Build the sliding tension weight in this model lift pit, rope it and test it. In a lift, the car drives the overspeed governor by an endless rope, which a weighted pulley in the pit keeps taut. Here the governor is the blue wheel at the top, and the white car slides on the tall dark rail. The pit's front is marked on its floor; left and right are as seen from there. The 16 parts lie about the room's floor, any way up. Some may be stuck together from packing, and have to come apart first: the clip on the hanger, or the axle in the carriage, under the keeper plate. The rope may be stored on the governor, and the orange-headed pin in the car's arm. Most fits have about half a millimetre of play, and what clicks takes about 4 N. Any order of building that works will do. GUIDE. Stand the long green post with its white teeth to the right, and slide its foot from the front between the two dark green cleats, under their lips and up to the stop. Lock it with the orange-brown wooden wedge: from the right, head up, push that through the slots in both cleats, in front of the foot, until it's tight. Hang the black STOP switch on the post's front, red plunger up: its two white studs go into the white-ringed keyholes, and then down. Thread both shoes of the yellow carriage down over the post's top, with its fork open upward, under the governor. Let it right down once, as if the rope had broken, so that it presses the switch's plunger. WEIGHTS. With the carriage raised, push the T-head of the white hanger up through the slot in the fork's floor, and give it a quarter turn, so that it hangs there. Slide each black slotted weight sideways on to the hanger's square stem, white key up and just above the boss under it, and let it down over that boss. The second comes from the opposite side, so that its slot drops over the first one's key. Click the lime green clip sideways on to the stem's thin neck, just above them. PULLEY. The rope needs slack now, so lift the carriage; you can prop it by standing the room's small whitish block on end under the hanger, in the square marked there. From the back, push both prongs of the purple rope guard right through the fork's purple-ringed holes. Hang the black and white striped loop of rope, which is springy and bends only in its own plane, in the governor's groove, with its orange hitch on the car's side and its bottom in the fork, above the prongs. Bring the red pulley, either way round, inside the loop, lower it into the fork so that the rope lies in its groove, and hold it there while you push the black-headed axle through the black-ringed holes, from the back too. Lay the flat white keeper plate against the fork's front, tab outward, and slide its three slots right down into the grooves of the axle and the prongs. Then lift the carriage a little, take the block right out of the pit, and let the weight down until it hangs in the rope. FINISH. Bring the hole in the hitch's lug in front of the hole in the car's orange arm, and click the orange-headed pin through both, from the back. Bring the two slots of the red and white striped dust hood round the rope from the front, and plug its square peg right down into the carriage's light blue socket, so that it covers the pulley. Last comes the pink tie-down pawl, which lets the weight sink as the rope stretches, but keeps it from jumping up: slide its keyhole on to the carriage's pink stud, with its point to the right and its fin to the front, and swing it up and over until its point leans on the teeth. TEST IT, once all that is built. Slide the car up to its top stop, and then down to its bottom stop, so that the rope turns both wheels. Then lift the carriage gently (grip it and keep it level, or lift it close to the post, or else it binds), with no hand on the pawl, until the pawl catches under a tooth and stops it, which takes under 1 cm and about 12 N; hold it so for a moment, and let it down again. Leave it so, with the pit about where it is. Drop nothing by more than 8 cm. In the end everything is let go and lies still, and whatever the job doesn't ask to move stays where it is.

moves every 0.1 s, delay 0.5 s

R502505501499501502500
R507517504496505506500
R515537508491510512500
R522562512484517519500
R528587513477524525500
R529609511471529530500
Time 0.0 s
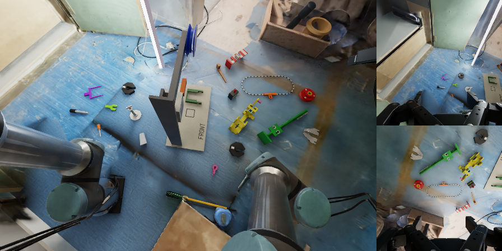C570 R612583327505587550400503504087 L345512305503588548600497500088

R526626506465534532500
R518602502471527525500
R512609496467529524500
R505613488464530523500
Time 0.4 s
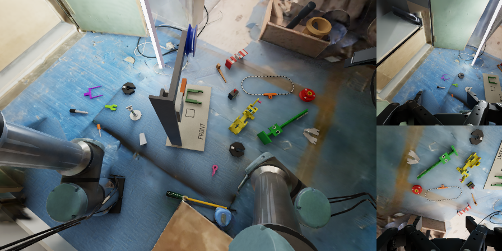C570 R615590329500590544401495511087 L345512305503588548600497500088

R499622481459533523500
R493625473455533522500
R487618467455531519500
R483604465458527516500
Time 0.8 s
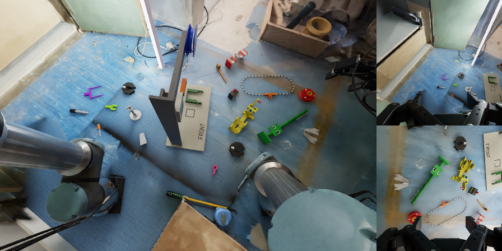C570 R622617331485596522411477539087 L345512305503588548600497500088

R482584467464522512500
R485561473472516508500
R489539481482510505500
R493522489489506503500
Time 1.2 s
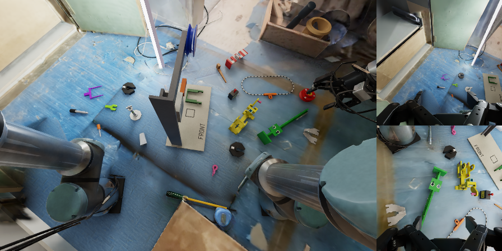C570 R623645328469595497429479567087 L345512305503588548600497500088

R496512494494503502500
R498506497497501501500
R499503498
hold
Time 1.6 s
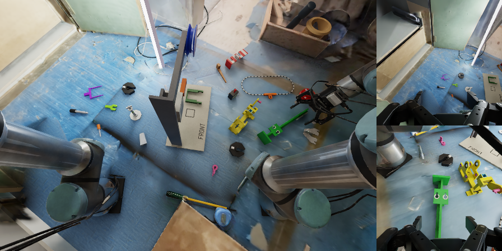C570 R619666320456587477446495584087 L345512305503588548600497500088

hold
hold
hold
hold
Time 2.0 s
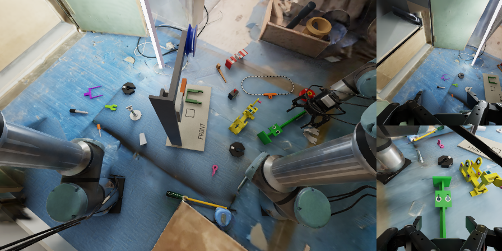C570 R618670318453584473449500586087 L345512305503588548600497500088

hold
R500500500500500500460
R500500500500500500460
R500500500500500500460
hold
R500500500500500500460
R500500500500500500472
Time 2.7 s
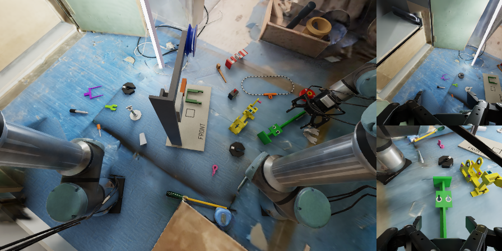C570 R618671318453584472449500586087 L345512305503588548600497500088

R500500500500500500485
R500500500500500500487
R500500500500500500494
hold
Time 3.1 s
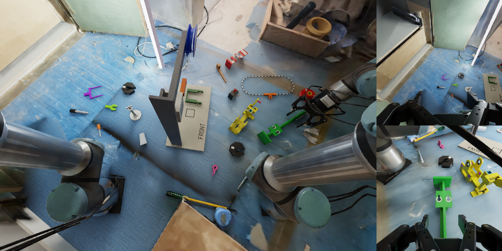C570 R618671318453584472449500586056 L345512305503588548600497500088

hold
hold
R497511499
R490533496
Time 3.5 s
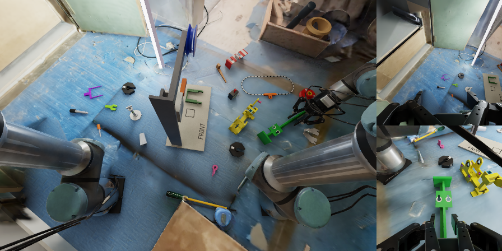C570 R618671318453584472449500586035 L345512305503588548600497500088

R483553492
R480558490
R484546491
R489530494
R494517496
R497508498
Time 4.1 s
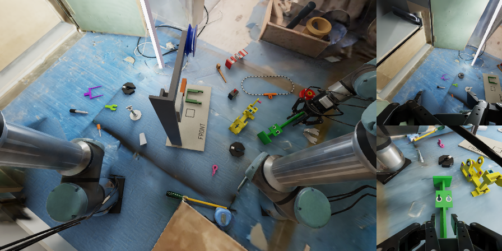C570 R617673318453584472449500586034 L345512305503588548600497500088

R498504500
R499502500
hold
hold
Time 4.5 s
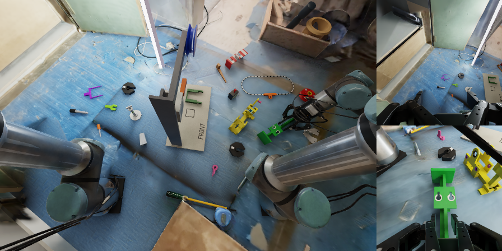C570 R613685316453584472449500586034 L345512305503588548600497500088

hold
hold
R501499500500500499465
R501499500500500499465
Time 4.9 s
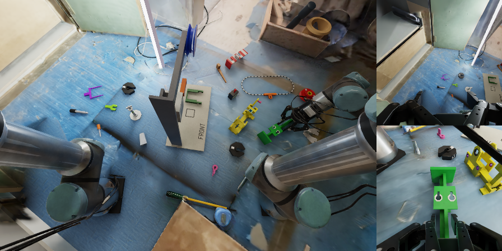C570 R612686315453584472449500586034 L345512305503588548600497500088

R501499500500500499465
hold
R500499500500500500476
R500499500500500500483
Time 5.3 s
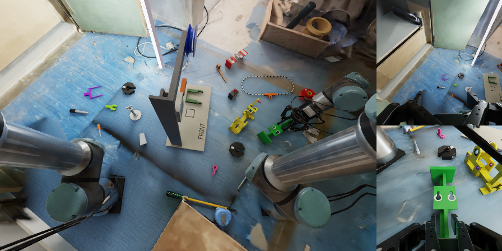C570 R612687315453584472449500586034 L345512305503588548600497500088

R500500500500500500483
R500500500500500500483
R501487501
R501456502
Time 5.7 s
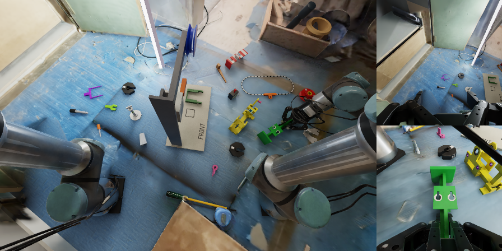C570 R612686315454584472449501586016 L345512305503588548600497500088

R500426501
R499417499
R498433498
R498454498
R498475499
R499487500
R500494500
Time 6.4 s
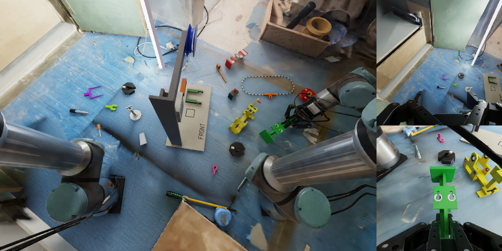C570 R613678316454584472449501586016 L345512305503588548600497500088

R500497500
hold
hold
hold
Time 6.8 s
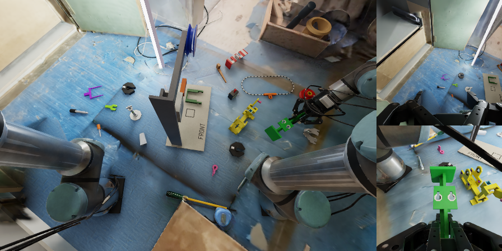C570 R612665315454584472449501586016 L345512305503588548600497500088

hold
R499501502501499501490
R495500506504496502490
R488499512509492504490
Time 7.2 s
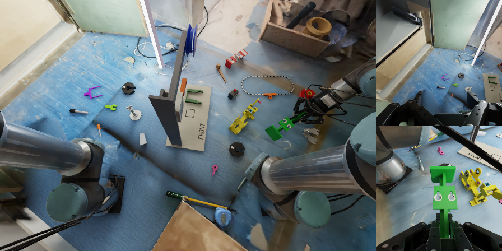C570 R612664315454584472449501586016 L345512305503588548600497500088

R480498520514487506490
R471496527521482508490
R461493533527476509490
R453490538532471510490
R445486542537467511490
R438482545541463511490
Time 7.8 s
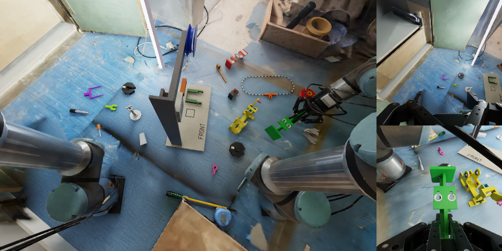C570 R611664316453584473446497584016 L345512305503588548600497500088

R432477545544460511490
R427473544547458511490
R423469541549456511490
R421465537550456510490
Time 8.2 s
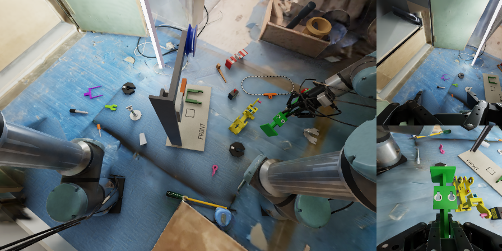C570 R603662324451586482433477571016 L345512305503588548600497500088

R421463533550456509490
R422461527549458508490
R425460522547461507490
R430461516544464506490
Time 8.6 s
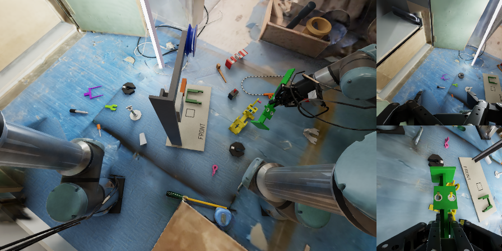C570 R587657335447585497419451533016 L345512305503588548600497500088

R437463511540468505490
R445467507535472505490
R455473504528478504490
R467480501521484503490
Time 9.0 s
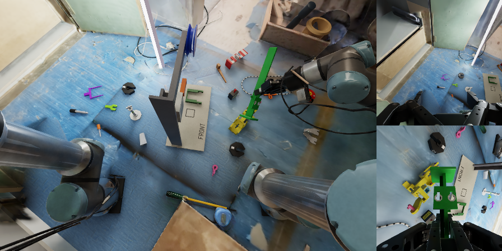C570 R569648344439579510421442480016 L345512305503588548600497500088

R479488500513490502490
R488493499508494501490
R493497499504497500490
R496499499
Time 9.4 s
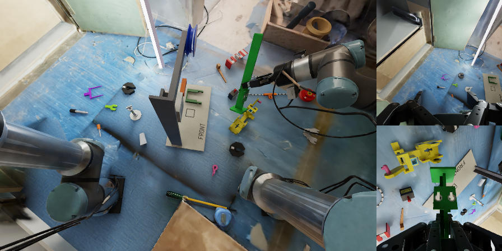C570 R554639347432571518435452442016 L345512305503588548600497500088

R498500500
hold
R497503502502498501490
R490509508506493501490
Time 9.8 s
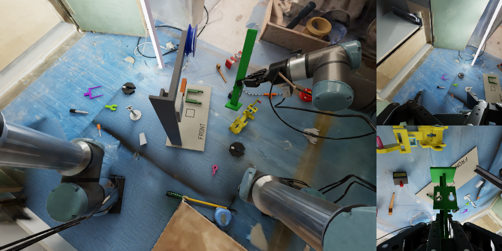C570 R547635348429567520442460429016 L345512305503588548600497500088

R479519516513486503490
R467530523521478504490
R456540527528472506490
R449547526532469507490
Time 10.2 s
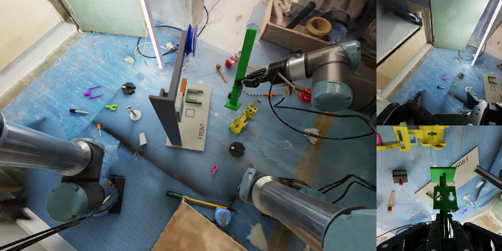C570 R547635348429567520443461428016 L345512305503588548600497500088

R446549522534469507490
R449546516531473507490
R459537510525479506490
R472525505517486504490
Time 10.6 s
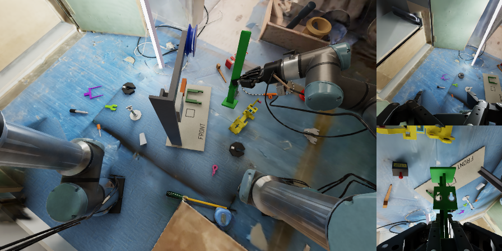C570 R543639351425564519451467419016 L345512305503588548600497500088

R483515502510492503490
R491508501505496501490
R496505500
R498503500
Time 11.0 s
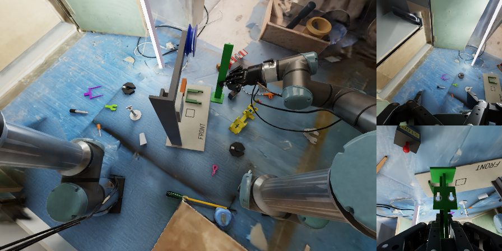C570 R530649357418555516475490404016 L345512305503588548600497500088

hold
hold
hold
hold
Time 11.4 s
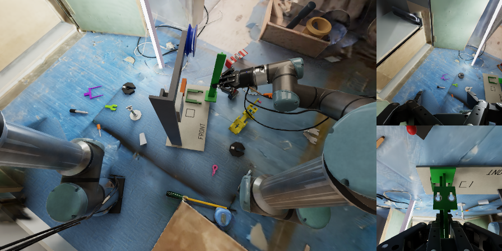C570 R525654358415551514484500401016 L345512305503588548600497500088

hold
hold
L499501502500501500500
L495505509501504500500
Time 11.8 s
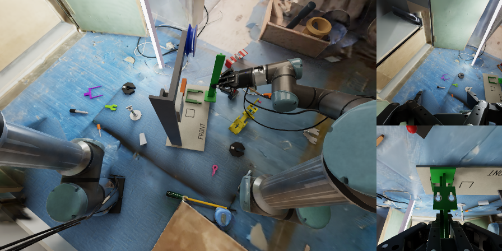C570 R525655358415551514484501401016 L345512305503588548600497500088

L490512520501509500500
L485521536502515500500
L483531554503521500500
L485544573504527499500
L493558593504532499500
L507573612505537498500
L511561591504529499500
L529572602504532498500
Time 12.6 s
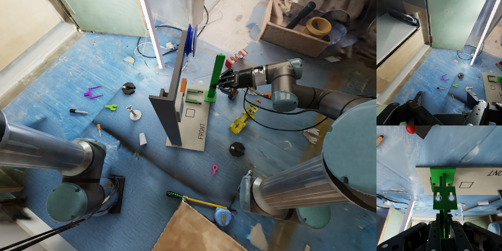C570 R525655358415551514484500401016 L343515309506587549600497494088

L550585610504534498500
L546570588504528498500
L569585597504532497500
L557564570503523498500
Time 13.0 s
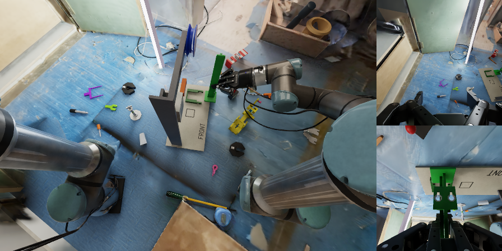C570 R525655358415551514484500401016 L340527329518586548595497469088

L582580577503528497500
L566562557502521498500
L594580563503527497500
L575562546502521498500
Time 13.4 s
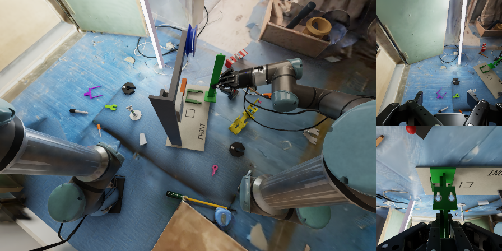C570 R525655358415551514484500401016 L349545353532584545584497445088

L603580548503526497500
L581562534502520498500
L607577532502524497500
L584559521501518498500
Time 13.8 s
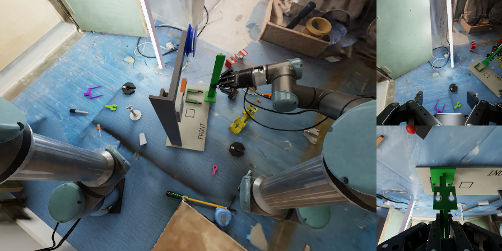C570 R525655358415551514484500401016 L365562370543582539570497429088

L606572516502522497500
L620580508502524497500
L599565504501520497500
L605568495501521497500
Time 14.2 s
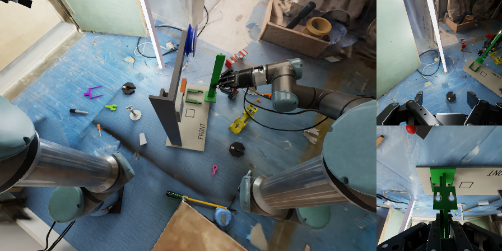C570 R525655358415551514484501401016 L386578382551580531555497417088

L600564488501520497500
L592558484501518498500
L574547485501515498500
L551532488501510499500
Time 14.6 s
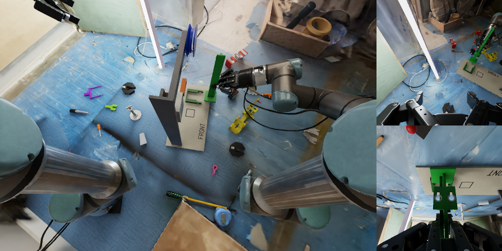C570 R525655358415551514484501401016 L410595386557579523539498408088

L530519492500506499500
L516510496500503500500
L508505498
L504503499
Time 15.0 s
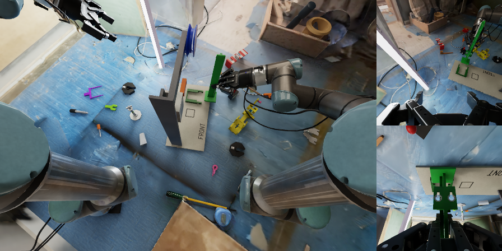C570 R525655358415551514484501401016 L434610384562577513524498403088

L502502499
L501502500
hold
hold
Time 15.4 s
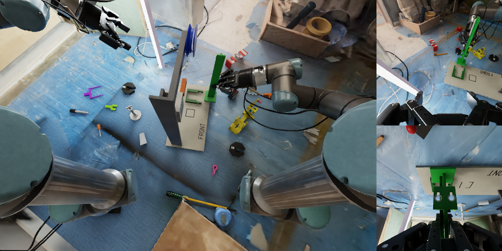C570 R525655358415551514484501401016 L444616382563577510517498402088

hold
L511516501500504499500
L539557501501514498500
L578610494501526496500
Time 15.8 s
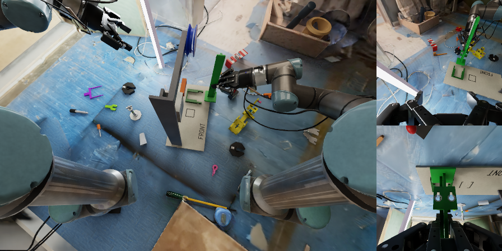C570 R525655358415551514484501401016 L444617382563577509517498401088

L573602493501524496500
L598634476501531495500
L575603477501524496500
L585616462501527495500
L562585468501520496500
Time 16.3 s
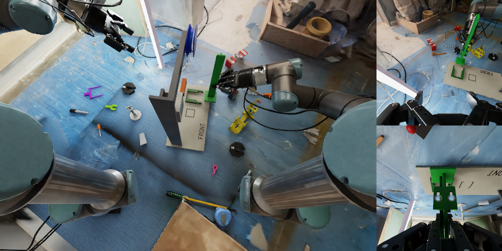C570 R525655358415551514484501401016 L448622382564577507513498401088

L556576466501518496500
L538551475501512497500
L524532483500508498500
L513518490500504499500
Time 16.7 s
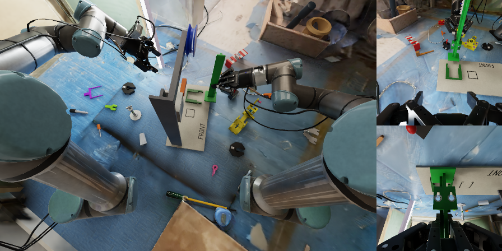C570 R525655358415551514484501401016 L468650379566574492490499401088

L507508495
L503504498
L502501499
hold
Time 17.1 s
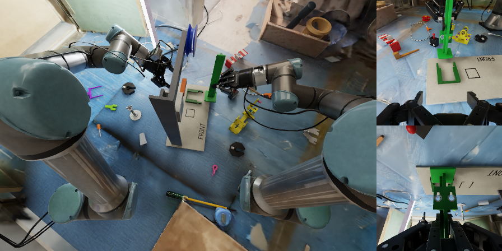C570 R525655358415551514484501401016 L481669371567572482475500403088

hold
hold
hold
hold
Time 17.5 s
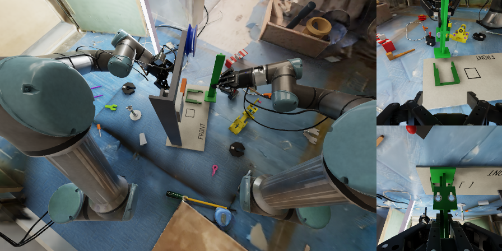C570 R525655358415551514484501401016 L484672369567572481472500404088

R499506501
R495517501
R493523502499500501490
R493520501
R495515500
R497508500
R498504499
R499502499
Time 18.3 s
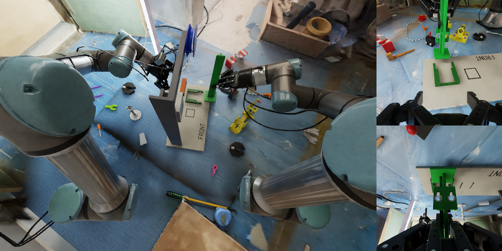C570 R524656358415551514484501401016 L484672369567572481472500404088

hold
hold
hold
hold
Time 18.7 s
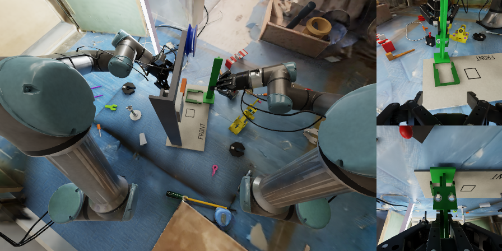C570 R523660358415550513484500401016 L484672369567572481472500404088

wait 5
R499500500
R498500501
R498500501
R497500501
R497500501
R497500501
R497500501
R496500501
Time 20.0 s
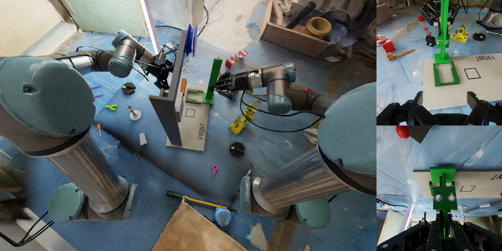C570 R523660358415550513484499401016 L484672369567572481472500404088

R496500501
R496500501
R496500502
R496500501
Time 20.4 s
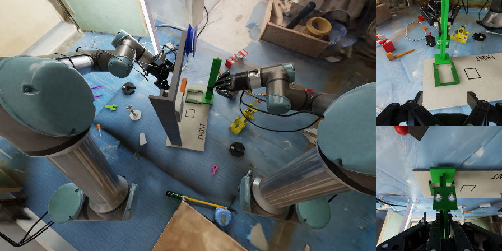C570 R522660358415550513484499401016 L484672369567572481472500404088

R497500501
R498500501
hold
hold
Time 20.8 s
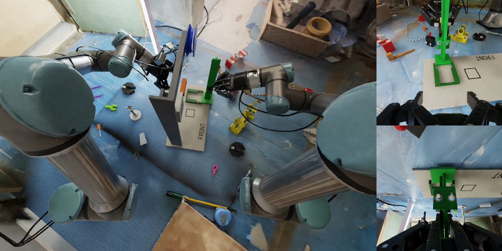C570 R521660358415550513484500401016 L484672369567572481472500404088

hold
hold
hold
R500501500
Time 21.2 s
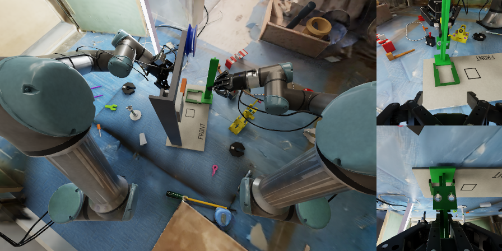C570 R520660358415550513484500401016 L484672369567572481472500404088

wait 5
R501500500500501500514
R501500500500501500510
R501500500500501500510
R501500500500500500510
R501500500500500500508
hold
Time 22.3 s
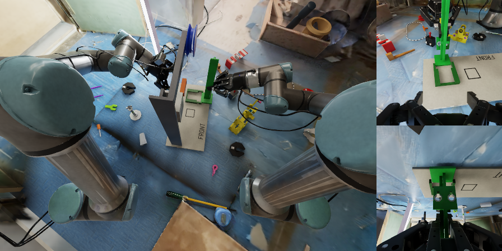C570 R520661359415550513484500401016 L484672369567572481472500404088

hold
hold
R507500500
R521500498
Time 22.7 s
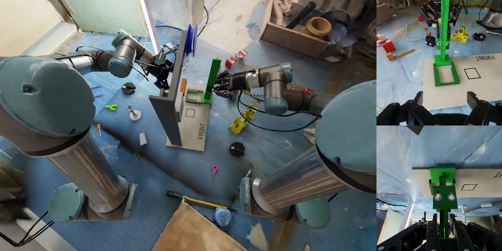C570 R520661359415550514484500401027 L484672369567572481472500404088

R535499496
R538499494
R530500494
R520500495
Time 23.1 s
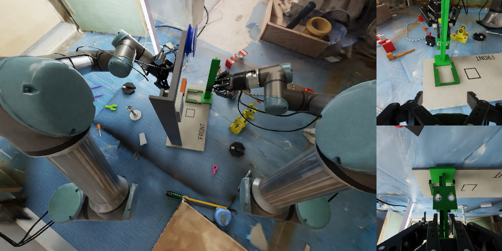C570 R521661358415550514484499401026 L484672369567572481472500404088

R511500497
R505500498
R502500499
hold
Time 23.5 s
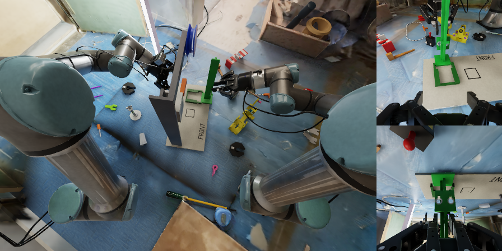C570 R527661358415550514484500401026 L484672369567572481472500404088

hold
R499504499499499498500
R497512496497497492500
R496524492494495484500
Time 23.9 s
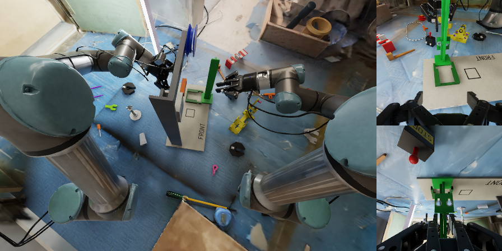C570 R531660357415550514484500401026 L484672369567572481472500404088

R496535490492494474500
R499543490491495465500
R504545494492497459500
R510541500495499456500
R513533506498502457500
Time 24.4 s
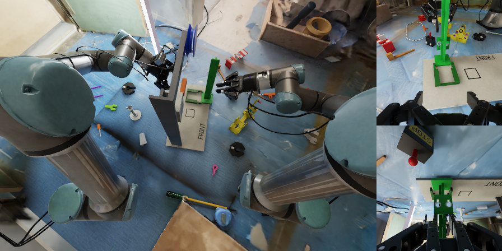C570 R531661356416552513485499401026 L484672369567572481472500404088

R514523511501503462500
R512514511502504471500
R508507509502503481500
R504503507502502489500
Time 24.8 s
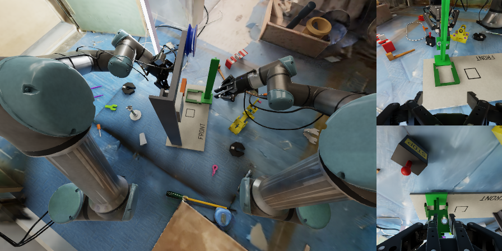C570 R530671354432573504489495401026 L484672369567572481472500404088

R501501504501501495500
R500501503
R499501502
hold
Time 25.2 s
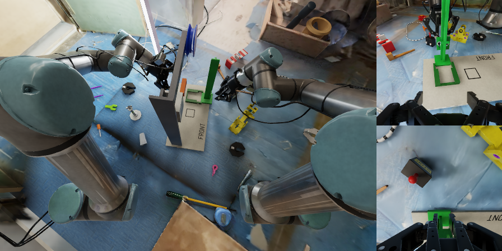C570 R534678355458591504486498401026 L484672369567572481472500404088

R500505500499500496500
R502513499498500487500
R504520499497500479500
R505520499497500476500
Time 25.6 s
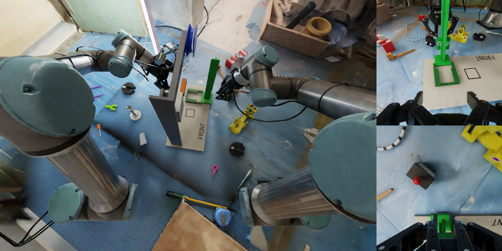C570 R535678356465593505485500401026 L484672369567572481472500404088

R504516499497500481500
R503510499498500487500
R502505499499500493500
R501502499499500497500
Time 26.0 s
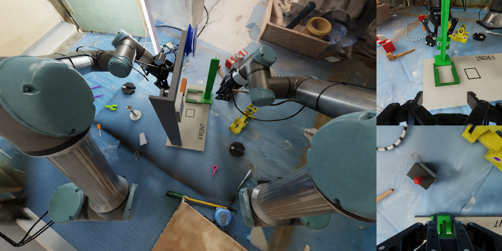C570 R535679356469595505484500401026 L484672369567572481472500404088

hold
hold
hold
hold
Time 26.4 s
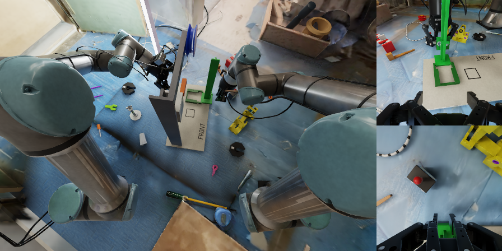C570 R536683356485599503484500401026 L484672369567572481472500404088

hold
R498504500
R494512501
R492516501
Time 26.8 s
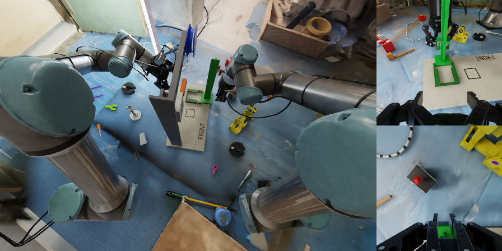C570 R536684356487599502484500401026 L484672369567572481472500404088

R493514501
R495510501
R497506500
R498503500
R499502500
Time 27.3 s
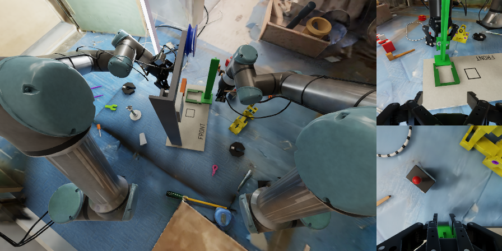C570 R535685356487599502484500401026 L484672369567572481472500404088

hold
hold
R499501500
R498500500
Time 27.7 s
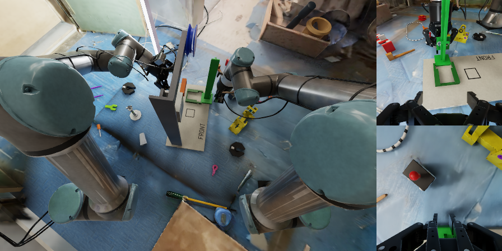C570 R534687356487599502484500401026 L484672369567572481472500404088

R497500500
R496500500
R496499501
R496499501
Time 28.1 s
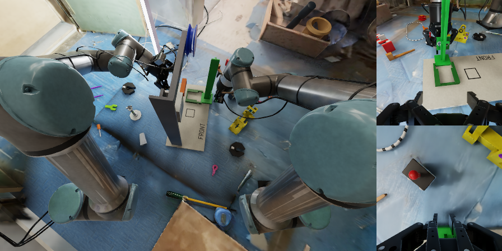C570 R534688356487599502484500401026 L484672369567572481472500404088

R497499502
R497499502
R497499502
R496499502
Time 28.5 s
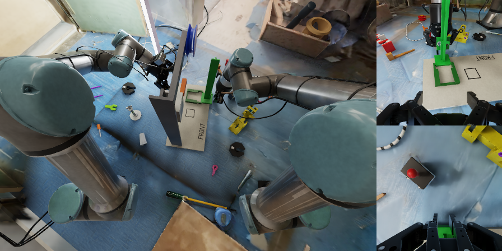C570 R533688356487599502484500401026 L484672369567572481472500404088

R496499502
R496499501
R498499501
hold
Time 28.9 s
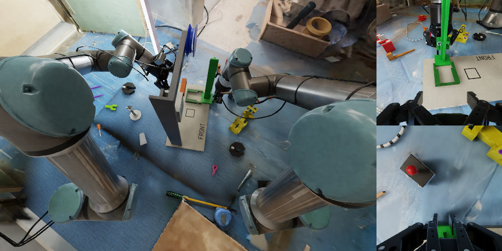C570 R532688356487599502484500401026 L484672369567572481472500404088

hold
hold
hold
R494499501
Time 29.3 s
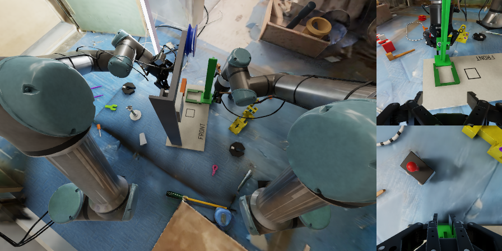C570 R531688357486599502484500401026 L484672369567572481472500404088

R488499502
R483500503
R480500503
R479500503
R479500503
R481501502
R482501502
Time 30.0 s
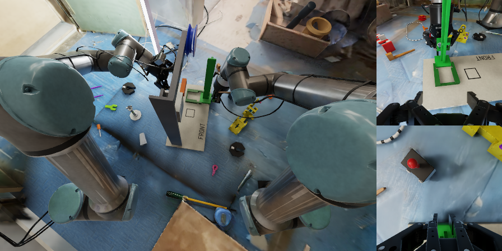C570 R530688357487599502484500401026 L484672369567572481472500404088

R484501502
R486500502
R487500502
R486500501
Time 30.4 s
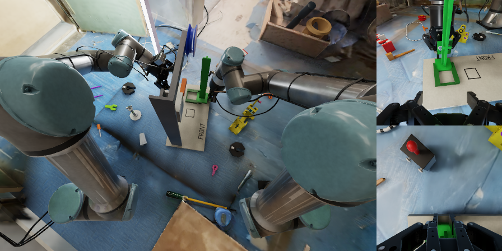C570 R525688358487599502484500401026 L484672369567572481472500404088

R487500501
R488500500
R489501500
R490501500
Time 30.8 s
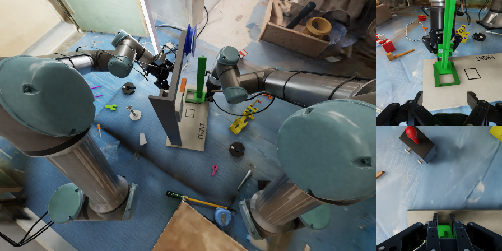C570 R522688358487599502484500401026 L484672369567572481472500404088

R491501500
R491501500
R492500499
R492500499
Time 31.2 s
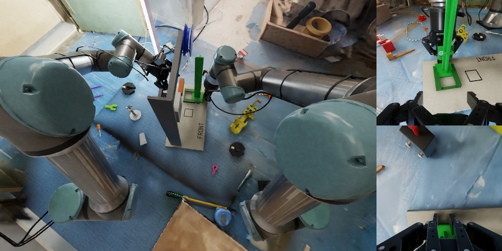C570 R519688359487599502484500401026 L484672369567572481472500404088

R493500499
R493500499
R494501499
R494501499
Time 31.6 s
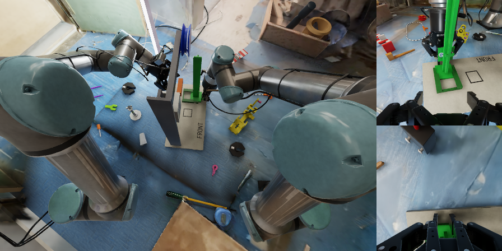C570 R517688359487599502484500401026 L484672369567572481472500404088

R494501499
R494501499
R500500500
hold
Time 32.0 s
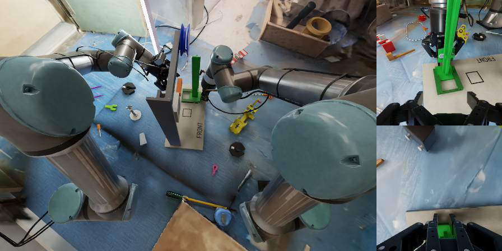C570 R516688359487599502484500401026 L484672369567572481472500404088

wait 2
R499500500
R498500500
R497500500
R497500500
R496500500
R495500500
R494500500
R494500500
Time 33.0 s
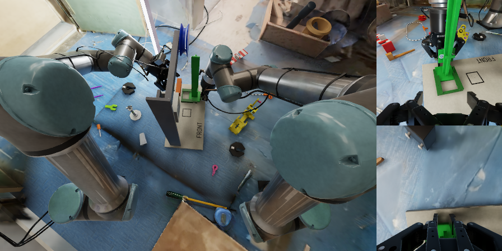C570 R516688360487599502484500401026 L484672369567572481472500404088

R495501500
R500500500
hold
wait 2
R499500500
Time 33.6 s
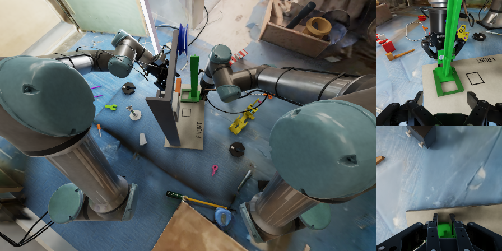C570 R515687360487599502484500401026 L484672369567572481472500404088

R498500500
R498500500
R497500500
R496500500
R496500500
R497500500
R497500500
R498500499
R498500499
R498501499
R498501499
R498501499
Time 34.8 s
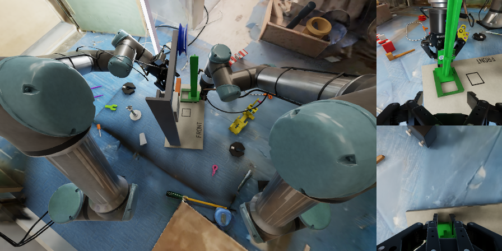C570 R515687360487599502484500401026 L484672369567572481472500404088

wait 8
R505500499
R518500499
R525500498
R524500499
R518499500
R511499500
R506499500
R503499500
hold
hold
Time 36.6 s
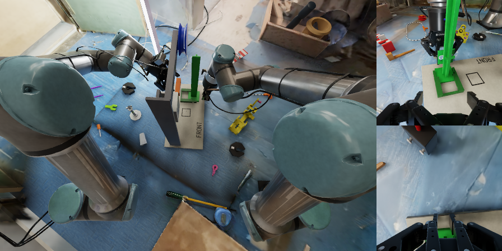C570 R519688360487599502484500401026 L484672369567572481472500404088

hold
R499500500500502500500
R500500499499505501500
R500500499497511503500
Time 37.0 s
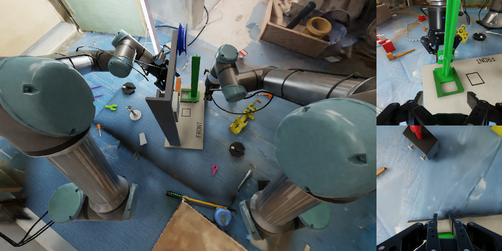C570 R521687360487599502484500401026 L484672369567572481472500404088

R501499498495518505500
R501499497493526507500
R502498496490533509500
R502497496488539510500
R502496496486544512500
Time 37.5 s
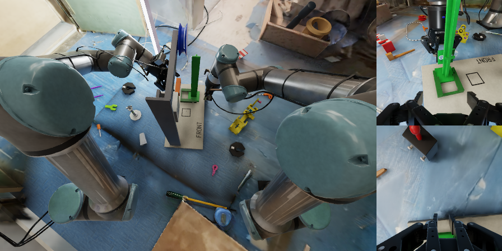C570 R521687360486599502483500401026 L484672369567572481472500404088

R502495496484548512500
R502494496482551513500
R502493496480552513500
R502491497479552513500
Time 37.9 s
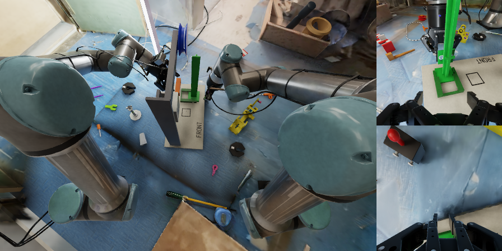C570 R521687359481598500464493407026 L484672369567572481472500404088

R502490498478550513500
R502489499478548513500
R502489500478544512500
R502490500479540511500
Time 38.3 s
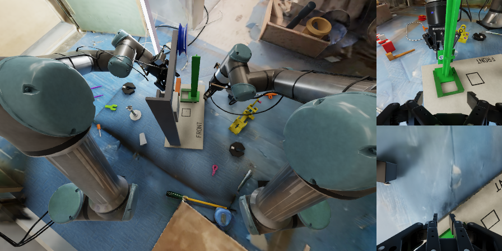C570 R522686358471596498433478429026 L484672369567572481472500404088

R501490500482534509500
R501492500485528508500
R501494500489520505500
R501496500492513504500
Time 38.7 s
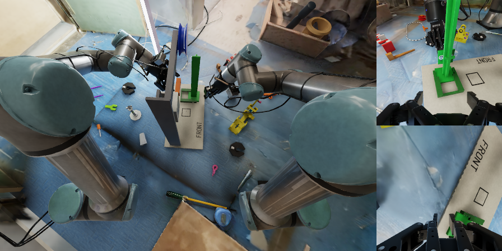C570 R522683358459591496414460467026 L484672369567572481472500404088

R500498500495507502500
R500499500497504501500
hold
hold
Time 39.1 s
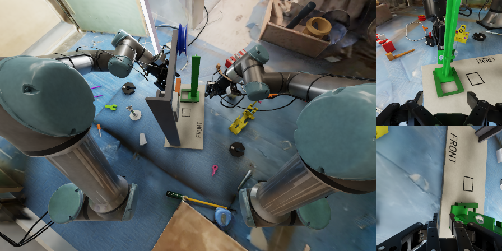C570 R523681358450587496413450500026 L484672369567572481472500404088

hold
hold
R499501501498503501500
R498502501496508502500
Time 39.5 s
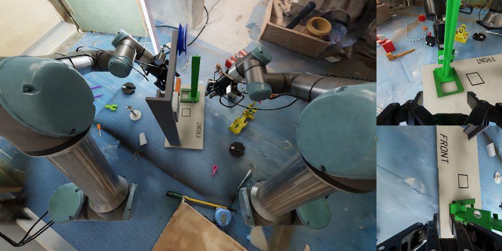C570 R523680358448585496415448510026 L484672369567572481472500404088

R496503501492513504500
R494505501488519506500
R493506501484524507500
R492507501481529509500
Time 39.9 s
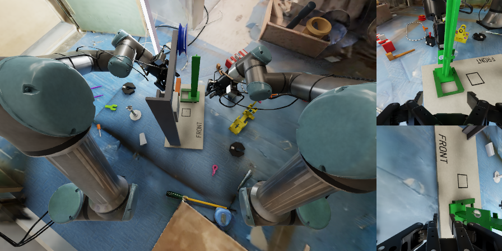C570 R523680358448585496415448511026 L484672369567572481472500404088

R491507501478533510500
R491507502475535511500
R490506502472537512500
R490505502470538513500
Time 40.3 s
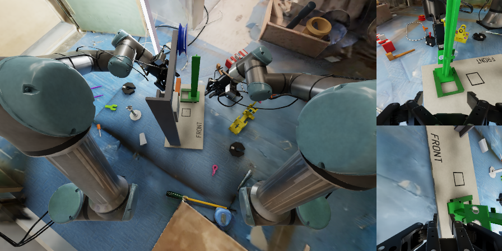C570 R522680359445583497418447523026 L484672369567572481472500404088

R491504502468538513500
R492503502467538514500
R492502502467536514500
R493501502467534514500
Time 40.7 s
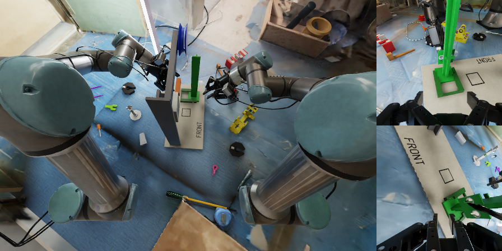C570 R520682359438578498432447552026 L484672369567572481472500404088

R494501502468531513500
R495500501470528513500
R496500501473525511500
R497499501476521510500
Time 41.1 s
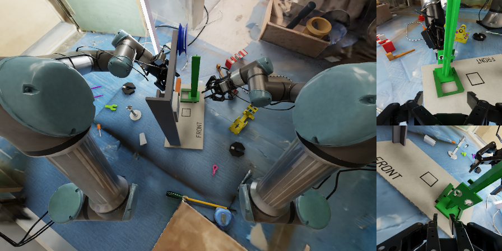C570 R518682360429570500459459582026 L484672369567572481472500404088

R498499500481517508500
R498500500486512506500
R499501499491507504500
R499501499495504502500
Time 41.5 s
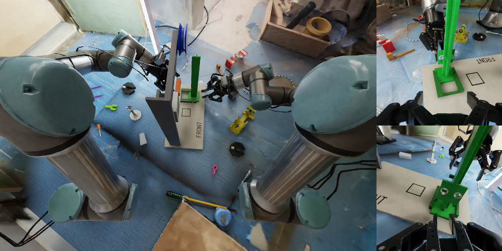C570 R516682361422562503488480597026 L484672369567572481472500404088

R500501499497502501500
hold
hold
hold
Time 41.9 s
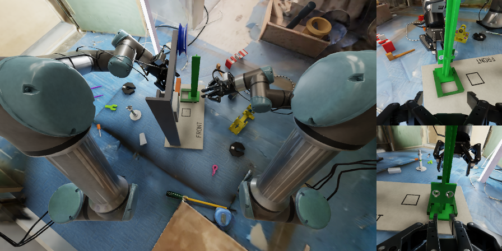C570 R515682361418557505504496600026 L484672369567572481472500404088

hold
hold
hold
hold
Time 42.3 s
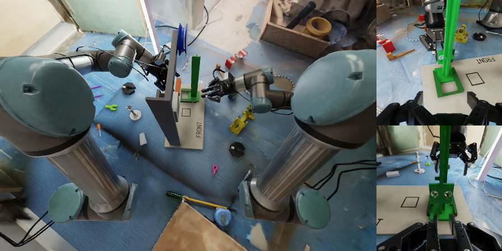C570 R515682361417556505506500600026 L484672369567572481472500404088

hold
R498505500
R493513500
R491517500
R492515499
R494510499
R496505500
R498502500
R498501500
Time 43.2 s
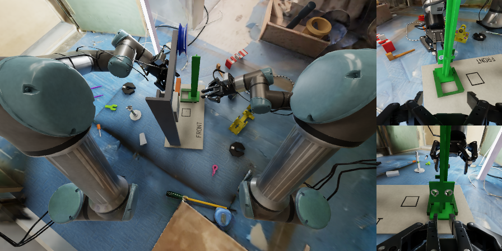C570 R515683361417556505506500600026 L484672369567572481472500404088

hold
R497500500
R496500500
R495499501
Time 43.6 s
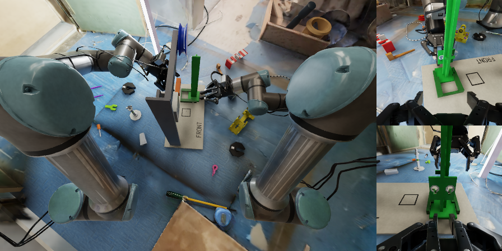C570 R514686361417556505506500600026 L484672369567572481472500404088

R495499501
R495499501
R496499501
R496500501
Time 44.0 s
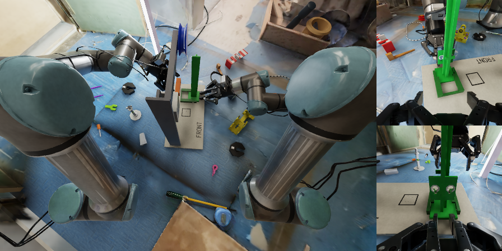C570 R513686360417556505506500600026 L484672369567572481472500404088

R496500501
R496500500
R497500500
R497499500
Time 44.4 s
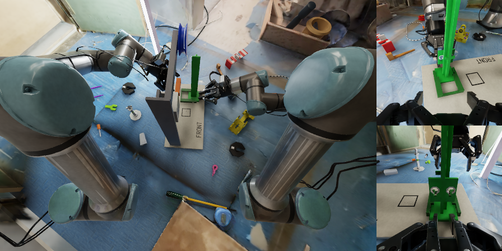C570 R512686361417556505506500600026 L484672369567572481472500404088

R497499500
R496499501
R496500501
R496500501
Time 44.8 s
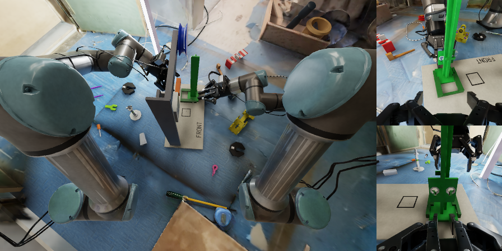C570 R511686361417556505506500600026 L484672369567572481472500404088

R496500501
R497500500
R498499500
hold
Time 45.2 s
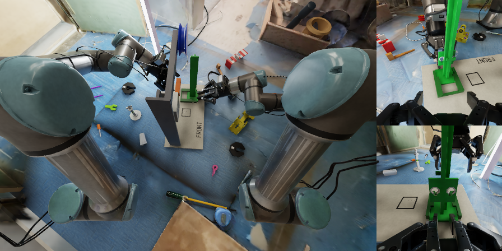C570 R510686361417556505506500600026 L484672369567572481472500404088

hold
hold
R499500501
R498500501
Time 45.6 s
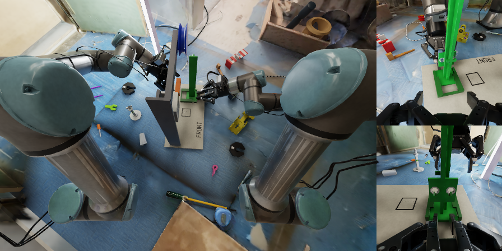C570 R509686361417556505506500600026 L484672369567572481472500404088

R497500501
R496500501
R496500500
R496500500
R497500500
R497500500
R496501500
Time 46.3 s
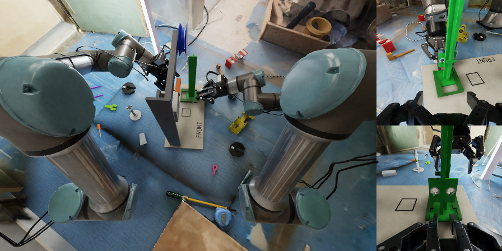C570 R509686361417556505506500600026 L484672369567572481472500404088

R496501500
R496501500
R496501500
R497500501
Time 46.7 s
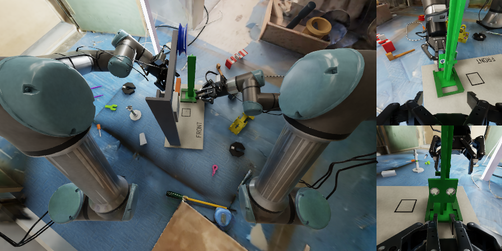C570 R508686361417556505506500600026 L484672369567572481472500404088

R498500500
hold
hold
hold
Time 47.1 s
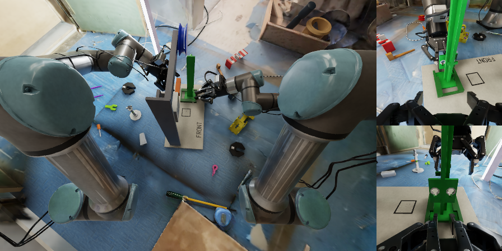C570 R507686361417556505506500600026 L484672369567572481472500404088

R499501500
R498501501
R497501501
R497501501
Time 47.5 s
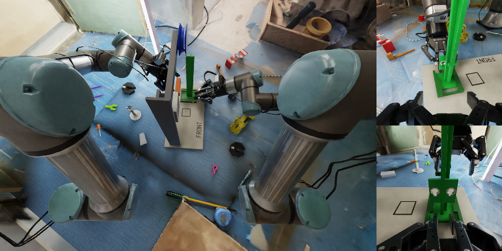C570 R506686361417556505506500600026 L484672369567572481472500404088

R496500500
R497500500
R497500500
R497500500
R496500500
R497500500
R497500500
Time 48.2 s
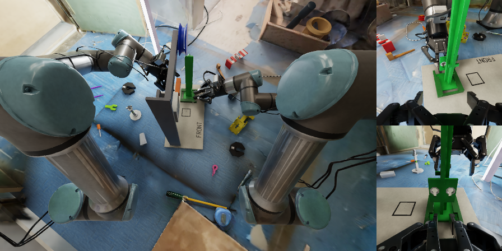C570 R505686361417556505506500600026 L484672369567572481472500404088

R497500500
R496500501
R497500501
R498500500
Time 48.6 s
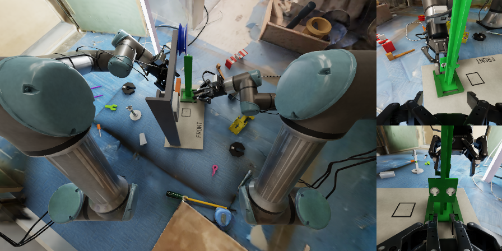C570 R504686361417556505506500600026 L484672369567572481472500404088

R499500500
hold
hold
hold
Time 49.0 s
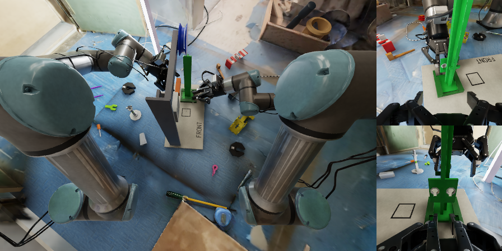C570 R503686361417556505506500600026 L484672369567572481472500404088

hold
R506496500
R520485500
R534475499
R538471498
R531476498
R521483498
R512490498
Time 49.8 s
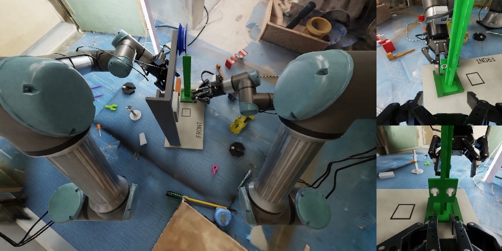C570 R503686361417556505506500600026 L484672369567572481472500404088

R506494499
R503497499
R502498500
hold
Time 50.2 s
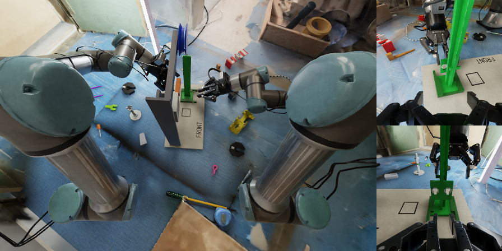C570 R511681361418556505506500600026 L484672369567572481472500404088

hold
hold
L498504498500500502500
L494512494500499509500
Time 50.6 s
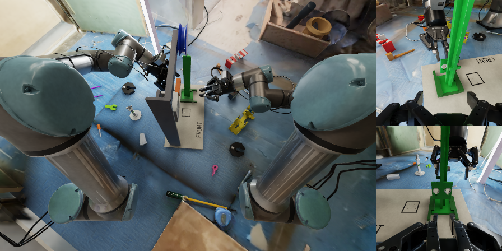C570 R513679361417556505506500600026 L484672369567572481472500404088

L487523488501497517500
L479532484502494527500
L470536483504491534500
L463536486506487538500
L460530490508485538500
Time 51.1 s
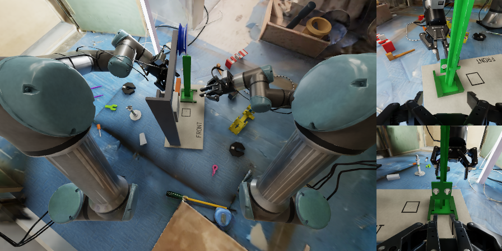C570 R513679361417556505506500600026 L484672369566572481472500404088

L461522494510484534500
L468514497509486527500
L478507499507490518500
L487503500505494510500
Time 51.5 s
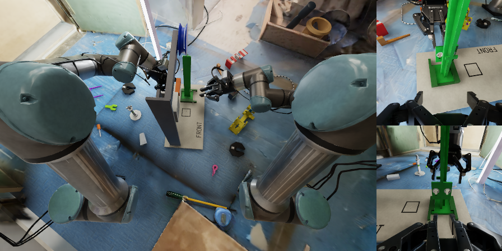C570 R513679361417556505506500600026 L480680366552584484476496403088

L493501500503497505500
L497500500502499502500
hold
hold
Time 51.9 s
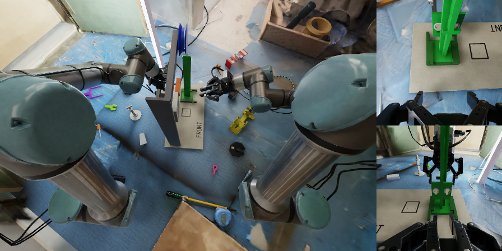C570 R513679361417556505506500600026 L471686364527596495489497401088

hold
hold
hold
hold
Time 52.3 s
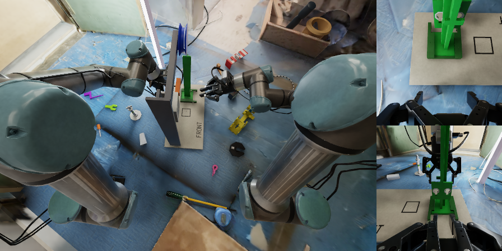C570 R513679361417556505506500600026 L468687364521598499493500400088

hold
L502506500
L506516500
L507521500
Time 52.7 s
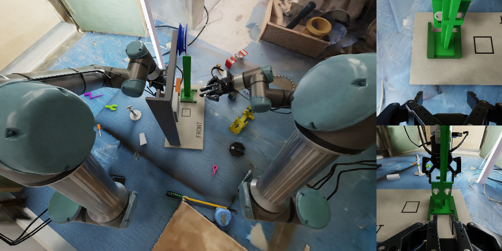C570 R513679361417556505506500600026 L468687364521598499493501400088

L507520499
L505515499
L503510499
L501506499
L500504499
L500502499
hold
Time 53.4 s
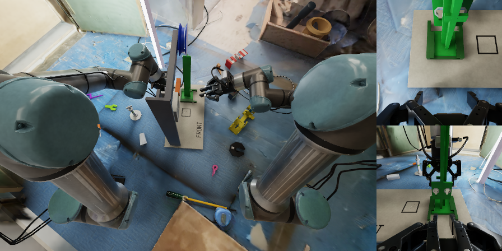C570 R513679361417556505506500600026 L470690364521598499493501400088

hold
hold
L503500501
L505500501500501500500
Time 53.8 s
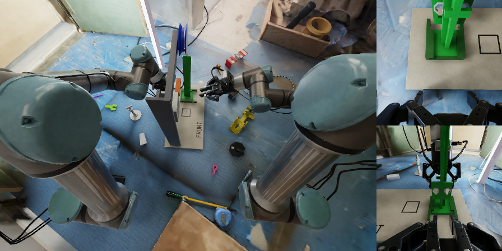C570 R513679361417556505506500600026 L470692364521598499493501400088

L507500501500502500500
L509499502
L510499502500503500500
L511499502500503500500
L509499501
L509500501
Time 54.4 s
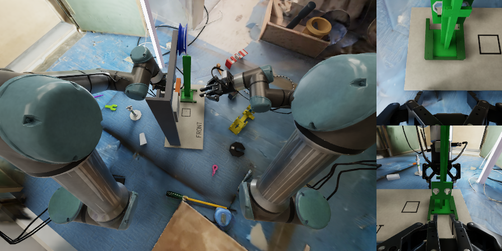C570 R513679361417556505506500600026 L470692363521598499493500400088

L500500500500500500500
hold
L499499500
L498499499
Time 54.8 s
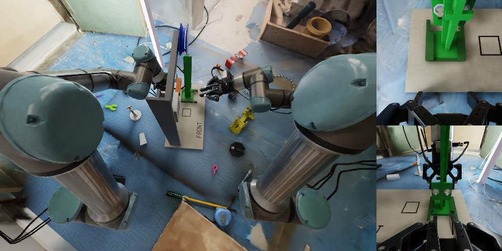C570 R513679361417556505506500600026 L472692364521598499491501400088

L498498499
L493498498
L493498499
L494497500
L496497500
L497498501
L498498501
L499498501
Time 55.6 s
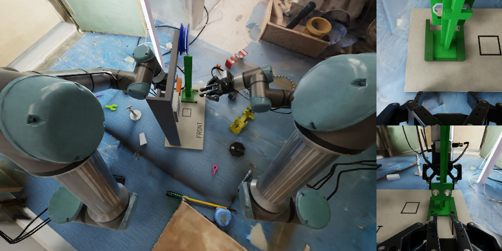C570 R513679361417556505506500600026 L472692364521598498491500400088

L499498501
hold
hold
hold
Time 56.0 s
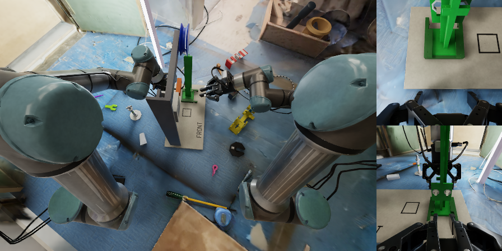C570 R513679361417556505506500600026 L471692364521598498491500400088

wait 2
L502501500
L503502500
L504502500
L505503501
L505503501
L504502501
L504502501
L504502501
L504501501
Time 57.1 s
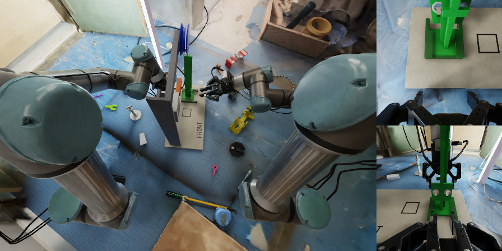C570 R513679361417556505506500600026 L471691364521598499491501400088

L504501500
L504501500
L504501500
L505501501
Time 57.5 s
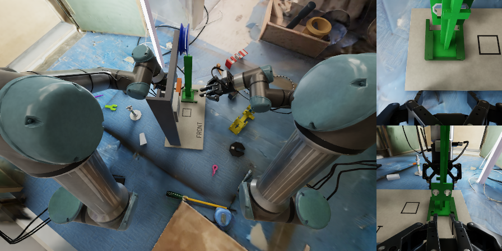C570 R513679361417556505506500600026 L472692364521598499491501400088

L505501501500501500500
L506501501
L507502500499502500500
L507502500
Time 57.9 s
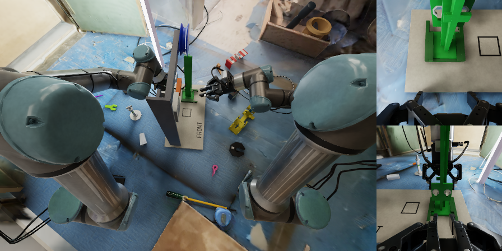C570 R513679361417556505506500600026 L473692364521598499491501400088

L500500500500500500500
hold
hold
hold
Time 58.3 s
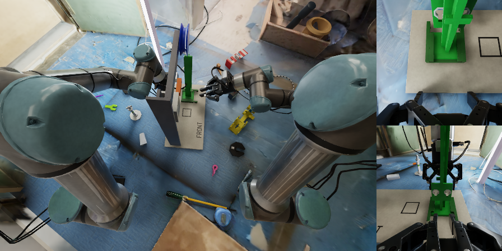C570 R513679361417556505506500600026 L473691364520598499491501400088

L497500500
L495500500
L494500501
L494500501
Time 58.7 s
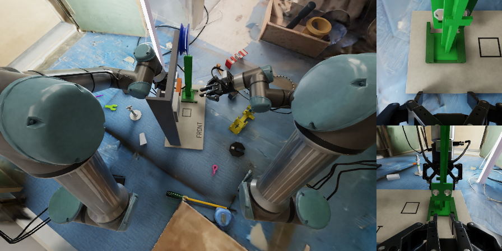C570 R513679361417556505506500600026 L473691364520598499491501400088

L494500501
L496501500500500503500
L497503499500500505500
L498503499500500507500
L499504499500499508500
L500505500500499508500
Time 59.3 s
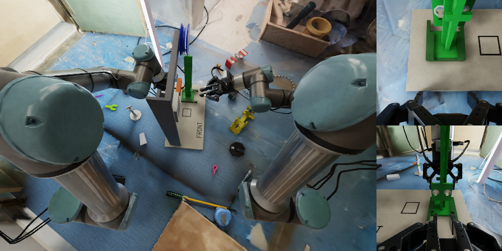C570 R513679361417556505506500600026 L472691364520598499491501400088

L500506499500499508500
L500505500500499507500
L501504500500500505500
L502503500500500503500
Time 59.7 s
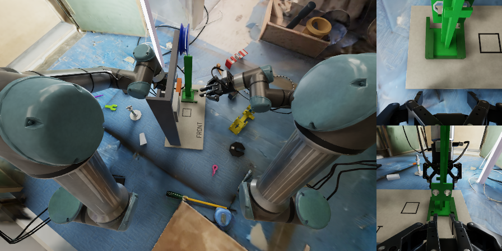C570 R513679361417556505506500600026 L471691364517598499491501400088

L502502500
L503501500
L503501500
L503501500
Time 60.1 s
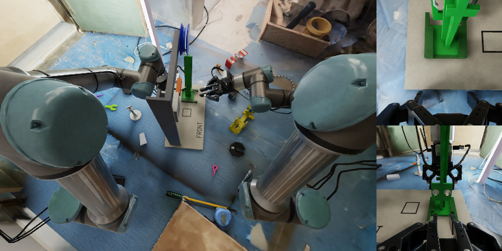C570 R513679361417556505506500600026 L471692364511599499492500400088

L503502500
L503502500
L503502500
L503501499
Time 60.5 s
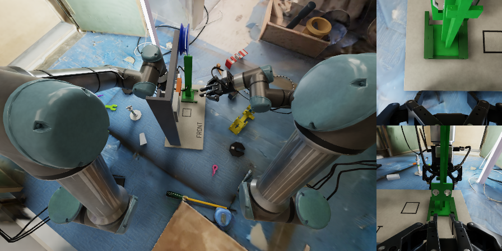C570 R513679361417556505506500600026 L471692364509600500492500400088

L504501499
L504501499
L504501499
L503501499
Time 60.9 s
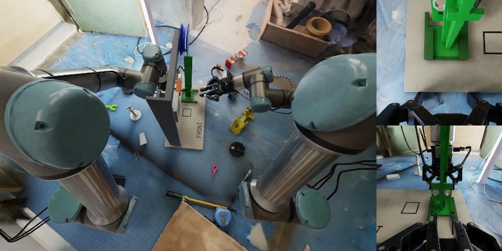C570 R513679361417556505506500600026 L472693364509600500492500400088

L503501499
L503501499
L503501499
L503501499
L503501499
L503501499
L503501499
L503501499
L503501499
L502501499
L503501499
L504501499
L505501500
L506501500500501500500
L506501500
L506500500500502499500
L506500500
L506500500
L507500500
L507500500500502499500
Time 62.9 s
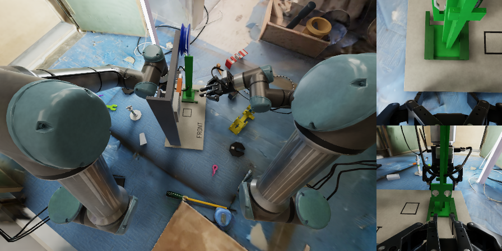C570 R513679361417556505506500600026 L472693364508600500492500400088

L507500500
L507501499
L507501499
L507501499
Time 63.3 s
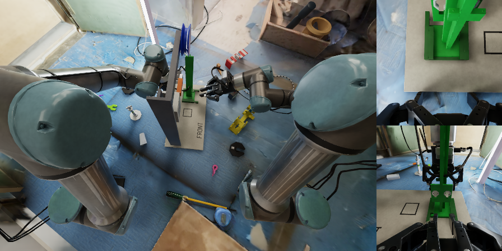C570 R513679361417556505506500600026 L473693364508600500490500400088

L506501499500502500500
L506501500
L506501500
L506501500
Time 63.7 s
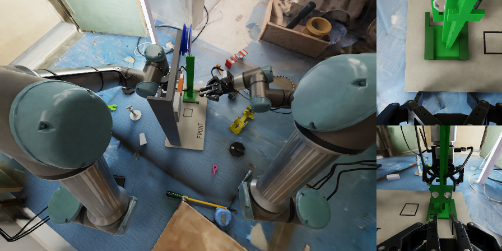C570 R513679361417556505506500600026 L474692364509600500489501401088

L506500500
L506500500500502499500
L506500500
L506500500
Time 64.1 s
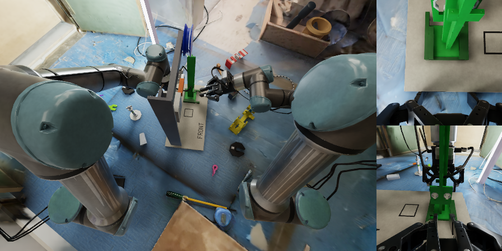C570 R513679361417556505506500600026 L475692364508600500488501401088

L507500500
L507500500500502499500
L507501500
L507501500
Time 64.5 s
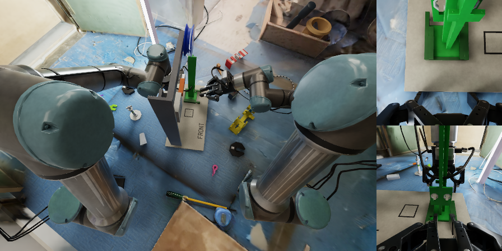C570 R513679361417556505506500600026 L476692365508600500487501401088

L506501499
L505501499
L504501499
L503501499
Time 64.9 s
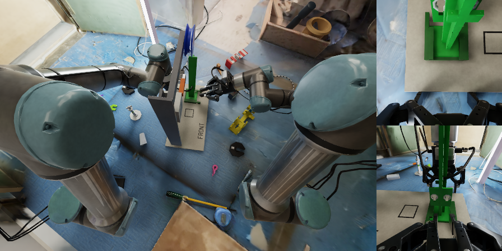C570 R513679361417556505506500600026 L476692365508600500486501401088

L503501499
L503501499
L503501499
L503501499
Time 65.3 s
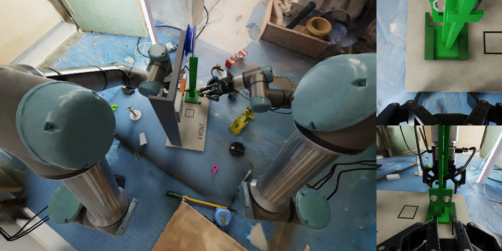C570 R513679361417556505506500600026 L477692365508600500485501401088

L503501499
L503501499
L503501499
L503501499
L503501499
L497496501
L485487504
L479482506
L479483506
L484488505
L491493502
L495496501
L497498500
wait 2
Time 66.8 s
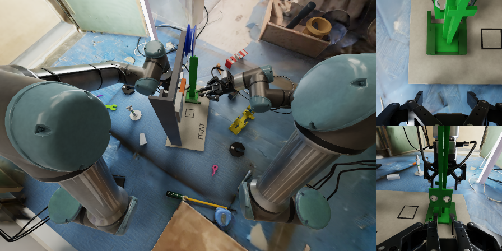C570 R513679361417556505506500600026 L474689366509600499485501401088

hold
L501500501499501499500
L504498503495505495500
L507494506491509488500
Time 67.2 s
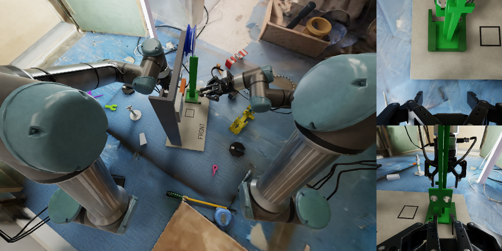C570 R513679361417556505506500600026 L472688366509600500485501401088

L511487511487514479500
L513478516484517471500
L514467523484518464500
L513457529487517459500
L510450534491513458500
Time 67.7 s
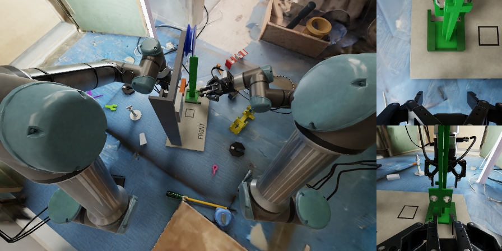C570 R513679361417556505506500600026 L472687366510599498484500401088

L506450535494509462500
L503458530497505470500
L501471522499503480500
L500483514500501488500
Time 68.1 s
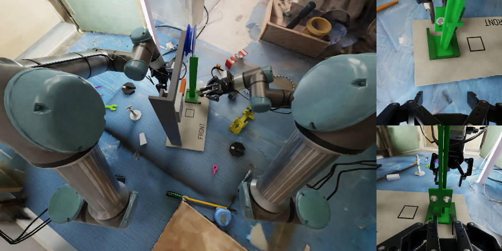C570 R513679361417556505506500600026 L475683369530594483470492405088

L500492508500501494500
L500497504
L500500502
hold
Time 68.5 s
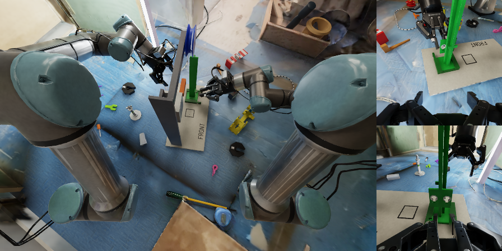C570 R513679361417556505506500600026 L477671377555579473460497409088

hold
hold
hold
hold
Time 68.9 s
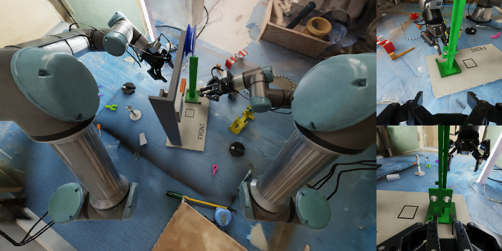C570 R513679361417556505506500600026 L477668379561575473459500409088

hold
hold
R501501503501499499500
R503503510503497497500
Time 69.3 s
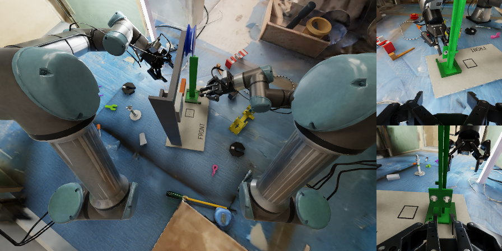C570 R513679361417556505506500600026 L477668380561574473459500409088

R508505522507492494500
R513507534511487490500
R517509546516481486500
R522508556519476482500
R527505562521471480500
R531501565522467478500
R533496564522463478500
R535490561521461479500
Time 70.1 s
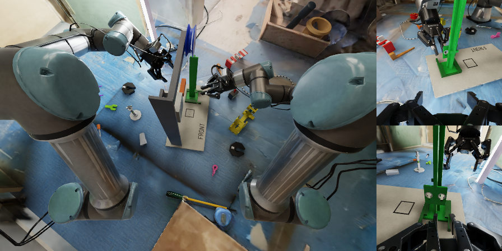C570 R515680365420560504501495600026 L477669380561574473459500409088

R534485556518460480500
R533482549516462482500
R530481540513465484500
R525482531510470487500
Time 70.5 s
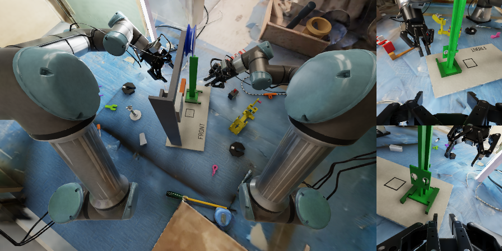C570 R521681380430572498477480595026 L477669379561574472459500409088

R519485522507478491500
R512490514504485494500
R506494508502491497500
R503498504501495498500
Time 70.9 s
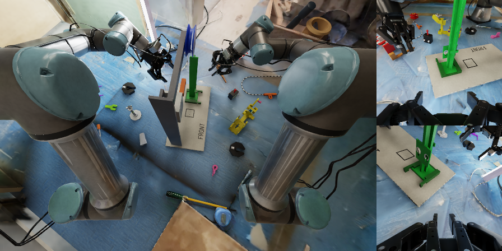C570 R530678393446583491445473579026 L477669379561574473459500409088

hold
hold
hold
R499501500500498500500
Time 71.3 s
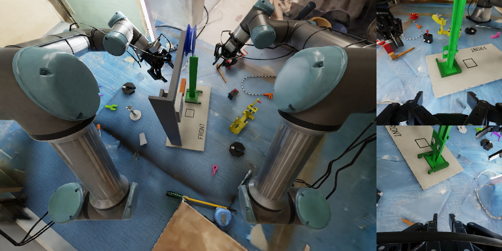C570 R535674400456589487428473564026 L477668379561574473459500409088

R500503502502493498500
R502506505504485495500
R504509509506475491500
R507510513507465488500
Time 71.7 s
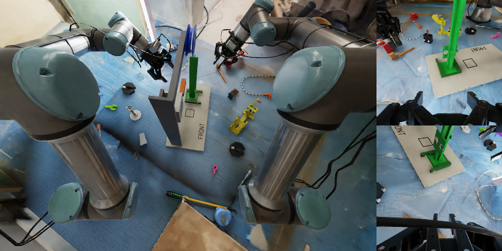C570 R536674400457589486425474561026 L477668379561574473459500409088

R508511516507456485500
R510510518507450484500
R510508519505446484500
R510505519504444484500
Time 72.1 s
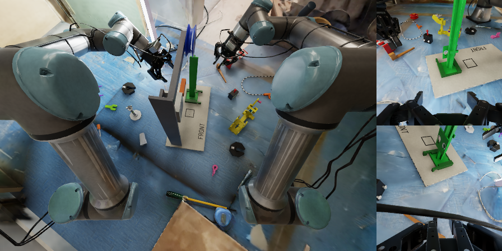C570 R536674401460590485421474556026 L477668379561574473459500409088

R509502519502446485500
R508499517500450486500
R506498515499458488500
R505497511498468491500
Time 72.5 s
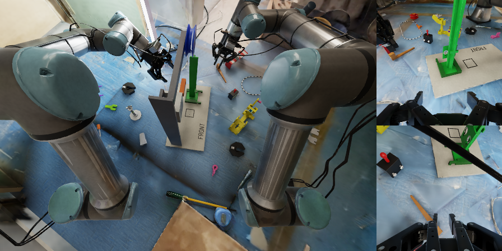C570 R537677404477595479405482525026 L477668379561574473459500409088

R503498508499480494500
R502498505499488497500
R501499502500494498500
hold
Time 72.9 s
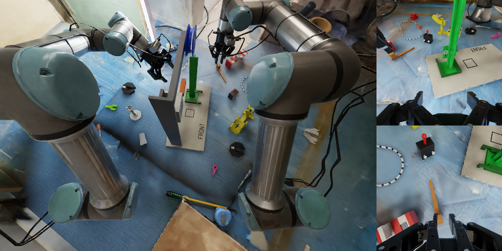C570 R540678409499597476402495480026 L477668379561574473459500409088

hold
hold
hold
hold
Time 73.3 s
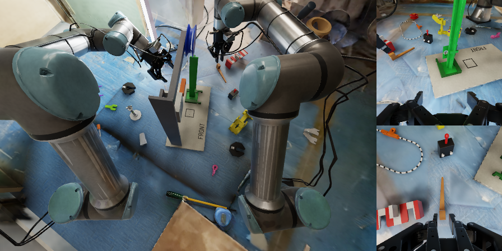C570 R540677411510597476408500460026 L477668379561574473459500409088

hold
R500500500500501500508
R500500500500501500508
R500500500500501501508
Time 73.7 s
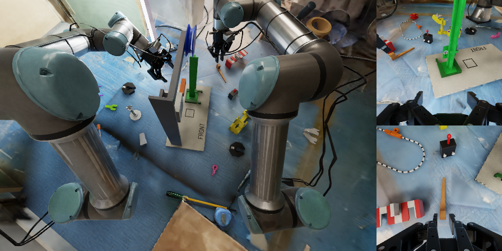C570 R541677411512596476409501458026 L477668379561574473459500409088

R500500500500500501508
hold
hold
hold
hold
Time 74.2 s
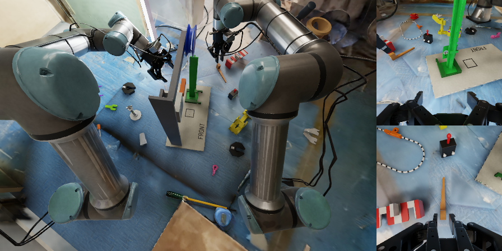C570 R541678411512596476409501459029 L477668379561574473459500409088

R501512499
R502535495
R503546493
R503543493
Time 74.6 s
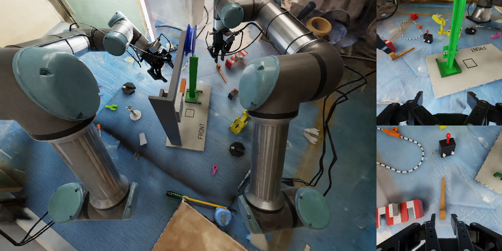C570 R540678411511597476409500459034 L477668379561574473459500409088

R502533494
R501520496
R500512498
R500507499
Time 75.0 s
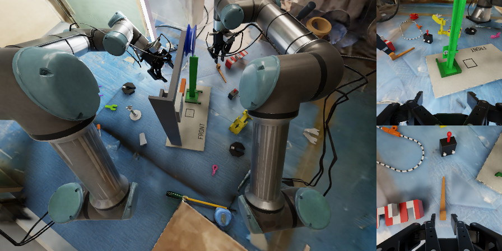C570 R541680411511597477409500459034 L477668379561574473459500409088

R500504499
R500502499
hold
hold
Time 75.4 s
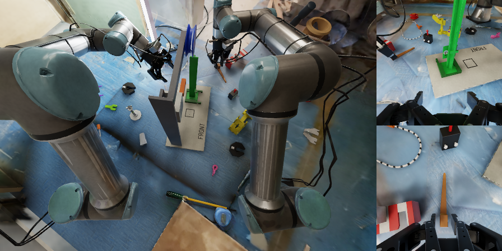C570 R541688410511597477409500459034 L477668379561574473459500409088

hold
hold
hold
hold
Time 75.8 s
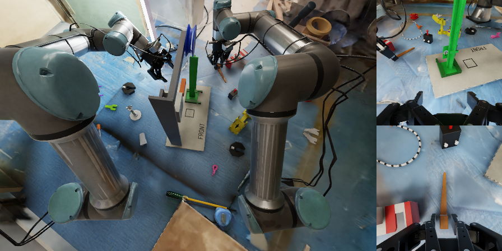C570 R541690409511597476409500459034 L477668379561574473459500409088

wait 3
R500498501500500500465
R500498501500500500465
R500499501500500500465
hold
R500500500500500500476
R500501500499500500484
R500501500499500500484
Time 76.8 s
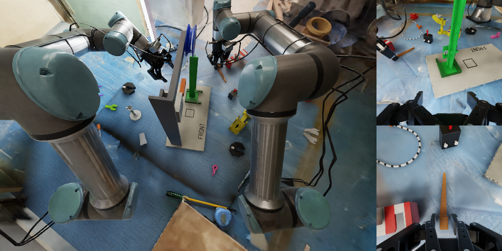C570 R541690409511596476409500459034 L477668379561574473459500409088

R500501500499500500484
R500502499
R500502499
hold
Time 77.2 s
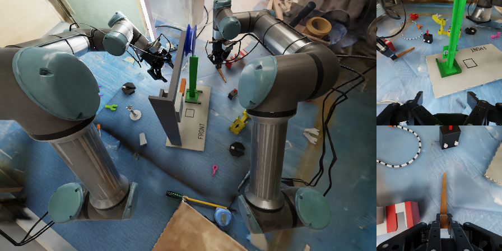C570 R541689409511597476409500459015 L477668379561574473459500409088

hold
R500491500
R500472499
R501462499
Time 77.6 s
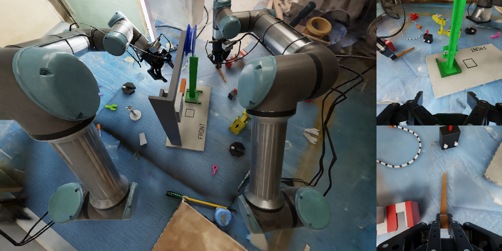C570 R541689409511596475409500459015 L477668379561574473459500409088

R500464500
R500472500
R500482500
R500489500
R500493501
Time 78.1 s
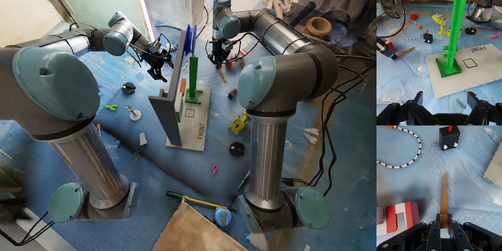C570 R541688409511596475409499459015 L477668379561574473459500409088

R500495501
R500496501
R500497501
hold
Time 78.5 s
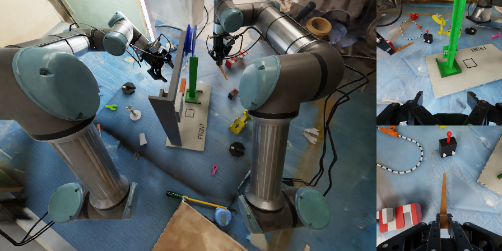C570 R541681409511596475409499459015 L477668379561574473459500409088

hold
hold
hold
hold
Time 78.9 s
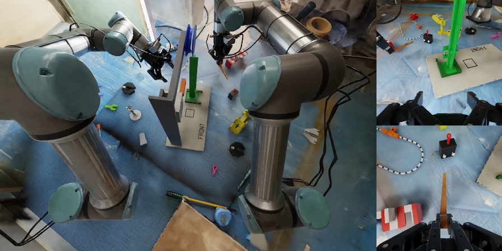C570 R541680409511596475409500459015 L477668379561574473459500409088

R498502499501502500490
R491503496501507500490
R480504493502514500490
R468506488502522500490
R458506484502529500490
R451507481501534500490
R449507479500536500490
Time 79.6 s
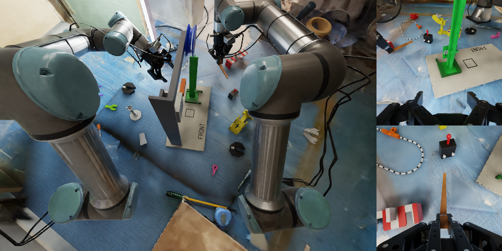C570 R541680409511596475409500459015 L477668379561574473459500409088

R450506479499535500490
R455505480499531500490
R465504484499524500490
R476503489499516500490
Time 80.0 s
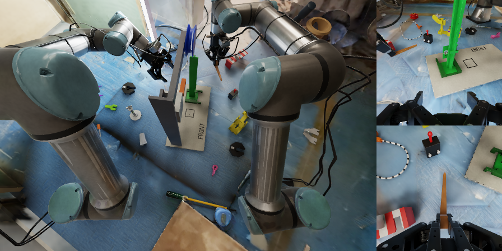C570 R535681407507597476403500474015 L477668379561574473459500409088

R486502493500510500490
R492501496500505500490
R496501498
R498501499
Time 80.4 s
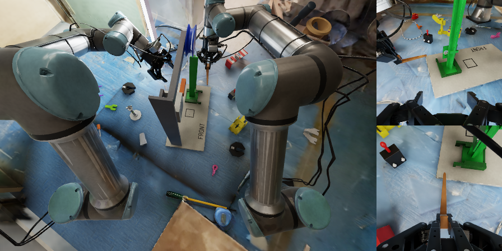C570 R523682402500597475400500503015 L477668379561574473459500409088

hold
hold
hold
hold
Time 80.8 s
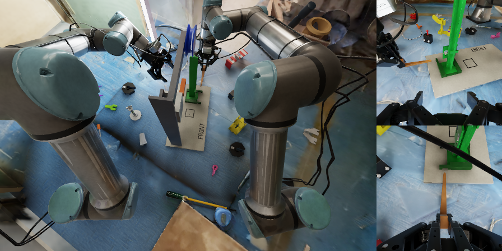C570 R519682400497597474401501513015 L477668379561574473459500409088

hold
R500504496
R499512489
R498516485499500500490
R498514487
R499510491
R499505495
R500502498
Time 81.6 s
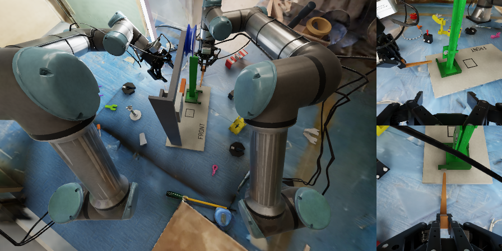C570 R518683400497597475401501514015 L477668379561574473459500409088

hold
hold
hold
hold
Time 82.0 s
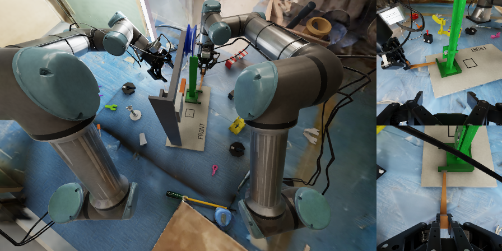C570 R518686397497596474401501514015 L477668379561574473459500409088

hold
R500500500
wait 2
R500500499
R500500498
R499500497
R499501497
R499501497
R499501496
R499500496
R499500496
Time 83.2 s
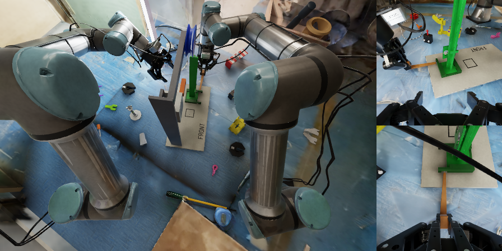C570 R518687396497596474401501514015 L477668379561574473459500409088

R499500496
R499500496
R499500496
R499501496
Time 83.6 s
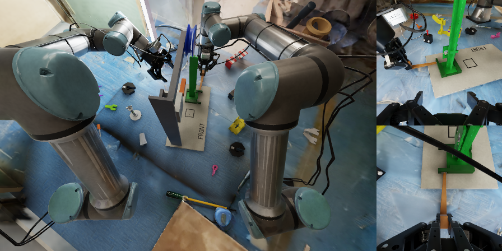C570 R518687396497596474401501514015 L477668379561574473459500409088

R499501497
R500501498
hold
hold
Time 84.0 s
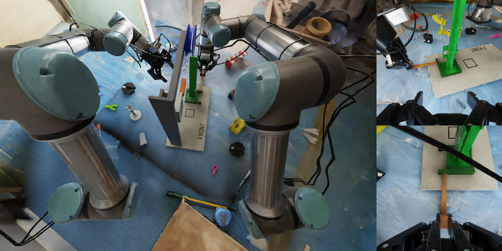C570 R518687395497596474401501514015 L477668379561574473459500409088

hold
hold
R499500495
R498500489
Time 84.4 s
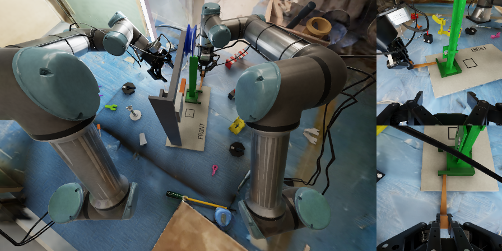C570 R518687394497596474401501514015 L477668379561574473459500409088

R497500484
R496500481
R496500484
R496500484
R496500485
R497500486
R497500486
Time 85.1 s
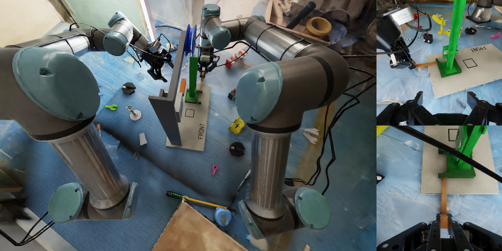C570 R517687392497596474401501514015 L477668379561574473459500409088

R498500487
R498500488
R498500488
R498500489
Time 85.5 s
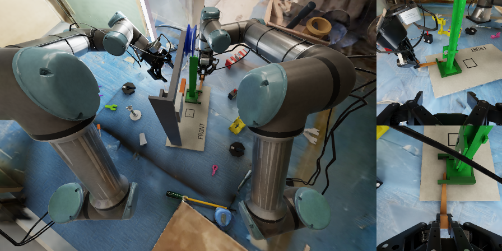C570 R516687388497596474401501514015 L477668379561574473459500409088

R498500489
R498500490
R498500491
R499500492
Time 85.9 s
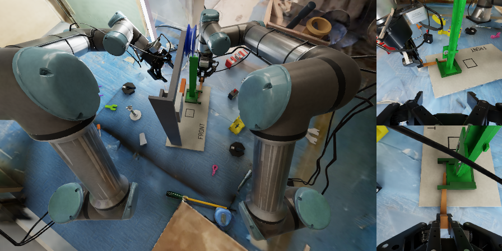C570 R516687385497596474401501514015 L477668379561574473459500409088

R499500493
R499500493
R499500494
R499500494
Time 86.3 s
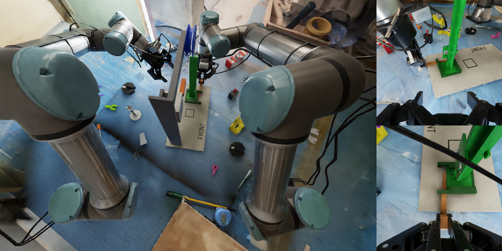C570 R515687382497596474401501514015 L477668379561574473459500409088

R499500495
R499500496
R499500496
R499500496
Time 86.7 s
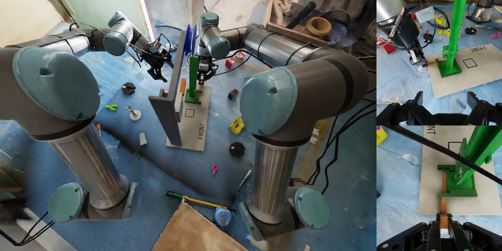C570 R515687380497596474401501514015 L477668379561574473459500409088

R499500496
R499500496
R499500496
R499500496
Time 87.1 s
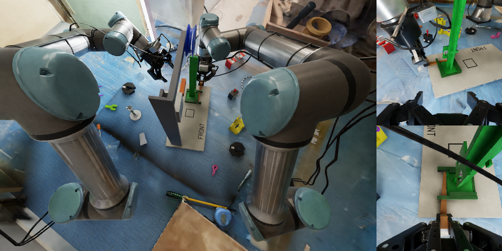C570 R515687379497596474401501514015 L477668379561574473459500409088

R499500495
R499500495
R499500496
R499500497
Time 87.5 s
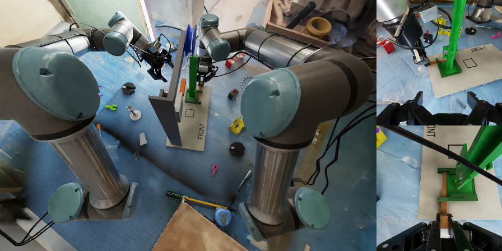C570 R515687378497596474401501514015 L477668379561574473459500409088

hold
hold
hold
hold
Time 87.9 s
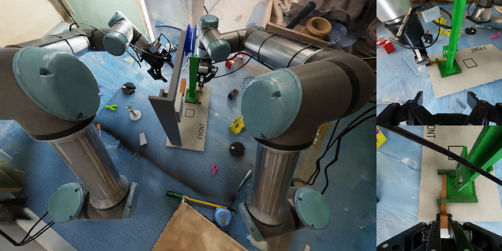C570 R515687377497596474401501514015 L477668379561574473459500409088

hold
R500500499
R500500498
R500500497
R500500496
R500500496
R499500496
R499500496
R499500496
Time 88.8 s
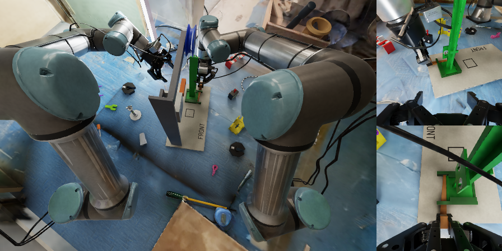C570 R514687376497596474401501514015 L477668379561574473459500409088

R500500497
R500500497
R500500497
R500500497
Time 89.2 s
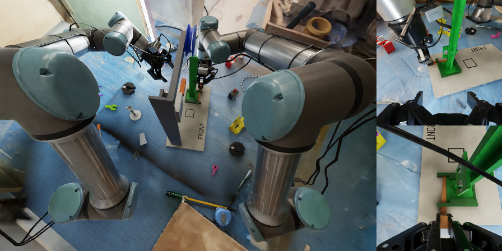C570 R514687375497596474401501514015 L477668379561574473459500409088

R500500497
R500500496
R500500496
R500500496
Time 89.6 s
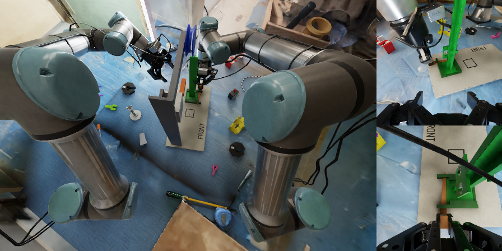C570 R514687375497596474401501514015 L477668379561574473459500409088

R500500497
R500501497
R500501497
R500501498
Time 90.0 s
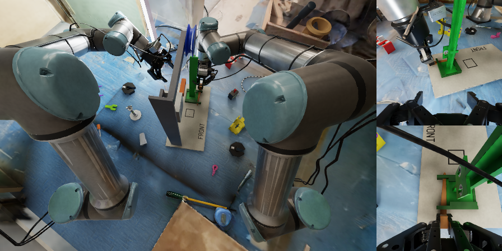C570 R514687374497597474401501514015 L477668379561574473459500409088

R500501498
R500501498
R500501498
R500500498
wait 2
R500500499500500500514
R500500500500500500509
R500500500500500500509
R500500500500500500509
R500499501500500500507
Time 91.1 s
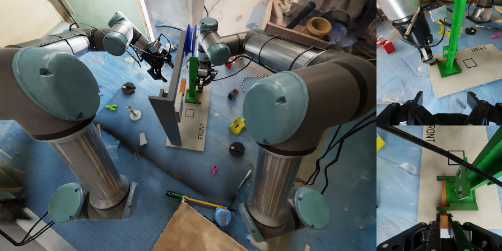C570 R514687373497597474401501514015 L477668379561574473459500409088

hold
hold
hold
R501500513
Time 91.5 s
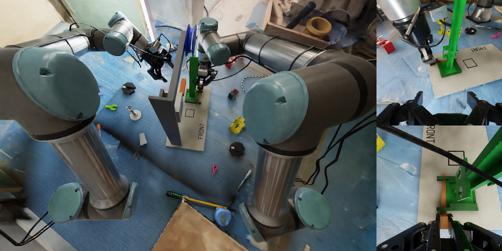C570 R514687373497596474401501514022 L477668379561574473459500409088

R504500532
R506502542
R507503537
R505503526
R504503515
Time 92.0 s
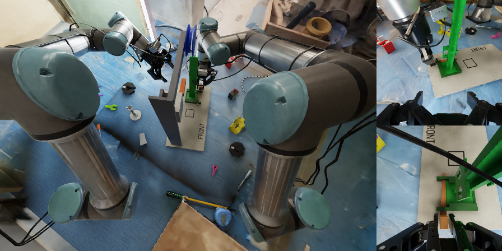C570 R514686373497596474401501514024 L477668379561574473459500409088

R502502507
R502502503
R501502501
R501502500
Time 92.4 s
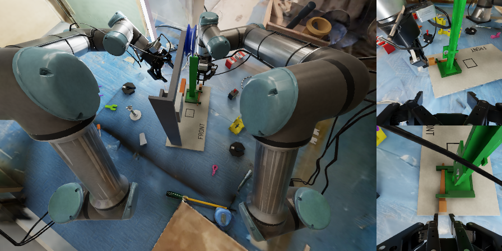C570 R515686381497597474401500514024 L477668379561574473459500409088

R501502499
hold
hold
R501500499500501500500
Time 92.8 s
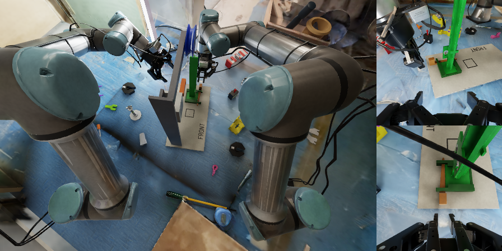C570 R515686384497597474401500514024 L477668379561574473459500409088

R505497499501505500500
R511493499502511501500
R517488499503519501500
R524483498503527502500
R531479496503535503500
R537476494503541503500
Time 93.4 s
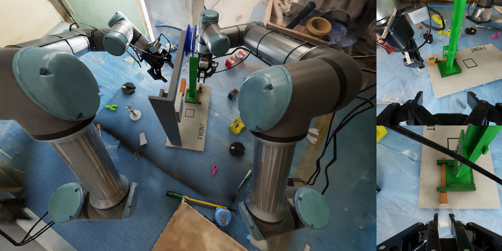C570 R515687384497596474401501514024 L477668379561574473459500409088

R542474491503547504500
R545472488503551505500
R547471484502554506500
R547470481502556508500
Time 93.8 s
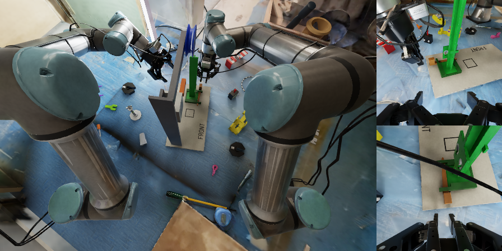C570 R519685383493597476404500528024 L477668379561574473459500409088

R546471478501557509500
R545472475500557510500
R542474472499556511500
R539476471498554511500
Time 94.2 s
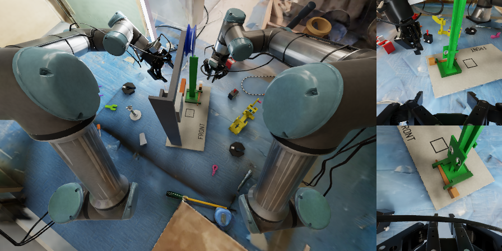C570 R529680381482597483421496561024 L477668379561574473459500409088

R535478471498550511500
R530480471498546511500
R525483473498541511500
R520485476498535510500
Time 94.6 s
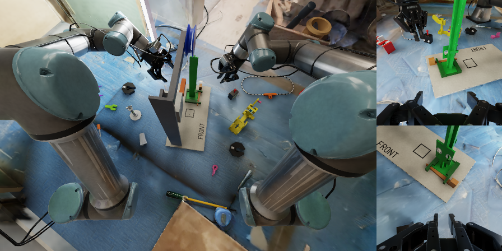C570 R540673376471595495458491590024 L477668379561574473459500409088

R516488481499528509500
R511491486499520506500
R507494491500513504500
R503496495500507502500
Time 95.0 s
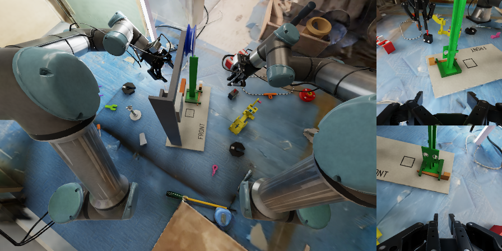C570 R549668369463593508500491600024 L477668379561574473459500409088

R501497498500504501500
R500498500
R500498500
R500498501
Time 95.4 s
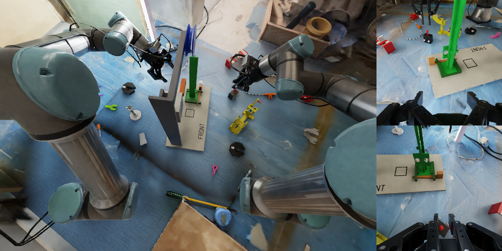C570 R554666364459590517525494597024 L477668379561574473459500409088

hold
R501500500500502500500
R504505500500508501500
R507510498499516501500
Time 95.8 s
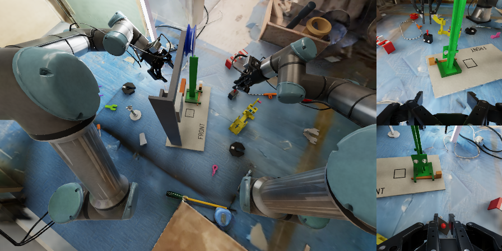C570 R554665363459589518530494595024 L477668379561574473459500409088

R511515496499526502500
R514519494498533503500
R516519492499538505500
R516518490499539506500
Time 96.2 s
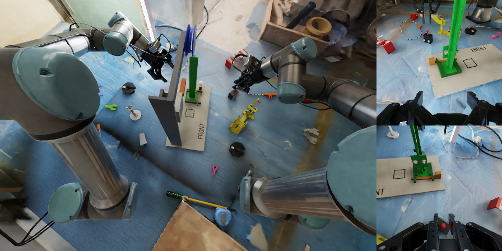C570 R554665363459589519531494595024 L477668379561574473459500409088

R515515489499536506500
R511511491500529505500
R508507493500520504500
R505504496500512502500
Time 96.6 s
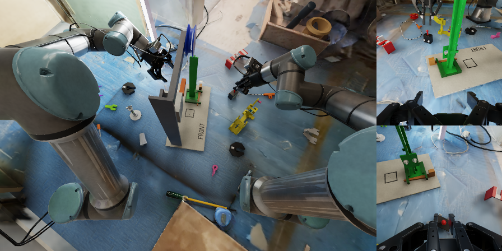C570 R556668362462589525548496588024 L477668379561574473459500409088

R503502498500506501500
R501502499
hold
hold
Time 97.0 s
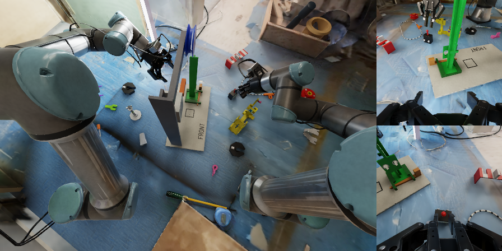C570 R560671360467587536572499570024 L477668379561574473459500409088

hold
hold
R500502500500500500539
R499502500500500500539
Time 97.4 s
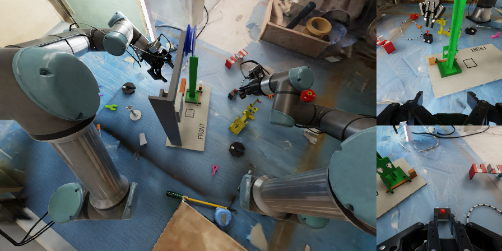C570 R561672359468587538577500564024 L477668379561574473459500409088

R499501500500500500539
R499500500500500500539
R500500500500500500529
R500500500500500500515
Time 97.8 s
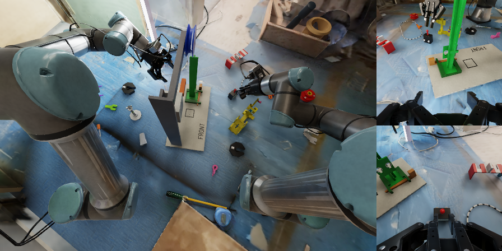C570 R561672359469587539577500563024 L477668379561574473459500409088

hold
hold
R498511504
R492533510500499500500
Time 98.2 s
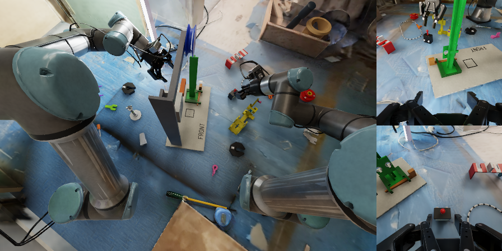C570 R561672359469587538577500564056 L477668379561574473459500409088

R489544512
R490539511
R493528508
R496516505
R498508503
R499503502
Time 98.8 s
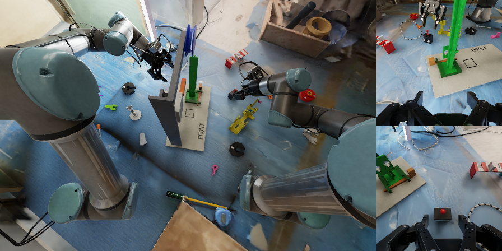C570 R560675360469587538577500564063 L477668379561574473459500409088

hold
hold
hold
hold
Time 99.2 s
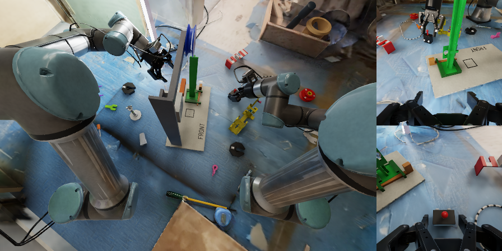C570 R558683362468587538577500564063 L477668379561574473459500409088

hold
hold
hold
hold
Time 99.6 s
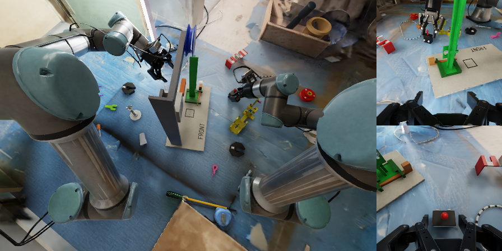C570 R558684363468587538577500564063 L477668379561574473459500409088

hold
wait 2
R501501499500499501460
R501501499500499501460
R500501499500499501460
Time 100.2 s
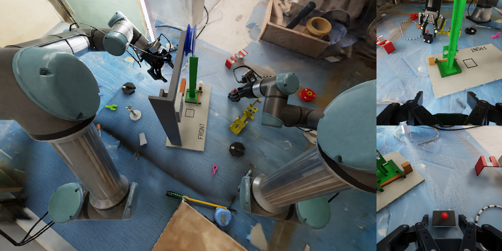C570 R558684363468587538577500564063 L477668379561574473459500409088

hold
R500501499499500500460
R500501499499500500460
R500501499499500500460
R500501500499500500460
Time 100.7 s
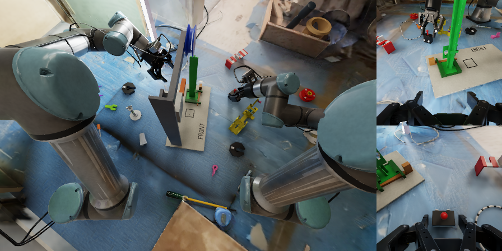C570 R558684363468587538576500565058 L477668379561574473459500409088

hold
R500491500
R499472501500501499490
R499462500
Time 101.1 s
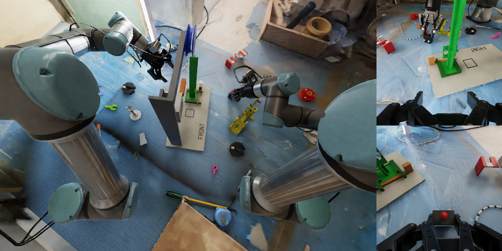C570 R558684363467587538576500565045 L477668379561574473459500409088

R499463502
R499473502
R499483501
R499491501
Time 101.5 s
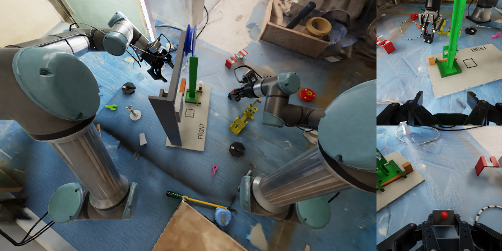C570 R558683362467587537576501565045 L477668379561574473459500409088

R500494501
R500496502
R500497502
R500498501
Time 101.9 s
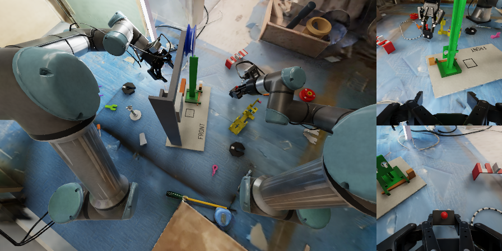C570 R558676362468587537576501564045 L477668379561574473459500409088

hold
hold
R494500500500497500490
R480499501499489500490
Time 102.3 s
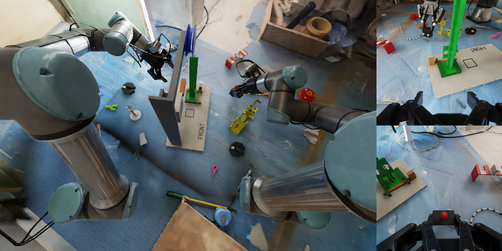C570 R558674362468587538577500564045 L477668379561574473459500409088

R459496501499478499490
R436492499499466499490
R417488495499457499490
R405484490499451500490
R402482484500450501490
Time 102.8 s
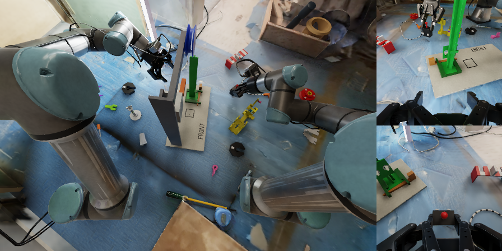C570 R557673363468587538576500565045 L477668379561574473459500409088

R410482481500454502490
R429485482500463502490
R452490487500475502490
R472494491500485501490
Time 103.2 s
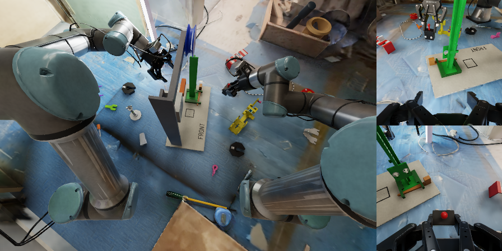C570 R544672363461587529558499581045 L477668379561574473459500409088

R485498495500492501490
R493500497499496500490
R497501499
R498502499
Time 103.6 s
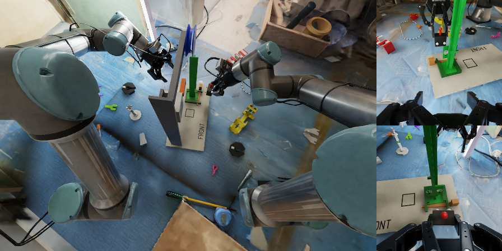C570 R523667359452587512524500597045 L477668379561574473459500409088

hold
hold
hold
hold
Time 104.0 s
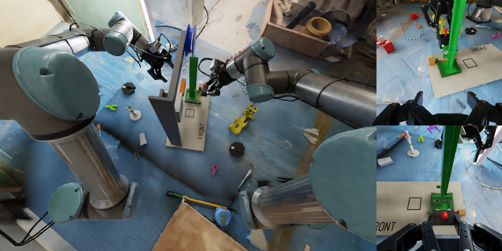C570 R518666358451587508515500599045 L477668379561574473459500409088

hold
hold
hold
R496500501
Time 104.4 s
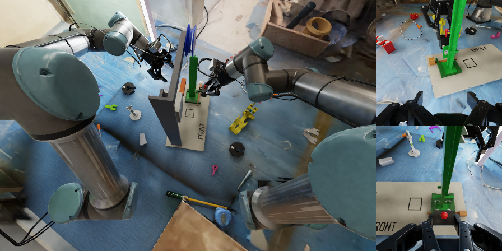C570 R517666358451587506514501599045 L477668379561574473459500409088

R487502503500500501490
R482503503
R484502503
R488501502
R492501501
R496500501
R497500501
hold
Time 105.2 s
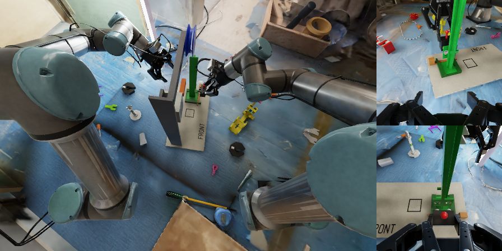C570 R515667358451587506514501599045 L477668379561574473459500409088

hold
hold
hold
hold
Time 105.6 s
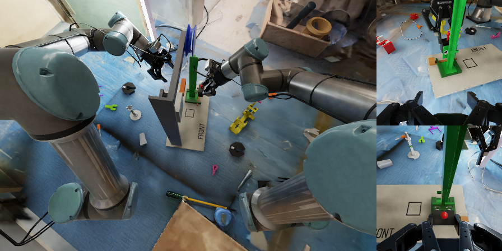C570 R513667359450587506514501599045 L477668379561574473459500409088

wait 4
R499500500
R498500500
R497500500
R497500500
R496500500
R496500500
R496500501
R496500501
R497500501
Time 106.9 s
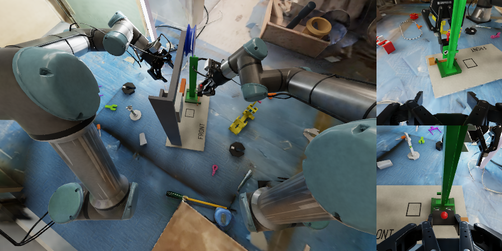C570 R513667359450586506514501599045 L477668379561574473459500409088

R498500501
R498500500
hold
hold
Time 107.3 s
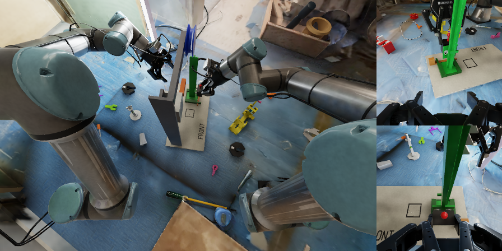C570 R512667359450586506514501599045 L477668379561574473459500409088

hold
hold
R499500500
R498500501
hold
R498500501
R497500501
R498500500
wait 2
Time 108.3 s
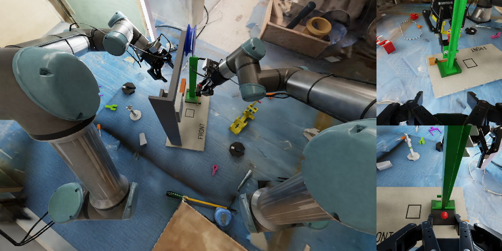C570 R511667359450586506514501599045 L477668379561574473459500409088

hold
hold
hold
hold
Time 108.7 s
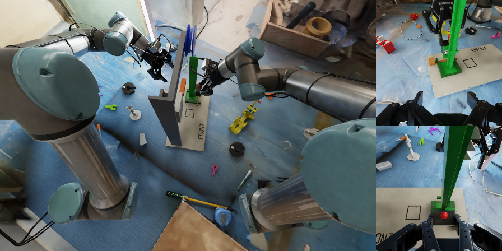C570 R510667359450586506514501599045 L477668379561574473459500409088

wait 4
R500501500
R500502500
R500503500
R501504500
R501504500
R501504500
R500504500
R500504500
R500504500
R500503500
R501503500
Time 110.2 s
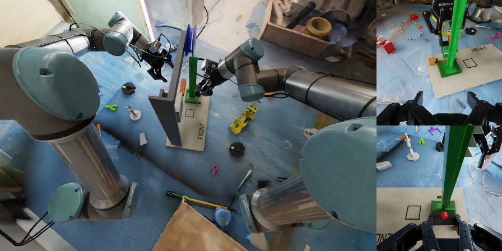C570 R510668359450586506514501599045 L477668379561574473459500409088

hold
hold
hold
hold
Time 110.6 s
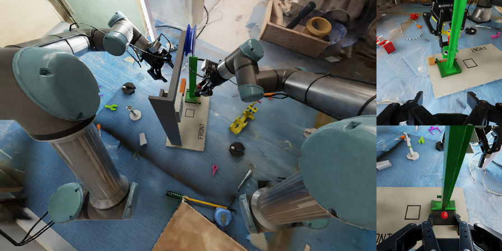C570 R510668359450586506514501599045 L477668379561574473459500409088

hold
R500502500
hold
R500503500
R500503500
R500503500
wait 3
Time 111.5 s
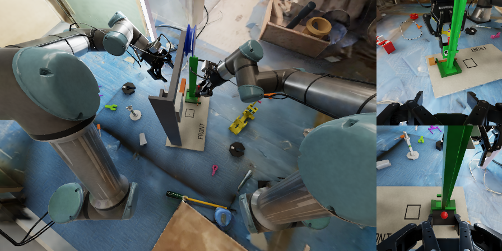C570 R510669359450586506514501599045 L477668379561574473459500409088

hold
hold
hold
R500500500500500500514
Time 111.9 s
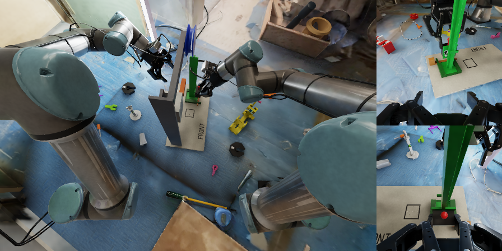C570 R510670359450586506514501599045 L477668379561574473459500409088

R500500500500500500510
R500500500500500500509
R500500500500500500509
R500500500500500500509
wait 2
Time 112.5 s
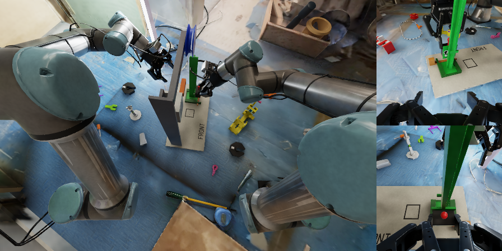C570 R510670359450586506514501599045 L477668379561574473459500409088

hold
R505491500
R513477499
R517470498
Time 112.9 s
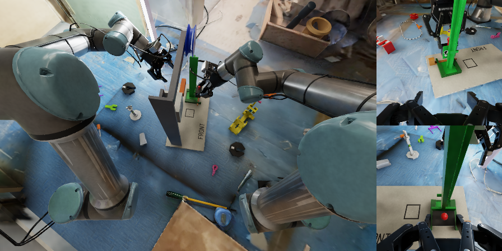C570 R510670359450586506514501599054 L477668379561574473459500409088

R515472498
R511479499
R506487500
R503493500
R502496501
R501497501
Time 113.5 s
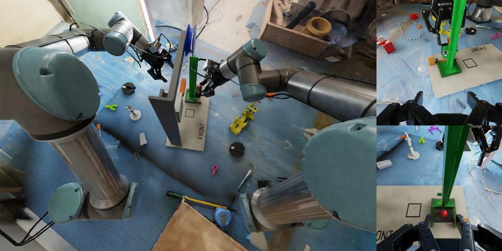C570 R512667359450586506514501599054 L477668379561574473459500409088

R500498501
hold
hold
hold
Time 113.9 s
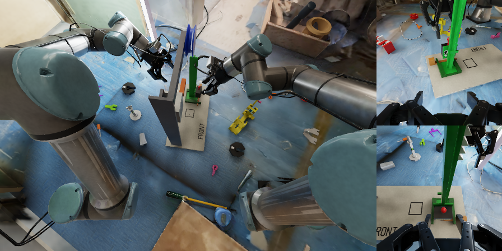C570 R514663358450586506514501599054 L477668379561574473459500409088

R508498499500501500500
R529494498500505500500
R560489494500511500500
R593485485500517500500
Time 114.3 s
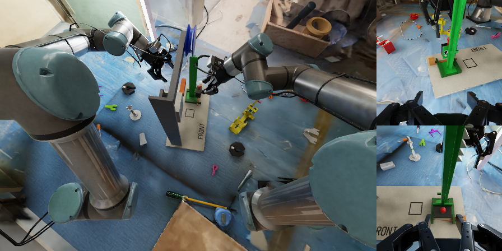C570 R515663358450586506514501599054 L477668379561574473459500409088

R619483474500523499500
R599487476500519499500
R607489464500523499500
R608495453499525499500
R611500441499529500500
R605507434499530500500
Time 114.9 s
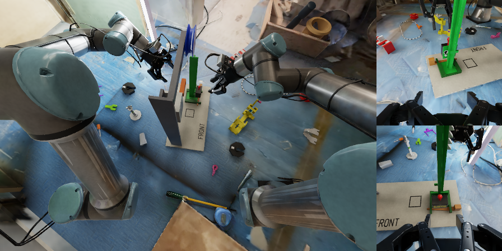C570 R527660358451586511522500598054 L477668379561574473459500409088

R590513433500529500500
R570517441500525500500
R549516454500519500500
R530513469500513500500
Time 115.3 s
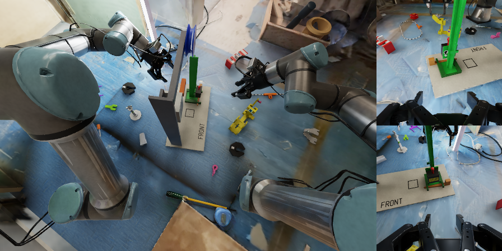C570 R554656350454587520540500592054 L477668379561574473459500409088

R516509482500507500500
R507505490500504500500
R503503495
R501502497
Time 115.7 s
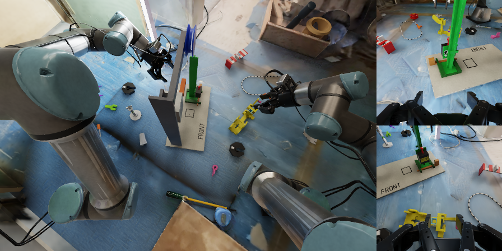C570 R577658335460587530560500580054 L477668379561574473459500409088

R500502498
R500502499
hold
hold
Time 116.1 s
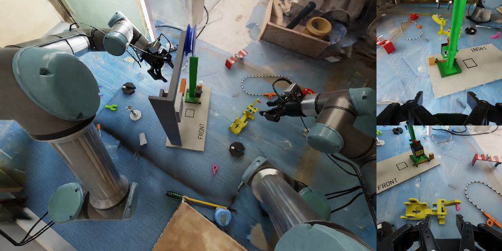C570 R582660329463587534567500575054 L477668379561574473459500409088

hold
hold
R499504502
R497514505
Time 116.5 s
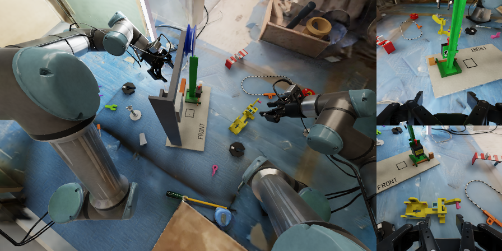C570 R582660328463587534567500574054 L477668379561574473459500409088

R493528508
R489539510
R487544510
R487539507
R490528504
R493517502
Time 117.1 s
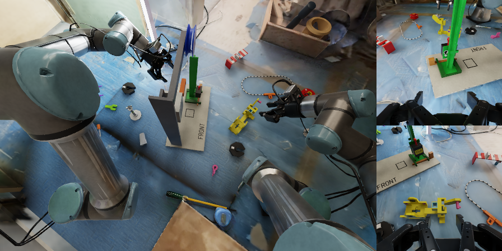C570 R582662329463587534567500574054 L477668379561574473459500409088

R496509501
R498504500
hold
hold
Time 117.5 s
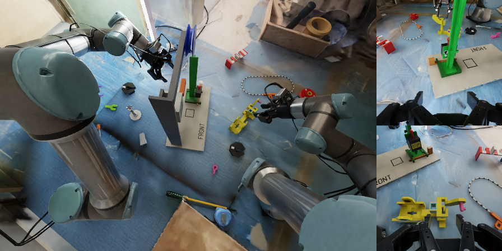C570 R580671331463587534567500574054 L477668379561574473459500409088

hold
hold
R500500500500500500460
R500499500500500500460
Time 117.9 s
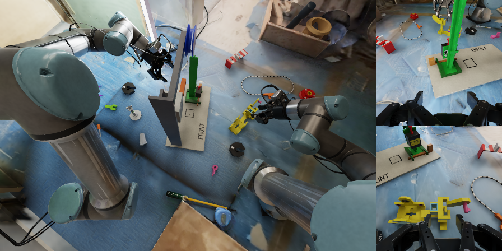C570 R578674332463587534567500574054 L477668379561574473459500409088

R500499500500500500460
hold
R500499500500500500460
R501499500500500500470
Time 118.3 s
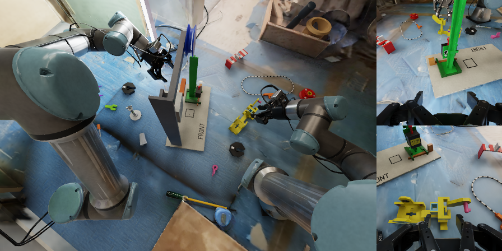C570 R578674332463587534567500574054 L477668379561574473459500409088

R501499501500500500474
R501500501500500500474
R501490502500500500474
R501471501
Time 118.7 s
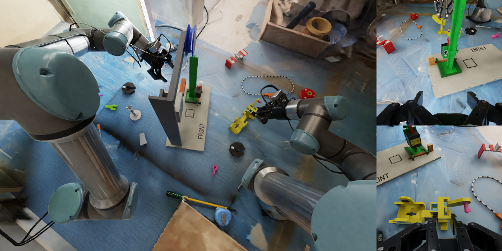C570 R578674332463587533567500574028 L477668379561574473459500409088

R500461500
R500465500
R500475499
R500486499
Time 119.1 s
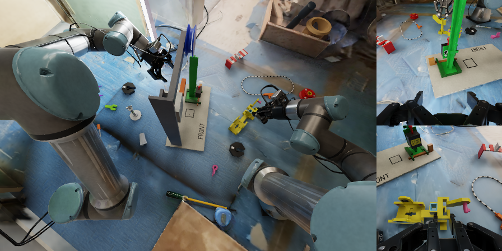C570 R578674332463587533567500574026 L477668379561574473459500409088

R500493500
R500497500
hold
hold
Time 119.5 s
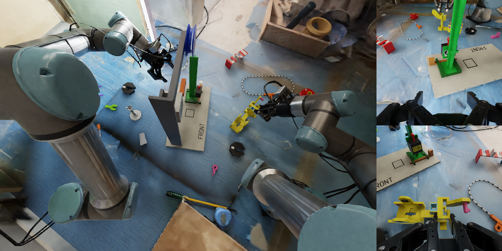C570 R578667332463587533567500574026 L477668379561574473459500409088

hold
R495487506502499501490
R479454520506497502490
R454408533511494505490
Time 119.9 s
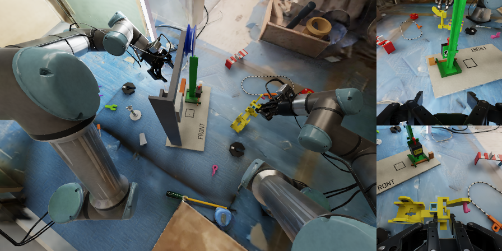C570 R578664332463587533567500574026 L477668379561574473459500409088

R456414530510494505490
R434383528513492507490
R447409518509494506490
R436394510510493507490
R441405503509493507490
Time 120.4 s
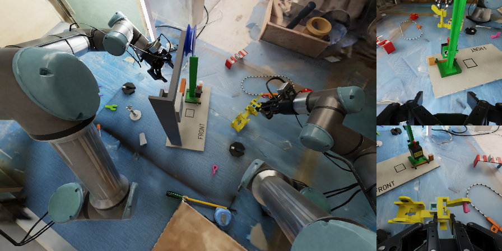C570 R577660334462586535567499575026 L477668379561574473459500409088

R454428500506494505490
R469452498504496504490
R482473498502498502490
R491487499
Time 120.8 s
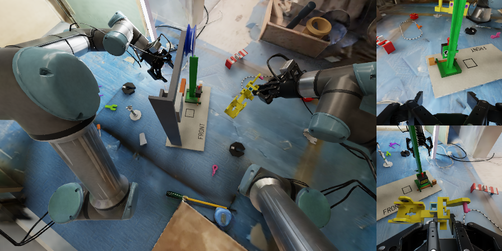C570 R564636341456581540563495578026 L477668379561574473459500409088

R495494500
R497497500
hold
hold
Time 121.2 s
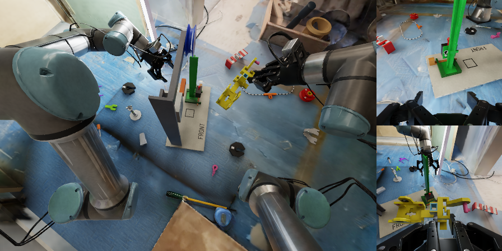C570 R553618342451576543559493580026 L477668379561574473459500409088

hold
R499498502500499500490
R493491508499496499490
R483480516497492498490
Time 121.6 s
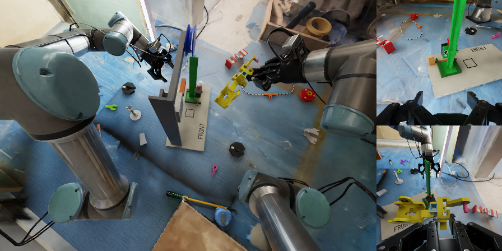C570 R551615341450576543559493581026 L477668379561574473459500409088

R470469525495487497490
R455459533493483495490
R441454539492479494490
R427453542492476492490
R417456542492475491490
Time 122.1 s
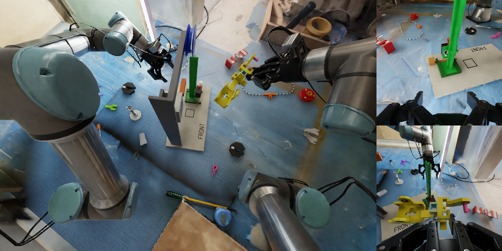C570 R550614342450575542558493581026 L477668379561574473459500409088

R411463538493475491490
R411471532494477491490
R420479524495480493490
R437487516496485494490
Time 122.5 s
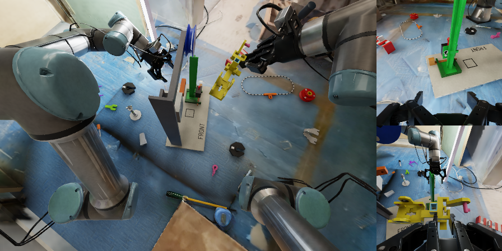C570 R541605349448579532547495588026 L477668379561574473459500409088

R458493509497490496490
R475497505498494497490
R488500502499497499490
R495501501
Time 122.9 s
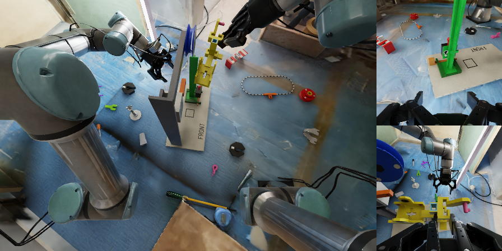C570 R521595359449584516527498596026 L477668379561574473459500409088

R498502501
hold
hold
hold
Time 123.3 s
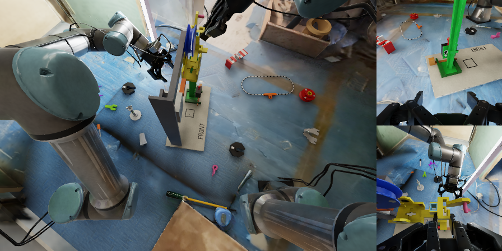C570 R509592362450586509518500598026 L477668379561574473459500409088

hold
hold
L497489496499499498500
L489463484497496494500
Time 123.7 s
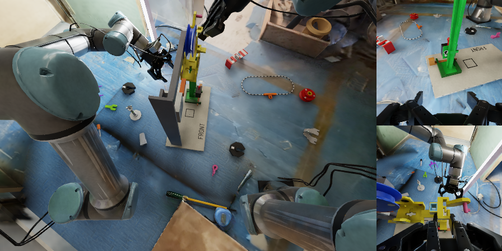C570 R508592362450586509517500599026 L477668379561574473459500409088

L481431469495492489500
L475405454494489484500
L474395447494487482500
L478408452495488484500
L485435465497491488500
L491460478498494493500
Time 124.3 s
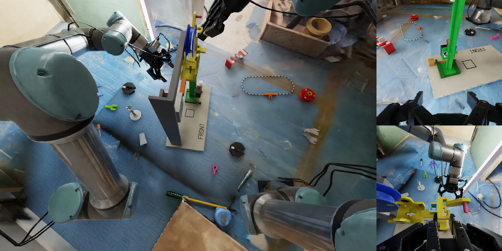C570 R508592362450586508517500599026 L476666378562573472460500409088

L496479488499497496500
L498490494
L499495497
L500498498
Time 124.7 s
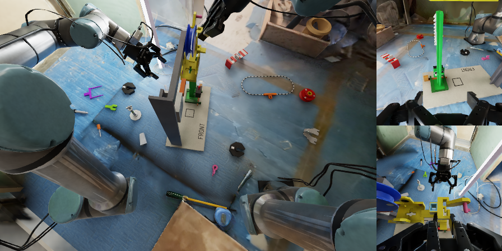C570 R508592362450586508517500599026 L470643367574563475468500405088

L500499499
hold
hold
hold
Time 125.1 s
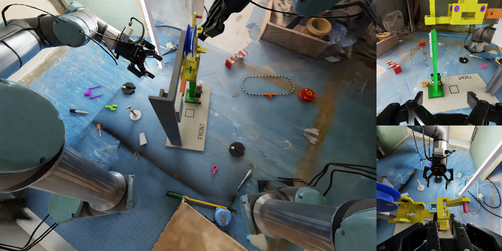C570 R508593362450586508517500599026 L468636363577559477472500404088

hold
R499503497
R498510490
R497514487
R497513488
R498509491
R499506495
R499503497
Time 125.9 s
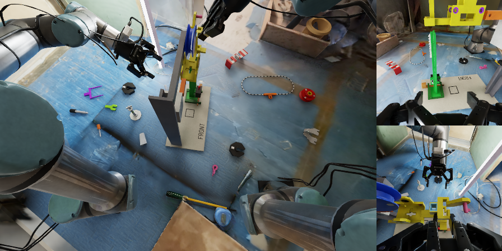C570 R508593362450586509517500599026 L468635363578559478472500404088

R499502498
hold
hold
hold
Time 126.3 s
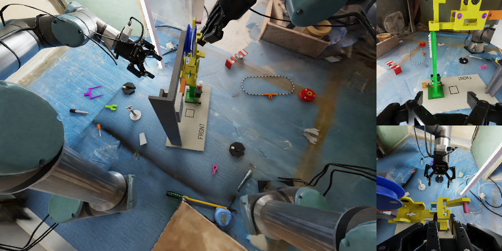C570 R507595359450586509517500599026 L468635363578559478472501404088

hold
hold
R501499500
hold
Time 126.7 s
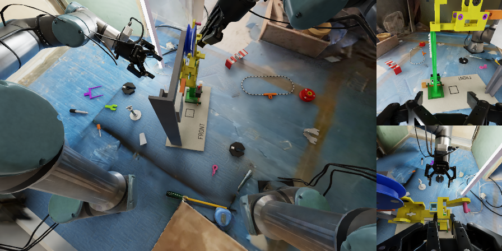C570 R507596359450586509517500599026 L468636363578559477472500404088

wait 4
R501500500
R500501500
R500503500
R500503500
R500504500
R500505500
R500505500
R499505500
R499505500
R499505500
R499505500
R499505500
R499504500
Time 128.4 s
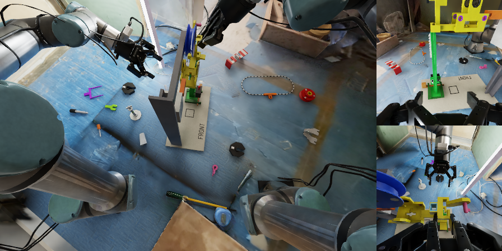C570 R507597359450586509517500599026 L468636363578559477472500404088

R499503500
R499503499
R499502499
R499502499
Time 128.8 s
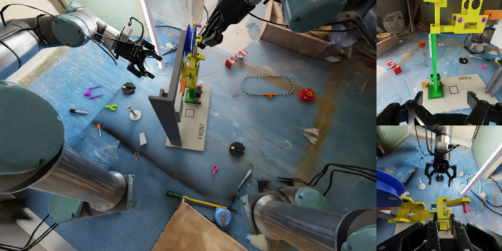C570 R507597359450586509517500599026 L468636363578559477472500404088

hold
R499506500
R500511500
R500515500
R501515500
R501515500
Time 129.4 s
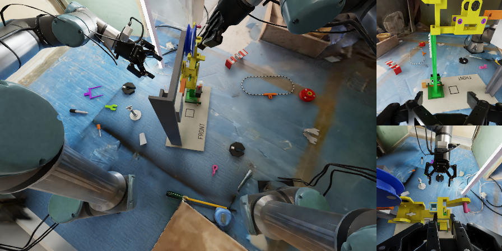C570 R507598359450586509517500599026 L468636363578559477472500404088

R501516500
R501514500500499500490
R501514500
R501513500
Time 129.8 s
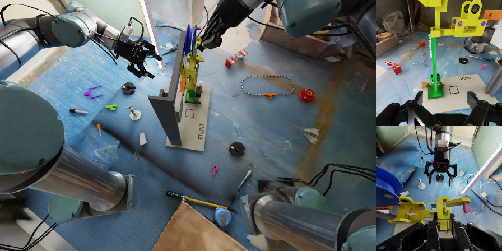C570 R507600359450586509517500599026 L468636363578559477472500404088

R501512501
R501510501
R501509501
R501508501500499500490
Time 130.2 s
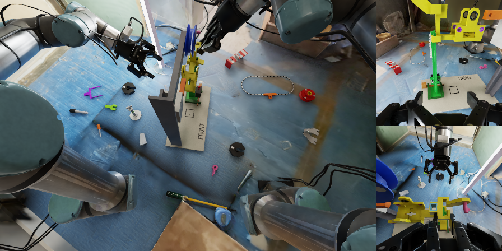C570 R507603359450586508517500599026 L468636363578559477472500404088

R501507501
R501507501
R501506501
R501506501
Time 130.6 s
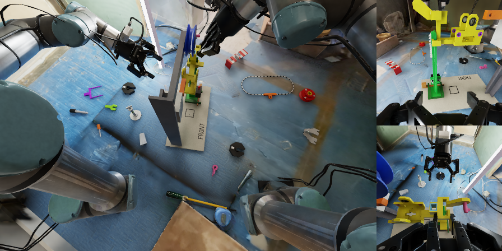C570 R507606358450586508516500599026 L468636363578559477472500404088

R501506501
R501505501
R501505501
R501504501
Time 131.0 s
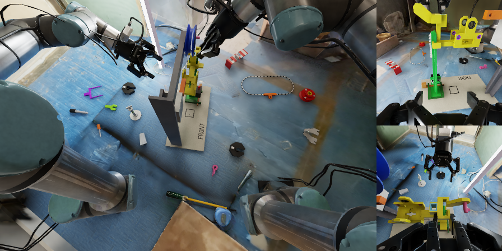C570 R507608358450586508515500599026 L468636363578559477472500404088

R501504501
R501504501500499500490
R501505501
R501505501
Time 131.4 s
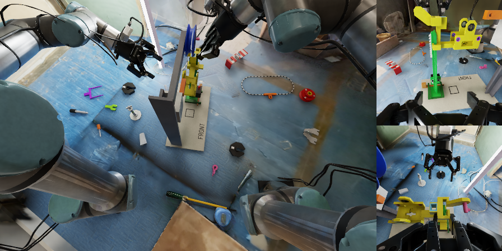C570 R507609358450586508515500599026 L468636363578559477472500404088

R501505501
R501504500
R501504500
R501503500
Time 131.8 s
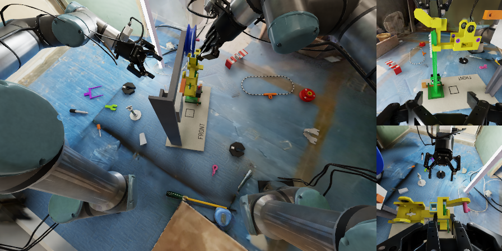C570 R507610358450586508515500599026 L468636363578559477472500404088

R500502501
hold
hold
hold
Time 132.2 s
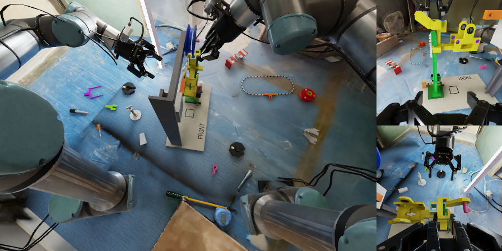C570 R507612358450586507514500599026 L468636363578559477472500404088

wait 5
R501499499
R501500499500501499490
hold
hold
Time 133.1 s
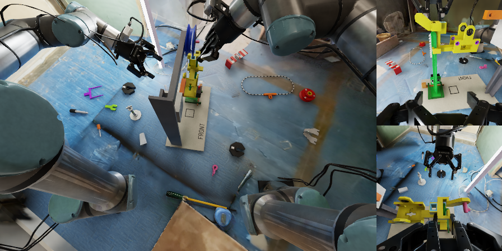C570 R507612359450586507514500599026 L468636363578559477472500404088

R500501498
R500502498
R499503499
R500503499
R500503500
R500504500
R500504500
R500504500
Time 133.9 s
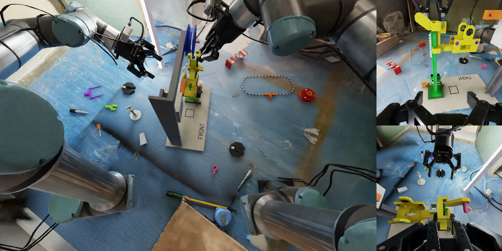C570 R507612358451587508515500599026 L468636363578559477472500404088

R500504500
R500505500
R500505500
R500505500
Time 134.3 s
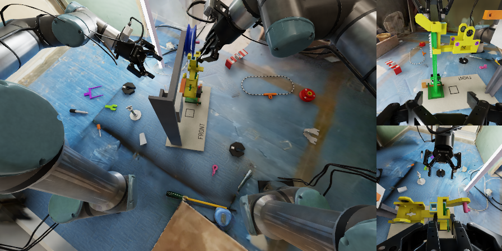C570 R507613358451587508515500599026 L468636363578559477472500404088

R500504500
R500503500
R500502500
R500502500
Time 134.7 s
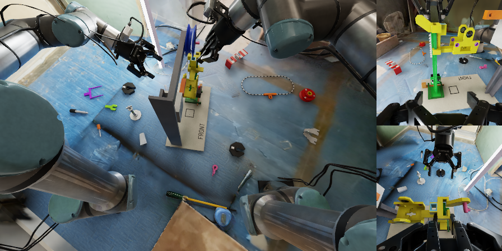C570 R507614358451587508515499599026 L468636363578559477472500404088

hold
hold
hold
hold
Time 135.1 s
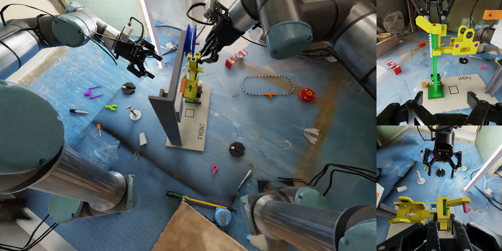C570 R507614358451587508515499599026 L468636363578559477472500404088

hold
R500506500
R500511500
R500517500
R500521500
R500523500
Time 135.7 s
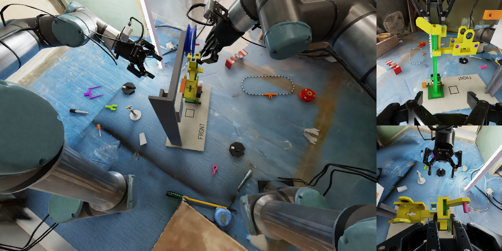C570 R507615358451587508515500599026 L468636363578559477472500404088

R500520500
R500521500
R500521500
R500523500
R500524500
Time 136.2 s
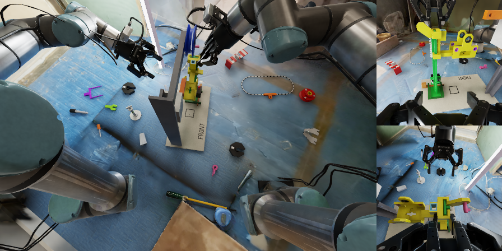C570 R507618358451587508515500599026 L468636363578559477472500404088

R500524500
R500521500
R500521500
R500521500
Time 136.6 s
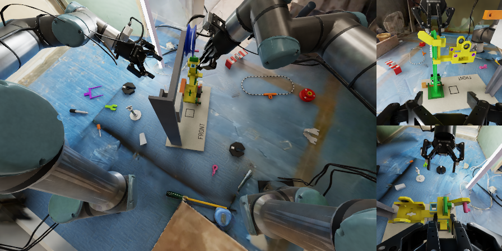C570 R507623358451587508515500599026 L468636363578559477472500404088

R500521500
R500521500
R500520500
R500519500
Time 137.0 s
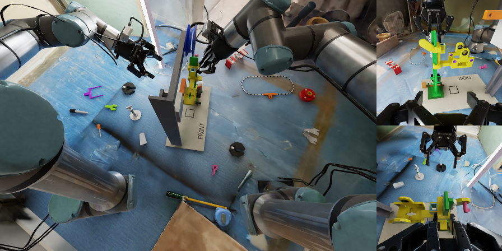C570 R507629358451587508515500599026 L468636363578559477472500404088

R500516500
R500515500
R500513500
R500512500
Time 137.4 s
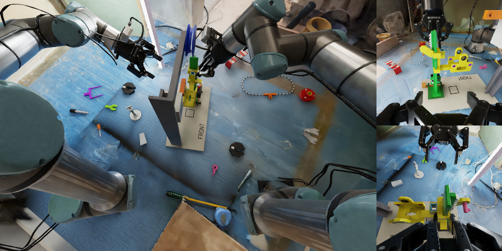C570 R507634358451587508515500599026 L468636363578559477472500404088

R500511500
R500511500
R500510500
R500509500
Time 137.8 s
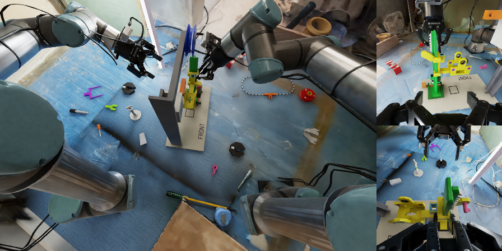C570 R507638358451587508515500599026 L468636363578559477472500404088

R500508500
R500507500
R500506500
R500506500
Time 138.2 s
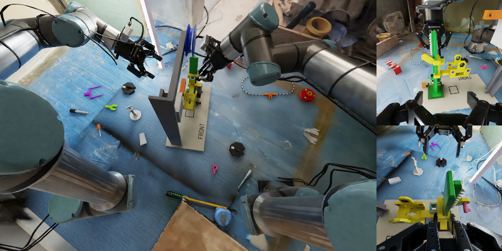C570 R507641358451587508515500599026 L468636363578559477472500404088

R500505500
R500505500
R500504500
R500504500
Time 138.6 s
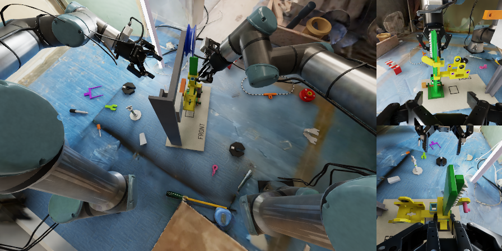C570 R507643358451587508515500599026 L468636363578559477472500404088

R500504500
R500504500
R500504500
R500504500
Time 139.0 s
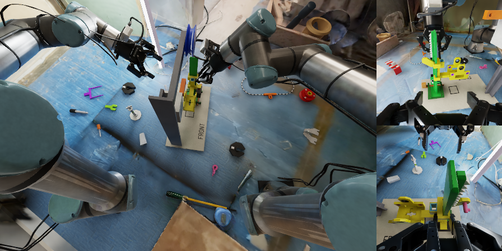C570 R507644358451587508515500599026 L468636363578559477472500404088

R500504500
R500504500
R500504500
R500503500
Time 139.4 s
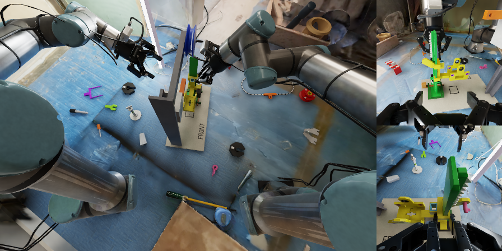C570 R507645358451587508515500599026 L468636363578559477472500404088

hold
hold
hold
hold
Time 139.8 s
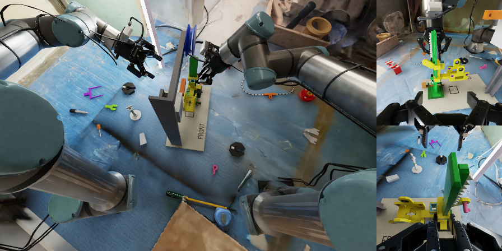C570 R507646358451587508515500599026 L468636363578559477472500404088

hold
R500501500
R500501500
R500502500
R500503500
R500504500
R500504500
R500503500
hold
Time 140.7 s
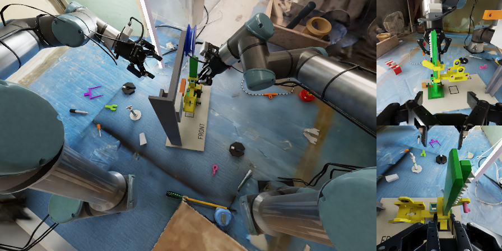C570 R507647358451587508515500599026 L468636363578559477472500404088

hold
hold
hold
hold
R500500500500500500514
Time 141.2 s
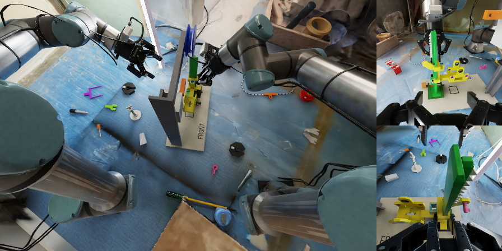C570 R507648358451587508515500599026 L468636363578559477472500404088

R500500500500500500508
R500500500500500500508
R500500500500500500508
R500499500500500500507
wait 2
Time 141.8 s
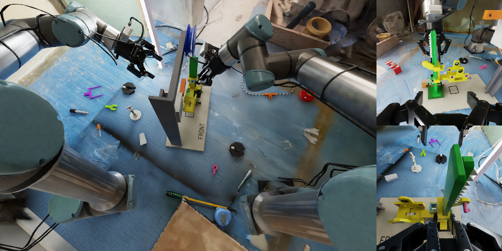C570 R507648358451587508515499599026 L468636363578559477472500404088

hold
hold
hold
R509499499
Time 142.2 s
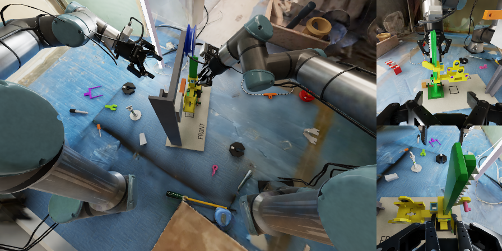C570 R507648358451587508515500599033 L468636363578559477472500404088

R526499497
R534500495
R531502495
R522502496
R513502497
R507502498
R503501499
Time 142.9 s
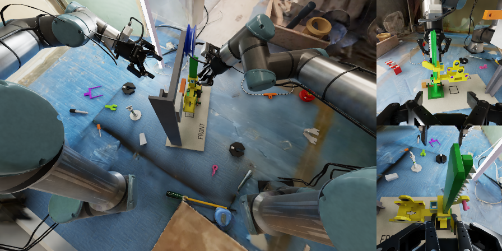C570 R509647358451587508515499599033 L468636363578559477472500404088

hold
hold
R498500500
R498500500
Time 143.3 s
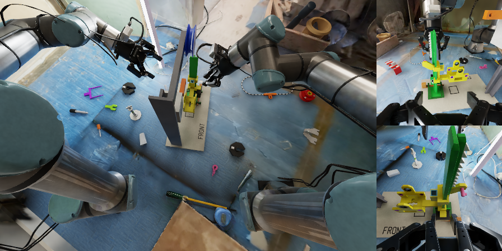C570 R516647357451587508515499599033 L468636363578559477472500404088

R498500500
R498500500
hold
hold
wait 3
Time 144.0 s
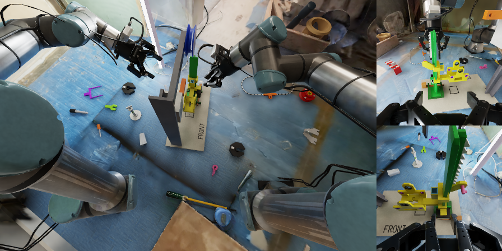C570 R516648357451587508515500599033 L468636363578559477472500404088

hold
L498502500498499501500
L497504499495497502500
L495507499491495504500
L492510498486493506500
L489514497482492508500
L487516497478490510500
L485518496475488511500
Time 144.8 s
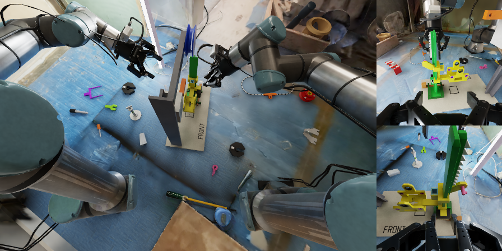C570 R516648357451587508515499599033 L468636363578559477472500404088

L483521495472486513500
L481522494470484515500
L479524493467483517500
L477525492465482519500
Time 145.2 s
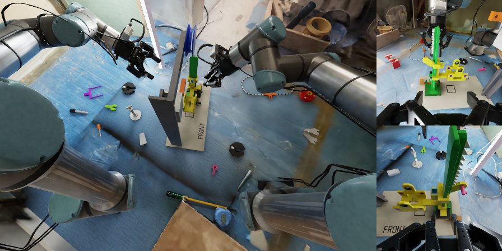C570 R516648357451587508515499599033 L467638362576560475477489403088

L475526491463481520500
L473526490462480522500
L472526489461479523500
L471526488460479525500
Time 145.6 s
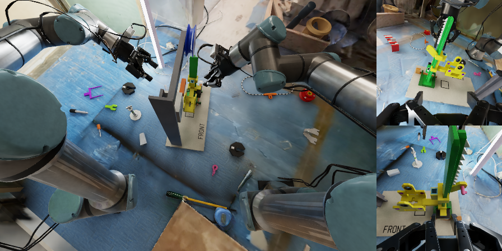C570 R516648357451587508515499599033 L463642361573562470490466406088

L470526487460478527500
L469525486460478528500
L469525486460478529500
L468524486461478530500
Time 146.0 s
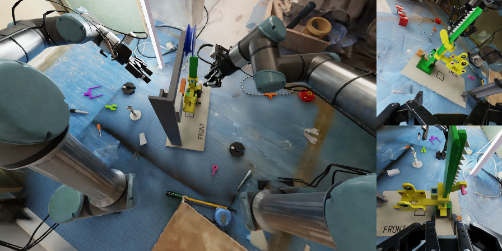C570 R516648357451587508515499599033 L457648359568563462512440421088

L468522485462479531500
L468521485463479532500
L468520485464480532500
L468518486465481533500
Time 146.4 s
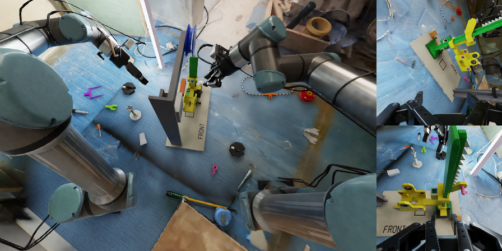C570 R516648357451587508515499599033 L450654356562563453539424449088

L469517486467482532500
L470516486469483532500
L471514487471484531500
L472513488473486530500
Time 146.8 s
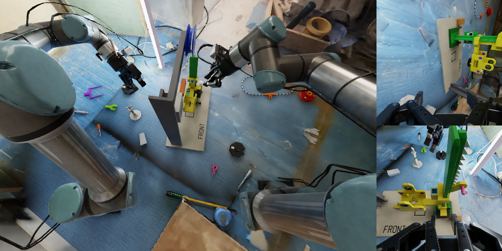C570 R516648357451587508515499599033 L443659353555561443565426483088

L474511489475487529500
L475510490477488527500
L478509491480490525500
L480508491482491522500
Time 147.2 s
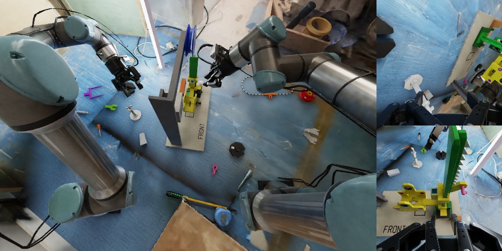C570 R516648357451587508515499599033 L436664349548558435583445513088

L482507493485492519500
L485506494487494516500
L488505495490495513500
L491503497493497510500
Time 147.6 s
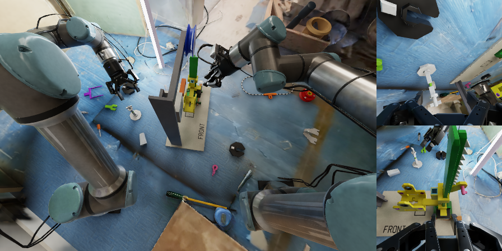C570 R516648357451587508515499599033 L429666347542555428591471531088

L494502498495498506500
L496501499497499504500
L498501499
hold
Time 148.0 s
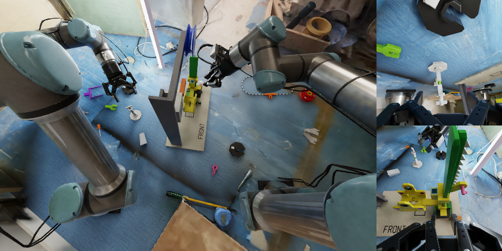C570 R516648357451587508515499599033 L425668345539552424591491540088

hold
hold
hold
hold
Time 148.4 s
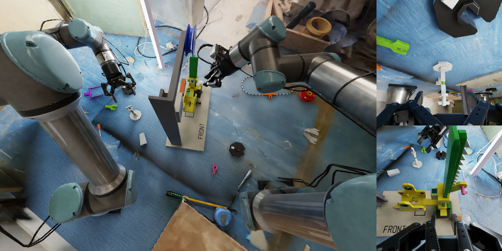C570 R516648357451587508515499599033 L424668344537550422591499542088

hold
hold
L500500500500500499460
L500501500500500500460
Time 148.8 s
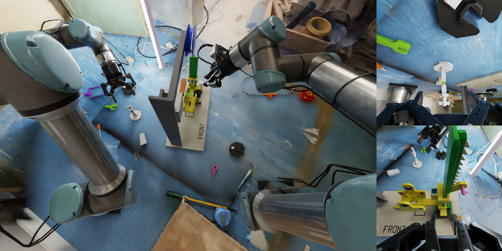C570 R516648357451587508515499599033 L423668344537550422591500542088

L500501500500500500460
hold
L500500500500500500460
L500500500500500500473
L500500500500500500484
L500500500500500500484
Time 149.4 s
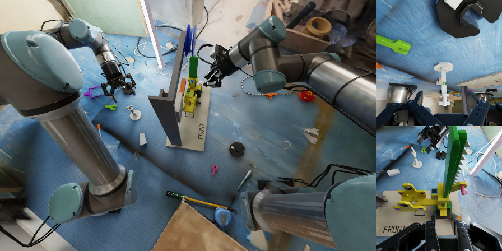C570 R516648357451587508515499599033 L423669344537550422591500542081

L506514490501499500494
L516538471501497500500
L521550459501496501500
L519543464501497501500
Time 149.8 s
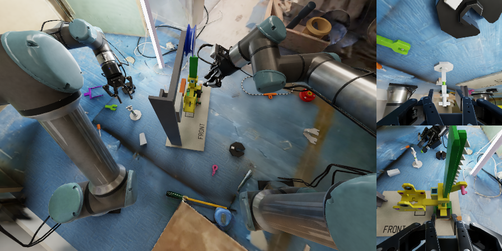C570 R516648357451587508515499599033 L423669344537550422591500542043

L514530473
L508516484
L504507492
L502502496
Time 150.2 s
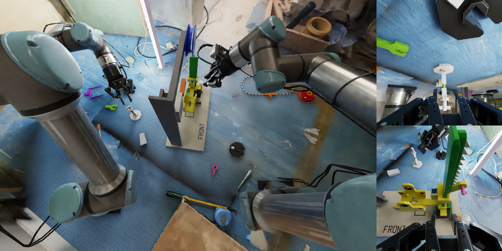C570 R516648357451587508515499599033 L424672342537550422590500543032

L501500498
hold
hold
hold
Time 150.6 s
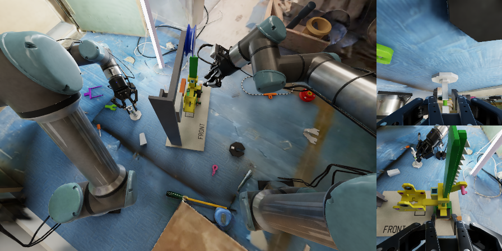C570 R516648357451587508515499599033 L428681335539551423589501545032

hold
hold
hold
hold
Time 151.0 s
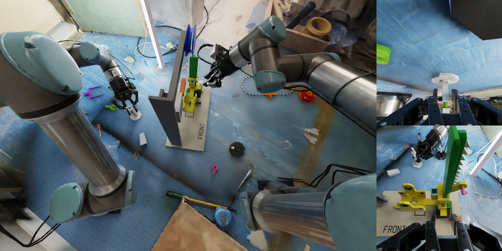C570 R516648357451587508515499599033 L428682334539551423589501545032

L500500501500500500468
L500500501500500500468
L500500501500500500468
hold
L500501500500500500481
L500501500500500500488
L500501500499500500488
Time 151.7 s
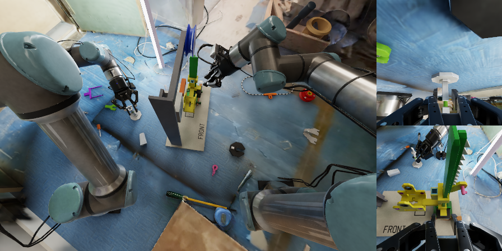C570 R516648357451587508515499599033 L428681334539551423589501545032

L500501500499500500488
L500491500
L500472499
L500462498
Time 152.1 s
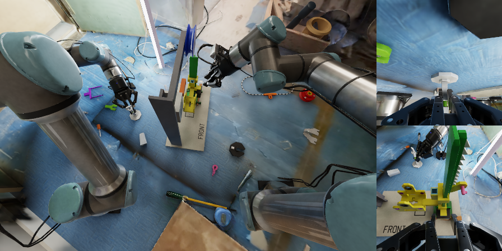C570 R516648357451587508515499599033 L428681334538551423589501545012

L500465499
L500473499
L500484499
L500491500
L499495500
L499497500
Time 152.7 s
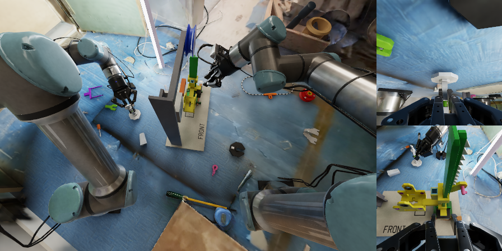C570 R516648357451587508515499599033 L428677334539550423589501545012

L499498500
hold
hold
hold
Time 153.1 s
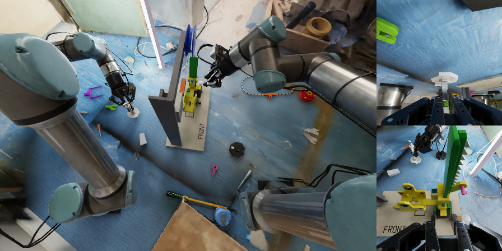C570 R516648357451587508515499599033 L428672334539550423589501545012

hold
hold
hold
R499500500500500502500
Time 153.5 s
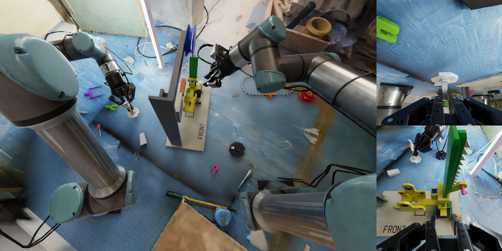C570 R516648357451587508515499599033 L428672334538551423589501545012

R496499499500499507500
R492497499500499515500
R490493499501499524500
R489487500502499531500
R490480501504499535500
R494474502506500536500
R497472503506501533500
R500476503506501526500
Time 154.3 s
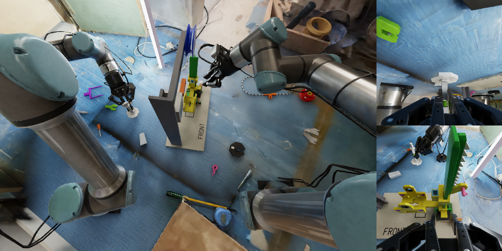C570 R515647357446584508515500599033 L428672334538551423589501545012

R501483503504501518500
R502490502503501511500
R502495501501501506500
R501498501
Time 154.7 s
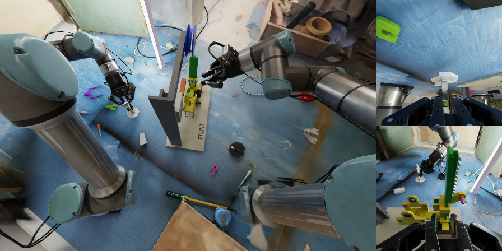C570 R512643357426566509513501599033 L428672334538551423589501545012

hold
hold
hold
hold
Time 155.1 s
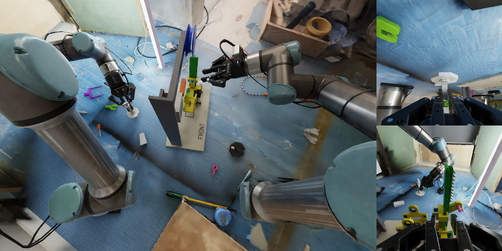C570 R512638357415552512514500599033 L428672334538551423589501545012

hold
hold
R500500500500500499511
R500501500500500499511
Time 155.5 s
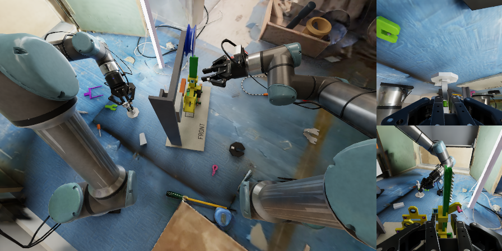C570 R512638357414550513515500599033 L428672334538551423589501545012

R500501500500500499511
R499500500501500500511
hold
hold
hold
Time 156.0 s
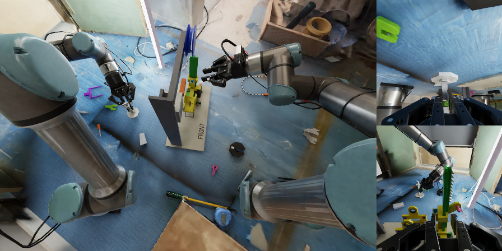C570 R512638358414550513515500599033 L428672334538551423589501545012

R496505500
R488515502
R480525503
R477527503
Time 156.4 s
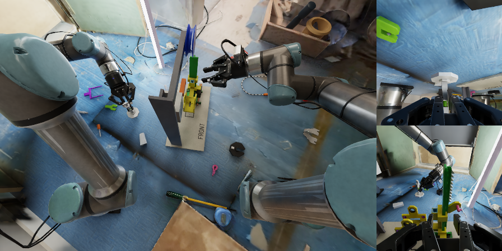C570 R513638358415550513515499599044 L428672334538551423589501545012

R482522502
R488515502
R493509501
R497505501
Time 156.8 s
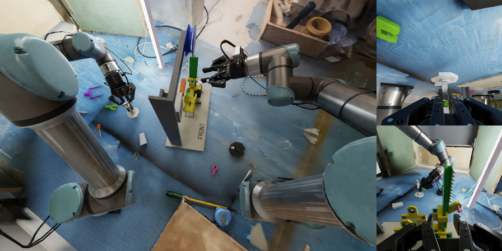C570 R511639358414550513515499599044 L428672334538551423589501545012

R499503500
R500502500
hold
hold
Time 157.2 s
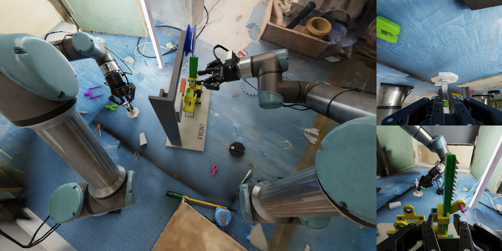C570 R507645358414550513515499599044 L428672334538551423589501545012

R501500500500499499460
R501500500500499499460
R501499500500499499460
R500498501
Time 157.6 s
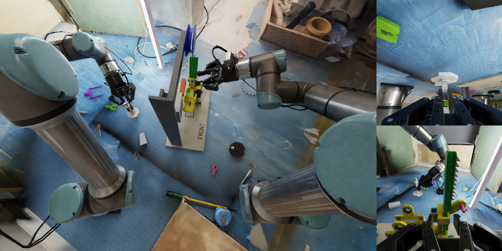C570 R506645359414550513515499599044 L428672334538551423589501545012

R500498501500500500465
R500498500500500500474
R500498500500500500474
R500499500500500500474
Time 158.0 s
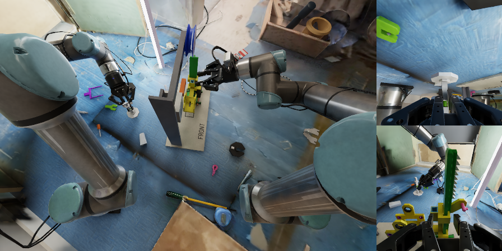C570 R506646358415550513514500599039 L428672334538551423589501545012

R500493500
R499488500
R499483500
R499479500
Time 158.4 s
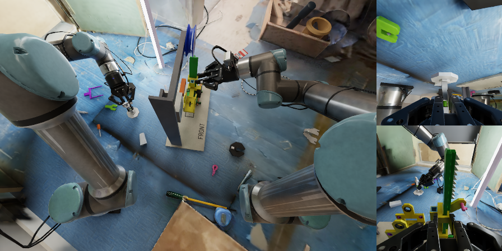C570 R506646359415551512514500599026 L428672334538551423589501545012

R500477500500501501490
R500476500
R500479500
R500479500
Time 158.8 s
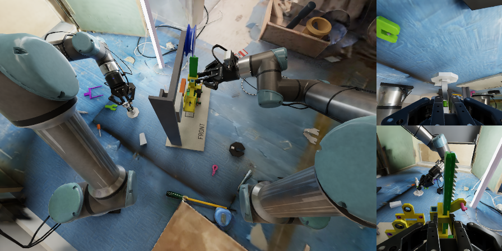C570 R506644359415551512514499599026 L428672334538551423589501545012

R500479500
R500478499
R500477499
R500476499
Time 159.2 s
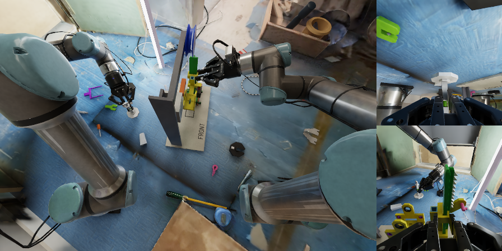C570 R506639359415551513514499599026 L428672334538551423589501545012

R500476500
R500479500
R500485500
R500491500
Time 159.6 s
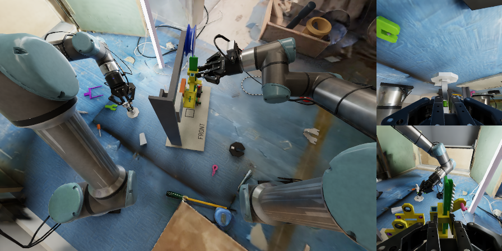C570 R506634359415550513515499599026 L428672334538551423589501545012

R500496500
hold
hold
hold
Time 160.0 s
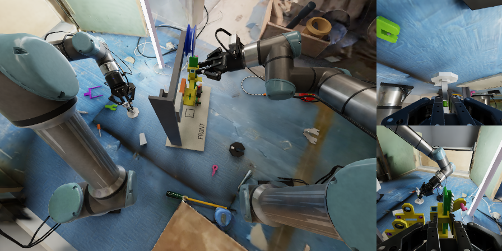C570 R506628359415550513515499599026 L428672334538551423589501545012

hold
L512501503502498501490
L543502509506493504490
L585503516512487506490
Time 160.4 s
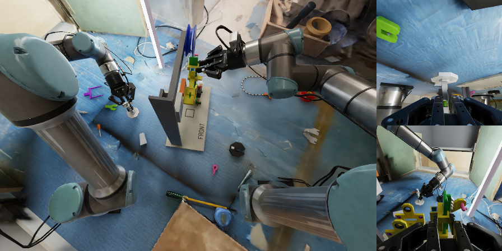C570 R506626359414550513515499599026 L428672334538551423589501545012

L626499518516481506490
L610498514513483504490
L626489510514481501490
L624482503512482498490
L609480499509485497490
L580484497506489497490
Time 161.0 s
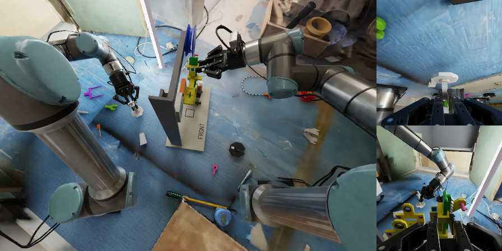C570 R506626359414550513515499599026 L437672336541555427587501549012

L550489496503494497490
L527494497502497498490
L513497498
L506499498
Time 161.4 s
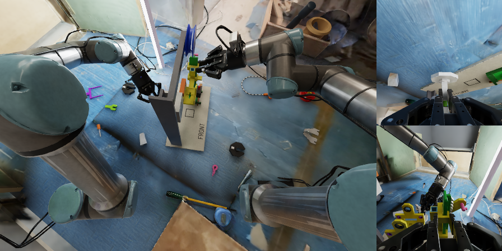C570 R506626359414550513515499599026 L467670339549564442578497562012

L503500499
hold
hold
hold
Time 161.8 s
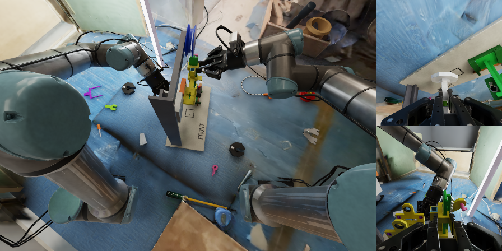C570 R506627359414550513515499599026 L482667338555565448574492567012

hold
L500501500500498500490
L505505502500494501490
L511509505499488501490
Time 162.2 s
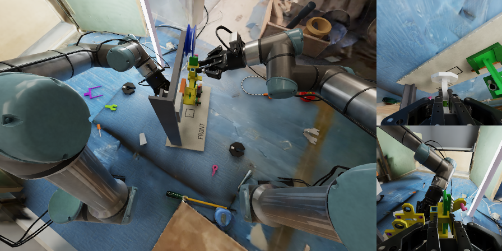C570 R506627359414550513515500599026 L483667338555565448573491567012

L518512507499481500490
L524514509498474499490
L529512508497469497490
L532509506495466495490
L532503502493465493490
L531496498492466491490
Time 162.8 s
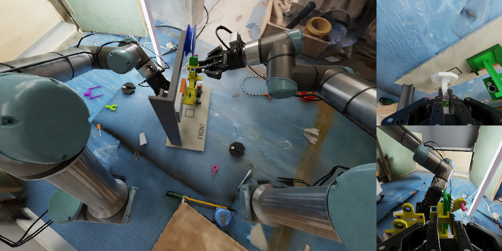C570 R506627359414550513515500599026 L484668338557566451570492571012

L528490494491469490490
L524486490491473489490
L519485489492478490490
L514487490494484492490
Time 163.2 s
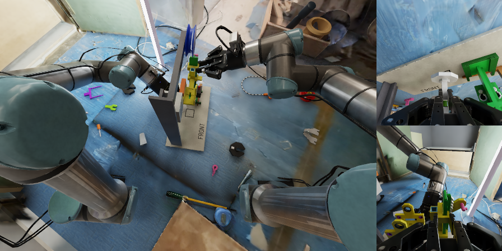C570 R506627359414550513515500599026 L491671340568564465551493586012

L509491493496490494490
L505494496498495497490
L502497498499497498490
hold
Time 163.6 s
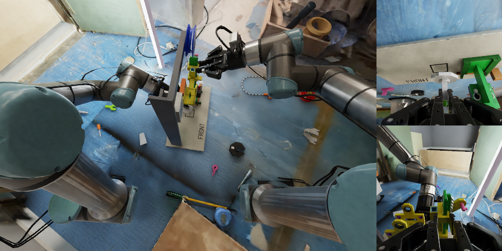C570 R506627359414550513515500599026 L498670339580556480526496596012

hold
hold
hold
hold
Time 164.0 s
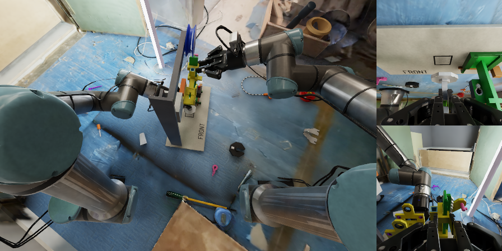C570 R506627359414550513515500599026 L500668337585551487516499599012

L500495500
L500487499
L500483498
L500485498
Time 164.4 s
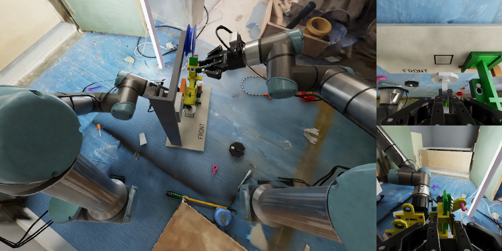C570 R506627359414550513515499599026 L500667337586550488515499599012

L500489499
L500493500
L501497500
L501498501
L501500501
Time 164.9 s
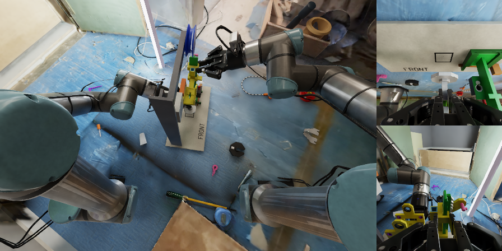C570 R506627359414550513515499599026 L500665336586550488515499599012

hold
hold
hold
L500502499
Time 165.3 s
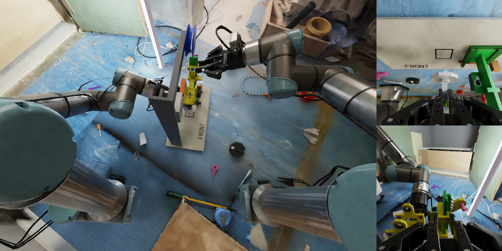C570 R506627359414550513515499599026 L500663336586550488515499599012

L499502500
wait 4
L500500499500501500490
L500499500
hold
hold
L500497501
L500495501
L500494500
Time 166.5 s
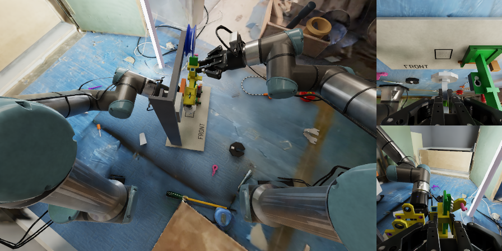C570 R506627359414550513515499599025 L500663336586550487515499599012

L500493500
L500493500
L500494500
L500495500
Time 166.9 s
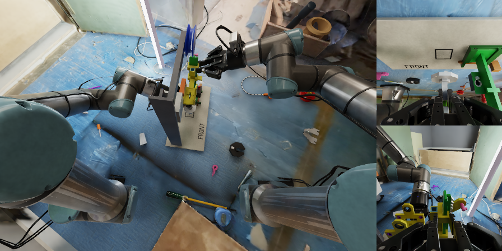C570 R506627359414550513515499599025 L500663336585550487516499599012

L500496500
L500497500
hold
hold
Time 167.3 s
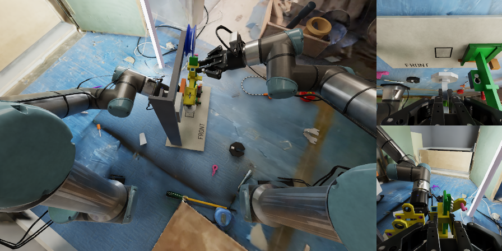C570 R506627359414550513515499599025 L500662336585550487516499599012

hold
hold
L501498500
L500496500
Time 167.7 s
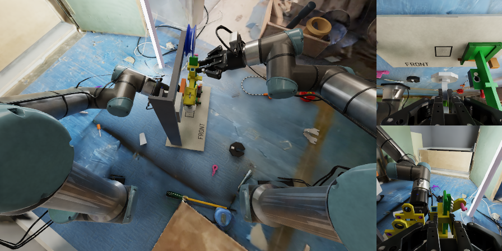C570 R506627359414550513515499599026 L500661337585550487516499599012

L500493500
L500492500
L500491500
L500490500
L500493500
L500495500
L500497500
hold
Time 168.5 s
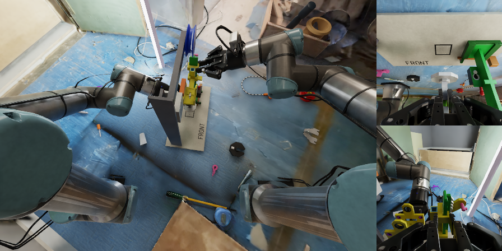C570 R506627359414550513515499599026 L500659336586550487516499599012

hold
hold
hold
hold
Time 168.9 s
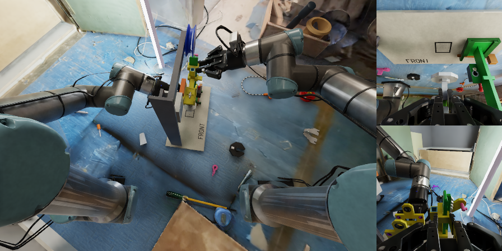C570 R506627359414550513515499599026 L500657336586550487516499599012

L500501500500495500490
L500501500500489500490
L500501500500484500490
L500500500499481500490
L500500500499479500490
L500499500500478500490
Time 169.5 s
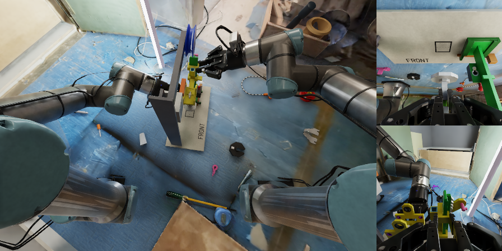C570 R506627359414550513515499599026 L500657337586550487516499599012

L500500500500477500490
L500500500500477500490
L500500500500478499490
L500500500500479499490
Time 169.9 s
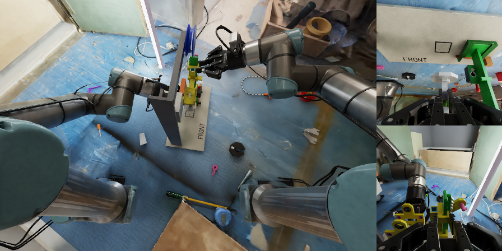C570 R506627359414550513515499599026 L500657337586550497505499600012

L500500500500480499490
L500500500500480499490
L500500500500480499490
L499501500500480500490
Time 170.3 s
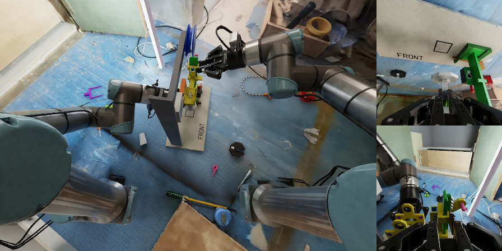C570 R506627359414550513515499599026 L500657337585551513486499599012

L499501499500481500490
L499501499500481500490
L499501499500481499490
L499501499499481499490
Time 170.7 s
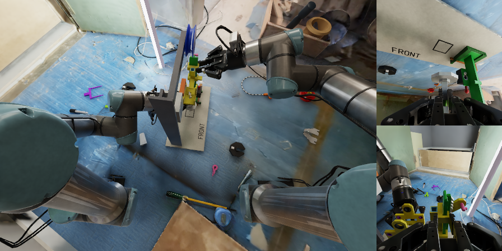C570 R506627359414550513515499599026 L500657337582550527469499595012

L500501499499485499490
L500501499499490499490
L500501499500494500515
L499500499500497500515
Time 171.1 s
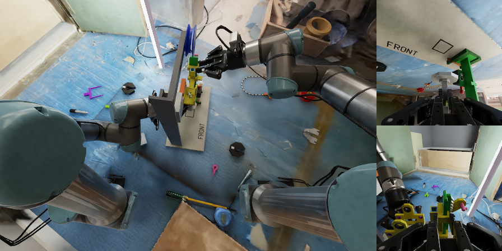C570 R506627359414550513515500599026 L500657337577550540454499589012

L499500499500499500515
L499500499500499500515
L499501499500500500509
hold
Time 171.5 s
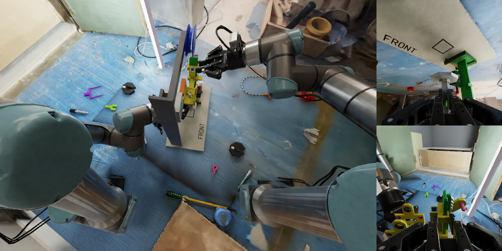C570 R506627359414550513515500599026 L500657337571550549443500582012

L500501499500508500500
L501501499500515500500
L501501499500523500500
L501499500500527500500
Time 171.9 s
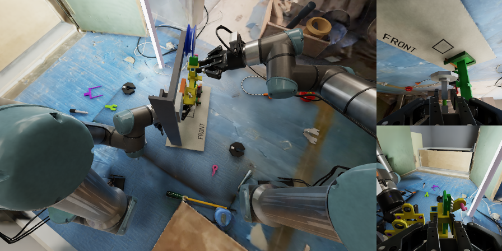C570 R506627359414550513515500599026 L500657337570550551442500581027

L501499501500530500500
L500498501500531500500
L500497501500531499500
L500496500501531499500
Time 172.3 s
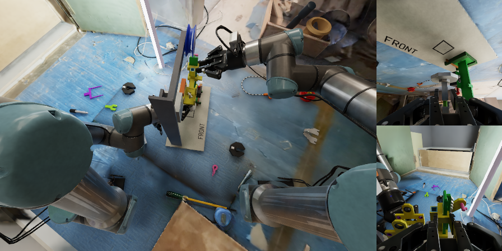C570 R506627359414550513515499599026 L500657337573550547446500584027

L500496500501530499500
L500496500501530499500
L500496500500530499500
L500496500500530499500
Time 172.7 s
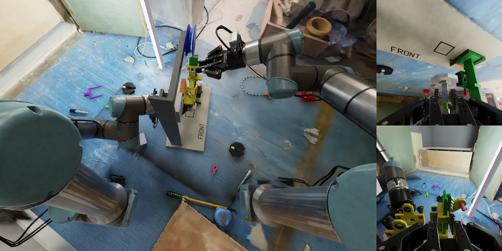C570 R506627359414550513515499599026 L500658337581551528468500595027

L500495500500523499500
L500495500500516499500
L499495500500509499473
L499497500500505499473
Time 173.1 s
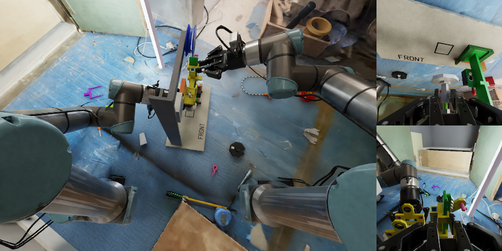C570 R506627359414550513515499599026 L500658337585552506493499600027

L499498501500502499473
L499498501
L500499501500500500484
L500499501500500500484
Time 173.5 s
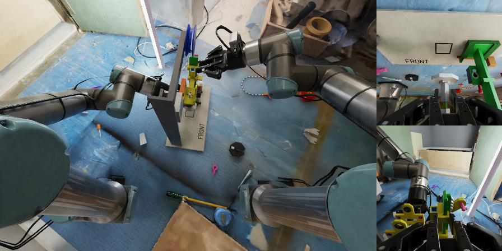C570 R506627359414550513515499599026 L500658336585551489513500599027

L500499501500500500484
hold
L500499501500495500490
L500499500500490500490
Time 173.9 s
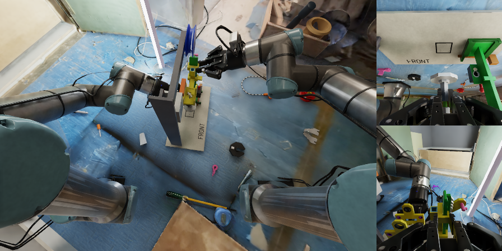C570 R506627359414550513515499599026 L500657336585551486516500599016

L500500500500483500490
L500500499500479500490
L500500499500476500490
L500499499500474499490
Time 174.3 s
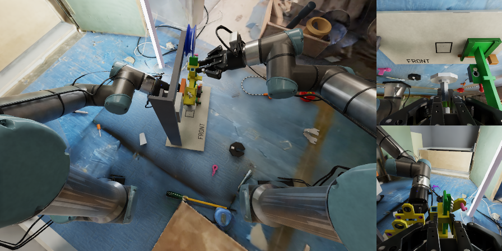C570 R506626359414550513515499599026 L500657336585551486517500599016

L500499499500473499490
L500500499500472499490
L500500499500472499490
L500500499500472499490
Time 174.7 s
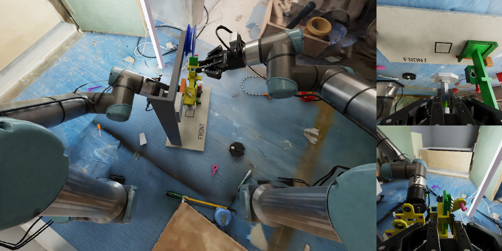C570 R506626359414550513515499599026 L500657337586551496505500600016

L500500499500472499490
L500500499500472499490
L500499499500472499490
L500499499500472499490
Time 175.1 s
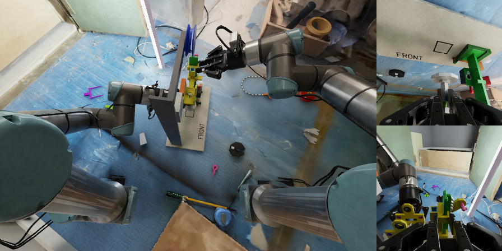C570 R506626359414550513515499599026 L500657337585551515483499599016

L500499498500479499490
L500499498500485499490
L500499498500492499490
L500500498500496499490
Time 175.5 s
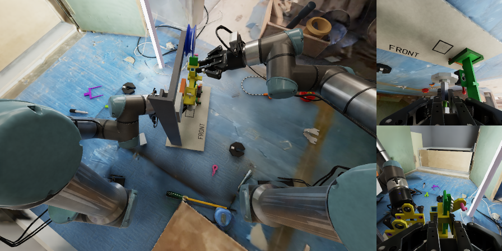C570 R506627359414550513515499599026 L500657337579551534461499592016

hold
hold
hold
hold
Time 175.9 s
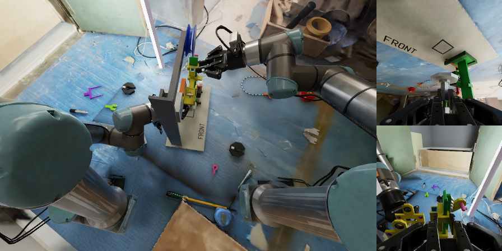C570 R506627359414550513515500599026 L500657337572550548444500583016

hold
hold
hold
hold
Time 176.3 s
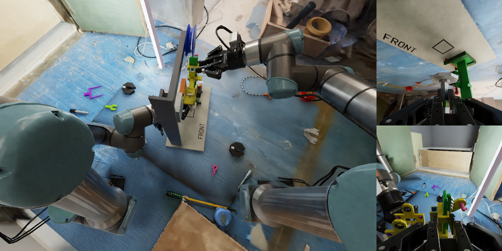C570 R506627359414550513515500599026 L500657337571550550442500581016

hold
hold
hold
hold
L500502500
L500503500
L500503500
L500502500
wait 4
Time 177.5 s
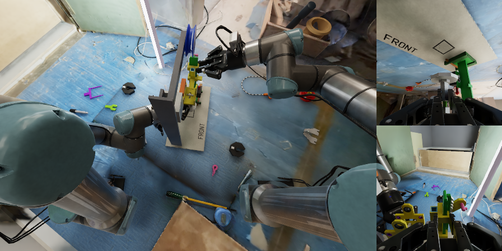C570 R506627358414550513515500599026 L500657337571550550442500582016

hold
L500501500500500501514
L499501500500500501509
L499501500500500501509
L499500501500500500509
L499499501500500500505
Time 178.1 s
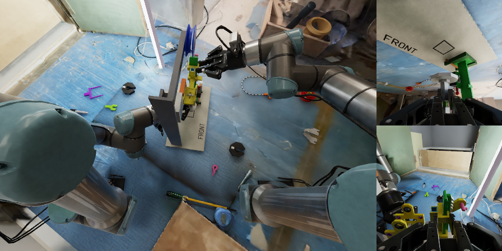C570 R506627359414550513515500599026 L500657337571550550442500582016

hold
L494499499
L489500495
L484500492
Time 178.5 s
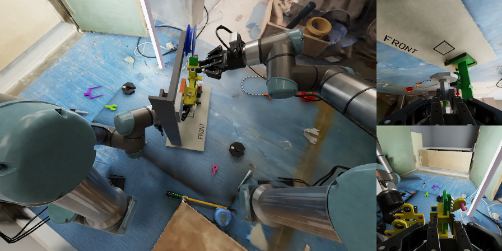C570 R506627359414550513515499599026 L500658337571550550442500582024

L481500490
L481500490
L481500490
L483500490
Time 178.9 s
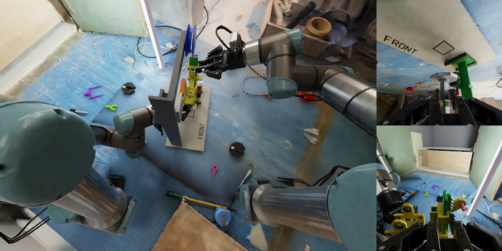C570 R506627359414550513515499599026 L500658337571550550442500582025

L484500491
L486499492
L487499493
L488500493
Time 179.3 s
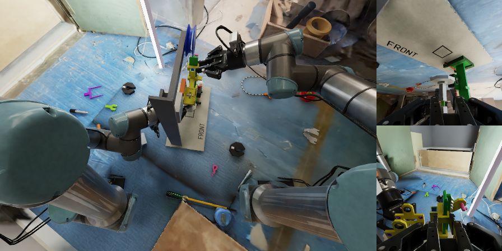C570 R506627359414550513515499599026 L496658335571550550442500582025

L489500494
L490500494
L491500495
L492500495
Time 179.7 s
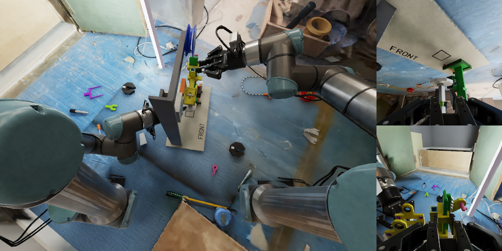C570 R506627359414550513515500599026 L492658333571550550442500582025

L493500496
L494500496
L495500497
L495500497
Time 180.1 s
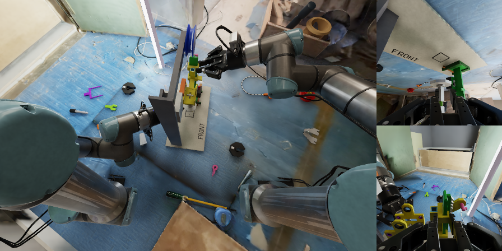C570 R506627359414550513515500599026 L489658331571550550442500582025

L495500497
L496500497
L496500498
L496500498
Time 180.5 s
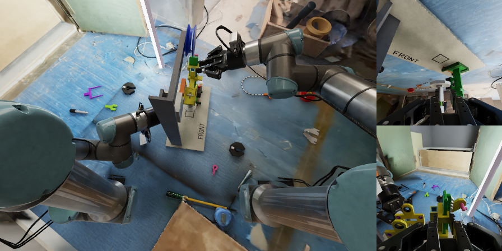C570 R506627359414550513515500599026 L487658330571550550442500582025

L496501498
L497501498
L497501498
L497500498
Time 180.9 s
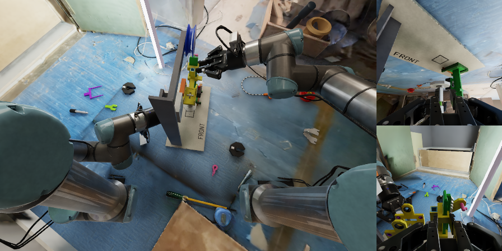C570 R506627359414550513515500599026 L486657329571550550442500582025

L497500498
L496500498
L497500498
L498500498
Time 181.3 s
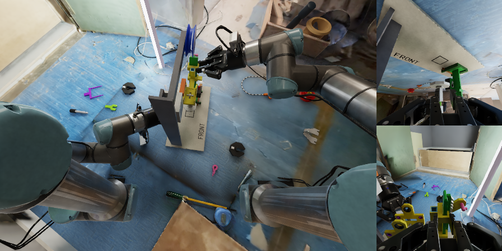C570 R506627359414550513515499599026 L485658329571550550442500582025

hold
hold
hold
hold
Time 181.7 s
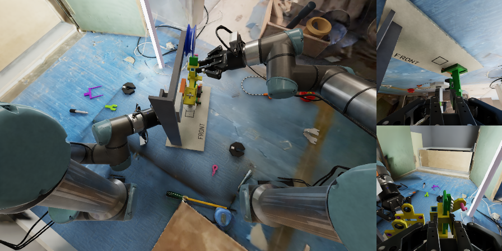C570 R506627359414550513515499599026 L484658329571550550442500582025

hold
hold
R500506500
R500512500
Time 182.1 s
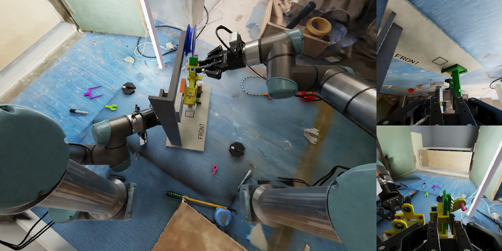C570 R506627359414550513515499599026 L484658328571550550442500582025

R500518500
R500523499
R500525499
R500524499
R500521499
R500519499
R500518499
R500518499
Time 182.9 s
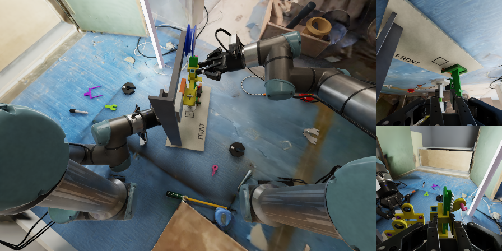C570 R506630359414550513515499599026 L484658328571550550442500582025

R500517499
R500516499
R500515499
R500514499
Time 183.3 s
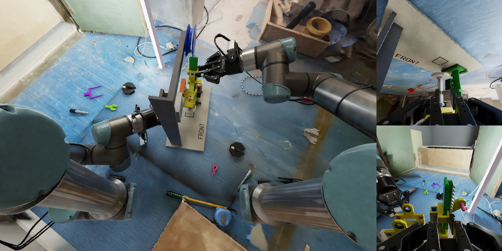C570 R506634359414550513515499599026 L484658328571550550442500582025

R500512499
R500511499
R500510499
R500510499
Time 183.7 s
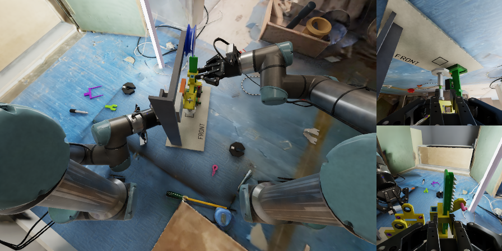C570 R506638359414550513515499599026 L484658328571550550442500582025

R500509499
R500509499
R500508499
R500507499
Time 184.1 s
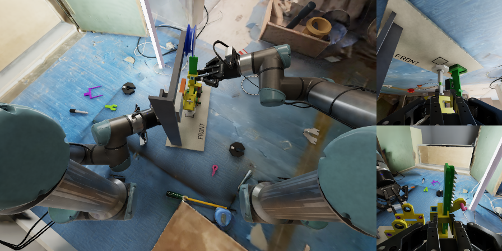C570 R506640359414550513515499599026 L484658328571550550442500582025

R500507499
R500507499
R500506499
R500506499
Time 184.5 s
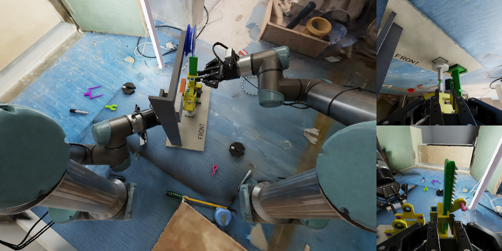C570 R506642359414550513515499599026 L484658328571550550442500582025

R500506499
R500506499
R500506499
R500506499
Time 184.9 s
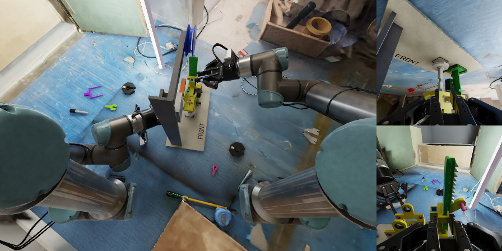C570 R506643359414550513515499599026 L484658328571550550442500582025

R500506499
R500506499
R500505499
R500504499
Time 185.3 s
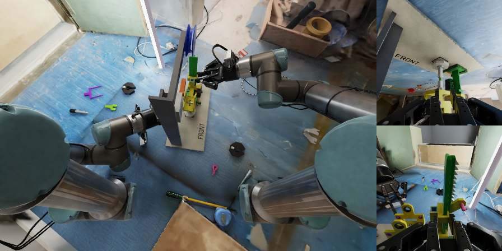C570 R506644359414550513515499599026 L484658328571550550442500582025

R500504499
R500503499
R500503499
R500502499
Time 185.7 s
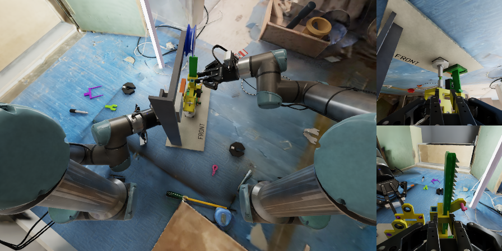C570 R506645359414550513515499599026 L484658328571550550442500582025

hold
hold
hold
hold
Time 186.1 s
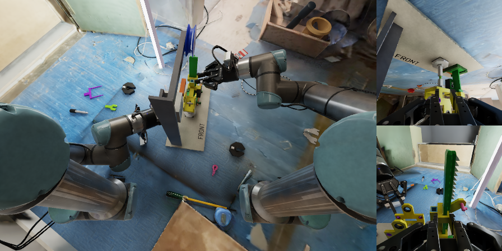C570 R506646359414550513515499599026 L484658328571550550442500582025

R500500500500500500514
R501500500500500500508
R501500500500500500508
R501500500500500500508
R501499500500500500507
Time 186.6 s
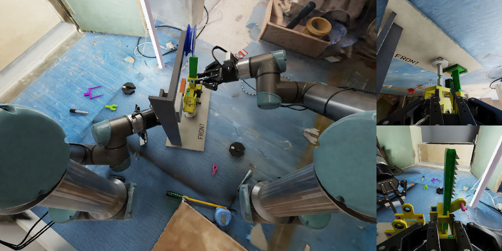C570 R506646359414550513515499599026 L484658328571550550442500582025

hold
hold
hold
hold
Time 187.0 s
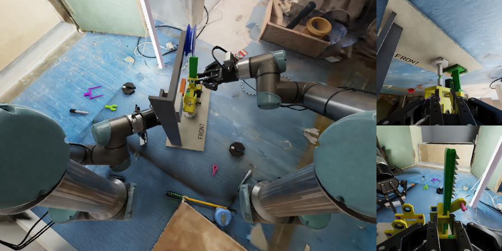C570 R506646359414550513515499599031 L484658328571550550442500582025

R508494500
R522486498
R529483496
R525485496
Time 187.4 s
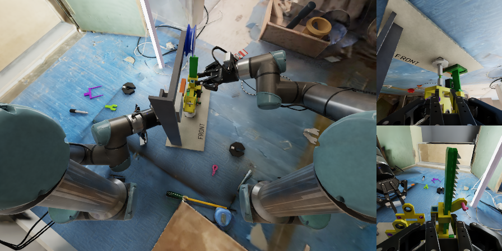C570 R506646358414550513515500599033 L484658328571550550442500582025

R518489497
R510494497
R504497498
R502499499
hold
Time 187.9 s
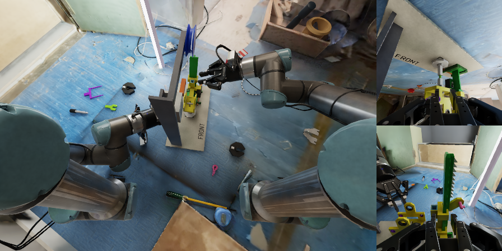C570 R510644358415550513515499599033 L484658328571550550442500582025

hold
hold
R499503499500499499500
R500508496501497496500
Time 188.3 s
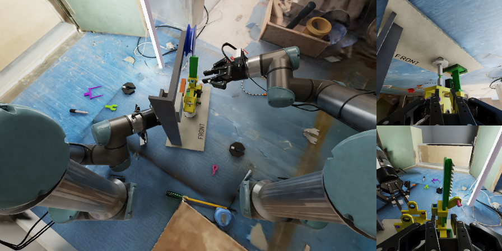C570 R514642358414550513515499599033 L484658328571550550442500582025

R501517492501493492500
R502526486502487487500
R504534479503481483500
R507540471504475480500
R511543462504469478500
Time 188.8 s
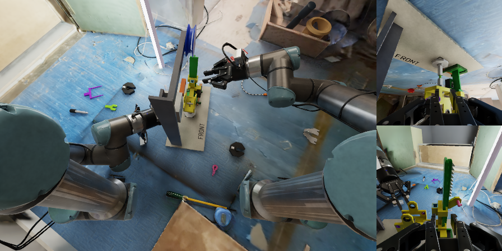C570 R514642357414550513515499599033 L484658328571550550442500582025

R516542453503463477500
R520538446502458478500
R524531441501455480500
R527523440499454483500
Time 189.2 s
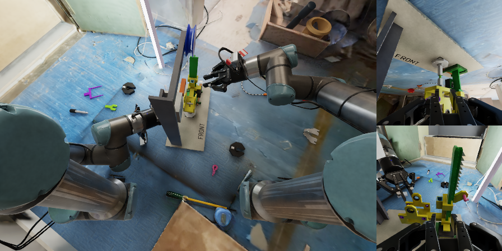C570 R514647354419558506506497600033 L484658328571550550442500582025

R529515442498455486500
R529509447497459489500
R526504455496465492500
R520501467497473495500
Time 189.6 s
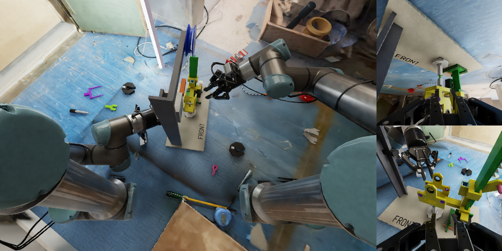C570 R518657344432572487477496597033 L484658328571550550442500582025

R513500479498482497500
R507500488499490498500
R504500494499495499500
R501500498
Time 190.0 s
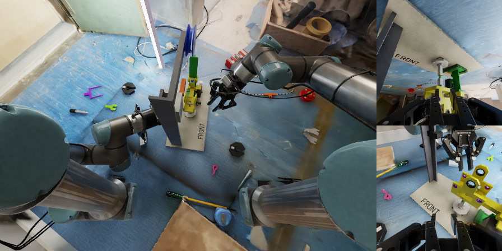C570 R524662330451579464443502582033 L484658328571550550442500582025

hold
hold
R501503498500497499500
R505510490499491499500
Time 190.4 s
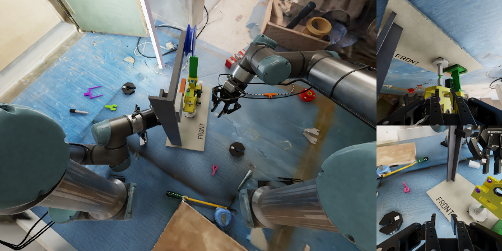C570 R528662324460580455430505571033 L484658328571550550442500582025

R510519478497481498500
R518529464494470498500
R526536452490458498500
R535539443487449499500
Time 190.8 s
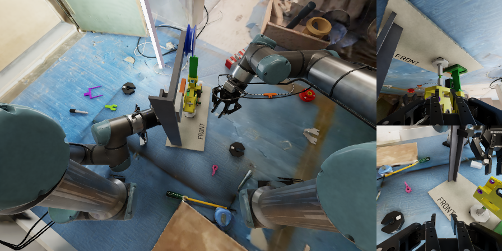C570 R528662323461580454429506570033 L484658328571550550442500582025

R542538439483441501500
R548534439479437503500
R551528444475436505500
R551521452473439507500
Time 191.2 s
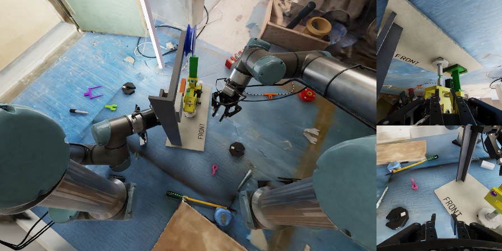C570 R530666319469579447420509559033 L484658328571550550442500582025

R547515462473445507500
R540509472475454507500
R530506481480466505500
R520503489486478503500
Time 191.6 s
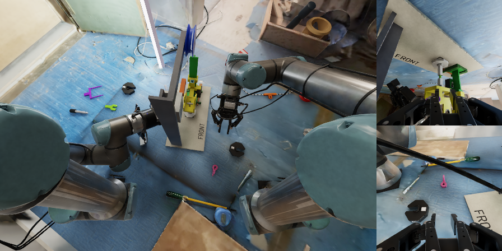C570 R539675304499571430402514516033 L484658328571550550442500582025

R511502494492488502500
R506501497496494501500
R503501498498497501500
R501500499
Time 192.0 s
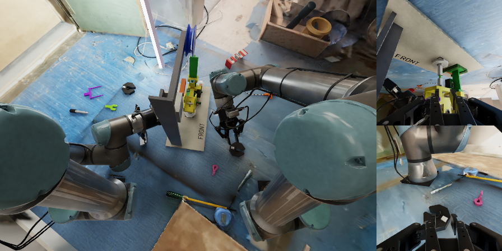C570 R551679294531556423406506467033 L484658328571550550442500582025

hold
hold
hold
hold
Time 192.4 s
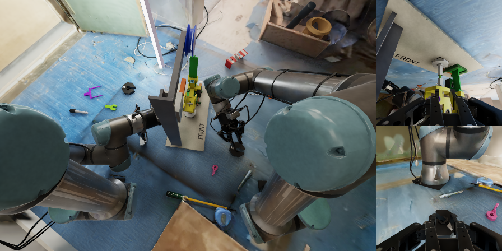C570 R554680292540550423411500454033 L484658328571550550442500582025

hold
hold
R500501500500501500540
R500501500500501500540
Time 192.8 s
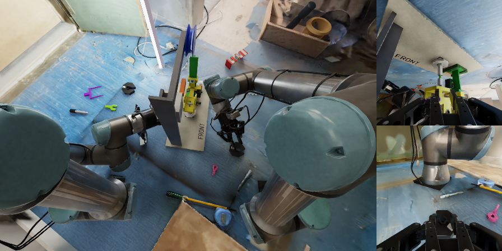C570 R555680292541549423412500453033 L484658328571550550442500582025

R500501500500501500540
R501501500500500500540
R501501500500500500540
R500500500500500500529
R500500500500500500515
R500500500500500500514
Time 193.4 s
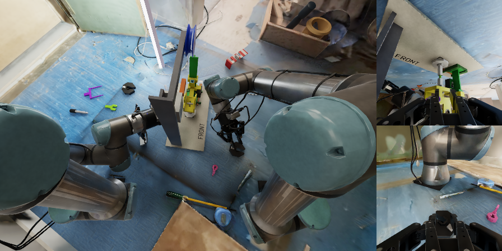C570 R554680292541549423412500453038 L484658328571550550442500582025

R500500500500500500507
hold
hold
hold
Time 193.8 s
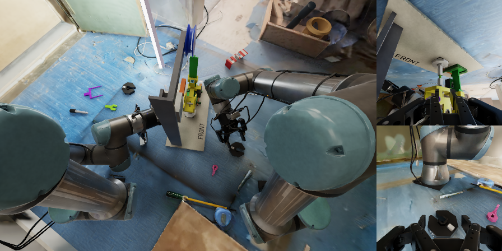C570 R555680292540549423412500453077 L484658328571550550442500582025

R504510493
R511527480
R515535472
R513531475
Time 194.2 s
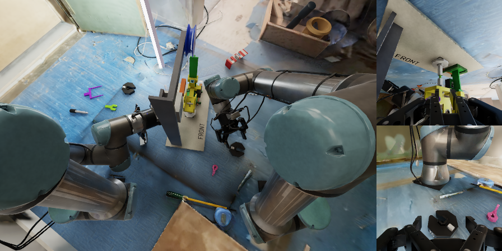C570 R555680292540549423412500453087 L484658328571550550442500582025

R509522482
R505512489
R503506495
R502503497
R501501499
hold
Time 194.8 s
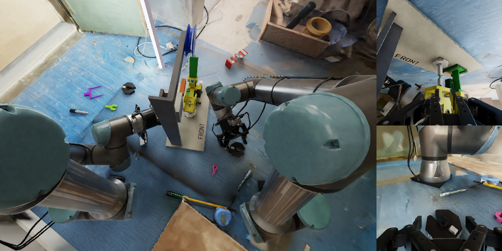C570 R557687286540549423412500453087 L484658328571550550442500582025

hold
hold
R500500501501501500460
R499499501501501500460
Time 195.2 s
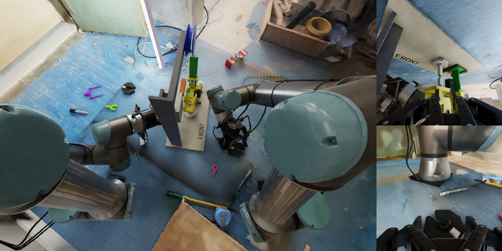C570 R558689285540549423412500453087 L484658328571550550442500582025

R499499501501501500460
hold
R499499500500500500460
R500500500500500500460
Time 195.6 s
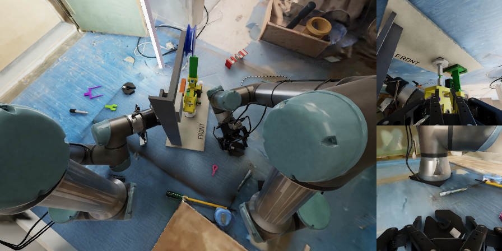C570 R558689284540549423412500453087 L484658328571550550442500582025

R500500500500500500460
R500500500500500500460
R500491501
R500470503
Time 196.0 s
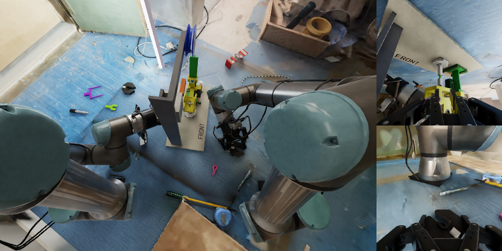C570 R558689285540550423411500454071 L484658328571550550442500582025

R500442503
R500417501
R501405498499499500490
R502415495
R502438495
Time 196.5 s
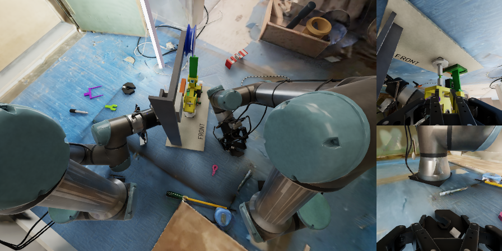C570 R558688285540550423411500454071 L484658328571550550442500582025

R502461496
R501479498
R500490499
R500496500
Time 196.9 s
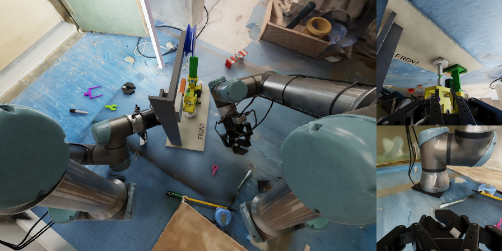C570 R558672285540550423411500454071 L484658328571550550442500582025

hold
R500503501
R500504501
R500504501
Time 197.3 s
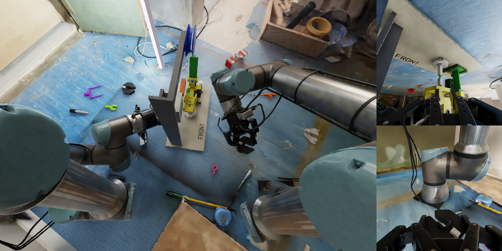C570 R559659284540549423411500454071 L484658328571550550442500582025

R500504500
R500503500
R500502499
hold
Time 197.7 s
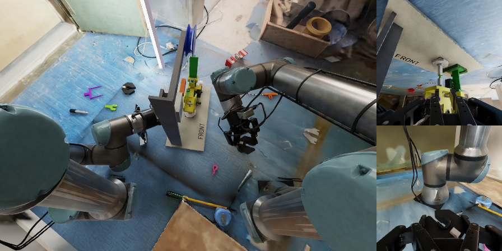C570 R559658284540549423412500453071 L484658328571550550442500582025

hold
hold
R499501499501502500490
R495508497504508499490
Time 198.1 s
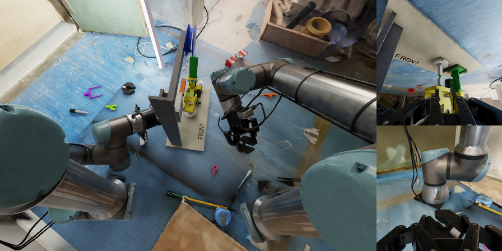C570 R558659284540549423412500453071 L484658328571550550442500582025

R489518496507518499490
R482529495511530498490
R473539496515542497490
R464547501517554496490
R456551509518564495490
R450551520516572496490
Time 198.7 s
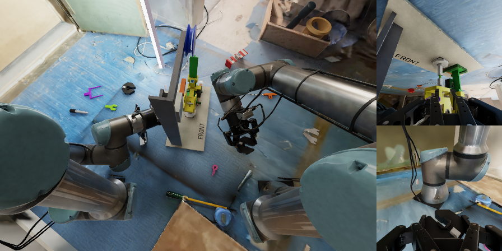C570 R558660284539550422411500455071 L484658328571550550442500582025

R448547533514578497490
R448539547511583499490
R453528559508584503490
R460515568505584506490
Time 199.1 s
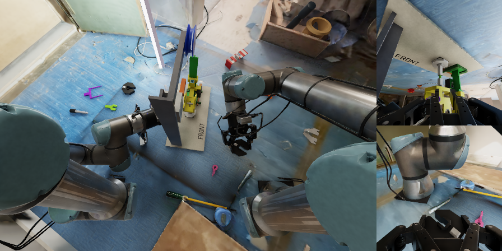C570 R552669282515558420401506486071 L484658328571550550442500582025

R469502574503580510490
R479489575501575514490
R489479572500568517490
R497472565499560518490
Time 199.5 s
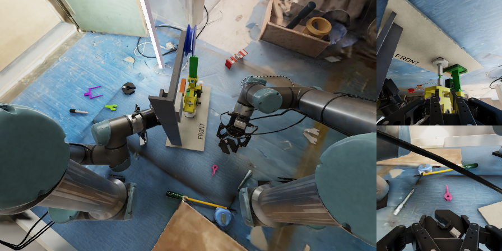C570 R540681288469568433412507548071 L484658328571550550442500582025

R503470555499550518490
R506471544500539516490
R506476532500528513490
R505483520501518508490
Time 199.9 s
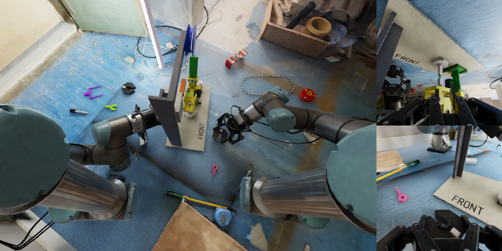C570 R531684305431566471462501592071 L484658328571550550442500582025

R503490512501510505490
R502494507501505502490
R501497504
R501498502
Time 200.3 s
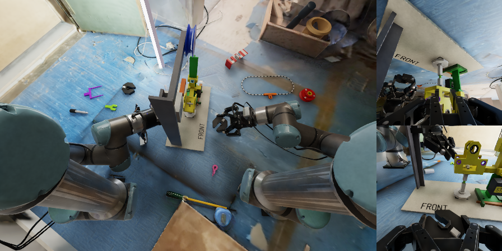C570 R531677318416555505505499600071 L484658328571550550442500582025

R501498502
hold
R501500502
R502501503499501499490
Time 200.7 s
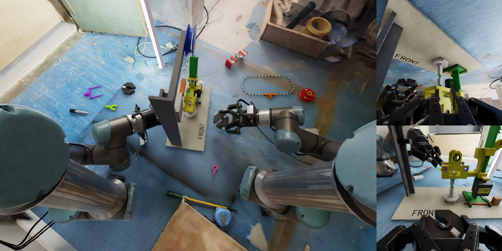C570 R532674322415550515517499599071 L484658328571550550442500582025

R503503507499502498490
R505506511498504497490
R507508516497506495490
R508510520497508494490
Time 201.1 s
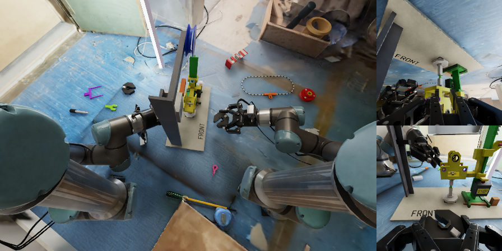C570 R532674322415550516517499598071 L484658328571550550442500582025

R510511524497510493490
R512511528497512493490
R513510532497514493490
R513509535498515493490
R514506538498517493490
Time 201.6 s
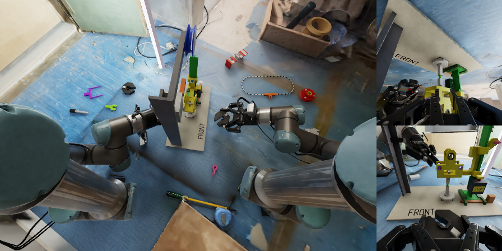C570 R533675325416552518521500598071 L484658328571550550442500582025

R513504539499519494490
R513501540500521495490
R512497539501522497490
R511494538502522499490
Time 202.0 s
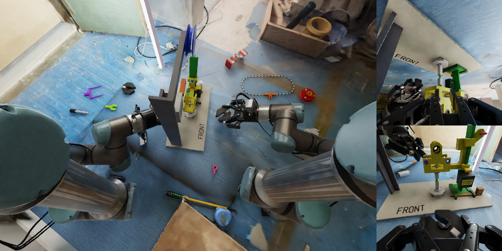C570 R536677331422557524530501595071 L484658328571550550442500582025

R510491537503522501490
R509488534504522502490
R508486531505522504490
R506484528505521505490
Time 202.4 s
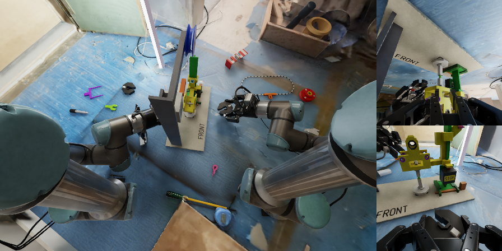C570 R540678341429562535544500590071 L484658328571550550442500582025

R505483524505519506490
R503483520505517507490
R502483517505515507490
R502485513505512506490
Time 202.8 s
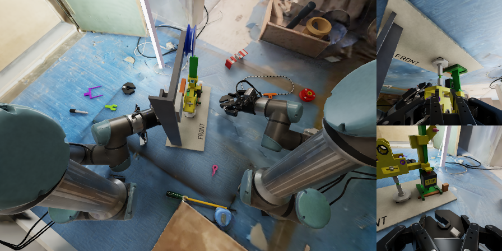C570 R542676350437561549560498580071 L484658328571550550442500582025

R501488510504510505490
R500492507503507504490
R500495504502504503490
R500498502
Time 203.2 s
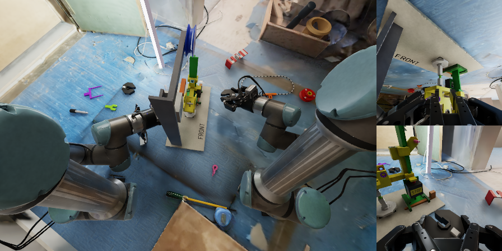C570 R544672356444555562573497569071 L484658328571550550442500582025

hold
hold
hold
hold
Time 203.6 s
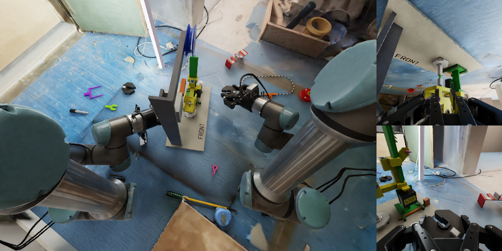C570 R544668358447551568579499562071 L484658328571550550442500582025

R492505497499500499490
R471514489498500498490
R443525475498499497490
R418534459
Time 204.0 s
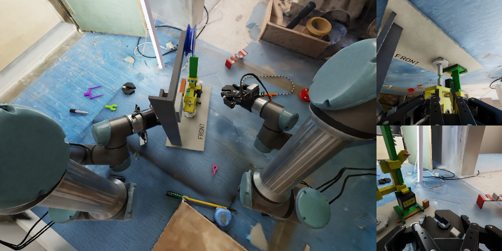C570 R544668359448549570580499561071 L484658328571550550442500582025

R405537444500500499490
R406533437501500501490
R424525442
R448516457
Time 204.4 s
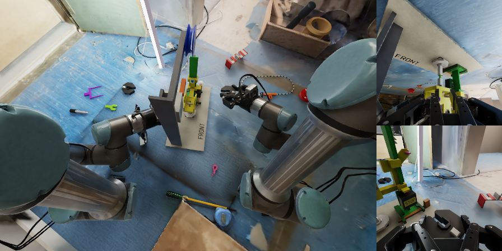C570 R542669358448550569580499561071 L484658328571550550442500582025

R470509473
R484504485
R492502493
R496501497
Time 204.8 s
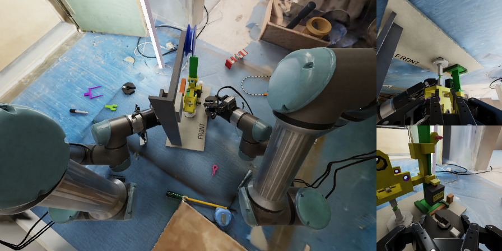C570 R521678347448551568579499561071 L484658328571550550442500582025

R498500498
hold
hold
hold
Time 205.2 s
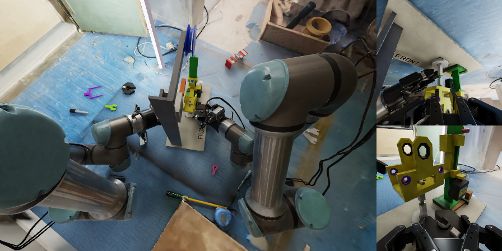C570 R511681339448550569579499561071 L484658328571550550442500582025

hold
hold
R497500501
R491502502501501500490
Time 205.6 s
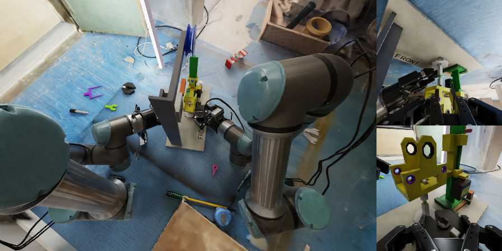C570 R511681338448550569579499561071 L484658328571550550442500582025

R488502503
R488502503
R492502502
R495502501
R497502500
R499502500
hold
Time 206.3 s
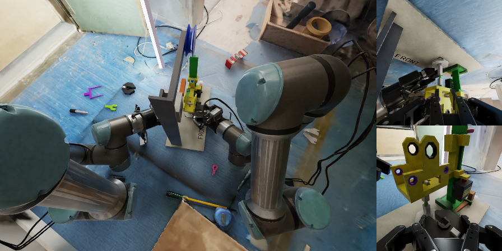C570 R509681339448550570580499560071 L484658328571550550442500582025

hold
hold
hold
hold
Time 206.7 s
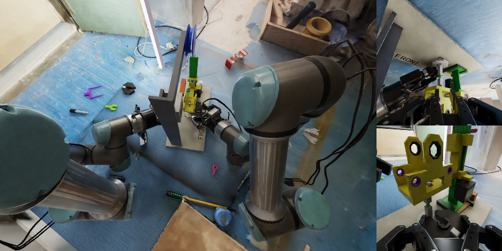C570 R508681339448549570580498560071 L484658328571550550442500582025

hold
hold
R500499499
hold
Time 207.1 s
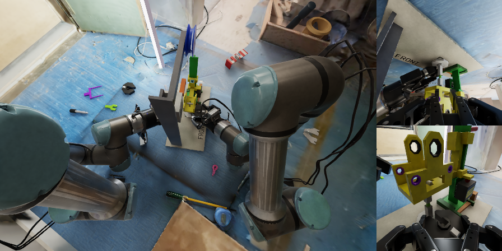C570 R507681339448550570580498560071 L484658328571550550442500582025

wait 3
R499499500
R498499501
R497500501
R497500501
R496501501
R496501501
R497501501
R497501501
R497501501
R496501501
R497500501
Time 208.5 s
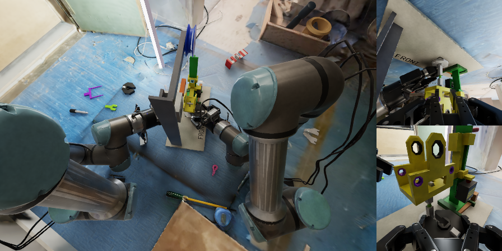C570 R507681339448549570580498560071 L484658328571550550442500582025

R497500501
R497500502
R496500502
R497501502
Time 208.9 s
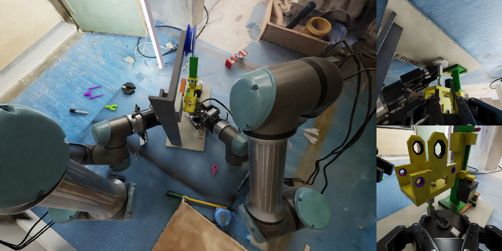C570 R506681339448549570580498560071 L484658328571550550442500582025

R498501501
hold
hold
hold
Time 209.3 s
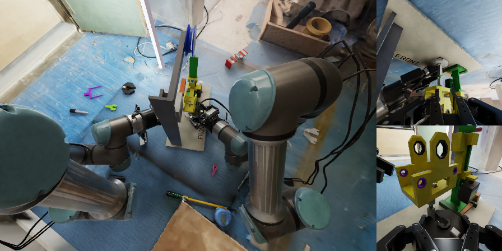C570 R505681339448549570580498560071 L484658328571550550442500582025

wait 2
R497501501
R494501501
R491501501
R490500501
R490500501
R490499501
R492498501
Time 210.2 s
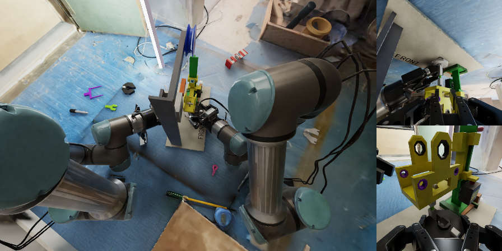C570 R504681339448549570580498560071 L484658328571550550442500582025

R492498501
R493498501
R494498501
R494498501
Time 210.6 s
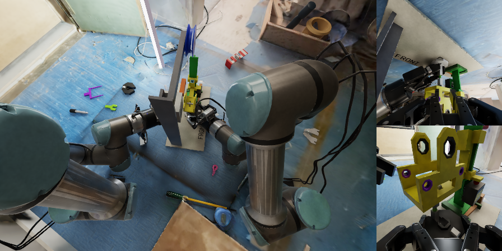C570 R502682339448550570580499560071 L484658328571550550442500582025

R495498501
R495498501
R495499501
R495499501
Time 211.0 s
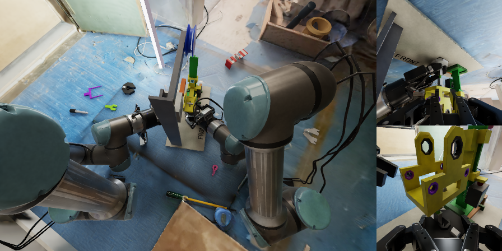C570 R500682340448550570580499560071 L484658328571550550442500582025

R496499501
R496499501
R496499501
R496499501
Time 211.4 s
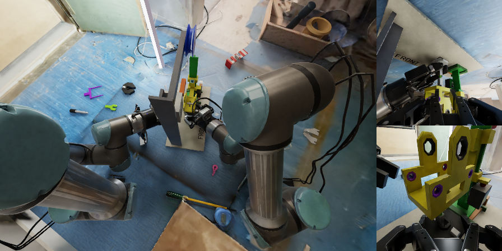C570 R499682340448550570580499560071 L484658328571550550442500582025

R496499501
R496498501
R496498501
R497498500
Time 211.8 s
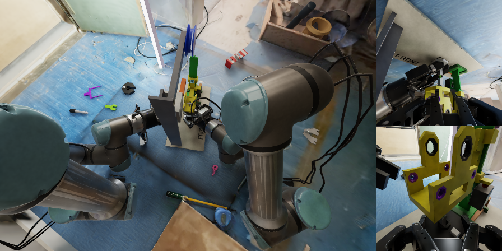C570 R498682340448550570580498560071 L484658328571550550442500582025

R498498500
R499498500
hold
hold
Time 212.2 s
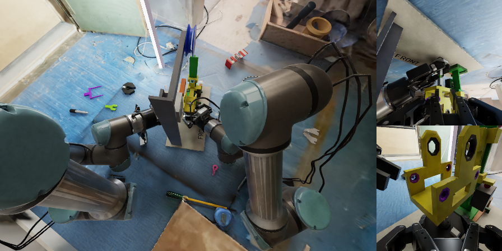C570 R497682340448550570580498560071 L484658328571550550442500582025

hold
R500500500
R500501500
R500503500
R500503500
R500504500
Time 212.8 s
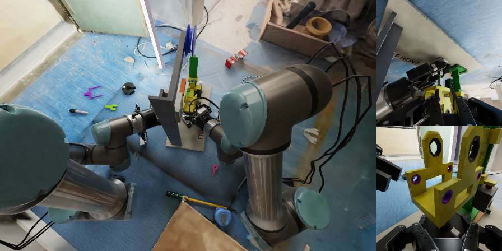C570 R496682340448550570580498560071 L484658328571550550442500582025

R500505500
R500505500
R500505500
R500504500
R501503499
R501502499
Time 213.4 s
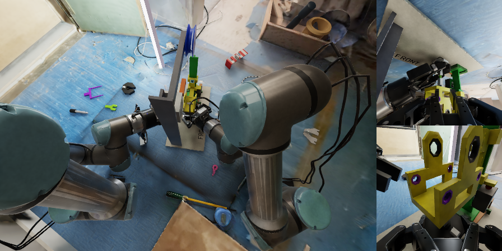C570 R496682340448549570580498560071 L484658328571550550442500582025

R501502499
hold
hold
hold
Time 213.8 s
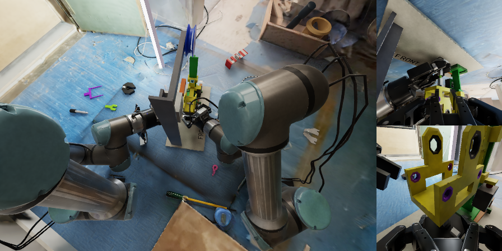C570 R496683341448549570580498560071 L484658328571550550442500582025

hold
hold
hold
hold
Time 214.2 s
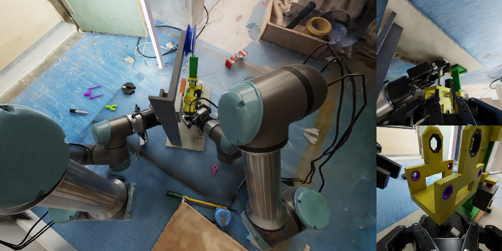C570 R496683340448549570580498560071 L484658328571550550442500582025

R500499500500500500514
R500499500500500500507
R500499500500500500507
R500499500500500500507
R500499500500500500507
hold
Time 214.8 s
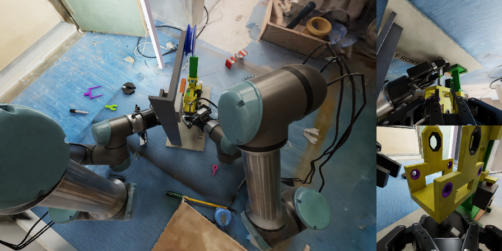C570 R497683340448550570580498560071 L484658328571550550442500582025

hold
hold
R503493496
R509480488
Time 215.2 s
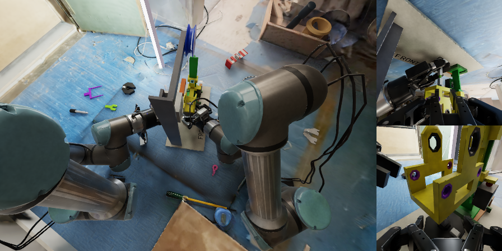C570 R497683340448550570580498560079 L484658328571550550442500582025

R512474483
R511477485
R508484489
R505491493
R502495497
R501498498
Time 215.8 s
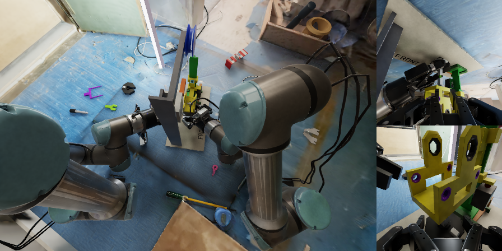C570 R497681339448550570580498560078 L484658328571550550442500582025

hold
hold
hold
hold
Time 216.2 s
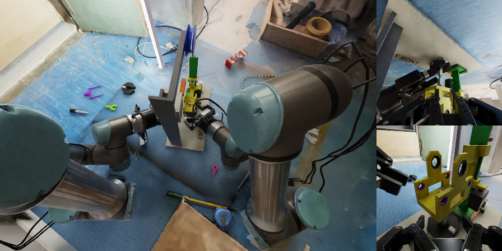C570 R500677336448550570580498560078 L484658328571550550442500582025

L499500501
L497502504501501501500
L494503508502502503500
L491506512504503506500
L486508517505505508500
L482509521507507511500
L478510526508509513500
L474511528509511514500
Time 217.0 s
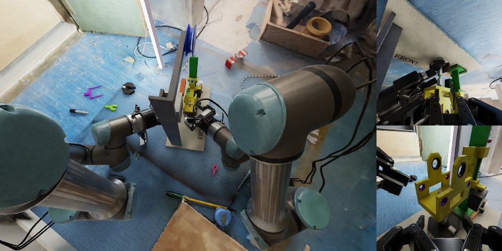C570 R500676336448550570580498560078 L483658328571550550442499582025

L471511530510512515500
L467511531511514516500
L464510531511515517500
L462509530512516517500
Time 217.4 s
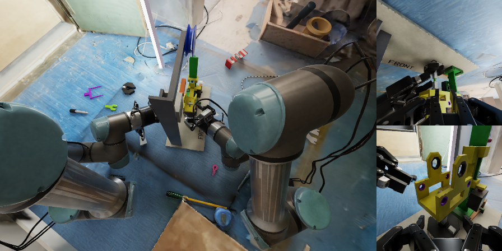C570 R500676336448550570580498560078 L481660332569553549446493584025

L460507529512517516500
L459505527512518516500
L459503525512518515500
L459501522512519514500
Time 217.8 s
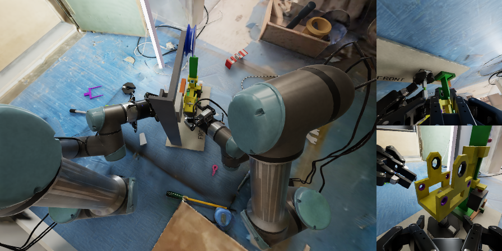C570 R500676336448550570580498560078 L474662339567557547456480587025

L460499520512518513500
L461498517512518511500
L463496514511517510500
L466495511510516509500
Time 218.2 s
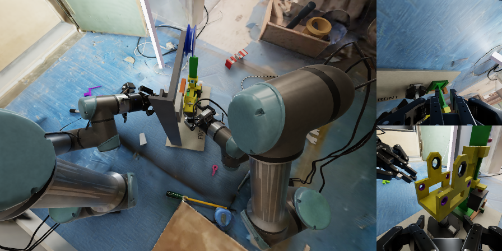C570 R500676336448550570580498560078 L464665346565562544472466590025

L469494509510515508500
L473493507509513506500
L477493505508512505500
L482494504506509504500
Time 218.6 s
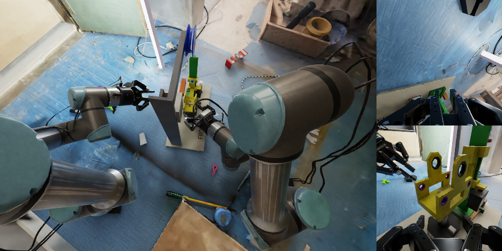C570 R500676336448550570580498560078 L455665351564565540490455589025

L487495503504507503500
L492497502503504502500
L496498501502503501500
L498499501
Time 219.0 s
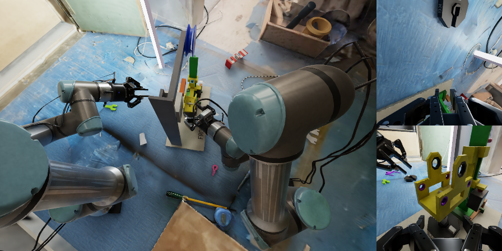C570 R500676336448550570580498560078 L447664354565566538504448585025

hold
hold
L498500502
L495503504499502500500
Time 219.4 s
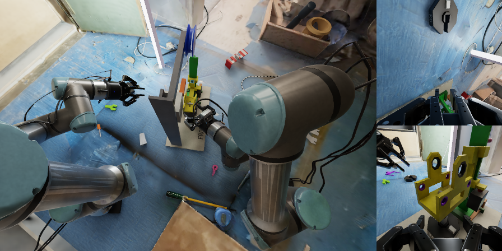C570 R500676336448550570580498560078 L444663354565567536511444582025

L489508507498505500500
L482514510497509499500
L476518513496512499500
L470521515496515497500
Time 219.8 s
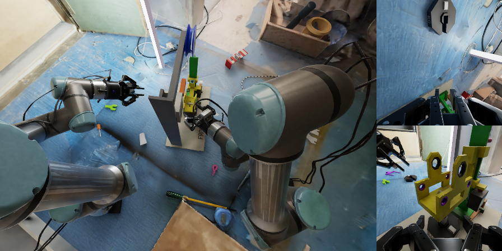C570 R500676336448550570580498560078 L443663354566566536512444582025

L465523515497518496500
L462522514497519494500
L461521512498520491500
L461518510499520489500
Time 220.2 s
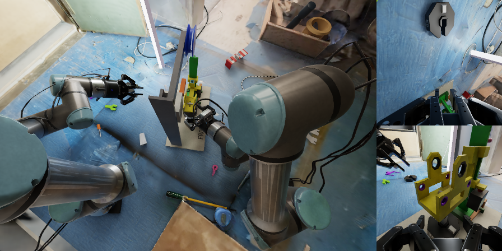C570 R500676336448550570580498560078 L441664356567567533515444582025

L463514508501519488500
L465510506502517487500
L469507505502514487500
L474505503502511489500
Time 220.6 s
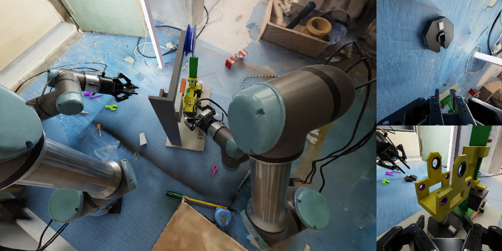C570 R500676336448550570580498560078 L433669360573565521525446580025

L481503502502508491500
L488502501501505494500
L493502500501503496500
L497502500
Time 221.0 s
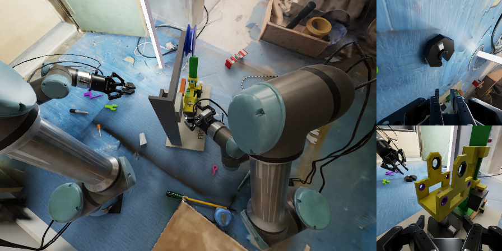C570 R500676336448550570580498560078 L424672362581558509533443575025

L499502499
hold
hold
L500501500
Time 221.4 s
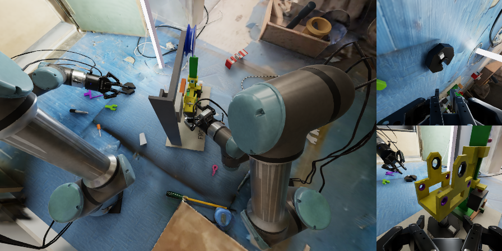C570 R500676336448550570580498560078 L419673363586551504534439572025

L500500500501501501500
L499500501504503501500
L499500502507505501500
L498501503511507501500
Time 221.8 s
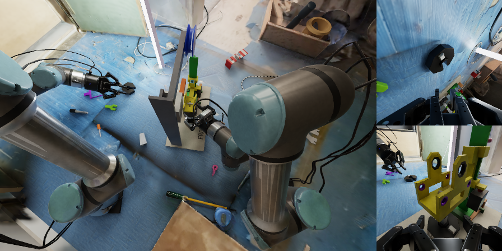C570 R500676336448550570580498560078 L418673363587550503533438571025

L498501503514509501500
L498501504517511501500
L498501504520513500500
L497502505523516500500
L497502506525517500500
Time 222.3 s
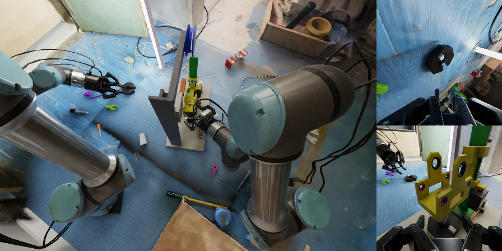C570 R500676336448550570580498560078 L418673363586550503535436569025

L497502506528519500500
L496502507530520501500
L496503507532522500500
L496503507533523500500
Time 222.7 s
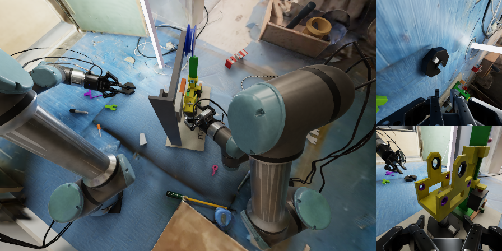C570 R500676336448550570580498560078 L417674364586550502541428556025

L496503507535524500500
L496503507536524500500
L496503508537525499500
L495503508538525499500
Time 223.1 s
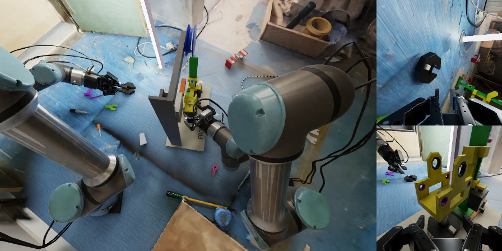C570 R500676336448550570580498560078 L417674366587550500547418532025

L495503508538526498500
L495503508539526498500
L496504508539526498500
L496504508539526498500
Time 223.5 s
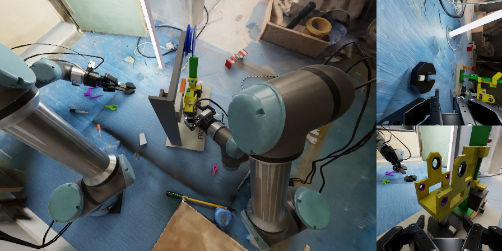C570 R500676336448550570580498560078 L415675367586550498550414498025

L496504508538526498500
L496504508538526497500
L496504507537525497500
L496503507536524497500
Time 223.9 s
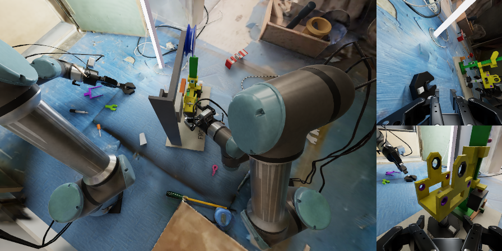C570 R500676336448550570580498560078 L414676369586550495545420461025

L496503506534523497500
L497503506533522497500
L497503506531521497500
L497503505529520497500
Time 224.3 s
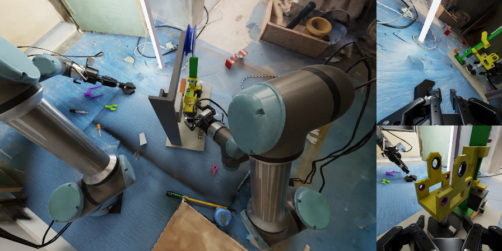C570 R500676336448550570580498560078 L413677371586550493531437429025

L497503505527518497500
L498503505524517497500
L498502504522515497500
L499502503519513497500
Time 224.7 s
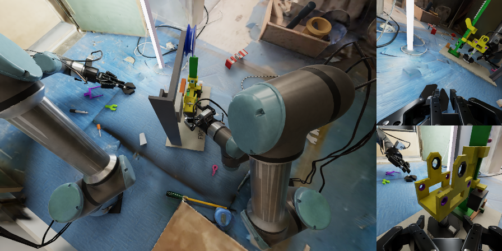C570 R500676336448550570580498560078 L412678373586550491514460409025

L499502503516511498500
L499501502512509498500
L499501501509506499500
L500500501505504499500
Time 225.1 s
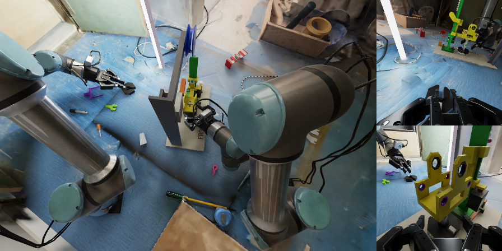C570 R500676336448550570580498560078 L411678374586550489498482402025

L500500500503502500500
hold
hold
hold
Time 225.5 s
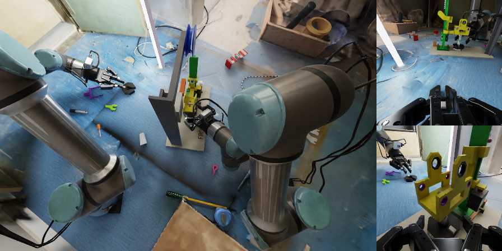C570 R500676336448550570580498560078 L411679375586550488488496401025

L501500500500500500540
L501500500500500500540
L501500500500500500540
L501500500500500500540
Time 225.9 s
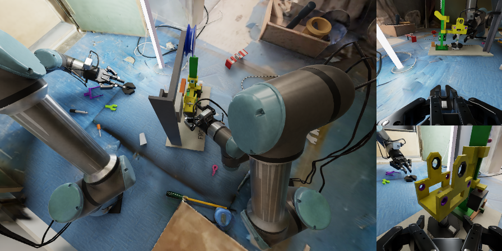C570 R500676336448550570580498560078 L411679375586550488486500401025

L501500500500500500540
L500500500500500500534
L500500500500500500522
L500500500500500500522
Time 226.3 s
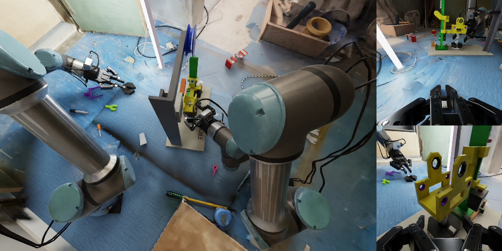C570 R500676336448550570580498560078 L411679375586550487486500401032

L500500500500500500512
L508510500
L525527497
L533536496
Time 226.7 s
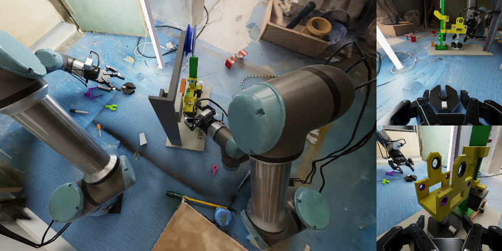C570 R500676336448550570580498560078 L411679375586550487485500401070

L530533495
L522524496
L513514497
L506508498
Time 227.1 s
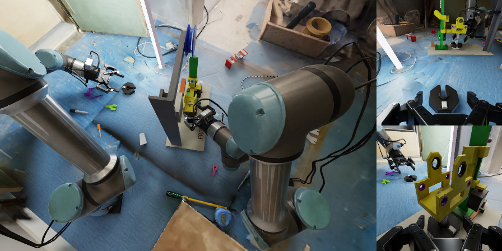C570 R500676336448550570580498560078 L412680375586550487485500401088

L503505499
L501503499
hold
hold
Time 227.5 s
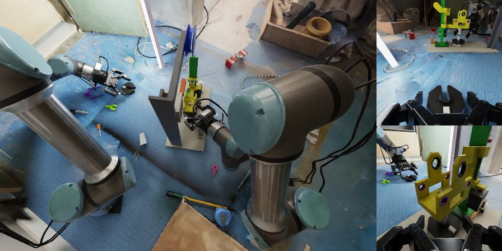C570 R500676336448550570580498560078 L418687374585550488485500401088

hold
hold
hold
hold
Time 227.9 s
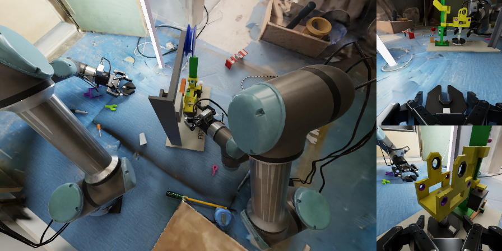C570 R500676336448550570580498560078 L420688374586550487485500401088

hold
hold
hold
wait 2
L500499501500499500460
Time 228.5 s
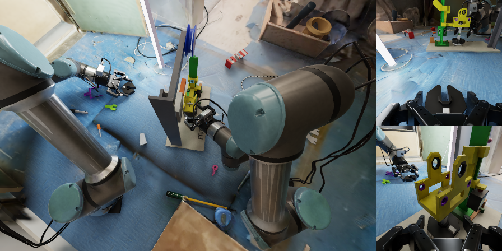C570 R500676336448550570580498560078 L420689374586550487486500401088

L500499501500499500460
L500499501500499500460
hold
L501500499500500500460
L501500499500500500460
L500500499500500500460
L500500500500500500460
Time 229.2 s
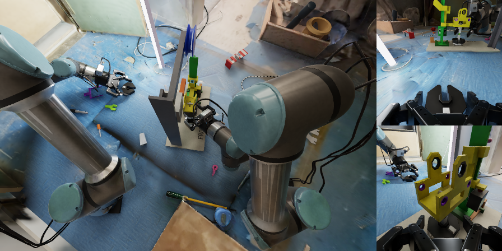C570 R500676336448550570580498560078 L419688374586550488486500401081

hold
L500478501
L501435499
L502413497
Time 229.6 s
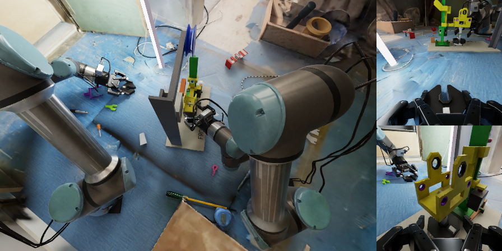C570 R500676336448550570580498560078 L419688374586550488486500401071

L502422498
L502444497
L502467498
L501483499
L501492500
L500496500
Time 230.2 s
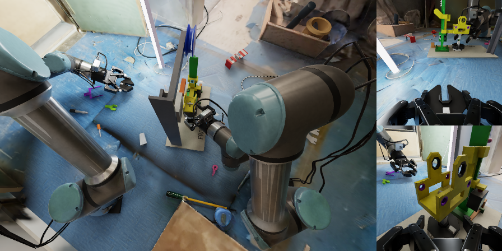C570 R500676336448550570580498560078 L420677374586550488486500401071

hold
hold
hold
hold
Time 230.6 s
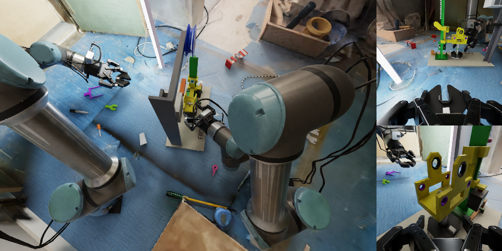C570 R500676336448550570580498560078 L420667373586550488486500401071

R516505490496502500500
R544512468489507501500
R556514456485510502500
R549511461487509502500
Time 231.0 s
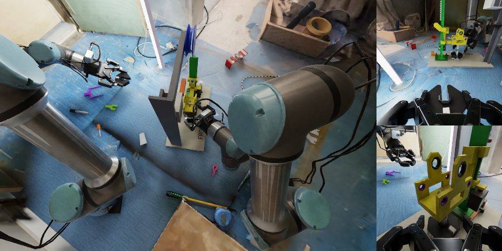C570 R500676336448550570580498560078 L420666373586550488486500401071

R534506471491506502500
R519502483495504501500
R509501492
R504500496
R502500498
hold
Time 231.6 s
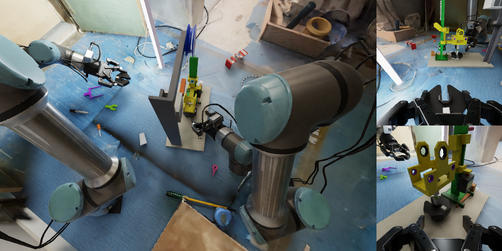C570 R510679328452556568583505555078 L420666373586550488486500401071

hold
hold
R516488541506506500500
R554461611518518499500
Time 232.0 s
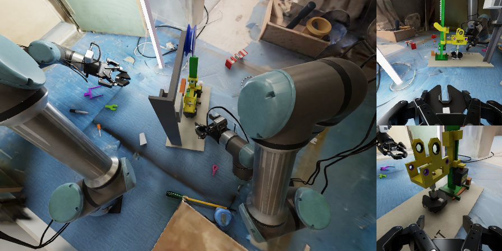C570 R514680325453558567585507553078 L420666373586550488486500401071

R553461609517517499500
R547465592515515499500
R556459592515516498500
R542469565511511498500
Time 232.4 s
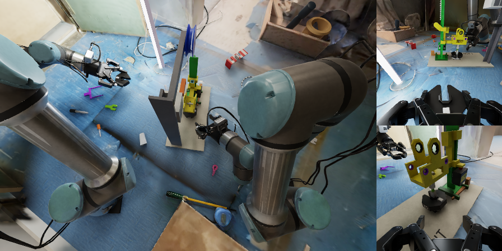C570 R514680325454558567585507552078 L420666373586550488486500401071

R532476548508508498500
R519485529505505499500
R510492515503502499500
R504495507
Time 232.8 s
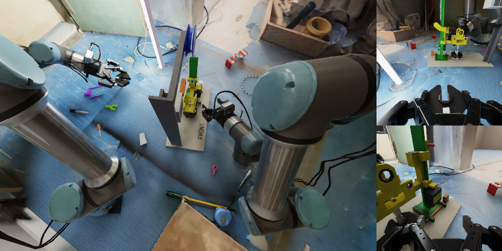C570 R525673347463549579591501542078 L420666373586550488486500401071

R502497504
R500498502
hold
hold
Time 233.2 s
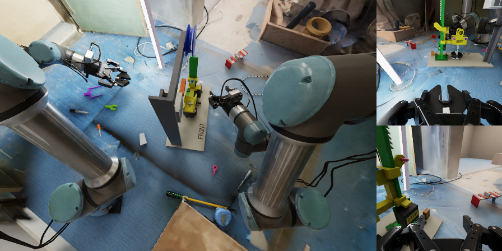C570 R533667359470544585594497534078 L420666373586550488486500401071

hold
hold
hold
hold
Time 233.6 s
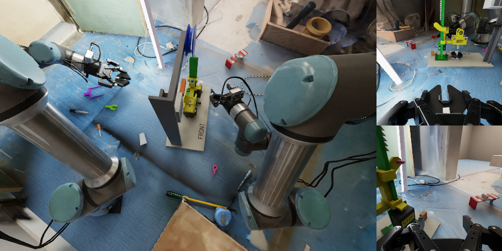C570 R534666361471543586594496534078 L420666373586550488486500401071

L504501500
L515505499
L531510498500500501490
L551516494500500502490
L571521489500500503490
L588523481500499503490
L602524472
L610521461
L614518450501499500490
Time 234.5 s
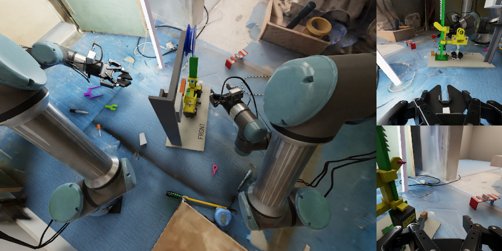C570 R534666361471543586594496534078 L423667373586550488486500401071

L613513441501500499490
L607508434501500497490
L597503431501501496490
L584499432501501496490
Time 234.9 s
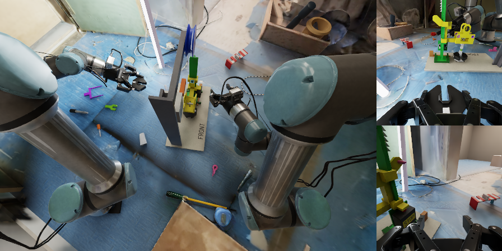C570 R534666361471543586594496534078 L442673369584552488487499401071

L567497439500501496490
L549496453500501497490
L531497468
L518498481
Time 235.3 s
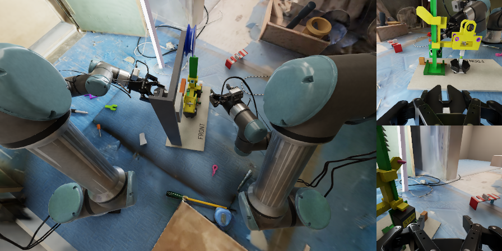C570 R534666361471543586594496534078 L469676356585552489487500401071

L509499490
L504499495
L502499498
hold
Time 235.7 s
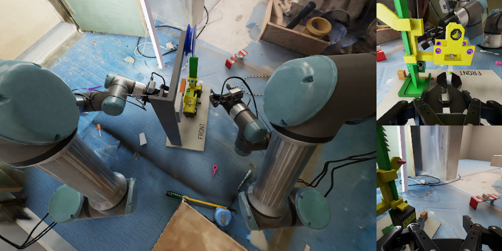C570 R534666361471543586594496534078 L487676342586550489486501401071

hold
hold
hold
hold
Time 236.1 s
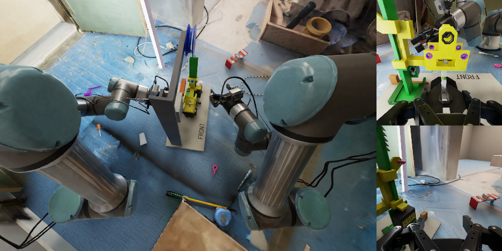C570 R534666361471543586594496534078 L490676338586549488486501401071

R500501499
R499503497497497497500
R498506493495494494500
R497511487491490491500
R495513480489485488500
R493516472486481487500
R492518464485477487500
R490518455484474488500
R489517448484471489500
R487514442484470492500
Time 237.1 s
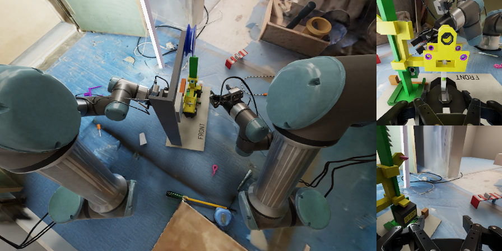C570 R534667359469547583592493538078 L490676338586549488486501401071

R486511438486471495500
R485508437487472498500
R485505440489475500500
R486503446491478502500
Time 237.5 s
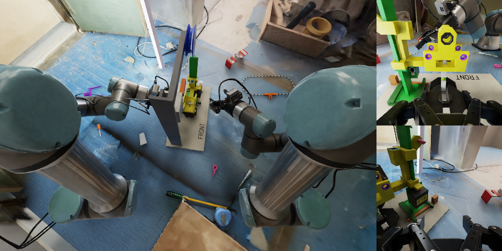C570 R532672352462560570583489555078 L490676338586549488486501401071

R487501454493482503500
R490500466496487503500
R493500477497492502500
R496499487499495502500
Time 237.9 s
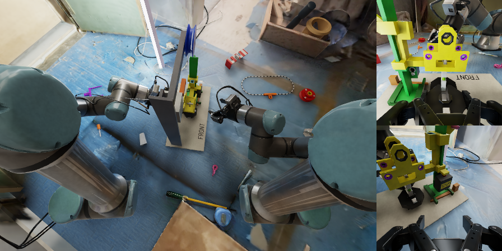C570 R529675338451571551567493574078 L490676338586549488486501401071

R498499493
R499499496
R499500498
hold
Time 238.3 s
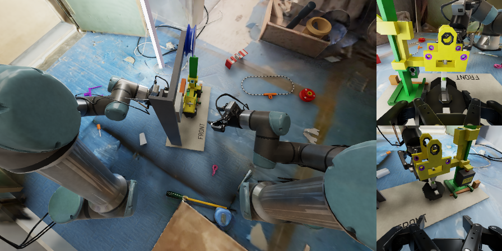C570 R526675327442572538554499584078 L490676338586549488486501401071

hold
hold
hold
hold
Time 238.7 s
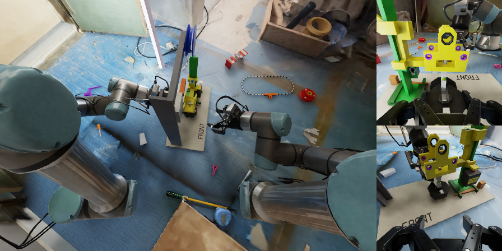C570 R525675324440572535551500586078 L490676338586549488486501401071

L504501499
L510502498500501501490
L514503497
L512503497
L509502499
L505501499
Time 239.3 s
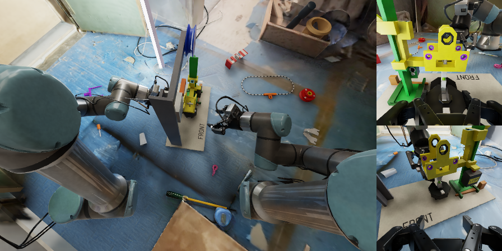C570 R525675324440572535551500586078 L490676338586549488486501401071

L503500500
hold
hold
hold
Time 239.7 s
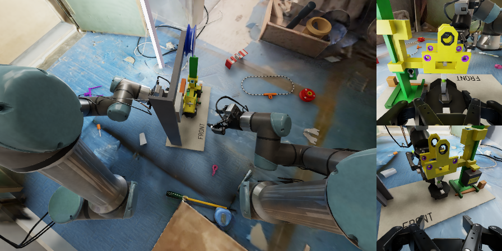C570 R525675324440572535551500586078 L492676338586549488486501401071

hold
hold
hold
L501500500
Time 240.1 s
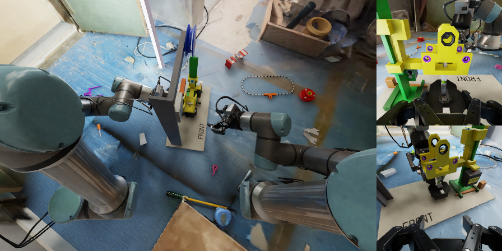C570 R525675324440572535551500586078 L493676337586550488485501401071

L502500499
L502500499
L503500499
L503500499
L504500499
L504500499
L504500499
L504500499
L504500499
L504500499
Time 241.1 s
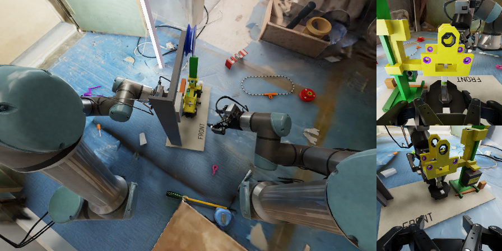C570 R525675324440572535551500586078 L494676337586550488485501401071

L504500499
L503500499
L502500499
hold
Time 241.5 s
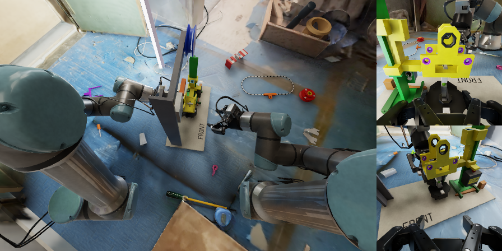C570 R525675324440572535551500586078 L495676337586550487485501401071

hold
hold
hold
L504500499
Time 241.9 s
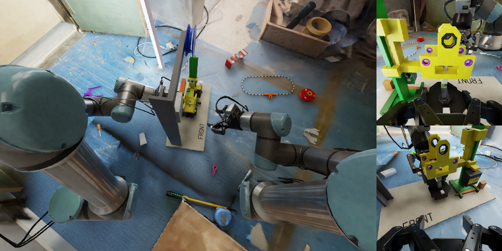C570 R525675324440572535551500586078 L496676337586550487485501401071

L507500499
L509500499
L510500499
L510500499
L509499500
L508499500
L507499500
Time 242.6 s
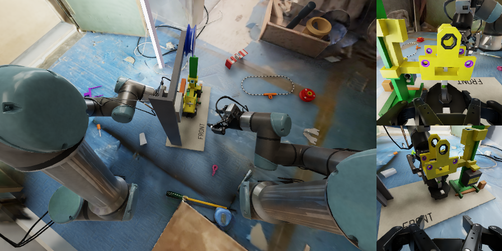C570 R525675324440572535551500586078 L497676337586550487485501401071

L507499500
L506499501
L506499501
L505500501
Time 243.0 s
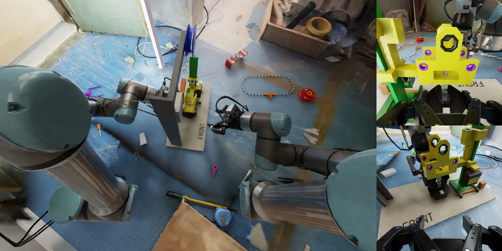C570 R525675324440572535551500586078 L499676336586550487485500401071

L505500501
L504500501
L504499501
L504499501
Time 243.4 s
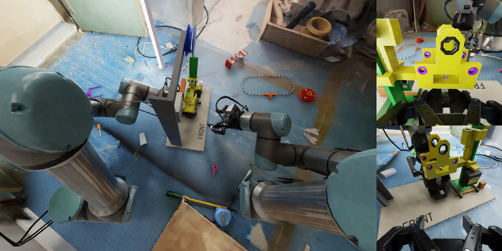C570 R525675324440572535551500586078 L501676336586550487485500401071

L504499501
L504499501
L504500501
L504500501
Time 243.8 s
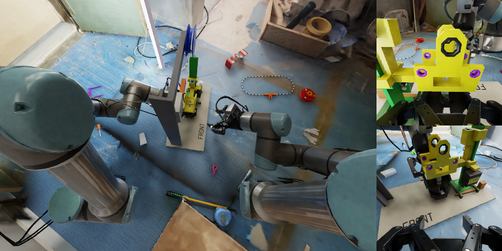C570 R525675324440572535551500586078 L502676336586550487485500401071

L504500501
L504499501
L503499501
L502499501
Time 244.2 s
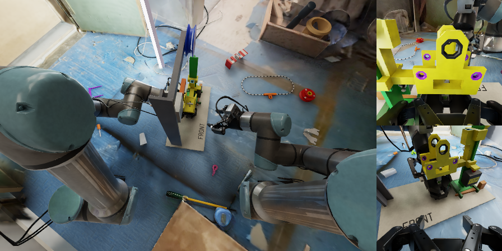C570 R525675324440572535551500586078 L503676336586550487485500401071

hold
hold
hold
hold
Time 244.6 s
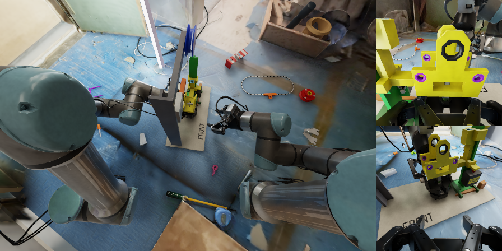C570 R525675324440572535551500586078 L504676336586550487485500401071

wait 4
L500502500
L500503500
L500503500
L500503500
L500503500
L500503500
L500504499
L500503499
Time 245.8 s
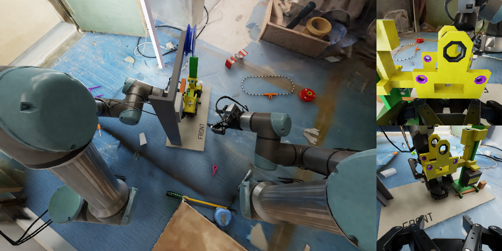C570 R525675324440572535551500586078 L504676336586550487485501401071

L500503499
L500502499
hold
hold
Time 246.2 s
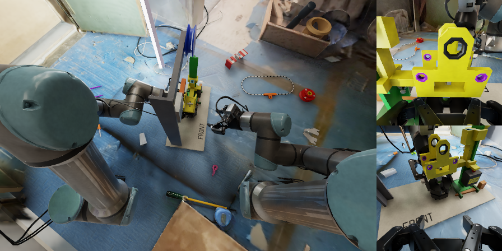C570 R525675324440572535551500586078 L504677336586550487485501401071

hold
hold
hold
hold
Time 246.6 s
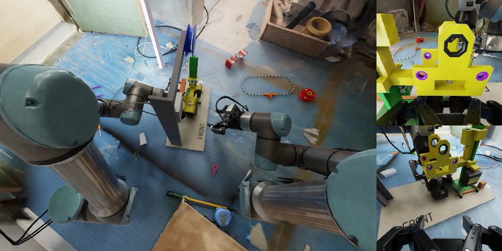C570 R525675324440572535551500586078 L504678336586550488485501401071

hold
hold
L499500500500500500514
L499500501500500500507
L499500501500500500507
L499500501500500500507
L499499501500500500506
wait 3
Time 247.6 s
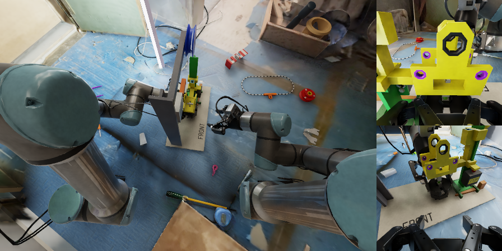C570 R525675324440572535551500586078 L504678336586550487485500401071

L495496502
L482489504
L470482505
L467480505
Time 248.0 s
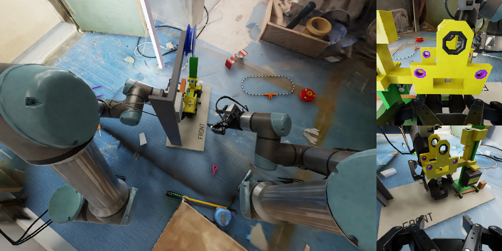C570 R525675324440572535551500586078 L504678336586550487485500401078

L474484503
L483490501
L491495500
L496498499
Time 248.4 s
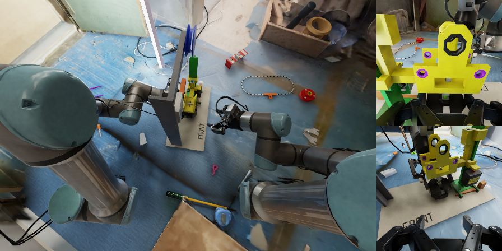C570 R525675324440572535551500586078 L503677336586550487485500401078

L498499499
hold
hold
L496502502
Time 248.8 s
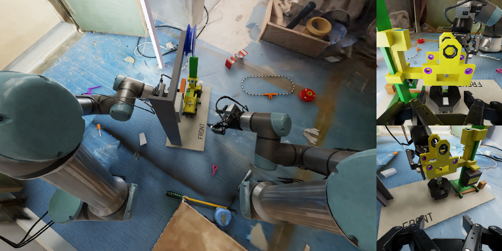C570 R525675324440572535551500586078 L496673338586550487485501401078

L483507513500499502500
L463513527501498504500
L437520543501497506500
L409526553501497508500
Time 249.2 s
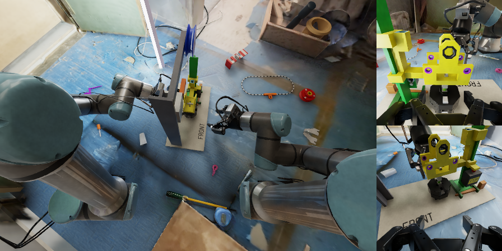C570 R525675324440572535551500586078 L495672338586550487485501401078

L383529558500497509500
L402523545500498507500
L386522540499499506500
L372520531499500504500
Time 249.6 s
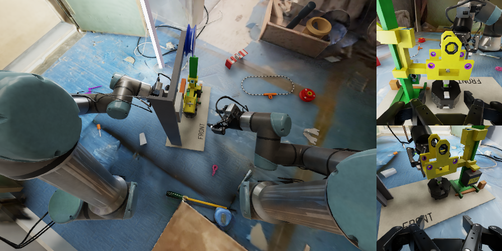C570 R525675324440572535551500586078 L491673340585551488486501401078

L395515522499500503500
L380513513498501502500
L370508502498502499500
L395505499
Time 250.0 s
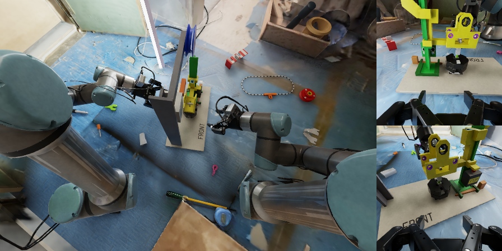C570 R525675324440572535551500586078 L468680353582557491488500401078

L386501489499502497500
L385496480499503495500
L383491472500503493500
L389488467500503491500
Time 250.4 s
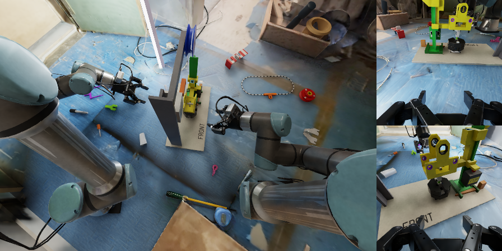C570 R525675324440572535551500586078 L440684359580559490488499401078

L406487467501503491500
L430489473501502493500
L455492482501501495500
L474496489500500497500
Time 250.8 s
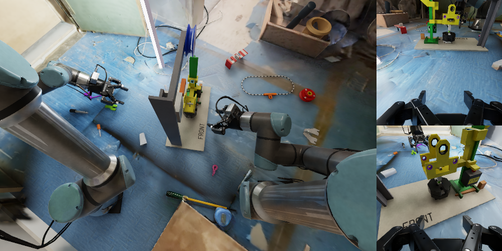C570 R525675324440572535551500586078 L413684358581557488487498401078

L486499495
L493500498
L497501500
L498501500
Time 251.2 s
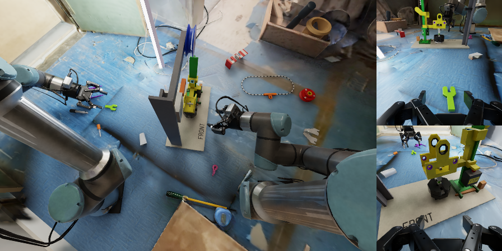C570 R525675324440572535551500586078 L389681350584552486484500401078

hold
hold
hold
hold
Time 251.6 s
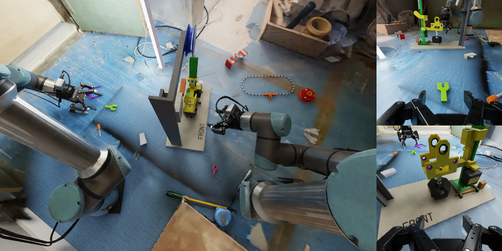C570 R525675324440572535551500586078 L385680348585550486484500401078

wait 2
L501500500500500500460
L501501500500500500460
L501501500500500500460
hold
L501500500500500500470
L501500500500500500485
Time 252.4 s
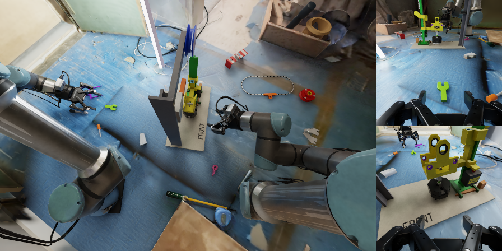C570 R525675324440572535551500586078 L384680348586550486484500401078

hold
hold
L507508499
L519521497
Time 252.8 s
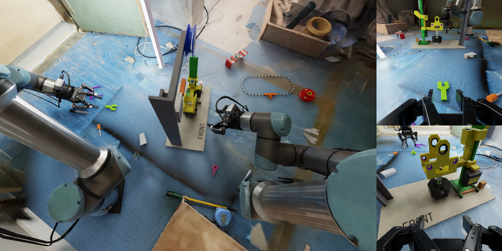C570 R525675324440572535551500586078 L384680348585550486484500401043

L526528495
L523525495
L516518496
L509510498
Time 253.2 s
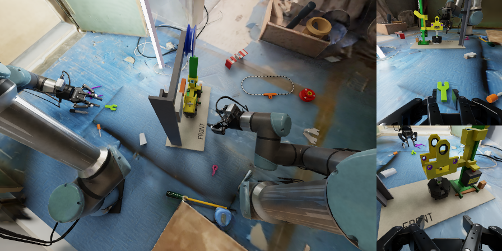C570 R525675324440572535551500586078 L384680348585550486484500401034

L504505499
L502502500
hold
hold
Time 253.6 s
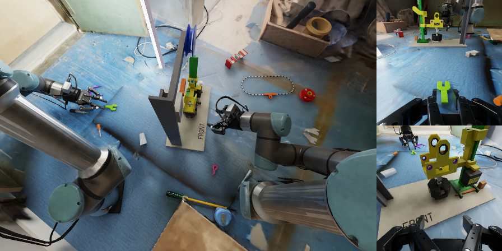C570 R525675324440572535551500586078 L389686347585550486484500401034

L498498500
L498498500
L498498500
L498498501
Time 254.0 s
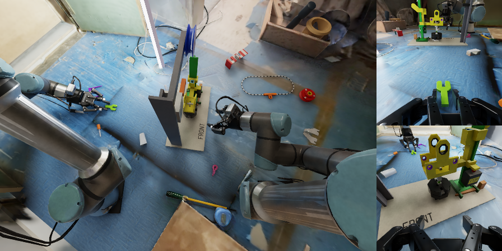C570 R525675324440572535551500586078 L391688347585550486484500401034

L498499500
hold
hold
hold
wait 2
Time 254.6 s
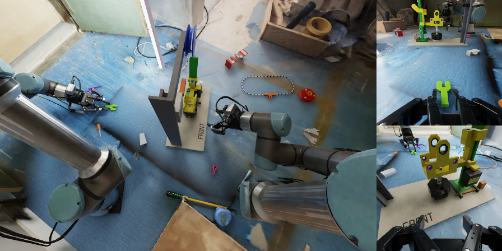C570 R525675324440572535551500586078 L391688347586550486484500401034

hold
L501500500500499499466
L501500500500499499466
L501500500500499499466
hold
L500500500500500500479
L500500500500500500487
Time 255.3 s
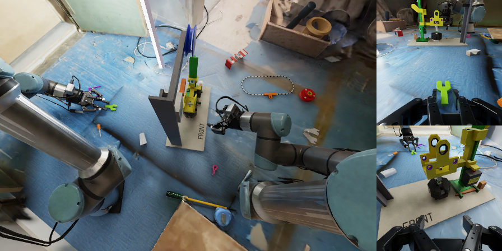C570 R525675324440572535551500586078 L391687347585550486484500401034

L500500500500500500487
L500500500500500500487
L500490500
L500471500
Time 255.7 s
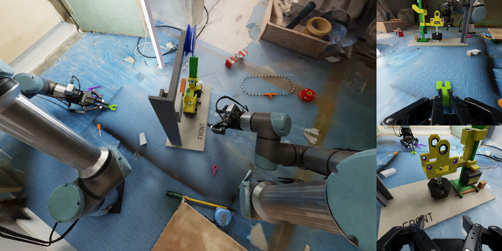C570 R525675324440572535551500586078 L391687347586550487485500401013

L500461500500501501490
L499465501
L499474501
L500485500
L500492500
L500497500
hold
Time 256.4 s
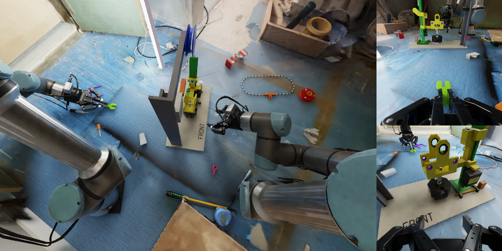C570 R525675324440572535551500586078 L391683347586549487485500401013

hold
L500503500
L500503500
L500503500
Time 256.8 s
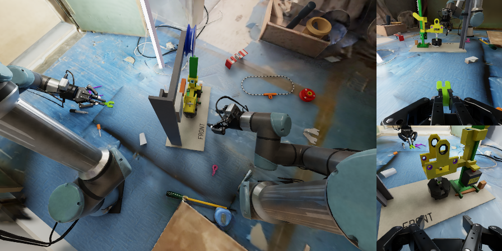C570 R525675324440572535551500586078 L391677347585550486484500401013

L500502500
hold
hold
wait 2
L507500503
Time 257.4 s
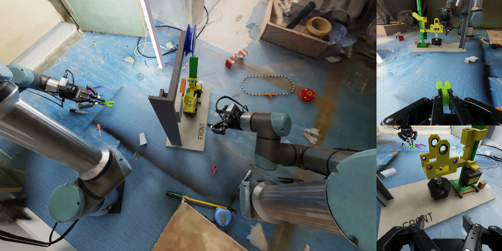C570 R525675324440572535551500586078 L391677347585551486484500401013

L526503510499499502490
L554505518499498504490
L589507525500498506490
L622504526501497507490
L604502520501498505490
L625497512502498504490
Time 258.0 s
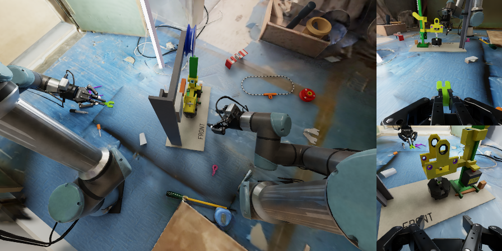C570 R525675324440572535551500586078 L391678347585550486484500401013

L640491500502498501490
L615491496
L629485483502499498490
L632479470502500495490
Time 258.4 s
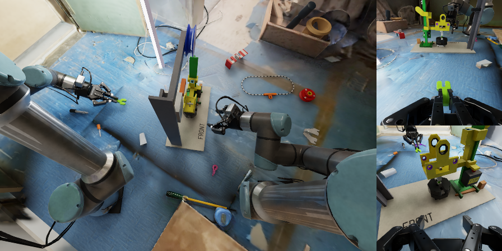C570 R525675324440572535551500586078 L409680352583554487486498401013

L605481472501500496490
L604477463501501494490
L592477460500502494490
L575480463500502494490
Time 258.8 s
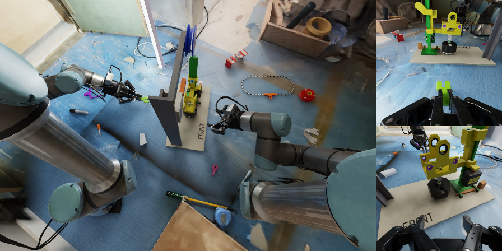C570 R525675324440572535551500586078 L440679354582556490488499401013

L553485472500502496490
L532490482500501497490
L517494490
L508496496
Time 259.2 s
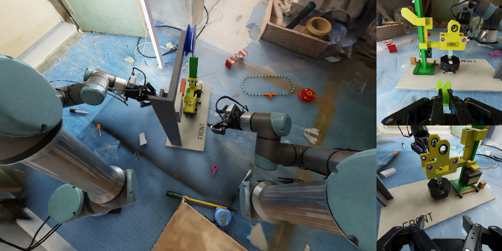C570 R525675324440572535551500586078 L467675347584553490488501401013

L504497498
L502497500
L501498500
hold
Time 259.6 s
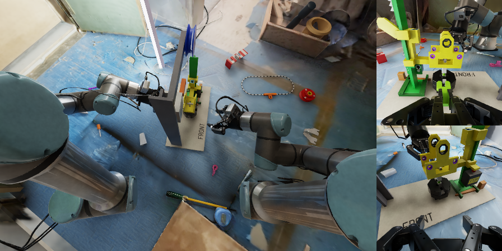C570 R525675324440572535551500586078 L481671340586549489487501401013

hold
hold
hold
hold
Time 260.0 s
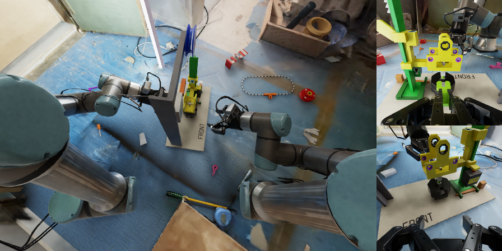C570 R525675324440572535551500586078 L483671339587549489487501401013

L504502500
L512504498
L516505497
L515504497
L511503497
L507502498
L504502499
L502502499
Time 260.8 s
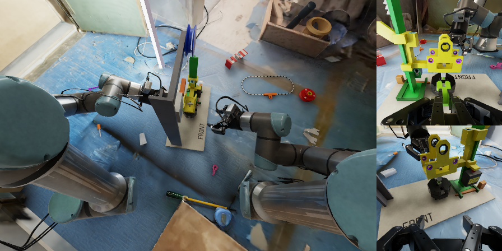C570 R525675324440572535551500586078 L484670339587549489487501401013

hold
hold
hold
hold
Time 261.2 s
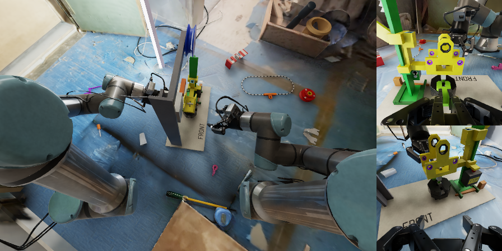C570 R525675324440572535551500586078 L487671338587549489487501401013

hold
hold
hold
hold
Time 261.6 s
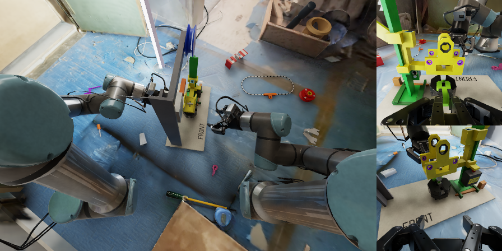C570 R525675324440572535551500586078 L487671338587549489487501401013

L499499500
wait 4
L501500500
L502500500
L503500500
L504500500
L504500499
L504501499
L505501499
L505501499
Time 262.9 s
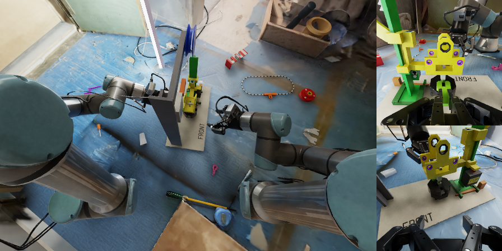C570 R525675324440572535551500586078 L487671338587549489487501401013

L505501499
L505501499
L505501499
L505501499
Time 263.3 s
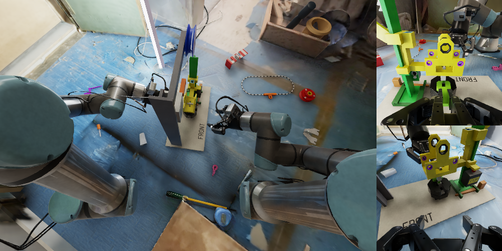C570 R525675324440572535551500586078 L488671338587549489487501401013

L504501499
L503501499
L502501499
hold
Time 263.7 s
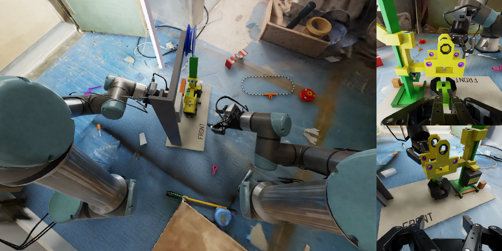C570 R525675324440572535551500586078 L489671338586549489487501401013

hold
hold
hold
L501500500
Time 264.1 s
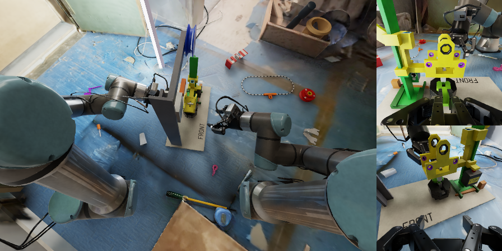C570 R525675324440572535551500586078 L490671338586549489487501401013

L503500500
L504500500
L504500500
L504500500
L504499500
L504499500
L504499500
L503500500
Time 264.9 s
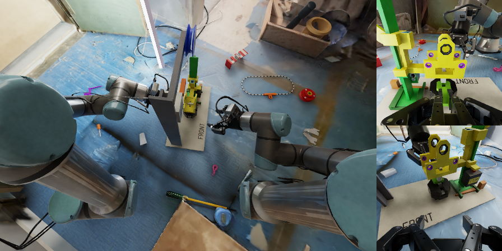C570 R525675324440572535551500586078 L490671338587549489487501401013

L503500500
L503500500
L503500500
L503500500
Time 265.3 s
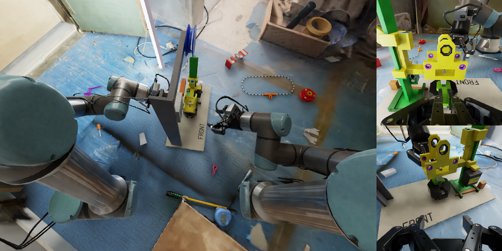C570 R525675324440572535551500586078 L491671337587549489487501401013

L504500500
L503500500
L503500500
hold
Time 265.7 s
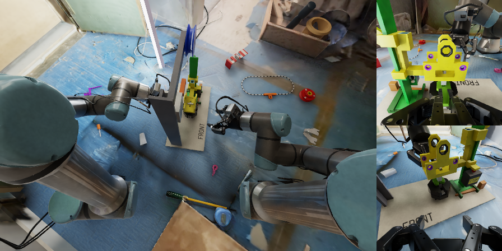C570 R525675324440572535551500586078 L492671337587549489487501401013

hold
hold
hold
hold
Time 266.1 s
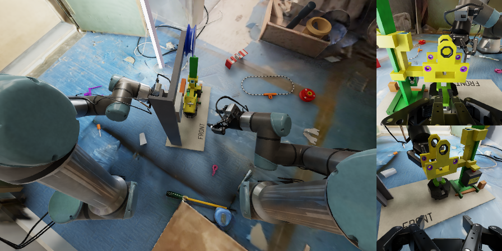C570 R525675324440572535551500586078 L493671337587549489487501401013

L499500500500500500514
L499500500500500500509
L499500500500500500509
L499500500500500500509
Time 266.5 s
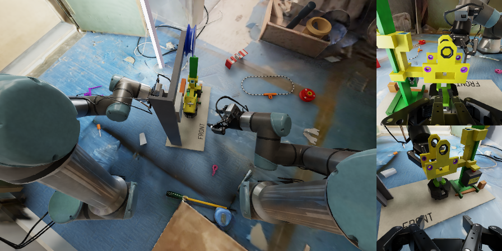C570 R525675324440572535551500586078 L494671337587549489487501401013

L499500500500500500505
hold
hold
hold
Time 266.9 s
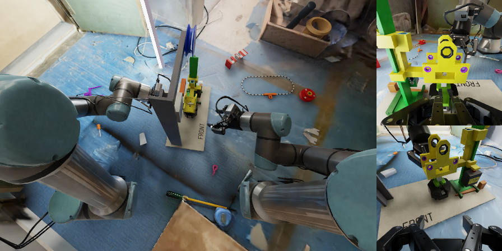C570 R525675324440572535551500586078 L494671337587549489487501401015

L496497501
L485491503
L476485504
L473484504
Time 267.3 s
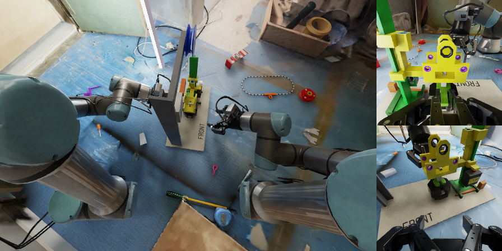C570 R525675324440572535551500586078 L493672337587549489487501401022

L478487503
L486491502
L492495501
L496497501
L498498501
hold
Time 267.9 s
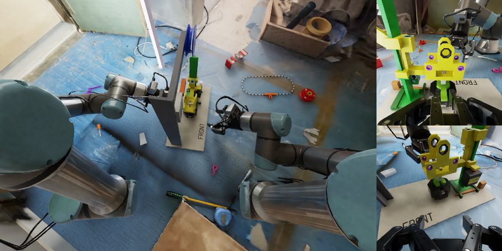C570 R525675324440572535551500586078 L489669338587549489487501401022

hold
hold
L500500500
L499502498497499502500
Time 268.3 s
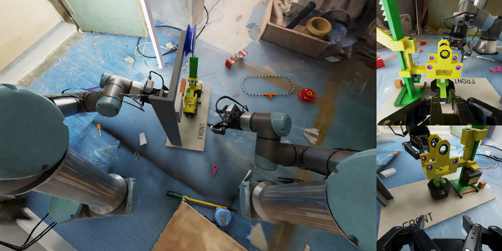C570 R525675324440572535551500586078 L486668338587549489487501401022

L498504495494498504500
L496506491489496507500
L494509487484494510500
L491511483480492512500
L488513479476489515500
L485515477473487518500
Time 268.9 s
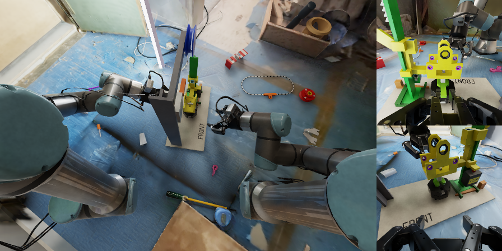C570 R525675324440572535551500586078 L486667338586549489487500401022

L483516475471484520500
L480517473470482523500
L477517472469480525500
L474517471469478526500
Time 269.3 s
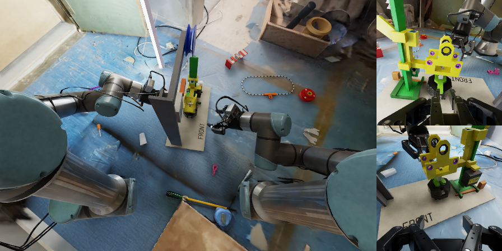C570 R525675324440572535551500586078 L484669336583554487492488401022

L472516471469475528500
L470515471470474529500
L468514472472472529500
L467513473474471529500
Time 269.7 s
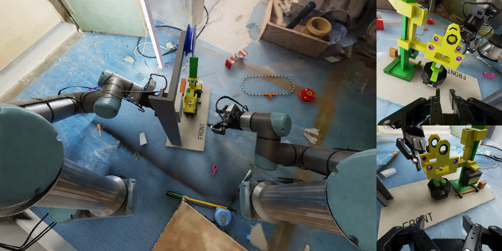C570 R525675324440572535551500586078 L480672331576563483507466406022

L466512475476471529500
L466510476478471528500
L467508478480471527500
L468507480483472526500
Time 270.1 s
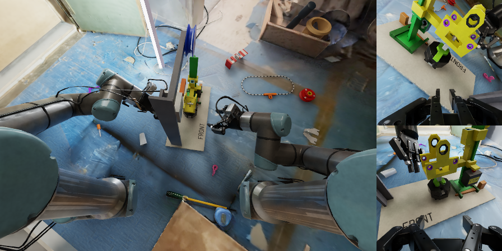C570 R525675324440572535551500586078 L474676324563574479534448422022

L471505482486474524500
L474504484488477521500
L477503486491480518500
L482503489493484514500
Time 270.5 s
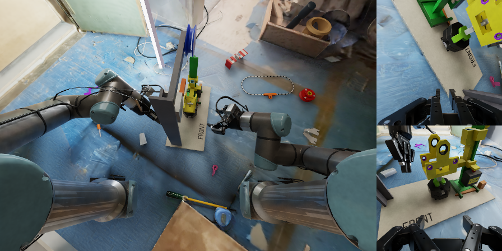C570 R525675324440572535551500586078 L466679318550583476564446445022

L487502492495489510500
L492502494497493506500
L496502496498496504500
L498501497499498502500
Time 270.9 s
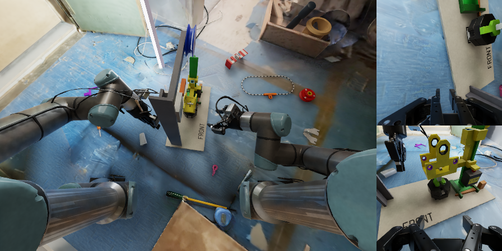C570 R525675324440572535551500586078 L458680314537589475583456467022

L499501497
L500501498
L500501498
hold
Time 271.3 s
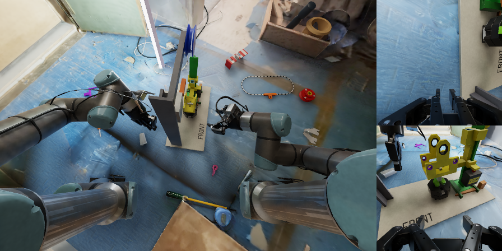C570 R525675324440572535551500586078 L455680313531591475590463478022

hold
hold
L498500500499498501500
L493500498498494505500
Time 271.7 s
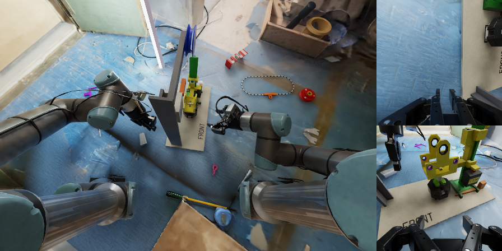C570 R525675324440572535551500586078 L454680312531592474591464480022

L485500494496487511500
L477500491495480517500
L469499487494474522500
L465498486494470525500
L464497486495469526500
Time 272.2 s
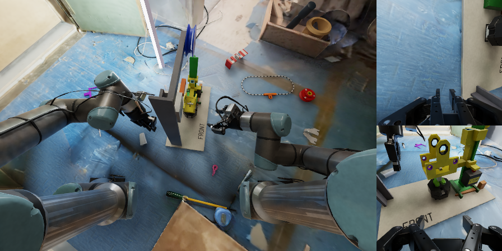C570 R525675324440572535551500586078 L454681312530592474591464480022

L466496488496471524500
L473496491498477519500
L482497494499484513500
L489498497500491508500
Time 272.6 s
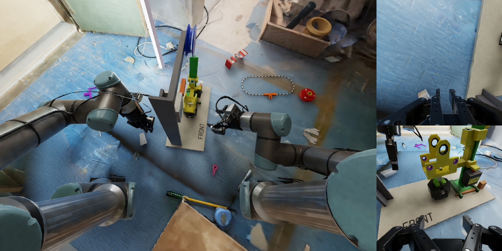C570 R525675324440572535551500586078 L449681310523594474597475495022

L494499498500495504500
L497499499
hold
hold
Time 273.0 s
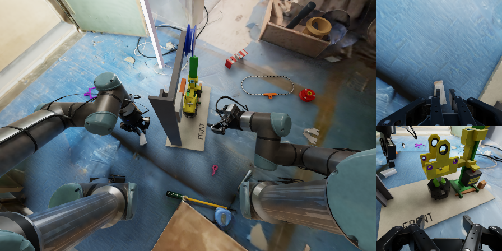C570 R525675324440572535551500586078 L441680307510596475598495519022

hold
hold
L500501500500500500523
L500501500500500500523
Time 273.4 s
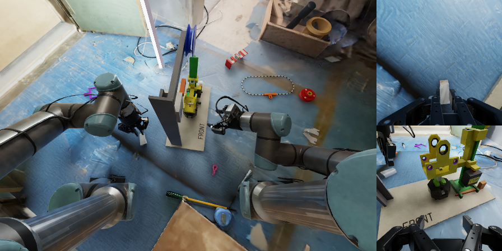C570 R525675324440572535551500586078 L439680307506597476597500525022

L500501500500500500523
L500501500500500500523
L500501500500500500510
hold
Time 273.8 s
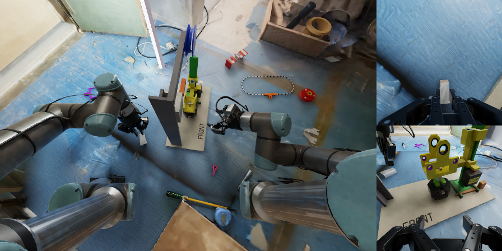C570 R525675324440572535551500586078 L439680306506597475597500525022

hold
L501510498500502500500
L503528493500504500500
L504537490500505501500
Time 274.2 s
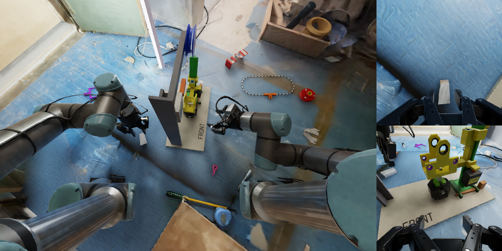C570 R525675324440572535551500586078 L439680306506597476597500525045

L504532491500504501500
L503523493
L502513495
L501506497
L501503499
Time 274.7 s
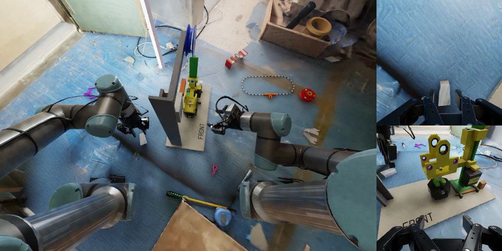C570 R525675324440572535551500586078 L439682306506597475597500524045

hold
hold
hold
hold
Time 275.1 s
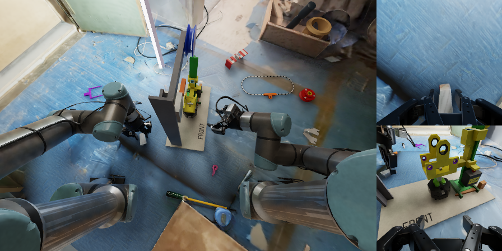C570 R525675324440572535551500586078 L440689304505597475598501522045

hold
L500499500500500500460
L500499500500500500460
L500499500500500500460
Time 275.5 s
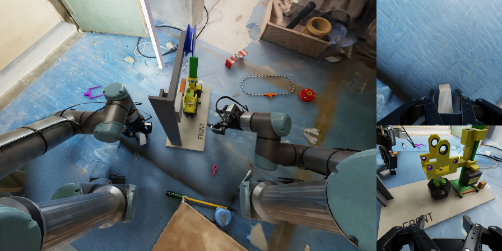C570 R525675324440572535551500586078 L440689304504597475598501521045

hold
L500499501501500500468
L500499501501500500475
L500499501501500500475
L500500500500500500475
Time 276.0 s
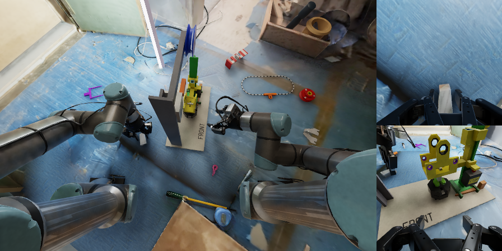C570 R525675324440572535551500586078 L440689304504597475598501521039

hold
L500491500
L500472499
L500462499
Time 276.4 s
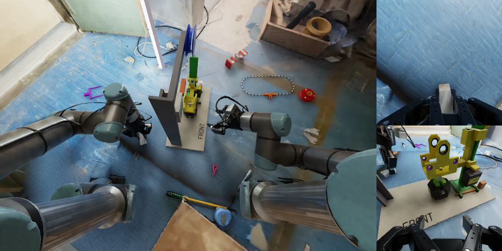C570 R525675324440572535551500586078 L440689304504597475598501521025

L500465500
L500475500
L500485500
L500492500
L500496500
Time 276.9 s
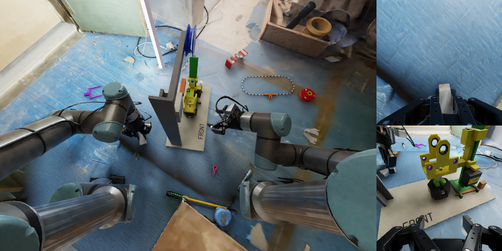C570 R525675324440572535551500586078 L440687304504597475598501521025

L500498500
hold
hold
hold
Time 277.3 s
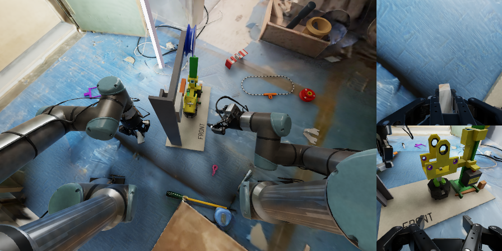C570 R525675324440572535551500586078 L440680304504597475598501521025

R499498503
R497495510500497501500
R492489520500493503500
R487480532501488505500
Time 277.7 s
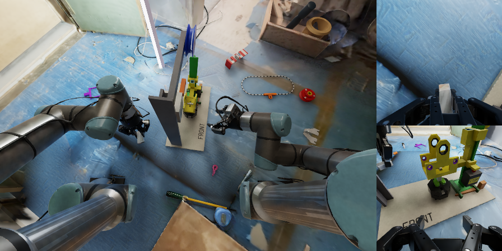C570 R525675324440572535551500586078 L440679304504597475598501521025

R482470543502484507500
R479458552502481510500
R477447557503480512500
R477437560504479513500
R478429559505480514500
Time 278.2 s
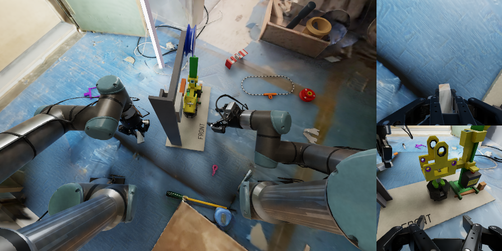C570 R524674326439571534549501587078 L440679304504597475598501521025

R480426555506482515500
R483427549506485514500
R486435540505488512500
R490449530504491509500
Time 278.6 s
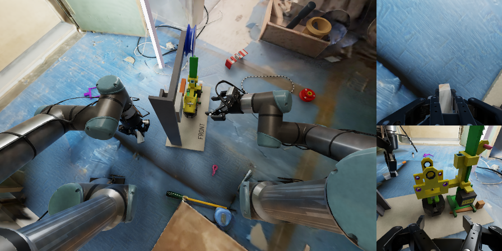C570 R519665338429566525536502593078 L440679304504597475598501521025

R494466520503494506500
R497480512502497504500
R498490506
R499495503
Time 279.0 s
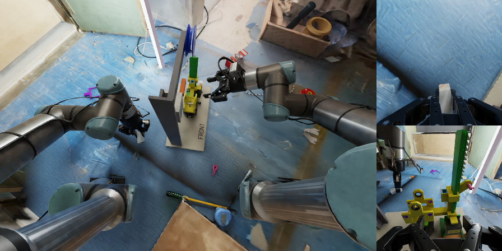C570 R515649351419556516521501598078 L440679304504597475598501521025

R500498502
hold
hold
hold
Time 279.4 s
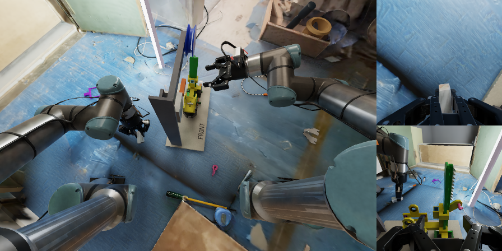C570 R513639357415551513515500599078 L440679304504597475598501521025

hold
hold
R500501499500500500467
R499501499500500500467
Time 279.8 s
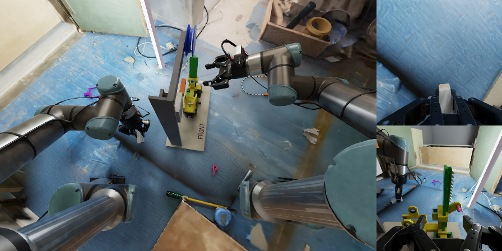C570 R513638357414550513515499599078 L440679304504597475598501521025

R499501499500500500467
hold
R499501499499500500477
R499501499499500500491
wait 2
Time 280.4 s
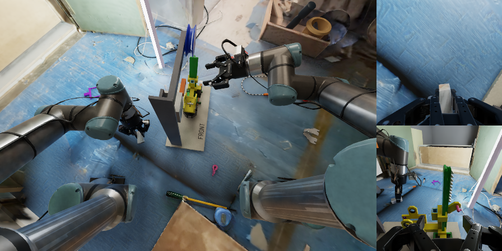C570 R513638358414550513515499599072 L440679304504597475598501521025

hold
R496504502
R488514504501500499500
R479523505
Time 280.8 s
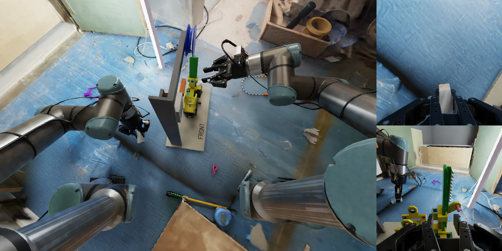C570 R512638357414550513515500599044 L440679304504597475598501521025

R477525505
R481521503
R488514501
R493508500
R497504500
R499502500
hold
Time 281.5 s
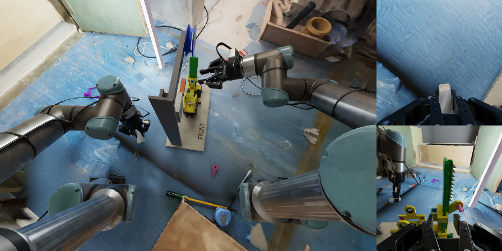C570 R508643358415550513515500599044 L440679304504597475598501521025

hold
R500500500501499500460
R501499500501499500460
R501499500500499500460
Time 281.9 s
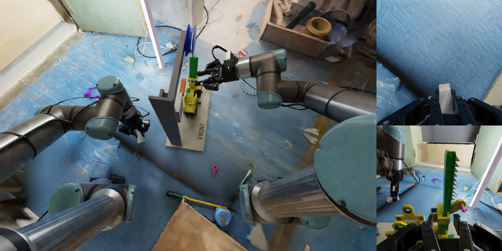C570 R506645358415551513515499599044 L440679304504597475598501521025

hold
R501498501500500500466
R500498500500500500474
R500498500500501500474
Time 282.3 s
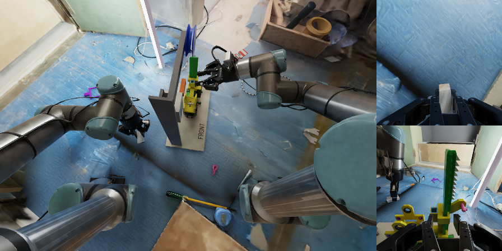C570 R506646358415551513514499599044 L440679304504597475598501521025

R500498500500501500474
R500492500
R500486500
R499480500
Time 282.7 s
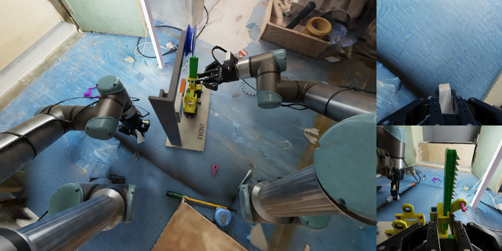C570 R506646358415551512514499599026 L440679304504597475598501521025

R499476500
R499474500
R499474500
R499474500
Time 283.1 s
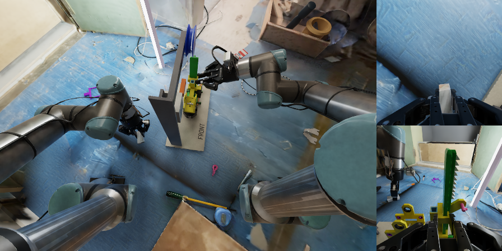C570 R506646358415551513514499599026 L440679304504597475598501521025

R499473500
R499473500
R499472500500500501490
R499472500
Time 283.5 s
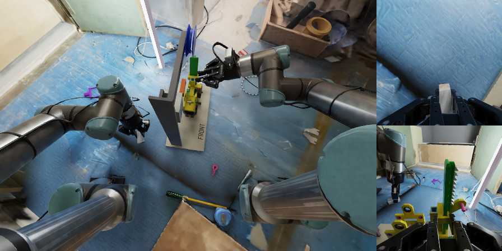C570 R506641358415551513514499599026 L440679304504597475598501521025

R499473500
R499479500
R500485500
R500490500
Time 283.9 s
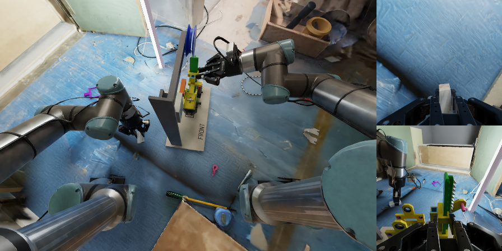C570 R506636358415551513514499599026 L440679304504597475598501521025

R500494500
R500496501
R499496501
R499496501
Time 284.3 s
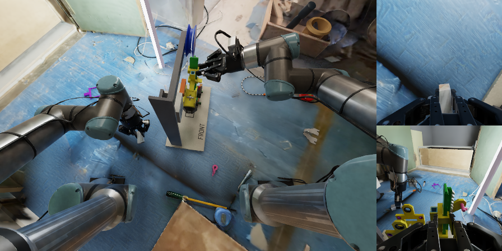C570 R506630358415551513514500599026 L440679304504597475598501521025

R499496500
R499496500
R499496500
R499496500
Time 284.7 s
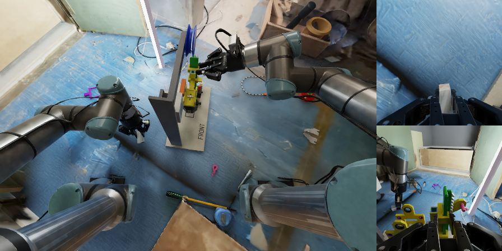C570 R506629358415551513514500599026 L440679304504597475598501521025

R499497500
R499497500
R499498501
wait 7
L501500501500501499490
L503500502499503498490
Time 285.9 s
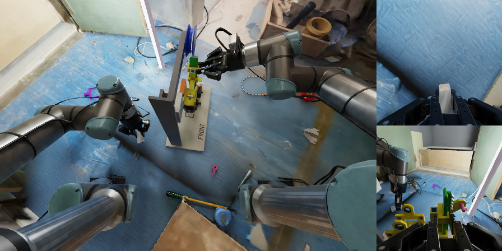C570 R506628358415550513515499599026 L440679304504597475598501521025

L507499503498507495490
L512499505497512491490
L518499507496517488490
L523498509496522484490
L528497512496526480490
L532496514496529477490
L535496516497532474490
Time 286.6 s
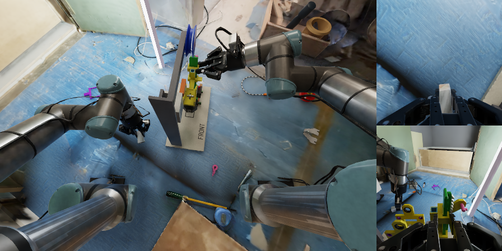C570 R506628359414550513514499599026 L441679304505597475598499519025

L537495518498533471490
L539494520499534469490
L540494521500534468490
L540493523502533467490
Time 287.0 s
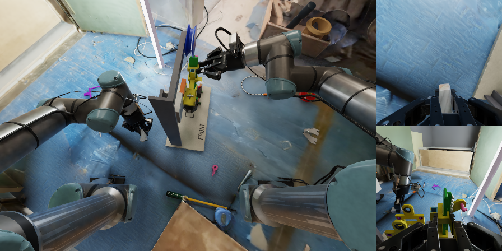C570 R506628359414550513514499599026 L446679306513595470599488502025

L539493524503532466490
L538493524505530466490
L536493524506528467490
L533493524507525468490
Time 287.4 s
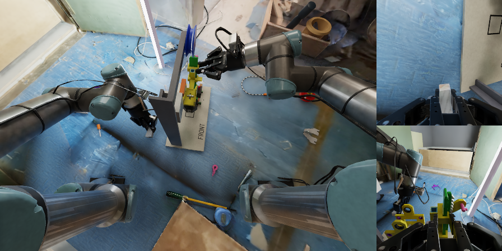C570 R506628359414550513514499599026 L455677310525590463591465476025

L530494523507522471490
L527494521507519474490
L523495519506515478490
L518496516506512482490
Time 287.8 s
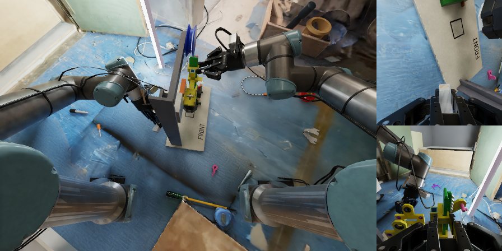C570 R506628359415550513514499599026 L464676316538582456568443453025

L513497511504508487490
L508499507503505491490
L505500504501503495490
L502500502500501497490
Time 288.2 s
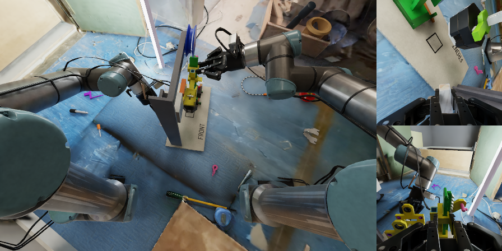C570 R506628358415550513514499599026 L472674321548574452542433439025

hold
hold
hold
L500500500500501500490
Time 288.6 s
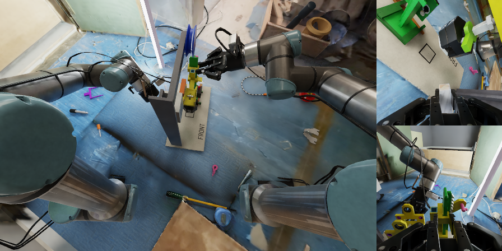C570 R506628358415550513514499599026 L475673324553569451528431433025

L501501500501502498490
L503501501502504495490
L505501502504506491490
L507501503506507487490
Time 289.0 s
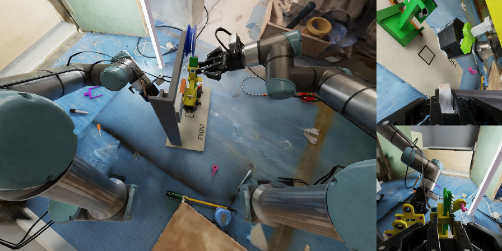C570 R506628358414550513514499599026 L476673325554568451526431433025

L509501504508509483490
L510501505510511479490
L511501507512512476490
L512501509514512473490
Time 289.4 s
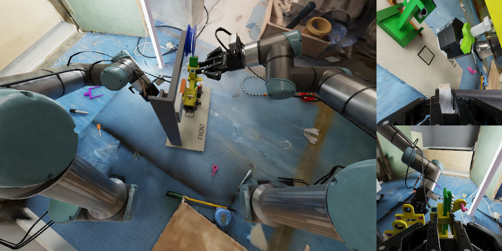C570 R506628358414550513514499599026 L476673325554567450524431432025

L513501511516512472490
L513501513517512470490
L513501514519511469490
L512501516521510469490
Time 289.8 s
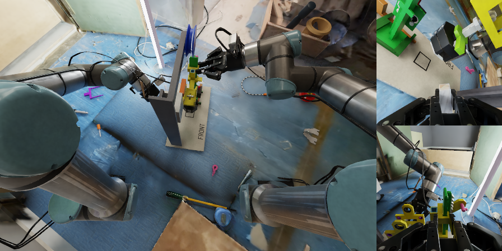C570 R506628358414550513514499599026 L478674326559563450510432427025

L511501517522509469490
L510501519524507469490
L509501520524506471490
L508501520524504472490
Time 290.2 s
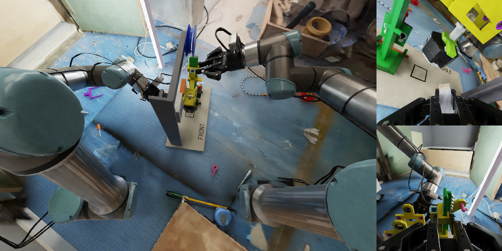C570 R506628358414550513514499599026 L481674328568554450487442419025

L507502520524503474490
L506502520523501476490
L505502519522500479490
L504502517520500482490
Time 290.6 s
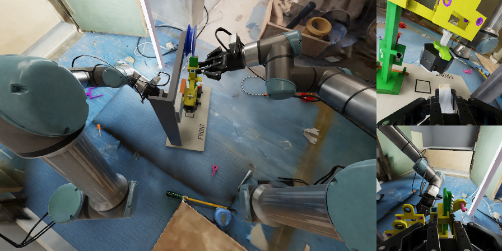C570 R506628358414550513514499599026 L484674332577543453467464413025

L503502515517499485490
L502502512514499489490
L501502509510499492490
L500501506506500495490
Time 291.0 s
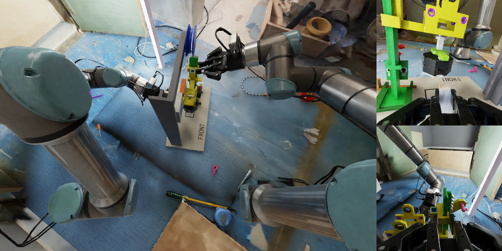C570 R506628358414550513514499599026 L486675337585534458459490409025

L500501503503500497490
hold
hold
hold
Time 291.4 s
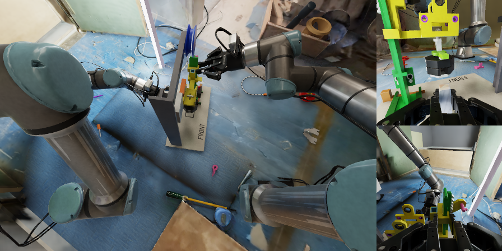C570 R506628358414550513514499599026 L486675341589528464460509409025

hold
hold
hold
L504503498
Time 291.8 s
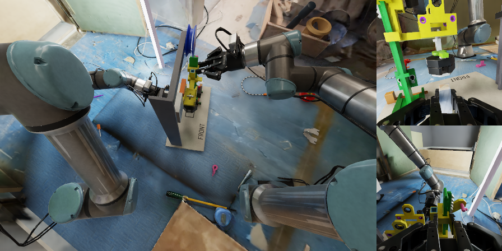C570 R506628358414550513514499599026 L486675342590526465460514409025

L512508495500500499490
L516510493500501498490
L514510493
L510507494
L506504496
L503502498
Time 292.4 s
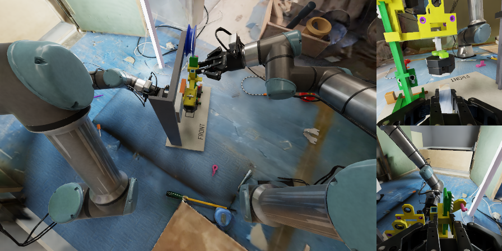C570 R506628358414550513514499599026 L487675342590526465460514409025

L502501498
L501501499
hold
L511501495
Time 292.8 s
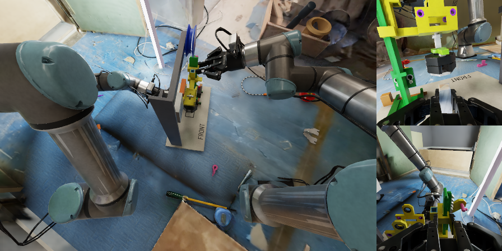C570 R506628358414550513514499599026 L490678341590524464460514409025

L531501487
L541500482
L536499484
L526498489
L514498494
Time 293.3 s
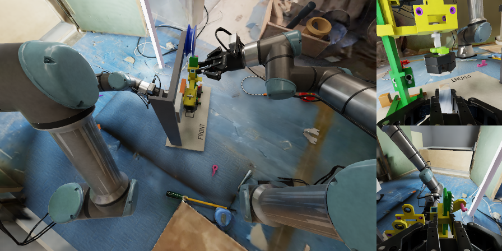C570 R506628358414550513514499599026 L490678340590524464460515410025

L507498497
L503498499
L501498500
hold
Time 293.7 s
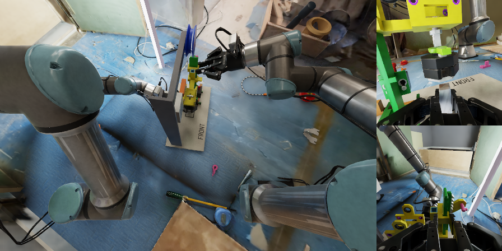C570 R506628358414550513514499599026 L498679337590524464460514410025

hold
hold
L499501500
L500502500
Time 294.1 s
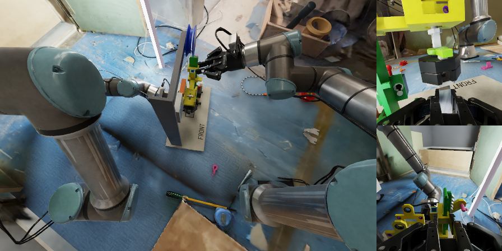C570 R506628358414550513514499599026 L501678336590524464460514410025

L500503500
L500503500
L500503500
L500503500
L500503500
L500502500
hold
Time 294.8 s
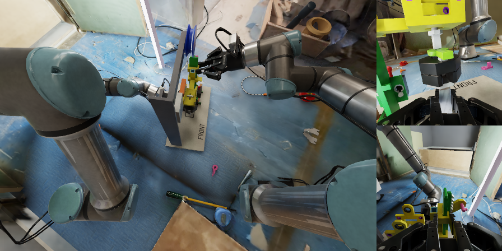C570 R506628358414550513514499599026 L501678336590524464460515410025

hold
hold
L500500500500500500514
L499499500500500500509
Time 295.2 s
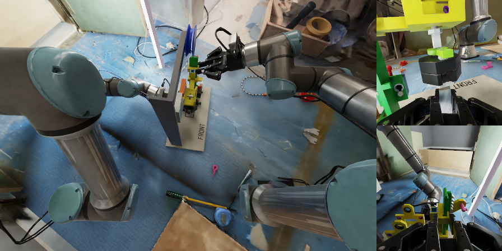C570 R506628358414550513514499599026 L501678336590524464460515410025

L499499500500500500509
L499499500500500500509
L500500500500500500507
hold
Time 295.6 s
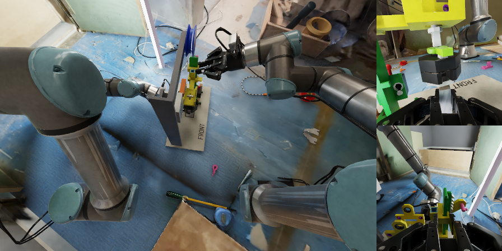C570 R506628358414550513514499599026 L501679336590524464460514410025

hold
hold
L488500505
L466500514
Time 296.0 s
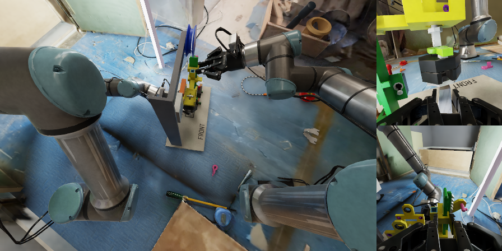C570 R506628358414550513514499599026 L501679336590524464460514409034

L454500518
L459500516
L471500510
L483501505
L492501502
L496501501
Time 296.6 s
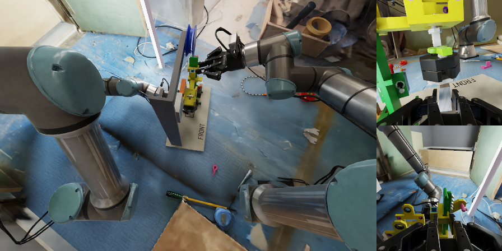C570 R506628358414550513514499599026 L498679337590524464460514410034

hold
hold
hold
hold
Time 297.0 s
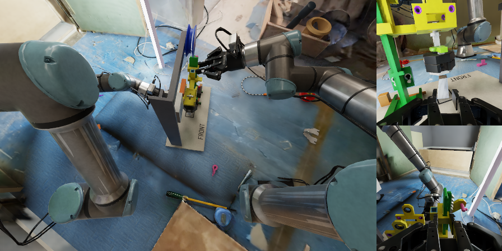C570 R506628358414550513514499599026 L490679340590524464460515410034

R500502500
R500504500
R500505500
R500506500
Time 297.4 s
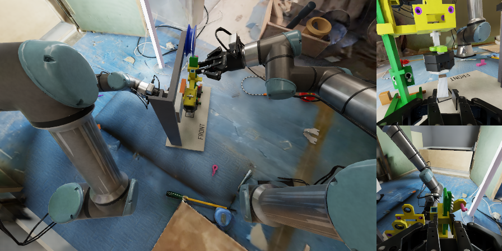C570 R506628358414550513514499599026 L489679340590524464460514410034

R500508500
R500508500
R500508500
R500507500
R500507500
R500507500
R500506500
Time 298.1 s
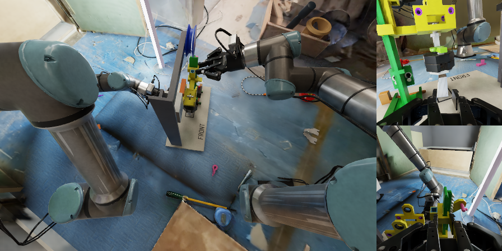C570 R506629359414550513514499599026 L489679340590524464460514410034

R500506500499499500490
R500507500
R500507499
R500506500
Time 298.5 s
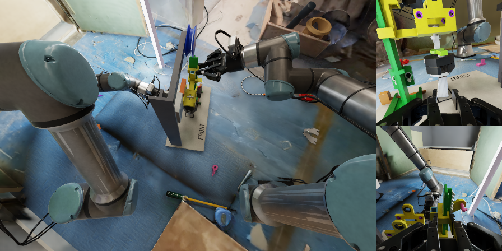C570 R506630359414550513514499599026 L489679340590524464460514410034

R500505500
R500505500
R500504500
R500503500
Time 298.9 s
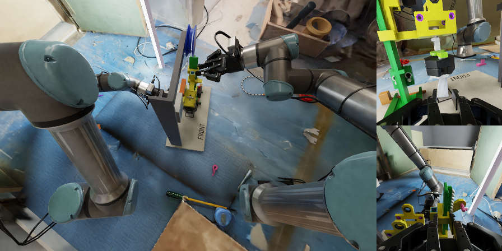C570 R506631359414550513514499599026 L489679340590524464460514409034

R500503500
R500503500
R500502499
hold
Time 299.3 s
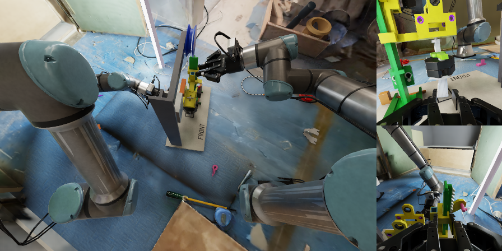C570 R506632359414550512514500599026 L489679340590524464460514409034

hold
hold
hold
hold
R500500500500500500514
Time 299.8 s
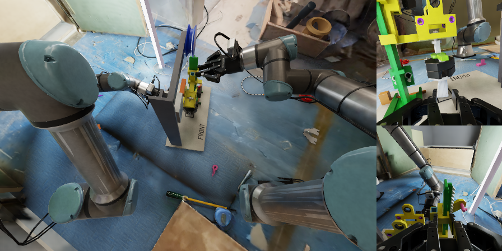C570 R506633359414550512514500599026 L489679340590524464460514409034

R501499500500500500508
R501499500500500500508
R500499500500500500508
R500499500500500500507
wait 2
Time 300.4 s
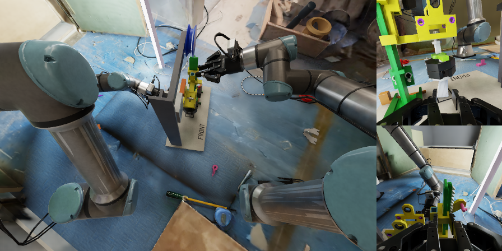C570 R506633359414550512514500599026 L489679340590524464460514410034

hold
R508495500
R522487498
R530483497
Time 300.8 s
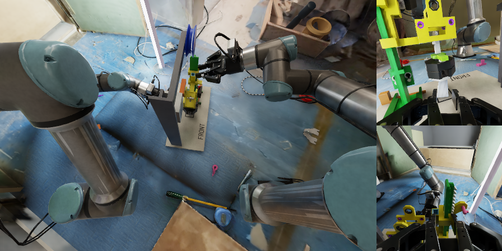C570 R506633358414550512514500599033 L489679340590524464460514410034

R526485497
R519489498
R510493499
R505497499
R502498500
hold
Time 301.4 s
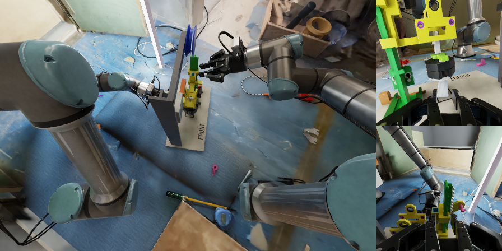C570 R510631358414550512514500599033 L489679340590524464460514410034

hold
hold
hold
hold
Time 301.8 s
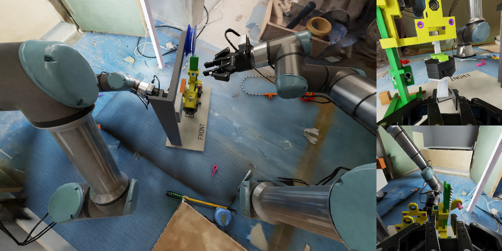C570 R513629357414550512514500599033 L489679340590524464460514410034

L492500505501499501500
L470501519501497505500
L434503539503492512500
L390506559503487520500
L401505552503488518500
L364507561502482524500
L394505545502486519500
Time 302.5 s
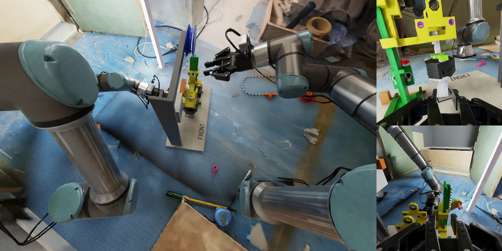C570 R514628358414550512514500599033 L489679341590524464460514409034

L354506550501479526500
L385504536500483520500
L342504537499476528500
L376502526499481522500
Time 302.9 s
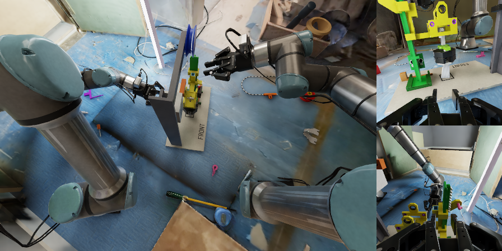C570 R514628358414550512514500599033 L469680352589536472466512407034

L336501522497473528500
L372500514497479522500
L341497506496472526500
L378496502496478520500
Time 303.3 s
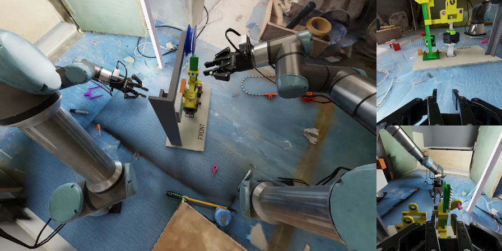C570 R514628358414550512514500599033 L439681363584552485478507403034

L359493493495474523500
L395494492496480517500
L390492487496479518500
L408492486497482515500
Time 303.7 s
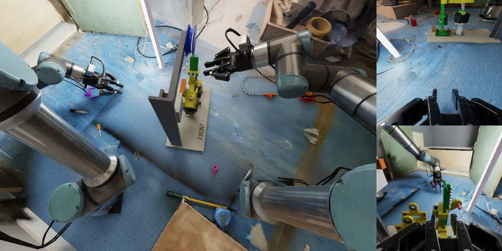C570 R514628358414550512514500599033 L405682369573568499496503400034

L432493489498487511500
L456495492498491507500
L475497496499495504500
L488498498500498502500
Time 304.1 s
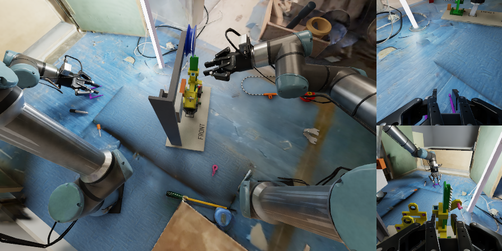C570 R514628358414550512514500599033 L374681369559580509515500401034

L494499500
L497499500
L498499501
hold
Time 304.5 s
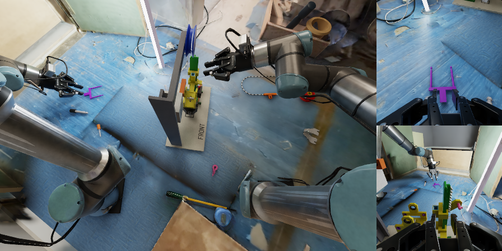C570 R514628358414550512514500599033 L356680366549586514527500404034

hold
hold
hold
hold
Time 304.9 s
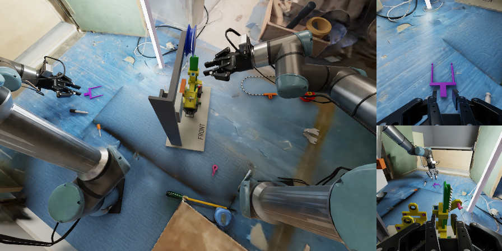C570 R514628358414550512514500599033 L354679366548587514528500404034

L505510501499499500500
L511527503499498500500
L515536504
L514533502
L511524502
L507515500
L504509500
L503505499
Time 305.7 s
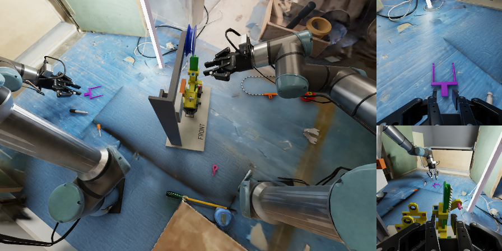C570 R514628358414550512514500599033 L354681366547587515528501404034

L502503499
L502502499
L501501499
L501501500
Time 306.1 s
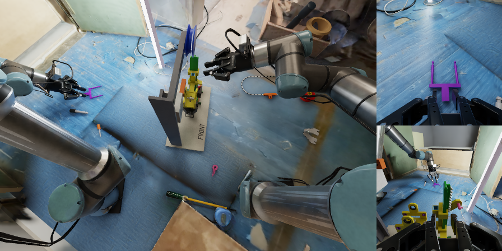C570 R514628358414550512514500599033 L357687367547587515529500404034

hold
hold
hold
hold
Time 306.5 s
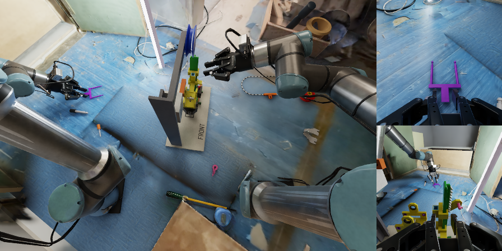C570 R514628358414550512514500599033 L357688367547587515530500404034

L499499500500499500466
L499499500500499500466
L499499500500499500466
hold
L499499500500500500479
L500499500500500500485
L500499500500500500485
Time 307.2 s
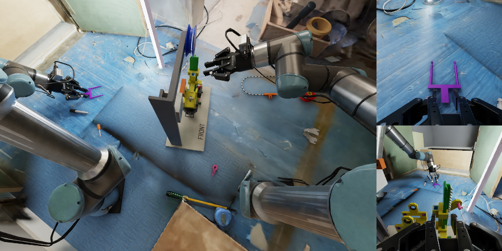C570 R514628358414550512514500599033 L358688367548587515530500405034

L500499500500500500485
hold
L500490500
L500471500
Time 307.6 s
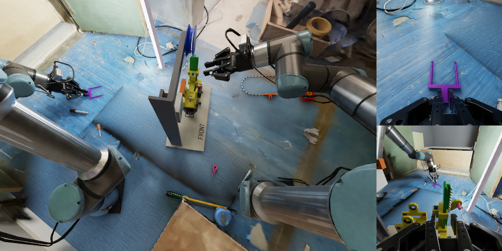C570 R514628358414550512514500599033 L358688367548587515530500405015

L500461500500501500490
L500466500
L500475500
L500486500
L500493500
L500497500
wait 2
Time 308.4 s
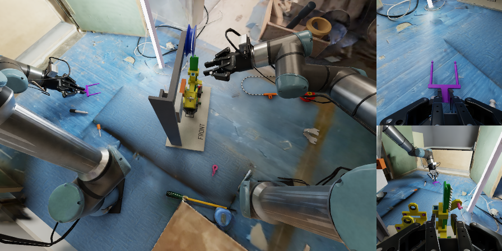C570 R514628358414550512514500599033 L358681367548587515530500405015

L509497503500501500490
L534488508500504501490
L572475514500508501490
L617461515500513500490
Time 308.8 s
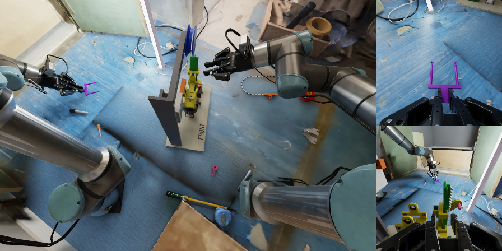C570 R514628358414550512514500599033 L358678367548587515530500405015

L604466511500511500490
L636456504500514500490
L604467499500511500490
L635458487500514499490
L604468487500511499490
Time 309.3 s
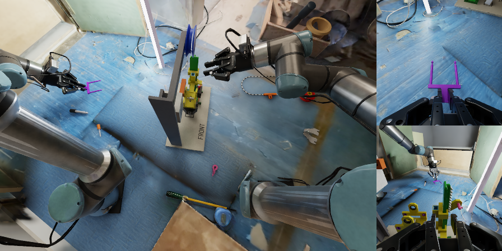C570 R514628358414550512514500599033 L365675369548587513527500404015

L634460471500514499490
L603469475500511499490
L627462457499514499490
L596472464499511499490
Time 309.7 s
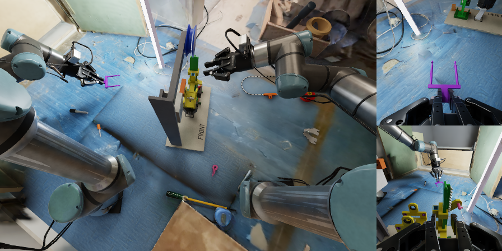C570 R514628358414550512514500599033 L393665371548587508516500401015

L612466448499514499490
L615465436499515499490
L592472446499512499490
L585474443499511499490
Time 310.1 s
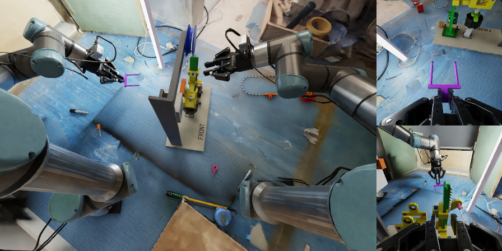C570 R514628358414550512514500599033 L422656366549587503505500400015

L564481453500508499490
L544488466500506499490
L528493478500503499490
L515497487
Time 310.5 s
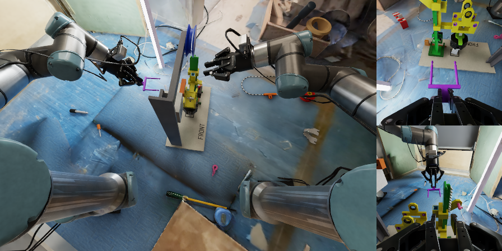C570 R514628358414550512514500599033 L448648355550587497494500400015

L508499493
L504500497
L502501498
hold
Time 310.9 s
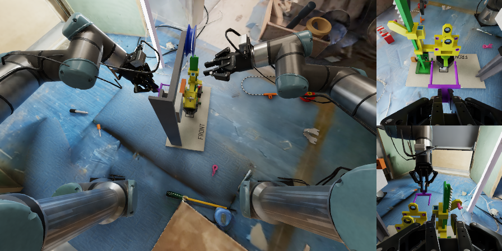C570 R514628358414550512514500599033 L465643343550586493486500401015

hold
hold
hold
hold
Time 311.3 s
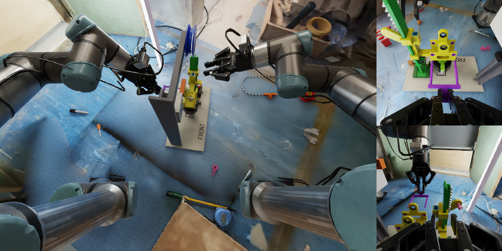C570 R514628358414550512514500599033 L467642341550586493485500401015

hold
L504501500
L512502499
L516503499
L515503498
L511503499
L507502499
L504501499
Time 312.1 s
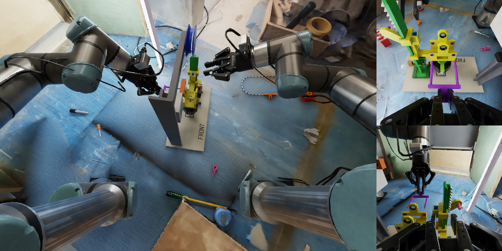C570 R514628358414550512514500599033 L468642341550586493486500401015

L502501500
hold
hold
hold
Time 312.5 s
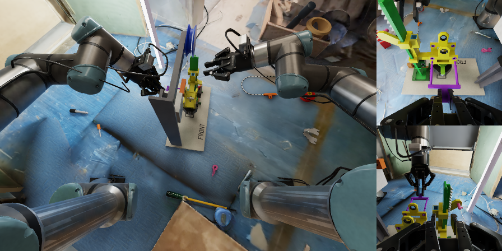C570 R514628358414550512514500599033 L471643341550586493486500401015

hold
hold
hold
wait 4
L500499500
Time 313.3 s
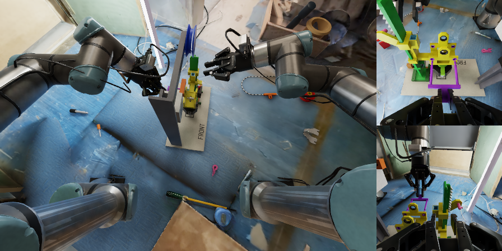C570 R514628358414550512514500599033 L472643340550586492486500401015

L501500499
L502500499
L503500499
L504500499
L504500499
L505500499
L505500499
L505500499
L504500500
L503500500
L503500500
L504501500
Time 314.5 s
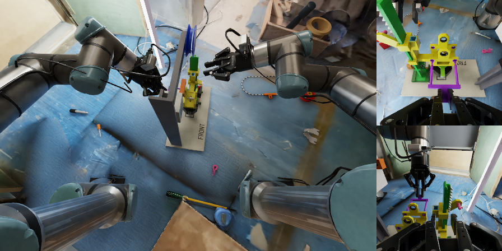C570 R514628358414550512514500599033 L473643340550586493486500401015

L503501500
L503501500
hold
hold
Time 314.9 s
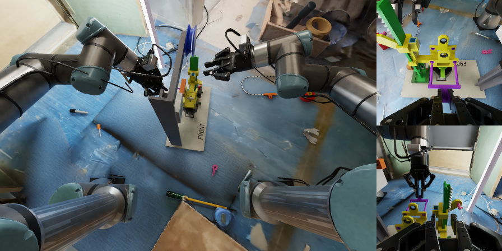C570 R514628358414550512514500599033 L474643340550586493486500401015

hold
hold
hold
L503500499
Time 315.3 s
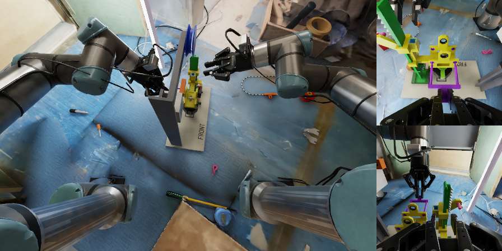C570 R514628358414550512514500599033 L475643340550586493486500401015

L506500499
L509500498
L510500498
L510500498
L510500498
L508500499
L508500499
L507500499
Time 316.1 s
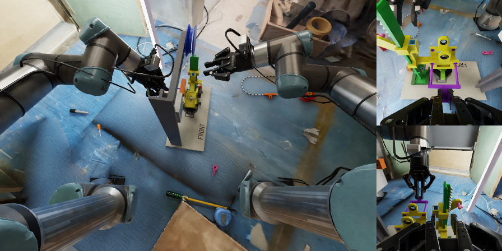C570 R514628358414550512514500599033 L476643340550586493486500401015

L506500499
L506500499
L505500499
L505499499
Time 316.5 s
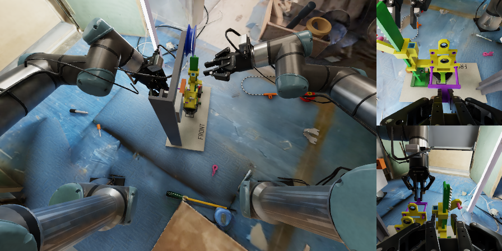C570 R514628358414550512514500599033 L478643339550586493486500401015

L505499499
L504499499
L504499500
L504500500
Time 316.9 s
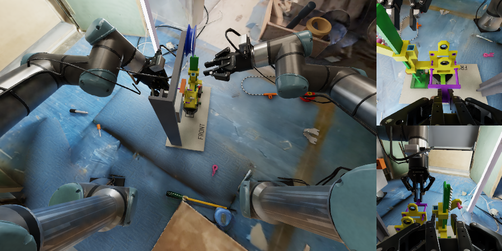C570 R514628358414550512514500599033 L480643339550586493486500401015

L504500500
L504500500
L504500499
L504500499
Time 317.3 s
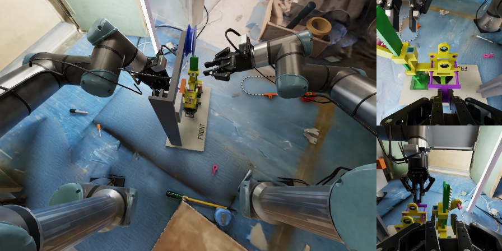C570 R514628358414550512514500599033 L481643339550586493486500401015

L504499499
L504500499
L503500500
L502500500
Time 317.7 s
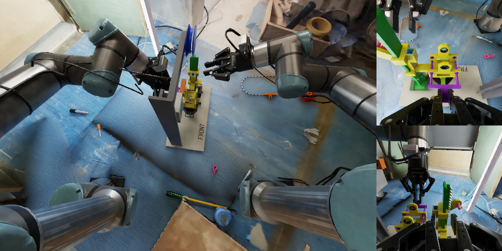C570 R514628358414550512514500599033 L482643339550586493486500401015

hold
hold
hold
hold
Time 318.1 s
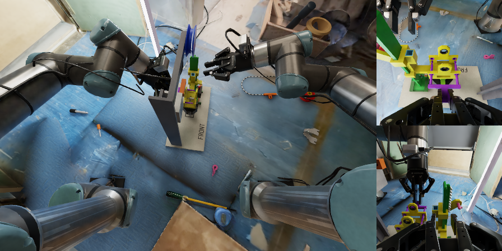C570 R514628358414550512514500599033 L483643339550586493486500401015

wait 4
L501499500
L502499500
L503499499
L503500499
L504500499
L504500500
L504500500
L504500500
L504500500
L504500500
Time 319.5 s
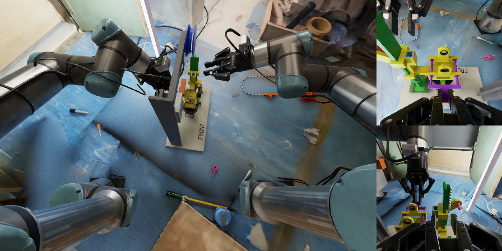C570 R514628358414550512514500599033 L484643339550586493486500401015

L504500500
L503500500
L502500500
hold
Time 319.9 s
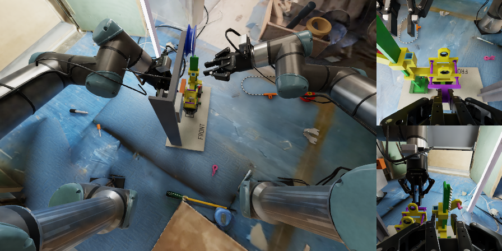C570 R514628358414550512514500599033 L485643338550586492486500401015

hold
hold
hold
hold
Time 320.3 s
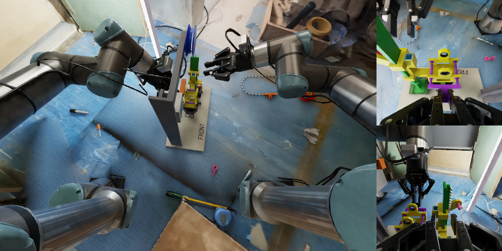C570 R514628358414550512514500599033 L486643338550586492486500401015

L502500500
L504500500
L505500499
L505500499
L506500499
L505500500
L504500500
L504500500
L504500500
L504500500
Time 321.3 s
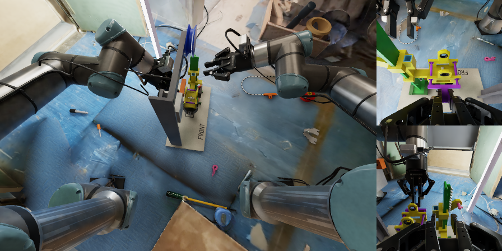C570 R514628358414550512514500599033 L486643338550586493486500401015

L504500500
L504500499
L504500499
L503500499
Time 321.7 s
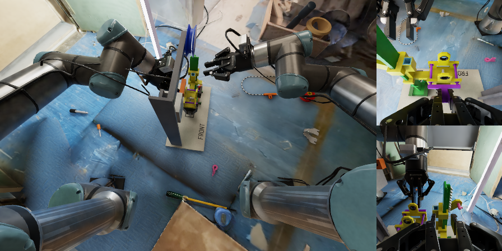C570 R514628358414550512514500599033 L488643338550586493486500401015

L502500500
hold
hold
hold
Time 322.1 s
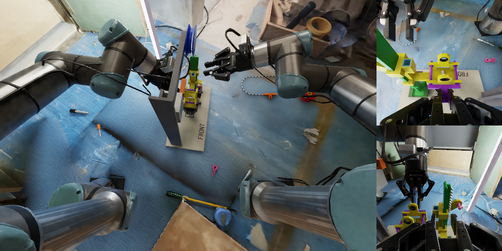C570 R514628358414550512514500599033 L488643338550586492486500401015

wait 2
L500500500500500500514
L500500500500500500509
L500500500500500500509
L500500500500500500509
L500500500500500500505
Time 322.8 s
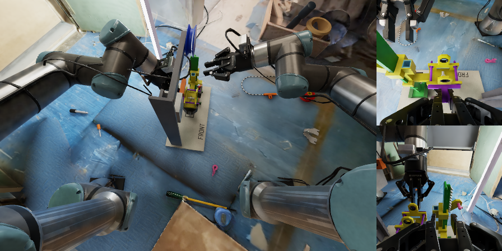C570 R514628358414550512514500599033 L489643338550586493486500401015

hold
hold
hold
L495492501
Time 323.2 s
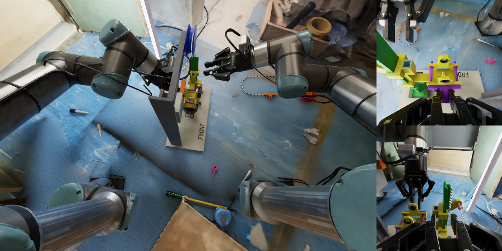C570 R514628358414550512514500599033 L489643338550586493486500401022

L487478502
L482470502
L484473502
L488480501
L493488500
L496494500
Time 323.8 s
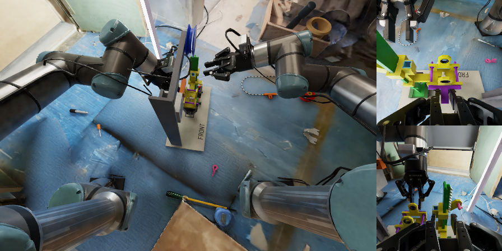C570 R514628358414550512514500599033 L489642338550586493486500401024

L498496500
L499498500
hold
hold
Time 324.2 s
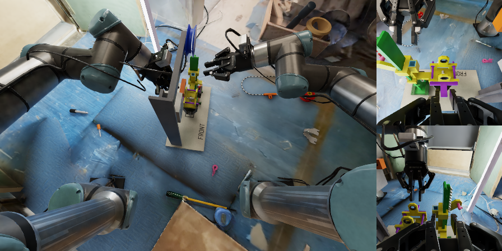C570 R514628358414550512514500599033 L485637339550586492486500401024

hold
hold
hold
R502503501500500499500
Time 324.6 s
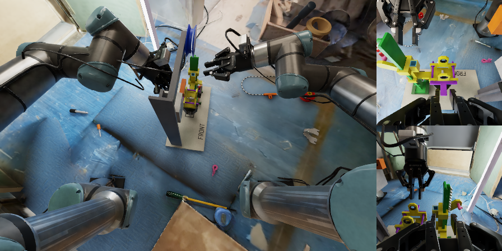C570 R514628358414550512514500599033 L485636339550586492486500401024

R509512503501500495500
R519525507501500490500
R533541512502500483500
R548556516503500476500
R564568520503500470500
R580577521503499464500
R596582521502499459500
R610583520501498456500
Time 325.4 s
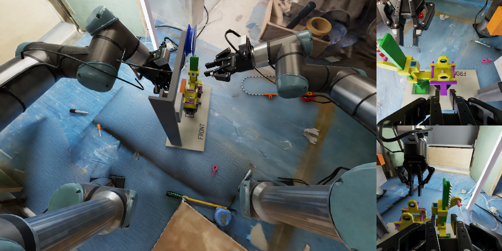C570 R515631358416553512514499599033 L485635339550586493486500401024

R589563515500498465500
R598560513499498464500
R605555510498497463500
R618553507497497459500
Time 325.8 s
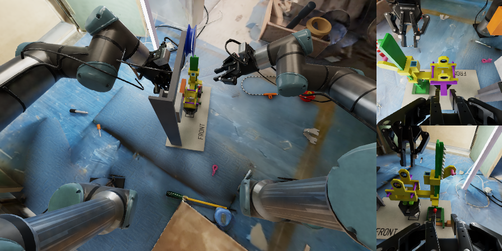C570 R529646362431571513513494599033 L485635339550586493486500401024

R596540505497497467500
R600534502496497466500
R601528499494497467500
R605523497493497466500
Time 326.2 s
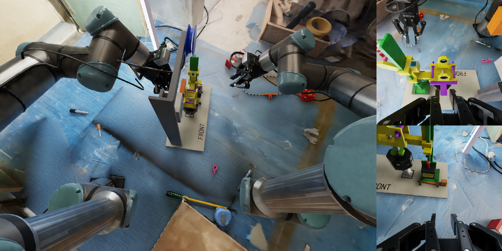C570 R552664366457589513508490599033 L485635339550586493486500401024

R604518495493498466500
R594512494493498469500
R578507494493498474500
R558504495495499481500
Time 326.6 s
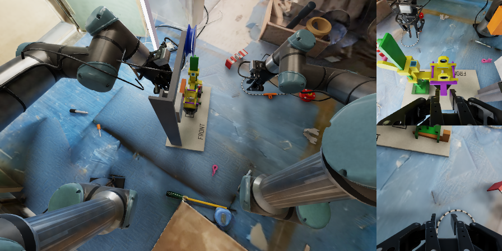C570 R577675367485598509503491600033 L485635339550586493486500401024

R537502497496499488500
R522501498498500493500
R511500499499500497500
R506500500
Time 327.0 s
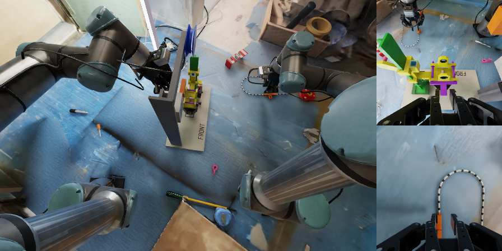C570 R602679366513599504499496600033 L485635339550586493486500401024

R503500500
hold
hold
hold
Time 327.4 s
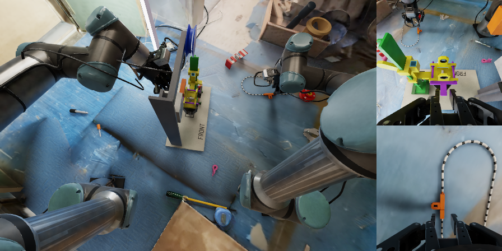C570 R612680365525597500498500600033 L485635339550586493486500401024

hold
hold
hold
R501510500
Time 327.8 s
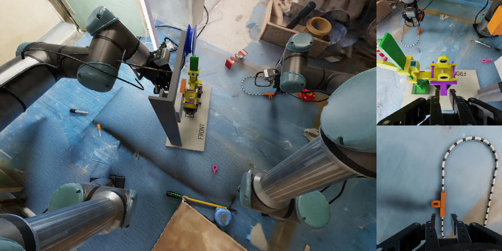C570 R613680365526597500498501600033 L485635339550586493486500401024

R505529500
R506538500
R505534498
R504525498
R502514498
R501508499
R500504499
R500502499
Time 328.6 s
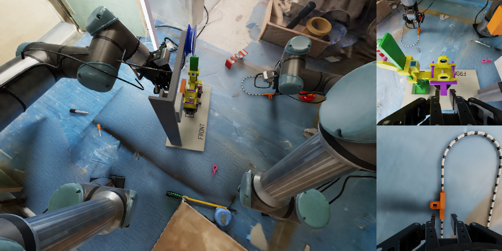C570 R614685365526597500498500600033 L485635339550586493486500401024

hold
hold
hold
hold
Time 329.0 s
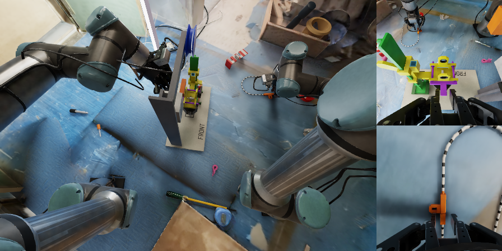C570 R615689365526597500498500600033 L485635339550586493486500401024

hold
R499499500500500499466
R499499500500500499466
R499499500500500499466
hold
R500499500500500500476
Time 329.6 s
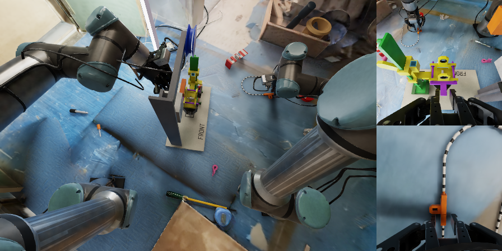C570 R615690365526597500498501600033 L485635339550586493486500401024

R500500500500500500489
R500500500500500500489
R500500500500500500489
R501490501
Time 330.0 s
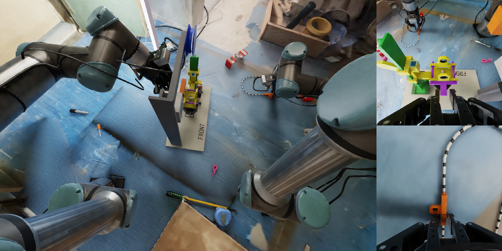C570 R615690365526596500498501600017 L485635339550586493486500401024

R501471501
R501461501
R501464502
R501474501
R501485501
R501492501
R501496501
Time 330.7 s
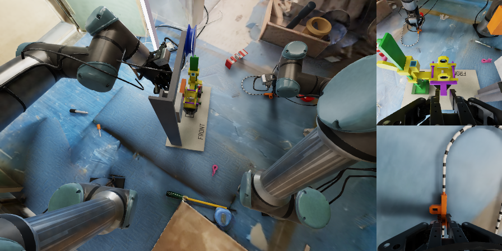C570 R615687365526596500498501600011 L485635339550586493486500401024

R501498501
hold
hold
hold
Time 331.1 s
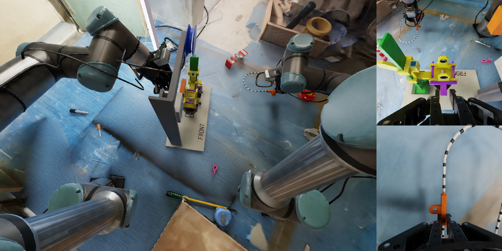C570 R615680365526596500498501600011 L485635339550586493486500401024

R498500499500500502490
R491498497500499504490
R479494494500499509490
R465490489499498514490
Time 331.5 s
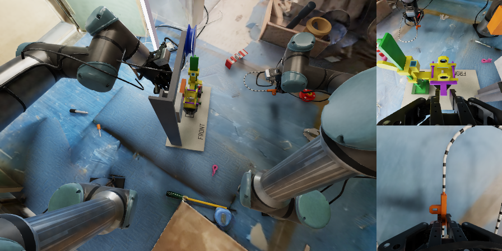C570 R615680365526596500498501600011 L485635339550586493486500401024

R449484482499497519490
R433478476498497525490
R419469470498497530490
R406460464498497534490
R395450458498497538490
R387440453498498541490
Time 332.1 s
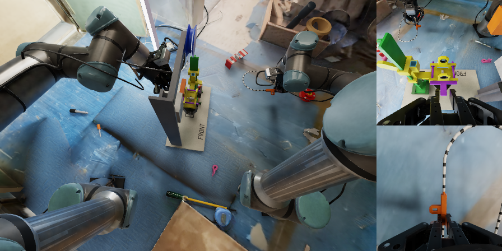C570 R611678364520598500497500600011 L485635339550586493486500401024

R411451462499499532490
R408443460499500534490
R405434457499501536490
R397421452499502540490
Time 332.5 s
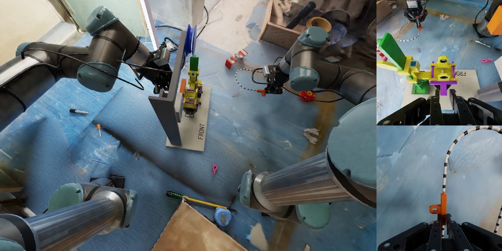C570 R593671358497600499494501600011 L485635339550586493486500401024

R418435461499502532490
R417427459499503534490
R419420459499505535490
R416410456500506538490
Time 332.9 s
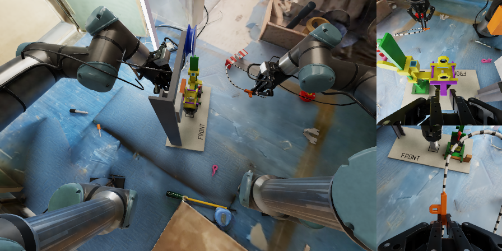C570 R570658349467595498493499600011 L485635339550586493486500401024

R435428465500505530490
R438424466500506531490
R443424468500507530490
R445420468499508531490
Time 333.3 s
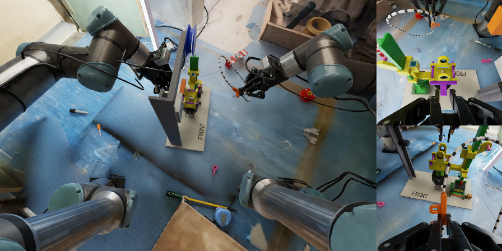C570 R548641339441581499495498600011 L485635339550586493486500401024

R450420470499509531490
R457425473499509529490
R466435477500509525490
R474448482500507520490
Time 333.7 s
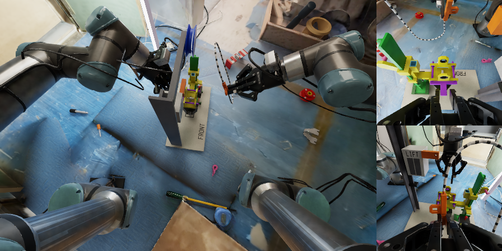C570 R531621330421562502501497600011 L485635339550586493486500401024

R482463487500506515490
R489477492500503509490
R494487495499502505490
R497494497499501503490
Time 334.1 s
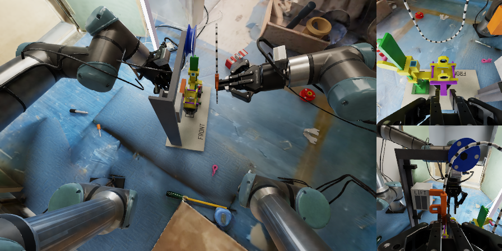C570 R519602323409540508508498600011 L485635339550586493486500401024

R498498498
R499499499
hold
hold
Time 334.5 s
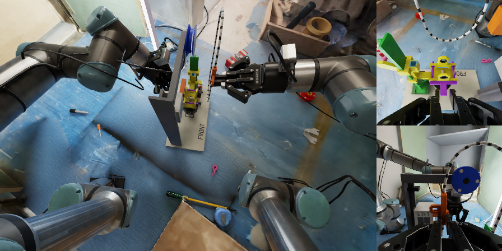C570 R514592320405527514514499599011 L485635339550586493486500401024

hold
hold
hold
hold
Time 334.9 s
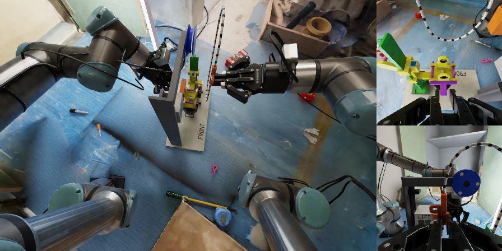C570 R513591319404526514515500599011 L485635339550586493486500401024

hold
R494500501
R488500502
R483500502
R480500503500501499490
R480500503
R481500502
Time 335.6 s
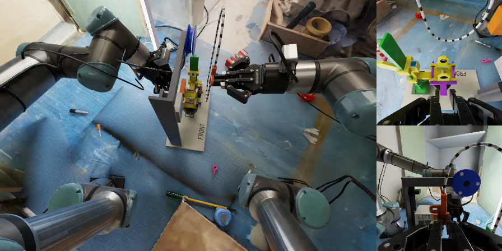C570 R513591319404525514515500599011 L485635339550586493486500401024

R483500502
R485499502
R486499502
R487499502
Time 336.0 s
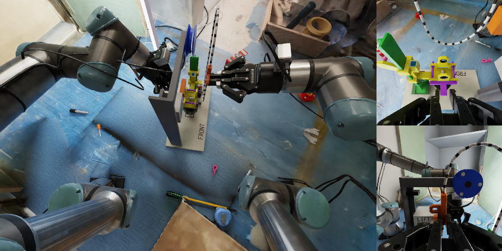C570 R510591320404526514515500599011 L485635339550586493486500401024

R488500501
R489500501500501500490
R490500501
R491500501
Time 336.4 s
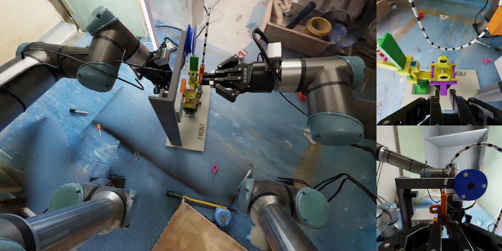C570 R506591320405526515515500599011 L485635339550586493486500401024

R492500501
R493500501
R494500501
R495500501
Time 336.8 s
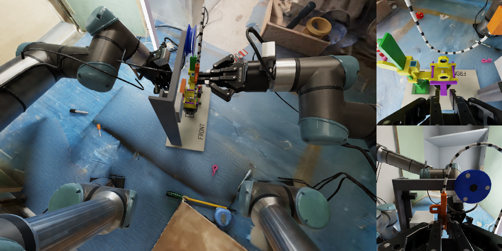C570 R503591321405526515516500599011 L485635339550586493486500401024

R495500501
R495500501
R495500501
R496500501
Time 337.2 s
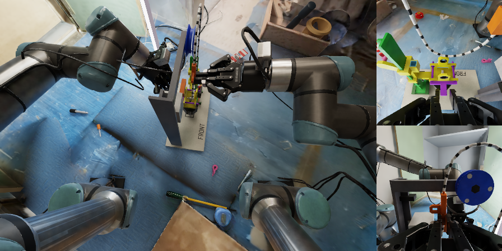C570 R501591321405526516516500599011 L485635339550586493486500401024

R496500501
R496500501
R496500501
R496500501
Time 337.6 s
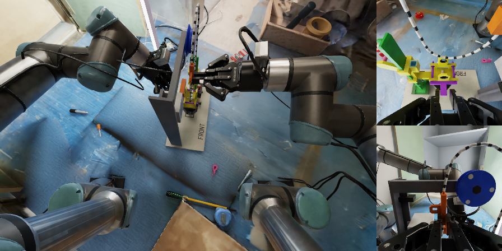C570 R499591321405526516516500599011 L485635339550586493486500401024

R496500501500501499490
R496500501
R497500500
R498500500
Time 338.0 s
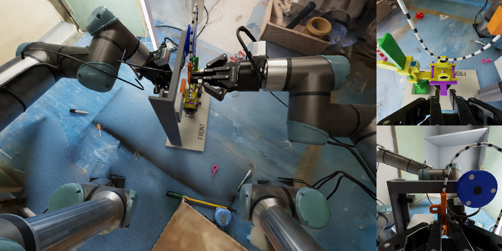C570 R498591321405526516516500599011 L485635339550586493486500401024

hold
hold
hold
hold
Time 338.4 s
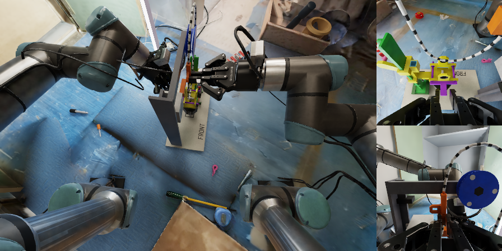C570 R497591321405527516517500599011 L485635339550586493486500401024

hold
hold
hold
R500512501
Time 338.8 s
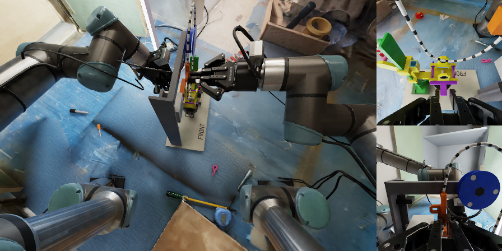C570 R497591321405527516517500599011 L485635339550586493486500401024

R500533501
R500543500500500501490
R500538500
R500527499
R500515499
R500507500
R500503500
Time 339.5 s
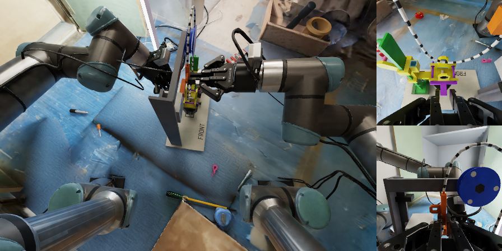C570 R497594322405527516517500599011 L485635339550586493486500401024

hold
hold
R501508503
R501524507
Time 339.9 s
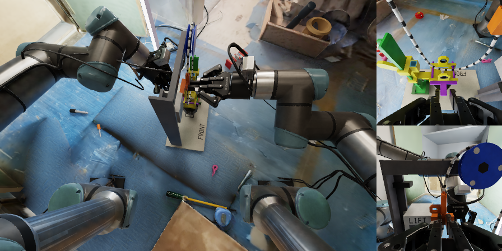C570 R497601321405527516517500599011 L485635339550586493486500401024

R502533509
R501529508
R501521505
R501512503
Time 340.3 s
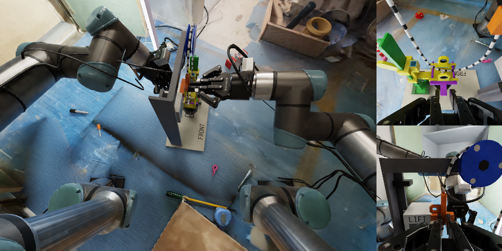C570 R497602321405526516517500599011 L485635339550586493486500401024

R500506501
R500502501
hold
hold
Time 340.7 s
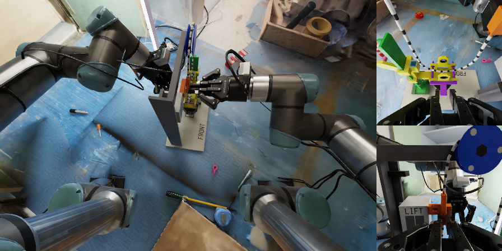C570 R497608323405526516517500599011 L485635339550586493486500401024

hold
hold
R500499500500500500514
R501499500500500500512
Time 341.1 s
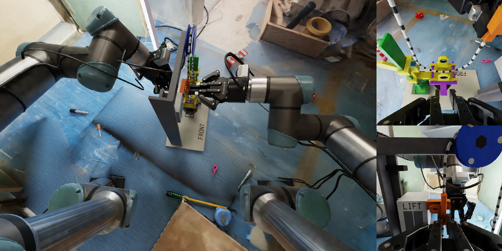C570 R497610324405526516517500599011 L485635339550586493486500401024

R501499500500500500512
R501500500500500500512
R501500500500500500509
hold
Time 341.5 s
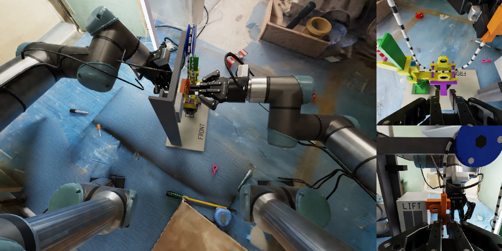C570 R497610324405526516517500599011 L485635339550586493486500401024

hold
hold
R501500500
R504500500
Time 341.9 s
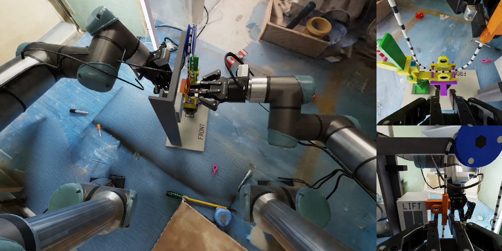C570 R497610324405526516517501599023 L485635339550586493486500401024

R509500500
R514501500
R518501499
R520500497
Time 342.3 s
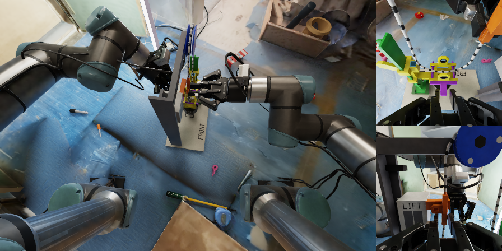C570 R498610324405526516517501599023 L485635339550586493486500401024

R520500495
R518499494
R514499495
R509499496
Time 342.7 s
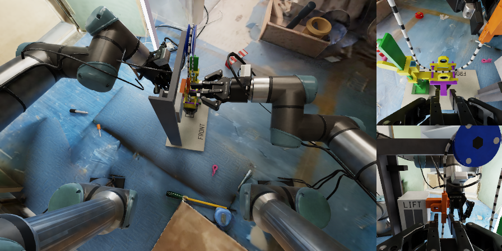C570 R499610324405526516517501599023 L485635339550586493486500401024

R505500498
R502500499
hold
hold
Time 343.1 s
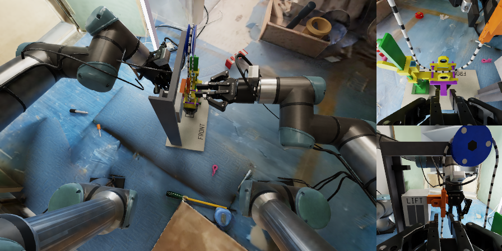C570 R504610323405526516517501599023 L485635339550586493486500401024

hold
L498501502
L491504507
L479508516499501500500
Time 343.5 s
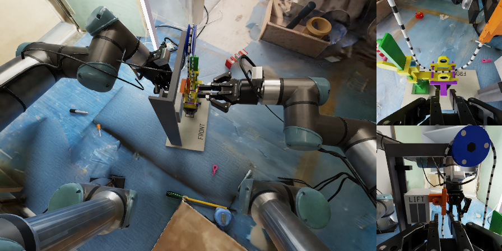C570 R506610322405526516517501599023 L485635339550586493486500401024

L464514526
L447520536499502500500
L431525544498502500500
L414530549498503499500
L398535550498503498500
L384538548498504496500
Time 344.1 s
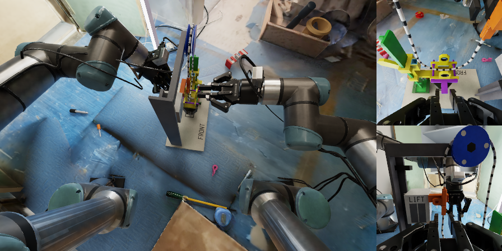C570 R506610322405526516517501599023 L483636340550586492485500401024

L407530536498503497500
L398532531499503495500
L388534526499503493500
L372538521500503490500
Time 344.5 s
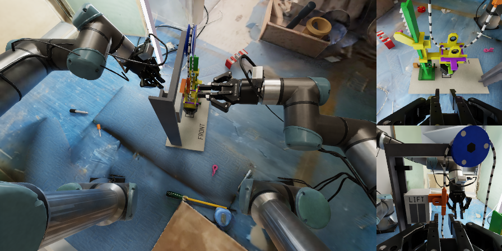C570 R506610322405526516517500599023 L468642350550586490484498401024

L396531514500503492500
L388533507501502490500
L382534498502502488500
L371536489504502485500
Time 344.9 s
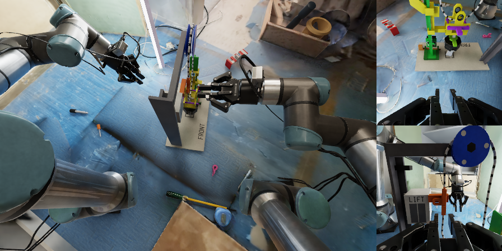C570 R506610322405526516517501599023 L443650360553584488481498402024

L396529489504501488500
L394529481506501486500
L394529473507500485500
L389530465509499484500
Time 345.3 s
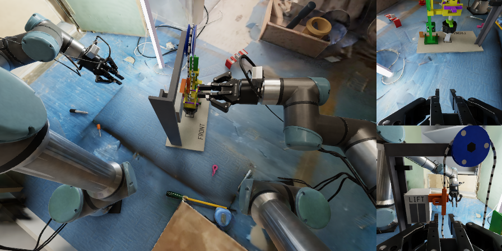C570 R506610322405526516517501599023 L416658364558580486479499402024

L389530458511498483500
L394529453513497483500
L405526451513497484500
L417523453513497486500
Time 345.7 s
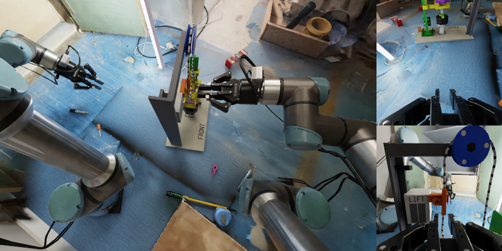C570 R506610322405526516517501599023 L388665362567573488478505403024

L431520457512497488500
L446516464510497491500
L462512472508498493500
L476508482505499496500
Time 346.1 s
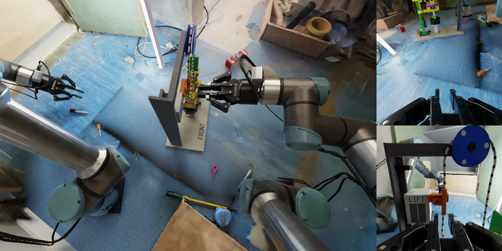C570 R506610322405526516517501599023 L362672353576564495480516403024

L486505489503499498500
L493503494
L496501497
L498501499
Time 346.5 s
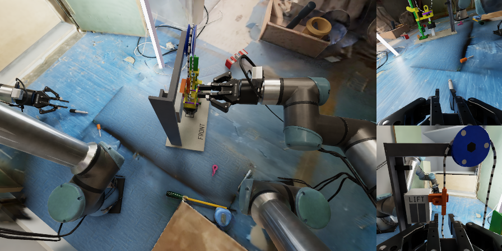C570 R506610322405526516517501599023 L344677343583556503485527405024

hold
hold
hold
hold
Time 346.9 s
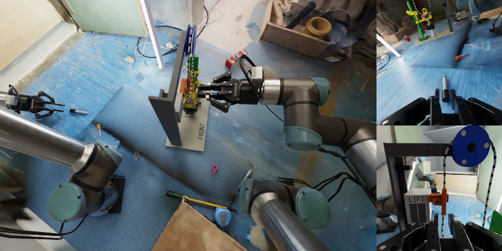C570 R506610322405526516517501599023 L340678340584554505486531406024

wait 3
L501500500500500500516
L501501500500500500516
L501501500500500500516
L501501500500500500516
hold
hold
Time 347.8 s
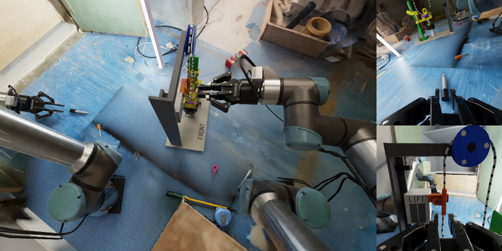C570 R506610322405526516517501599023 L340679340584554506487531406024

hold
L507507500
L518521501500502499500
L524528502
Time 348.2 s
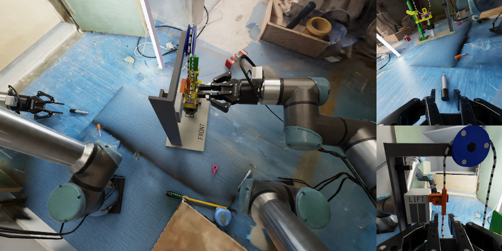C570 R506610322405526516517501599023 L340679340584554506487531406040

L521525502
L515518501
L509510501
L504505501
L501502501
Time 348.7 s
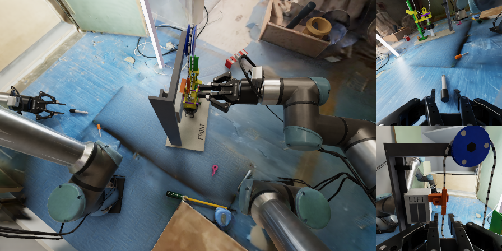C570 R506610322405526516517501599023 L341681340584554505486531406040

hold
hold
L498498500
L498498500
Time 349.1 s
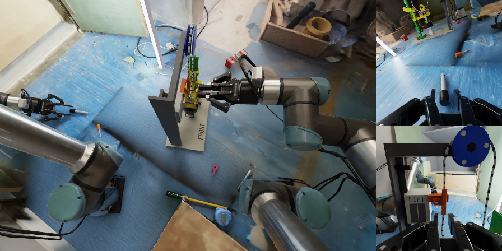C570 R506610322405526516517501599023 L346686340585553504485531406040

L498498500
L499498500
L499499499
hold
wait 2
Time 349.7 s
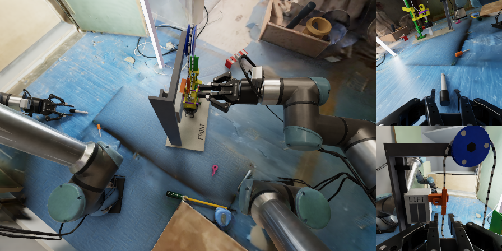C570 R506610322405526516517501599023 L346686340585553504485531406040

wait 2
L501500500500500500460
L500500500500500500460
L500500500500500500460
hold
L500500501500500500473
L500500501500500500480
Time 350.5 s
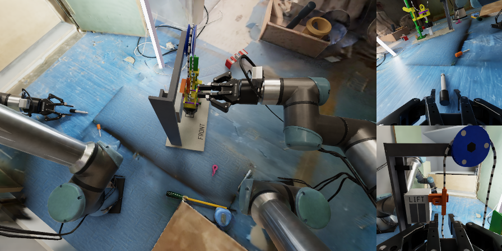C570 R506610322405526516517501599023 L346686340585553504485531406040

L500500501500500500480
L500500500500500500480
L500490501
L500471501
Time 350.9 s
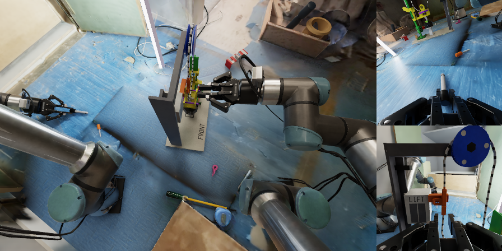C570 R506610322405526516517501599023 L346686340585553504485531406020

L501461501
L501465500
L501475500
L500485500
L500492500
L500496500
L500498500
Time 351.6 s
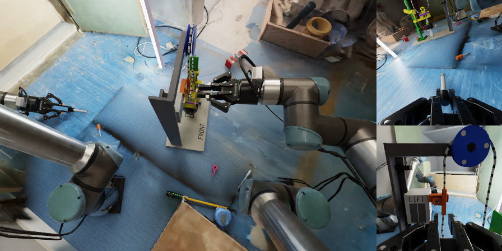C570 R506610322405526516517501599023 L346681340585553504485531406020

hold
hold
hold
L505499504
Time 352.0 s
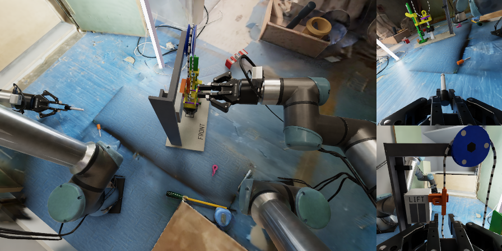C570 R506610322405526516517501599023 L346676340585553504485531406020

L521493514498500501490
L545483527495499502490
L577472541493499502490
L610460550490498503490
L595466541492499502490
L619459540491499502490
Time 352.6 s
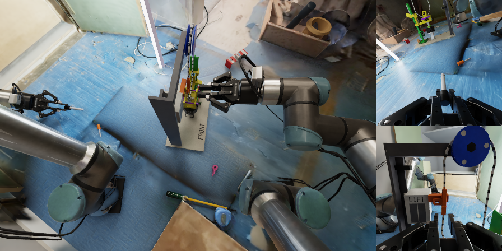C570 R506610322405526516517501599023 L346676340585553504485531406020

L641453533490499502490
L617462524492499501490
L640455515491499500490
L605467507493499500490
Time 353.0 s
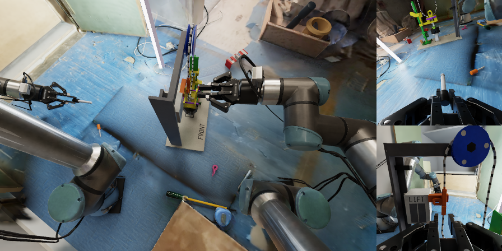C570 R506610322405526516517501599023 L362670349584555502486525404020

L628459497492499499490
L597469495493500499490
L620462483492500498490
L634457470491500497490
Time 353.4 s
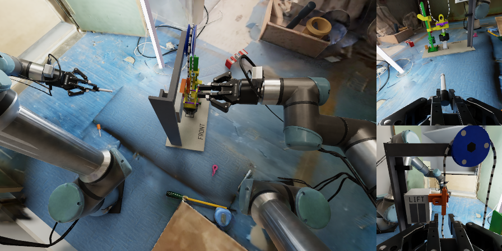C570 R506610322405526516517501599023 L391659358583556499486518403020

L610465473492500497490
L615463462492501497490
L607465456492502496490
L598468453492502496490
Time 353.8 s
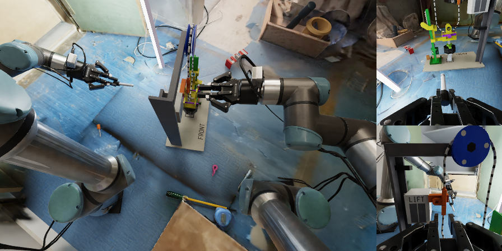C570 R506610322405526516517501599023 L419650359583556496487512402020

L579474459493502497490
L553483470495501498490
L532490481497501499490
L517495489
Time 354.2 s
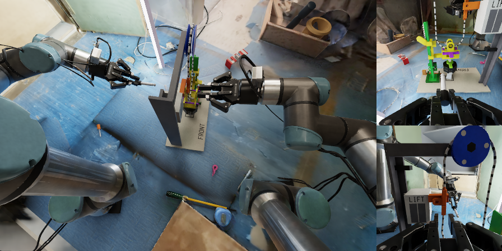C570 R506610322405526516517501599023 L447641352584554492487505401020

L508498494
L504500497
L502501498
hold
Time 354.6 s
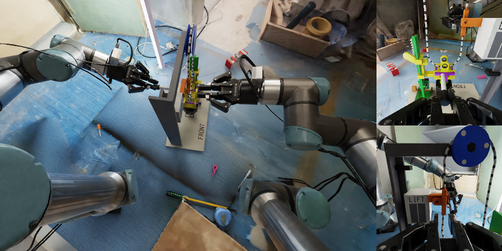C570 R506610322405526516517501599023 L467634343585551488486500401020

hold
hold
hold
hold
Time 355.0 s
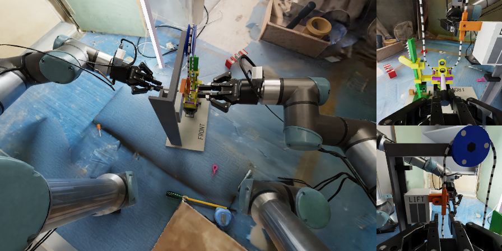C570 R506610322405526516517501599023 L470633341585551487486499401020

R502501502
R506506507497502498500
R514513515493505495500
R523522526488508492500
R535532537484512488500
R547541547479517486500
R561549555475522483500
R575556562471527481500
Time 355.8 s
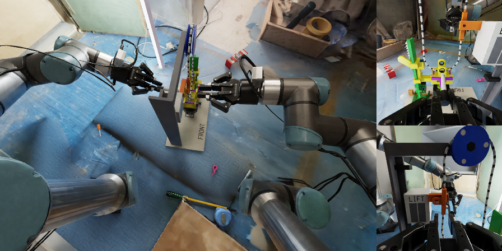C570 R506611322405527516517501598023 L470633340585551487485499401020

R590562566468532480500
R574549552475526484500
R586552553473530484500
R599554553472535484500
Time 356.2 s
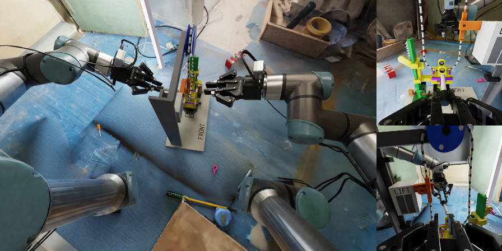C570 R514618330410537521527512596023 L470633341585551487485499401020

R619560555469542482500
R598548543476534486500
R611550541475539485500
R622550537475543484500
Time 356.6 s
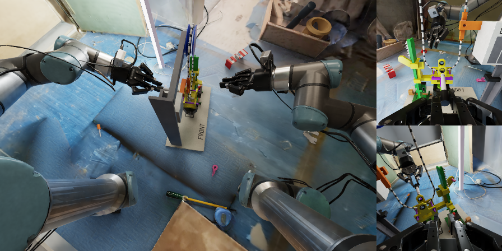C570 R532631344423556529550528582023 L470633341585551487485499401020

R599539528481535487500
R614541525480541486500
R625541520481545486500
R601532515485536489500
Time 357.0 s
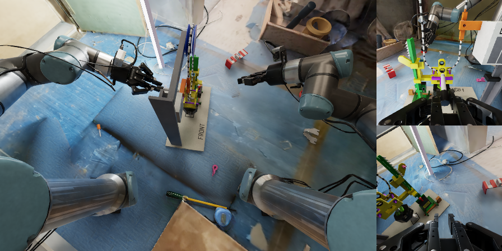C570 R556645356441573534575536556023 L470633341585551487485499401020

R613533511485541488500
R620533505485544487500
R630533500485548485500
R603525498489538488500
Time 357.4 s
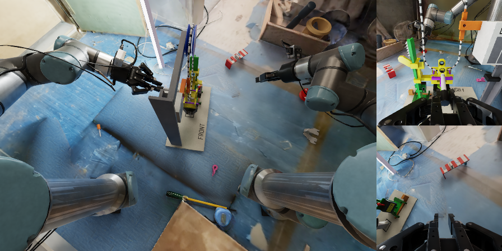C570 R582655364461585535592533522023 L470633341585551487485499401020

R602523494490538488500
R597520490492536488500
R596518487493536488500
R589516486494534489500
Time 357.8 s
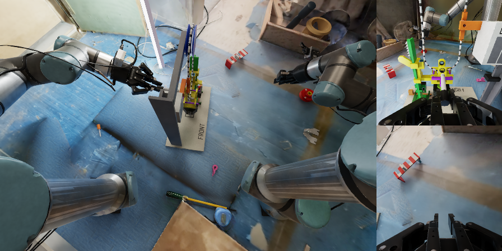C570 R609664366482593532596524485023 L470633341585551487485499401020

R575512486495529490500
R556509489497522493500
R536505493498514495500
R521503496499508497500
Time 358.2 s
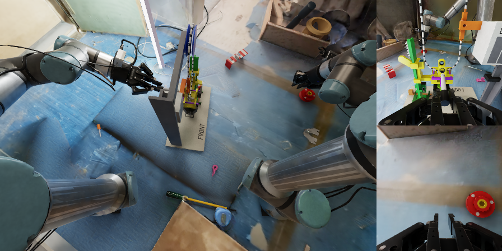C570 R635670365502597526587511453023 L470633341585551487485499401020

R511501498500504499500
R506501500
R503500500
hold
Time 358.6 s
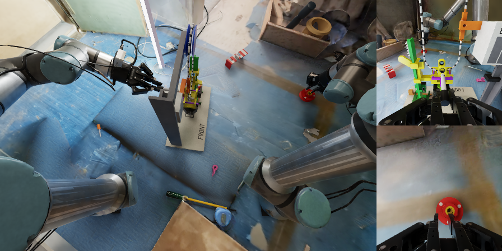C570 R653673362516597519573501432023 L470633341585551487485499401020

hold
hold
hold
hold
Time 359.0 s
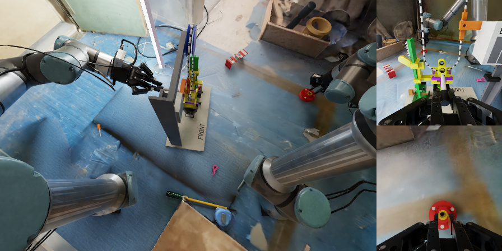C570 R657674361518597518570500429023 L470633341585551487485499401020

R499501500500500500537
R500501500500501500537
R500501500500501499537
R500501500500501500537
R500501500499500500527
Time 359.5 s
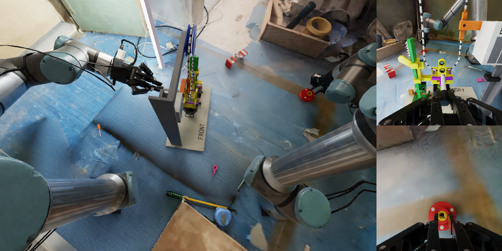C570 R657674361518597518570500428023 L470633341585551487485499401020

R499501500499500500513
hold
hold
hold
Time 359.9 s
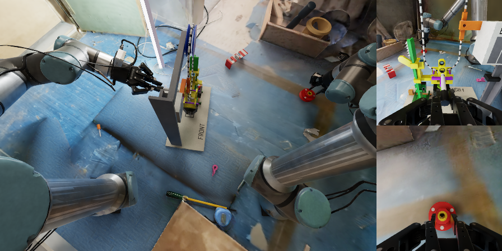C570 R658674361518597518569500428040 L470633341585551487485499401020

R501505501500505500500
R503518502500515500500
R505531503501526500500
R505534504501528499500
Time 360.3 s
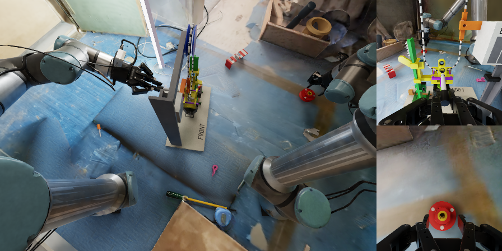C570 R657674361518597517569500428060 L470633341585551487485499401020

R504527503501523499500
R503518502501515499500
R502509502501509500500
R501504501501504500500
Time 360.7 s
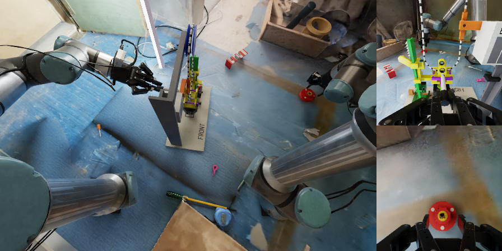C570 R657676361519597516566499425060 L470633341585551487485499401020

R501502501
hold
hold
hold
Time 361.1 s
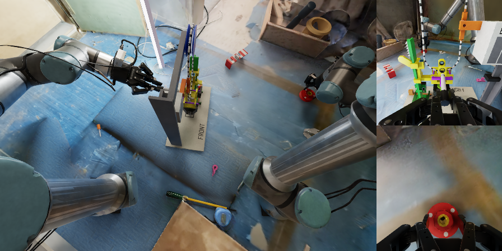C570 R658682362522597512550500413060 L470633341585551487485499401020

hold
hold
hold
R500500499499500500460
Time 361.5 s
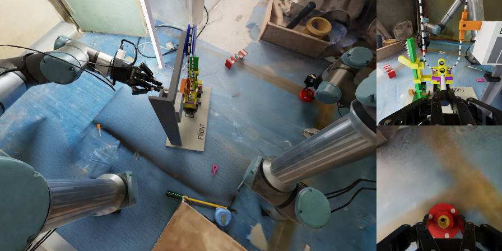C570 R659683362523597512548500412060 L470633341585551487485499401020

R500499499499500500460
R500499499499500500460
hold
R500498501500500500460
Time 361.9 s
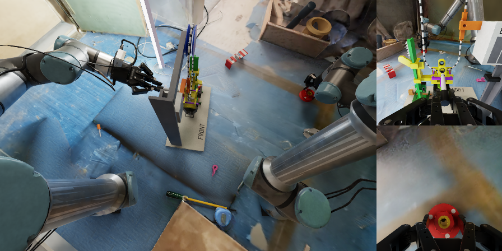C570 R659683362523597513548500412060 L470633341585551487485499401020

R500498501500500500460
R500498501501500500460
R500499501501500500460
hold
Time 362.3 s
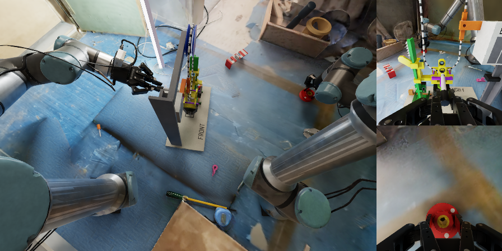C570 R659684362522597512548500412046 L470633341585551487485499401020

hold
R500490500
R500472500
R500462499
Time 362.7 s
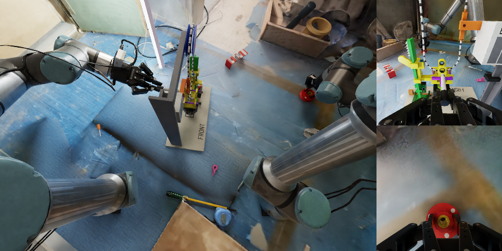C570 R659683362522597512548500412043 L470633341585551487485499401020

R500466499
R500475499
R500485499
R501493499
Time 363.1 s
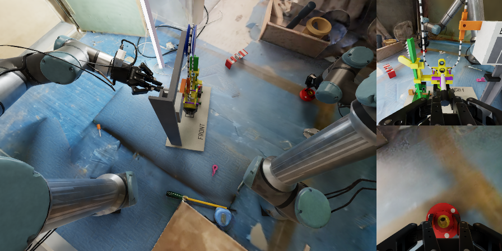C570 R659682362522597513548500412043 L470633341585551487485499401020

R501496500
hold
hold
hold
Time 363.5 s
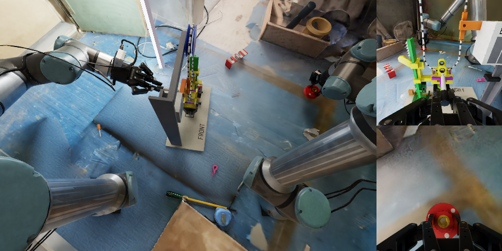C570 R658675362522597513548500412043 L470633341585551487485499401020

hold
hold
hold
hold
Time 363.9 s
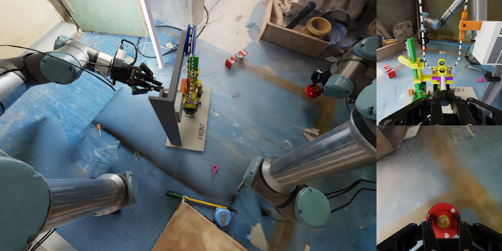C570 R658673362522597512548500412043 L470633341585551487485499401020

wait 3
R495501500
R482501502501500504490
R461501504502500510490
R435500507504500517490
R408497507505501524490
R382493506506502531490
R359487501505503537490
R385487499503503530490
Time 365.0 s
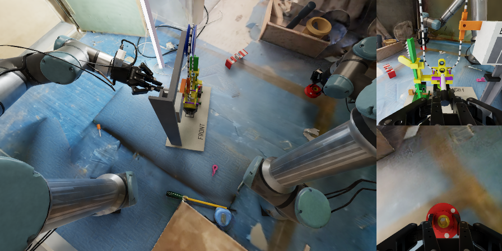C570 R658673362522597513547501412043 L470633341585551487485499401020

R372480493502504534490
R360472486500506539490
R386475487499505532490
R371466480497506537490
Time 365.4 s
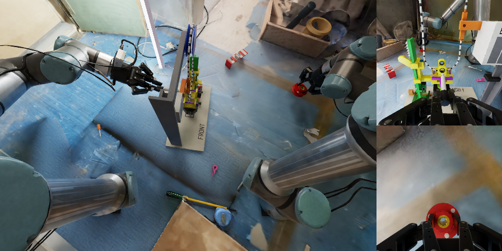C570 R638673364504599516546513412043 L470633341585551487485499401020

R361455473494508541490
R388462476494506533490
R378451469491508537490
R375443463488509540490
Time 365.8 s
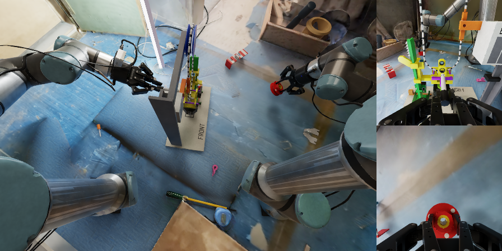C570 R607669363477595519537527411043 L470633341585551487485499401020

R401452469490507532490
R397444464487508536490
R400438461484508537490
R399431457482509539490
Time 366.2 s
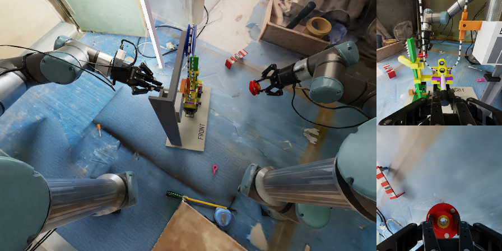C570 R577661358450584518522533408043 L470633341585551487485499401020

R404428456480509540490
R416430459480509537490
R431438464481507532490
R447448471484506526490
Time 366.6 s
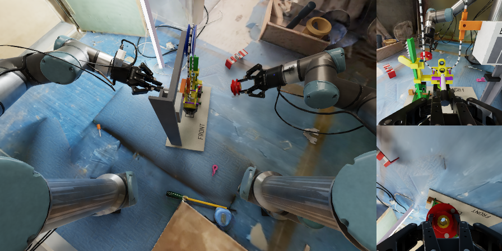C570 R551649351428568516506529405043 L470633341585551487485499401020

R463462478488504519490
R477475486492503512490
R487485491495501507490
R493492495497501504490
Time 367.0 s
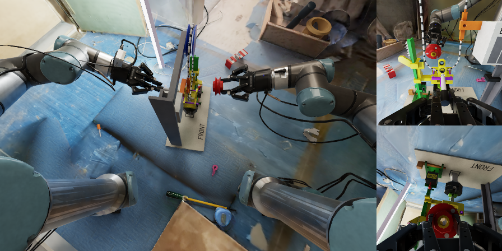C570 R528633341411544513492514401043 L470633341585551487485499401020

R496496497
R498497498
R498498499
R499499499
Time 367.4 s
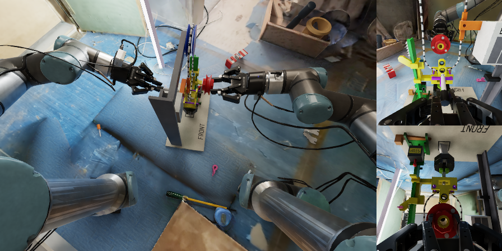C570 R517623336405529513487501401043 L470633341585551487485499401020

hold
hold
hold
hold
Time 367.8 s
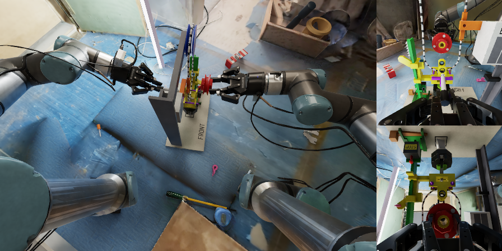C570 R516622335405527513486499401043 L470633341585551487485499401020

R495501501
R490501502
R486501503
R484502503
R484502503
R484502502
R486502502
R488501502
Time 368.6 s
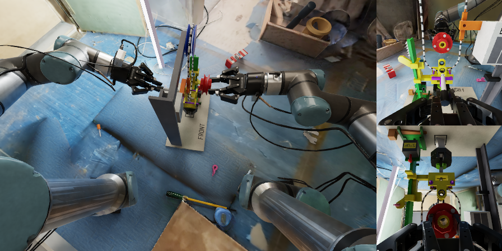C570 R515621335404526513486499401043 L470633341585551487485499401020

R489501502
R490501502
R490501502
R491502502
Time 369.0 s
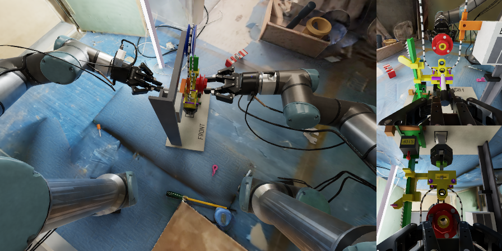C570 R511622335404526513486499401043 L470633341585551487485499401020

R492502502
R493502502
R493501501
R494501501
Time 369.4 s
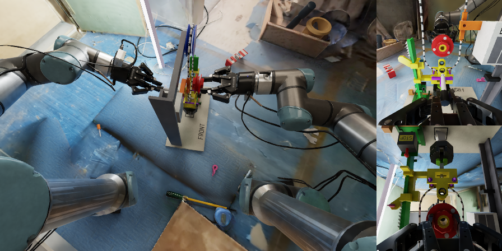C570 R508622336404526513486499401043 L470633341585551487485499401020

R495501501
R495501501
R496501501
R496501501
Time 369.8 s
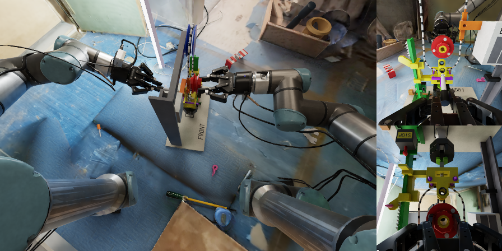C570 R506622336404526513486499401043 L470633341585551487485499401020

R496501501
R496501501
R496501501
R496501501
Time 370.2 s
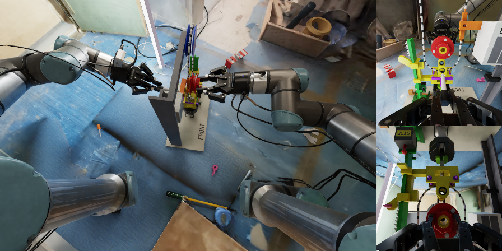C570 R505622336404526513486499401043 L470633341585551487485499401020

R496501501
R496501502
R496502501
R497502501
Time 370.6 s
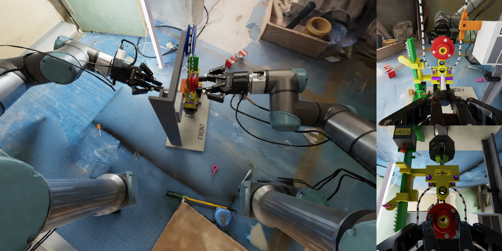C570 R504622336404526513486499401043 L470633341585551487485499401020

R498501501
hold
hold
hold
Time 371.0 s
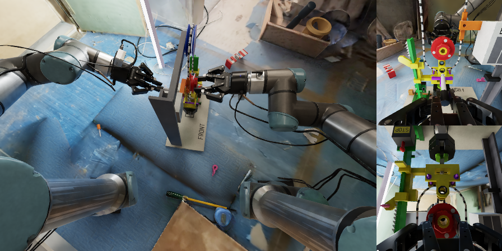C570 R503622337404526513486499401043 L470633341585551487485499401020

R500506501
R501516501
R501521500
R500519499
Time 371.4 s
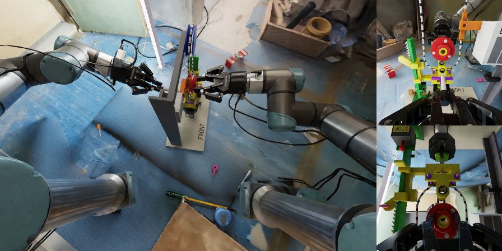C570 R502622337404526513486499401043 L470633341585551487485499401020

R500513499
R500508500
R500504500
hold
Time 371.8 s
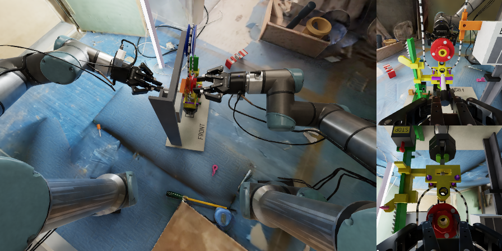C570 R502624337404526513486499401043 L470633341585551487485499401020

hold
hold
hold
hold
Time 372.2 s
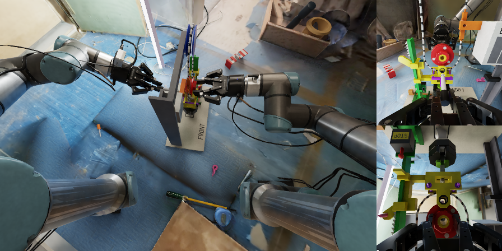C570 R502627337404526513486499401043 L470633341585551487485499401020

R501499500500500501490
hold
hold
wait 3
R500501500
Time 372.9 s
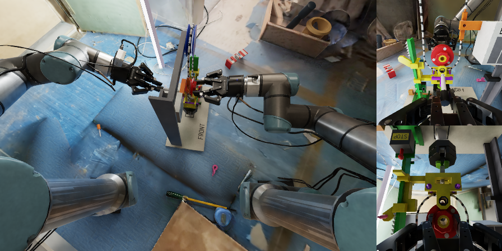C570 R502628337404526513486499401043 L470633341585551487485499401020

R500502500
R500503500
R500504500
R500505500
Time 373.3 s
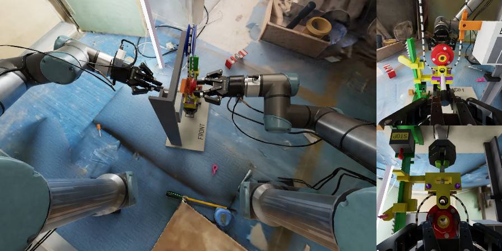C570 R503628337404525513486498401043 L470633341585551487485499401020

R500505500
R500505500
R500505500
R500505500
R500505500
R499505500
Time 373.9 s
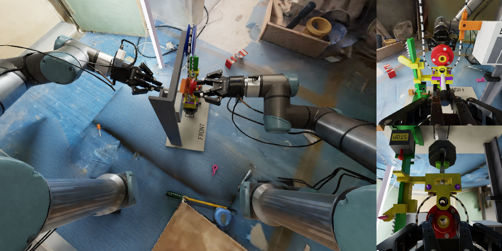C570 R503628337404525513486499401043 L470633341585551487485499401020

R499505500
R499504500
R499503500
R499502500
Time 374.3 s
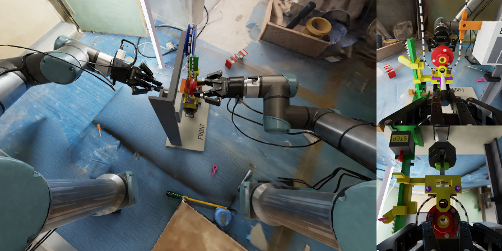C570 R503629337404525513486499401043 L470633341585551487485499401020

hold
hold
hold
hold
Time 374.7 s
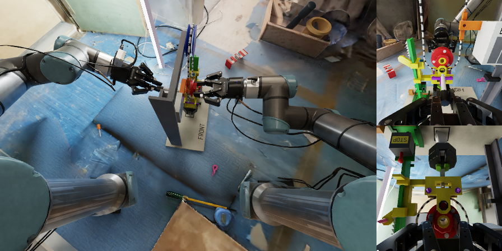C570 R503630337404525513486499401043 L470633341585551487485499401020

R500503500
R501505500
R501507500
R501509500
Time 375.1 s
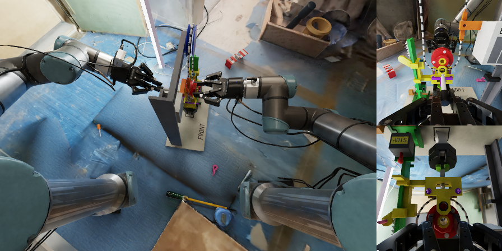C570 R502631337404525513486499401043 L470633341585551487485499401020

R501509500
R501508500
R501507500
R501506500
R501506500
R501506501
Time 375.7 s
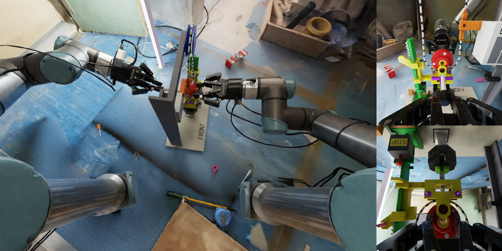C570 R502632337404526513486498401043 L470633341585551487485499401020

R501505501
R501505501
R501504500
R501504500
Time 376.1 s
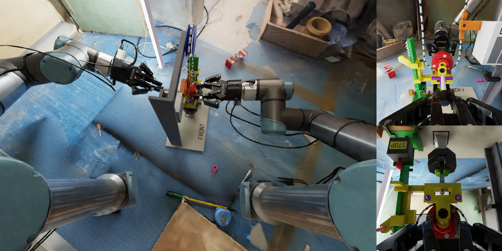C570 R502634336404526513486498401043 L470633341585551487485499401020

R501504500
R501504501
R501504501
R501504501
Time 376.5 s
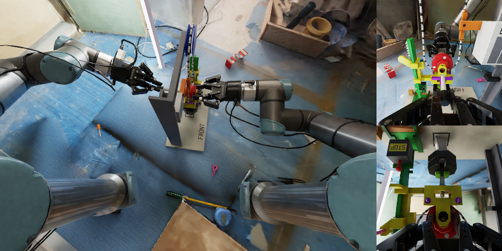C570 R502635337404526513486498401043 L470633341585551487485499401020

R501504501
R501504500
R501503500
R501502500
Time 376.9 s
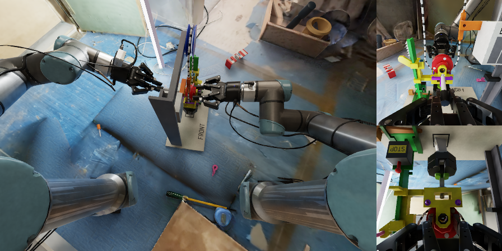C570 R502636336404526513486498401043 L470633341585551487485499401020

R501502500
R501501501
hold
hold
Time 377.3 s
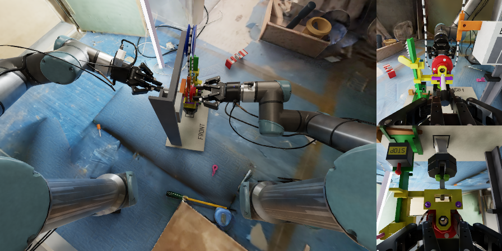C570 R502637336404526513486498401043 L470633341585551487485499401020

hold
hold
hold
hold
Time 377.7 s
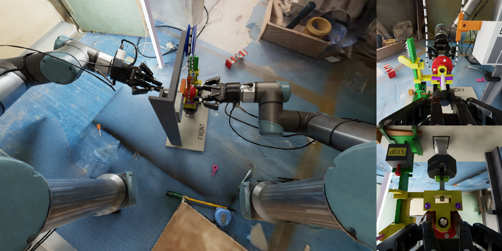C570 R502638337404526513486499401043 L470633341585551487485499401020

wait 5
L504500500
L513501499500500499490
L518502498
L516502498
L512502498
L507502499
L503501499
hold
hold
hold
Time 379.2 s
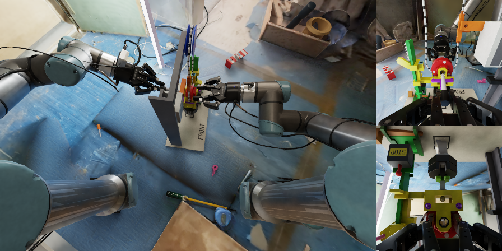C570 R503638337404526513486499401043 L473633340585550487485500401020

hold
hold
hold
hold
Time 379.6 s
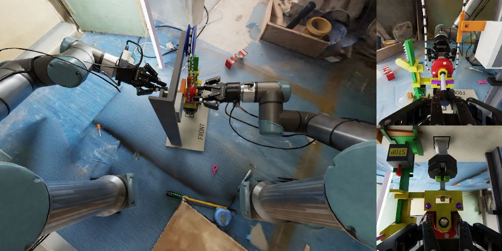C570 R503638337404526513486499401043 L474634340586550487485499401020

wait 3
L501500501
L502500500
L503500500
L503500500
L504500500
L504500500
L505500499
L504500499
L504500499
L504500499
L505500499
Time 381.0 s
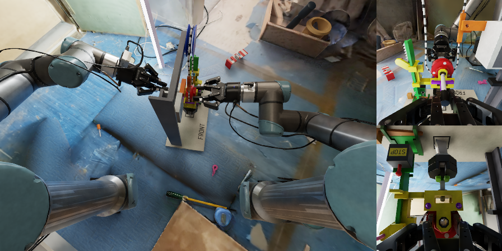C570 R503638337404526513486499401043 L475634340586550487485499401020

L504500499
L503500499
L502500500
hold
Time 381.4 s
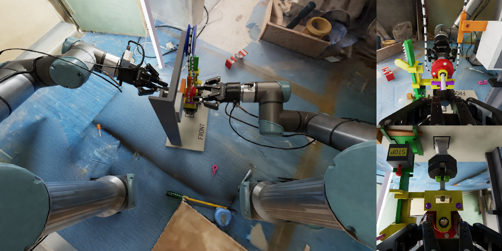C570 R503638337404526513486499401043 L476634340586550487485499401020

hold
hold
hold
hold
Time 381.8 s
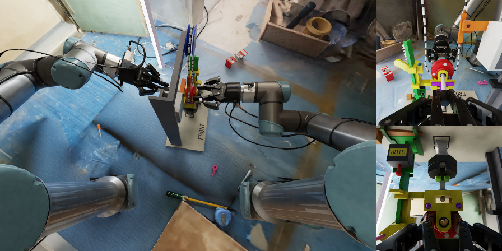C570 R503638337404526513486499401043 L477634340586550487485499401020

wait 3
L501500499
L502500499
L503500499
L503500499
L503500499
L503500499
L503500499
L503499500
L503499500
L504499500
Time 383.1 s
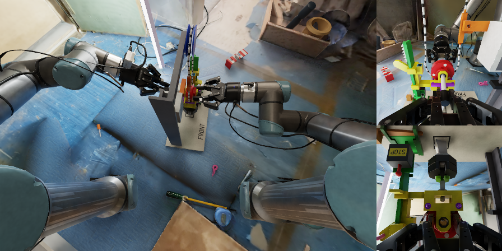C570 R503638337404526513486499401043 L477634340586550487485499401020

L504499500
L504500499
L503500499
hold
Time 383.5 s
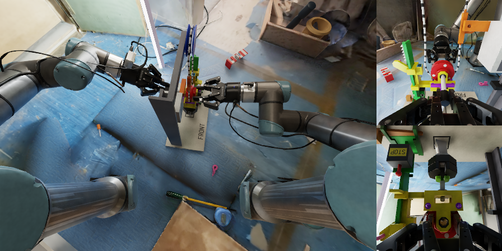C570 R503638337404526513486499401043 L478634340586550487485499401020

hold
hold
hold
hold
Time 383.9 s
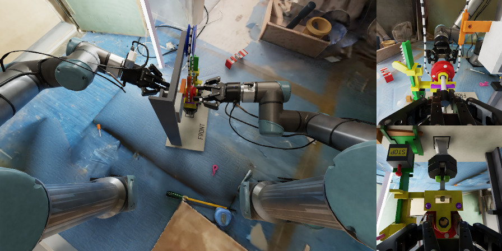C570 R503638337404526513486499401043 L479634339586550487485499401020

L502500500
L504499500
L506499499
L506500499
L507500499
L506500499
L506500499
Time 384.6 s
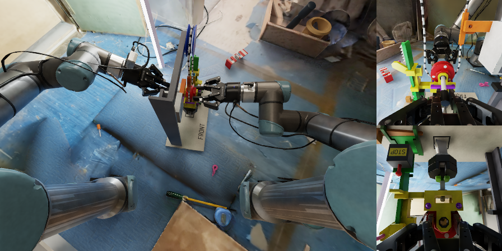C570 R503638337404526513486499401043 L480634339586550487485499401020

L505500500
L505500500
L505500500
L504500500
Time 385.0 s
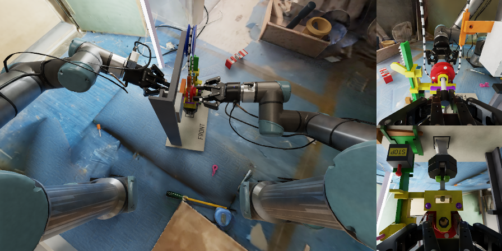C570 R503638337404526513486499401043 L481634339586550487485499401020

L504500500
L504500499
L504500499
L504500499
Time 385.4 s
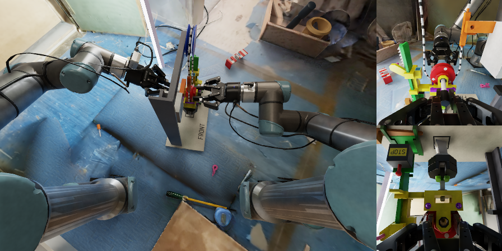C570 R503638337404526513486499401043 L482634339586550487485500401020

L504500499
L505500500
L505500500
L504500500
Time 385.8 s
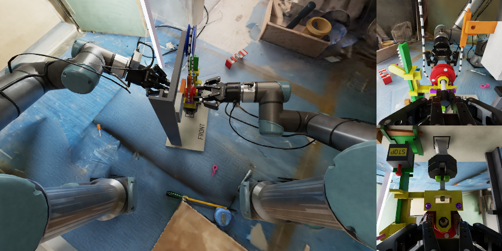C570 R503638337404526513486499401043 L483634339586550487485500401020

L503501500
hold
hold
hold
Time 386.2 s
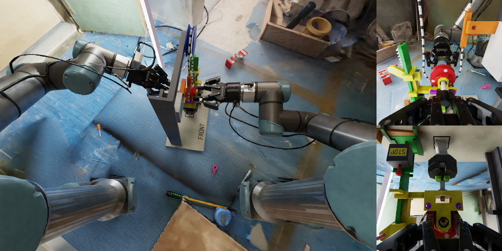C570 R503638337404526513486499401043 L484634339586550487485500401020

hold
hold
L499500500500501500514
L499500500500501500506
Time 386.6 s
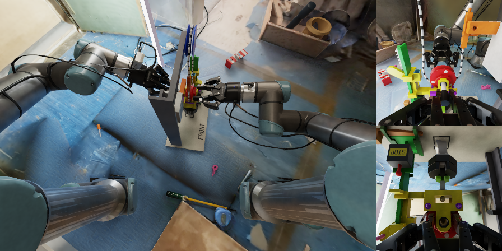C570 R503638337404526513486499401043 L485634338586550487485500401020

L499500500500501500506
L499499500500500500506
hold
hold
hold
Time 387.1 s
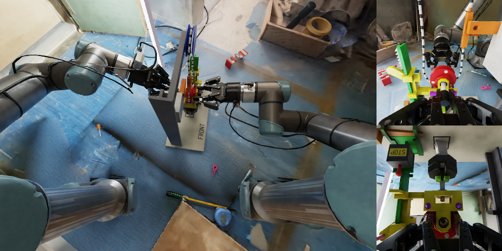C570 R503638337404526513486499401043 L485634339586550487485499401020

hold
hold
L493500501
L480501503
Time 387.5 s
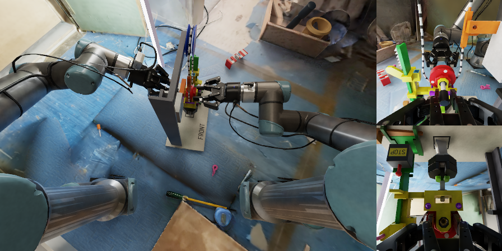C570 R503638337404526513486499401043 L485634338586550486485499401026

L474501503
L477501503
L483500502
L490500501
L495500500
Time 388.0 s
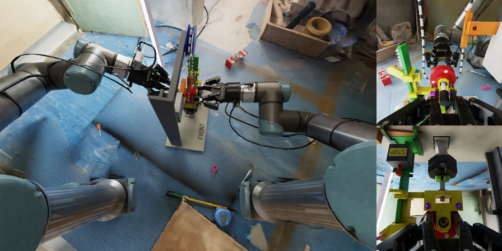C570 R503638337404526513486499401043 L484634339586550487485499401026

L498500500
hold
hold
L500505500500500500477
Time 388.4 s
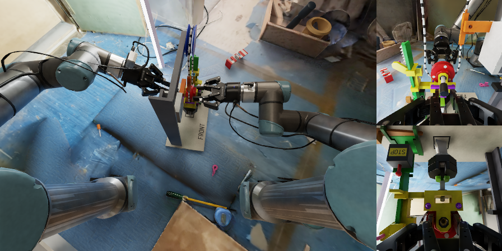C570 R503638337404526513486499401043 L479634339586550487485499401026

L500510500500500500477
L500514500500500500477
L500517499
L500514499500500500490
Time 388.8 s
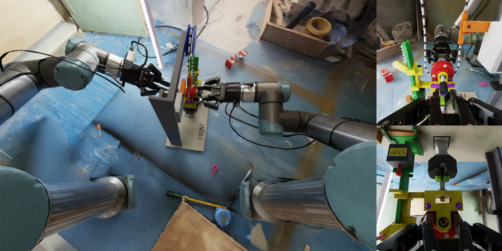C570 R503638337404526513486499401043 L478634339586550487485499401026

L500510499
L500506499
L504504499
L507503499
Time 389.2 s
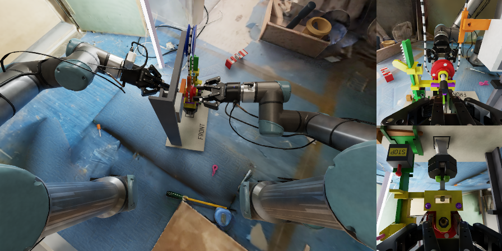C570 R503638337404526513486499401043 L478635340586550487485500401008

L509502499
L511501498
L510500498
L510500498
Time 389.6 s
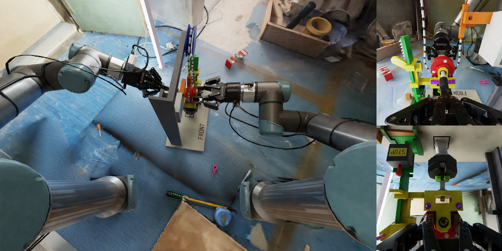C570 R503638337404526513486499401043 L478637340586550487485500401003

L509500498
L508500499
L507500499
L507500499
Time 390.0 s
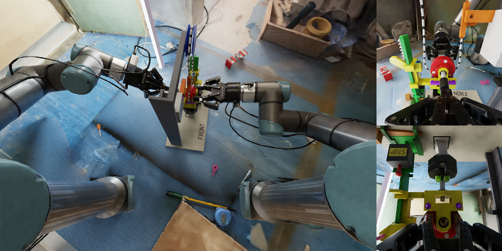C570 R503638337404526513486499401043 L480638339586550487485500401003

L506500499
L506500499
L506501499
L506501499
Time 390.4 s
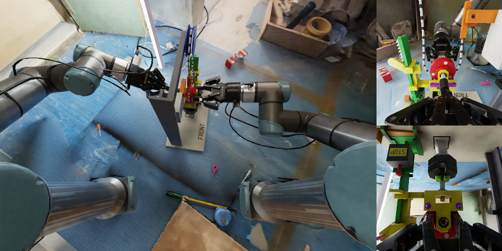C570 R503638337404526513486499401043 L482638339586550487485500401003

L506501499
L505500499
L505500499
L505500499
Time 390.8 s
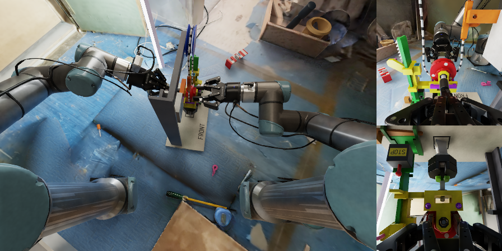C570 R503638337404526513486499401043 L483638339586550487485500401003

L505500498
L505500498
L505500499
L505500499
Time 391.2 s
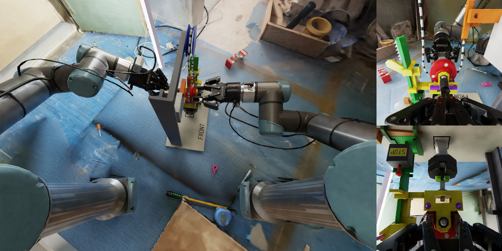C570 R503638337404526513486499401043 L484638339586550487485500401003

L504500499
L503500499
L502500499
hold
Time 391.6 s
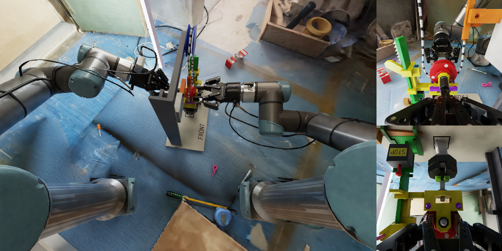C570 R503638337404526513486499401043 L485638339586550487485500401003

hold
hold
hold
hold
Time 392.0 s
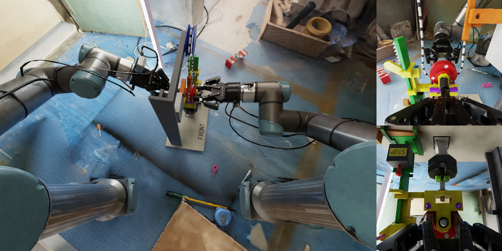C570 R503638337404526513486499401043 L486638339586550487485500401003

R500500500501500500514
R500500500501500500509
R500500499501500500509
R500500499500500500509
R500500499500500500509
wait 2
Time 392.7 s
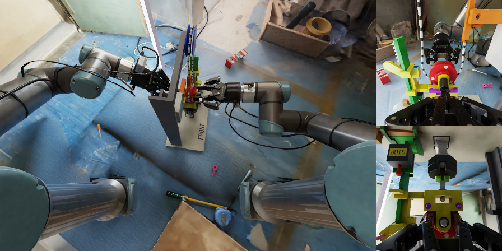C570 R503638337404526513486499401043 L486638338586550487485500401003

hold
L492500502
L476501504
L469501504
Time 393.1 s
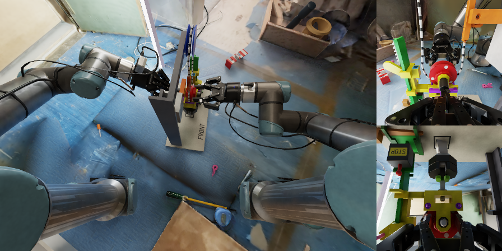C570 R503638337404526513486499401051 L486638338586550487485500401003

L472500504
L480499503
L489498502
L494498501
L497498501
L499499501
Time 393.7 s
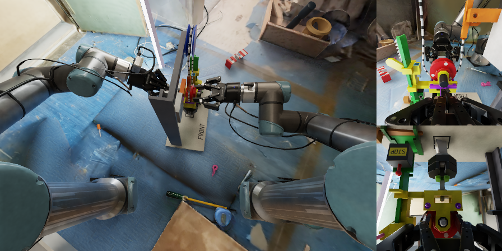C570 R503638336404526513486499401051 L482639339586550487485499401003

L499499501
hold
hold
R502500501
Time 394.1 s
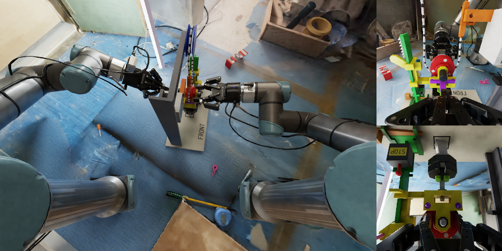C570 R503638336404526513486499401051 L478638339586550487485499401003

R505500502
R510499503
R516498503
R520496501
R523495499499500499500
R524493496
R523493494
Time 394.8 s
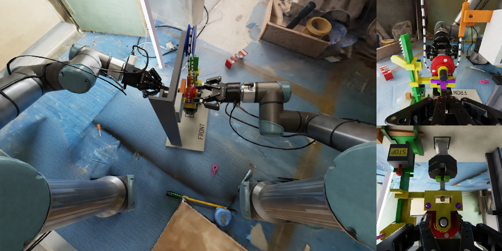C570 R503638337404526513486499401051 L478638340586550487485500401003

R520493493499500500500
R515494493
R509495495
R505497497
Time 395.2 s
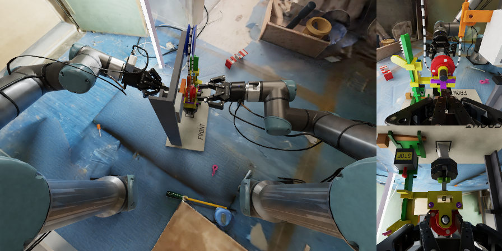C570 R507637337404526513486499401051 L478638340586550487485500401003

R503498498
hold
hold
hold
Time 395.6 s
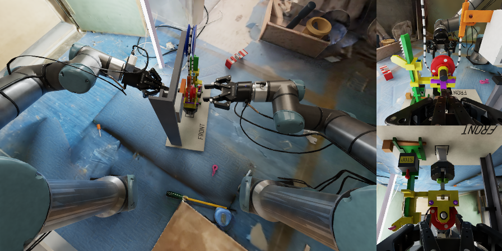C570 R512636336404526513486498401051 L478638340586550487485500401003

hold
hold
hold
R500502500
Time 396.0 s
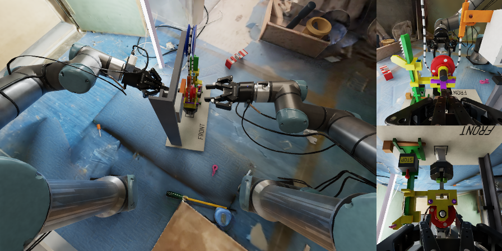C570 R513635335404526513486498401051 L478638340586550487485500401003

R503507500500500498500
R508516500500499494500
R515527499499499490500
R522538498498499485500
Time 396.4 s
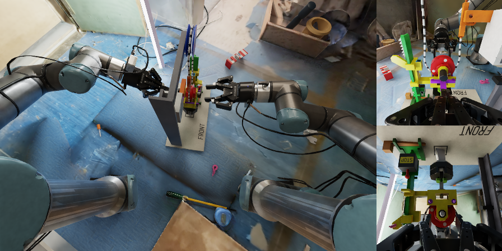C570 R513635335404526513486498401051 L478638340586550487485500401003

R531548498497499480500
R540557498496499475500
R551564498495499471500
R562570497494500468500
R574574496493501465500
R586575496492502462500
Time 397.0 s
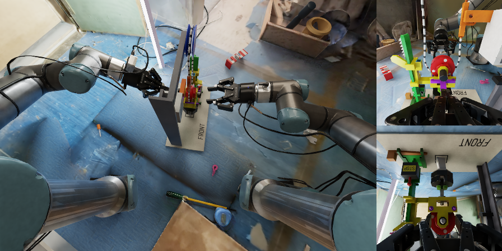C570 R517640335406533512487499401051 L478638340586550487485500401003

R597574494491503459500
R608570492490504457500
R617564490489505456500
R592546491492504466500
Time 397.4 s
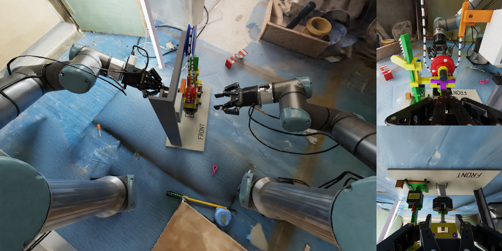C570 R528655334416554510487498401051 L478638340586550487485500401003

R598540489491505466500
R603534486491506465500
R615529483490508462500
R624523479489509459500
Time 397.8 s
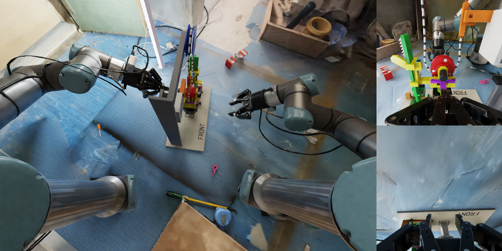C570 R550673333439579507484496401051 L478638340586550487485500401003

R628515475489510458500
R626506472489511459500
R620497470489511460500
R612490469489511462500
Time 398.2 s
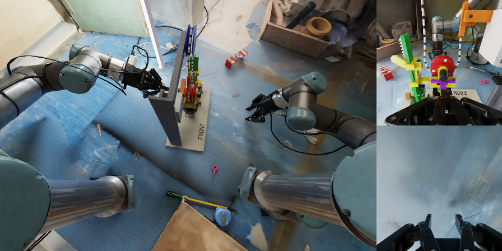C570 R574683331466594502479494402051 L478638340586550487485500401003

R602484468490510465500
R590481469491510469500
R577479471492509473500
R563480475493508477500
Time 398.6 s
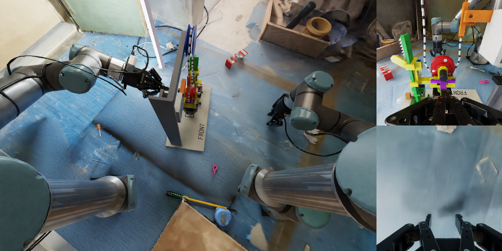C570 R604688325499600494469495405051 L478638340586550487485500401003

R549482479494506482500
R535487485495505487500
R522492490497503491500
R512496494498502495500
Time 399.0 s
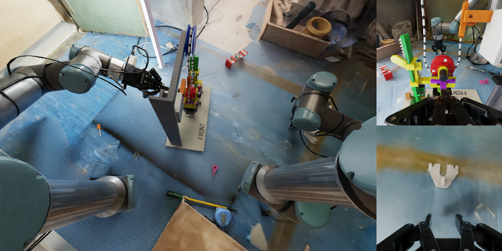C570 R630684318528595485460497408051 L478638340586550487485500401003

R506498497
R503500499
R501500499
hold
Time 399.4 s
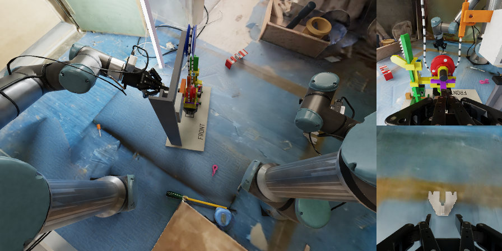C570 R643680313542588478455499411051 L478638340586550487485500401003

hold
hold
R503510499
R509528495
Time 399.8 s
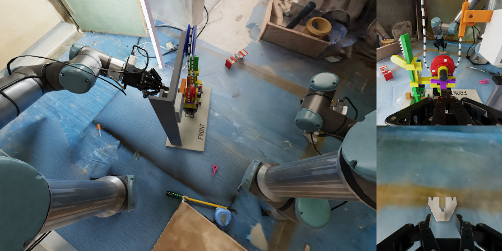C570 R645679312545586477454500411051 L478638340586550487485500401003

R512537493
R510533493
R507523494
R503513496
R501507498
R500504499
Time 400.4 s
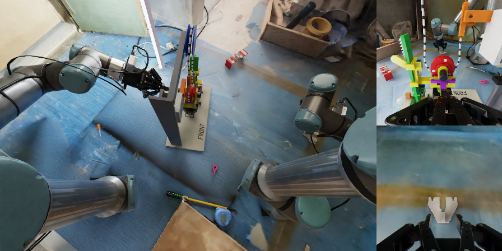C570 R646681312545586476453500412051 L478638340586550487485500401003

R500502499
hold
hold
hold
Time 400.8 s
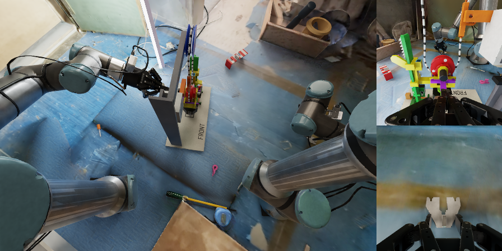C570 R648688310545586476453500412051 L478638340586550487485500401003

hold
hold
R499499501500501500460
R499499501500501500460
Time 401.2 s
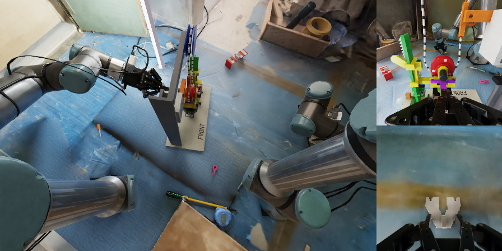C570 R648688310545586476453500412051 L478638340586550487485500401003

R499499501500501500460
R500498501
R500499501500500500460
R500499501500500500473
R500500500500500500486
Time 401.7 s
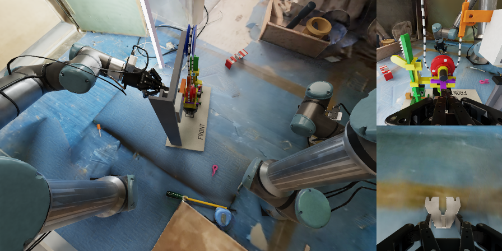C570 R648688310544586476453500412051 L478638340586550487485500401003

R500500500500500500488
R501500500500500500491
R501500500500500500491
R501491501500500500491
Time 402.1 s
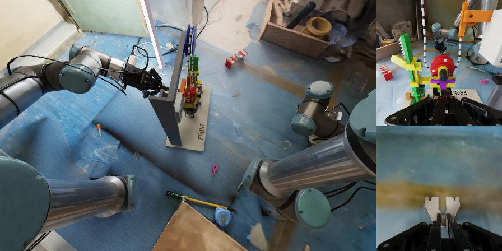C570 R648688310544586476453500412012 L478638340586550487485500401003

R502469501
R502447500
R501441499500499500491
R501452498
R500467498
R500482498
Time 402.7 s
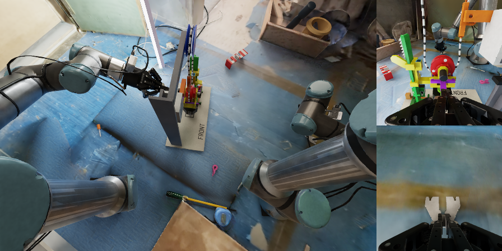C570 R648687310544586476453500412009 L478638340586550487485500401003

R500491499
R500496499
hold
hold
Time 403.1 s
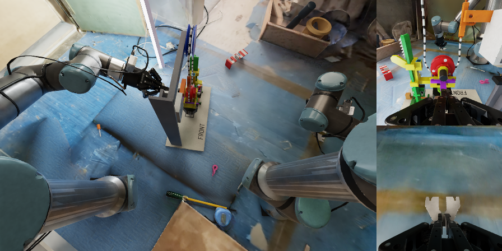C570 R648675310544586476453500412009 L478638340586550487485500401003

hold
R498502502
R491504506502499503491
R480507513504498506491
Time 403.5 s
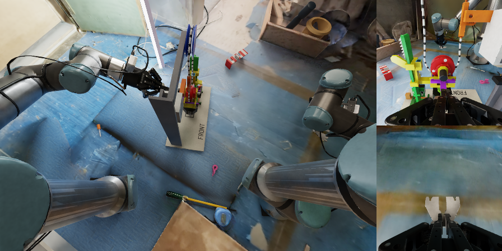C570 R648672310545586476454500411009 L478638340586550487485500401003

R466510521506496511491
R451512529509494516491
R435513536511493521491
R419511541512492526491
R403508544514491530491
R389502545514490534491
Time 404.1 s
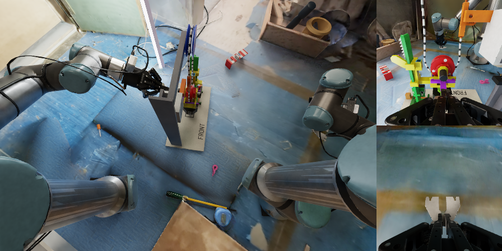C570 R647673311543588478454500411009 L478638340586550487485500401003

R376495544515489537491
R401493533511491529491
R394486531511491531491
R387477527511491533491
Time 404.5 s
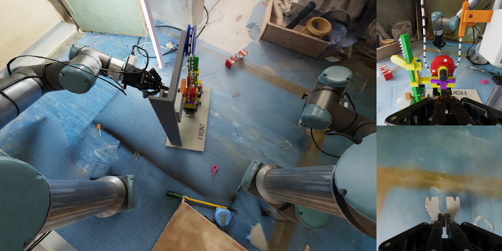C570 R633676319529595488459501409009 L478638340586550487485500401003

R374467526512491537491
R398471519509493530491
R393462515509493532491
R390453511508493534491
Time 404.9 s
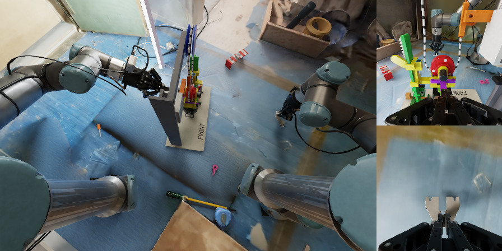C570 R606675330502600500466501406009 L478638340586550487485500401003

R383443507508492537491
R407452504506494530491
R408446500506494530491
R411441497505494530491
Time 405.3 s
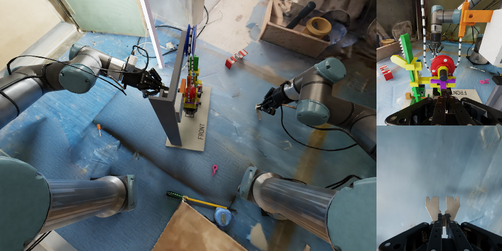C570 R580669336475596509473502404009 L478638340586550487485500401003

R411435494504494532491
R414432491504494532491
R423433490503495530491
R435440489502495526491
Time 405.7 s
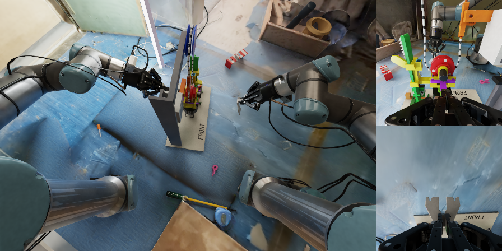C570 R554658338449585513478501402009 L478638340586550487485500401003

R449449490502496521491
R463463492501497515491
R477476495501498510491
R486486497500499505491
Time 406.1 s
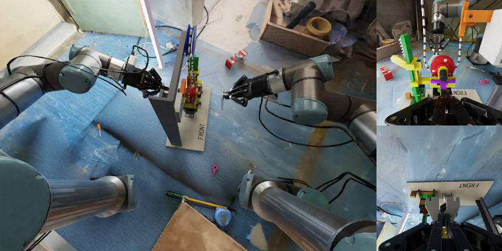C570 R533643338428568513483500402009 L478638340586550487485500401003

R493493498
R496497499
R498499499
hold
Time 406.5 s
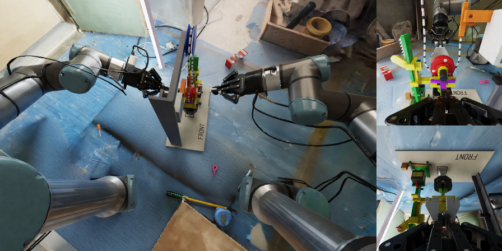C570 R520631335416554512486499401009 L478638340586550487485500401003

hold
hold
hold
hold
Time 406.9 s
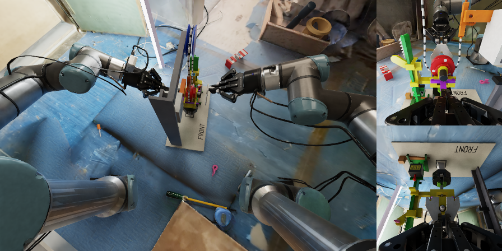C570 R518628335415551511486499401009 L478638340586550487485500401003

L500498501500501502497
L500493506501505506497
L500485513503511513497
L499475520506517520497
L498465527508522527500
L497454532511525532500
L497446535513525534500
L497442534514524533500
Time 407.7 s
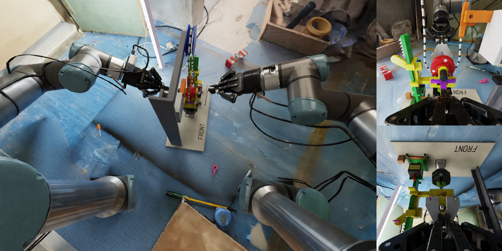C570 R518628335415551511487499401009 L478638340585551486484500401002

L498445530513520529500
L498455523511515523500
L499469515507510515500
L499481509504506509500
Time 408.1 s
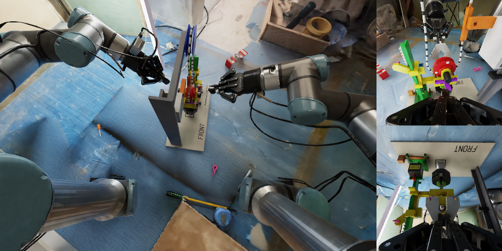C570 R518628335415551511487499401009 L478630346569568477468501405000

L500490504502503505500
L500495502
hold
hold
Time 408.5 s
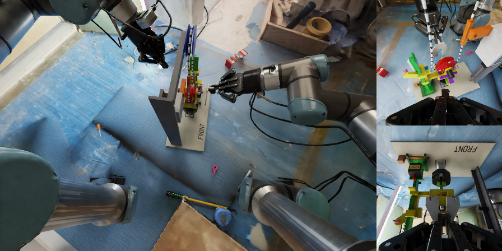C570 R518628335415551511487499401009 L477617353546585475451501413000

hold
hold
hold
hold
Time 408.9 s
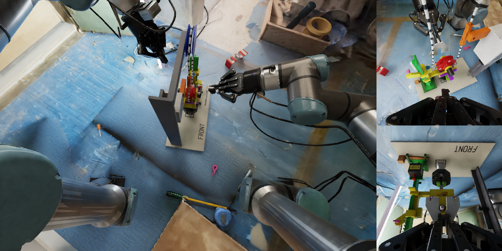C570 R518628335415551511487499401009 L477614355540588476448500415000

R495502501
R486504502500500501491
R481506502
R483505501
R487504500
R492502500
R496501499
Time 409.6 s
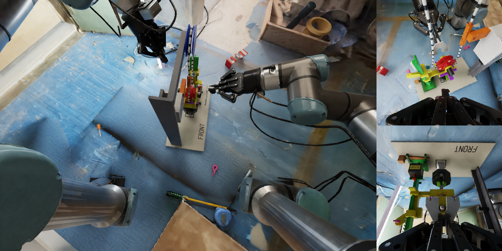C570 R518628335415551511486499401009 L477614355540589476448500415000

R497500499
hold
hold
R496500500
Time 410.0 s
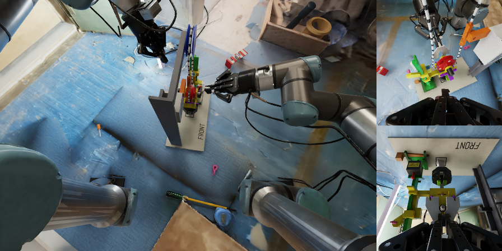C570 R514629336414550511486499401009 L477614355540589476448500415000

R491501501
R489501502
R490501502
R493501501
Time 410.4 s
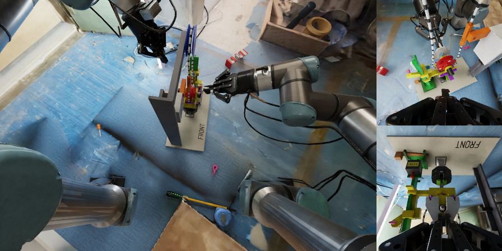C570 R513629335414550511486499401009 L477614355540588476448500415000

R496500501
hold
hold
hold
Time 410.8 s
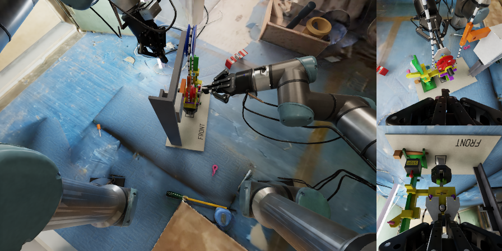C570 R511630336414550511487499401009 L477614355540588476448500415000

hold
hold
R500500501
R499500501
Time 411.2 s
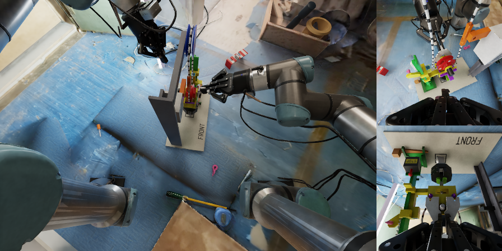C570 R510630336414550511487499401009 L477614355540588476448500415000

R498500501
R497500500
R497500500
R496500500
R497500500
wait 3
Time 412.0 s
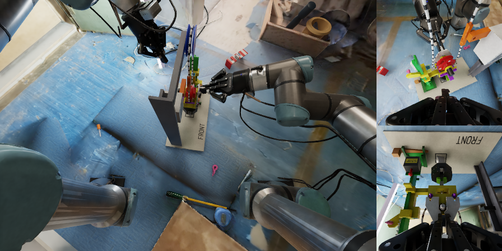C570 R509630336414550511487499401009 L477614355540588476448500415000

hold
hold
R500501500
R500502500
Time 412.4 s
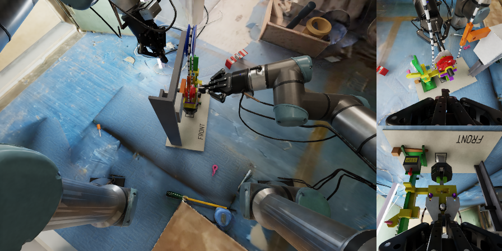C570 R509630336414550511487499401009 L477614355540588476448500415000

R500503500
R500504500
R500505499
R500505499
R500505499
R500505499
R500505499
R500505499
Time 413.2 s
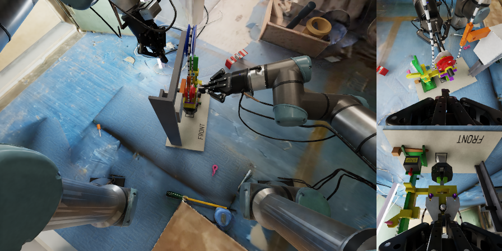C570 R509630336414550511487499401009 L477614355540588476448500415000

R500505499
R500505499
R500504499
R500503499
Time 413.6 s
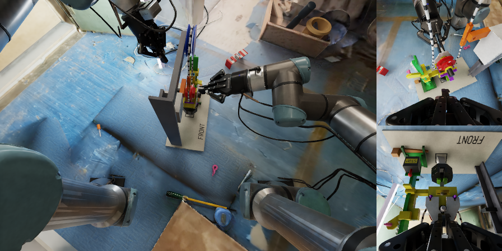C570 R509631336414550511487499401009 L477614355540588476448500415000

R501502499
hold
hold
hold
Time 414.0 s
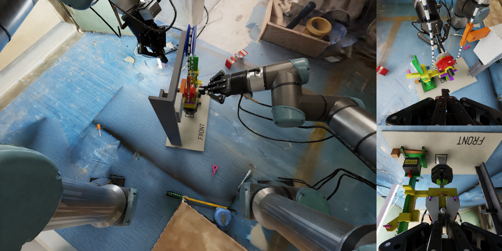C570 R509632336414550511487499401009 L477614355540588476448500415000

hold
R500501500
R500501501
hold
R500502501
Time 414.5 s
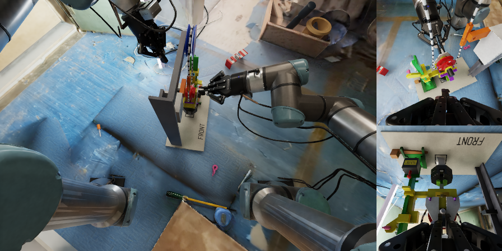C570 R509633336414550511487499401009 L477614355540588476448500415000

R500503501
R500502500
hold
hold
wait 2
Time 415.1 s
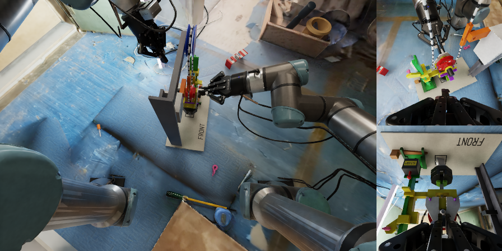C570 R509633336414550511487499401009 L477614355540588476448500415000

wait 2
R500500500500500500514
R500500500500500500509
R500500500500500500509
R500500500500500500509
R500499500500500500505
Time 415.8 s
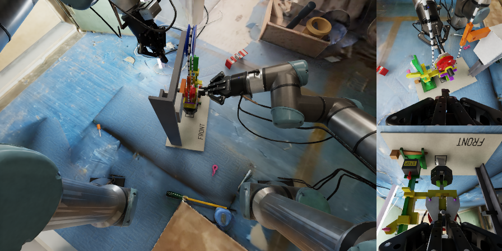C570 R509633336414550511487499401009 L477614355540588476448500415000

hold
hold
hold
R506499500
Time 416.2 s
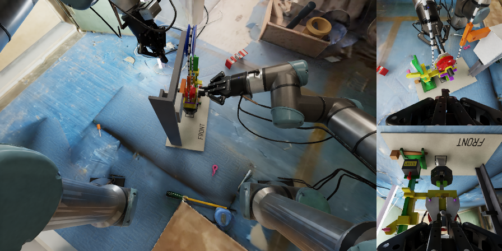C570 R509634336414550511487499401016 L477614355540588476448500415000

R518500499
R529499498
R532499497
R525499497
R517499498
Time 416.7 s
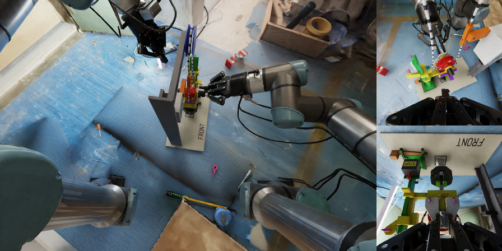C570 R509634336414550511487498401018 L477614355540588476448500415000

R510499499
R505499499
R503500500
hold
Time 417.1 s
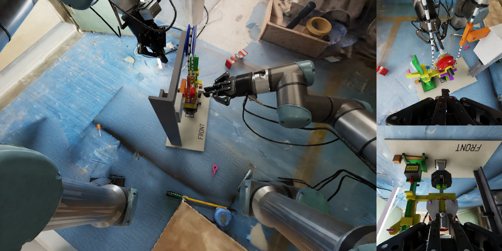C570 R514634335414550511487498401018 L477614355540588476448500415000

hold
hold
L501507500499501498500
L505524498495503494500
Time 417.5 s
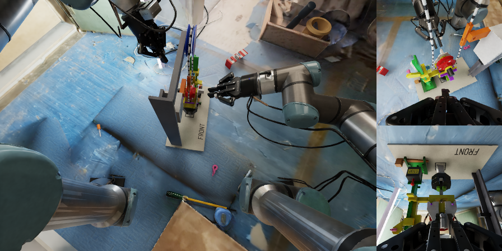C570 R517634335414550511487498401018 L477614355540588476448500415000

L510549495491505487500
L514576491486507478500
L518598486482507470500
L521611480481505463500
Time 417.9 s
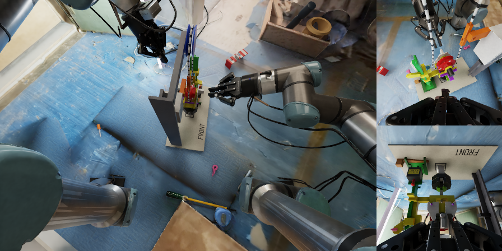C570 R518634335414550511487499401018 L477614355540588476448500415000

L522615475481501458500
L521612472483495456500
L518602471485490457500
L515588473489486461500
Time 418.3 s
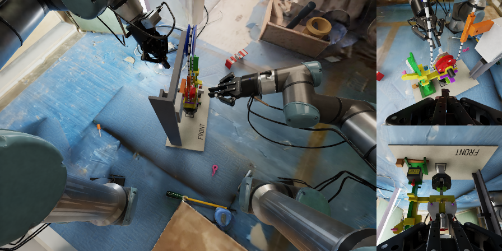C570 R518634335414550511487499401018 L479624354547583469445500417000

L511571477492485467500
L508552483494487476500
L505533489497491485500
L502519493498494491500
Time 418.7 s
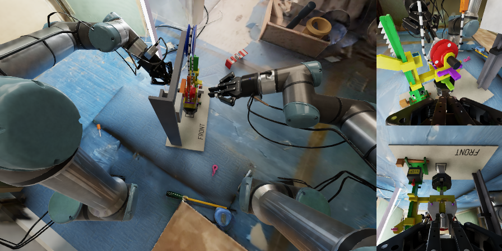C570 R518633335414550511486499401018 L484651349569557456443505418000

L501510496499497496500
L500505498
L500503499
hold
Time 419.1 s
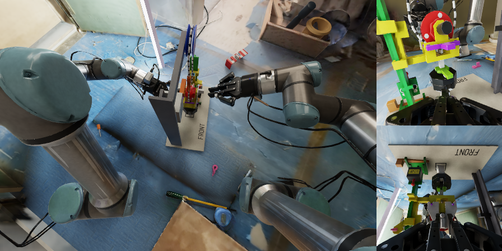C570 R518634335414550511486499401018 L487669343586531460455513412000

hold
hold
hold
hold
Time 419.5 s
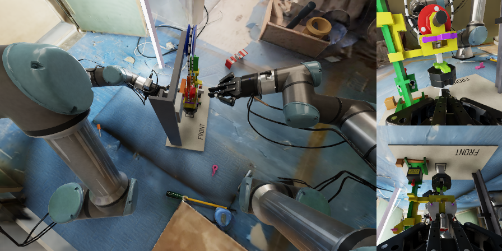C570 R518634335414550511487499401018 L487672342589526463459514410000

hold
L501500500500500500540
L501500500500500500540
L501500500500500500540
L501500500500500500540
L501500500500500500535
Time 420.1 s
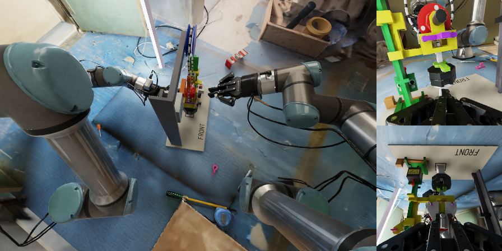C570 R518634335414550511487499401018 L487673341589526463459514410000

L500500500500500500519
L500500500500500500508
L500500500500500500509
hold
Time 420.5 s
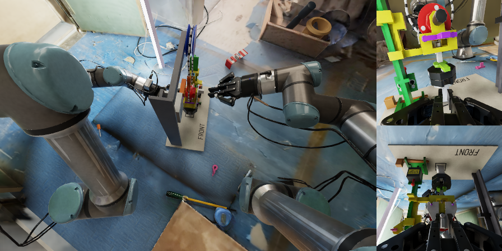C570 R518634335414550511487499401018 L488673342589526463459514410021

L508508498
L525523492500498500500
L542536484
L546539481
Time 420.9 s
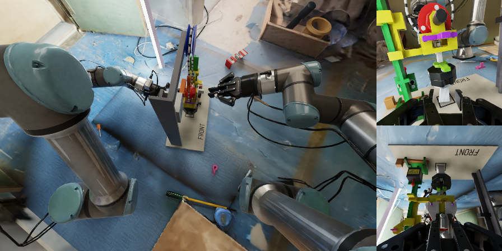C570 R518634335414550511487499401018 L488673342589526463459514410047

L537530483
L524520488
L513510493
L506505496
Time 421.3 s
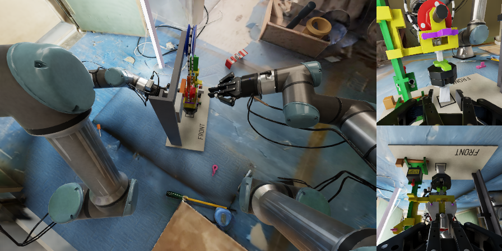C570 R518634335414550511487499401018 L490675341589526464459514410049

L503502498
L501501499
hold
hold
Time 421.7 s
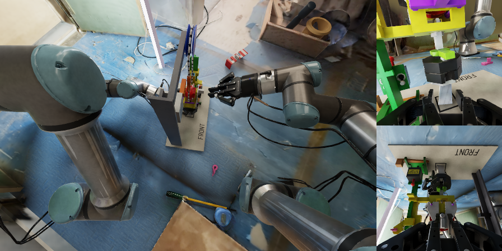C570 R518634335414550511487499401018 L499682337590526465461514409049

hold
hold
R498494514
R492484546501501500500
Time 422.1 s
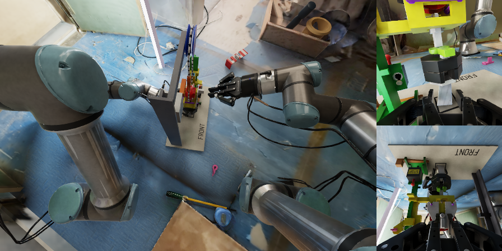C570 R518634335414550511487499401018 L500683337590526465461514409049

R485475577
R482475584502501500500
R484481568
R488488545
R493494525
R496497512
R498499506
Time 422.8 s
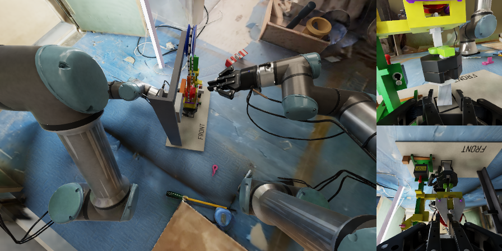C570 R516630343414550512486499401018 L500683336590526465461514409049

R499500503
hold
hold
hold
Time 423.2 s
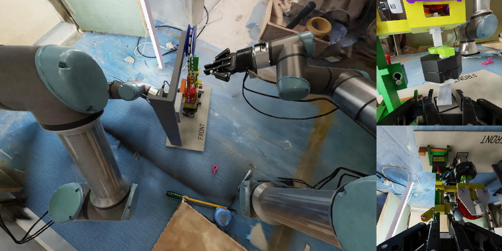C570 R513627356414550513485500401018 L500683336590526465461514409049

hold
hold
R500500499500500500527
R499501499500500500527
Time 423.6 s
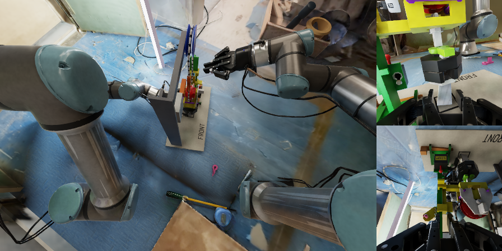C570 R513627358414550513485501401018 L500683336590526465461514409049

R499501499500500500527
R499501499500500500527
R499500500500500500516
hold
hold
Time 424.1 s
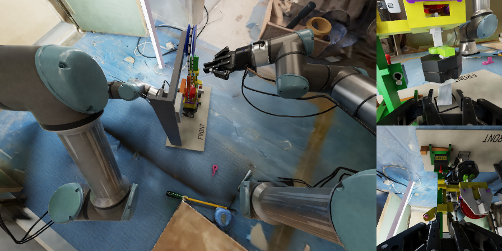C570 R513627358414550513485501401018 L500683337590526465461514409049

hold
R494507502
R482522505498500500500
R476530506
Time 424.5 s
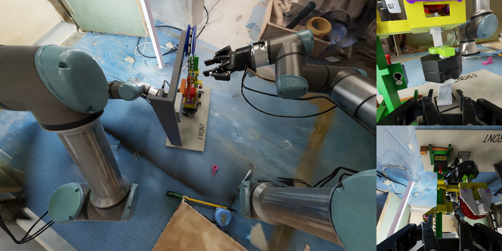C570 R513627358414550513486501401045 L500683337590526465461514409049

R479527504
R485520503
R491512501
R496507500
R498504500
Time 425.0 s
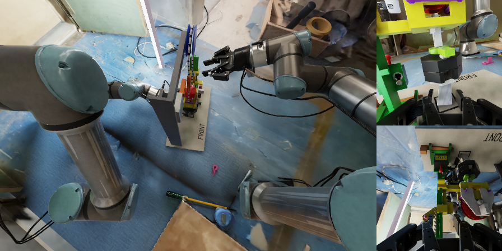C570 R511628358414550513486500401044 L500683337590526465461514409049

R499503500
hold
hold
hold
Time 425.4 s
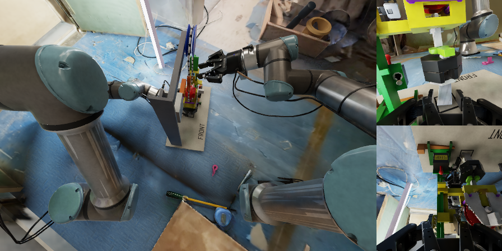C570 R507633359414550512486499401044 L500683337590526465461514409049

hold
R501499500500500500460
R501499500500500500460
R501499500500500500460
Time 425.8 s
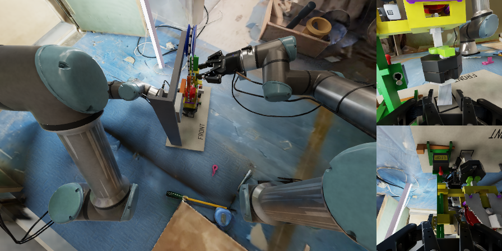C570 R506634359414550512486499401044 L500683337590526465461514409049

hold
R501498500500500500466
R501498500500500500474
R500498500500500500474
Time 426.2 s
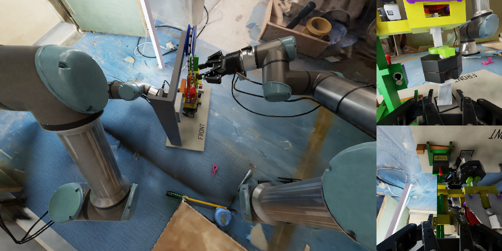C570 R506634359414550512486499401044 L500683337590526465461514409049

R500498501500500500474
R500493500501500500490
R499487500502501500490
R499487499
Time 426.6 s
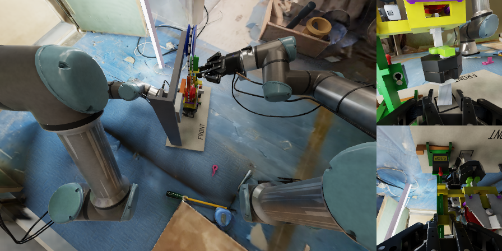C570 R507635359414550512486498401026 L500683337590526465461514409049

R499490499
R499493500
R499496500
R499498500
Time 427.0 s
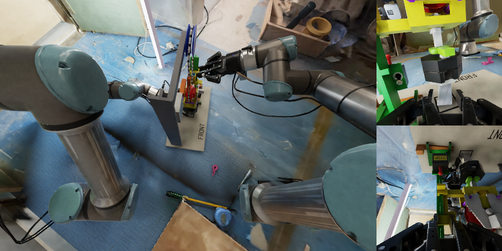C570 R507634359414550512486499401026 L500683337590526465461514409049

hold
L500500500500499500460
L500500500500499500460
L500500500500499500460
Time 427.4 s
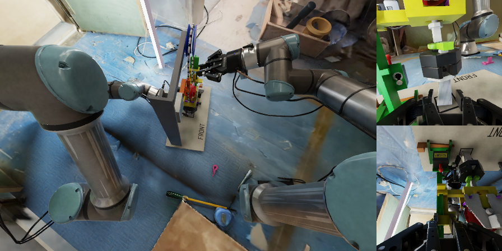C570 R507631359415550513485499401026 L500683337590526465461514409049

hold
L499500501500500500464
L499500501500500500473
L499500501500500500473
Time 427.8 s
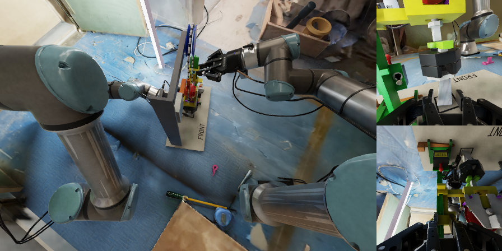C570 R507631359415550513485500401026 L500683336590526465461514409049

L500500500500500500473
L500499500
L500497500
L495498501
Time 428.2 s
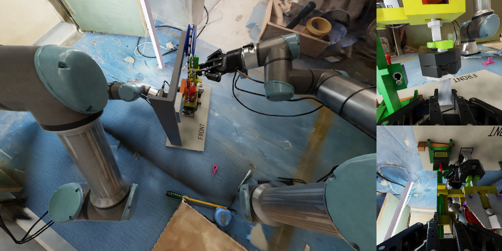C570 R507631359415550513485500401026 L500683336590526466461514409028

L489498502
L483499503
L479499503
L482500502
L482500502
L483500502
L483500502
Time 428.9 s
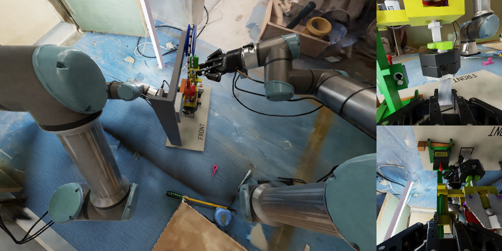C570 R506631359415550513485500401026 L499683337590526466461514409028

L483500502
L484500502
L486500502
L488500502
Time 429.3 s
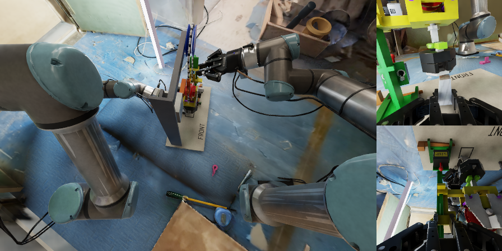C570 R506631359414550513485500401026 L494683337590526466461514409028

L486496502
L484493502
L482490503
L481488503
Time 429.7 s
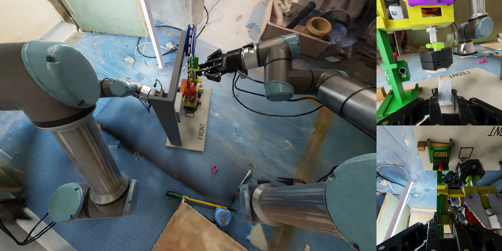C570 R506631359414550513485500401026 L490683338590526466461514409028

L485490502
L490493501
L494496501
L497498500
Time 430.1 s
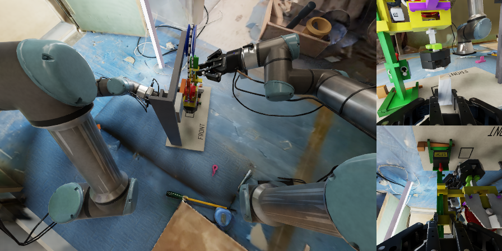C570 R506631359415550513485500401026 L487682339590526466461514409028

hold
hold
hold
hold
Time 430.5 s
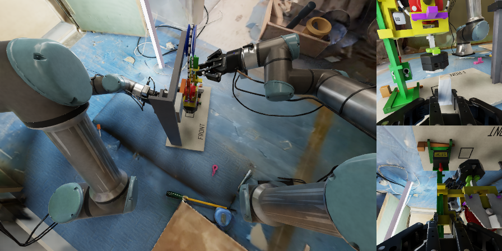C570 R506631359415550513485500401026 L483680339590526466461514409028

R500503500
R500506500
R500508500
R500510500
R500509500
R500509500
R500508500
R500508500
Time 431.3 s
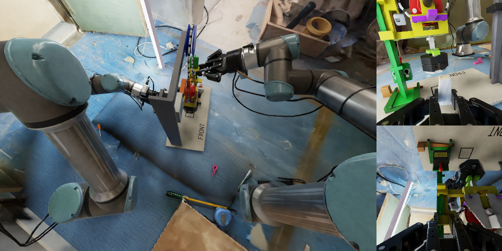C570 R506631359415550513485500401026 L483679339590526466461514409028

R500507500
R500507500
R500506500
R500505500
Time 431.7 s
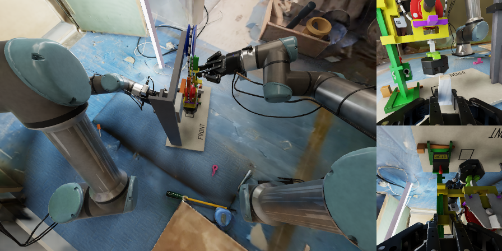C570 R507633359415550513485500401026 L483679339590526466461514409028

R500505500
R500505500
R500504500
R500504500
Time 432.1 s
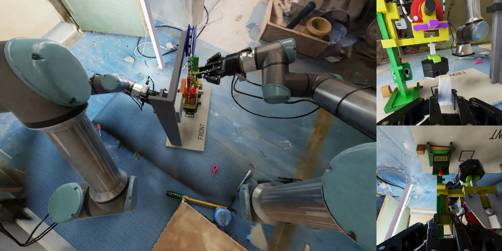C570 R507635359415550513485500401026 L483679339590526466461514409028

R500504500
R500504500
R500504500
R500504500
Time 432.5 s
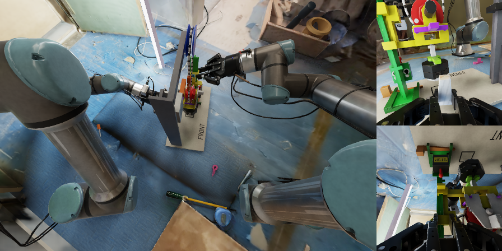C570 R507636359415550513485500401026 L483679339590526466461514409028

R500504500
R500505500
R500504500
R500503500
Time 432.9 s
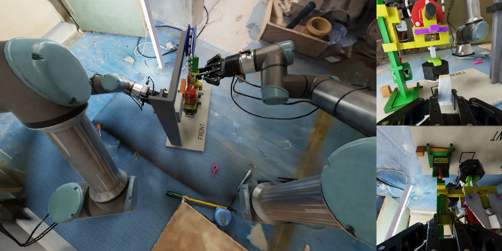C570 R507637359415550513485500401026 L483679339590526466461514409028

R500503500
R500502500
hold
hold
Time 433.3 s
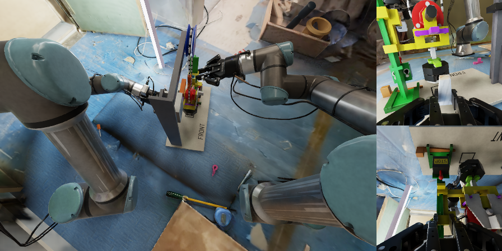C570 R507638359414550513485500401026 L483679339590526466461514409028

hold
hold
R500501500
R500502499
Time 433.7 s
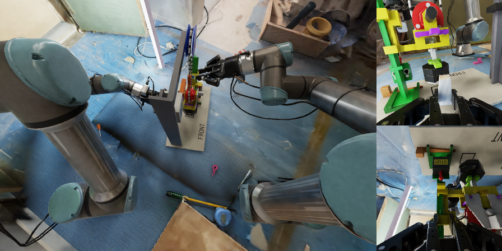C570 R507638359414550513485500401026 L483679339590526466461514409028

hold
hold
hold
hold
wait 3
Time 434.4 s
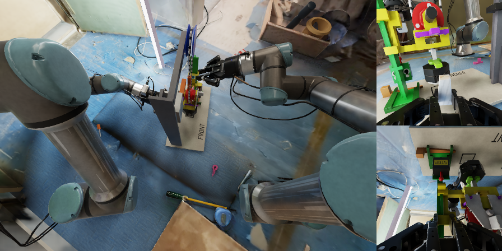C570 R507639359415550513485500401026 L483679339590526466461514409028

R500502500
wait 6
R500500500499500500514
R500500500500500500508
R500500500500500500508
R500500500500500500508
R500500500500500500507
hold
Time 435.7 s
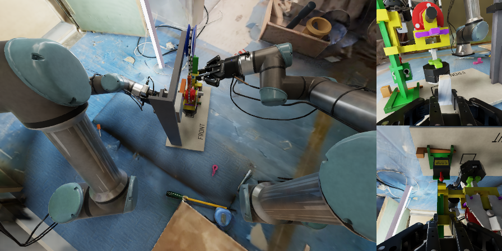C570 R507639359415550513485500401026 L483679339590526466461514409028

hold
hold
hold
R508494499
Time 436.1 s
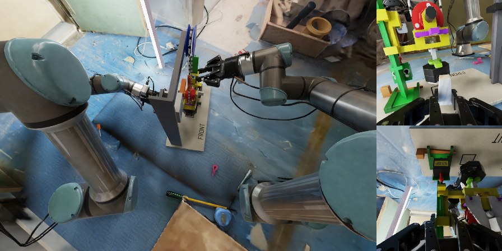C570 R507639359415550513485500401035 L483679339590526466461514409028

R522486497
R530482495
R526484496
R519488497
R511493498
R506496500
R503498500
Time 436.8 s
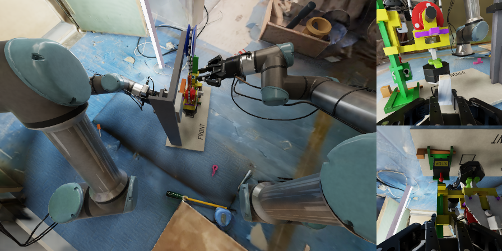C570 R508638359415550513485500401033 L483679339590526466461514409028

R502499500
R501499500
L500500499501501500490
L499499497505503500490
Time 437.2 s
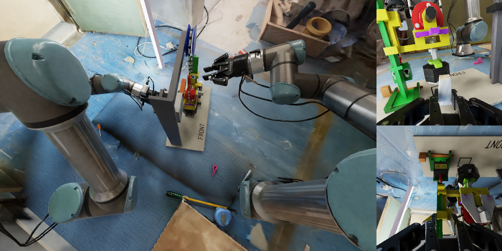C570 R513635358414550513485500401033 L483679339590526466461514409028

L497497492510505500490
L495495487517508499490
L492493482524510499490
L490492476530514499490
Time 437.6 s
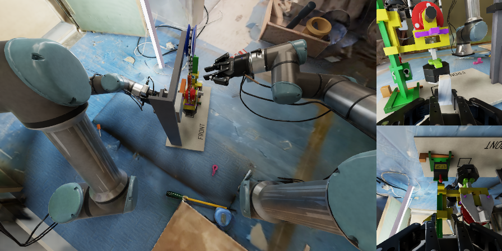C570 R514635357415550513485500401033 L483679339590526466461514409028

L487492472536517499490
L484492468542520499490
L481493465546523499490
L478495463550526499490
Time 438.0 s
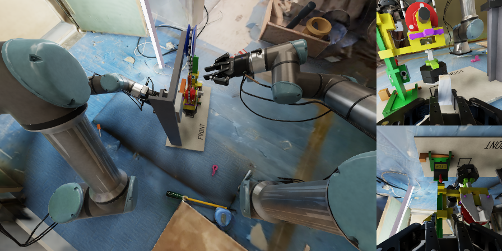C570 R514635358415550513485500401033 L482679338589528464458520411028

L475497461553529499490
L472499461555533500490
L470501462556535501490
L467503463556538502490
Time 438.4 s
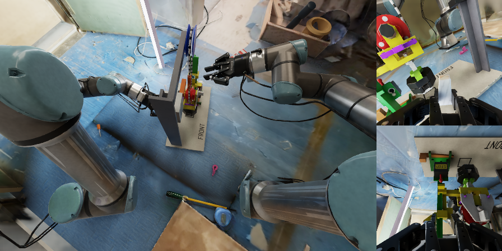C570 R514635358415550514485501401033 L479677331585538462448544427028

L466505465556540504490
L464507468554541506490
L463508471553542507490
L462509474550542509490
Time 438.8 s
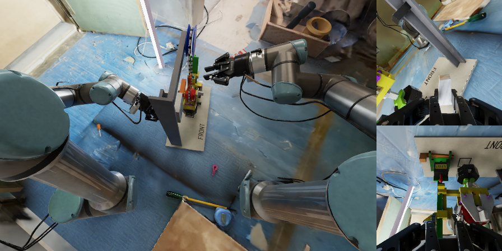C570 R514635358415550513485501401033 L473676322576553463436568466028

L461509477547542510490
L461509480544541512490
L462509482540539513490
L464508485537537514490
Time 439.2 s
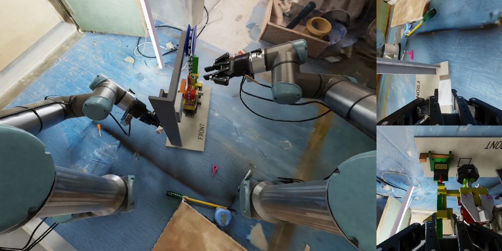C570 R514635358415550513485500401033 L466677314563571470432570521028

L466507487533534514490
L469506490529531514490
L473505492524527513490
L477504494520523512490
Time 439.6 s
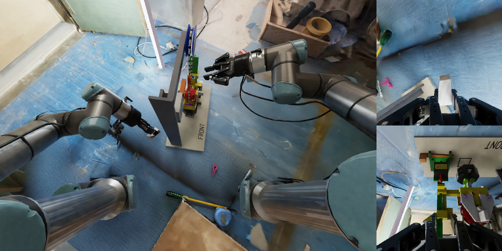C570 R514635358415550513485500401033 L456679308549585482443547568028

L481503495515518510490
L486502496511513507490
L491501497507508504490
L495500499504505502490
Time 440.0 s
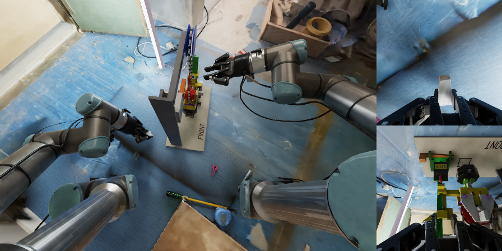C570 R514635358415550513485500401033 L448681305535593495464518591028

L497500499502502501490
hold
hold
hold
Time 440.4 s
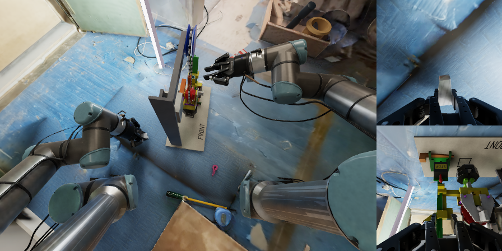C570 R514635358415550513485500401033 L443682303527596504478502598028

hold
hold
hold
hold
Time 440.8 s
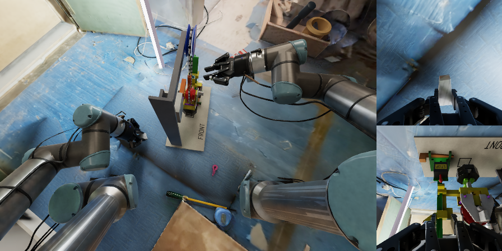C570 R514635358415550513485500401033 L442682303526596505481500598028

L501506501
L500517501
L500522500
L501520499
L501514499
L501508499
L500504499
L500502500
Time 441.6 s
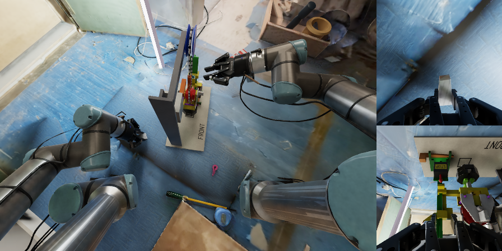C570 R514635358415550513485500401033 L442683303526596506481499598028

hold
L500501500500501500514
L500500500500501500509
L500500500500501500509
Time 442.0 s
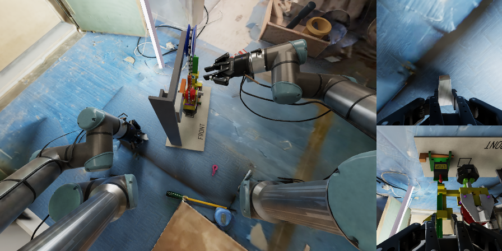C570 R514635358415550513485500401033 L442687303526596506481499598028

L500500500500500500509
L500499500500500500507
hold
hold
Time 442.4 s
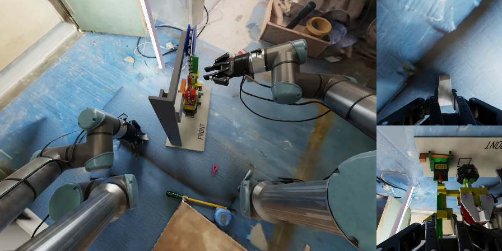C570 R514635358415550513485500401033 L442687303526596505481500598028

hold
hold
L500491502
L500475501
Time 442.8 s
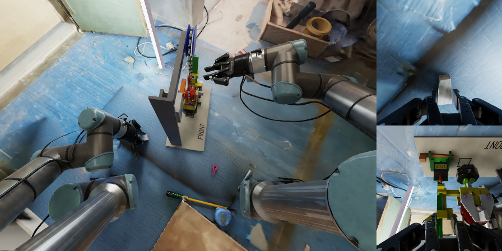C570 R514635358415550513485500401033 L442688303526596505482500598036

L500466500
L500470500
L500478499
L500488499
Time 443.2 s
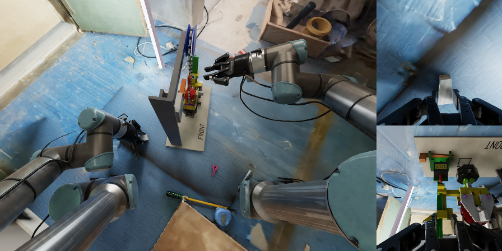C570 R514635358415550513485500401033 L442687303526596505482500598036

L500494499
L500497500
hold
hold
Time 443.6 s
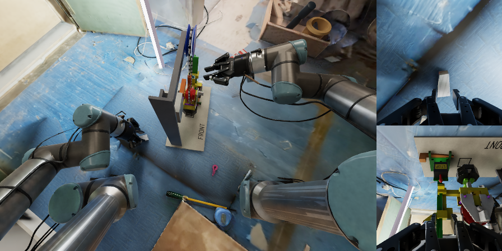C570 R514635358415550513485500401033 L442681303526596505481500598036

L499500501499499500500
L495500503497496500500
L489500506493490501500
L482499511488484502500
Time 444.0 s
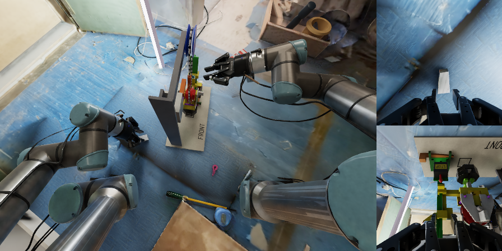C570 R514635358415550513485500401033 L442679303526596505481500598036

L474499515484477503500
L466498519479470505500
L458498522475465506500
L451498524472460508500
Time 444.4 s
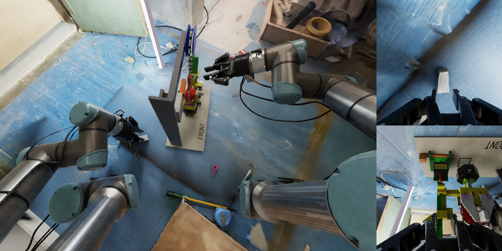C570 R514635358415550513485500401033 L442678303526596505480500598036

L445498525469456510500
L440498525467454512500
L436499524466452515500
L433500523465452517500
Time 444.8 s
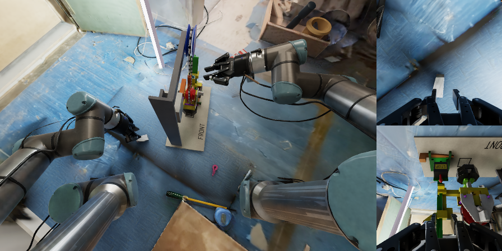C570 R514635358415550513485500401033 L436678307523597497464511592036

L431501522465452518500
L430502520465454519500
L431503517465456520500
L432504515466460520500
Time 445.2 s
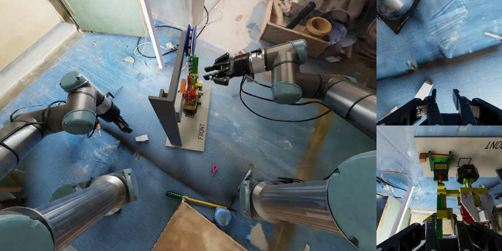C570 R514635358415550513485500401033 L424677313520596481433528569036

L436505512468463520500
L440505509471468519500
L446505507474472518500
L454505505478477516500
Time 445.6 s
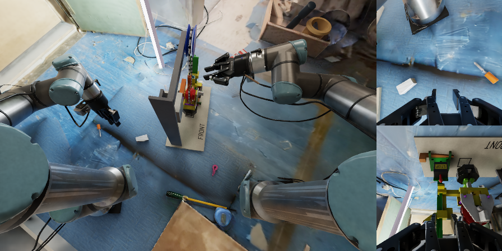C570 R514635358415550513485500401033 L408677318518590461409530528036

L463505504482482513500
L473504502487487509500
L483504501491492506500
L490503500495495503500
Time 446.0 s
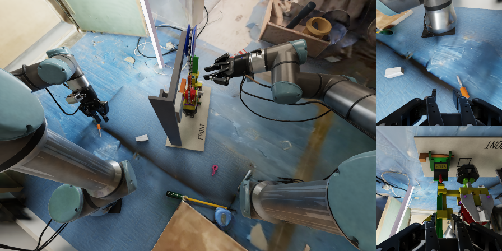C570 R514635358415550513485500401033 L392678322519580443402517491036

L495502500497498502500
L497502500
hold
hold
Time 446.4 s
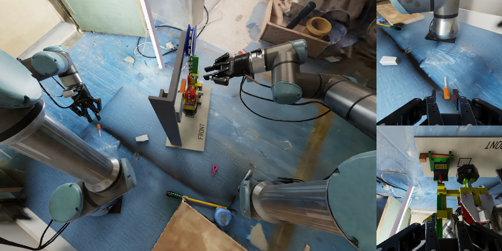C570 R514635358415550513485500401033 L382679323521573435404503473036

hold
hold
hold
hold
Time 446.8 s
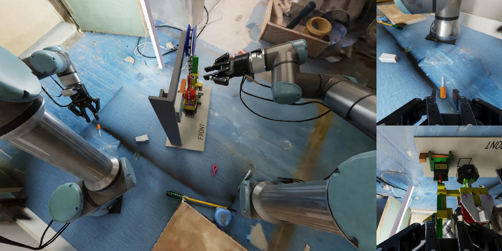C570 R514635358415550513485500401033 L381679323521571433405500470036

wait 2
L503509495
L506525485
L509533479
L508529481
L505521486
L503512491
L501506495
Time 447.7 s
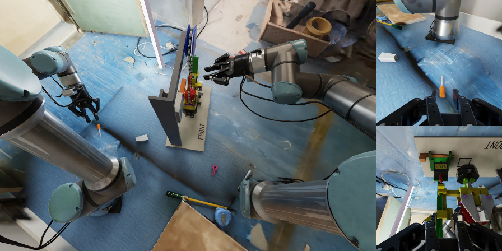C570 R514635358415550513485500401033 L380680323521571433405499470036

L501503497
L500501498
hold
hold
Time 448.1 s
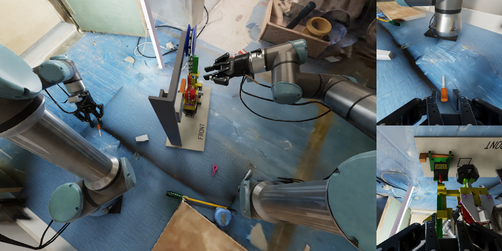C570 R514635358415550513485500401033 L382687319521571433405499470036

hold
hold
hold
L500499501500501500464
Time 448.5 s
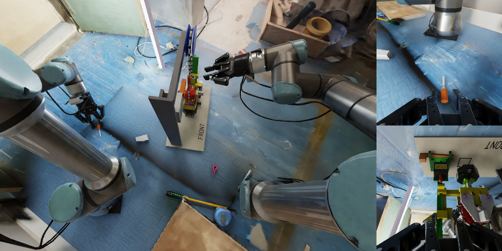C570 R514635358415550513485500401033 L383688318521571433405499470036

L500499501500501500464
L500499501500500500464
hold
L500500501500500500477
L500500501500500500487
L500500500500500500487
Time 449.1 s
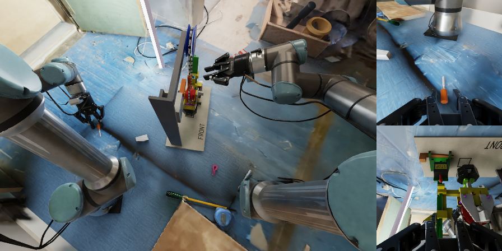C570 R514635358415550513485500401033 L382688318521571433405499470036

L500500500500500500487
L500490500
L501471500
L501462499
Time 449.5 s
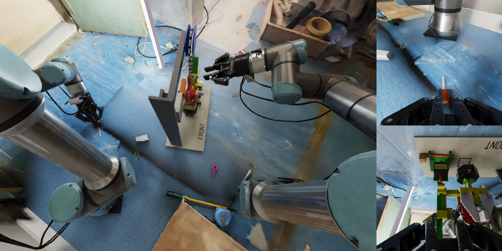C570 R514635358415550513485500401033 L382687318520571432404499471013

L501465500
L500475499
L500485500
L500492500
L500496500
L500497500
hold
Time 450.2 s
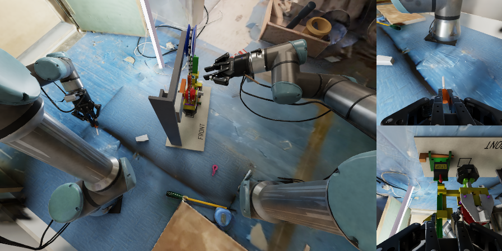C570 R514635358415550513485500401033 L383681318520571432404500471013

hold
hold
hold
hold
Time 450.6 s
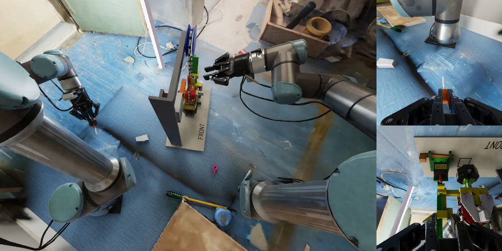C570 R514635358415550513485500401033 L383678318520571432404499471013

R500499498503498500500
R500497496506496500500
R501495493511494499500
R501493490516491499500
R502492487520489498500
R502491484524487498500
R502490482527485498500
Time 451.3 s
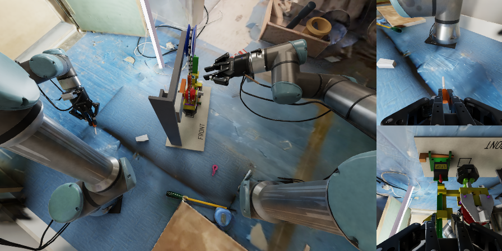C570 R514635357415550513485501401033 L383678318520571432404499471013

R502489480530484498500
R502489479533483498500
R502489478534482497500
R502489477535482497500
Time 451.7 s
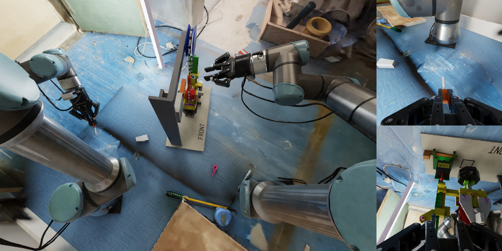C570 R514633355414550513492513401033 L383678318520571432404499471013

R502490477536482497500
R502490477535482497500
R502491478534483497500
R501492479532484497500
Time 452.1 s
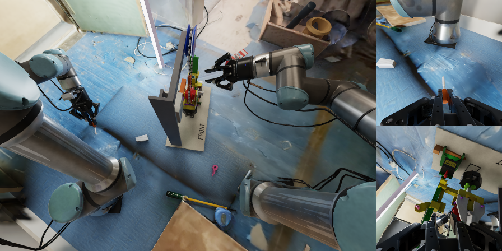C570 R515630351413548514505536407033 L383678318520571432404499471013

R501493481530485497500
R501494483527487497500
R501495485524489498500
R500496488519491498500
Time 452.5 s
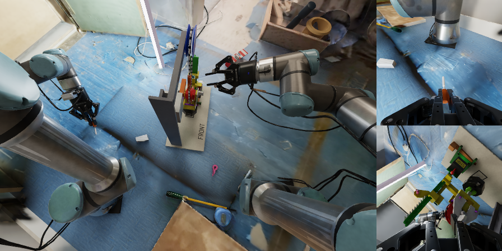C570 R515628345412546515519561423033 L383678318520571432404499471013

R500497491514494499500
R500498494509496499500
R500499497505498500500
hold
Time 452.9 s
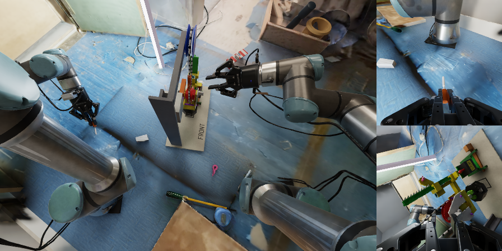C570 R515626341412545515530578445033 L383678318520571432404499471013

hold
hold
R499500499501499500500
R498498497505498500500
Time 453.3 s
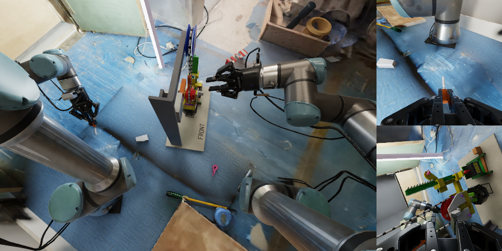C570 R516625338411544516534584457033 L383678318520571432404499471013

R495496495510495499500
R492493492517493498500
R489490488524489498500
R486487485531486497500
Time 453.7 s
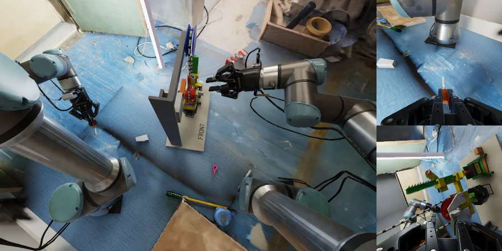C570 R516625338411543516534584459033 L383678318520571432404499471013

R483484481537484497500
R481482478543481497500
R479480475548480496500
R478479472551478496500
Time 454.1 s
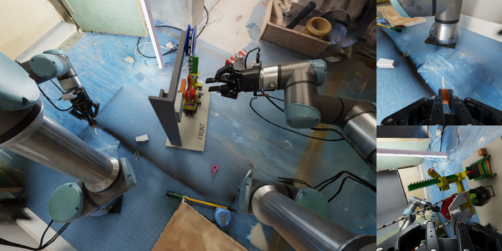C570 R515624337411543516536587466033 L383678318520571432404499471013

R477478469554478496500
R477478467556477496500
R477478465557478496500
R478478464557478496500
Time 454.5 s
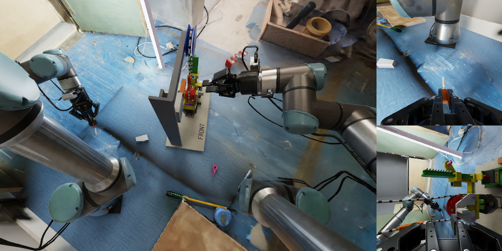C570 R511621333410540517541591498033 L383678318520571432404499471013

R479479464556479496500
R481480464554480497500
R482482465552481497500
R484484467548483497500
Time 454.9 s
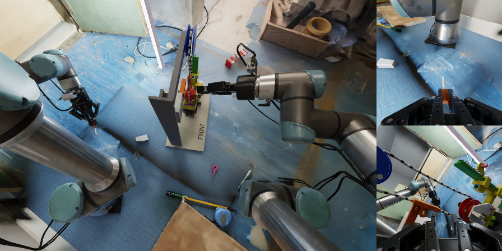C570 R506616326408536517540580544033 L383678318520571432404499471013

R486486470543485498500
R488488474536488498500
R491491479529490499500
R493493484521493499500
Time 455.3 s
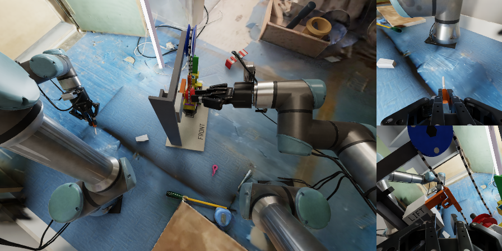C570 R501611318406531516531549582033 L383678318520571432404499471013

R496496490514495500500
R497497494508497500500
R498498497504499500500
R499499498
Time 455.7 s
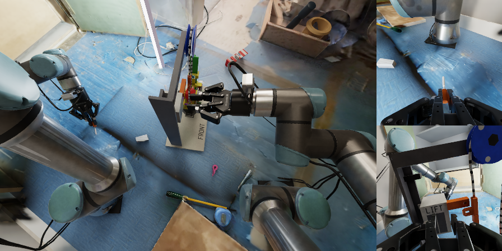C570 R497607310405528515520515597033 L383678318520571432404499471013

hold
hold
hold
hold
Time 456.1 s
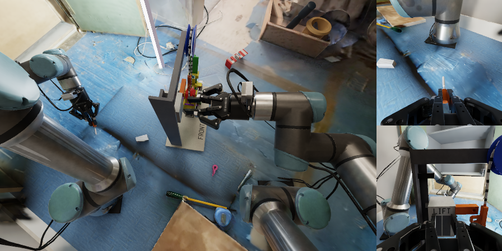C570 R496606307404526514515501599033 L383678318520571432404499471013

hold
hold
R499501500500500500540
R499501501500500500540
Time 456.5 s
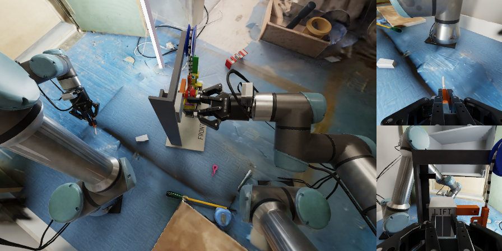C570 R496606307404526515515500599033 L383678318520571432404499471013

R499501501500500500540
R500501501500500500540
R500501500500500500540
R500500500500500500526
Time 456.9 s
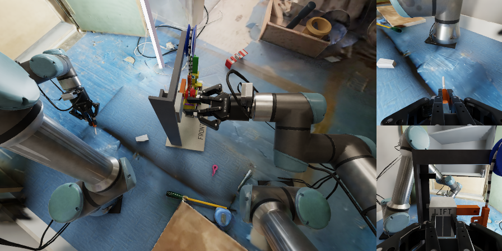C570 R496606307405526515515500599033 L383678318520571432404499471013

R500500500500500500512
R500500500500500500510
hold
hold
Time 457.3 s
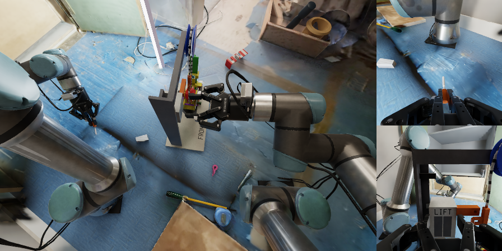C570 R496606307405526515515500599065 L383678318520571432404499471013

hold
R499501501
R496503502
R493507503
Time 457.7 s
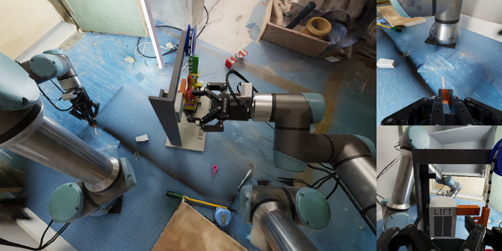C570 R496606307405526515515500599084 L383678318520571432404499471013

R488510504
R485513504
R482515503
R481516502
R482515500
R486512499
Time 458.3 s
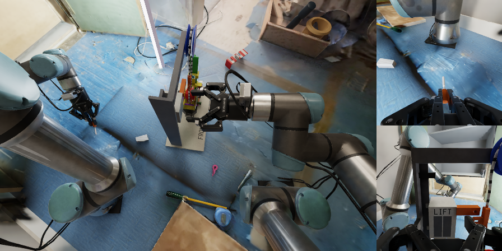C570 R495607307405526515515500599084 L383678318520571432404499471013

R490508499
R494505499
R497502500
hold
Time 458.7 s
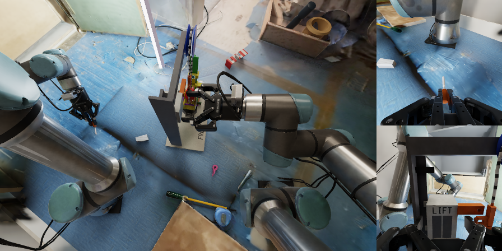C570 R491610308405526515515500599084 L383678318520571432404499471013

hold
R500500500500500500460
R501500500500500500460
R501500500500500500460
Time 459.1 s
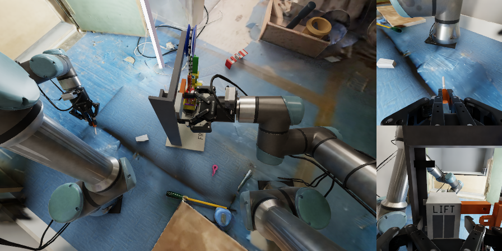C570 R488612308405526515515500599084 L383678318520571432404499471013

hold
R501499500500500500460
R500499500500500500460
R500499500500500500460
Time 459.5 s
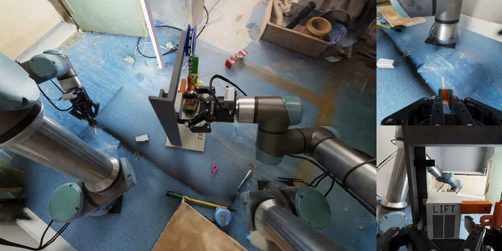C570 R488612308405526515515500599084 L383678318520571432404499471013

R500499500500500500460
R500501500
R500502500
R500504500
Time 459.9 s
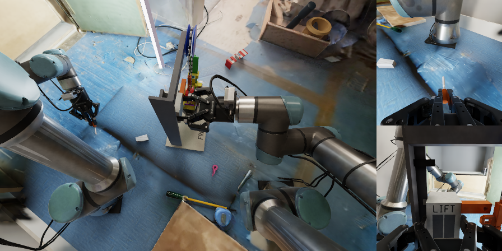C570 R488613308405526515515500599065 L383678318520571432404499471013

R500505500
R500506500
R500505500
R500504500
R500504500
R500504500
R500504500
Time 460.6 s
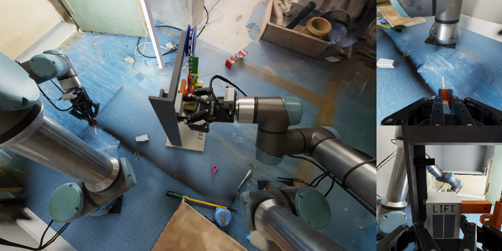C570 R488613308405526515515500599065 L383678318520571432404499471013

R500505500
R500505500
R500505500
R500505500
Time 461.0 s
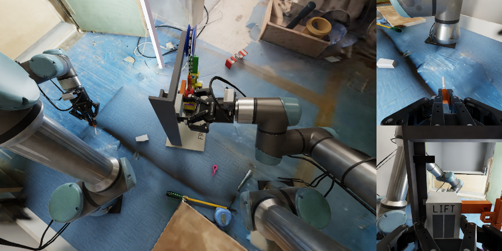C570 R488614308405526515515500599065 L383678318520571432404499471013

R500504500
R500504500
R500503500
hold
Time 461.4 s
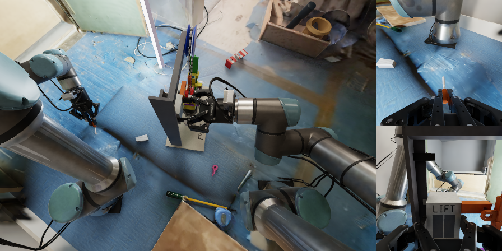C570 R488615308405526515515500599065 L383678318520571432404499471013

hold
hold
hold
hold
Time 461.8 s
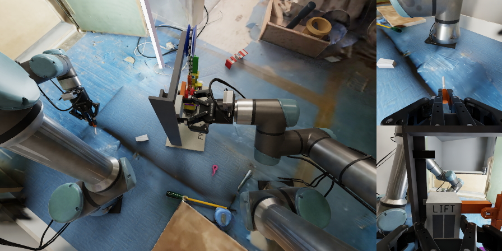C570 R488616308405526515515500599065 L383678318520571432404499471013

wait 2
L502499501501499501490
L508496505502496502490
L518490511503492504490
L531483517505487506490
L545475523507482507490
L558465529508477508490
L570457533509472509490
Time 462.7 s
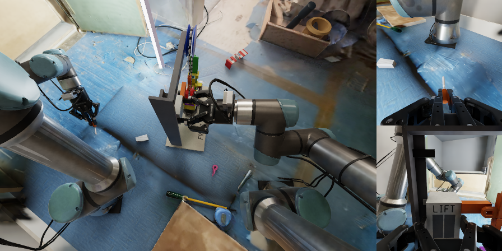C570 R488616308405526515515500599065 L383678318520571433404499470013

L582448535510468508490
L591440534510465507490
L600432532509463504490
L605425527508461501490
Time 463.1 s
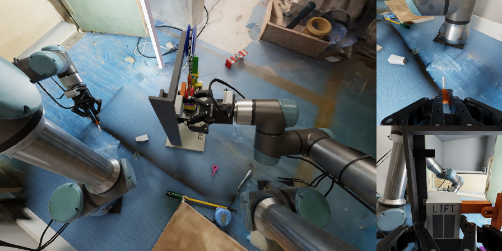C570 R488616308405526515515500599065 L389674321523574437408496461013

L582440519505470500490
L584436514504470497490
L586431508502471495490
L593423503501469492490
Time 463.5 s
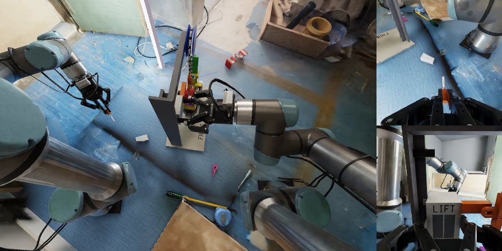C570 R488616308405526515515500599065 L408663329532581451421494439013

L597416497500469490490
L596414491498470488490
L589416485497473487490
L580422481496477487490
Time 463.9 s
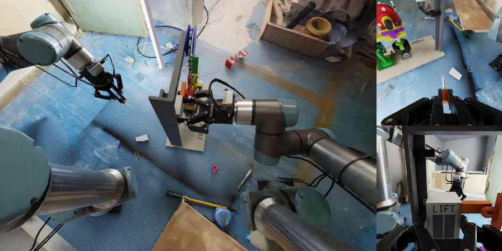C570 R488616308405526515515500599065 L430647335543583466441498419013

L568431480496481488490
L554443481496485490490
L539458485496490492490
L525473489497494495490
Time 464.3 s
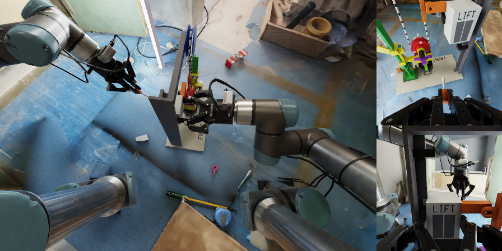C570 R488616308405526515515500599065 L452628335556580479464502407013

L514484494498497497490
L508492497
L504496498
L502498499
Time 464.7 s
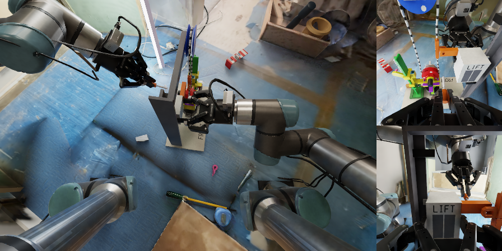C570 R488616308405526515515500599065 L469611330567573488480501402013

hold
hold
hold
hold
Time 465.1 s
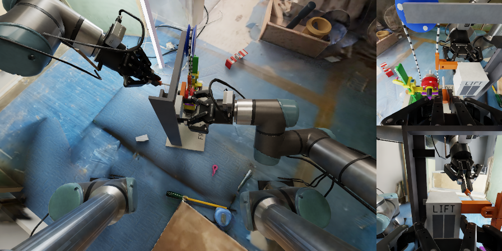C570 R488616308405526515515500599065 L474606328569571489484500401013

hold
L505501499500500496490
L515502498498500489490
L520503497498500486490
L517503498498500487490
L512503499498500491490
L506503499499500495490
L503503500
L501502500
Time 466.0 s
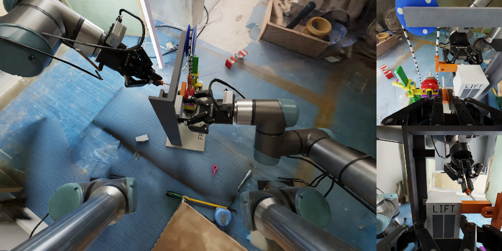C570 R488616308405526515515500599065 L475605328572568489484500401013

L500502500
hold
hold
hold
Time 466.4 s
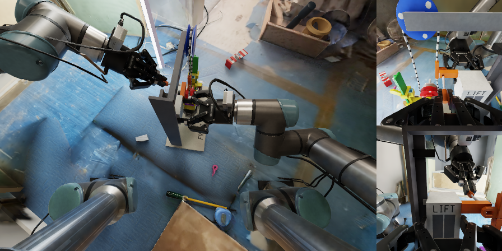C570 R488616308405526515515500599065 L479606327578562488484500401013

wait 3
L502500500
L503500500
L503500499
L504500499
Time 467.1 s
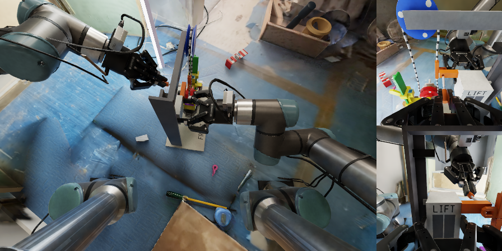C570 R488616308405526515515500599065 L479606327578561487484500401013

L505500499
L505499499
L505499499
L505499499
L505499499
L504499499
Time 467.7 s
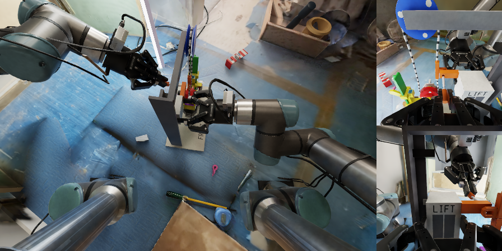C570 R488616308405526515515500599065 L480606327578561488484500401013

L504499499
L504500499
L504500499
L504499499
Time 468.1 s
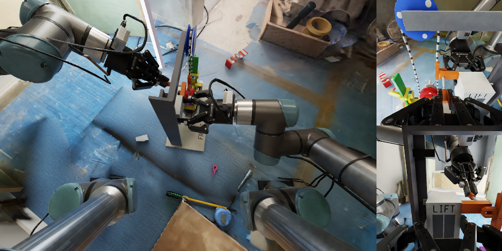C570 R488616308405526515515500599065 L481606327578562488484500401013

L504499499
L504499499
L505499499
L504499499
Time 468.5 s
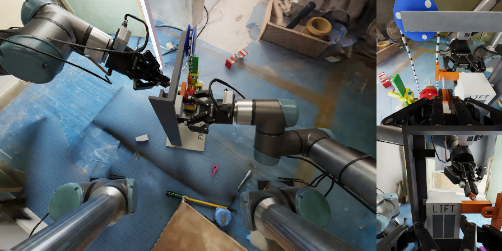C570 R488616308405526515515500599065 L481606327578562488484500401013

L504499499
L503499499
L502499500
hold
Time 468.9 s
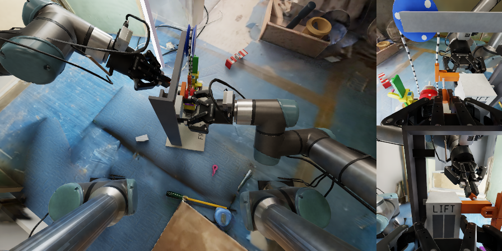C570 R488616308405526515515500599065 L482606327578562488484500401013

hold
hold
L503499499
L506500499
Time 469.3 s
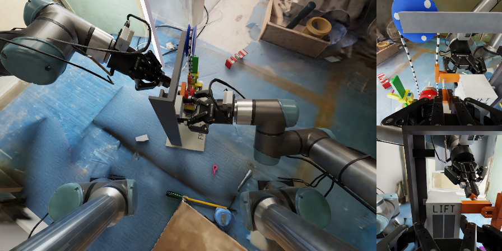C570 R488616308405526515515500599065 L483606327578562488484500401013

L506500499
L507500499
L507500499
L507500499
L507500499
L506500499
L506500499
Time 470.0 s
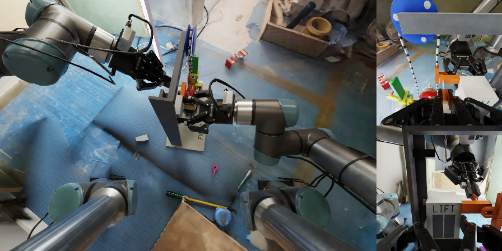C570 R488616308405526515515500599065 L484606326578561487484500401013

L505500499
L505500499
L505500499
L505500499
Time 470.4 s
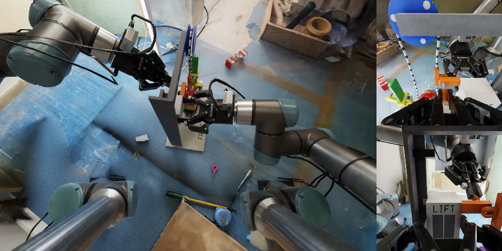C570 R488616308405526515515500599065 L486606326578561487484500401013

L505500499
L504500499
L503500500
L503500500
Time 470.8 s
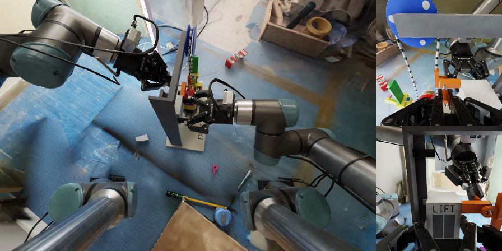C570 R488616308405526515515500599065 L487606326578561487484500401013

L503500500
L504500499
L504500499
L504501499
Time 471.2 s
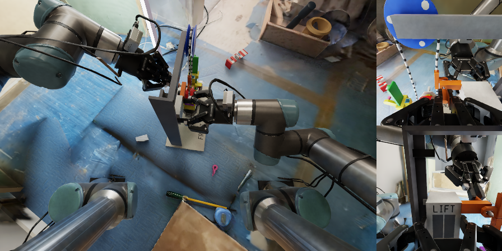C570 R488616308405526515515500599065 L488606326578561487484500401013

L504500499
L503500500
L502500500
hold
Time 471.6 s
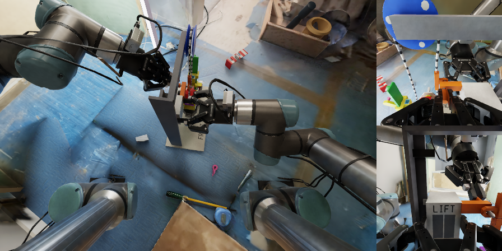C570 R488616308405526515515500599065 L489606326578561487484500401013

hold
hold
hold
R500500500500500500514 L500500500500500500514
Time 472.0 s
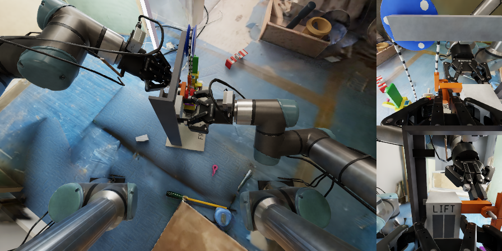C570 R488616308405526515515500599065 L490606325578561487484500401013

R500500500500500500510 L500500500500500500509
R500500500500500500510 L500500500500500500509
R500500500500500500510 L500500500500500500509
R500500500500500500509 L499500500500500500505
hold
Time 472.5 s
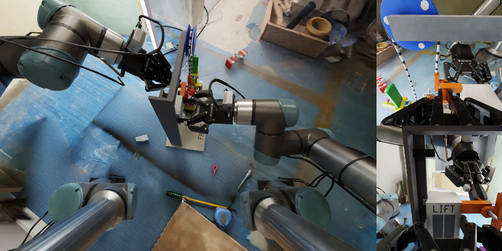C570 R488616308405526515515500599065 L490606325578561488484500401013

hold
hold
L499491501
L500475500
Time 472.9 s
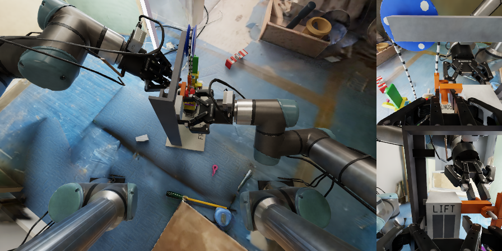C570 R488616308405526515515500599076 L490606325578561487484500401023

L500466500
L500469500
L500477499
L500486499
L500493500
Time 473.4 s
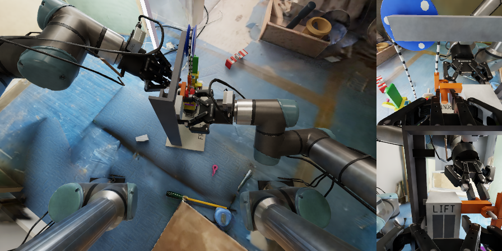C570 R488616308405526515515500599075 L490605325578561487484500401022

L500496500
L501498500
hold
hold
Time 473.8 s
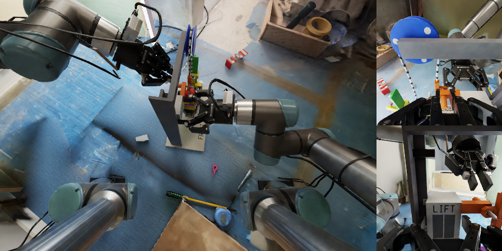C570 R488616308405526515515500599075 L490599326578561487484500401022

hold
R502500500
R505500500
R510500500
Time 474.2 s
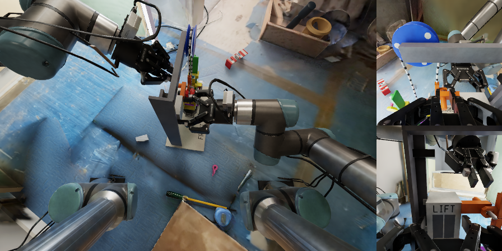C570 R488616308405526515515500599075 L490597326578561487484500401022

R515499500
R519499499
R521499498
R521499496
R519500495
R515500496
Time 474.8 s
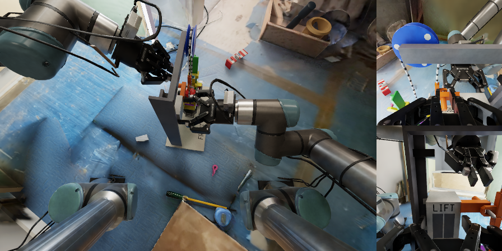C570 R489617308405526514515500599075 L490597325578561488484500401022

R510500497
R506500498
R503499499
hold
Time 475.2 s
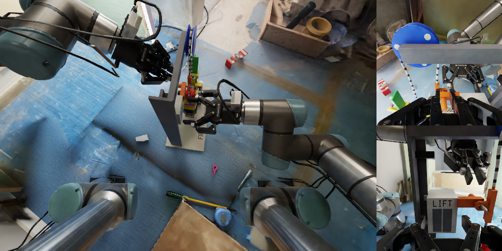C570 R494616308405526514515500599075 L490597325578561488484500401022

hold
hold
hold
hold
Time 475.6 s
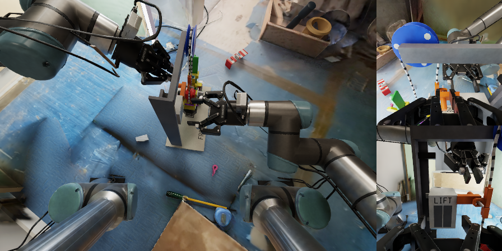C570 R497617307405526514515500599075 L490597325578561488484500401022

hold
R501501506500501499500
R506505523498503497500
R515511548497507493500
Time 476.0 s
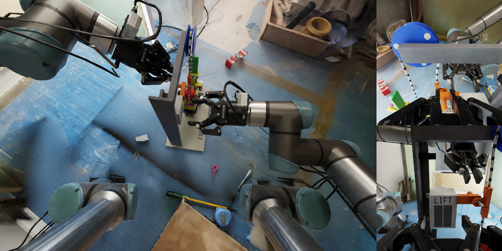C570 R497616307405526514515500599075 L490597325578561487484500401022

R528518580495512489500
R543529611493517485500
R538525595494515487500
R551535614492518485500
R566546631491522483500
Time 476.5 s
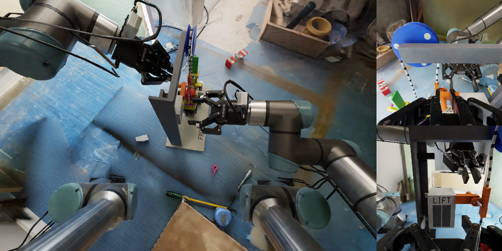C570 R497617309405527515516500599075 L490597325578561487484500401022

R556540608493518486500
R573552626492523485500
R556541593494517489500
R573554609493522487500
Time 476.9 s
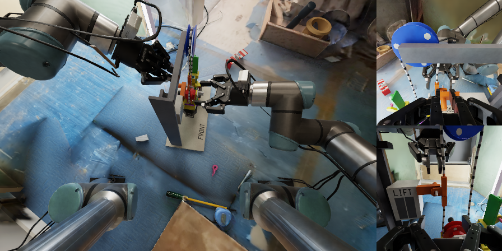C570 R505622330410537524527503596075 L490597325578561487484500401022

R557542582494517490500
R575556598493521488500
R559544574495516491500
R575557587495520490500
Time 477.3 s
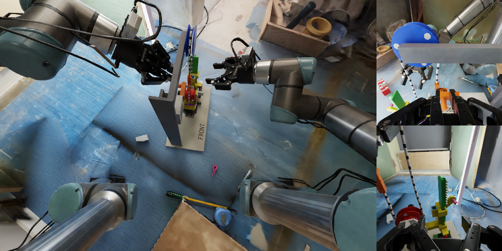C570 R519632358421550535543505590075 L490597325578561487484500401022

R586566591494523489500
R571555573496519491500
R574558571496519491500
R567553560496517492500
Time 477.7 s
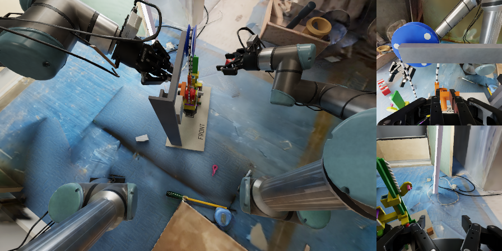C570 R535643380432559544557505582075 L490597325578561487484500401022

R556544548497514494500
R540532533498510496500
R525520520499506497500
R514511510499504499500
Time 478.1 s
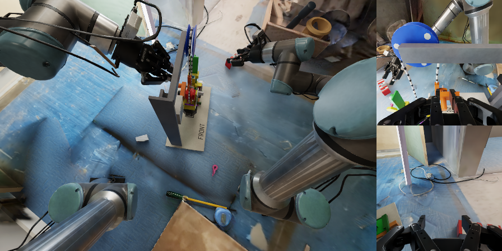C570 R553657400445566552570503571075 L490597325578561487484500401022

R507506505
R504503503
R502502501
hold
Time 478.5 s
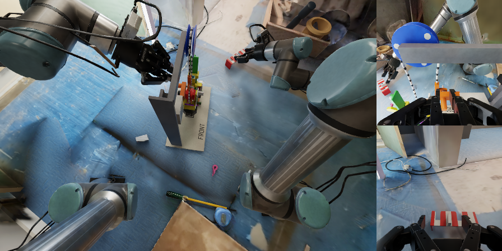C570 R566667412455570556578501562075 L490597325578561487484500401022

hold
hold
hold
hold
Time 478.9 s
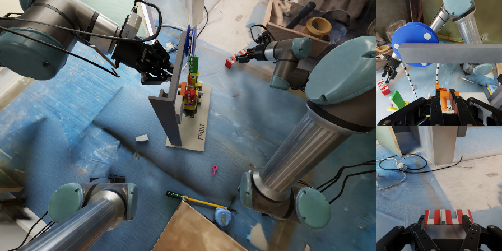C570 R569669414457571556580500560075 L490597325578561487484500401022

R499500500500499500460
R499500500500499500460
R499500500500499500460
hold
R500500501500500500464
R500500501500500500478
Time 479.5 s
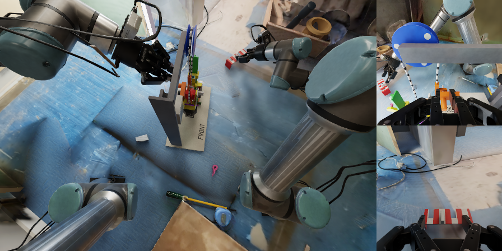C570 R569669414457571556580501560075 L490597325578561487484500401022

R500500500500500500492
R500501500500500500494
hold
hold
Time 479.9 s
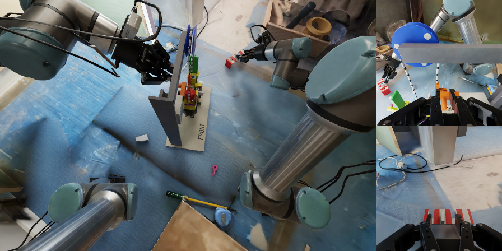C570 R569669414457571556580500560043 L490597325578561487484500401022

hold
hold
R498508504
R492523511
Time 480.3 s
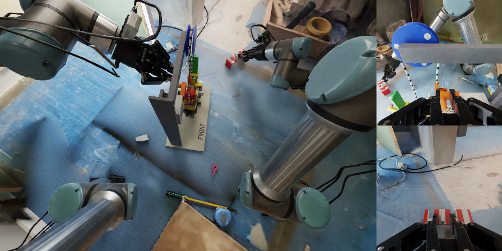C570 R569669414457571556580500560028 L490597325578561487484500401022

R490531514
R490527513
R492520509
R495511505
R497505502
R498502501
hold
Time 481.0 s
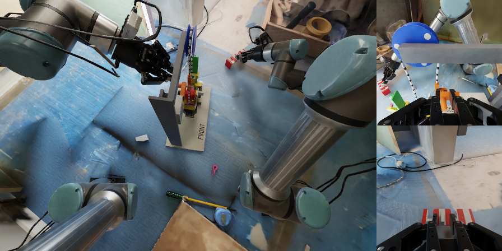C570 R568674416457571556580501560028 L490597325578561487484500401022

hold
hold
hold
hold
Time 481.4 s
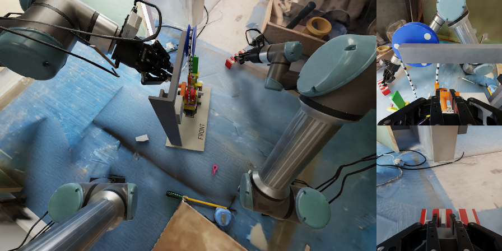C570 R566677418457571556580501560028 L490597325578561487484500401022

hold
R501500500500500500471
R501499500500500500471
R501499500500500500471
hold
R501499500500500500482
R501499500500500500491
R501499500500500500491
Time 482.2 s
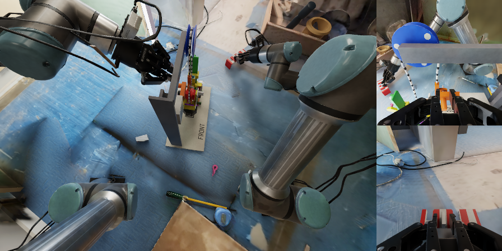C570 R566678418457571556580500560028 L490597325578561487484500401022

R500499500500500500491
R500489500
R500470500
R500461500
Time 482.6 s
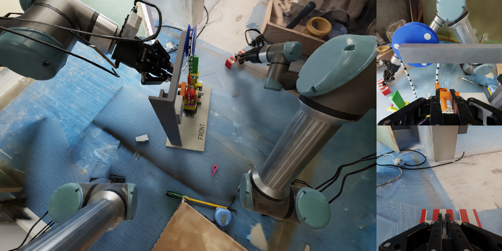C570 R566678418457571556580501560009 L490597325578561487484500401022

R500466500
R500475500
R500486500
R500493500
R500497500
hold
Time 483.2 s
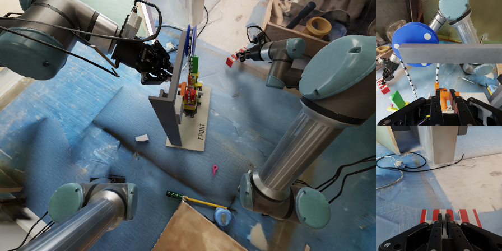C570 R566672418457571556580501560009 L490597325578561487484500401022

hold
hold
R498497498
R494489491500497499491
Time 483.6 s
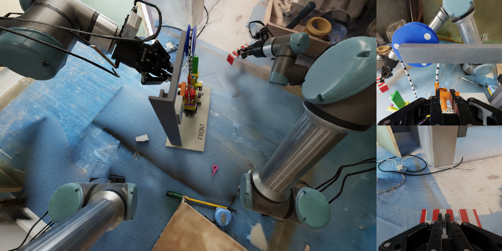C570 R566668418457571556580501560009 L490597325578561487484500401022

R488476479499494498491
R479462464498490497491
R470448447497485496491
R463437431497482496491
R457431414496479495491
R453429400497477496491
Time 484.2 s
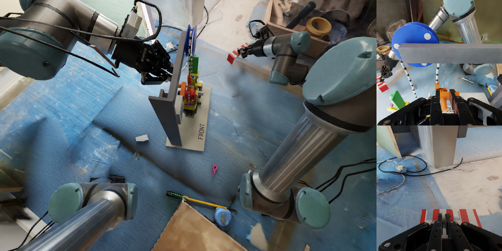C570 R566666417457571556579500561009 L490597325578561487484500401022

R463446419497482497491
R462449411498481497491
R461453405498480497491
R459454396498479498491
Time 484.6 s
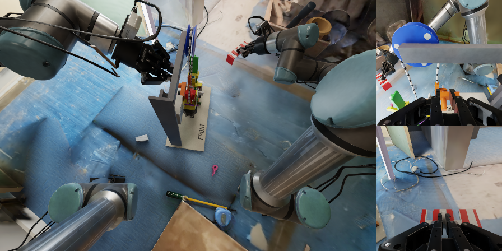C570 R560655406453573550572499569009 L490597325578561487484500401022

R460458392498479498491
R463464397498481499491
R469473411498484499491
R477482432499488500491
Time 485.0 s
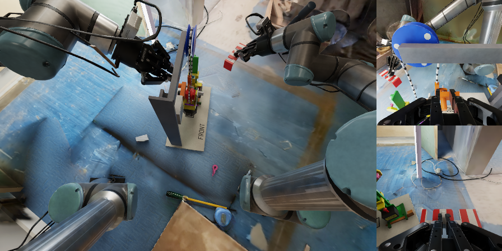C570 R550639385448576540560499580009 L490597325578561487484500401022

R485490455499492500491
R491495474499495500491
R495498486
R497500493
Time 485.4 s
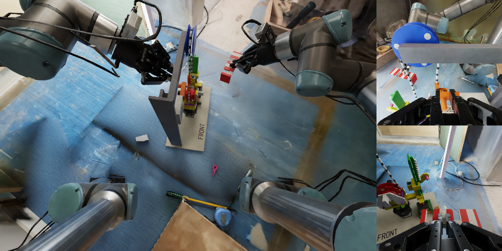C570 R541628361444577530545499589009 L490597325578561487484500401022

R498501496
R499501498
R499501499
hold
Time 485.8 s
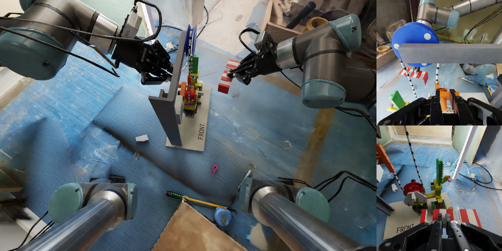C570 R537625348442578525538499592009 L490597325578561487484500401022

R475497489501493503491
R433488465501480508491
R412483452502474511491
R423484457501477510491
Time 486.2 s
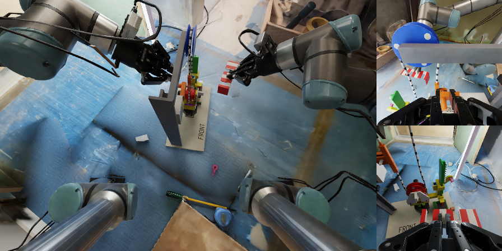C570 R536624347442578524537500593009 L490597325578561487484500401022

R446488469501483507491
R470492482500491504491
R485496492500495502491
R493498497
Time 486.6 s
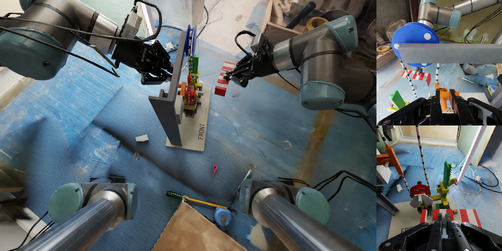C570 R530624344438576520532500595009 L490597325578561487484500401022

R497498500
hold
hold
hold
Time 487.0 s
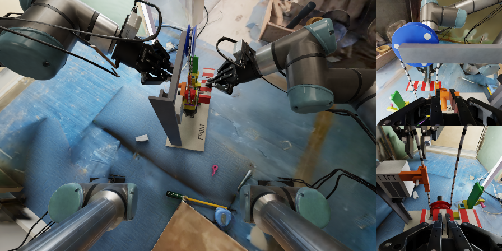C570 R515621335431572510516501599009 L490597325578561487484500401022

hold
hold
hold
L498502505501501502500
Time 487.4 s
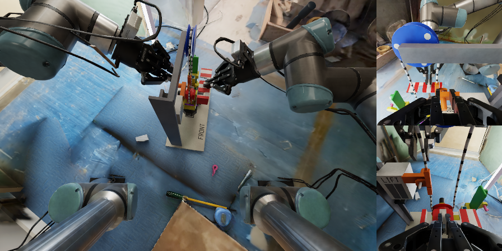C570 R513620335430571509514501599009 L490597325578561487484500401022

L494510519502505506500
L487521540505510512500
L481534563508517519500
L475548583510522524500
L471559596511526527500
L470565599510527528500
L472564592509526525500
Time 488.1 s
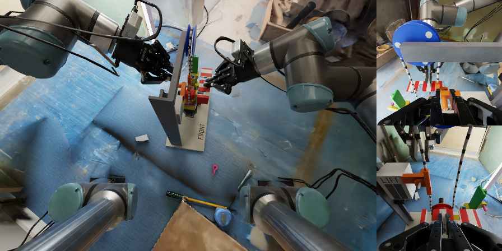C570 R514620335430571509514501599009 L489598327577563487483500401022

L478553573507521520500
L486537550505514513500
L492522530503508508500
L496512516502504504500
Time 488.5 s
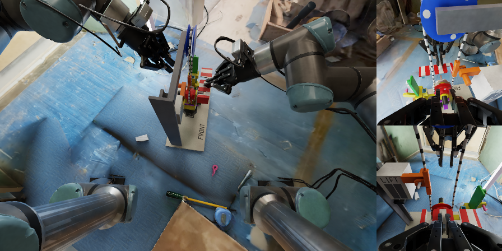C570 R514620335430571509514501599009 L484608344562576481467503406022

L498505508501502502500
L499502504
L500501502
hold
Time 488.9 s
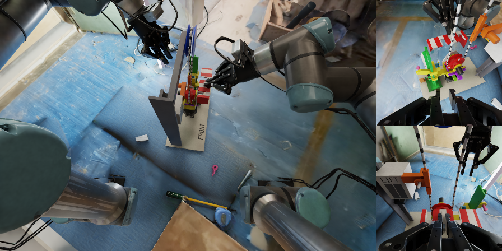C570 R514620335430571509514501599009 L479621363543587476450501413022

hold
hold
hold
R493501501
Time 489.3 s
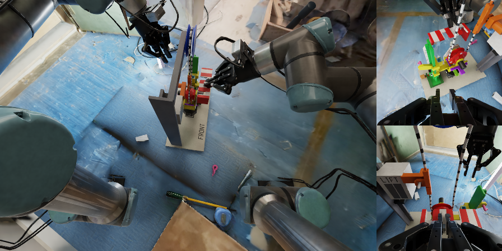C570 R514620335430571509514501599009 L478623366540588476448501414022

R481503503500500501491
R475504504
R478504504
R484503503
R490502502
R495501502
R498500501
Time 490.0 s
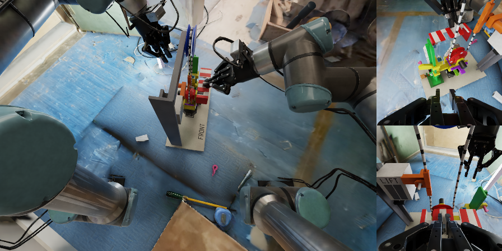C570 R512620335430571509514501599009 L478623366540589476448501415022

hold
hold
R502500500
R502500500
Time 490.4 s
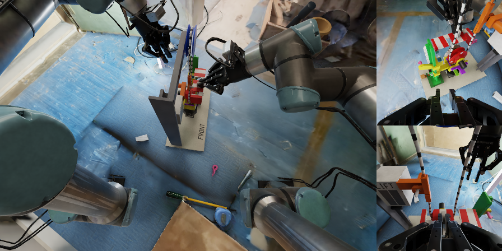C570 R507621336430571509514501599009 L478623366540588476448501415022

R502500500
hold
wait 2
R494500501
R481500503
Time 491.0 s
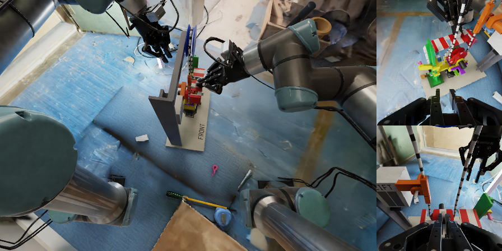C570 R507621336430571509514502599009 L478623366540588476448501415022

R475501503
R477502503
R483502502
R490501501
R494501500
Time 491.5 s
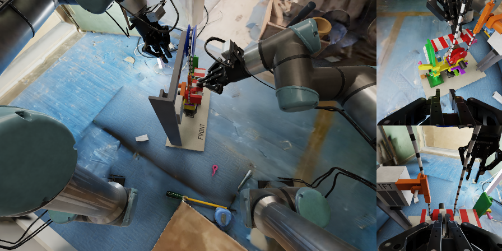C570 R507621336430571509514501599009 L478623366540588476448501415022

R496501500
R498501500
hold
hold
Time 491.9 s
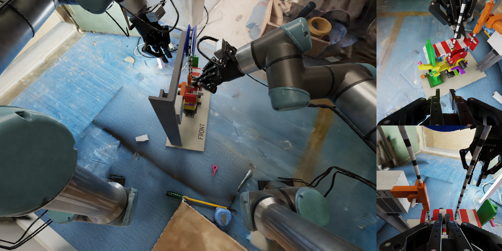C570 R502621337430571509515501599009 L478623366540588476448501415022

hold
hold
R501501500
R501502500
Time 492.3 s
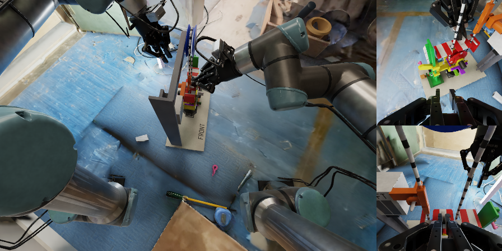C570 R501621337430571509514501599009 L478623366540588476448501415022

R500502500
R500503500
R500504500
R500505500500500501491
R500505500
R500505500
R500504500
R500504500
R500505499
R500505499
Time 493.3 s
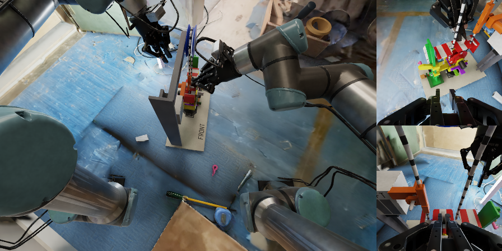C570 R501622337430571509514501599009 L478623366540588476448501415022

R501505500
R501504500
R501504500
R501503500
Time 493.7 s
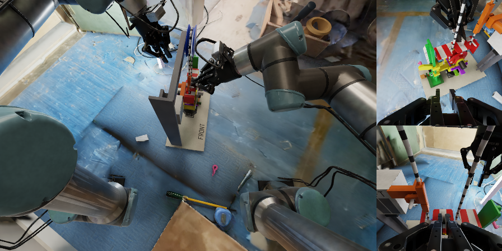C570 R501623337429570509514501599009 L478623366540588476448501415022

R501503500
R501503500
R501503500
R501503500
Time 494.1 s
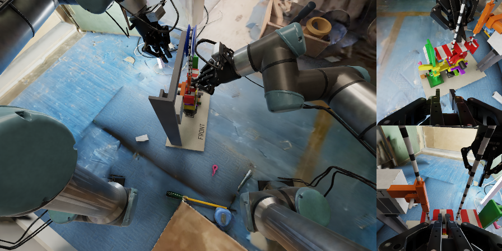C570 R501623337429570509514501599009 L478623366540588476448501415022

R501503500
R501503500
R501503500
R501503501
R501503501
R501503501
R501502501
R502502500
R502501500
R502501500
R502501500
R501501501
R500501501
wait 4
R501501502
R501501502
R501501502
R501501501
R501501500
R501501499
hold
R501501499
R501501500
R501501501
R501502501
R501502501
R501502501
R501502501
R501502501
R501502501
R501502501
R501502501
R501502501
R501502501
R501502501
R501502501
R501502501
R501502501
R501502501
R501502501
R501502501
R502502500
R503501500
R503501500
R503501500
R502501500
R500501501
R498501501
R498501501
R498501501
R499501501
R500502502
R502502502
R503502503
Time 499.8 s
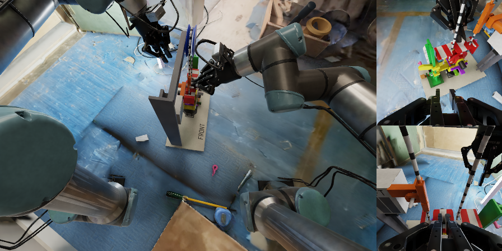C570 R501623337429570509514501599009 L478623366540588476448501415022

R503502503
R503502503
R502502501
R502502500
R502502499
R502502498
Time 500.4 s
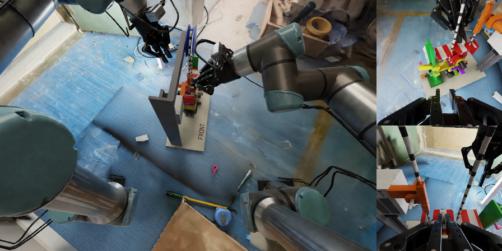C570 R500623337429570509514501599009 L478623366540588476448501415022

R502502498
R501501499
R501500499
R500500500
R500500501
hold
R500500502
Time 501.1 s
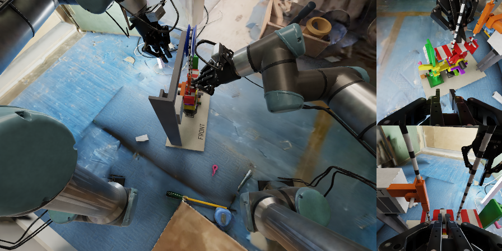C570 R501624337429570509514501599009 L478623366540588476448501415022

R500501502
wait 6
R500501500
R500502500
R500504500
R501505499
R501506499
R501506499
R500505499
R500505499
R500505499
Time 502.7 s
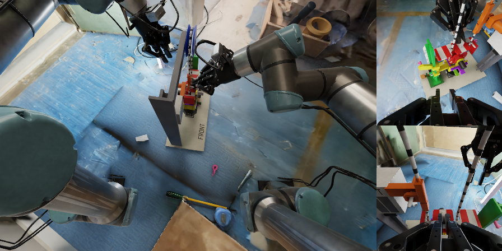C570 R501624337429570509514501599009 L478623366540588476448501415022

R500504499
R500504499
R500505499
R500504499
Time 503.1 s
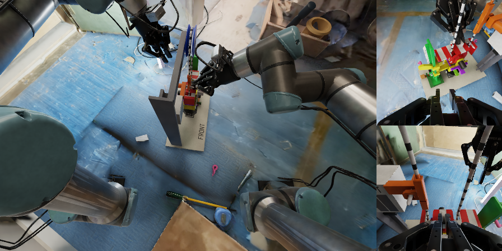C570 R501626337429570509514501599009 L478623366540588476448501415022

R500505499
R500505499
R500504499
R500503499
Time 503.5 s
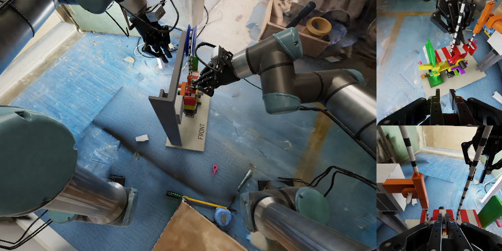C570 R501626337429570509514501599009 L478623366540588476448501415022

R500503499
R500502499
hold
hold
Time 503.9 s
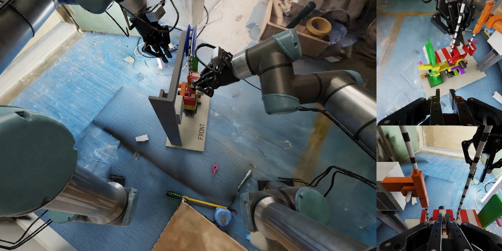C570 R501627337429570509514501599009 L478623366540588476448501415022

hold
hold
hold
hold
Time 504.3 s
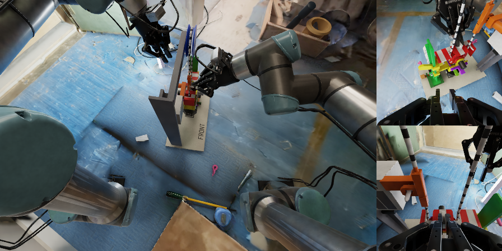C570 R501628337429570509514501599009 L478623366540588476448501415022

R500500500500500500514
R500499500500500500509
R500499500500500500509
R500499500500500500509
R500499500500500500506
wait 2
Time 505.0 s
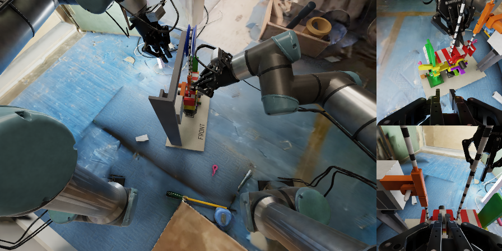C570 R501628337429570509514501599009 L478623366540588476448501415022

hold
R507493500
R519481498
R524475497
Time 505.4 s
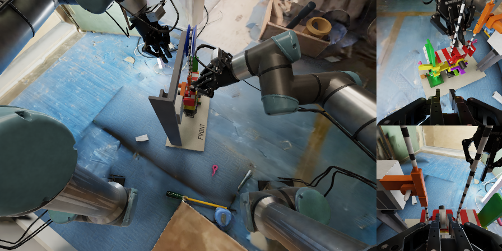C570 R501628337429570509514501599018 L478623366540588476448501415022

R521478497
R515484498
R509491499
R504495499
R502498500
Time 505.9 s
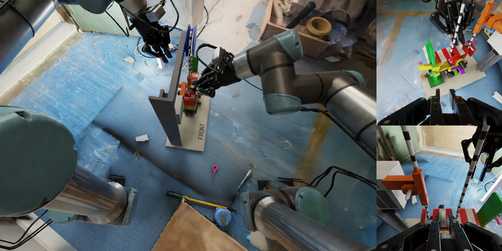C570 R503627337429570509514501599018 L478623366540588476448501415022

hold
hold
R498502500
R498502500
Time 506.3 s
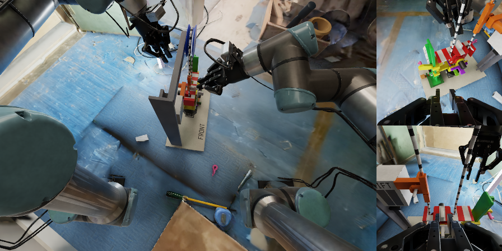C570 R507622336429570509514501599018 L478623366540588476448501415022

R498502500
R498502499
R499502499
hold
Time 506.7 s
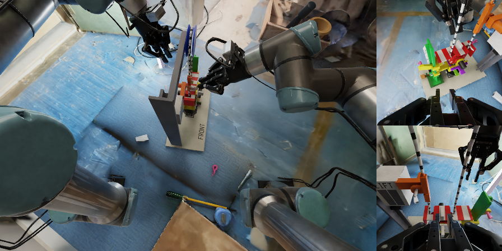C570 R508621336429570509514501599018 L478623366540588476448501415022

hold
hold
R499506484502495495500
R498520450506484485500
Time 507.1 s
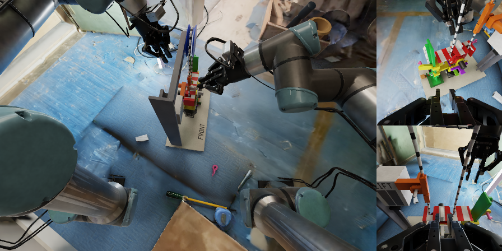C570 R507622336429570510514501599018 L478623366540588476448501415022

R501531416510472475500
R504533408511468473500
R505526426508474478500
R506516451506482485500
R504508473503490492500
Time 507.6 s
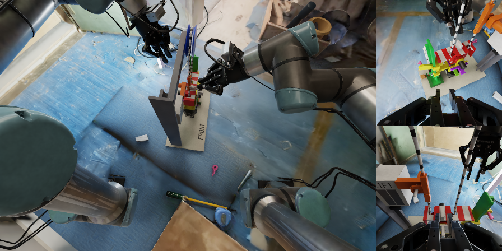C570 R507623335430571509513501599018 L478623366540588476448501415022

R503503487502495496500
R501501494
R501500497
hold
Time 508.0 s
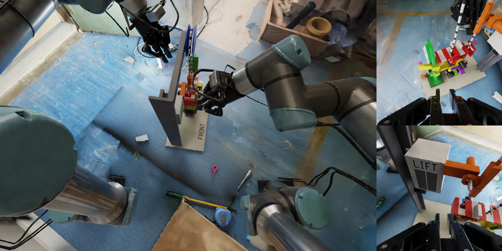C570 R507630316444583501490493599018 L478623366540588476448501415022

hold
hold
R499505495500498499500
R497520481502492494500
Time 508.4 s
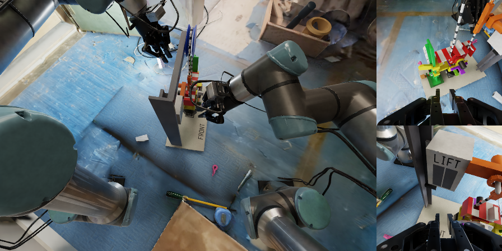C570 R508631312449586499484492598018 L478623366540588476448501415022

R496540459505483487500
R499562436509473479500
R506580415514462472500
R516590402518454467500
R516571422516462473500
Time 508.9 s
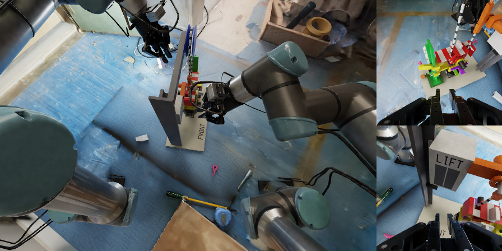C570 R508632311449586499483491598018 L478623366540588476448501415022

R526569421519458472500
R535564426521456471500
R543561428523453470500
R548553435524453471500
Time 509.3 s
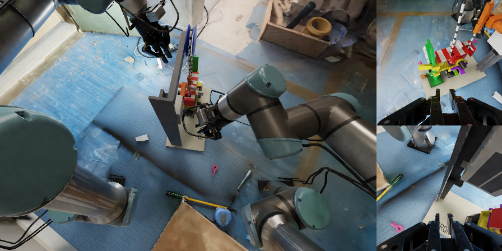C570 R507645297464593496462490592018 L478623366540588476448501415022

R545542448523458475500
R537529464518468482500
R524517478512479488500
R514509488507488494500
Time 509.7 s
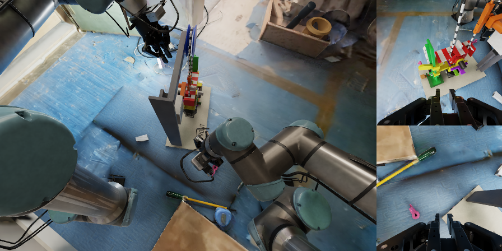C570 R513663277489599502430491571018 L478623366540588476448501415022

R507505494504494497500
R503502498502497499500
hold
hold
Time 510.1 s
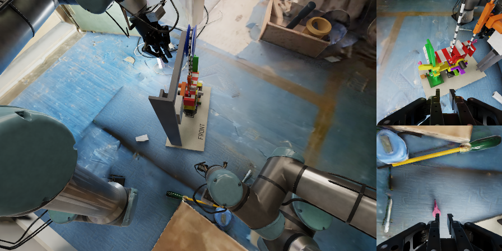C570 R523674263507598519409498540018 L478623366540588476448501415022

hold
hold
hold
R500501500500500500506
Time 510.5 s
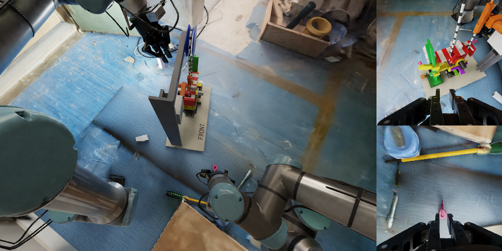C570 R526675261509597524406500533018 L478623366540588476448501415022

R500501500500500500506
R500501500500500500506
R500501500500500500506
hold
hold
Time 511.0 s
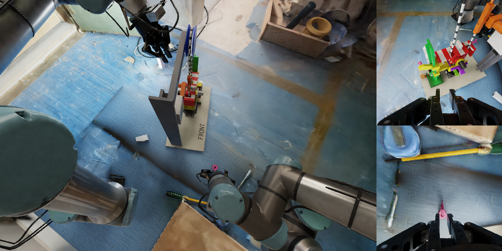C570 R526675261509597525406500533018 L478623366540588476448501415022

hold
R500510502
R501528504
R502537505499500499500
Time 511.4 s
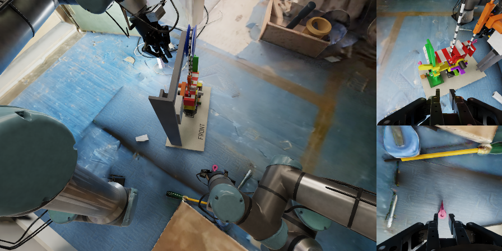C570 R526676261509597525406500533024 L478623366540588476448501415022

R502532505
R502523503
R501513502
R501506501
R500503501
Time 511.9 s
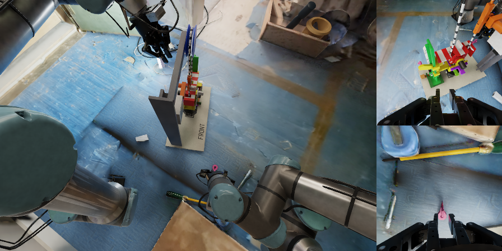C570 R526678261509597525405500533024 L478623366540588476448501415022

hold
hold
hold
hold
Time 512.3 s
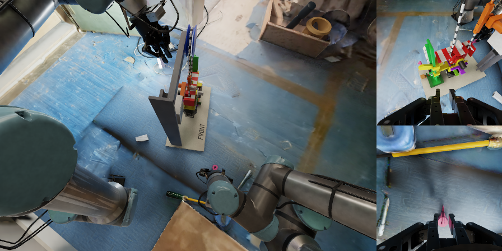C570 R526685262509597524405501533024 L478623366540588476448501415022

hold
R500499499500500500475
R500499499500500500475
R500499499500500500475
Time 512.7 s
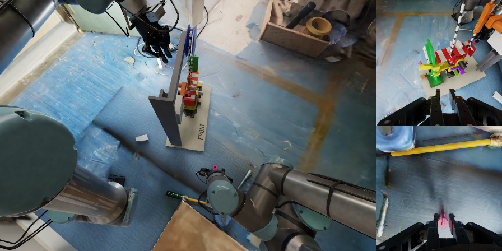C570 R526685262509597524405501533024 L478623366540588476448501415022

hold
R500499500500500500485
R500499500500500500494
R500499500500500500494
R500500501500500500494
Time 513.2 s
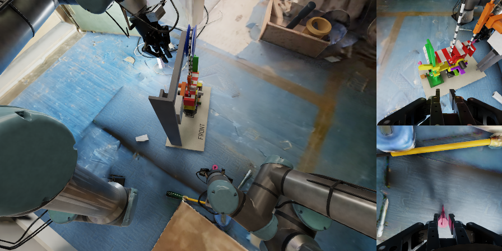C570 R526685262510597524406501533019 L478623366540588476448501415022

R499494501
R499481501
R499468501
R500464500
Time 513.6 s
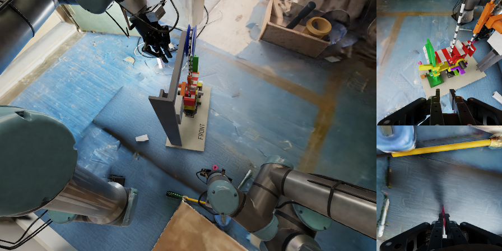C570 R527685262510597524406501533006 L478623366540588476448501415022

R500471500
R501480500
R501489500
R501495500
R500498500
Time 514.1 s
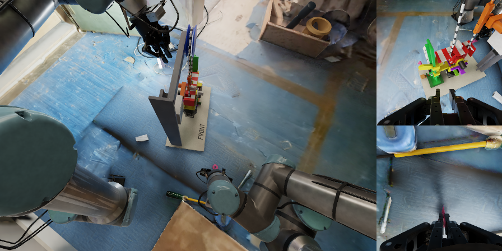C570 R526681262510597524406501533006 L478623366540588476448501415022

hold
hold
R500500501499501500494
R500502501496503499494
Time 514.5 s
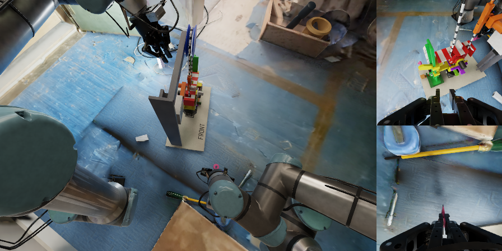C570 R526676262510597524406501533006 L478623366540588476448501415022

R501503503491507498494
R501504504485512497494
R501504505479518496494
R500502507473524496494
R499497508467529497494
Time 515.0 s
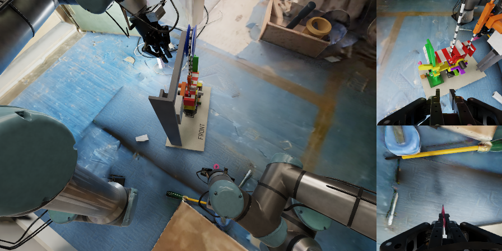C570 R526675262510597523406501533006 L478623366540588476448501415022

R497490510462535498494
R494481514458540499494
R491471520455545501494
R487460528454549503494
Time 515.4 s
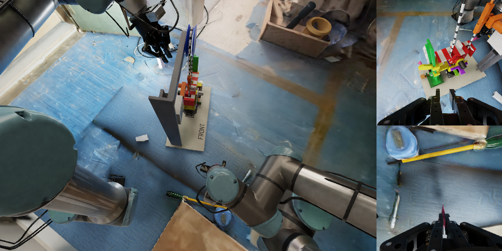C570 R526676263513598512409507541006 L478623366540588476448501415022

R484449538453553505494
R483439549453556507494
R484431562454558509494
R487426575456558511494
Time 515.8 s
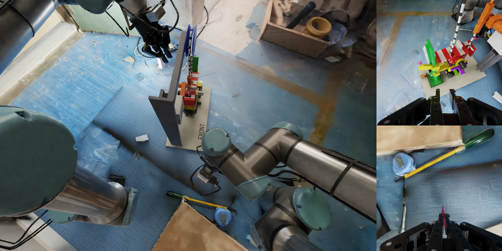C570 R526674265514597478423524559006 L478623366540588476448501415022

R492425585458557511494
R499426593461555512494
R507430595465552511494
R514437593469547510494
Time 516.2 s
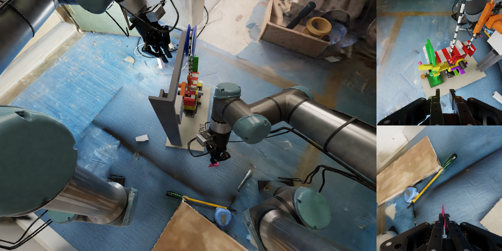C570 R523663273493580441450548572006 L478623366540588476448501415022

R518446585474541509494
R519457572479533508494
R516470554485524506494
R511481535490515504494
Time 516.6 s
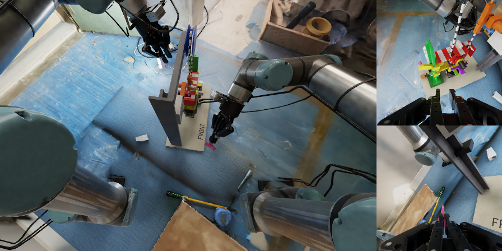C570 R520645292455554429479571568006 L478623366540588476448501415022

R507490520494509502494
R504496510497504501494
R502499505
R501500502
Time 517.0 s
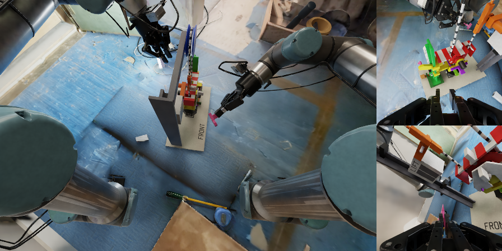C570 R524632312427534440495584555006 L478623366540588476448501415022

hold
hold
R496499511496503501494
R489495539488512504494
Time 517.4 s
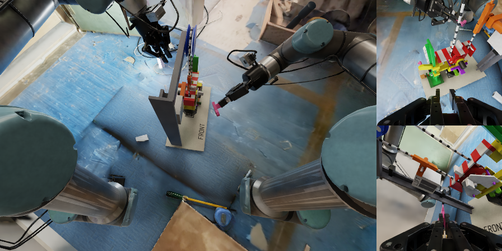C570 R526628319421529446498587550006 L478623366540588476448501415022

R481494578477524507494
R477499620466535510494
R481501605471531508494
R486513624466535508494
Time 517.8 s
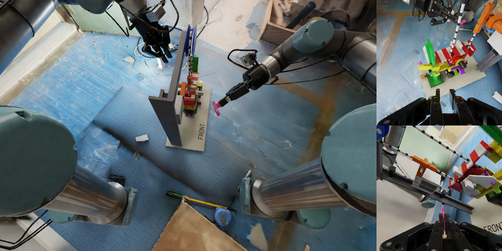C570 R526628319421528446498587549006 L478623366540588476448501415022

R492524624466534506494
R497527610470530505494
R499523581477522503494
R501517551486513502494
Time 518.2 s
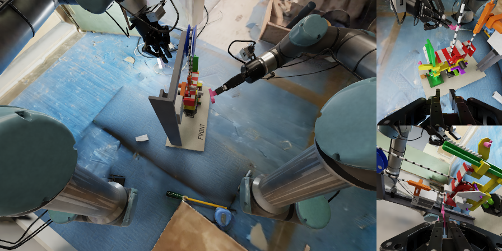C570 R522626335412516456500594535006 L478623366540588476448501415022

R501510527492507501494
R500505513496503500494
R500502505
R500501502
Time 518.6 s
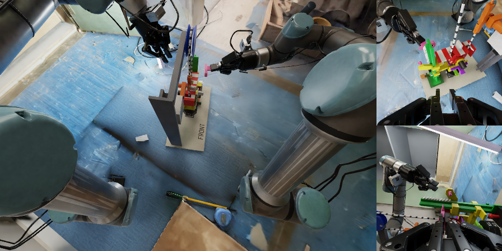C570 R520630363402502480500600508006 L478623366540588476448501415022

hold
hold
hold
hold
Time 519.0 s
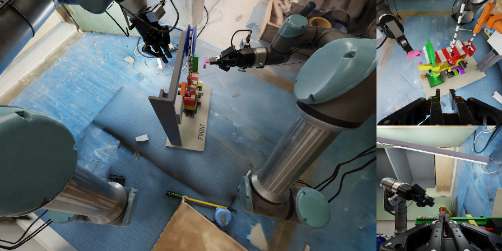C570 R520633372401499488499600499006 L478623366540588476448501415022

R495500500
R486499502
R482499503
R483500503
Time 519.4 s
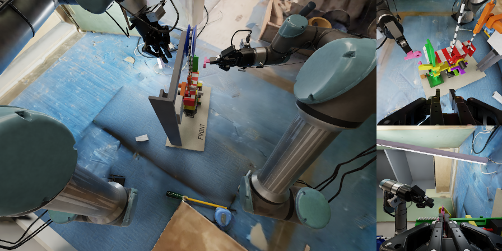C570 R520634373401499489500600498006 L478623366540588476448501415022

R488500502
R493500501
R496500500
R497500500
hold
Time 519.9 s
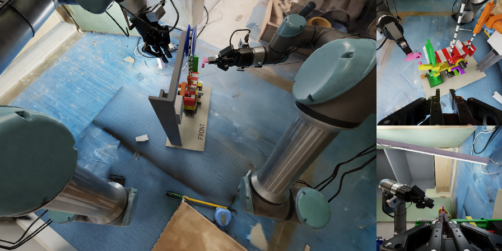C570 R518634373401500489500600499006 L478623366540588476448501415022

hold
hold
hold
hold
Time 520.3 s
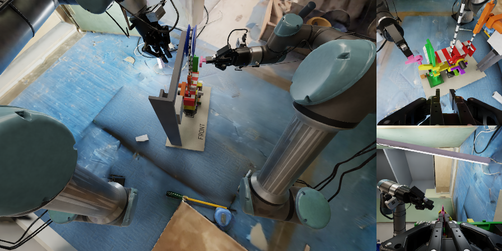C570 R516634374401500489500600499006 L478623366540588476448501415022

hold
R500500500
R499500500
R498500500
R497500501
R496500501
R496500501
R496500501
R496500501
R496500501
R496500501
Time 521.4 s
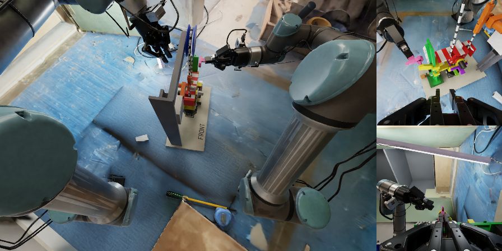C570 R515634374401499489500600499006 L478623366540588476448501415022

R496500500
R495500500
R496500500
R497500500
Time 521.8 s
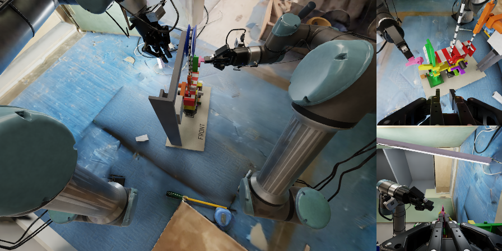C570 R514634374401499489500600499006 L478623366540588476448501415022

hold
hold
hold
hold
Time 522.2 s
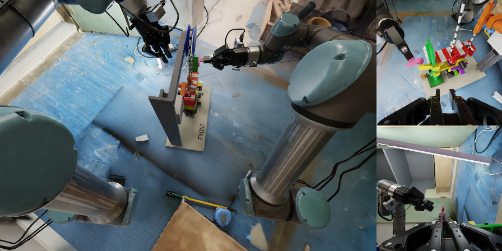C570 R513634374401499489500600499006 L478623366540588476448501415022

hold
R499500500
R498500500
R497500501
R498500501
R497500501
R497500501
R497500500
R497500500
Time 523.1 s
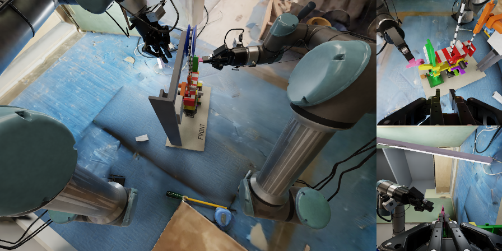C570 R512634374401499489500600499006 L478623366540588476448501415022

R497500500
R497500501
R497500501
R496500501
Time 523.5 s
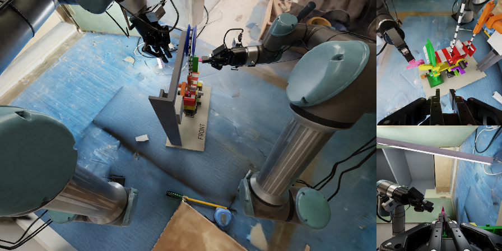C570 R512634374401499489500600499006 L478623366540588476448501415022

R496500501
R496500500
R497500500
hold
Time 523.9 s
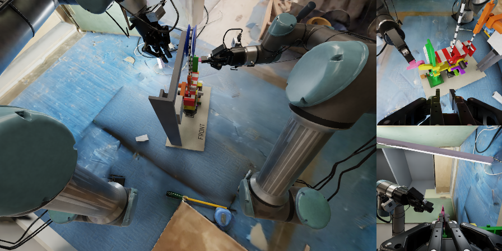C570 R511634374401499489500600499006 L478623366540588476448501415022

hold
hold
hold
hold
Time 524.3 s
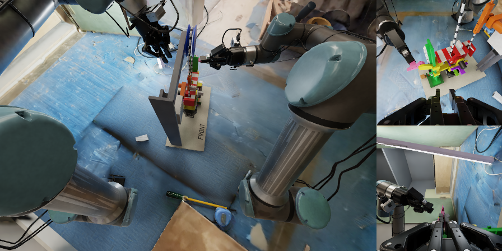C570 R510634375401499489500600499006 L478623366540588476448501415022

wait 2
R500498500508500499494
R501496500516499497494
R501494499523499496494
R501493498528499495494
R500492498531500495494
R500492497532500495494
R500492497533500496494
R501492497533500496494
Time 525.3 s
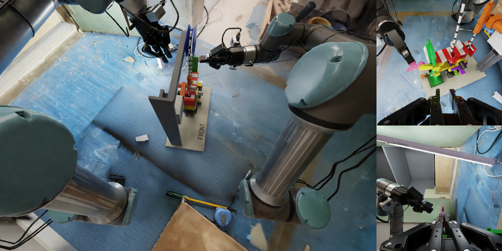C570 R509634375401501488500600504006 L478623366540588476448501415022

R501493496533500496494
R501493496533500495494
R501493495533500495494
R501494495533500495494
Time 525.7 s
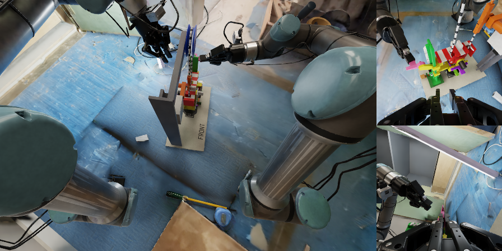C570 R509632374401508489505596528006 L478623366540588476448501415022

R501494495533500495494
R501494495533500495494
R501495494533500495494
R500495494533500495494
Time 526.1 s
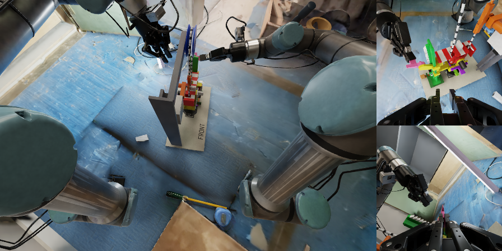C570 R509631374401514492508584553006 L478623366540588476448501415022

R500495494533500495494
R500496493533500496494
R500496493533500496494
R500497493532500496494
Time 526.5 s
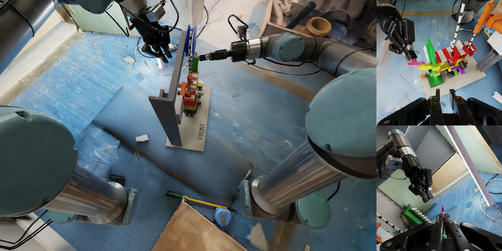C570 R509629373402520497511566574006 L478623366540588476448501415022

R500497494525500496494
R500498495524500496494
R500498495523500497494
R500498495521500497494
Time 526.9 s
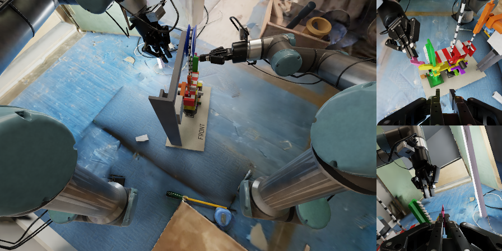C570 R509628371403524503513543589006 L478623366540588476448501415022

R500499495520500497494
R500499495520500497494
R500499496519500497494
R500499496517500498494
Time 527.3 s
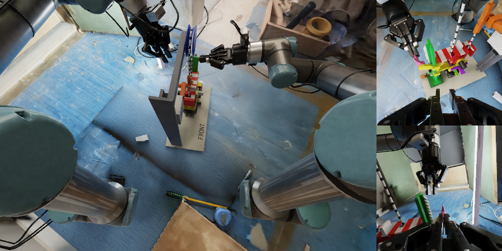C570 R509628370404525508514521597006 L478623366540588476448501415022

R500499496517500498494
R500500496516500498494
R500500496517500498494
R500501496516500498494
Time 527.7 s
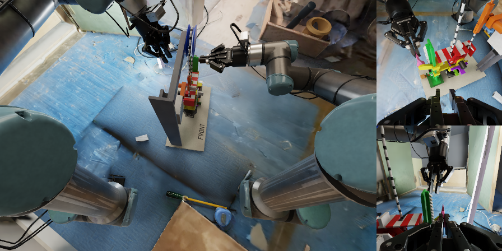C570 R509628369404526513514504599006 L478623366540588476448501415022

R500501496516500498494
R500501496517500497494
R500501496517500497494
R500501497516500497494
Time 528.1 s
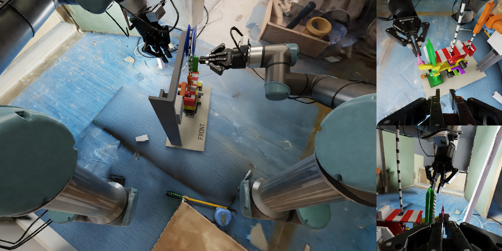C570 R509628368405526516514490598006 L478623366540588476448501415022

R500501498512500498494
R500501499508500499494
R500501499504500500494
hold
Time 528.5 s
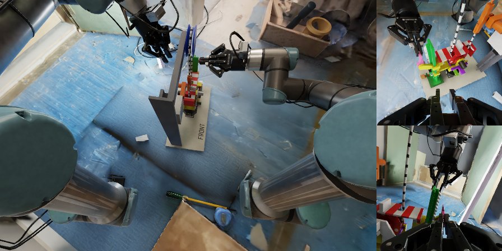C570 R509628367405525520514476596006 L478623366540588476448501415022

hold
R500500499500501500514
R501500500500501500507
R501500500500501500507
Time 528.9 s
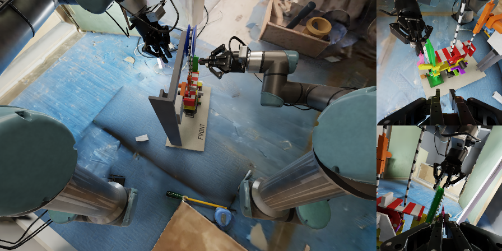C570 R509628367406525522513465593006 L478623366540588476448501415022

R501501500500500500507
hold
hold
hold
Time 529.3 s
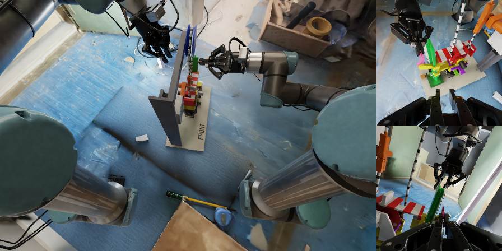C570 R509628366406524523513464592006 L478623366540588476448501415022

hold
hold
R502498500
R507497500
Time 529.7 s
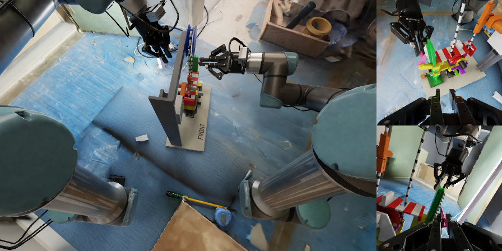C570 R509628366406524523514464592012 L478623366540588476448501415022

R515494499
R522492497500500499500
R526492495
R526492493
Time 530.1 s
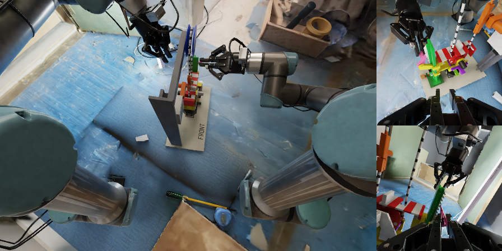C570 R509628366406524523513465593012 L478623366540588476448501415022

R522493493
R515495494
R509496496
R504498497
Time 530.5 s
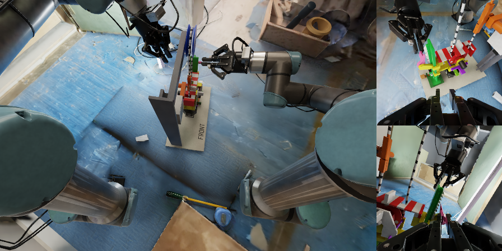C570 R512627366406524523513465593012 L478623366540588476448501415022

R502499499
hold
hold
hold
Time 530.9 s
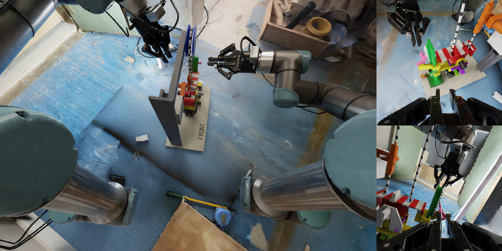C570 R518626365406525523513465593012 L478623366540588476448501415022

L499497496499499499500
L495488483499497498500
L491475464498493495500
L487463442497489492500
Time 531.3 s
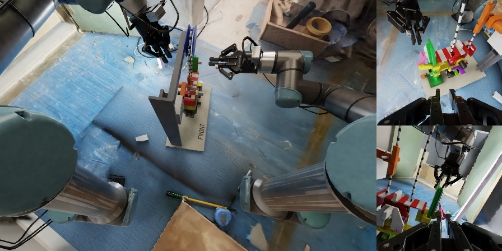C570 R518626365406525523513465593012 L478623366540588476448501415022

L485454421496485489500
L486452404495481487500
L489455393494479485500
L493463389494478485500
L498473392494479485500
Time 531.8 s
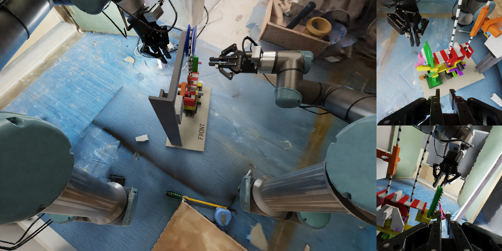C570 R518626365406525523513465593012 L477621362542588476450501413022

L502483402495480486500
L505492418496483487500
L506497440497487490500
L505500461498491493500
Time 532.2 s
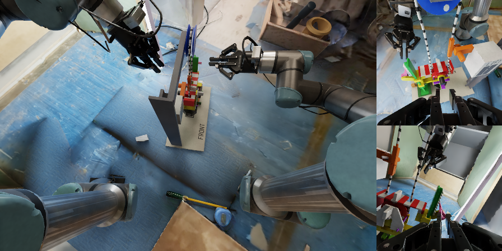C570 R518625365406525523513464593012 L473609341554582480463502407022

L503501478499495496500
L502501489499497498500
L501501495
L501500497
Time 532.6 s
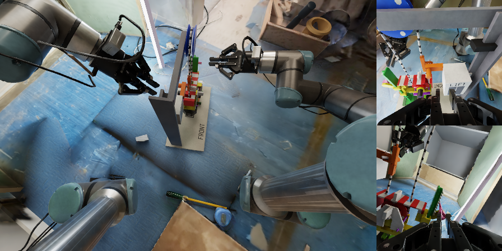C570 R518625365406525523513464593012 L473604317566574486479501402022

L500500499
hold
hold
L500500500500500500540
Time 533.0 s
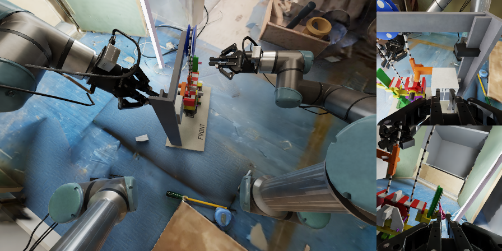C570 R518625365406525523513464593012 L474604310570571489484500401022

L500500500500500500540
L500500500500500500540
L500500500500500500540
L500500500500501500540
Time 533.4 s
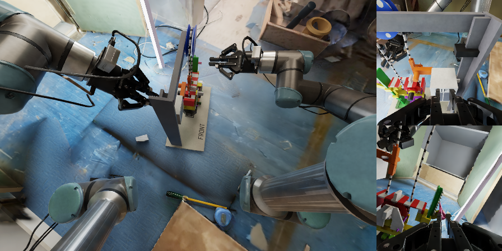C570 R518626365406525523513465593012 L474604310570571490485500401022

L500500500500501500533
L500500500500501500522
L500500500500500500522
L500499501500500500512
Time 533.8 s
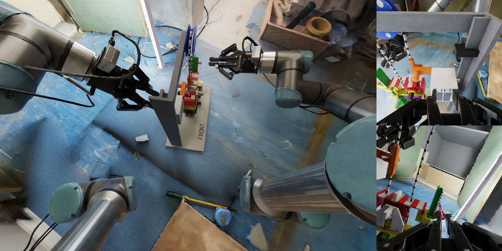C570 R518626365406525523513465593012 L474604310570571490485500401043

hold
hold
hold
hold
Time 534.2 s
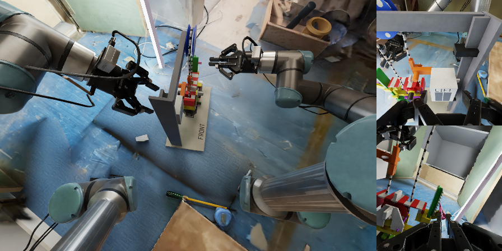C570 R518626365406525523513465593012 L474604310570571489485500401077

L504509500
L514527499
L525544497
L528548495
L523539495
L516526495
L509515497
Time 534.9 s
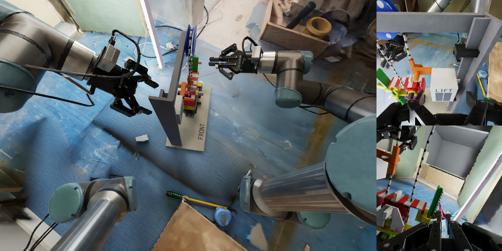C570 R518626365406525523513465593012 L474604310570571489485500401084

L505508498
L502504499
L502503498
L501502498
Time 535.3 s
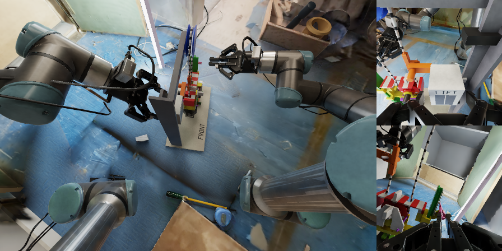C570 R518626365406525523513465593012 L480614309570571489485500401084

L501501498
L501501498
L501501498
L501501498
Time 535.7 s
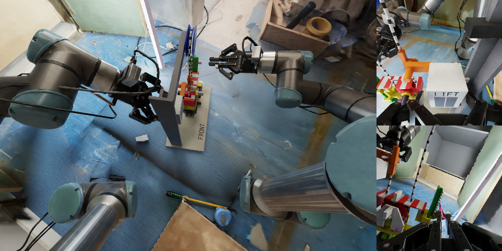C570 R518626365406525523513465593012 L481616309570571489485500401084

L501501498
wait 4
L500501498500500500460
L500500498500500500460
L500500498500500500460
hold
L500500500500500500460
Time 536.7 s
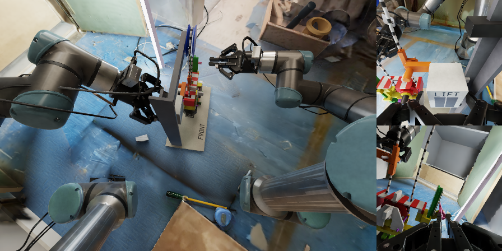C570 R518626365406525523513465593012 L481617309570571490485500401084

L500500500500500500460
L500500500500500500460
L500500500500500500460
L500494500
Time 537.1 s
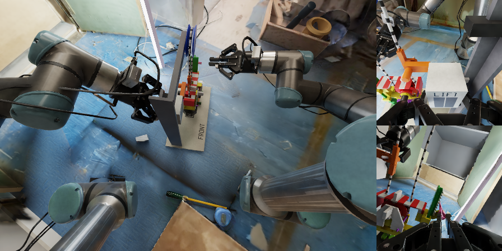C570 R518626365406525523513465593012 L481617309570571489485500401068

L500488500
L500482500
L500479500
L500477500
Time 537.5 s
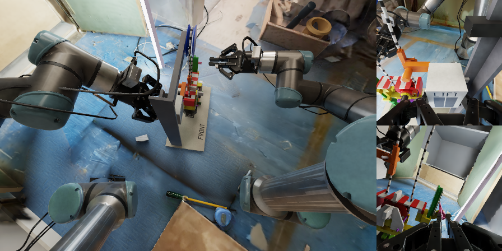C570 R518626365406525523513465593012 L481617309570571489485500401065

L500476500
L500475501
L500475501
L500475501
L500474501
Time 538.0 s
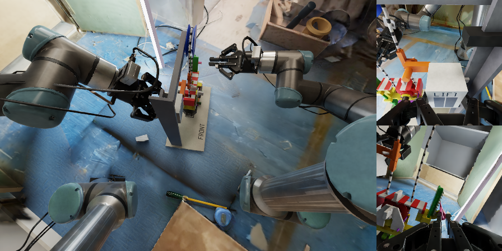C570 R518626365406525523513465593012 L481614309570571489485500401065

L500474501
L500475501
L500479501
L500483501
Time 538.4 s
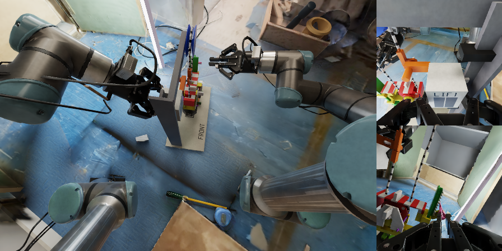C570 R518626365406525523513465593012 L481608308570571489485500401065

L500486501
L500489501
L500490501
L500491501
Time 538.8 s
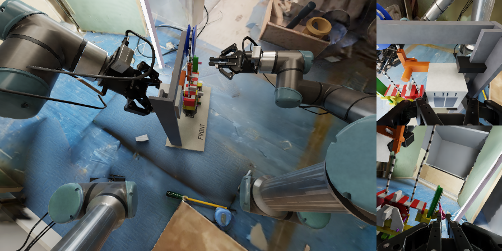C570 R518626365406525523513465593012 L481602308570571489485500401065

L500493501
L500495501
L500496501
L500497501
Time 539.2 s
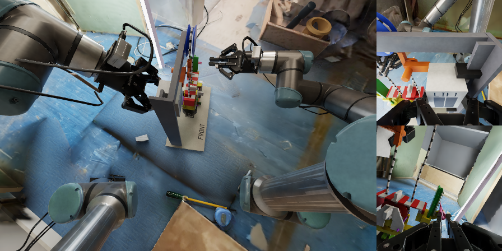C570 R518626365406525523513465593012 L481599308570571489485500401065

L500497501
L500497501
L500497501
L500497501
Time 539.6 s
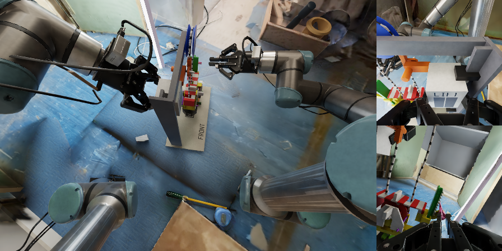C570 R518626365406525523513465593012 L481598308570571489485500401065

L500497501
L500498501
L500497501
L500497501
L500497501
L500496501
L500495501
L500496501
L500496502
L501496502
L501496502
L501496502
L501496502
L501496502
L501496502
L501496502
L501496502
L500496502
L501496502
L501496502
L501496502
L501496502
L500497501
L500498501
L500504501
L500510501
L500516501
L500521501
L500522501
L500523501
L500523501
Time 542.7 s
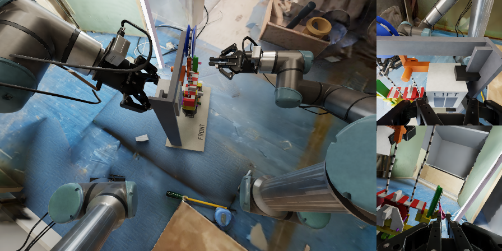C570 R518626365406525523513465593012 L481598308570571489485499401065

L500524501
L500524501
L500523501
L500523500
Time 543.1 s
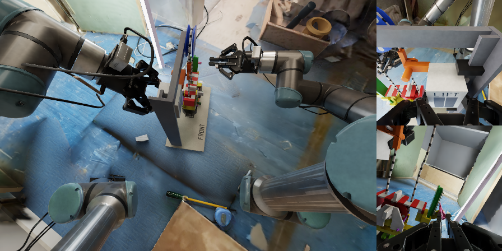C570 R518626365406525523513465593012 L481602308570571489485500401065

L500524500
L500524500
L500524500
L500522500499500500490
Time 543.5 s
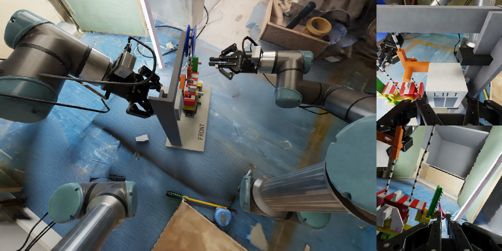C570 R518626365406525523513465593012 L481608308570571489485500401065

L500519500
L500517500
L500516500
L500515500
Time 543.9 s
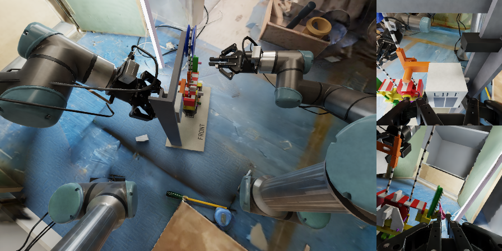C570 R518626365406525523513465593012 L481613308570571490485500401065

L500514500
L500513500
L500512500
L500512500
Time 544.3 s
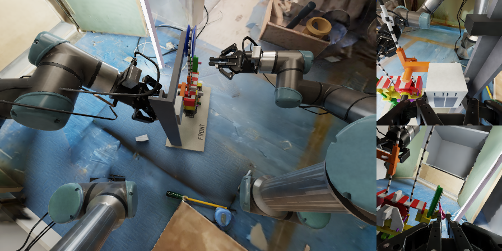C570 R518626365406525523513465593012 L481618308570571489485500401065

L500511500
L500510500
L500509500
L500508500
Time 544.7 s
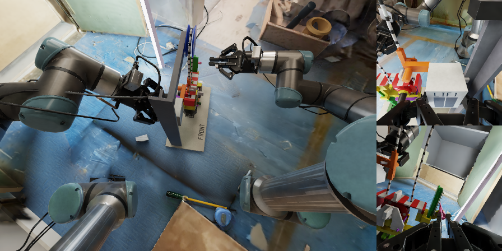C570 R518626365406525523513465593012 L481621308570571489485500401065

L500507500
L500506500
L500506500
L500506500
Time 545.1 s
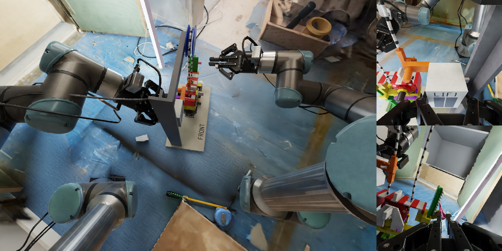C570 R518626365406525523513465593012 L481623308570571489485500401065

L500506500
L500505500
L500505500
L500504500
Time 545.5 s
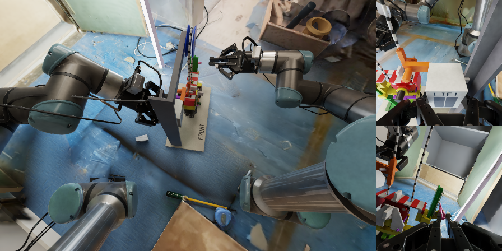C570 R518626365406525523513465593012 L481625308570571489485500401065

L500505500
L500505500
L500505500
L500505500
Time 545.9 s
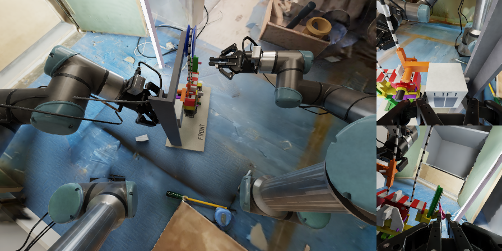C570 R518626365406525523513465593012 L481626308570571489485500401065

L500504500
L500504500
L500503500
L500502500
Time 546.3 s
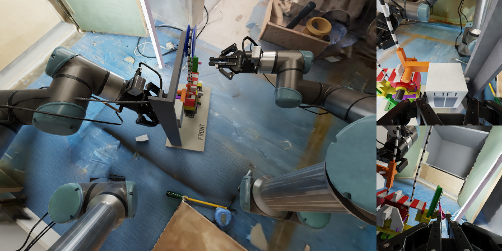C570 R518626365406525523513465593012 L481627308570571489485500401065

hold
L500502500
L500503500
L500504500
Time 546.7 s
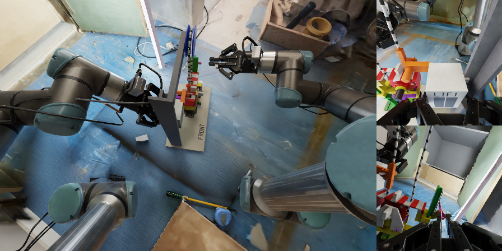C570 R518626365406525523513465593012 L481627308570571489485500401065

L500504500
L500503500
L500503500
L500500500
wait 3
L500500500500500500514
L500500500500500500510
L499500500500500500510
L499500500500500500510
L500500500500500500508
hold
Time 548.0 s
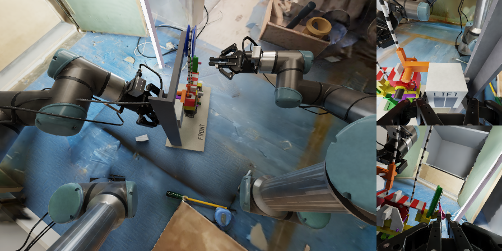C570 R518626365406525523513465593012 L481628308570571489485500401065

hold
hold
L491500502
L474500505
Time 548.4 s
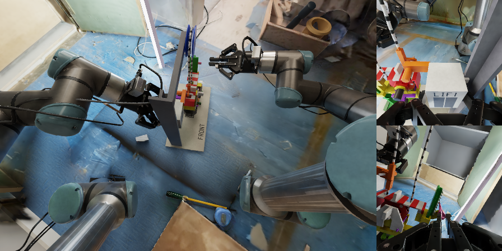C570 R518626365406525523513465593012 L481628308570571489485499401076

L466500505
L470499505
L479499503
L488499502
L494499501
L497499500
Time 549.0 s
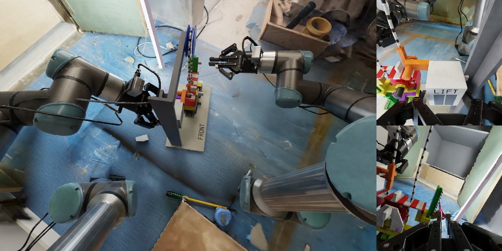C570 R518626365406525523513465593012 L479628309570571489485500401075

hold
hold
hold
R499500498496500499500
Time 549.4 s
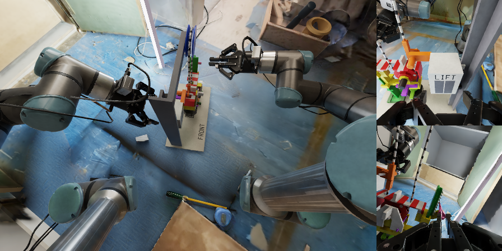C570 R518626365406525523513465593012 L473628310570571489485500401075

R496502495488501495500
R494504489477502489500
R492504481468504484500
R493503476465505481500
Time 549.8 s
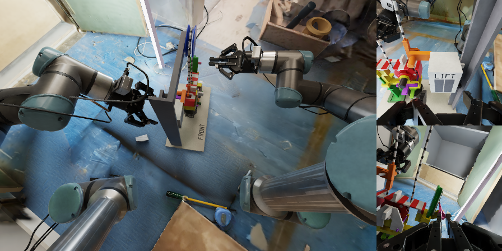C570 R518626365406525523513465593012 L472628310570571489485500401075

R495502476469505483500
R498500481478504487500
R499499487486502492500
R500499493493501496500
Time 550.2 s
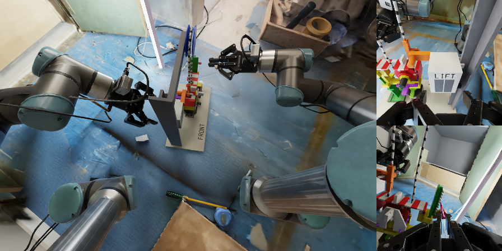C570 R518626363407530521513472595012 L472628310570571489485500401075

R500499496496500498500
hold
hold
hold
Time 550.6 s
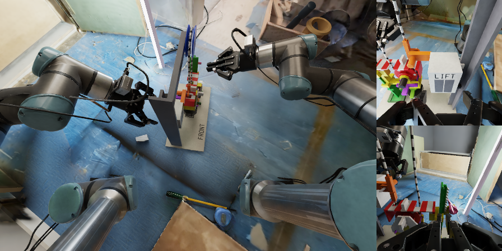C570 R516627358413547514514496599012 L472628310570571489485500401075

hold
hold
hold
hold
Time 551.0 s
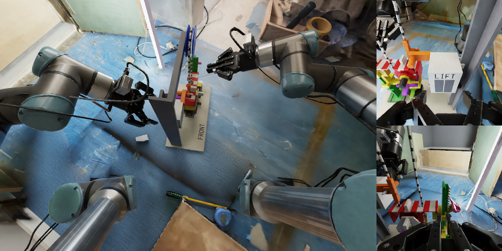C570 R516627357414550512515500599012 L473628310570571489485500401075

R499501501501500500532
R499501501501500500532
R499501501501500500532
R499502500500500500532
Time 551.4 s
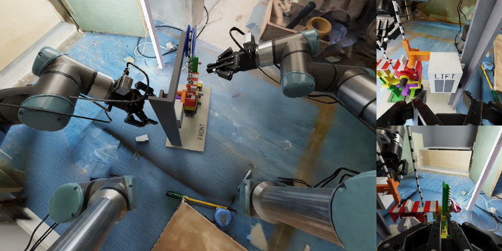C570 R516627357414550512514501599012 L473628310570571489485500401075

R500502500499500500522
R500502500499500500508
hold
hold
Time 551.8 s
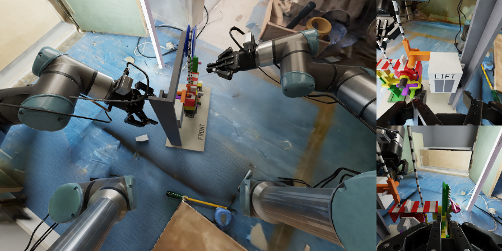C570 R516627357414550512514500599017 L473628310570571489485500401075

hold
hold
R494506502
R481521504
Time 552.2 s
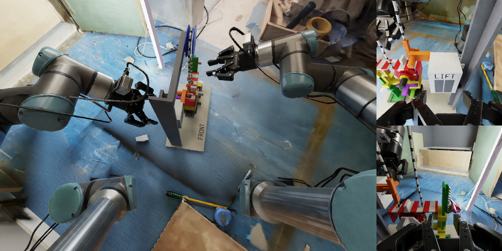C570 R516627357414550512514500599044 L473628310570571489485500401075

R468537505500500501500
R464541503
R471534502
R480522500
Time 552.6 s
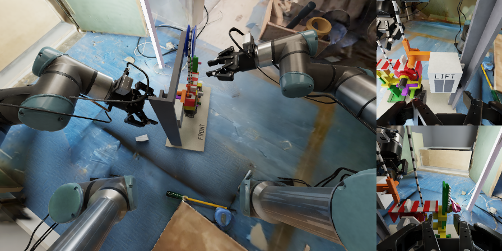C570 R516627357414550512514501599044 L473628310570571489485500401075

R489512499
R495506499
R497503499
hold
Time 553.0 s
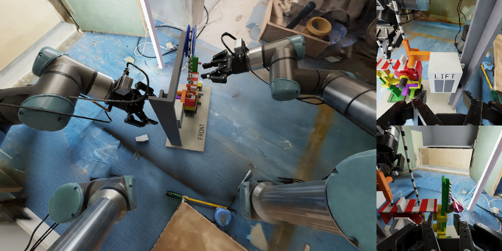C570 R510634358414550512514501599044 L473628310570571489485500401075

hold
hold
hold
R501499500500500500460
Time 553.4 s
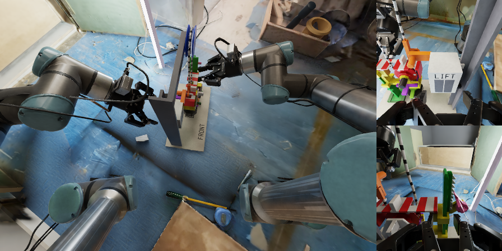C570 R507638358414550512514501599044 L473628310570571489485500401075

R501499500500500500460
R501499500500500500460
hold
R501499501500500500465
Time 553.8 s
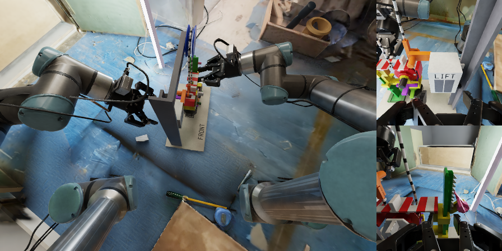C570 R506638358414550512514501599044 L473628310570571489485500401075

R501499501500500500474
R501499501500500500474
R501499501500500500474
R500498500
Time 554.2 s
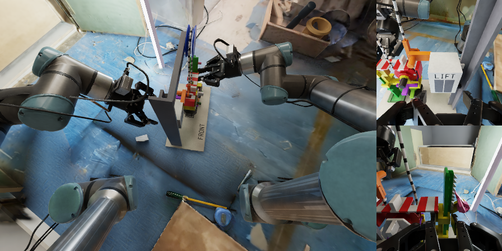C570 R506639358414549512514501599030 L473628310570571489485500401075

R500497500
R500496500
R499495501
R499494501
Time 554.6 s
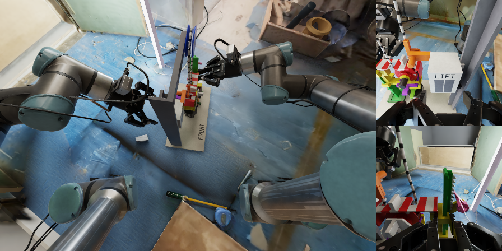C570 R506638358414549512514501599026 L473628310570571489485500401075

R499493501
R499494501
R499496501
R499496501
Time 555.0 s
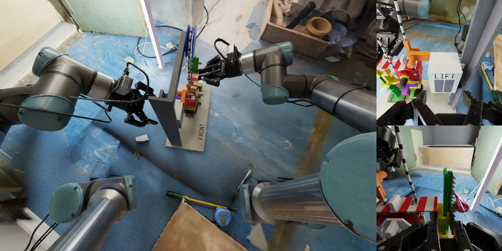C570 R507638358414550512514501599026 L473628310570571489485500401075

R499496501
R499496501
R499496501
R499496501
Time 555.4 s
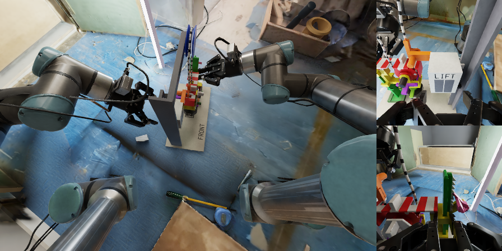C570 R507637358414550511514502599026 L473628310570571489485500401075

R499496501
R499496501
R499496501
R499496501
R499496501
R499496501
R499496501
R499496501
R499496501
R499496501
R499496501
R499496501
R499496501
R499496501
R499496501
R499496501
R499496501
R499496501
R499497501
R499498501
R499499501
R499500501
R499501501
hold
R499502500
R500503500
R500503500
R500504500499500500490
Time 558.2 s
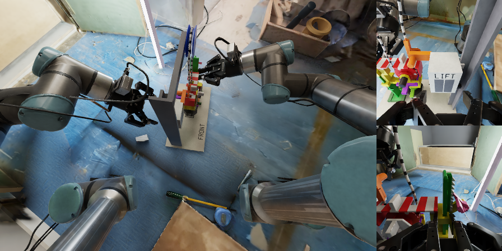C570 R507637358414550511514502599026 L473628310570571489485500401075

R500504500
R500504500
R500503500499500500514
R500502500499500500508
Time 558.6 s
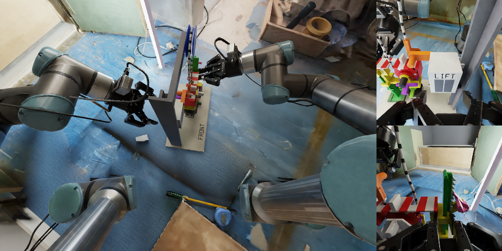C570 R507638358414550512514501599026 L473628310570571489485500401075

R500502500499500500508
R500502500500500500508
R500501500500500500507
hold
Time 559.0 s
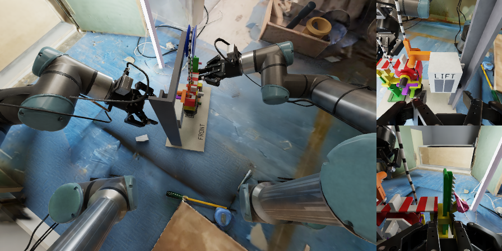C570 R507638358414550511514502599026 L473628310570571489485500401075

hold
hold
R510501500
R531501498
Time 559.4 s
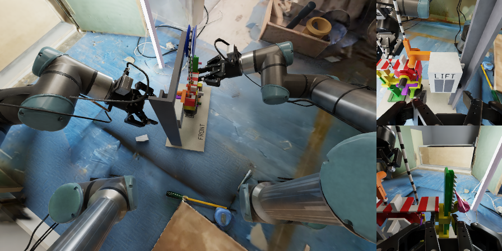C570 R507638358414550511514502599035 L473628310570571489485500401075

R550501494
R554499492
R543498493
R528498494
R515498496
R507498498
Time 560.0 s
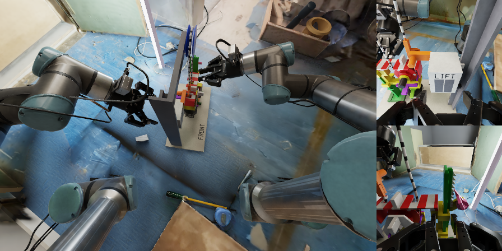C570 R509639358414550511514502599033 L473628310570571489485500401075

R503499499
R502499499
hold
hold
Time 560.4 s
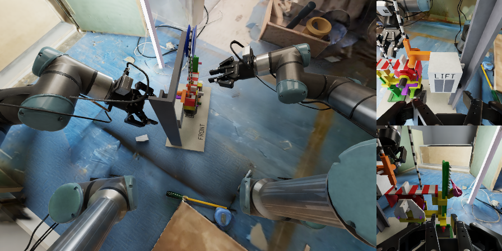C570 R520639357414550511514502599033 L473628310570571489485500401075

hold
hold
hold
hold
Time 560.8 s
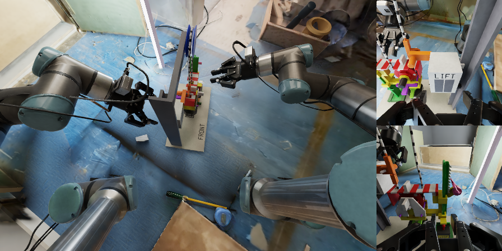C570 R522639356414550511514502599033 L473628310570571489485500401075

hold
hold
hold
hold
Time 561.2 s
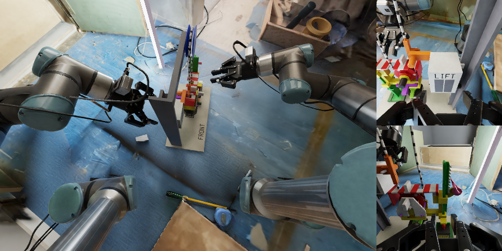C570 R522639356414550511514502599033 L473628310570571489485500401075

hold
hold
hold
hold
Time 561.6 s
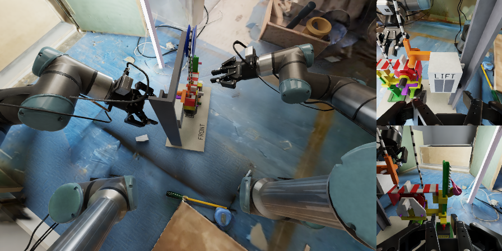C570 R522639356414550511514502599033 L473628310570571489485500401075

hold
hold
hold
hold
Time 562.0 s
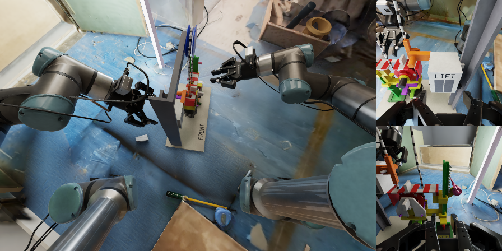C570 R522639356414550511514502599033 L473628310570571489485500401075

done
